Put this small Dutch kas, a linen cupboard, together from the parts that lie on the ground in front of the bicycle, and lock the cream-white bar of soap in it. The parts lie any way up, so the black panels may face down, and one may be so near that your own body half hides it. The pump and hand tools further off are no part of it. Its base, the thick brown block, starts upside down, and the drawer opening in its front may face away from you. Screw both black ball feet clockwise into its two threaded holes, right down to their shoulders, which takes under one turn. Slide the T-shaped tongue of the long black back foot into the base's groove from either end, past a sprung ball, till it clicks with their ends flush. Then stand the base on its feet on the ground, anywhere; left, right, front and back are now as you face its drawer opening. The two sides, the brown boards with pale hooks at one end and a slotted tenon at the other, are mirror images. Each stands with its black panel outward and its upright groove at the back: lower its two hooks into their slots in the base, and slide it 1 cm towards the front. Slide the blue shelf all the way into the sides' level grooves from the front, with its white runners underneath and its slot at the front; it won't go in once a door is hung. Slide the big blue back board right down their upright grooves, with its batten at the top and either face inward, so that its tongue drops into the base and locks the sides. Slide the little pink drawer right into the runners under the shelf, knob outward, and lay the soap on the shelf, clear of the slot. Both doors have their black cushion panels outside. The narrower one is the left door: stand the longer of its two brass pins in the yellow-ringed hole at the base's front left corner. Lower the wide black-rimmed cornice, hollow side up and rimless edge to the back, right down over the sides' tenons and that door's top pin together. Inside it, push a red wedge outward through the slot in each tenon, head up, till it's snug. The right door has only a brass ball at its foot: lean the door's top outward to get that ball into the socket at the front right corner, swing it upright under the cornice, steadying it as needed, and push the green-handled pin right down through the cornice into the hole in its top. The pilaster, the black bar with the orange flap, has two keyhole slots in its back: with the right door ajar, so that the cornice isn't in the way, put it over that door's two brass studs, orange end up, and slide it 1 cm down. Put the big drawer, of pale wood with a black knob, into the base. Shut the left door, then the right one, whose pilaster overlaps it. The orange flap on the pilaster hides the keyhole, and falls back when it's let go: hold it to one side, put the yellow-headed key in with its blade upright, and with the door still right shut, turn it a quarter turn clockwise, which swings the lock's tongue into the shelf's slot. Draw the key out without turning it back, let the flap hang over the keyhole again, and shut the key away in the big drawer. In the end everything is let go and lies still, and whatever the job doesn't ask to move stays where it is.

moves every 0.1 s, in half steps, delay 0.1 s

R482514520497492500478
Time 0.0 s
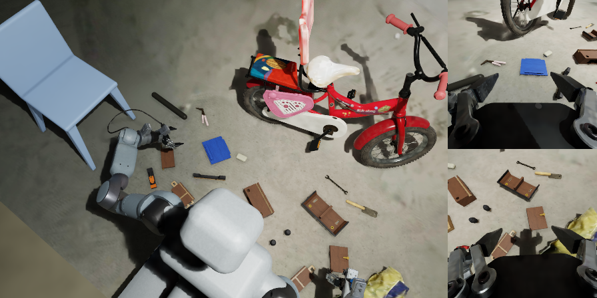C564 R630864274512583554597501477102e565771171 L442864446575557534544495410101e392793334

R466530538492486499478
R457534548492482499461
R455534552492480499473e560494523
R455536549492482499483e565492527
R465524536494486499495
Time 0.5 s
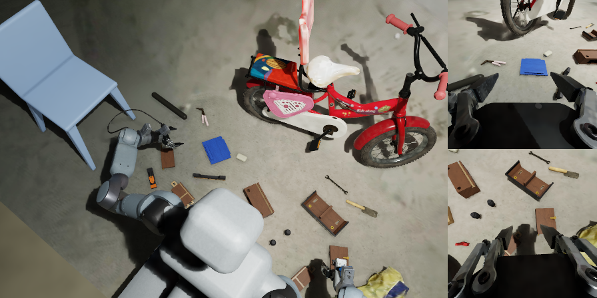C564 R622872284506587549599499490060e574771175 L442864446575557534544495410101e392793334

R464526535496486501488
R462532542492484499488
R458536547492482499492e555512543
R469522538494486499500e548502533
R471526534494486499500
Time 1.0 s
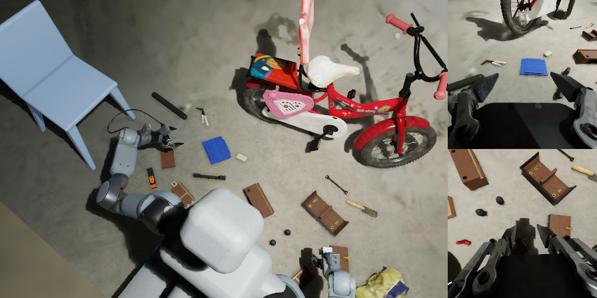C564 R612879294500590544600498503047e585774183 L442864446575557534544495410101e392793334

R463532543492484499500
R457536548492484499500
R470522540496488501500e526522538
R469524538496488501500e527520543
R469532541492484496500
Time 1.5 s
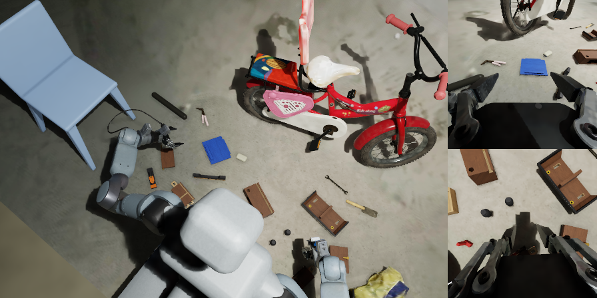C564 R603887303495592538599499516047e591780193 L442864446575557534544495410101e392793334

R455536549492482499500
R469524538496488501500
R480524532493486498500
R472530533492486499500e564480579
R475524533493484498500
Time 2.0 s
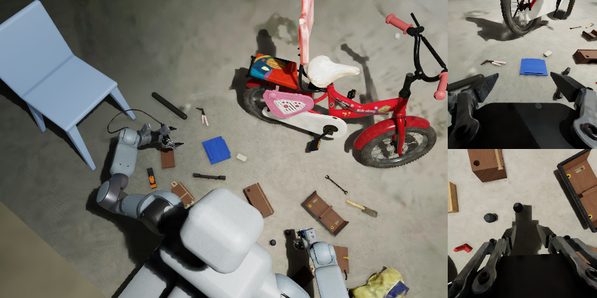C564 R594894313491595531596500528047e601783208 L442864446575557534544495410101e392793334

R483520524495488497500
R482518522496492498500e529492554
R490510513496494498500e522490539
R494508512497494497500
R493510513
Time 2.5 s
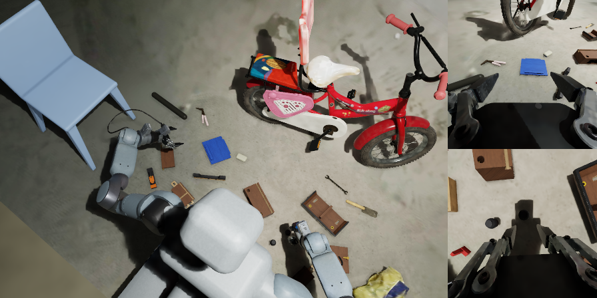C564 R589899318490596526593500536047e609781221 L442864446575557534544495410101e392793334

R489508512498496501500
R494506508
R498506510499498498500
R496506508497498500500e512492524
R495504507
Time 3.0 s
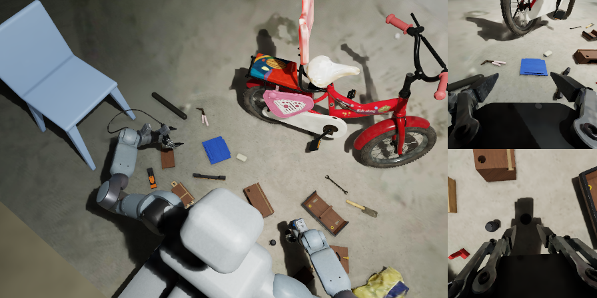C564 R587901320489596525592501539047e610781226 L442864446575557534544495410101e392793334

R499504508499496498500
R497504505
R498502504
Re506492508
Re505492506
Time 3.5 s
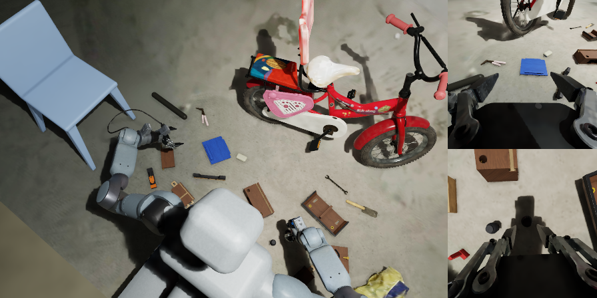C564 R586901322489597524591501540047e612781229 L442864446575557534544495410101e392793334

R504500502
R504500499
hold
hold
hold
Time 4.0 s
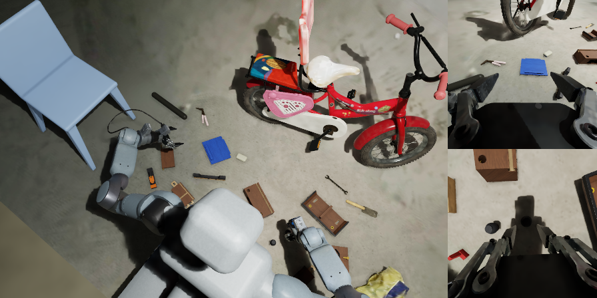C564 R586901322489597524591500541047e612780230 L442864446575557534544495410101e392793334

hold
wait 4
R501504504
R502510506
R499518506
R497526505e505502525
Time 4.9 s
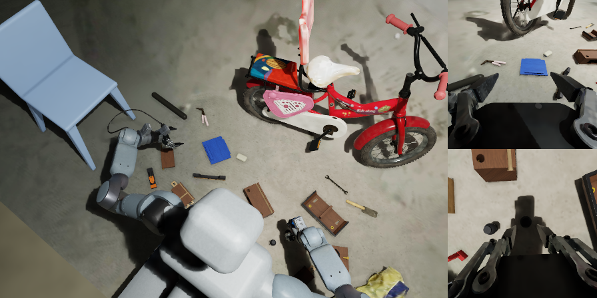C564 R587903322489596524592500540047e612780231 L442864446575557534544495410101e392793334

R497528505e506502529
R499528506
R499528506
R497528505
R497520500497500500494
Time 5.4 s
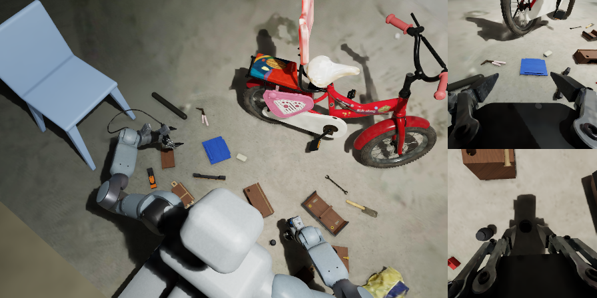C564 R586909324489596524591501540047e612782236 L442864446575557534544495410101e392793334

R497508497498500501494e503498510
R499502498500500500488e505494506
R503500500499500498488
R500500500500500500488
R498500501500500500488
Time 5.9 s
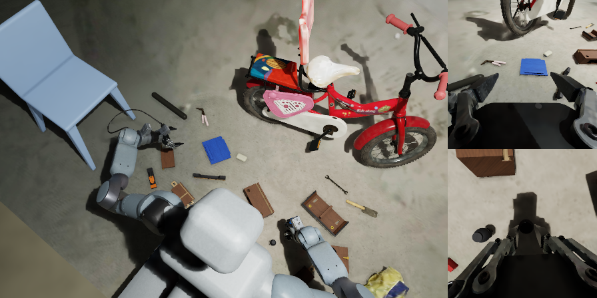C564 R586911324489597523592501540033e612782238 L442864446575557534544495410101e392793334

R500502500500500500488
R500502500500500500494
R499500498500500500494
R499482498500500500494
R499464498500500500504
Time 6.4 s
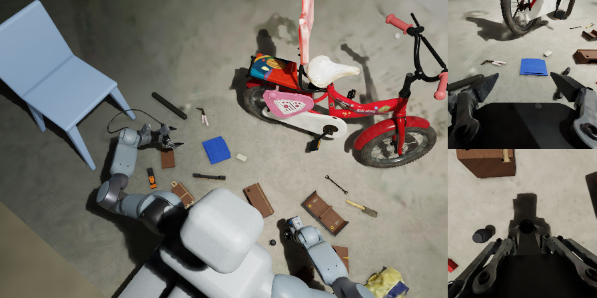C564 R586910324489597523592501540031e612782237 L442864446575557534544495410101e392793334

R501440504
R502424509
R502448509e517466496
R499480508e512480506
hold
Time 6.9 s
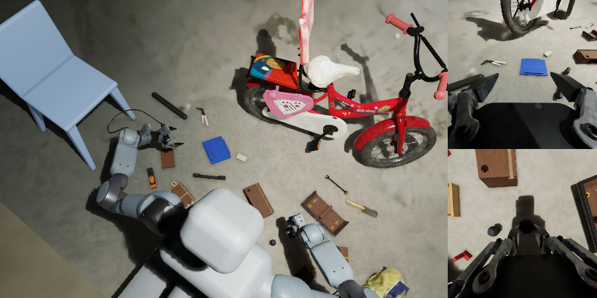C564 R586898324489597523592501540031e615776234 L442864446575557534544495410101e392793334

hold
hold
hold
R481494521508486504500 L519506479497502500483
R460490540515474509500 L537514457493504498483
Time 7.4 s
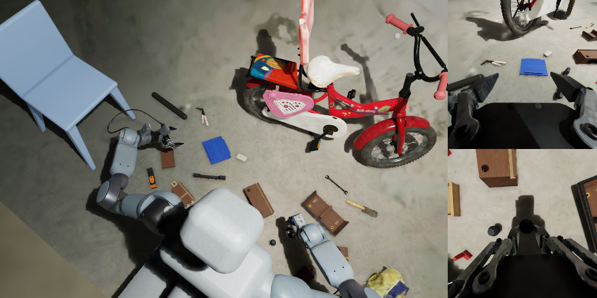C564 R585898325488596524591501542031e616775236 L443864445575557534544495410099e392793334

R440486559520460509500 L560524431487508497471
R429484568524448511500 L572528418487510497480
R426484561522442511500 L581526413487512497480
R437488549516442507500 L579528410485512497489
R441492538513440503500 L579528413486512496494
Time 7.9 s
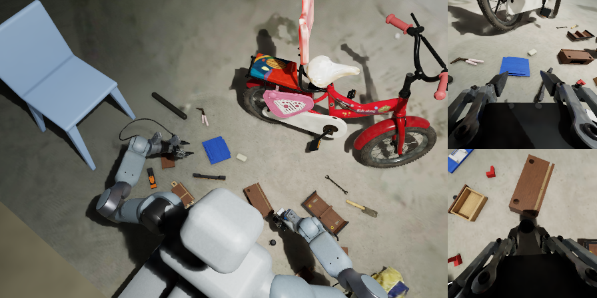C564 R566894340465588532564498577031e616775246 L459870427578558522538484409064e392796326

R448496532510440500500 L577530411486510496500
R456500523505438496500 L579530410486510499500
R465502518504438492500 L579528410486512499500
R476504515501440489500e479504579 L579526410486512496500
R484506508499440486500e473506578 L577528411485510497500
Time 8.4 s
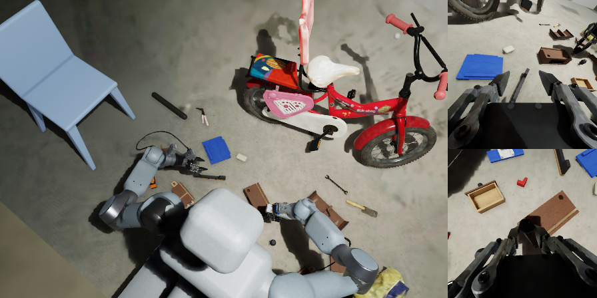C564 R552893346453587512511492599031e614775267 L478878405581558507529472409061e394800319

R492506512496440483500 L577528411485510497500
R499506511496440480500 L579526413487510497500
R505506509496456483500 L579526413487510497500
R507506505497470487500 L580524412486512496500
R510506502499486493500 L580526414486512496500
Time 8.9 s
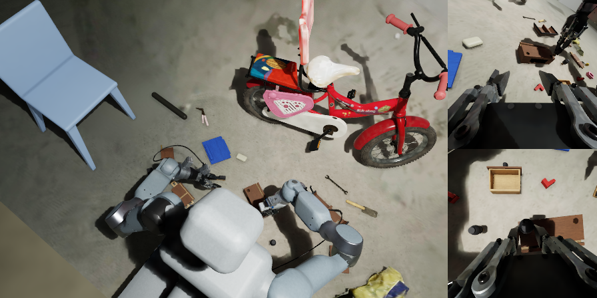C564 R549894347465593489462497592031e607774286 L498885383582556493520459411061e400805314

R504502502 L578526416486510496500
R506502501 L578528416485510497500
R504502499 L577528414485510497500
R504502499 L578526416487510497500
L576528413486510499500
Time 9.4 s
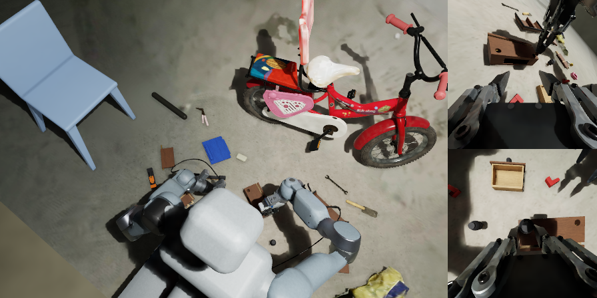C564 R550894347467594488458498591031e606773289 L517892361583552478511448415060e408811312

L559522434487508497500
L543516455492506499500
L518510480
L508502494
hold
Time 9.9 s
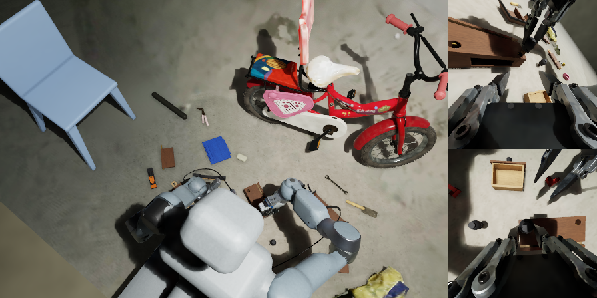C564 R550895347468594488458498591031e606773288 L529896348582549470506441419060e415815311

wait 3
R500500503502500499507
R501500507
R498500504
hold
R496506501
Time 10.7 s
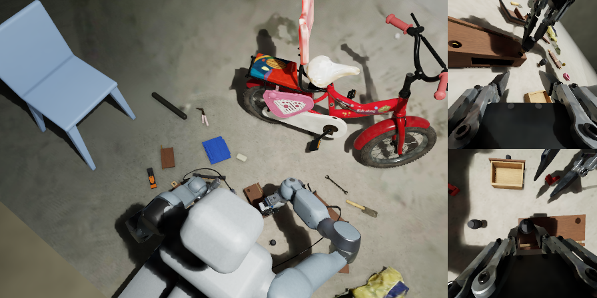C564 R551895348468594488459498591032e606773289 L529896348582549470506441419060e415815311

R496510501
R497510500
R499510498502504499500
R497510500502510499500
R496508495500510500500
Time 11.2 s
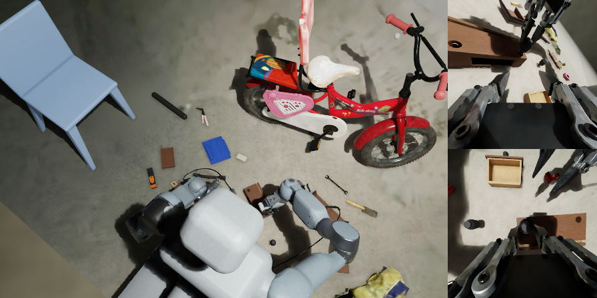C564 R551897349469594490461497592032e605774288 L529896348582549470506441419060e415815311

R496504498497520500500
R496504498497532500500
R496504498497538500500
R497504497497538500500
R497506497499536498500e506524459
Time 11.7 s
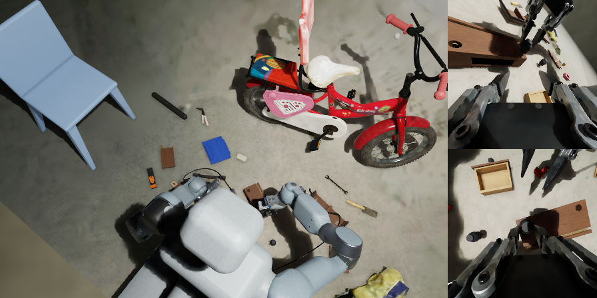C564 R550897348467594495485499599032e607776283 L529896348582549470506441419060e415815311

R497506497499538498500e504526458
R497506497499538498500
R500506497497538500500
R499506498497538500500
R499506498499538498500
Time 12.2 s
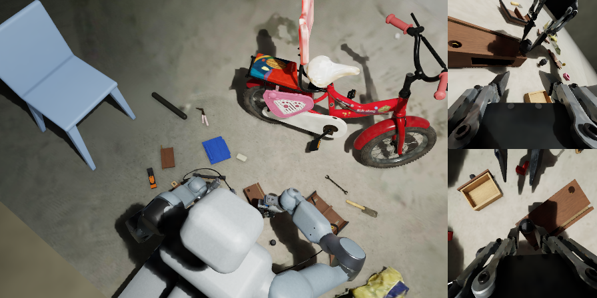C564 R551898348469595504520502598032e608781274 L529896348582549470506441419060e415815311

R499506498499536498500
R496504498499536498500
R496502498497538500500
R494498499498538501500
R494498499498536501500
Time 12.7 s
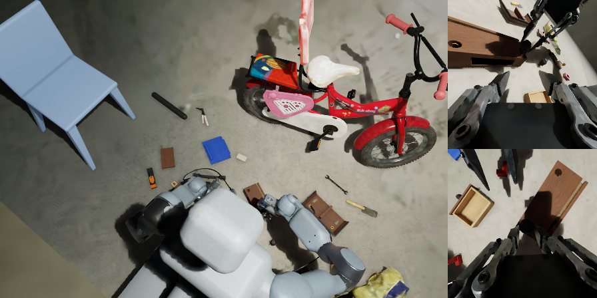C564 R551899348474596513552503585032e608785267 L529896348582549470506441419060e415815311

R494498499497536500500
R494498499497538500500e535422565
R506498498498536494500e527430558
R507500497498518494500
R505500496
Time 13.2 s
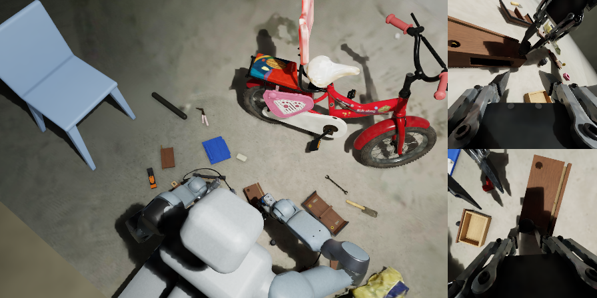C564 R550899348478596519577505563032e611778272 L529896348582549470506441419060e415815311

hold
hold
hold
R503500497499516498500
R503500497499532498500
R502500499499536498500
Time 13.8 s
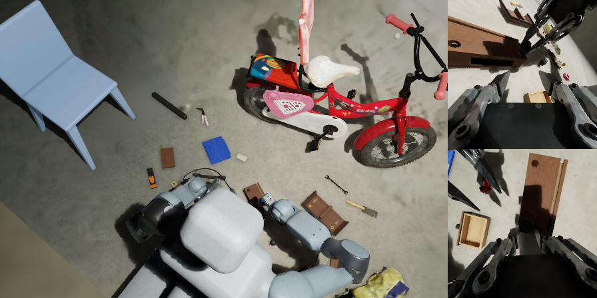C564 R551899348481596520582504556032e611777273 L529896348582549470506441419060e415815311

R499500498497536500500e496510498
R497500500499536498500e493514495
R496502501499536498500
R493500501497536500500
R494500502498536501500
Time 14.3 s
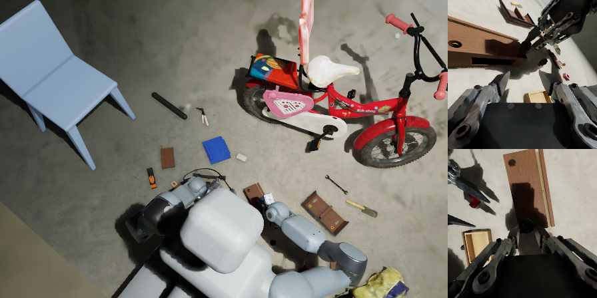C564 R551899347491597522597504525032e609781271 L529896348582549470506441419060e415815311

R494500502500538500500e491510508
R494500502499538498500e491502518
R494498502499534498500
R494498502498536501500
R494498502497536500500
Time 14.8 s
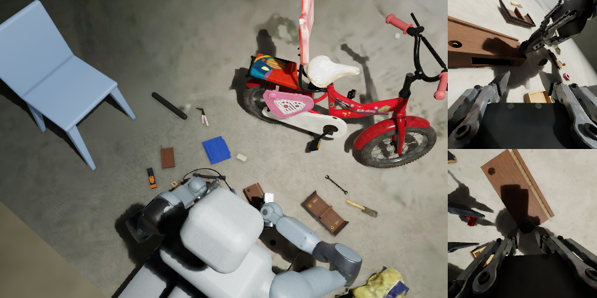C564 R551899347499598522599503490032e606786271 L529896348582549470506441419060e415815311

R494500502499536498500e484518508
R495500504500538500500e482520507
R495500504497538500500
R495500504497538500500
R495500504500536500500
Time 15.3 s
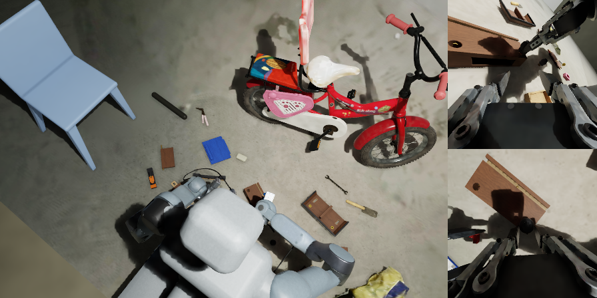C564 R551899347508598518590501457032e601791272 L529896348582549470506441419060e415815311

R495500504500538500500
R495500504497538500500
R495500504497538500500
R495500504498538501500
R497500503498538501500
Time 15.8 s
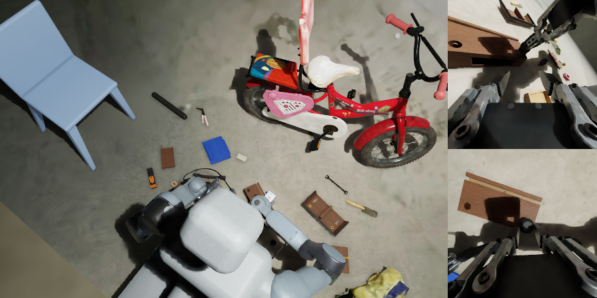C564 R551899347515598512570499429032e595797273 L529896348582549470506441419060e415815311

R497500503499538498500
R497500503499538498500
R497502503497538500500
R498502504498522501500
R498500504501506502500
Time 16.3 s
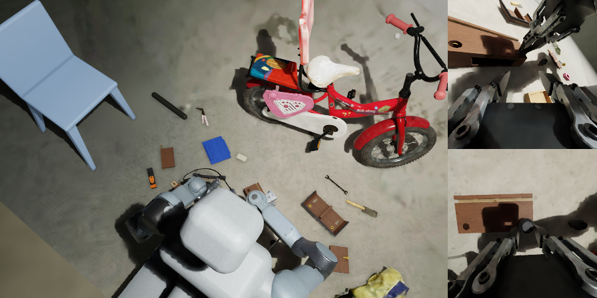C564 R550899346518598505544496410032e590801274 L529896348582549470506441419060e415815311

R498500504
R498500504
R498500504
R498500504
R498500504
R498500504
R498500504
R498500504
R498500504
R498500504
R498500504
R498500504500500500515
R498500504500500500515
R500500503500500500511
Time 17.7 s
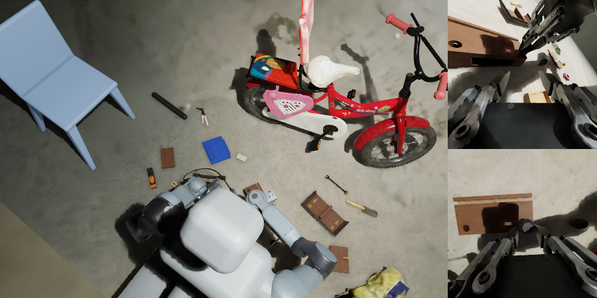C564 R550899347518598504542496409039e589802274 L529896348582549470506441419060e415815311

hold
hold
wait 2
R497486500
R493472498
R491456502
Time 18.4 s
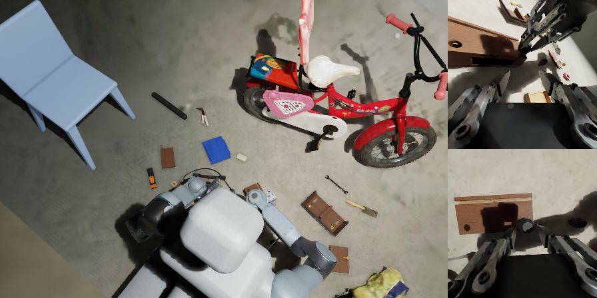C564 R550898347518598504542496410045e589801275 L529896348582549470506441419060e415815311

R492448499e527470517
R494466502e523474515
R503488503
R502502496
R501502494
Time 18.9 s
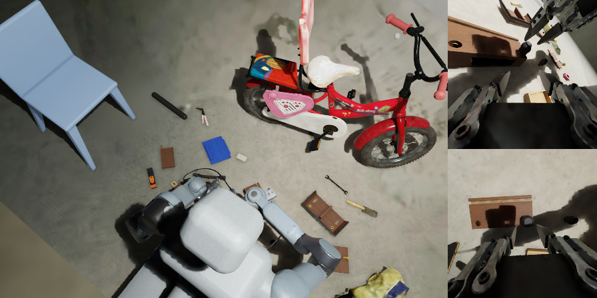C564 R548890347518598505542497410045e593797278 L529896348582549470506441419060e415815311

R500502497
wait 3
Re514480514
Re525458534
R508496504e528446544
R504498502e525442547
R502500499e522438552
R506500498e521430555
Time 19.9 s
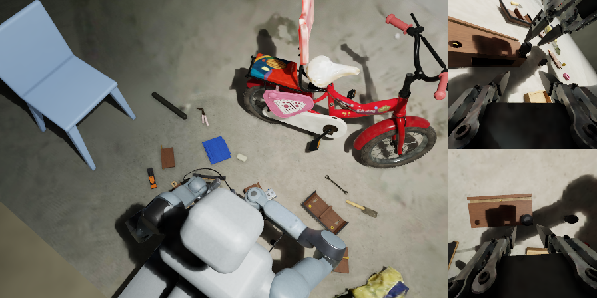C564 R547891347517598505543497410045e597789285 L529896348582549470506441419060e415815311

R512498498e520424559
R512498498e514422561
R513500497e506420562
R513500497e502418563
R516500497e495418563
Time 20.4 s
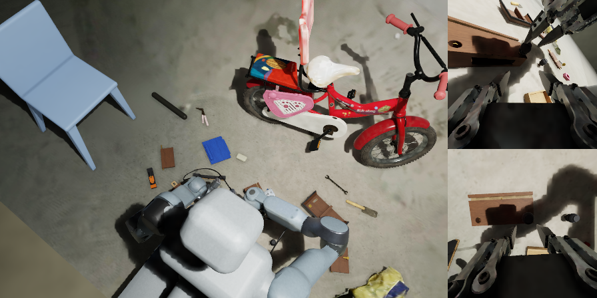C564 R546891347517598505543497410045e599776295 L529896348582549470506441419060e415815311

R517500499e491420562
R517500499
R516500500
R507502497
R504500499
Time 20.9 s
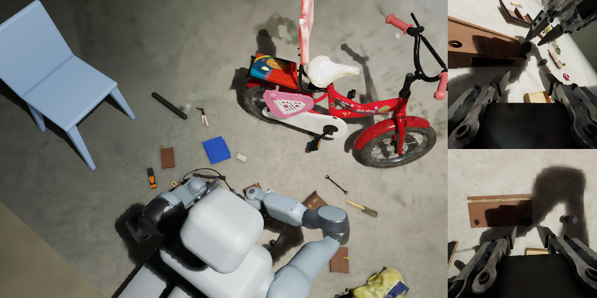C564 R548891347518598505543496410045e598767303 L529896348582549470506441419060e415815311

hold
hold
hold
hold
hold
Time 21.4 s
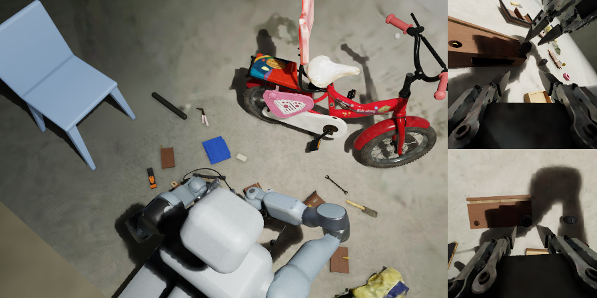C564 R549891347518598505542496410045e598765305 L529896348582549470506441419060e415815311

hold
hold
R493470498
R487440497
R492412525512494496500e521472491
R499398550521490491500e519468492
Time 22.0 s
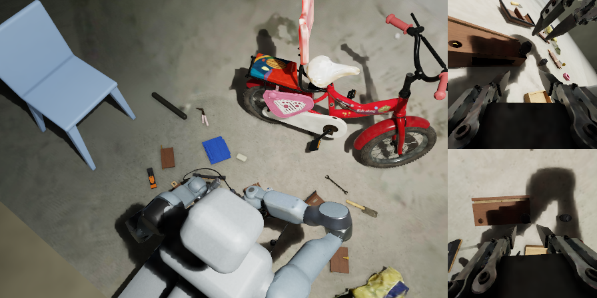C564 R548883347520598506543497410045e599761305 L529896348582549470506441419060e415815311

R505408573527486489500
R516420593533480483500
R525430601538478480500e502478506
R528436601538478480500e503494497
R522440593536480481500
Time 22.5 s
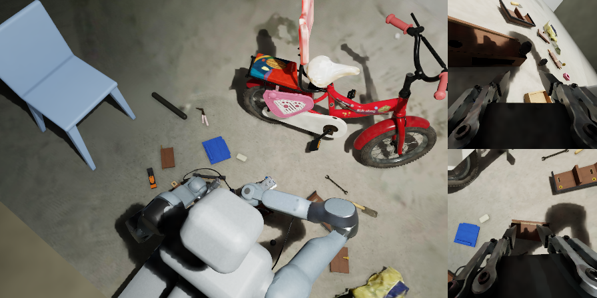C564 R552861370530588538558515420045e600753306 L529896348582549470506441419060e415815311

R520434597539478478500
R512426594541476477500e498492504
R507422587539474476500e503502497
R494422575536474478500
R487414573538474477500
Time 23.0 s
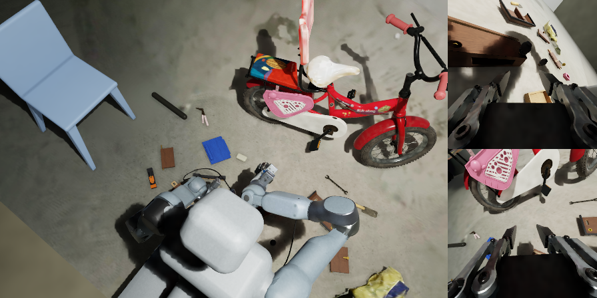C564 R555841395533560573578527443045e600750308 L529896348582549470506441419060e415815311

R476404569539472476500e497490505
R470402561538472474500e503500497
R465408546535472477500
R456404541537470475500
R444400530537468473500e500494500
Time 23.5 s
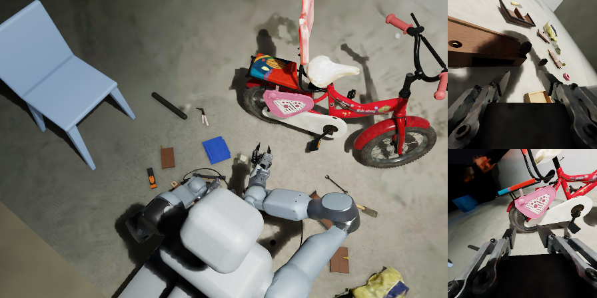C564 R546815411519522596595522477045e599746310 L529896348582549470506441419060e415815311

R437404520539468471500e506506492
R434414505537468473500
R425418497536468471500
R418420484536466471500e508506491
R415426474536466471500e518518480
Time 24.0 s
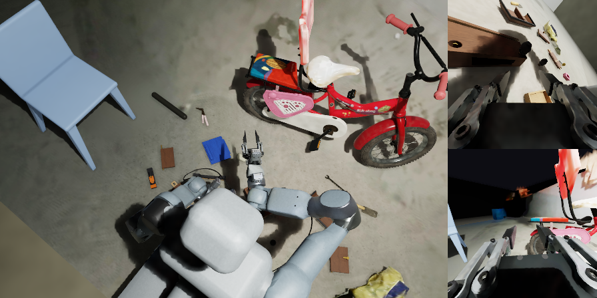C564 R526790414487485598599497513045e598742311 L529896348582549470506441419060e415815311

R422442461536468471500
R411446454536466468500
R412462443533464465500e513508487
R409470432535462464500e519516479
R425486427535466467500
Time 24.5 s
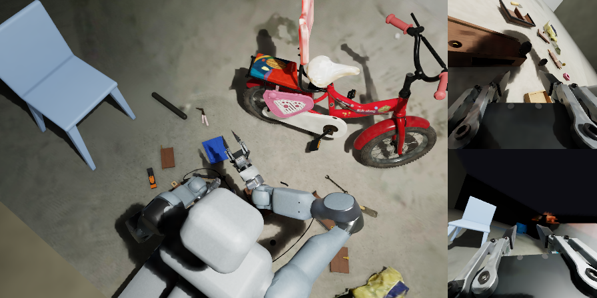C564 R501775400447465577583460539045e600743308 L529896348582549470506441419060e415815311

R422496419535466467500
R458502454519482479500e508508491
R492502491503496495500e510516487
R507498502
hold
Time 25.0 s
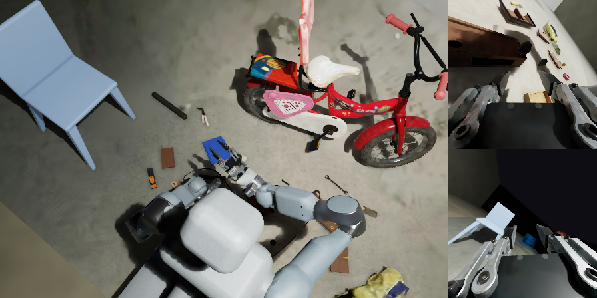C564 R489774388428464559566438543045e602744306 L529896348582549470506441419060e415815311

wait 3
R470512460514484486500
R440524420529468469500
R443540407534464462500e506496495
R453546407534464462500e508498491
R471558413532466464500
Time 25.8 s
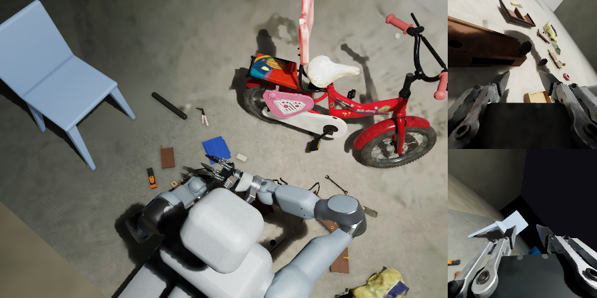C564 R478780371410472533540418541045e602743306 L529896348582549470506441419060e415815311

R475566409534464462500
R490578415532466461500
R500584418531468462500
R513592425531468462500e498480504
R522594428532466461500e495478507
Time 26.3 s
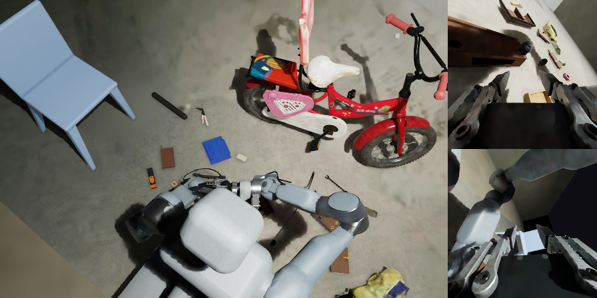C564 R474800347400502497498402519045e602738307 L529896348582549470506441419060e415815311

R535594441534468462500
R544596446534468462500
R557598456531468462500
R565594465531468462500
R575592478532470464500
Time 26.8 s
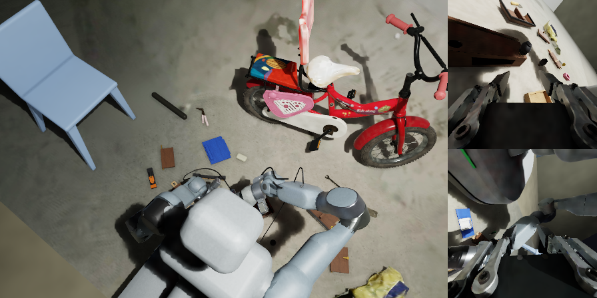C564 R485826332412541474463409482045e599731310 L529896348582549470506441419060e415815311

R581588483531470465500
R587584493531468465500
R591580501532468464500
R599572517534468462500e494480502
R602564520532468464500e500486497
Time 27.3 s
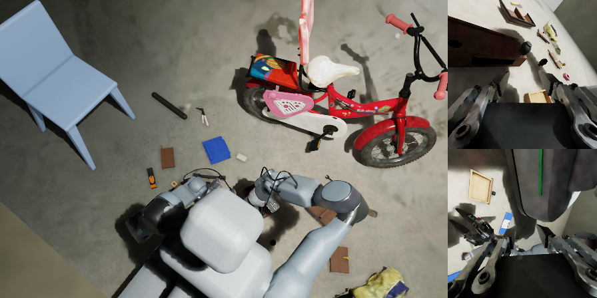C564 R508849330441575470447436444045e595723313 L529896348582549470506441419060e415815311

R597552534533470468500
R601546539530468468500
R603544545530470468500
R604546549530470468500e503502497
R598558544527472470500e510526497
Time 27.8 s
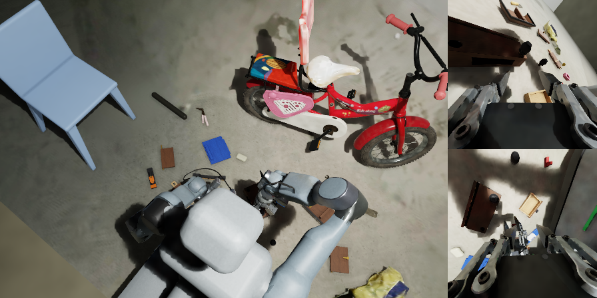C564 R535863340476596484454474415045e592720314 L529896348582549470506441419060e415815311

R581568540524476475500
R555592523515484483500
R530612509508492491500e500596510
R512596498e509598498
R501570494
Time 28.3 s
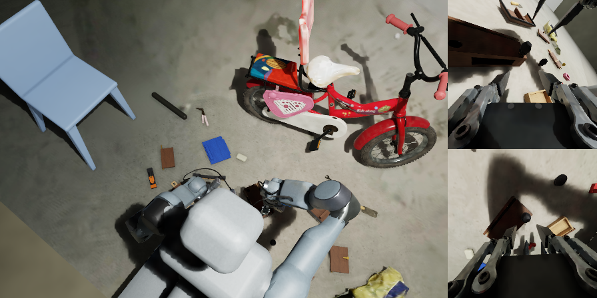C564 R551884347494600498467496406045e592733316 L529896348582549470506441419060e415815311

R497534503
R501512502
hold
hold
hold
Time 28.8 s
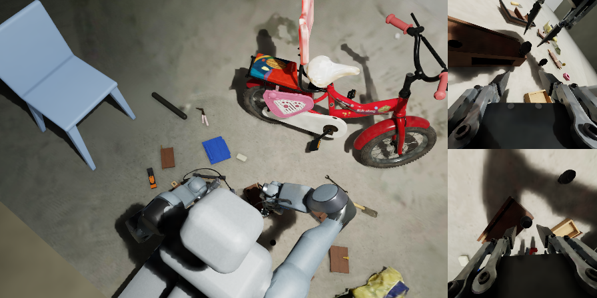C564 R551891347494600497466495406045e593741315 L529896348582549470506441419060e415815311

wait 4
R498512501
R497524500
R497524497e511538486
R497520497e516538482
R494518499
R494514499
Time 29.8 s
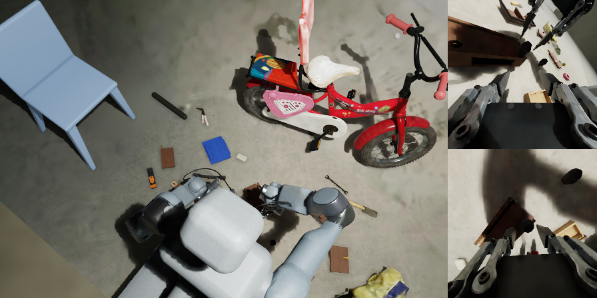C564 R551895347494600498466496406045e594747314 L529896348582549470506441419060e415815311

R497512500
R497512500e510526487
R497510497e512528483
R496506498498502501495
R496502501500500500495
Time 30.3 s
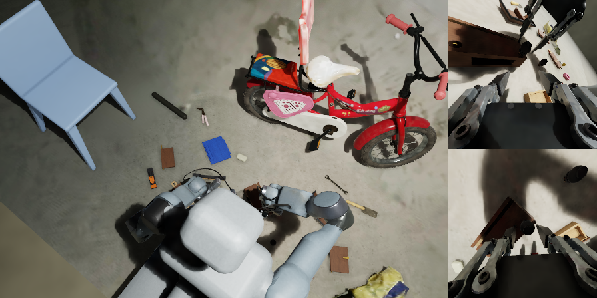C564 R551898347494600497466495406045e595751312 L529896348582549470506441419060e415815311

R498500501500500500495
R496500498500500500495
R497500500500500500495
R497500500500500500495
R499500498500500500495
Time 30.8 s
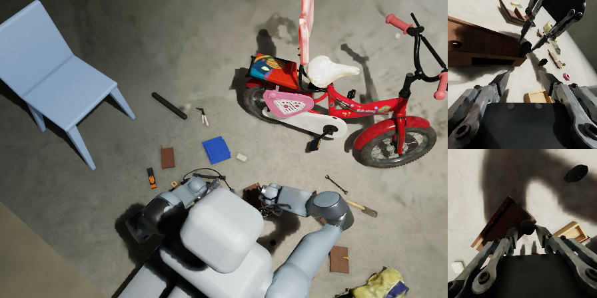C564 R551898347494600497466496406037e595751312 L529896348582549470506441419060e415815311

R499500498500500500495
R499500498500500500495
R500500500500500500495
R500500500500500500495
R500500500500500500495
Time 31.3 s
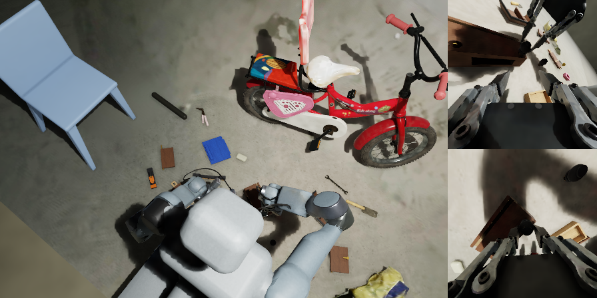C564 R550898347494600497467495406032e595751312 L529896348582549470506441419060e415815311

R500500500500500500495
R500500500500510500508
R500500500499520498500
R500500500497530500500
R501500502497536500500
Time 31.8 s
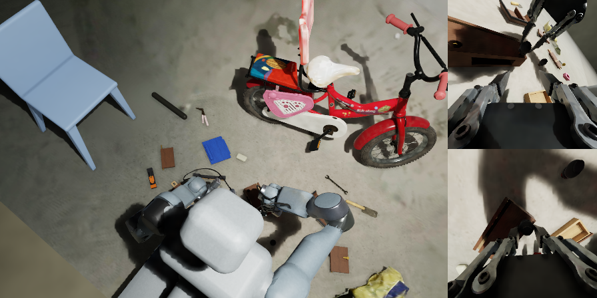C564 R550898347495600497457495410032e596753310 L529896348582549470506441419060e415815311

R501502502497538500500
R500502503500538500500
R501500504500538500500
R502500506499538498500e500500500
R502500506499538498500e493488511
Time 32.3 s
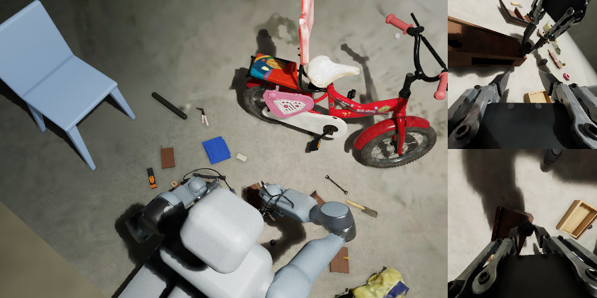C564 R550898347494600497428493431032e600760304 L529896348582549470506441419060e415815311

R507500505497534497500
R507500505499536498500
R507500505499538498500e501496502
R508500506500538497500e494486512
R511500507499536496500
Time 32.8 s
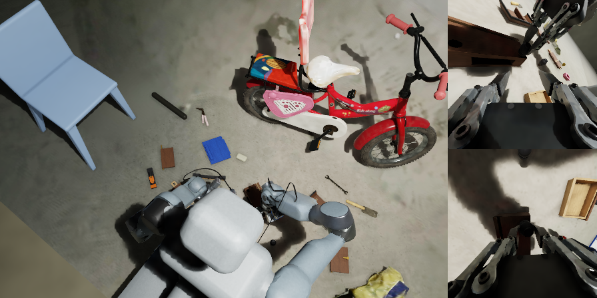C564 R549899347493600496409492460032e600760304 L529896348582549470506441419060e415815311

R509500505499536496500
R508500506499538498500
R509500508499538498500e501496502
R509500508500538497500e498494504
R511500507499536496500
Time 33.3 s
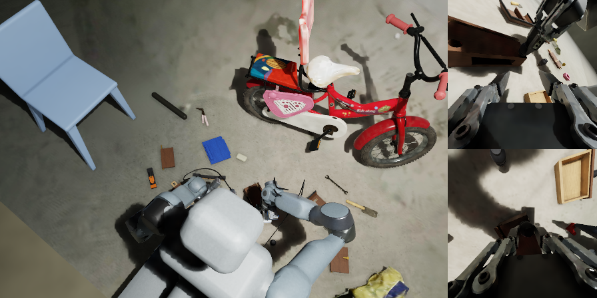C564 R549899347493600496400492494032e600761303 L529896348582549470506441419060e415815311

R511500507499536496500
R511502507500538497500
R511502507500538497500
R511500504497538497500
R510500502497538497500
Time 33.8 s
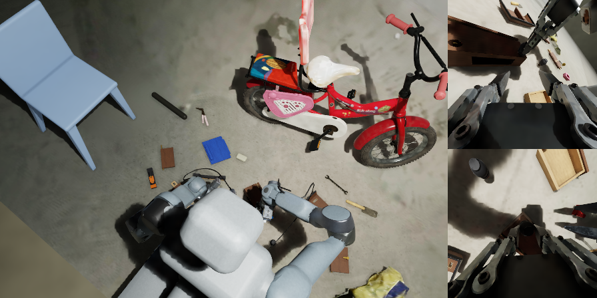C564 R549899347493600496404494527032e601764301 L529896348582549470506441419060e415815311

R511502504499540498500
R510502502499540498500
R510502502497538497500
R510502502497538497500
R508502501499538498500e507524477
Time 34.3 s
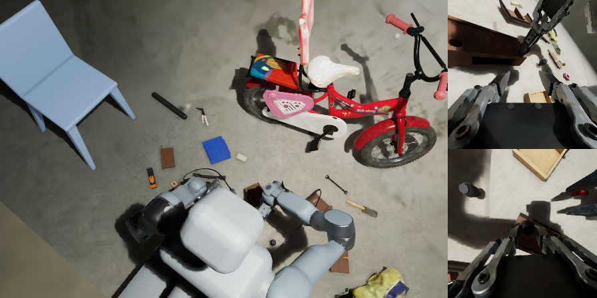C564 R549899348493600496419497559032e602768298 L529896348582549470506441419060e415815311

R508502501499538498500e507524477
R506502498496540498500
R506502498496538498500
R507502499497538497500
R507502499499538498500
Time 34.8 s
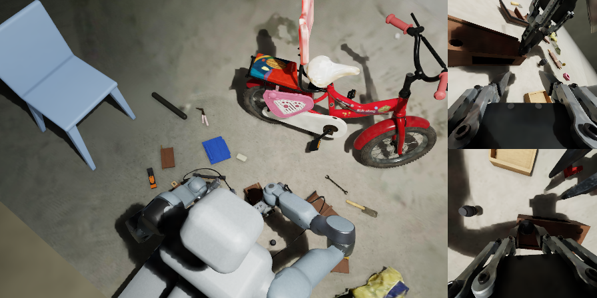C564 R550899348493600497445499583032e603772294 L529896348582549470506441419060e415815311

R504502499497538500500
R503502497497538500500
R503502497496538498500
R503502497496538498500
R503502497499522498500
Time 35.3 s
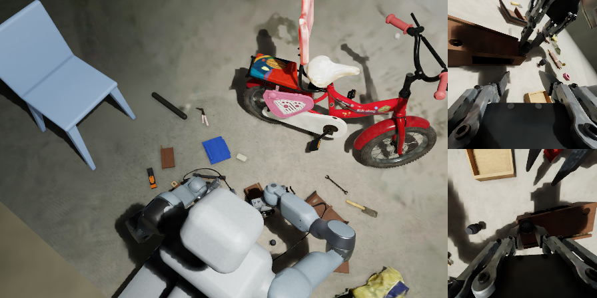C564 R550899348493600497477502597032e603776290 L529896348582549470506441419060e415815311

R503502497500506500500
R503502497
R504502499
R504502499
R503502497
R503502497
R504502499
R503502497
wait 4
R502502499499518498500
R503502497499534498500
R502502499497536500500
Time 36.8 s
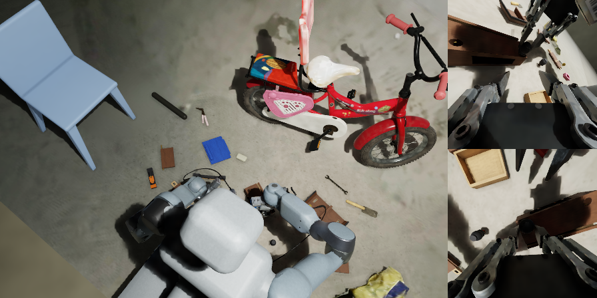C564 R551899348494600497492502600032e603778288 L529896348582549470506441419060e415815311

R497500500497536500500
R496500501497538500500
R494500502498538501500
R491498502498536501500
R493498503498536501500e502372610
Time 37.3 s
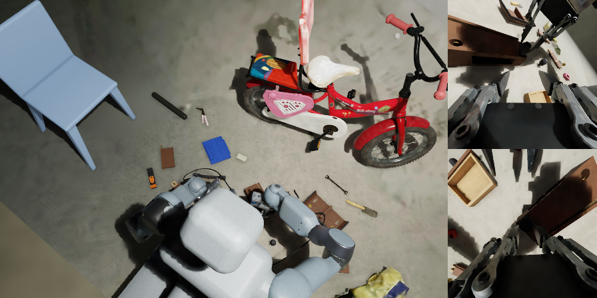C564 R552900347493600497526505596032e602781286 L529896348582549470506441419060e415815311

R491498505499538498500e494340642
R515496506497542490500e483348638
R542498502496550485500e479376604
R550498501496554485500e478408575
R542498504497550487500e482440548
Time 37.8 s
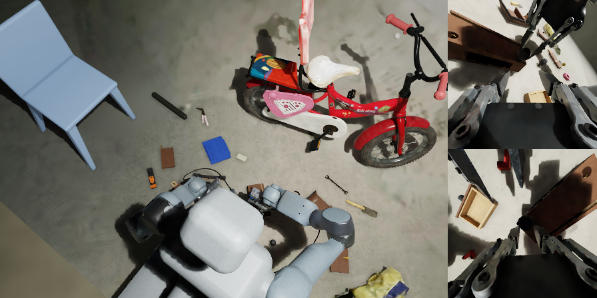C564 R547900347488599496555509583031e601765301 L529896348582549470506441419060e415815311

R523496507498542491500
R502496506499534496500
R491496505499536498500e493492511
R491496505497536500500e495492509
R495496507499534498500
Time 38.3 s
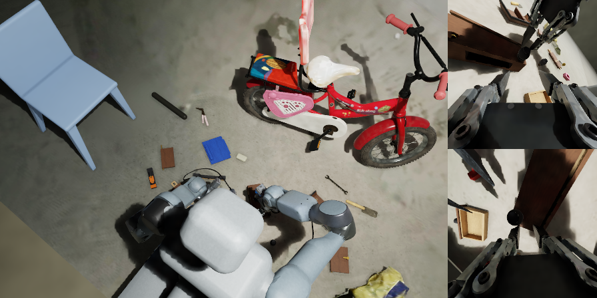C564 R551900346493600496583508555030e599759306 L529896348582549470506441419060e415815311

R496496508502534499500
R490498503498536501500e497494505
R487498503498536501500e490486516
R494494512500534497508
R493494511500534500500
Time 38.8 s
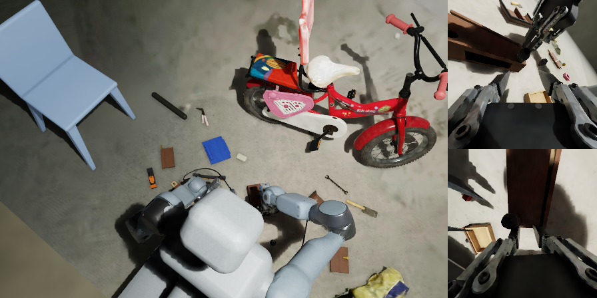C564 R552901346494600497597507523030e599759305 L529896348582549470506441419060e415815311

R489496506500536500500
R493498503500538500500e500502500
R487498503498536501500e500502500
R494496505499534498500
R491496508500536500500
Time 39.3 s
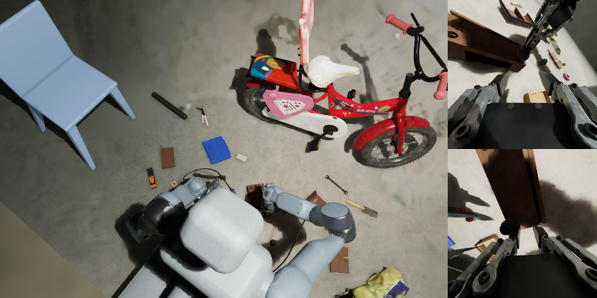C564 R552901347494600497599506488028e600761303 L529896348582549470506441419060e415815311

R493496503498536501500
R490496503498536501500
R491498505499536498500
R491498505497536500500e508540468
R489496506498536501500e510548458
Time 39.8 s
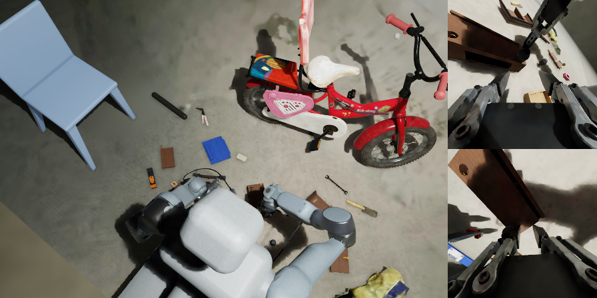C564 R552901346495600497590503456028e602765300 L529896348582549470506441419060e415815311

R489498506500540503500
R487496506498538501500
R489496506500536500500
R491496508500536500500e498548460
R491496502497538500500e495558453
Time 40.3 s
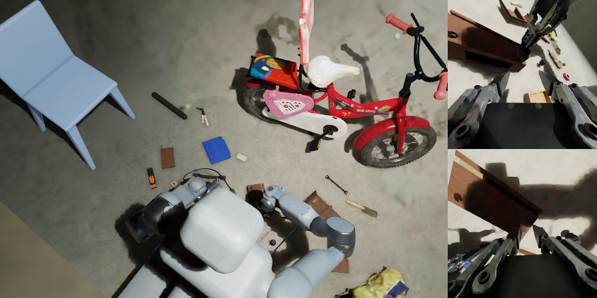C564 R552901347495600498569502427028e603774292 L529896348582549470506441419060e415815311

R483496504500540503500
R486494509500538503500
R492494506498536501500
R492496506498536501500e484548464
R493496503500528500500e481552461
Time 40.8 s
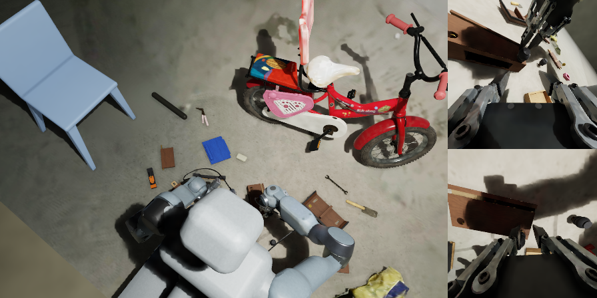C564 R552901347495600497540500408028e602783285 L529896348582549470506441419060e415815311

R487498503500522503500
R488494507500510503518
R492494509501504502518e495510497
R492494506501500502513e495508497
R491494505
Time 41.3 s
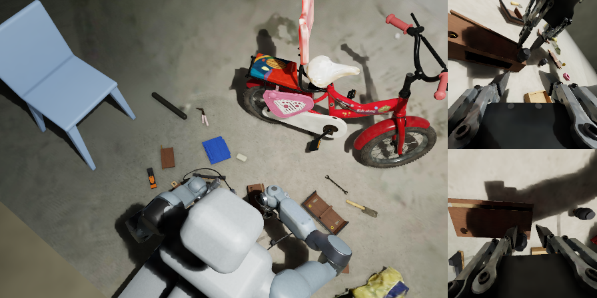C564 R551901346494600497528499404044e600789279 L529896348582549470506441419060e415815311

R495494507
R494494508
R495496507
R497496505
R500498503
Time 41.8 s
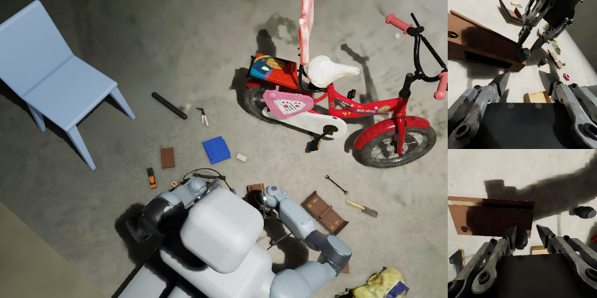C564 R551901347493600497528499404046e600790279 L529896348582549470506441419060e415815311

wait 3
R501490502 L485488517507502502500
R501478502 L469474535515506506500
R503462503 L450460562524510511500
R504452502e507500484 L444448574529512513500
R508456529521486491500e514498479 L442442578530514514500
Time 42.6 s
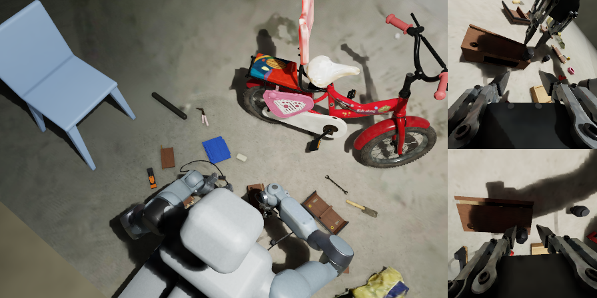C564 R551895347494600497528499404046e601788278 L521891357577557472505451413060e409811315

R508466551539472484500 L443442575530514514500
R503474552545464479500 L443444572529514513500
R507478556546462478500 L443444572529514513500
R501482548545460479500 L441446574530514514500
R499480547543458480500 L441444574530514514500
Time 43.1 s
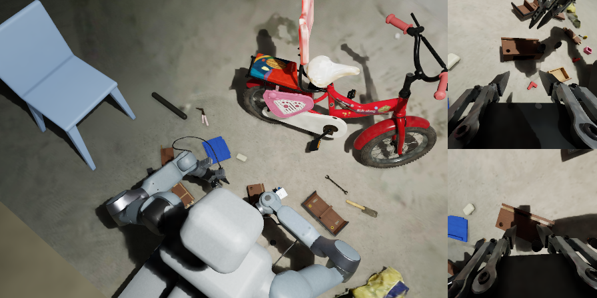C564 R554886363507593535555526421046e606785274 L506877376566573481498476403060e397800327

R490480539540456480500 L441444574530514514500
R485478535539454478500 L441444574530514514500
R476478527536450481500 L456456557522512511500
R473478524532450482500 L469470538515508509500
R473480517529448482500 L484486518508504504500
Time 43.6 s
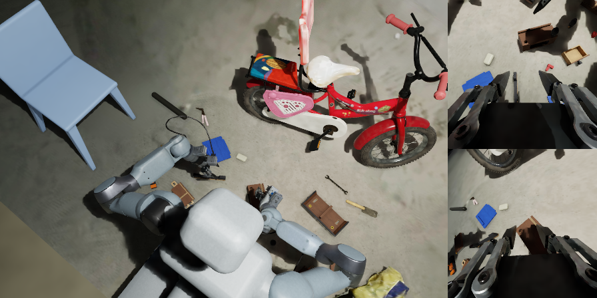C564 R550879375498572570587536466046e610781271 L492865393555583492489498401060e389789335

R469482512529446479500 L495494507
R473488504525446477500e514464520
R467492498522444480500e511462527
R468494492519442476500
R467500485515444475500
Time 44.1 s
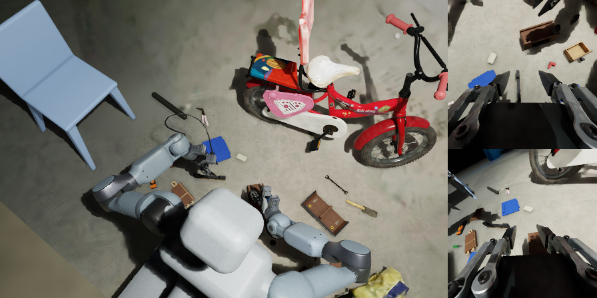C564 R539873378470555578595520523046e613773274 L491864395555583493488500401060e388787336

R467504478513442474500 Le495490507
R470508476510442474500 Le495490507
R482516471507444471500
R483518467506442469500
R493524462502444467500
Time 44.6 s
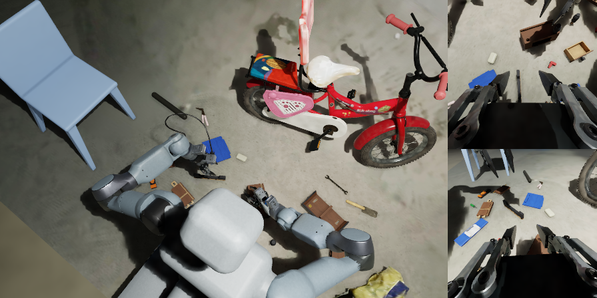C564 R529874371444558560571495571046e613763284 L491864395554584493487500401060e387786337

R498526460499444464500
R507528458498446463500e475440567
R513528459497448461500e469442569
R524530457494448458500
R531528462493450457500
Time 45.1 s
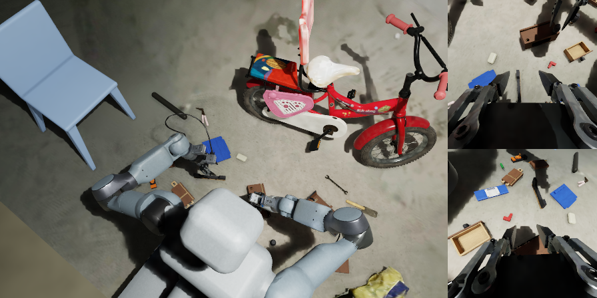C564 R529881360444578529522481596046e607750299 L491864395554584493487500401060e387786337

R542526466492452452500
R549526465492454452500e460468546
R555524466491456451500e462480539
R552522468489460452500
R536514478494468464500
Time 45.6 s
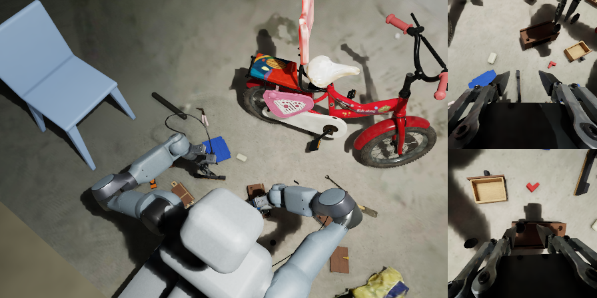C564 R541888351477597504473490596046e596741312 L491864395554584493487500401060e387786337

R532512482496478473500e478506518
R520508486496490485500e500512500
R495504494
hold
hold
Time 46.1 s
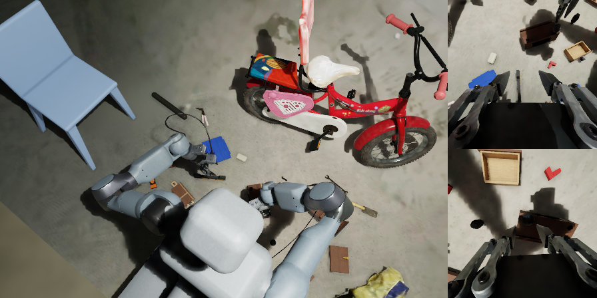C564 R545890348493600499459498591046e591741317 L491864395554584493487500401060e387786337

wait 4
R500510500
R499520498
R499524498e516540485
R497522500e522546477
R494516499
R494512502
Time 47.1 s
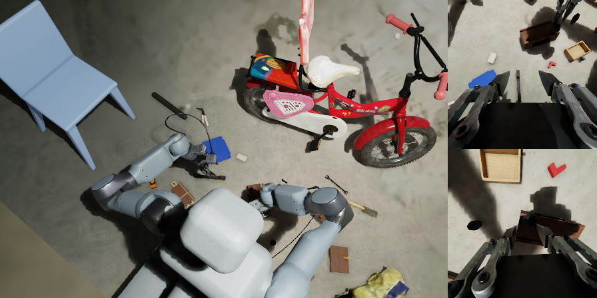C564 R545895347493600498460499591046e593747314 L491864395554584493487500401060e387786337

R500512503e515532480
R500512503e520538474
R494512499
R494508499
R498504501500500500495
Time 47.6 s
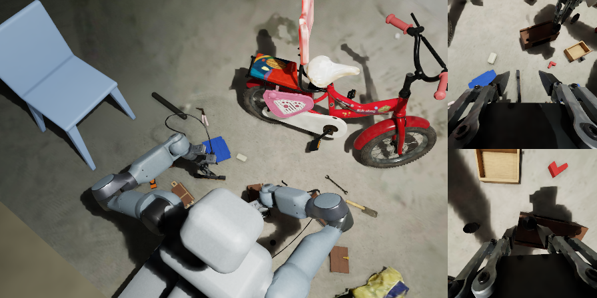C564 R545897348492600498460499592046e595753311 L491864395554584493487500401060e387786337

R500502503500498500495e508514488
R500500503500498500495e508512488
R497500500501502502495
R498500501501500502495
R502500499500500500495
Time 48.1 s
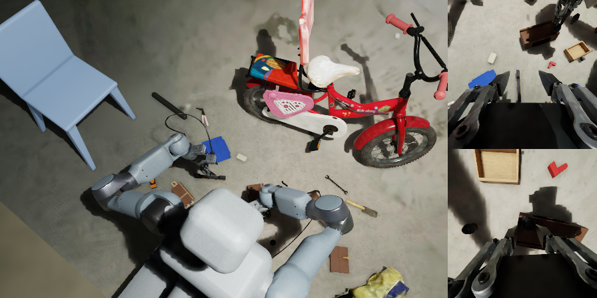C564 R544898348492600498460498591039e596755310 L491864395554584493487500401060e387786337

R504500502502500499495
R501498502502500499495
R497500500500500500495
R499500498500500500495
R499500498500500500495
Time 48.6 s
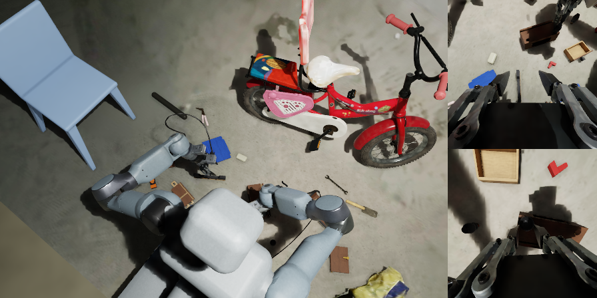C564 R545898348492600499460498591032e596755310 L491864395554584493487500401060e387786337

R499500498500500500495
R499500498500500500495
R499500498500500500495
R500500500498510501508
R500500500497518500500
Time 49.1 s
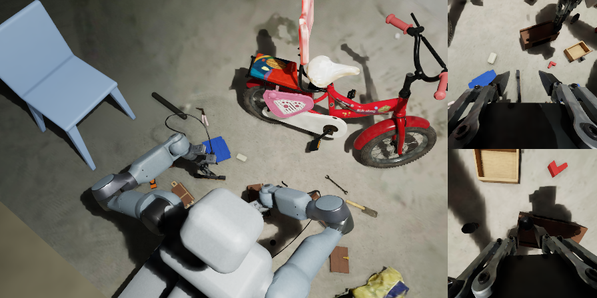C564 R545898348492600499461498592031e597756309 L491864395554584493487500401060e387786337

R500502500497528500500
R500502500497536500500e519534469
R500502500497538500500e519536466
R496500501498538501500
R494500502498538501500
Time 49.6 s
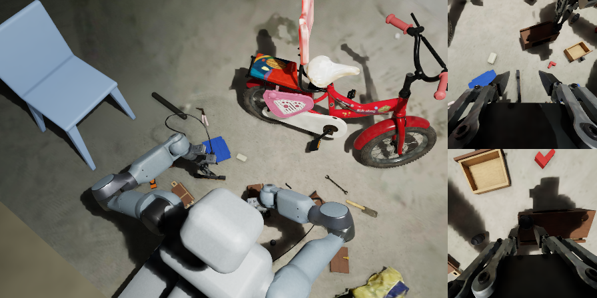C564 R546898348493600498489501599030e600761304 L491864395554584493487500401060e387786337

R494500502498536501500
R494500502498536501500
R496500501498538501500
R497500503497538500500
R495500504497536500500e494486515
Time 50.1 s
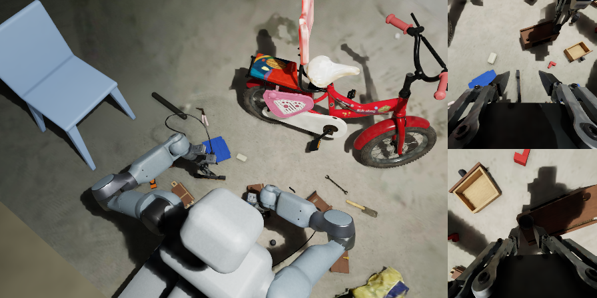C564 R546898347493600499523503597029e602766299 L491864395554584493487500401060e387786337

R497500505498536501500e485452545
R507500505497534497500
R511500504499534496500
R509500505499534496500
R509500505497534497500
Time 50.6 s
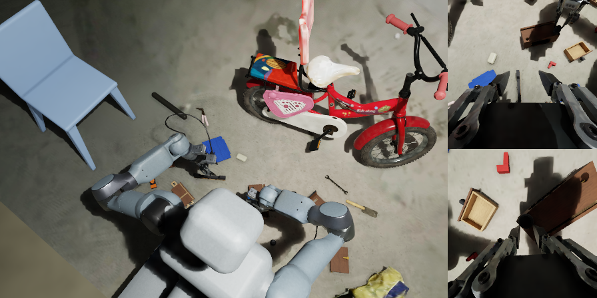C564 R544898347491600498556506583029e599761305 L491864395554584493487500401060e387786337

R508500506499534498500
R508500509500534497500
R508500509500536497500e495492507
R506500511500536497500e495494507
R507498512500534497500
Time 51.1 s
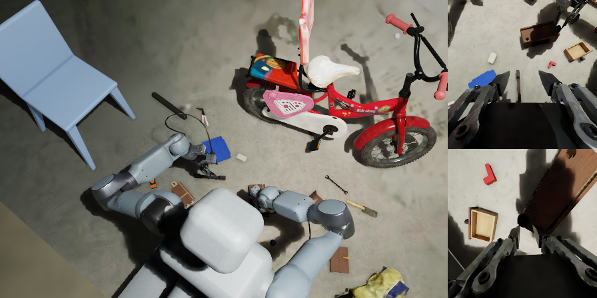C564 R544899346491600498580508559029e598759306 L491864395554584493487500401060e387786337

R506498513500536497500
R506498511499538498500e498496504
R504498512499536498500e493486513
R510498512499534496500
R510500512500536497500
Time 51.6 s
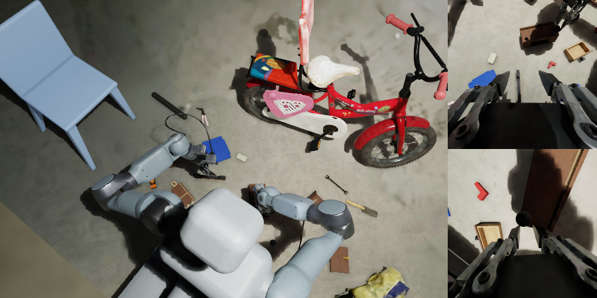C564 R544899346491600498595509529029e598759306 L491864395554584493487500401060e387786337

R509500514500538497500
R509498514503522497500e500496503
R509498514503506497500e496490508
R512498511
R509498511
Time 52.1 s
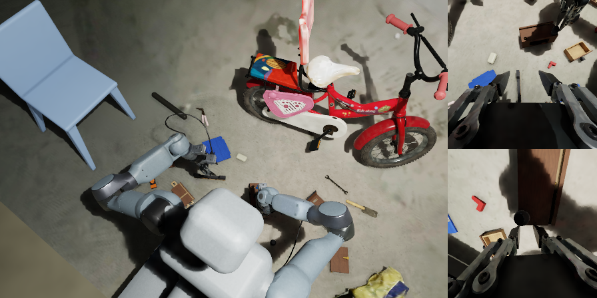C564 R544899346491600499599509509029e599760305 L491864395554584493487500401060e387786337

R509498511
R509498511
R508498509
R506498508
R504498505
hold
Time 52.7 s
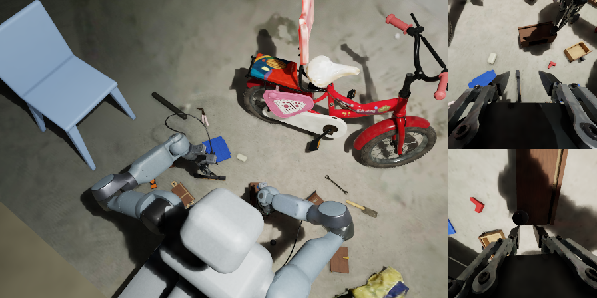C564 R545899347492600499599508509029e599760305 L491864395554584493487500401060e387786337

hold
hold
hold
R498500501498516501500
R498500501498532501500
R499502498497536500500
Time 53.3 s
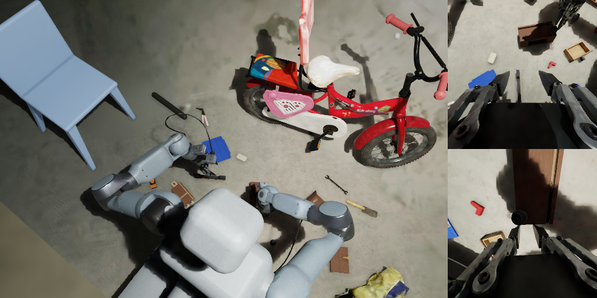C564 R545898348493600499600507501029e599761305 L491864395554584493487500401060e387786337

R495504494496536501500
R491504495497536503500
R493502495498536501500
R493502495496536501500
R489502493497536503508e508538468
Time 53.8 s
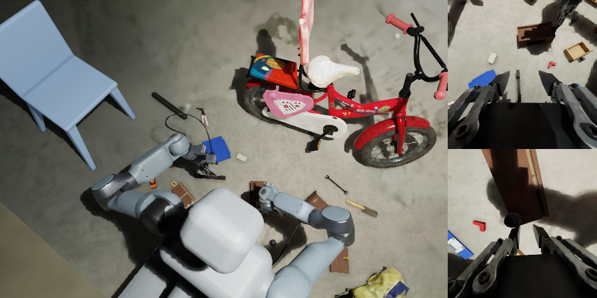C564 R546898348494600500594506467029e601765301 L491864395554584493487500401060e387786337

R489504493497536503500e507546461
R484504487495538504500
R482504491495536504500
R487504490495536504500
R488504489495536504500e499552457
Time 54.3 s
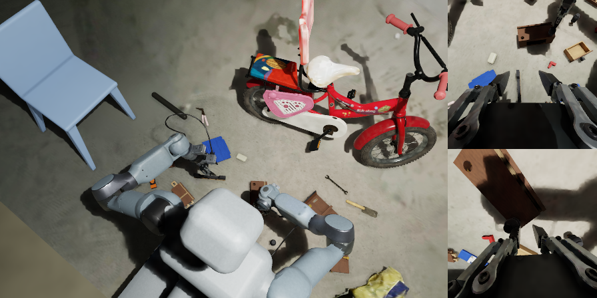C564 R546898348494600500577505436028e602773294 L491864395554584493487500401060e387786337

R490504490497536503508e496560451
R483506488495538504500
R482504491495536504500
R487502493497536503500e488546463
R490504490497536503500e485552456
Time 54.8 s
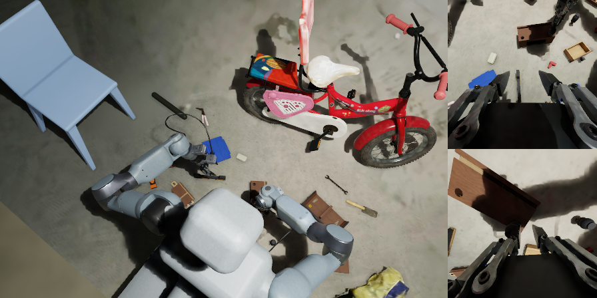C564 R547898349495600500551503414026e601782287 L491864395554584493487500401060e387786337

R481506487497536505500
R484504493495534504500
R487502493495536504500e480540470
R488502494497536503500e477546465
R484506490497536503500
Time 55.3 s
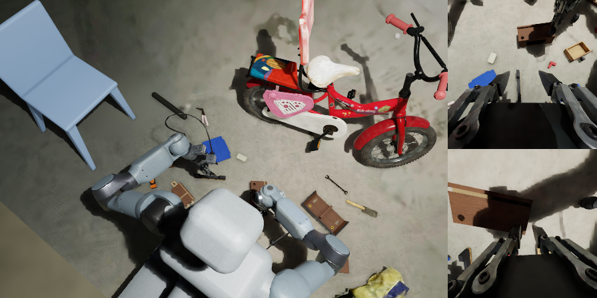C564 R546899348495600500518501402026e598791279 L491864395554584493487500401060e387786337

R485504491497536503500
R485502494497536503500
R485502494497534503500e472538469
R485502494498534504500e467544465
R481504492497538505500
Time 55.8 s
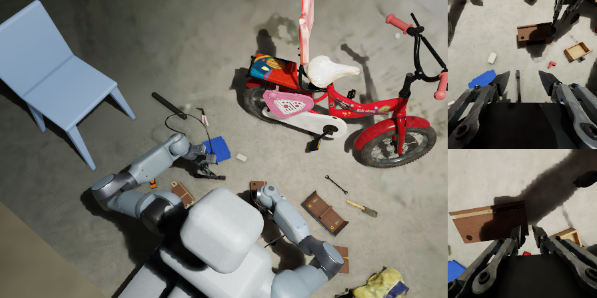C564 R547899348495600500484499401026e593799273 L491864395554584493487500401060e387786337

R485502494497536503500
R485502497497534503500
R488504494497534503500e417570449
R485504494498536504500
R471506487498532510500
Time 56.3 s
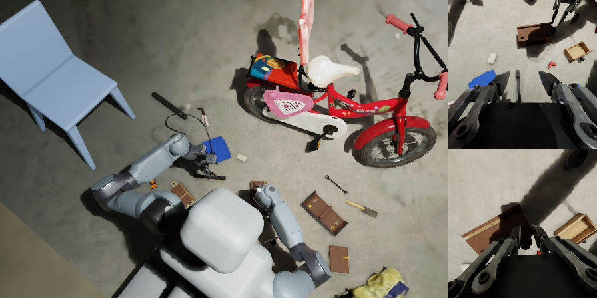C564 R547899349497600500453498412026e582809267 L491864395554584493487500401060e387786337

R480504491498522507500
R487500497500510503521
R487502497500502503521
R490500498500500503514
R490500498
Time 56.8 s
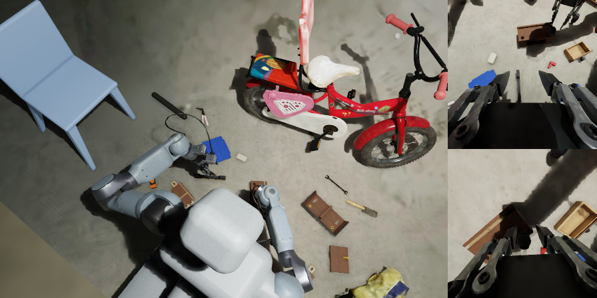C564 R546899348494600499441495420044e568817261 L491864395554584493487500401060e387786337

R490500498
R490502498
R492500499
R494500499
hold
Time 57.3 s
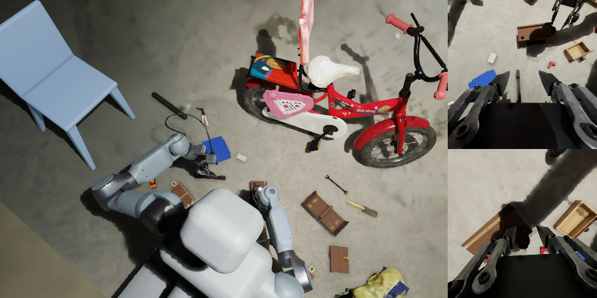C564 R545899347493600499441495420046e568817260 L491864395554584493487500401060e387786337

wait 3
R501490502
R501478502
R505460503
R507452505507496502500
R511470504506498501500
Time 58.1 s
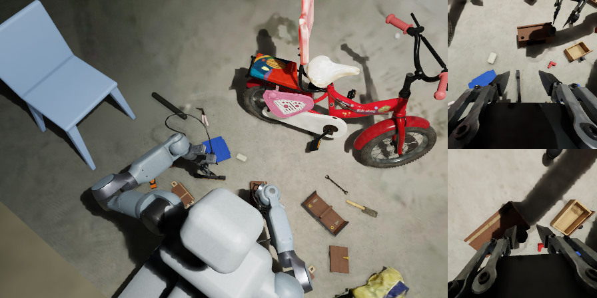C564 R544894347492600500442495419046e568817260 L491864395554584493487500401060e387786337

R510490502
R503498500
R503498500
R503498500
R503498500
R503498500
R504500502
R503500500
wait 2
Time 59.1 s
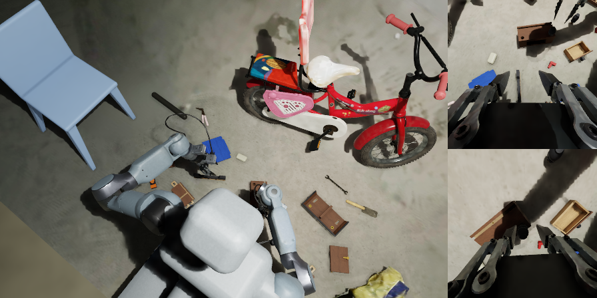C564 R545891348492600501442496418046e571816259 L491864395554584493487500401060e387786337

hold
R520490522507494489500
R541478544514490479500
R560464570522484467500
R570456583526480459500
R569450588526478459500
R565448589526478459500
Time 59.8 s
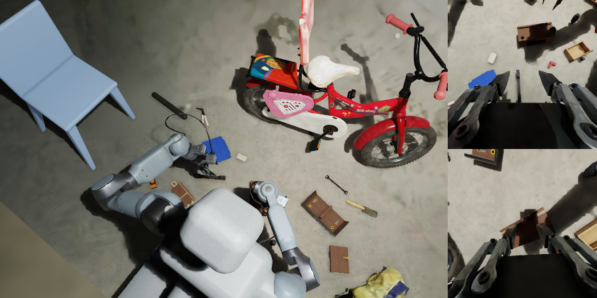C564 R559884363517597518455524414046e574814264 L491864395554584493487500401060e387786337

R560442590527478457500e495498517
R552436586526478456500e486504511
R534430580525480461500
R527426581525478461500
R521412583524476460500
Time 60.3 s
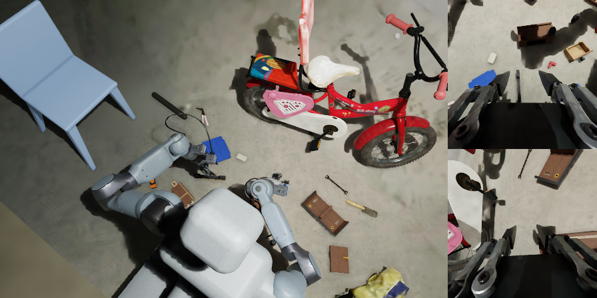C564 R574867386546576546488557419046e575812268 L491864395554584493487500401060e387786337

R513410577522478461500e489502512
R504402574524478460500e484506508
R490410567522478464500
R481406562522476461500
R475396561524476460500
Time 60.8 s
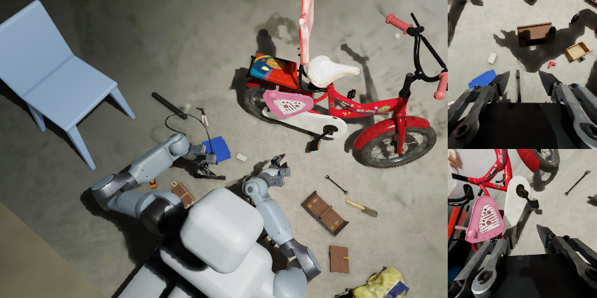C564 R577841405556543571528571435046e576811272 L491864395554584493487500401060e387786337

R463400556522476461500e503494513
R458400553521476462500e503494513
R443404544521476465500
R439402539522476461500
R428406532522474461500
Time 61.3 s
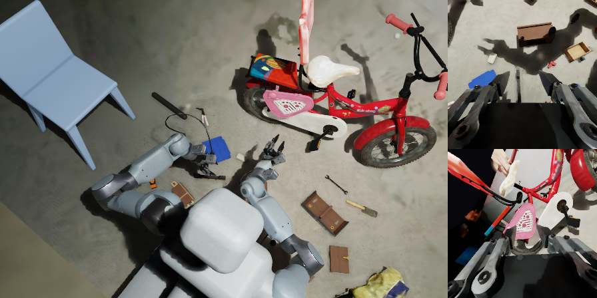C564 R567814419548506588564566460046e578808276 L491864395554584493487500401060e387786337

R422410527520474461500
R414416518521474460500
R409418512521474460500e507490515
R404432503520476461500e504492512
R401434498521476462500
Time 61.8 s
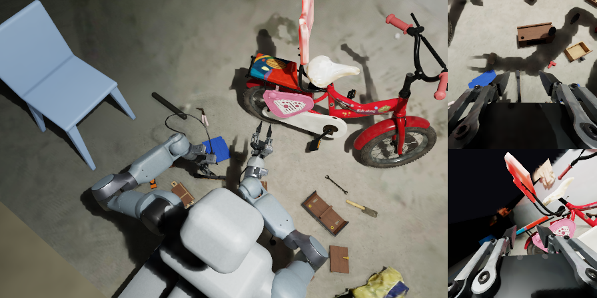C564 R545790424522474594590542490046e582803281 L491864395554584493487500401060e387786337

R390442492520474461500
R388446486520474458500
R384460478520474458500
R385468472520474458500
R383480464520474458500
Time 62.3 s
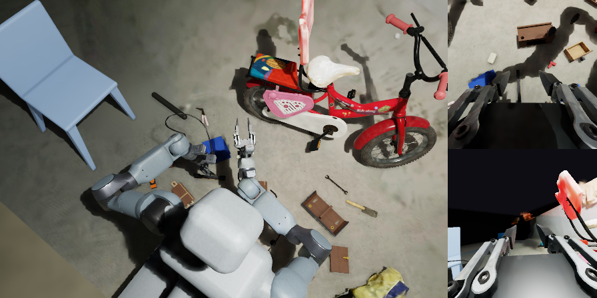C564 R517776420487454588598505517046e585798286 L491864395554584493487500401060e387786337

R383486458520474458500
R430498474511484476500
R479500494502496493500
hold
hold
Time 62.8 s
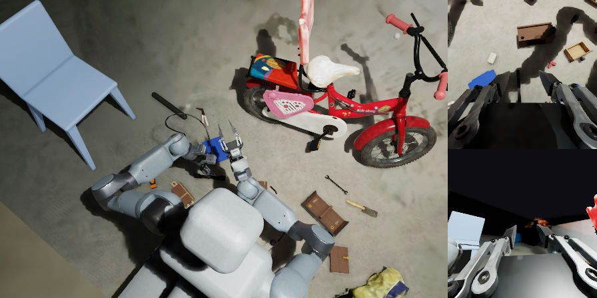C564 R500773414465450579594481529046e587794290 L491864395554584493487500401060e387786337

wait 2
R451504475510488481500
R405508453519478464500
R395524444520474458500
R398532438520474455500
R409546435520476455500
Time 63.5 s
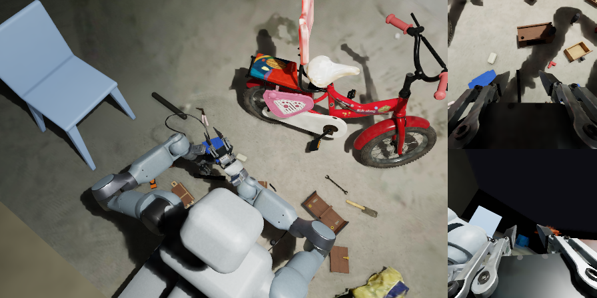C564 R482776403441453566580454538046e589790293 L491864395554584493487500401060e387786337

R415552433522476457500
R425564430520474455500
R433572431520474455500
R446580430520474455500
R453588427520474455500
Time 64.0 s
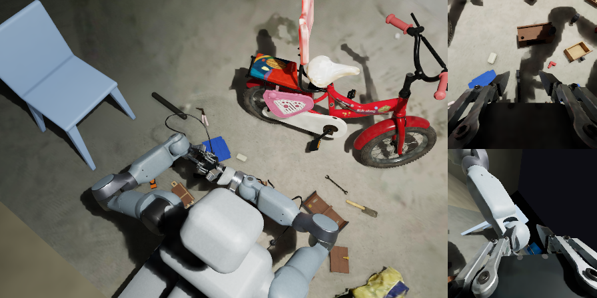C564 R461792385413473540544419540046e591783299 L491864395554584493487500401060e387786337

R470594432522476457500
R477600434520476458500
R491604438519476456500
R501606438522476457500
R516606443522476457500
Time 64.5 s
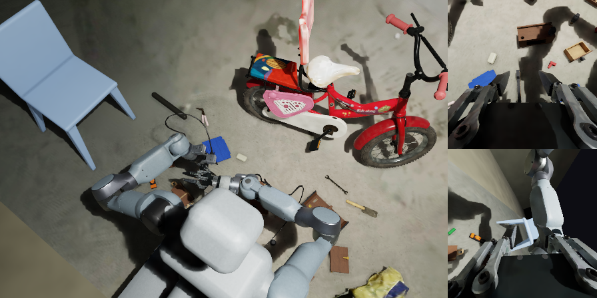C564 R455817367401506516499404527046e592775303 L491864395554584493487500401060e387786337

R525608446520474458500
R537604454520474458500
R547606459520476458500
R559602465520478458500
R566600467518478459500
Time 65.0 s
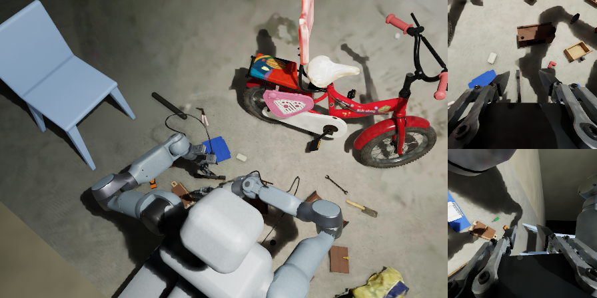C564 R464845354409542499458409503046e593767308 L491864395554584493487500401060e387786337

R574590473520476461500
R580588478520474461500
R591582485518476462500
R595578490518478462500
R603570496517478461500
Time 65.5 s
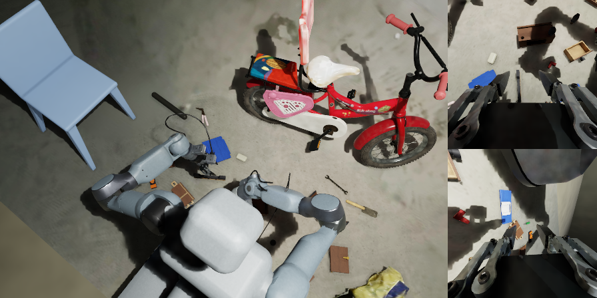C564 R485869348431572492431432475046e593758312 L491864395554584493487500401060e387786337

R604562498515476462500
R609554504517476463500
R614550508517476463500
R618542512515476462500
R617536513514476463500e498480507
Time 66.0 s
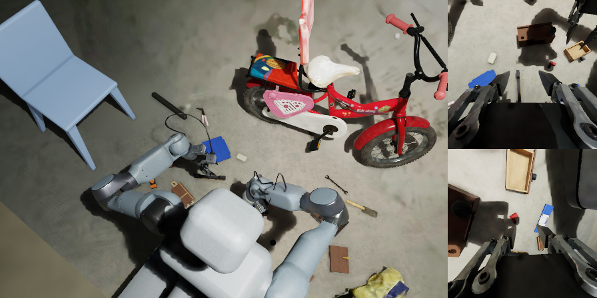C564 R513884349462592493421464450046e591750315 L491864395554584493487500401060e387786337

R618530518513476466500e500484503
R618528518513478466500
R595522515511484473500
R564516509508488481500
R532508505502494490500
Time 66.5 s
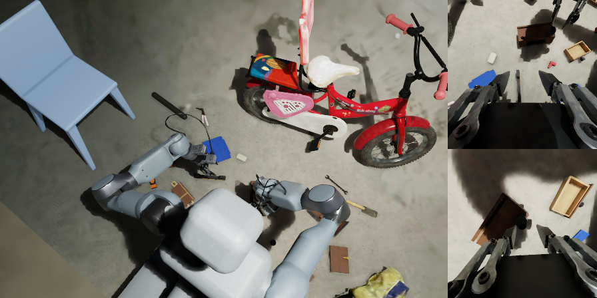C564 R540891353491600500426493433046e590746317 L491864395554584493487500401060e387786337

R508502501
Re505506496
hold
hold
hold
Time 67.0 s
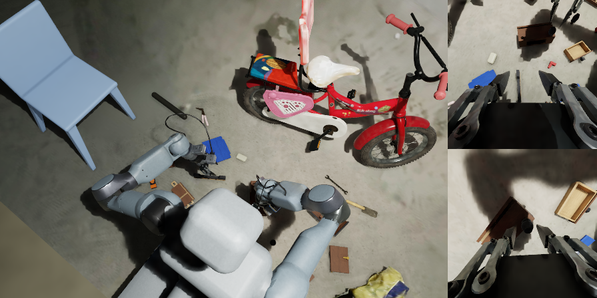C564 R543892353493600500427495431046e590746317 L491864395554584493487500401060e387786337

hold
R498512501
R497522500
R496526498
R499522498
R500516500e505524491
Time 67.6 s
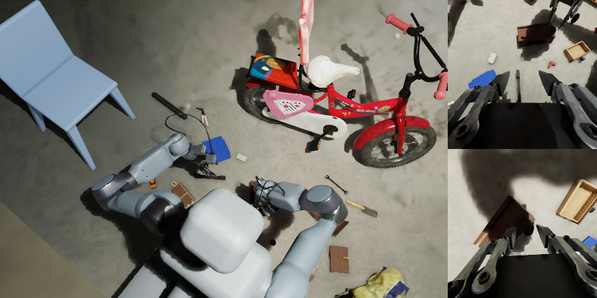C564 R542895353493600500427495432046e589749317 L491864395554584493487500401060e387786337

R500514500e508524488
R496512498
R497510500
R500510500
R498510501
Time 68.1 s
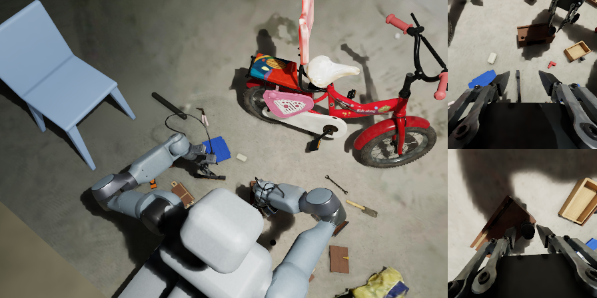C564 R542899353493600500427495432046e590753316 L491864395554584493487500401060e387786337

R500506500500498500495
R500502500500498500495e505508493
R502502499500500500495e506508492
R499502498500502500495
R500500500500500500495
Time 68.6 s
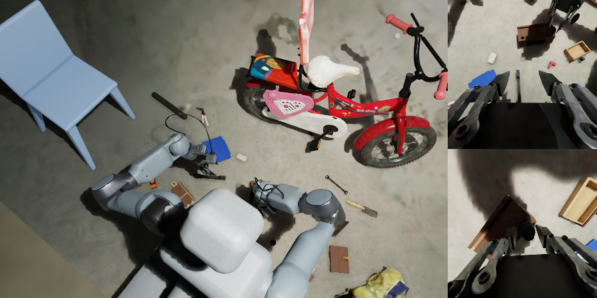C564 R542900353493600500427495431041e590755315 L491864395554584493487500401060e387786337

R500498500500500500495
R501500502500500500495
R501500502500500500495
R501500502500500500495
R501500502502500499495
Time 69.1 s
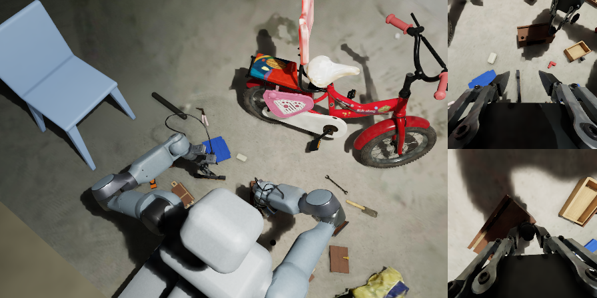C564 R541900353493600500427495431033e590755315 L491864395554584493487500401060e387786337

R501500502502500499495
R503500500500500500495
R503500500500500500495
R503500500500500500495
R501500502500510500508
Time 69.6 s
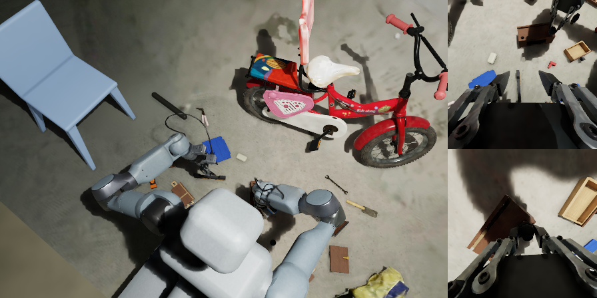C564 R541900353493600500428495431031e590756315 L491864395554584493487500401060e387786337

R501500502500520500500
R502500499497528500500
R500500500497534500500
R500500503498538501500
R500500503498538501500
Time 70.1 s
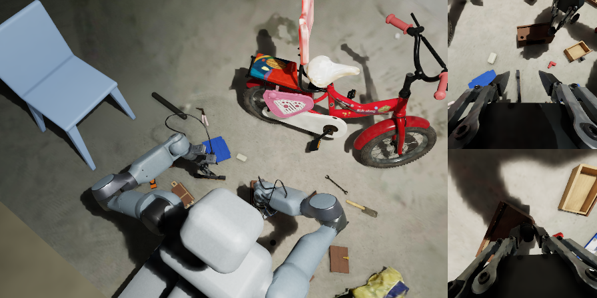C564 R542900352493600500413494450030e593759312 L491864395554584493487500401060e387786337

R498500504498536501500e503506495
R498500504498536501500e499504498
R501500504499536498500
R501500504499538498500
R498500504498538501500
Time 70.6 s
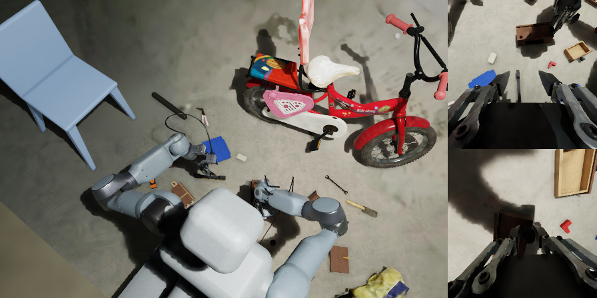C564 R542900352493600500402493483030e594762309 L491864395554584493487500401060e387786337

R499500506498536501500
R499500506498536501500
R501500507499538498500
R502500506499538498500
R501500504498538501500
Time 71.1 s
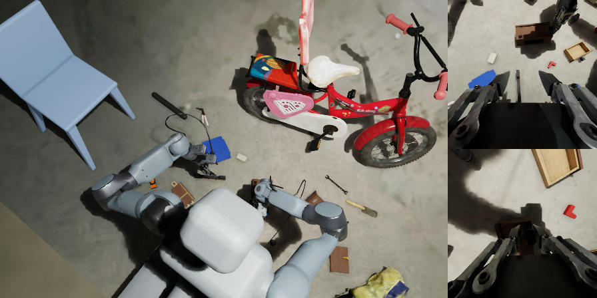C564 R541900353493600499402493518030e596767305 L491864395554584493487500401060e387786337

R503500503498538501500e509530472
R504502505497538500500e509532472
R498502504498538501500
R499502506498538501500
R503500503498538501500
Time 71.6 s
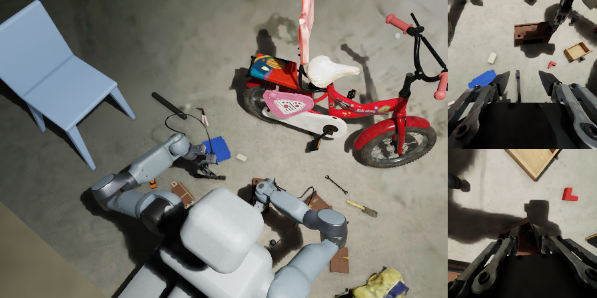C564 R541900353493600499414494551030e597773300 L491864395554584493487500401060e387786337

R503500503499538498500
R503500503497538500500
R497500503498538501500
R498500501498538501500
R498500501498538501500
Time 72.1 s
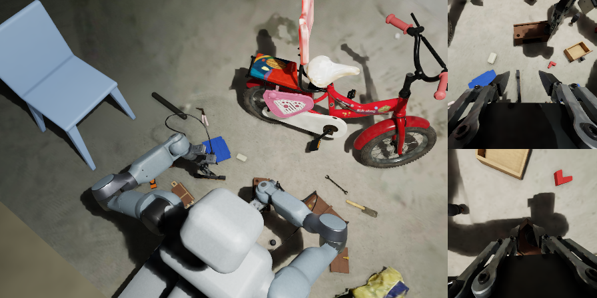C564 R542900353493600500437496577029e598777296 L491864395554584493487500401060e387786337

R500500503498538501500
R500500503497538500500
R501500502497538500500
R501502502498538501500
R503502503498538501508
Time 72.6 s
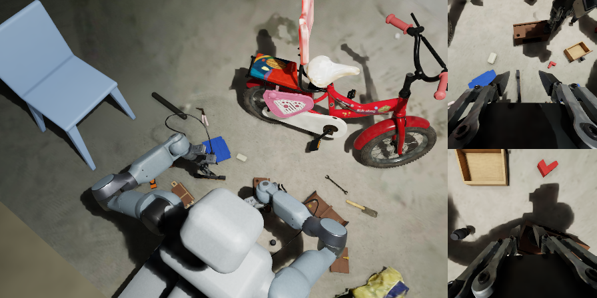C564 R541900353492600499467498595029e597781293 L491864395554584493487500401060e387786337

R503500503498538501500
R501500502497538500500
R501500502499538498500
R500502503500536500500
R498502501498536501508
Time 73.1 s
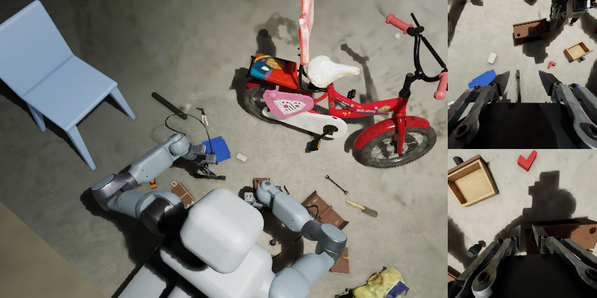C564 R542900353493600500502500600027e597786289 L491864395554584493487500401060e387786337

R498500501498530501500
R498500501498520501500
R500502500500510500520
R500502500500504500520
R501502502500500500515
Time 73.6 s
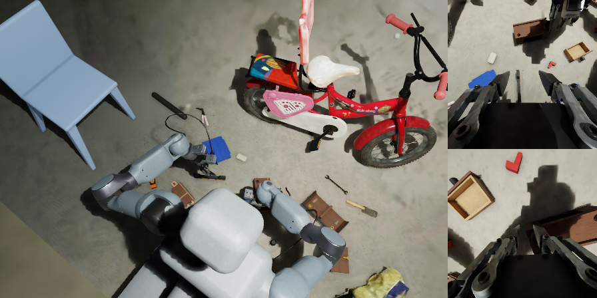C564 R542900353492600500521502598036e596789286 L491864395554584493487500401060e387786337

R503500503502500499505
hold
hold
hold
hold
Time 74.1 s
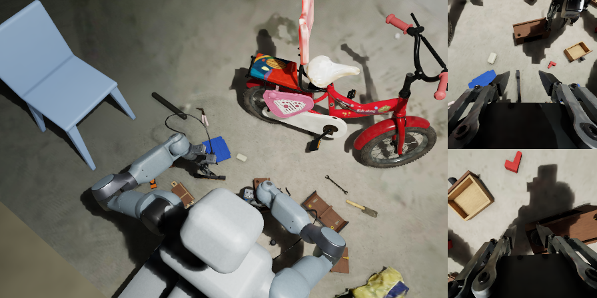C564 R542900353493600500521502598046e596789286 L491864395554584493487500401060e387786337

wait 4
R500490500
R500480500
R500464500
R500452500
R511452527518486490500
R515458550535474479500
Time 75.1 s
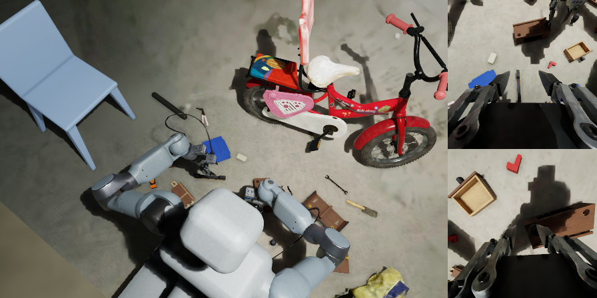C564 R545893355496600503518498598046e599787285 L491864395554584493487500401060e387786337

R506468549538466474500
R511474555541462472500
R513478551540460470500
R515476550540460470500
R504476546539458471500e508504478
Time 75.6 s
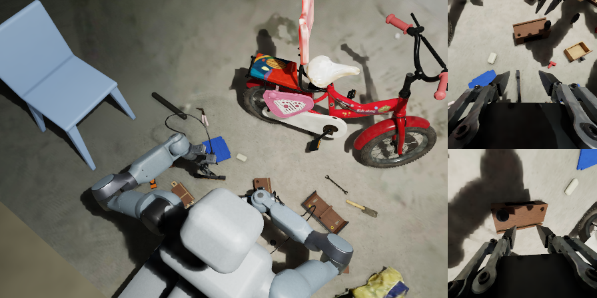C564 R552884371515589543482460590046e601787280 L491864395554584493487500401060e387786337

R502476540536458471500e507510471
R487478531533456474500
R481476531533454474500
R479474528530452473500
R477474526529450472500e511498476
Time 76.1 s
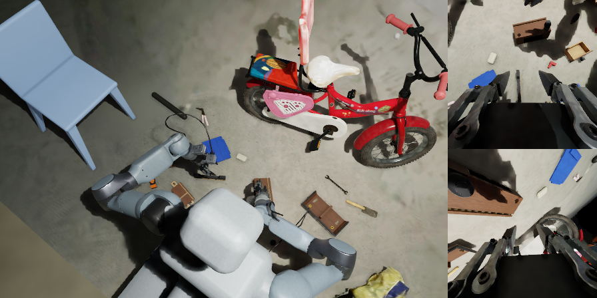C564 R550875383510564576437445555046e604785276 L491864395554584493487500401060e387786337

R476476522526448471500e511500473
R473486511523452474500
R469488507521448472500
R468492502517446471500
R472498494513446469500
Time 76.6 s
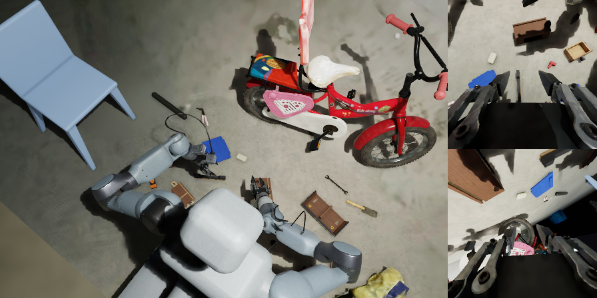C564 R541869388482544588409458502046e608781274 L491864395554584493487500401060e387786337

R467500491513446469500e511470514
R469506484510446468500e511468520
R472512479508446468500
R480516478503444466500
R483520475501446463500
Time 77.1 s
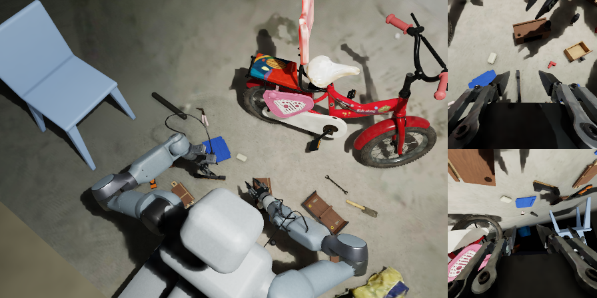C564 R531870383451545574414486451046e611772280 L491864395554584493487500401060e387786337

R494526471498448460500
R494532464494448461500
R507534461493450459500
R514536460490450456500e476436569
R525534461486454455500e468434572
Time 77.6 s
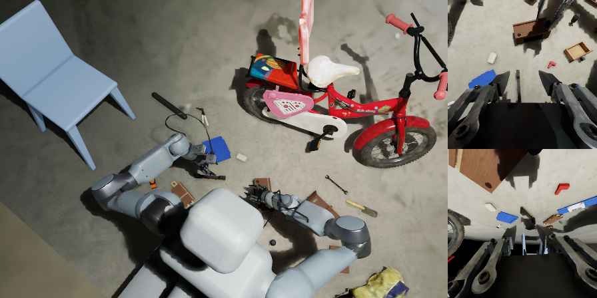C564 R530878372441568544447509416046e609758293 L491864395554584493487500401060e387786337

R533532465486456452500
R546532465485460450500
R553530464482462450500
R560526466481464448500
R567526469483466447500e448482547
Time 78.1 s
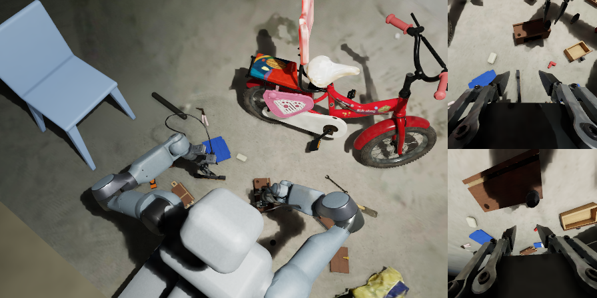C564 R541887361467594512487509401046e599744310 L491864395554584493487500401060e387786337

R551520477487474459500e467504526
R526514484491484474500
R504508492496492488500
R500504497
R503502500
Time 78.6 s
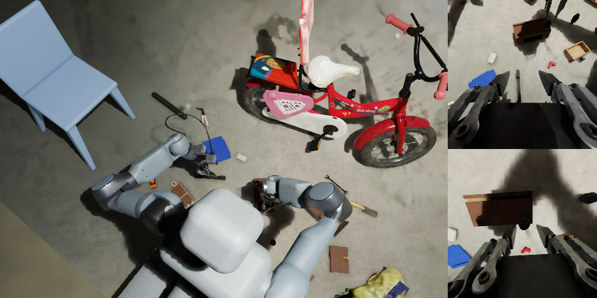C564 R551890357493600500506501400046e590742317 L491864395554584493487500401060e387786337

hold
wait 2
R497512500
R496522498
R493528498
R494524499e516546482
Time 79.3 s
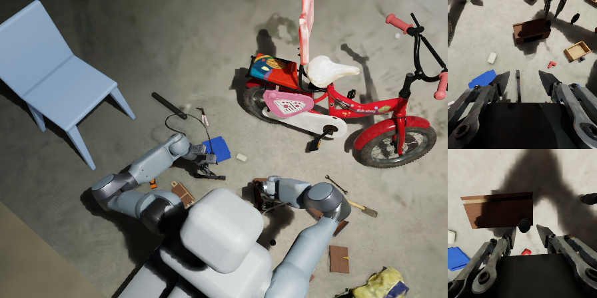C564 R551893357493600500506501400046e590744317 L491864395554584493487500401060e387786337

R497518500e524546475
R492514499
R491512502
R496512501
R496510501e507526487
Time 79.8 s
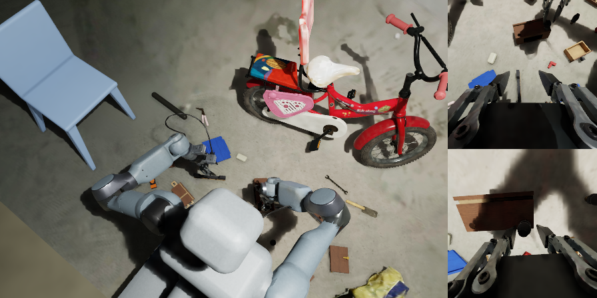C564 R551897357493600500506501400046e592751314 L491864395554584493487500401060e387786337

R496510501e509528485
R493506501498500501495
R496502501500500500495
R497500503501500502495
R496500501501500502495
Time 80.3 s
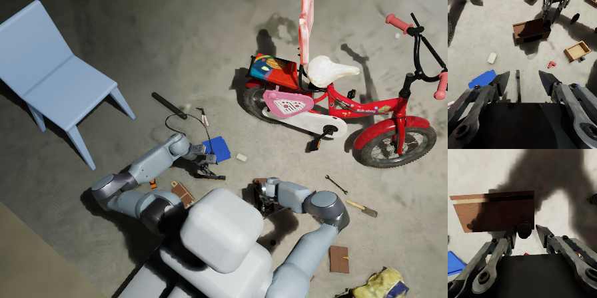C564 R551899357493600500506500400042e593754313 L491864395554584493487500401060e387786337

R497500500500500500495
R496500498500500500495
R496500498500500500495
R497500500500500500495
R498500501500500500495
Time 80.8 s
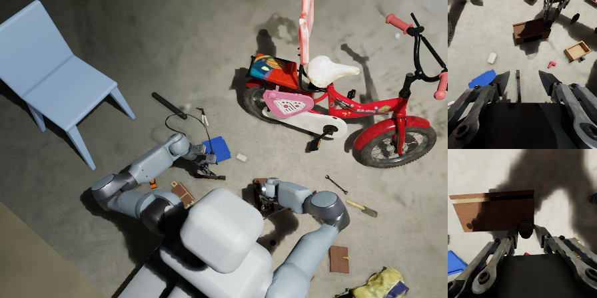C564 R550899357493600500506501400035e593754313 L491864395554584493487500401060e387786337

R498500501500500500495
R500500500500500500495
R500500500500500500495
R500500500500500500495
R500500500500500500495
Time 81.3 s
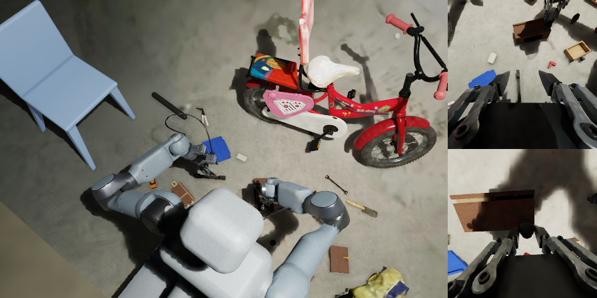C564 R550899357493600500506501400031e593755313 L491864395554584493487500401060e387786337

R500500500498510501508
R500500500498520501500
R500502500497530500500
R499502498497536500500
R499502498498538501500e519532472
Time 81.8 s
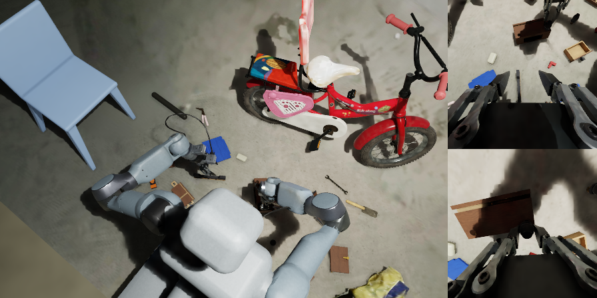C564 R550899357494600500489499401032e594757311 L491864395554584493487500401060e387786337

R497500500498538501500e519532472
R496500501497538503500
R496500501498538501500
R497500503498538501500
R497500503498538501500e504514489
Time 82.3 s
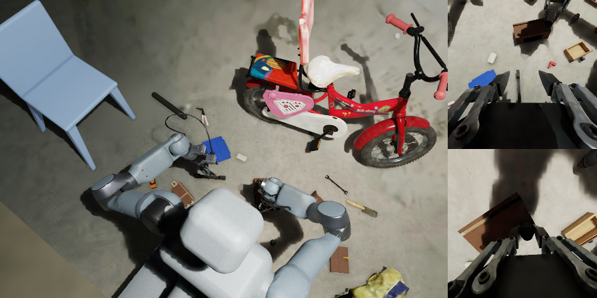C564 R550899356494600500456497410030e598763305 L491864395554584493487500401060e387786337

R498500504498538501500e501508494
R504500505497536500500
R504500505497538500500
R503500507499538498500e494480518
R508498506500536497500
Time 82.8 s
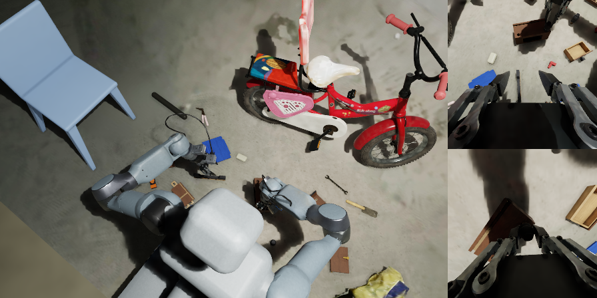C564 R549900356492600499427493432030e598766304 L491864395554584493487500401060e387786337

R509498508500536497500
R508498506499536498500e498492504
R509498508499536498500e498492507
R510498510499536498500
R510498510499538498500
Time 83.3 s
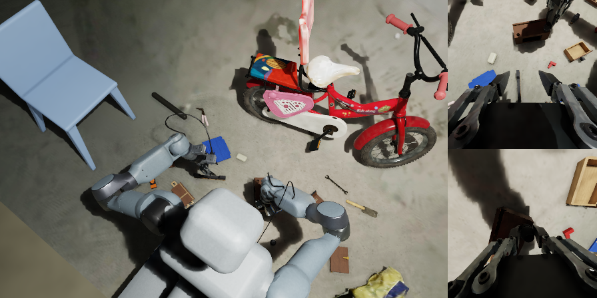C564 R548900356492600498408492461030e597764305 L491864395554584493487500401060e387786337

R510498510499540498500e498494504
R510500510500538497500e496486511
R516498510499536496500
R515498509499538496500
R513498510500522497500
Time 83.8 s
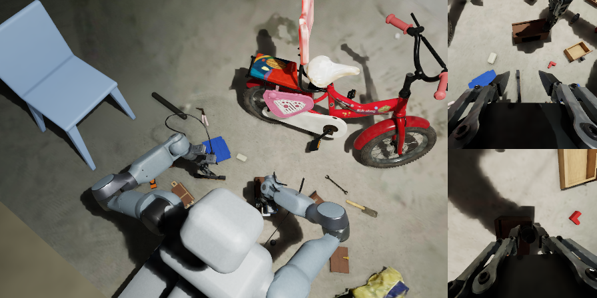C564 R548900356492600498400492496030e597765305 L491864395554584493487500401060e387786337

R512498508e501492504
R511498507e499490506
R512498508
R512498508
R511498507
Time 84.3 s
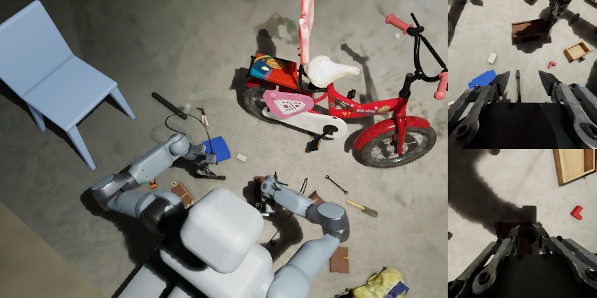C564 R548900356492600498400492501030e597765305 L491864395554584493487500401060e387786337

R511498507
R509498505
R505500503
hold
hold
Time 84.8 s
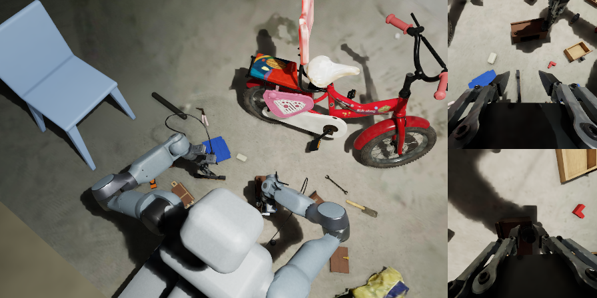C564 R550899357493600499400493502030e597765305 L491864395554584493487500401060e387786337

hold
hold
R500500500500516500500
R500500500497532500500
R497502497496538501500
R493502498498538501500
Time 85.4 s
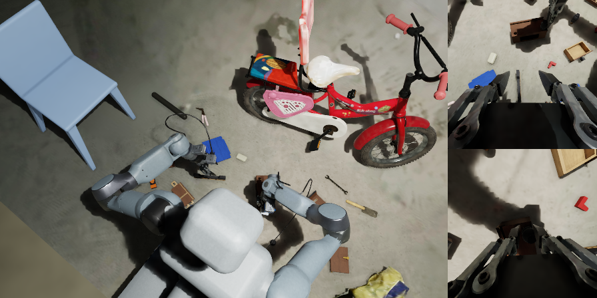C564 R551899357494600499402494517030e598766303 L491864395554584493487500401060e387786337

R494502499498538501500
R496502498497538503500
R496502498497538503500
R497502500497538500500
R497502500497538500500
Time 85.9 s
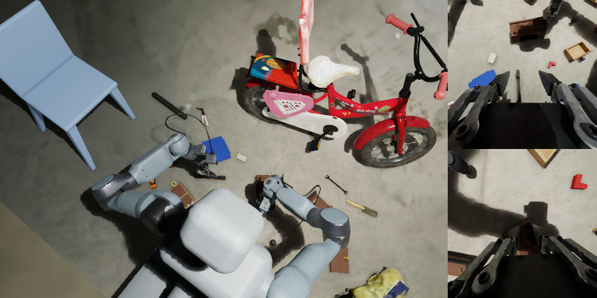C564 R550900357493600499414494550030e599770300 L491864395554584493487500401060e387786337

R497502500498538501500
R497502500498538501500
R497500500496538501500
R493500498497536503500
R494502499498538501500
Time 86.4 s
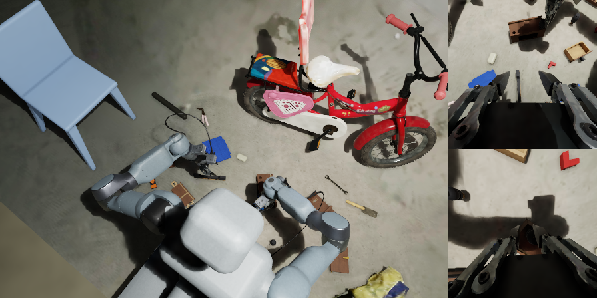C564 R551900357493600499437497577030e599774297 L491864395554584493487500401060e387786337

R496502498498538501500
R493502498497536503500
R494502499497538503508
R494502499497538503500
R496502498498538501500
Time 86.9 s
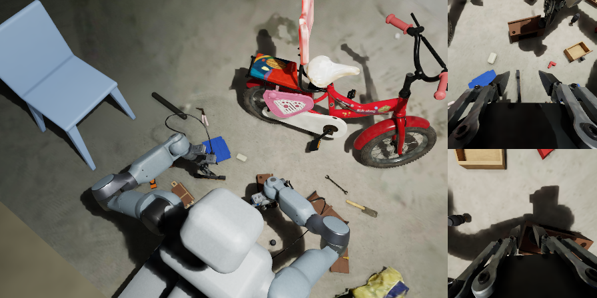C564 R550900357493600499467498594029e599778294 L491864395554584493487500401060e387786337

R499502498497538500500
R495502497497538503508
R493502498497538503500
R494502499498538501500
R494504499498538501500
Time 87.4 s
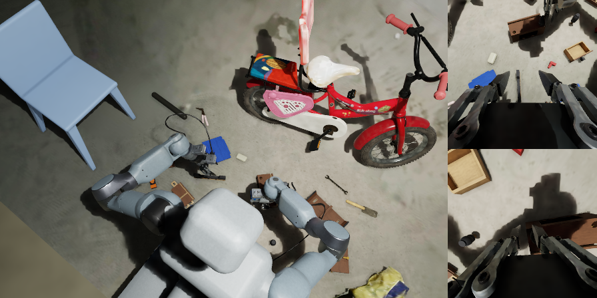C564 R551900358493600499502501600026e599782290 L491864395554584493487500401060e387786337

R493504498497538503508
R495504497497538503500
R497504497498528501500
R497504497498520501500
R495504497500510500522
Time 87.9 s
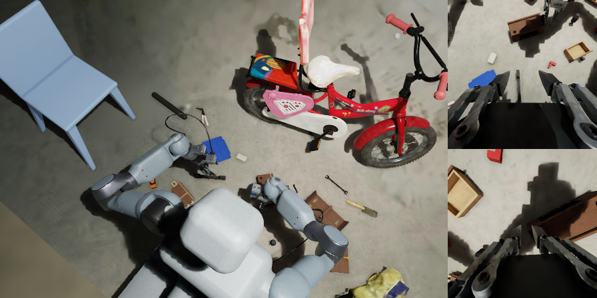C564 R551900358492600499532503595025e597786287 L491864395554584493487500401060e387786337

R496504495500502500522
R499502498501500502516
R499502498501500502505
hold
R494502499e501496504
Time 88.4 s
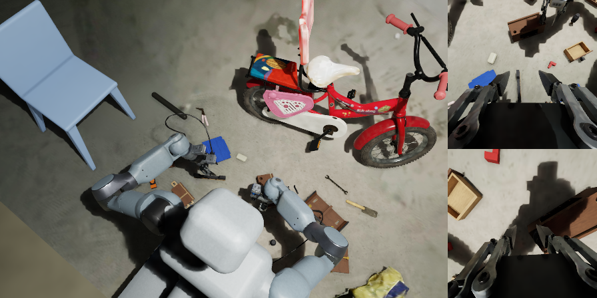C564 R551900357492600500535503594045e597787286 L491864395554584493487500401060e387786337

R494500499e501494504
hold
R496498501
R496498501
hold
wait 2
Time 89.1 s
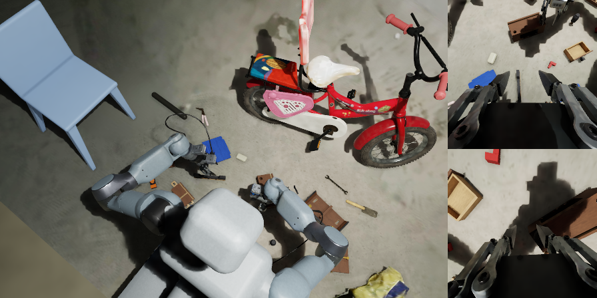C564 R551900357492600500535503594046e598787287 L491864395554584493487500401060e387786337

hold
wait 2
R500490500
R502480499
R506464501
R508452501
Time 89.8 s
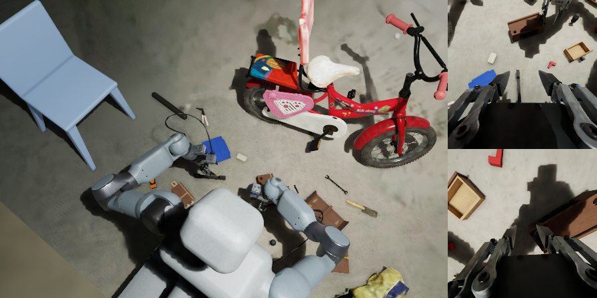C564 R550897357491600500534503594046e598783288 L491864395554584493487500401060e387786337

R517454546516488487500e521352599
R528464585530476473500e503354611
R548466613539460463500e484392591
R545472613539458468500
R513472608538456474500
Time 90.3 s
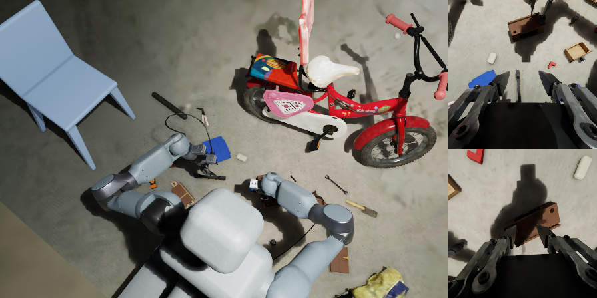C564 R554887376503598521514479597046e600763303 L491864395554584493487500401060e387786337

R495464607537454475500
R475456603535452477500
R466454597534450478500
R449458583530446480500
R443460572529444482500
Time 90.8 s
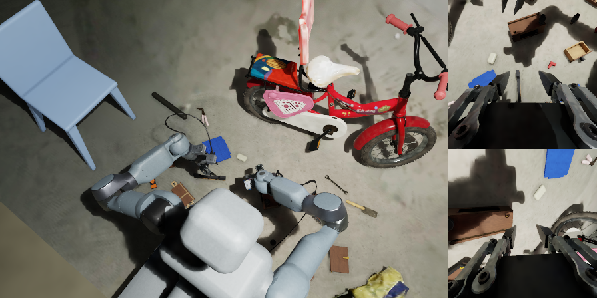C564 R547877403504584555465450579046e593756312 L491864395554584493487500401060e387786337

R435468550525442483500
R431474536520440484500e486492511
R428488512515438483500e491496508
R429498496510440484500
R439514470503438482500
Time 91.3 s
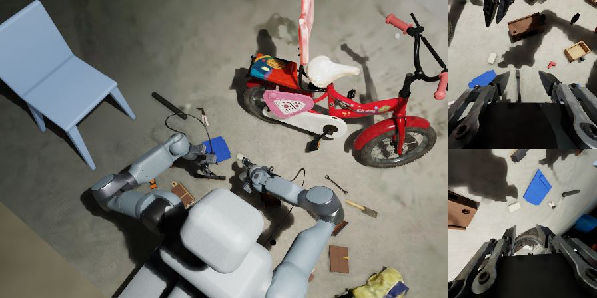C564 R527870412480573566424446536046e589752317 L491864395554584493487500401060e387786337

R455522457499438480500e502500499
R484538436492442478500e508500494
R499546423487446477500
R532550412481450474500
R554548415480454472500e506486498
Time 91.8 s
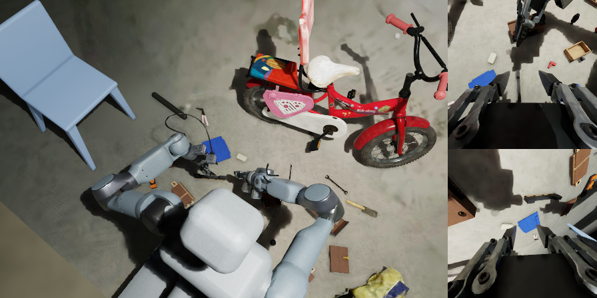C564 R519879395462582543408463489046e587749318 L491864395554584493487500401060e387786337

R577542420479462471500e511488494
R586536425479470474500
R595526433479474474500
R604520438479478471500
R608512446482482471500e514488491
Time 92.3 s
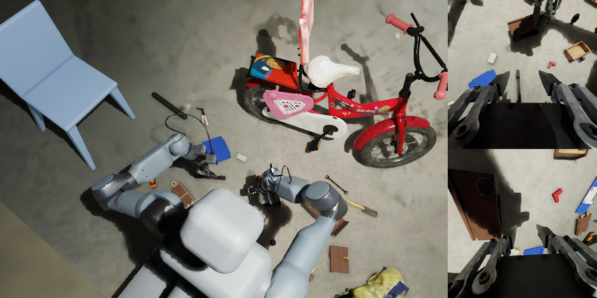C564 R539889373475596513408481465046e588744319 L491864395554584493487500401060e387786337

R609508447481486474500e518492488
R585504462486492480500
R561502476491492486500
R531500490497496493500
R513500500e508506494
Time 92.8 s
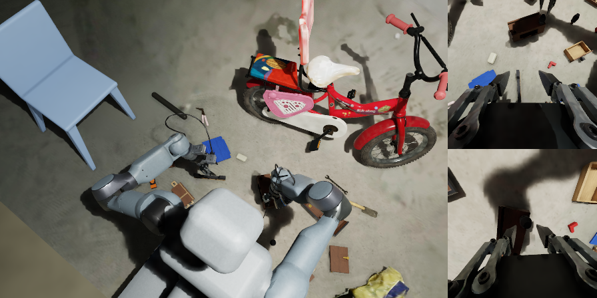C564 R559890362492600499410493457046e589741318 L491864395554584493487500401060e387786337

Re508508494
hold
hold
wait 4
R497512500
R497522500
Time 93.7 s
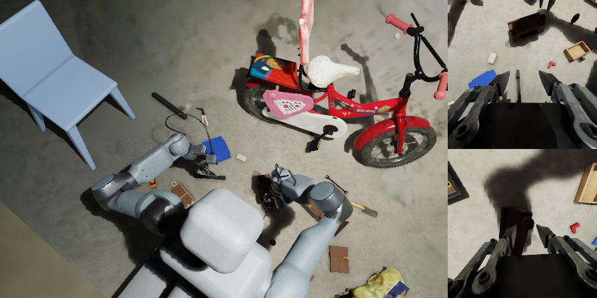C564 R560891363493600499410493457046e590742317 L491864395554584493487500401060e387786337

R497528500
R500524500e504532492
R500518500e510528490
R497514503
R497512503
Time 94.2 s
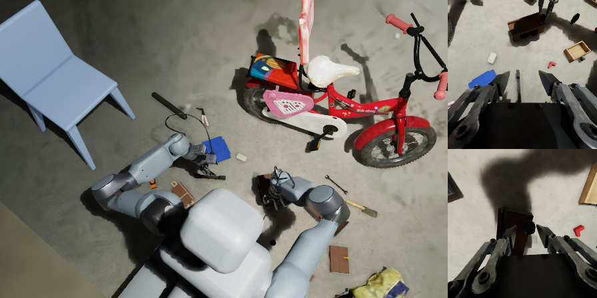C564 R560896362493600499410493457046e591748316 L491864395554584493487500401060e387786337

R498512501
R498510501
R500508500e505518493
R500506500500498500495e506514492
R498502501498500501495
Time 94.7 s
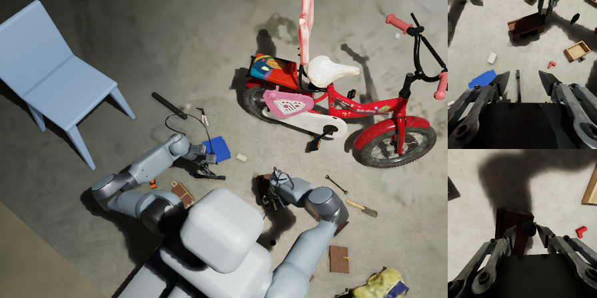C564 R560898362494600499410494456045e591751315 L491864395554584493487500401060e387786337

R500500503500500500495
R501500504500500500495
R498500501500500500495
R498500501500500500495
R500500500500500500495
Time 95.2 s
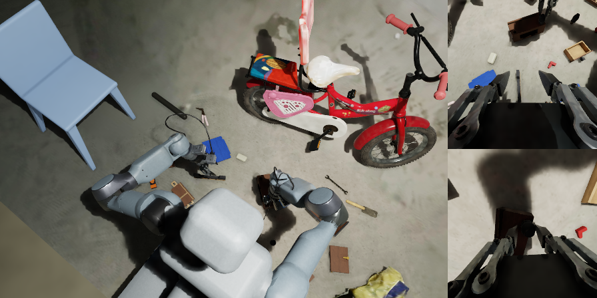C564 R559899362493600498410493456038e591752315 L491864395554584493487500401060e387786337

R501500502500500500495
R503500500500500500495
R504500502502500499495
R504500502502500499495
R504500502500500500495
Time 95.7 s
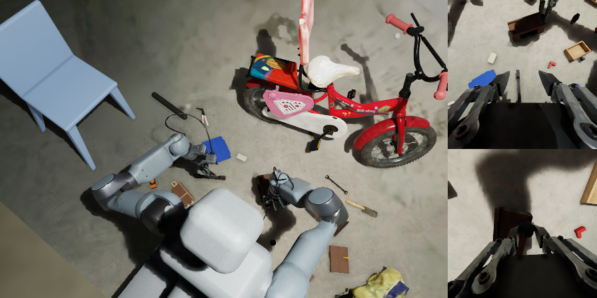C564 R559899362493600498410493456032e591752315 L491864395554584493487500401060e387786337

R504500502500502500495
R504500502502500499495
R504500502499510498508
R504500502499520498500
R504500502499530498500
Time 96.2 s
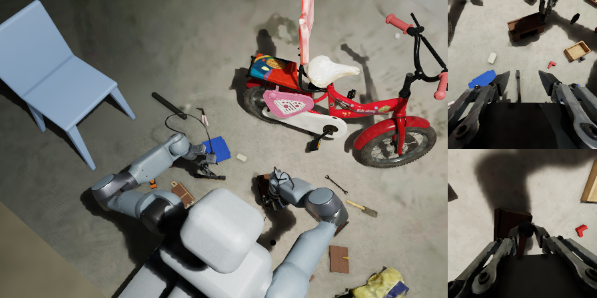C564 R559899362493600498408493461032e591753315 L491864395554584493487500401060e387786337

R503500500497536500500
R500500500498538501500
R498500501498538501500
R497500503497538500500
R495500504497538500500
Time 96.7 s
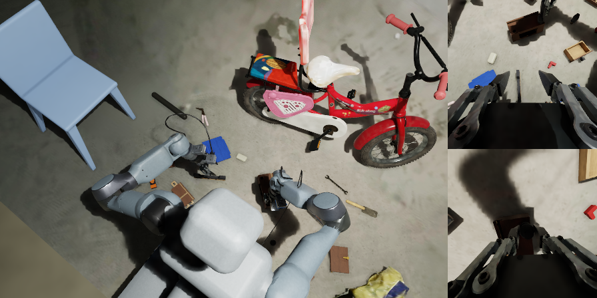C564 R560899362494600498400493494031e594756311 L491864395554584493487500401060e387786337

R497500505498536501500
R498500504498538501500
R499500506500538500500
R499500506500538500500
R498498504498538501500
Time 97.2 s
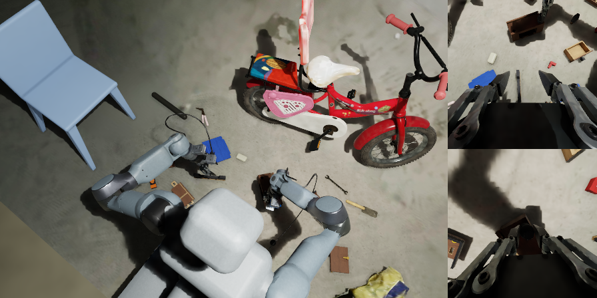C564 R560899362493600498404494529031e596760308 L491864395554584493487500401060e387786337

R497498503498538501500
R497500503497538500500
R497500503497538500500e509526480
R497500503498538501500e511530476
R496502501500540503500
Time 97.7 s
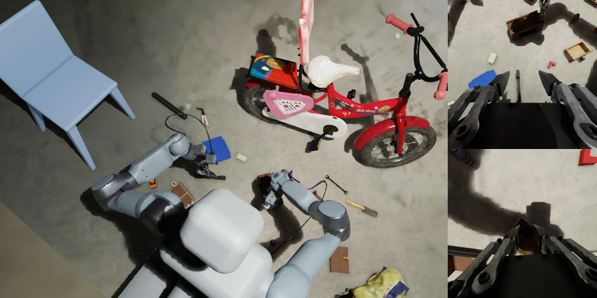C564 R560899362494600498420496560030e597764305 L491864395554584493487500401060e387786337

R496502501498538501500
R496500501498538501500
R496500501498538501500
R494500499497538500500
R493502501496536501500
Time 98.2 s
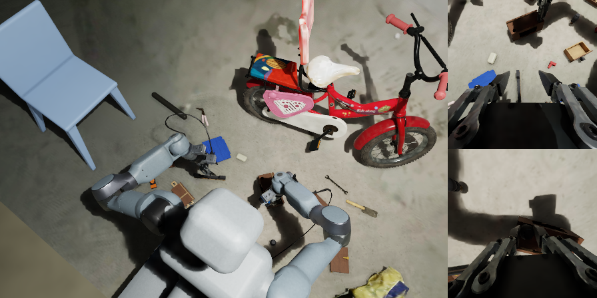C564 R560899363493600498447498585030e599768301 L491864395554584493487500401060e387786337

R493502501497536503500
R496502501498538501500e505522481
R496502498498538501500
R492502496498538501500
R493502498498538501500
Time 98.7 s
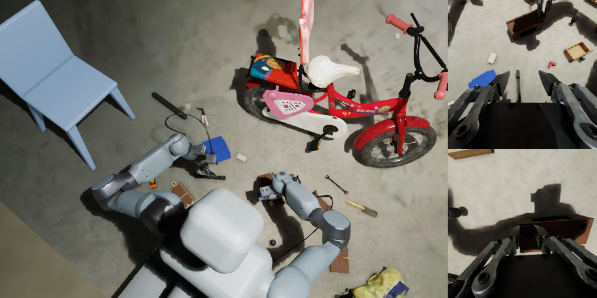C564 R561899363493600499480500598030e599773298 L491864395554584493487500401060e387786337

R493502498497538503500
R495502497497538503500
R496504495497538500500
R497504497497538500500
R492504496498538501500
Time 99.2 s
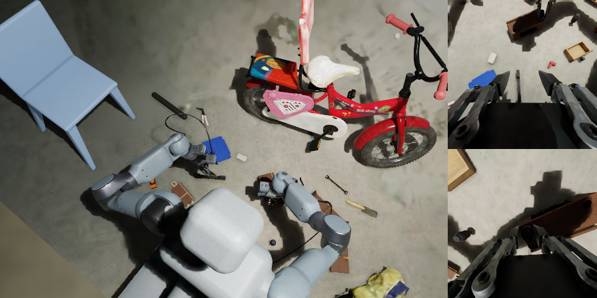C564 R561899363493600498515503599030e599777295 L491864395554584493487500401060e387786337

R493504501498538501500
R493502498498538501500
R495502497498538501500e499510493
R495504497498520501500e500500500
R497502497
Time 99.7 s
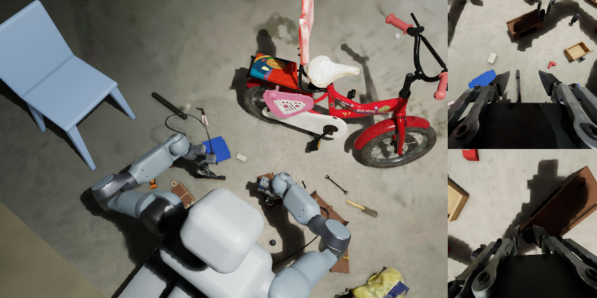C564 R560899363492600499547504588030e599780292 L491864395554584493487500401060e387786337

R497502497
R497502497
R497502497
R497502497
R497502497
R497502497
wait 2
R499502498498518501500
R499502498497534500500
R519496508497538493500e490396583
R530494512498542491500e485414567
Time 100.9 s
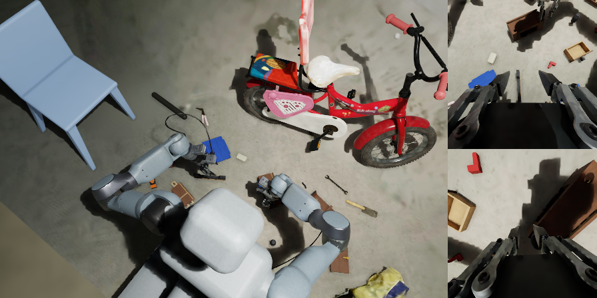C564 R556901361488599498559509580030e599772299 L491864395554584493487500401060e387786337

R529496510498540491500e484440547
R526496507498536491500
R519498508499536493508
R512498508499536496500
R508498506497534497500
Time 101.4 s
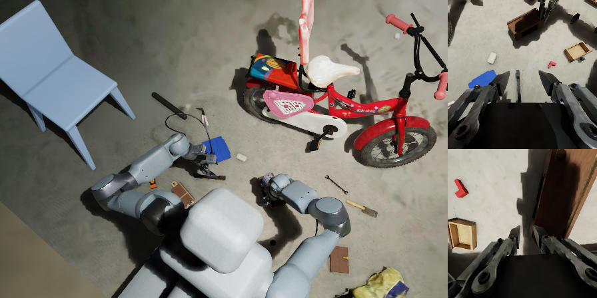C564 R559900362491600499585509552029e596760308 L491864395554584493487500401060e387786337

R509498505497534497500
R509498505499536496508
R507498505499536496500
R503498503499536498500
R500500503497538500500e498496504
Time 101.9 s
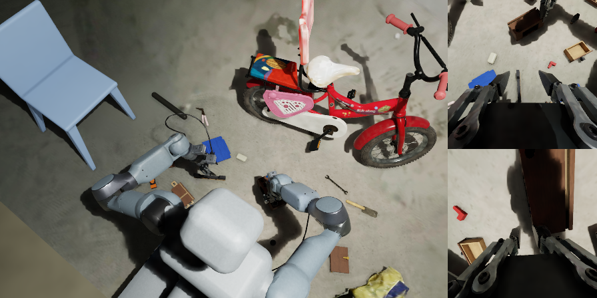C564 R560900362493600499598508520026e596760308 L491864395554584493487500401060e387786337

R501500504497538500495e496492508
R506496511500534497495
R503494513500536497495
R498496507499538498495
R495496509500538500495
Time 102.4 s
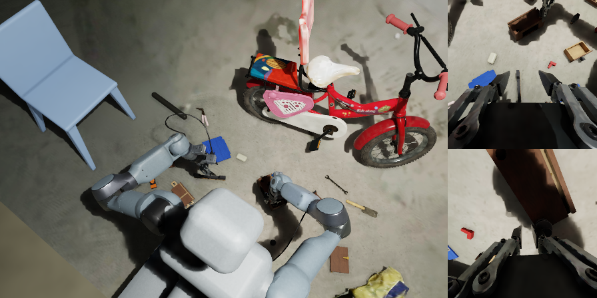C564 R560901361493600498598507484021e597761307 L491864395554584493487500401060e387786337

R498496510500536500495
R496496508498536501495
R496496508498538501495
R499496508499538498495
R498496510499538498495e509542467
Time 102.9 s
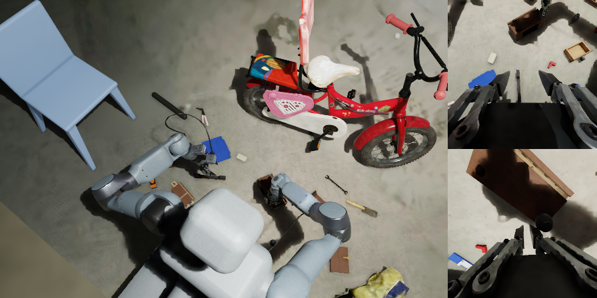C564 R560901361493600499587506451013e598765304 L491864395554584493487500401060e387786337

R495496509500538500495e508552460
R491498508500540503495
R491496508498538501495
R495496509498538501500e499538473
R499496508497538500500e498546466
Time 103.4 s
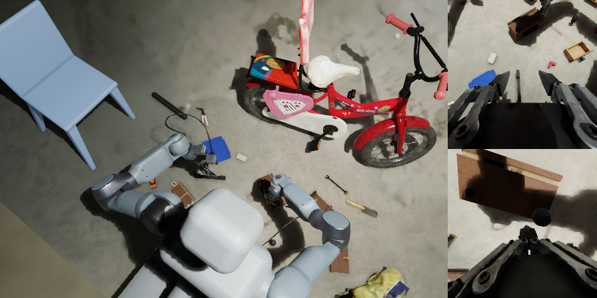C564 R560901361493600499564504424000e599773297 L491864395554584493487500401060e387786337

R497496505498540501500
R495494509500538500500
R498496507499538498500
R495496507498538501500e486544470
R495494507498538501500e484552464
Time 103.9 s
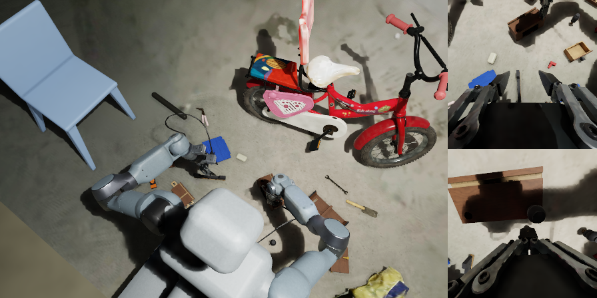C564 R560901361494600499534501406000e598781292 L491864395554584493487500401060e387786337

R494496505498540501500
R496496508498538501500
R496494508498538501500
R498496507498538501500e477540475
R497494505498538501500e472548471
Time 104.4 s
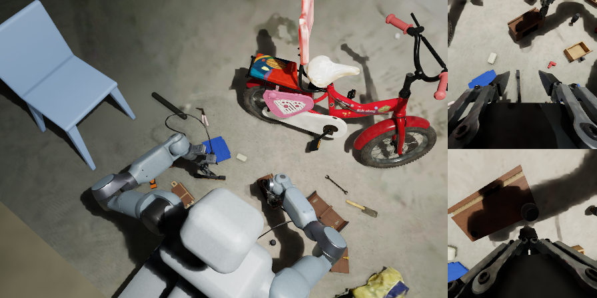C564 R561901361494600499499499400000e595789286 L491864395554584493487500401060e387786337

R488496504498542501500
R492494509498530501500
R492494509500518503500
R501496507500510500540e483522488
R499496506500504500540e486520489
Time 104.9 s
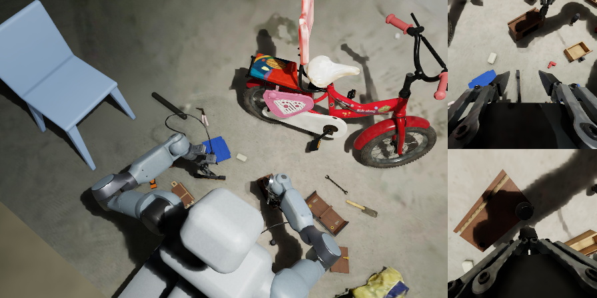C564 R560901361494600498474497404004e591796282 L491864395554584493487500401060e387786337

R491496505503504503537
R498494507501502502518
R499496506500500500507
R501494507
R501494507
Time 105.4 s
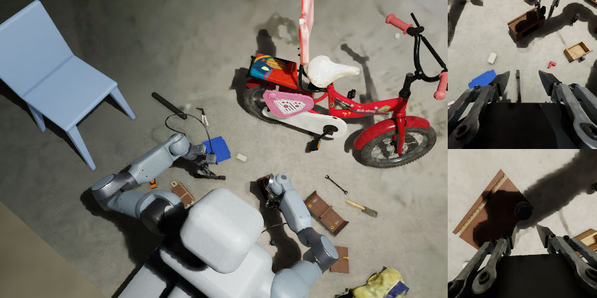C564 R559901361493600498472496404045e589798281 L491864395554584493487500401060e387786337

R501496504
hold
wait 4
R501486502 L520512489513506494500
R503472500 L539526481526512487500
R507460502 L561542458535520479500
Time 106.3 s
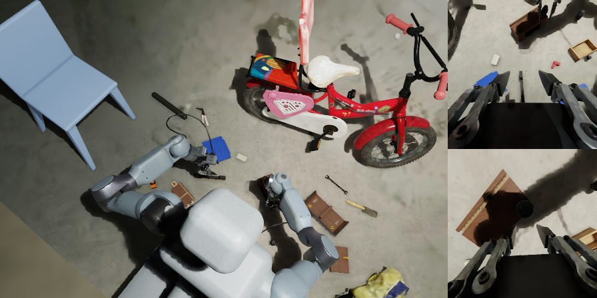C564 R559899362493600498472497404046e590798280 L494865395557582498485509402060e387787335

R508456501502502499500e513498487 L572550452544524477500
R520468496509522492505e508512460 L576554441544524477500
R530486489517542489505 L578554444545524476500
R532502476516546487500 L575558447545524476500
R529504479517546486500 L572562446544524477500
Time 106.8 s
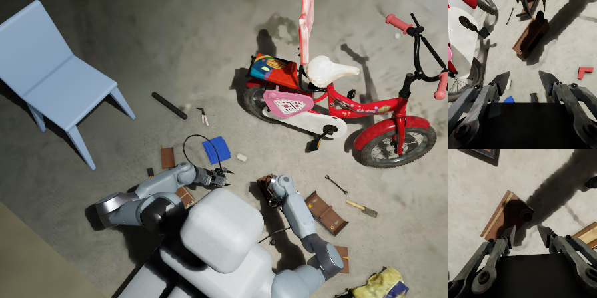C564 R566891362502600507454507412049e591800273 L513876386575564517472554421060e391796322

R502506483510528497500 L572562449544524477500
R483510483502514506500e449536469 L575560452545524476500
R501502494 L573562453545522476500
R496502498 L571566455545522479500
R497504497 L571566458545524479500
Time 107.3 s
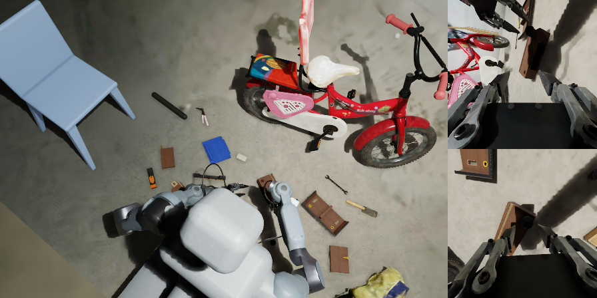C564 R569891360508599513440515421050e578812262 L534888375591535522475589461060e405808317

R497502497 L572566459546524478500
Re483508498 L554558471534518485500
Re480510498 L536548478522512492500
R496502498 L515526496513504497500
L505514496
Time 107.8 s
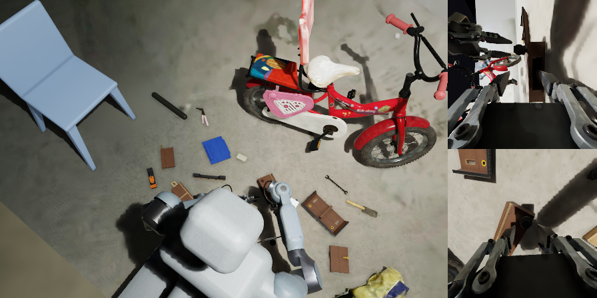C564 R568892359508599512440515421050e576813261 L548899366598514514487599496060e426818323

L500504500
hold
hold
hold
hold
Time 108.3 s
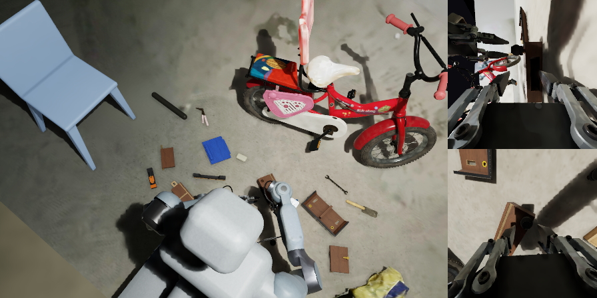C564 R569892359508599512440515421050e576813262 L548900366598514514486599496060e428818323

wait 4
R500506500495500504500
R501510502491500508500
R507518505494500505500
R508522506
R503522500
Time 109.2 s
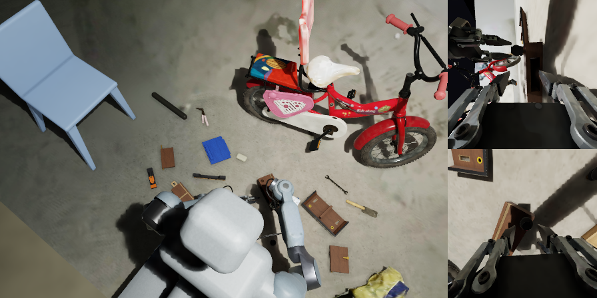C564 R569894360505600509440510420050e575813264 L548900366598514514486599496060e428818323

R499518498
R500516500
R500514500
R500512500
R500512500
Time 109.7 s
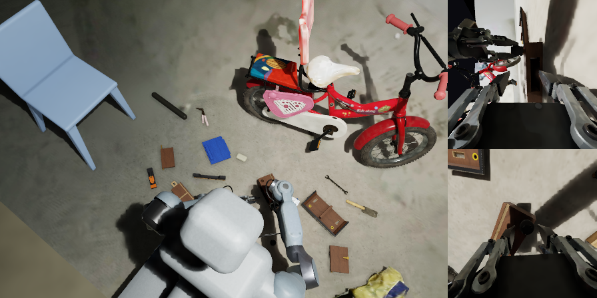C564 R569898360505600508440510420050e574814265 L548900366598514514486599496060e428818323

R498510501
R500506500500500500460
R500502500500500500460
R499502498500500500461
R500500500500500500470
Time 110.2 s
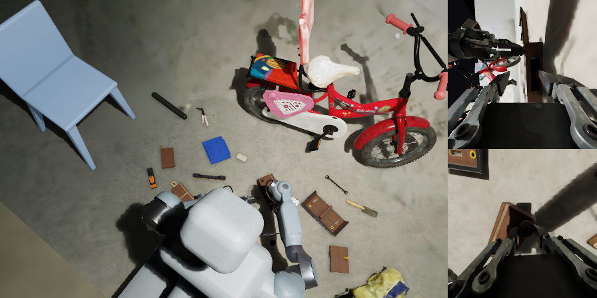C564 R569900360505600508440509420031e573814265 L548900366598514514486599496060e428818323

R500500500500500500470
R500500500500500500470
R500500500500492500490
R500500500500482500490
R500500500499470498490
R497500500497464497490
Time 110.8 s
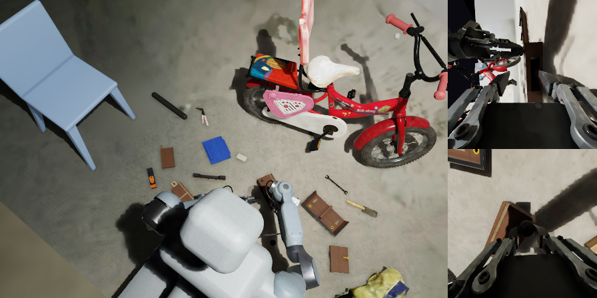C564 R569900360504600509448510415031e575813265 L548900366598514514486599496060e428818323

R496500498497462497490
R495500497497462497490e540476508
R495500497497462497490e546472512
R495498497497460497490
R495498497497462497490
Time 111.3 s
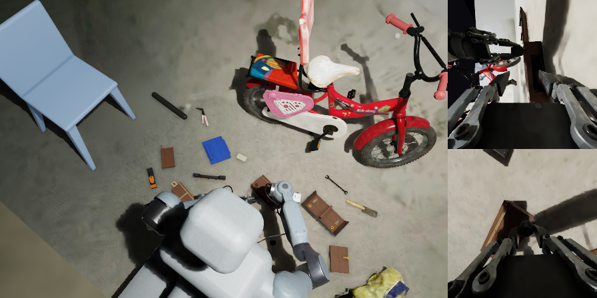C564 R570900360505599509480510403031e583808267 L548900366598514514486599496060e428818323

R496498498497462497490
R496498498497462497490e535472515
R497498500497462497490e537468517
R499498498499460496490
R498498501499462496490
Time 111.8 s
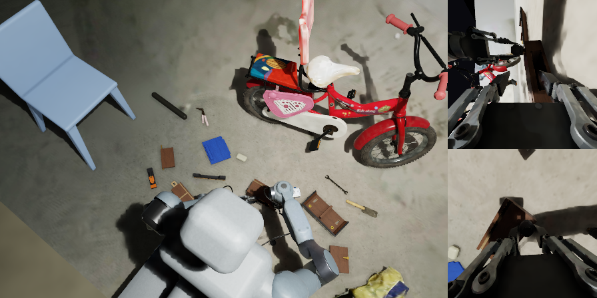C564 R569900360504600509515508401031e590803270 L548900366598514514486599496060e428818323

R498498501497462497490
R500498500497462497490e525474515
R503498500499462496490e528470516
R502498499499462496490
R502498499499462496490
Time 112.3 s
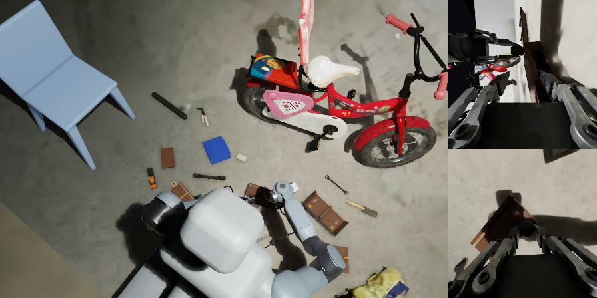C564 R569900360504600509548506412031e595798273 L548900366598514514486599496060e428818323

R502498499499462496490
R502498499497462497490
R502498499497462497490
R503498500499462496490
R503498500499464496490e520466522
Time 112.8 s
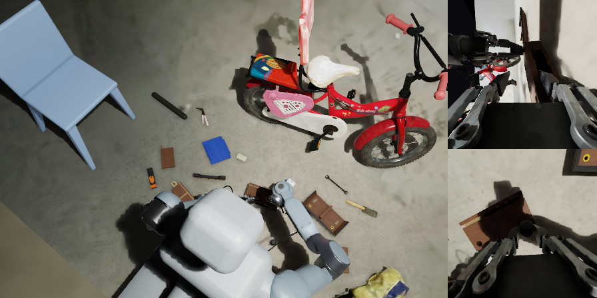C564 R569899360503600509575503434031e598793275 L548900366598514514486599496060e428818323

R503498500499464496490e524458527
R503498500499462496490
R503498500499460496490
R503498500499462496490e518454532
R503498500499478496490e514462527
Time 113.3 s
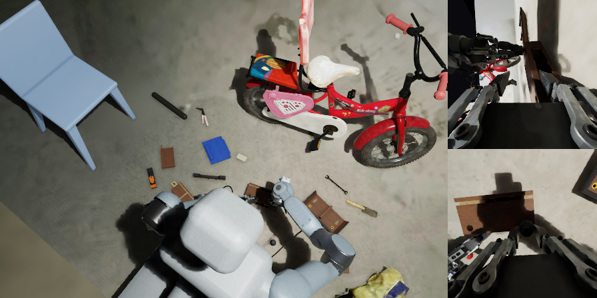C564 R569900360503600509593501463031e602786280 L548900366598514514486599496060e428818323

R504496499499492498490
hold
hold
hold
hold
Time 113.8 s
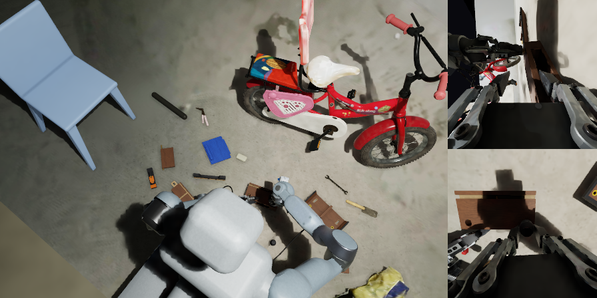C564 R569899360503600509595500470031e604781283 L548900366598514514486599496060e428818323

R503498500500484497490
R503500500499468496490
R503500500499464496490e507452538
R503500500499464496490e508442548
R506498501498460494490
R504498499498462494490
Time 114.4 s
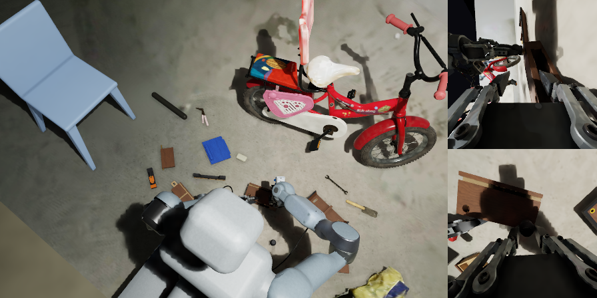C564 R569899360502600509600498497031e605773289 L548900366598514514486599496060e428818323

R503498500499462496490
R504498499499462496490e491444549
R504498499498462494490e485444551
R504498499498460494490
R504500499499462496490
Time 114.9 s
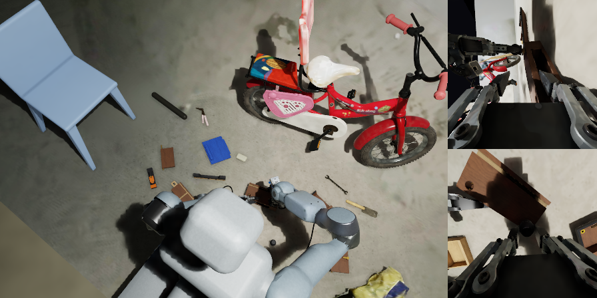C564 R569899360503600509595495532031e603761300 L548900366598514514486599496060e428818323

R503500500499464496490e475454546
R503500500499462496490e469450551
R506498501498460494490
R504498499498462494490
R503498500499462496490
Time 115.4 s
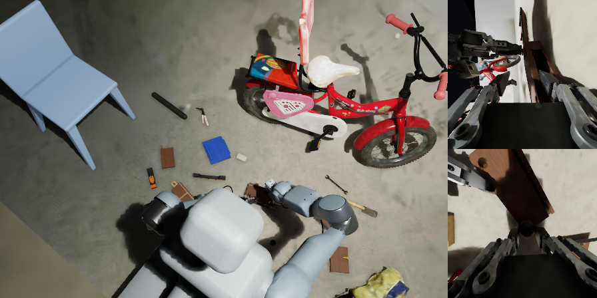C564 R569899360503600509578492562031e598752309 L548900366598514514486599496060e428818323

R503500500497462497490
R503500500497464497490
R503498500499464496490
R504498499499462496490
R503498500499462496490
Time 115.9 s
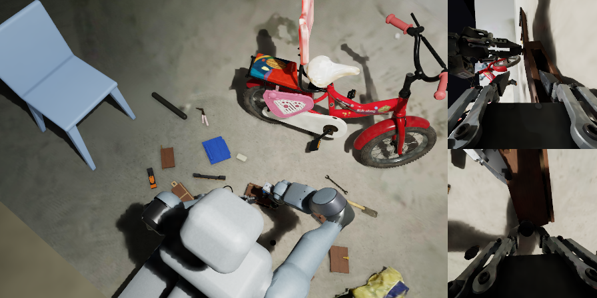C564 R569899360503600508552492585031e593747314 L548900366598514514486599496060e428818323

R503500500499462496490e497498503
R503500500499462496490e505504496
R500500500497466497490
R502500499497464497490
R503498500499462496490e500500500
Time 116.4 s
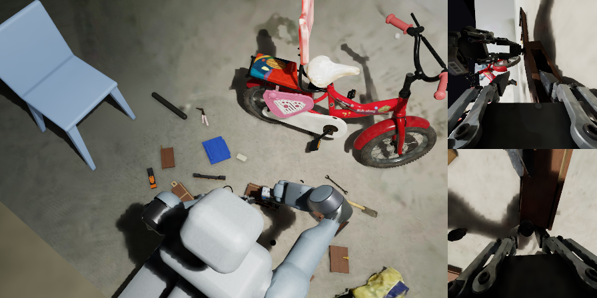C564 R569898360503600508519492598031e591745316 L548900366598514514486599496060e428818323

R504498499499464496490e508504494
R499500498499466498490
R497502497499472498490
R502500499497480497490
R502492499499490498490e523510481
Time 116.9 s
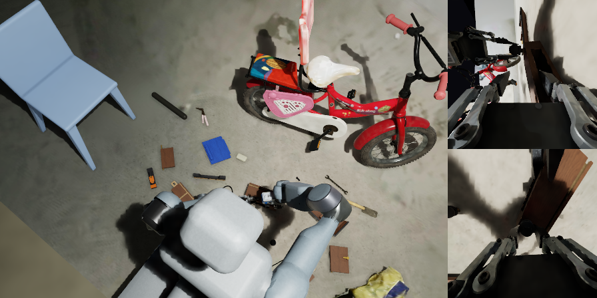C564 R569898360503600508489492599031e590744317 L548900366598514514486599496060e428818323

R503484500e537512470
R494482499
R486480501
R496488501e516502487
R500496500e513508487
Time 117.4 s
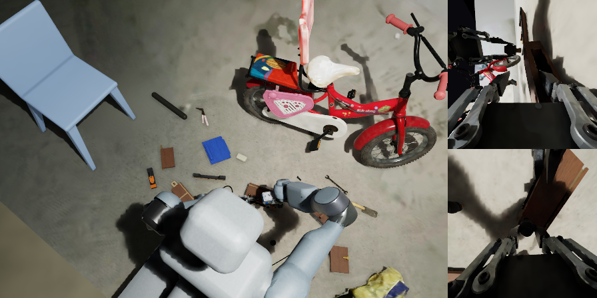C564 R569894360503600508486492599031e595744314 L548900366598514514486599496060e428818323

R494502499
R494500499
R496500501
R496500501
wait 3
R500500500500482500490 L497500493
R500500500500466500490 L494500487
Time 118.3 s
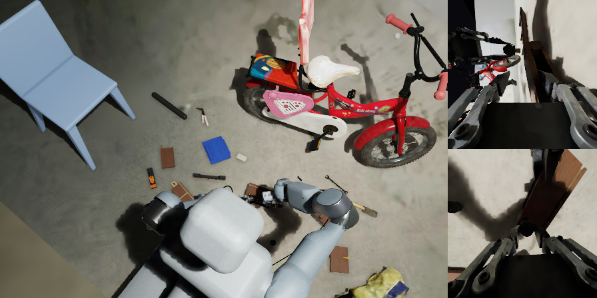C564 R569894360503600508484492598031e596745312 L548900366598514514486599496060e427818323

R506500501499452498490 L487494474
R507500502499442498490e503500497 L482492468
R510500502500440497490e508504494 L479488465485496504500
R504502502500442500490 L480486470474492509500
R500502500498438501490 L495486481459488510500
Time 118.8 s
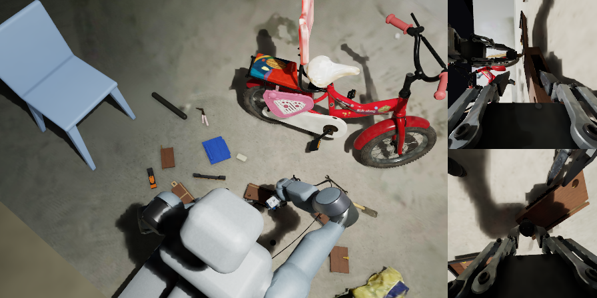C564 R568895360499600508438493578031e595743313 L545898361597518516484598489060e421817319

R508500504499438498490e497498503 L511496494448484512500
R513500503500440497490e503502497 L517496499448482512500
R503500503500442500490 L517498499448482512500
R502502499497440500490 L517498499446482513500
R507500502499438498490e497502503 L517498502447482514500
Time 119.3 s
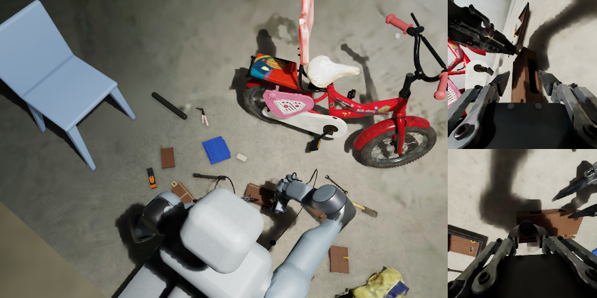C564 R568895360495600505405493530031e592742315 L546900360591539518478578442060e416815310

R511500504499438498490e505508496 L515496503461486509500
R501502502498442501490 L510496502474490506500
R500502503500440500490 L503502500487496503500
R504500499500438500490 L504496499
R510498502499440498490e495502504
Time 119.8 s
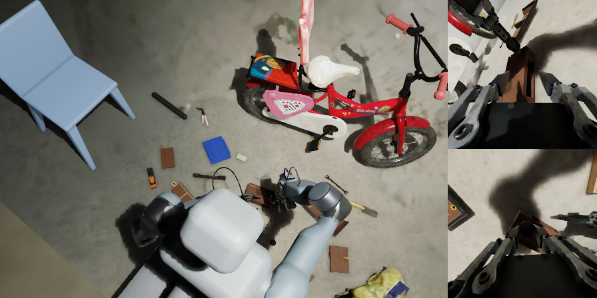C564 R568896360493600501404493472031e589743318 L548900361586549515480559421060e418816307

R510500502499440498490e503510497 Le493498513
R500502503500442503490 Le494496515
R498502501498440501490 L497504497
R503502500499438498490e505514496
R500502503498440501490e508516494
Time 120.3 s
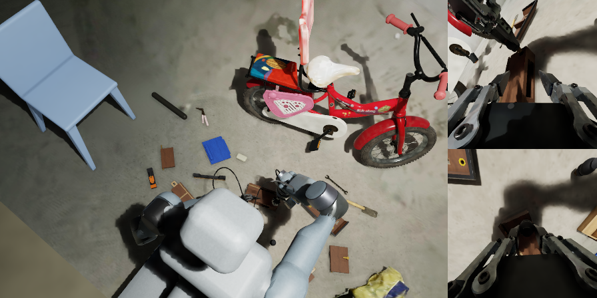C564 R569896360495600496437494423031e587743319 L549900361586549514480558421060e418816309

R496502501498456501490
R498500501500470500490
R499500498500484500490
Re508504494
hold
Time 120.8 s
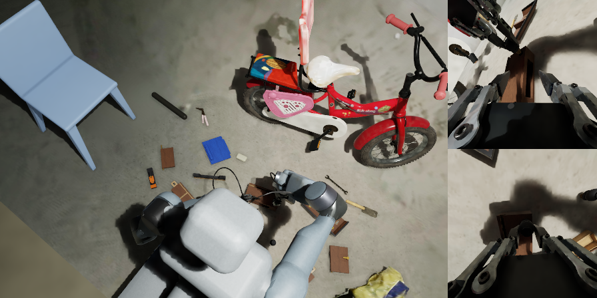C564 R569896361497600494463494407031e587745319 L549900360586549514480558421060e418816309

hold
hold
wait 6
R498498501498498501507
R497496503
R499498506e514508489
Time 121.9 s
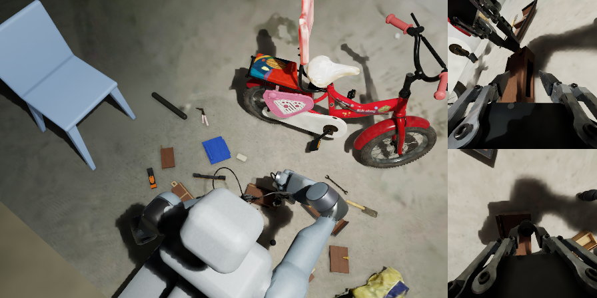C564 R569896360496600493464492407031e588746318 L548900361586549514480558421060e418816309

Re516510487
R494506499
R497510500
R500514500
R498512501e519530479
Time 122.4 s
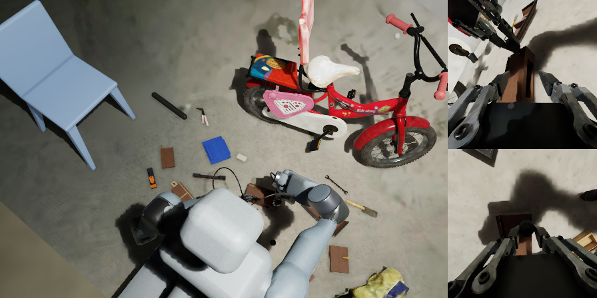C564 R569897360496600494464493407032e590749316 L548900361586549514480558421060e418816309

R498510501e524532475
R493508501501512504500
R494510499501520502500
R499508498499530498500
R500504497499536498500
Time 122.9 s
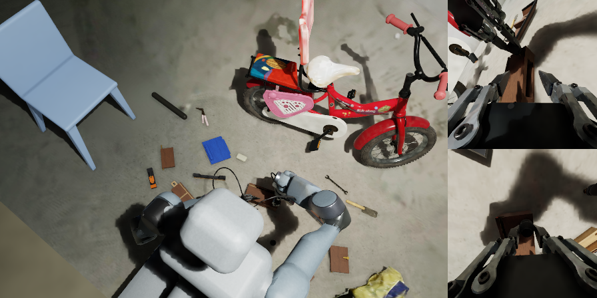C564 R569899361496600495455493411032e594754312 L548900361586549514480558421060e418816309

R500504497499538498500e516524479
R500502497499538498500
R499502498499538498500
R499502498499538498500
R497502500499538498500
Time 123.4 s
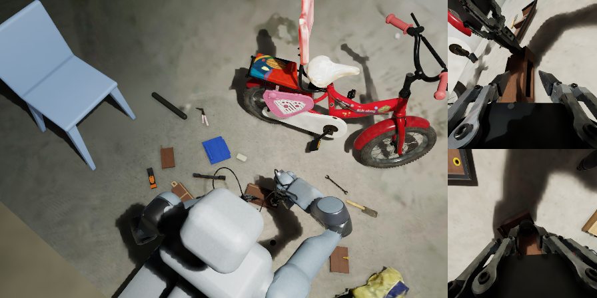C564 R569899361496600495427494432032e597759308 L548900361586549514480558421060e418816309

R497502500499538498500e498502501
R497502500499538498500e490484516
R500502497499534496500
R499502498499536496500
R499502498499536498500e495498507
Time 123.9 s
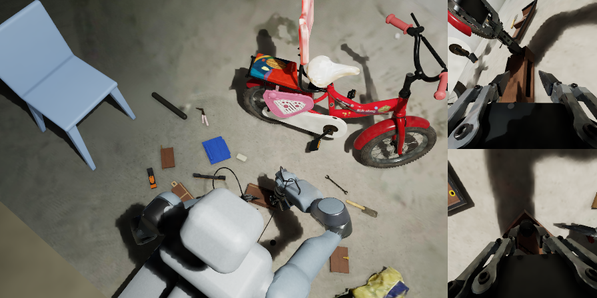C564 R569899361497600495407496463032e597760307 L548900361586549514480558421060e418816309

R499502498499536498500
R499502498497536497500
R497502500499538498500e495500504
R497502500499538498500e494494508
R500502500499534496500
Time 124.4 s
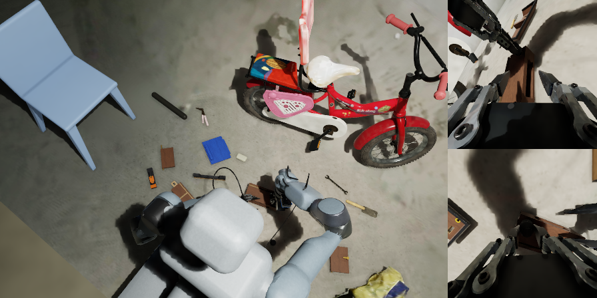C564 R569900361498600495400497498032e597761307 L548900361586549514480558421060e418816309

R500504500500536497500
R499504498499538498500
R499502498499538498500
R498502501500538497500
R498502501500538497500e500508497
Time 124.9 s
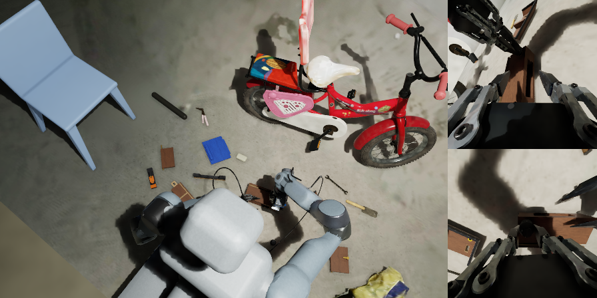C564 R569900361499600495405501532032e597763306 L548900361586549514480558421060e418816309

R498502501499538498500
R500502500499536498500
R500504500500538497500
R500504500500538497500
R500502500499538498500
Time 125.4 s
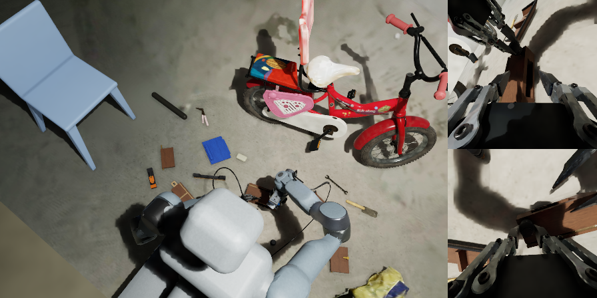C564 R569900361499600494422503563032e598765304 L548900361586549514480558421060e418816309

R500502500499538498500
R500502500499538496500e502526483
R498502501499538496500e502526483
R498502501500524500500
R500502500501506502500
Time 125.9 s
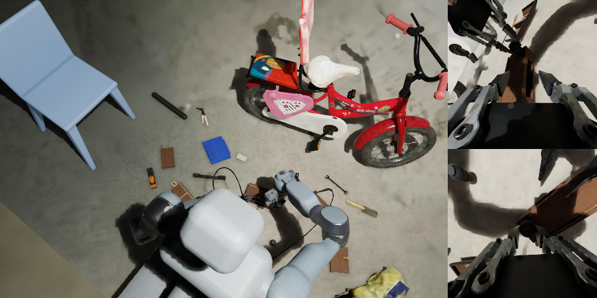C564 R569900361500600493447506584032e598770301 L548900361586549514480558421060e418816309

hold
hold
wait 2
R500502503499518498500
R500502503499534498500
R500502500499538498500
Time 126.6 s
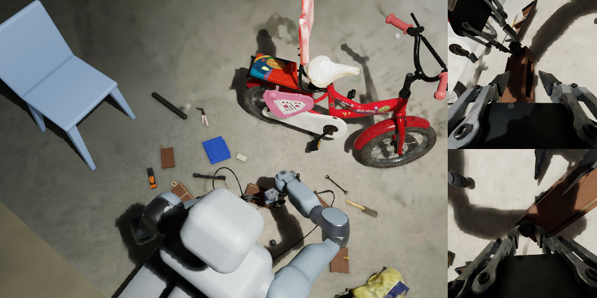C564 R569900361500600493456506589032e598771300 L548900361586549514480558421060e418816309

R500502500500538497500
R500502500499538496500
R500502500499538498500
R500502500499538498500
R500502500499538498500
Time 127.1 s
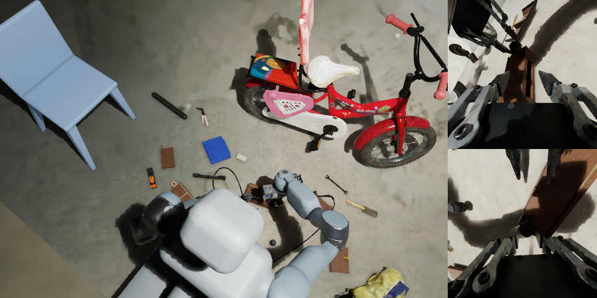C564 R569900361500600492490508599032e598774298 L548900361586549514480558421060e418816309

R500502500500538497500
R500502500500538497500
R500502500499538498500
R500502500499538498500
R500502500497538497500
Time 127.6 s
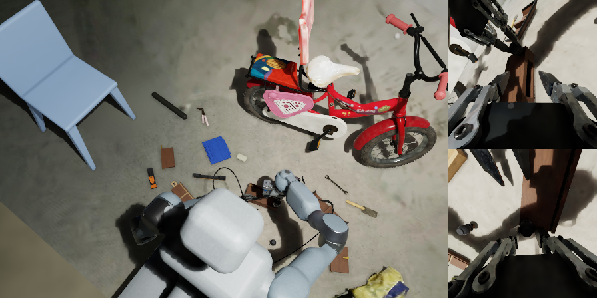C564 R569901361500600491525508596032e598777296 L548900361586549514480558421060e418816309

R500502500497538497500
R500502500499540498500
R500502500500540497500
R504500499499536496500e485372599
R515500496497540490500e471380598
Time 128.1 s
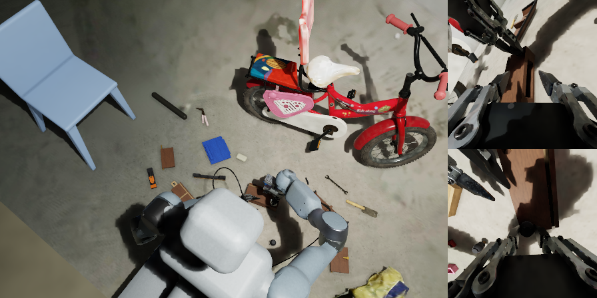C564 R567901361496600491555510583032e597774299 L548900361586549514480558421060e418816309

R525498495497546487500e465402580
R530498496497550487500e465424562
R529498494496546488500e470446545
R526500494497540490500
R523500497498536491500
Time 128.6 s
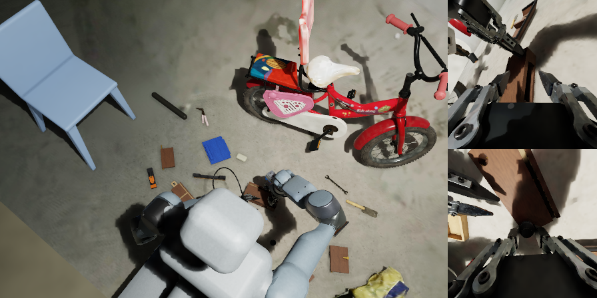C564 R566901361496599490583509556032e590757314 L548900361586549514480558421060e418816309

R519500498498536491500
R519500498498536494500
R517500499498536494500
R517500499498538494500
R516500500499536493500
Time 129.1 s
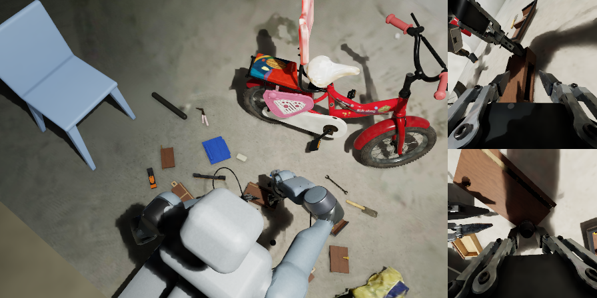C564 R567901360495599490597507523032e588754317 L548900361586549514480558421060e418816309

R516500500499536493500
R508500501499538496500
R504500502499538498500
R504498502499538498500
R501498502499538496500
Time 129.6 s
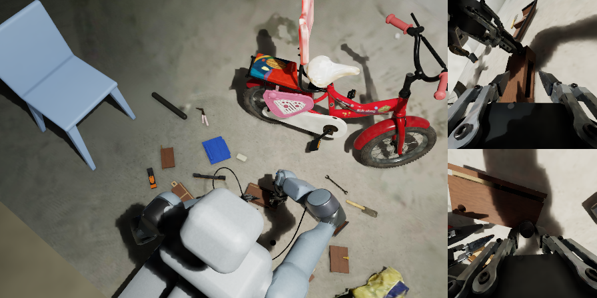C564 R569901360496599490599503488032e590756314 L548900361586549514480558421060e418816309

R501500502499536496500
R501500502500536497500e523530471
R500500503499538498500e527538463
R497500503500540500500
R495498504500538497500
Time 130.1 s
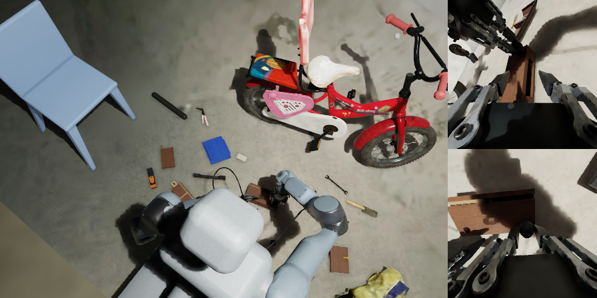C564 R569902360496599490589499455032e595762309 L548900361586549514480558421060e418816309

R497498503499538498500
R495498504499538498500e515540465
R498500504500538497500e517548458
R494500505501540502500
R494498505501522502500
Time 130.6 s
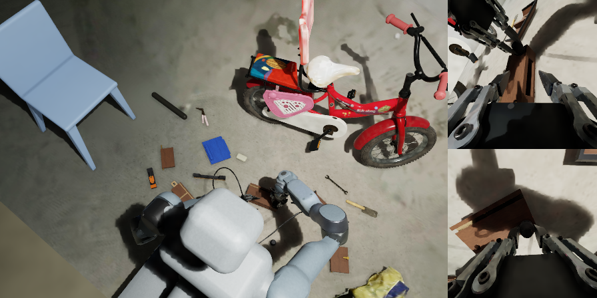C564 R570902360496600491568496426032e597769303 L548900361586549514480558421060e418816309

R494498505
R494498505e499508496
R494498505
R494498505
R494496505
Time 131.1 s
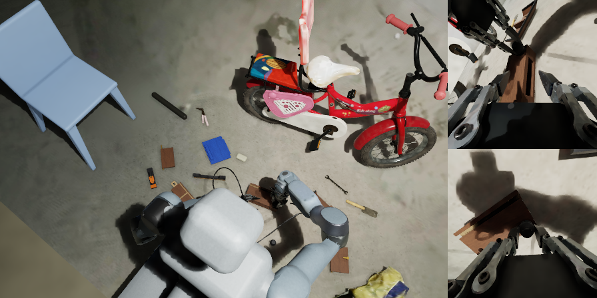C564 R570902360496600491563496423032e598771301 L548900361586549514480558421060e418816309

R494496505
R495498504
R495498504
R497498503
hold
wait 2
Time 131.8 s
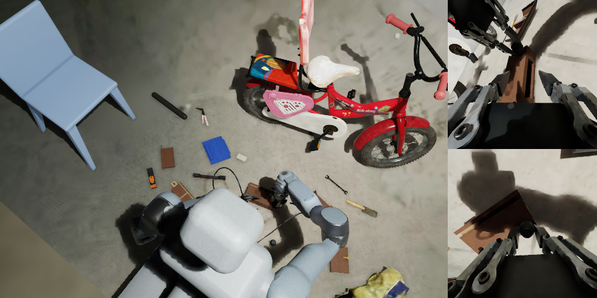C564 R569902360495600492563497423032e598771301 L548900361586549514480558421060e417816309

hold
R501500502500500500515 L479486515494498505500
R501500502500500500515 L456470528488494510500
R504492499499500498511e505520481 L431448548484492515500
R506484498e510522474 L419436553478492518500
R497472500 L416428561480490516500
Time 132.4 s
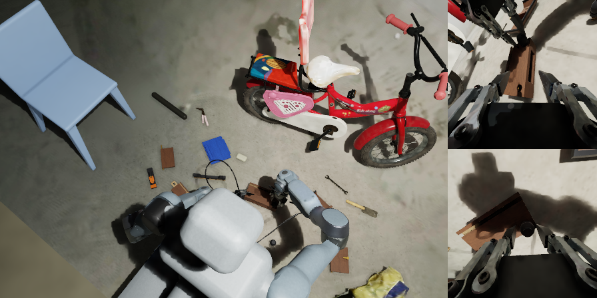C564 R569900361496600492563496423045e599772299 L537895366580559511478546414060e410812311

R498462501 L416428561480490516500
R504464502501478502500e515500480 L415432557478490518500
R504472502503456503500e513504481 L414430562481490518500
R496488495502448506500 L414432559480490519500
R497496497504444505500 L411434559480490519500
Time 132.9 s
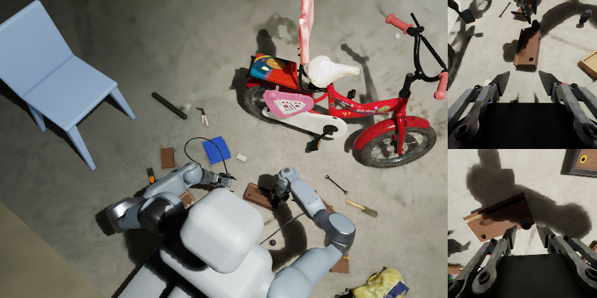C564 R569893361495600492579499438045e601771296 L513879380567574503481522404060e397802320

R506498495504442502500 L414434562480490516500
R505500493503442503500 L415434564478490518500
R505500493501456502500e482394574 L432450553484492515500
R529494494501466492500 L452464542490494510500
R528500493501482494500 L477484516495496504500
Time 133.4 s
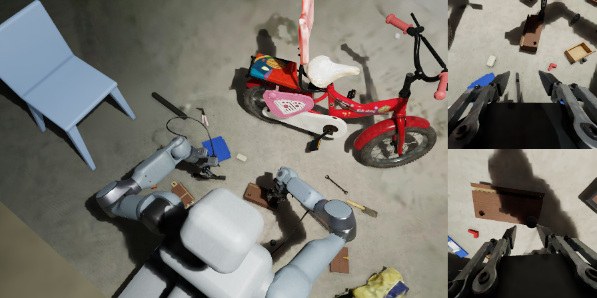C564 R567892362494600494598505480045e600758305 L493865393555583493487501401060e390792332

R509502492e493484511 L495494509
R507502497
R504500499
R504500499
R504500499
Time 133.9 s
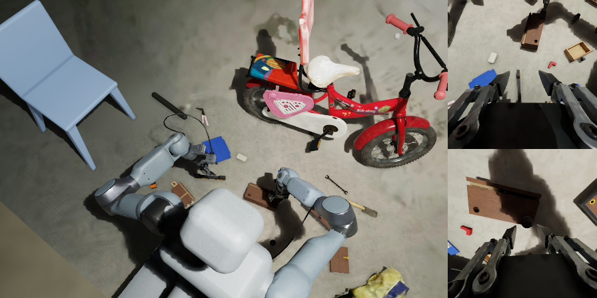C564 R569892361495600493599504486045e599754307 L491864395554584494488500401060e390791334

R504500499
hold
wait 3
R500512500
R500522497
R498528494
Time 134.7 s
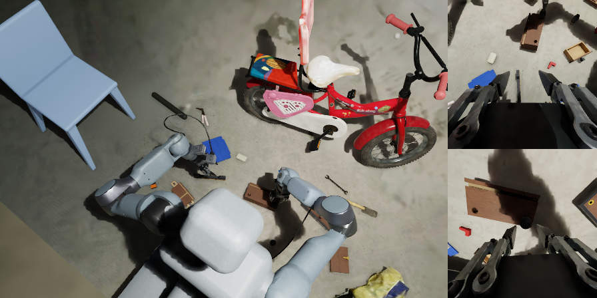C564 R569893361496600493599503486045e599754307 L491864395555584493488500401060e390791333

R498526494e484508513
R497520497e486502514
R502514496
R503510500
R499512498
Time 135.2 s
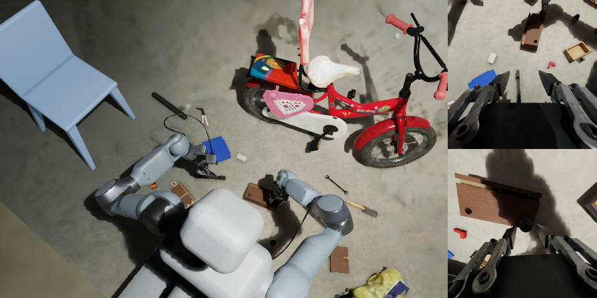C564 R569898360496600493599503486045e597756309 L491864395555584493488500401060e390791333

R497512497
R497514497
R497510497
R497504497499500498495e494498508
R499502498499500498495e494496508
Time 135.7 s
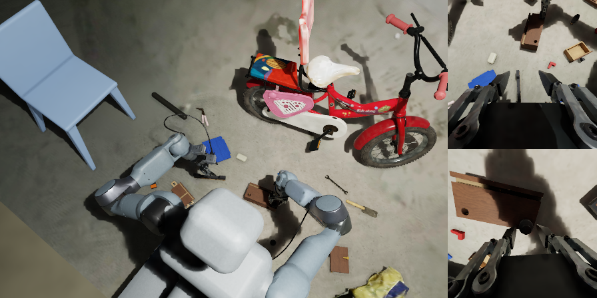C564 R569900360496600493599503485045e596758309 L491864395555584493488500401060e390791333

R500500503500500500495
R503500500500500500495
R502500499500500500495
R500500500500500500495
R500500500500500500495
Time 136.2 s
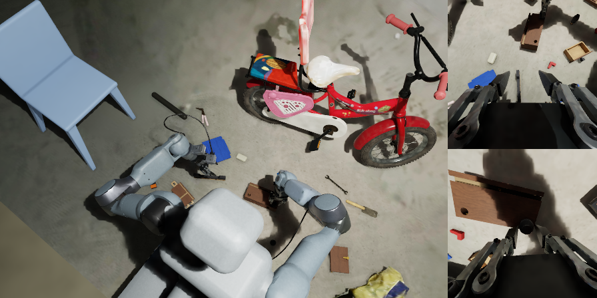C564 R569900360496600493599503485037e595758310 L491864395555584493488500401060e390791333

R500500500500500500495
R500500500500500500495
R500500500500500500495
R500500500500500500495
R500500500500500500495
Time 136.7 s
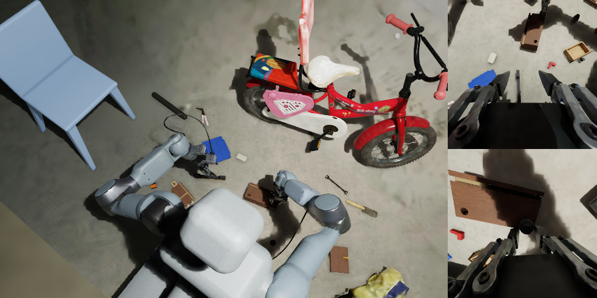C564 R569900360496600493599503485032e595758310 L491864395555584493488500401060e390791333

R500500500500500500495
R500500500500510500508
R500500500500520497500
R500502500500528497500
R500502500499534498500
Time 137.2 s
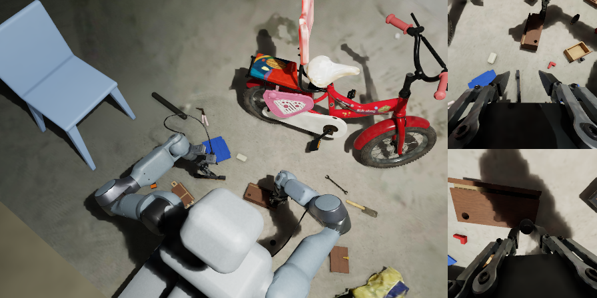C564 R569900360497600493597502475032e596758309 L491864395555584493488500401060e390791333

R500502500499536498500
R500502500499536498500e516536469
R500502500499538498500e518546462
R497502500499540498500
R497502500499538498500
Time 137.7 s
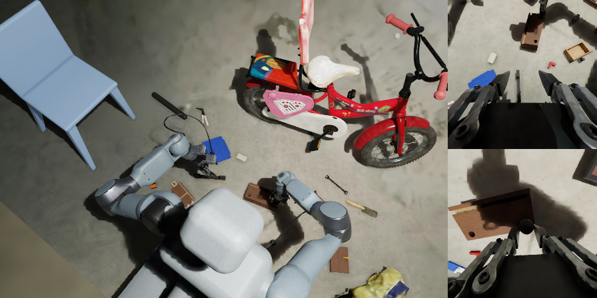C564 R569900360497600493583499445032e598765304 L491864395555584493488500401060e390791333

R497502500499536498500e507538471
R499502498499536498500e507546464
R496504498499538498500
R496502498499538498500
R496502498499538498500e500538472
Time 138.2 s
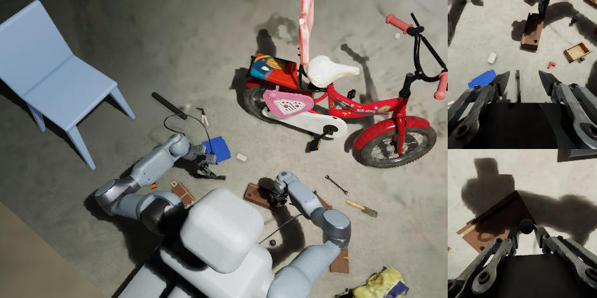C564 R569900360497600493560496420032e599772298 L491864395555584493488500401060e390791333

R496502498499538498500e498546466
R493502498500538500500
R494502499499538498500
R496502498499538498500
R496502498499536498500e487544472
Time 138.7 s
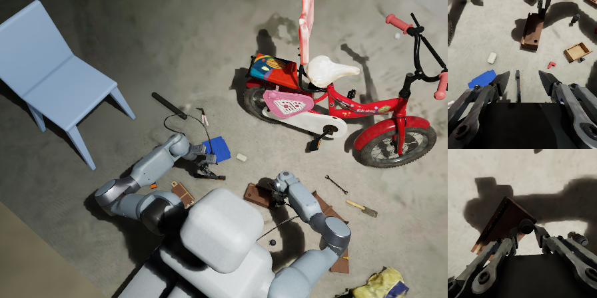C564 R569900360498600493528494404032e599779293 L491864395555584493488500401060e390791333

R496502498499536498500e483550467
R493502498498540501500
R494502499498538501500
R494502499499538498500
R494502499499538498500e480540475
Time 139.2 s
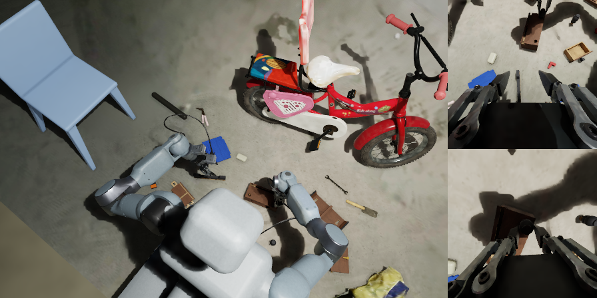C564 R569900360498600493494493400032e596787288 L491864395555584493488500401060e390791333

R494502499500536500500e474546472
R490502500498540501500
R493502501500530500500
R493500501500520500500e480528485
R493500501501508502515e483524488
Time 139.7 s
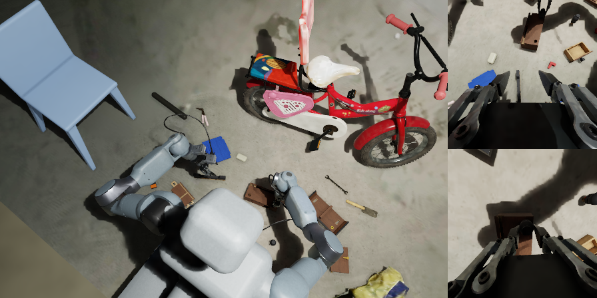C564 R569900360498600492465492407032e593793284 L491864395555584493488500401060e390791333

R491502502500504503515
R496500501498500501511
hold
hold
hold
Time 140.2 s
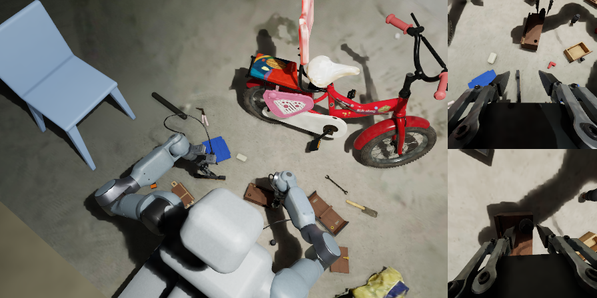C564 R569900360497600492463492408046e591796283 L491864395555584493488500401060e390791333

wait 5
R500490500
R501480502
R504460505
R505448506e513496487
R506420511e522484490
R503400513503502500500
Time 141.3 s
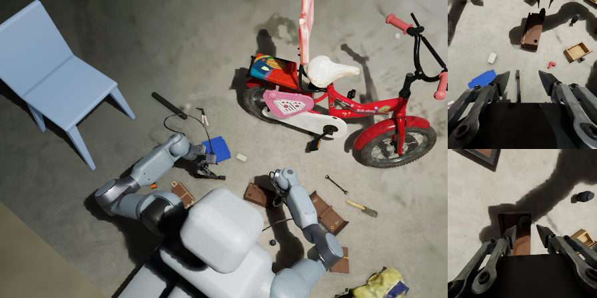C564 R569891360497600491463491408046e593793283 L491864395555584493488500401060e390791333

R535396536511494486500
R560402554517488473500
R576420562519484464500
R587434569520484458500e530436530
R588444567520482455500e524438529
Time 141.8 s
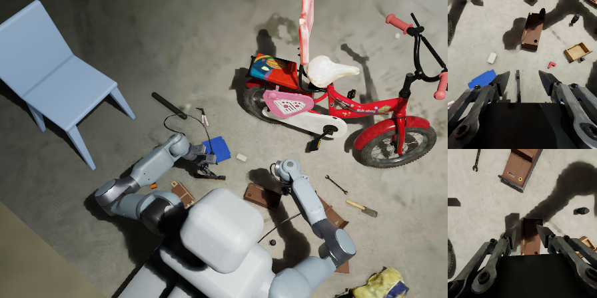C564 R581869371518598503470508405046e601783286 L491864395555584493488500401060e390791333

R594444571521480452500
R585442570522480454500
R578438573523480453500
R565426574523478453500
R554420572522478451500
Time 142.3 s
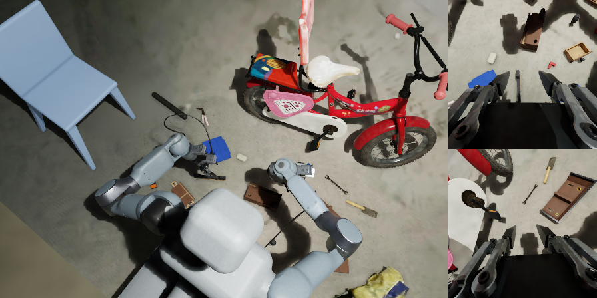C564 R604853390554579528496536407046e604772292 L491864395555584493488500401060e390791333

R542410574523476453500
R532406572522476454500e496494508
R519398567520478455500e497500505
R504404562518478459500
R492400560520476458500
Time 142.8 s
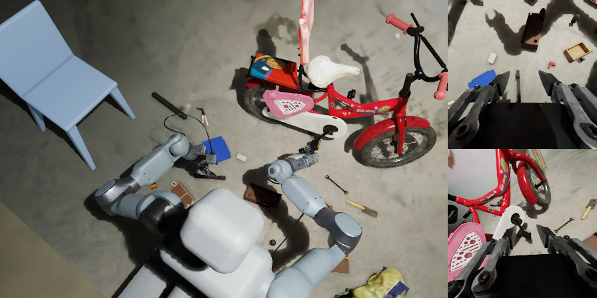C564 R613829409572542555534547419046e604768295 L491864395555584493488500401060e390791333

R490392560520474455500
R471394557520474455500e498504501
R464392550520474455500e496514495
R449410539517474458500
R441406535519474456500
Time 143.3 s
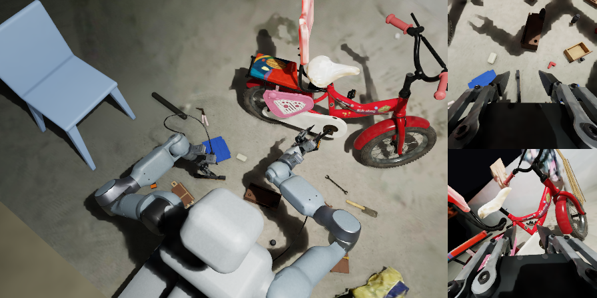C564 R607800424565500576570539440046e604766297 L491864395555584493488500401060e390791333

R427408531519472456500e498504501
R420410529517472455500e499512496
R419428514516476459500
R411428511516476459500
R397434506516472456500e500506497
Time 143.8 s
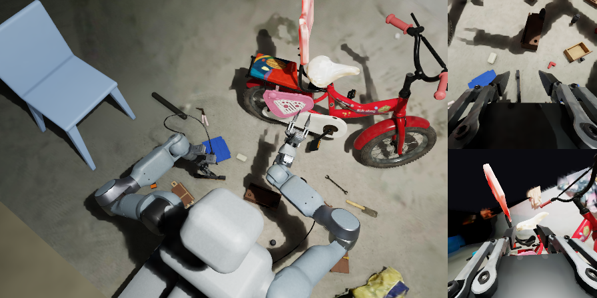C564 R586777430538465586593514465046e603765298 L491864395555584493488500401060e390791333

R393438502517470455500e501514492
R399460490517474458500
R394464483517472455500
R383478477515470455500e502500496
R386484471515472455500e502506493
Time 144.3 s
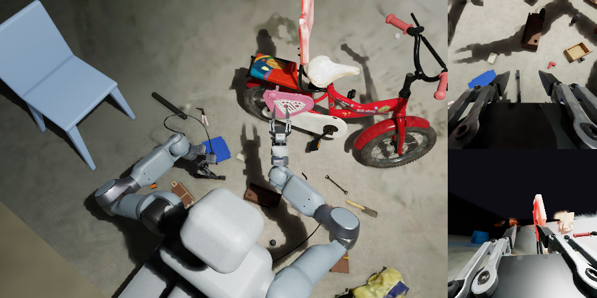C564 R556763429494444583597476491046e603764299 L491864395555584493488500401060e390791333

R442498483507486477500
R492500496
hold
hold
hold
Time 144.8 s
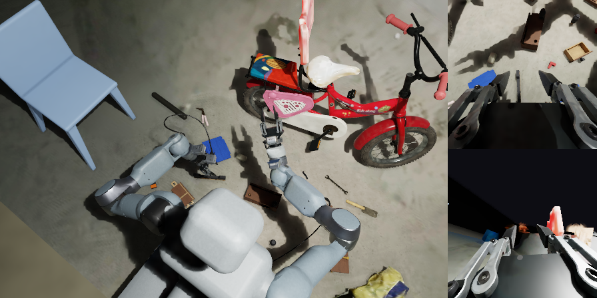C564 R545762426478443579592462498046e604764298 L491864395555584493488500401060e390791333

hold
R451502481508488481500
R400506463514476463500
R388520454515472455500
R392528449516472453500
R402542446513472453500e503490503
R405550440513470453500e501486504
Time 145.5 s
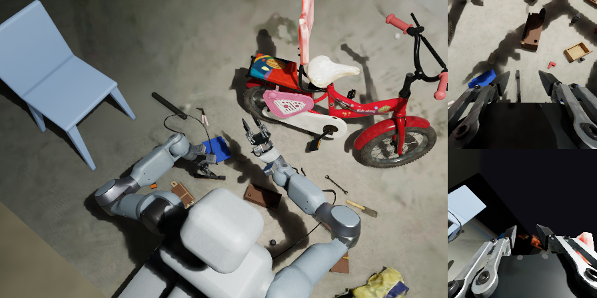C564 R520766414442448563572431510046e604760300 L491864395555584493488500401060e390791333

R424560438515472455500
R428570437516474453500
R437582432515474455500
R444586432513472453500
R460594432513472453500
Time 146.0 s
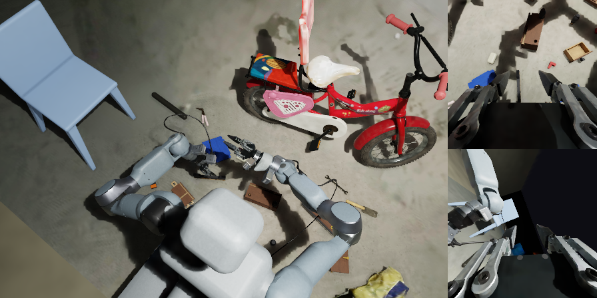C564 R500784397411474538533406513046e603755302 L491864395555584493488500401060e390791333

R469594433515472455500
R484602433513472453500e487452526
R494604435515472452500e484444531
R512608439516472451500
R523608440516472453500
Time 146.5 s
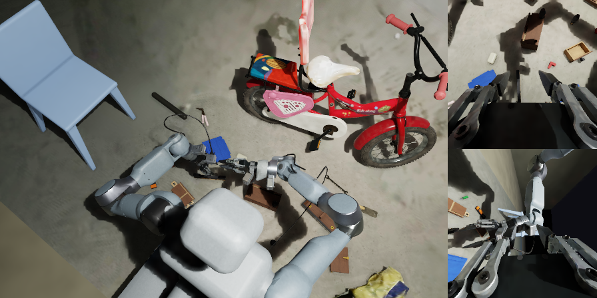C564 R495810379401512512488401501046e601746307 L491864395555584493488500401060e390791333

R537606447516472453500
R545602451515472455500e479458522
R558598458516474456500e478458523
R568598457516474456500
R579594464515472455500
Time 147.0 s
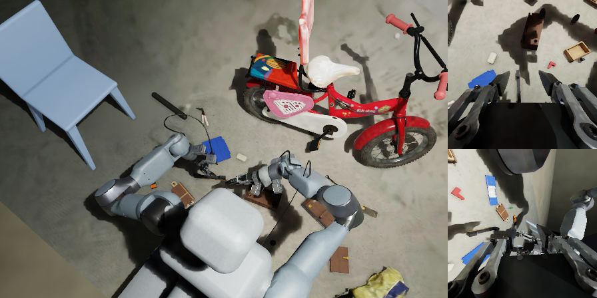C564 R506837366414551493451415479046e597736312 L491864395555584493488500401060e390791333

R582588467515470455500
R593578481517470455500
R601570485517470455500
R607560493516472456500
R610554496516472459500e493486503
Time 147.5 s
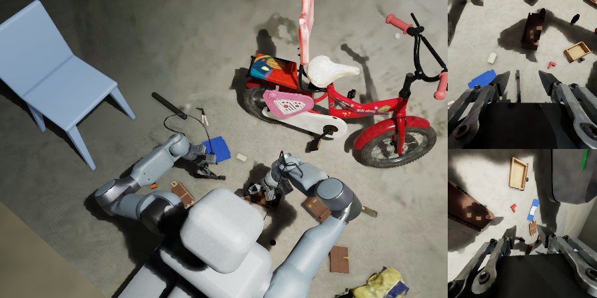C564 R530858360446583484431446451046e592729316 L491864395555584493488500401060e390791333

R615552502516470459500e498494501
R611548503515472462500
R607552505515474462500
R608558503514474463500
R580580497509480472500e503552503
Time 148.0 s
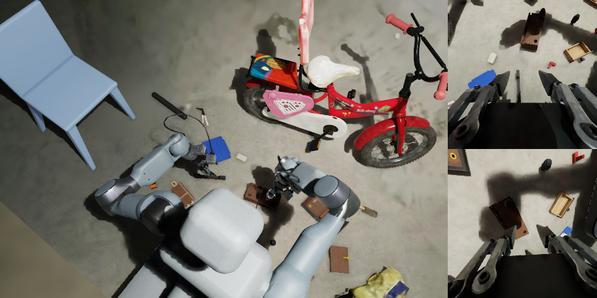C564 R560872362484598490433481428046e590728317 L491864395555584493488500401060e390791333

R558602492506486479500e507584499
R520590489504494492500
R500568490
R499536498
R500514497e506520495
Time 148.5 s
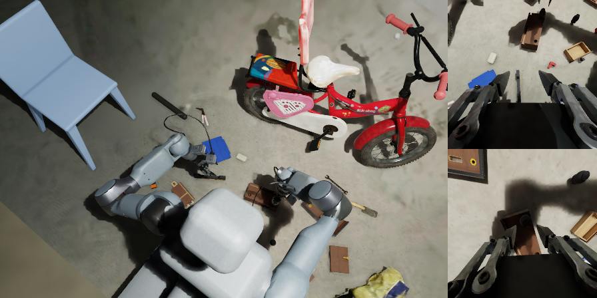C564 R569891360496600493438493422046e589741318 L491864395555584493488500401060e390791333

Re508510494
hold
hold
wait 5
R500510500
R499520498
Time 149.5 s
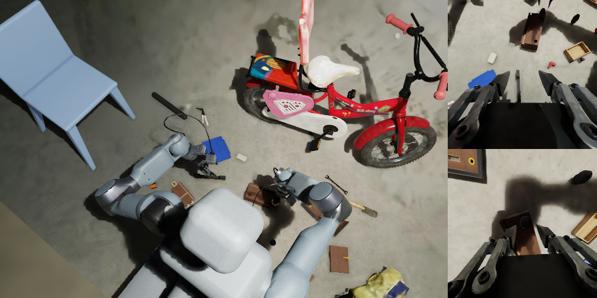C564 R569892360497600493439493421046e590744317 L491864395555584493488500401060e390791333

R497524497
R499522498e508534488
R500518500e513532484
R494514499
R496510501
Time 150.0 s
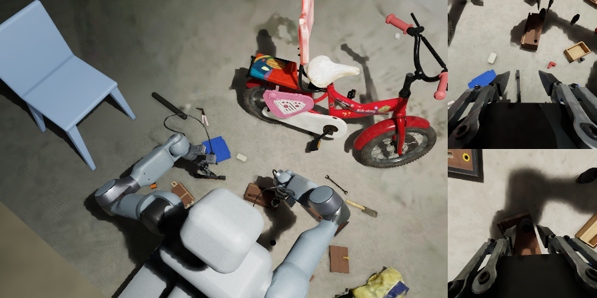C564 R569897360497600493439493421046e591750315 L491864395555584493488500401060e390791333

R500510500
R498510501e505520491
R498510501e508522488
R497506500500502500495
R498502501500502500495
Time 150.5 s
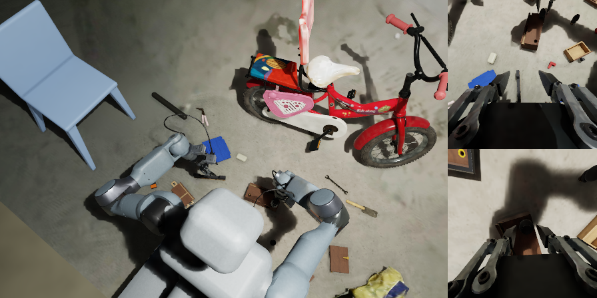C564 R569900360497600493439493421045e592753314 L491864395555584493488500401060e390791333

R498500501500500500495
R498500501500500500495
R498500501500500500495
R498500501500500500495
R499500498500500500495
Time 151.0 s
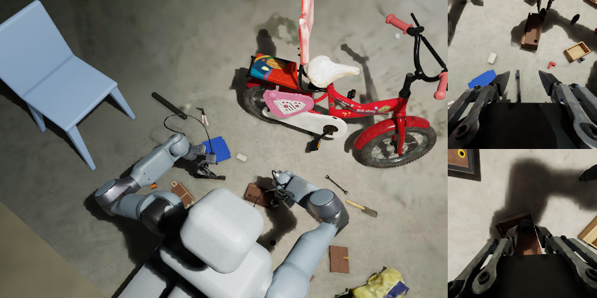C564 R569900360497600493438493421038e592754314 L491864395555584493488500401060e390791333

R499500498500500500495
R499500498500500500495
R500500500500500500495
R500500500500500500495
R500500500500500500495
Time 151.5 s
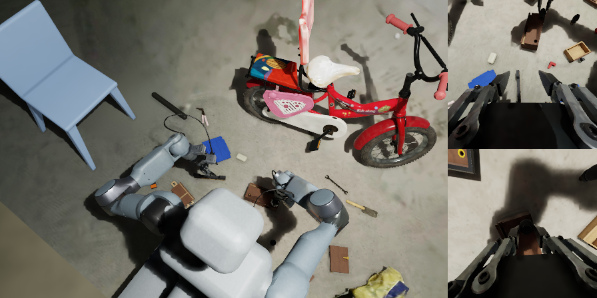C564 R569900360498600493439493421032e592754314 L491864395555584493488500401060e390791333

R500500500500500500495
R500500500500510500508
R500500500500520500500
R500500500499530498500
R500500500499536498500
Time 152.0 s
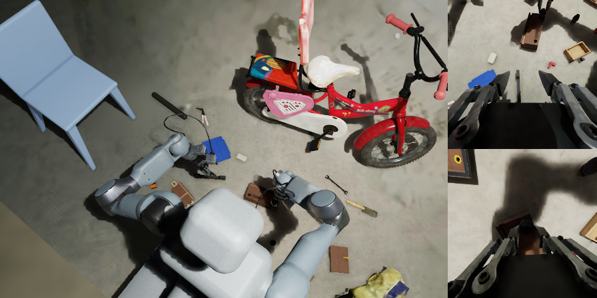C564 R569900360497600493431493428032e593755313 L491864395555584493488500401060e390791333

R500500503499536498500
R501502502499538498500
R500502503500538497500
R500502503500538497500e498498501
R500500503500536497500e495492507
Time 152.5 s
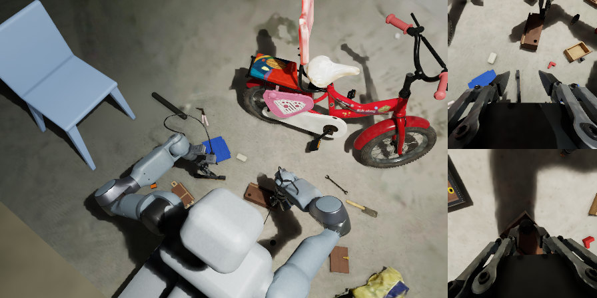C564 R569900360497600493410494457032e596759309 L491864395555584493488500401060e390791333

R504500502499534496500
R503500500497536497500
R501500502499538498500
R504502502500538497500
R504502502500538497500e498496504
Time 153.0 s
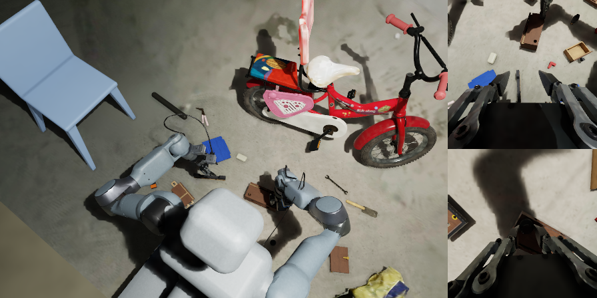C564 R568900360497600492401496491032e596760308 L491864395555584493488500401060e390791333

R504502502500536497500e495492509
R506500501499534496500
R503500500497536497500
R504500502497538497500
R504502502499538496500
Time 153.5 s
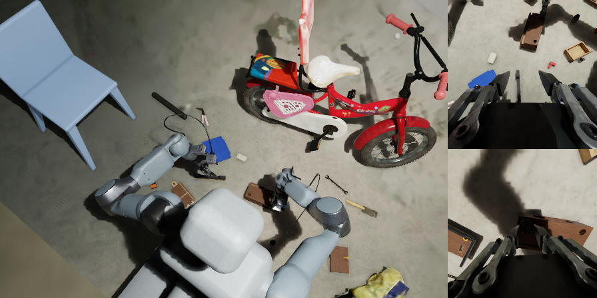C564 R568900360496600492403498525032e596761308 L491864395555584493488500401060e390791333

R504502502500538497500
R504502502500538497500
R503500500499538496500
R503500500497538497500
R502500499499536498500
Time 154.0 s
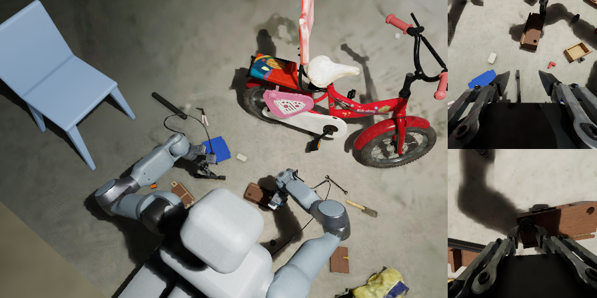C564 R569900360497600492418502558032e597764305 L491864395555584493488500401060e390791333

R504500502500538497500
R503500500499538496500e508522481
R501500502497538497500e506524479
R500500500499538498500
R501500502499538498500
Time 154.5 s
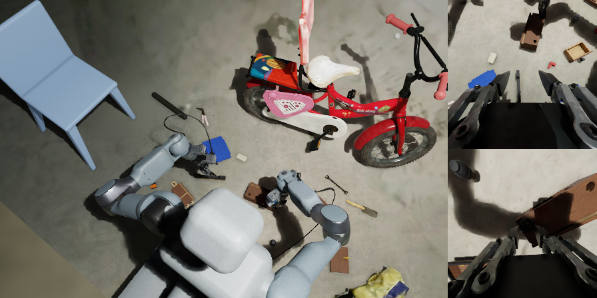C564 R569900360497600492443505582032e598768302 L491864395555584493488500401060e390791333

R498500501499538498500
R500500503500538497500
R498500501500538497500
R497500503500528500500
R494500502500518500500
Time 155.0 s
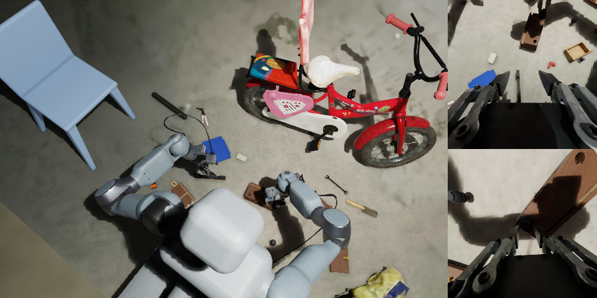C564 R570900360497600492475507597032e599771299 L491864395555584493488500401060e390791333

R494500502500510500515
R494500502501502502515
R497500503501500502511
hold
hold
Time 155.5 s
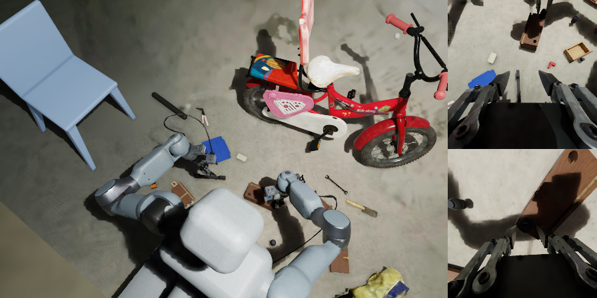C564 R569900360496600493480506598045e599771299 L491864395555584493488500401060e390791333

hold
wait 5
R500490500 L518510480500508503485
R501480502 L535518461501514504485
R501464504 L556526436504522505490
R501454507 L569532423505526506500
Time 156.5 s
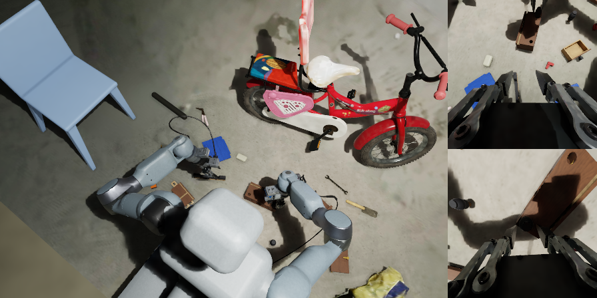C564 R569898360496600493481506598045e602770297 L495867390552585491481501402047e392792335

R517448483505516506500 L577534414505528506500
R532444461507534512500 L578534416505528506500
R552448434511546517500 L576534415504528505500
R547450431515552521500 L576534415502528506500
R551454420512554521500 L574534417503526507500
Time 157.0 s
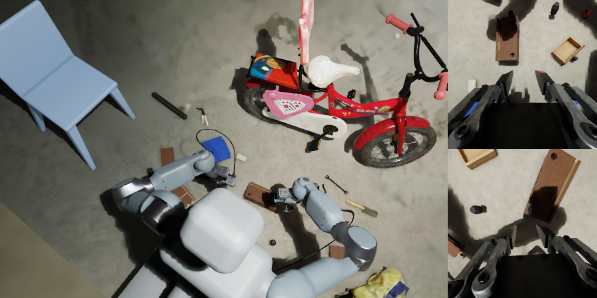C564 R578886351486599502508499600045e614763278 L514876369543589483458503409046e402800340

R547454421512554521500e543468347 L575534418505526506500
R546452424513554523500e527462346 L571536416505528506500
R552454421515554521500 L570538418503528507500
R552456421514554520500 L571538419503526507500e587538502
R551456420512554521500 L571538419503526507500e590536496
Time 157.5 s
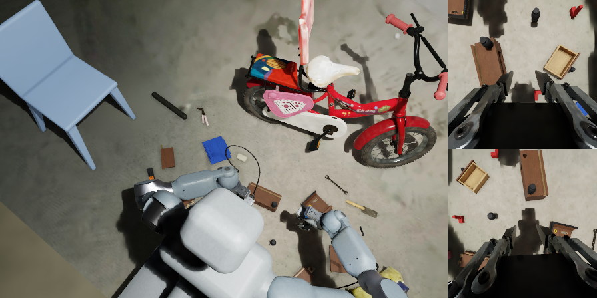C564 R594874331474593526558494581045e623755237 L532885348533592478437504422046e421809343

R552454424513554523500 L570538418503526507500
R557456421512556521500 L568540422505528509500
R542468438510542515500 L568540422505528509500
R526480456506528511500 L569540423506526508500
R506490482502512506500 L566540423506526508500
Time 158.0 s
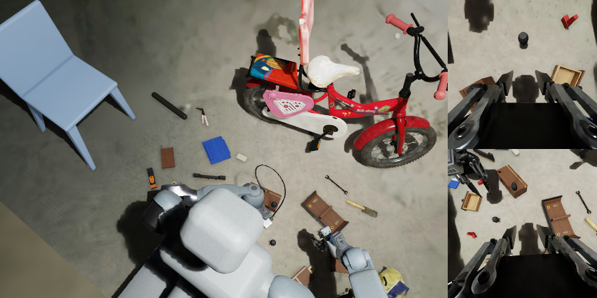C564 R607864313475584547588500547045e616745208 L551894327521595476420502439046e445816342

R501498492 L565542421505528509500
R496498501 L549534442503520507500
R496498501 L532526464502514506500
R496498501 L511518488503506503500e531490513
L503506500e512492518
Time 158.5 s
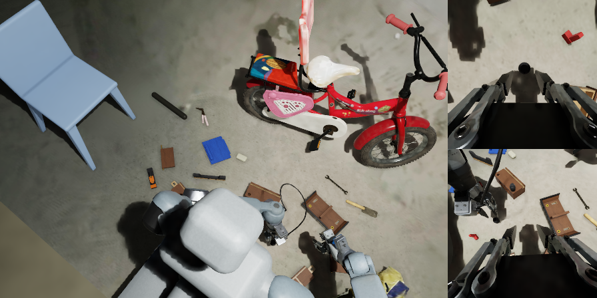C564 R608863312475584549590501544045e615743205 L565902311513596475411500455046e466817338

L495504509
L497504505
L495504504
L497502505
L498502504
hold
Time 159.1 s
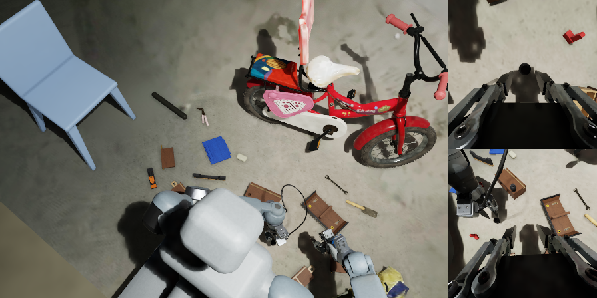C564 R608863312475584549590501544045e615743205 L565902312512596476411500455046e467816340

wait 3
L497500503
L493502503498502501500
L496512501
L502524496
L505528491e513496503
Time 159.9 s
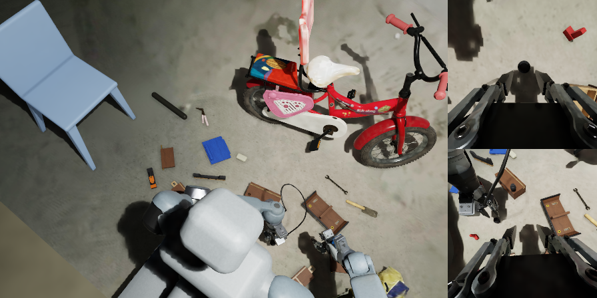C564 R608863312475584549590501544045e615743205 L564904313511596476410499456046e467816340

L503528485e513496503
L502528493
L502528490
L502518490500500500494
L498508491498500501494
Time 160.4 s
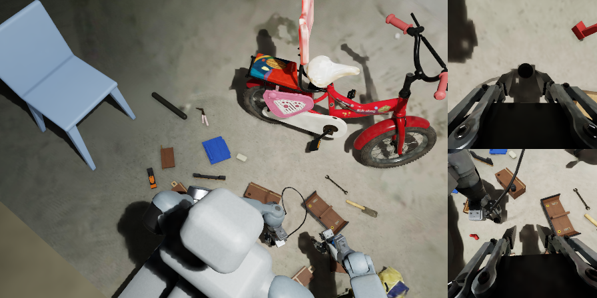C564 R608863312475584549590501544045e615743205 L565911311512596476410500455045e469815340

L501500494500500500488
L502498496500500500488
L503498495500500500488
L503498495500500500488
L500500497500500500488
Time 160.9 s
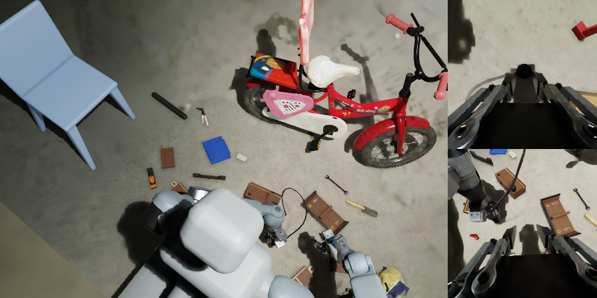C564 R608863312475584549590501544045e615743205 L565911310511596476411499455031e470816339

L499500498500500500494
L499500498500500500494
L500482500500500500494
L500464500500500500504
L504440502
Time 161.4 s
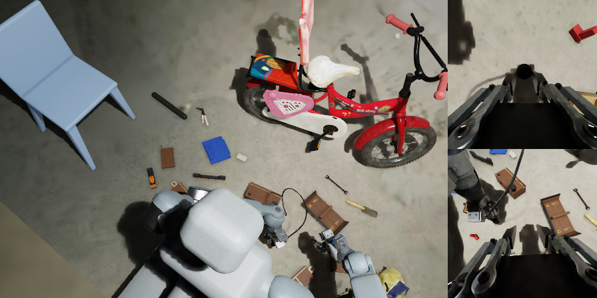C564 R608863312475584549590501544045e615743205 L564909310511596475411498455031e469815340

L505424503
L508450504e498488530
L507482502e502492519
L497500505
hold
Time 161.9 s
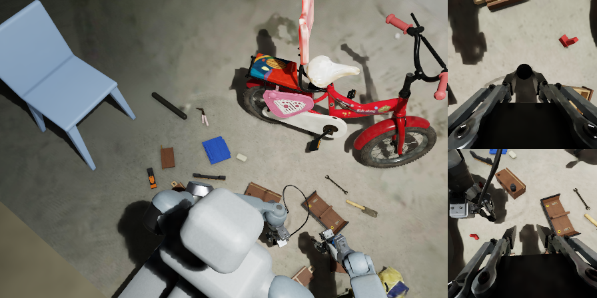C564 R608863312475584549590501544045e615743205 L565899310511596476410499455031e468814344

hold
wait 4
L484490521499494498500
L466480541497486497500
L456476551496482495500
L458472544495484494500
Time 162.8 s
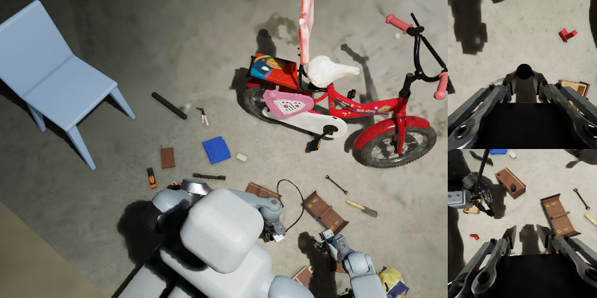C564 R608863312475584549590501544045e615743205 L560897316514596476414500450031e461813347

L457470545496484495500
L473480530497490497500
L473480530498490494500
L463476537496486495500
L454476551497482497500
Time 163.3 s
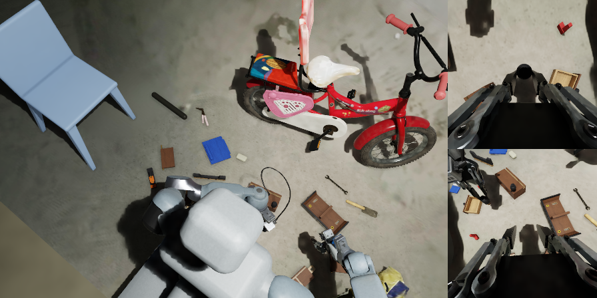C564 R608863312475584549590501544045e615743205 L551891327521595475420502440031e446812350

L474480531497488497500e454500488
L471482528497490497500e453500484
L463476537496486495500
L455474552498482494500
L471482534499488496500
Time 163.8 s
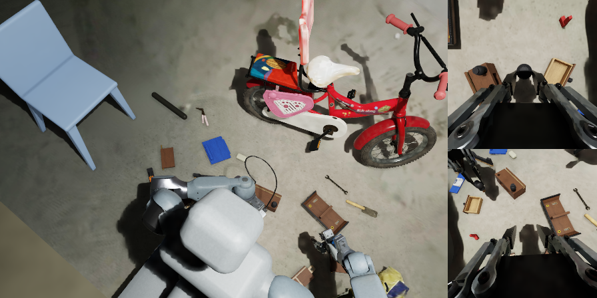C564 R608863312475584549590501544045e615743205 L541885338527593476429502430031e432810349

L468482531497490497500
L463476540496486495500
L453476556497482497500e444486481
L470484532497488497500e465496479
L471484531497488497500
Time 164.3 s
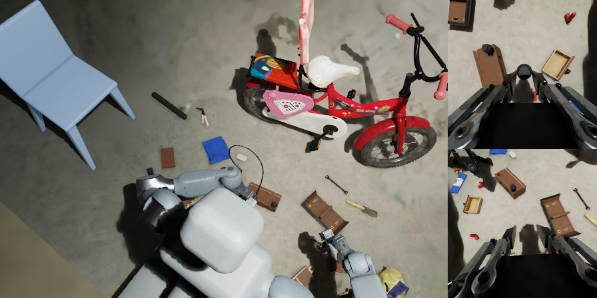C564 R608863312475584549590501544045e615743205 L532880348533592478438503421031e419806348

L463478540496486495500
L453476556499484496500
L468484536500488497500
L470484532497488497500
L462478539496486495500
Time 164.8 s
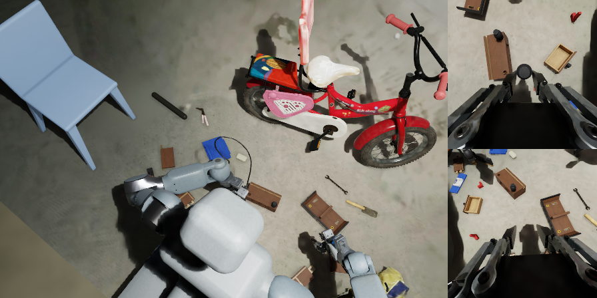C564 R608863312475584549590501544045e615743205 L524875358538590480448503415031e409802345

L451476558499484496500
L468484536499490498500e476492481
L468484536499488498500e478494479
L463478540496484495500
L452476555497482497500
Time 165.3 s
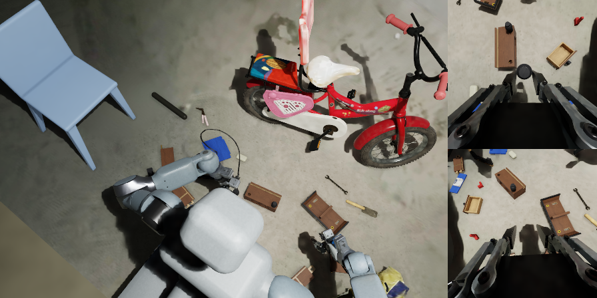C564 R608863312475584549590501544045e615743205 L515869368544588482458502409031e401798342

L466486538499488498500
L468486536500488497500
L459480541496486495500
L449476554497484497500
L465488539499488498500
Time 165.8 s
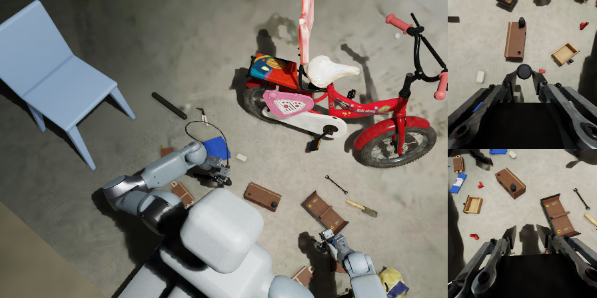C564 R608863312475584549590501544045e615743205 L505863379549586486470502405031e394793339

L467488535499488498500
L465484536497488497500
L463486540499488498500
L468490531499490498500
L475492523499492498500
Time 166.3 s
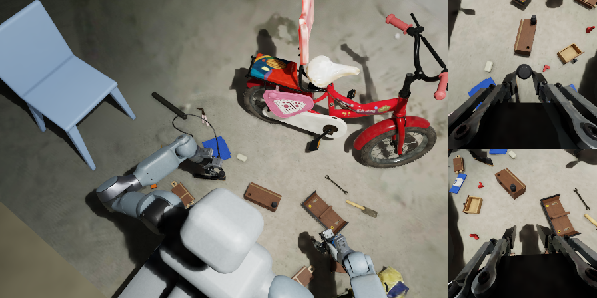C564 R608863312475584549590501544045e615743205 L497859389552585490480501402031e390790337

L483496514
L486496511497496500500
L486496511497496500500
L486498514500496500500
L488498510499496498500
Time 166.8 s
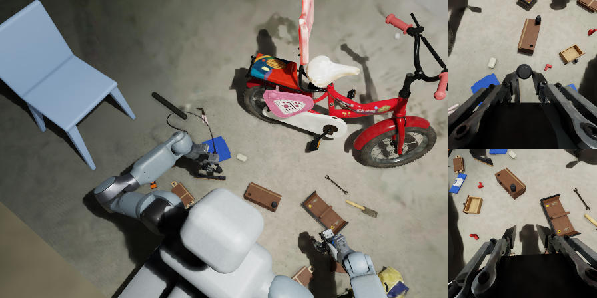C564 R608863312475584549590501544045e615743205 L494857393553584492484500401031e389789336

L488498510
L486498511500496500500e490486503
L489498509e490486503
L491500502
L496502498
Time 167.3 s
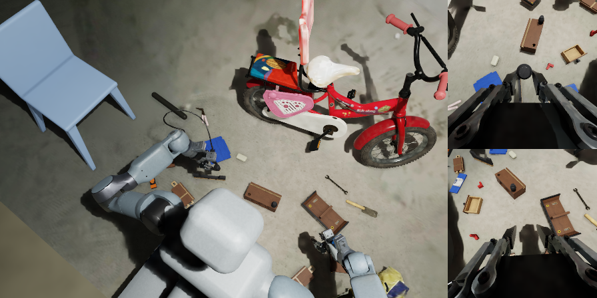C564 R608863312475584549590501544045e615743205 L492856395554584493487501401031e387787336

hold
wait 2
Le489478514
Le479454528
L496504498e477442535
L497504497e479438538
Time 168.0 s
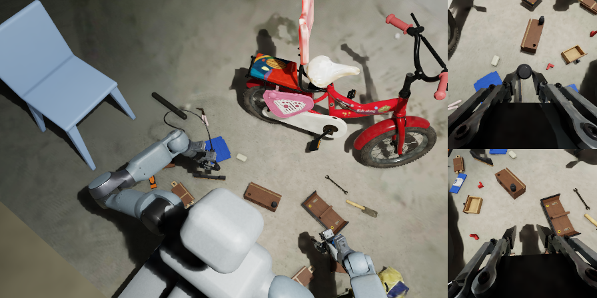C564 R608863312475584549590501544045e615743205 L491856395555584493487501401031e385782339

Le480430542
Le483430542
L496502501
hold
hold
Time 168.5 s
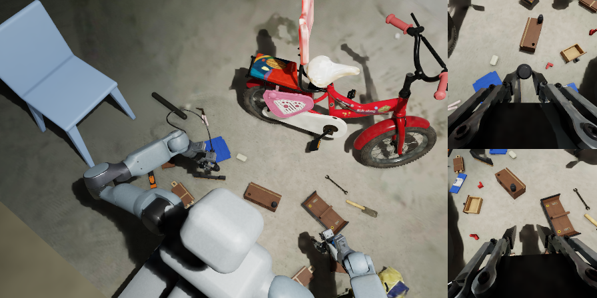C564 R608863312475584549590501544045e615743205 L491856395554584493486500401031e382772345

hold
hold
hold
hold
hold
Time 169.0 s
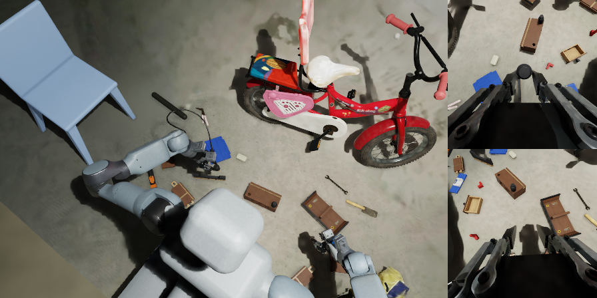C564 R608863312475584549590501544045e615743206 L491856395554584493487500401031e382770346

hold
hold
hold
R479514515501504507515 L512510496497482503500
R457526530501506514515 L522518492494468505500
R429544545502508522510 L539526476491456505500
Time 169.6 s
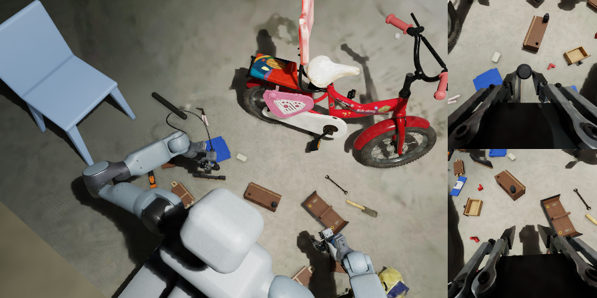C564 R605864314473583550590504543053e616745208 L492858396553585497496499400031e382771346

R419552553503510526500 L548530477491444505500
R412556553503510526500 L557528469488442504500e512424594
R416558553503512526500 L536542478490436516500e530436607
R414558552501510527500 L532556466487428519500e550504571
R415560554501510527500 L534558462485424520500e565572529
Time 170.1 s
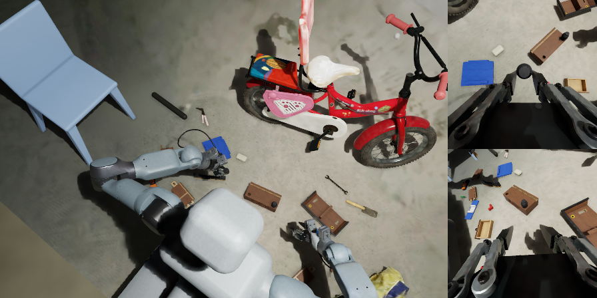C564 R584876329460573556591523534059e619759222 L503864393548586514541492409031e387773352

R417558557501512527500 L544556459484422518500e583618497
R418558554501512527500 L554552456483424517500e601640482
R419558556503512526500e477570570 L558548458483424514500e615636476
R419558556502510524500e470572571 L559544462486428511500e621620474
R416560553502510524500 L559538468489438509500
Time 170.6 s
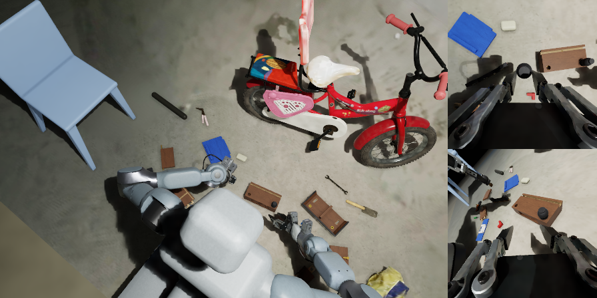C564 R562889345450559563585545526059e615777238 L512876386523594527588492452031e406795351

R418560554501512527500 L552536478489440509500
R438550540501508520500 L550536480488440507500
R460536530500506513500 L550536482491440508500e611538494
R489520514499506506500 L548536486492440509500e598466601
R495508504 L548536486490442510500
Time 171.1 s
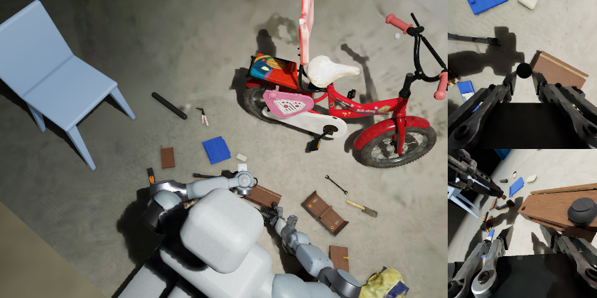C564 R545900356444548567578559522059e605793250 L525887377500597522600497510031e436812346

R503504500 L540530508497444513500
L542532502496444511500
L535528492495456509500e583480523
L523518502498470507500e560486510
L513508507500486503500
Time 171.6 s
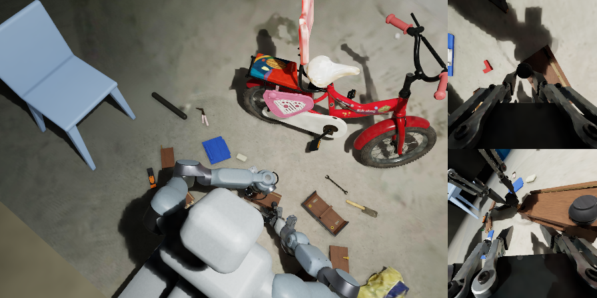C564 R545900356445549568578559521059e604794250 L534895374484598511583508555031e458802364

L508502504
L504498502
L506496501
L507496499
L506498501
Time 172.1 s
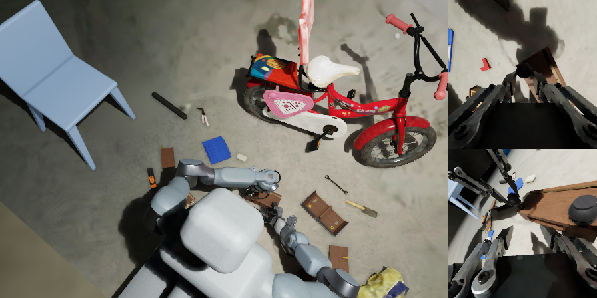C564 R545900356445548568578559521059e604794250 L535896374482598510581509558031e461802365

L504498499
hold
hold
L502500499500500500507
L503500500502502499500
L500506500
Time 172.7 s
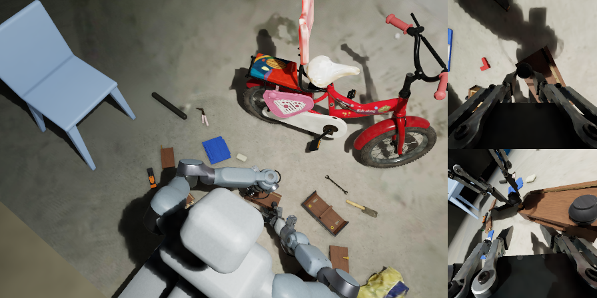C564 R545900356445548568578559521059e604794250 L536895374483598510581508557031e461801365

L497512500e502490512
L494518499e504488512
L494516508
L494514505500508500500
L494512502500518500500
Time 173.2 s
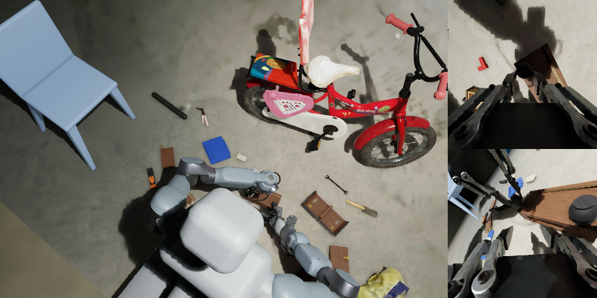C564 R545900356445548568578559521059e604794250 L536898374484598511583508556031e461800366

L496512501500530497500
L494510499500536497500e486480524
L496506498500538497500e487474529
L494504499499540498500
L493506498499538498500
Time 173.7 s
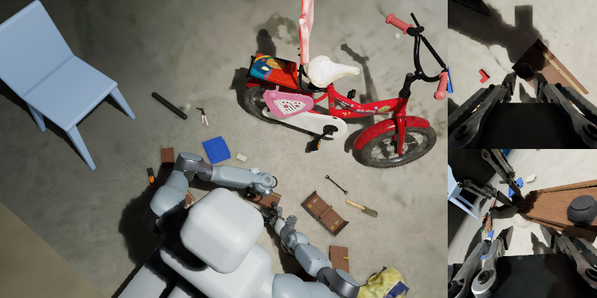C564 R545900356445548568578559521059e604794250 L536898374490598514595506529031e458796370

L490508498499536498500
L490508498499538498500
L490508498499538498500e488474523
L490506498499538498500e489472524
L490506498499538498500
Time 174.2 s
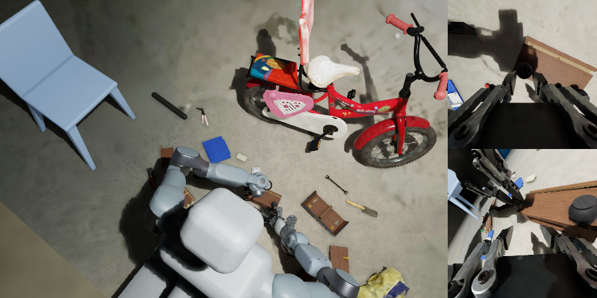C564 R545900356445548568578559521059e604794250 L536898375498599515600503495031e454792375

L489508496499538498500
L492506496499538498500
L492506496497538500500
L492506496497538500500
L492508496499538498500
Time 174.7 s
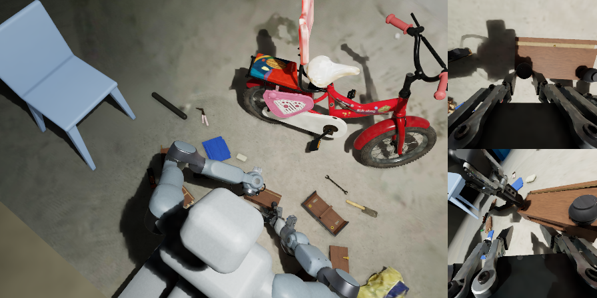C564 R545900356445548568578559521059e604794250 L536898375505599514592501460031e451787379

L492508496499538498500
L490506498499536498500
L492506499499536498500
L491504502499538498500
L491504502499538498500
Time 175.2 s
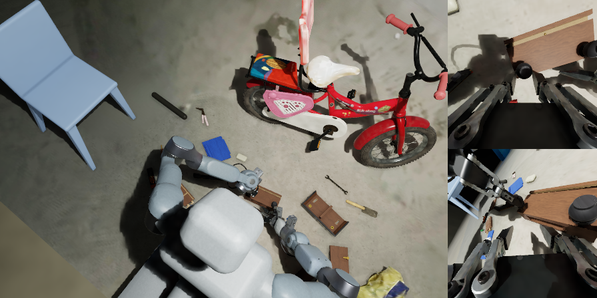C564 R545900356445548568578559521059e604794250 L536899374512599509572498431031e449782382

L491502505499536498500
L492502506499536498500
L492502506499536498500
L491502508500536497500e520452525
L492502509500520500500e519460520
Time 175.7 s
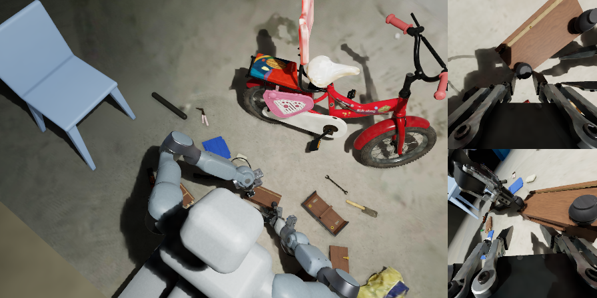C564 R545900356445548568578559521059e604794250 L535899374517599502544494410031e448776385

L492502509503506503500
L497504505
L495502504
L494502505
L495502504
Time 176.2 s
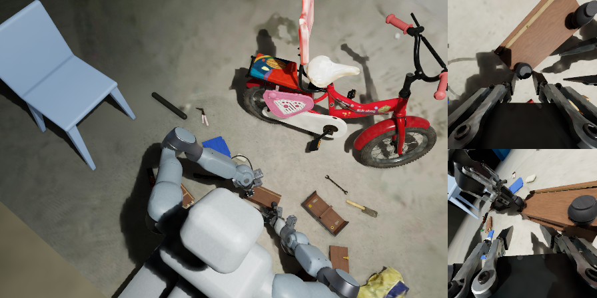C564 R545900356445548568578559521059e604794250 L535899374517599502539495408031e450772387

L495502504
L495502504
L495502504
L495502504
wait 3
L498502501499516498500
L498502501499534498500
L498500504499538498500e529456517
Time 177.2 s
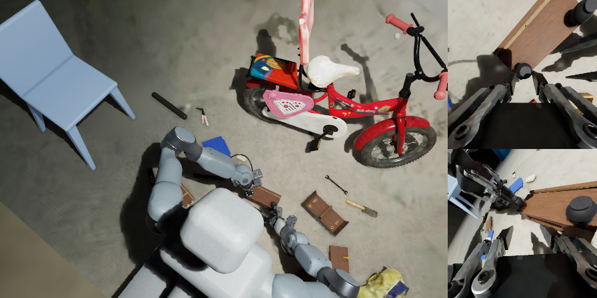C564 R545900356445548568578559521059e604794250 L534900375518598500531495405031e451770388

L500500503499536498500e539450520
L500498503499538498500
L501498504500538497500
L501500504500538497500
L504500502499538498500e550458508
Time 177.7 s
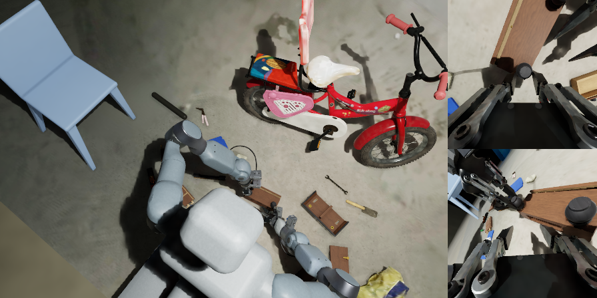C564 R545900356445548568578559521059e604794250 L534900375519598493496493400031e458761391

L503498497499538498500e556458506
L500498497499540498500
L501500492496538498500
L504500492496538498500
L504498492496538498500
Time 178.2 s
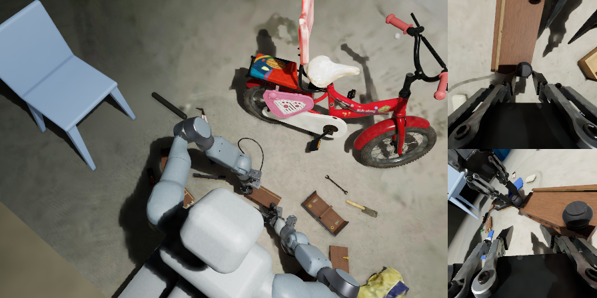C564 R545900356445548568578559521059e604794250 L534900377517597486462493408031e467754392

L505498491497538497500
L507498489497538497500
L508498488496540498500
L508498488496540498500
L508498488497538497500
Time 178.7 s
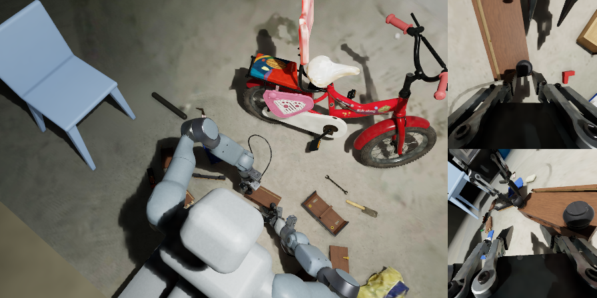C564 R545900356445548568578559521059e604794250 L534901378513597479433493426030e474752391

L508496488497538497500e518506493
L508496488496540498500e515508493
L511498486495538497507
L510500487496538498500
L508500488496538498500
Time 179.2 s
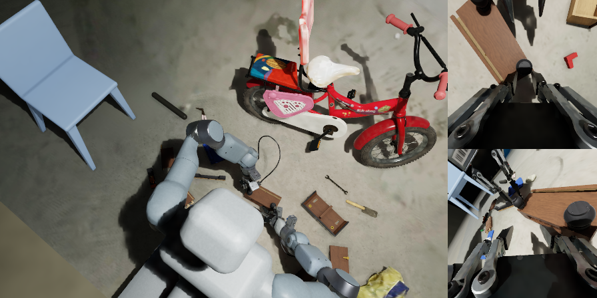C564 R545900356445548568578559521059e604794250 L534901378507596475411494455028e479752389

L508498488497538497500
L507498487497538497500e511514494
L507498487496538498507e508518494
L510500484495536497500
L507500487496538498500
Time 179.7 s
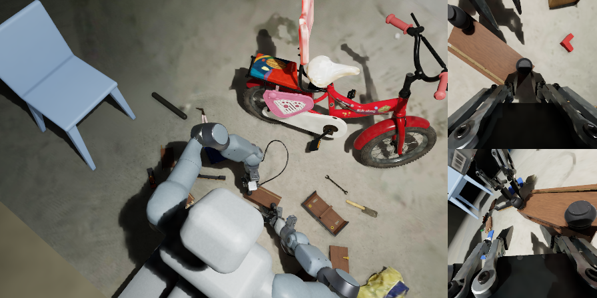C564 R545900356445548568578559521059e604794250 L535901378500596472401496488026e483754388

L507500487496540498507
L506500488496540498500e509518492
L506500488497538497500e502520493
L509500485495534497507
L506500485496536498500
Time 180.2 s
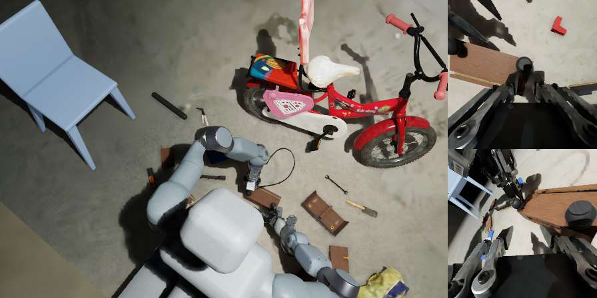C564 R545900356445548568578559521059e604794250 L535901378492596472403498523023e487757385

L507500487497538497500
L504500486497524500507e499514496
L503498487498506501500e492514499
L504500486
L503498487497502500507
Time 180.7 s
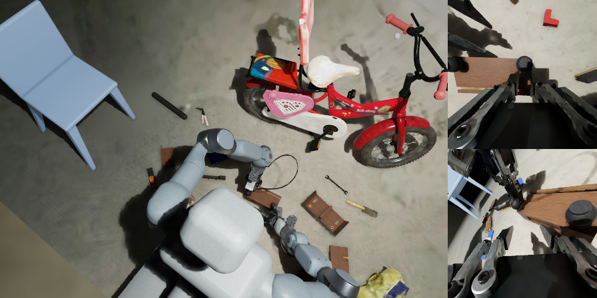C564 R545900356445548568578559521059e604794250 L536901377487596474409499542020e489759384

L503498487
L503498487
L502500490
L504500492
L504500492500500500507
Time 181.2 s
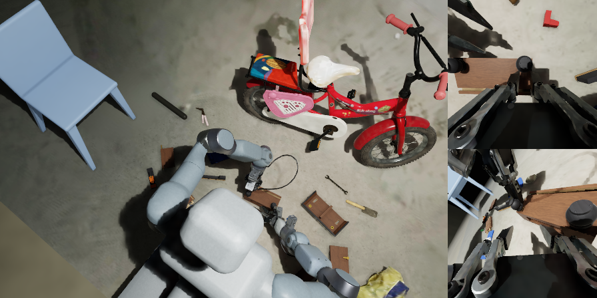C564 R545900356445548568578559521059e604794250 L536901377487596473409500542019e489759384

L502500496
L502498496
L503498500500500500507
hold
hold
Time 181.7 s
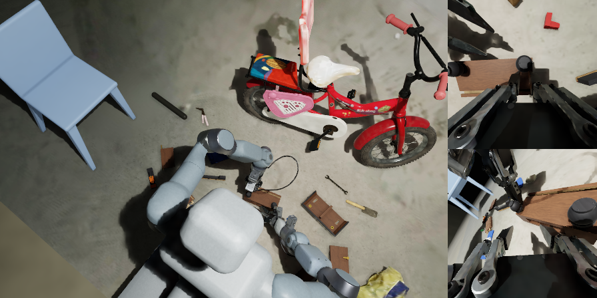C564 R545900356445548568578559521059e604794250 L536901376487595473409500543016e489759384

L500500503500500500507
hold
hold
L501500502500500500507
hold
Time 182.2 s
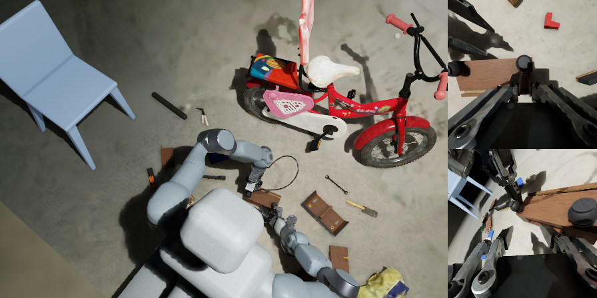C564 R545900356445548568578559521059e604794250 L536901376487595473409500543014e489759384

hold
L498500501500500500507
hold
hold
L498500501500500500507
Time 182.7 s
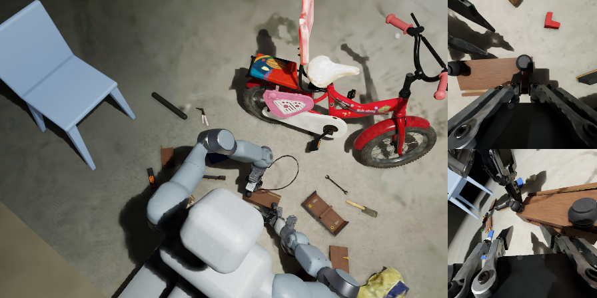C564 R545900356445548568578559521059e604794250 L536901376487595473409500543010e489759384

hold
hold
L500500500500500500507
hold
hold
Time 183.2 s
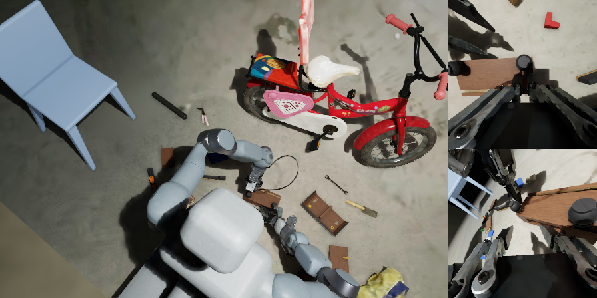C564 R545900356445548568578559521059e604794250 L536901376487595473409500542007e489759384

L500500500500500500507
hold
hold
L500500500500500500507
hold
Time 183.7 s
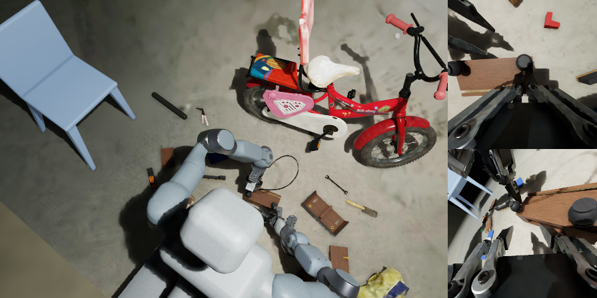C564 R545900356445548568578559521059e604794250 L536901376487595473409500543004e489759384

hold
L500500500500500500507
hold
hold
L500500500500500500507
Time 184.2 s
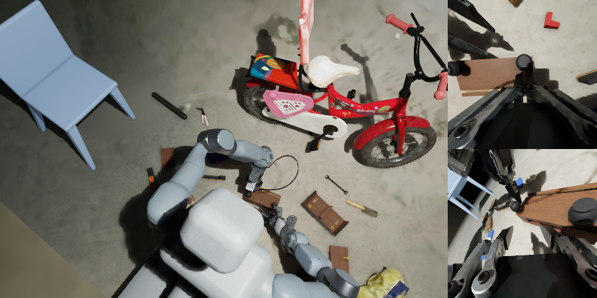C564 R545900356445548568578559521059e604794250 L536901376487595473409500543001e489759384

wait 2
L500500500500500500507
hold
L502488506500500500514
L504476512500500500507
L507460512504490499506
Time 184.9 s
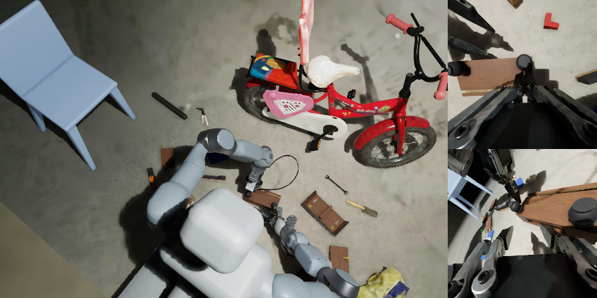C564 R545900356445548568578559521059e604794250 L536900376487595473410500543005e488758384

L505452509508482501500e461470524
L499466493513472500519e451480525
L504484479516462497517
L494490471514460501522
L494490477516460500514
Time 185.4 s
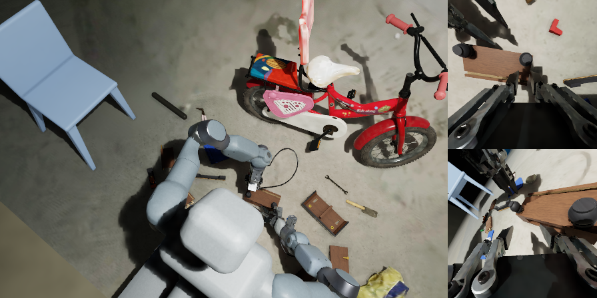C564 R545900356445548568578559521059e604794250 L536893377493598482402496518025e480753389

L495490481517460499519
L494490477516460500514e469508507
L498494481508478501508e480510504
L499498486
hold
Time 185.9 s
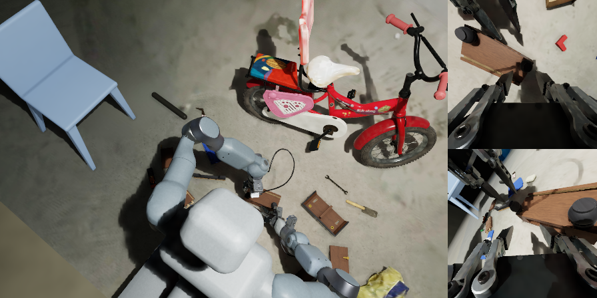C564 R545900356445548568578559521059e604793250 L535891373496600492401496488046e474753391

hold
hold
R533462496510488481495 L497502500506480498500
R563426492521478462495 L496502495512460496500
R591432498528474452495 L492502484511456494500
R583460497528470449495 L494502479511456491500
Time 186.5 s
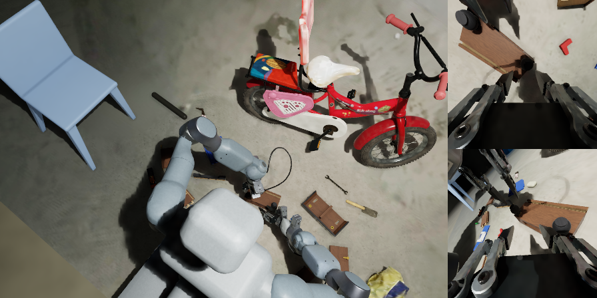C564 R554893355447552567584541534056e610786248 L535891374500600499405499469046e471754391

R583510492528470449495 L493502482512456493500
R589546492528472449495 L494502479511456494500
R556542490513486471500 L499502483505474496500
R522516495501498494500e502496512
Re503494510
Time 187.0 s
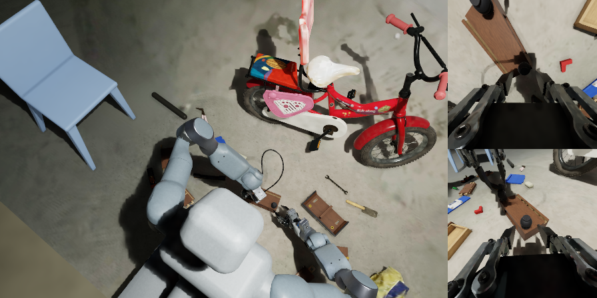C564 R572895353453557568583501556050e614781248 L534892371504600508420508440046e469756391

hold
hold
hold
hold
R499502506 L500504503498500494500
R498504510500500497500 L498510504496500488500
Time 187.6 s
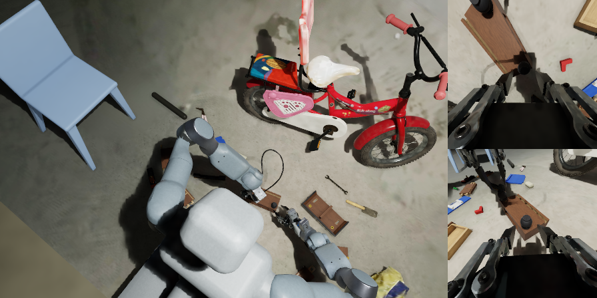C564 R571896354453557567582501557049e614780250 L534892371505600508420509440046e469756391

R490510516 L494520502498500494500
R485512517 L497524497e517500496
R486514514 L503520497e526494497
R491514508 L499516506
R494512508 L499514506
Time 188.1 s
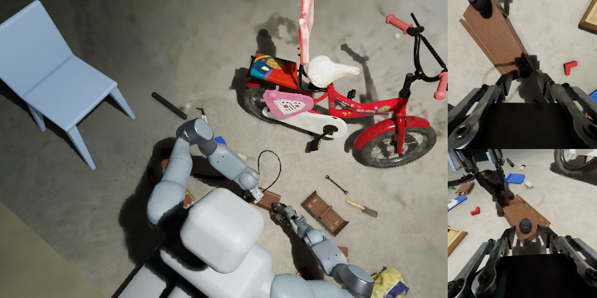C564 R569898358453557567582500557049e612782253 L534896372508599507421511440046e469757391

R494510508 L500512500
R495508507 L497512497e519492498
R494508505 L500512497e524488498
R494508505 L500508503
R494504502 L498506504
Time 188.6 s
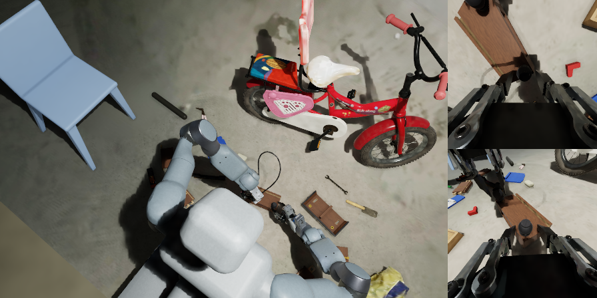C564 R568900360453557567582500557049e611784255 L534899372508599507421511440046e472756391

R497502500500500500494 L500502500499500498494
R499502498500500500494 L499502498497500500494e508492501
R499502498500500500489 L497502500498500501489e510494500
R499502498500500500489 L501500504501500502489
R497500500500500500489 L500500500500500500489
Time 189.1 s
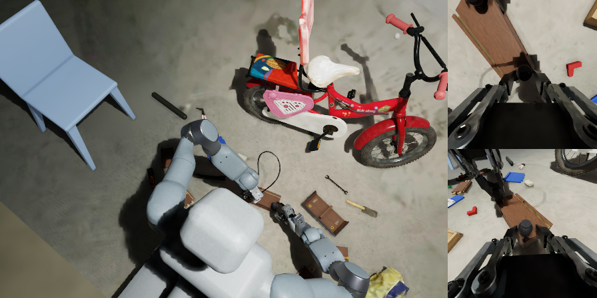C564 R568900360454557568582500557040e611785256 L534899372508599506421510440037e473755391

R497500500500500500489 L500500497499500498489
R500500500500500500489 L500502497500500500489
R500500500500500500489 L500502497500500500494
R500500500500500500494 L500500497500500500494
R500500500500500500494 L499500498500500500494
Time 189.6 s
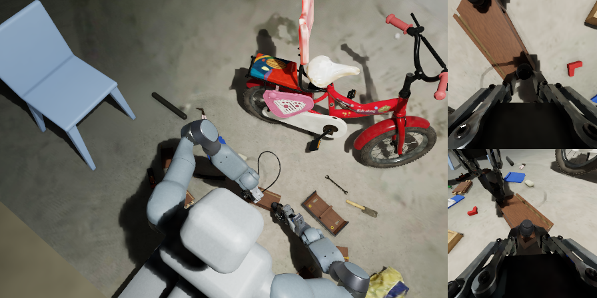C564 R567900360453557567582500557031e611785255 L534899373508599507421511440031e473756390

R500500500500500500494 L499500498499492498504
R500500500500500500504 L499500498497486500500
L500500497497478500500
L500500497497470497500e496504501
L500500497497470497500e497500500
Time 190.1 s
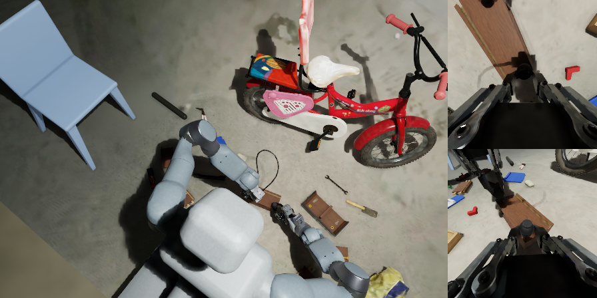C564 R567900360453557567582500557031e611785255 L534899373508599507430510430031e471757391

L500500497499474498500
L500500497496470498500
L500498497495470497500
L500498497496470498500e500498500
L500498497497470497500e510492500
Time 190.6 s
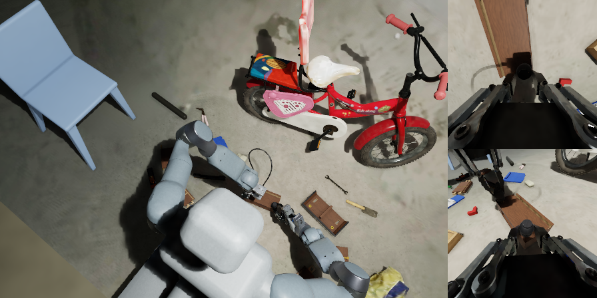C564 R567900360453557567582500557031e611785255 L534899373508599506452510413031e468760390

L502498499499472498500
L500498497497472500500
L502498496496470498500
L503498497497470497500
L503500497497472497500e497500500
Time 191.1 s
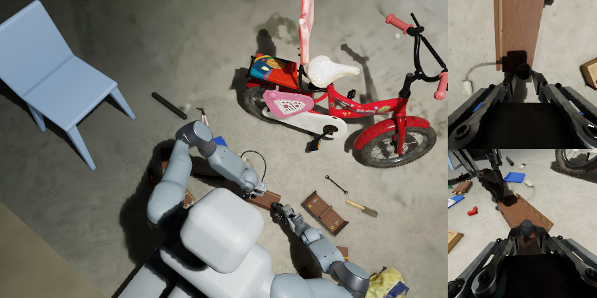C564 R567900360453557567582500557031e611785255 L534899373508599507478508403031e467761390

L503498497497472497500e501496502
L502498499497472497500
L503498497497472497500
L503498497497470497500e501496502
L503496497496470498500e510486502
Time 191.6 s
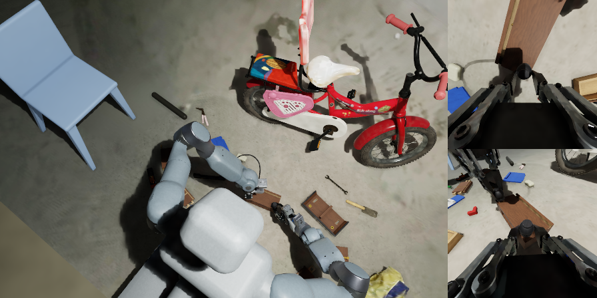C564 R567900360453557567582500557031e611785255 L533899372508599507506507400031e465762390

L503496497497474497500
L503498497497472497500
L503498497497470497500e504494502
L503498497497470497500e510490502
L503498497497474497500
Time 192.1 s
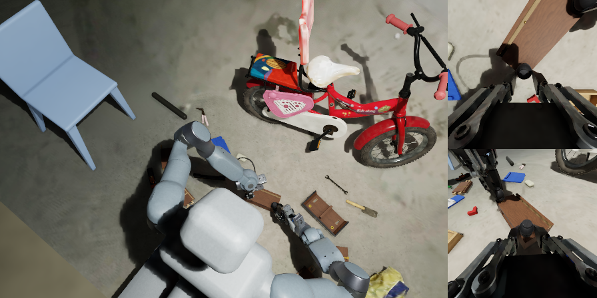C564 R567900360453557567582500557031e611785255 L533899372508599507533504406031e465762390

L504496499496472498500
L504496499496470498500
L504498499497470497500
L504498499497478497500
L504498499497484497500
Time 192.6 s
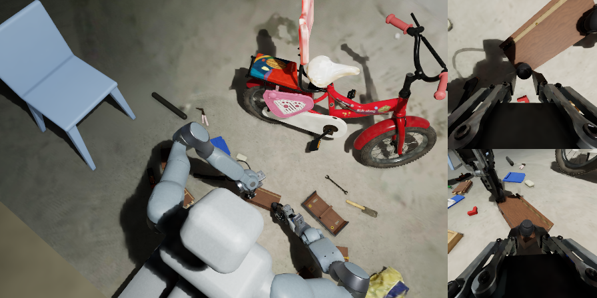C564 R567900360453557567582500557031e611785255 L533899372508599507556502417031e464763390

L504498499499492498514
L504498499499498498513
L502498499499500498509
hold
hold
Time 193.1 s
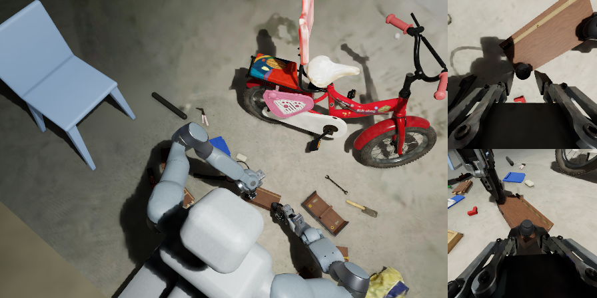C564 R567900360453557567582500557031e611785255 L534899372508599506560500420042e463764390

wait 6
L501500502495500504500
L501500502491500508500
L506500508489498509500
L508500509489498509500
L506500511490500510500
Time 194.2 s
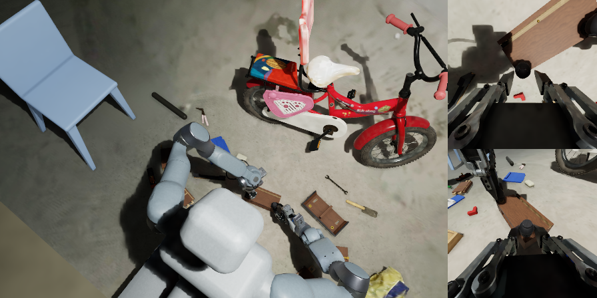C564 R567900360453557567582500557032e611785255 L533899371503600499560497420042e465764390

L508500509490500510500e543480499
L508500506494498505494e531482500
L501500514501500502494
L495502504500500500489
L497500503500500500489
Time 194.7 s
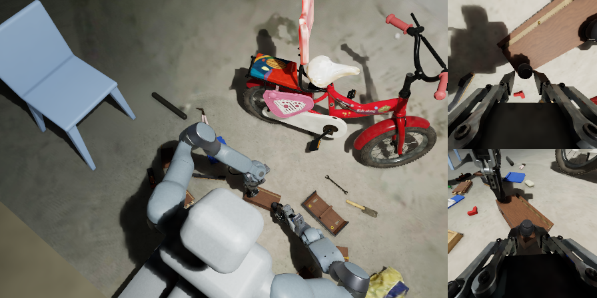C564 R567900360453557567582500557032e611785255 L534899372498600493560496420037e471762389

L497500503501500502489
L498500501501500502489
L498500501500500500494
L498500501500500500494
L498500501500510500494
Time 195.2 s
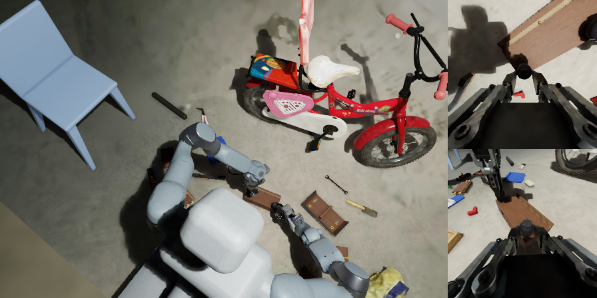C564 R567900360453557567582500557032e611785255 L534899372498600493561496420031e471761389

L498500501500520500504
L500502503500522500500
L501502502499522498500e534470501
L501502502500522497500e538462500
L500502503502522499500
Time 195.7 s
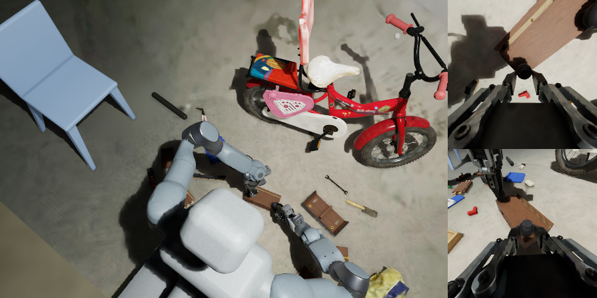C564 R567900360453557567582500557032e611785255 L534899372498600493546494411031e474758389

L500502503502522499500
L503502503500522500500
L501502502499522498500e537470495
L501502502500522497500e541466493
L501502504502522499500
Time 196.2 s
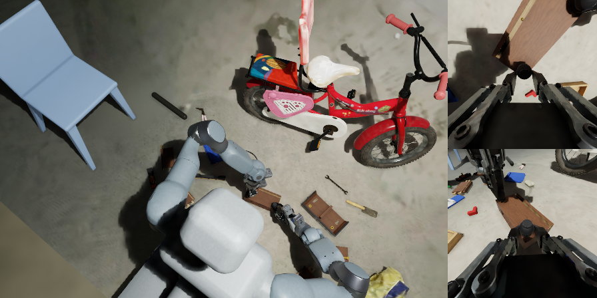C564 R567900360453557567582500557032e611785255 L534899373498600492527493404031e481753389

L503502503502522499500
L503502503500522497500
L501502502500522497500e529480492
L501502502500522497500e534478491
L500502503502524499500
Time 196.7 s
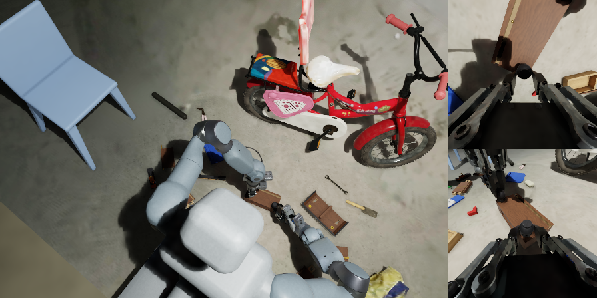C564 R567900360453557567582500557032e611785255 L534899373498600492507493401031e486748387

L500502503502522499500
L501502502502522499500
L501502502499522498500
L500502503499522498500
L501502504500522497500
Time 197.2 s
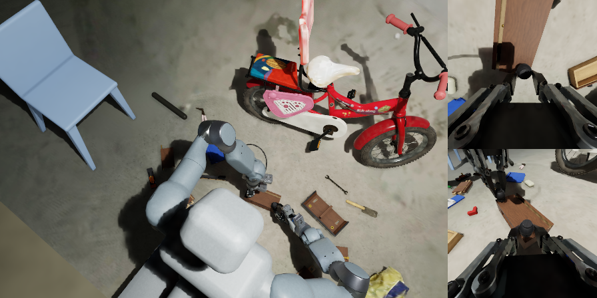C564 R567900360453557567582500557032e611785255 L534899373498600492486492401031e491746386

L503502503502522499500
L501502502502522499500
L501502502500522497500
L503502503500522497500
L503502503502524499500
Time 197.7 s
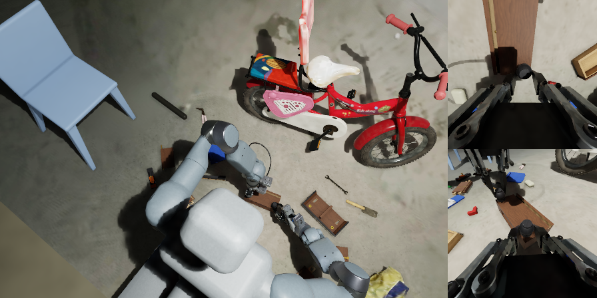C564 R567900360453557567582500557032e611785255 L534899373498600493467492406031e494744385

L501502502500524500500e493508503
L503502503499522498500e485510507
L503502503497518497500
L501502502500520497500
L501502502502522499500
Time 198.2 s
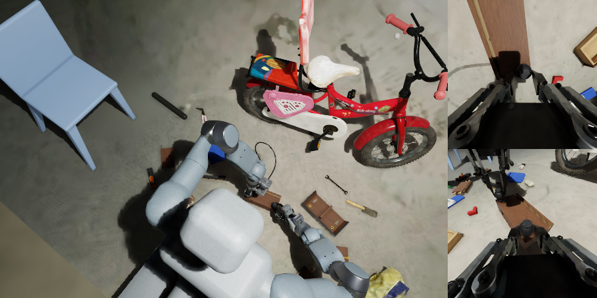C564 R567900360453557567582500557032e611785255 L534899373497600492448492415031e493744385

L501502502502524499500e491508505
L503502503500522497500e481512508
L503502503497518497500
L503502503500522497500
L503502503502522499500
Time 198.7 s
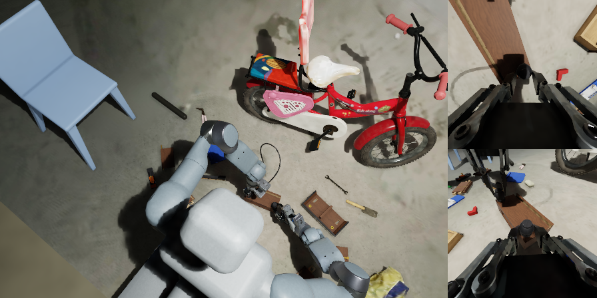C564 R567900360453557567582500557032e611785255 L534899373497600492432493427031e493745385

L503502503502522499500e482514507
L503502503500522497500e473518511
L503502500497518497500
L503502503499522498500
L503502503502514499500
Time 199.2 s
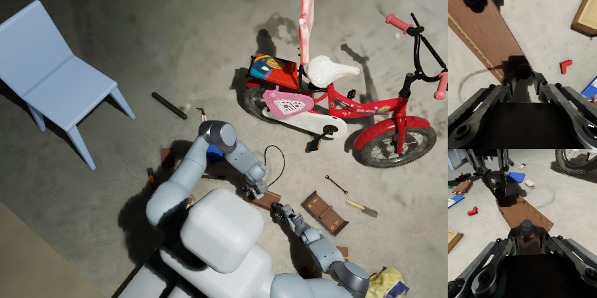C564 R567900360453557567582500557032e611785255 L534899373497600492418493443031e491746386

Le488510504
Le487512506
L503502500
L503502503
L503502503
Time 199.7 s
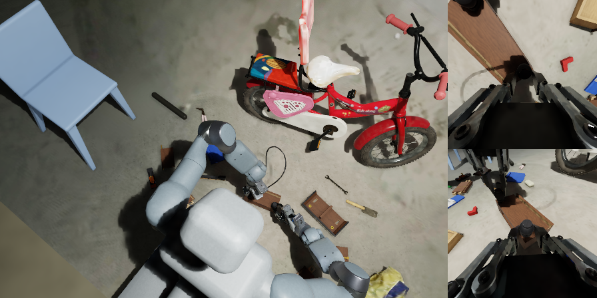C564 R567900360453557567582500557032e611785255 L534899373497600493416494446031e490746386

L503502503
L503502503
L503502503
L503502503
L503502503
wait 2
L503502503499508498500
L504504502500518497500
L503504503500522497500
L503502500502522499500e488512504
L503502500502522499500e481518508
L504502499499520498500
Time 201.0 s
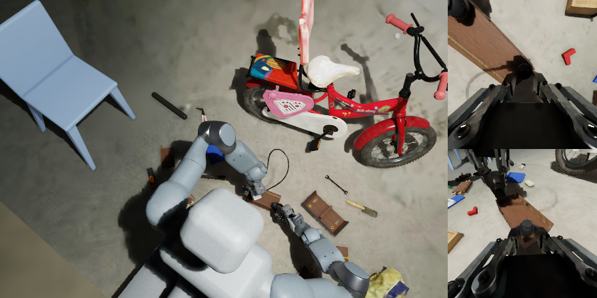C564 R567900360453557567582500557032e611785255 L534900373497600493408494462031e490747386

L503502500499520498500
L503502500500522497500
L503502500500522497500e485510504
L502502499499522498500e481516505
L503502497497522497500
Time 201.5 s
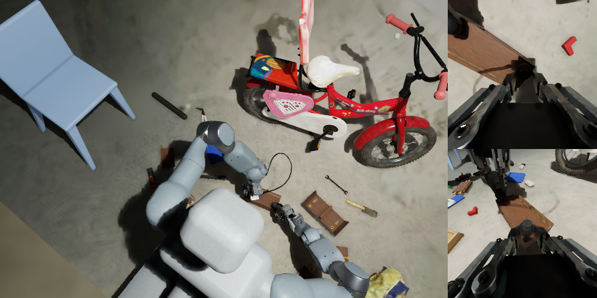C564 R567900360453557567582500557032e611785255 L535900373497600493402496481031e489748386

L503502497499526498500
L503502497500530497500
L503502497500534497500e490510503
L503502497499534498500e484514505
L502502496497530497500
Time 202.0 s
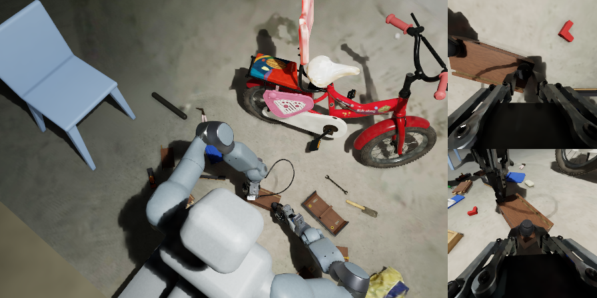C564 R567900360453557567582500557032e611785255 L535900373497600493400497509031e488749387

L500502497497532497500
L500502497500534497500
L502502499500534497500e490510503
L500502497499534498500e481516505
L502502496497530497500
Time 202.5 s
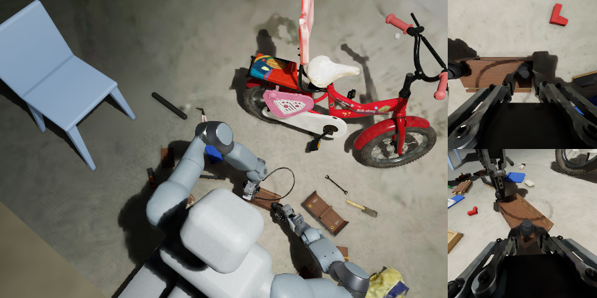C564 R567900360453557567582500557032e611785255 L535900373497600493408500540031e488749387

L500502497499532498500
L500502497499534498500
L500502497499534498500e490510503
L500502497500532497500e481514505
L500502497497530497500
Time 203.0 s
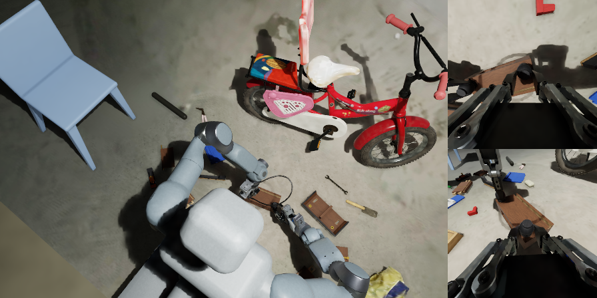C564 R567900360453557567582500557032e611785255 L535900373497600493425502566031e487750387

L500502497499532498500
L499502498499534498500
L500502497500534497500e493508501
L499502498500532497500e490510503
L500502497499532498500
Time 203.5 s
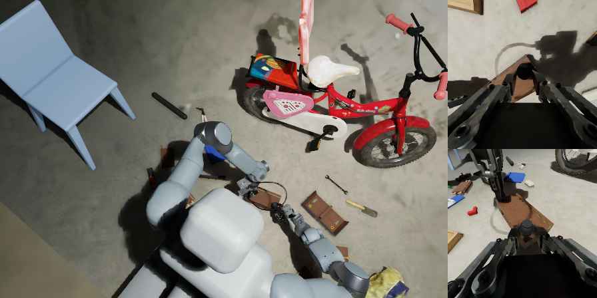C564 R567900360453557567582500557032e611785255 L535900373497600494449504586031e486750387

L499502498499534498500
L500502500499534498500
L500502500500532497500
L500502500500532497500
L499502498500534497500
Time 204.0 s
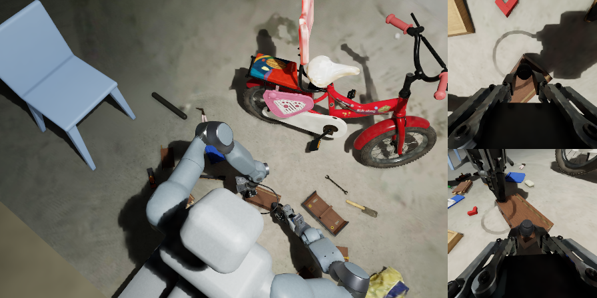C564 R567900360453557567582500557032e611785255 L535900373497600493478506597031e488749387

L500502500502534499500
L500502500500534500500
L500502500499534498500e506498498
L498502501500534497500e500500500
L498502501500532497500
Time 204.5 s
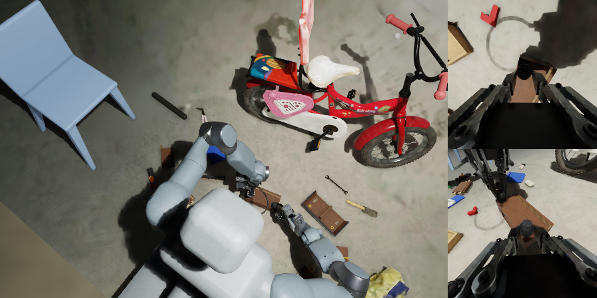C564 R567900360453557567582500557032e611785255 L535901372497600493510507599031e492747385

L498500501500532497500
L498500501502534499500
L498500501502534499500
L500500503499534498500e496504501
L500500503499534498500e488506504
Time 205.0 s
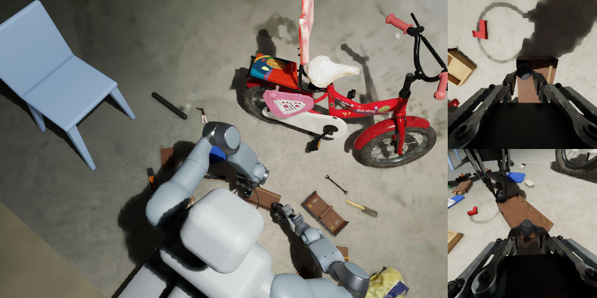C564 R567900360453557567582500557032e611785255 L535901372497600494541507591031e495745384

L501502502500530497500
L501502502500532497500
L500500503502520499500e496502501
Le487508506
hold
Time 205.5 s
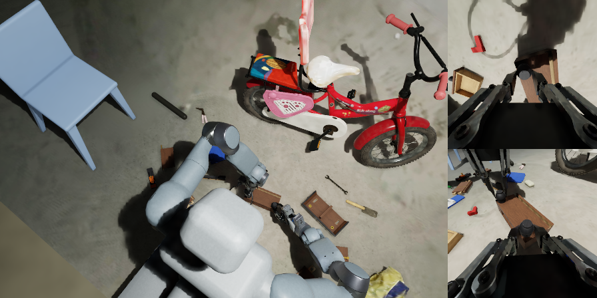C564 R567900360453557567582500557032e611785256 L535901372497600494562507578031e494746384

hold
hold
hold
L500500503500500500514
L501500502500500500513
L500500500500498500509
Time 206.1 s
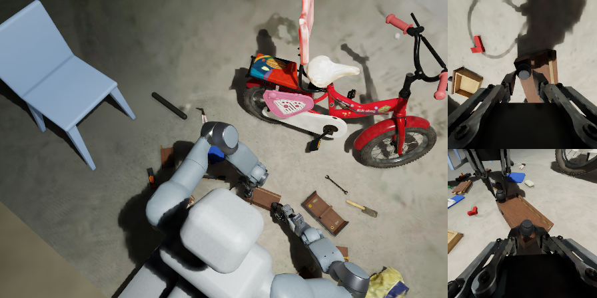C564 R567900360453557567582500557032e611785256 L535901373497600494562506579037e493746385

hold
L501500494
L501500494
L501500494
L500500497498486501500
L499502498500472503500
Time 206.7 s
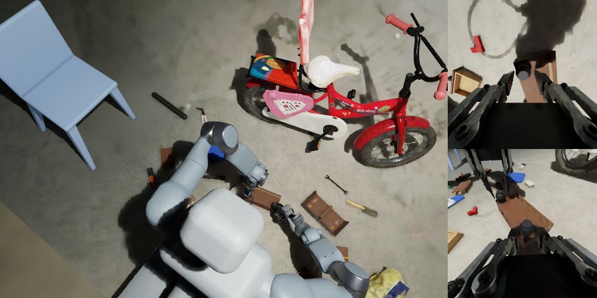C564 R567900360453557567582500557032e611785256 L535901372497600494559507580042e492747385

L501502504503456503500
L501502502503446503500e457530514
L503502500501442502500e457530514
L502502499501442502500
L501500502503444503500
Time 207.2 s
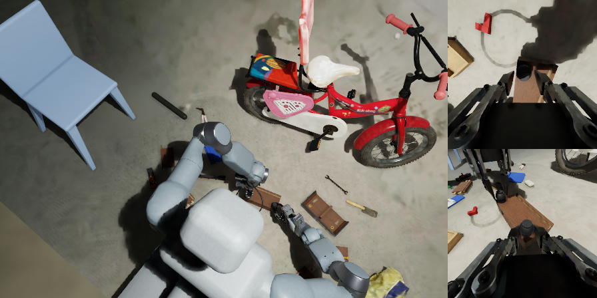C564 R567900360453557567582500557032e611785256 L534901373497600494518506598042e485752387

L502500499500444503500
L502500496500444503500e493508501
L503500500503444503500e500502500
L501500507504446505500
L501500502503444503500
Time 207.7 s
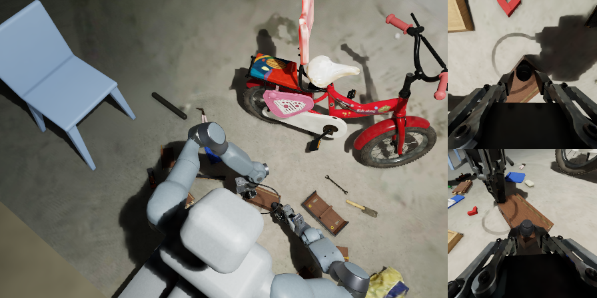C564 R567900360453557567582500557032e611785256 L535901372497600494465505593042e480756388

L500502503503442503500
L503500500500444503500
L501500502500444503500
L501500504503444503500
L500500503503456503500
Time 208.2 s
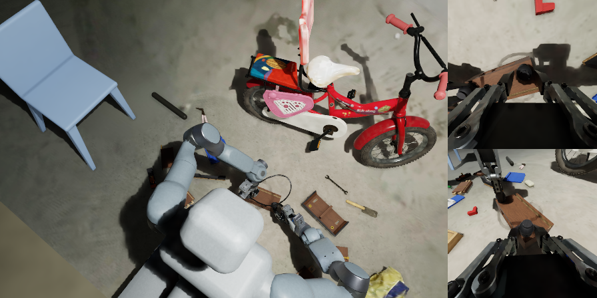C564 R567900360453557567582500557032e611785256 L535901373497600493422502562042e475761389

L502500499501470502500
L500500500500486500495
L499500498500498500495
L497500500500500500495
L499500498500500500495
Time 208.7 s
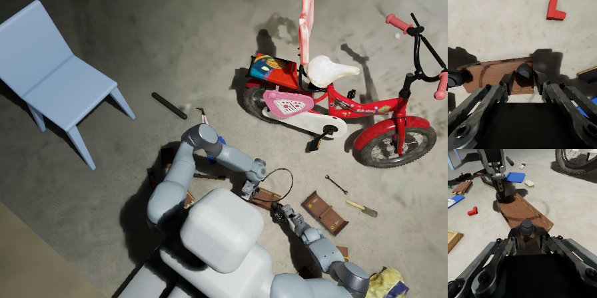C564 R567900360453557567582500557032e611785256 L535901373497600493412501547038e473763389

L498500501500500500495
L498500501500500500495
L498500501501500502495
L500500500500500500495
L500502500500500500495
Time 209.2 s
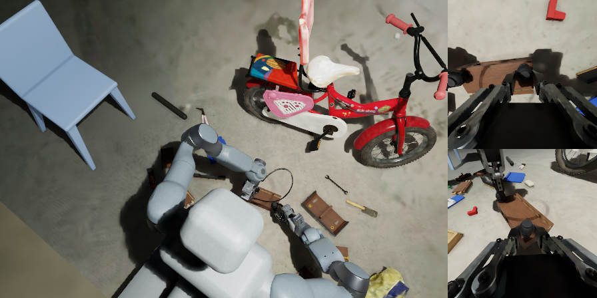C564 R567900360453557567582500557032e611785256 L535901373497600494412501547032e473763389

L500502500500500500495
L500502500500500500495
L500502500500510500508
L500502500500518500500
L500502500500512500500
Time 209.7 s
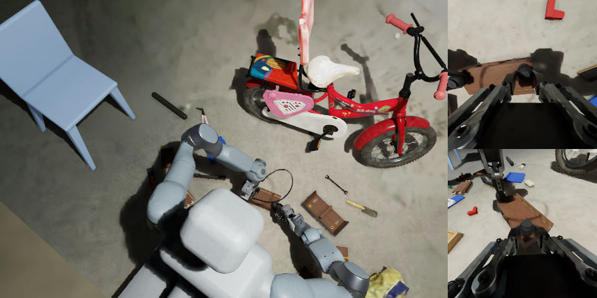C564 R567900360453557567582500557032e611785256 L535901373497600493414501551031e473762389

hold
hold
hold
L498500501500516500500
L498502501499532498500
L498502501500536497500
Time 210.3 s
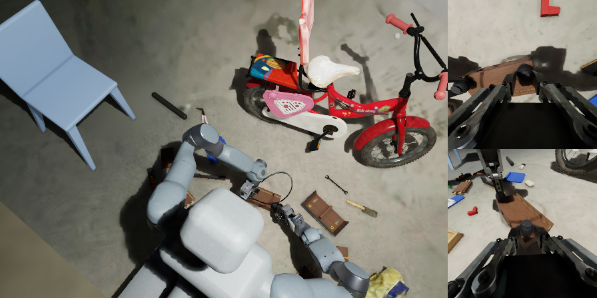C564 R567900360453557567582500557032e611785256 L535901373497600493420502561031e474761389

L498502501500536497500
L498500501499536498500
L498500501499536498500
L498500501500536497500
L498500501502536499500
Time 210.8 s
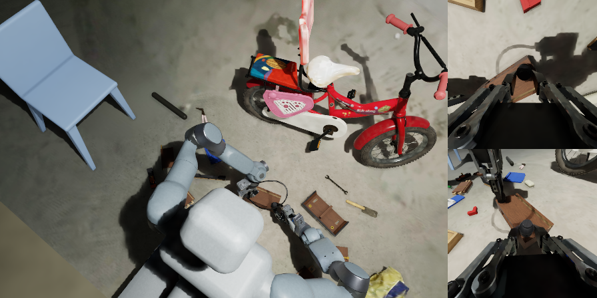C564 R567900360453557567582500557032e611785256 L535901372497600493446504584031e477759389

L498500501500536500500
L498500501499536498500
L497500503499536498500
L498500501500536497500e535472495
L500500503500536497500e538468493
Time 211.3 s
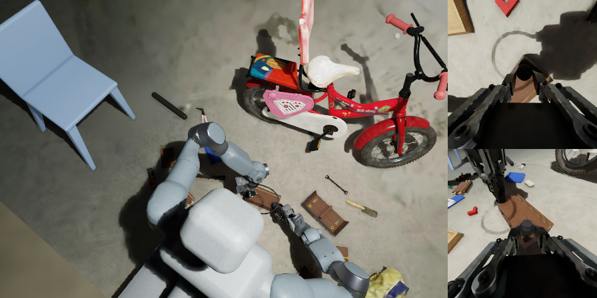C564 R567900360453557567582500557032e611785256 L535901372497600493477506597031e481756388

L497500503502538499500
L497500503502536499500
L497500503499536498500
L498498501499536498500
L500498503500536497500
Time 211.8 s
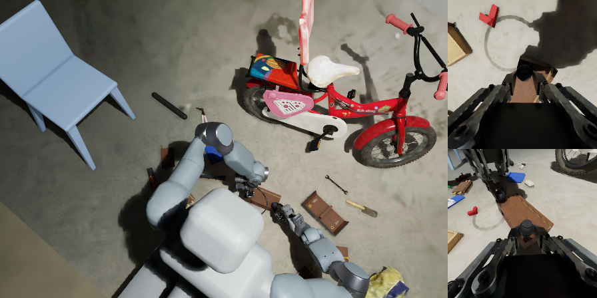C564 R567900360453557567582500557032e611785256 L534902372497600494511507599032e488750386

L500498503500536497500
L500498503499536498500
L501498502499536498500
L501498502500536497500
L501498502500528497500e496500501
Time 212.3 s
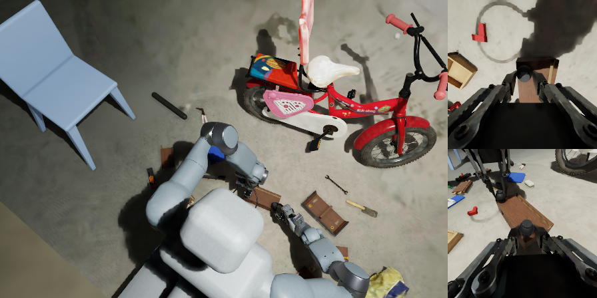C564 R567900360453557567582500557032e611785256 L534902372497600494544507590032e493747385

L501498502500518500500e485508507
L503498500500506500514
L503498500500502500514
L503498500499500498510
hold
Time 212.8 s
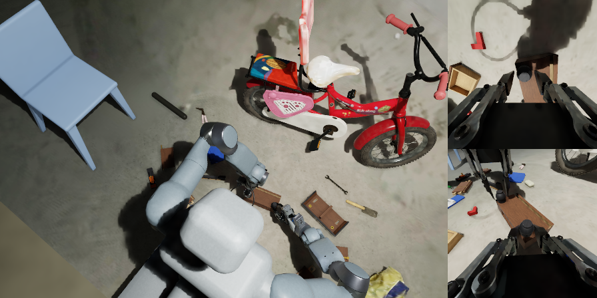C564 R567900360453557567582500557032e611785256 L534902372496600494554507584043e492747385

hold
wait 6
L500490500
L501480502
L501464504
L500452503e476468515
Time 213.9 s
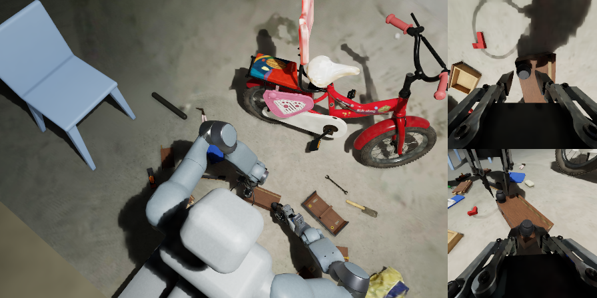C564 R567900360453557567582500557032e611785256 L534899373497600494554507584044e489745386

L465472523498488488500e418482536
L433498541495476475500
L396522556491470474500
L398530552492470471500
L392536554493468472500
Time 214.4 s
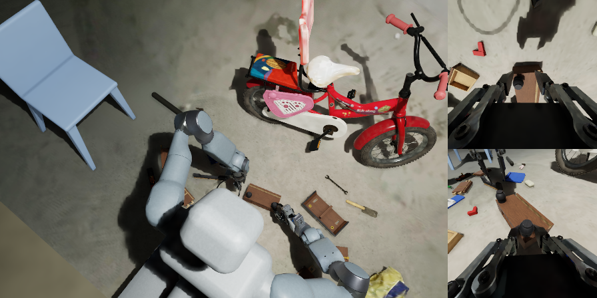C564 R567900360453557567582500557032e611785256 L523896384518598492540500592044e465743393

L394536553491470474500
L394536560493470472500
L394536566494468471500
L411530549495474481500
L434524536496482488500
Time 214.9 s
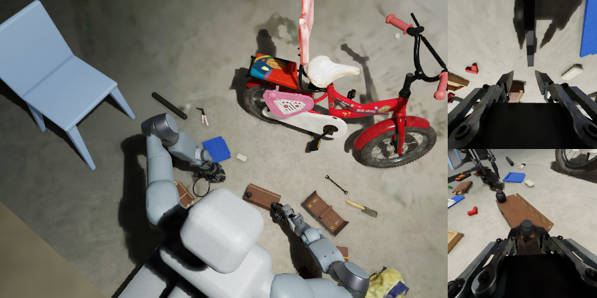C564 R567900360453557567582500557032e611785256 L498903398545589494514499599044e436750392

L478510518499492493495
L486508509500498500495
L500502497500500500495
L500502500500500500495
L499502496500500500495
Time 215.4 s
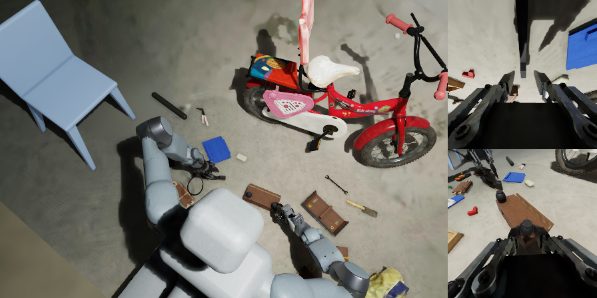C564 R567900360453557567582500557032e611785256 L493905402550587496508500600039e431753391

L499502498500500500495
L499502496500500500495
L500502497500500500495
L500500497500500500495
L500500500500500500495
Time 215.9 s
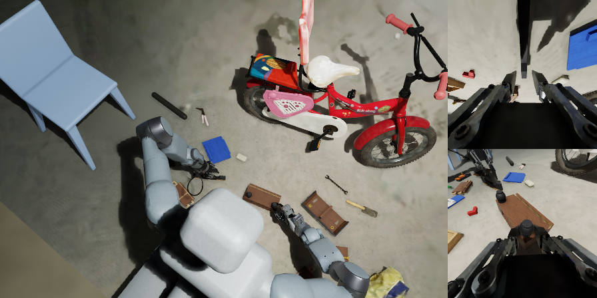C564 R567900360453557567582500557032e611785256 L493905402550587497508500600032e431753391

hold
hold
hold
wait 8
L506504501
L510506500
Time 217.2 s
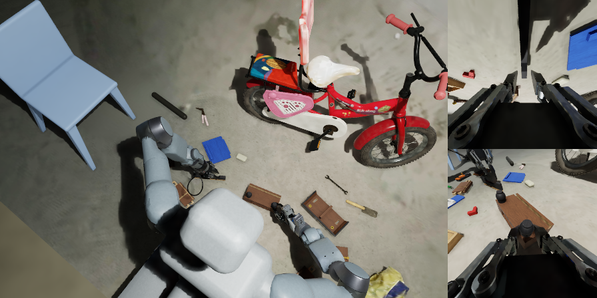C564 R567900360453557567582500557032e611785256 L493905402550587497508499600028e431754391

L516518497
L517530499
L519534498
L517534499
L510522500500500500471
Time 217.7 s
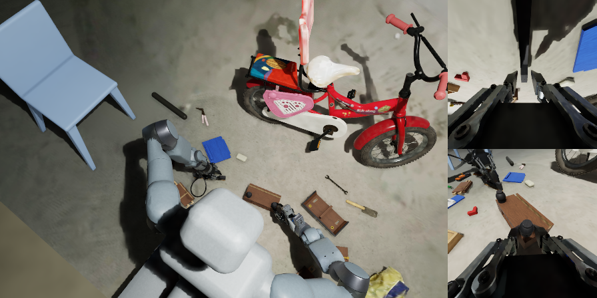C564 R567900360453557567582500557032e611785256 L497911402550587496508499600028e435758391

L503508500498500501471
L498500501498500501483
L500500500500500500487
L500500500500500500486
L500500500500500500486
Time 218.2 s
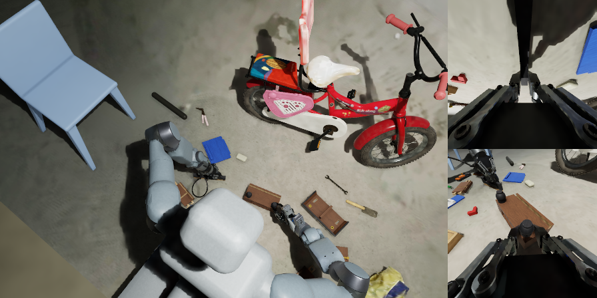C564 R567900360453557567582500557032e611785256 L498913401549587496508500600014e437760390

L500482500
L500464500
L501440502
L502426499
L504450499
L504482499
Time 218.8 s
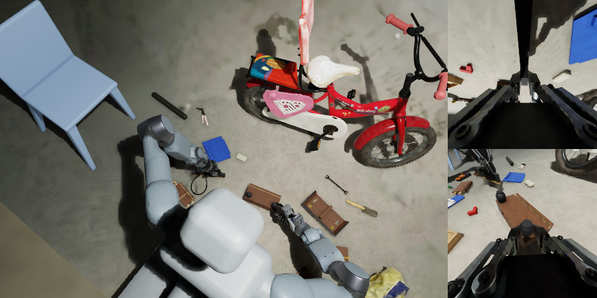C564 R567900360453557567582500557032e611785256 L498901402549587496508500600014e432751391

L499500496
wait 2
L527502489498508501490
L555502481497516500490
L574500481496520498490
L570502484497518500490
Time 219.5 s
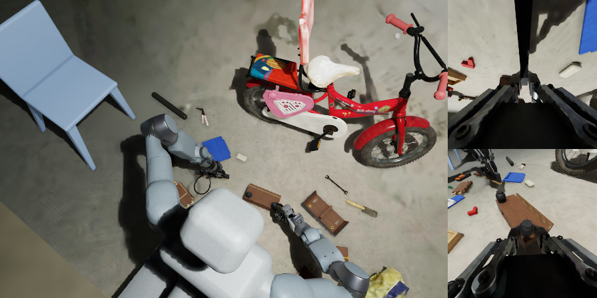C564 R567900360453557567582500557032e611785256 L505901398549587490516502599014e437751392

L569504483497518500490
L566504483497518500490
L541502493499510498490
L532502495499508498490
L529504492498510501490
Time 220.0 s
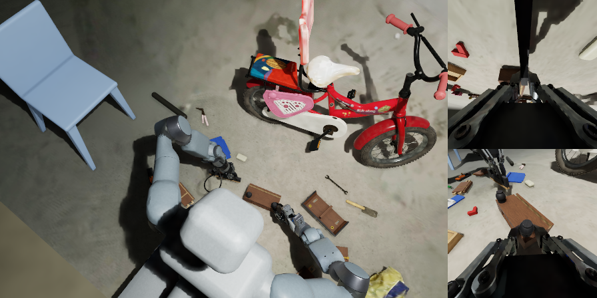C564 R567900360453557567582500557032e611785256 L519901394547586482529504596014e448754393

L536502491497510500490
L529500497499506498490
L520502499500504500490
L519502495500504500490
L519500495499504498490
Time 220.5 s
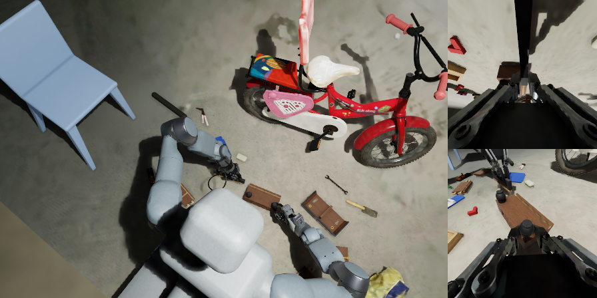C564 R567900360453557567582500557032e611785256 L525902393545586477536506593014e454756393

L516500495497504500490
L516502497
L519500498500504500490
L509500498
L506500501e494506499
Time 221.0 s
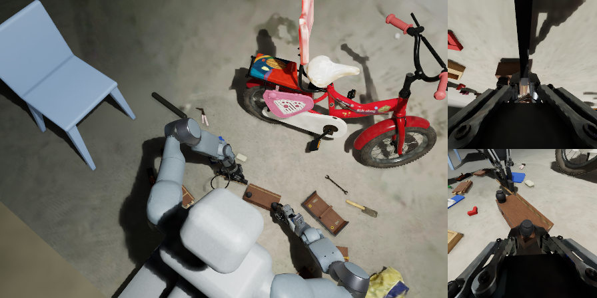C564 R567900360453557567582500557032e611785256 L529902391545586475539507592014e457757393

hold
hold
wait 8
L504502499
L510502497
L515502493
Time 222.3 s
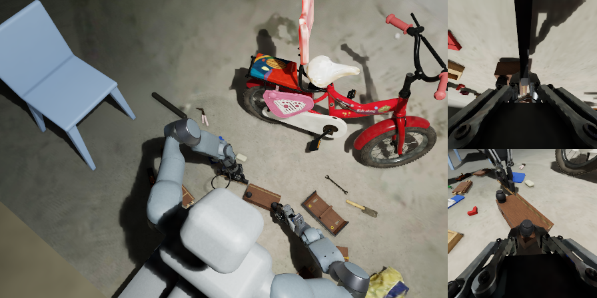C564 R567900360453557567582500557032e611785256 L530902392544586475539507592014e456758392

L518500490
L518500493
L518500493
L519500492
L519500492
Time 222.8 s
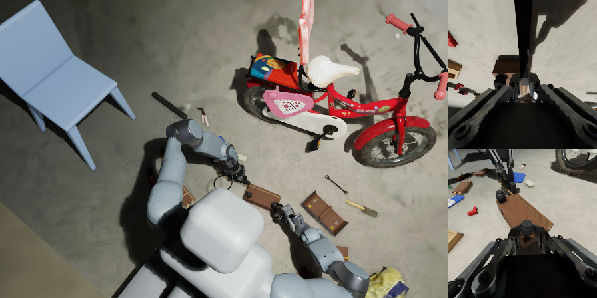C564 R567900360453557567582500557032e611785256 L532902390544586475539507592014e458758392

L515500496
L513500497
L513498497
L513498497
L513500497
L515500496
L513498497
L512498496
L512500496
L513500497
L513498497
L513498497
L512500496
L536500487
L556498477
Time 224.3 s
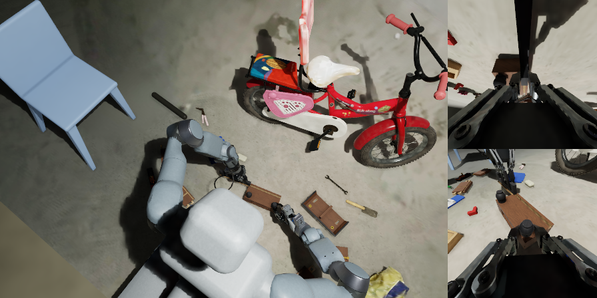C564 R567900360453557567582500557032e611785256 L533903390543586475539507592014e459758392

L574498471
L500500500500500500490
L500500500
L511496491
hold
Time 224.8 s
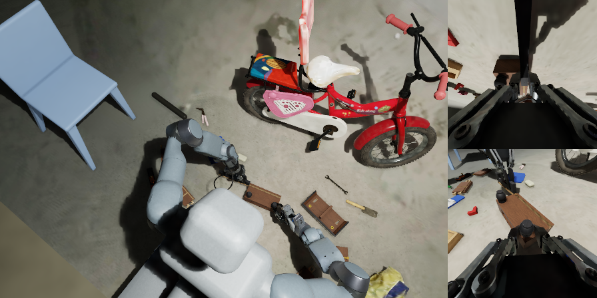C564 R567900360453557567582500557032e611785256 L532902391543587475539508592014e458758392

hold
hold
hold
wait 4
L502500499500500497490
L503500497
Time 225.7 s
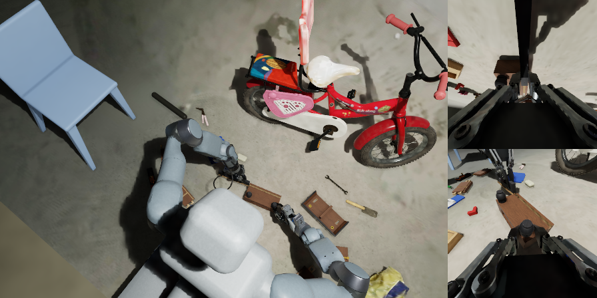C564 R567900360453557567582500557032e611785256 L532902390543586475539507592014e458758392

L505502496
L506502495
L508502494
L511500494
L512500493
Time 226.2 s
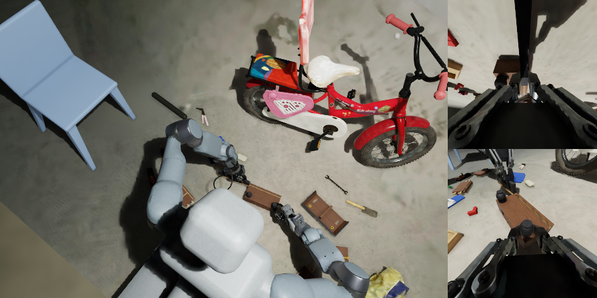C564 R567900360453557567582500557032e611785256 L532902390544586475539507592014e458758392

L512498496497500500490
L513498497496500501490
L512498498
L512500498
L511500494502500496490
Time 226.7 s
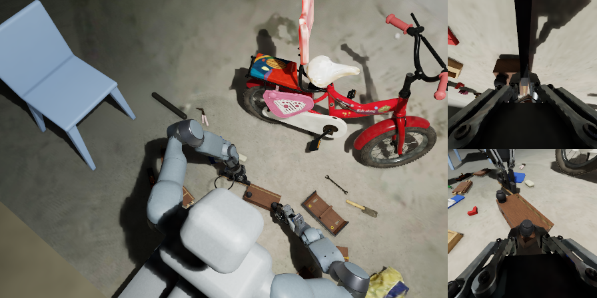C564 R567900360453557567582500557032e611785256 L533902390542587474539509592014e459758392

L508498491508500494490
L504496492506500495490
L501496494
L503498497497500500490
L504498499494500502490
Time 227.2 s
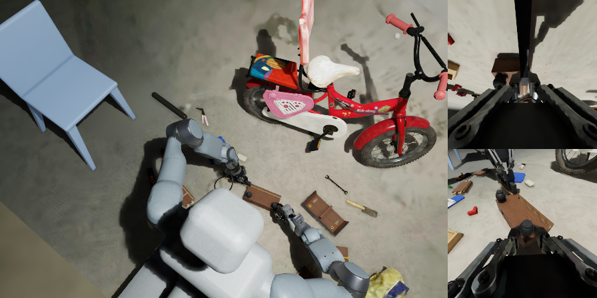C564 R567900360453557567582500557032e611785256 L533902389544586477539505592014e458758392

L506500501
L506500501
L506498501
L506498501
L506498501
L506498501
L504498499
L504498499
L504500499
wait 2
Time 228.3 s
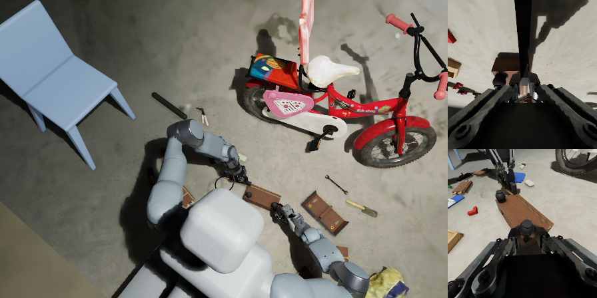C564 R567900360453557567582500557032e611785256 L534902389544586475539507592014e459758392

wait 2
L512498496
L521498491
L530498486
L533498483
L542498479
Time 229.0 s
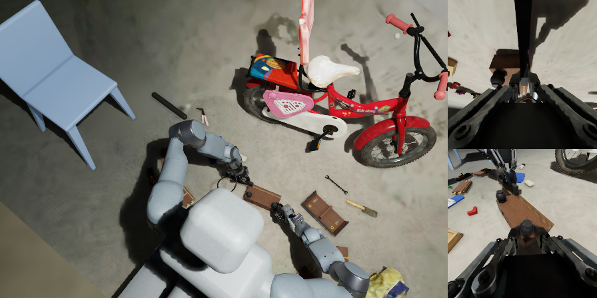C564 R568900360454557568582500557032e611785255 L537903388543587475538507592014e461759392

L550498472
L500500500500500500490
L500500500500500500490
L491504505
L491502505
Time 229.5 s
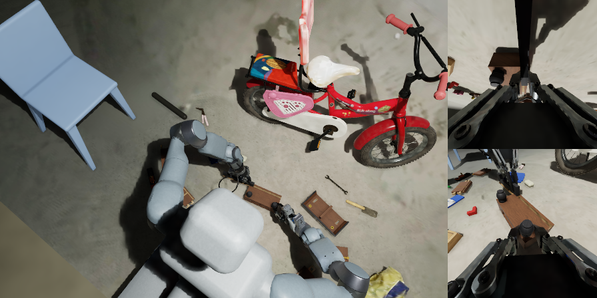C564 R568900360454557568582500557032e611785256 L538902389543587476538507592014e462758392

L493502503
L493502503
L493502503
R500500500500500500517 L493502503
R500500500500500500517 L493502503
R502500499500500500513 L493502503
L495502504
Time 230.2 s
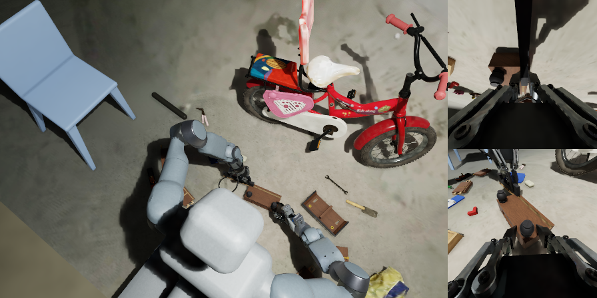C564 R567900360453557568582500557045e611785255 L538902389543587476538507592014e462758392

hold
hold
hold
R510492490
R515484480
R521478475
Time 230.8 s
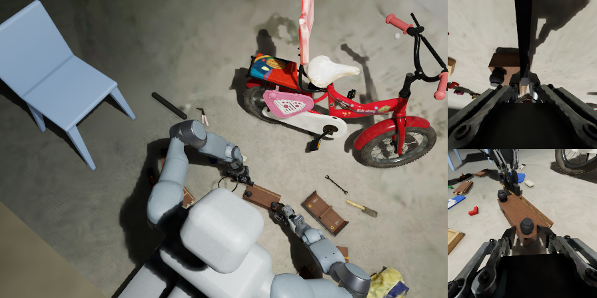C564 R569899358453557568582500557047e611784254 L537903389542587476538507592014e462758392

R517474476
R516486487503502500494
R511500501506506501494
R511510504504508499489
R511514504504508499489
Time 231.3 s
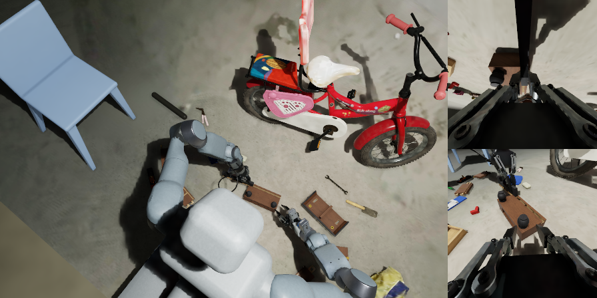C564 R573896355456556570584499554042e613781250 L537903389542587476538507592014e462758392

R512510508506508498489
R513512507506508498489
R512512506506506498489
R514512504506508498489
R532536523515522496489
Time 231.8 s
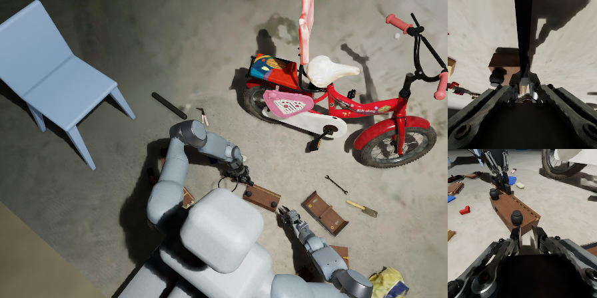C564 R577899356462553576588495548024e611785249 L537903389542587476538507592014e462758392

R547560536523534494489
R525550515512520496491
R512524496500506497492
R513500503502502499494
R503498503502500499495
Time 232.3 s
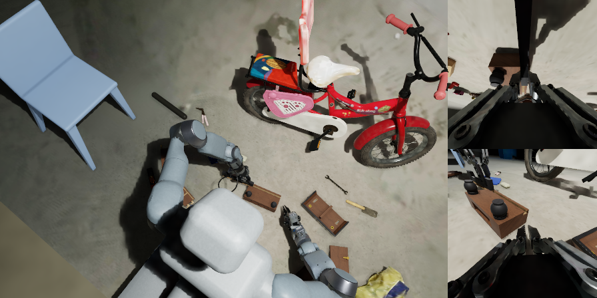C564 R583907360476545586594488533006e603794252 L537903389542587476538507592014e462758392

hold
hold
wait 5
R495508517 L498500501500500500504
R489516534
R487518541 L498500501500502500500
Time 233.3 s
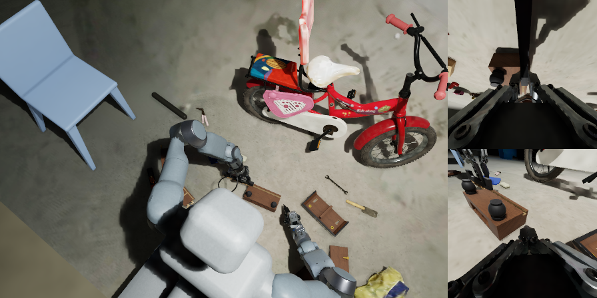C564 R582908363475545586593487533000e602795253 L537903389542587476538507592014e462758392

R494520533
R501516520
R502508509 L498500501500504500500
R501502502e496506488
R496502501e496508485
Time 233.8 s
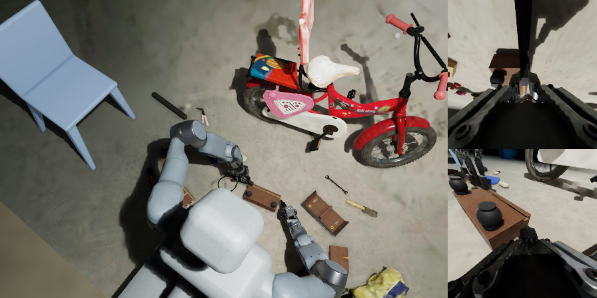C564 R580911369475545586593487534000e598799259 L537903389542587475539507592014e462758392

R496500501 L498500501500504500500
L506500498
L513500494
L512500496
L516500492
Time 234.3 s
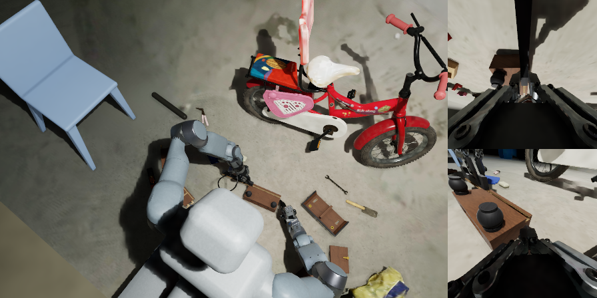C564 R579911370476545586593487533000e597800258 L537903389541588474541508591014e463758392

L521500491
Re496506485 L524500488
Re495508484 L522500490
L521500488
L517500489
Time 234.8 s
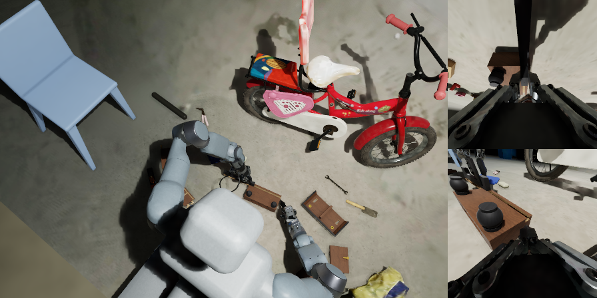C564 R579911370476545586594487533000e596801256 L539903389541588475541507591014e464759391

L517498489
L518498488
L518500488
L518498488
L518498488
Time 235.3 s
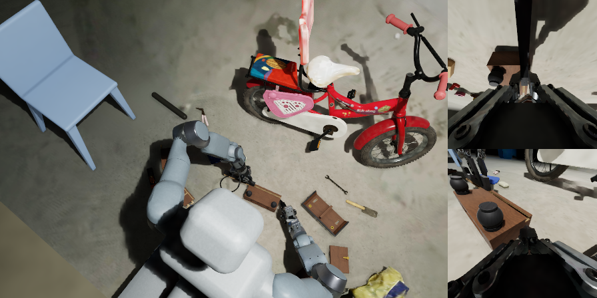C564 R579911370476545586594487533000e596801256 L539903389540588475541507591014e465759391

L518498488
L518498488
L518498488
L518498488
L518498488
L518498488
L518498488
L518498488
L518498488
L517498489
L505500496500500500500
L488502504
L490502503
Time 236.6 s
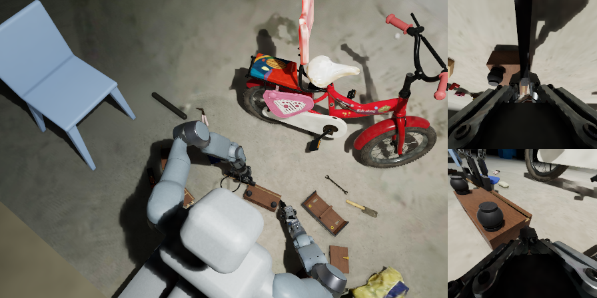C564 R579911370476545586593487533000e596801256 L540903389540588475541507591014e465759391

L493502503
L494502502
L494502502
L496502501
L496502501
L496500501
L496500501
L496500501
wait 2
L497502500501500502514
L499502498501500502512
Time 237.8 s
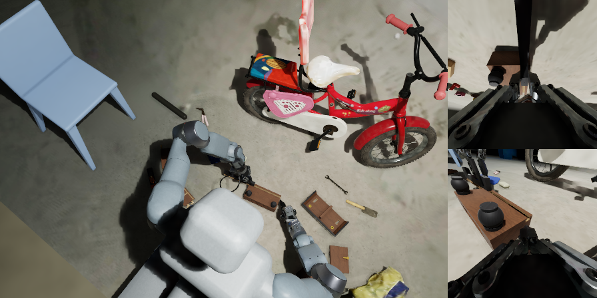C564 R579911370476545586593487533000e596801256 L539903390540588475541507591015e464759391

L505498496497500500509
L508496494
L509496498
L506498495
L505498493
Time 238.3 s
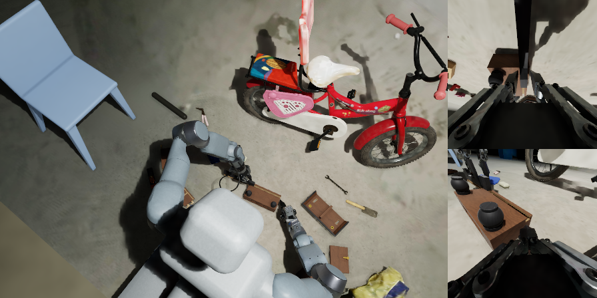C564 R579911370476545586593487533000e596801256 L538903390540588475540507591025e464759391

L500492500
L494488502
L488478510
L483472511
L478474536506496498500
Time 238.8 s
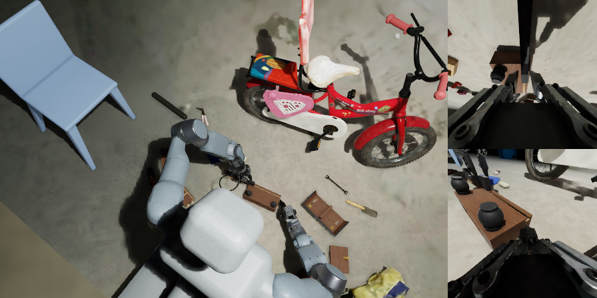C564 R579911370476545586593487533000e596801256 L538900390540588475540508591025e463757392

L473478558510492497500
L477488545509494498500
L477498547507494497494
L472506551508492494494
L460512571511488494489
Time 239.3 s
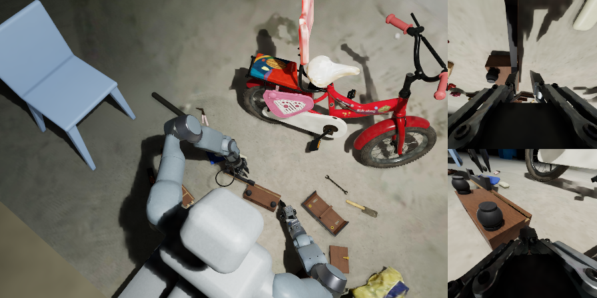C564 R579911370476545586593487533000e596801256 L533896401545588483535500594022e456753394

L450510562507492497489
L441508551503494497490
L437508549502494496492
L428508532499498496494
L420506516494504499495
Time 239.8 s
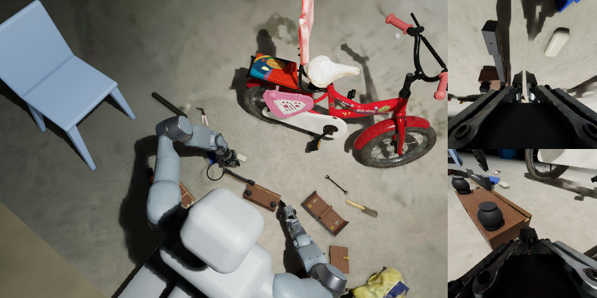C564 R579911370476545586593487533000e596801256 L521898414551586489529495595004e448755393

L418504510493504501500
L426500501493506501500
L433500490493508501500
L447500489493506501500e469506494
L457500491493506501500
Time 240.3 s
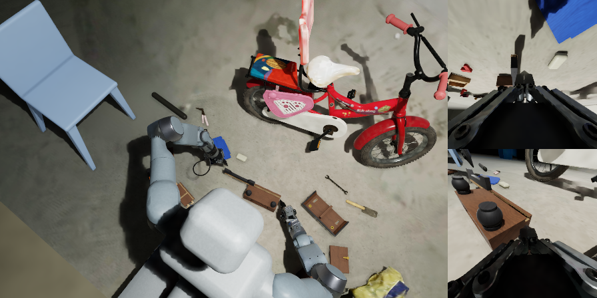C564 R579911370476545586593487533000e596801256 L504897413550584480535501594000e440755392

L468498495494504499500
L479500499
L480500498498502501500
L479500494
L478500495498504501500
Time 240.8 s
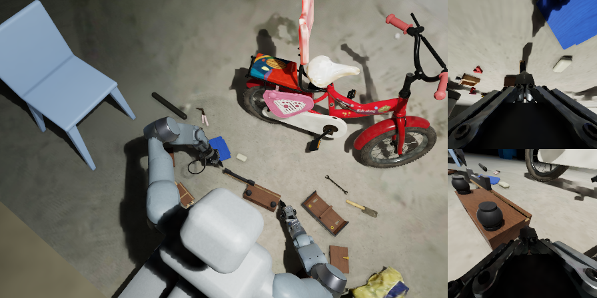C564 R579911370476545586593487533000e596801256 L499897412550583476538505592000e437756391

L479500494
L482500494497502500500e483506495
L479500494496502501500e481508495
L486500499
L493498503
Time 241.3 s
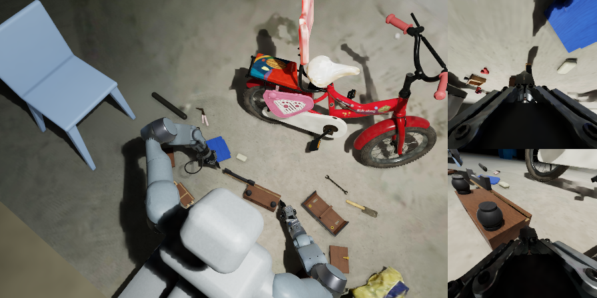C564 R579911370476545586593487533000e596801256 L495897410549583472540507591000e434757391

L493500501
L494500499
L496500501
L494500502
L497500503
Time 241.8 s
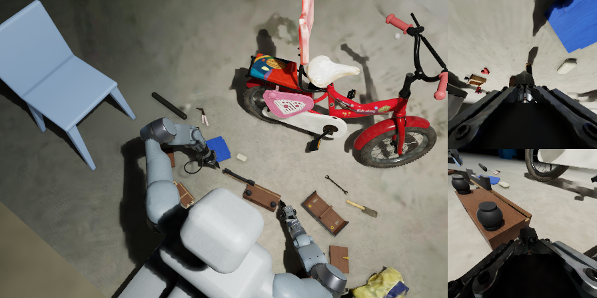C564 R579911370476545586593487533000e596801256 L494897410549583472540507591000e434757391

hold
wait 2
L511518501499504498500
L523536502499508496500
L527544501499508496500
L518538503497506497500
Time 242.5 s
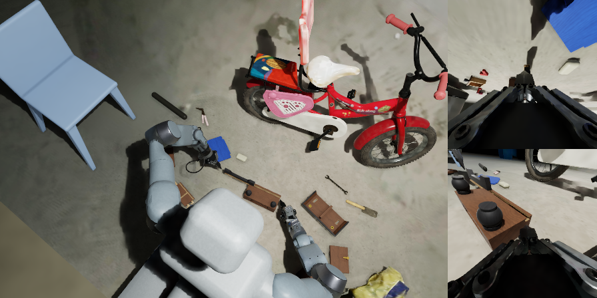C564 R579911370476545586593487533000e596801256 L497901410549581470544507590000e438762390

L515530506499504498500
L515518503
L516506495e495512494
L512500493e486508496
L514498491
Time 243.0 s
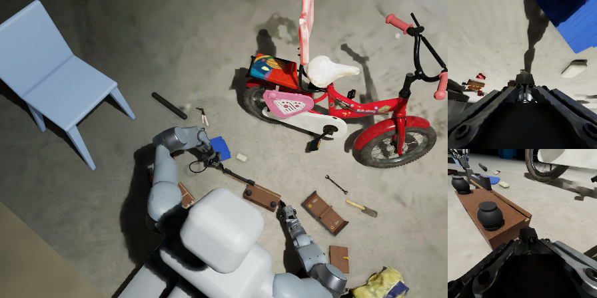C564 R579911370476545586593487533000e596801256 L501905410549581468547507588000e443770388

L512498490
L513498487
L519496485500500500500
L520496484
L522494482
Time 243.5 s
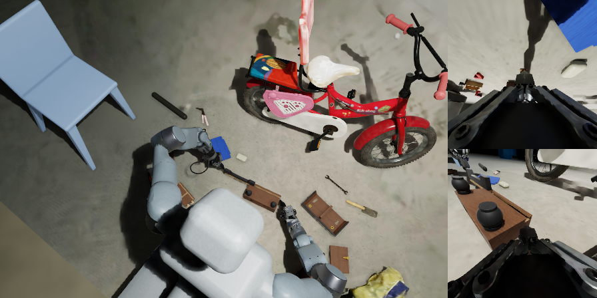C564 R579911370476545586593487533000e596801256 L502905410548582469545507589000e442769388

L516496485
L509498492e493504498
L509500492e493504498
L508500494
L502500493
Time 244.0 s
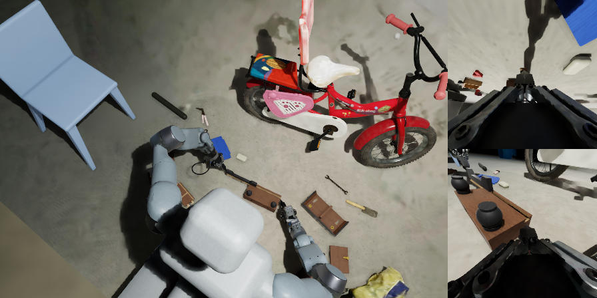C564 R579911370476545586593487533000e596801256 L504905408549582469546507589000e441768388

L503500495
L505500496
L503500497
L503500497
L503500497
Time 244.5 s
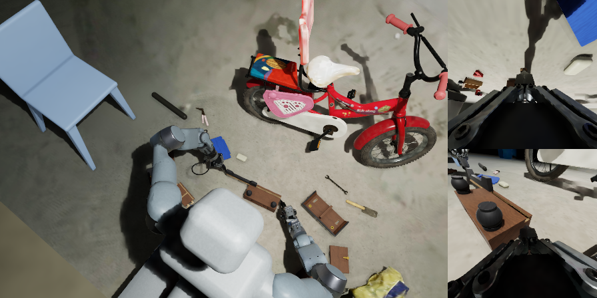C564 R579911370476545586593487533000e596801256 L504905408549582469546507589000e441768388

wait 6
L512498493500498500500
L518498488
L527494483500500500500
L534494478
L541492474499500498500
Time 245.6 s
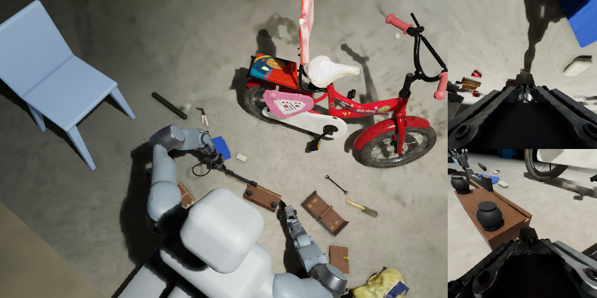C564 R580911369476545586594487533000e596801256 L505905407548583470544507590000e441767389

R495498504 L538494474
R497498503 L524496491
L520500496
L523500494
L525498493
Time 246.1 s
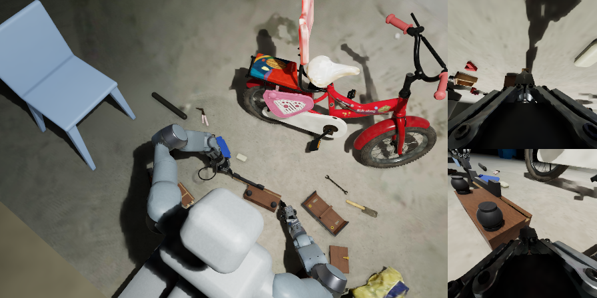C564 R579911369476545586594487533000e596801256 L514905401548582469544508589000e443767389

L525498493
L525498493
L532498489
L538498487
L540498486
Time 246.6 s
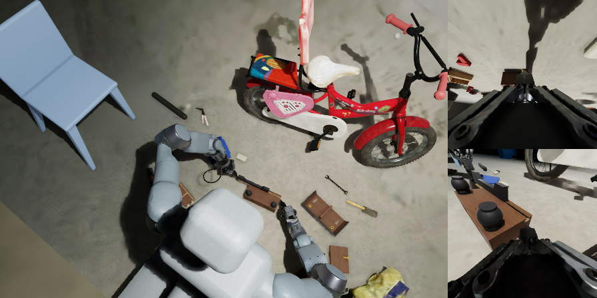C564 R579911369476545586594487533000e596801256 L521905398548582469544508589000e446767389

L538498487
L537498488
L532498489
L523498494
L517498499
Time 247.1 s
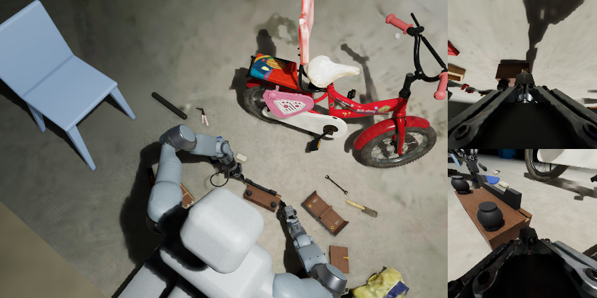C564 R579911369476545586594487533000e596801256 L530905393548582469544508589000e451768389

L516498500
L516498500
L513498500
L513500500
L513500500
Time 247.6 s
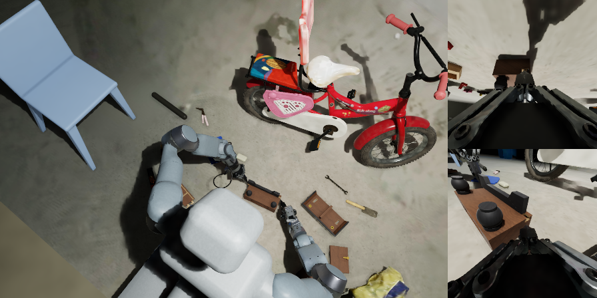C564 R579911369476545586593487533000e596801256 L534905391548582469544508589000e453768389

L511500501
L504500505
L501500507
L496500508
L496500508
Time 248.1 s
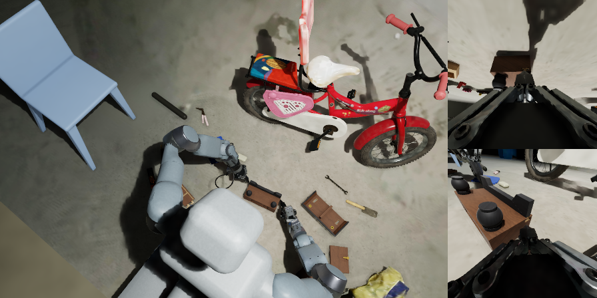C564 R579911370476545586593487533000e596801256 L536904390548582469544507589000e454768389

L496500508
L497500505
L497502505
L497502503
hold
hold
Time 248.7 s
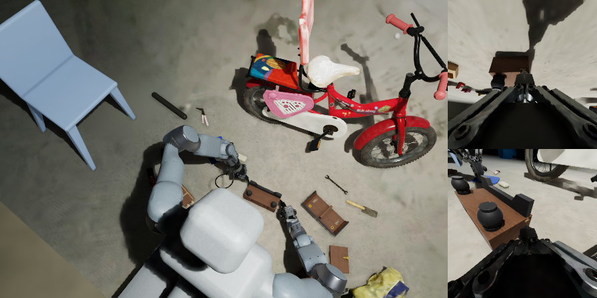C564 R579911370476545586593487533000e596801256 L536904391548582470544507590000e454768389

hold
L502500499
L503500497
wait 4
L505500496
L507500497
L505500496
hold
hold
hold
R506500495498502501500 L493494503
R512500490498506501500 L485490507
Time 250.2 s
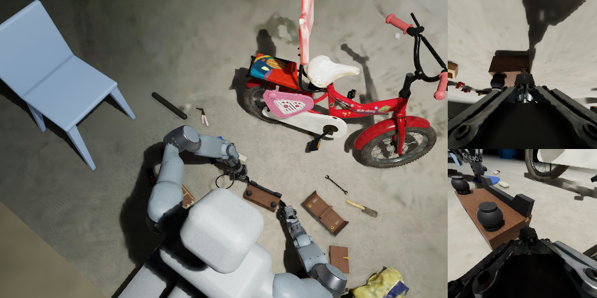C564 R579911369476545586594487533000e597801255 L537904391548582470544507590000e454768389

R518488468 L484470521503498500500
R521478444497504503500 L488452530506496501500
R504470429490502526500 L498464520504498499518
R479460432488504549500 L501486504502502499518
R470456442486504555518 L497500497500502500533
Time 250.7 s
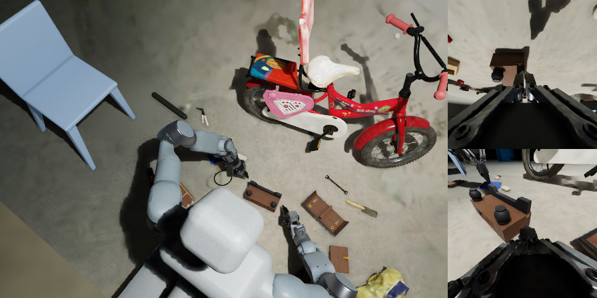C564 R579904359472544585595502531000e602796246 L535897395549583473542505591008e449762391

R467460444485504558518 L497500500500500500523
R469458446485504558533 L497500500500500500532
R469462443484504559523 L498500501500500500522
R472462443484504559532 L497500503500500500531
R470464444483504558523 L497500503500500500522
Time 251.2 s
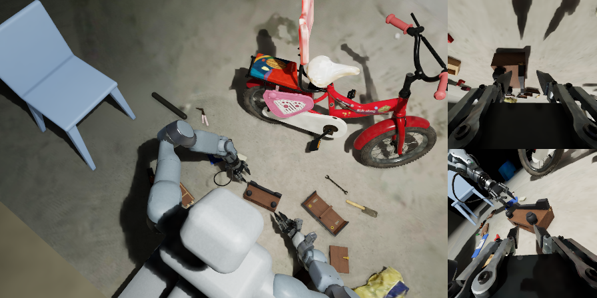C564 R569892346451533581579556525037e605792235 L534897394549583472542505590055e449762391

R472464443483504558532 L498502501500500500532
R469464443484504559522 L498502501500500500522
R470466442483506558532 L500500500500500500522
R472468440483506558523 L500500497500500500513
R470464442484504559523 L500500497500500500507
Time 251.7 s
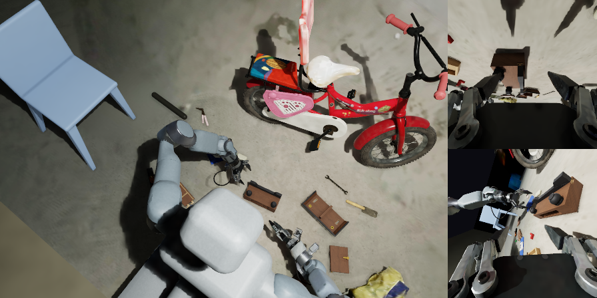C564 R559881333440513579536592512083e603792229 L534897395549583472542505591096e450762391

R469466443484504559513
R476478455487502544507 L547510503511498501500
R481490464488502530500 L595518505524494504500
R496496483494502515500 L620518464522500511500
R501502489 L609518437515504519500
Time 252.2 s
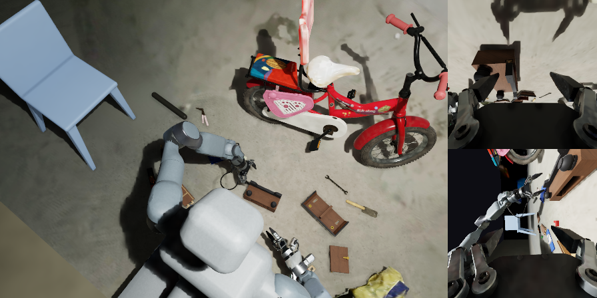C564 R552873323440496580496600502101e600794225 L545901396546587483539497592100e457763390

R506506495 L575512408504506527500
R505504496 L543508391498506535500
R505504496 L515500411496504529500
R503504497 L503496431492504519500
R503504497 L496498473498502510500
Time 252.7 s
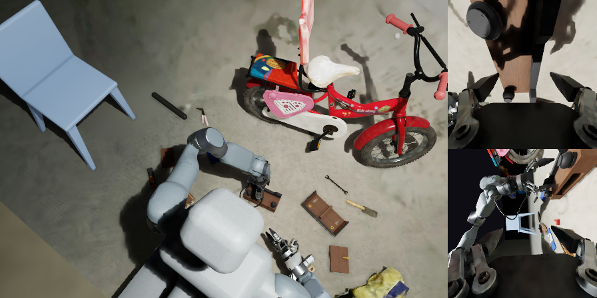C564 R552873322440496580495600502101e600794224 L557904373522596483543506590100e479765386

R503502497 L505498493
L503498500
hold
L503498500
L504498499
L504498499
hold
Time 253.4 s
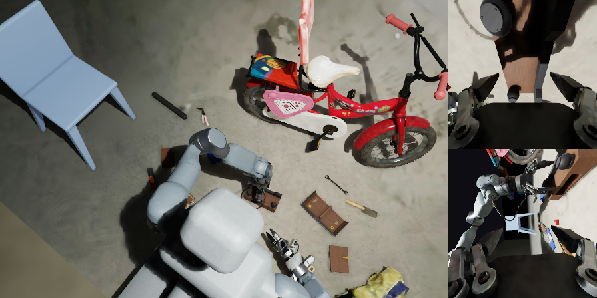C564 R552873322440496580496600501101e600794224 L557904371519597483544507590100e481765385

hold
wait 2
L502508499
L503516497
L502524493
L501526492
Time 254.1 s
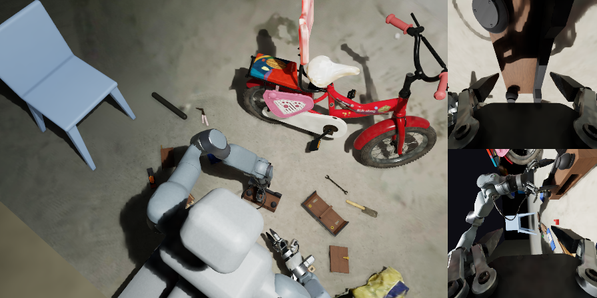C564 R552873322440496580496600501101e600794224 L558906371519597483543507590100e482766385

L501526494
L501524494
L502524496e497530487
L502526493e497532487
L504524492
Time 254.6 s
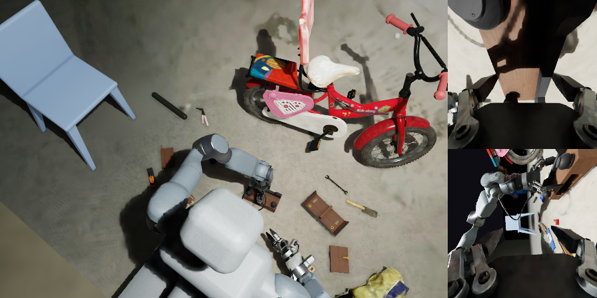C564 R552873322440496580496600501101e600794224 L559911370519597483544507590100e483771382

L503524495
L505524496
L503524495
L499516496500500500460
L497506497500500500460e492512496
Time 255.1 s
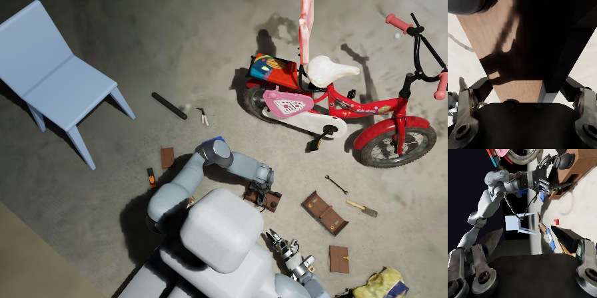C564 R552873322440496580496600501101e600794224 L560916369519597483543507590096e485776379

L498504501500500500460
L498504501499500498460
L498504501500500500460
L498484501
L497466503
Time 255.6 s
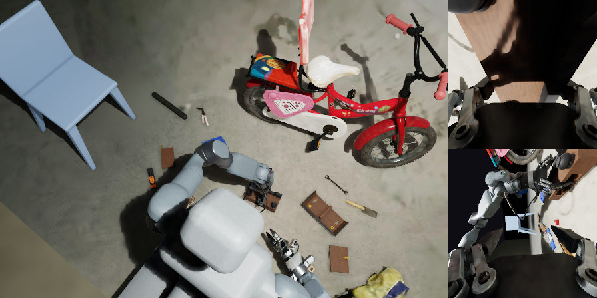C564 R552873322440496580496600501101e600794224 L560917369519597482543508590092e484776379

L501438502
L513420503
L517444499
L515474496
L505494496
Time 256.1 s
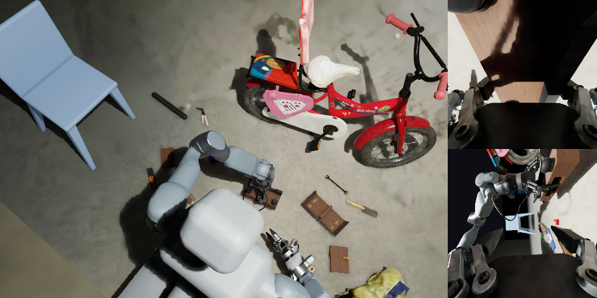C564 R552873322440496580496600501101e600794224 L559906369518597483543508590092e480769384

L506494501
L505494503
L505494503
L505494503
L506496501
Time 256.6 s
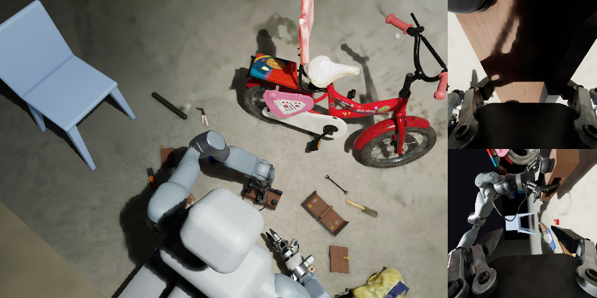C564 R552873322440496580496600501101e600794224 L559905369519597483543508590092e480769384

L504498499
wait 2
R476500530 L497490493486490496490
R454500561 L494482487474482493490
R439490580 L486476486462472492490
R445488581 L485470479453464489490
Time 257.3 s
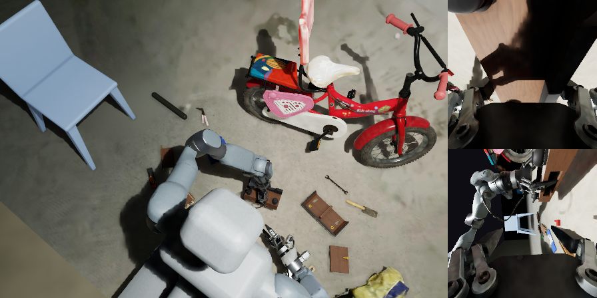C564 R546874329440497580496600500101e599796227 L559901367525593472535519592092e475769385

R469492548 L485468479450462489490
R492492519 L484468480450462489490
R505500503 L487468477450462489490
R505500503 L485468476448462490490
R505500503 L484468474447464489490
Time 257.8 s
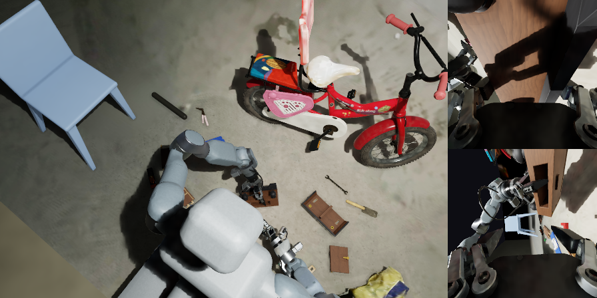C564 R540873336439496579495600501101e597799230 L556892361548569446509557581092e458776385

R505500503 L484468474449464488490
R504500502 L483468475450462489490
L483466473447462489490
L486464470446464487490
L485466469447464489490
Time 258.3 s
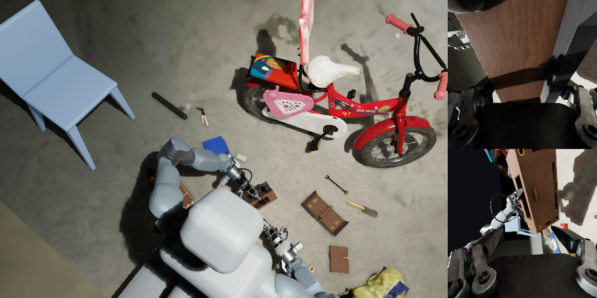C564 R540873337440496580495600501101e597799231 L553882356574535443494588547092e443785379

L483466470447464489490
L483462467446464487490
L488468469458472490490
L490476472470482491490
L496482485482492494490
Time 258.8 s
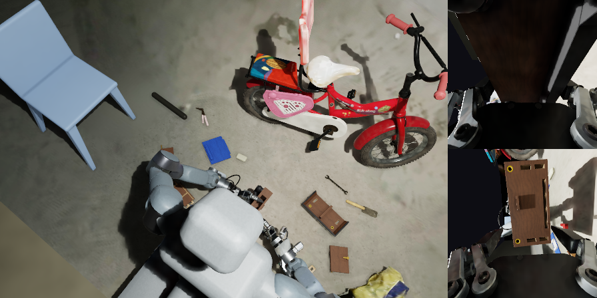C564 R541873337440496580495600501101e597799231 L550874352591508459494600506092e433793371

L498490488493498498490
L502492490
L501492492
L501494492
L501494492
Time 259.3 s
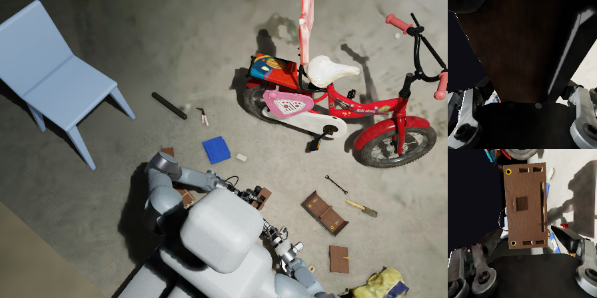C564 R541873337440496580495600501101e597799231 L550873351592505462495600502092e431794369

L501494494
L502496496
hold
hold
R494500508
R489500514
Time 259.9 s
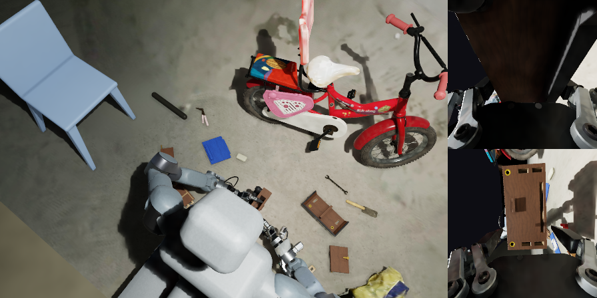C564 R541873337440496580496600501101e597799231 L550873351592504462496600501092e431794369

R484498521
R485498520
R485496520
R485498520
R484496521498498501500
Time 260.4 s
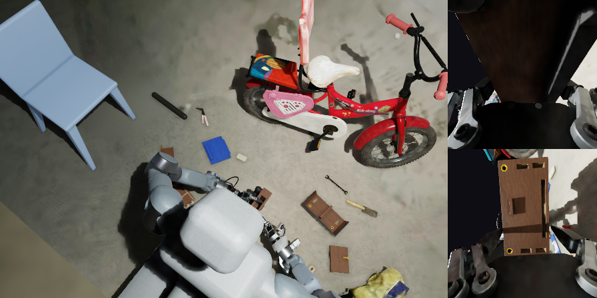C564 R537873341440497580496600501101e596800233 L550873350592504461496600501092e431794369

R484498518
R485496517
R486498514
R490498513
R494498508
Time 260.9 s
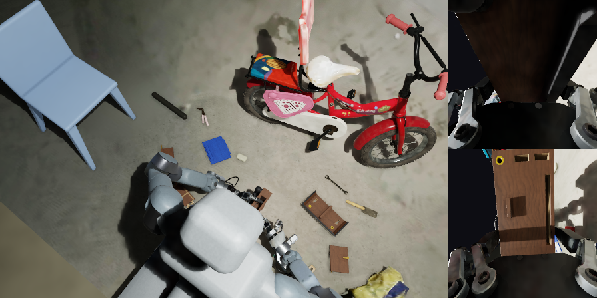C564 R534873345439497579495600500101e595802235 L550873350592504461496600501092e431794369

R495500507
R494500508
R492500509
R493500511
R495500509
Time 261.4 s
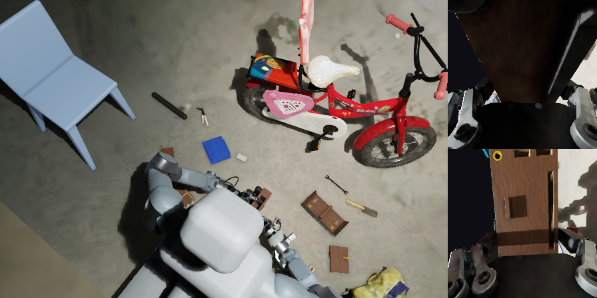C564 R533873347439497579495600500101e594802236 L550873350592504461496600501092e431794369

R497500505501500502460
R498500501501500502460
R499502498500500500460
R499502498500500500460
R499502498500500500460
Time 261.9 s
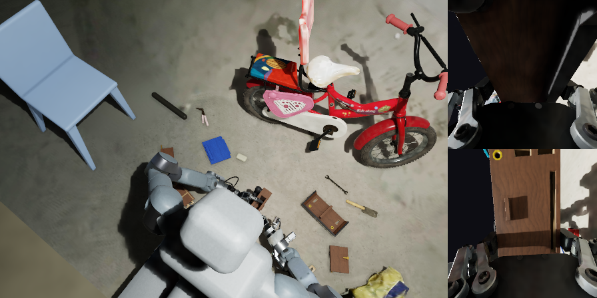C564 R532873348439496579495600501092e594803237 L550873350592504461496600501092e431794369

hold
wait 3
L499500498500500500514
L500500500500500500510
L500500500500500500508
L497504503
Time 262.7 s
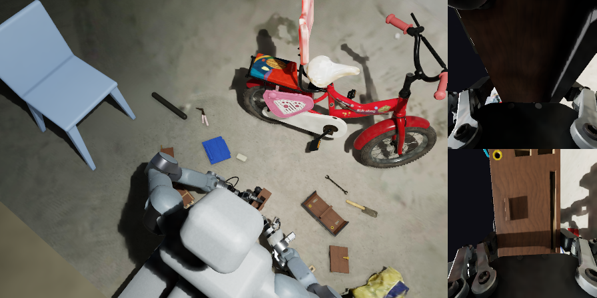C564 R532873348439496579495600501092e594803237 L550872350592504461496600500100e431794369

L497504503
L497504503
L497504503
L497504503
L497504503
L497504503
L497504503
L497504503
L498504501
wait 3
R498496501
R498496501 L497504500
R497496503 L493506501
R497496503 L485506504
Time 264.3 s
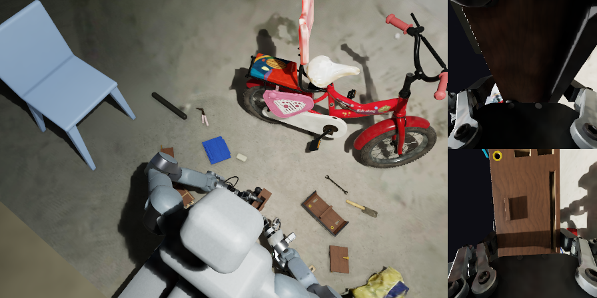C564 R533873347439497579495600501092e594803237 L550872351592504462496600501101e431794369

R497496503 L478504505
R497496503 L473504504
R498496501 L474506503
R498496501 L474504500
L474504503
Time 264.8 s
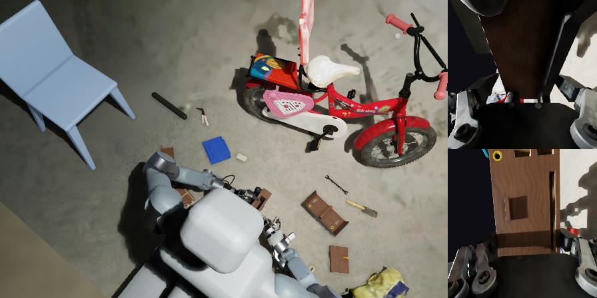C564 R532873347439496579495600501092e594803237 L545872354592503462497600501101e429793370

L474506503
L479506499
L482506500
L483504498
L483504498
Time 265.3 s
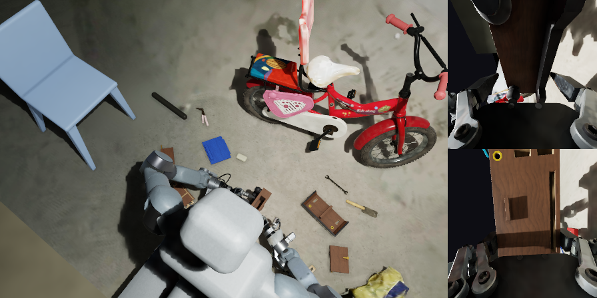C564 R532873347439496579495600501092e594803237 L540872356592503462497600501101e426792370

L483504498
L486504496
L492506496
L495506494
L497504493
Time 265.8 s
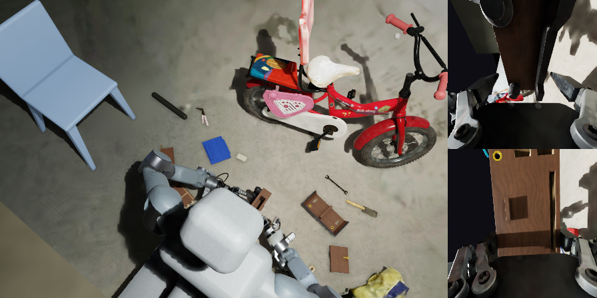C564 R532873347439496579495600501092e594803237 L538872357592504462497600501101e425791370

L498504491
L498504491
L498504491
L499504493
L499502496
hold
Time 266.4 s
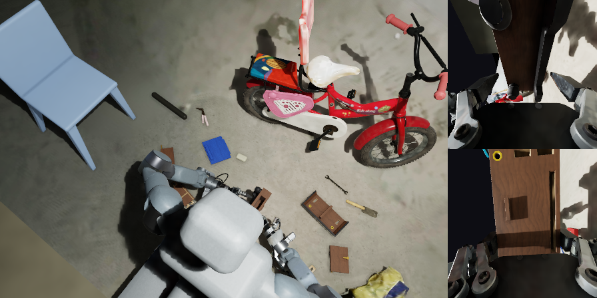C564 R532873347439496579495600501092e594802237 L537873356592504462496600501101e425791370

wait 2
R513486513502488483490
R526470525505476468490
R540456540510472461490
R537460539508472460490
R532472533507472461490
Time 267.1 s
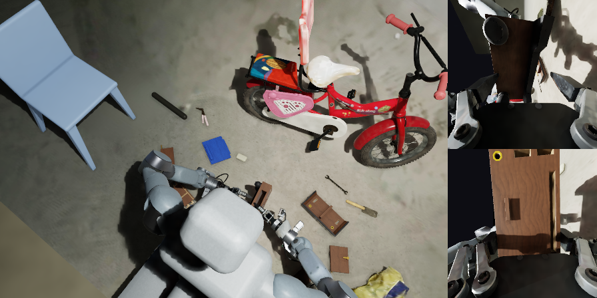C564 R537868352427509568517598505092e603795241 L537873356592504462496600501101e425791370

R535478533507474461490
R536490535507474461490
R538496534507472461490
R539506538507474461490
R540508540508474460490
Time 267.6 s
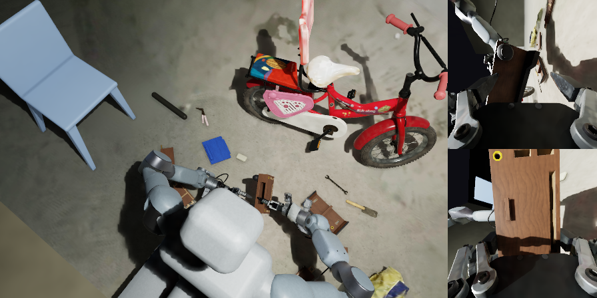C564 R545865359419533548547586520092e611784253 L537873356592504462496600501101e425791370

R542516538507474458490e518450573
R543518540507476458490e513448577
R546524537507474458490
R545528536506474459490
R546534537507474461490
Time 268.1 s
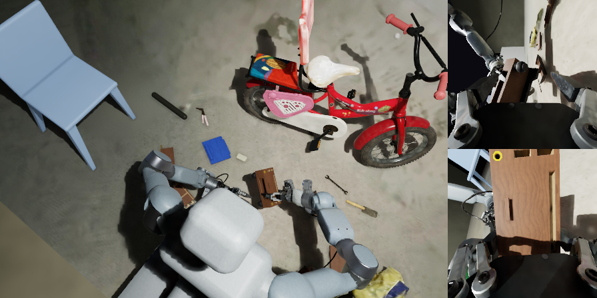C564 R554870368426560531567563540092e614773270 L537873356592504462496600501101e425791370

R546536540508474460490
R547542539507476458490
R547546539507476458490e477468573
R547556539508474460490e468474575
R552564538507474458490
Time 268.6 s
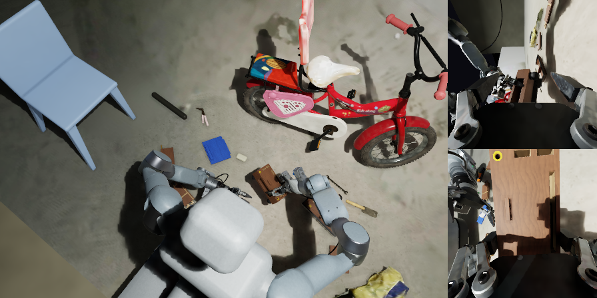C564 R562880376444581518571535561092e609767288 L537873356592504462496600501101e425791370

R555572535507476458490
R553574537508476460490
R550578536508478460490
R548582533507478461490
R534550519504488476490
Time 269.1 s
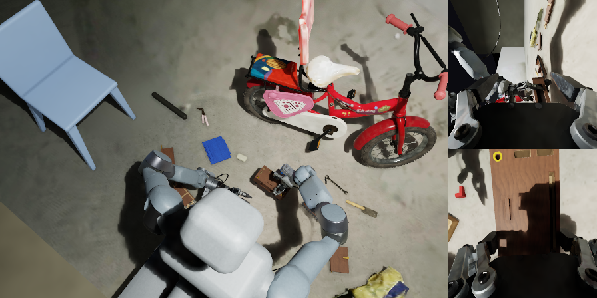C564 R571898384472595513560507579092e597769303 L537873356592504462496600501101e425791370

R523518509504500492490
R525502508
R521502506
R516502507
R515502506
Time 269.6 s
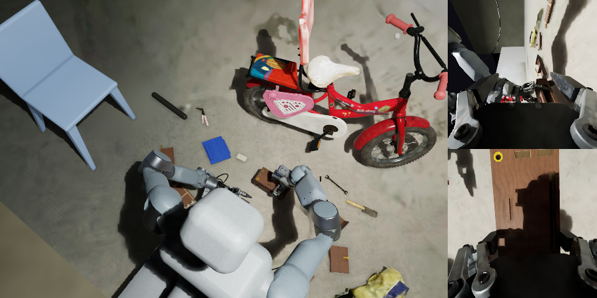C564 R573902385477596513558503582092e592771306 L537873356592504462496600501101e425791370

R511500504
R507500502
R504500502
hold
hold
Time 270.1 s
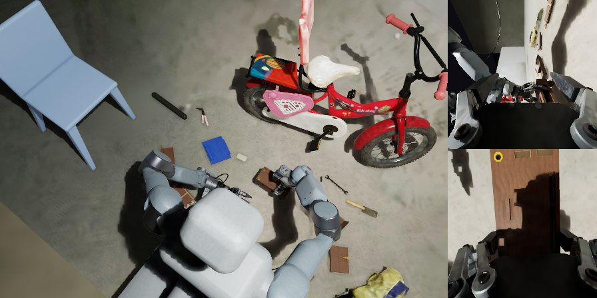C564 R574902386478596514559501581092e592771306 L537873356592504462496600501101e425791370

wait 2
R498498501
R498498504503500500490
R500498503
hold
R498506501
R498514501
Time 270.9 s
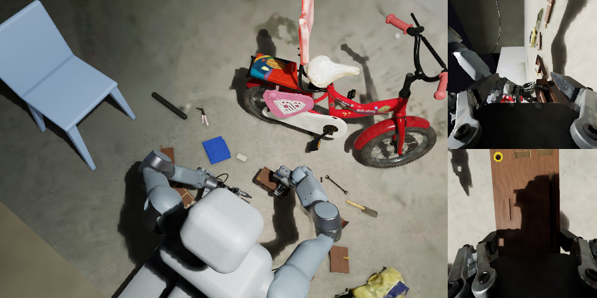C564 R574902386478596516559500581092e593771306 L537873356592504462496600501101e425791370

R498512501
R499514498
R500514500
R499516498
R499510498e492520494
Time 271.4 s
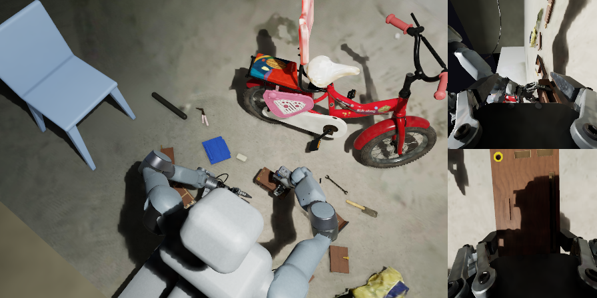C564 R574906386477596516559500581092e590774306 L537873356592504462496600501101e425791370

R499508498e494518492
R496508501
R500510500
R498510501
R497508500
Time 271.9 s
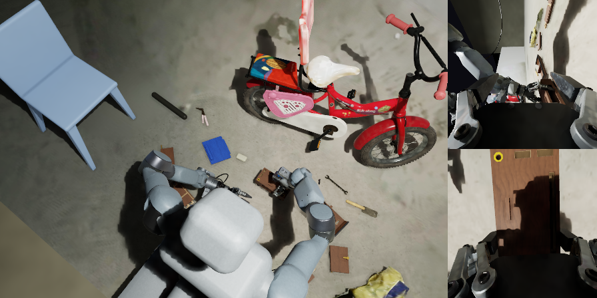C564 R574908386478596516559500581092e589777305 L537873356592504462496600501101e425791370

R497504500498500501514
R499502498498498501511
R499502498500500500509
R499506493
R500506490
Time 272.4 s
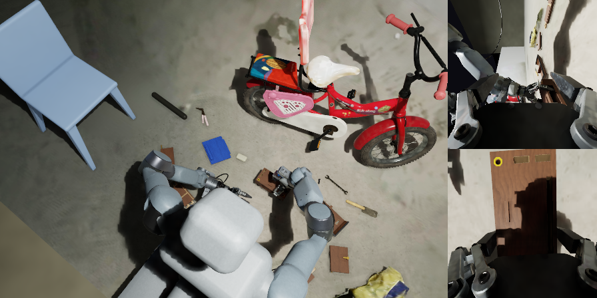C564 R574908387477596516559500581101e588778306 L537873356592504462496600501101e425791370

R501506494
R501504494
R499504496
hold
hold
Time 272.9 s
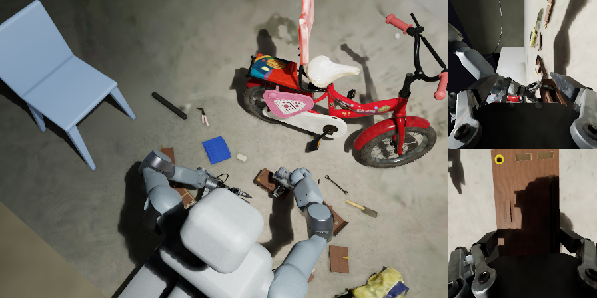C564 R574908387477596516559501581101e588778306 L537873356592504462496600501101e425791370

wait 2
R503492497
R505482496
R506476501
R503474503
R501474502
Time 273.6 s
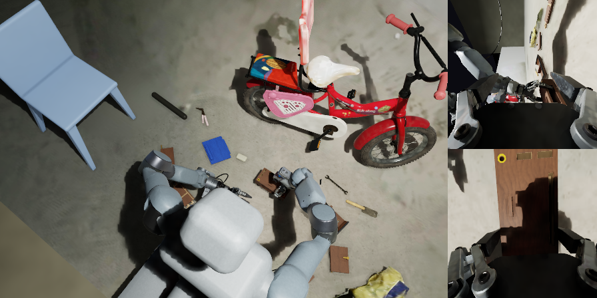C564 R575906385478596515559501581101e591775304 L537873356592504462496600501101e425791370

R503474503
R503474503
R501474502
R504464499
R507454499e532476479
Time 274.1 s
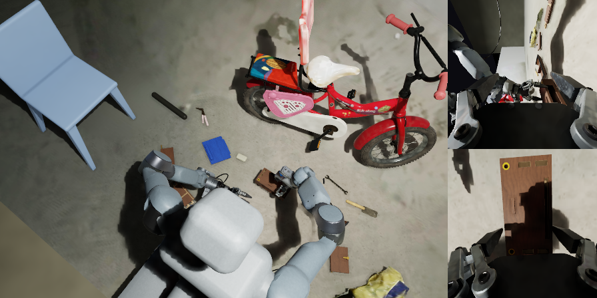C564 R576900384478596515559501581101e596771303 L537873356592504462496600501101e425791370

R504466505e520488486
R495484507
R493496503
hold
hold
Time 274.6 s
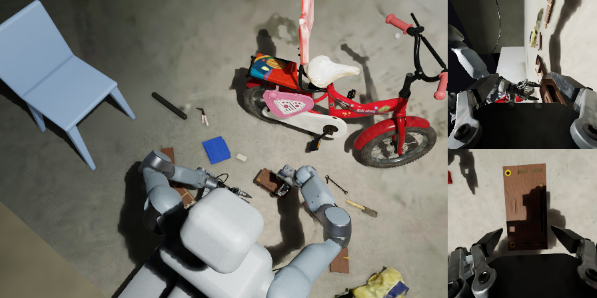C564 R577896384477596516559501581101e600768300 L537873356592504462496600501101e424790370

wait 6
R501486473500492497483 L506486511506500513482
R506474447499484493483 L511470520513500526482
R509460416500476490488 L519436533518498535487
R500452399501470489500 L528422531520498543500
R498454386500466487500 L533408528521500542500
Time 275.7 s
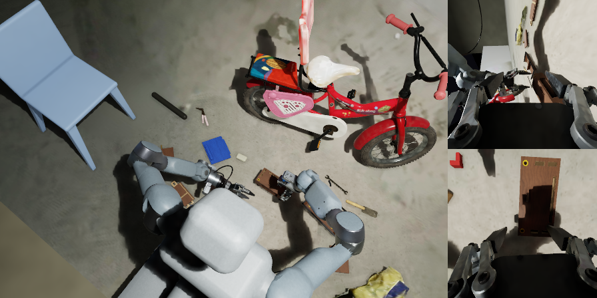C564 R580890372482597513548497588085e608761293 L538870362588532465470595511084e416777375

R495460383500466487500 L534406526521502542500
R498470380500466487500e537426454 L531412529521500545500
R498480378500466487500e528428462 L532412533523500544500
R501488375499464486500 L529416533524502545500
R502494372499466486500 L531418534524502545500e566484537
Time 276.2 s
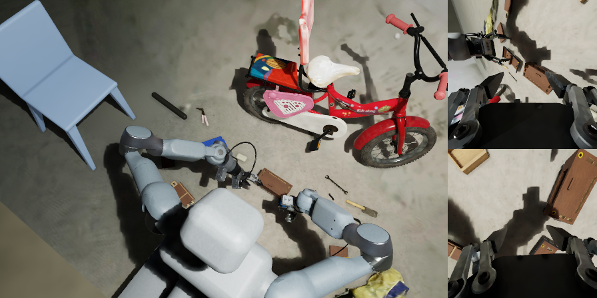C564 R581882344492599510518491598085e619744280 L542854371563574477430567526084e413760382

R502502372499468486500 L530432527521502532500e562492529
R501508371498468488500 L526450520514500520500
R499514372498468488500e506468485 L510478510506498511500
R503518374497468487500e502474499 L508488506
R505524373496466485500
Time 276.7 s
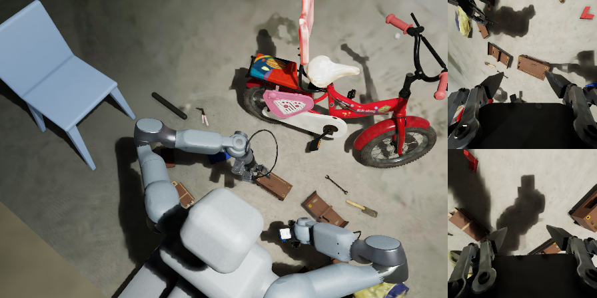C564 R584883314503599511487490599085e622736272 L547842376544589487418546533084e425757388

R505530373497468487500
R501538371496470488500
R501544371496472488500
R498554378496472488500
R500560379496472488500e495574497
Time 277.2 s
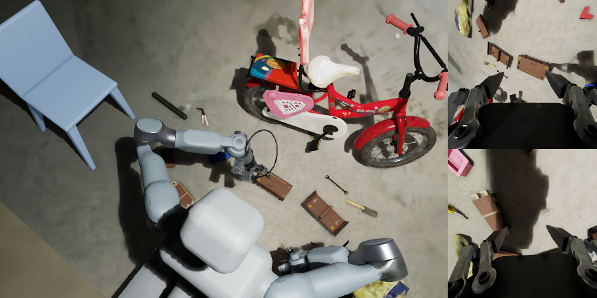C564 R586892286513598514458493590085e622741271 L547842376544589487417546533084e425757388

R502566382497472490500
R505570383496474488500
R507556407497484490500e502568382
R501540438498492494500e497544423
R502520470
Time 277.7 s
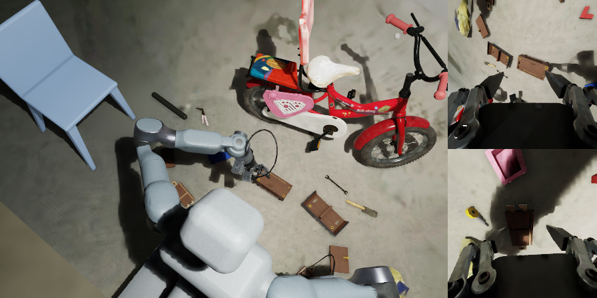C564 R587907262520597516437500578085e623758254 L547842376544589487417546533084e425757388

R499508486
hold
hold
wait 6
R503500497
R507498497500502500500
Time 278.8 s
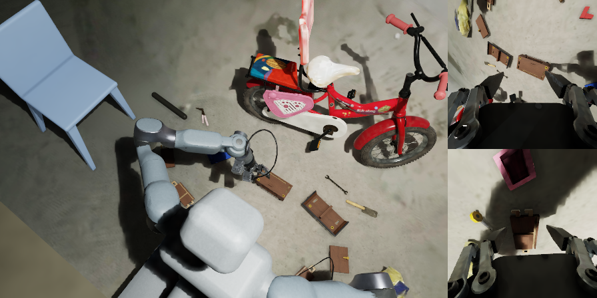C564 R587909259520597516437500578085e622761250 L547842376544589487417546533084e425757388

R509510498e498504460
R508522504e496514457
R508528504
R508528506
R507528505e492520478
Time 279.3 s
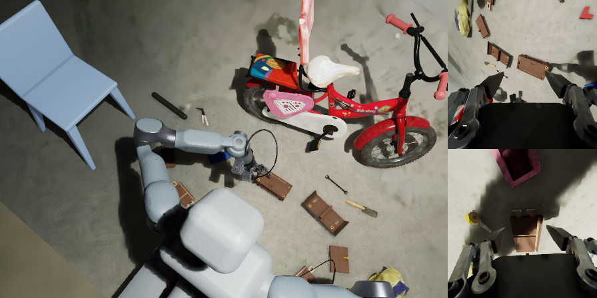C564 R589913259520597516438500578085e622763244 L547842376544589487417546533084e425757388

R507528505e492520471
R506516501500504500460
R501504502500502500460
R500500500500500500460
R500500500500500500460
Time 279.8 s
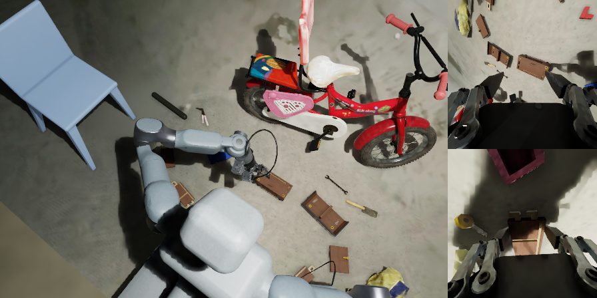C564 R590917260520597516438500578070e620766241 L547842376544589487417546533084e425757388

R500500500500500500460
R500500500500500500460
R500482500
R500464500
R498440501
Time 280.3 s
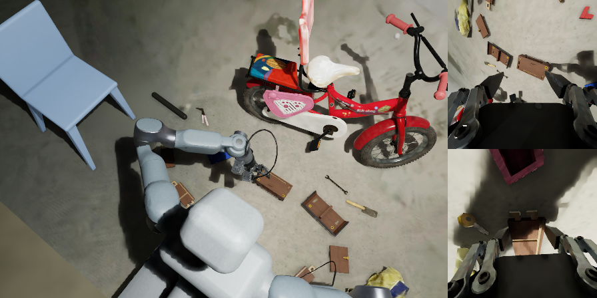C564 R590915260520597516438500578070e621765240 L547842376544589487417546533084e425757388

R497426503e509442438
R497452503e504464451
R498484507
R499498508
R499500506
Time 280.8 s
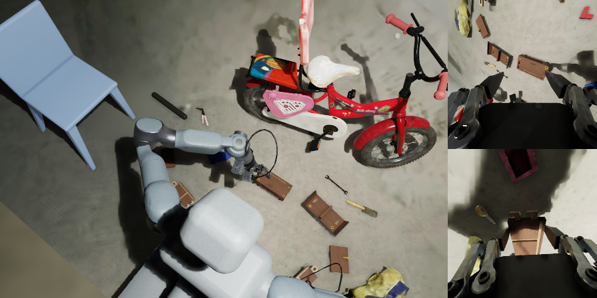C564 R590904259520597516438500578070e622756232 L547842376544589487417546533084e425757388

R498500504
R498500504
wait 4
R490488526502490499490
R481478549505480496490
R468468581506470495490
R462462590506464492490e505504537
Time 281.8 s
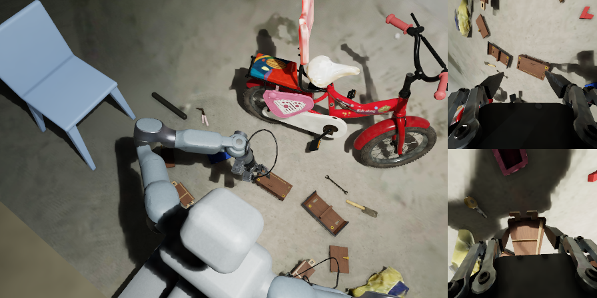C564 R587902267521596520430500572070e623757236 L547842376544589487417546533084e425757388

R459458605508462491490e502508540
R460462602510466490490
R460464610514466489490
R465468606513468487490
R468470606513472484490
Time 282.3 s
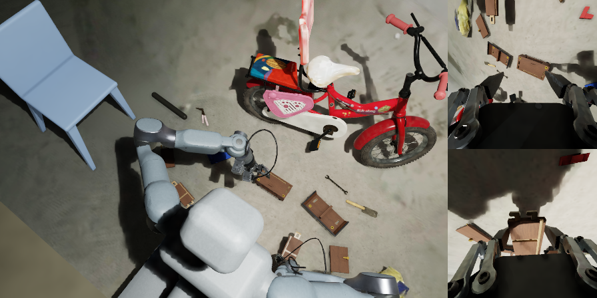C564 R578892293522591534411504546070e623759251 L547842376544589487417546533084e425757388

R466470610515474483490
R467470609515476483490e479526566
R473472610518478480490e476526563
R475474608519482479490
R472474605518484478490
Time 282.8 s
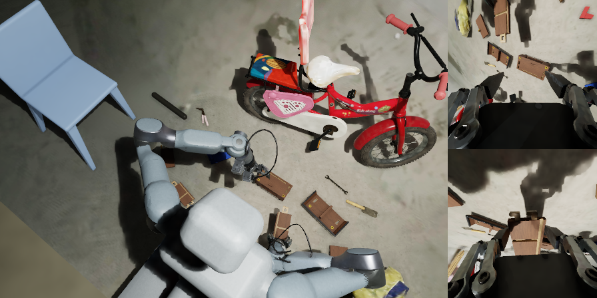C564 R570884321527581552405515527070e617765270 L547842376544589487417546533084e425757388

R477472609519490476490
R476474610519492476490
R479476610521496475490
R482476610524498473490
R484480611524502470490
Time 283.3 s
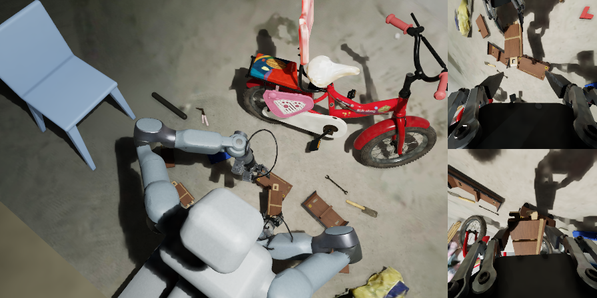C564 R564877349539563568408531524070e605774288 L547842376544589487417546533084e425757388

R487482611523508468490e439608475
R491488587519508476490e456616430 L521542494
R508506542510514487490 L543586486
R509504521504508492490 L546612478
R502502509e491530466 L545612482
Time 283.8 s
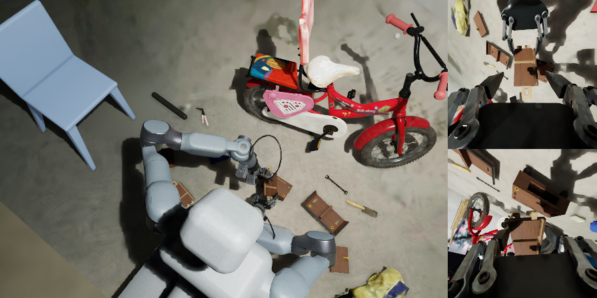C564 R561873371552542574417545533070e592793286 L553852375545588487418546533084e431761388

Re499522467 L525568493
R506506492 L503526497e511520494
L501504504e499510496
hold
hold
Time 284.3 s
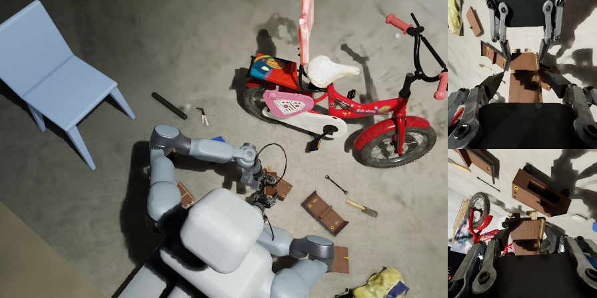C564 R561873371553541574418545534070e591796282 L557863373544589487417546533084e438769388

hold
hold
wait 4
L506510498
L510520497
L505516496
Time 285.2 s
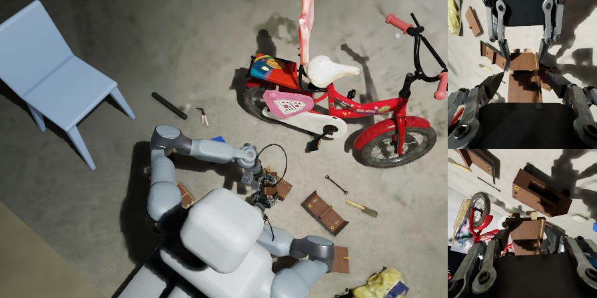C564 R561873371553541574418545534070e591796282 L558865373544589487418546533084e439769387

L503516497
L507516499
L507518497498502501500
L502512499
L503510500
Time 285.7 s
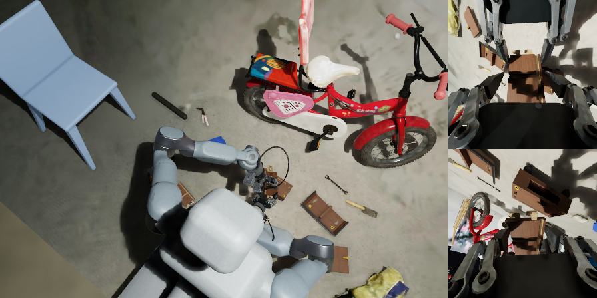C564 R561873371553541574418545534070e591796282 L560868372544589486418546533084e442771387

L503512497
L505516496
L503516497
L502510499500500500460
L500504500500500500460
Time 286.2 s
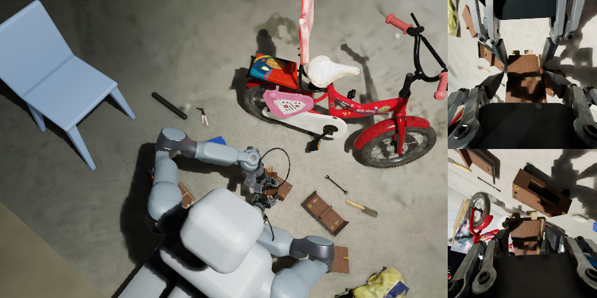C564 R561873371553541574418545534070e591796282 L562871372544589486418546534078e443773387

L500502500500500500460
L500500500500500500460
L500500500500500500460
L500500500500500500460
hold
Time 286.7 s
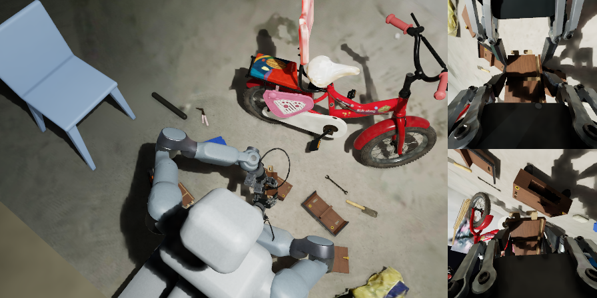C564 R562873371554541574418545534070e591796282 L562871372544589486418546534070e443773387

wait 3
R497500500500500500514
R497500500500500500513
R498500501500500500511
hold
hold
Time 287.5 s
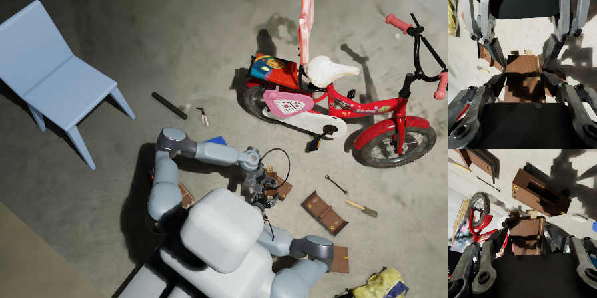C564 R561873371553541574418545534081e591797281 L561871372544589486418546534070e443773387

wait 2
R495496491
R488490482
R483488475e498526450
R484492474
R490498482
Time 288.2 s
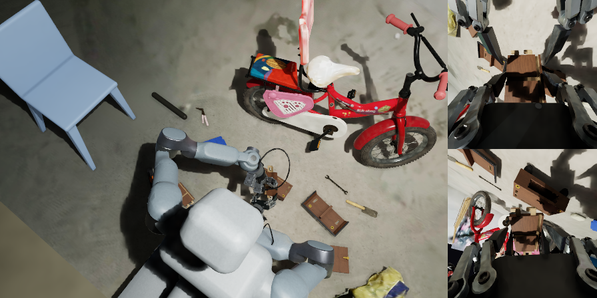C564 R559871368554540574418546534081e590800276 L561871372544589486418546534070e443773387

R490496488
R493492488e492522455
R492496484e489524452
R493500485
R494498489
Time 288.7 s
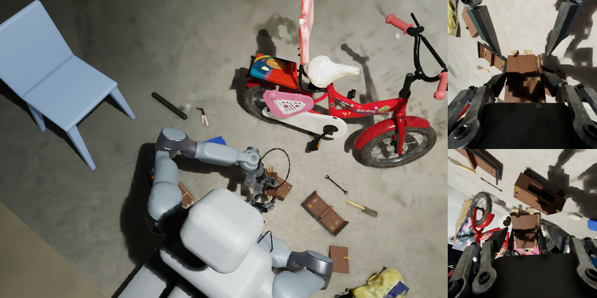C564 R557870365554541574418546534081e588804268 L561871372544589486418546534070e443773387

R494494492e491516464
R495496491e485522453
R496502485
R497500493
Re492510478
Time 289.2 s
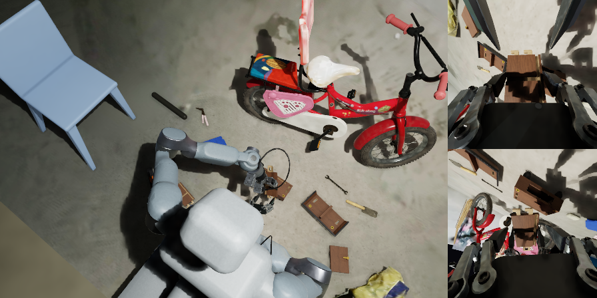C564 R555869363554541574418545534081e586808261 L561871372544589486418546534070e443773387

Re492508478
R502504496
hold
hold
L510504502506514495490
L519508505514528489490
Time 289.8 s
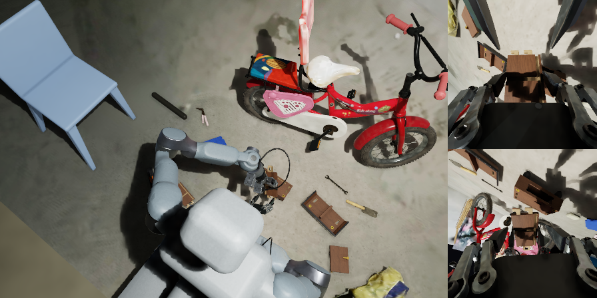C564 R555869363554541574418545534081e585809259 L562871372544588486419546536070e444773387

Re486514467 L526516510520542484490
Re480518457 L530522512524554478490
R512516493500492490486 L533522515525554477490
R522520498498480476486 L531524519526554479490
R539536497496472460483 L531524516526554479490
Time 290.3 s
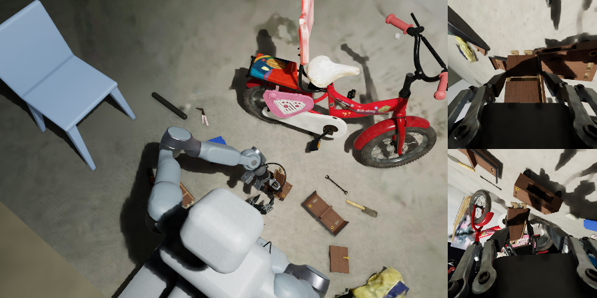C564 R556870363552538576419549531075e585810255 L571874373555582481455548575070e449772387

R538542500495466453490e524484488 L531524519526554479490
R543550496494464448494e526482497 L532524520526554479490
R545552495494464448500 L532524523528554477490
R543552499494462448500 L531524526529554479490
R543552496494462448500e523474544 L530526524528554480490
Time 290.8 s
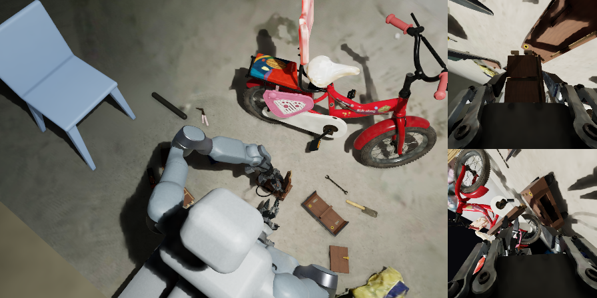C564 R566880363538521590440580507061e592804257 L581878375560574470511530595070e462770387

R543552496494464448500e517474556 L534522526528554477490
R537548501494462448500 L532524530528552477490
R533550499494462448500 L521522529523538484490
R535556495494462448500e485498545 L512520524517526489490
R525546495496470460500e482500548 L501516514507512497490
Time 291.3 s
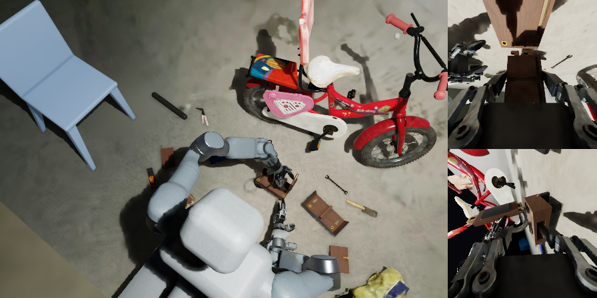C564 R577892362514513598481598490061e595799267 L590881378558570459556503583070e480772383

R513532500496476470500 L498512510
R499522496496488485500 L495506504
R489516493496496495500 L494506499
R483512495 L496504498
R482512494 L496504498
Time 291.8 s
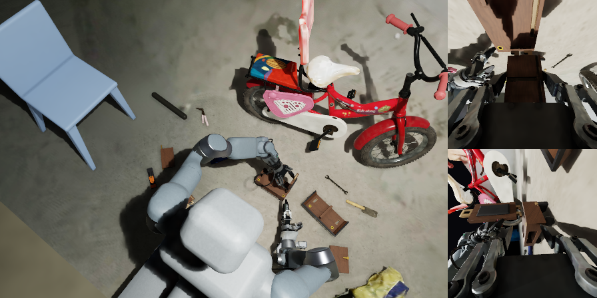C564 R582896362504512599499599488061e593799273 L590882380557570458558500581070e483773381

R482512494
R484512493
R491510495
R495506497
R497502500
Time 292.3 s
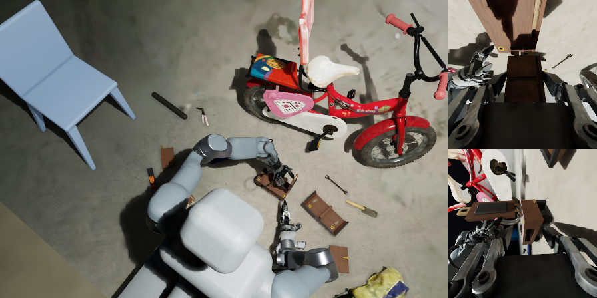C564 R580897362503513599500599487061e593799273 L590883379557571458558501581070e483773381

hold
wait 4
L500500500501498502490
L499504498
L500506497
L501512502
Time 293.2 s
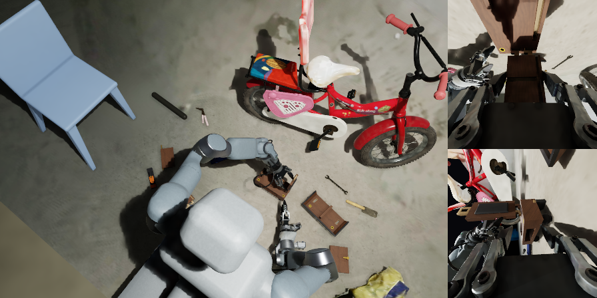C564 R580897362503513599500599487061e593799273 L590883379557571459558501582070e482773381

L502516499
L502514499
L502514499
L502516499
L502516499
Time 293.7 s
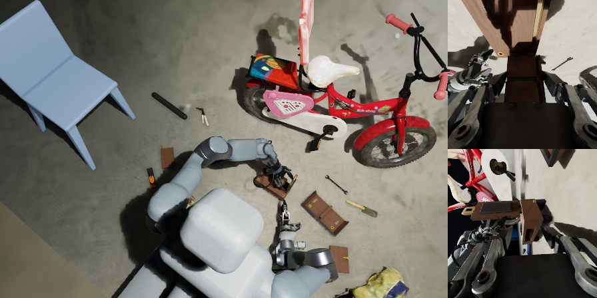C564 R580897362503513599500599487061e593799273 L590887380557571459558501582070e484775379

L502510499
hold
hold
hold
L502500499500500500514
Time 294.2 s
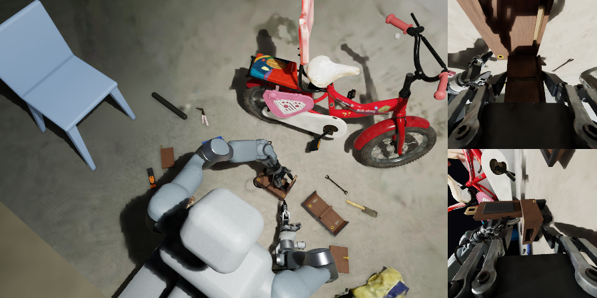C564 R580897362503513599500599487061e593799273 L590888380557571459558501582070e485777378

L502500499500500500511
L502500499500500500509
hold
hold
hold
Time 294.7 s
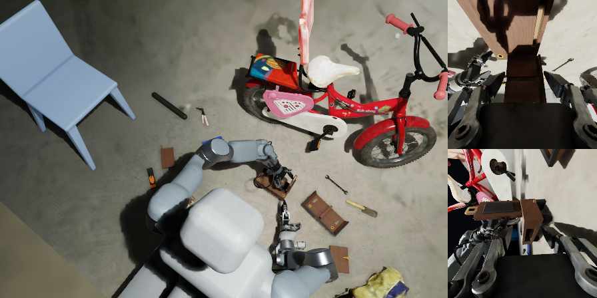C564 R580897362503513599500599487061e593799273 L590888379557571459558501582079e485777378

hold
L495500497
L492500491
L490500488
L490498488
L488498489
L488498489
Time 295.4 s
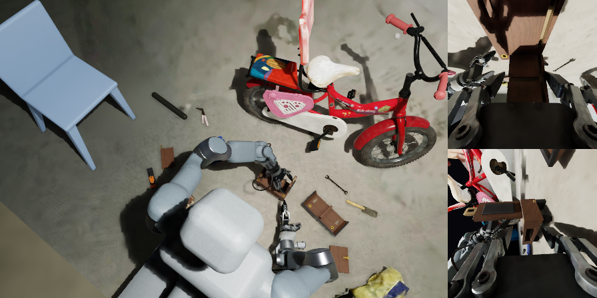C564 R580897362503513599500599487061e593799273 L589888377558571459557501582079e483776379

L497498497
L503500503
L503500507
L502500506
hold
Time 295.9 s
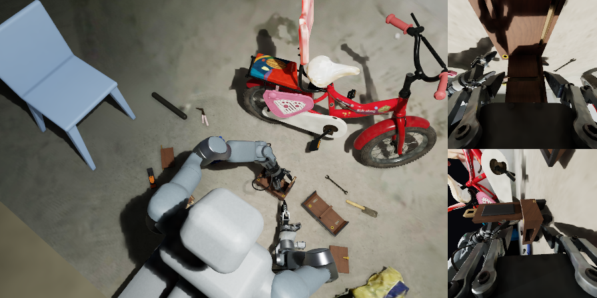C564 R580897362503513599500599487061e593799273 L588888377557571459557501582079e482776380

hold
L502498496
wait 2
L496492501
L489486506
L483480517
L479476522
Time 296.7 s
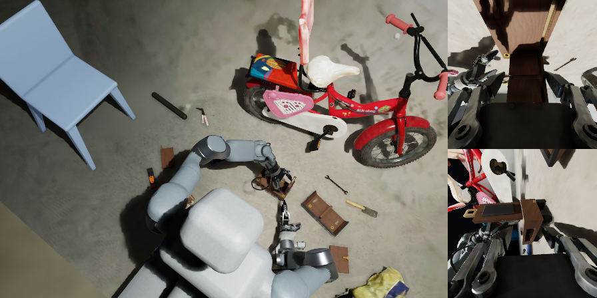C564 R580897362503513599500599487061e593799273 L587887377557571459558501582079e480774381

L468472521
L457468520504500502500
L419492509512502511500
L392512490517506517500
L376522474516508520500
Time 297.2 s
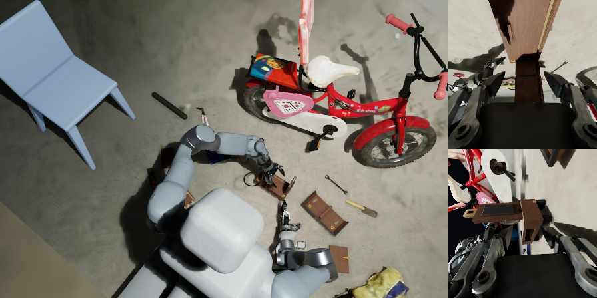C564 R580897362503513599500599487061e593799273 L574883382554576464557499582079e469766388

L378522473515508521500
L380522476516508520500e435468515
L380522479516508520500e436474511
L380522476515506519500
L383522479517506517500
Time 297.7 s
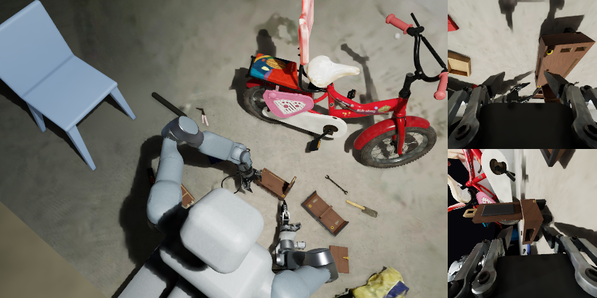C564 R580897362503513599500599487061e593799273 L542890378536590474562497578079e453756393

L377524479516506520500
L377522479516506520500
L380522479516508520500
L378524480516506520500
L380522482516506520500
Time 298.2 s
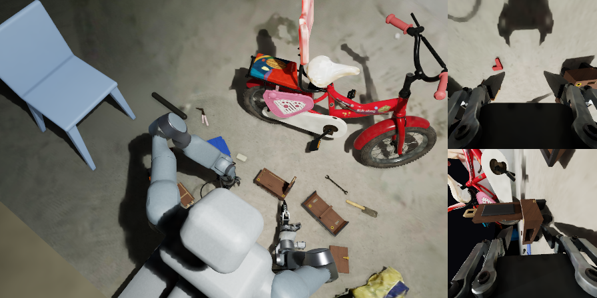C564 R580897362503513599500599487061e593799273 L511897375518598488567497574079e442752393

L377524482516506520500
L380524482516506520500
L376526480516506520500e500496500
L374526479516506520500e510500502
L373524480515506521500
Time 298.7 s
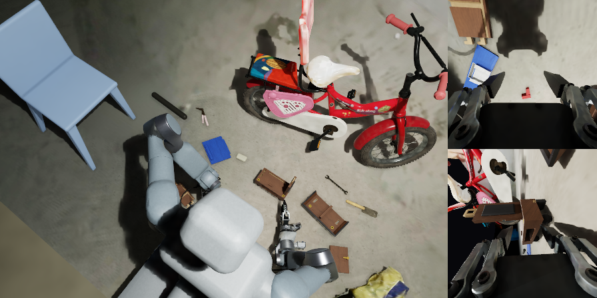C564 R580897362503513599500599487061e593799273 L480903372500600505571497571079e438752393

L377524479516506520500
L374526479516506520500e515528496
L400520478511504517500e527522499
L427514487509506514500
L465506495505502506500
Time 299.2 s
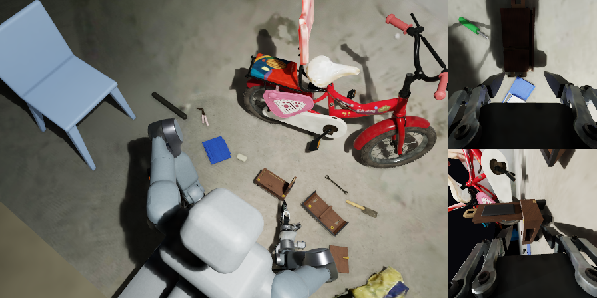C564 R580897362503513599500599487061e593799273 L452909368484597519574499567079e441756392

L486502496
L498500504e507496502
L498500504e507496502
L501500504
L501500504
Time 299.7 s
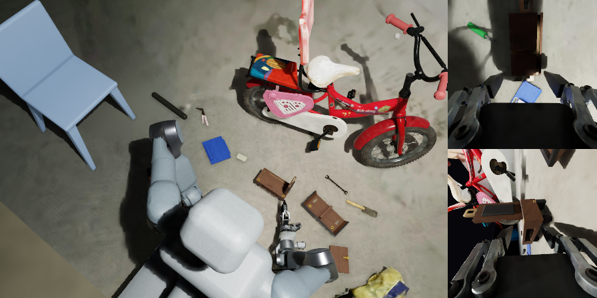C564 R580897362503513599500599487061e593799273 L449910367482596520574500567079e441758392

hold
hold
hold
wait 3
L501498504
L499498508
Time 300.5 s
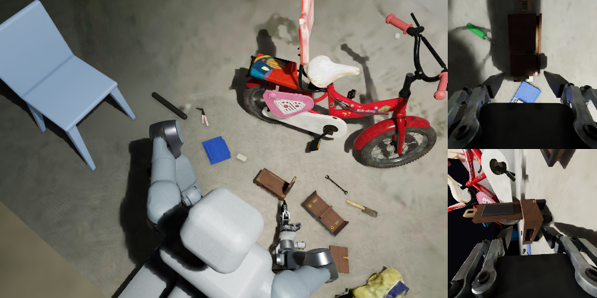C564 R580897362503513599500599487061e593799273 L449909368483596520574500567079e442758392

L498510510e534498503
L495522507e545508502
L495526509
L491528508
L490528503
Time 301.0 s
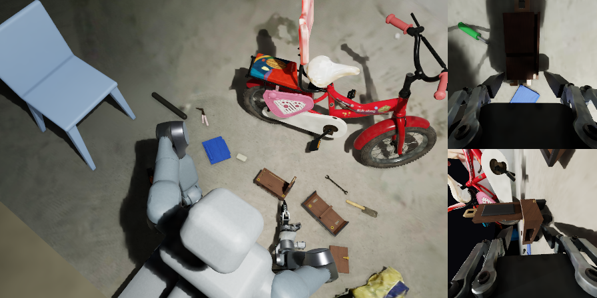C564 R580897362503513599500599487061e593799273 L449913370483596520574499567079e448759392

L493528503e537518495
L496518501498502501460e537510498
L495504504500504500460
L496500501500500500460
L496500501500500500460
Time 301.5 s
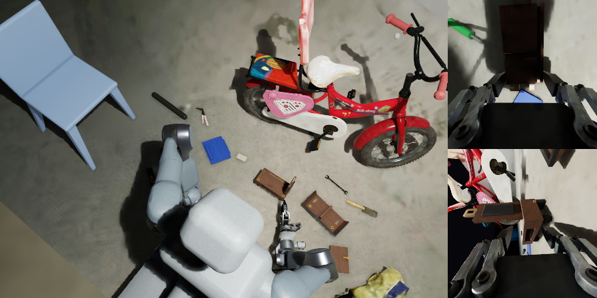C564 R580897362503513599500599487061e593799273 L448918370483597520575500566070e452761391

L497500500500500500460
L497482500
L497464500
L500440497e519446513
L502426496e527432514
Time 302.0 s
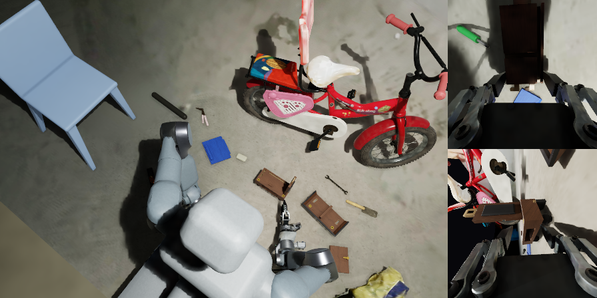C564 R580897362503513599500599487061e593799273 L447913371483596520575499567070e452758392

L502452496
L499484496
hold
hold
hold
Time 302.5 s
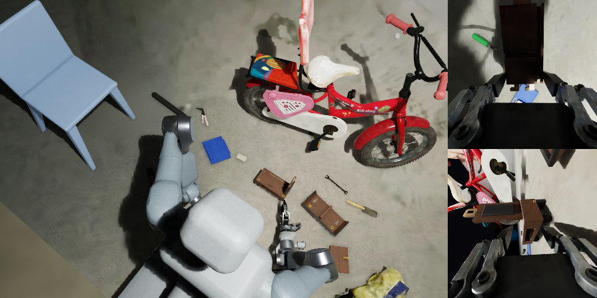C564 R580897362503513599500599487061e593799273 L448905370483597520575499566070e455750394

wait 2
L508500481491486505490
L514498463482472510490
L536496453475460510490e538484500
Re490496529 L541496443470452514490e543488499
Re488494536 L550494444470452514490
R491498502 L551492443469448512490
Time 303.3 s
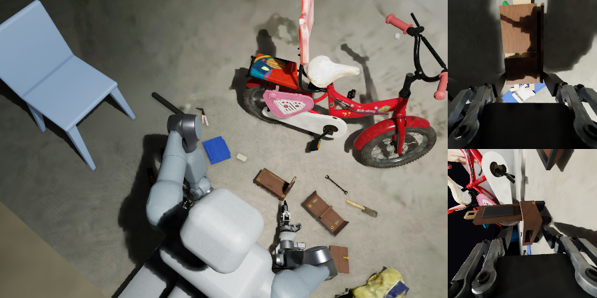C564 R580898362504513599499599487061e592799275 L452903355469595489547525585070e460748394

R504500499 L561490442466448512490
R507500499 L563488444465448511490e512516496
Re489496527 L571484448466448509490e512520496
Re489496527 L574480448466448509490
R494498502 L580476450464448506490
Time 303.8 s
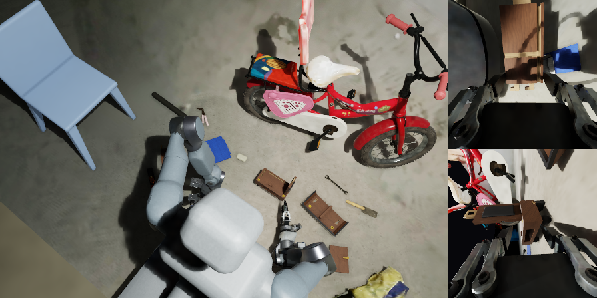C564 R580897362503513599500599487061e591798278 L468898337476580445500557582070e462752393

R504500499 L581474454463448505490
R504500499 L586474466464446506490
L590472471464446506490e497546487
L594470480464446503490e499546486
L595470484463448502490
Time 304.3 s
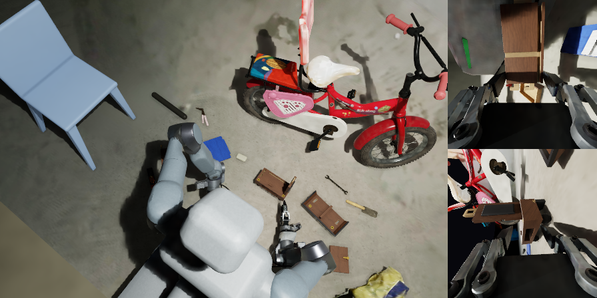C564 R580897362503514599500599486061e590798279 L492889327508554416463580548070e459762391

L604460482459446500490
L596468497464446501490
L595470513466444499490
L594470517466444499490e489542480
L591474526466444499490e494540479
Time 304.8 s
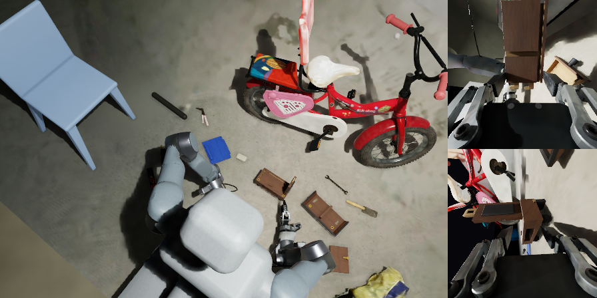C564 R580897362503513599500599487061e590798280 L519879326552524418452588495070e454774386

L585476529466446499490
L581480540469444500490
L580478548470444498490
L570484551470442498490
L566486552470442498490
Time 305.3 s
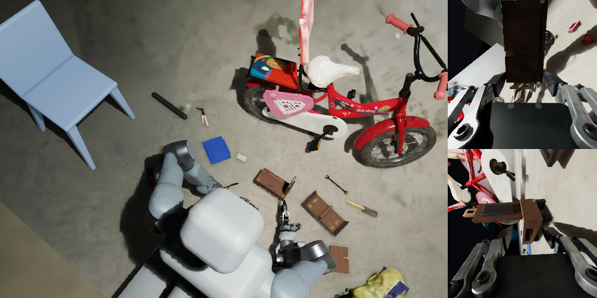C564 R580897362503513599500599487061e590798280 L543872338588504453469580448070e450783381

L555492555472442500490
L551494559473440499490
R489486480491498495515 L542500561473440499490
R480472462481494492515 L536502561474440500490
R466454445467490491519e573388546 L534504568476440502490e482544458
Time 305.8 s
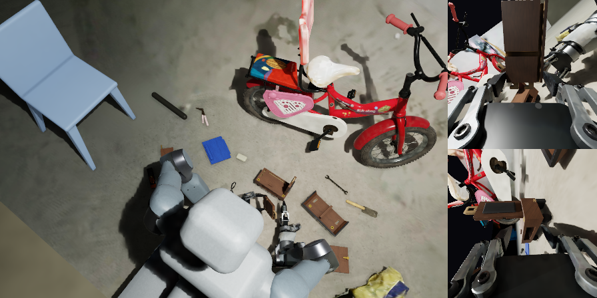C564 R579896359503518598503598482069e594792282 L556872357600499508507564423070e447793374

R454438437457486488512e567358567 L533504566474440500490e488548453
R446424456450482486507 L524502552482452500490
R453420474448482483500 L519500533489468499490
R451410504451482484500 L506500521494482499490
R454412519451482484500e444298605 L501498504
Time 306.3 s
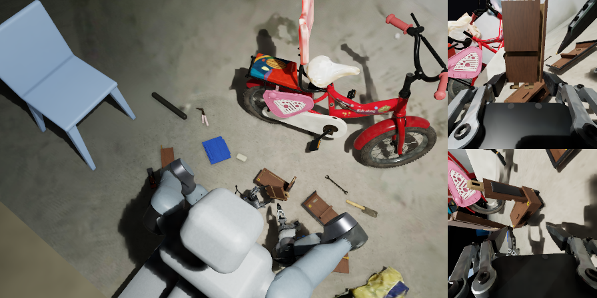C564 R569881349497557582521581445084e604755299 L563873370588504547538551423070e447801366

R462414549456482484500e420302588 Le487506493
R470418568459482484500 Le485506491
R482436566471488487500 L495502504
R487452557484492490500e473428499
R496480527492496496500e507476487
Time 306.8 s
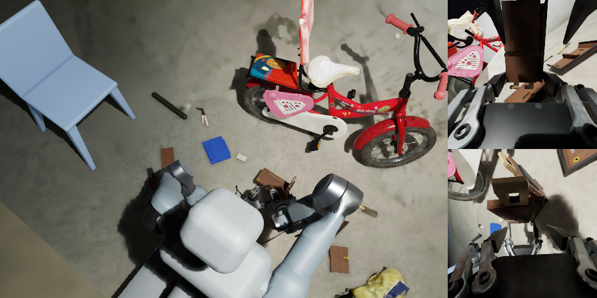C564 R562864360497583555539552424084e587715317 L563873371587504548540551424070e446802365

R495488517
hold
hold
hold
hold
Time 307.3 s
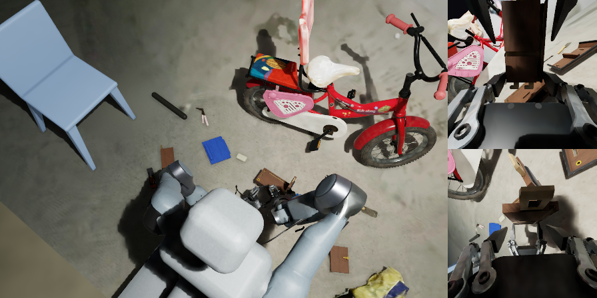C564 R562862363497584554540550423084e588712315 L563873371587504548540551424070e445802364

R497502497507502499500
R499504496513506500500
R493516495506504501500e540542480
R495522504e535538482
R498520517
R500518516
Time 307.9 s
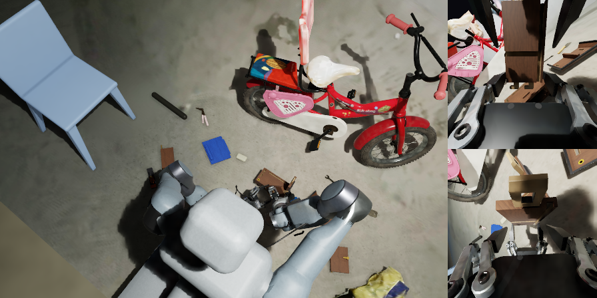C564 R562864364499581558538554425084e594719312 L563873371587504548540551424070e445802364

R499514511
R497508505e511516494
R497508505e514514491
R501508507
R499508508
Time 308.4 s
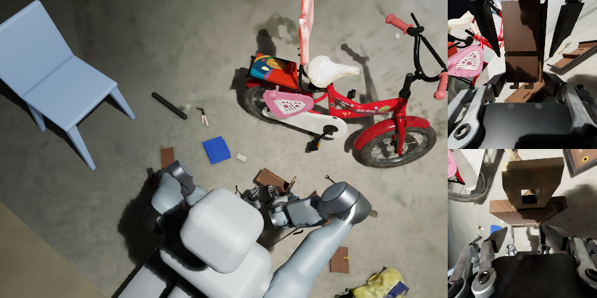C564 R562867366499581558538554425084e595723312 L563873371587504548540551424070e445802364

R499508506
R497510505
R498508504
R498504504500500500460
R498502501500500500460
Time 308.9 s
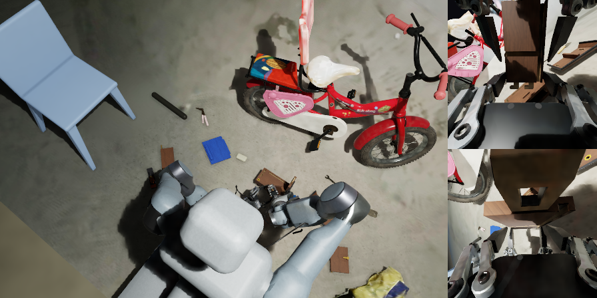C564 R562869367499581558538554425079e595724313 L563873371587504548540551424070e445802364

R498500501500500500460
R498500501500500500460
R497500500500500500460
R497500500500500500460
hold
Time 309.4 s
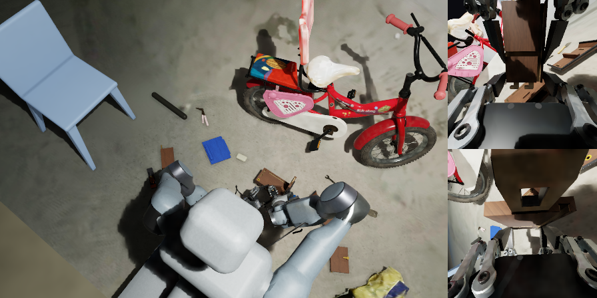C564 R562869367499581559538554425070e595724313 L563873371587504548540551424070e445802364

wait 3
L502500499500502500514
L502500499500502500512
L500498500500500500510
hold
hold
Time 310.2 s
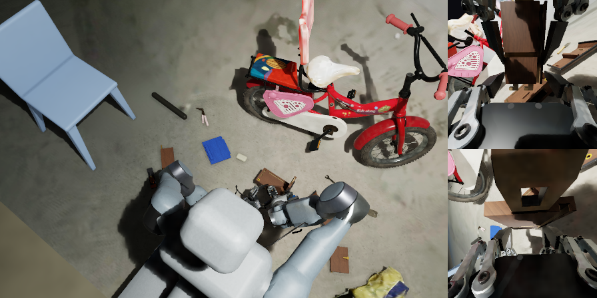C564 R561869367499581558538554425070e595724313 L563873371588504548539551424080e445802364

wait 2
L491500495
L480500488
L473500483
L474502480
L484502487e476504489
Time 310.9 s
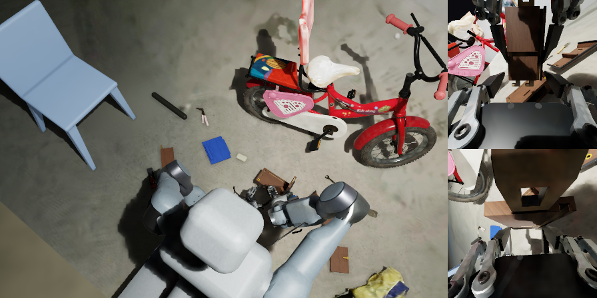C564 R561869367499581558538554425070e595724313 L559873369587504548540551424080e443802364

L487502487e474506487
L484500493
L485500491
L487500490
L486500489
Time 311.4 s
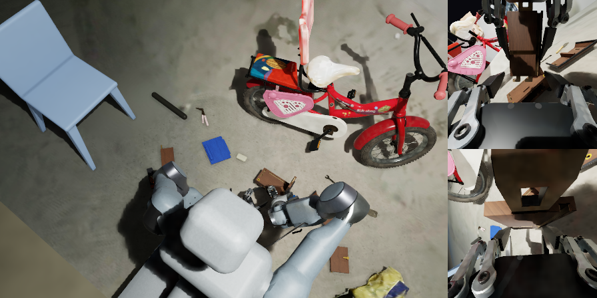C564 R561869367499581558538554425070e595724313 L555873367587504548540551424080e439802363

L486502489
L490500490e477504488
L495500494e481504490
L494502499
hold
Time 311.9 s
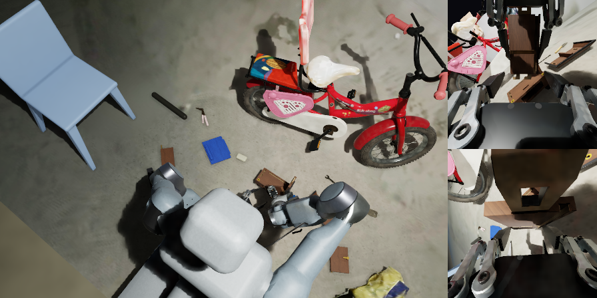C564 R561869367499581558538554425070e596725312 L553873365588504548539551424080e435802362

hold
R505496509500514510490 L495518522488508504500
R507492518501528520490 L488534546478516510500
R507488528501544530490 L480546583473520514500
R504486533502554537490 L481554590465526518500
R503484536503556539490 L478558603465528521500
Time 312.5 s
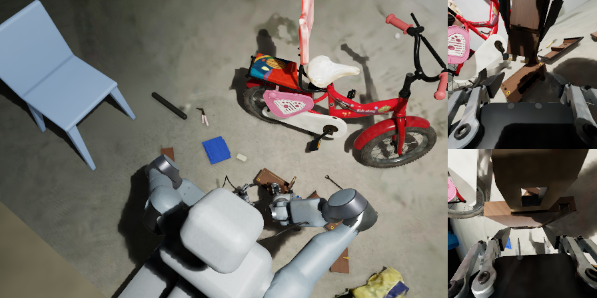C564 R564868371500581558509558419070e602728306 L550882374592521533524537410080e431795369

R502484537503556539490 L477556609467528519500e491464528
R503488536503556539490 L476558607467528519500e510490512
R503490536504556540490 L471564616464526519500
R504494533504556540490 L478550603471520516500
R507496533503556539490e511544476 L485538587480516514500
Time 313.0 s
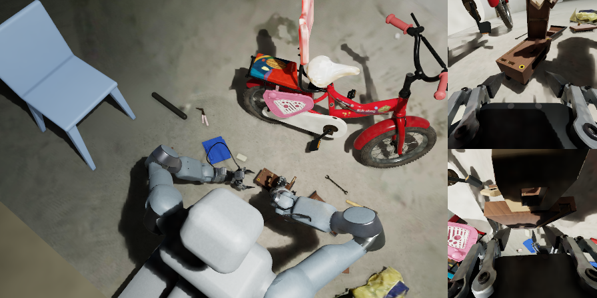C564 R566865379503580559448552432070e612740294 L545898394591542498495505400080e433789375

R505498532503556539490e506540482 L490520560494506508486
R507496533505556537490 L496508527501500502486e504514489
R507502528502556537490 L500502503500500500483e491512489
R504504527500556538490 L503500497500498500490
R504504527500556538490 L503500497500498500494
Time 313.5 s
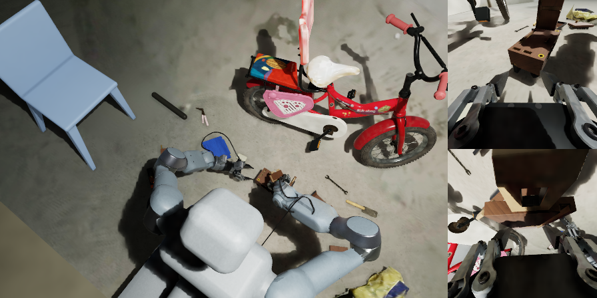C564 R568865386506581558408527472070e614752288 L543901404589546491490500400063e440793373

R506506523502556537490 L502502496
R506510521501558536490
R505512519497558538490e487534503
R499510521497556538490e485528510
R503510523497556534490 Le492510491
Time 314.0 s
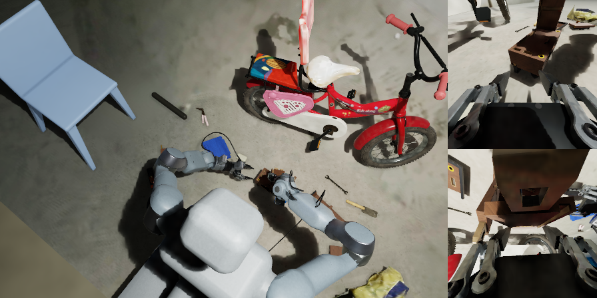C564 R571867391508584553403494525070e612763286 L543902404589546491491499400060e440793373

R497514518493556536490 Le491510489
R493516516493556539490 L501496502
R494514518492556538490
R491518515492556538490
R485516517490556539490 L497500505
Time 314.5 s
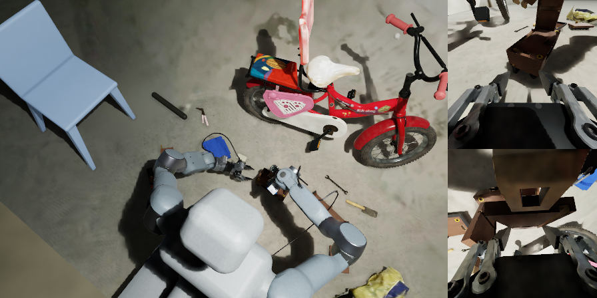C564 R571871395505590543436469570070e607772287 L544902403589545491491499400060e439794372

R486520514488556539490e477522516
R484516518488554539490e475518520
R487516519488552539490
R481516518487554541490 Le494510489
R475518517486552543490 Le494510489
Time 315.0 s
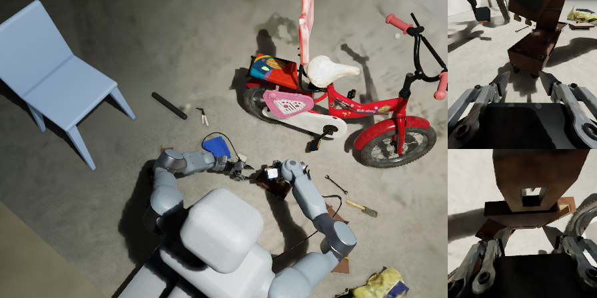C564 R567876398490594533491466594070e600780291 L543902403588546491490499400060e439794372

R472516520484550544490e466522522 L501496504
R474516521484552544490e468516524
R478516523483550542490
R474518521481550544490
R478514518487540534490
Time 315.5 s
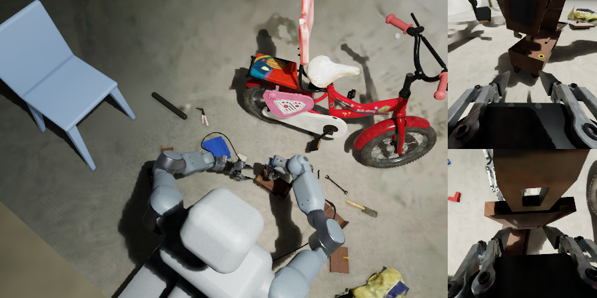C564 R560880403467590528544488589070e592786295 L543901404589545492491499400060e438795371

R483510511492528525490 L500502497
R489504506497514513490
R494500505 Le498508491
R494498505e502492506 Le498508491
R495496504e502492506
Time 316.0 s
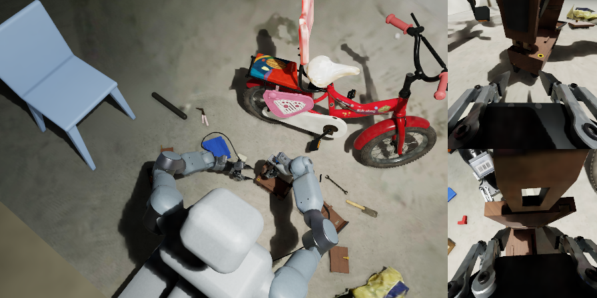C564 R557882404459586530560501580070e588789296 L543902404588546491490499400060e438795370

hold
R500496503
R494498502
hold
hold
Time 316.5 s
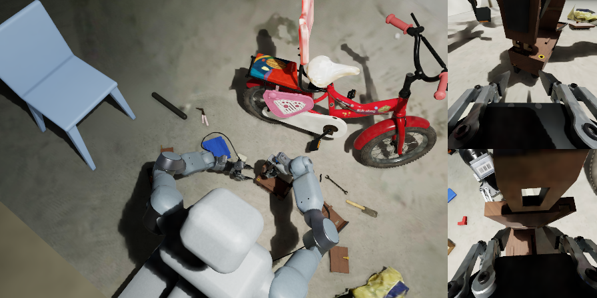C564 R557882404459586530560500580070e588788296 L543901404589545492491499400060e438796370

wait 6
R498500501
R498506501
R500510500
R502516499
R502518499e493494511
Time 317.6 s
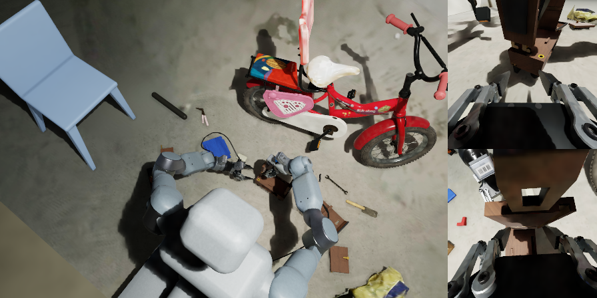C564 R556883405459586530559500580070e588788297 L543902404589546491491499400060e437796370

R500512497e498494510
R503512495
R503516495
R505518493
R506522492
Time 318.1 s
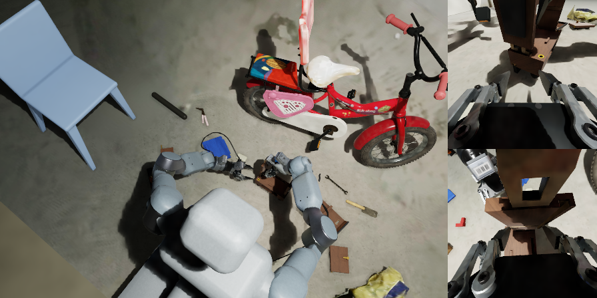C564 R556884406458585531559500581070e587787298 L543902404589546491491499400060e437796370

R508526491
R510528490
R513526487
R516526485495502497490
R517526483495502497490
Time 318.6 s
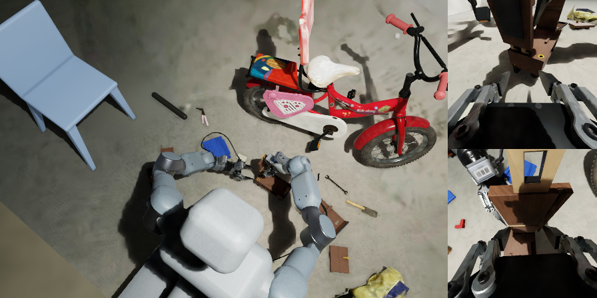C564 R554884407457585531558500581070e586788299 L543902404589546491491499400060e437796370

R518526480495502497490
R518526480495502497490
R518526480495502497490
R519526482496502495490
R518526480496502495490
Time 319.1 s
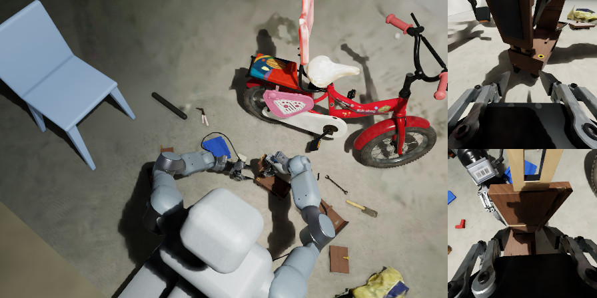C564 R554884407457585531558500581070e585787300 L543902404589546491491499400060e437796370

R518526480495502497490
R519526482495502497490
R519526482495502497490
R518526480496502495490
R518526480496504495490
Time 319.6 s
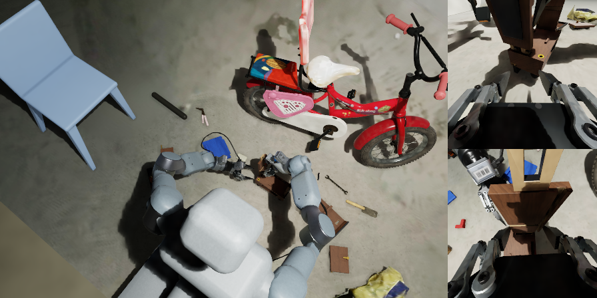C564 R554884407456585531558500582070e585787300 L543902404589546491491499400060e437796370

R518526480495504497490
R518526480495502497490
R519526482495502497490
R508512491497500497490
R498500501500500500490
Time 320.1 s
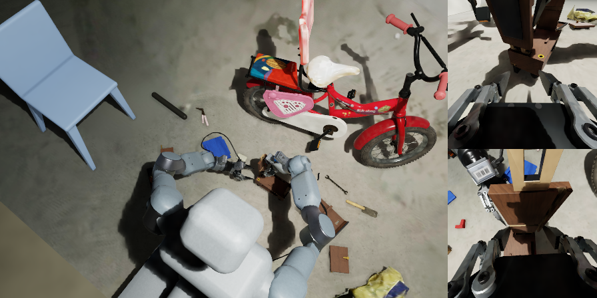C564 R554884407457585531558500581070e586787299 L543902404589546491491499400060e437796370

hold
hold
R500504497
R500504497
R500502497
R500502497
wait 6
R506500495505498506490
R508496491510498512490
R512496493509502514490
R506496498505502506490
R501492502505500506490
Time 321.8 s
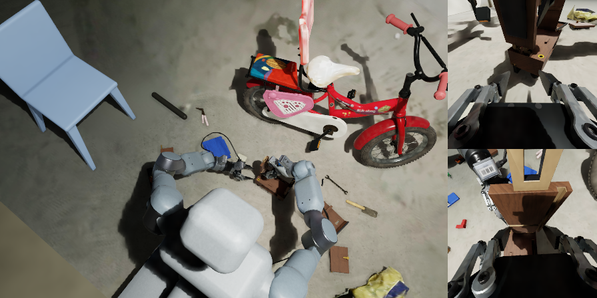C564 R555884405451580535558500582070e587789296 L543902404589546491491499400060e437796370

R503490500508498509490
R509492498509500511490
R510492497509502511490
R506494501505502506490
R503494503e508490504
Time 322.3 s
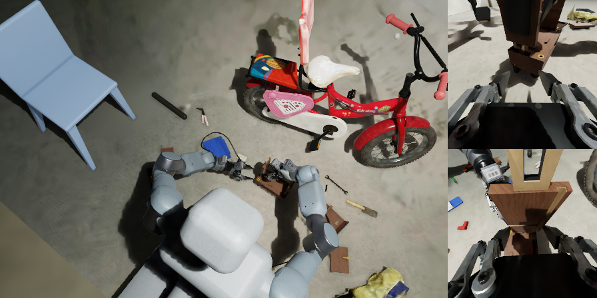C564 R556883404445574539557499582070e589791293 L543902404589546491491499400060e437796370

R498492507e506488508
R505494506
R503492507
R502490509
R499492506
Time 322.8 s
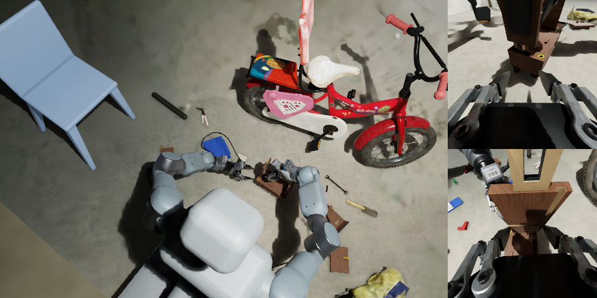C564 R556883404445574539558500582070e590790293 L543902404589546491491499400060e437796370

R498496504
hold
hold
hold
L504488520498484494516
L506476542496468488516
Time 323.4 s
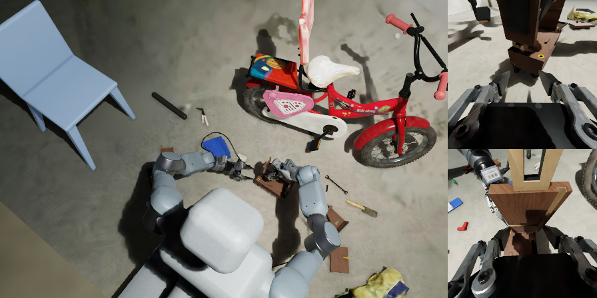C564 R556883405445573540558499582070e590790293 L544901405589545494493499400062e437796369

L505464557492452484519
L507456572489440480511
L509456568488438479506
L506458565486438480500e476528458
L500464560482438481500e481532454
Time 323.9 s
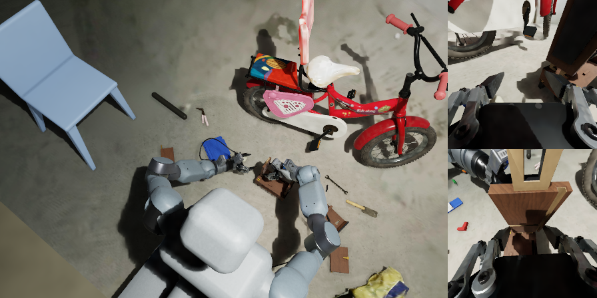C564 R556883405445573540558499582070e590790293 L544892424587532536541490410083e430799364

L497464557481438480500
L489472550478440482500
L484478547473442483500
L482486538469442484500
L483490529466444484500e521530465
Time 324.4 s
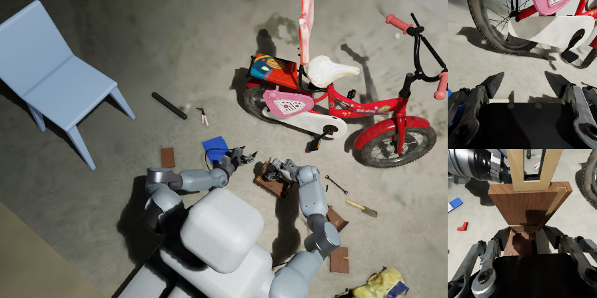C564 R556883405445573540558499582070e590790293 L539887439559534573580466451083e429805355

L485496517463448483500e525530464
L480500514459446484500
L484504503456450487500
L494506492453456484500
L503504485451460484500
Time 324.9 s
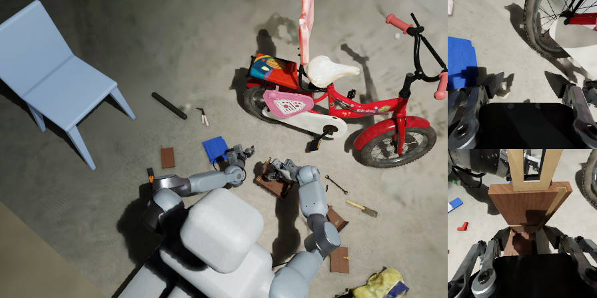C564 R556883405445573540558499582070e590790293 L533890441526559577585449510083e437811350

L505504478449462485500
L519498469446466485500
L525498461443470484500
L532492456441476481500
L534490449441482481500
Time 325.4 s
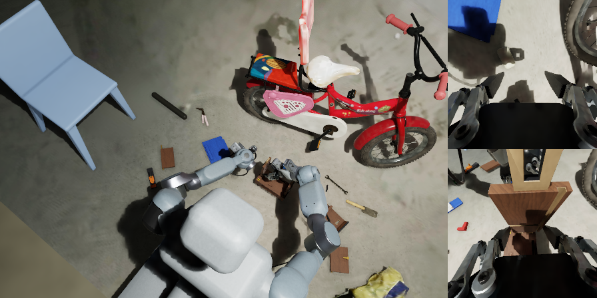C564 R556883405445573540558499582070e590790293 L537893429516589543568458560083e448812351

L540478447440488480500
L549470442438492478500
L550460444438496478500
L553456439437500476500
L542466456454500481500
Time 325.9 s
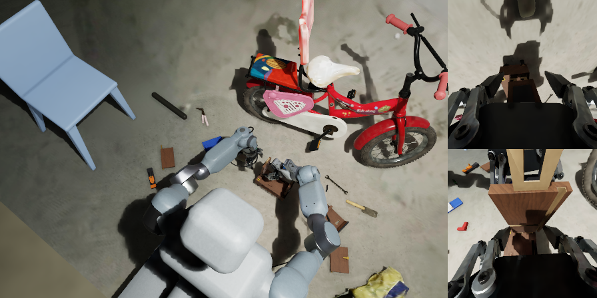C564 R556883405445573540558499582070e590790293 L549886411533594488559489580083e459808357

L529478472469498487500e517474533
L513490484483498495500e499482524
L492500506
L495500504
L497500503
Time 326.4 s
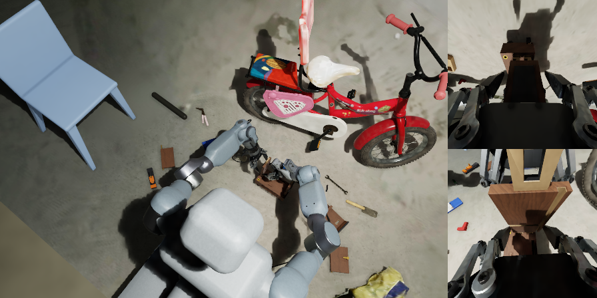C564 R556883405445573540558499582070e590790293 L554882405540587471558501582083e464804362

L497500503
hold
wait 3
L505510496
L508520494
L512522490
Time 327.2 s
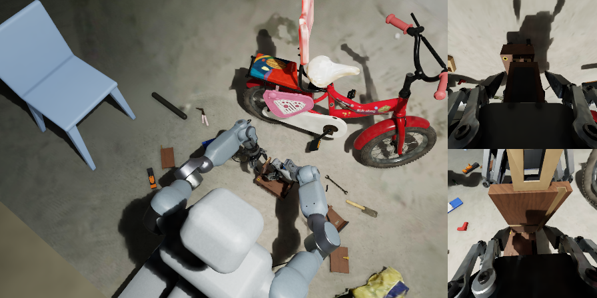C564 R556883405445573540558499582070e590790293 L554883406540587471557501582083e464804362

L512518490e502496506
L511514491e498494507
L500512497
L503510497
L507510497
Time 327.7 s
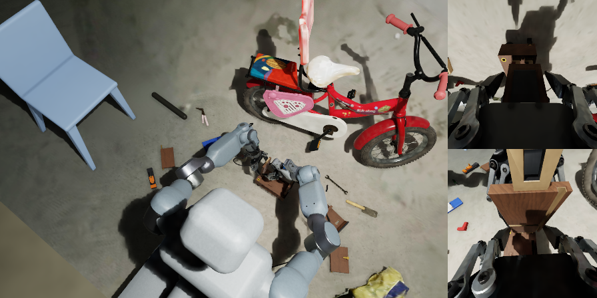C564 R556883405445573540558499582070e590790293 L556887404540587471558501582083e465803362

L509512492
L509512492
L506506495502502499460
L505502496502502499460
L505500496500500500460
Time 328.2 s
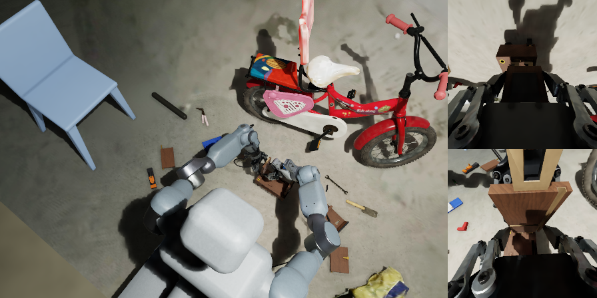C564 R556883405445573540558499582070e590790293 L557889403540587471558501582071e466803362

L503500497500500500460
L503500497500500500460
L503500497500500500460
L503500497
L503500497
L503500497
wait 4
R500498500500500500514
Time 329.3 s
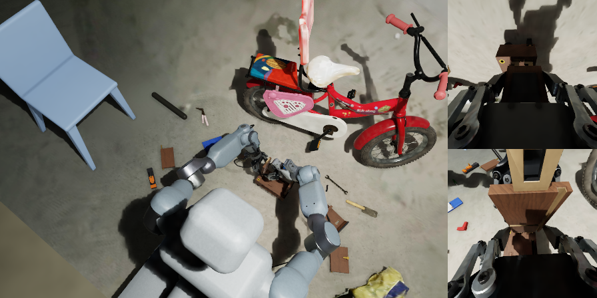C564 R556883404445573540558499582070e590790293 L557890403540587471558501582070e466803362

R500498500500500500513
R498498501500498500511
L495500504
R504502499 L495500504
R503504497 L495500504
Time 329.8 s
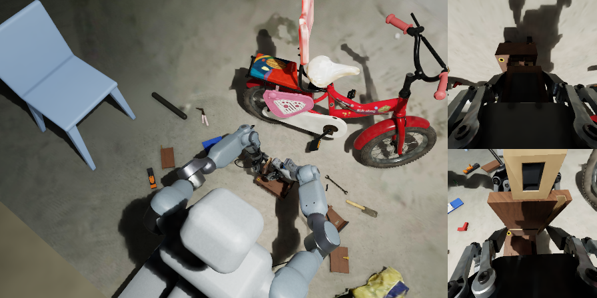C564 R556882405444573539557499582081e590789293 L558890403540587471558501582070e466803362

R502504496
R505496493
R509490492
R515482490
R515474490
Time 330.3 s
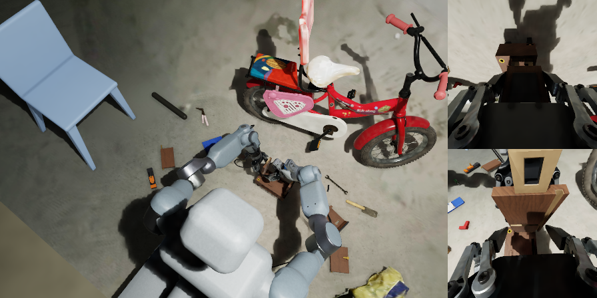C564 R558881403445574539557499582081e591789292 L557890403540587471558501582070e466803362

R518470490
R517468489
R520456486510494487486
R521444485518486475486
R509456485527476463483e557460456
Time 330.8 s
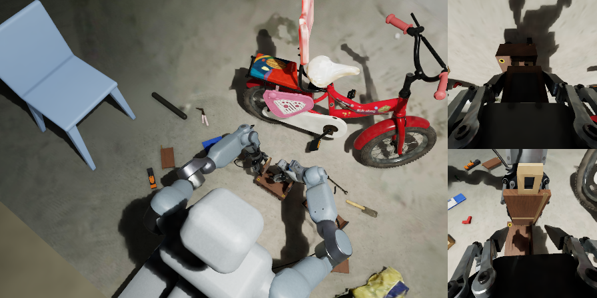C564 R564874400449576541555492583075e599786284 L557890403540587471558501582070e466803362

R498474488532470454490e548458464
R493502482529468450494
R492518484531470452500
R495542484531470452500
R494562479529470453500
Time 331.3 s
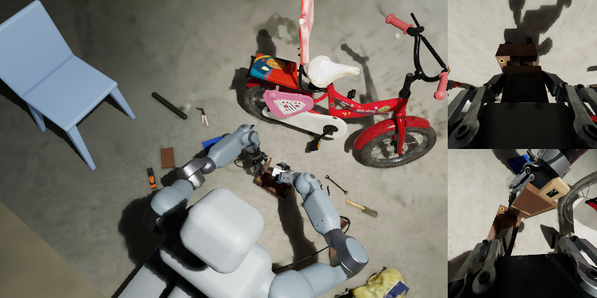C564 R567872398473580554520450584061e608780276 L557890403540587471558501582070e466803362

R492566478521478465500
R495558481512486477500e495506504
R498530491507492489500e499498508
R499510496
R504498502
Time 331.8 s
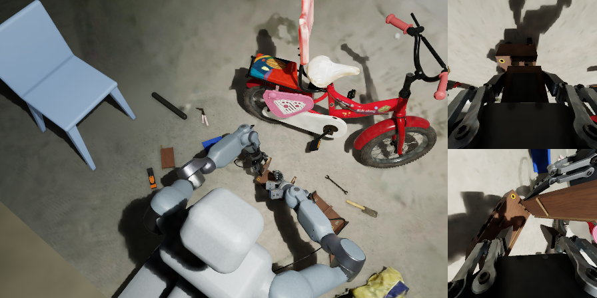C564 R566883395482576562495436577061e608781274 L557890403540587471558501582070e466803362

R504500502
hold
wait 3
L498502501
L495502504497502500490
L495502504
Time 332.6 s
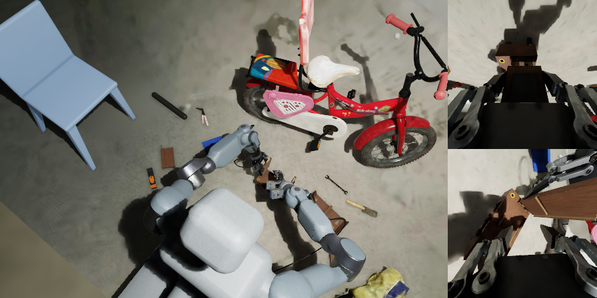C564 R567883395483576562494436577061e608781274 L557890403540587471558501581070e466803362

L501500504
hold
L504498499
L504498499
L504498499
L504498499
hold
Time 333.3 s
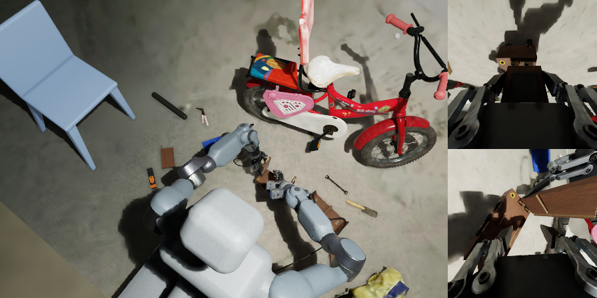C564 R567883395483576562494436577061e608781275 L556890404540587470558502581070e467802363

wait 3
L500502500
L500508500
L500512500
L499510498
L499510498
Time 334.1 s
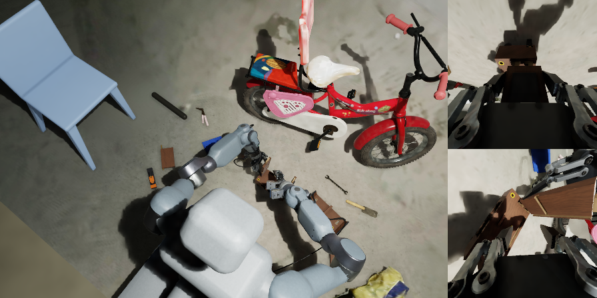C564 R567883395483576562494436577061e608781275 L557891404540587470558502581070e467802363

L500514500
L499518498
L499516498
L499510498
L499504498
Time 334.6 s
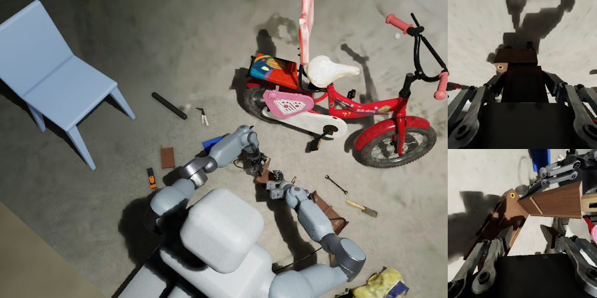C564 R567883395483576562494436577061e608781275 L557894404540587470558502581070e469802363

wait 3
L500502500
L500504500
L500504500500500500514
L500502500500498500511
L499502498501498502509
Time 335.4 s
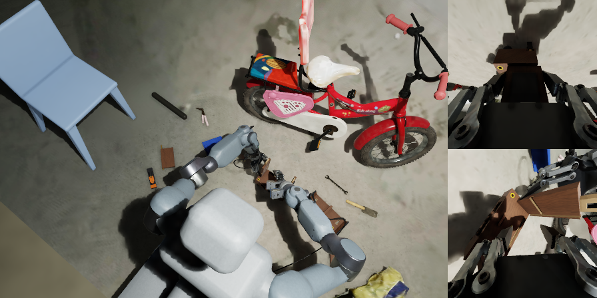C564 R567883395483576562494436577061e608781275 L557894404540587470558501581074e469802363

hold
L496502501
L496502501
L496502501
L495502497
L492500491
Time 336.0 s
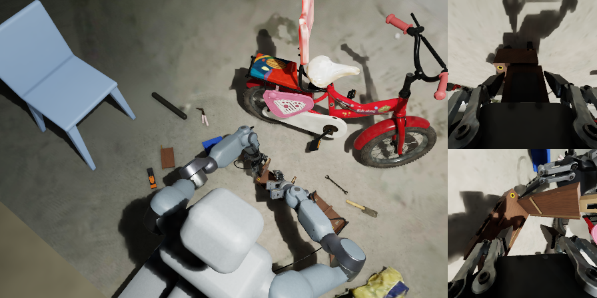C564 R567883395483576562494436577061e608781275 L557895403540587470558501582079e468802362

L491500489
L491500489
L493498488
L491498486
L499500496
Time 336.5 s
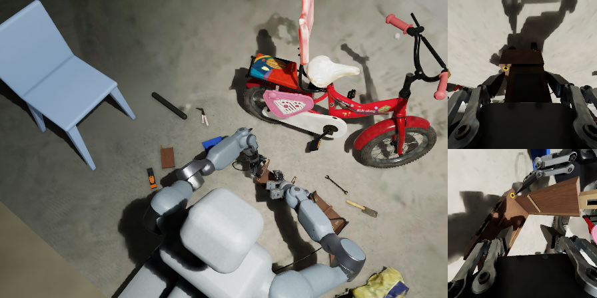C564 R567883395483576562494436577061e608781275 L555895401539587471558501582080e465804361

L505500503
L507500505
L510496502
L507496499
L504498499
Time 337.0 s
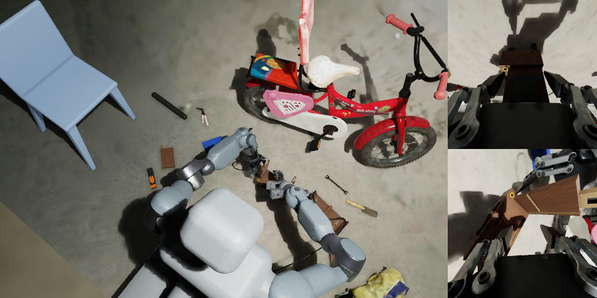C564 R567883395483576562494436577061e608781275 L555895402539587471557502582080e465804361

L504498499
L504498499
L504498499
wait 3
L497492503
L494484505
L488476510
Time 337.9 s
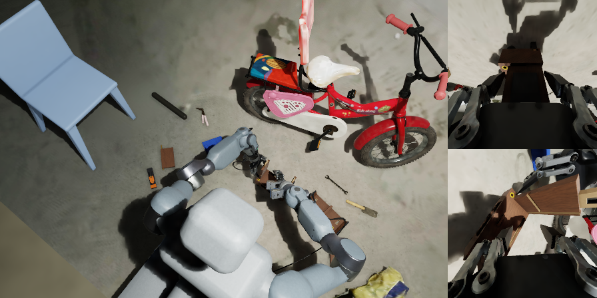C564 R567883395483576562494436577061e608781275 L555894401540587470558501582080e465804361

L483472511
L477466519503502500500
L475462526506504501500
L460480553530510509479
L451500573554520515479
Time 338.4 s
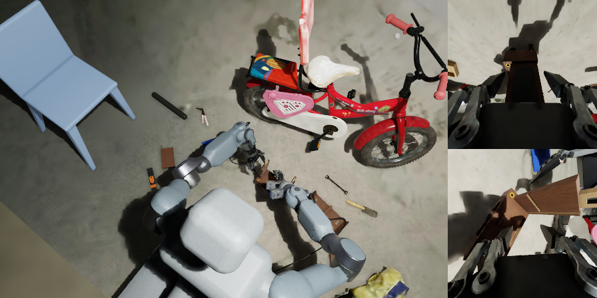C564 R567883395483576562494436577061e608781275 L550887407537589475560498580077e459803363

L452508570559526516464
L453512566558526517475e440494505
L454510563558526517475e443494505
L457508561558530517486
L465502552554532515492
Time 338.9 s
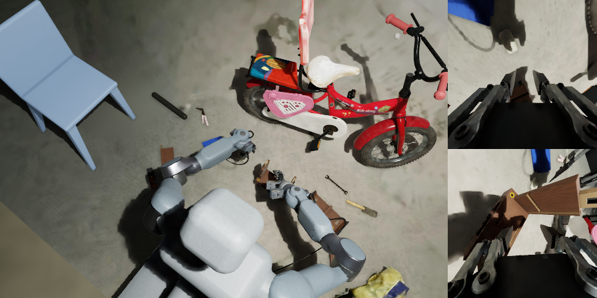C564 R567883395483576562494436577061e608781275 L538888428522595520578470555033e446802364

L468498549553534514500
L474492547553538514500
L477492542550540514500
L485488535547542513500
L487486534545542515500
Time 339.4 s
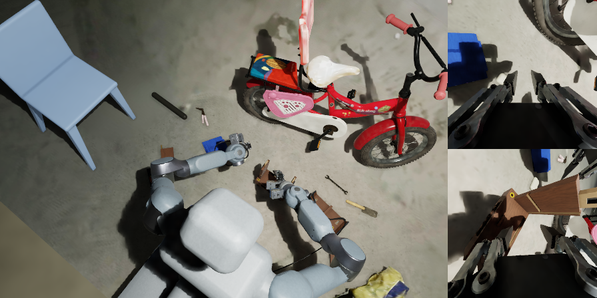C564 R567883395483576562494436577061e608781275 L532885443526578557593464508028e434800365

L490486526544544516500
L491488520542546517500
L490494510538550518500e461480503
L489498509536550519500e465480505
L487504503533550522500
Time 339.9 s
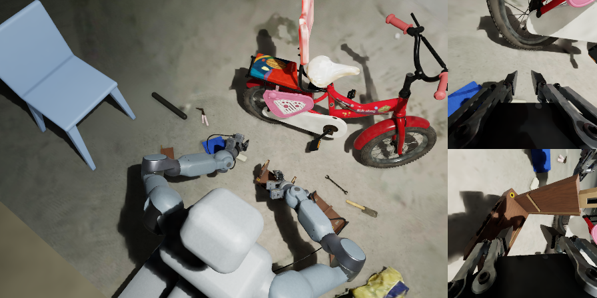C564 R567883395483576562494436577061e608781275 L532880449546557569588484455028e425794367

L489506496532552523500
L490504498529552523500
L487510493527552527500
L482514491527550530500
L478516489524550529500
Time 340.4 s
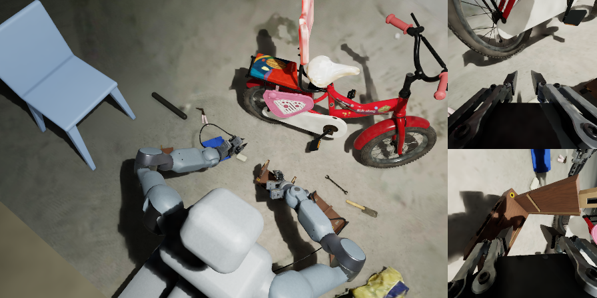C564 R567883395483576562494436577061e608781275 L532882446566552555555518418028e420786371

L471522487519552533500
L463526489519550536500
L457528491519548539500e497474515
L455534485517548540500e501478514
L448534490513546541500
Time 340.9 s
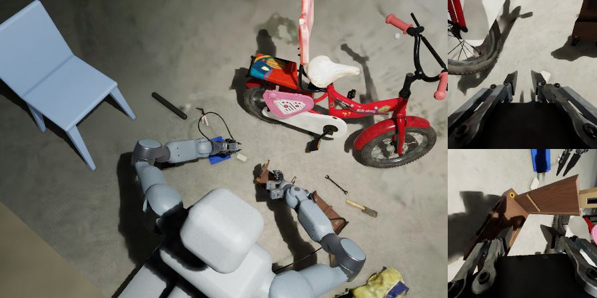C564 R567883395483576562494436577061e608781275 L524889440568566532501543409028e419778377

L442534493513546544500
L436530501514542545500
L430528500514540548500
L426526504512540550500
L426524504510540551500
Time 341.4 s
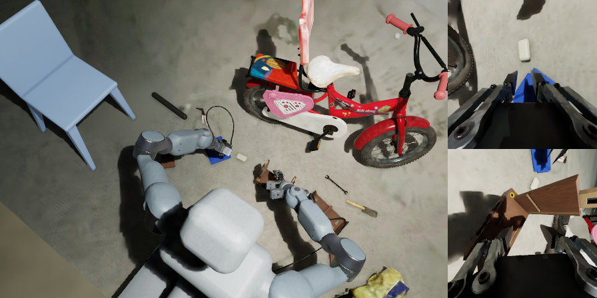C564 R567883395483576562494436577061e608781275 L508898438544589516447540425028e423771382

L421522510510536554500
L416518514510534554500
L412518515510534554500
L409520515510534556500e540506508
L431516510507526543500e533512502
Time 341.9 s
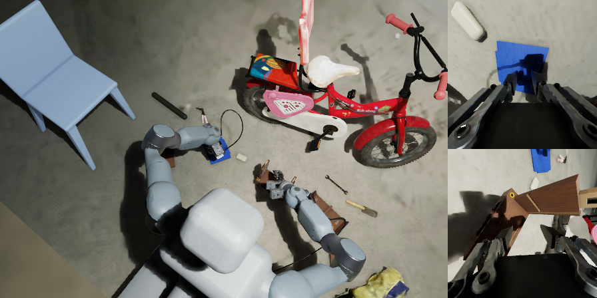C564 R567883395483576562494436577061e608781275 L485904440500599517412508452028e432767387

L455512505504516527500
L471508503504508515500
L491502502
hold
hold
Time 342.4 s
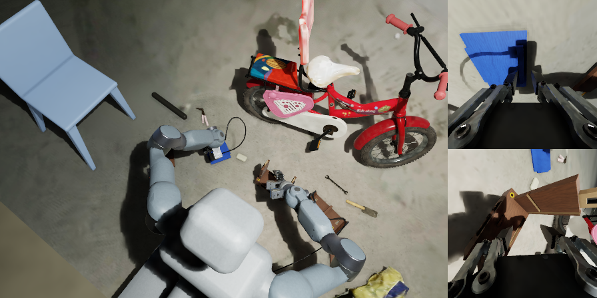C564 R567883395483576562494436577061e608781275 L477906441485596521408494462028e437769387

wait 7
L504500505
L508498509500498500500
L506510508
L504522505
L497530503
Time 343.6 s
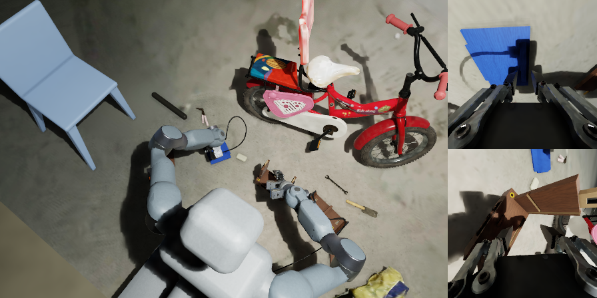C564 R567883395483576562494436577061e608781275 L478907443485596522408494461028e439770387

L494530502
L495530504
L494530502
L497518500498498501471
L497508497498498501471
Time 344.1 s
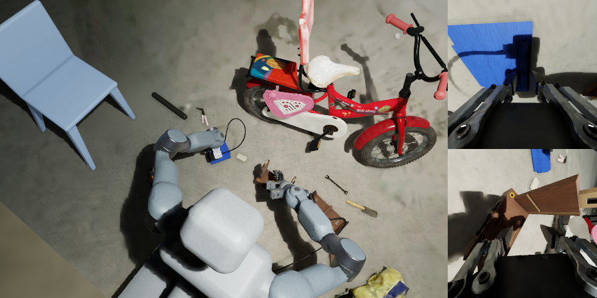C564 R567883395483576562494436577061e608781275 L476913445484596522408494461022e443775386

L503502497499500498483
L502502496499500498487
L502504496499500498487
L502504496500500500487
L502484496
L502466496
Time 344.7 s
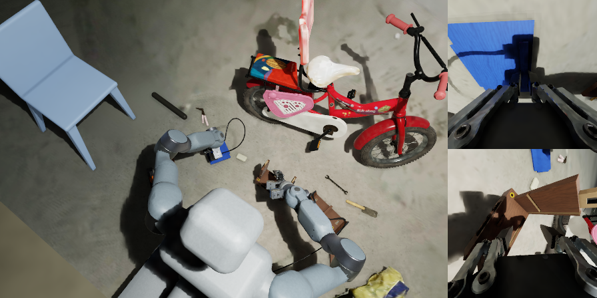C564 R567883395483576562494436577061e608781275 L476914444484596521408494461014e443774386

L503438503
L502424506
L507450505
L508482504
L503498500
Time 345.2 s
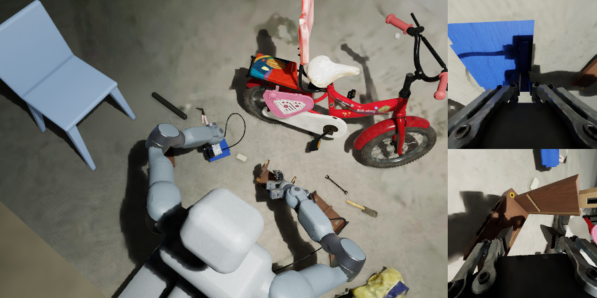C564 R567883395483576562494436577061e608781274 L476902444484596521408494461014e436767388

hold
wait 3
R493480482498512507500 L524480491491496492490
R487460464494524512500 L546464481483494485490
R475436443492534522500 L573440479478490476490
R467420434491542530500 L587428468472488471490
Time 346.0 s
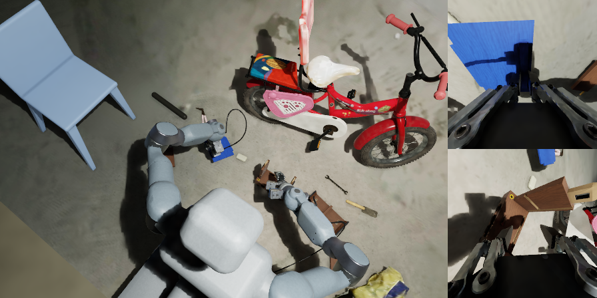C564 R567878390487577562509438578061e610781269 L482897440491599512409496459014e435765388

R472420440491548533500 L593422468470488470490
R478426451491548533500 L593424471472486469490
R488436463492548532500e503504456 L590424471470486470490
R502444470492550532500e541420513 L584424470470486470490
R510452481491550530500 L587424471469484468490e500512497
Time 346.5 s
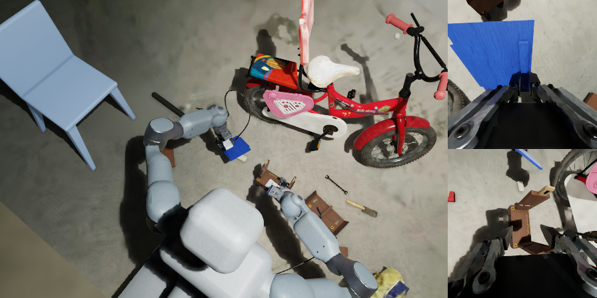C564 R563861377491580560559456568061e613780256 L506879429518597483415507448014e434761389

R532456482487556529500e545382543 L587424468468482470490e503518495
R545464486484560531500e529420523 L586426466468480470490
R550470495485562533500e515456506 L586424463466482471490
R556480519488558530500 L582424462465480469490
R558494533491552530500 L583424463465478469490
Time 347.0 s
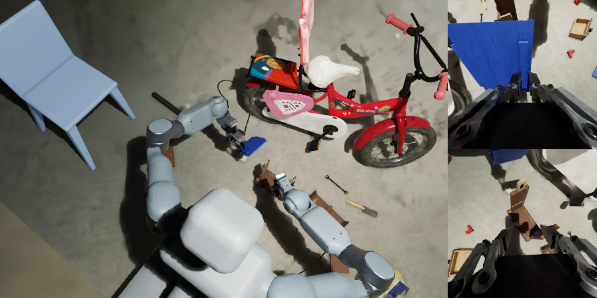C564 R569854375495584554593485533061e620763262 L529858419547579461428510432014e435765388

R549502532493540523500e500490518 L578424463462476472490
R539506525494528515500e504472527 L579422464460474470490
R524500517498512504500 L580420466456472468490
R512500506 L579418467455470470490
Re506470513 L575420472453468471490
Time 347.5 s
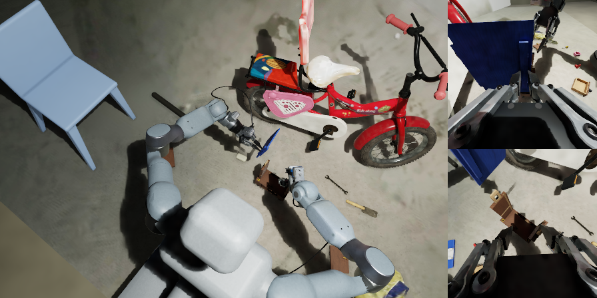C564 R578853381496586551600501508061e620761265 L550837411576545453449498414014e433771386

Re508460519 L571420473452468469490
L562428481452466472490
L557434482451466475490
Re504462520 L550444485450466476490
Re505452525 L544452485450466476490
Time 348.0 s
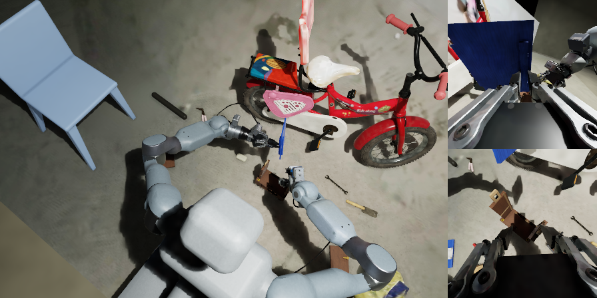C564 R578854380495586551600501508061e621757267 L568817407596505471474467409014e428781378

R504498499 L538464487448466480490
L536468487448466480490e483560444
Re501464520 L527482489449464482490e488564438
Re500458523 L520492486446464482490
R504498502 L512512480445466486490
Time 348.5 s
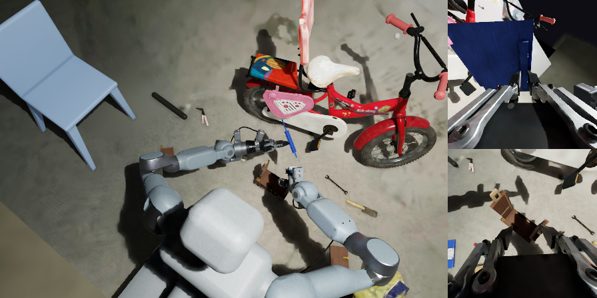C564 R578854380496586551600501508061e621751271 L577810407598483509495430428014e424794366

L507526474445468486490
L499546467445468486490
Re498466520 L494562464444466489490
Re498464520 L488574460441466491490
R506498501 L487578459443468490490
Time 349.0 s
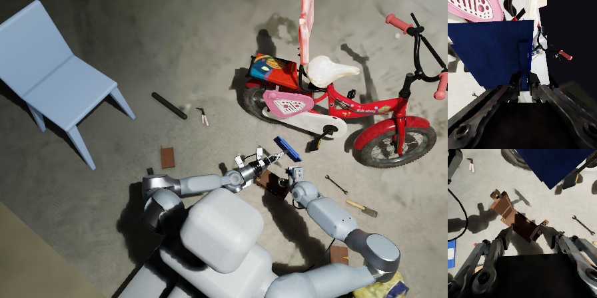C564 R578854380495586551600501508061e621746273 L577822402587488548503404471014e425808348

L489562468457476491490e521544408
L491546476468482495490e518532424
Re497480513 L491520495485490497490
Re499480511 L497502500
L497500505
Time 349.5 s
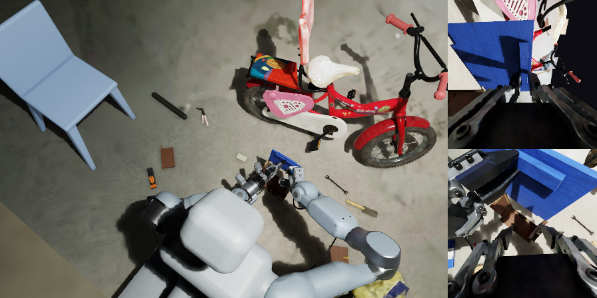C564 R578854380496586551600500508061e621744275 L575833396577500563500400500014e429817331

hold
hold
hold
hold
hold
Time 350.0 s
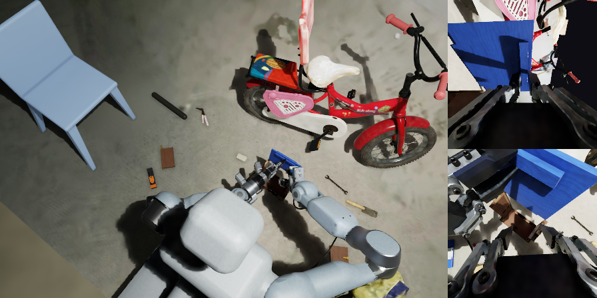C564 R578854380496586551600500508061e621743275 L575833396577500564500400500014e429817331

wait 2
L501504494
L502506490498502501490
L504504492
L503500495
L502498496
L502498496
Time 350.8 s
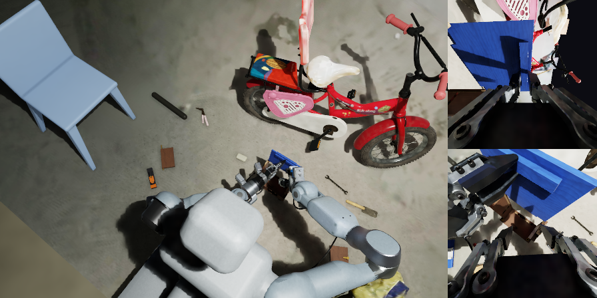C564 R578854380496586551600500508061e621742275 L575834395578501563500400501014e429817331

L502498496
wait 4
L500506500
L500512500
L500518500
L502516499
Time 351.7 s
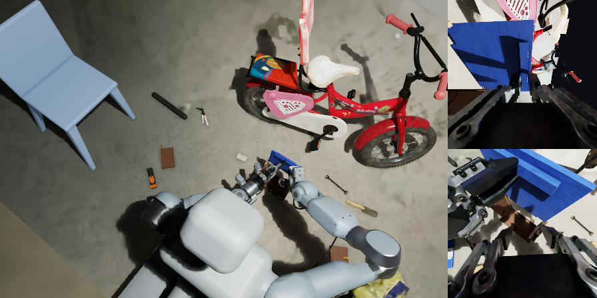C564 R578854380496586551600500508061e621742275 L575835395578501563500400501014e429817330

L502516499
L502516499e506508479
L502512499e505506481
L498506501
hold
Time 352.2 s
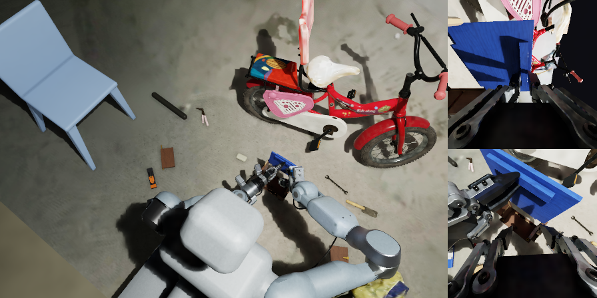C564 R578854380496586551600500508061e621742275 L575838395578501563500400501014e430818328

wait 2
L500522500
L502542499
L500558500
L498560501
L500558503
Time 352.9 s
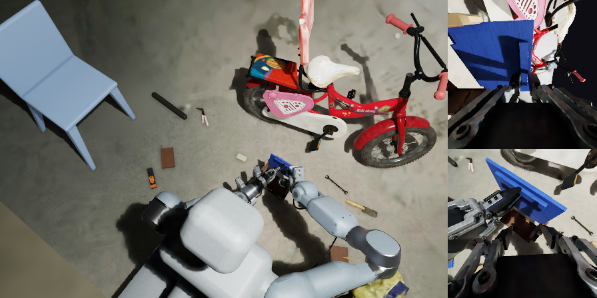C564 R578854380496586551600500508061e621742275 L575846394578500563500400501014e432819326

L500556503
L500556503
L500554503
L500536503
L500528503
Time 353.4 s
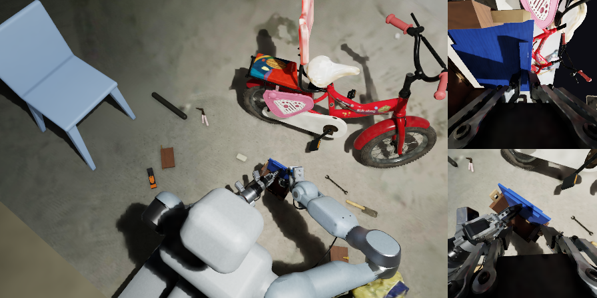C564 R578854380496586551600500508061e621742275 L575858394578501563500400501014e437820324

L500528503e509498514
L500528503e510498515
L501524502
L501514502
L503510500
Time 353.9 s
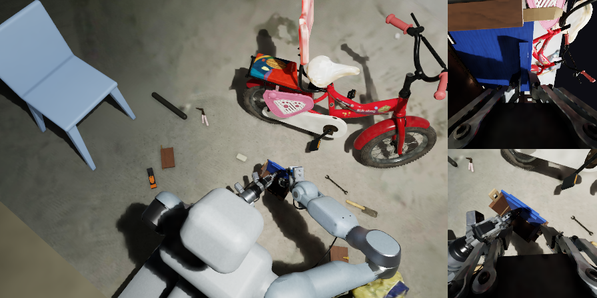C564 R578854380496586551600500508061e621742275 L575865395578501563500400501014e440820326

L503510500
L503510500
L501510502e503496516
L501512502e504496517
L503512500
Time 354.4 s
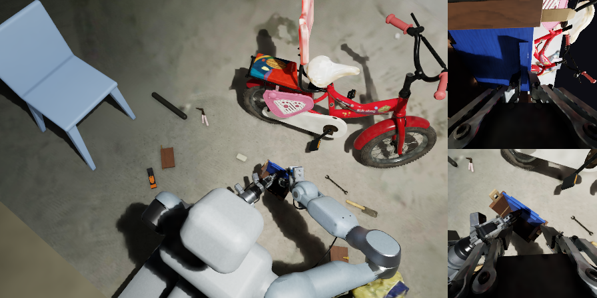C564 R578854380496586551600500508061e621742275 L575867395578501563500400501014e441820327

L501506502
hold
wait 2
L500502500498500501514
L500502500498500501513
L500500500498500501510
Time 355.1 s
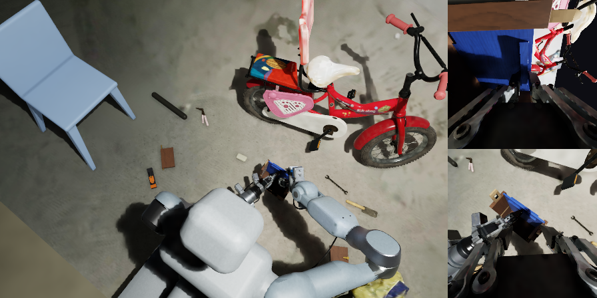C564 R578854380496586551600500508061e621742275 L575868395578501563500400501019e442820328

hold
hold
hold
hold
L492502494
L486500489
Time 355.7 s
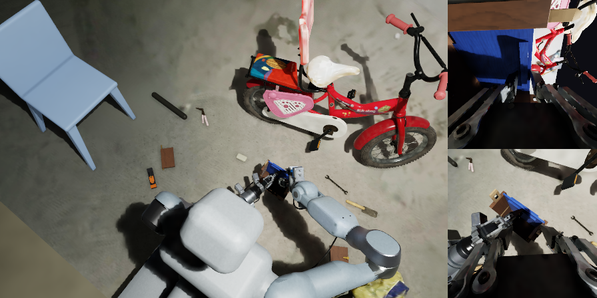C564 R578854380496586551600500508061e621742275 L575868395578502563501400502025e440820328

L475502479
L467500472
L440514461492506512519
L418528453486512524519
L401530451481516531531
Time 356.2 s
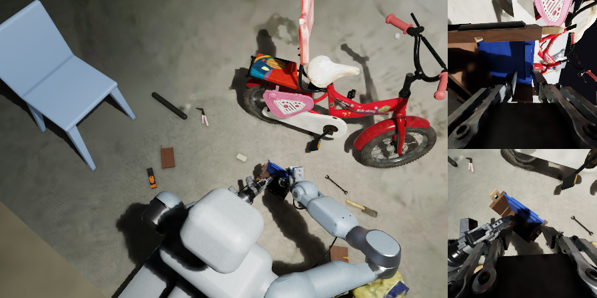C564 R578854380496586551600500508061e621742275 L564871389579510561508400506035e429817327

L402528446477518535522
L399526446475518536522
L401526444475518536513
L401530444475520536507
L400530447475520536500
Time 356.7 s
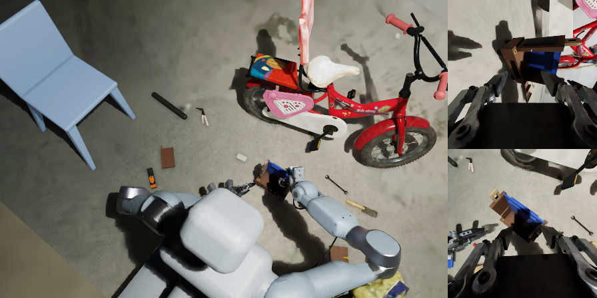C564 R578854380496586551600500508061e621742275 L536882377576549542543413523070e401800337

L398532451476518537500e446430529
L398534451476518537500e456436523
L398532454477518535500
L395534456478518536500
L395536456478516539500
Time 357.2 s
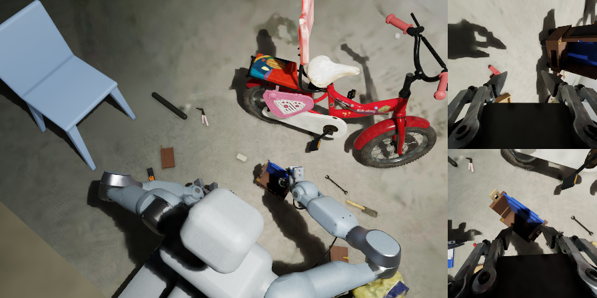C564 R578854380496586551600500508061e621742275 L508893364558580515574440530070e389783345

L398536457476518537500
L398536460476518537500
L392540462478516539500
L393538461478516539500
L392540462478518539500
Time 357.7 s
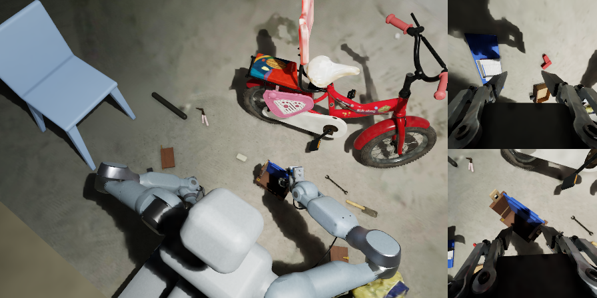C564 R578854380496586551600500508061e621742275 L479903351525596488594478526070e388776351

L420532475481514528500
L446524482488508520500
L474512493495504509500e505514493
L497504497
hold
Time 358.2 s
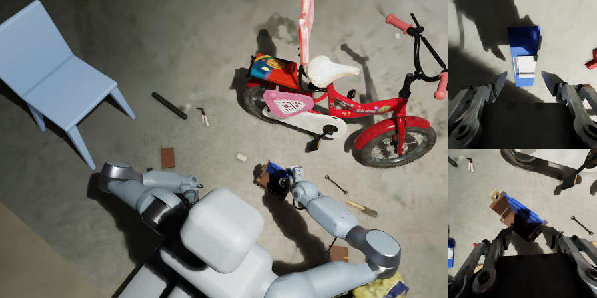C564 R578854380496586551600500508061e621742275 L463909345505597475598500519070e390779352

hold
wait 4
L498506501
L497512503500502500500
L499522498
L502530493
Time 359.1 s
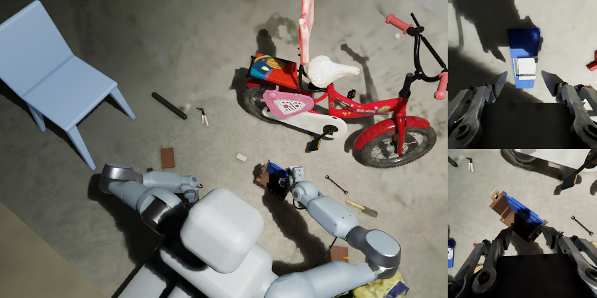C564 R578854380496586551600500508061e621742275 L463911345505597475598500518070e391780351

L502534490
L501536492
L499522496500500500494
L500506500500500500494
L501500502500500500488
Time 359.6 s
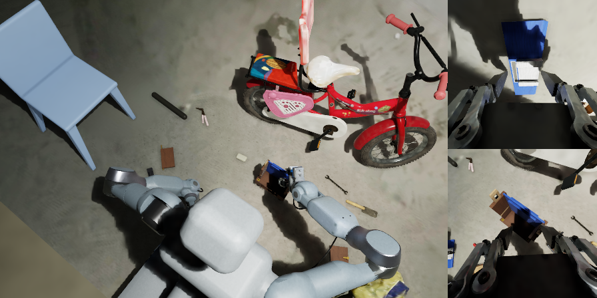C564 R578854380496586551600500508061e621742275 L463917343505597474598500518068e393785349

L503498503500500500488
L501498502500500500488
L501500502500500500488
L501500502500500500488
L501500502500500500494
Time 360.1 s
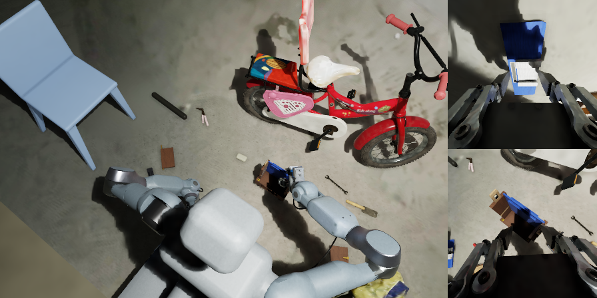C564 R578854380496586551600500508061e621742275 L463917343505597475598500518057e393784349

L500500500500500500494
L502482499500500500494
L502464499500500500504
L501440502
L500426500
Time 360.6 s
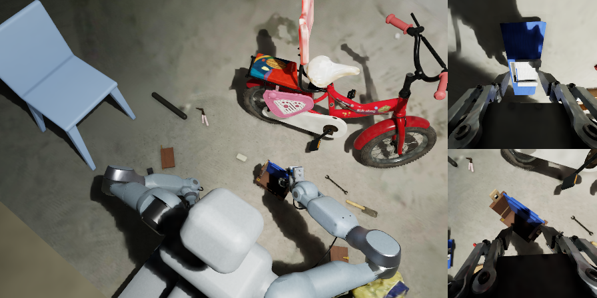C564 R578854380496586551600500508061e621742275 L463912343504597474598500518057e392782350

L503452500
L503484497
hold
hold
hold
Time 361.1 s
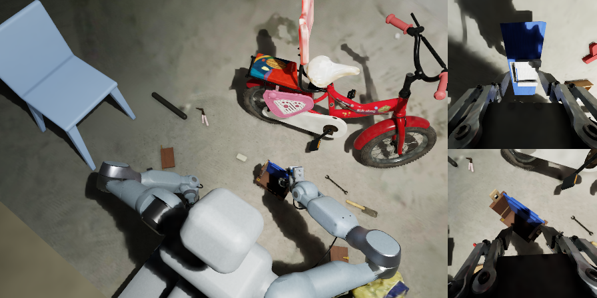C564 R578854380496586551600500508061e621742275 L464905343505597475598500518057e389777352

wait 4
L507492512513512497500
L516484523526524497500
L529474523536538494500
L537468529544546490500
Re498484510 L543464527544548490500
Re497482513 L546464525545550492500
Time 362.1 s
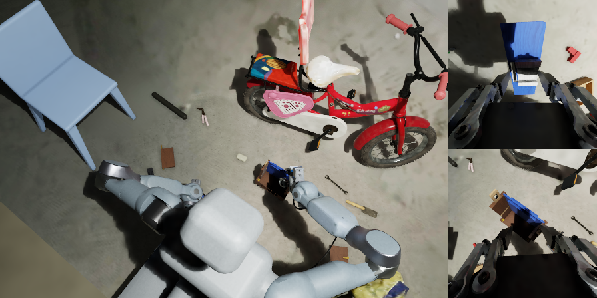C564 R578854380496586551600501508061e621742276 L469900353506600506599495486057e388775352

L552464522543550493500
L558466520541550493500
L563464524541552493500
L565464522540552496500
L570464520540552496500
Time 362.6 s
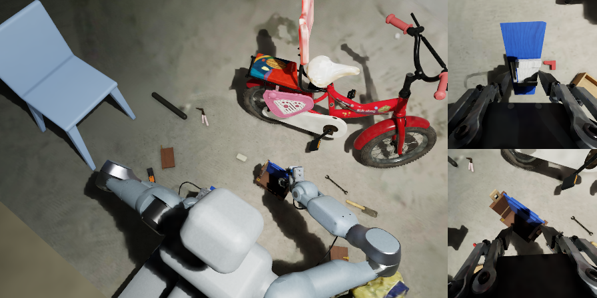C564 R578854380496586551600500508061e621740277 L483890363523589539581505441057e390777353

Re498484510 L572466519542554497500
Re496484511 L569470516541554500500e510516500
L571470514541552500500e511514501
L572472509540552501500
L572472506541552503500
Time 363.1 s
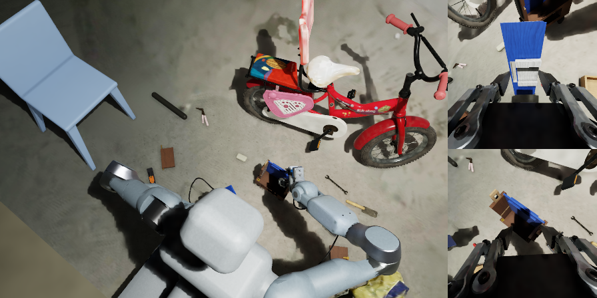C564 R578853380496586551600500508061e620739278 L502880368549569553544533416057e393780354

L575472506542552504500
L575476503543552506500
L574478502543552506500
L571482502543552506500
L571486502545550507500
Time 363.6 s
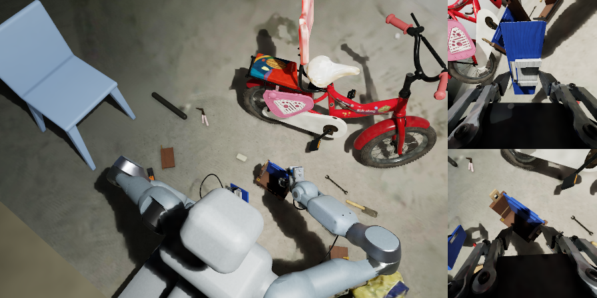C564 R578854380496586551600500508061e620738278 L522872368572551546501566425057e399781360

L568488501546548509500
Re498490507 L570490500547548511500e533506525
Re498490507 L567494503549548509500e536506525
R480490462514512517474 L568500507550546508500
R456482427528526534474 L567504510550546508500
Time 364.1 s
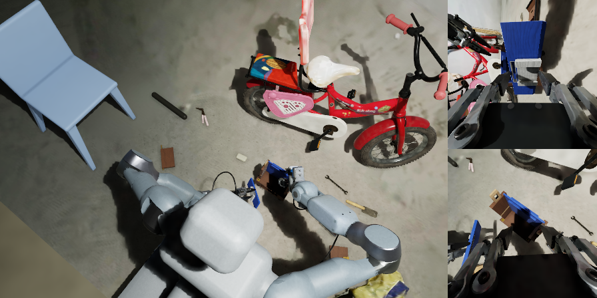C564 R578852380495584554600502506057e620739276 L540869366586542529468589468057e408782367

R442514400528530541469 L568508514552544510500
R430538402528526541481 L566512518553544508500
R439566403524524539489 L568514517553544508500
R447578409522524536500 L565518519554542510500e561502528
R457592422518522532500 L552512517542532507500e548502518
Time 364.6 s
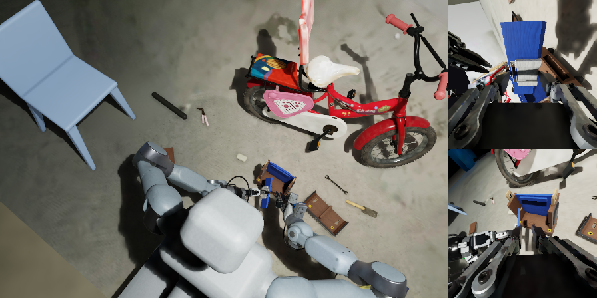C564 R565857361486561578592537487022e624754252 L557872367591540510459587528057e422782376

R465600428516520529500 L537510517527520504500
R481566454507510515500 L519506510514510501500
R494530479 L507502505
R503500503
hold
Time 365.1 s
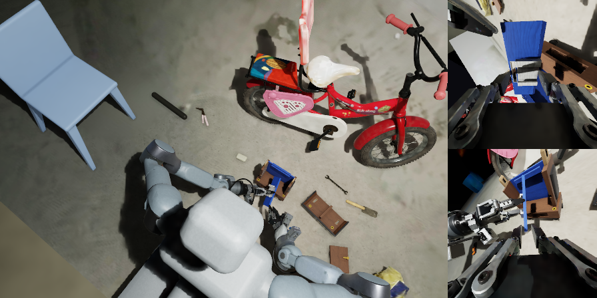C564 R560872350486551585583552482022e620768247 L563874369591541505461580547057e428782378

L503498500
L503498500
L503498500
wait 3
R498502504499502498500
R496506508
R493508516
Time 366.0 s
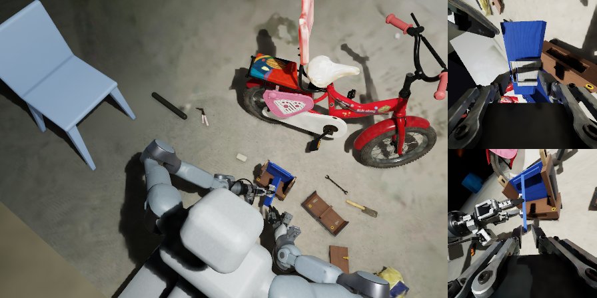C564 R560872350487552585584552481022e619769248 L563874369591541505462579547057e428782378

R498514523e488528492
R497518525e486532489
R500518523
R498516523
R496512521
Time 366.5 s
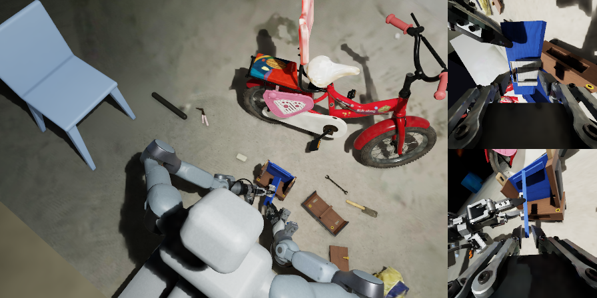C564 R559875356487552585584552481022e617774249 L563874369591541505462579547057e428782378

R497512515
R499506508e491518486
R499506506e492518481
R504506505
R501506507
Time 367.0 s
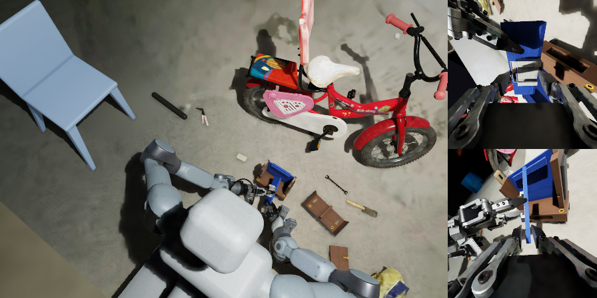C564 R558877359487552585584552481022e615777249 L563874369591541505462579547057e428782378

R498506507
R498508507
R498508507e491514492
R498504504500500500494e494512489
R502502499500502500494
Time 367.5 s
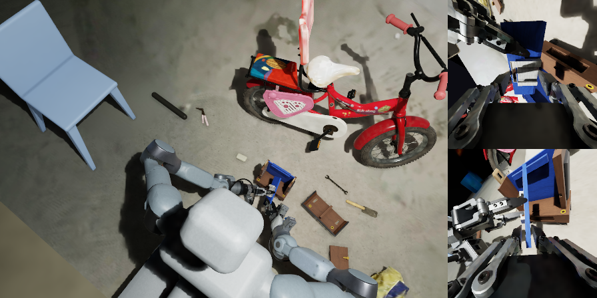C564 R557878362487552585584552482021e614779250 L563874369591541505462579547057e428782378

R503502497500502500489
R502500499500500500491
R502500499500500500492
R502500499500500500494
R500500500500500500495
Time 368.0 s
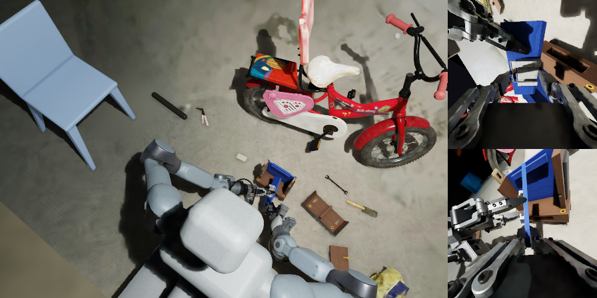C564 R558879361487552585583552481008e614780249 L563874369591541505462579547057e428782378

R500500500500500500495
R500500500500500500495
R500500500500500500504
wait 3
L500500500500500500514
L500500500500500500513
L500500500500500500510
hold
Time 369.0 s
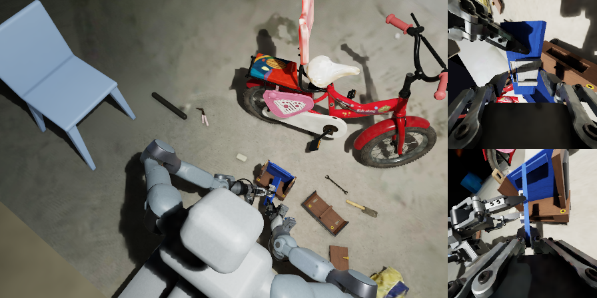C564 R558879361487552585583552481008e614780249 L563874369591541505462579547068e428782378

hold
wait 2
L490496500
L479490499
L470488498
L472488497
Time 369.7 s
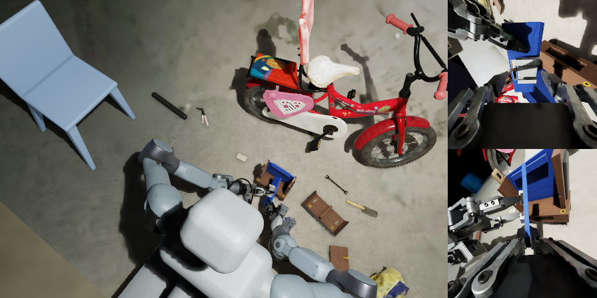C564 R558879361487552585583552481008e614780249 L561872370591541505462579547069e426781378

L483492495
L485494497
L485492497
L482494500
L485494497
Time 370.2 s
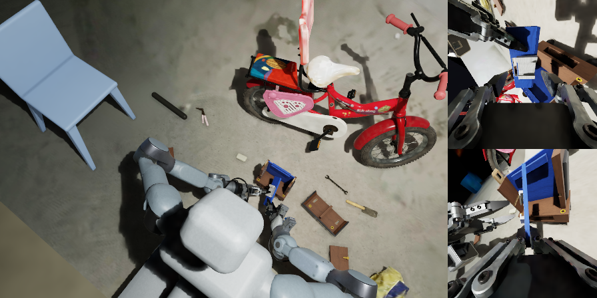C564 R558879361487552585583552481008e614780249 L556870369591541505462579547069e422778378

L485494497
L485494497
L487494497
L493496498
L496498498
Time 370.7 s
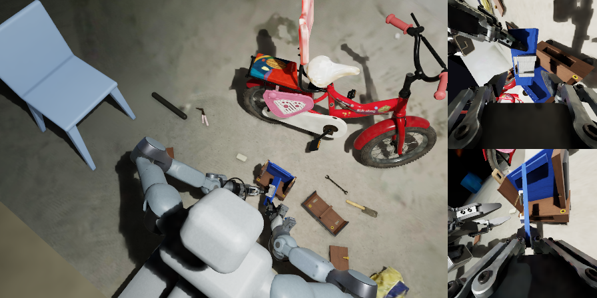C564 R558879361487552585583552481008e614780249 L554869369591541505462579547069e420776378

hold
hold
hold
hold
R504484473 L500502503487490503494
R510468448 L501504507474478506494
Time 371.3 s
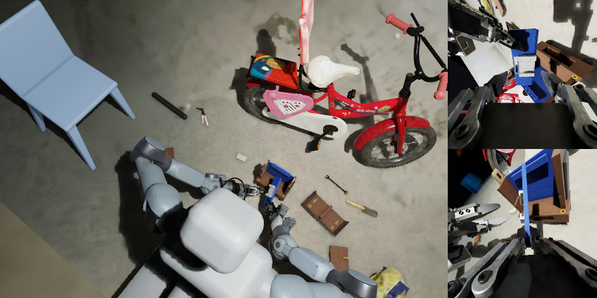C564 R558878361487552585583552481008e614779248 L553869369591541506461580545068e419776378

R517474419494494487500 L503504507462466507492
R517482406490488475500 L506506508452460508495
R525516426484482459500 L508502506449458508500
R529546453481476445500 L509500505451458509500
R540548473486476439500 L511500504451458509500
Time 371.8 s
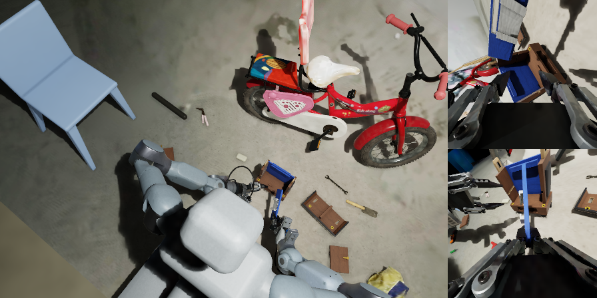C564 R564878342493562578595527487008e619770240 L553872373583554518446584496060e418779376

R548544477488476438500 L512500506449458508500
R554538484491476438500 L512500508449458508500
R556528496495476437500 L510500510452458508500e504532479
R554522503499478436500 L510500510452456508500e507536477
R547516511504476438500 L509502508449456508500
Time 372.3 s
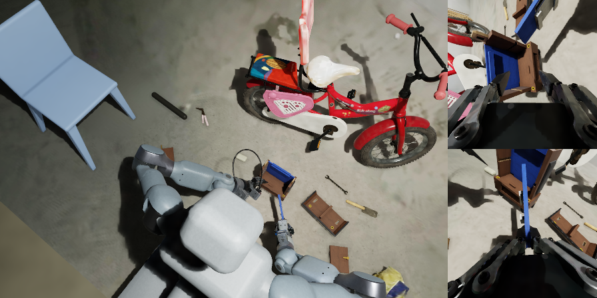C564 R578887338516565575594468508008e618772249 L554874376569570520452564439060e420785372

R535512518506476438500 L510500512449458508500
R529508523511476437500 L510504518451456509500
R508502529515472439500 L510504518452456508500
R500500531516472441500 L510504515451456509500
R480496532521472444500 L507506518452454511500
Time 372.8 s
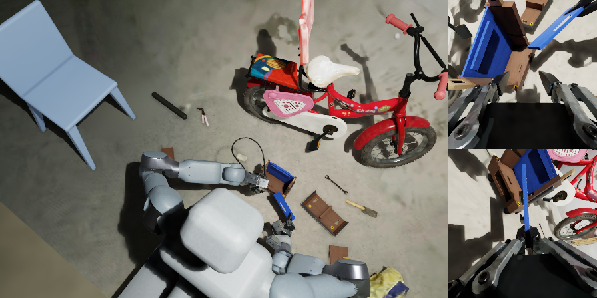C564 R585886346529542586557420520008e611782262 L555875377556583508482521404060e425790370

R465492533524470444500 L507504528458458511500
R444494530525468446500 L502508524453458512500
R432492530530468448500 L501508527453458512500
R448498563524476463500e444552517 L503506523466468509500
R473502597514484476500e454534522 L504506520479476506500
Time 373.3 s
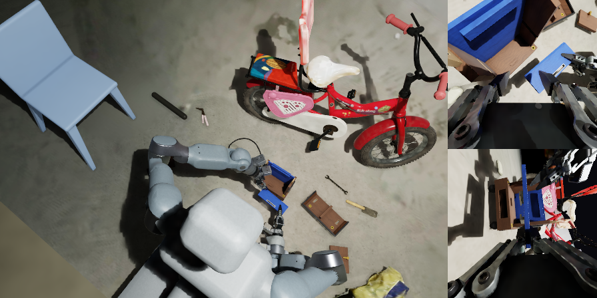C564 R571883356514508599509401506008e598795271 L556877380548587489521477405060e435780381

R506496593508496488500 L502504506488488502500
R510496569 Le514474517
R509500534 Le513474516
R506496513e500502497 L498502507
Re502502490
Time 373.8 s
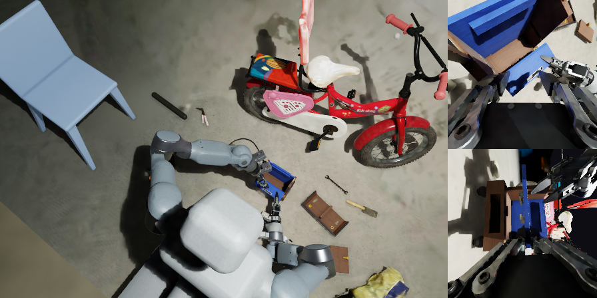C564 R570882372510502600501400501008e591799276 L556877381547587487528471409060e438775384

hold
hold
hold
hold
hold
hold
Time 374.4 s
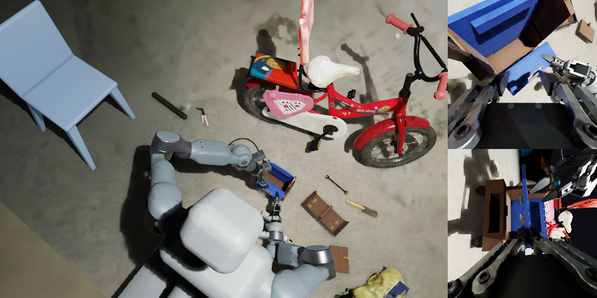C564 R570882372510501599501400501008e592799275 L556878382547587487528471409060e438775384

R500502500500498500500
hold
hold
Re502502490
R502500506e503504487
R510500510
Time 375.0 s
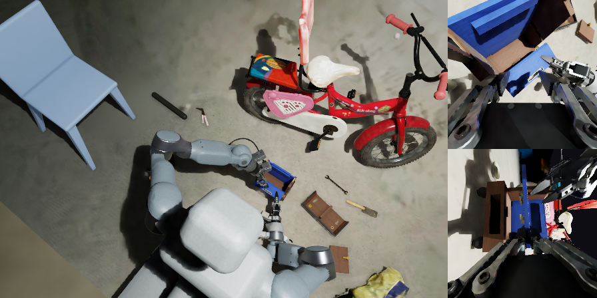C564 R570883372509502600501400502008e592799274 L556877382547587487528471409060e438775385

R506498508
R505500506
R505500509
R504498512e501504486
R504498512e502506483
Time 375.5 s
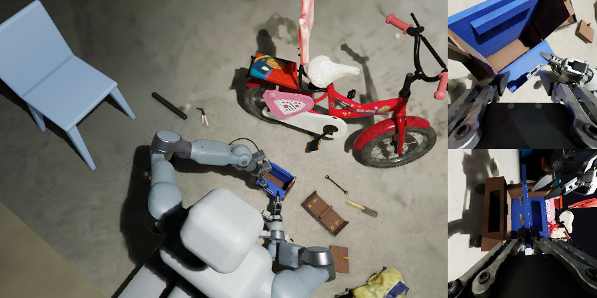C564 R571883374509502600501400502008e592800274 L556877382547587487528471409060e438775385

R513498507
R508500506
R504500505
R503500503
hold
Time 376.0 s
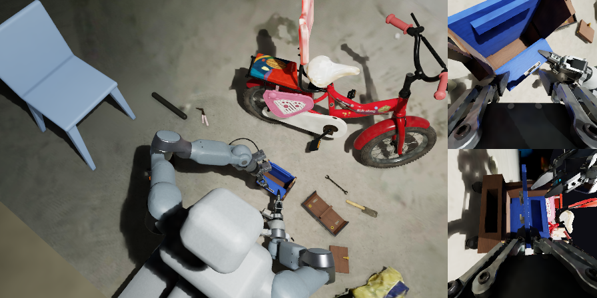C564 R572883375509501600502400501008e592800272 L556877382547587487528471409060e438775385

hold
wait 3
R505500506500498500508
R509500511
R510500512
R502500506
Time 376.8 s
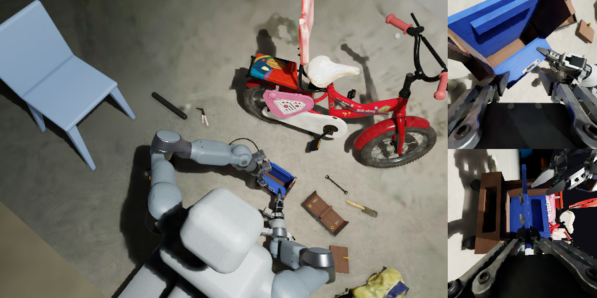C564 R574883377509502600502400501008e592800272 L556877382547587487528471409060e438775385

R502500506
R503500507
R505500509e500504490
R505500509e500504487
R508500504
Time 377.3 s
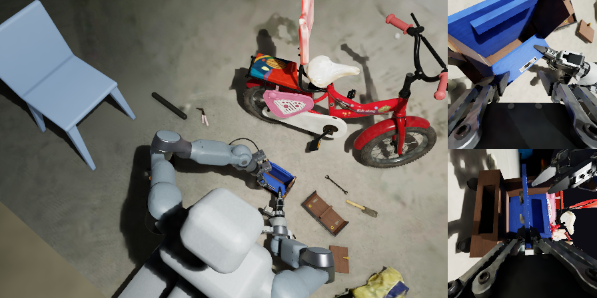C564 R574883379508502600501400501008e592800273 L556877382547587487528471409060e438775385

R506500501
hold
hold
hold
R499500498500500500514 L474494506503506500500
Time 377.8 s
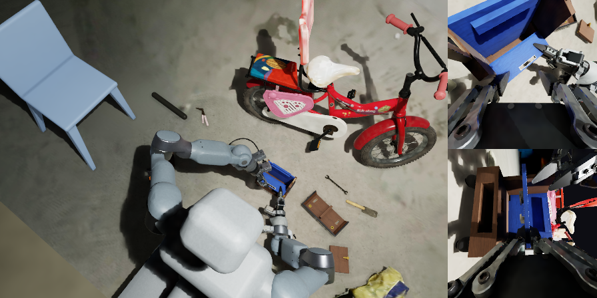C564 R575883379508502600501400501008e591801272 L556877382547587487528471409060e437774385

R499500498498500501512 L449488510506510498500
R498500494498500501508 L430486518510510497500
R498498491 L428486512510512497500e445442509
R500498490 L429486508510512497500e449440508
R499500486 L426486514510512497500
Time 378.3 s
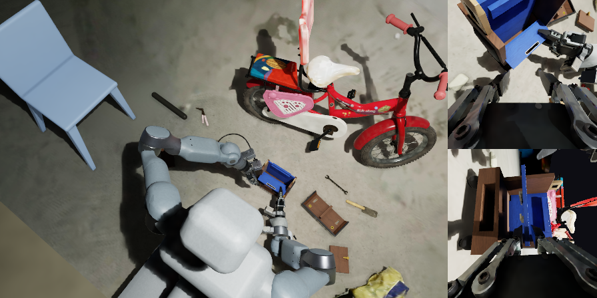C564 R575883378509502600502400502019e592800271 L543874385549586488519476405060e426766385

R496500483 L426486511509512498500
R494502479 L428486512509512498500
R492502478e504504476 L432484511509512495500
R495502478e503506475 L429486514510512497500
R501502479 L428486512509512498500
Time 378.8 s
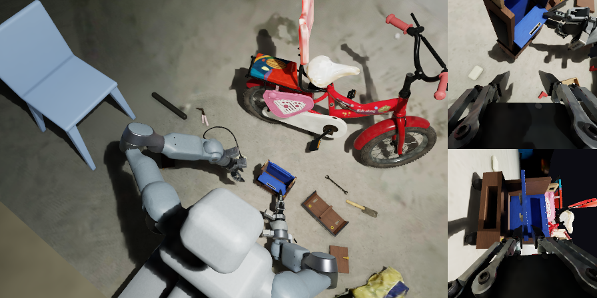C564 R575883374508502600501400502019e594800268 L524871388551586490508484402060e412756382

R495500478 L429484511507510497500
R494500474 L429484514509510495500
R493500472 L428486512510512497500
R475502482500492500495 L432486511509510498500
R458502490502488499495 L442488511506508498500
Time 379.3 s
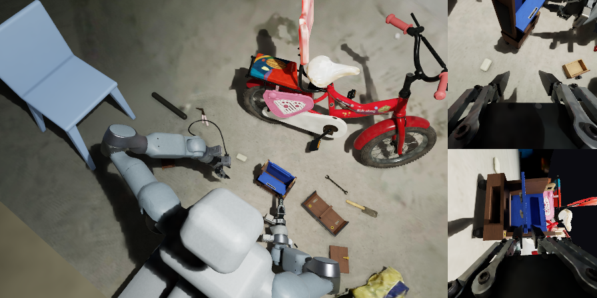C564 R574882368508502600502400502019e595800264 L507867392553585492496492400060e399748376

R459500497502490499495 L454490509506508498500
R465502498500492500495 L461492509506506498500
R472502497500492500495e495506491 L467494507
R480500498501494502495e497506487 L480498504503502500500
R492502499501498502495 L484498503
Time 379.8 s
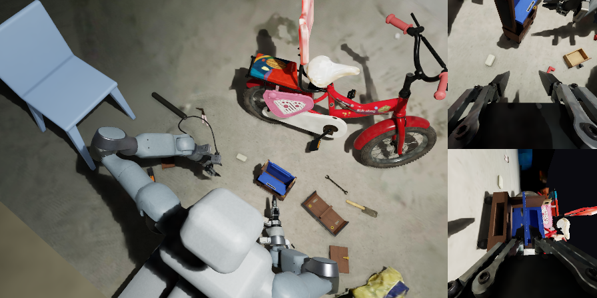C564 R565882367499501600501400501010e594801264 L497865394554584492491497400060e392744371

R488502502500498500495 L484496503503504500500
R484500503500496500495 L483496504
R483500504 L485496504
R487500503500496500500 L487498503502502499500
R487500503 L487498503
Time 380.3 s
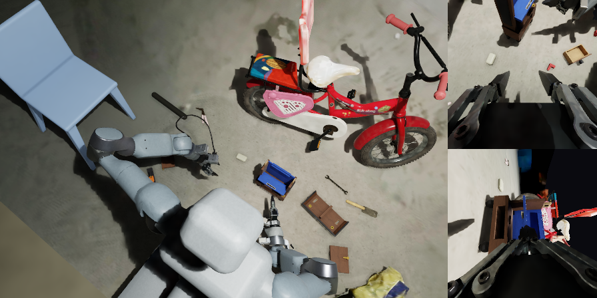C564 R563883367497500600501400500000e593802263 L494864394554584492489498401060e390743369

R488500502500496500500 L485500504503500500500
R487498503500496500508e498504491 L485500504
R493500503e498504488 L490500500
L493502498
L496502498
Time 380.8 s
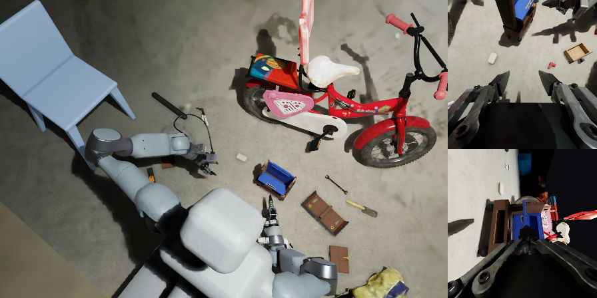C564 R561882368494500600501400500000e593802262 L492863395555584493488499401060e389742368

L496502498
L496502498
L496502498
hold
hold
hold
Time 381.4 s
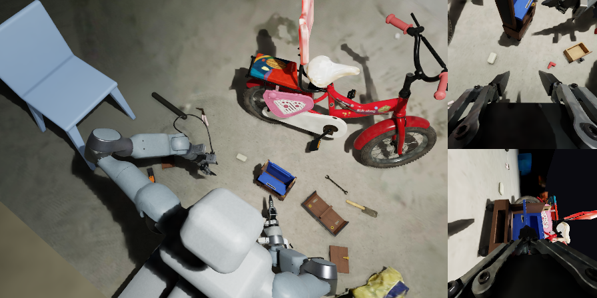C564 R561883368495500600501400500000e592803263 L491864395554584493488499401060e389742368

hold
R498500517502500499490
R498502535
R497500547503502497500
R502500547
R509500536
R515498524
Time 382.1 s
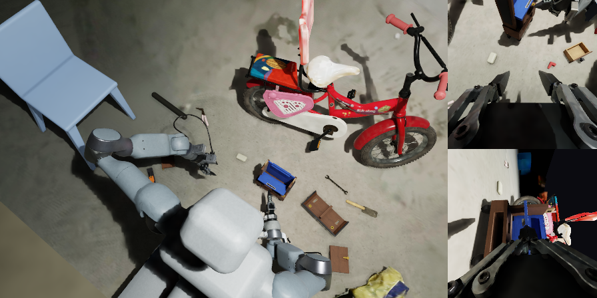C564 R560883376495499600500400499000e589804267 L491864395554584493488499401060e389742368

R518496519
R515496521
R515496521498500501500
R515496521
R516494520
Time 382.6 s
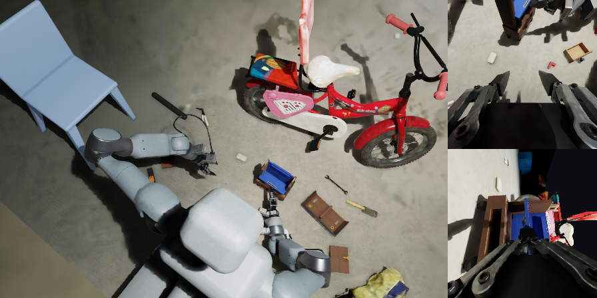C564 R563883380495500600500400500000e589804269 L491864395554584493488499401060e389742368

R516496520
R510496515
R510496512498500501500
R510498512
R511496514
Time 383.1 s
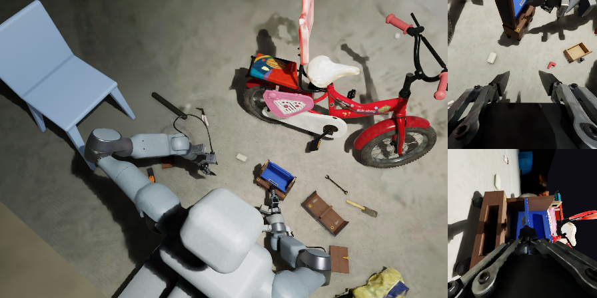C564 R565883383494501600501400501000e589803271 L491864395554584493488499401060e389742368

R508498509
R501496504
R499496498
R496498495
R498498494
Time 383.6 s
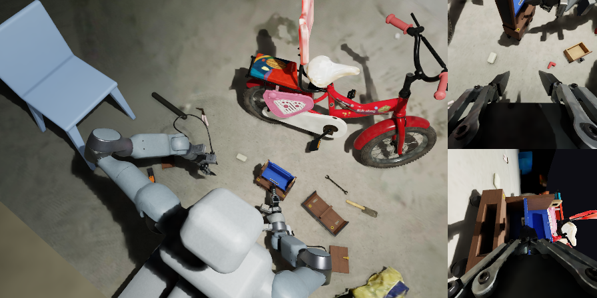C564 R565883384494501600501400501000e589803271 L491864395554584493488499401060e389742368

hold
hold
hold
hold
R500500482 L514518517500488503519
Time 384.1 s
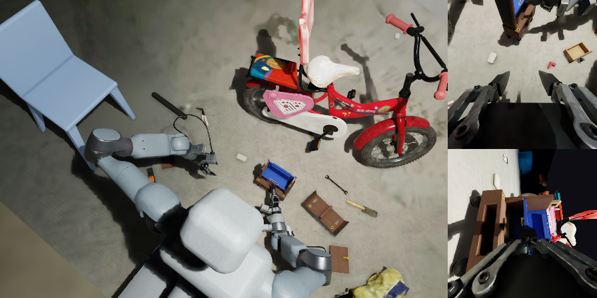C564 R565883383495501600501400501000e590802270 L491864395554584493488499401060e390743368

R504500463 L528536531497474505519
R515498436490504510500 L548554543494460508513
R524490421481508521500 L552566558493450513500
R538476417471512534500 L558570559493450513500
R545464422464516545500 L559572563494450512500
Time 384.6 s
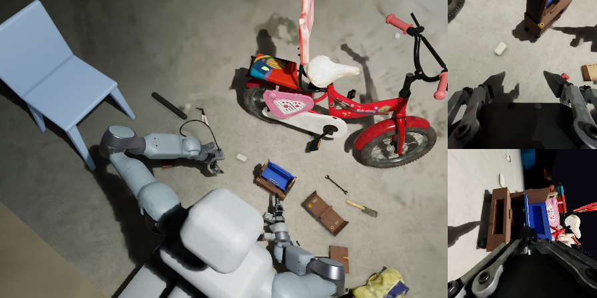C564 R571883369499511599511401512000e600795260 L500876406547588507522495403078e401751376

R548456422463516546500 L556574563494448512500
R543454423463516546500e574384427 L557572564494448512500
R547454421463516546500e560380428 L557570564493448513500
R546454424463516546500 L557570567494446512500
R551456423461516544500 L557570570494446512500
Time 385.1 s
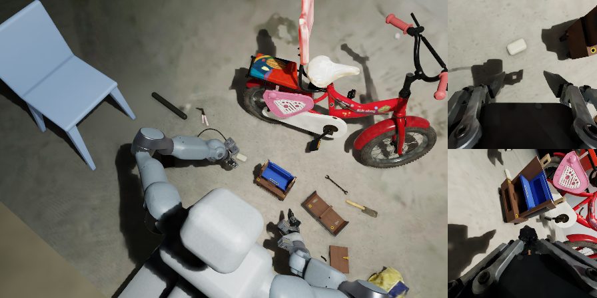C564 R585876346502549587553425540000e618769239 L515895421529594520566496425078e424769383

R552454427463516543500 L554572570494446512500
R556454426463518543500 L541554560498458510500
R560454428463518543500 L525540544498470507500
R564454430464516542500 L504522527498482504500
R567456430465518539500 L502506512498494501500
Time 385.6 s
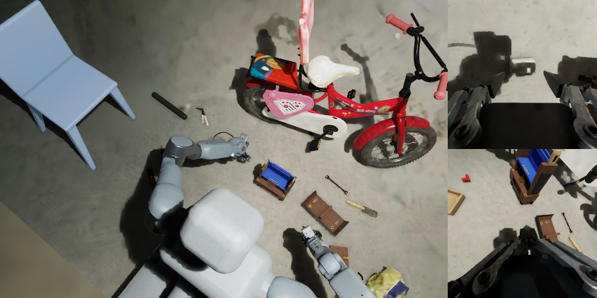C564 R598869322486577562583474550000e620746216 L526908433513596524588500453078e450783382

R561466448471514528500 L498500504
R546474468482510520500 L504500499e508486509
R527486489492506509500 L507498499e508486509
R517496499 L504496505
R504498505 L504498502
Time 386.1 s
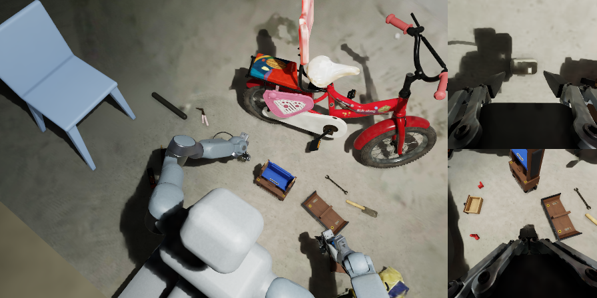C564 R608863311475584549590501544000e617740208 L525909434512596523589500454078e452782382

R501498504
R501498504
R501498504
R501498504
hold
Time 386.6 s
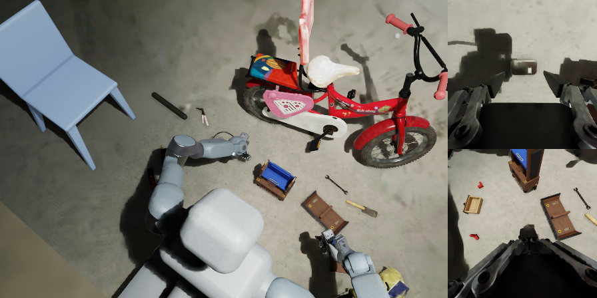C564 R608863312475584549590501544000e617740208 L526909434512596523589500454078e452782382

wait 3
L495500504
L489500506
L485500510
L482500512
L482500512
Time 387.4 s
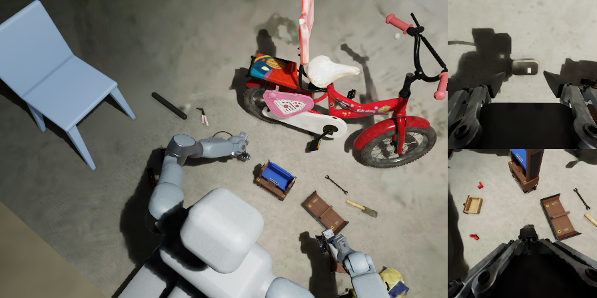C564 R608863312475584549590501544000e617740208 L525909435513596523589499455078e452781383

L485500510e500484510
L488500507e502484509
L492498506
L494498502
L496500501
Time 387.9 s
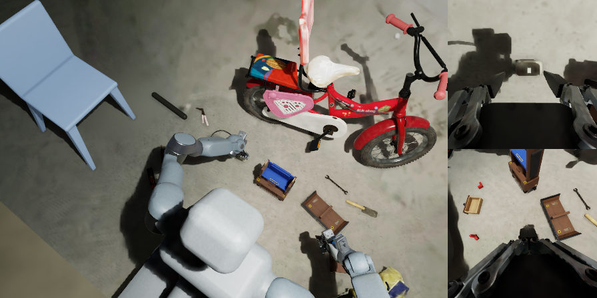C564 R608863312475584549590501544000e617740208 L523909436512596523589500454078e452779384

L496500501
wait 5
L506500498
L512500496
L513510497
L511520501
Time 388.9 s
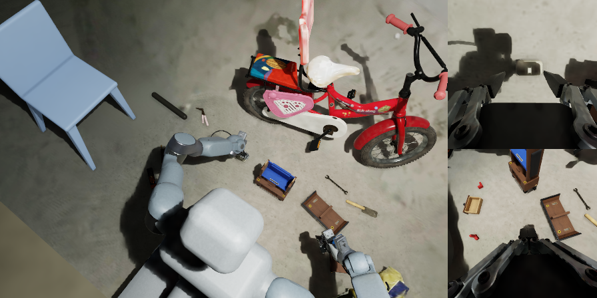C564 R608863312475584549590501544000e617740208 L523909436512596523589500455078e453780383

L502528506
L499530506
L501530507e533508493
L501530507e535508492
L499516508501502502494
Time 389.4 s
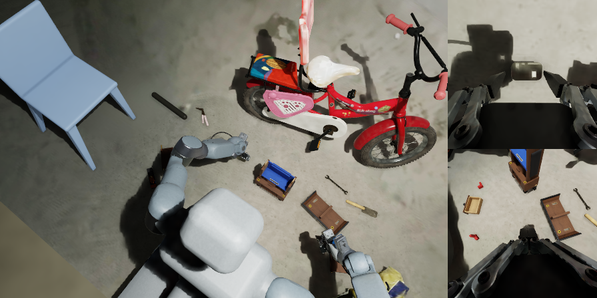C564 R608863312475584549590501544000e617740208 L525915436513597523589499454078e459782382

L498504507500500500494
L498500501500500500488
L502500499500500500488
L502500499500500500488
L500500500500500500488
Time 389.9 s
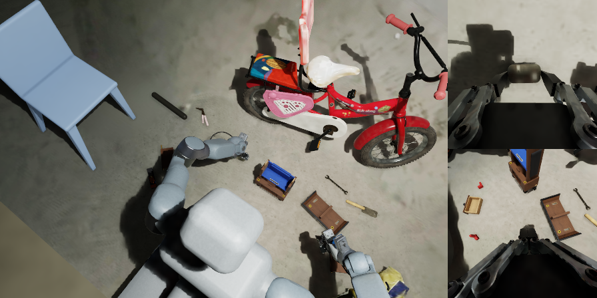C564 R608863312475584549590501544000e617740208 L525917437513596523589499454066e461783381

L502500499500500500488
L502500499500500500494
L500500500500500500494
L500482500500500500494
L502464499500500500504
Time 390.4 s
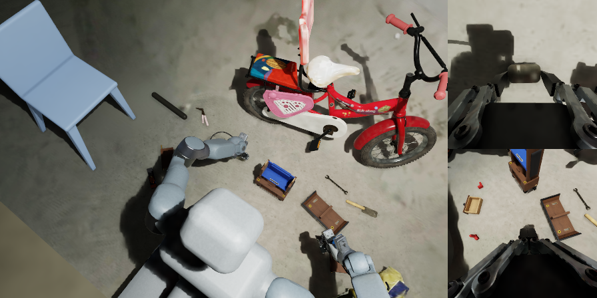C564 R608863312475584549590501544000e617740208 L525916437512597523589500454065e460782382

L506438501
L509424498
L512450498
L510482497
L503498495
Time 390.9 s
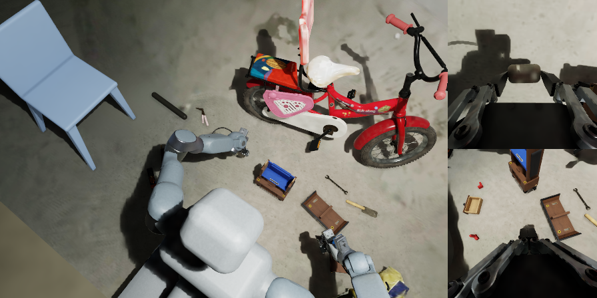C564 R608863312475584549590501544000e617740208 L525904438512596524589500455065e453776386

hold
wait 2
L519478495499500496500
L541456487500502490500
L573428482500502484500
L589414474499502480500
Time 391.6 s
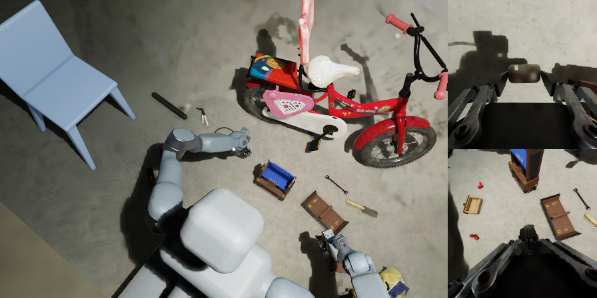C564 R608863312475584549590501544000e617740208 L530899436516596523589496454065e451774387

L601408469498502478500
L599414466499502480500
L598416462499502480500
L596420456498502481500
L595420451497502484500
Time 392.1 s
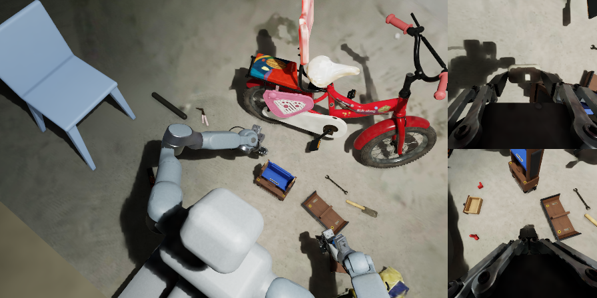C564 R608863312475584549590501544000e617740208 L553878427532592521587480454065e451769389

L595420446496504485500
L593420434497506487500
L587422432498504491500
L572432411498506501500
L560436400499508508500
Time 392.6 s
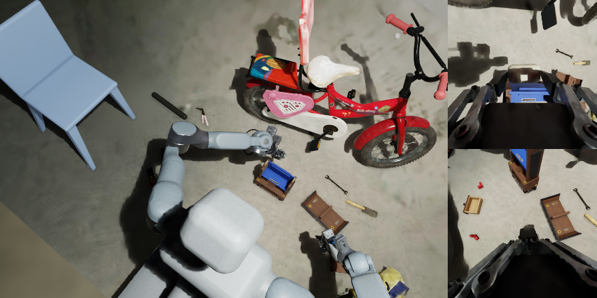C564 R608863312475584549590501544000e617740208 L573860412540590518584472453065e457767389

L517472394503514526500e561502492
L478504400510518541500e568506486
L467530431509514534500
L474538465509512521500
L479526494506504511500
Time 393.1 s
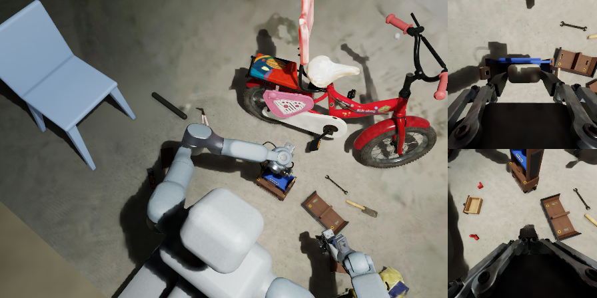C564 R608863312475584549590501544000e617740208 L572858391518596520582496443065e471767388

L495512494
L503500500
hold
L502500499
hold
L502526499
L503554500
L494568499e511518488
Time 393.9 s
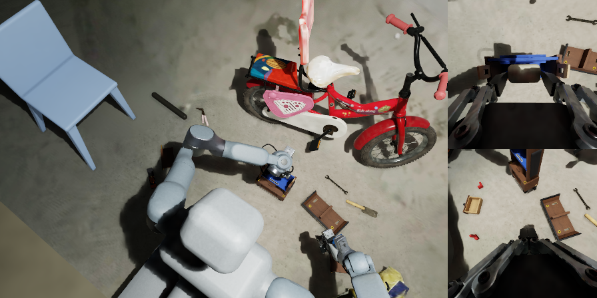C564 R608863312475584549590501544000e617740208 L571863390516596522581499442065e472768387

L494560502e510516490
L495542504
L498532504
L501528504
L501526504
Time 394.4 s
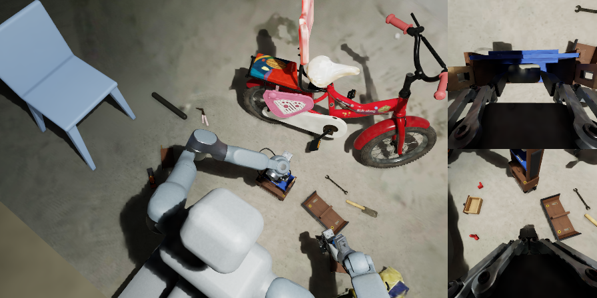C564 R608863312475584549590501544000e617740208 L571875391516596522582499442065e474772384

L500524503
L499518506
L500516503
L498516501
L499518498
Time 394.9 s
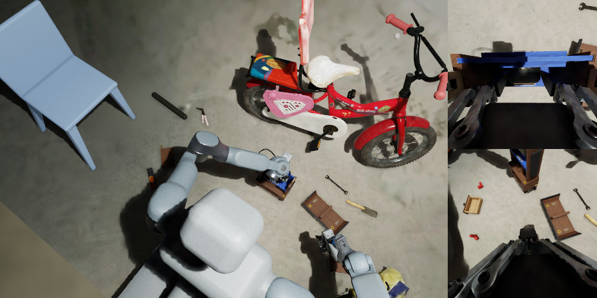C564 R608863312475584549590501544000e617740208 L572879392516596522582499442065e476774383

L498512501
L498506501498500501514
L500502500498500501511
L500502497500500500507
L500500497
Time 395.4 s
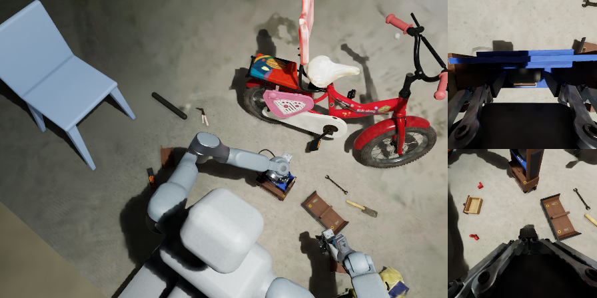C564 R608863312475584549590501544000e617740208 L572881392515597521582500442075e477774382

hold
hold
L498498501
L498496501
L498496501
hold
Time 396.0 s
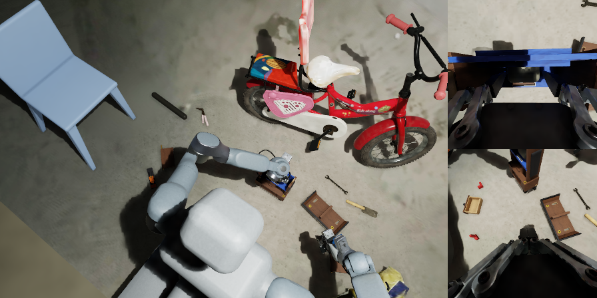C564 R608863312475584549590501544000e617740208 L572881391515596521581500442075e476774383

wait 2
R488512476497508500516 L499486498
R474526452494516499516 L496474495
R452544418490524503521 L499468493
R443552405488530502512 L499470493
R438558396487532503506 L498462491
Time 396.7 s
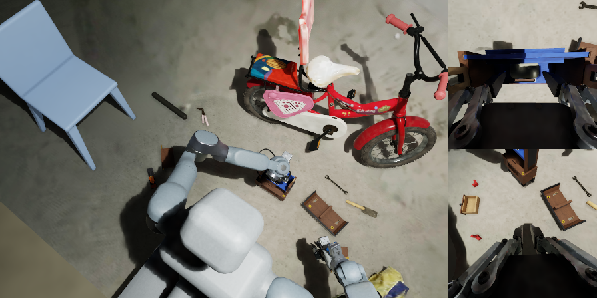C564 R604869302483586549595501531020e614739203 L571876391515597521581500442075e475773384

R431556396488530504500 L495452491
R434556397487530503500 L501468494
R434556394485532504500 L505488496
R435554395487532503500
R435556395487530503500
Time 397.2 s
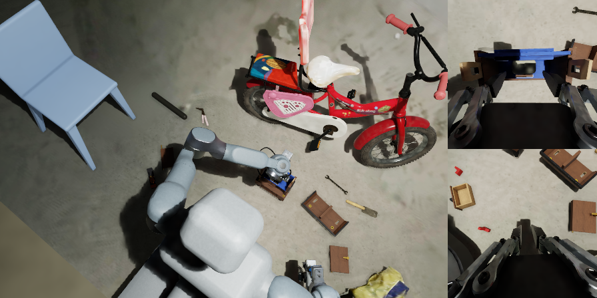C564 R591883277497590543600503500023e612739200 L570870390515596521581500442075e473770386

R434556394488530504500
R437556394487530503500
R439558390484530503500
R439556393485530504500
R440556391487530503500
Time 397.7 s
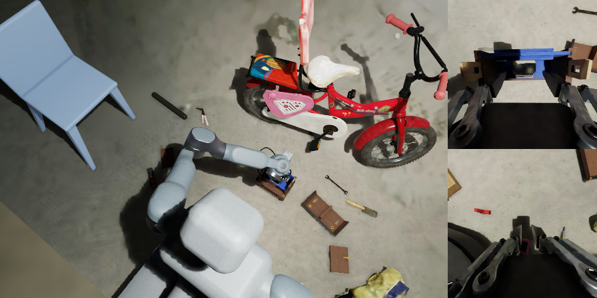C564 R577896253507594534595503470023e615750208 L570869390515596521581500442075e473770386

R441556393486530501500
R451544414488522502500
R465530438491516502500
R486516467496508501500
R494504489
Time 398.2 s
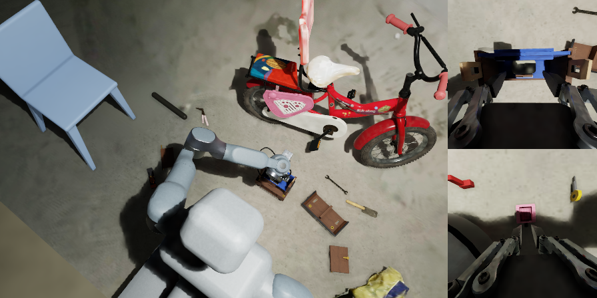C564 R566907233512596523587501450023e614765214 L570869389515596521581500442075e473770386

hold
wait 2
R499506498
R500510497500498500500
R503522500
R505532503
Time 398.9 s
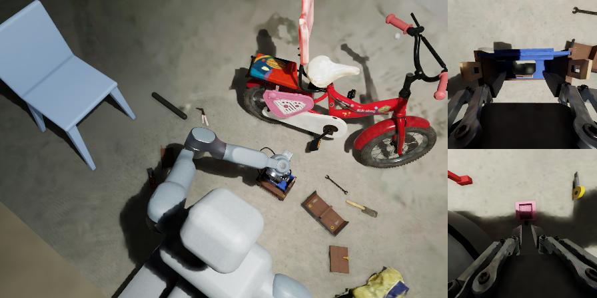C564 R566909232512596523587501451023e614767215 L570869389515596521581500442075e473770386

R506536508
R506534508e490522500
R504520505500500500494e492512494
R502508499500500500494
R500502497500500500488
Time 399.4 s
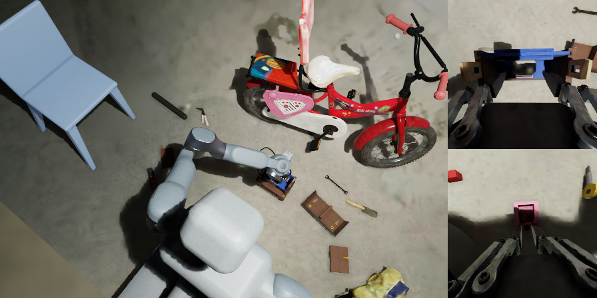C564 R567916234512596524587501451020e612771216 L570869389515596521581500442075e473770386

R500500497500500500490
R499500498500500500492
R500500500500500500494
R500500500500500500495
R500500500500500500495
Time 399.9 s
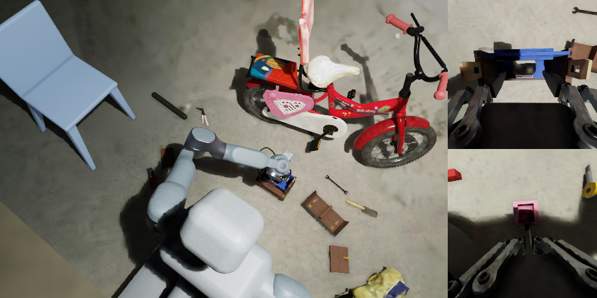C564 R567916234512596524587501451009e612771216 L570869389515596521581500442075e473770386

R500500500500500500495
R500482500500500500504
R500464500
R500440500
R498426501
R497454503
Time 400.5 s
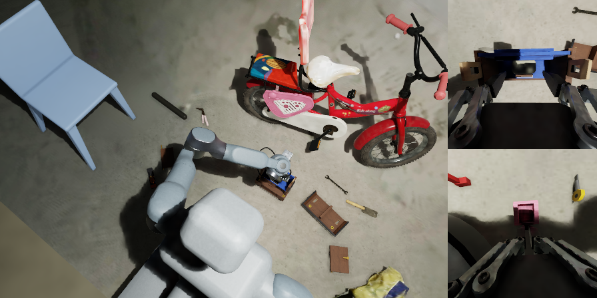C564 R567907234512596524587501451009e614765213 L570869389515596521581500442075e473770386

R497486503
hold
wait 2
R507496528 L504478520504506492500
R516492554 L509456539509512485500
R529488593502504499500 L508428571514518479494
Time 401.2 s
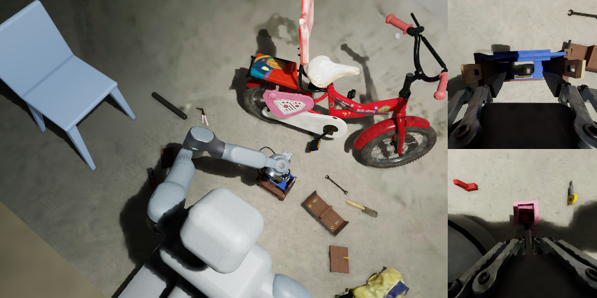C564 R567903236511597523587501451009e615760211 L571867391520595522580498439075e470769387

R533488610 L515412578517522473494
R530486625 L501406584522530470488
R527484625504502499500 L493408578522538470489
R524484625504504499500 L461432560524546478492
R517484625 L442448542525554483500
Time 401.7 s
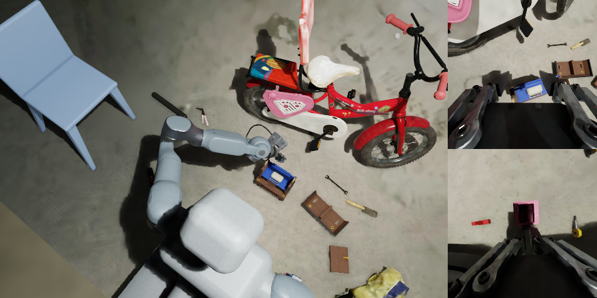C564 R574900262513597522586500449010e617760217 L572846411551582527557492418062e448758392

R511484625502502499500 L411486511522558492500
R507484626 L393508495523558500500
R505484627503502500500 L389536474519554505500
R506484624504504499500 L392550472521548506500
R503486624e504522587 L401566470523546507500
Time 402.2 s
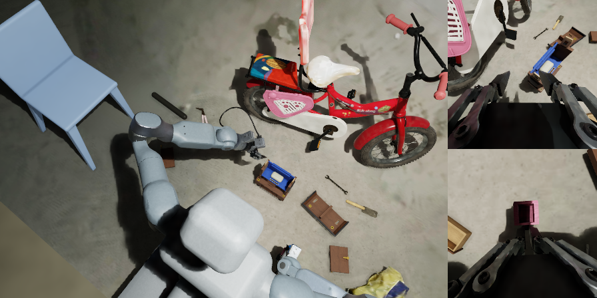C564 R576897292513597522585501447010e619766232 L550845411566574512507510401060e422748389

R496486622502502499500e500520592 L408578472526542507500
R499484622500502497500 L428594468531540500500
R495486620 L443608464535540492500
R490486621502504499500 L480610450535532477500e508568491
R486486619 L513604440533524465500e530598489
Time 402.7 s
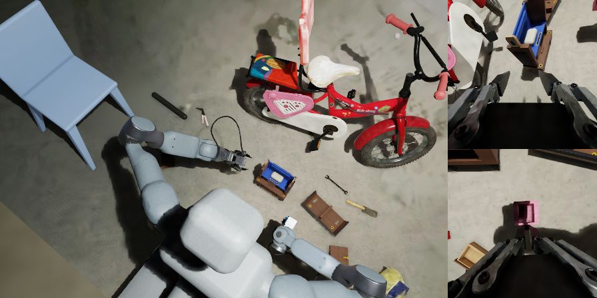C564 R573894322514597521584500445010e617772254 L535865403573567508472541414060e416752385

R482484620502504499500 L537596428523510455500
R479486617 L550590438515498446500
R474486617 L537576454510494458500
R471486614502504499500 L519564472504492473500
R464486611 L506530501504494486500
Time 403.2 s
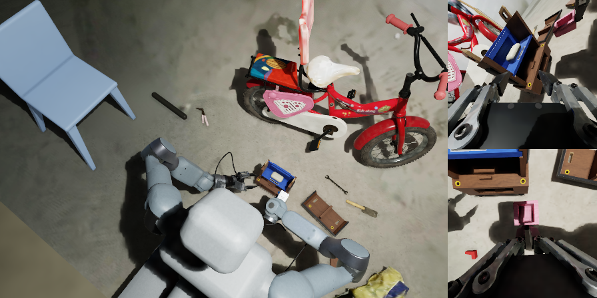C564 R566891351514597521582500443010e610777276 L547883387595530514491564424060e430781379

R462488608500504497500e445504591 L498516504
R471490585e456500572 L496502511
R484492562 L499500506
R499500527 L498500504
R500498510 L498500504e491502495
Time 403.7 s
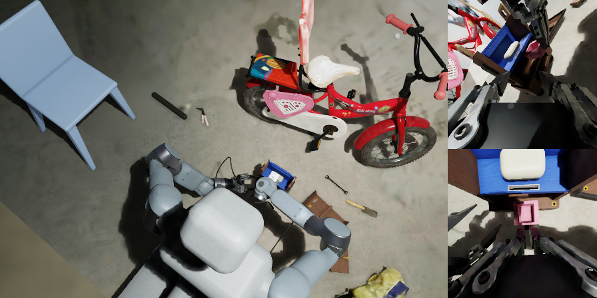C564 R558888371516596521581499442010e599779293 L548886387595526516495566425060e433786377

hold
L497502505
L497502503
hold
hold
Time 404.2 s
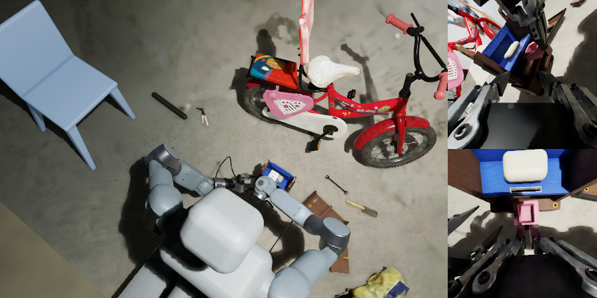C564 R558888372516596521581499442010e599779294 L547886387595526516494566425060e432787376

hold
hold
hold
R500500500501502502500
hold
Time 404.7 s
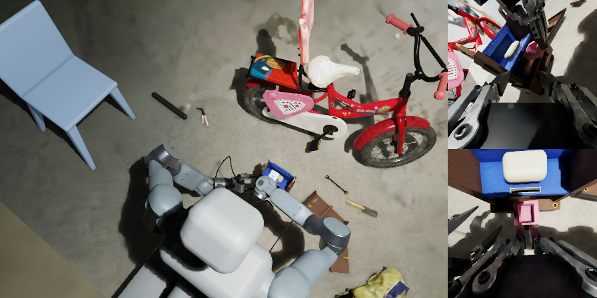C564 R558888372516596521581499441010e599779294 L547886387595526516495566425060e432787376

R502500506
R503500513
R508500516
R510498518
R507498512
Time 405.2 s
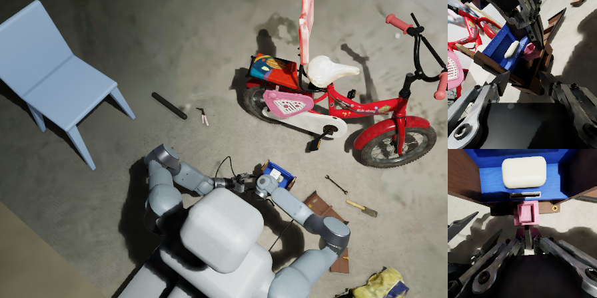C564 R560888374515597521581500441010e599778294 L547886387595526516494566425060e432787376

R506500511
R504500512
R506498513e497508497
R502498509e499510493
R502502506
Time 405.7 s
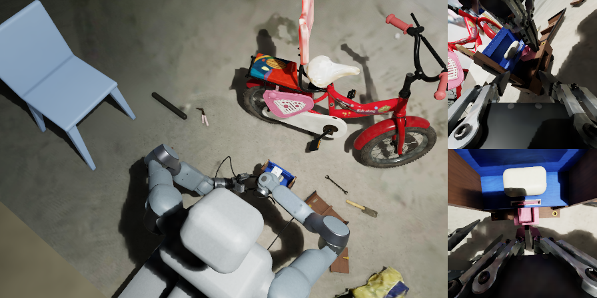C564 R561888377515597521581500441010e598779295 L547886387595526516494566425060e432787376

R505500506
R508500509
R506500511
R503498507
R503498503
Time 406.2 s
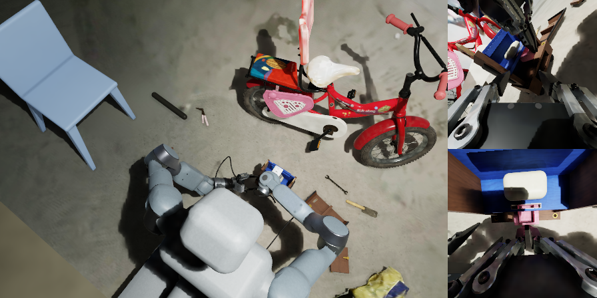C564 R562888378515597521581500441010e598779295 L547886387595526516494566425060e432787376

hold
hold
R503500507501500502508
R506500511
R508500509
R506500508500500503500
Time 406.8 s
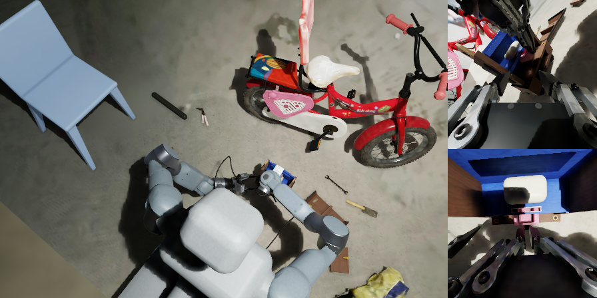C564 R563888379515597521581501441010e598779295 L547886387595526516494566425060e432787376

R505500509
R508500509
R505500506501500502500
hold
hold
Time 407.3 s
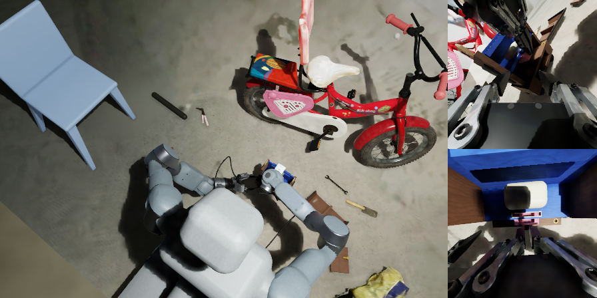C564 R564888381513597522581502441010e598779295 L547886387595526516494566425060e432787376

hold
hold
R501500502500500500514 L509500485508488501494
R501500502500500500512 L517500473517478502494
R499492498500500500508 L529498443513478500488
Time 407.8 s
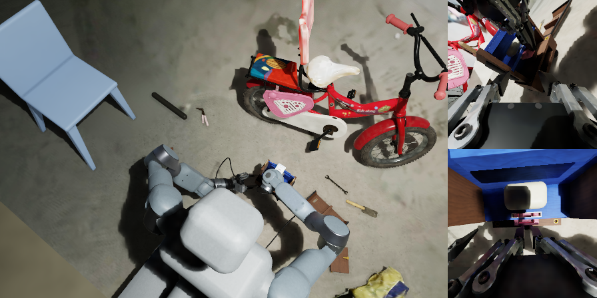C564 R564888381513597522581502441016e598778295 L547886388593526524499571429057e432788375

R496486495 L530496445513476497488
R495474494 L526498453514474499488
R494464492 L523502453516474500488
R509458470506490501500 L525498454514474499488
R525458446507478499500 L524502457516474500488
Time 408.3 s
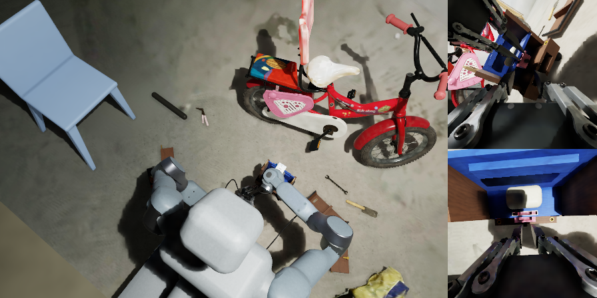C564 R564882379513597523582503442021e602776291 L553886378585520549514581443038e438799366

R547470418509466498500 L515502475508486501488
R546474411512460498500 L504504489500496500488e499514480
R554480399510460500500 L497502505500498500488e491504492
R549478401510458500500 L498502501500498500488
R554478399512460498500 L500500500500500500489
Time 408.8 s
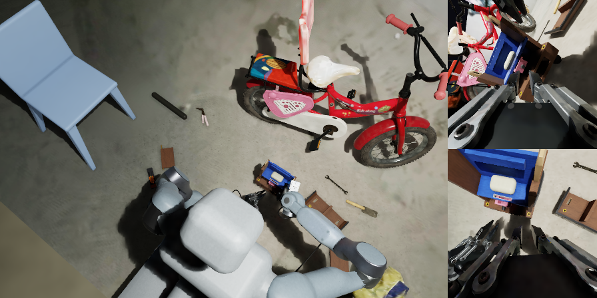C564 R578874359505593536596506472021e619763266 L555886373580518558518584449017e442806359

R553480400512460498500 L502498499499500498491
R556480398509460498500e519424387 L502498499499500498493
R556480401510462500500e507424391 L502498499500500500495
R561480404512462498500
R563482400510462497500
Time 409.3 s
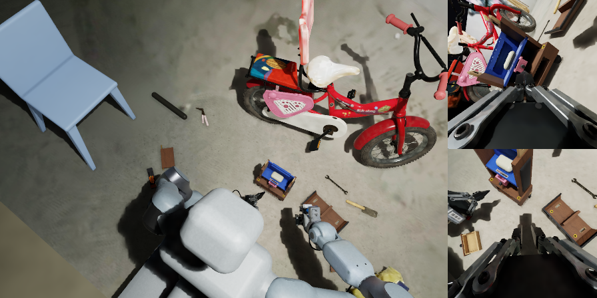C564 R592868336490588546599506511021e624746235 L555886373580518558519584449000e441806358

R565480403510464497500
R567482405510464497500
R556488426507474499500
R544492446504482499500
R522496477503490497500
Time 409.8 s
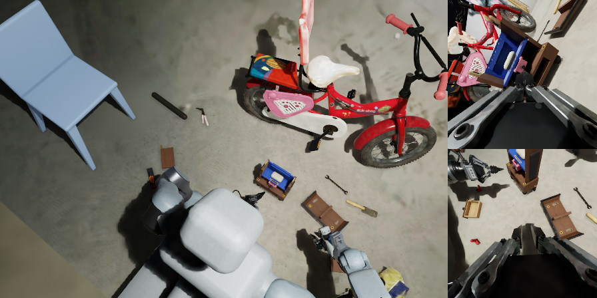C564 R606863314475584549591502542021e619738212 L555886373580517558519584449000e442806358

R511502491
hold
hold
L514504511
L528506521
L536506528
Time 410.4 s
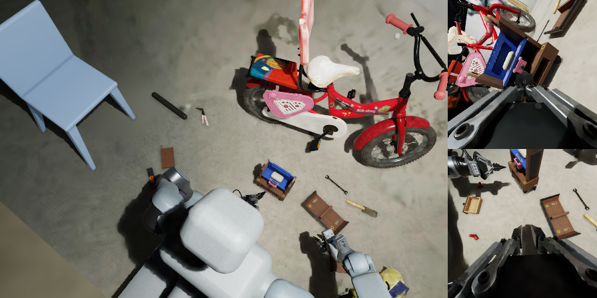C564 R608863312475584549590501544021e618738210 L557887374580518557518584449000e443806359

L534508529
L524504527
L516500523
L512502518
L514502517
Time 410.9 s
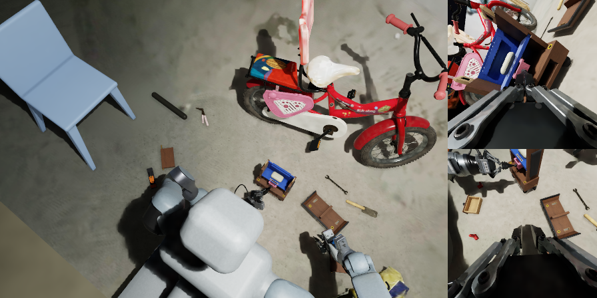C564 R608863312475584549590501544021e618738210 L564888380580518557518584449000e448807359

L512500521
L513498523
L507500515
L507500512
L509500514499498498500
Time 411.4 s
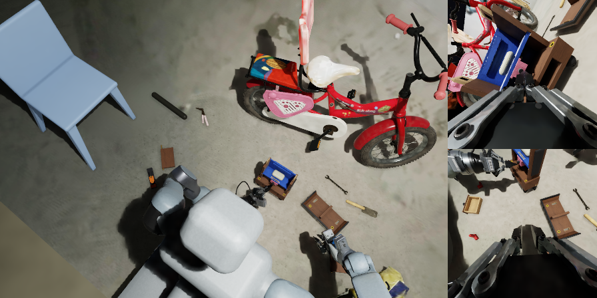C564 R608863312475584549590501544021e618738210 L566888384580518557518584449000e450806359

L510498515
L504496505
L496498495
L494498492e487504493
L493502495e488504494
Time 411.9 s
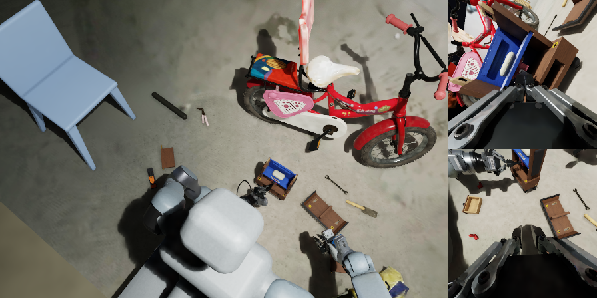C564 R608863312475584549590501544021e618738210 L567887385580517558519584449000e450806359

L493504498
L498502501
hold
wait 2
L483498488
L467494475
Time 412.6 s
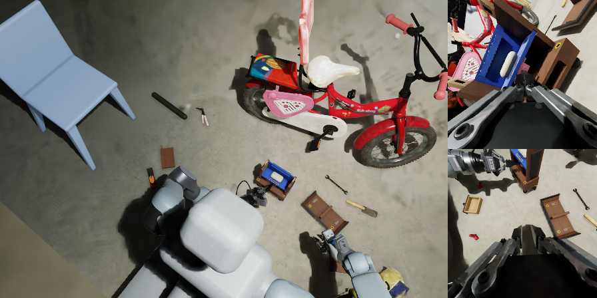C564 R608863312475584549590501544021e618738210 L566887384579517558520584449000e448806359

L434500479499504511500
L412506489498508520500
L396508518499512527520
L395508529500516531520
L392508539501516533534e412422541
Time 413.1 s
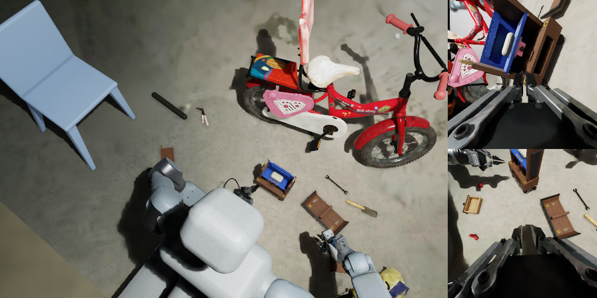C564 R608863312475584549590501544021e618738210 L545889384579531553502585447010e432797366

L393510536499516534524e416424530
L392510539498514533534
L393508543501514533524
L391512540501514533535
L389512541501514533524
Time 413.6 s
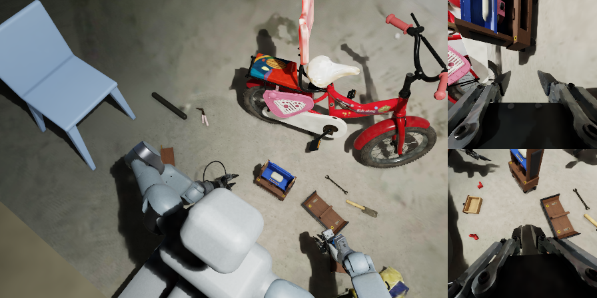C564 R608863312475584549590501544021e618738210 L516894395572556542468580449060e413777374

L389512541499514534524
L389512544499514534513e451442494
L392510544501514533508e456450490
L389510547502514534500
L387512548502514534500
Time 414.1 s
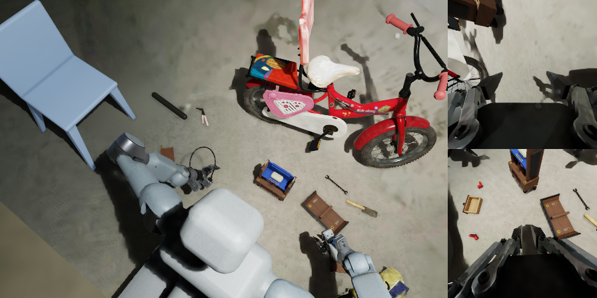C564 R608863312475584549590501544021e618738210 L486898405555576533438564456089e402761375

L387514551501514533500
L384516548501514536500
L382514552502512534500
L385512549502514534500e485488491
L380514549501514536500e488494492
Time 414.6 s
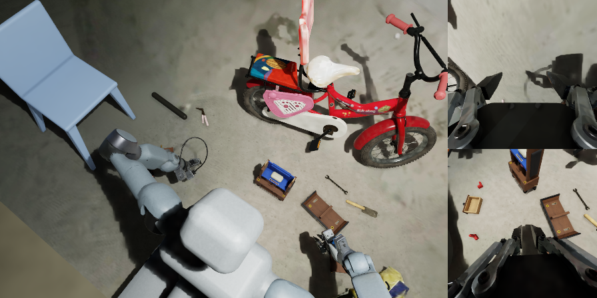C564 R608863312475584549590501544021e618738210 L457902416533591527415541466089e398753374

L384514548502512534500
L383516549502512534500
L384516548501514536500
L383516549501514536500
L412510538501510527500
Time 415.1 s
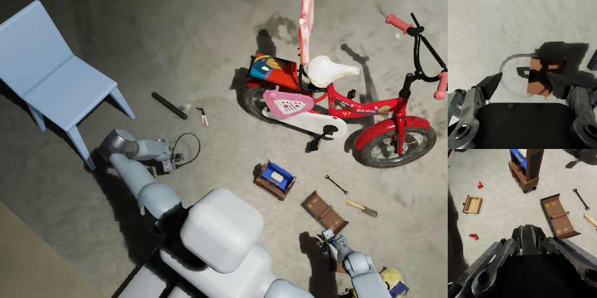C564 R608863312475584549590501544021e618738210 L427907427505597525403511478089e398753374

L435508527501506520500
L472506513499504508500
L491502505e496506495
Le495504494
hold
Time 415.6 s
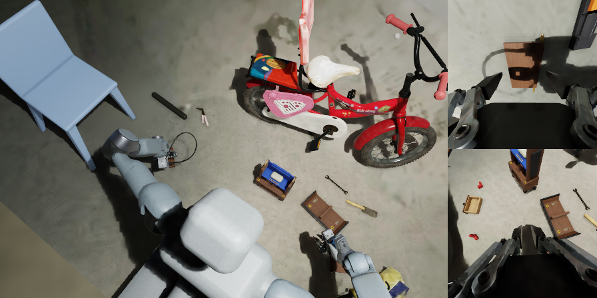C564 R608863312475584549590501544021e618738210 L416908432496597525402500483089e400755375

hold
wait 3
L499498506
L499496511500502500500
L499508514
L500522513
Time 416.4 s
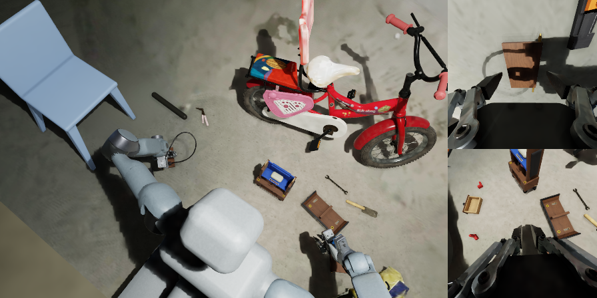C564 R608863312475584549590501544021e618738210 L415908432495597525401500483089e400755375

L501530507
L496530508
L496530508
L495530507
L495518504498500501460
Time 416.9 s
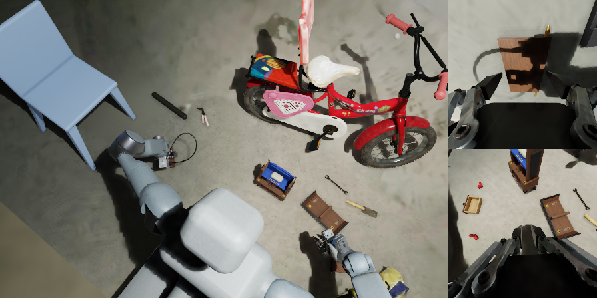C564 R608863312475584549590501544021e618738210 L416915435496597525401500484089e404760376

L496506501500500503460
L500502503501500502460
L504502499502500499460
L504502499500500497460
L506502501499500498460
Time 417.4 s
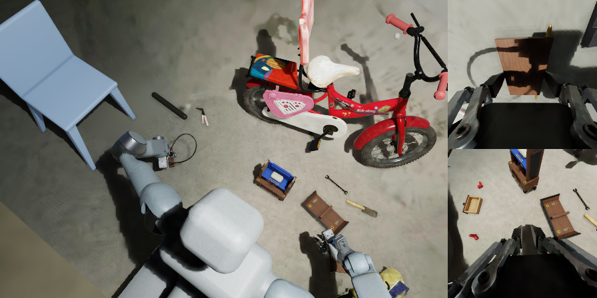C564 R608863312475584549590501544021e618738210 L415916435495597525401499483076e405762377

L504484499
L504464499
L500438503
L499424506
L507452505
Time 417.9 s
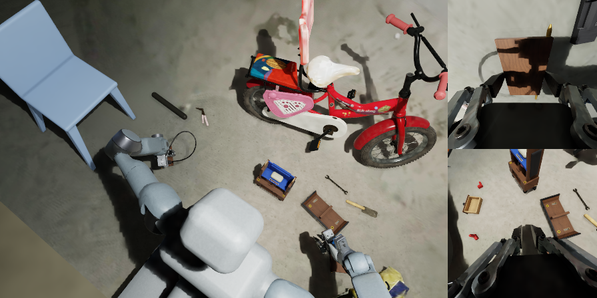C564 R608863312475584549590501544021e618738210 L414908435494597524401498483076e401757376

L511484504
L504498499
hold
hold
hold
R481500508497512513516 L523494487499502498490
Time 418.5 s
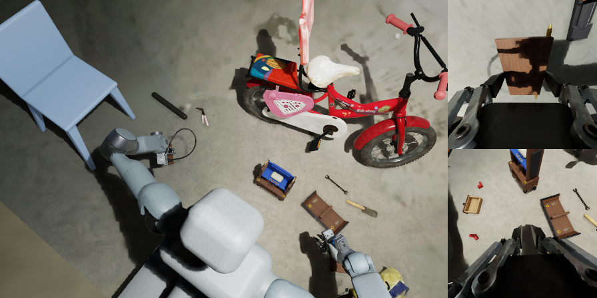C564 R608863312475584549590501544021e618738210 L415904435495597524401499484076e398753374

R459498516495524525516 L547490469496502498490
R438500522492536535511 L583484450491504495490
R425500528490544542500 L603480440487506493490
R416500527490544544500 L610478436487506493490
R416500527490544544500 L608478436489506493490
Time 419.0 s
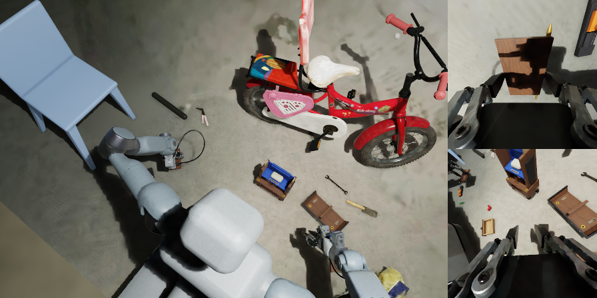C564 R595862318467578553594530514036e619740214 L431900425498598517401500487076e398751374

R418502526488544546500 L609478434488506492490
R416502527490544544500 L611480433487508493490
R418500526490546544500 L610478436487508493490e512518506
R414500524489546547500 L611478433487506493490e515522506
R415500525491544546500 L607480431487506493490
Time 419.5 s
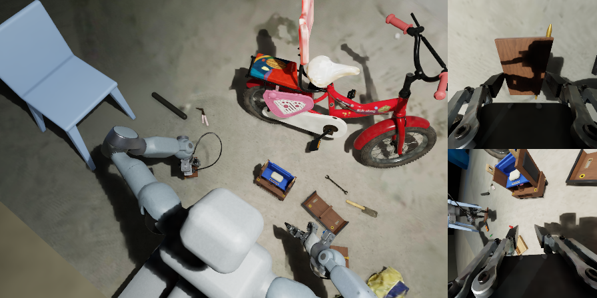C564 R574862326462568562570565472036e621745220 L456895409503600507400503492076e401752376

R415502525490544544500 L605480430487508493490
R415502525488544546500 L605478435488506494490
R412500525489544547500 L608478436488506494490
R431498520493534536500 L608478436488506494490
R448500512495522525500 L605478435488506494490e539534512
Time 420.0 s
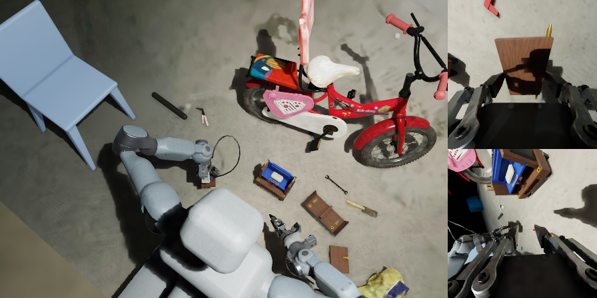C564 R554862333464559573521581445036e621755227 L482890392507600495400507496076e409757380

R477500506497512513500 L605476435488506494490e542538510
R490498500 L604478431487506493490
L602480432487506493490
L601480434488506494490
L602478438488506494490
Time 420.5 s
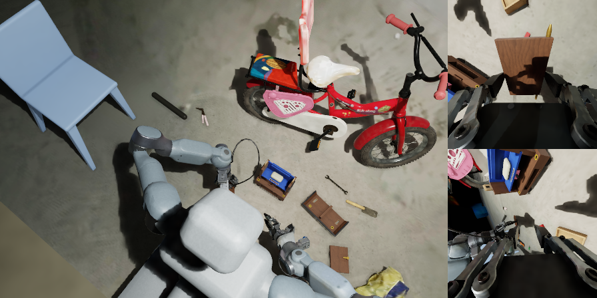C564 R549862334465557574511581443036e621759228 L508884375511598483401511500076e421765384

L602478438488506494490
L601478441488506494490
L600478439488506494490e568540499
L600478442488504494490e569542493
L601480434486504496490
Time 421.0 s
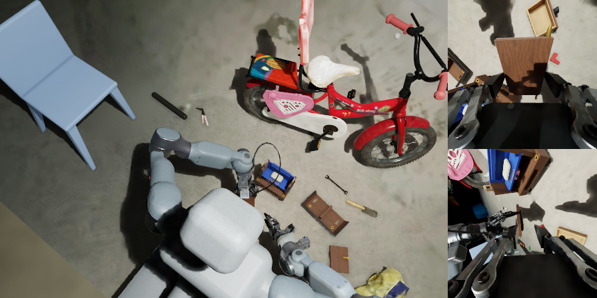C564 R549862334465557574511581443036e621759228 L534878360514595472401516505076e439772386

L578486450490504498490
L555490466493502498490
L524496488
L509498495
hold
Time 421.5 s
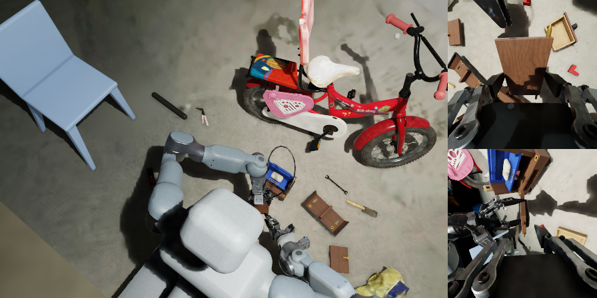C564 R549862334465557574511581443036e621759229 L548875350515593465402518506076e451777385

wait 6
R496508511
R491516520
R487518526
R489520524
R491520523
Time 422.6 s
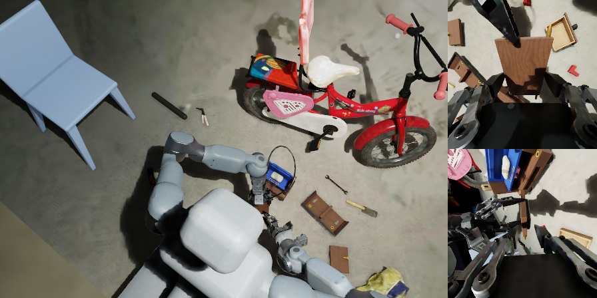C564 R548864338465557574510581443036e621762233 L548875350515592465402518506076e451777385

R491522523
R494514512
R494512512e493518501
R494514515e493522501
R491512515
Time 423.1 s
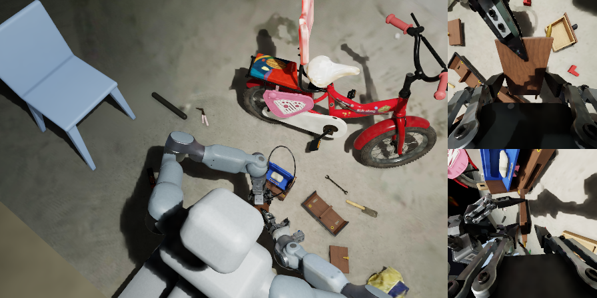C564 R546868343465557574510581443036e620767237 L548875350515592465402518506076e451777385

R496508508
R498506507
R496508508
R495508509
R496508508
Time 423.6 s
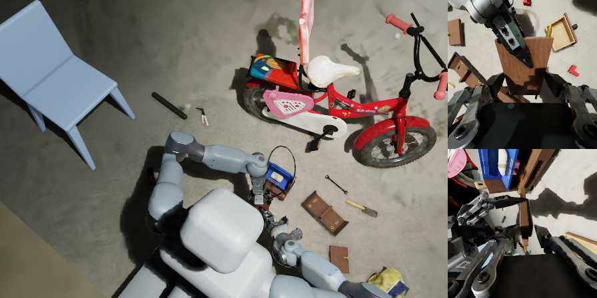C564 R544870345465557574510581443036e619769238 L548875350515592465402518506076e451777385

R496508508e493514495
R496508508e492516494
R498506504
R500502503500498500464
R498502501500498500464
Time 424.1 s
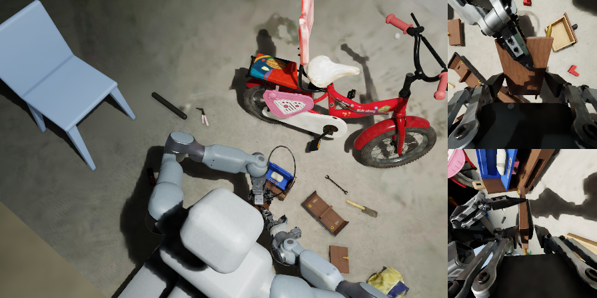C564 R544871346465557574510581443031e618772238 L548875350515592465402518506076e451777385

R501500502500500500476
R501500502499500498478
R501500502499500498478
R501500502500500500478
hold
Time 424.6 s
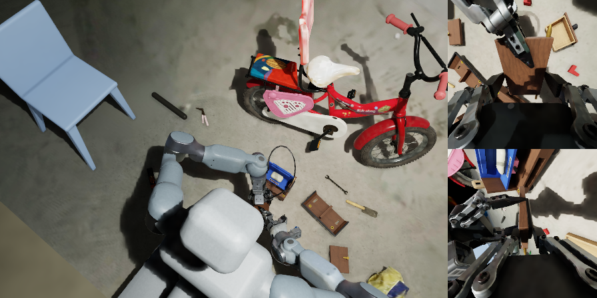C564 R544871346465557574510581442023e618772238 L548875350515592465402518505076e451777385

hold
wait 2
L499500498500500500514
L499500498500500500512
L500500500500500500510
hold
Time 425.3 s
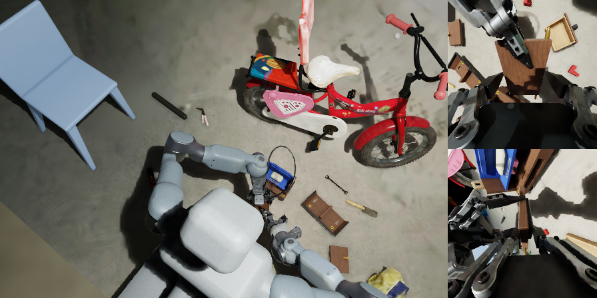C564 R544872346465557574510581442023e618772238 L548875350515592465402518506085e451777385

hold
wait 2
L498490504
L496478508
L494470512
L496470514
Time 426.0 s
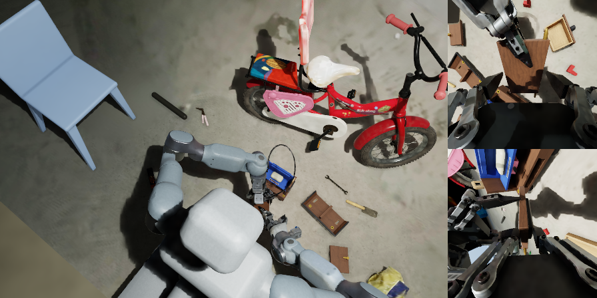C564 R544871346465557574510581442023e618772238 L548872351515592465402518506086e450776385

L496462514
L494454515
L497470513
L499490506
hold
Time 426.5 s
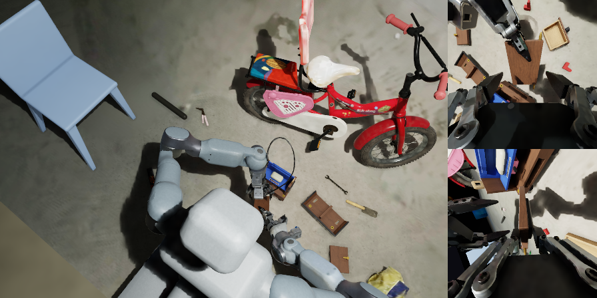C564 R544871346465557574510581442023e618772239 L547865354515593465402518505086e447772387

hold
R504482520488508507490 L499486521498484494500
R507466541477516513490 L500472544496468488500
R510442572470526520490 L497468585497454484500
R511442584461532524490e470560501 L498468602499448480500
R512448594462532526490e427628487 L491478616505450481500
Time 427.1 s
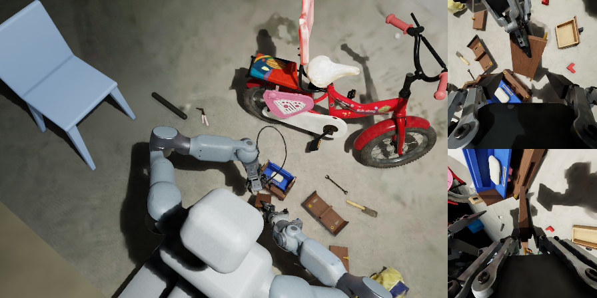C564 R546866355468569565493567426023e617773243 L547859367533589470406528480086e435770386

R518464591454540532490e400654514 L487486614508458481500
R523480595451544535490e397634563 L482490615510464481500
R524486599455542534490 L478492619512466483500
R525512591456538528490 L476494620515472483482e453502477
R525528588455538527490 L475494621519476482482e458504477
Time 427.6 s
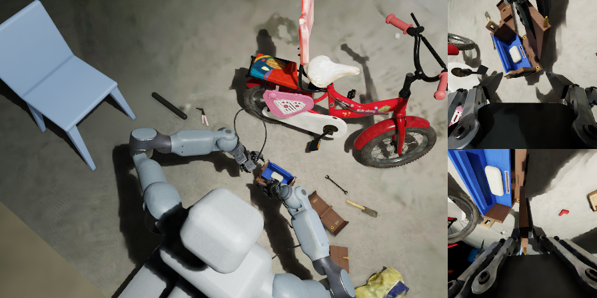C564 R548860376465583544455526415023e598799256 L544855398556583494425547453084e418767382

R520530566465530521490e442516604 L479500620524488478478
R518528547476520515490 L481508619531498478487
R511520520486510509490 L495546566529524484493
R508506506494504502490e473514511 L509580508525548490500
Re469522500 L509604464513548500500
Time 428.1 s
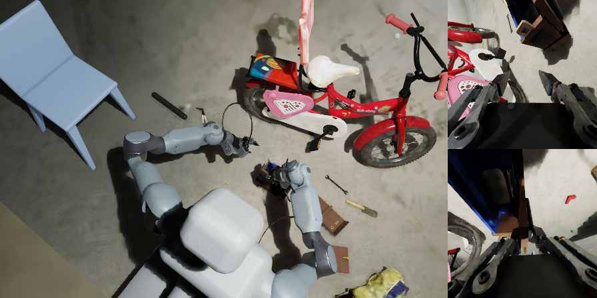C564 R551866389462587531438500422023e588802276 L543857421572569507435571472060e414769379

R492500499 L494614445506542511500
R497504497 L492610439504538512500
R499504496 L489608439503534513500
Re470520498 L486586455502524512500
Re466522499 L489562468500516510500
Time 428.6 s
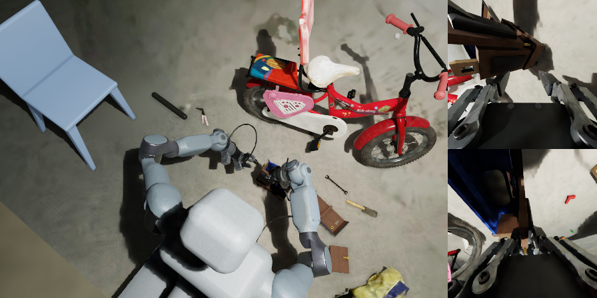C564 R552866389462587530438500422023e584804276 L543883406566574486425567503060e426778380

R491498502 L494532487499508506500
L499510496
R504502499
hold
hold
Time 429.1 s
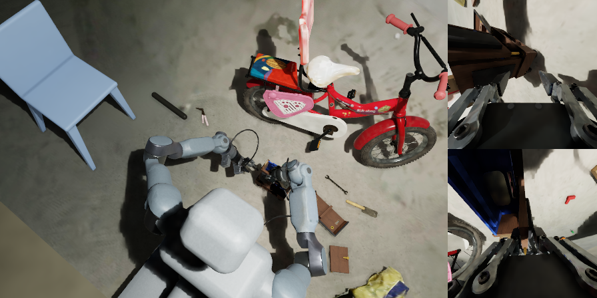C564 R551866389461587530437499422023e581806277 L542889403562576482423564506060e430780380

hold
hold
hold
hold
R497500500
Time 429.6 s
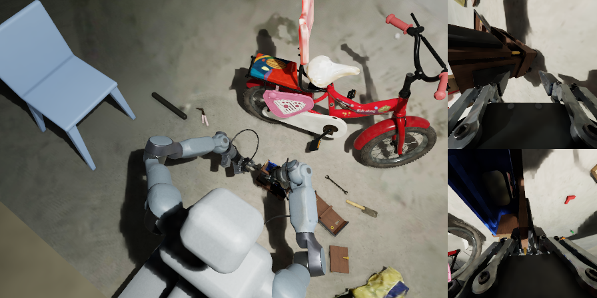C564 R551866389461587530437499422023e580807277 L542889403562576482423564506060e430780380

R494500502502498499490
R496500501
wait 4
R500500503
R501502504
hold
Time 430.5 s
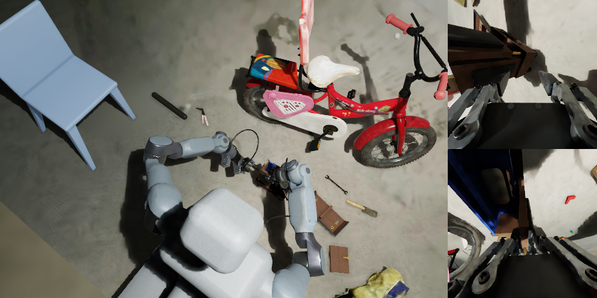C564 R550866389461587531438500421023e580807277 L542889403562576482423564506060e430780380

hold
R501502502
R500506503
R501506502
R500508500
R500510500
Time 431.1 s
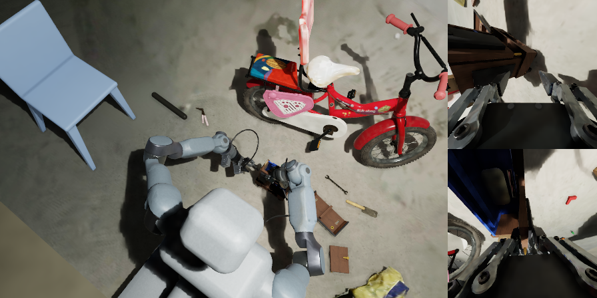C564 R551867390461587531438500421023e579807277 L542889403562576482423564506060e430780380

R499508498
R499508498
R499510498e488506502
R499508498e488506502
R498504501
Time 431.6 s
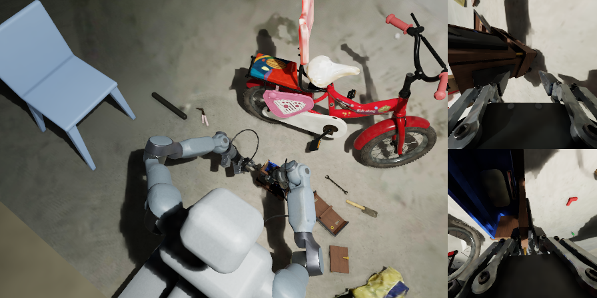C564 R551869390461587531438500421023e578808277 L542889403562576482423564506060e430780380

R500502500
hold
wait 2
R500508500
R499516498
R499518498
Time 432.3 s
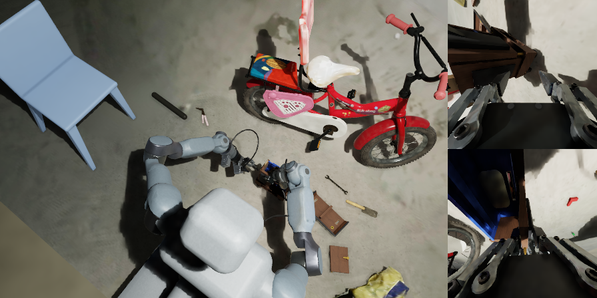C564 R551870390461587531438500421023e577808277 L542889403562576482423564506060e430780380

R499510498
R500508500
R498510501
R497510500
R499510498
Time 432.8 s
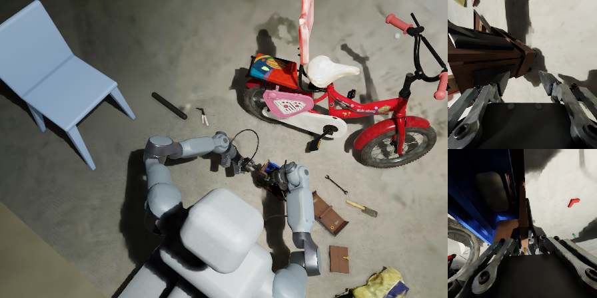C564 R551873390461587531438500421023e577809277 L542889403562576482423564506060e430780380

R499510498
R499508498
R500504500
hold
hold
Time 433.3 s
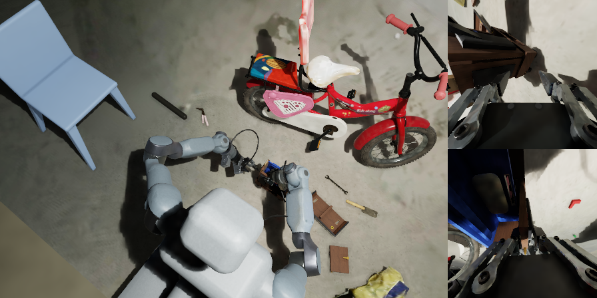C564 R551875390461587531438500421023e576809277 L542889403562576482423564506060e430780380

hold
hold
R497500500498500501514
R497500500498500501513
R499500498500500500511
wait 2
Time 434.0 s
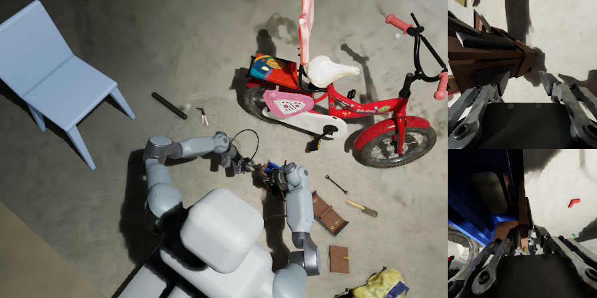C564 R550874390461587530438500421034e576809277 L542889403562576482423564506060e430780380

hold
hold
R505494496
R506486495
R511476494
R514470491
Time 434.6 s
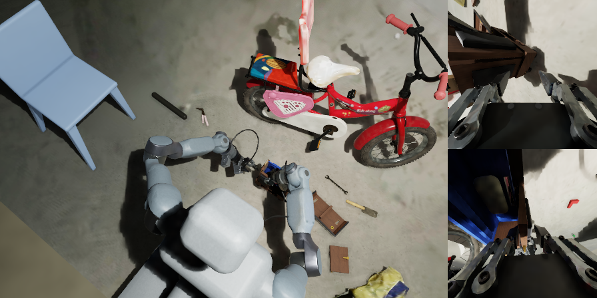C564 R551873388461587530438499421034e577809276 L542889403562576482423564506060e430780380

R518464493
R515464496
R515460493
R518458490
R548460502508494481492
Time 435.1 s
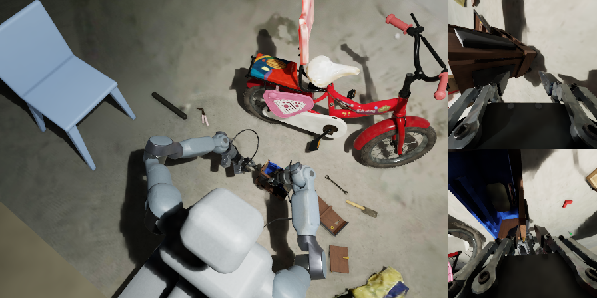C564 R555865385461587530438499421034e582807274 L542889403562576482423564506060e430780380

R574464512513488459492
R589472521516484443494
R591478524519482438500
R591482524518482436500
R589484523518482436500e538472490
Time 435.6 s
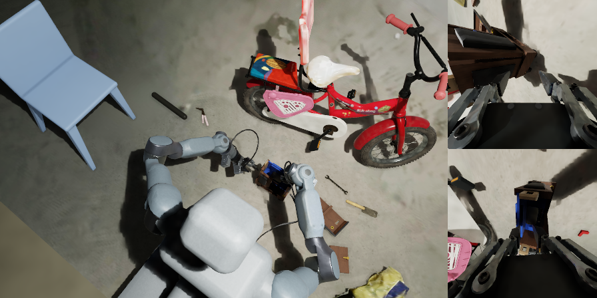C564 R577859389498592539454533418027e591802271 L542889403562576482423564506060e430780380

R581482524518478436500e534476488
R579484521515476436500
R563484521515474439500
R556484519513472440500
R547484516510468440500
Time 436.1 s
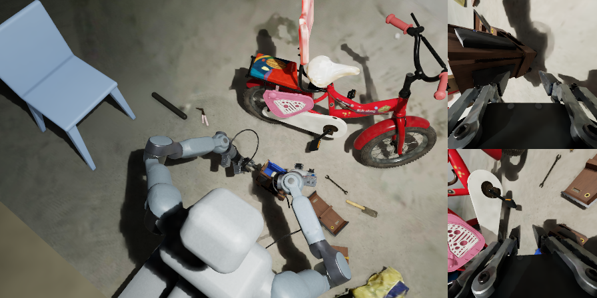C564 R599855395538573557500561421027e598797267 L542889403562576482423564506060e430780380

R541482518509466441500
R531482516507464442500e515490475
R527482514507462442500e517490473
R515490509506460447500
R512494506501460448500
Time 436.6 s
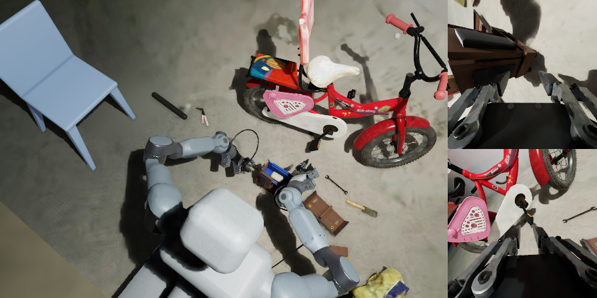C564 R608848401547541578557553437027e603793261 L542889403562576482423564506060e430780380

R508494506500460446500
R507498505500458446500
R506504501498476468500
R512506496497496493500
R498496504
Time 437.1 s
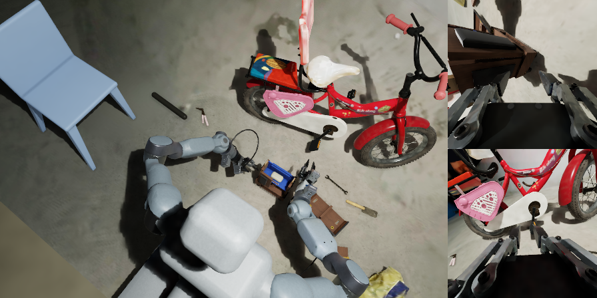C564 R610847402535525590588525459027e609787257 L542889403562576482423564507060e430780380

R497496503
hold
hold
hold
hold
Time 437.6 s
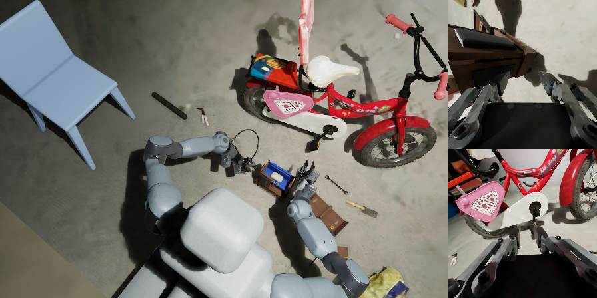C564 R609847402534525591588525460027e609786257 L542889403562576482423564507060e430780380

hold
R497504500498482476500
R493508498496462454500
R497528487490458449500
R496532485487458449500
R488536482486456447500
R490538478484456449500
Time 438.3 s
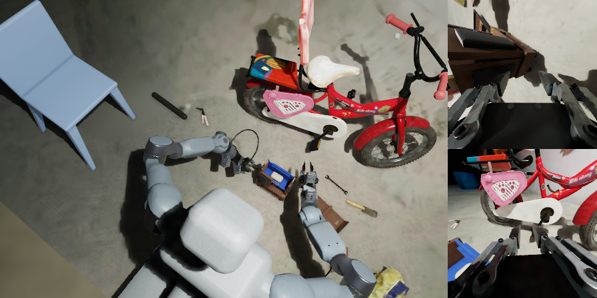C564 R605850401510522597599485493027e613780257 L542889403562576482423564507060e430780380

R493546475481458448500
R496546473481460448500
R501552466480460450500
R507554464477460449500e517452525
R514558460476464448500e516450529
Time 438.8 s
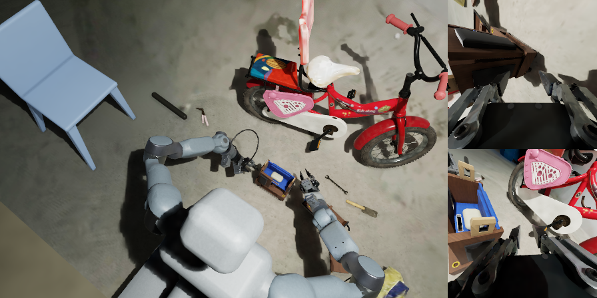C564 R602862393486540591576445536027e618771259 L542889403562576482423564507060e430780380

R514558457476464445500
R516564451474464446500
R521566447473466447500
R525566446473468445500
R525564446473468445500
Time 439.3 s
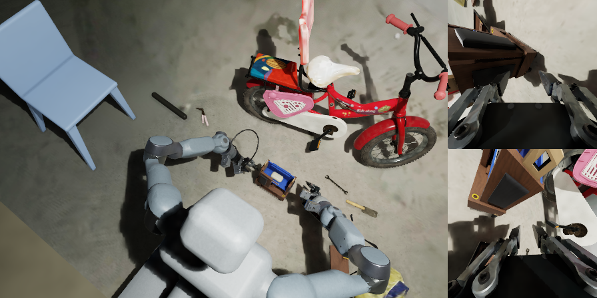C564 R608879381488567573526431568027e620761266 L542889403562576482423564507060e430780380

R528560446473468445500
R534556444475470443500
R539554443476472442500
R539554440478474441500e479486563
R542550440479474440500e472496570
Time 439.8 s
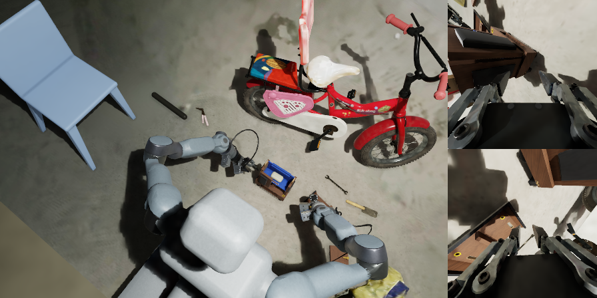C564 R618893367513583555472450582027e618756277 L542889403562576482423564507060e430780380

R546546439479474440500
R552546437479476440500
R551548436478476438500
R538540448484480451500
R527530463489486468500
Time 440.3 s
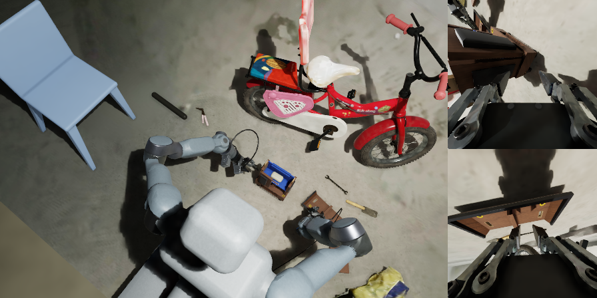C564 R631904353547574548438489577027e609761292 L542889403562576482423564507060e430780380

R516516479495494484500
R503506495
hold
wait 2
R506498498
R511496494500502500500
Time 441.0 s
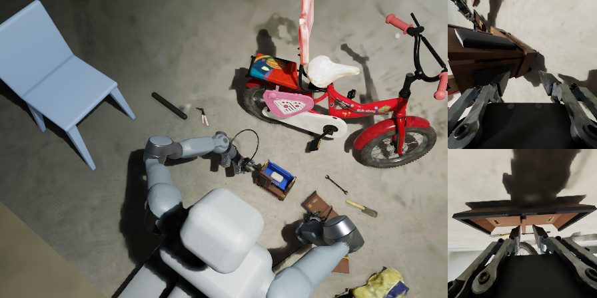C564 R634906349552571547434499575027e605765295 L542889403562576482423564507060e430780380

R517508502
R520522512
R521528516e496534480
R520528518e497538477
R524528514
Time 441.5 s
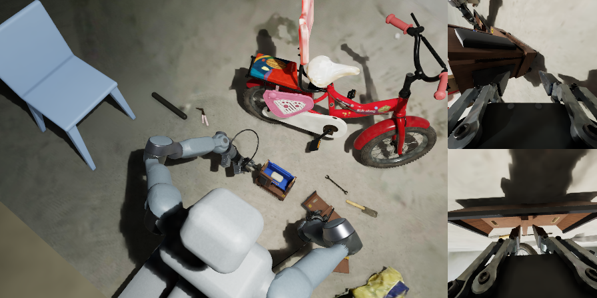C564 R638910352552571547434499575027e605769293 L542889403562576482423564507060e430780380

R523528515
R512516511500500500473
R503506503500500500473
R500502500500500500484
R497502500500500500489
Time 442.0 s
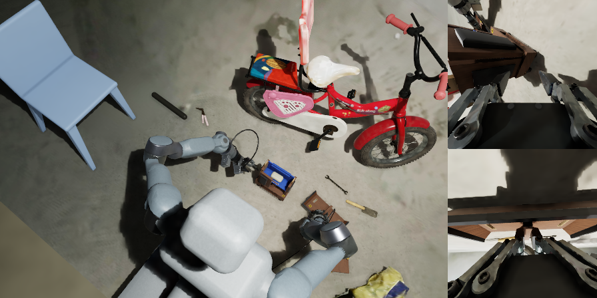C564 R642914354553571547434499575012e603774292 L542889403562576482423564507060e430780380

R497502500500500500489
R497502500500500500489
R497484500
R497466500
R504438502
R508420504e540430488
R505448503e528456487
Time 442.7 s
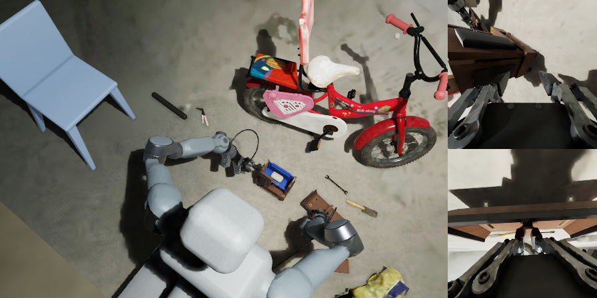C564 R641906354553571546434500575012e606768292 L542889403562576482423564507060e430780380

R501482504
R496498501
hold
hold
R503496503
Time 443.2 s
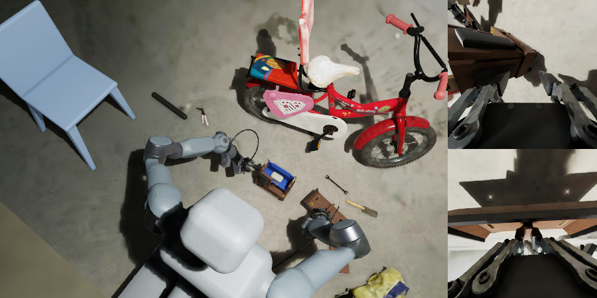C564 R641902354553571547434499575012e609762291 L542889403562576482423564507060e430779380

R503496503
R503498503
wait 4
R489468506 L496462508487494503500
R476436512500498500490 L491422515472486507500
R468420521 L494396533472482507500
R466422515498496501490 L494396531472482507500
R464424513 L492398525471484508500
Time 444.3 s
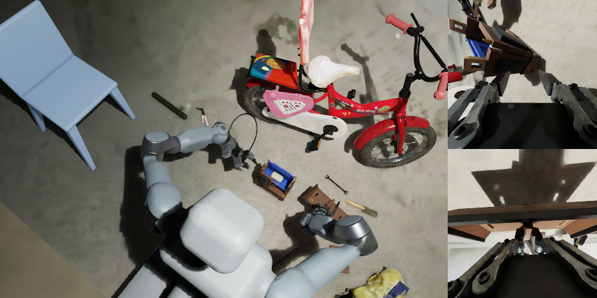C564 R637890357553571547434499575012e611752292 L540875405560575473420559486060e428774383

R469424512500496500490e515438490 L490400526471484508500
R466424515e514442486 L491400530472482507500
R463426515 L490404532472482507500
R459428523501496502490 L493442523485490504500
R461434522 L497482515
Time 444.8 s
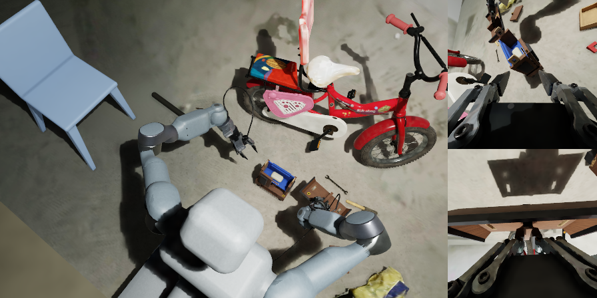C564 R630871360552571548432500573012e614737292 L538851410560571462420546460060e427766386

R472456513498496501490
R467456514e509476482
R466448515500496500490e509474480
R467458517
R465458518 Le499512496
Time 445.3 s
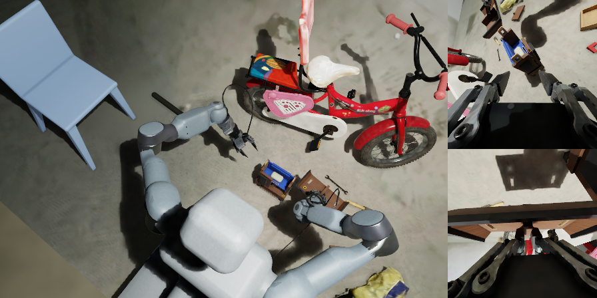C564 R622857365550571550430500571012e614728290 L538850411560571462421545459060e427765386

R458454518498496501490 Le498512494
R461460522e504486489
R464462519e507494487
R455460518501498502490
R457466520501494502490
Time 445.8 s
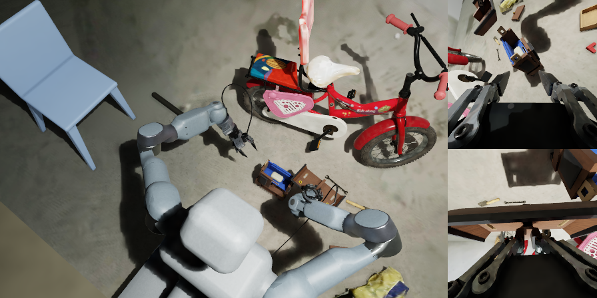C564 R614847369549571550429500570012e614723289 L537850411560571462421545459060e426766386

R458466521
R451466522500496500490
R453470525501494502490e498500501
R455476521498496501490e500506503
R445478524498496501490
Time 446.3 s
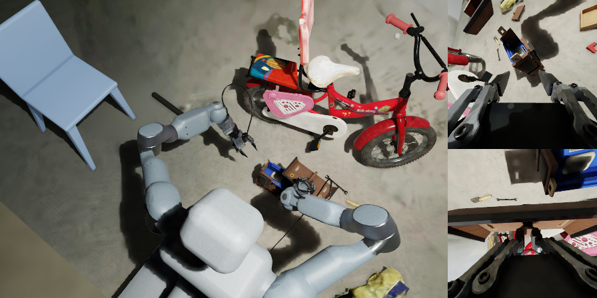C564 R603839375548571552426500567012e612720292 L537850411560571462421545459060e426766385

R448484524501494502490
R451490525501494502490 Le501512494
R445494527500496500490 Le501514494
R448496524e492526519
R452514521498496501490e495542517
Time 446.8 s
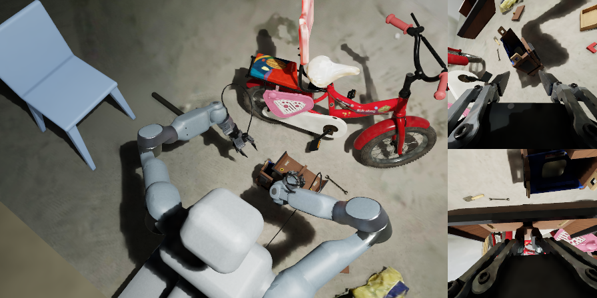C564 R590835381545570555423500564012e608721298 L537850411560571462421545459060e426768385

R448530524498496501490
R454524522
R461528519500496500490e491548518
R465536518e496562511
R459542513498498504490
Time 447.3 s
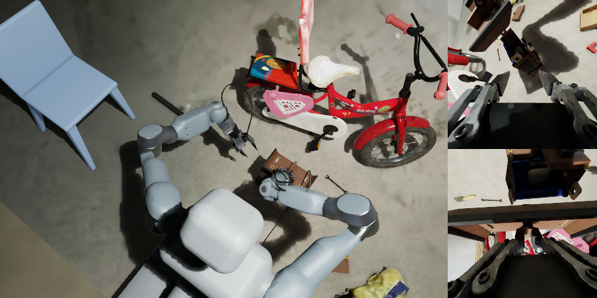C564 R580840387544570556421500562012e605730304 L537850411560571462421545459060e426768385

R475524507
R484518508500498500490
R482520510e502548496
R479522506e505556491
R486522501497500503490
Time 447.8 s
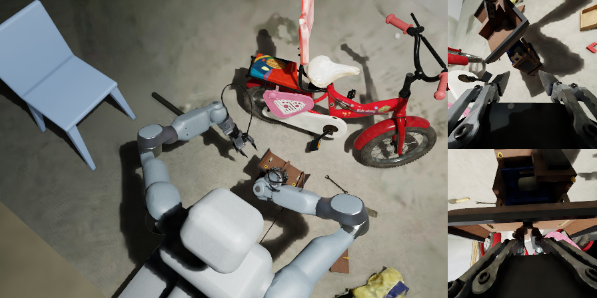C564 R574846390543570557420500560012e603740306 L537850411560571462421545459060e426768385

R487516503 Le501512494
R490512503e502528493 Le501512494
R490510503e504534489
R492512499
R491510502
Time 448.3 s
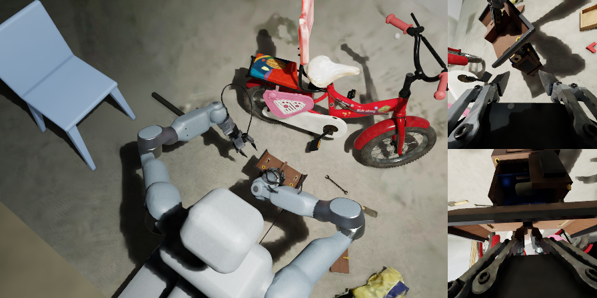C564 R572849391542571556420500560012e603748304 L537850411560571462421545459060e426769384

R491508502
R491506502501498502490e504522492
R496504501e505520491
R499506496
R496502498
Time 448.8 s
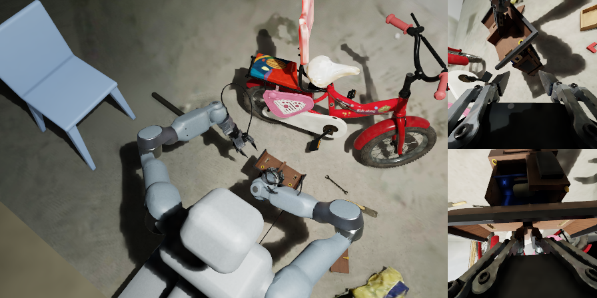C564 R571850392542571557419499559012e603751304 L537850411560571462421545459060e426769384

R496502498
R497502497
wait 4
R500502500
hold
R500506500
R501510502
R500510503e502520493
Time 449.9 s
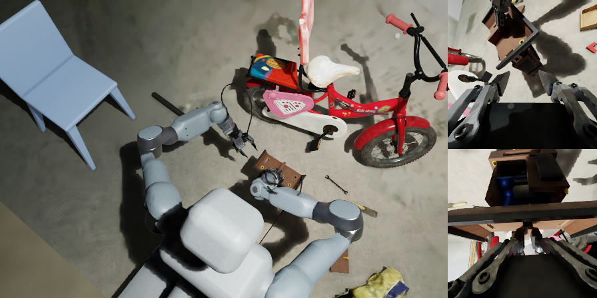C564 R570851391541571557420499559012e603752303 L537850411560571462421545459060e426770384

R498508501e501522492
R500510500
R501508502
R501508502
R500508503
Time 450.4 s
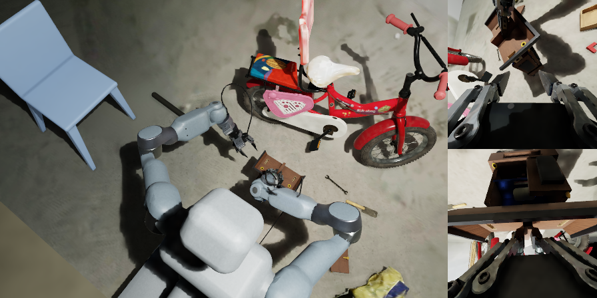C564 R570853391541571557420499559012e603755302 L537850411560571462421545459060e426770384

R498508501
R498504501e501514494
Re501512494
hold
hold
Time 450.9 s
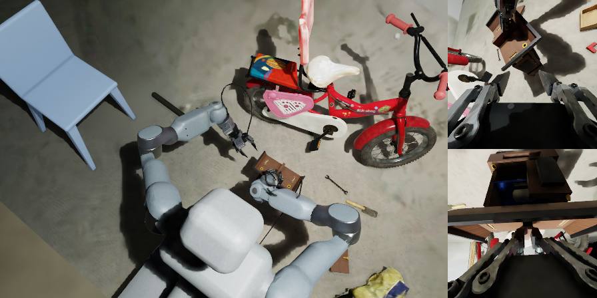C564 R570854391541571557419499559012e603757302 L537850411560571462421545459060e426770384

hold
R501504502
R502510499
R502512499
R500512497
R500512500
R500512500
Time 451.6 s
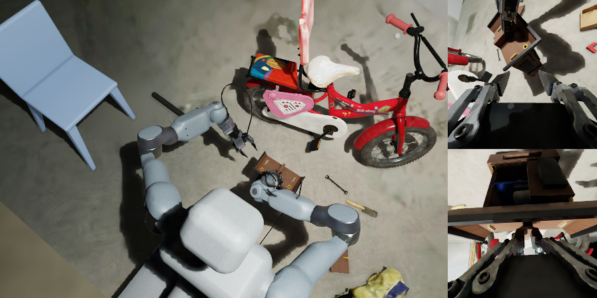C564 R571856391541571557419499559012e603758302 L537850411560571462421545459060e426770384

R500510500e499518493
R500510500e501520492
R500512500
R500510503
R498508504
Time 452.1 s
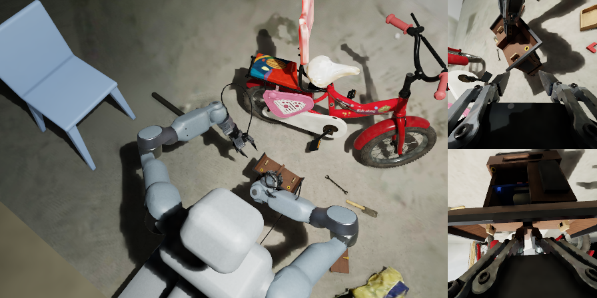C564 R571859391541571557420499559012e603761301 L537850411560571462421545459060e426770384

R498508501
R498508501
R498506501
hold
Re502510493
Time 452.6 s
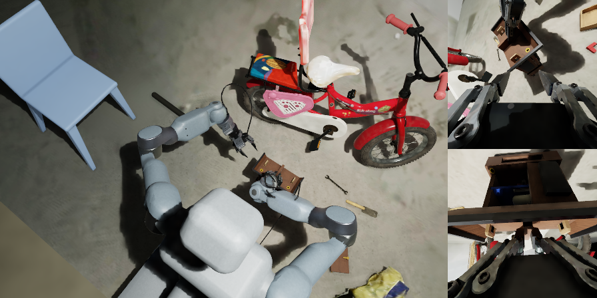C564 R571861391541571557420499559012e602762301 L537850411560571462421545459060e426770384

Re502510493
hold
hold
hold
R502502499500498500514
R502502499500498500513
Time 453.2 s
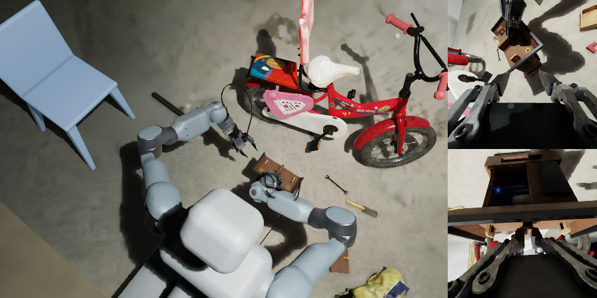C564 R570861392541571557419499559013e602763300 L537850411560571462421545459060e426770384

R500502497499500498511
hold
hold
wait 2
R496494495
R492488491
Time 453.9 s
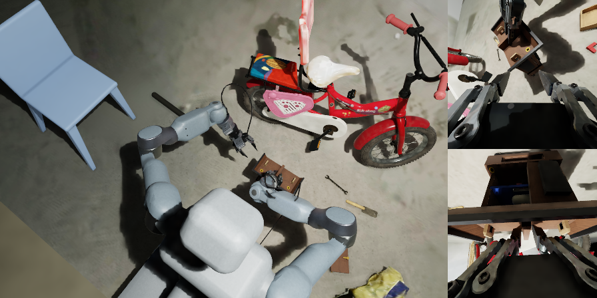C564 R570861391541571557419500559024e602763300 L537850411560571462421545459060e426770384

R489480486
R489472486
R484464480501500502500
R480460472503502503500
R481464435498514523500
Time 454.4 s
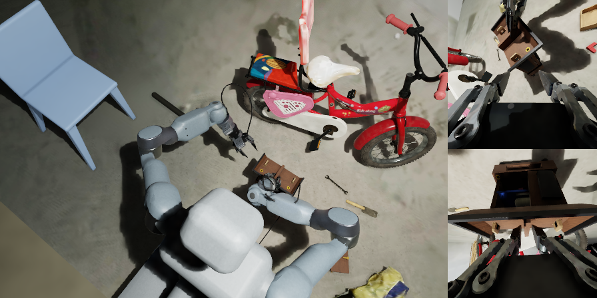C564 R567856386541572556420500560024e605762298 L537850411560571462421545459060e426770384

R483470403492524540500
R487476389489530547500
R480484387491532549500e553488403
R480504387491532549500e547496392
R486514390489530547500
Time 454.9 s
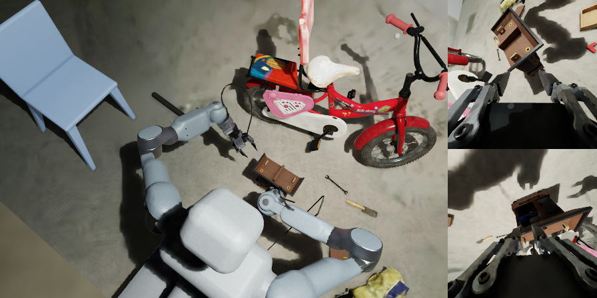C564 R563853359523589540441480578024e616760278 L537850411560571462421545459060e426770384

R487528389489530547500
R487534392488530546500
R489544391488530546500
R491550397490530544500
R493558393487530541500
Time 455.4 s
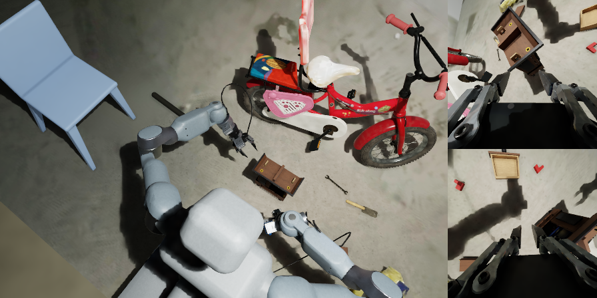C564 R560862330491596528476471593024e622762244 L537850411560571462421545459060e426770384

R495562396489530540500
R499568400488530539500
R502572401488528539500
R501578406488526536500
R503588402487526534500
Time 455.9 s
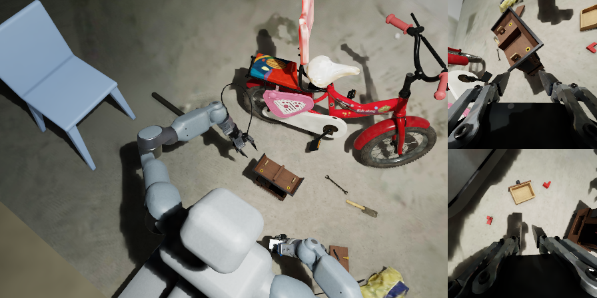C564 R556878305461589525511477597024e618760220 L537850411560571462421545459060e426770384

R502592408488524533500
R507598407488524530500
R505600414487524529500e494540518
R502602413487522529500e490554529
R506582431491514520500
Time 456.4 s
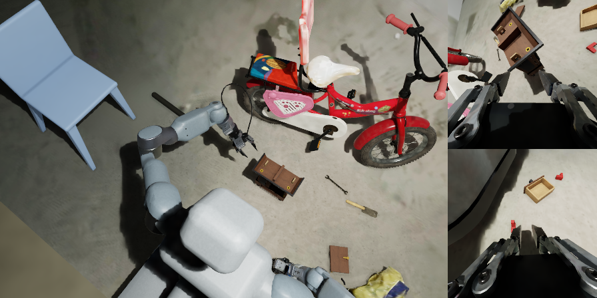C564 R554899284440575529537493593024e616765218 L537850411560571462421545459060e426770384

R510564446492510512500
R508532478497506505500
R506514492
R505502503
R502500506
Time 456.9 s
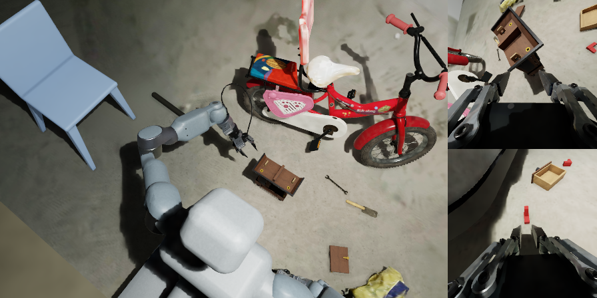C564 R555910274435570530542501591024e613773221 L537850411560571462421545459060e426770384

R501500504
R501500504
R501500504
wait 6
R498502504500498500500
R494506508500494500500
R486516509
R481524508
R475528505
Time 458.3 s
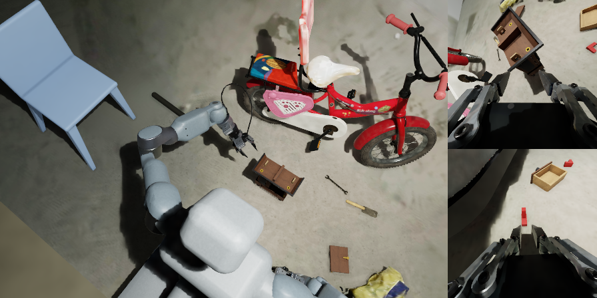C564 R553912277435570529541500591024e613775223 L537850411560571462421545459060e426770384

R474528503
R483518498497500500494
R492508494498500501494
R499502493498500501488
R499502493500500500489
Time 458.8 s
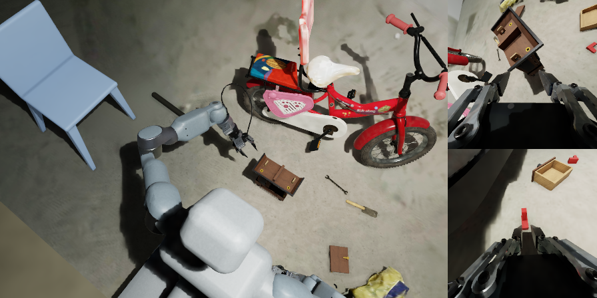C564 R549916279435570528541501591018e612779226 L537850411560571462421545459060e426770384

R499502496500500500491
R498502494500500500492
R499500496499500498495
R499500496499498498495
R500482497500498500504
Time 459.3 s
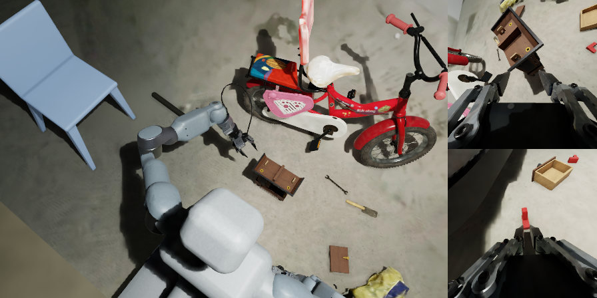C564 R549916278435570528541501591014e612778225 L537850411560571462421545459060e426770384

R502464499
R503440503
R498424507
R496450508
R495480509
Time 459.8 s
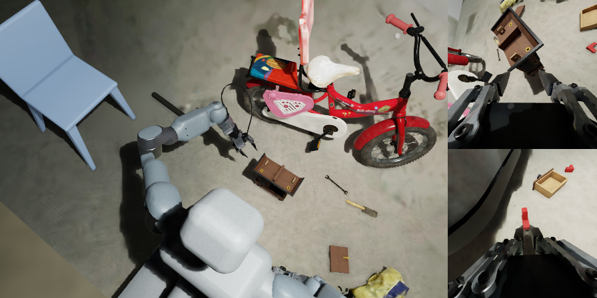C564 R549905277435571528540501591014e614771220 L537850411560571462421545459060e426770384

R498496507
R501498507
R501496507
R499498506
hold
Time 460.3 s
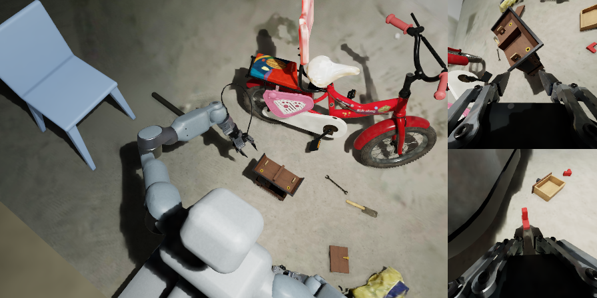C564 R549903278435570528540501592014e615769220 L537850411560571462421545459060e426770384

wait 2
R512480521508494491500
R524462542516488482500
R534436573525482474500
R537422586530476468500
R537416596535474467500
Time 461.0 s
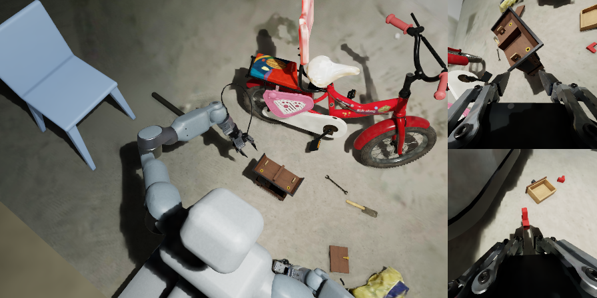C564 R555896287444577530528484595014e616763218 L537850411560571462421545459060e426770384

R534416596536472468500
R534420596536472468500
R537422599536472468500
R532424600536470468500
R534428602539470468500
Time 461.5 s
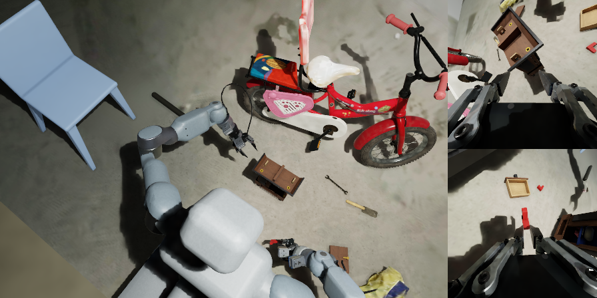C564 R565876311459581542492451587014e618755216 L537850411560571462421545459060e426770384

R529430603540468470500
R525432601539464468500e511488527
R521430604542462469500e514490533 Le501512494
R518432601542460469500 Le501512494
R517438594539458468500
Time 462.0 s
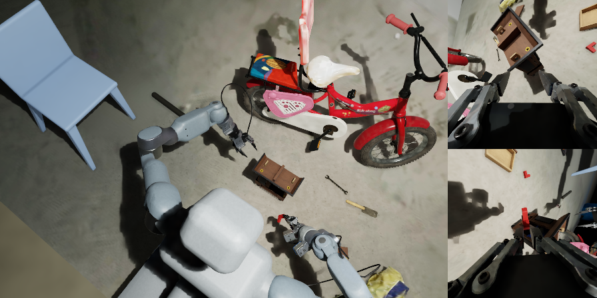C564 R572859337465573559450432554014e620753221 L537850411560571462420545460060e426770384

R516440595537456470500
R515446591537456470500
R514452587534454469500
R510462579530452470500
R510466579530452470500
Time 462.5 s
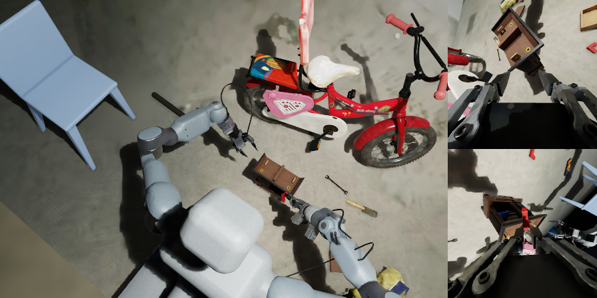C564 R574845360456562565419442501014e623754234 L538850411560571462421545459060e425771383

R513480570527450470500 L527474473511490501500
R515490565525448467500 L555444447525478503500
R519504562521450465500e501480600 L577436411533480499500
R520514559518450468500e495478607 L584450398534480498500
R523528551515448465500 L582480392534478501500e513536487
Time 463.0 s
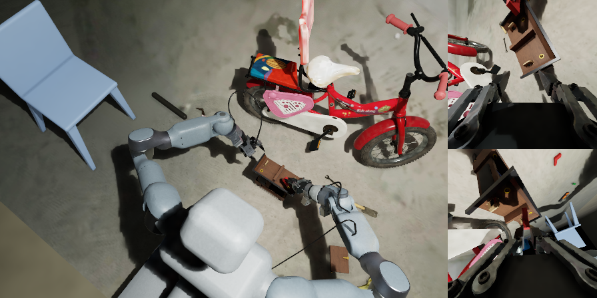C564 R574841376444562555419472448014e624752256 L549842404562577489428552454060e420769381

R529536548512448461500 L581498393534476501500e546558491
R523528538509460472500 L582522392530478499500
R520518530505474481500 L574546401528480500500
R517514512501490489500 L539538434513490503500
R507504505 L511516466e517522489
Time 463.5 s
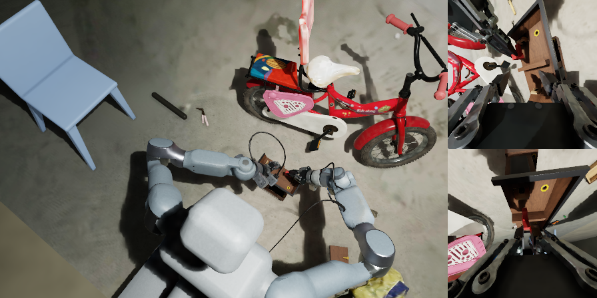C564 R578847386442571540440496420014e620750277 L567846383560576526437564456060e432782379

R504502499 L498500510e497508493
L501500502
hold
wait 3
R500512497498498501500
R499522496496498501500
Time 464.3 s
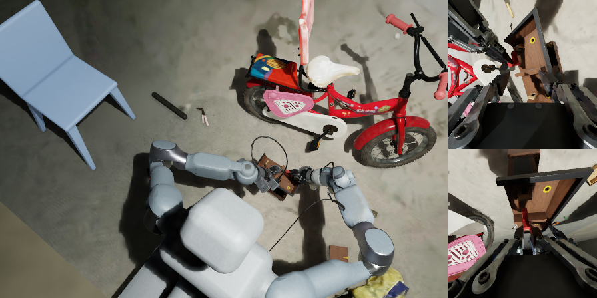C564 R579848386443572539440496420014e619750278 L568847382559576526437564456060e435785378

R499524496
R497520497
R499516498
R496516498
R496514498
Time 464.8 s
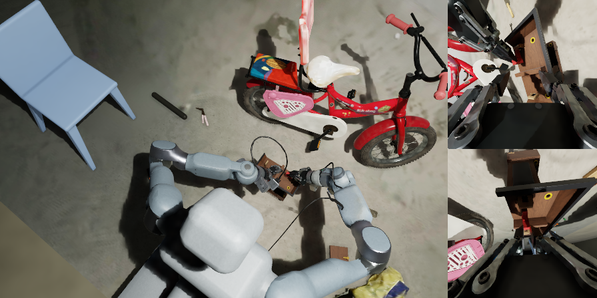C564 R579852385442572538441495420014e618752279 L568847382559576526437564456060e435785378

R496514498
R497512500
R497512500
R499510498
R497506497
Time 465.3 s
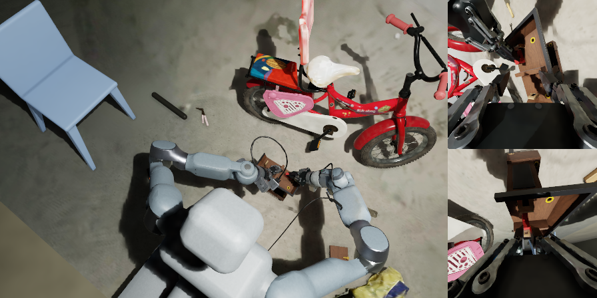C564 R579854385442572538440495420014e618753280 L568847382559576526437564456060e435785378

R496504498
R496502498
R496502498
R496504498
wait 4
R502500499497498503500
R506500498497498505500
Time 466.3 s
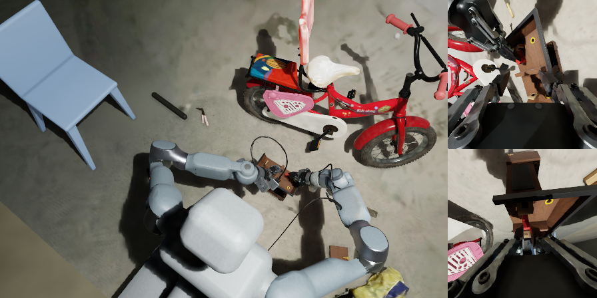C564 R579855385442572537441494419014e618753280 L568847382559576526437564456060e435785378

R512500498
R515500496
R512500496
R510500497
R509500495
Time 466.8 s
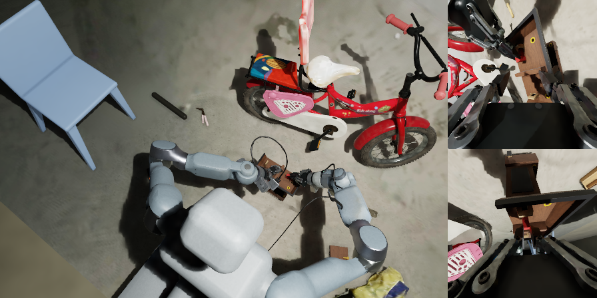C564 R580855384440572536442492419014e617754281 L568847382559576526437564456060e435785378

R511500494
R511500494
R507500497
R506500498
R504500499
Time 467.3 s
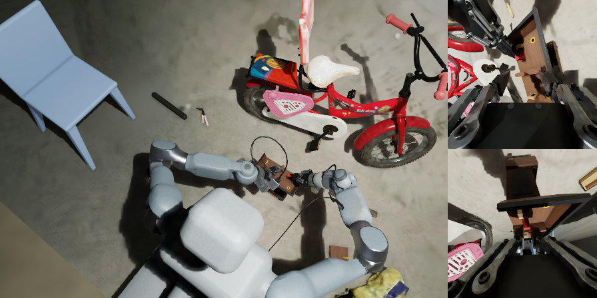C564 R581855383440572536442492419014e617754280 L568847382559576526437564456060e435785378

R504500499
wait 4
R503502500
R504504499
R506504498
R508504494
R508504494
R511504494
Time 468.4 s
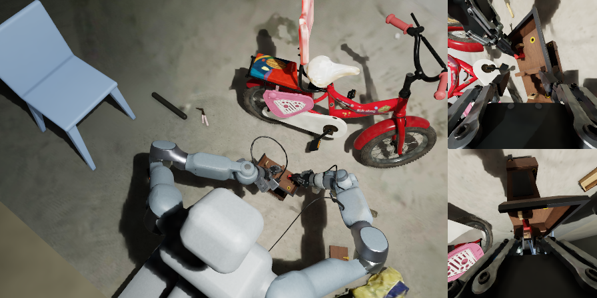C564 R582855383440571536442492419014e618754280 L568847382559576526437564456060e435785378

R509504492
R511504491
R508504494
R505504496
R505504496
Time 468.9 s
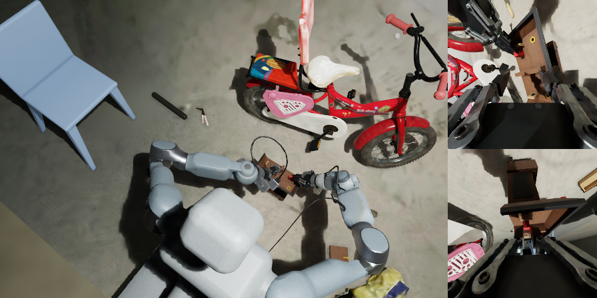C564 R584855382440571536442492419014e618754279 L568847382559576526437564456060e435785378

R505504496
R505504496
R505504496
R505502496
R505502496
R503502497
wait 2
R502502499499500498514 L470496488487500497485
R502502499499500498511 L441492478475500495485
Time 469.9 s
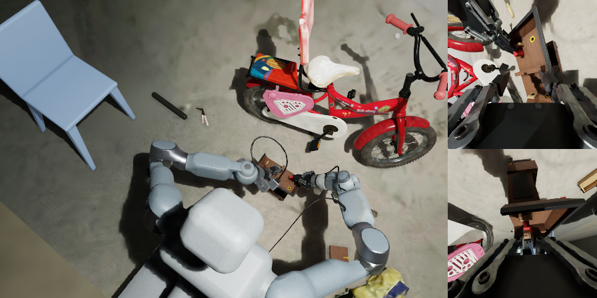C564 R584855382440572536442492419015e618754278 L567846381559577524437563455058e432784377

R504490499501500502507 L407502475462498495490
R504476499 L394512462452500492500
R510472497 L389540469455498493500e382474447
R510470497 L395560472458498493500e404476449
R513462494 L398580470458498496500
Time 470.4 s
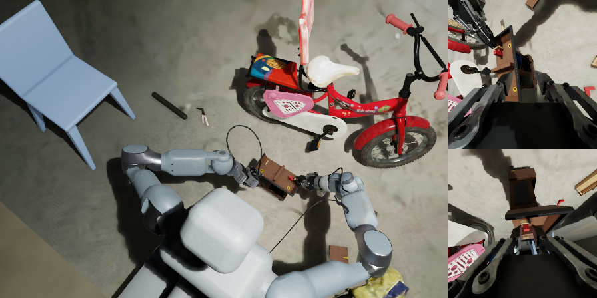C564 R588853379441572536441492420024e619752276 L545850371565576494440547435046e407778369

R521454491 L401590480462496497500
R512468498 L407598478463498499500
R497484505 L408602479466498499500
R487490506 L414608483469498500500
R488492507 L417612480470498501500
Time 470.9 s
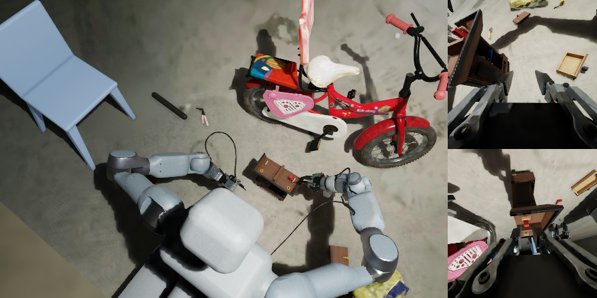C564 R593848377441572536441492420024e621749273 L523872363569565469442525423046e397777362

R489492506 L425616481470498501500
R491492508 L428618484472498500500
R492492506 L432622489474496500500
R495494504 L432624489476496502500e559582465
R497496503 L445600493483498504500e556570467
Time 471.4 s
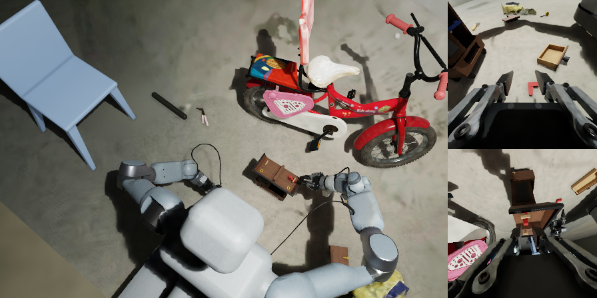C564 R591848377441572536441492419024e621749273 L507898357571552453442506419046e405790357

L461572503490496503500
L480534511496496501500
L492514509
L499500506
L503498503
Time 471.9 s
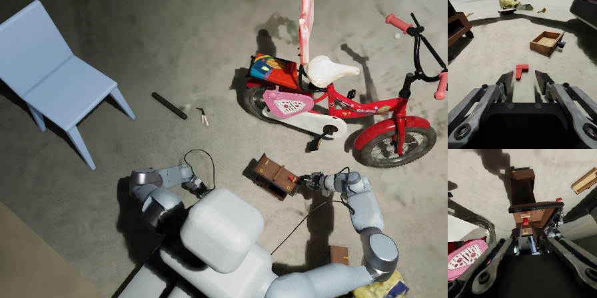C564 R591847377440572536441492419024e621749273 L500911356571550450443499418046e413800353

L503498503
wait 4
L504502499
L509506498500498500500
L518512490
L523518484
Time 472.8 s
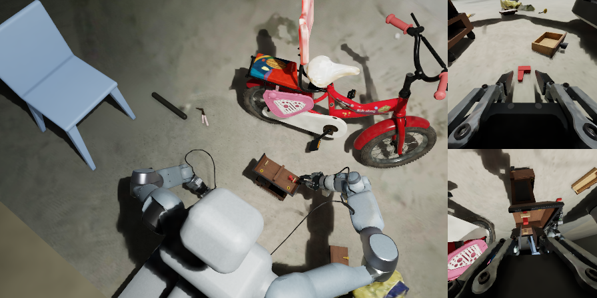C564 R591847377440572536441492419024e621749273 L502911356572549451443500418046e414800352

L525520480
L523520481
L510514490500500503494e509514485
L502506496500500503494e501508489
L498502501500500500488
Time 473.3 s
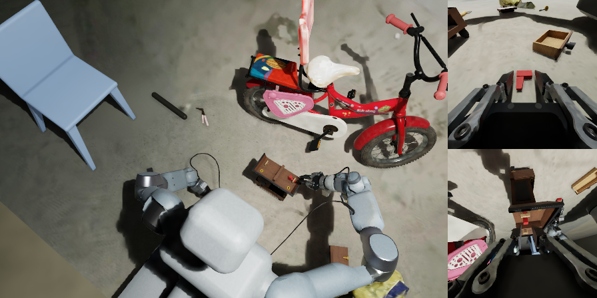C564 R591847377440572536441492419024e621749273 L507915352571550451443499418043e418804350

L497502497500500500488
L497502500500500500488
L497500500500500500488
L497502500501500502488
L499500498500500500494
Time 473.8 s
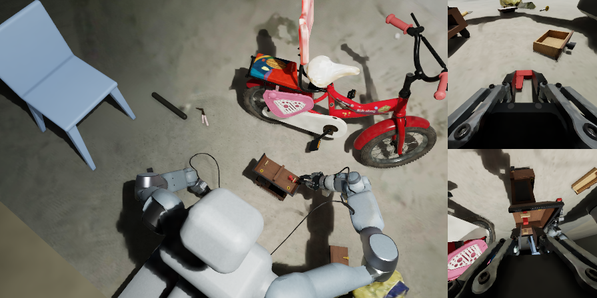C564 R591847377440572536441492419024e621749273 L507915353571550451443499418031e418804350

L497500500500500500494
L498482501500500500494
L500464500500500500504
L503440500
L505424496
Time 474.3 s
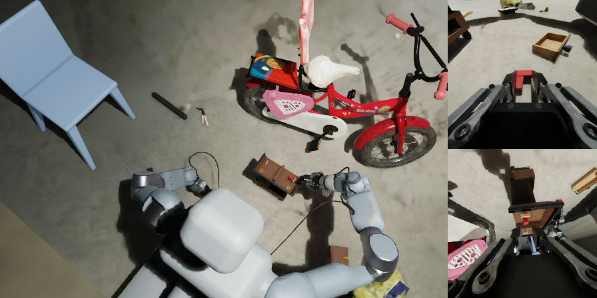C564 R591847377440572536441492419024e621749273 L506911353571550451444499417031e414802350

L506448495
L508478494e488498492
L503496495e498506491
hold
hold
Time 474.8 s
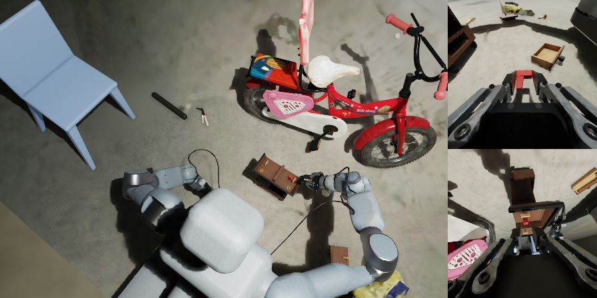C564 R591847377440572536441492419024e621749273 L506903353571550451443499418031e407797350

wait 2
R482494491496512514505 L529482497491492502500
R465486482490522526505 L554466497485486504500
R451488465485530538500 L582442493478480505500
R438484462482538548500 L599430492471472506500
R438496458478540549500 L608424490470472504500
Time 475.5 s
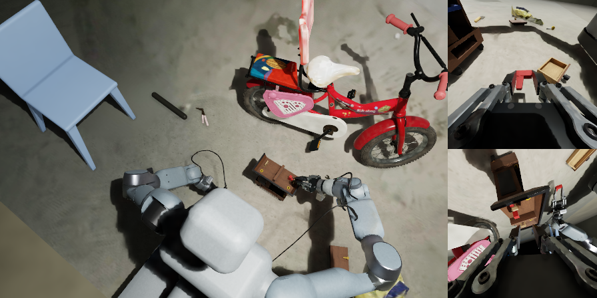C564 R584843375433560543431472433028e622752266 L519895353575547454456485412031e407798350

R439504457477540547500 L605426487471474506500
R443512456474540547500 L606424491471472506500
R447520453471538547500e500518449 L605424489469472507500
R451530455467536545500e497518458 L581440488477480503500
R455540451464534545500 L558454492484486500500e514522479
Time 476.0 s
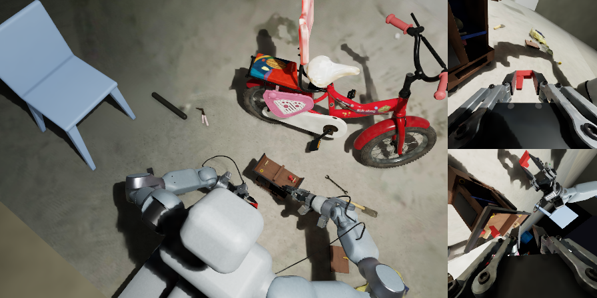C564 R570844366430541559435430472028e623758250 L545878351583541463481458411031e410801348

R458548449464534545500 L524480498491492502500e507514484
R460552450463534543500 L510490500
R460560448460534543500 L500500503
R460566448460532543500
R460578445460530543500
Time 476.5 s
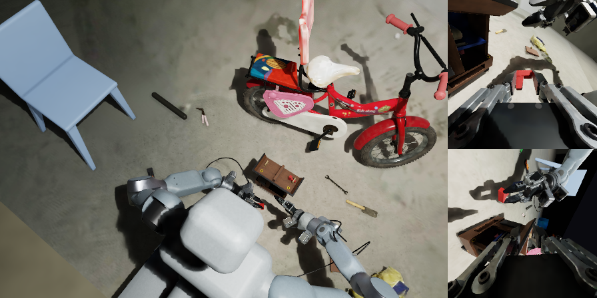C564 R561856355436535568467407517028e621766242 L550874350585540465486454413031e411803345

R459586443458530544500
R467572452467522535500e487528503
R477556462478514523500e492520506
R492528481490508510500
R496514488
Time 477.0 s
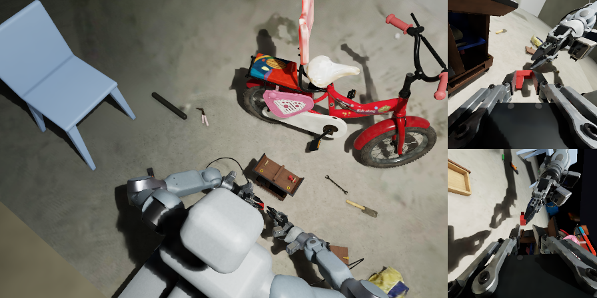C564 R554871346440535572502411545028e617773240 L550874350585540465486454413031e411803345

R500504497
R500504497
R500504497
R500504497
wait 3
R497500503497498500500
R494500508
R488502517
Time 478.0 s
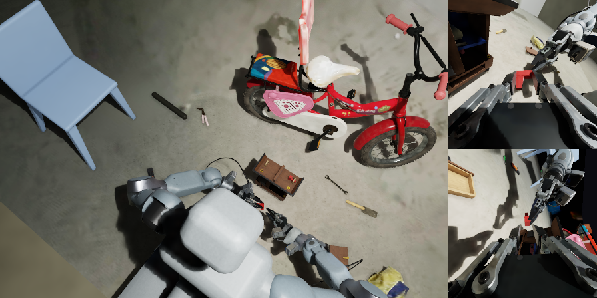C564 R553872345440536571503412547028e617774240 L550874350585540465486454413031e411803345

R485506520
R487506519
R495504509
R496504508
R495506509
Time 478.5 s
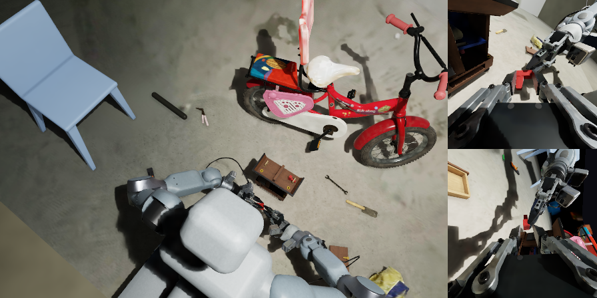C564 R550873349439536571503412547028e616776243 L550874350585540465486454413031e411803345

R493504511
R495504509
R496504508
R496504508
R496502508
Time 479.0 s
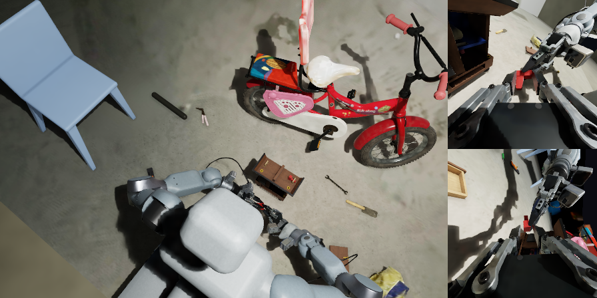C564 R548875351439536571503412547028e616777245 L550874350585540465486454413031e411803345

R499502506498502501494
R500500503498500501494
R500500500500500500488
R501500502500500500488
R501498502500500500489
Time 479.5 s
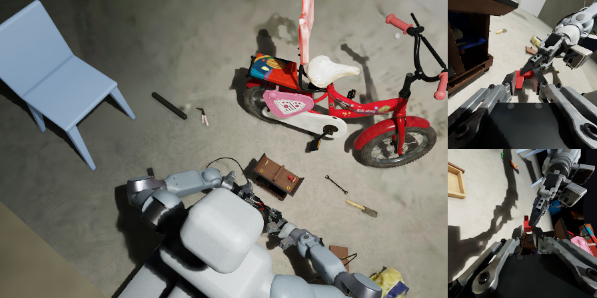C564 R548875351439536571504412548018e615778246 L550874350585540465486454413031e411803345

R501498502500500500491
R500500500500500500492
R500500500500500500495
R501500502500500500495
R500500500500500500504
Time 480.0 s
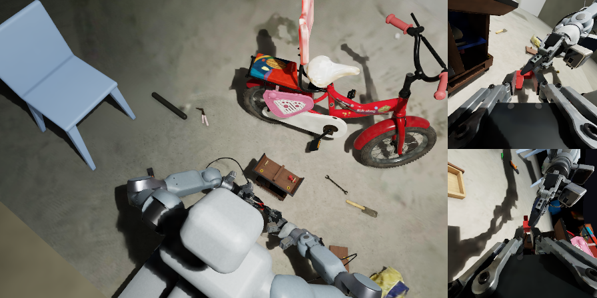C564 R548875351439536571504412548014e615778246 L550874350585540465486454413031e411803345

hold
hold
hold
L500500500500500500514
L500500500500500500513
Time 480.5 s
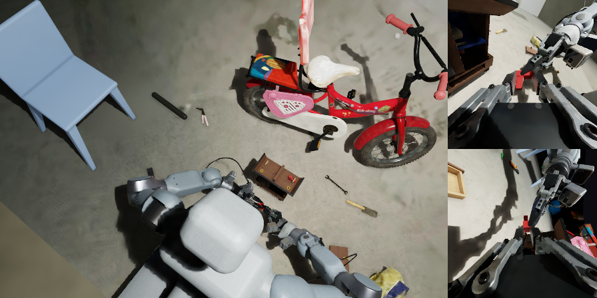C564 R548875351439536571504412548014e615778246 L550874350585540465486454413032e411803345

L500500500500500500509
hold
hold
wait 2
L491494505
L479490509
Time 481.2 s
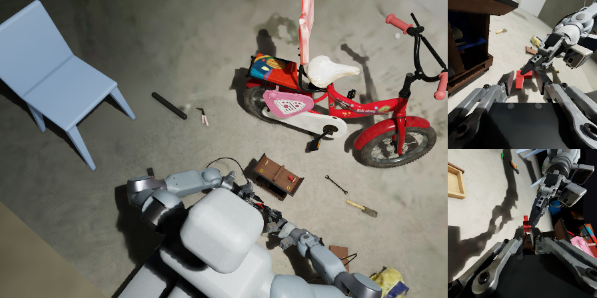C564 R548875351439536571504412548014e615778246 L550873350585540465486453413043e411803345

L473490511
L474490509
L484492505
L485494504
L485494504
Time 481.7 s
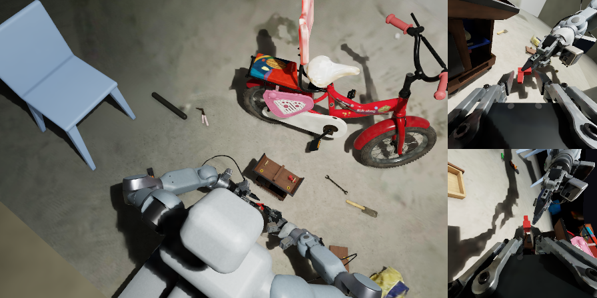C564 R548875351439536571504412548014e615778246 L545871352585540465486453413043e407800346

L484494505
L484494505
L485494504
L485496504
L488496504
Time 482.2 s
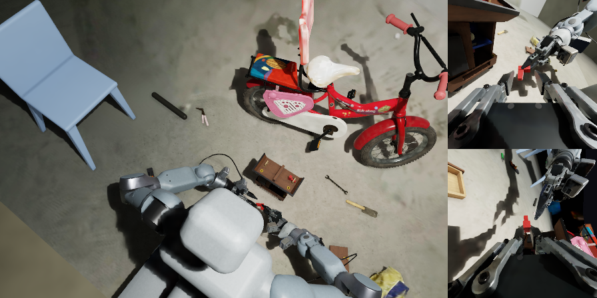C564 R548875351439536571504412548014e615778246 L542869354585540465486453413043e405798346

L493498503
hold
hold
hold
R504474512494504502500 L505478509497504500500
R509448524487506506500 L512456521494508499500
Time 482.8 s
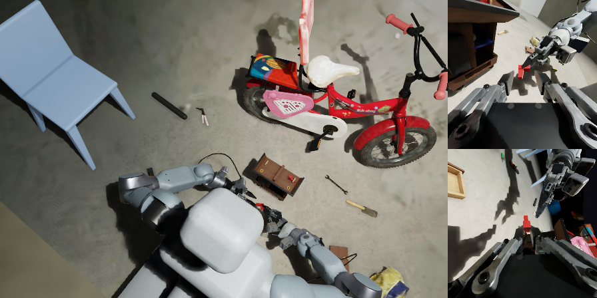C564 R548875351440537571504413549014e616776246 L541869354584540464485453413043e404797348

R514410545479510509500 L522434549497510505500
R514394555474512513500 L523424564497512513500
R513386567470514517500 L521428583506508526500
R517396571464516516500 L516444595514502540500
R520408582461518519500 L510454601520494543500
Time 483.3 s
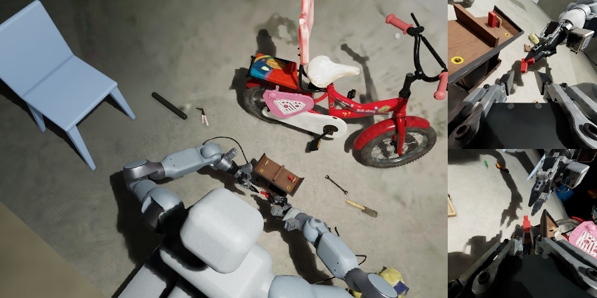C564 R553855363443549566521431569014e621765246 L544854368574552457488448415043e411790361

R525420591455520521500e511452574 L506462603521486545500
R529446595452522521500e501460597 L494474603525480547517e542286641
R537468599451522519500 L480484612527472553517e567270621
R537514596450522520500 L472484608525472547511e567302585
R541542598451524519500 L468486601524476539500e560340554
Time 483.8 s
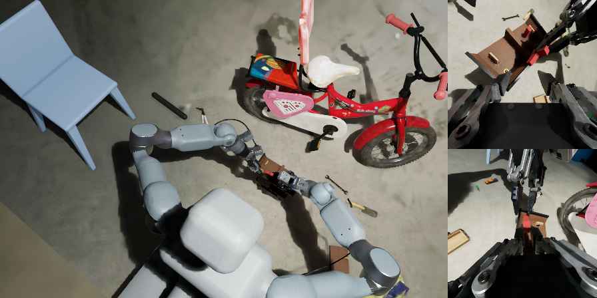C564 R558843384442564550547476585014e621757266 L547847388557579475516460410057e420760385

R537552571464520513500 L476490563516488523500e537404527
R532544552478514508500 L491496520506500508500
R520530522487508503500 L494504502
R510510510
R504500499
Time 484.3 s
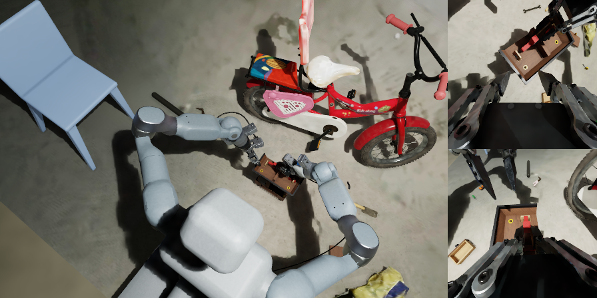C564 R563852398442570541558501581014e613761285 L543845398547587486528471409058e427741391

hold
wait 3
R497512500500500503500
R494520499
R493522498
R494516499
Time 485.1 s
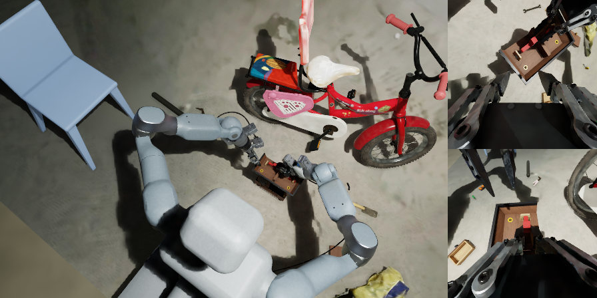C564 R563854398441570541558502581014e612762285 L543845398547587487528471409058e427741391

R498516501
R500516500
R502516499
R500514500
R499514498
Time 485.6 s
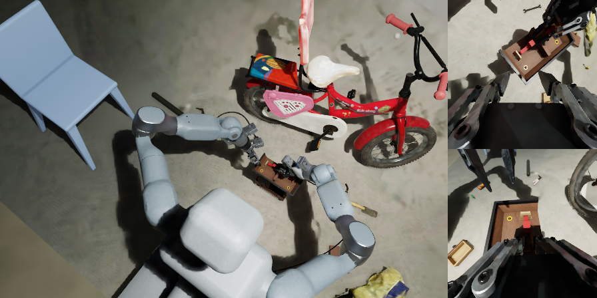C564 R563857398441569541559502581014e612764286 L543845399547587487528471409058e427741391

R499514498
R499512498
R500506500
hold
hold
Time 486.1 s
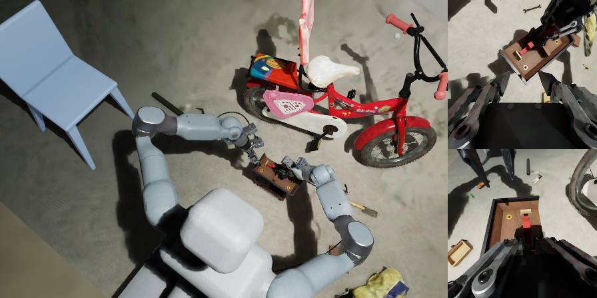C564 R562858398441569541559502581014e611765286 L543845399547587487528471409058e427741391

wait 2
R494502502
R491504505
R491502508
R492502506
R495502504
R494500502
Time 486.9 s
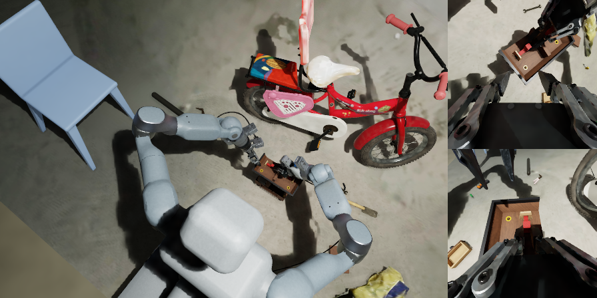C564 R561859399441570541558502581014e610765288 L543845399547587487528471409058e427741391

R493500503
R491500505
R491500505
R495500504
R498500501
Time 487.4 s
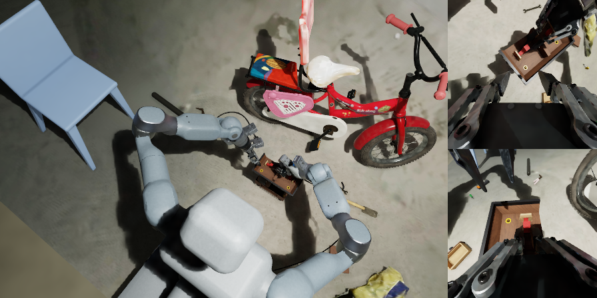C564 R560859400441570541558502581014e609765289 L543845399547587487528471409058e427741391

R497500500
R499500498
hold
R498504501
R498506501
R494506502
R493506503
R493506503
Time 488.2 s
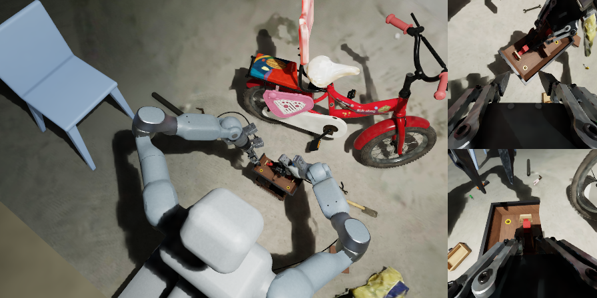C564 R559859401441569541558502581014e609766289 L543845399547587487528471409058e427741391

R493506503
R490504503
R490504503
R490506503
R491506502
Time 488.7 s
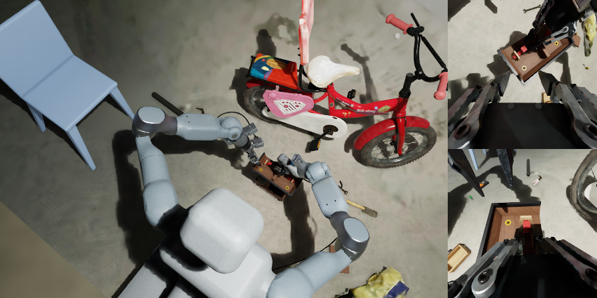C564 R558859402441570541558502581014e608766290 L543845399547587487528471409058e427741391

R494504499
R496504498
R496504498
R496504498
R497504500
R497504500
R496504498
R496504498
R497504500
R497504500
R496504498
R496504498500500500514
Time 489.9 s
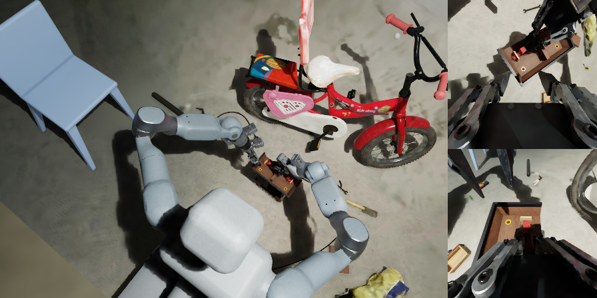C564 R557859402441569541558502581014e608766290 L543845399547587487528471409058e427741391

R497504500500500500511
R497504500500500500508
hold
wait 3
R505496496
R509490492
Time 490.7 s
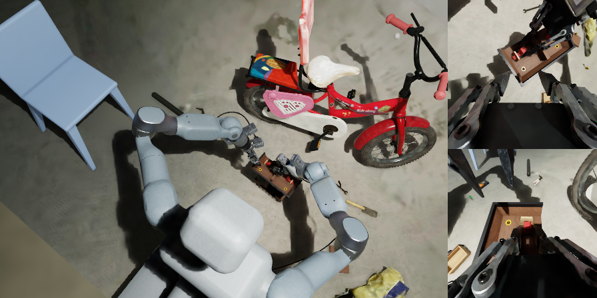C564 R557859402441569541558502581024e608766290 L543845399547587487528471409058e427741391

R515484490
R518478490
R520474489
R521470488
R538466467495506497522
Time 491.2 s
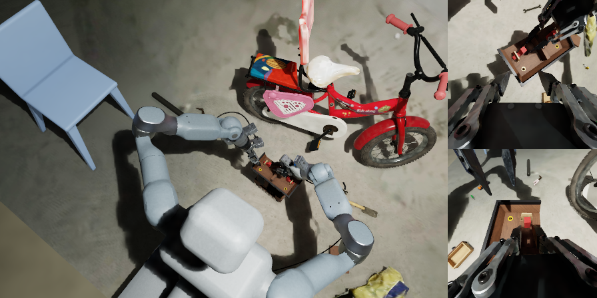C564 R561856398441570541558502581024e612763286 L543845399547587487528471409058e427741391

R553466444488512494522
R566470423482518491538
R567478412478520489527
R568486406477520491539e534440434
R568494409477522491527e527440442
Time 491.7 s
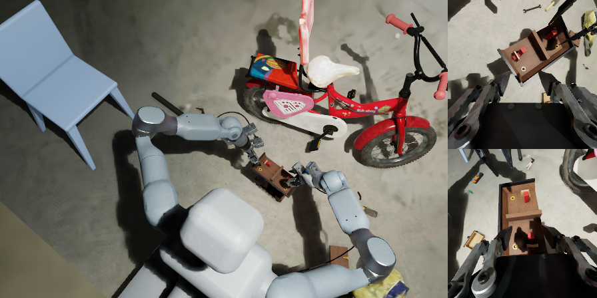C564 R577851381453580537571509570069e621754271 L543845399547587487528471409058e427741391

R574508407474522487527
R571516406476522489515
R569524408477522491509
R570530409476522489500e508460468
R569536410476522489500e505456483
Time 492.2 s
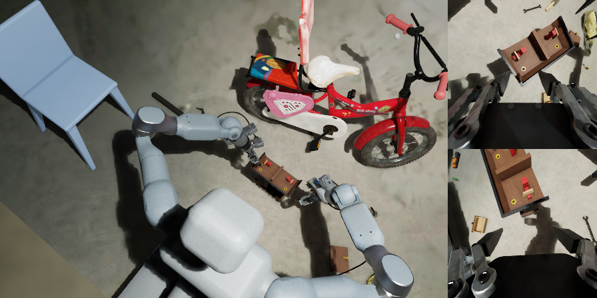C564 R597855356468591526585515551101e625745257 L543845399547587487528471409058e427741391

R573540409477522488500
R573546409476522489500
R567548412477522491500e500478500
R568554416478522489500e500476513
R576556413476520486500
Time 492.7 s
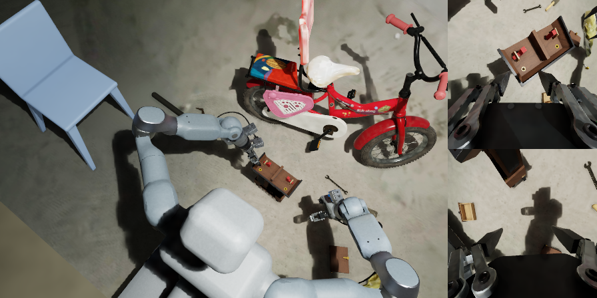C564 R614867334481598511595515529101e626739254 L543845399547587487528471409058e427741391

R571560416476522489500
R567566417477522491500
R567572417478520489500
R567574417478518489500
R562580421480518491500e488532551
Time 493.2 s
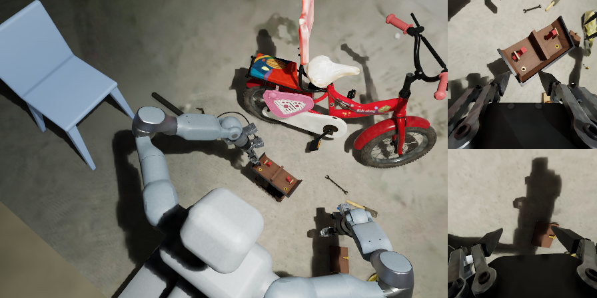C564 R631883313491599494599509508101e625741260 L543845399547587487528471409058e427741391

R562582424480518491500e484542559
R565584421478518489500
R562586424480518491500
R547568441484514493500e474562547
R536548458489510493500e474544544
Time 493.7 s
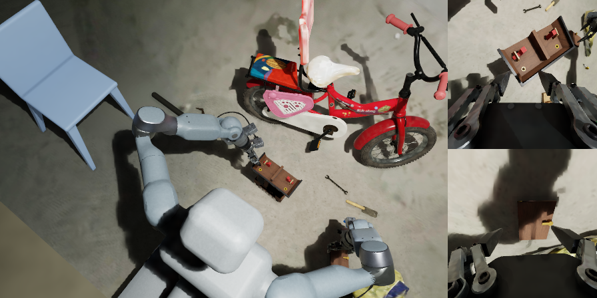C564 R645904295495597478600503491101e621754271 L543845399547587487528471409058e427741391

R525520480493502495500
R511506488
hold
hold
hold
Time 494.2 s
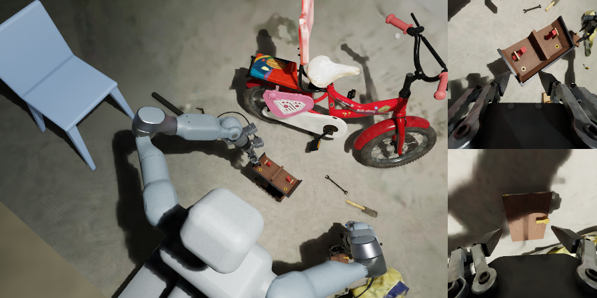C564 R649908291497597474599500488101e618759276 L543845399547587487528471409058e427741391

hold
R503498497
R508498494
R508508494
R505516493e488512523
R499522493e484516528
R504520489
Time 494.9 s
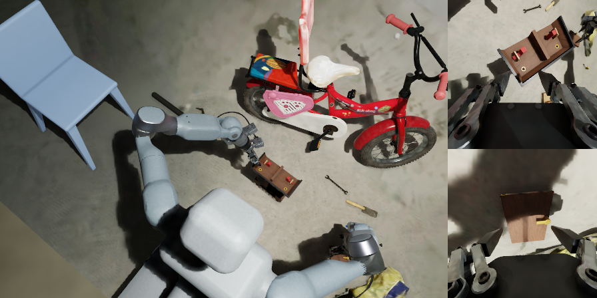C564 R649910291497597475599500488101e616760278 L543845399547587487528471409058e427741391

R506520488
R501522492
R499522496
R499522496e484522518
R497512500501500502460e487512519
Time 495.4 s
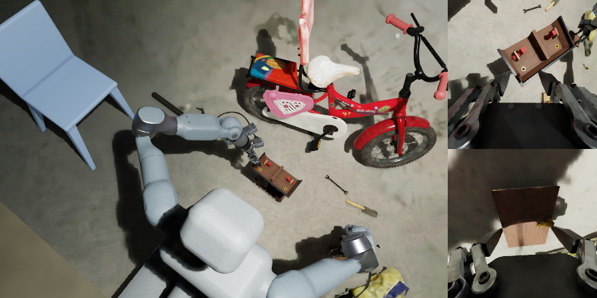C564 R649916288497597475599500488101e614765280 L543845399547587487528471409058e427741391

R506502495500498500460
R505500496500500500460
R504500499500500500460
R502500499500500500460
R500480500
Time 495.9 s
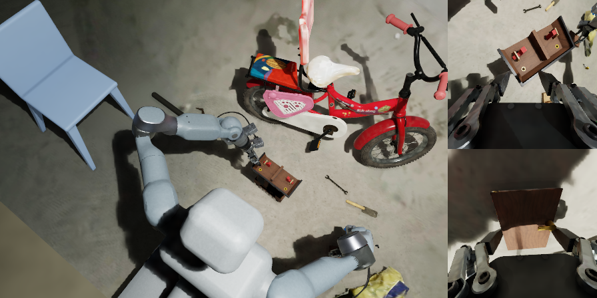C564 R649917288496597475599501489095e613766282 L543845399547587487528471409058e427741391

R500462500
R504438502
R503426503e519414513
R500452503e507444515
R502482499
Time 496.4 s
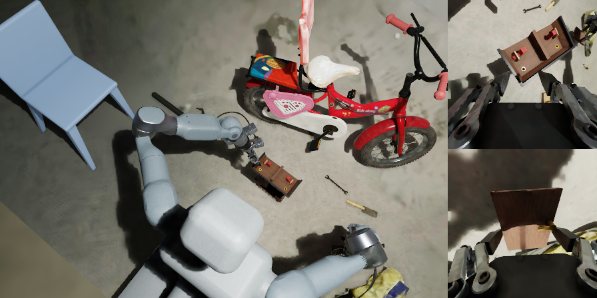C564 R650905288497597475599501488095e616754282 L543845399547587487528471409058e427741391

hold
hold
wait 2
R475492517504486502490 L496504485511512494500
R451486532509472505490 L492508471522524490500
R418476551513458510490 L483516447530536486500
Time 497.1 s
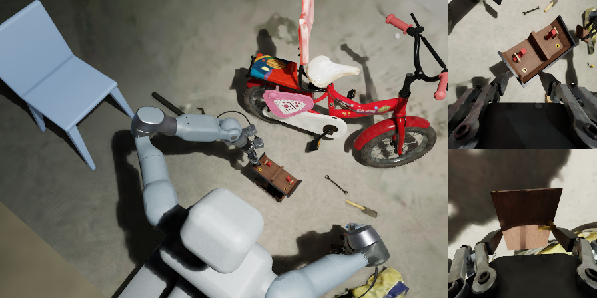C564 R647904290498597477600501496095e616749284 L543845398549587490522477405058e426741391

R402472557514450511490e486436540 L481518433536544484500e472482491
R391468560515446516490e480438545 L477520424537546485500e474482490
R395468555514444514490 L476518426540548486500
R399470554514446511490 L478518428539546484500
R395470557517446512490 L478518428539546484500
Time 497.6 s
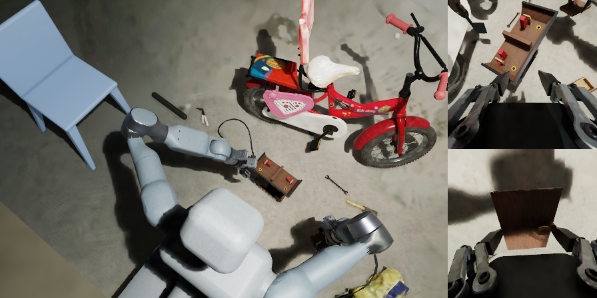C564 R623897305495599490590509543095e613735293 L540849385559581500481514403058e419739389

R396470556517446512490 L476520426537546485500
R398470555516446513490 L476520429536546484500
R397470558516444513490 L474522431537546485500e478520489
R400468561517446512490 L473524432537544485500e482522491
R397468563517446512490e481480518 L477520431537544483500
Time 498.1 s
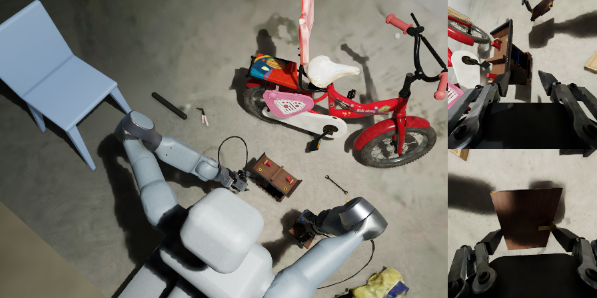C564 R597890321487599501556507582095e606727302 L536853369572570501448554433058e415741387

R397470560517446512490e487486513 L474524433539546484500
R395470565519446513490 L474524433538546487500
R395468565517446512490 L475524435538544487500
R398468565517446512490e483496517 L482518458524528491494e503516500
R398470565517446512490e492504509 L486514480509510498494e495512497
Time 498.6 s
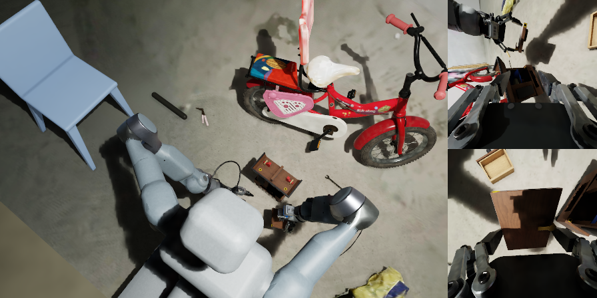C564 R572882336475597506508496600095e599723308 L531856353580559493441578482058e416745387

R397470566519448513490 L495504494506506498488
R394470566519446513490 L497502493506506498488
R421478552513458510490e490514510 L495506494506506498488
R448484540509472505490e509520495 L497506490506508498488
R474492521505488503490 L497504493503504500488
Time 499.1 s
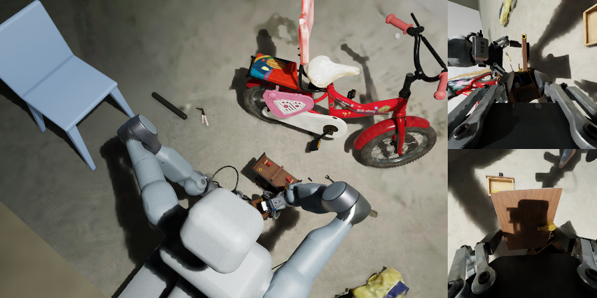C564 R549875350463593505465482592095e595724312 L530858351581557491442581491040e416746387

R485496510 L497502497500500500488
L497500497500500500491
L497502497500500500495
L499500498
hold
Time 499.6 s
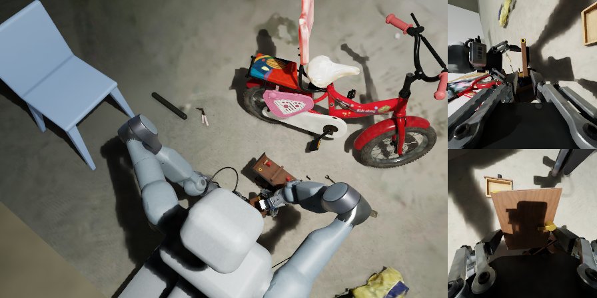C564 R547875351462592505463480591095e596725312 L530858350581557490442581492026e417747387

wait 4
L502506499496498498500
L504510499493494495500
L514518501496496498500
L523520500
L530518502
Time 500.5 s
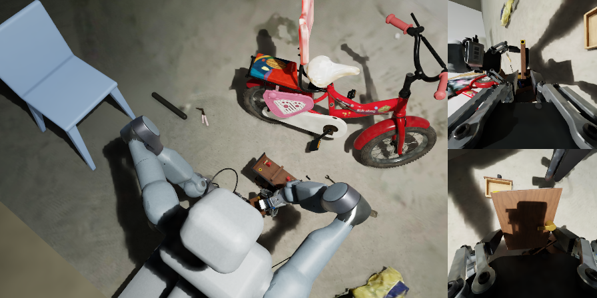C564 R546875352462592505462480590095e596725312 L532860350582556490443582488026e419749387

L526518500
L526516500
L523514500
L518512500
L510508502
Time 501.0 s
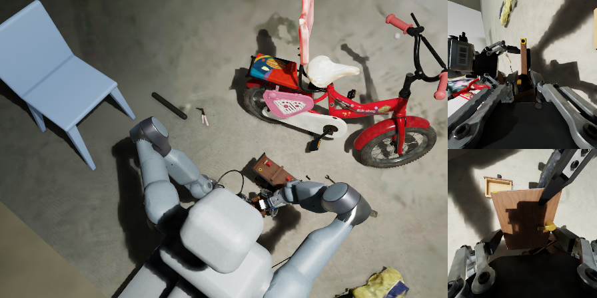C564 R546875352462592505462480590095e596725312 L537864349582556490443582489026e425753389

L510506502
L513508503
L516508500
L514508501
L511506501
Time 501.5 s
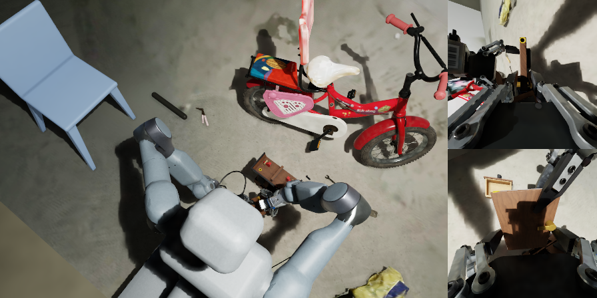C564 R546875352462592505462480590095e596725312 L540866349582556490443582489026e428755390

L507504502502498499473
L504500502502498499473
L503500500500500500485
L500502500500500500488
L502502499500500500488
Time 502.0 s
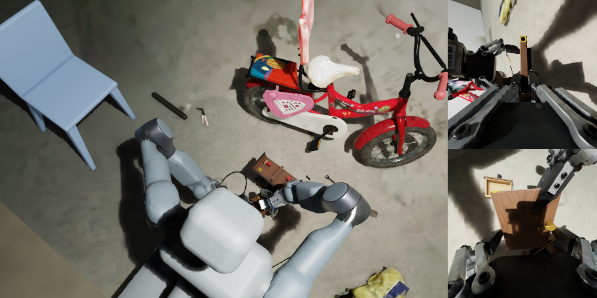C564 R546875352462592505462480590095e596725312 L541866349583556491444582489012e429756390

L503500500500500500488
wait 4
R500498500498500501514
R498498501498500501508
R498500501501500502506
hold
R503502497
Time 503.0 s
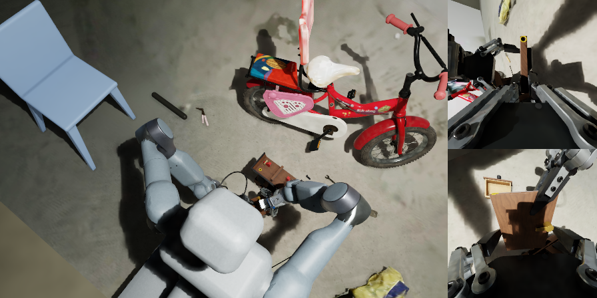C564 R546874352461592505462479590101e596725312 L541867349582556491443582489012e429756390

R503502497
hold
hold
hold
hold
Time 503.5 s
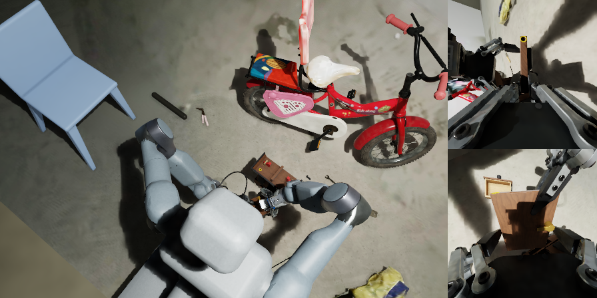C564 R546875352461592505462479590101e597725311 L541866349583556491444582489012e429756390

hold
R502496499
R503494497
R506486498e531506472
R508478501e541506462
R503474503
R500472503
R511462501
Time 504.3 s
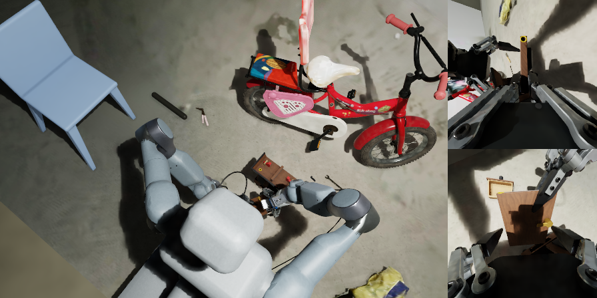C564 R548871351461592505462480590101e602725306 L541866349583556491444582489012e429756390

R517452502e528480462
R510468502e526492469
R498486507
R494496502
hold
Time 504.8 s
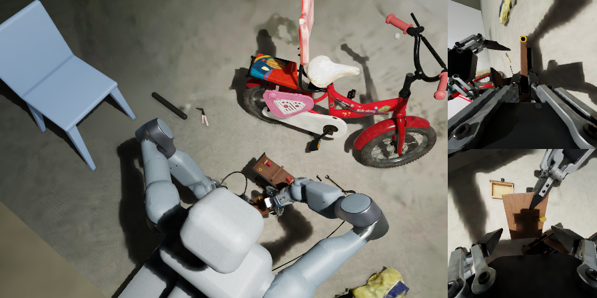C564 R551865351461592505463479590101e606722301 L541866349583556491444582489012e429756390

hold
hold
R497508493501486492481 L478506523493492511490
R497520484505470483481 L456512544489486522490
R496530480508456475467 L437508569483476529490
R498536478512448470477e472512533 L427506578476470537490
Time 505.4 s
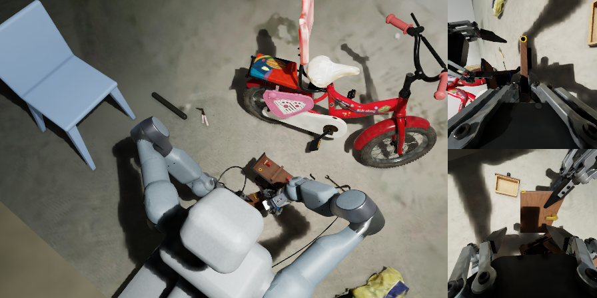C564 R551867349469595502447481583082e603722305 L534869355576565493436573479012e424752389

R491534492519446469476e477520526 L425496579471464537490
R480534504524450473487 L434484571466458531490e428468468
R471528516534454475493 L455470559462456523490e435480468
R471524521539456476500e478530523 L474458550460454517490
R466516525544462477500e488546517 L503448542460452512490
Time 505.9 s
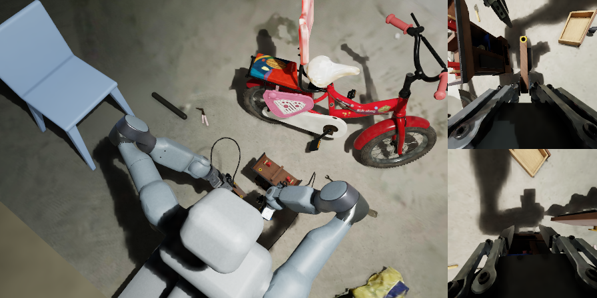C564 R549875353494598520412486545055e594725314 L515868371555583492434537434012e409743383

R452510533549468484500 L523444541462448507490
R448500534554474487500 L551446534467446504490
R451494535555480489500 L568456533471444506490
R460498520541486493500e520596481 L576498505480452516490
R472502510529492497500e552602450 L571540483487458529490e603550545
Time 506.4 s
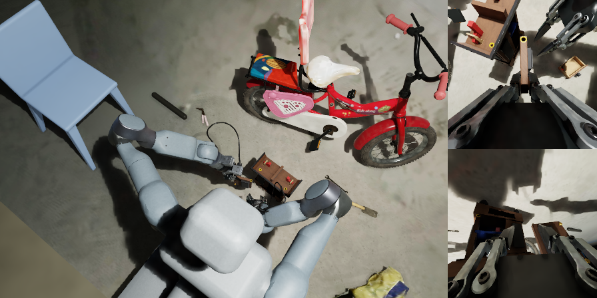C564 R538873365498577564402486513055e588738318 L524858380551586492476506403012e410742384

R491502508516500500500 L545554466495476525490e595546534
R497506497 L523550471503492516490
Re518514480 L504532486503498510490
Re516512482 L502512490
hold
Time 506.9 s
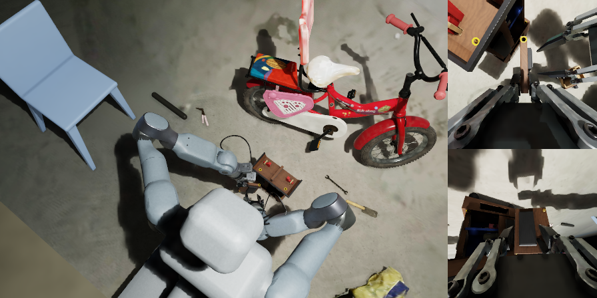C564 R536873366497570571401486509055e595751312 L531868375537593498491501400012e427750390

hold
L503498497
hold
hold
hold
hold
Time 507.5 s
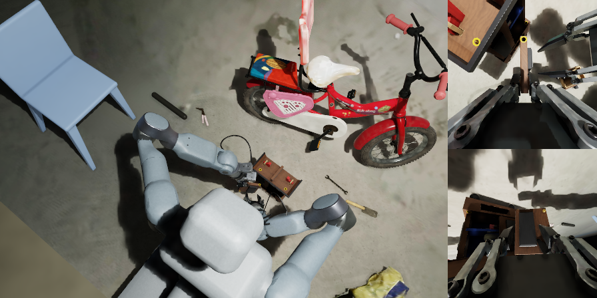C564 R536874366497570571402486510055e596752311 L532867375537593498491501400012e428750390

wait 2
R498502504
R498504510503500500500
R498512517e517532476
R497518518e522542467
R503518516
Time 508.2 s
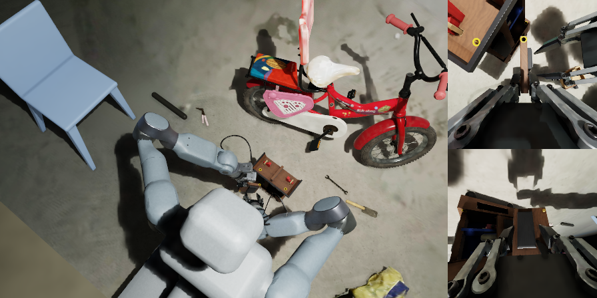C564 R535875369496569572401486509055e597755309 L532867375537593498491501400012e428750390

R496508511
R496506508e516528472
R496508508e521534462
R503510507
R498506510
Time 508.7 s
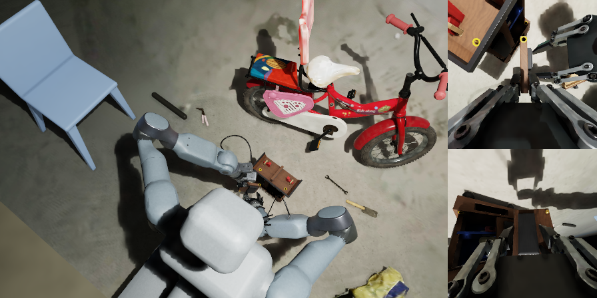C564 R536878371497569572401486510055e601762302 L532867375537593498491501400012e428750390

R498506507e513528471
R495508507e515536462
R501510504
R499502506498500501460
R500500503500500500460e505506491
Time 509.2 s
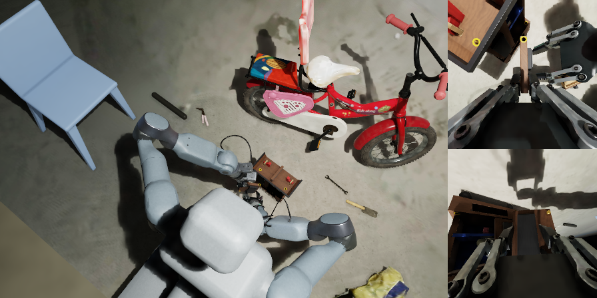C564 R535880373497569572402485510050e602768298 L532867375537593498491501400012e428750390

R501498502500500500460e504506492
R498498501500500500460
R498498501500500500460
R500500500500500500460
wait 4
L500502500500500500514
L500502500500500500512
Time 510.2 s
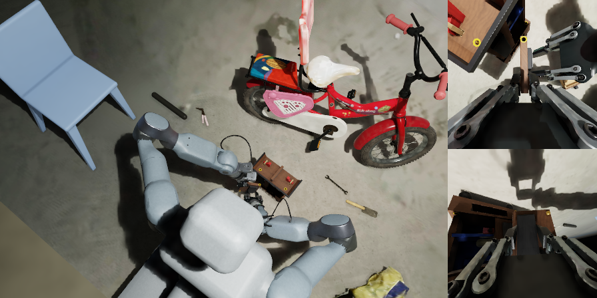C564 R535880373497570572401486509041e603768297 L532867375537593498491501400012e428750390

L500500500500500500510
hold
hold
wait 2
L496490501
L491480502
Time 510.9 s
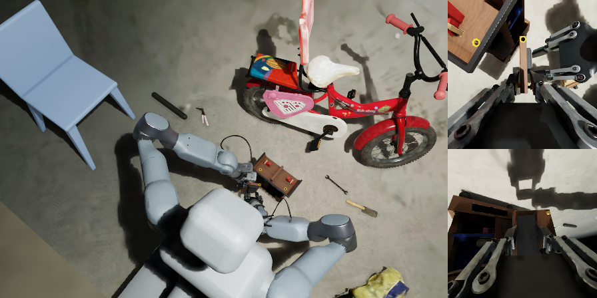C564 R535880373497570572401486509041e603768297 L532867375537593497491501400022e427749391

L490472503
L491470502e499456506
L491470502e503448507
L489470506
L487464503
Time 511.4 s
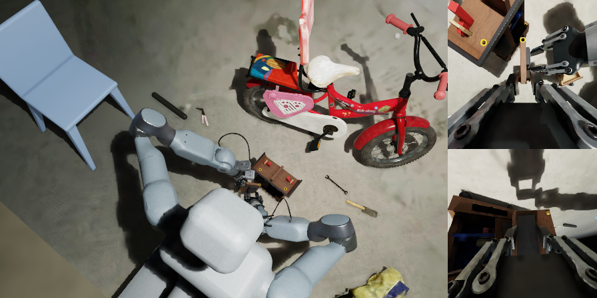C564 R535880373497570572401486509041e603768297 L529861375537593497491501400022e426742391

L481456502
L490470500e490466498
L498488501e505474503
hold
hold
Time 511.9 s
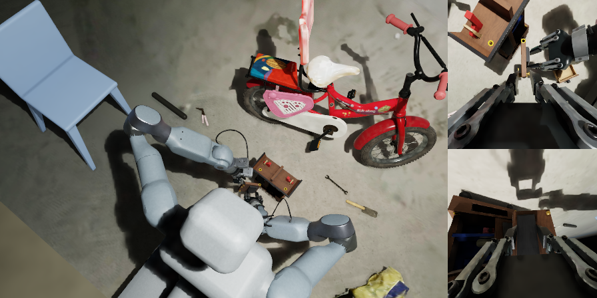C564 R535880373497570572401486509041e603769296 L526855376537593497491501400022e423736390

hold
hold
R520502461505514496490
R542504419510530490490
R558522404507540487490 Le518476506
R568522422510546484490e482584450 Le525468508
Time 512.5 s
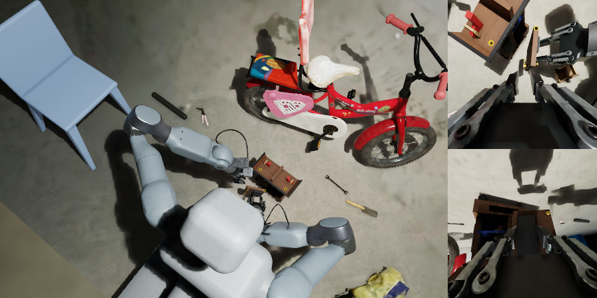C564 R543879365513565575403491524041e602773294 L527855375538593497491501400022e423736390

R584518473513550481490e472588450 L508514504513508494525
R594524501513554484490 L518530500524516485525
R587512550513544484490 L524550485532524479529
R578512573511536486490e453548502 L529562484541528474516
R549504551508522491490e472540481 L526568479541530474509
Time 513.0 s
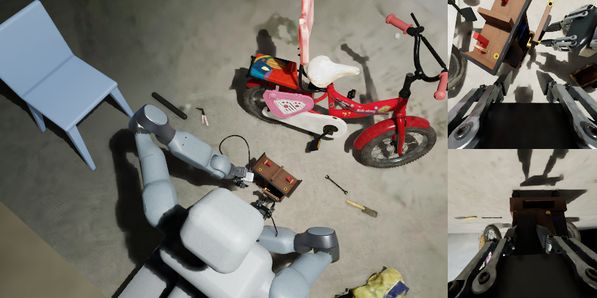C564 R564882365552551569420499561041e594789289 L534860378551585513480526406054e429739392

R519506508500508497490 L523572481542530476500
R508504494 L522572490544530475500
R507500499e502522465 L522574490542530476500
R504500499e500528456 L522576495544530477500
R502504496 L526574497547530475500e553602473
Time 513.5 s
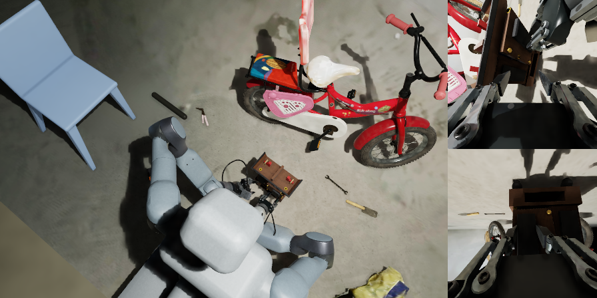C564 R568883369557548567424500565041e591795284 L544874375577559525469569434059e443759391

L526574500547530475500e547606459
Re494528458 L525574503547528475500
Re493534447 L531570506548530474500
R499504496 L532570505548532474500
R502500499 L523556509539524481500
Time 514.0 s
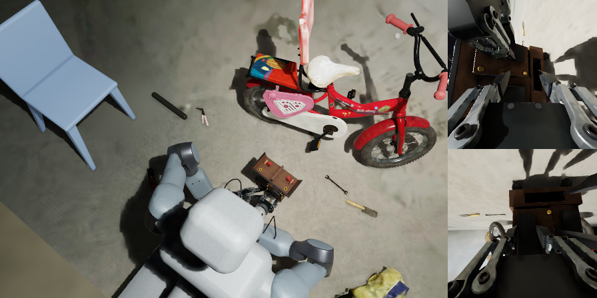C564 R568883369557549566424500565041e590799278 L554889372595524520480596478059e456785380

R503498500e491528454 L517540512528516487500
Re489528455 L512516511513510494500e510530471
R500504497 L508504509504504499500e501506494
R503498500 L507494512
R504498502 L507494505
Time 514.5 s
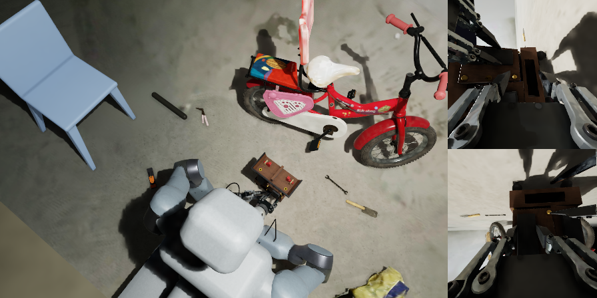C564 R568883369557549566424499566041e589802274 L556896373598514514486599496059e460798369

R503498500 L508494504
L508494504
L508494501
L504496502
hold
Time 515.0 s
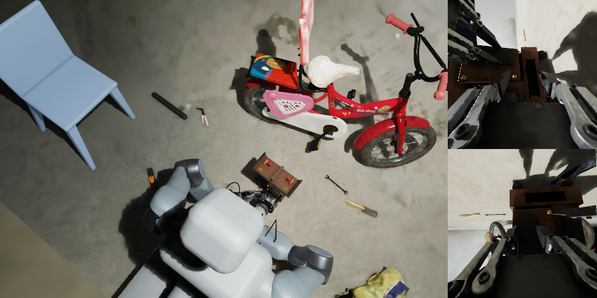C564 R568883369557548566424500565041e589803273 L556896373598514514487599496059e461798369

hold
hold
R501502502505502496490
R501502502511502491490
R499508498510500490490e467532472
R499512496510500490490e464536462
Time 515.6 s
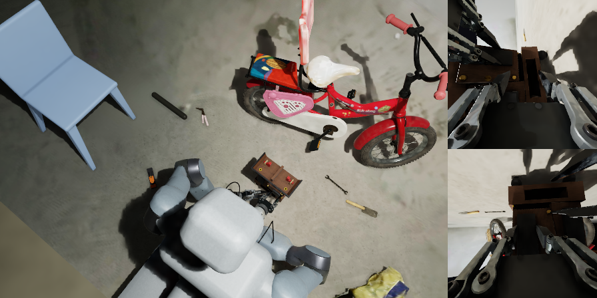C564 R569882370559542569425500566041e587804272 L557896373598514514487599496059e461798369

R499512493505502496490
R499508496
hold
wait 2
R501504502
R501508502
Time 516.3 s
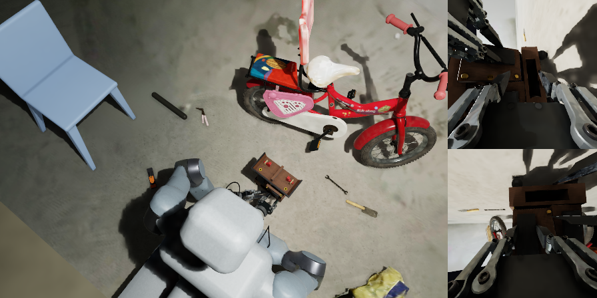C564 R568884369561538570425500566041e582809267 L557896373598514514487599496059e461798369

R500508500e482518471
R499510498e477522462
R502510496494502508490
R506504501487502513490
R505498506486500514490e512496483
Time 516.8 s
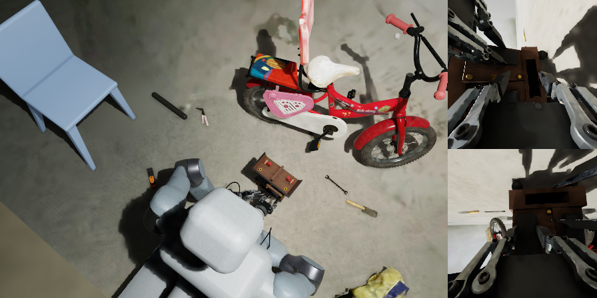C564 R569886369560542568425500566041e581811263 L557896373598514514487599496059e461798369

R505498506487500513490e510498481
R505500503489502512490
R503500503488500510490
R503500503489500509490
R503500503490500510490
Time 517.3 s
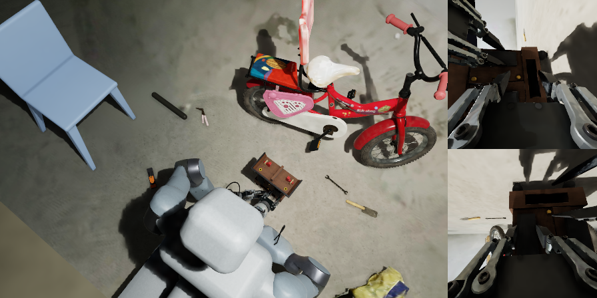C564 R570885371555555562425500566041e584809262 L557896373598514514487599496059e461798369

R504500502489500512490
R503500503489500512490
R501500502494500505490e501500494
Re497504493
hold
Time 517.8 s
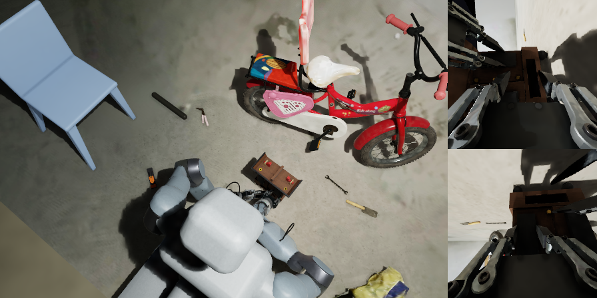C564 R571885372551564558425500566041e586807262 L557896373598514514487599496059e461798369

hold
hold
R497502497500500500508
R497502497
R497502497
R497502497
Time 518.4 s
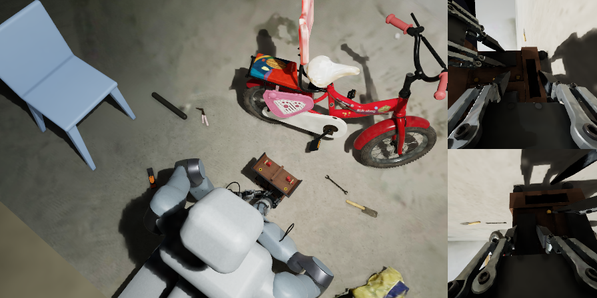C564 R571885372551564558425500566041e586808262 L557896373598514514487599496059e461798369

R497502497
hold
hold
hold
hold
hold
R501500502
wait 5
R501500502498500501500
R503500503
hold
hold
hold
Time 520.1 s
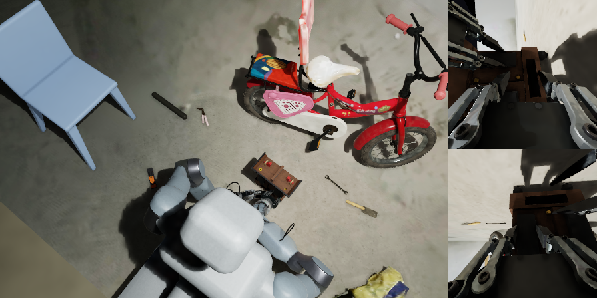C564 R571885372551564557425500566041e586808262 L557896373598514514487599496059e460797370

hold
L473504504487492506479
L444508510473482511479
L407512516461472516475
L392512516451466519485
L384512509448466519492e396450531
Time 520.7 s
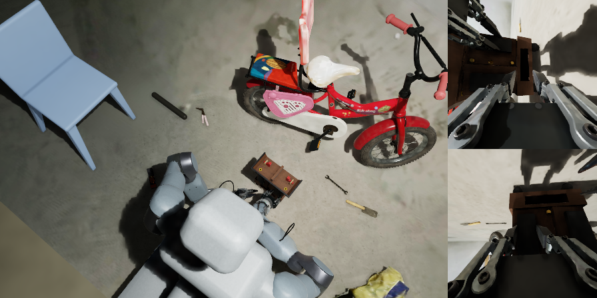C564 R571885372551564557425500567041e586808262 L542898376593527524480594472033e451792375

L389508506450466518500e394450522
L388510501449466516500
L388508493449470513500
L387508491452472511500
L386508487454472509500
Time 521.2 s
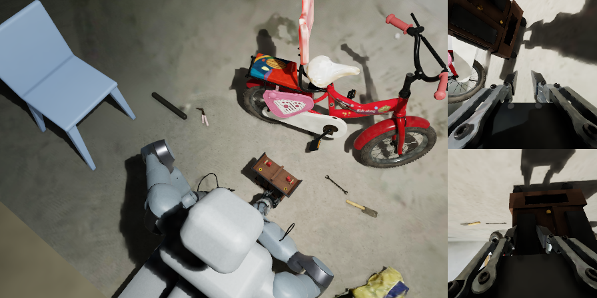C564 R571885372551564557425500566041e586808262 L512903377578555530482566427028e427779379

L385510482455474508500e415458484
L385508482457474504500e415458478
L382506485460474502500
L381506481462476500500
L377504482464478501500
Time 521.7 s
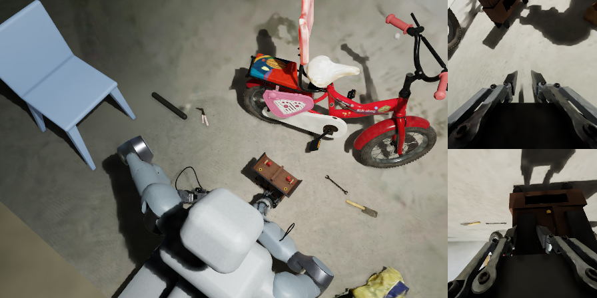C564 R571885372551564557425500566041e586808262 L483905373569568522501530405028e409768376

L372504483469480500500
L372504488473480499500e447478466
L372506488477482498500e450486464
L373504495485484497500
L371506494487488497500
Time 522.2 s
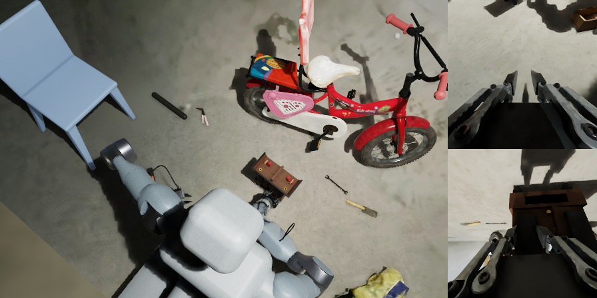C564 R571885372551564557425500566041e586808262 L453905368569570516519504402028e396762369

L368512494492494499500
L355512502496494498500e391510347
L327516506e394524310
L290520508504496505500e403546267
L276516512506496511500e421552260
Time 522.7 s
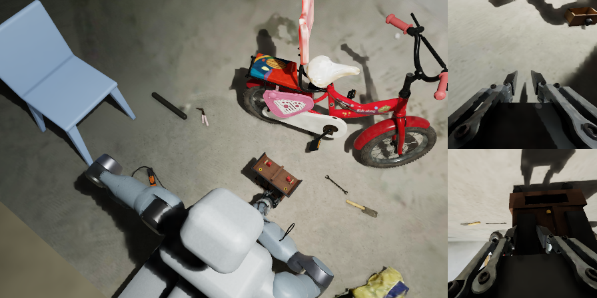C564 R571885372551564557425500566041e586808262 L441908364573567511519495402028e384767351

L255512516507492515500e441556262
L262508515505488519500e457536308
L287502511504484520500e470516359
L338498503502486519500e480500416
L428498507503492510500
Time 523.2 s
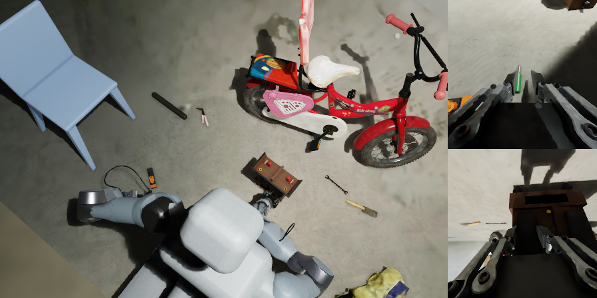C564 R571885372551564557425500566041e586808262 L415910365571569513520498402028e376776323

L498496510
hold
hold
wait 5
L499500506500508500500
L498502510500516500500
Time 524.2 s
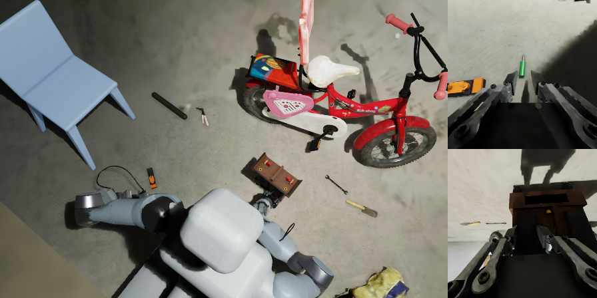C564 R571885372551564557425500566041e586808262 L410910365569571514520499402028e376776319

L506508521502508499500e520542481
L515514524
L520518512
L520520509
L521520506
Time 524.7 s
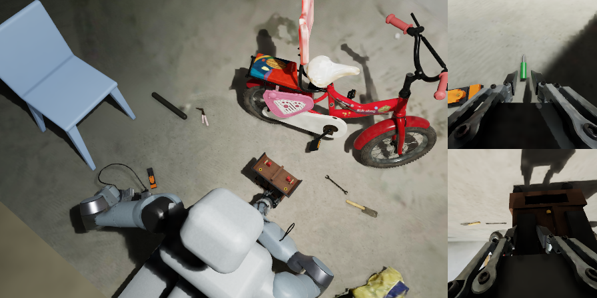C564 R571885372551564557425500566041e586808262 L413913367570570510515499401028e379783317

L521520506e520530489
L513512503500500500494e514522489
L505502509502498499494
L498500507501500502488
L499500506500500500488
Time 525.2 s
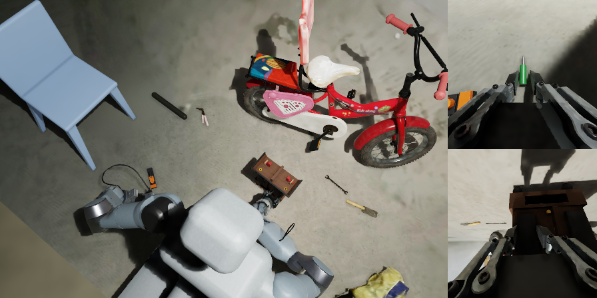C564 R571885372551564557425500566041e586808262 L416917367570570510515499401022e382787316

L501498504500500500489
L499498506502500499491
L500498503500500500492
L498500501500500500495
L501498502500500500495
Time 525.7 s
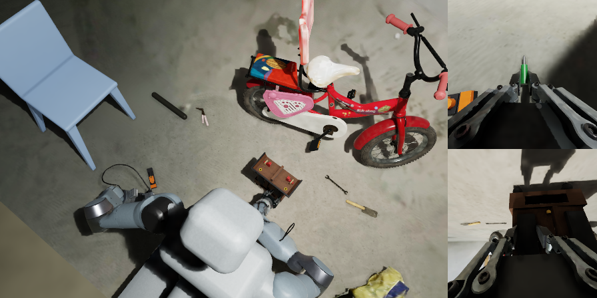C564 R571885372551564557425500566041e586808262 L416917368570570510515499401013e382786316

L500482500500500500504
L500462500
L499442498
L503428497
L503454495e478462476
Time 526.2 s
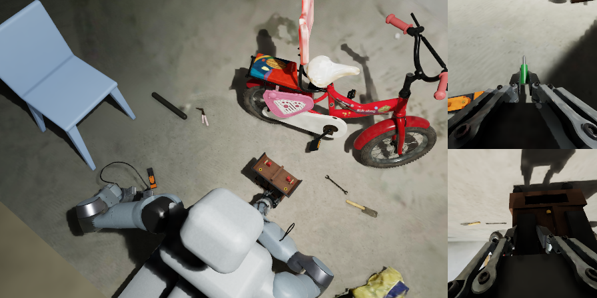C564 R571885372551564557425500566041e586808262 L415908369570570511515499401013e377780314

L505484493e495494481
L503500497
hold
hold
L546484499510516502500
L594466501522532505500
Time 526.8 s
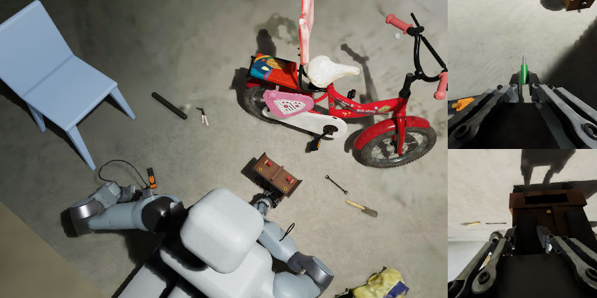C564 R571885372551564557425500566041e586808262 L417904368570571509513501401013e374775312

L626450506527538501500
L626448503526540500500
L623448506528540500500
L623448511533538499500e500500500
L621448510536538497500e503508500
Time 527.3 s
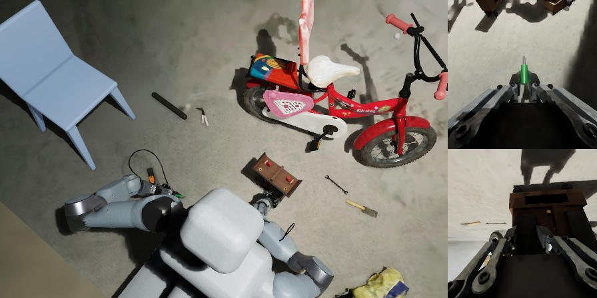C564 R571885372551564557425500566041e586808262 L444894370569573504478525406013e372769314

L622446514536536494500
L622444517541538493500
L621444515542538492500
L621444512542538489500
L620444511545538489500e512518534
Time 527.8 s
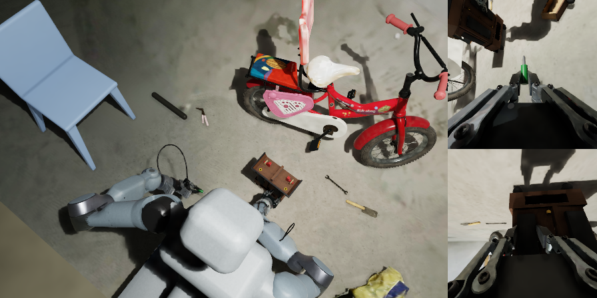C564 R571885372551564557425500566041e586808262 L473881374573569505451557434013e374773315

L618442509544538487500e514516543
L616442506544540487500
L615442505547540485500
L616438503547540482500
L615440499546542483500e528520563
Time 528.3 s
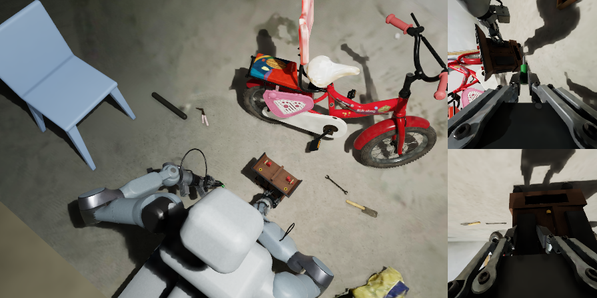C564 R571885372551564557425500566041e586808262 L502868377581558505443581485013e379780324

L612440499546542483500e532516574
L606444494547544485500
L603448491546544483500
L599450489546544483500
L594454488544546485500e553516575
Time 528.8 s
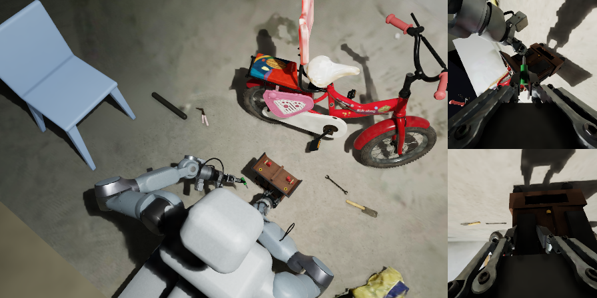C564 R571885372551564557425500566041e586808262 L529854375589546493461582542013e389787338

L591456485543546486500e560508583
L586462489545546489500
L582466487545548489500
L581468488544550490500
L575476493545548495500e585492583
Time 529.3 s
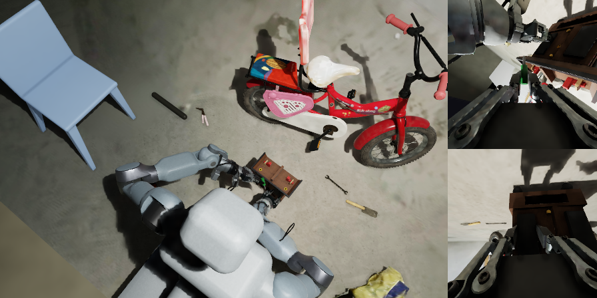C564 R571885372551564557425500566041e586808262 L551844370586543472498557582013e405791356

L571478496544548497500e589480585
L566484495544550500500
L564486499544550500500
L561490502542550502500
L559494503544548503500
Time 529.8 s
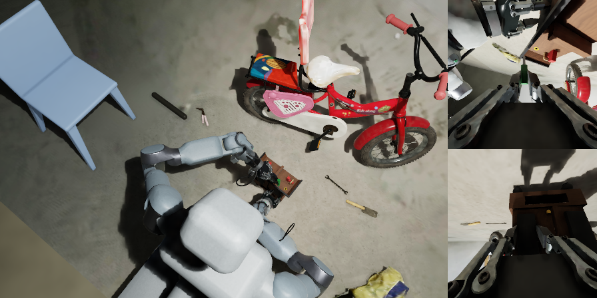C564 R571885372551564557425500566041e586808262 L568840368569557456540521589013e429787374

L552512504539542504500
L544526500534538503500e588444545
L523552502518520503500e552456530
L503568507507506502500
L491552505
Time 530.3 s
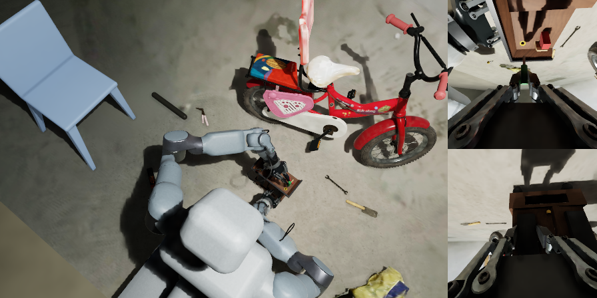C564 R571885372551564557425500566041e586808262 L578846368555570455565498576013e449777385

L496520498e503496503
hold
hold
hold
hold
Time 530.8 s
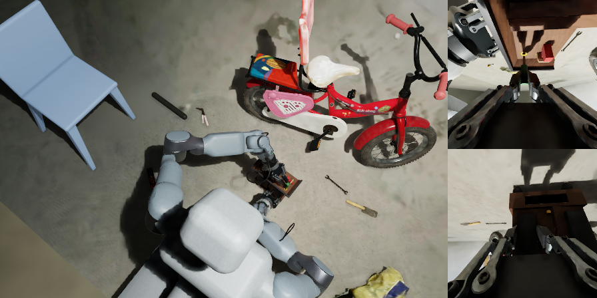C564 R571885372551564557425500566041e586808262 L578850368554571455565499576013e450777385

L500502500
L502502499501500504500
Le508482509
L503498497e506484508
L498508501
L498514501
L500512500
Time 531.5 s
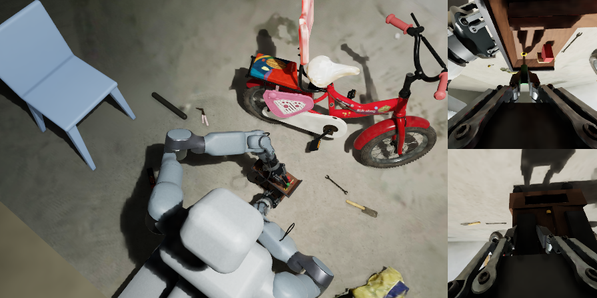C564 R571885372551564557425500566041e586808262 L578851368553572455565500576013e452775386

L500514497e506486508
L500516497e508482509
L498514501
L500508500
L498504501
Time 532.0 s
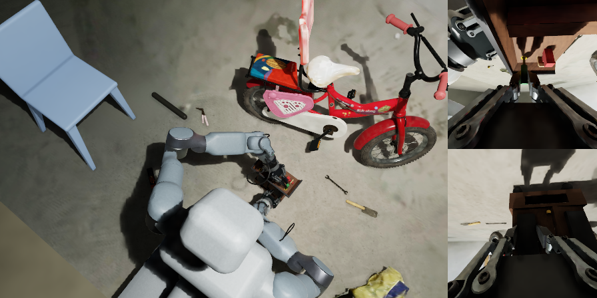C564 R571885372551564557425500566041e586808262 L578854368553572455565500576013e453773387

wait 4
L498508501
L498512501
L498514501501500502500
L498516501
L498516501503500503500e509488505
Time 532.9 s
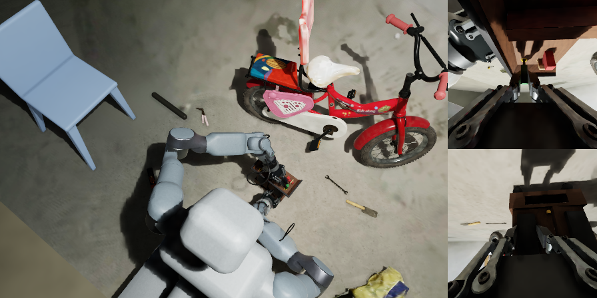C564 R571885372551564557425500566041e586808262 L578855368553572455565500576013e453774387

L498516501e511486507
L498512501
L498512501500500503500
L498508501
L498504501
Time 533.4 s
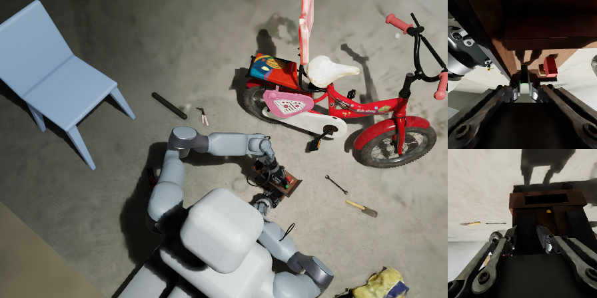C564 R571885372551564557425500566041e586808262 L578859368551573455565500576013e455772387

hold
hold
L498502501500498500514
L498502501500498500512
L499500498500500500509
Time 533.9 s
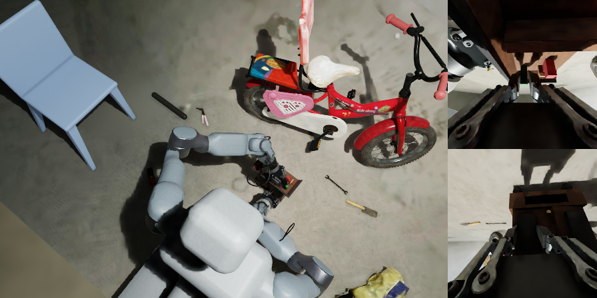C564 R571885372551564557425500566041e586808262 L578859368551574456565501576019e455772387

L502498496
L502498496
L503498497
hold
L495488504
L489480512
L479468522
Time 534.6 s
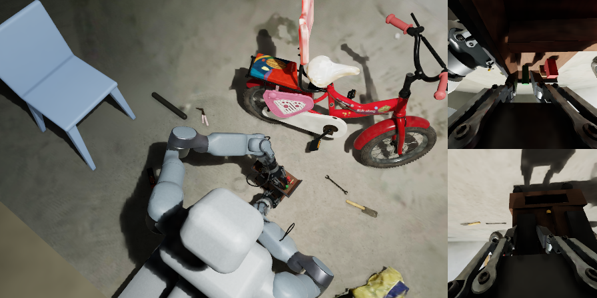C564 R571885372551564557425500566041e586808262 L577858368551574456565501576024e454772387

L476460527
L485472517
L498486507
L500496497
hold
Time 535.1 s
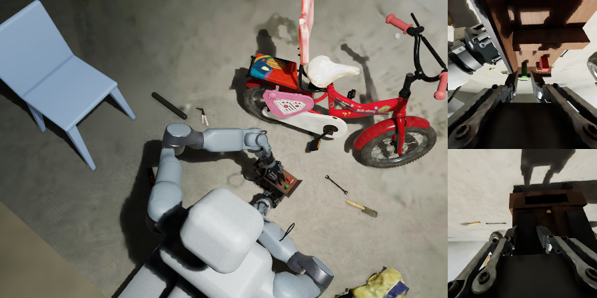C564 R571885372551564557425500566041e587807261 L573853372551574456565500576025e450769389

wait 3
R499500496498488501500
R498500494500476500500
R498500494500472500500
R497500493500472500500
R498498494500472500500
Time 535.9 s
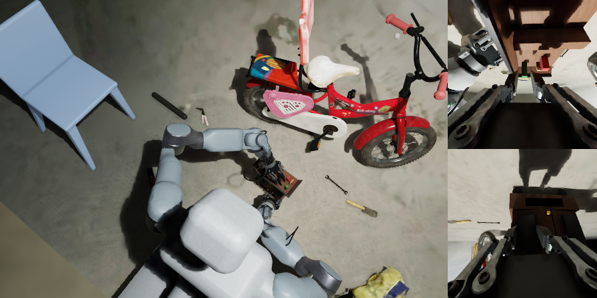C564 R570885371541565565416500553041e593804257 L573853372551574456565501576025e450769389

R499498493500472500500
R499498493502472499500
R499498493502472499500
R499498493500472500500e538460490
R499498493499472498500e536460494
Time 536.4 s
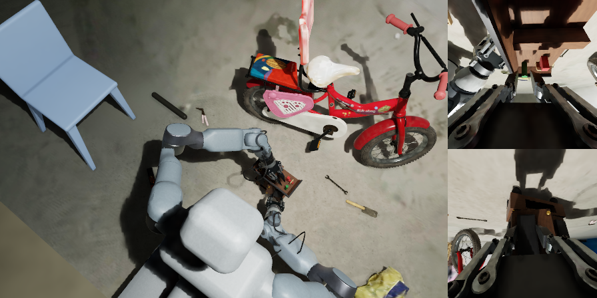C564 R570885369523564573405499530041e602795251 L573853372551574456565501576025e450769389

R499498493499472498500
R499498493500472500500
R499498496500484500500
hold
hold
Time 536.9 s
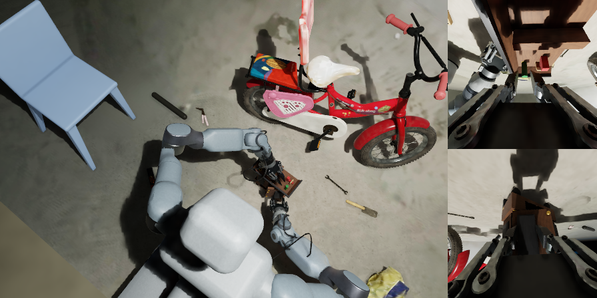C564 R570885367508565576401499511041e609788248 L573853372551574456565501576025e450769389

hold
hold
R498498501502500499514 L486478514500500500521
R498498501502500499511 L469454528500500500521
R497494497500500500507 L480418542502498493514
R498488491 L499394540501496486500
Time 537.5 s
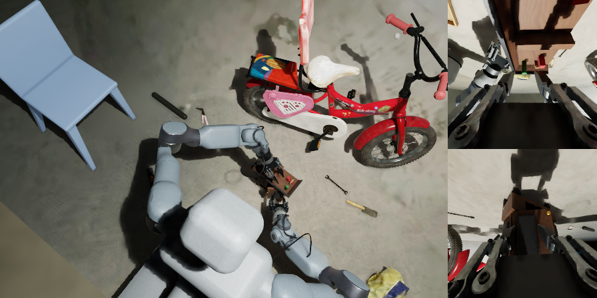C564 R570885367508565576401500511051e609787248 L570846376552574456564500576043e446766390

R500482482 L522382534502496477500
R501478476 L535384531504494476500
R495460463496488495495 L546386522503494475500
R492444452494474492495 L550386521503494475500
R493424454491460486500 L552388522503492475500
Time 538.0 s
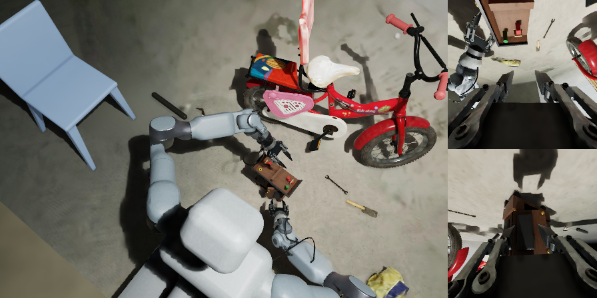C564 R569879359505567574400502504049e613781242 L577817384567563461559487580045e439759391

R491416454488448482500 L553386524503492472500
R492410455486446480500 L552388522503494472500
R493410454486448480500 L550390521504492473500
R492410455485446481500e524402478 L549386519503492472500
R493412457486446480500e519406485 L547382516503494472500
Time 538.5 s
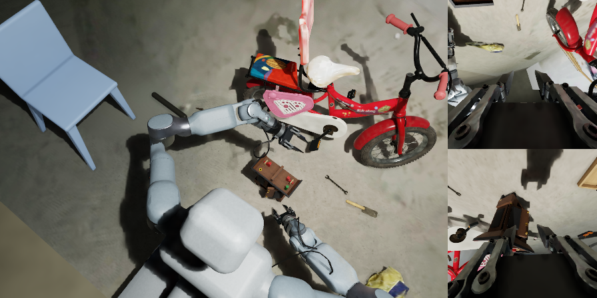C564 R566860344483578560411514457047e621759233 L590788391584545468547472584045e440757392

R497412458488446479500 L539382522501492473500
R495414453486446480500 L533380522500492472500
R499430470490460485500 L526380523502492470500
R502448483494472489500 L523380522500492472500
R501474492498486494500 L516376523500492472500e504486505
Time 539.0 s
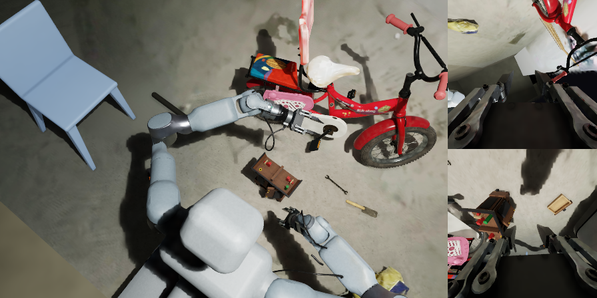C564 R564842332473588539441517421047e624741230 L599758398595522476531461587045e441756392

R503490503e502480506 L510376525500492472500e503486503
Re502482509 L499380527501490473500
L493380529499490473500
L486378527499492473500
L483378529499492473500
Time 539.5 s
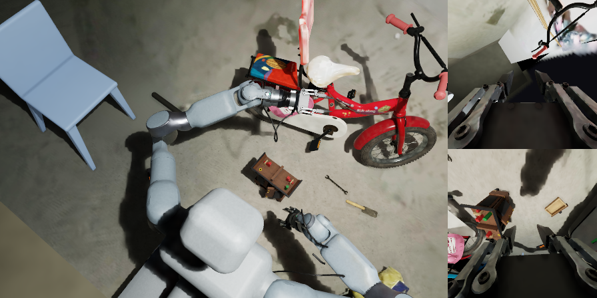C564 R564840332474589538445518419047e625738231 L600726405599497484513456589045e441754393

L474380531499490473500
L470384532499490473500
L463386530497490471500
Re501486507 L460386530496490473500
Re502484509 L453390531497492474500
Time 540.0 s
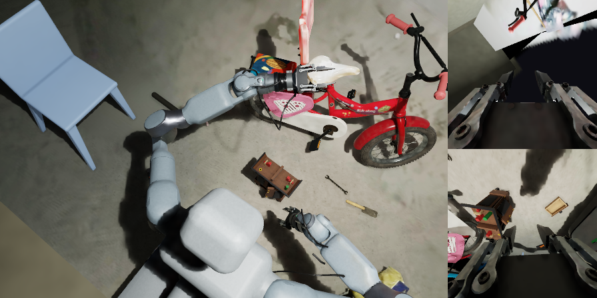C564 R564840332473589538445518419047e625737231 L592695413596472494493457590045e441753393

L448390532497492471500
L441394538494490471500
L438400538494490474500
L429406537496490473500
L425406535496490473500
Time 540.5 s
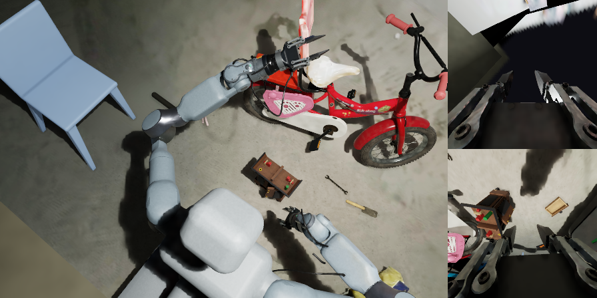C564 R564840332473589538445518419047e625736232 L577667422586449503476465591045e439752393

L419414537493490472500
L415418535493490472500
Re501486507 L451458519497494484500
Re501488507 L487492503
L504508499
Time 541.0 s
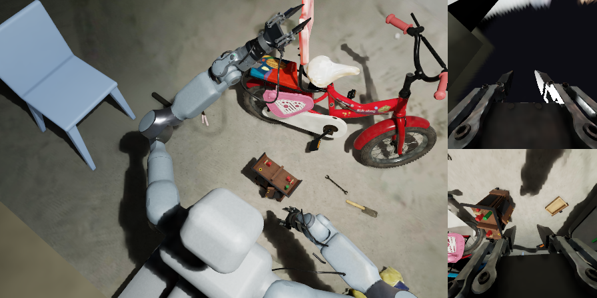C564 R564840332473589538445518419047e625735233 L560649430573433512463475590045e437752392

L504504499
L503504500
L503504500
L503504500
L503502500
hold
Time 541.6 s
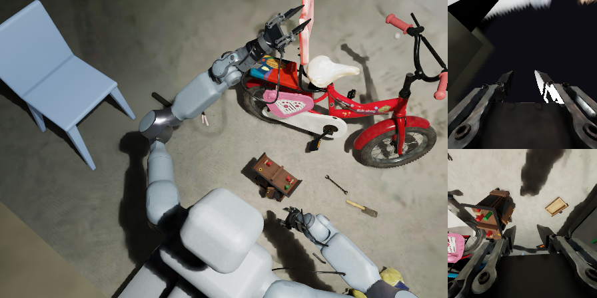C564 R564840332474589538445518419047e625734233 L560649430573433512463475590045e436753392

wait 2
L461470516497496490500
L423440529494494479500
L397426538493492472500
L394432537493490472500
L394442537491490474500
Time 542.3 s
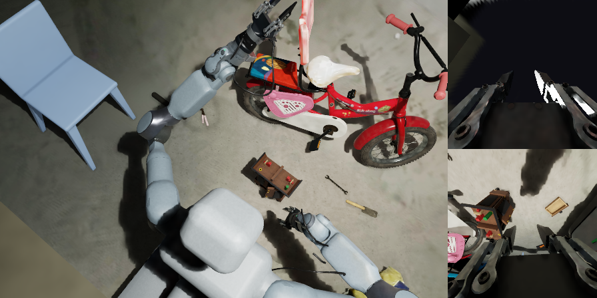C564 R564840332473589538445518419047e625734233 L545638436562424518456485589045e435753392

L390444536493492472500
Re501486507 L387450535493492472500
Re501486507 L385456539491490474500
L381462537490490472500
L380468533490492472500
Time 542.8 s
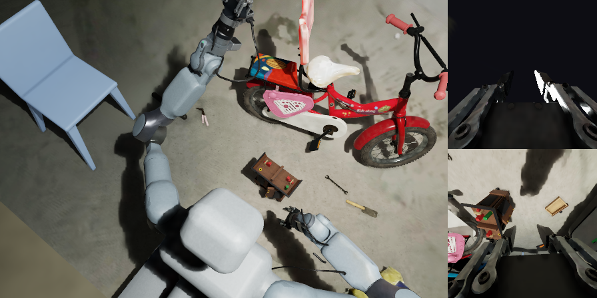C564 R564840332473589538445518419047e625733234 L517625445540413529447504585045e430754390

L380478533491492474500
L377482533491492474500
L377490533490492472500
L376496528490492472500
Re500484510 L376504528490494475500
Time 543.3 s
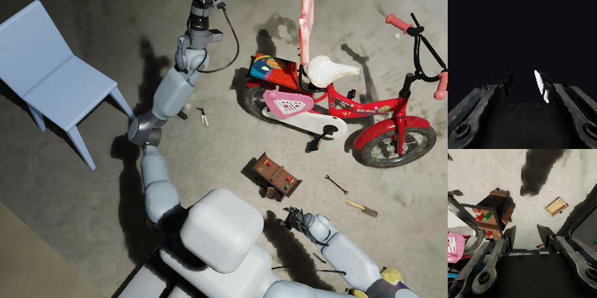C564 R564840332474589538445518419047e625732234 L486621454515409539445525580045e425756388

Re500484510 L376508528491494474500
L376514528491492474500e491524489
L379520529490494475500e497528490
L376526528489494473500
L378530524489494473500
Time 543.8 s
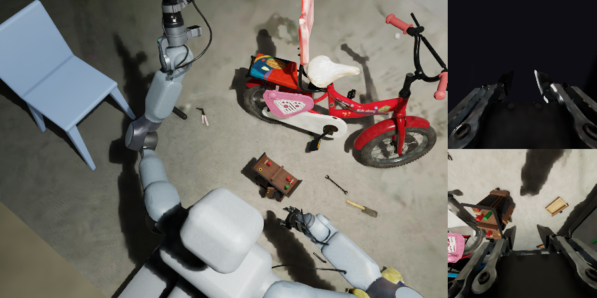C564 R564840332473589538445518419047e625731235 L454625462491412547449545573045e422761386

L381536522490494475500
L381542519491494474500e514538491
Re499486508 L384550519490494472500e529546494
Re500484510 L386558521489494470500
L388558514489494473500
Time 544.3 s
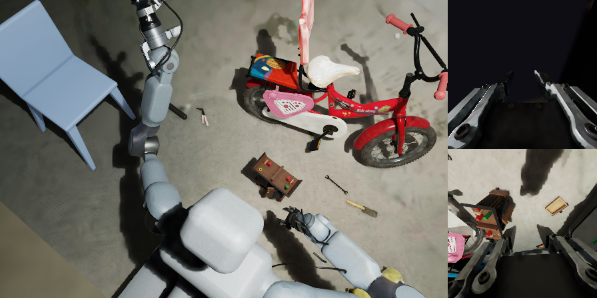C564 R564840332473589538445518419047e625730236 L424636468468422554458563565045e423769383

L392564513489496473500e525536493
L395570511491494474500e542542494
L395576511490494472500
L399580510490494472500
L404582506490496472500e536532494
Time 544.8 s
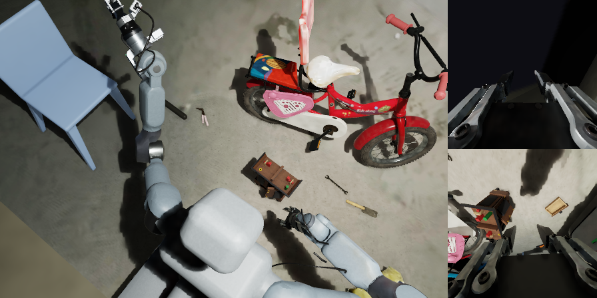C564 R564840332473589538445518419047e625729237 L398654472448438558472577557045e428777381

L411590508489498473500e548536492
Re499486508 L409594502490496472500
Re499486508 L412596497491494474500
L421598498491496474500
L426602498490496475500e545524492
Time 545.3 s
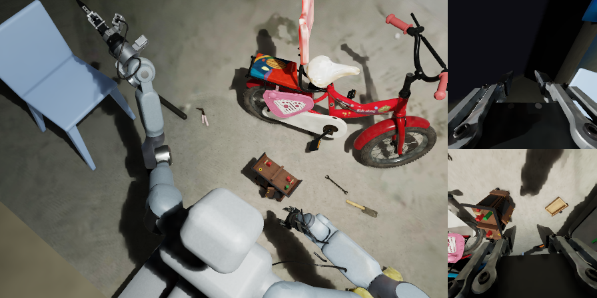C564 R564840332473589538445518419047e625727238 L375678473433458561490587548045e435785378

L427602495490496475500e553520496
L430608493492496471500
L429606486492494471500
L461564493495498484500
L487518497e513502500
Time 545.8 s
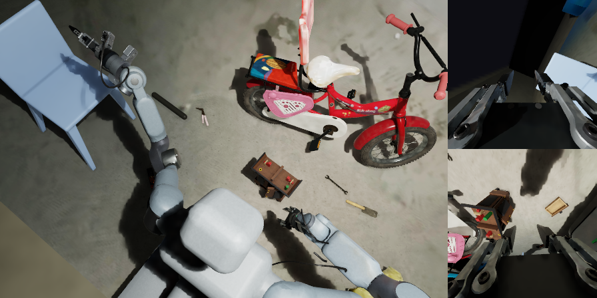C564 R564840332474589538445518419047e625727238 L359704473424480561508591540045e442789376

Le513498503
hold
L496496495
L497496497
hold
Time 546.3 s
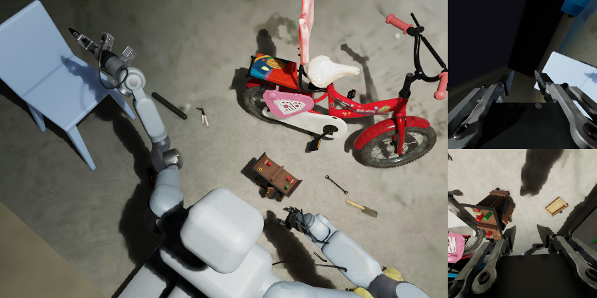C564 R564840332473589538445518419047e625727238 L358705472424481562509591540045e444790376

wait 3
L479548494496498488500
L457596488492496478500
L453620484490494475500
L459624484490496472500e541512493
L466622481490496472500e547508495
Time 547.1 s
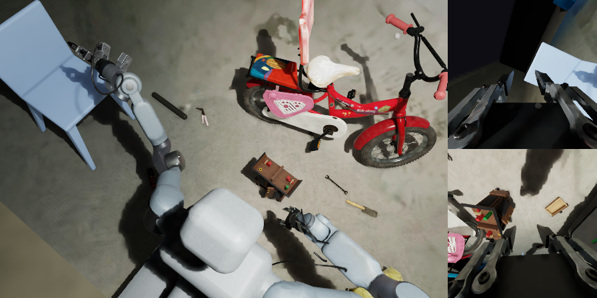C564 R564840332473589538445518419047e625727238 L350723470420496560522591536045e447792374

L470622478492496471500
L475620476491496474500
Re499488508 L479624474491496474500
Re499486508 L486626473491496474500e539506491
L487624472491496474500e543502496
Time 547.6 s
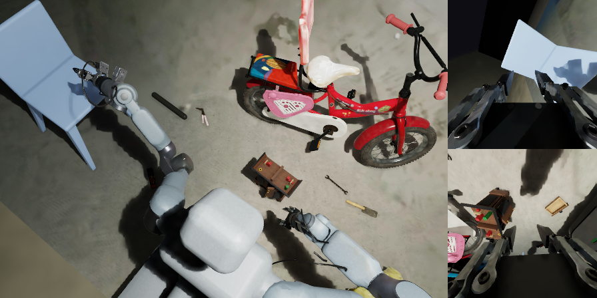C564 R564840332473589538445518419047e625726238 L344755464420520557542586529045e455795372

L494624471493496472500
L496622467491496474500
L505624465491496474500
L508622462491496474500e532502492
L512622461491496474500e536498494
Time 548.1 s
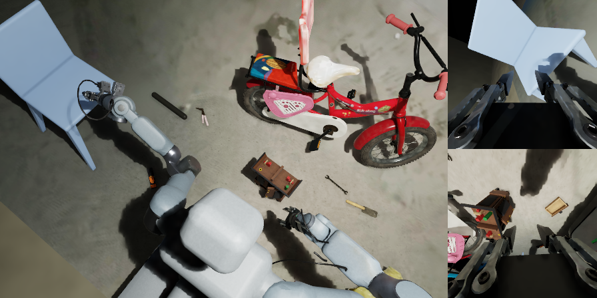C564 R564840332473589538445518419047e625726239 L343786456426543552561575525045e462797370

L517620461493494472500
L523620458493494472500
L527618457493494472500
Re499488508 L533616455493496472500
Re499488508 L535614454493496472500e530492499
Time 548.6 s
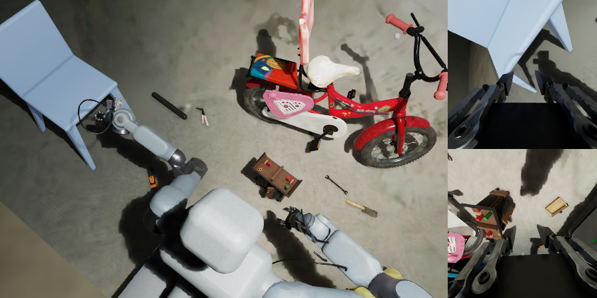C564 R564840332473589538445518419047e625725239 L349816446437563545577559523045e469797367

L539612450493494472500e535486502
L549608452493494469500
L555606450493494472500
L555600447493494475500
L562602447493494472500e533484502
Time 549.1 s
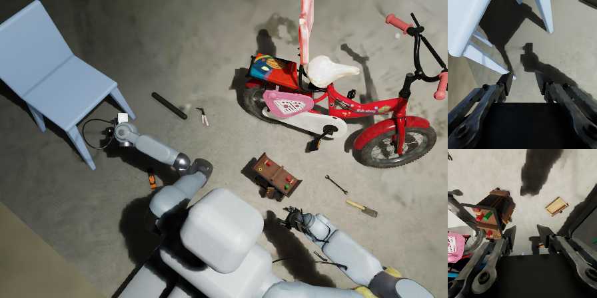C564 R564840332473589538445518419047e625724240 L360844433453580538588540524045e476797366

L558598445493492472500e530478509
L566598449494492471500
L566600449494494474500
L565602450494496474500e515486506
L564602448493496472500e509482514
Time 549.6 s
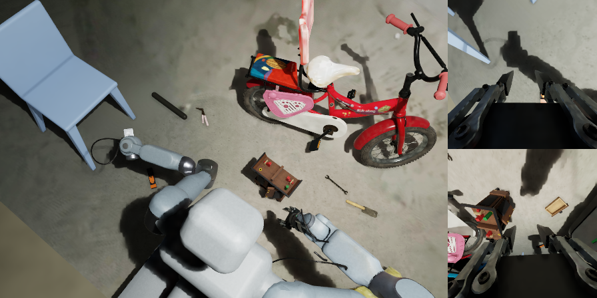C564 R564840332473589538445518419047e625724240 L376869420472591531594520527045e481795365

Re498490507 L566602457494492474500
Re499488508 L558606458494494477500
L547616472494496479500
L533622483495498484500e463512505
L517594502498500491500e464508509
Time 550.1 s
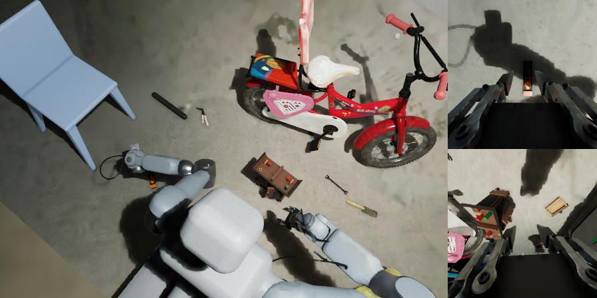C564 R564840332473589538445518419047e625723241 L389896410489596525595503531045e480795366

L509570511
L502536509
L501512502
hold
hold
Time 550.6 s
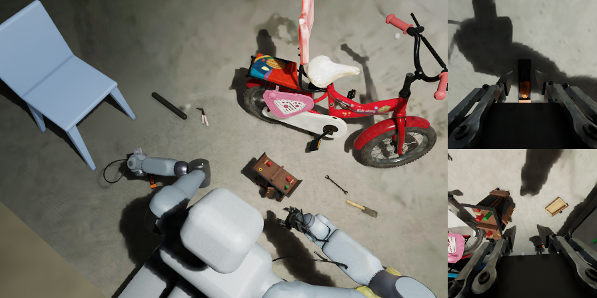C564 R564840332473589538445518419047e625722241 L391908411492597525595500531045e474797367

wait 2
L499498506
L498498510
L499510511
L500522510
L502530506
L501530504
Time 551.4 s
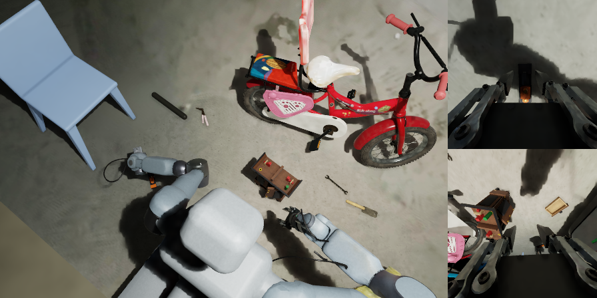C564 R564840332473589538445518419047e625722241 L390910414491596525595500531045e472797367

L501530507
L501530507
L503518503502500499494
L503508500502500499494
L502502499500500500488
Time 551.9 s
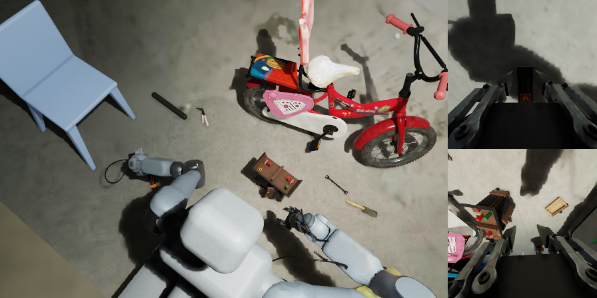C564 R564840332473589538445518419047e625722241 L389916415492596526595500531042e469799367

L502502499500500500488
L503500500500500500488
L503500500500500500488
L502500499500500500488
L502500499500500500494
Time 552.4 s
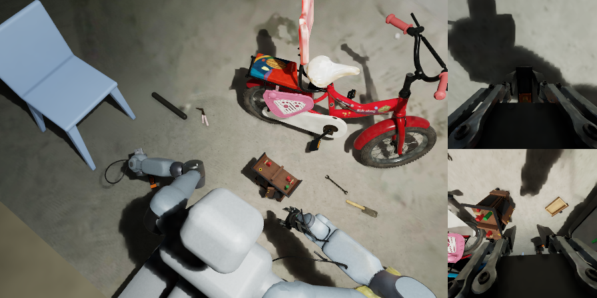C564 R564840332473589538445518419047e625722241 L389916415492596526595500531032e469799367

L503502500500500500494
L503482500500500500494
L503464500499500498504
L497440503e525490503
L491424502e531484506
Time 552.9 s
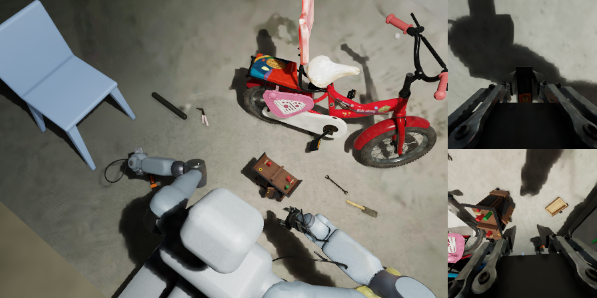C564 R564840332473589538445518419047e625722241 L390912415493597525595499532032e471797367

L493450501
L493480501
L502500499
hold
hold
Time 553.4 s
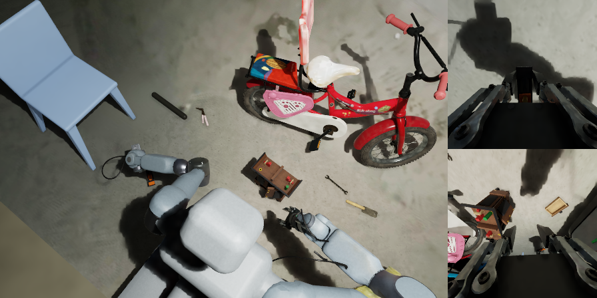C564 R564840332473589538445518419047e625722241 L389904415492596525595499532032e474795368

hold
L490478519503504507500
L478454536506506513500
L464426560506510521500
L454410573507512525500e515468524
L455402581511512527500e515466524
L453402579513512526500
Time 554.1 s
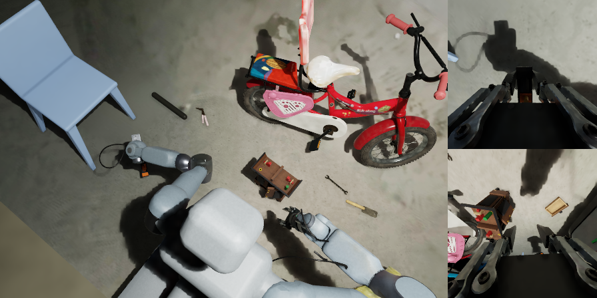C564 R564840332473589538445518419047e625722241 L382889427479593531596513524032e477792371

L454402573510512525500
L455402575509512526500
L459396577511512527500
L464394573511512527500
L469392569510512525500
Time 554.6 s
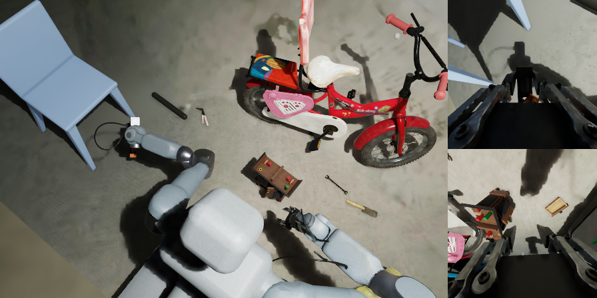C564 R564840332473589538445518419047e625722241 L372864447463583542593533516032e479787373

L477392570510512525500
L482388569511512527500e499510493
L485388567510512525500e495516491
L491388562510512525500
Re499490506 L492384560513510526500
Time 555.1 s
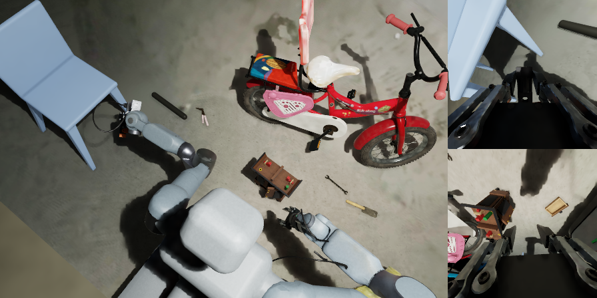C564 R564840332473589538445518419047e625722241 L367837464451569554585552510032e479787373

Re498490507 L497382559513510526500
L507384559512512524500e489514493
L513382557512512524500e484520490
L508382551510510525500
L514378548512510524500
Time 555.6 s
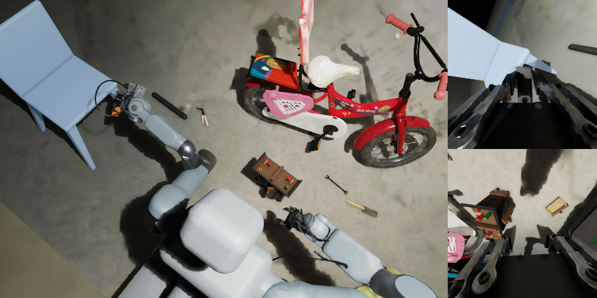C564 R564840332473589538445518419047e625721242 L368808479444551565573568509032e478789373

L519376546513510526500e482512497
L525376544513510526500e474520493
L527382540510510525500
L533380538512510524500
L536378535515510524500e474510500
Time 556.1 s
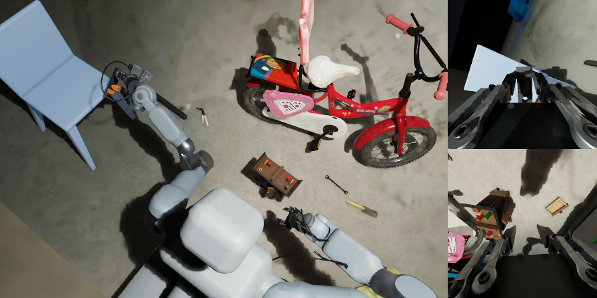C564 R564840332473589538445518419047e625721242 L375778491442532575558581510032e475790373

L544376532515510524500e467514498
L546382527513510526500
L554384525513510523500
L555384523513510523500
L559380519513510523500e465504505
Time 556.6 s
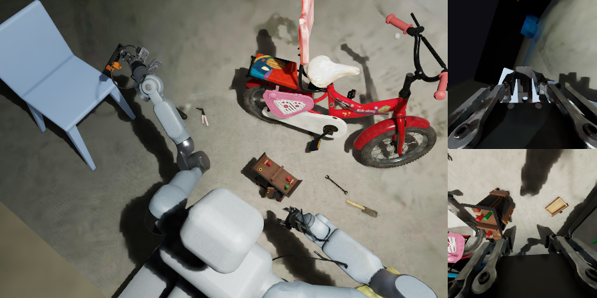C564 R564840332473589538445518419047e625721242 L387749498445511583541590516032e471791373

L561384515513510523500e458506506
L566388511513510526500
L573392510513510523500
L575392506515510521500
L577390502516510523500e474494509
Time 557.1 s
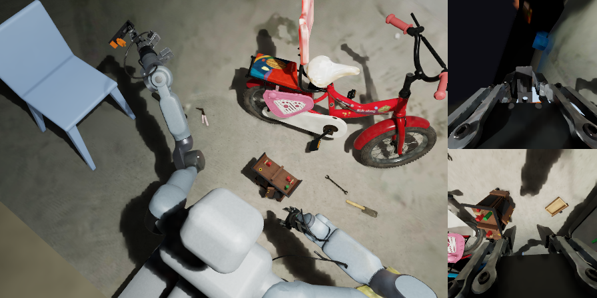C564 R564840332473589538445518419047e625721242 L404721502452491587525594524032e466790375

L580396497513510523500e469496510
L585400493513510526500
L553442496509506514500
L515478496
L499496498
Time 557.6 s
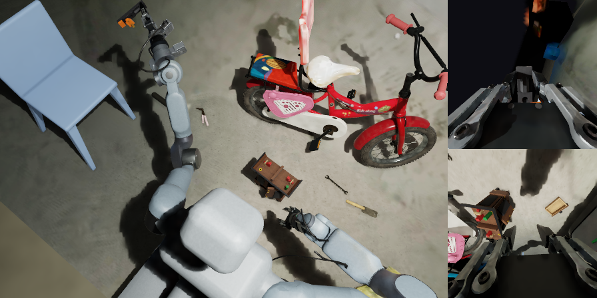C564 R564840332473589538445518419047e625721242 L421700502461475589512594532032e463788377

hold
hold
L536462494506504511500
L574424489512510518500
L595408484515512521500
L593412481514510520500
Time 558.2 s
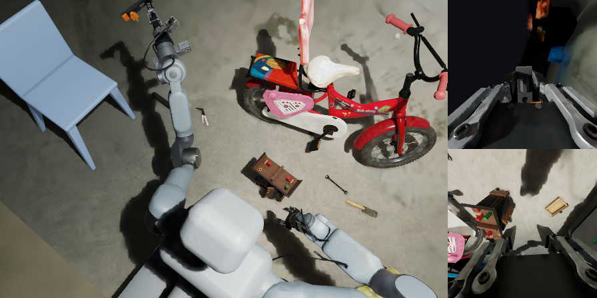C564 R564840332473589538445518419047e625721242 L431691500467468589506593536032e463787378

L598418477513510523500e482486512
L598420475513510523500e477486513
L601426472513510523500
L607430470515512521500
L607434464515512521500
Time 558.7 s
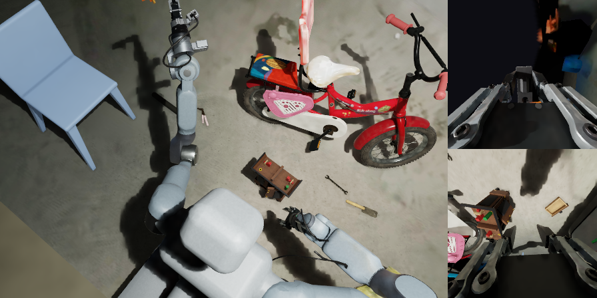C564 R564840332473589538445518419047e625721242 L456671495483452586492588547032e461783381

L606440463513510523500e486484511
L608444459513510523500e483484511
L610448454515512521500
L613454452515512521500
L612460450512510521500
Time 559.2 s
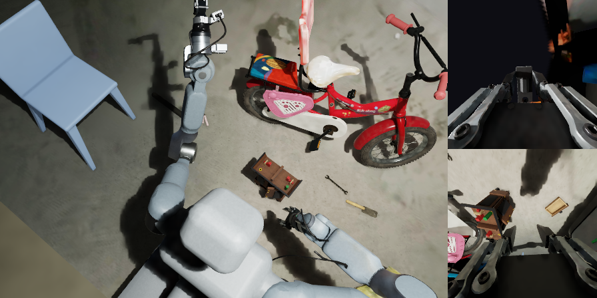C564 R564840332473589538445518419047e625721242 L484657485502440580480578559032e460780383

L615466448512512521500
L615468445515512521500e489482512
L614476443515512521500e484482513
L613480442513512523500
L614488438512512524500
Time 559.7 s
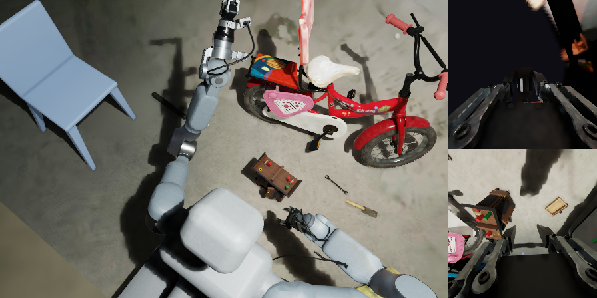C564 R564840332473589538445518419047e625721242 L513649471523434571472566570032e460776385

L610490436513510523500
L611498433513512523500
L612504432512512521500e496484508
L608510430512512521500e495482509
L608516430513512523500
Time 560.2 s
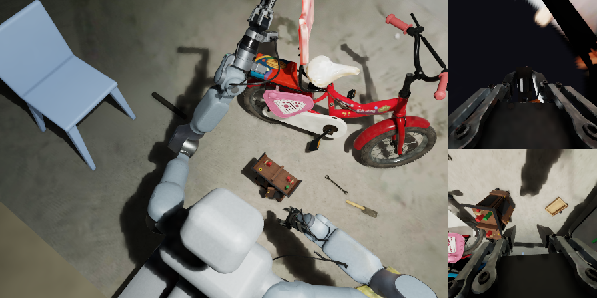C564 R564840332473589538445518419047e625721242 L541649455543433561468551580032e461773387

L604522431513512523500
L603526430512512524500
L602532425512512524500
L597536423512512521500
L596544425510512522500
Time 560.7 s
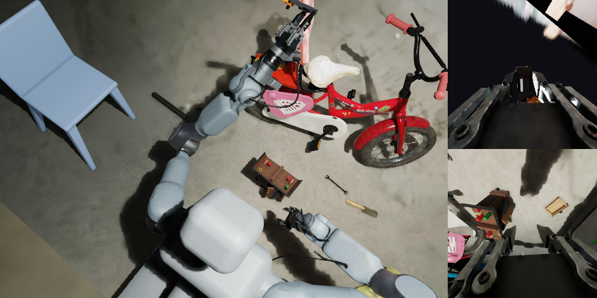C564 R564840332473589538445518419047e625721242 L568656437562438548467535588032e462770388

L594550426512512524500e499486506
L587554424513512523500e495484507
L584562426512512524500
Re499492506 L580570427512510524500
Re499492506 L574570427512510524500
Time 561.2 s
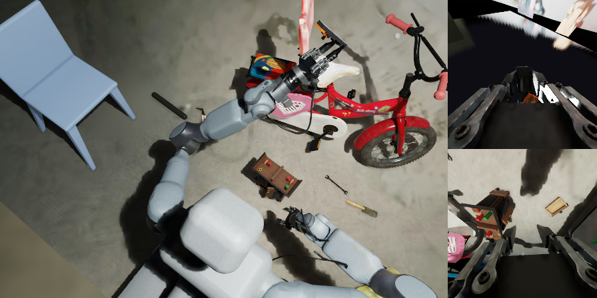C564 R564840332473589538445518419047e625721242 L591670418579449535471518594032e463768388

L573578425510512525500
L569578426510512522500
L540546454506508513500
L513516484
hold
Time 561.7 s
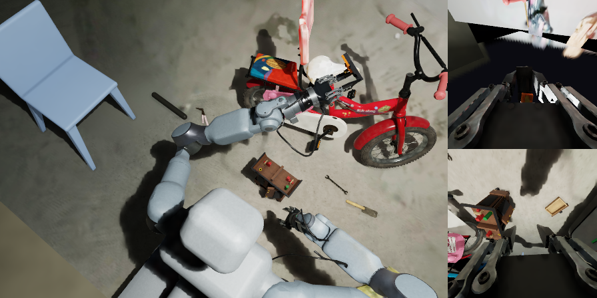C564 R564840332473589538445518419047e625720243 L606686403589461524476506597032e465768388

hold
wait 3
L521536472505504509500
L545572445508508519500
L554598430510510525500
L551600430510512525500
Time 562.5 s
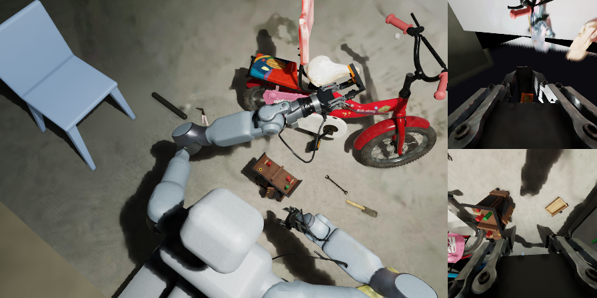C564 R564840332473589538445518419047e625720243 L611695397593468520479501598032e465768388

L545606432510512525500
L538610436510510525500
L531614436510510525500
L528614439510510525500
L521618444509510526500e494494502
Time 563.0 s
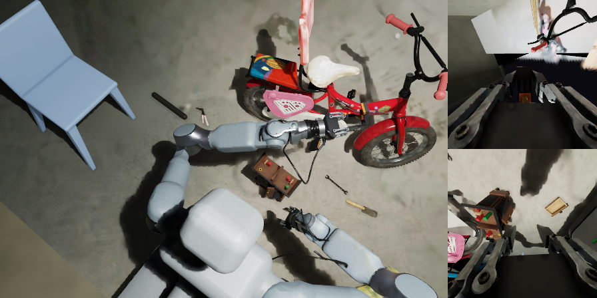C564 R564840332473589538445518419047e625720243 L621722381599489509490488599032e465769388

L515620446509510526500e493494503
L507620448510508525500
L501620450510508525500
L495624453509510526500
L492624458509510526500
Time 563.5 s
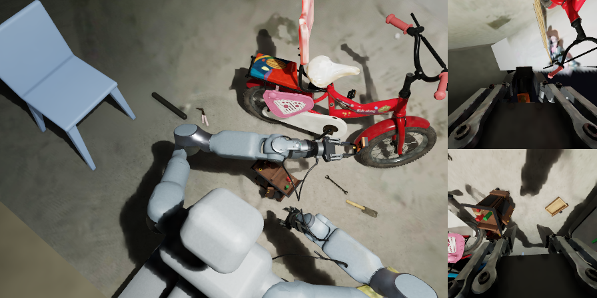C564 R564840332473589538445518419047e625720243 L623752368599512500502479598032e463769388

L484624461509508526500
L478624461509508526500e491486508
L471624464509508526500e489480509
L466620468509508526500
L459620472509508526500
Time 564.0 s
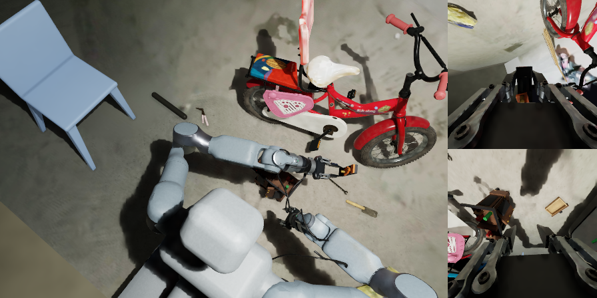C564 R564840332473589538445518419047e625720243 L618783358594535495515474595032e461767389

L454618473510508525500
L448620478509508526500e488482507
L444618476507508525500e492476509
L438612484509506526500
L435610483509506526500
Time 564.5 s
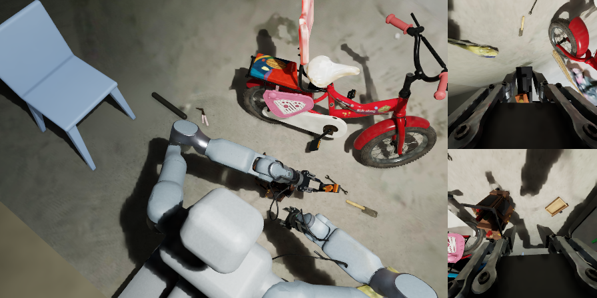C564 R564840332473589538445518419047e625720243 L605813352583556493528471592032e458764391

L430606487509508526500
L424606489509508526500e496474508
L420602493507506525500e498468510
L417598496509506526500
L411594498509506526500
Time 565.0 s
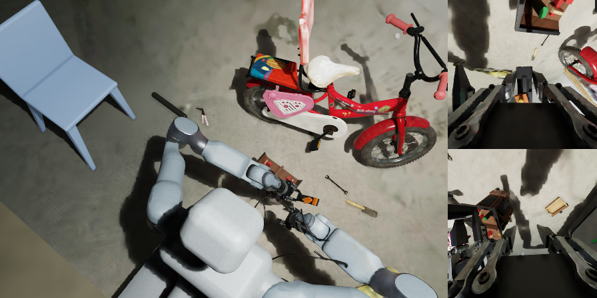C564 R564840332473589538445518419047e625720243 L586840350567574493540473588032e456760392

L408590498507506525500
L404588503507506525500e501472507
L403588501507506525500e512466508
L403586504510506525500
L405586500509506526500
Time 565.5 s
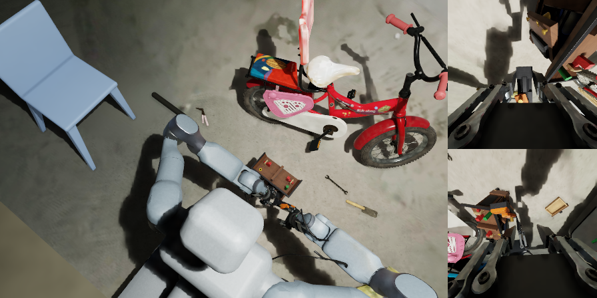C564 R564840332473589538445518419047e625721244 L562863351548588496549477584032e455755393

R487542519 L426568498506506521500e523486502
R476584537 L448550499504504515500e531478503
R469606538 L475524505502502506500
R470606540 L493508503
R482564522e490536567 Le517484502
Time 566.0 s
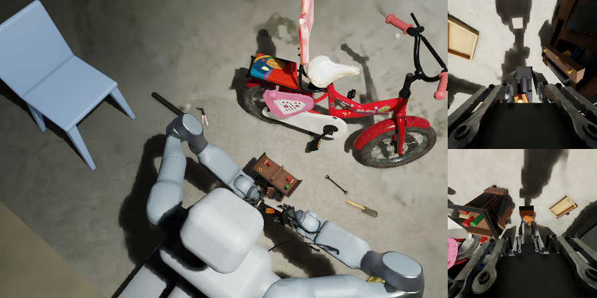C564 R559855340474588538445519419047e625728259 L548875350536593497555481582032e459753393

R495524504e496506527 Le517484502
R506504501
hold
hold
hold
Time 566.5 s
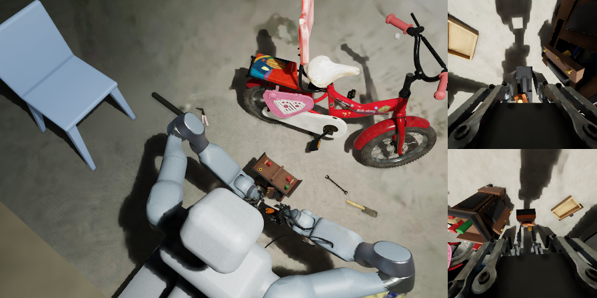C564 R558861341473589538445518419047e624732266 L548875350536593498555481582032e460751394

hold
hold
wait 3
R495510504
R492520509
R492524509
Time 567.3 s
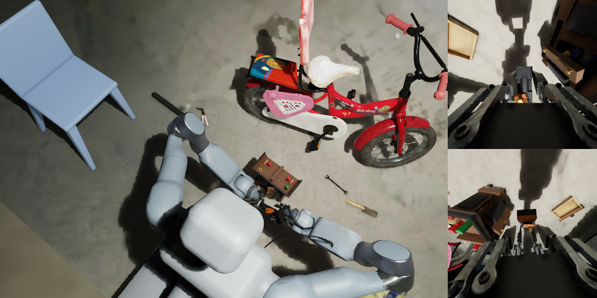C564 R557862342474589538445518419047e624733267 L548875350536593498555481582032e461751394

R494520508
R495516507
R495510504
R497508505
R497508505501498502500
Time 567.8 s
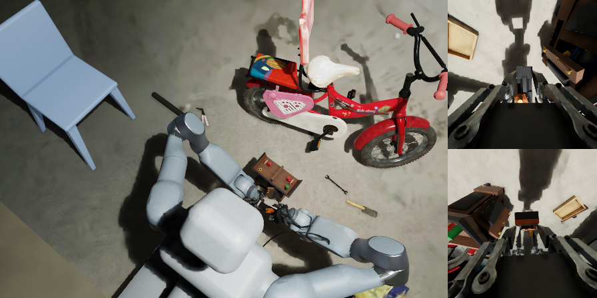C564 R556866343474589538445518419047e623736271 L548875350536593498555481582032e461751394

R497508505
R497510503
R496510501
R497508503
R498504504500500500494
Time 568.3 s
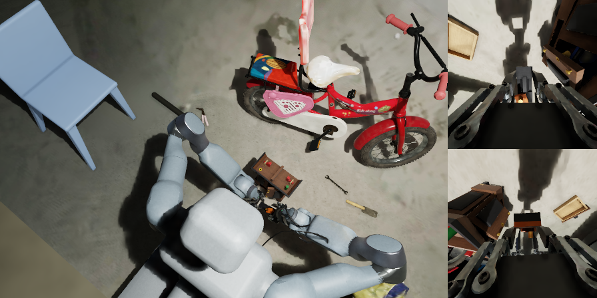C564 R556868344473588538445518418047e622737272 L548875350536593498555481582032e461751394

R497502503500500500494
R498500501500500500488
R499500498500500500488
R500500500500500500488
R500500500500500500488
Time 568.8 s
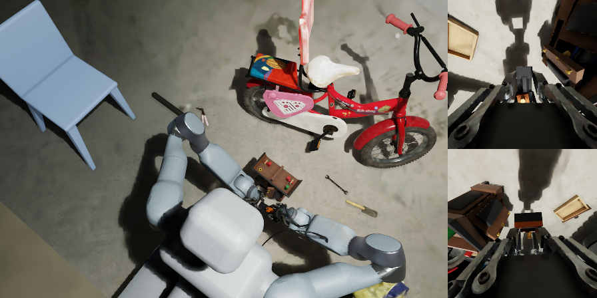C564 R555868345473588538445518418033e622737273 L548875351536593498555481582032e461751394

R500500500500500500488
R500500500500500500494
R500500500500500500494
R500500500500500500494
R500500500500500500504
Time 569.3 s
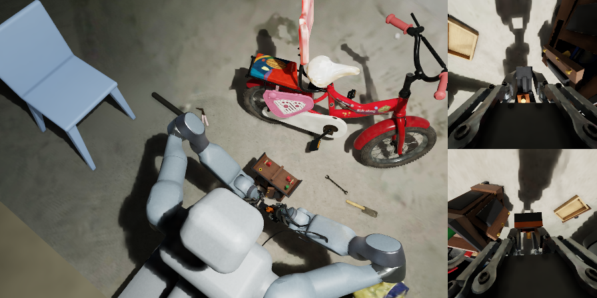C564 R555868345473588538445518418032e622738273 L548875351536593498555481582032e461751394

hold
hold
L500500500500500500514
L500500500500500500512
L500500500500500500509
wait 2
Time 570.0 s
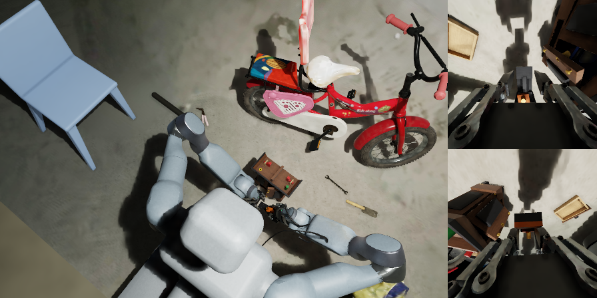C564 R555868345473588538445518418032e622738273 L548875351536593498555481582043e461750394

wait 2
L496490501
L491478502
L488472502e505458506
L487472500e512450506
L484462503
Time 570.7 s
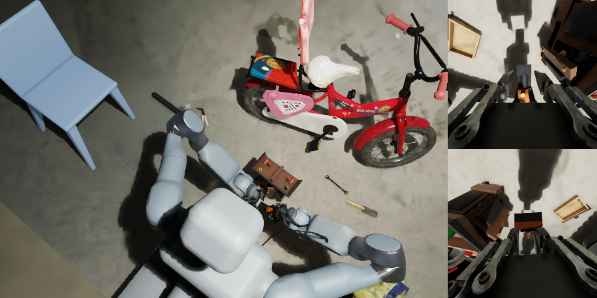C564 R555868345473588538445518418032e622738273 L547871351536593497554481582043e460746394

L480456501
L487472500e497466503
L493492498e508480501
L497500500
hold
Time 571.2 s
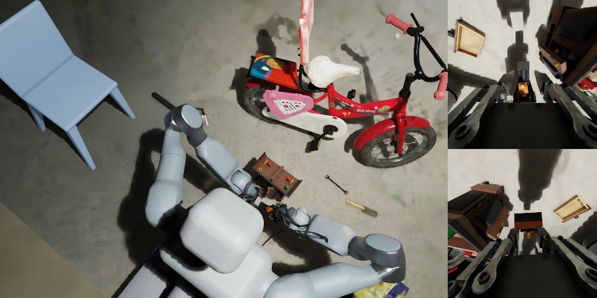C564 R555868345473588538445518418032e622738273 L544865351536593498554481582043e460738395

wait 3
L491512502489490506494
L484524505478480510494
L481536518464470513488
L476544522457462517488e486512501
L486542530456458515488e486518499
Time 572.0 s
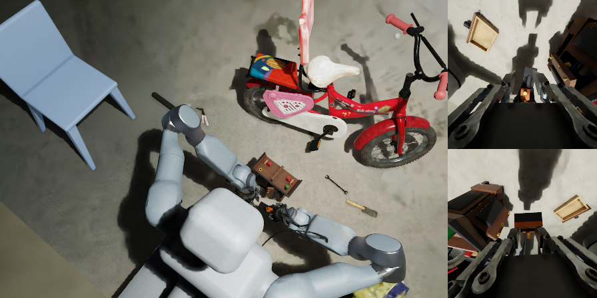C564 R555868345473588538445518418032e622738273 L541870350530594482541504591033e457741395

L490540529456460513488
L498536533455458505488
L505532535456456503488
L513528541456454500489
L521524548458454496491
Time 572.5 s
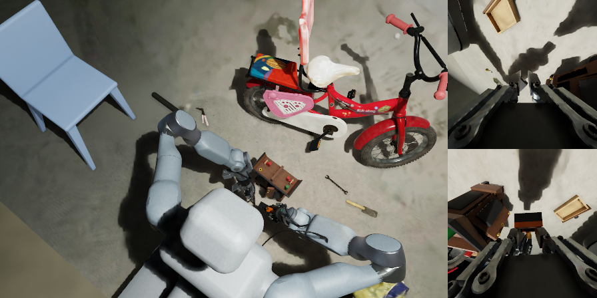C564 R555868345473588538445518418032e622738273 L541877354535582454506547588013e451750394

L525524559460452492494
L529522567461450488495
L530522581466450484500
L529522590469450481500
L522520575477460485500
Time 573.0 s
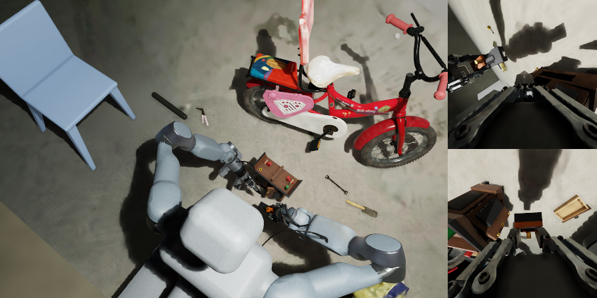C564 R555868345473588538445518418032e622738273 L550879369566556450481577561000e447765390

L514518553485472491500
L509508526493486495500
L500506510
hold
hold
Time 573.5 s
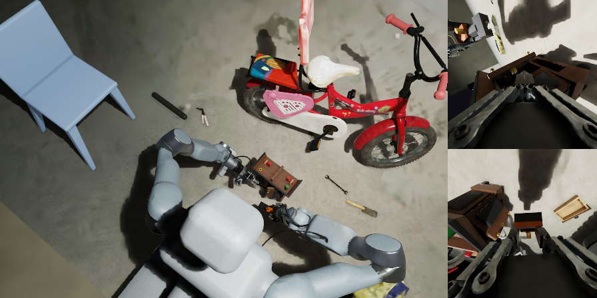C564 R555868345473588538445518418032e622738273 L553882378577547457476584550000e446773387

hold
L512508493
L523514487
L520512486
L515510493
L513510497
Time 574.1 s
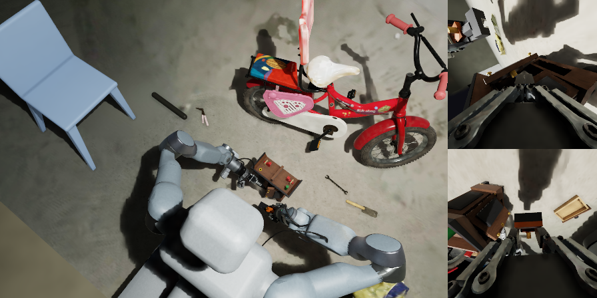C564 R555868345473588538445518418032e622738273 L556884376577547457477584550000e449775386

L513508494
L511510494
L509510495
L506506498
L502502499
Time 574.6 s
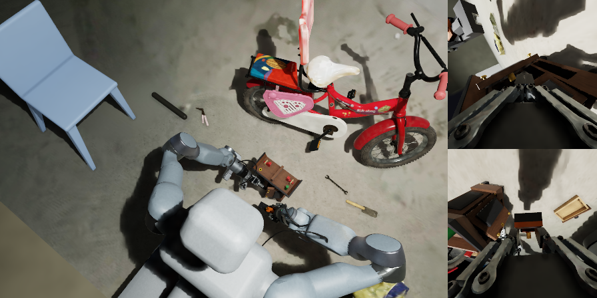C564 R555868345473588538445518418032e622738273 L559886374577547457477584550000e452777385

L500500497
L499500493497502500500
L498500494
L496504498
L496504498
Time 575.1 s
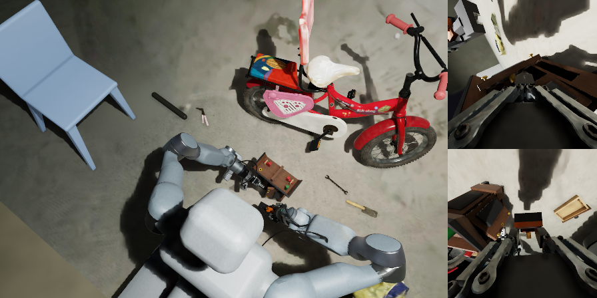C564 R555868345473588538445518418032e622738272 L560885373577546456477584549000e452778385

L496502498
L496502498
L497502497
L497502500
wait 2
R536494491495528507500
R573488482490556513500
R589486479489564514500
R583482482490562516500
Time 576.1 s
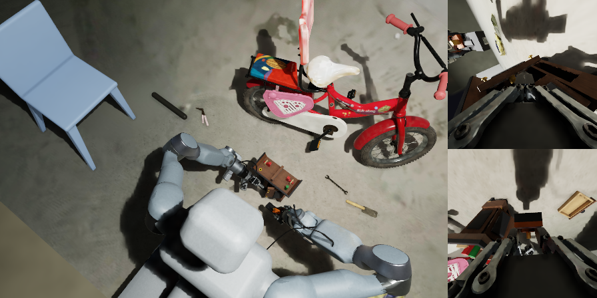C564 R566867342478589540425510435032e624738262 L559886373577546456477584549000e452778385

R582482480490562516500
R580486478488564517500e502492436
R574486476488562517500e501492445
R575486478490562516500
R567488474488562517500
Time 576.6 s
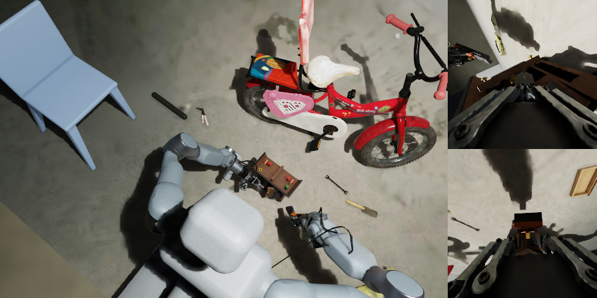C564 R586863336487591540401491488032e626737244 L559886373577546456477584549000e452778385

R560492469490562519500
R550494467490562519500
R545496463489562522500
R536494468491560523500
R538494467489560522500
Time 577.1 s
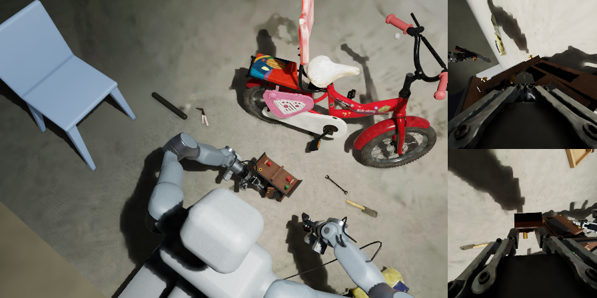C564 R599862327491593535415475546032e624738230 L559886373577546456477584549000e452778385

R526494469491560523500
R520496471492560525500
R513496471490560526500
R510494474491560528500
R503492482494558528500
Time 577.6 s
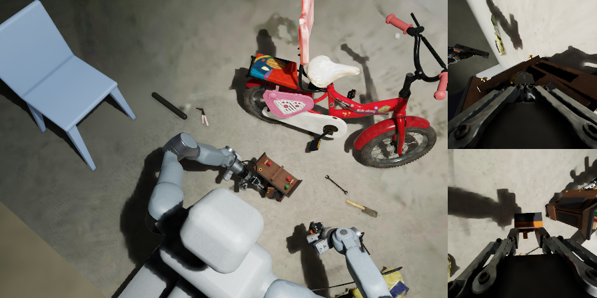C564 R604860319488594532461466586032e622738221 L559886373577546456477584549000e452778385

R502494483494558528500
R495492491496556529500
R493490495494558531500
R491488505494558531500
R492488512497556531500
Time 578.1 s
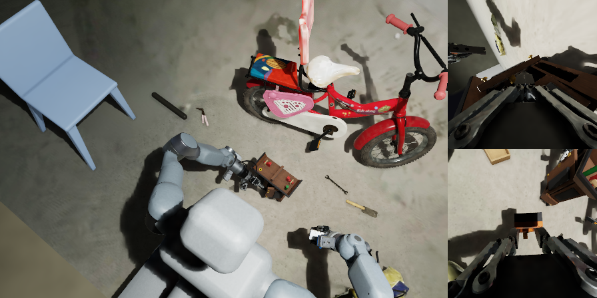C564 R603858316480591536522468592032e620738215 L559886373577546456477584549000e452778385

R492488519500556531500
R493488523500558531500
R492490532498558530500
R493490536500558528500
R491496546500558528500
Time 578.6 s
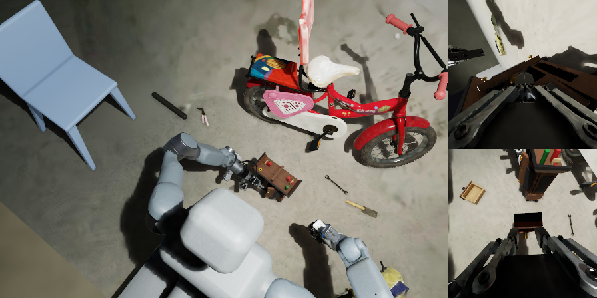C564 R602855323477585548575484565032e619740213 L559886373577546456477584549000e452778385

R489502550499558527500
R478518559496558524500
R468530562494558521500
R437548559490550516500e522536593
R416560555488542510500e518550614
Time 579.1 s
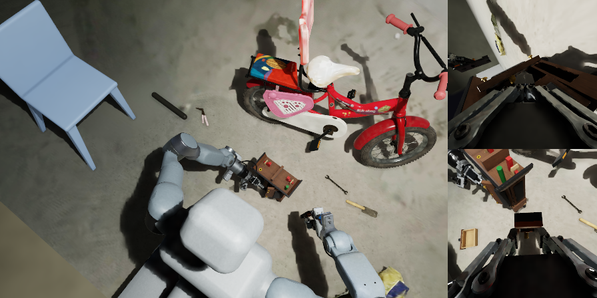C564 R598859338489583555599504513032e622746224 L559886373577546456477584549000e452778385

R392560541487526503500
R384552535489516499500
R378538537493510498500
R378530540499506496500
R386528544502504496500
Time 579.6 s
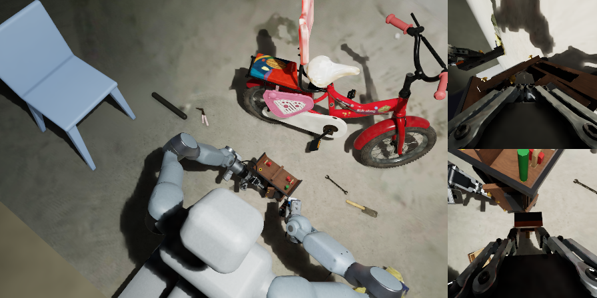C564 R573871349502587549600503490032e622760252 L559886373577546456477584549000e452778385

R393530546502502496500
R440532554
R479536556e474520563
R509522536e488504536
R506506513
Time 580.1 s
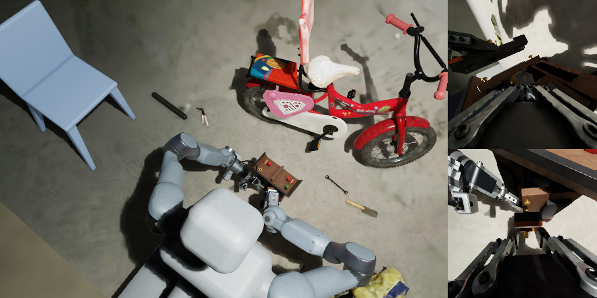C564 R557879361505586550599501489032e614773271 L559886373577546456477584549000e452778385

hold
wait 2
R499498508
R501496514499502498500
R502494519
R501494520502504499500
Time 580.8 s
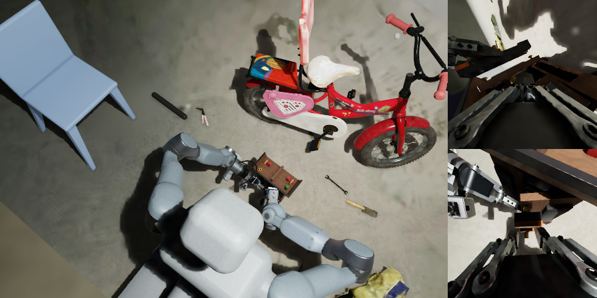C564 R557879363506587549599500488032e613773273 L559886373577546456477584549000e452778385

R503496516
R500498513
R502500509
R502498509
R501500507
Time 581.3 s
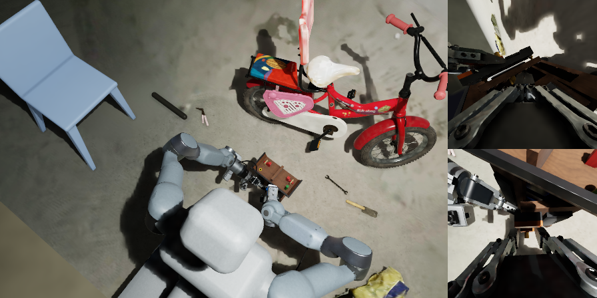C564 R557879366507587550599499487032e612773275 L559886373577546456477584549000e452778385

R501500507
R501502507
R501502507
R502502506
R501504504
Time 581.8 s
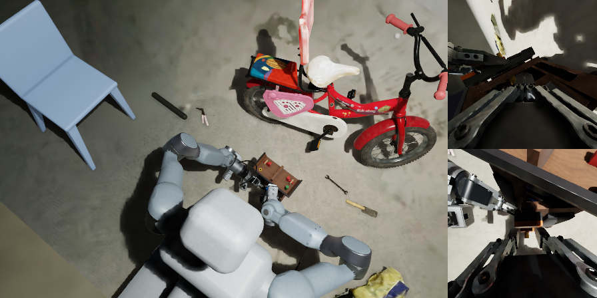C564 R557879367507587550599500487032e612773276 L559886373577547456477584549000e452778385

R501500504
R500498503
R501496504
R499494506
R499494506
R501494507
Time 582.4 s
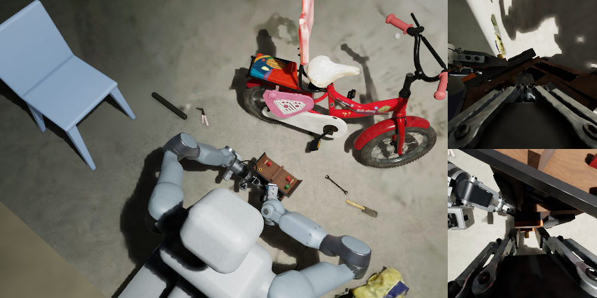C564 R557879368507587550599499487032e612774276 L559886373577546456477584549000e452778385

R500498510
R502500512
R502498509
R501498507
R501496507
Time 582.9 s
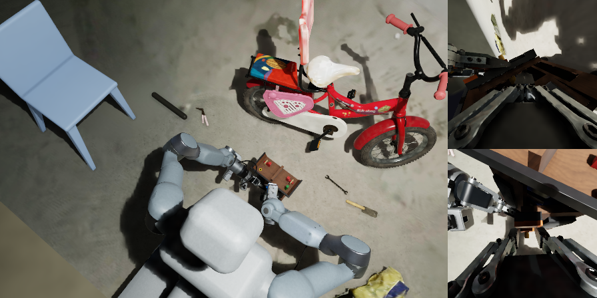C564 R558880368507587549599500487032e611774277 L559886373577547456477584549000e452778385

R501496507
R502496506
R502496506
R502496506
R502496506
R501496504
R501496504
R501498504
R501498504
R501498504
R501498504
R500498503
R500498503
R500498503
R500498503
R501498504
R501500507500504500500
R501502507
R502506506501500502500
R501508502501498502500 L499500496
R502510499502496499500 L499500493
R502510496 L498500491
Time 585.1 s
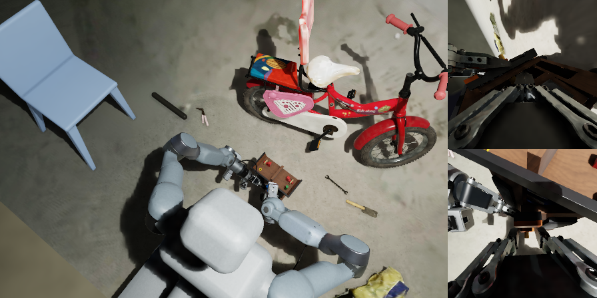C564 R557880369507587550599500487032e611774277 L559886375577547457477584549000e452778385

R502512493 L498500491
R501512492 L500500490
R501514489 L500500490
R501510489 L499500493
R500510490 L499500493
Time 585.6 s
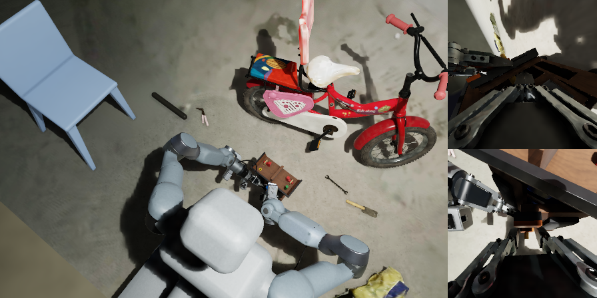C564 R557881369507586551599500487032e611774277 L559886374577547456477584549000e452778385

R499506493
R499506493
R499506493
R499506493
R499506493
R499506493
R501506494
R499506493
R499506493
R501506494
R499506493
R499506493497500500514
R501506494497500500510
R499506493498500501506 L501500504
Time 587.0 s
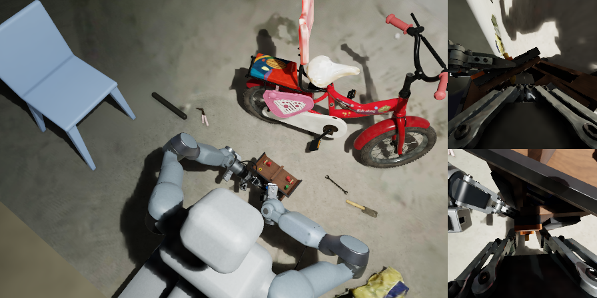C564 R557882369507586550599500487038e611775277 L559886373577546455477584549000e452778385

R503504495 L501500507
R503504495 L501500507
R502504496 L501500507
R502504496 L501500507
R500502497 L501500507
L501500504
R499502496 L501500504
L499500506
L501500504
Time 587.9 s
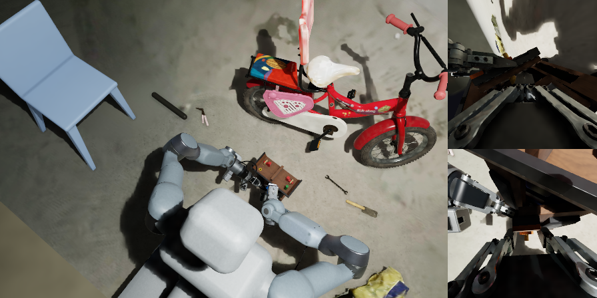C564 R558882369507586550599500487041e611775277 L559886373577546455477584549000e452778384

R496500498
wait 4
R500500500500500500494
R500500500500500500494
R500500500500500500488
R500500500500500500488
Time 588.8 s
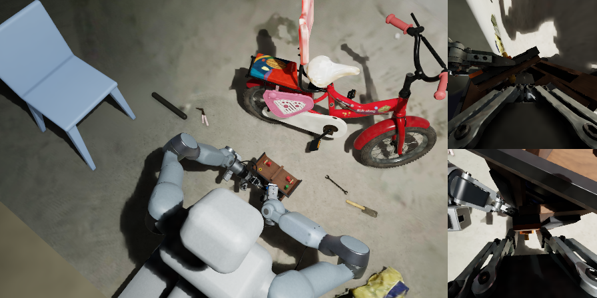C564 R558882368506586550599500487035e611775277 L559886373577547456477584549000e452778384

R500500500500500500488
R500500500500500500488
R500500500500500500494
R500500500500500500494
R500500500500500500494
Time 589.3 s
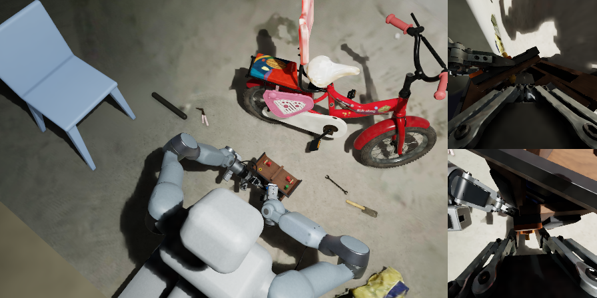C564 R558882368506586550599500487032e611775277 L559886373577547456477584549000e452778385

R500500500500500500504
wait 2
L501500507
L500500513
L479488522
L459478526
L446476531503482495500
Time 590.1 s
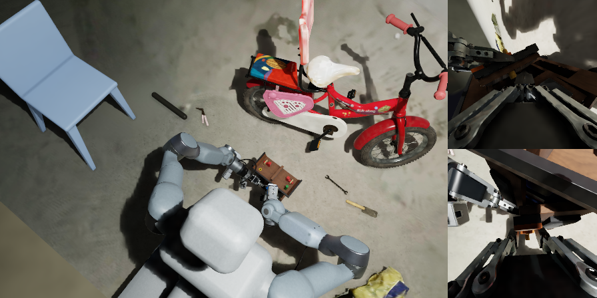C564 R558882368506586550599500487032e611775277 L557884376577546456477584549000e450777384

L445478524504464489500
L446484503500454484500
L452486495500450482500
L452488492500448482500
L452488498500448482500
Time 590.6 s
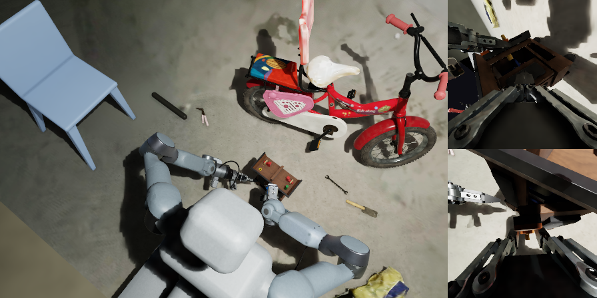C564 R558882368506586550599500487032e611775277 L545879385593537492470585543000e428775382

L471494490500472490500
L490500485499494498500
L501496502
hold
hold
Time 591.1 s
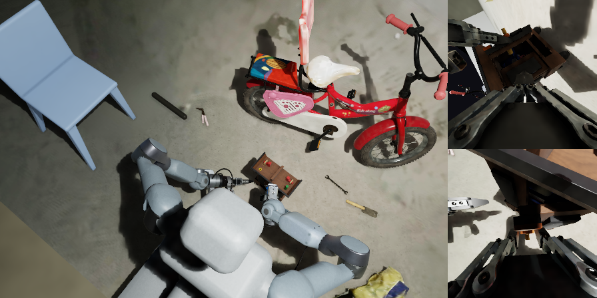C564 R558882368506586550599500487032e611775277 L540878385595531509468587538000e421778378

hold
L513504500
L531510500
L542512502
L537510504
L523508507
L520504509499490498500
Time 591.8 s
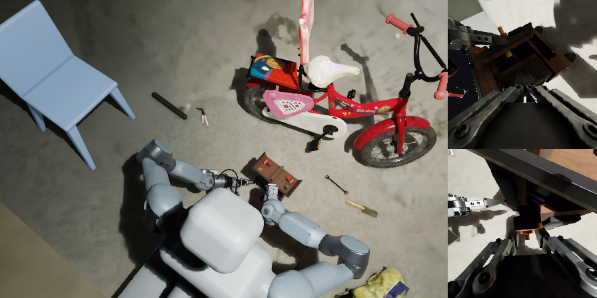C564 R558882368506586550599500487032e611775277 L547881385595531509468587538000e426781377

L517502512499482498500
L516500500497484500500
L515500496497478500500
L513498497500472500500
L507498484497484500500
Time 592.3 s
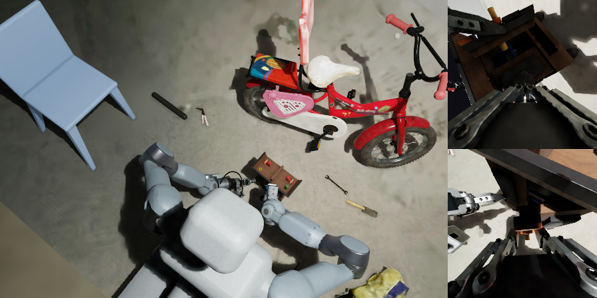C564 R558882368506586550599500487032e611775277 L550881388592531526462586533000e427785376

L500496482e483514483
L495500494e479512484
L493502498
hold
hold
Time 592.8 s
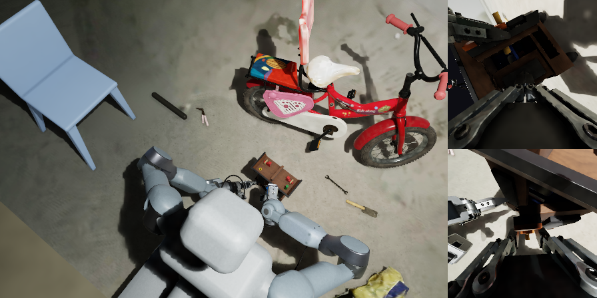C564 R558882368506586550599500487032e611775277 L550881386591531529461587530000e424787373

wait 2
L485496494
L468490490
L460488486
L462488482
R500500510500514500500 L479494486e470500486
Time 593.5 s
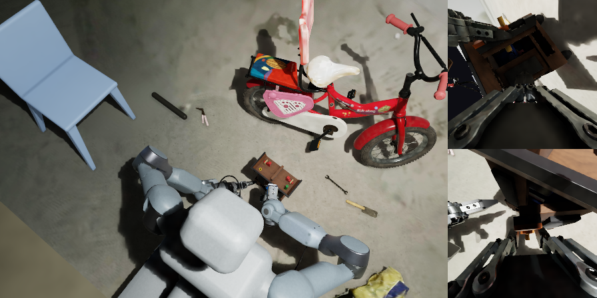C564 R558882368506586550599500487032e611775277 L544879384590531529460587530000e420785372

R501500520502528499500 L494498492e480508482
R500500526503532500500
R503500526503532500500
R506500526502532499500
R506500526502532499500
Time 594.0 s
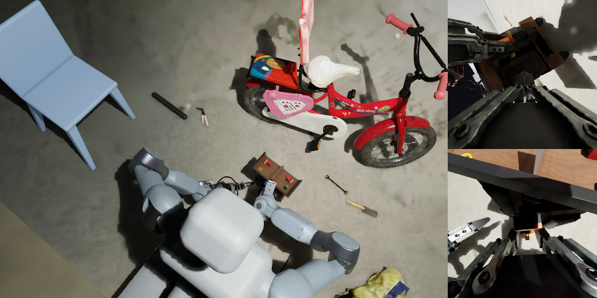C564 R558882373519586548593500463032e605781281 L542878383591531529461587530000e416785370

R507500525503532500500 Le490508488
R509500521503528500500 Le487510484
R507500515500520500500
R507500512500518500500
R509502514502516499500
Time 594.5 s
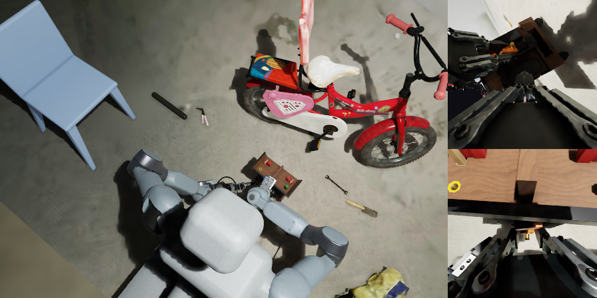C564 R559882377530585543582500443032e598787287 L542878383591531529461587530000e415786369

R507502512502514499500
R506502508500510500500
R506502508500512500500 Le487510484
R506502508500514500500 Le487510484
R506502508500512500500e490496519
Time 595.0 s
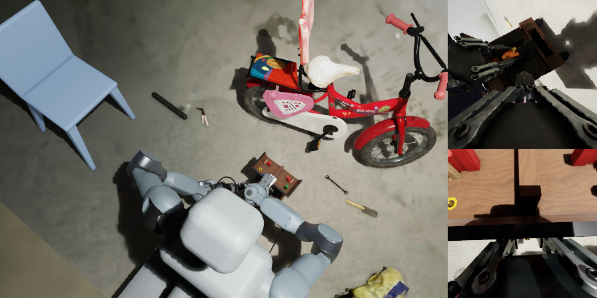C564 R560882380535585540575500434032e594788289 L542878383591531529461587530000e414787368

R504502505500506500500e496492514
R503500503
hold
hold
hold
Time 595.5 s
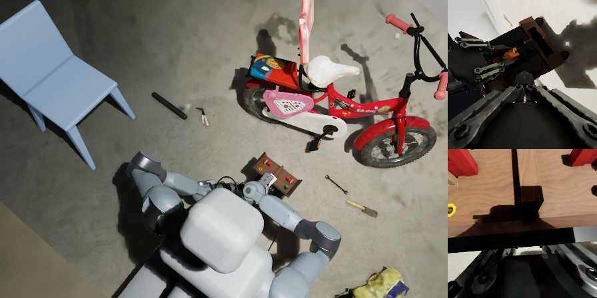C564 R561882380537585538572500431032e593788291 L542878383591531529461587530000e414787367

hold
hold
hold
R501502502500502500514
R501502502500502500507
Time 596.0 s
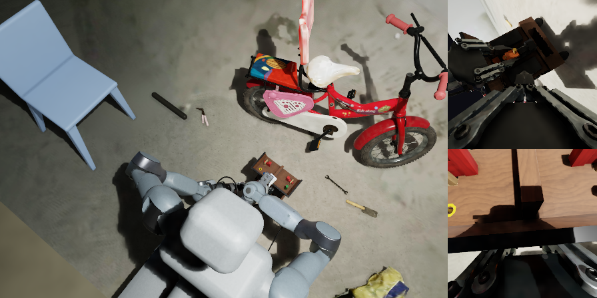C564 R561882380537585538572500431033e593788291 L542878383591531529461587530000e413787367

hold
hold
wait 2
R499494498
R496488495
R492482494
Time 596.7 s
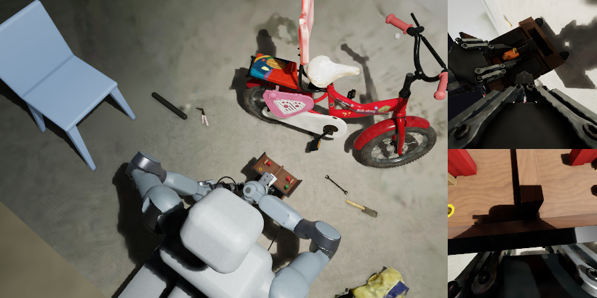C564 R561882380537585538572500430039e593788292 L542878383591531529461587530000e413787367

R494478492
R491476492
R491476492
R481476474498502504500e515480503
R472476456495504509500e520476502
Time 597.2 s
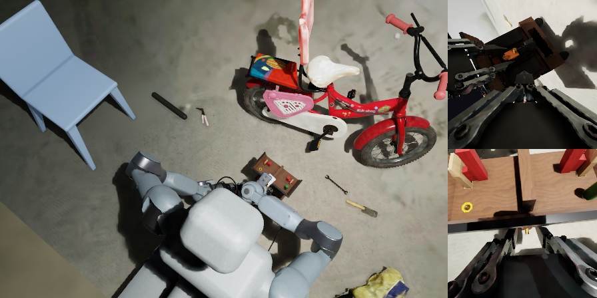C564 R558877377537585537571500430039e594787291 L542878383591531529461587530000e413787367

R468496448493506513494
R469518443490508516494
R471532436488510517488
R479522455493508513488e511494494
R476522455491508515488e512488498
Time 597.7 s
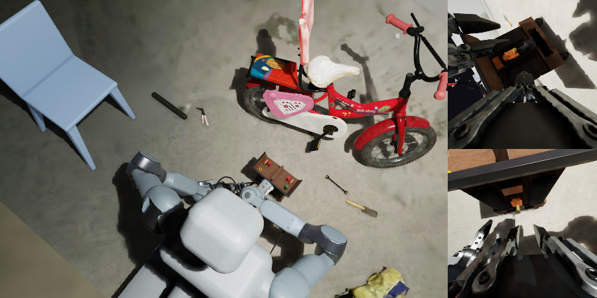C564 R550879363528592528566503425029e597786288 L542878383591531529461587530000e413787367

R477522449490508513492
R474528439490510516495
R478522454491508515500
R479520455490508513500e511494491
R471524449490510516500e511494491
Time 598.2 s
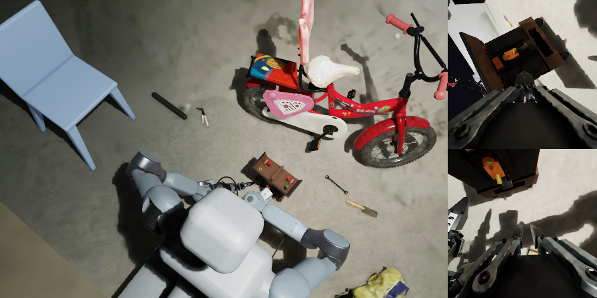C564 R544885351517597518558505419019e599787283 L542878383591531529461587530000e413787367

R475528441490508516500
R482522453492506512500
R477522452490508513500
R470524447490510516500
R470530437488510517500e509506470
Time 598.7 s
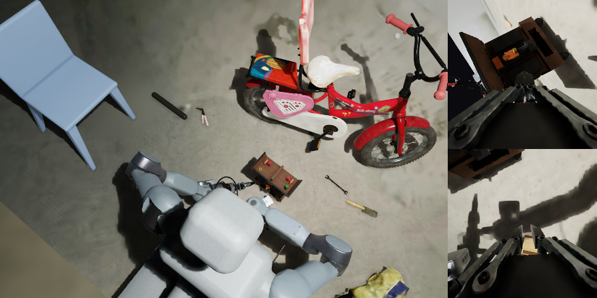C564 R538891339505599509551505414019e601788279 L542878383591531529461587530000e413787367

R478522454491508515500e509500482
R482520455492508512500
R476526445490510516500
R468530436488510517500
R481522454492508512500
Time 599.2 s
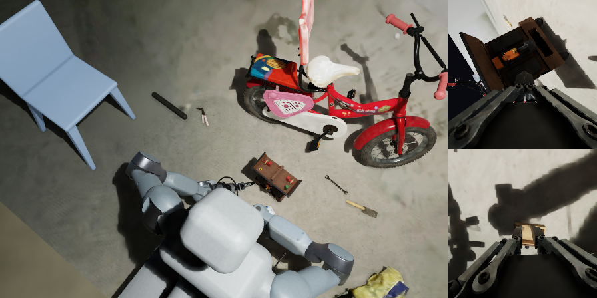C564 R531898325491600501543504410019e602791271 L542878383591531529461587530000e413787367

R477520456492508512500
R478522454491508515500
R479522452490508513500e492524449
R487518462493508511500e489524452
R483514470495506509500
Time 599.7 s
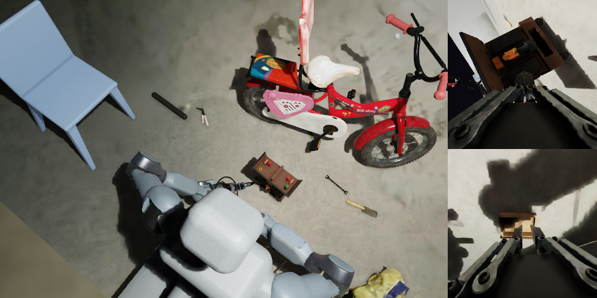C564 R526903314480598494537502407019e601795262 L542878383591531529461587530000e413787367

R492510481497504505500
R493506485497502505500
R495508484495504504500e490514475
R496508485497504503500e486518470
R493506485498502504500
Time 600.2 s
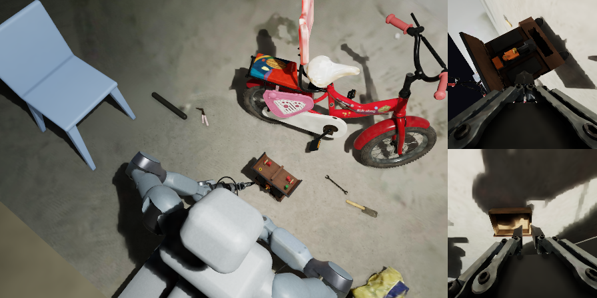C564 R523905310475596492533501406019e600798256 L542878383591531529461587530000e413787367

R496504488498502504500
R498504491
R498504491497502503500
R497504490e489512480
R498504491e488514476
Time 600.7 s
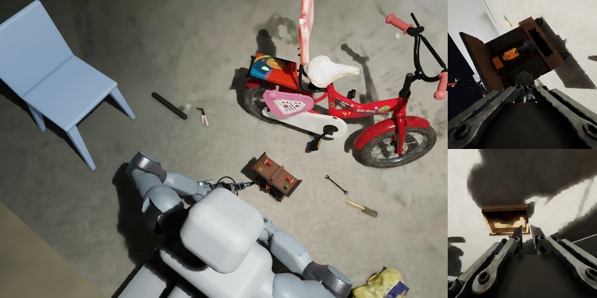C564 R522906307472596491532500405019e599799253 L542878383591531529461587530000e413787367

R497502493
hold
hold
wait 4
R496510498500502503500
R493522498
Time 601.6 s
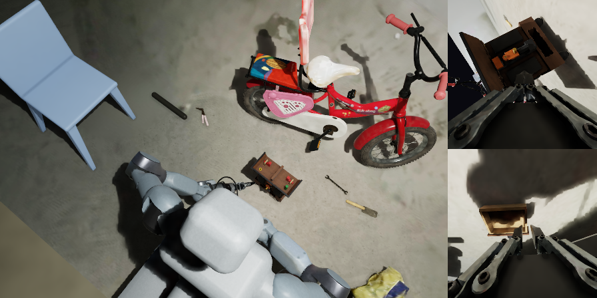C564 R522907306472595491532500405019e597801250 L542878383591531529461587530000e413787367

R493528495
R490526498
R492526496
R492528496500502500500e481516492
R495518497500502500482e485512491
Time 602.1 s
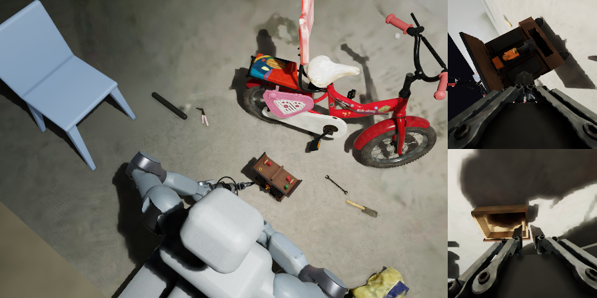C564 R520913306471595491531500405019e595803250 L542878383591531529461587530000e413787367

R495506497498502501482
R500500503500500500490
hold
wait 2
R498482501
R498464501
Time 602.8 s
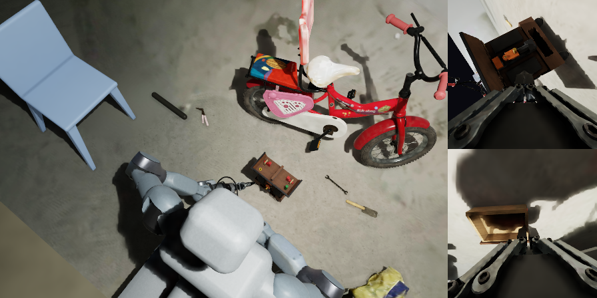C564 R520914305471595490530500405005e593804249 L542878383591531529461587530000e413787367

R498440504
R498426504
R498450507
R497482505
hold
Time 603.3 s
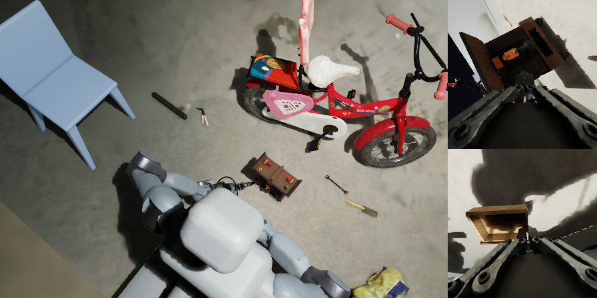C564 R519902306471595491531500405005e597801249 L542878383591531529461587530000e413786367

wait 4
R515486521503500500496 L496482495510508512500
R527472543504498502496 L495462491517516525500
R544458573510498502496 L500434487523522535500
R551450588510496502496 L503426475527528543500
R559448594510496502496 L504426471530530543518e483432527
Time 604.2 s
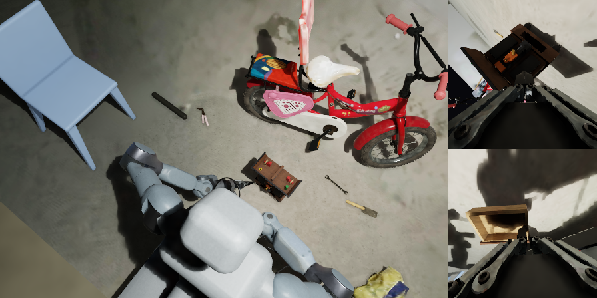C564 R525896314469595493532504405005e600798251 L539873382584549524446570547000e410776373

R557446598513498503496e512484524 L504438471530530543518e494452521
R556448594511498501496e509488524 L503448472530530543514
R553446594511496504496 L504454476531530544500
R554446595511496504496 L500468474531530544500
R559448594511498501496 L506472472530530543500
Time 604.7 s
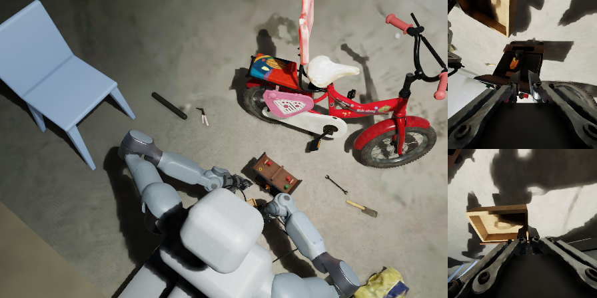C564 R538882337466594500536513408005e603793258 L536863376561576522441525576017e413765380

R545460574508498501496 L501490473529530546500
R533470553506500501496 L503500472529530546500
R516486526e491510505 L501508479523524535500
R505496509e486518496 L503508485516518523500e560516510
R496502501 L499508496507508512500
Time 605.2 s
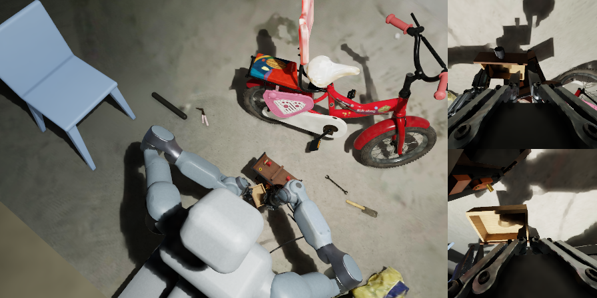C564 R547874351465594505537519409005e604791264 L535862371535588532459484590017e431768386

L505502496
hold
hold
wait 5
L501506502
L501510504
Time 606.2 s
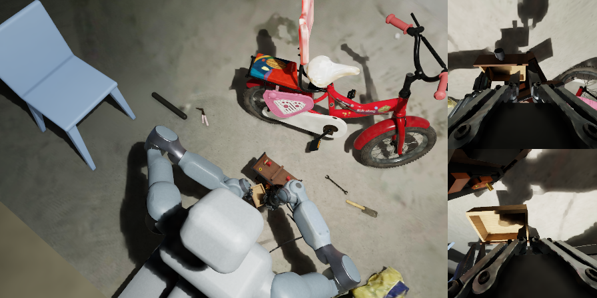C564 R547874351465593505537519409005e603792263 L535863370533589532462481591017e434769387

L505518509
L508522509
L506522508e513492507
L501514504e511488507
L502510506
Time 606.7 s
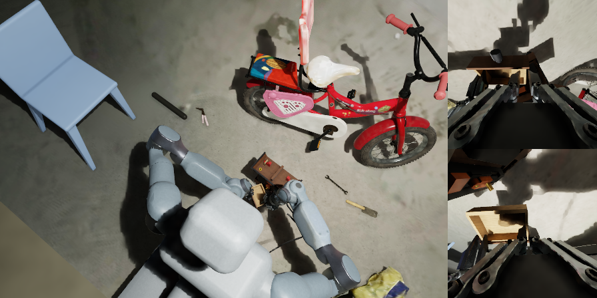C564 R547874351465593505537519409005e603792263 L537867372533589532462481591017e436769387

L504510505
L505512506
L505514506
L504516505
L503510503e507492505
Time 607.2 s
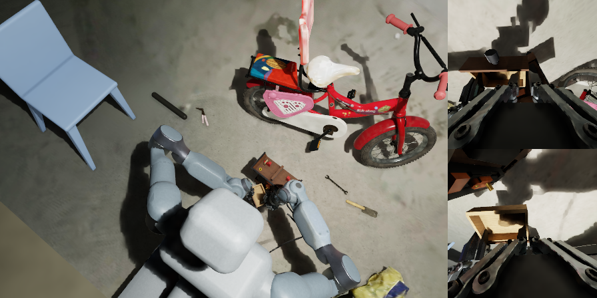C564 R547874351465593505537519409005e603792263 L538870373533589532462481591017e438769388

L500504500499500498482e504490505
L501498502500502500482
L498500504500500500491
L500500500500500500495
L500500500500500500495
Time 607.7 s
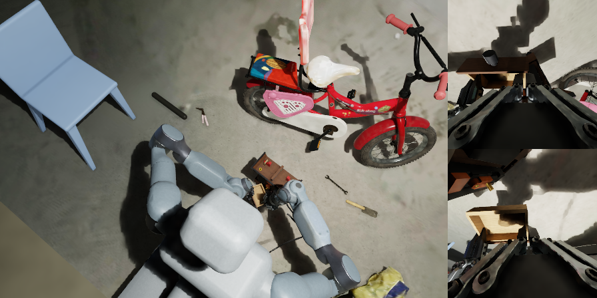C564 R547874351465593505537519409005e603792263 L538871374533589532462482591005e439768388

L500500500500500500495
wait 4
R500500500500500500514
R500500500500500500512
R500500500500500500510
hold
hold
hold
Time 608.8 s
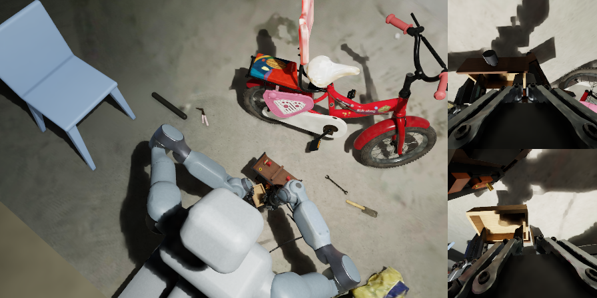C564 R547874351465593505537519409016e603792263 L538871374533589532462482591005e439768388

hold
R504490499
R509478498
R513470500
R511468501
R514462501
R518452500
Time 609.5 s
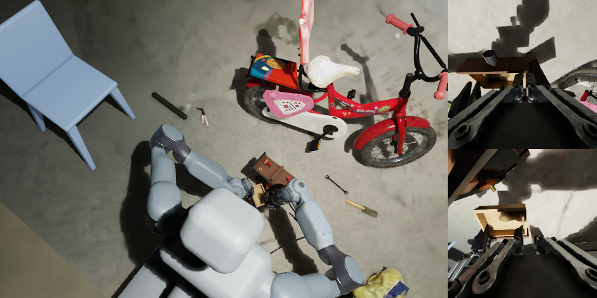C564 R549869350465593504537518409016e605790263 L538871374533589532462482591005e439768388

R513468503
R505488503
hold
hold
L484500474499494493495
L467498450501488486495
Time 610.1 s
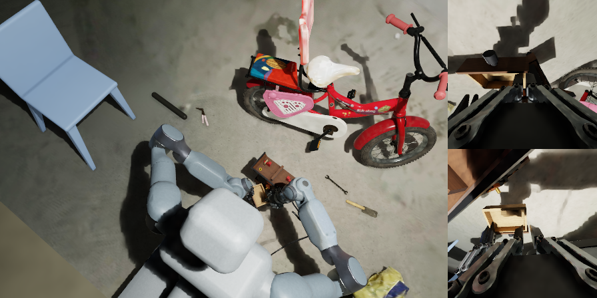C564 R551864350465593505537519409016e607788262 L538870373534588533461482590005e439769387

L462546438498476476495
L476586448498466466495
R508528509526506500518 L489616486499470473495
R515556521550512498518 L511622520499478480495
R514576501551512500530 L530612558503480485495
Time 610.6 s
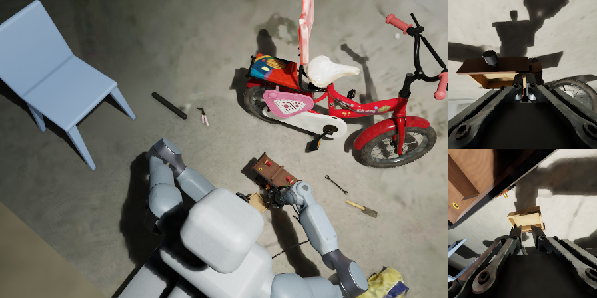C564 R553867354466592520534532411026e607789256 L536886365547578542438495579005e435783379

R504572505552512501521 L536606569503484487495e531560459
R508574504551514500522 L531578560502488490495e525546467
R508578501551514500513 L515556547502490496495
R511582501551514500507 L508528522
R517588499551514500500 L502508509
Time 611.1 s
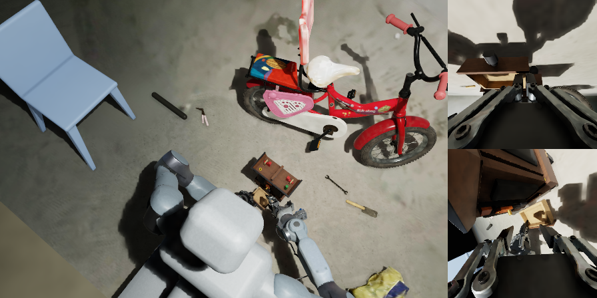C564 R557883361473568568525574437059e602794232 L543906377549573548430501571005e441794372

R509562492526508500500
R505538483
hold
R501498504
hold
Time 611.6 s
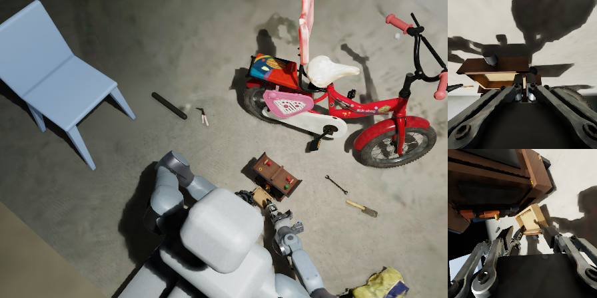C564 R558893360476556580522583449060e596799228 L543906378549573548430500571005e442795371

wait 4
L498500501500500500508
hold
L501500504
L503500507
L506500511
L509498511
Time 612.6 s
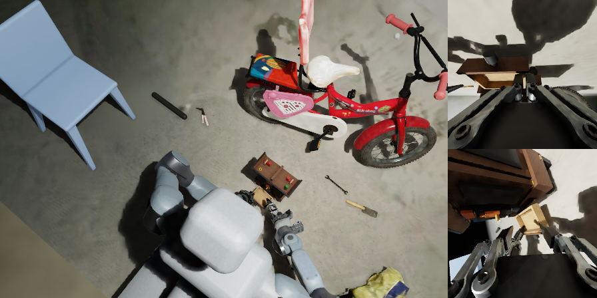C564 R558893360476556580522583449060e595799228 L543906378549573548430501571005e442795371

L510498512
L510498512
L504498512
L499498508
L495500509
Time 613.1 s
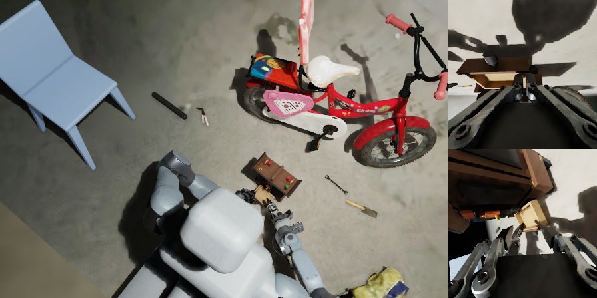C564 R558893360476556580522583449060e595799228 L545906380549573548430501571005e443795372

L493500511501498502500
L495500507501494502500
L500500503500492500500
L501500502502492499500
L501500502502492499500
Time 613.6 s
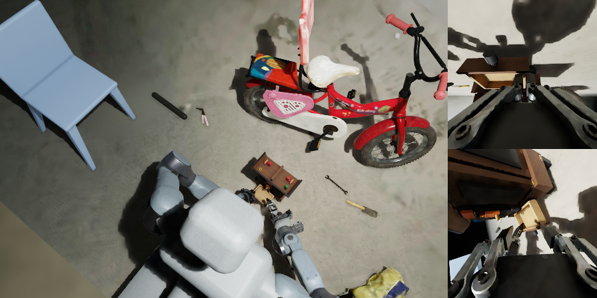C564 R558893360476556580522583449060e595799228 L545906381547573550427501568005e443795371

L501504502497494503500
L501506502494498508500
L504498505494500508500
L505492506492500506500
L505490506492500506500
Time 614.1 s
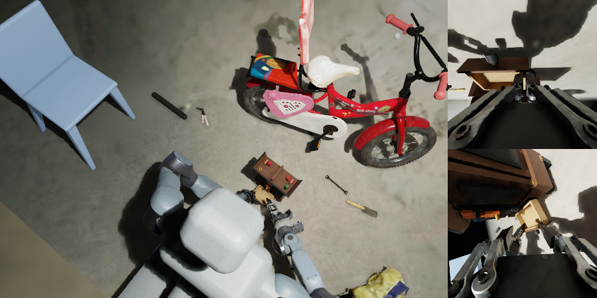C564 R558893360476556580522583449060e595799228 L544908380542577547425500566005e445796371

L506490508494500505500
L506490508494500505500
L506488508494500505500
L506488508494500505500
L505488509495500507500
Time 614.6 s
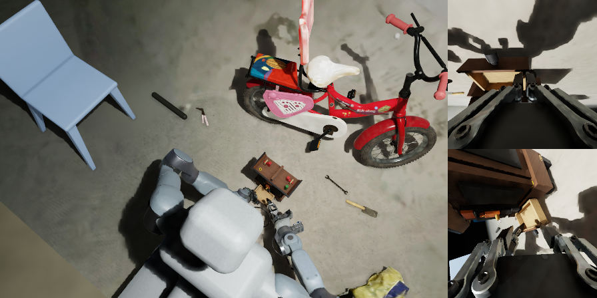C564 R558893360476556580522583449060e595799228 L545907380537583541425501566005e446793373

L503490507495502507500
L504492505494502505500
L504492505492500506500
L501492507492500506500
L507492512
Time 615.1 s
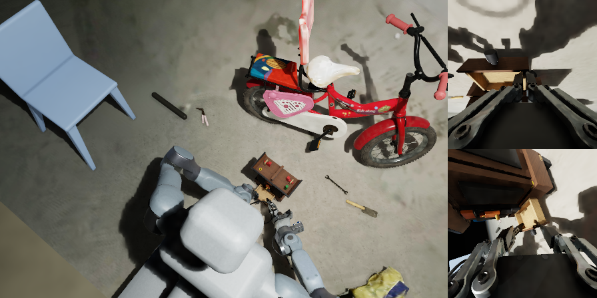C564 R558893360476556580522583449060e595799228 L545906380532588535425501566005e447791375

L507494512502500499500
L507496512
L510496512503500497500
L508496509
L505496506
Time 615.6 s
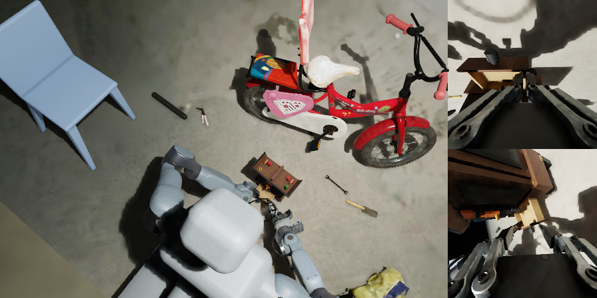C564 R558893360476556580522583449060e595799228 L546905382532588535425501566005e448791376

L504496505
L504496505
L504496505
L504498505
L503498503
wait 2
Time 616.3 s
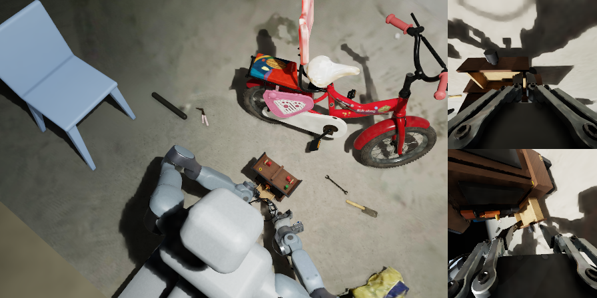C564 R558893360476556580522583449060e595799228 L546905382532588536425501566005e448791376

hold
L501498502497500503500
L501498502495500504500
L501500502494498505500
L500500500492498506500
L503502503495498504500
L505502509
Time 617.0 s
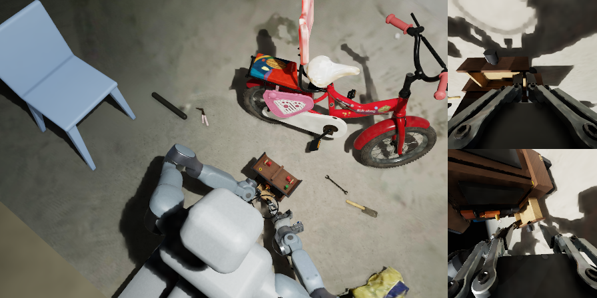C564 R558893360476556580522583449060e595799228 L547904383529590532424501565005e450790376

L502504506
L504504505
L506504508
L504502505
L498502501
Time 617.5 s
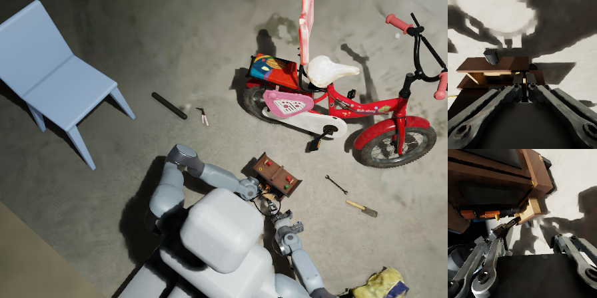C564 R558893360476556580522583449060e595799228 L549904385529590533424501565005e451790377

L496504498
L496504498
L496504498
L496504498
L496502498
L496502498
L497502497
L499502498
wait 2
R509502470498498494475 L499502498500500500514
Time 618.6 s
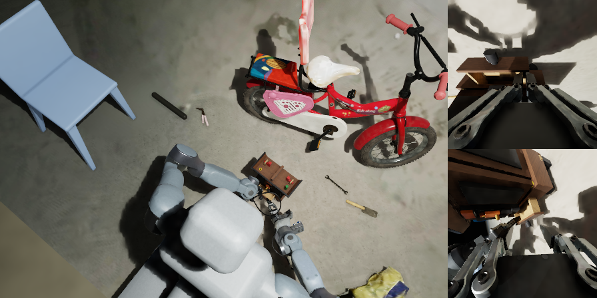C564 R558893360476556580522583449060e596799227 L549904385529590532424501565005e451790377

R517506442496496488475 L499502498500502500511
R525514405490494482470 L497494497500502500507
R526514389488492479483 L495484497
R528512379488492479490 L492470491
R527510380488490479500 L491460486
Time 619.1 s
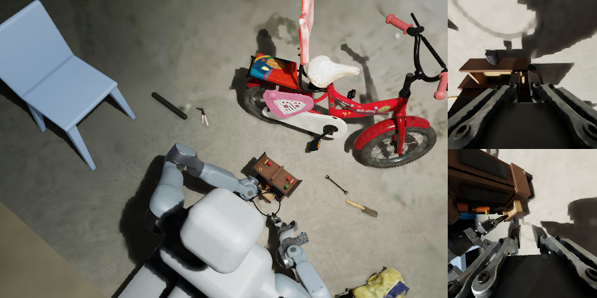C564 R566894341482563575537575446025e600790218 L548903384528590532424500565015e449789377

R527514380488490479500 L477452491489482493500
R528512382490492478500 L460450499478462489500
R527514380488492479500 L451454509471450487500
R525514379488492479500e517440471 L451458509467446485500
R529514381488492479500e517442476 L447460514467446485500
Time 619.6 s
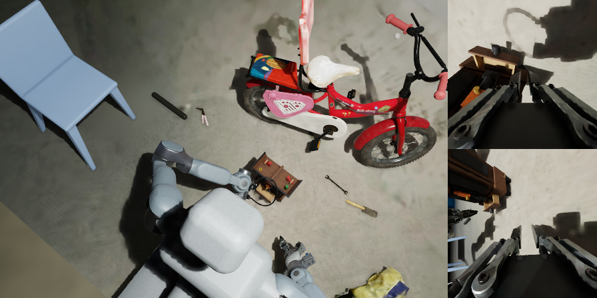C564 R575897312492573568556560443023e605775206 L538893384526594524409515539015e436785378

R528514379487492477500 L449460516469446487500
R532512381487492477500 L449460516469444487500
R526514376486492480500 L449460516470444486500
R531514377488492479500 L445462519470446486500
R528516376487492477500 L446462516469446487500
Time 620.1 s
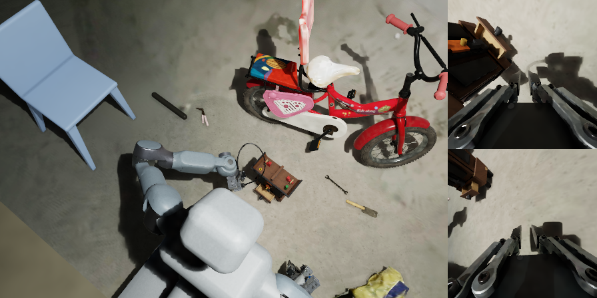C564 R585900283503579561571541443023e608762200 L523883387529595508406530482015e417779375

R531518374487494477500 L444462520469444487500e429474470
R531516374488494479500 L445462519469444487500e429472467
R535516371487492477500 L443464518470444488500
R536516373485492476500 L442464521470446488500
R534514374487492477500 L441466520470446488500
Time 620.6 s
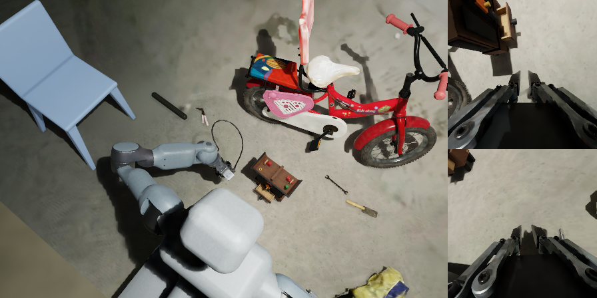C564 R594903253517582554582519445023e607756197 L509874390539592495433525430015e400770368

R533514373487492477500 L438466522471444490500
R528512398488494482500 L437468518468444490500
R516510425491496489500 L437468518468446490500
R505506465 L449478516478460492500
R500504482 L462486513486472496500
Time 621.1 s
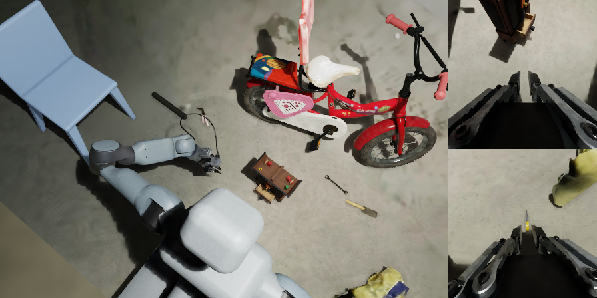C564 R601905231528583549586501449023e606756195 L495865394553584492478504402015e387756362

R497500497 L481494502492486499500
L491498502
hold
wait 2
R497504500500504500500
R500510503500508500500
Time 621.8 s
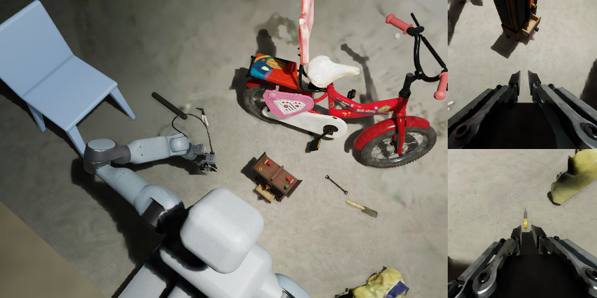C564 R601905230528583548586501449023e606757195 L491864395555584493488499401015e385751361

R502520512500506500500
R508526516
R516530520
R516530520
R513518513500500500494e489512493
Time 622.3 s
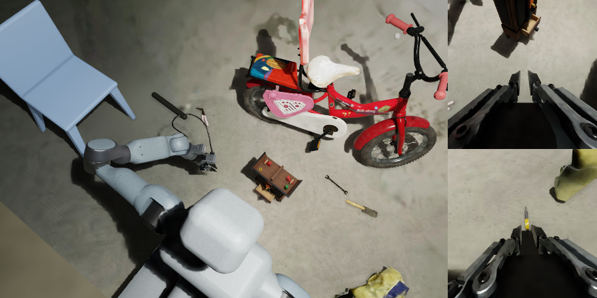C564 R601911232529583547584501446023e605761196 L491864395554584493488499401015e385751361

R508506506500500500494e492502491
R504500499502502499489
R502500499500502500490
R500500500500500500492
R503500503500500500494
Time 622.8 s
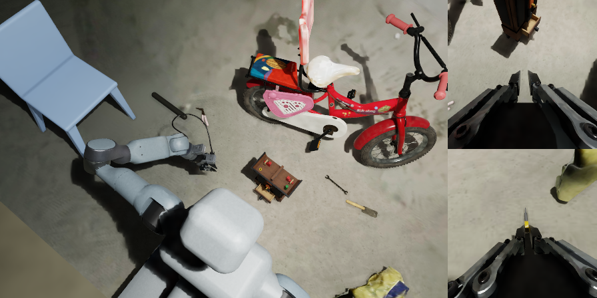C564 R602912233529583547584501446010e603763195 L491864395554584493488499401015e385751361

R503500500500500500495
R503500500500500500495
R503500500500500500495
R503480500500500500504
R503462500
R498442501
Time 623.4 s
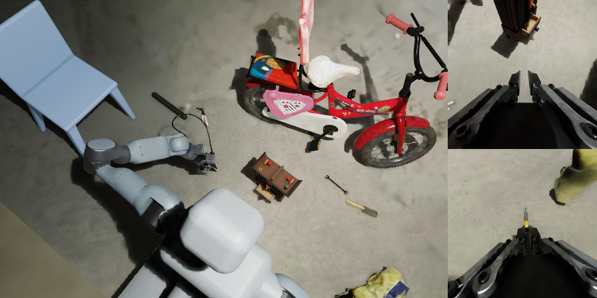C564 R603910233529583547584501446008e604760195 L491864395554584493488499401015e385751361

R491430502
R489456499
R487488500
R490500500
R494500499
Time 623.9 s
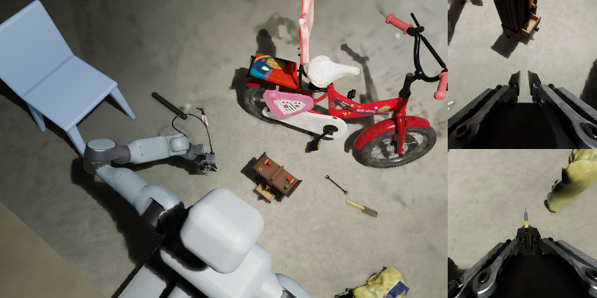C564 R604900233530583547584501446008e607751194 L491864395554584493488499401015e385751361

R494500499
R494502499
hold
hold
hold
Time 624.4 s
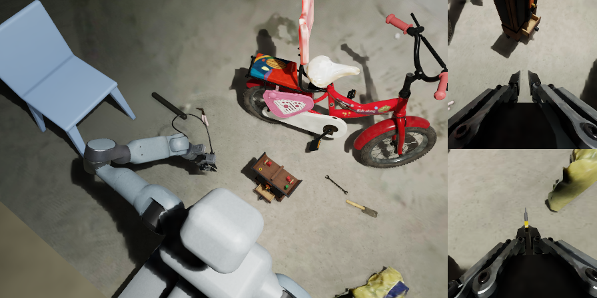C564 R603900233529583547584501446008e607751194 L491864395554584493488499401015e385750362

hold
Le507480515
Le514464527
Le518460529
L502496506e520460528
L501492514e521454529
L502490519503496497500e528444534
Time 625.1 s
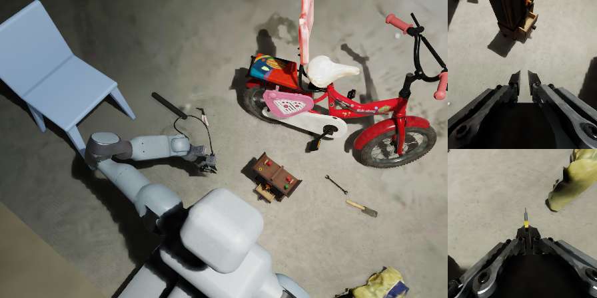C564 R603900233529583547584501446008e607751194 L491865393553584491486498401015e388745366

L500490518503496497500e538428544
L501488520503496497500e551412554
L498488523503496497500e548418549
L492488525504494499500e543422543
L489488527504494499500e537428537
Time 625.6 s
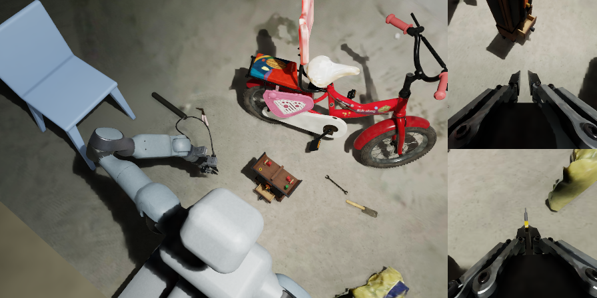C564 R603900233529583547584501446008e607751194 L493865391554584490485498401015e391742369

L484486531506492501500e530432530
L481486534506492501500e525438524
L479486535506492501500e518446516
L481486534506492501500e512454511
L482486532506492501500
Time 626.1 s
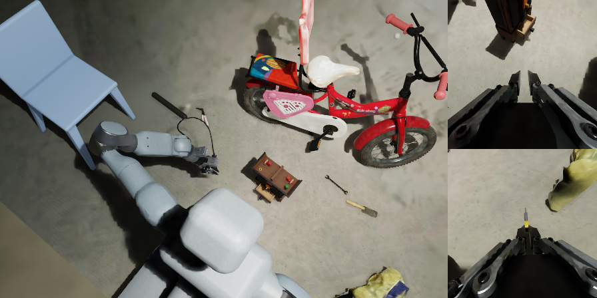C564 R603900233529583547584501446008e607751194 L493865391554584490484498401015e394737373

L487486529504494499500
L493488523503494497500e501480502
L493490523503492497500e501482502
L495488525503492497500
L495488525503494497500
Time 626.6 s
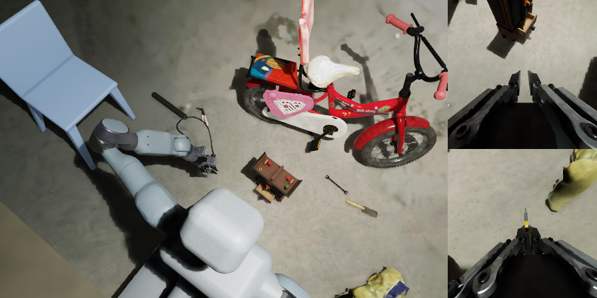C564 R603900233529583547584501446008e607751194 L492865392553584490485498401015e395735374

L495488525503494497500
L494492521503494500500
L494494512
L498496504
hold
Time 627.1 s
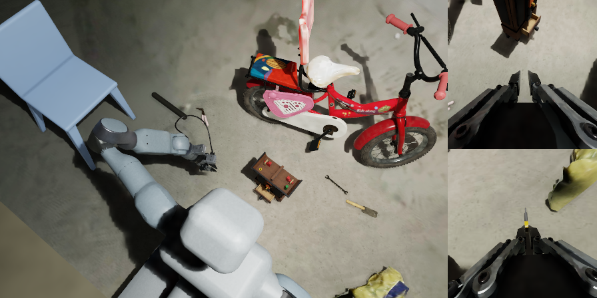C564 R603900233529583547584501446008e607751194 L491864395554584493487500401015e395733374

hold
hold
hold
hold
Le517480515
Le537462527
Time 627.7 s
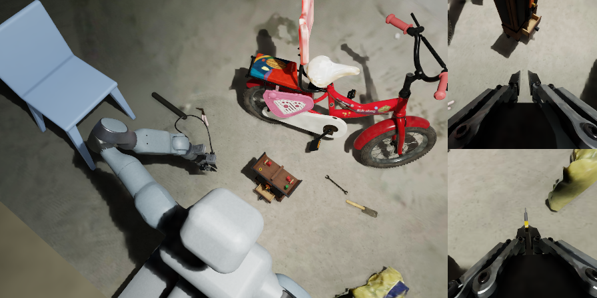C564 R603900233529583547584501446008e607751194 L491864395554584493488500401015e396732374

Le546454532
L496500501e552454532
L500494510e561450533
L501492514e569446534
L494494515e573446533
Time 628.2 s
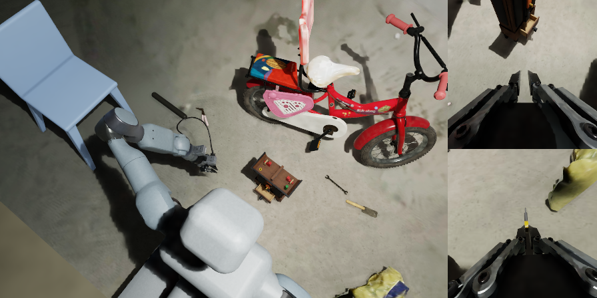C564 R603900233529583547584501446008e607751194 L492864393554584492487499401015e406725381

L490496513e579448531
L493496513e581452530
L492498512
L493498511
L498496510
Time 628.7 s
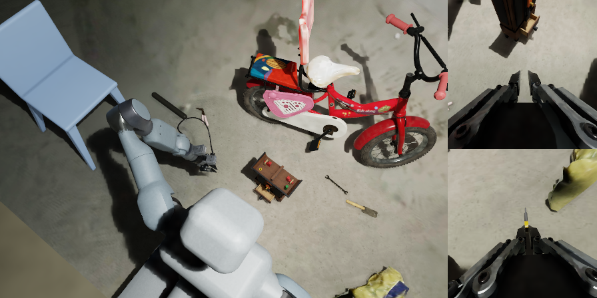C564 R603900233529583547584501446008e607751194 L491864394554584492487499401015e417718386

L502496506
L501498504
hold
hold
hold
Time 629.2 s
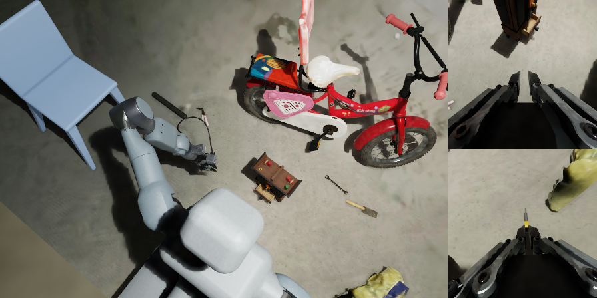C564 R603900233529583547584501446008e607751194 L491864395554584493488500401015e420716386

hold
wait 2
Le525490508
Le553482514
L496502498e565480517
L496502498e572482516
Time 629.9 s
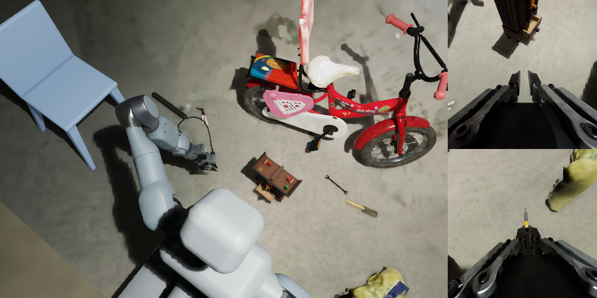C564 R603900233529583547584501446008e607751194 L492863395554584493488500401015e426714388

L496502498e579484515
Le589484515
hold
hold
L503498503
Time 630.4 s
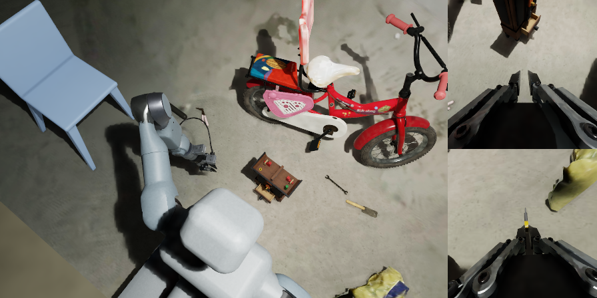C564 R603900233529583547584501446008e607751194 L491864394554584493487499401015e437711390

L503498503
hold
hold
hold
hold
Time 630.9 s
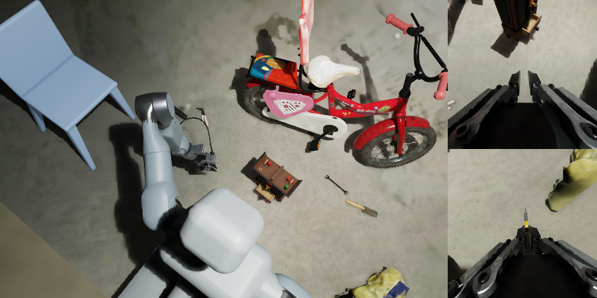C564 R603900233529583547584501446008e607751194 L491864395554584493488500401015e440710391

hold
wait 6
R491492528502498499500
R483486555503496497500
R479480576504494499500
R478480577506494501500
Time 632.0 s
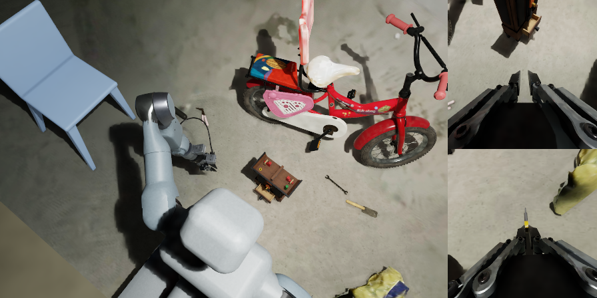C564 R600899239529583548586500448008e607751195 L491864395554584493488500401015e441710391

R481480578506494501500
R487486554
R485484558504496499500
R481484565503494497500
R478480577506494498500
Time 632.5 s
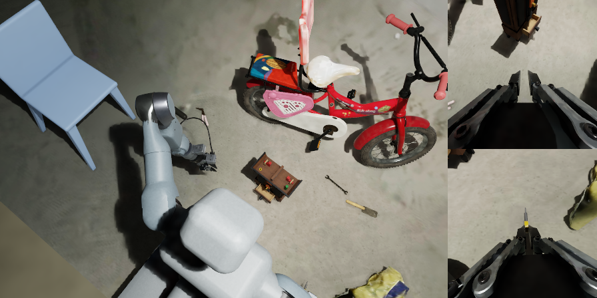C564 R596895254527582551588501453008e607752195 L491864395554584493488500401015e441710391

R485484558506498501500
R486484555506498501500
R483482565504494499500
R476480579504494499500
R485484558
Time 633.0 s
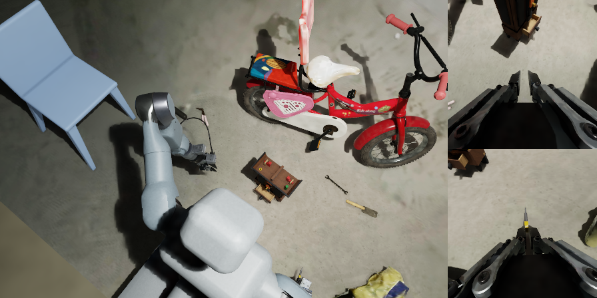C564 R591892269525580554590501457008e607755196 L491864395554584493488500401015e441710391

R484482557504496499500
R483482565504494499500
R479478579507494499500
R487482557504496499500
R486484555504496499500
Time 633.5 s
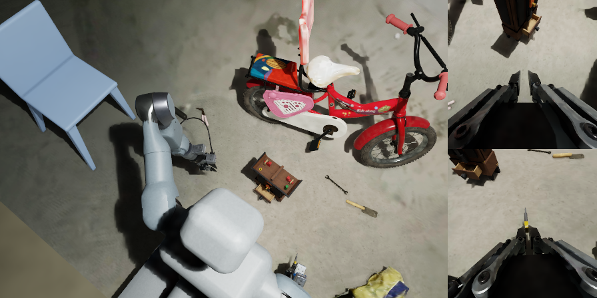C564 R586888284523579557592501461008e607760198 L491864395554584493488500401015e441710391

R483482565504494499500
R478478577506494501500
R489482556
R486482555504496499500
R482482564503494497500
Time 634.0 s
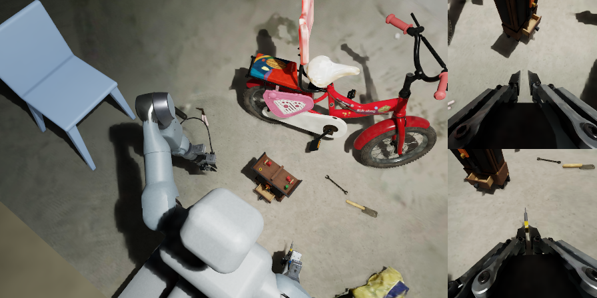C564 R582885298521577560594502465008e607766201 L491864395554584493488500401015e441710391

R478478577506494498500
R487482557504496499500
R487482554504496499500
R485482564504496499500
R478478575506494501500e505530537
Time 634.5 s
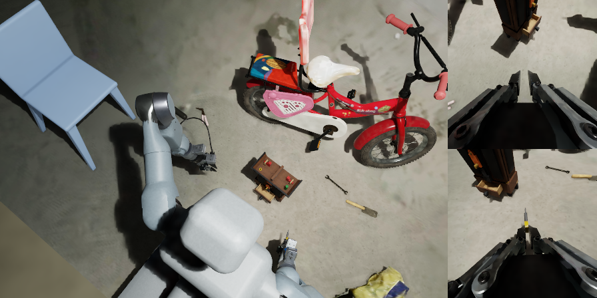C564 R577882312519576562595501470008e606773205 L491864395554584493488500401015e441710391

R487482554e507518531
R486484553503496497500
R480484560503494497500
R477480573504494499500
R492484553
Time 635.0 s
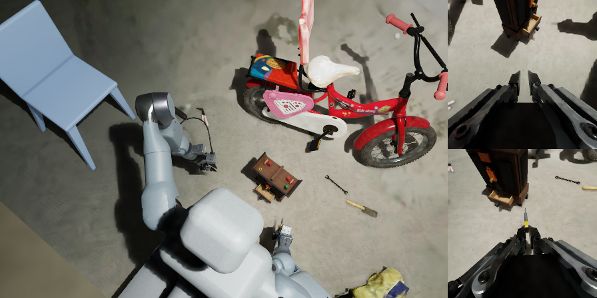C564 R572878327517574565597501474008e606780213 L491864395554584493488500401015e441710391

R490484552503496500500
R489486553503494500500
R489482556504496499500
R491488543
R492490535503498500500
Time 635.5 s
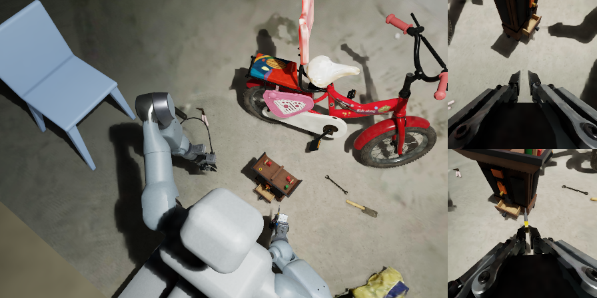C564 R568875340514573567598501478008e605786220 L491864395554584493488500401015e441710391

R498492523e505502519
R500494518e507500518
R497496518502498499500
R494494518
R497496513
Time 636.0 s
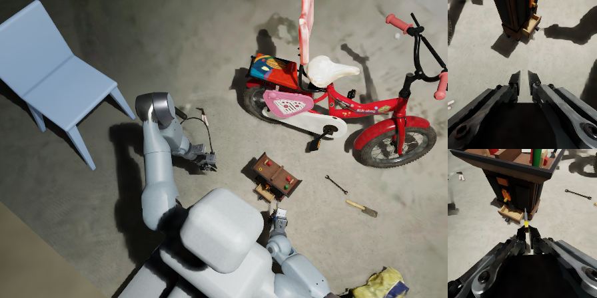C564 R567873345514572568598501480008e605788225 L491864395554584493488500401015e441710391

R497496513
R500496513
R500496513
R500496513502498499500
R500496510
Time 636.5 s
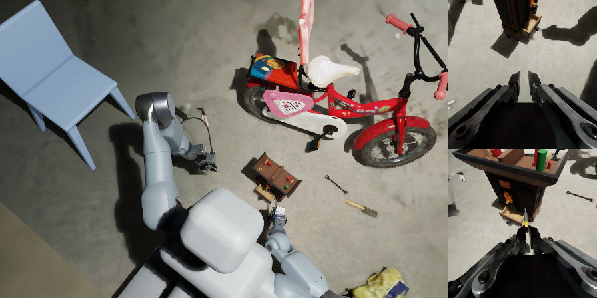C564 R566873348513571569598501480008e605789227 L491864395554584493488500401015e441711391

R501496504
hold
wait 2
L526506491504490489506
L552512481508480481506
L575522452506470472500e434582505
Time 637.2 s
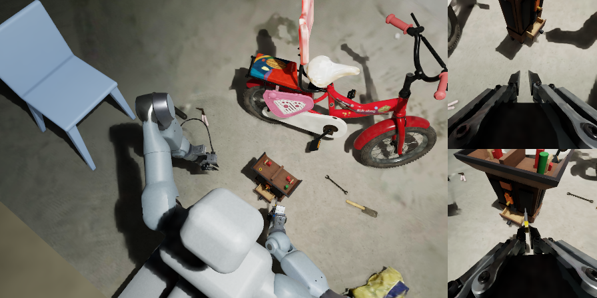C564 R566872349513571569598500481008e605789227 L495864396558581499493504400018e440715391

L592526446508464465500e433616506
L600526442507460461500
L603526440507462461500
L599532438507462464500e529668492
L597534439508462465500e537680473
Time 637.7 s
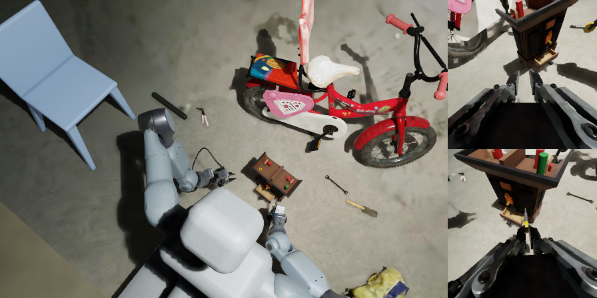C564 R566872349513571569598500481008e605789227 L518870387576557531530511405020e436745392

L596532447509460464500
L598532446508460462500
L596534450509460464500e560676402
L594534454511460466500e554668376
L565528473507466474500
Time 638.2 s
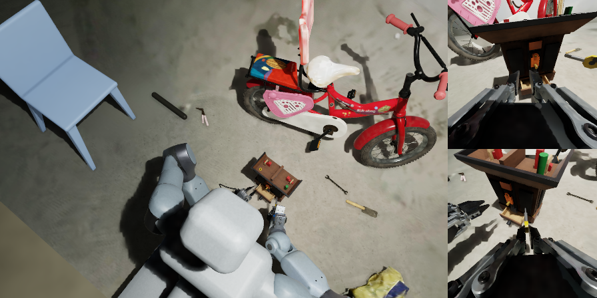C564 R566872349513571569598500481008e605789227 L544876374573526563564504424020e451788378

L547522482506476482500
L518512500506488492500e506542451
L506504501e486518480
L492504509
L498500504
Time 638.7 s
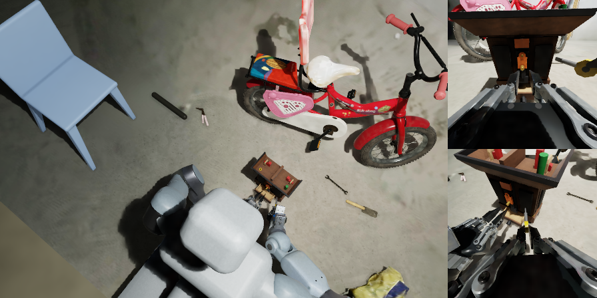C564 R566872349513571569598500481008e605789227 L553880370566516573574499433020e458805362

hold
hold
L502500506
L504502512498498501500
L508504519e474508490
L516500520e467512485
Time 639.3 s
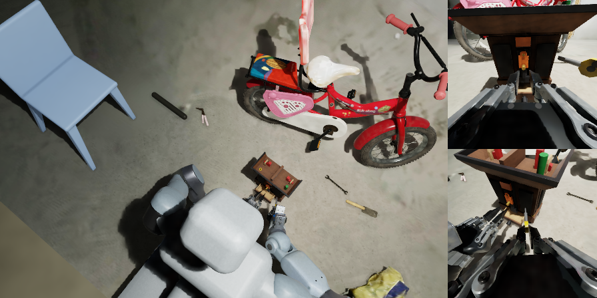C564 R566872349513571569598500481008e605789227 L554880371566517573575499433020e457805361

L509506524
L512506521
L515504521e483510485
L519500520e476514481
L503504516500498500495
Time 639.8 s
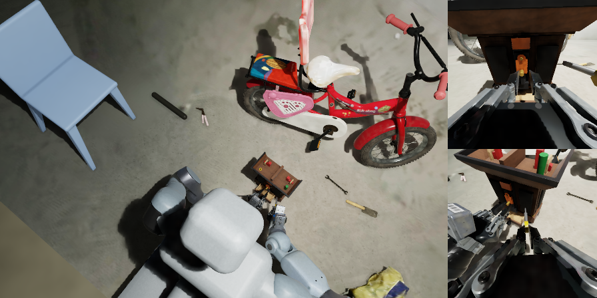C564 R566872349513571569598500481008e605789227 L558881376566517573574499433020e454807359

L496504508500500500495
L497502503500500500495
L497500503500498500495
hold
hold
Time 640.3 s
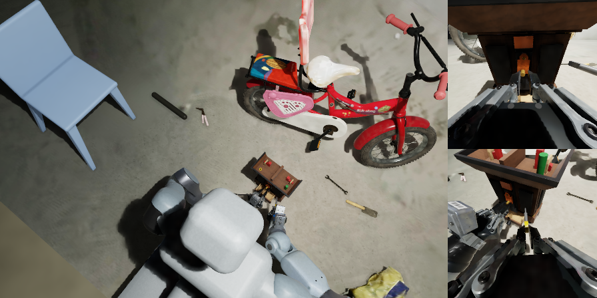C564 R566872349513571569598500481008e605789227 L558881378565517574575499434014e452808357

hold
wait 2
L498500501514502504500
L495498504530502509500
L491502508536502512500
L491504508536502512500e493526457
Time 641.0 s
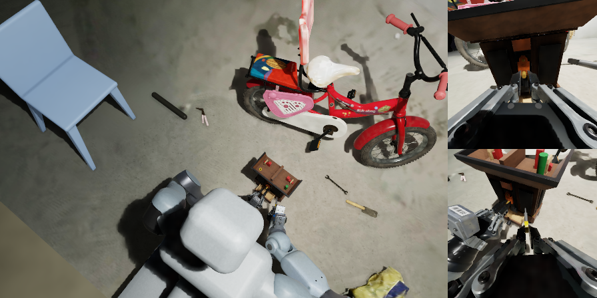C564 R566872349513571569598500481008e605789227 L558880378566509575574511434013e454809355

L491504508536504512500e485526456
L484506513533502512500
L487502513533504512500
L492502509533506512500
L492502506534508513500e491514474
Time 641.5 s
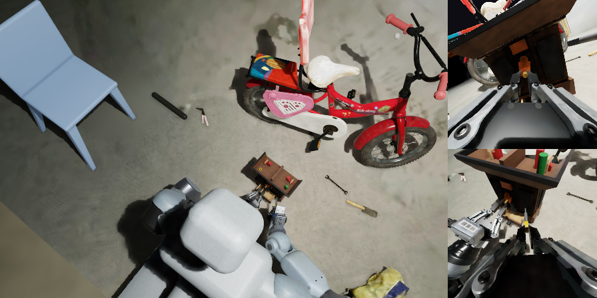C564 R566872349513571569598500481008e605789227 L556879379569492572569539438013e454814348

L492500506534508513500e484512474
L481504515531504513500
L489500512534508513500
L495496507533512515500
L496494508531514516500e484498505
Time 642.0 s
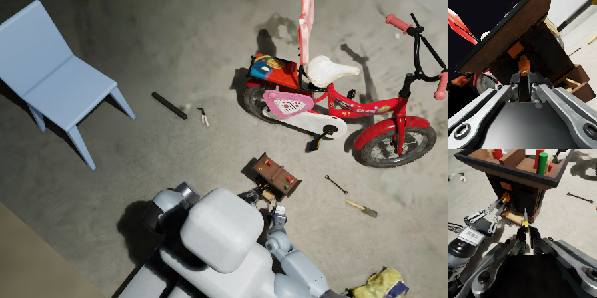C564 R566872349513571569598500481008e605789227 L555879380577480561557564449013e453815345

L495494509531514513500e477496506
L484498518530510514500
L489496512529512517500
L495492509529516517500
L499490506528518516500
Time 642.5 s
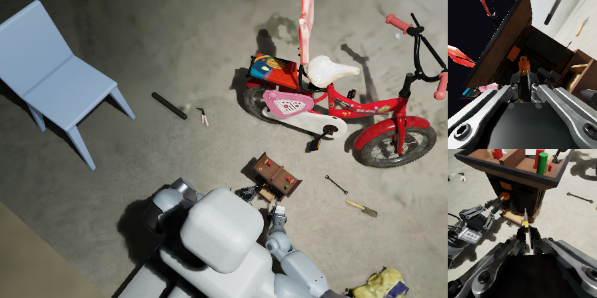C564 R566872349513571569598500481008e605789227 L554877381587477543540584463013e449813349

L499490506528518516500e472480533
L498490504527518517500e465474536
L494488512524514517500
L498486507525518518500
L501486502524520519500
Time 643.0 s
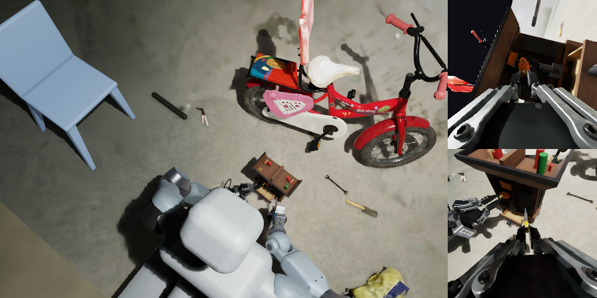C564 R566872349513571569598500481008e605789227 L553876381596484523521596481013e443807358

L503490503513510510500
L501492502
L503498495
hold
hold
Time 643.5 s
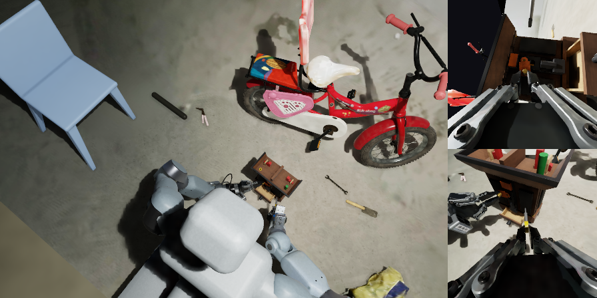C564 R566872349513571569598500481008e604791228 L553874382598489516513598488013e440802364

hold
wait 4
R468508536500530500500
R436516573500560500500
R394520591502566506500
R413526583498568504500
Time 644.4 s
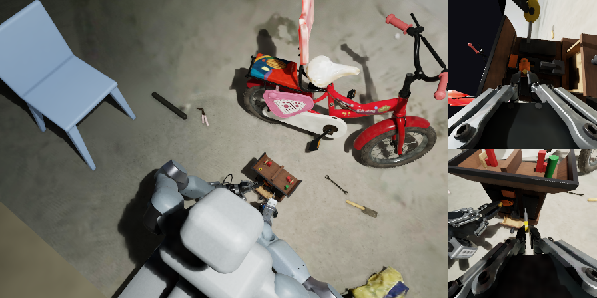C564 R558873359533570563589500454008e591805240 L553874381598489516513598488013e440802364

R453520546498540501500e391550588
R487512513497510500500
R513510494
hold
hold
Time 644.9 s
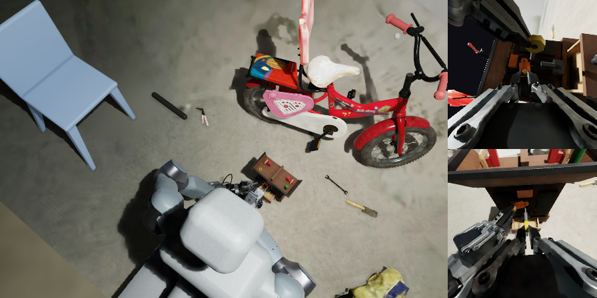C564 R549876367546571553576500435008e571817257 L553874381598489516513598488013e440802364

hold
R501502502
R503504503
R501504502
Re497502493
R505500506
R508502509
R510502512
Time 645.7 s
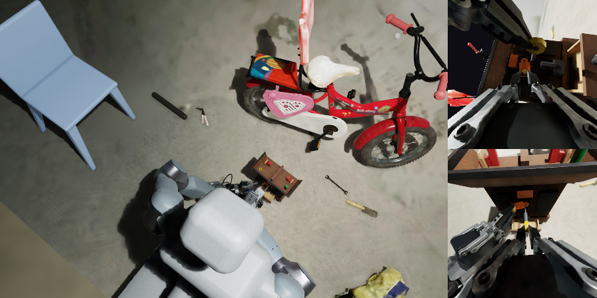C564 R550877368546571553576500435008e570817257 L553874381598489516513598488013e440802364

R513500516
R512498511e494504492
R508498506e490506488
R504500502
R504500502
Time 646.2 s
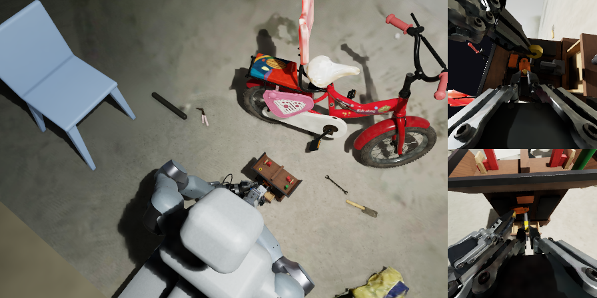C564 R552877370546571553576500435008e569817257 L553874381598489516513598488013e440802364

R503500503
R499500506
R499502506
R501504504e490504490
R506504501e491504486
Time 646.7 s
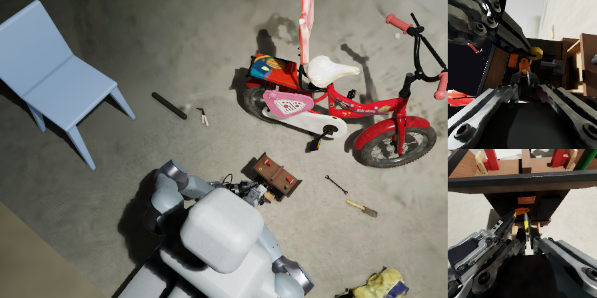C564 R553877371546571553576500435008e569817257 L553874381598489516513598488013e440802364

R505504496
R504500499
R503498500
R504498505
R506498508
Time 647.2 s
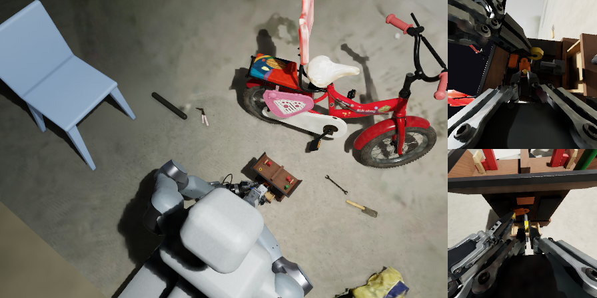C564 R553877371546571553576500435008e568818256 L553874381598489516513598488013e440802364

R505498506
R503500503e494502492
Re495504491
hold
hold
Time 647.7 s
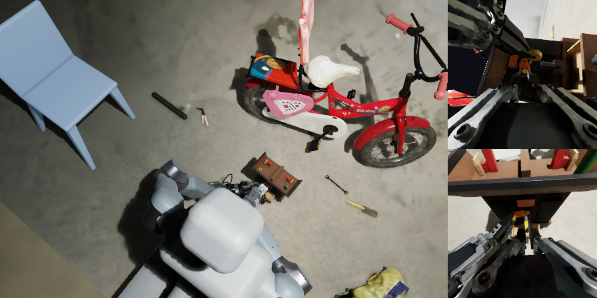C564 R554877372546571553576500435008e567818256 L553874381598489516513598488013e440802364

hold
R503500503
R507500505
R507500505
R508500506
R506500508
R506500508
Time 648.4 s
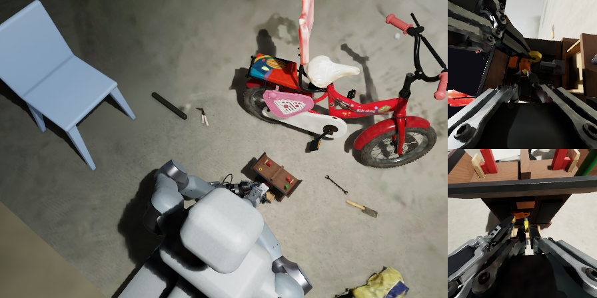C564 R555877373546571553576500435008e567818256 L553874381598489516513598488013e440802364

R504500505
hold
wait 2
R501500502508498506500
R503500500513498513500
R502500499515500519500
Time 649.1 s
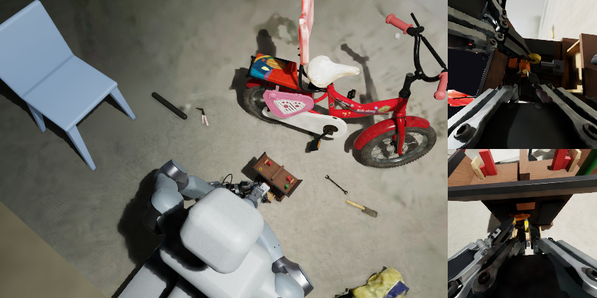C564 R555877374543571556576505435008e569817255 L553874381598489516513598488013e440802364

R500500497519500523500
R502498496522500524500
R502500496520500522500
R502498496519500523500e527486457
R503498497520500525500e527484457
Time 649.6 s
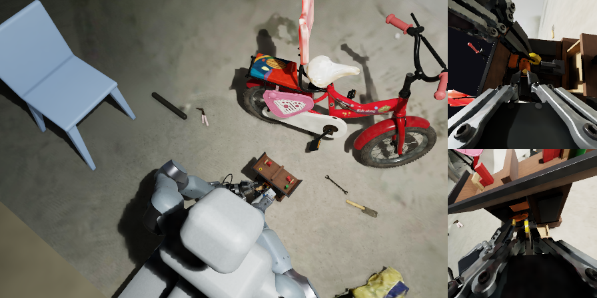C564 R555877374529567568572531438008e574815243 L553874381598489516513598488013e440802364

R503498497522500524500
R503498497520502522500
R503500497520502522500
R503500497522500524500
R503500497522500524500
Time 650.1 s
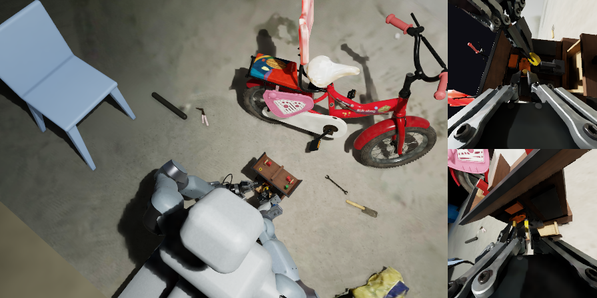C564 R556877374515558580562558447008e578812233 L553874381598489516513598488013e440802364

R503500497520500522500
R503500497520500522500e505492478
R503500497520500522500e503494482
R503502497520500522500
R503502497522500524500
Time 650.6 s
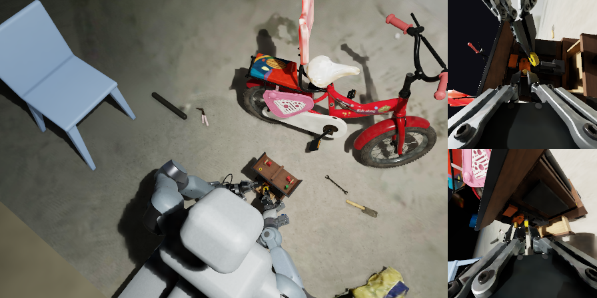C564 R556878373503543590547579461008e578811226 L553874381598489516513598488013e440802364

R504502499520500522500
R504502499519502523500
R502502499519502523500
R502504499520500522500
R503504500522500524500
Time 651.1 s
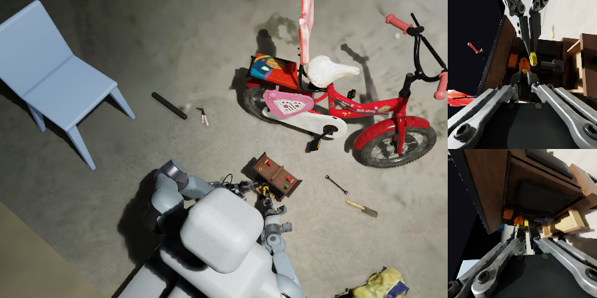C564 R556878373496525597527593477008e574812225 L553874381598489516513598488013e440802364

R504504499520502525500
R502504499519502523500
R502506499520500522500e484514528
R503506500520500522500e483514537
R503506500519500520500
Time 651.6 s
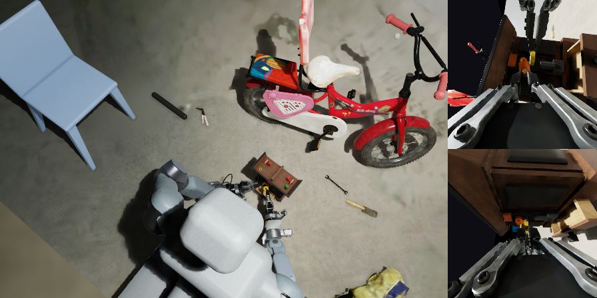C564 R556878373493504600505600497008e568816229 L553874381598489516513598488013e440802364

R503506500514500517500
R503506500510500512500
R504502502505502506500
hold
hold
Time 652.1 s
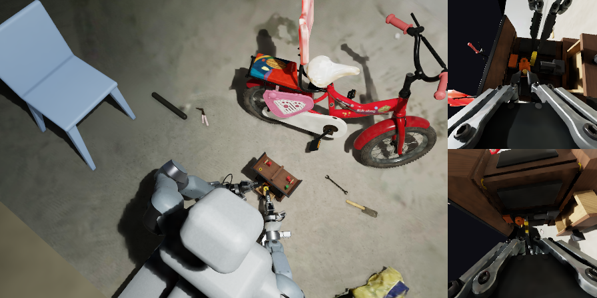C564 R556879373493493599493600507008e564819236 L553874381598489516513598488013e440802364

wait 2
R497500497
R494498492
R491500489
R490500488
R489500486
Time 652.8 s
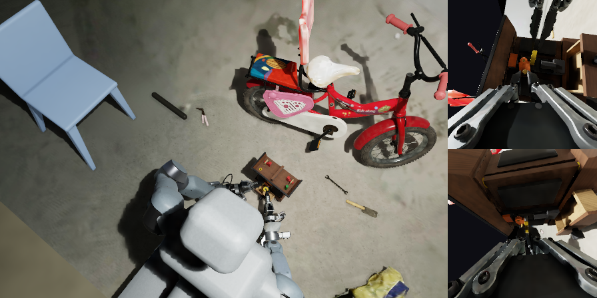C564 R555878372494493600493600507008e564819235 L553874381598489516513598488013e440802364

R486500486
R483500483
R481500480
R481500480
R484502487
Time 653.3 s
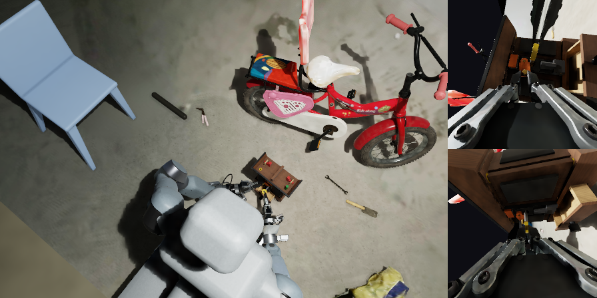C564 R553878369494493600493600507008e563818232 L553874381598489516513598488013e440802364

R487500490
R487500490e509496498
R486502489e507496497
R485500491
R488498492
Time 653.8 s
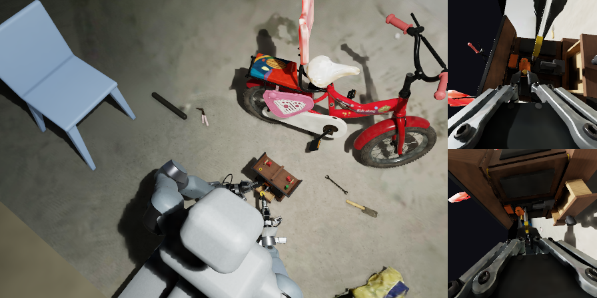C564 R551879366494493600493600507008e564818230 L553874381598489516513598488013e440802364

R488500489
R490502490
R491500495
R492500496
R492502496
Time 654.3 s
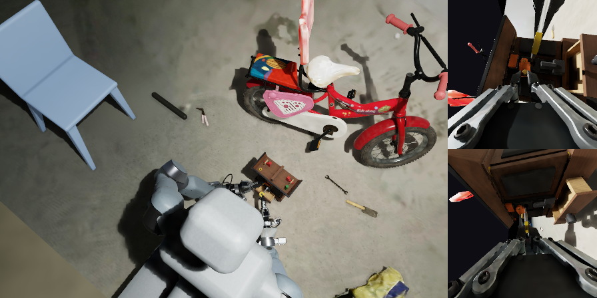C564 R550878365494493600493600507008e564818229 L553874381598489516513598488013e440802364

R493502495
R495502497
R496502498
hold
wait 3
R495494491499492483500 L499500498500502500511
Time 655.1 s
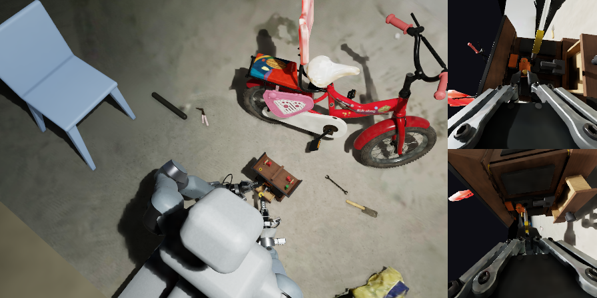C564 R549879365493493600493600507008e565817229 L553874381598489516513598488013e440802364

R489488483496486467500 L499500498500502500511
R491478476495480450500 L478502495500500500508
R481468474496476441500 L455504493
R484468477495476440500 L441510488
R482472481495474440500 L443512484
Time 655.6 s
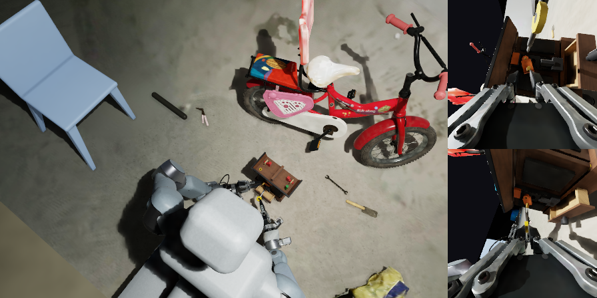C564 R546877359477505597533594503008e577810223 L548874381598488516514598488023e438801364

R488474489495474440500 L467508488
R495478494495474440500e579444505 L488504492
R497480500498474440500e574446515 L499500496e487504490
R498486501496472438500 Le486506489
R500492503494474438500 L497502503
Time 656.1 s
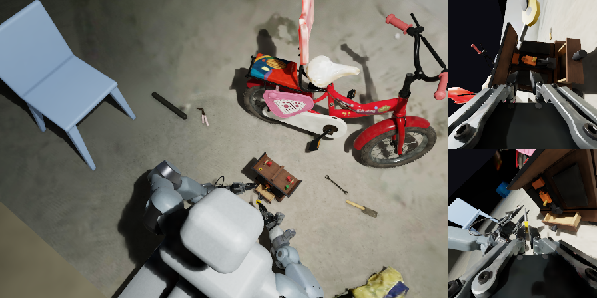C564 R545875355464530588578561512008e595797222 L543875379598488515513598488023e433801363

R505492509495476440500 L497502503
R504492512496474441500
R509496514496474438500
R512500518495474437500
R512502521495474440500e527484555
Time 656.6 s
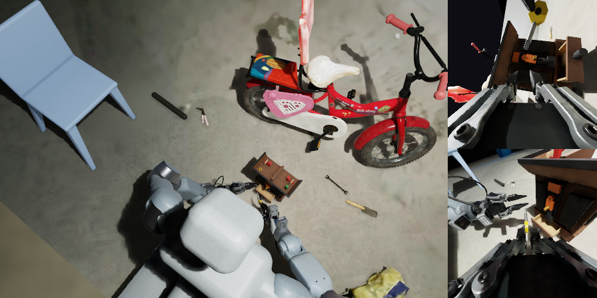C564 R547877356469556577595509531008e604790228 L542875380598488516514598488023e433801362

R513504528495474440500e523488566 Le486506489
R516512529494474438500 Le486506489
R519516536495474440500 L498498504
R524522539495474440500
R534528545495474437500
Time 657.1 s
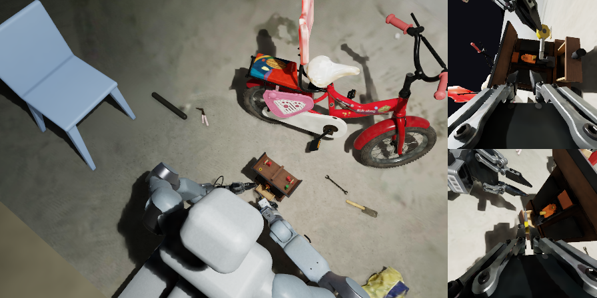C564 R553881362490574567575461553008e608788246 L542876379598489516513598487023e431802361

R536534548495474437500e500482621
R529528539495480453500e511438653
R526520528495486465500
R524506517498490478500
R515500509501494492500 Le492504491
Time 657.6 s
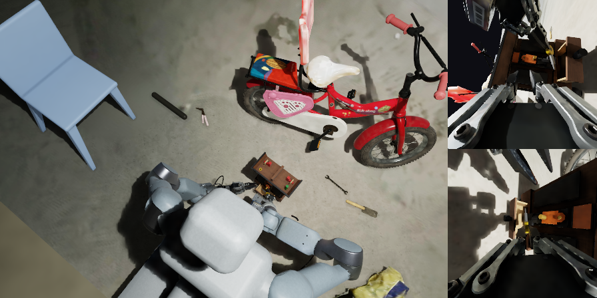C564 R558888371511576564544439566008e608779276 L542875379598489516513598488023e431802361

R507502499 Le492504491
hold
hold
hold
hold
hold
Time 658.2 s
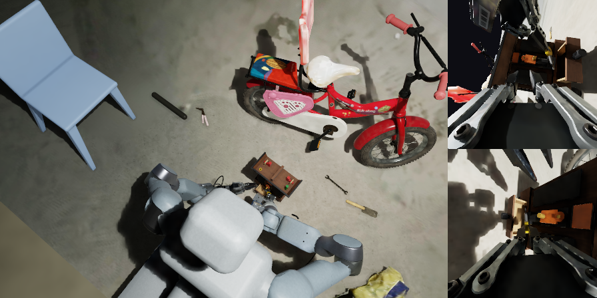C564 R560888371511576564542438567008e609777279 L542875379598489516513598487023e430802360

hold
hold
hold
R500498500502498499500
R502498499502498496500
hold
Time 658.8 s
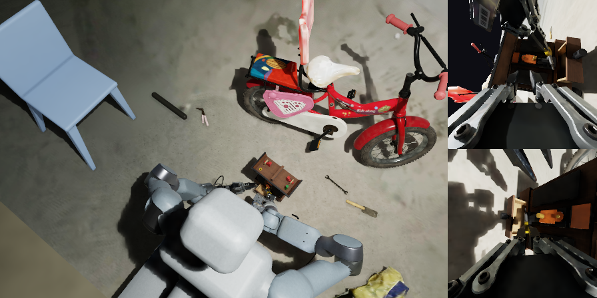C564 R560888371512576564541437566008e609777279 L542875379598489516513598487023e430802360

Re500488513
R497512500e496490521
R500520503
R504518499
R503518497
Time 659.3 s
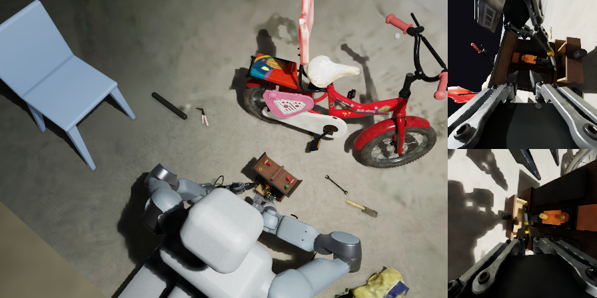C564 R560890372512575565540437566008e608776282 L542875379598489516513598487023e430802360

R500520497e491488530
R500520497e491482536
R507508502
R508508501
R504510499
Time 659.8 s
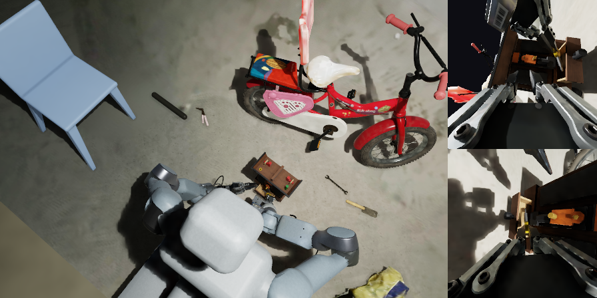C564 R560894371512575565540437566008e606775286 L542875379598489516513598487023e430802360

R502512499e491486528
R502512499e490482532
R507508502
R510508500
R504504499500500500514
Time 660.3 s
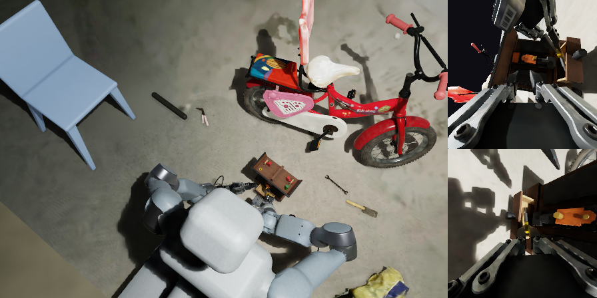C564 R560896371512575565540437566008e604774290 L542875379598489516513598487023e430802360

R502502499500500500510e497492513
R503502497499500498507e497492513
hold
hold
hold
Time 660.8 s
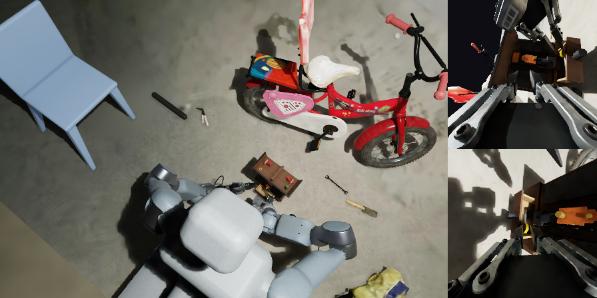C564 R560896371511576564540437567017e604773291 L542875379598489516513598487023e430802360

hold
hold
hold
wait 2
R497482487
R494466471
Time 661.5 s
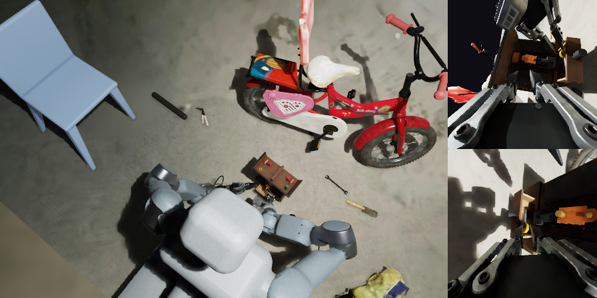C564 R560896371512576564540437567017e604772292 L542875379598489516513598487023e430802360

R491460464
R488458460e513458510
R491474476e505466519
R493490495
hold
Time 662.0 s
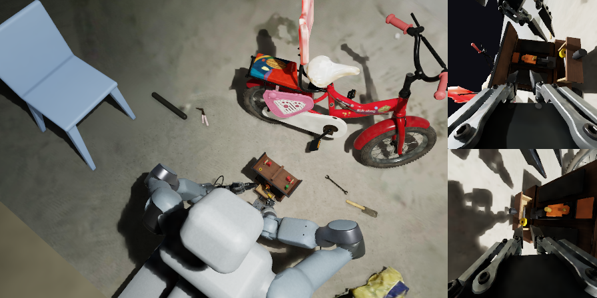C564 R559888364512576564540437567017e607766292 L542875379598489516513598487023e430802360

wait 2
R504516512491518505500
R510530522482538510500
R510530538482544512500e461514544
R512532540482544512500e456502557
R514512533491522505500
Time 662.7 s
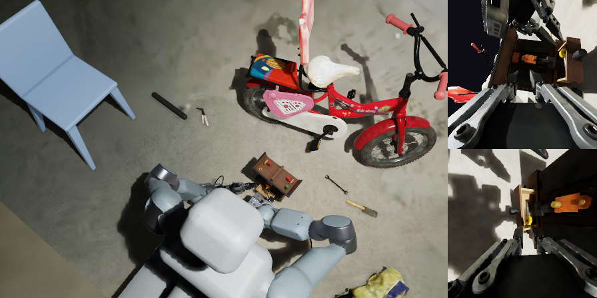C564 R560895367521585549561450561017e603769296 L542875379598489516513598487023e430802360

R511500517
R506500501
hold
hold
R505508503
R506514508
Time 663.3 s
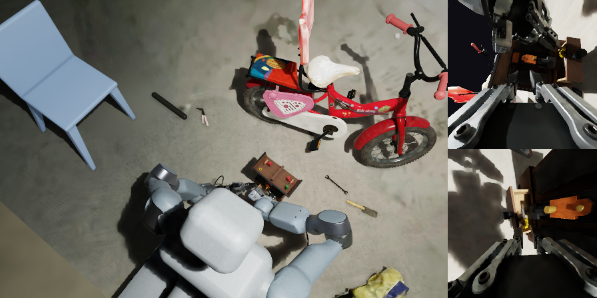C564 R562895370522586545566452558017e600769300 L542875379598489516513598487023e430802360

R502512506e483490524
R500512503e481486528
R505508506
R507510505
R500508503
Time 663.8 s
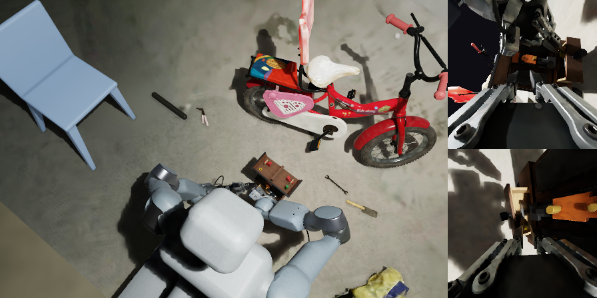C564 R563898372523586546565452558017e597767303 L542875379598489516513598487023e430802360

R497504500499500498494e490494513
R496502498499500498494e490494513
R498498504502500499492
R501500502500500500495
hold
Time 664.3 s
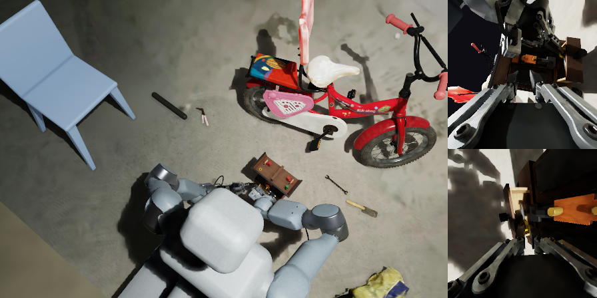C564 R563899372523586545565452558010e596767305 L542875379598489516513598487023e430802360

hold
hold
R501502502
R504502505
R508502506
R508502506
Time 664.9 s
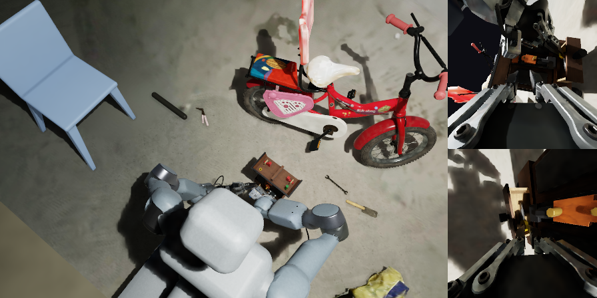C564 R563899373523586545565452559010e596767305 L542875379598489516513598487023e430802360

R508502504
R507502502e496494508
R506502501e495494507
R506502501
R504502499
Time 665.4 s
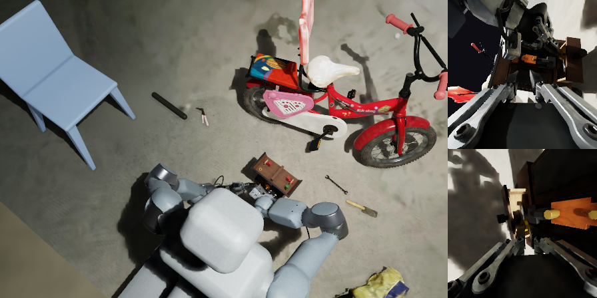C564 R563899374523586545565452559010e595766306 L542875379598489516513598487023e430802360

R504502499
R504502499
R506502498
R504502499
R504502499
R504502499
R504502499
R504502499
R506500501509500492500
R506500501517500486500
R492504494516500485500
R489502496517498483500
R490502498519498485500
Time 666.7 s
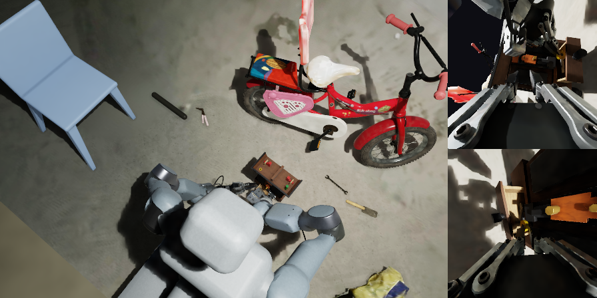C564 R565898374532577555560439552010e593772305 L542875379598489516513598487023e430802360

R498506494519500485500
R497506497517500483500
R496506498517500483500
R496504498511500491507
R497504497502500499507
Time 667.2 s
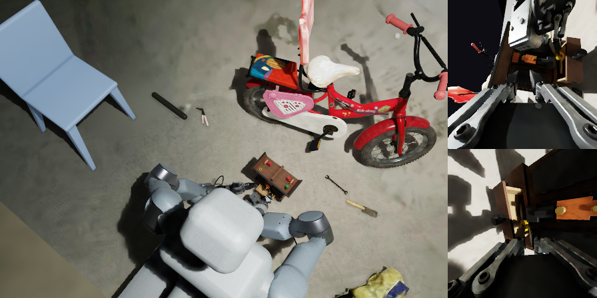C564 R564898374542562566549423541011e587782303 L542875379598489516513598487023e430802360

R503498503502500499505
R503498503
hold
hold
hold
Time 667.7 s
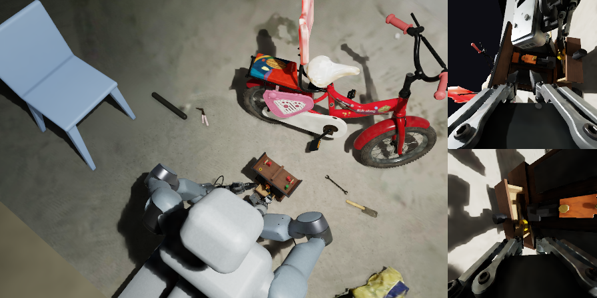C564 R565898374542561567549423540016e587783303 L542875379598489516513598487023e430802360

hold
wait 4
R496496495
R492490491
R491490486
R494490487
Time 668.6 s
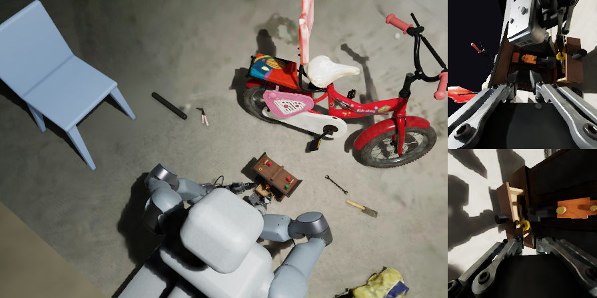C564 R563897373542561567549422540016e587783302 L542875379598489516513598487023e430802360

R492484484
R488478479
R485476476
R484476474
R492486484
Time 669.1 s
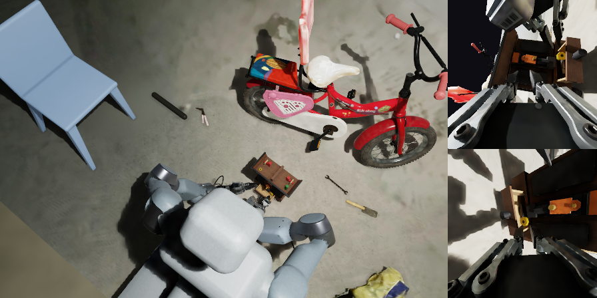C564 R560893368542561567548422540016e589782301 L542875379598489516513598487023e430802360

R498496494
R504498502
R504498502
R503498500
hold
hold
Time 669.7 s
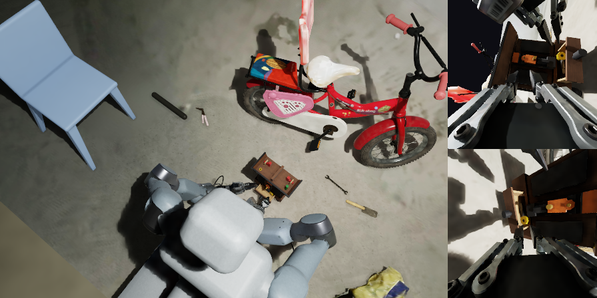C564 R559891367542561567549422540016e590783300 L542875379598489516513598487023e430802360

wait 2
R484510490518492509494
R467522478535482518494
R464542452535480521492
R463542455536480519494e492572424
R466538461538480518495e483578416
R472542456536482519500
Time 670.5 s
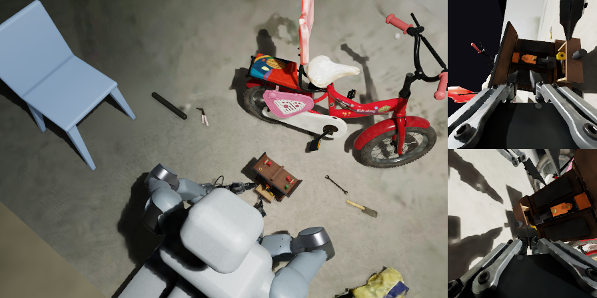C564 R550895362520540590557421522002e589793290 L542875379598489516513598487023e430802360

R483528473520490509500
R497518487e488518482
R497500503
hold
hold
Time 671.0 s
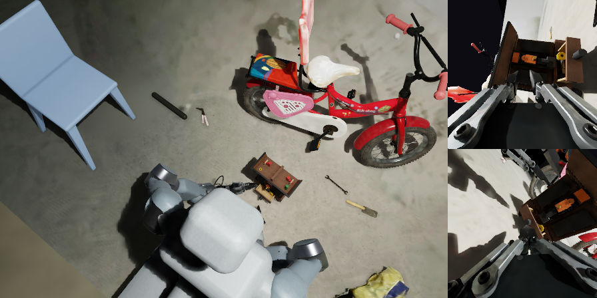C564 R547899358512529595561422516000e585801282 L542875379598489516513598487023e430802360

R496502498
R496502498
hold
hold
hold
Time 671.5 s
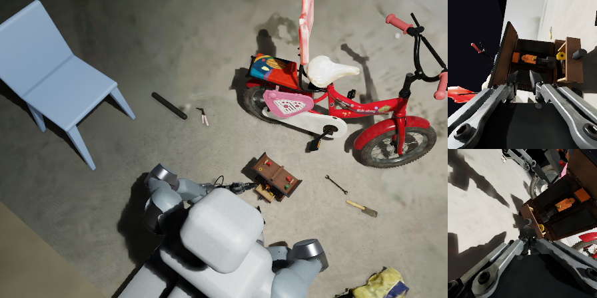C564 R547900358512529595561422516000e585801281 L542875379598489516513598487023e430802360

R501506517
R504510533
R510510544
R511510542e495514481
R509506526e502514470
R519504510
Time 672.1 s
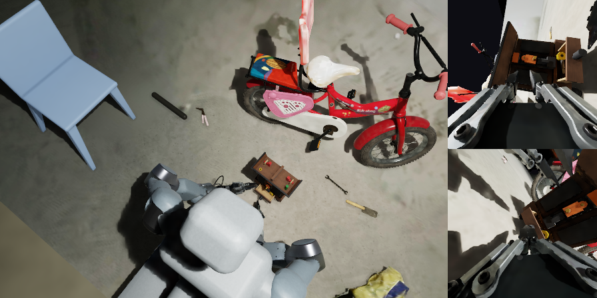C564 R547902366511529595561422517000e583803281 L542875379598489516513598487023e430802360

R516502510
R517498515
R520496518498500501500e513498487
R514498511e513500481
R519498508
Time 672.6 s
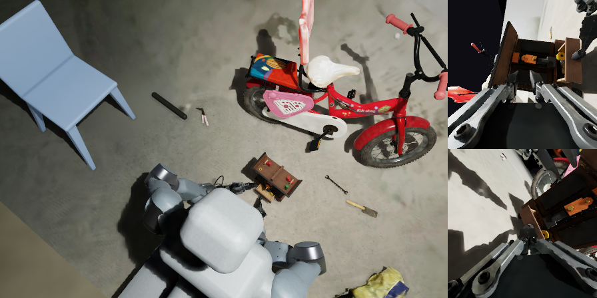C564 R550902369511530595561423518000e584803279 L542875379598489516513598487023e430802360

R511500507
R512498508
R512498508
R512498508
R512498508e504502486
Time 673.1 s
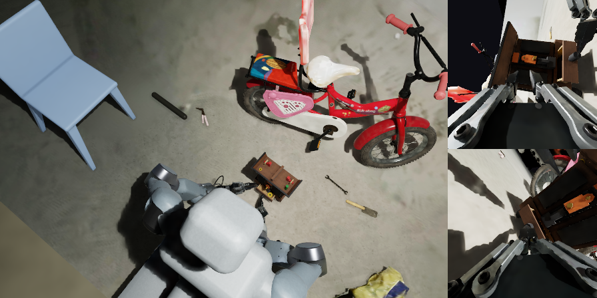C564 R551903370511531595562423518000e585803278 L542875379598489516513598487023e430802360

R513496510e506502485
R516500507
R508500504
R506498501
R503498500
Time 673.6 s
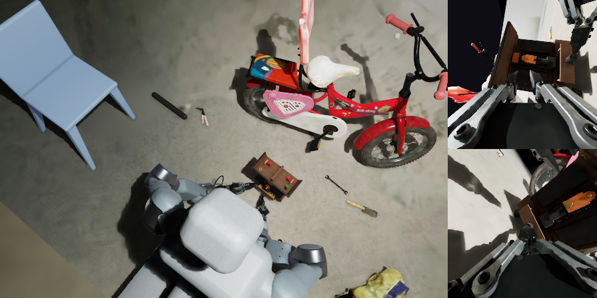C564 R553902372511530595562423517000e586803276 L542875379598489516513598487023e430802360

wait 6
R506500508
R510500512
R514498514
R513498516
R513500516500502500500
R511500517
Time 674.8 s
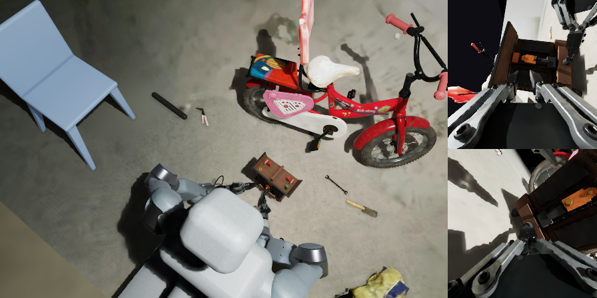C564 R556902374512530595562423517000e586803277 L542875379598489516513598487023e430802360

R502498506e500504490
R499498496e502506483
R500498490
R494500489
R491500489
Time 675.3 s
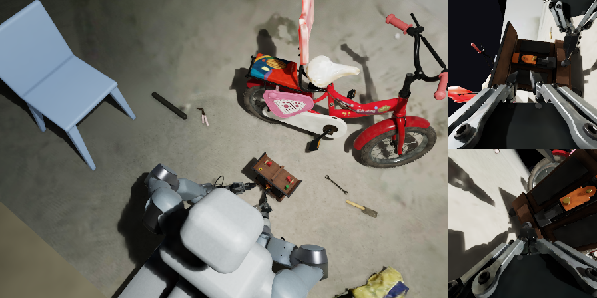C564 R557901375512530595562423517000e587803275 L542875379598489516513598487023e430802360

R493500488
R494502489
R494502492
R496504495
R496504495
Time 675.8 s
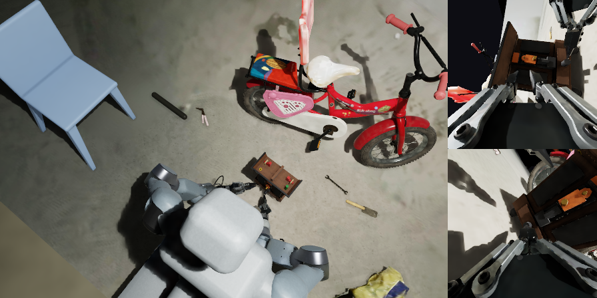C564 R556901373512530595562423516000e587803275 L542875379598489516513598487023e430802360

R497504497
R497502497
hold
hold
R494488487500500500520 L482490494500500500518
R490476472500500500520 L467482488500500500518
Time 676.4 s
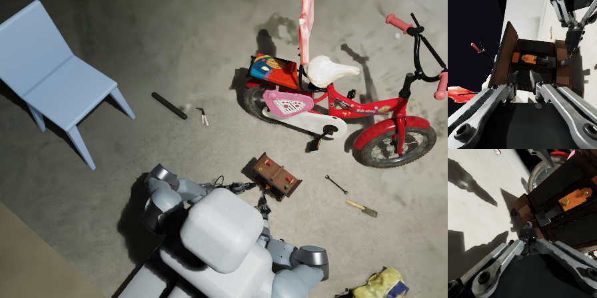C564 R556901372512530594562423517002e588803274 L542875379598489516513598488026e429802360

R489470468500500500536 L459480482500502500531
R489468470500500500525 L463476476499502498522
R488466469501500502535 L462476479498500501523
R488468469501500502524 L462476479498500501513
R493482482498500501514 L477486485499502498507
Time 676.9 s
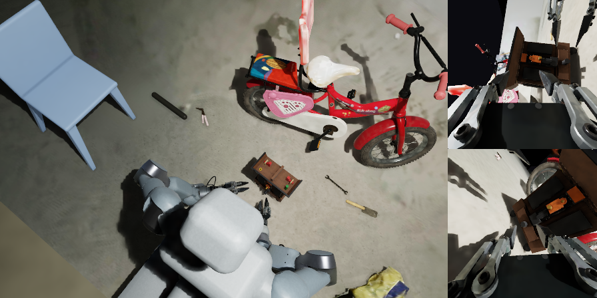C564 R553894364513530594561423516051e593800270 L532869376598489516513598488065e420796362

R494482487500498500514 L480488485
R496478485500500500511 L479488486
R495482481500500500508 L474488487
R494486489 L487492490e477494491
R498488491 L495496494e484500487
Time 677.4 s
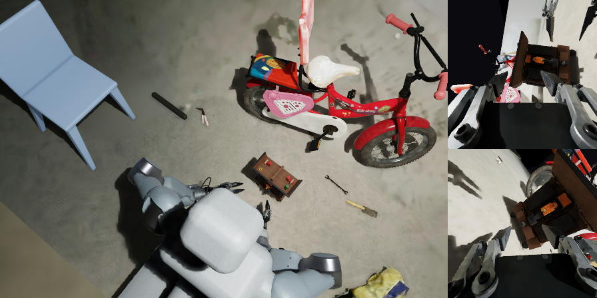C564 R552890359512530594561423517069e596798268 L526866374598489515513598487068e415793362

R498488491
R498488491e508500481
R498490494e506500479
R499494493
R498492494
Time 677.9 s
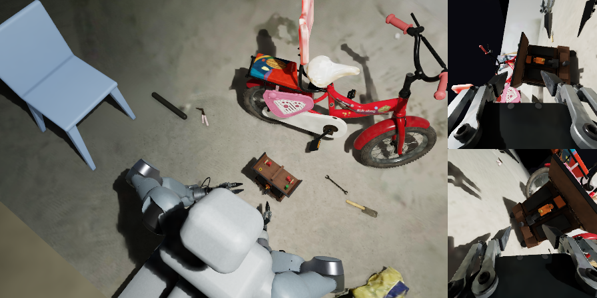C564 R551887357512530595561423517070e598797265 L526866373598488515514598487068e413793361

R499492493
R499492496
R499496498 Le491504489
Le491504489
hold
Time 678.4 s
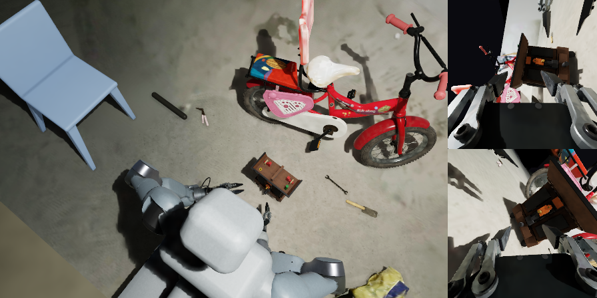C564 R551886356512530594561423517070e598797264 L526866373598489515513598487068e412793360

hold
hold
hold
hold
hold
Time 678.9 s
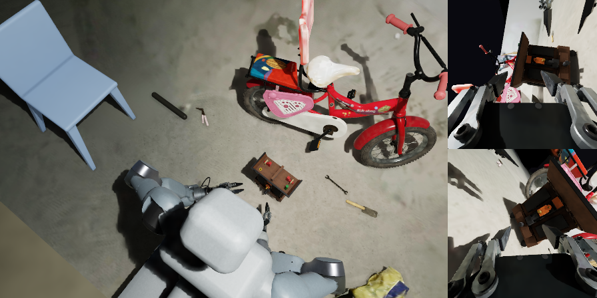C564 R551886356512530594561423517070e598797264 L526865373598488515514598487068e412793360

hold
hold
hold
hold
hold
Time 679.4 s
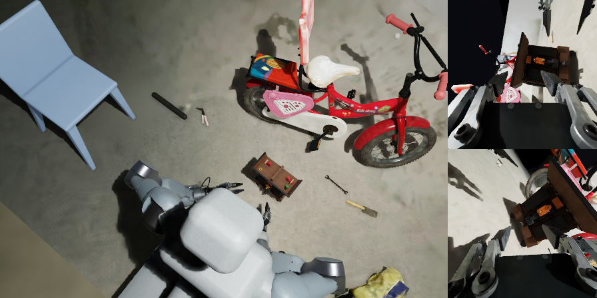C564 R551886356512530595561423517070e599797264 L526866373598488515513598487068e412793359

hold
hold
hold
hold
hold
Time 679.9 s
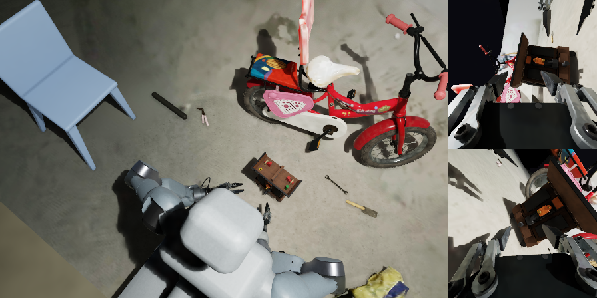C564 R551886356512530595561423517070e599797264 L526866373598488515513598487068e412793359

hold
hold
hold
hold
hold
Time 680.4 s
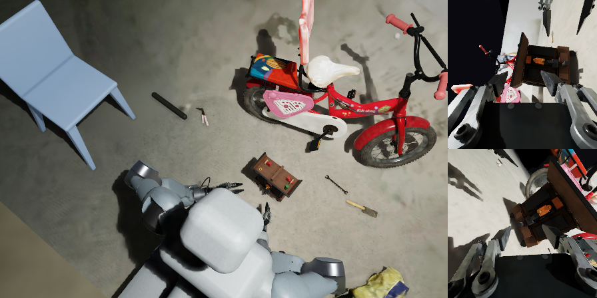C564 R551886356512530595561423517070e599797264 L526866373598488515513598487068e412793359

done
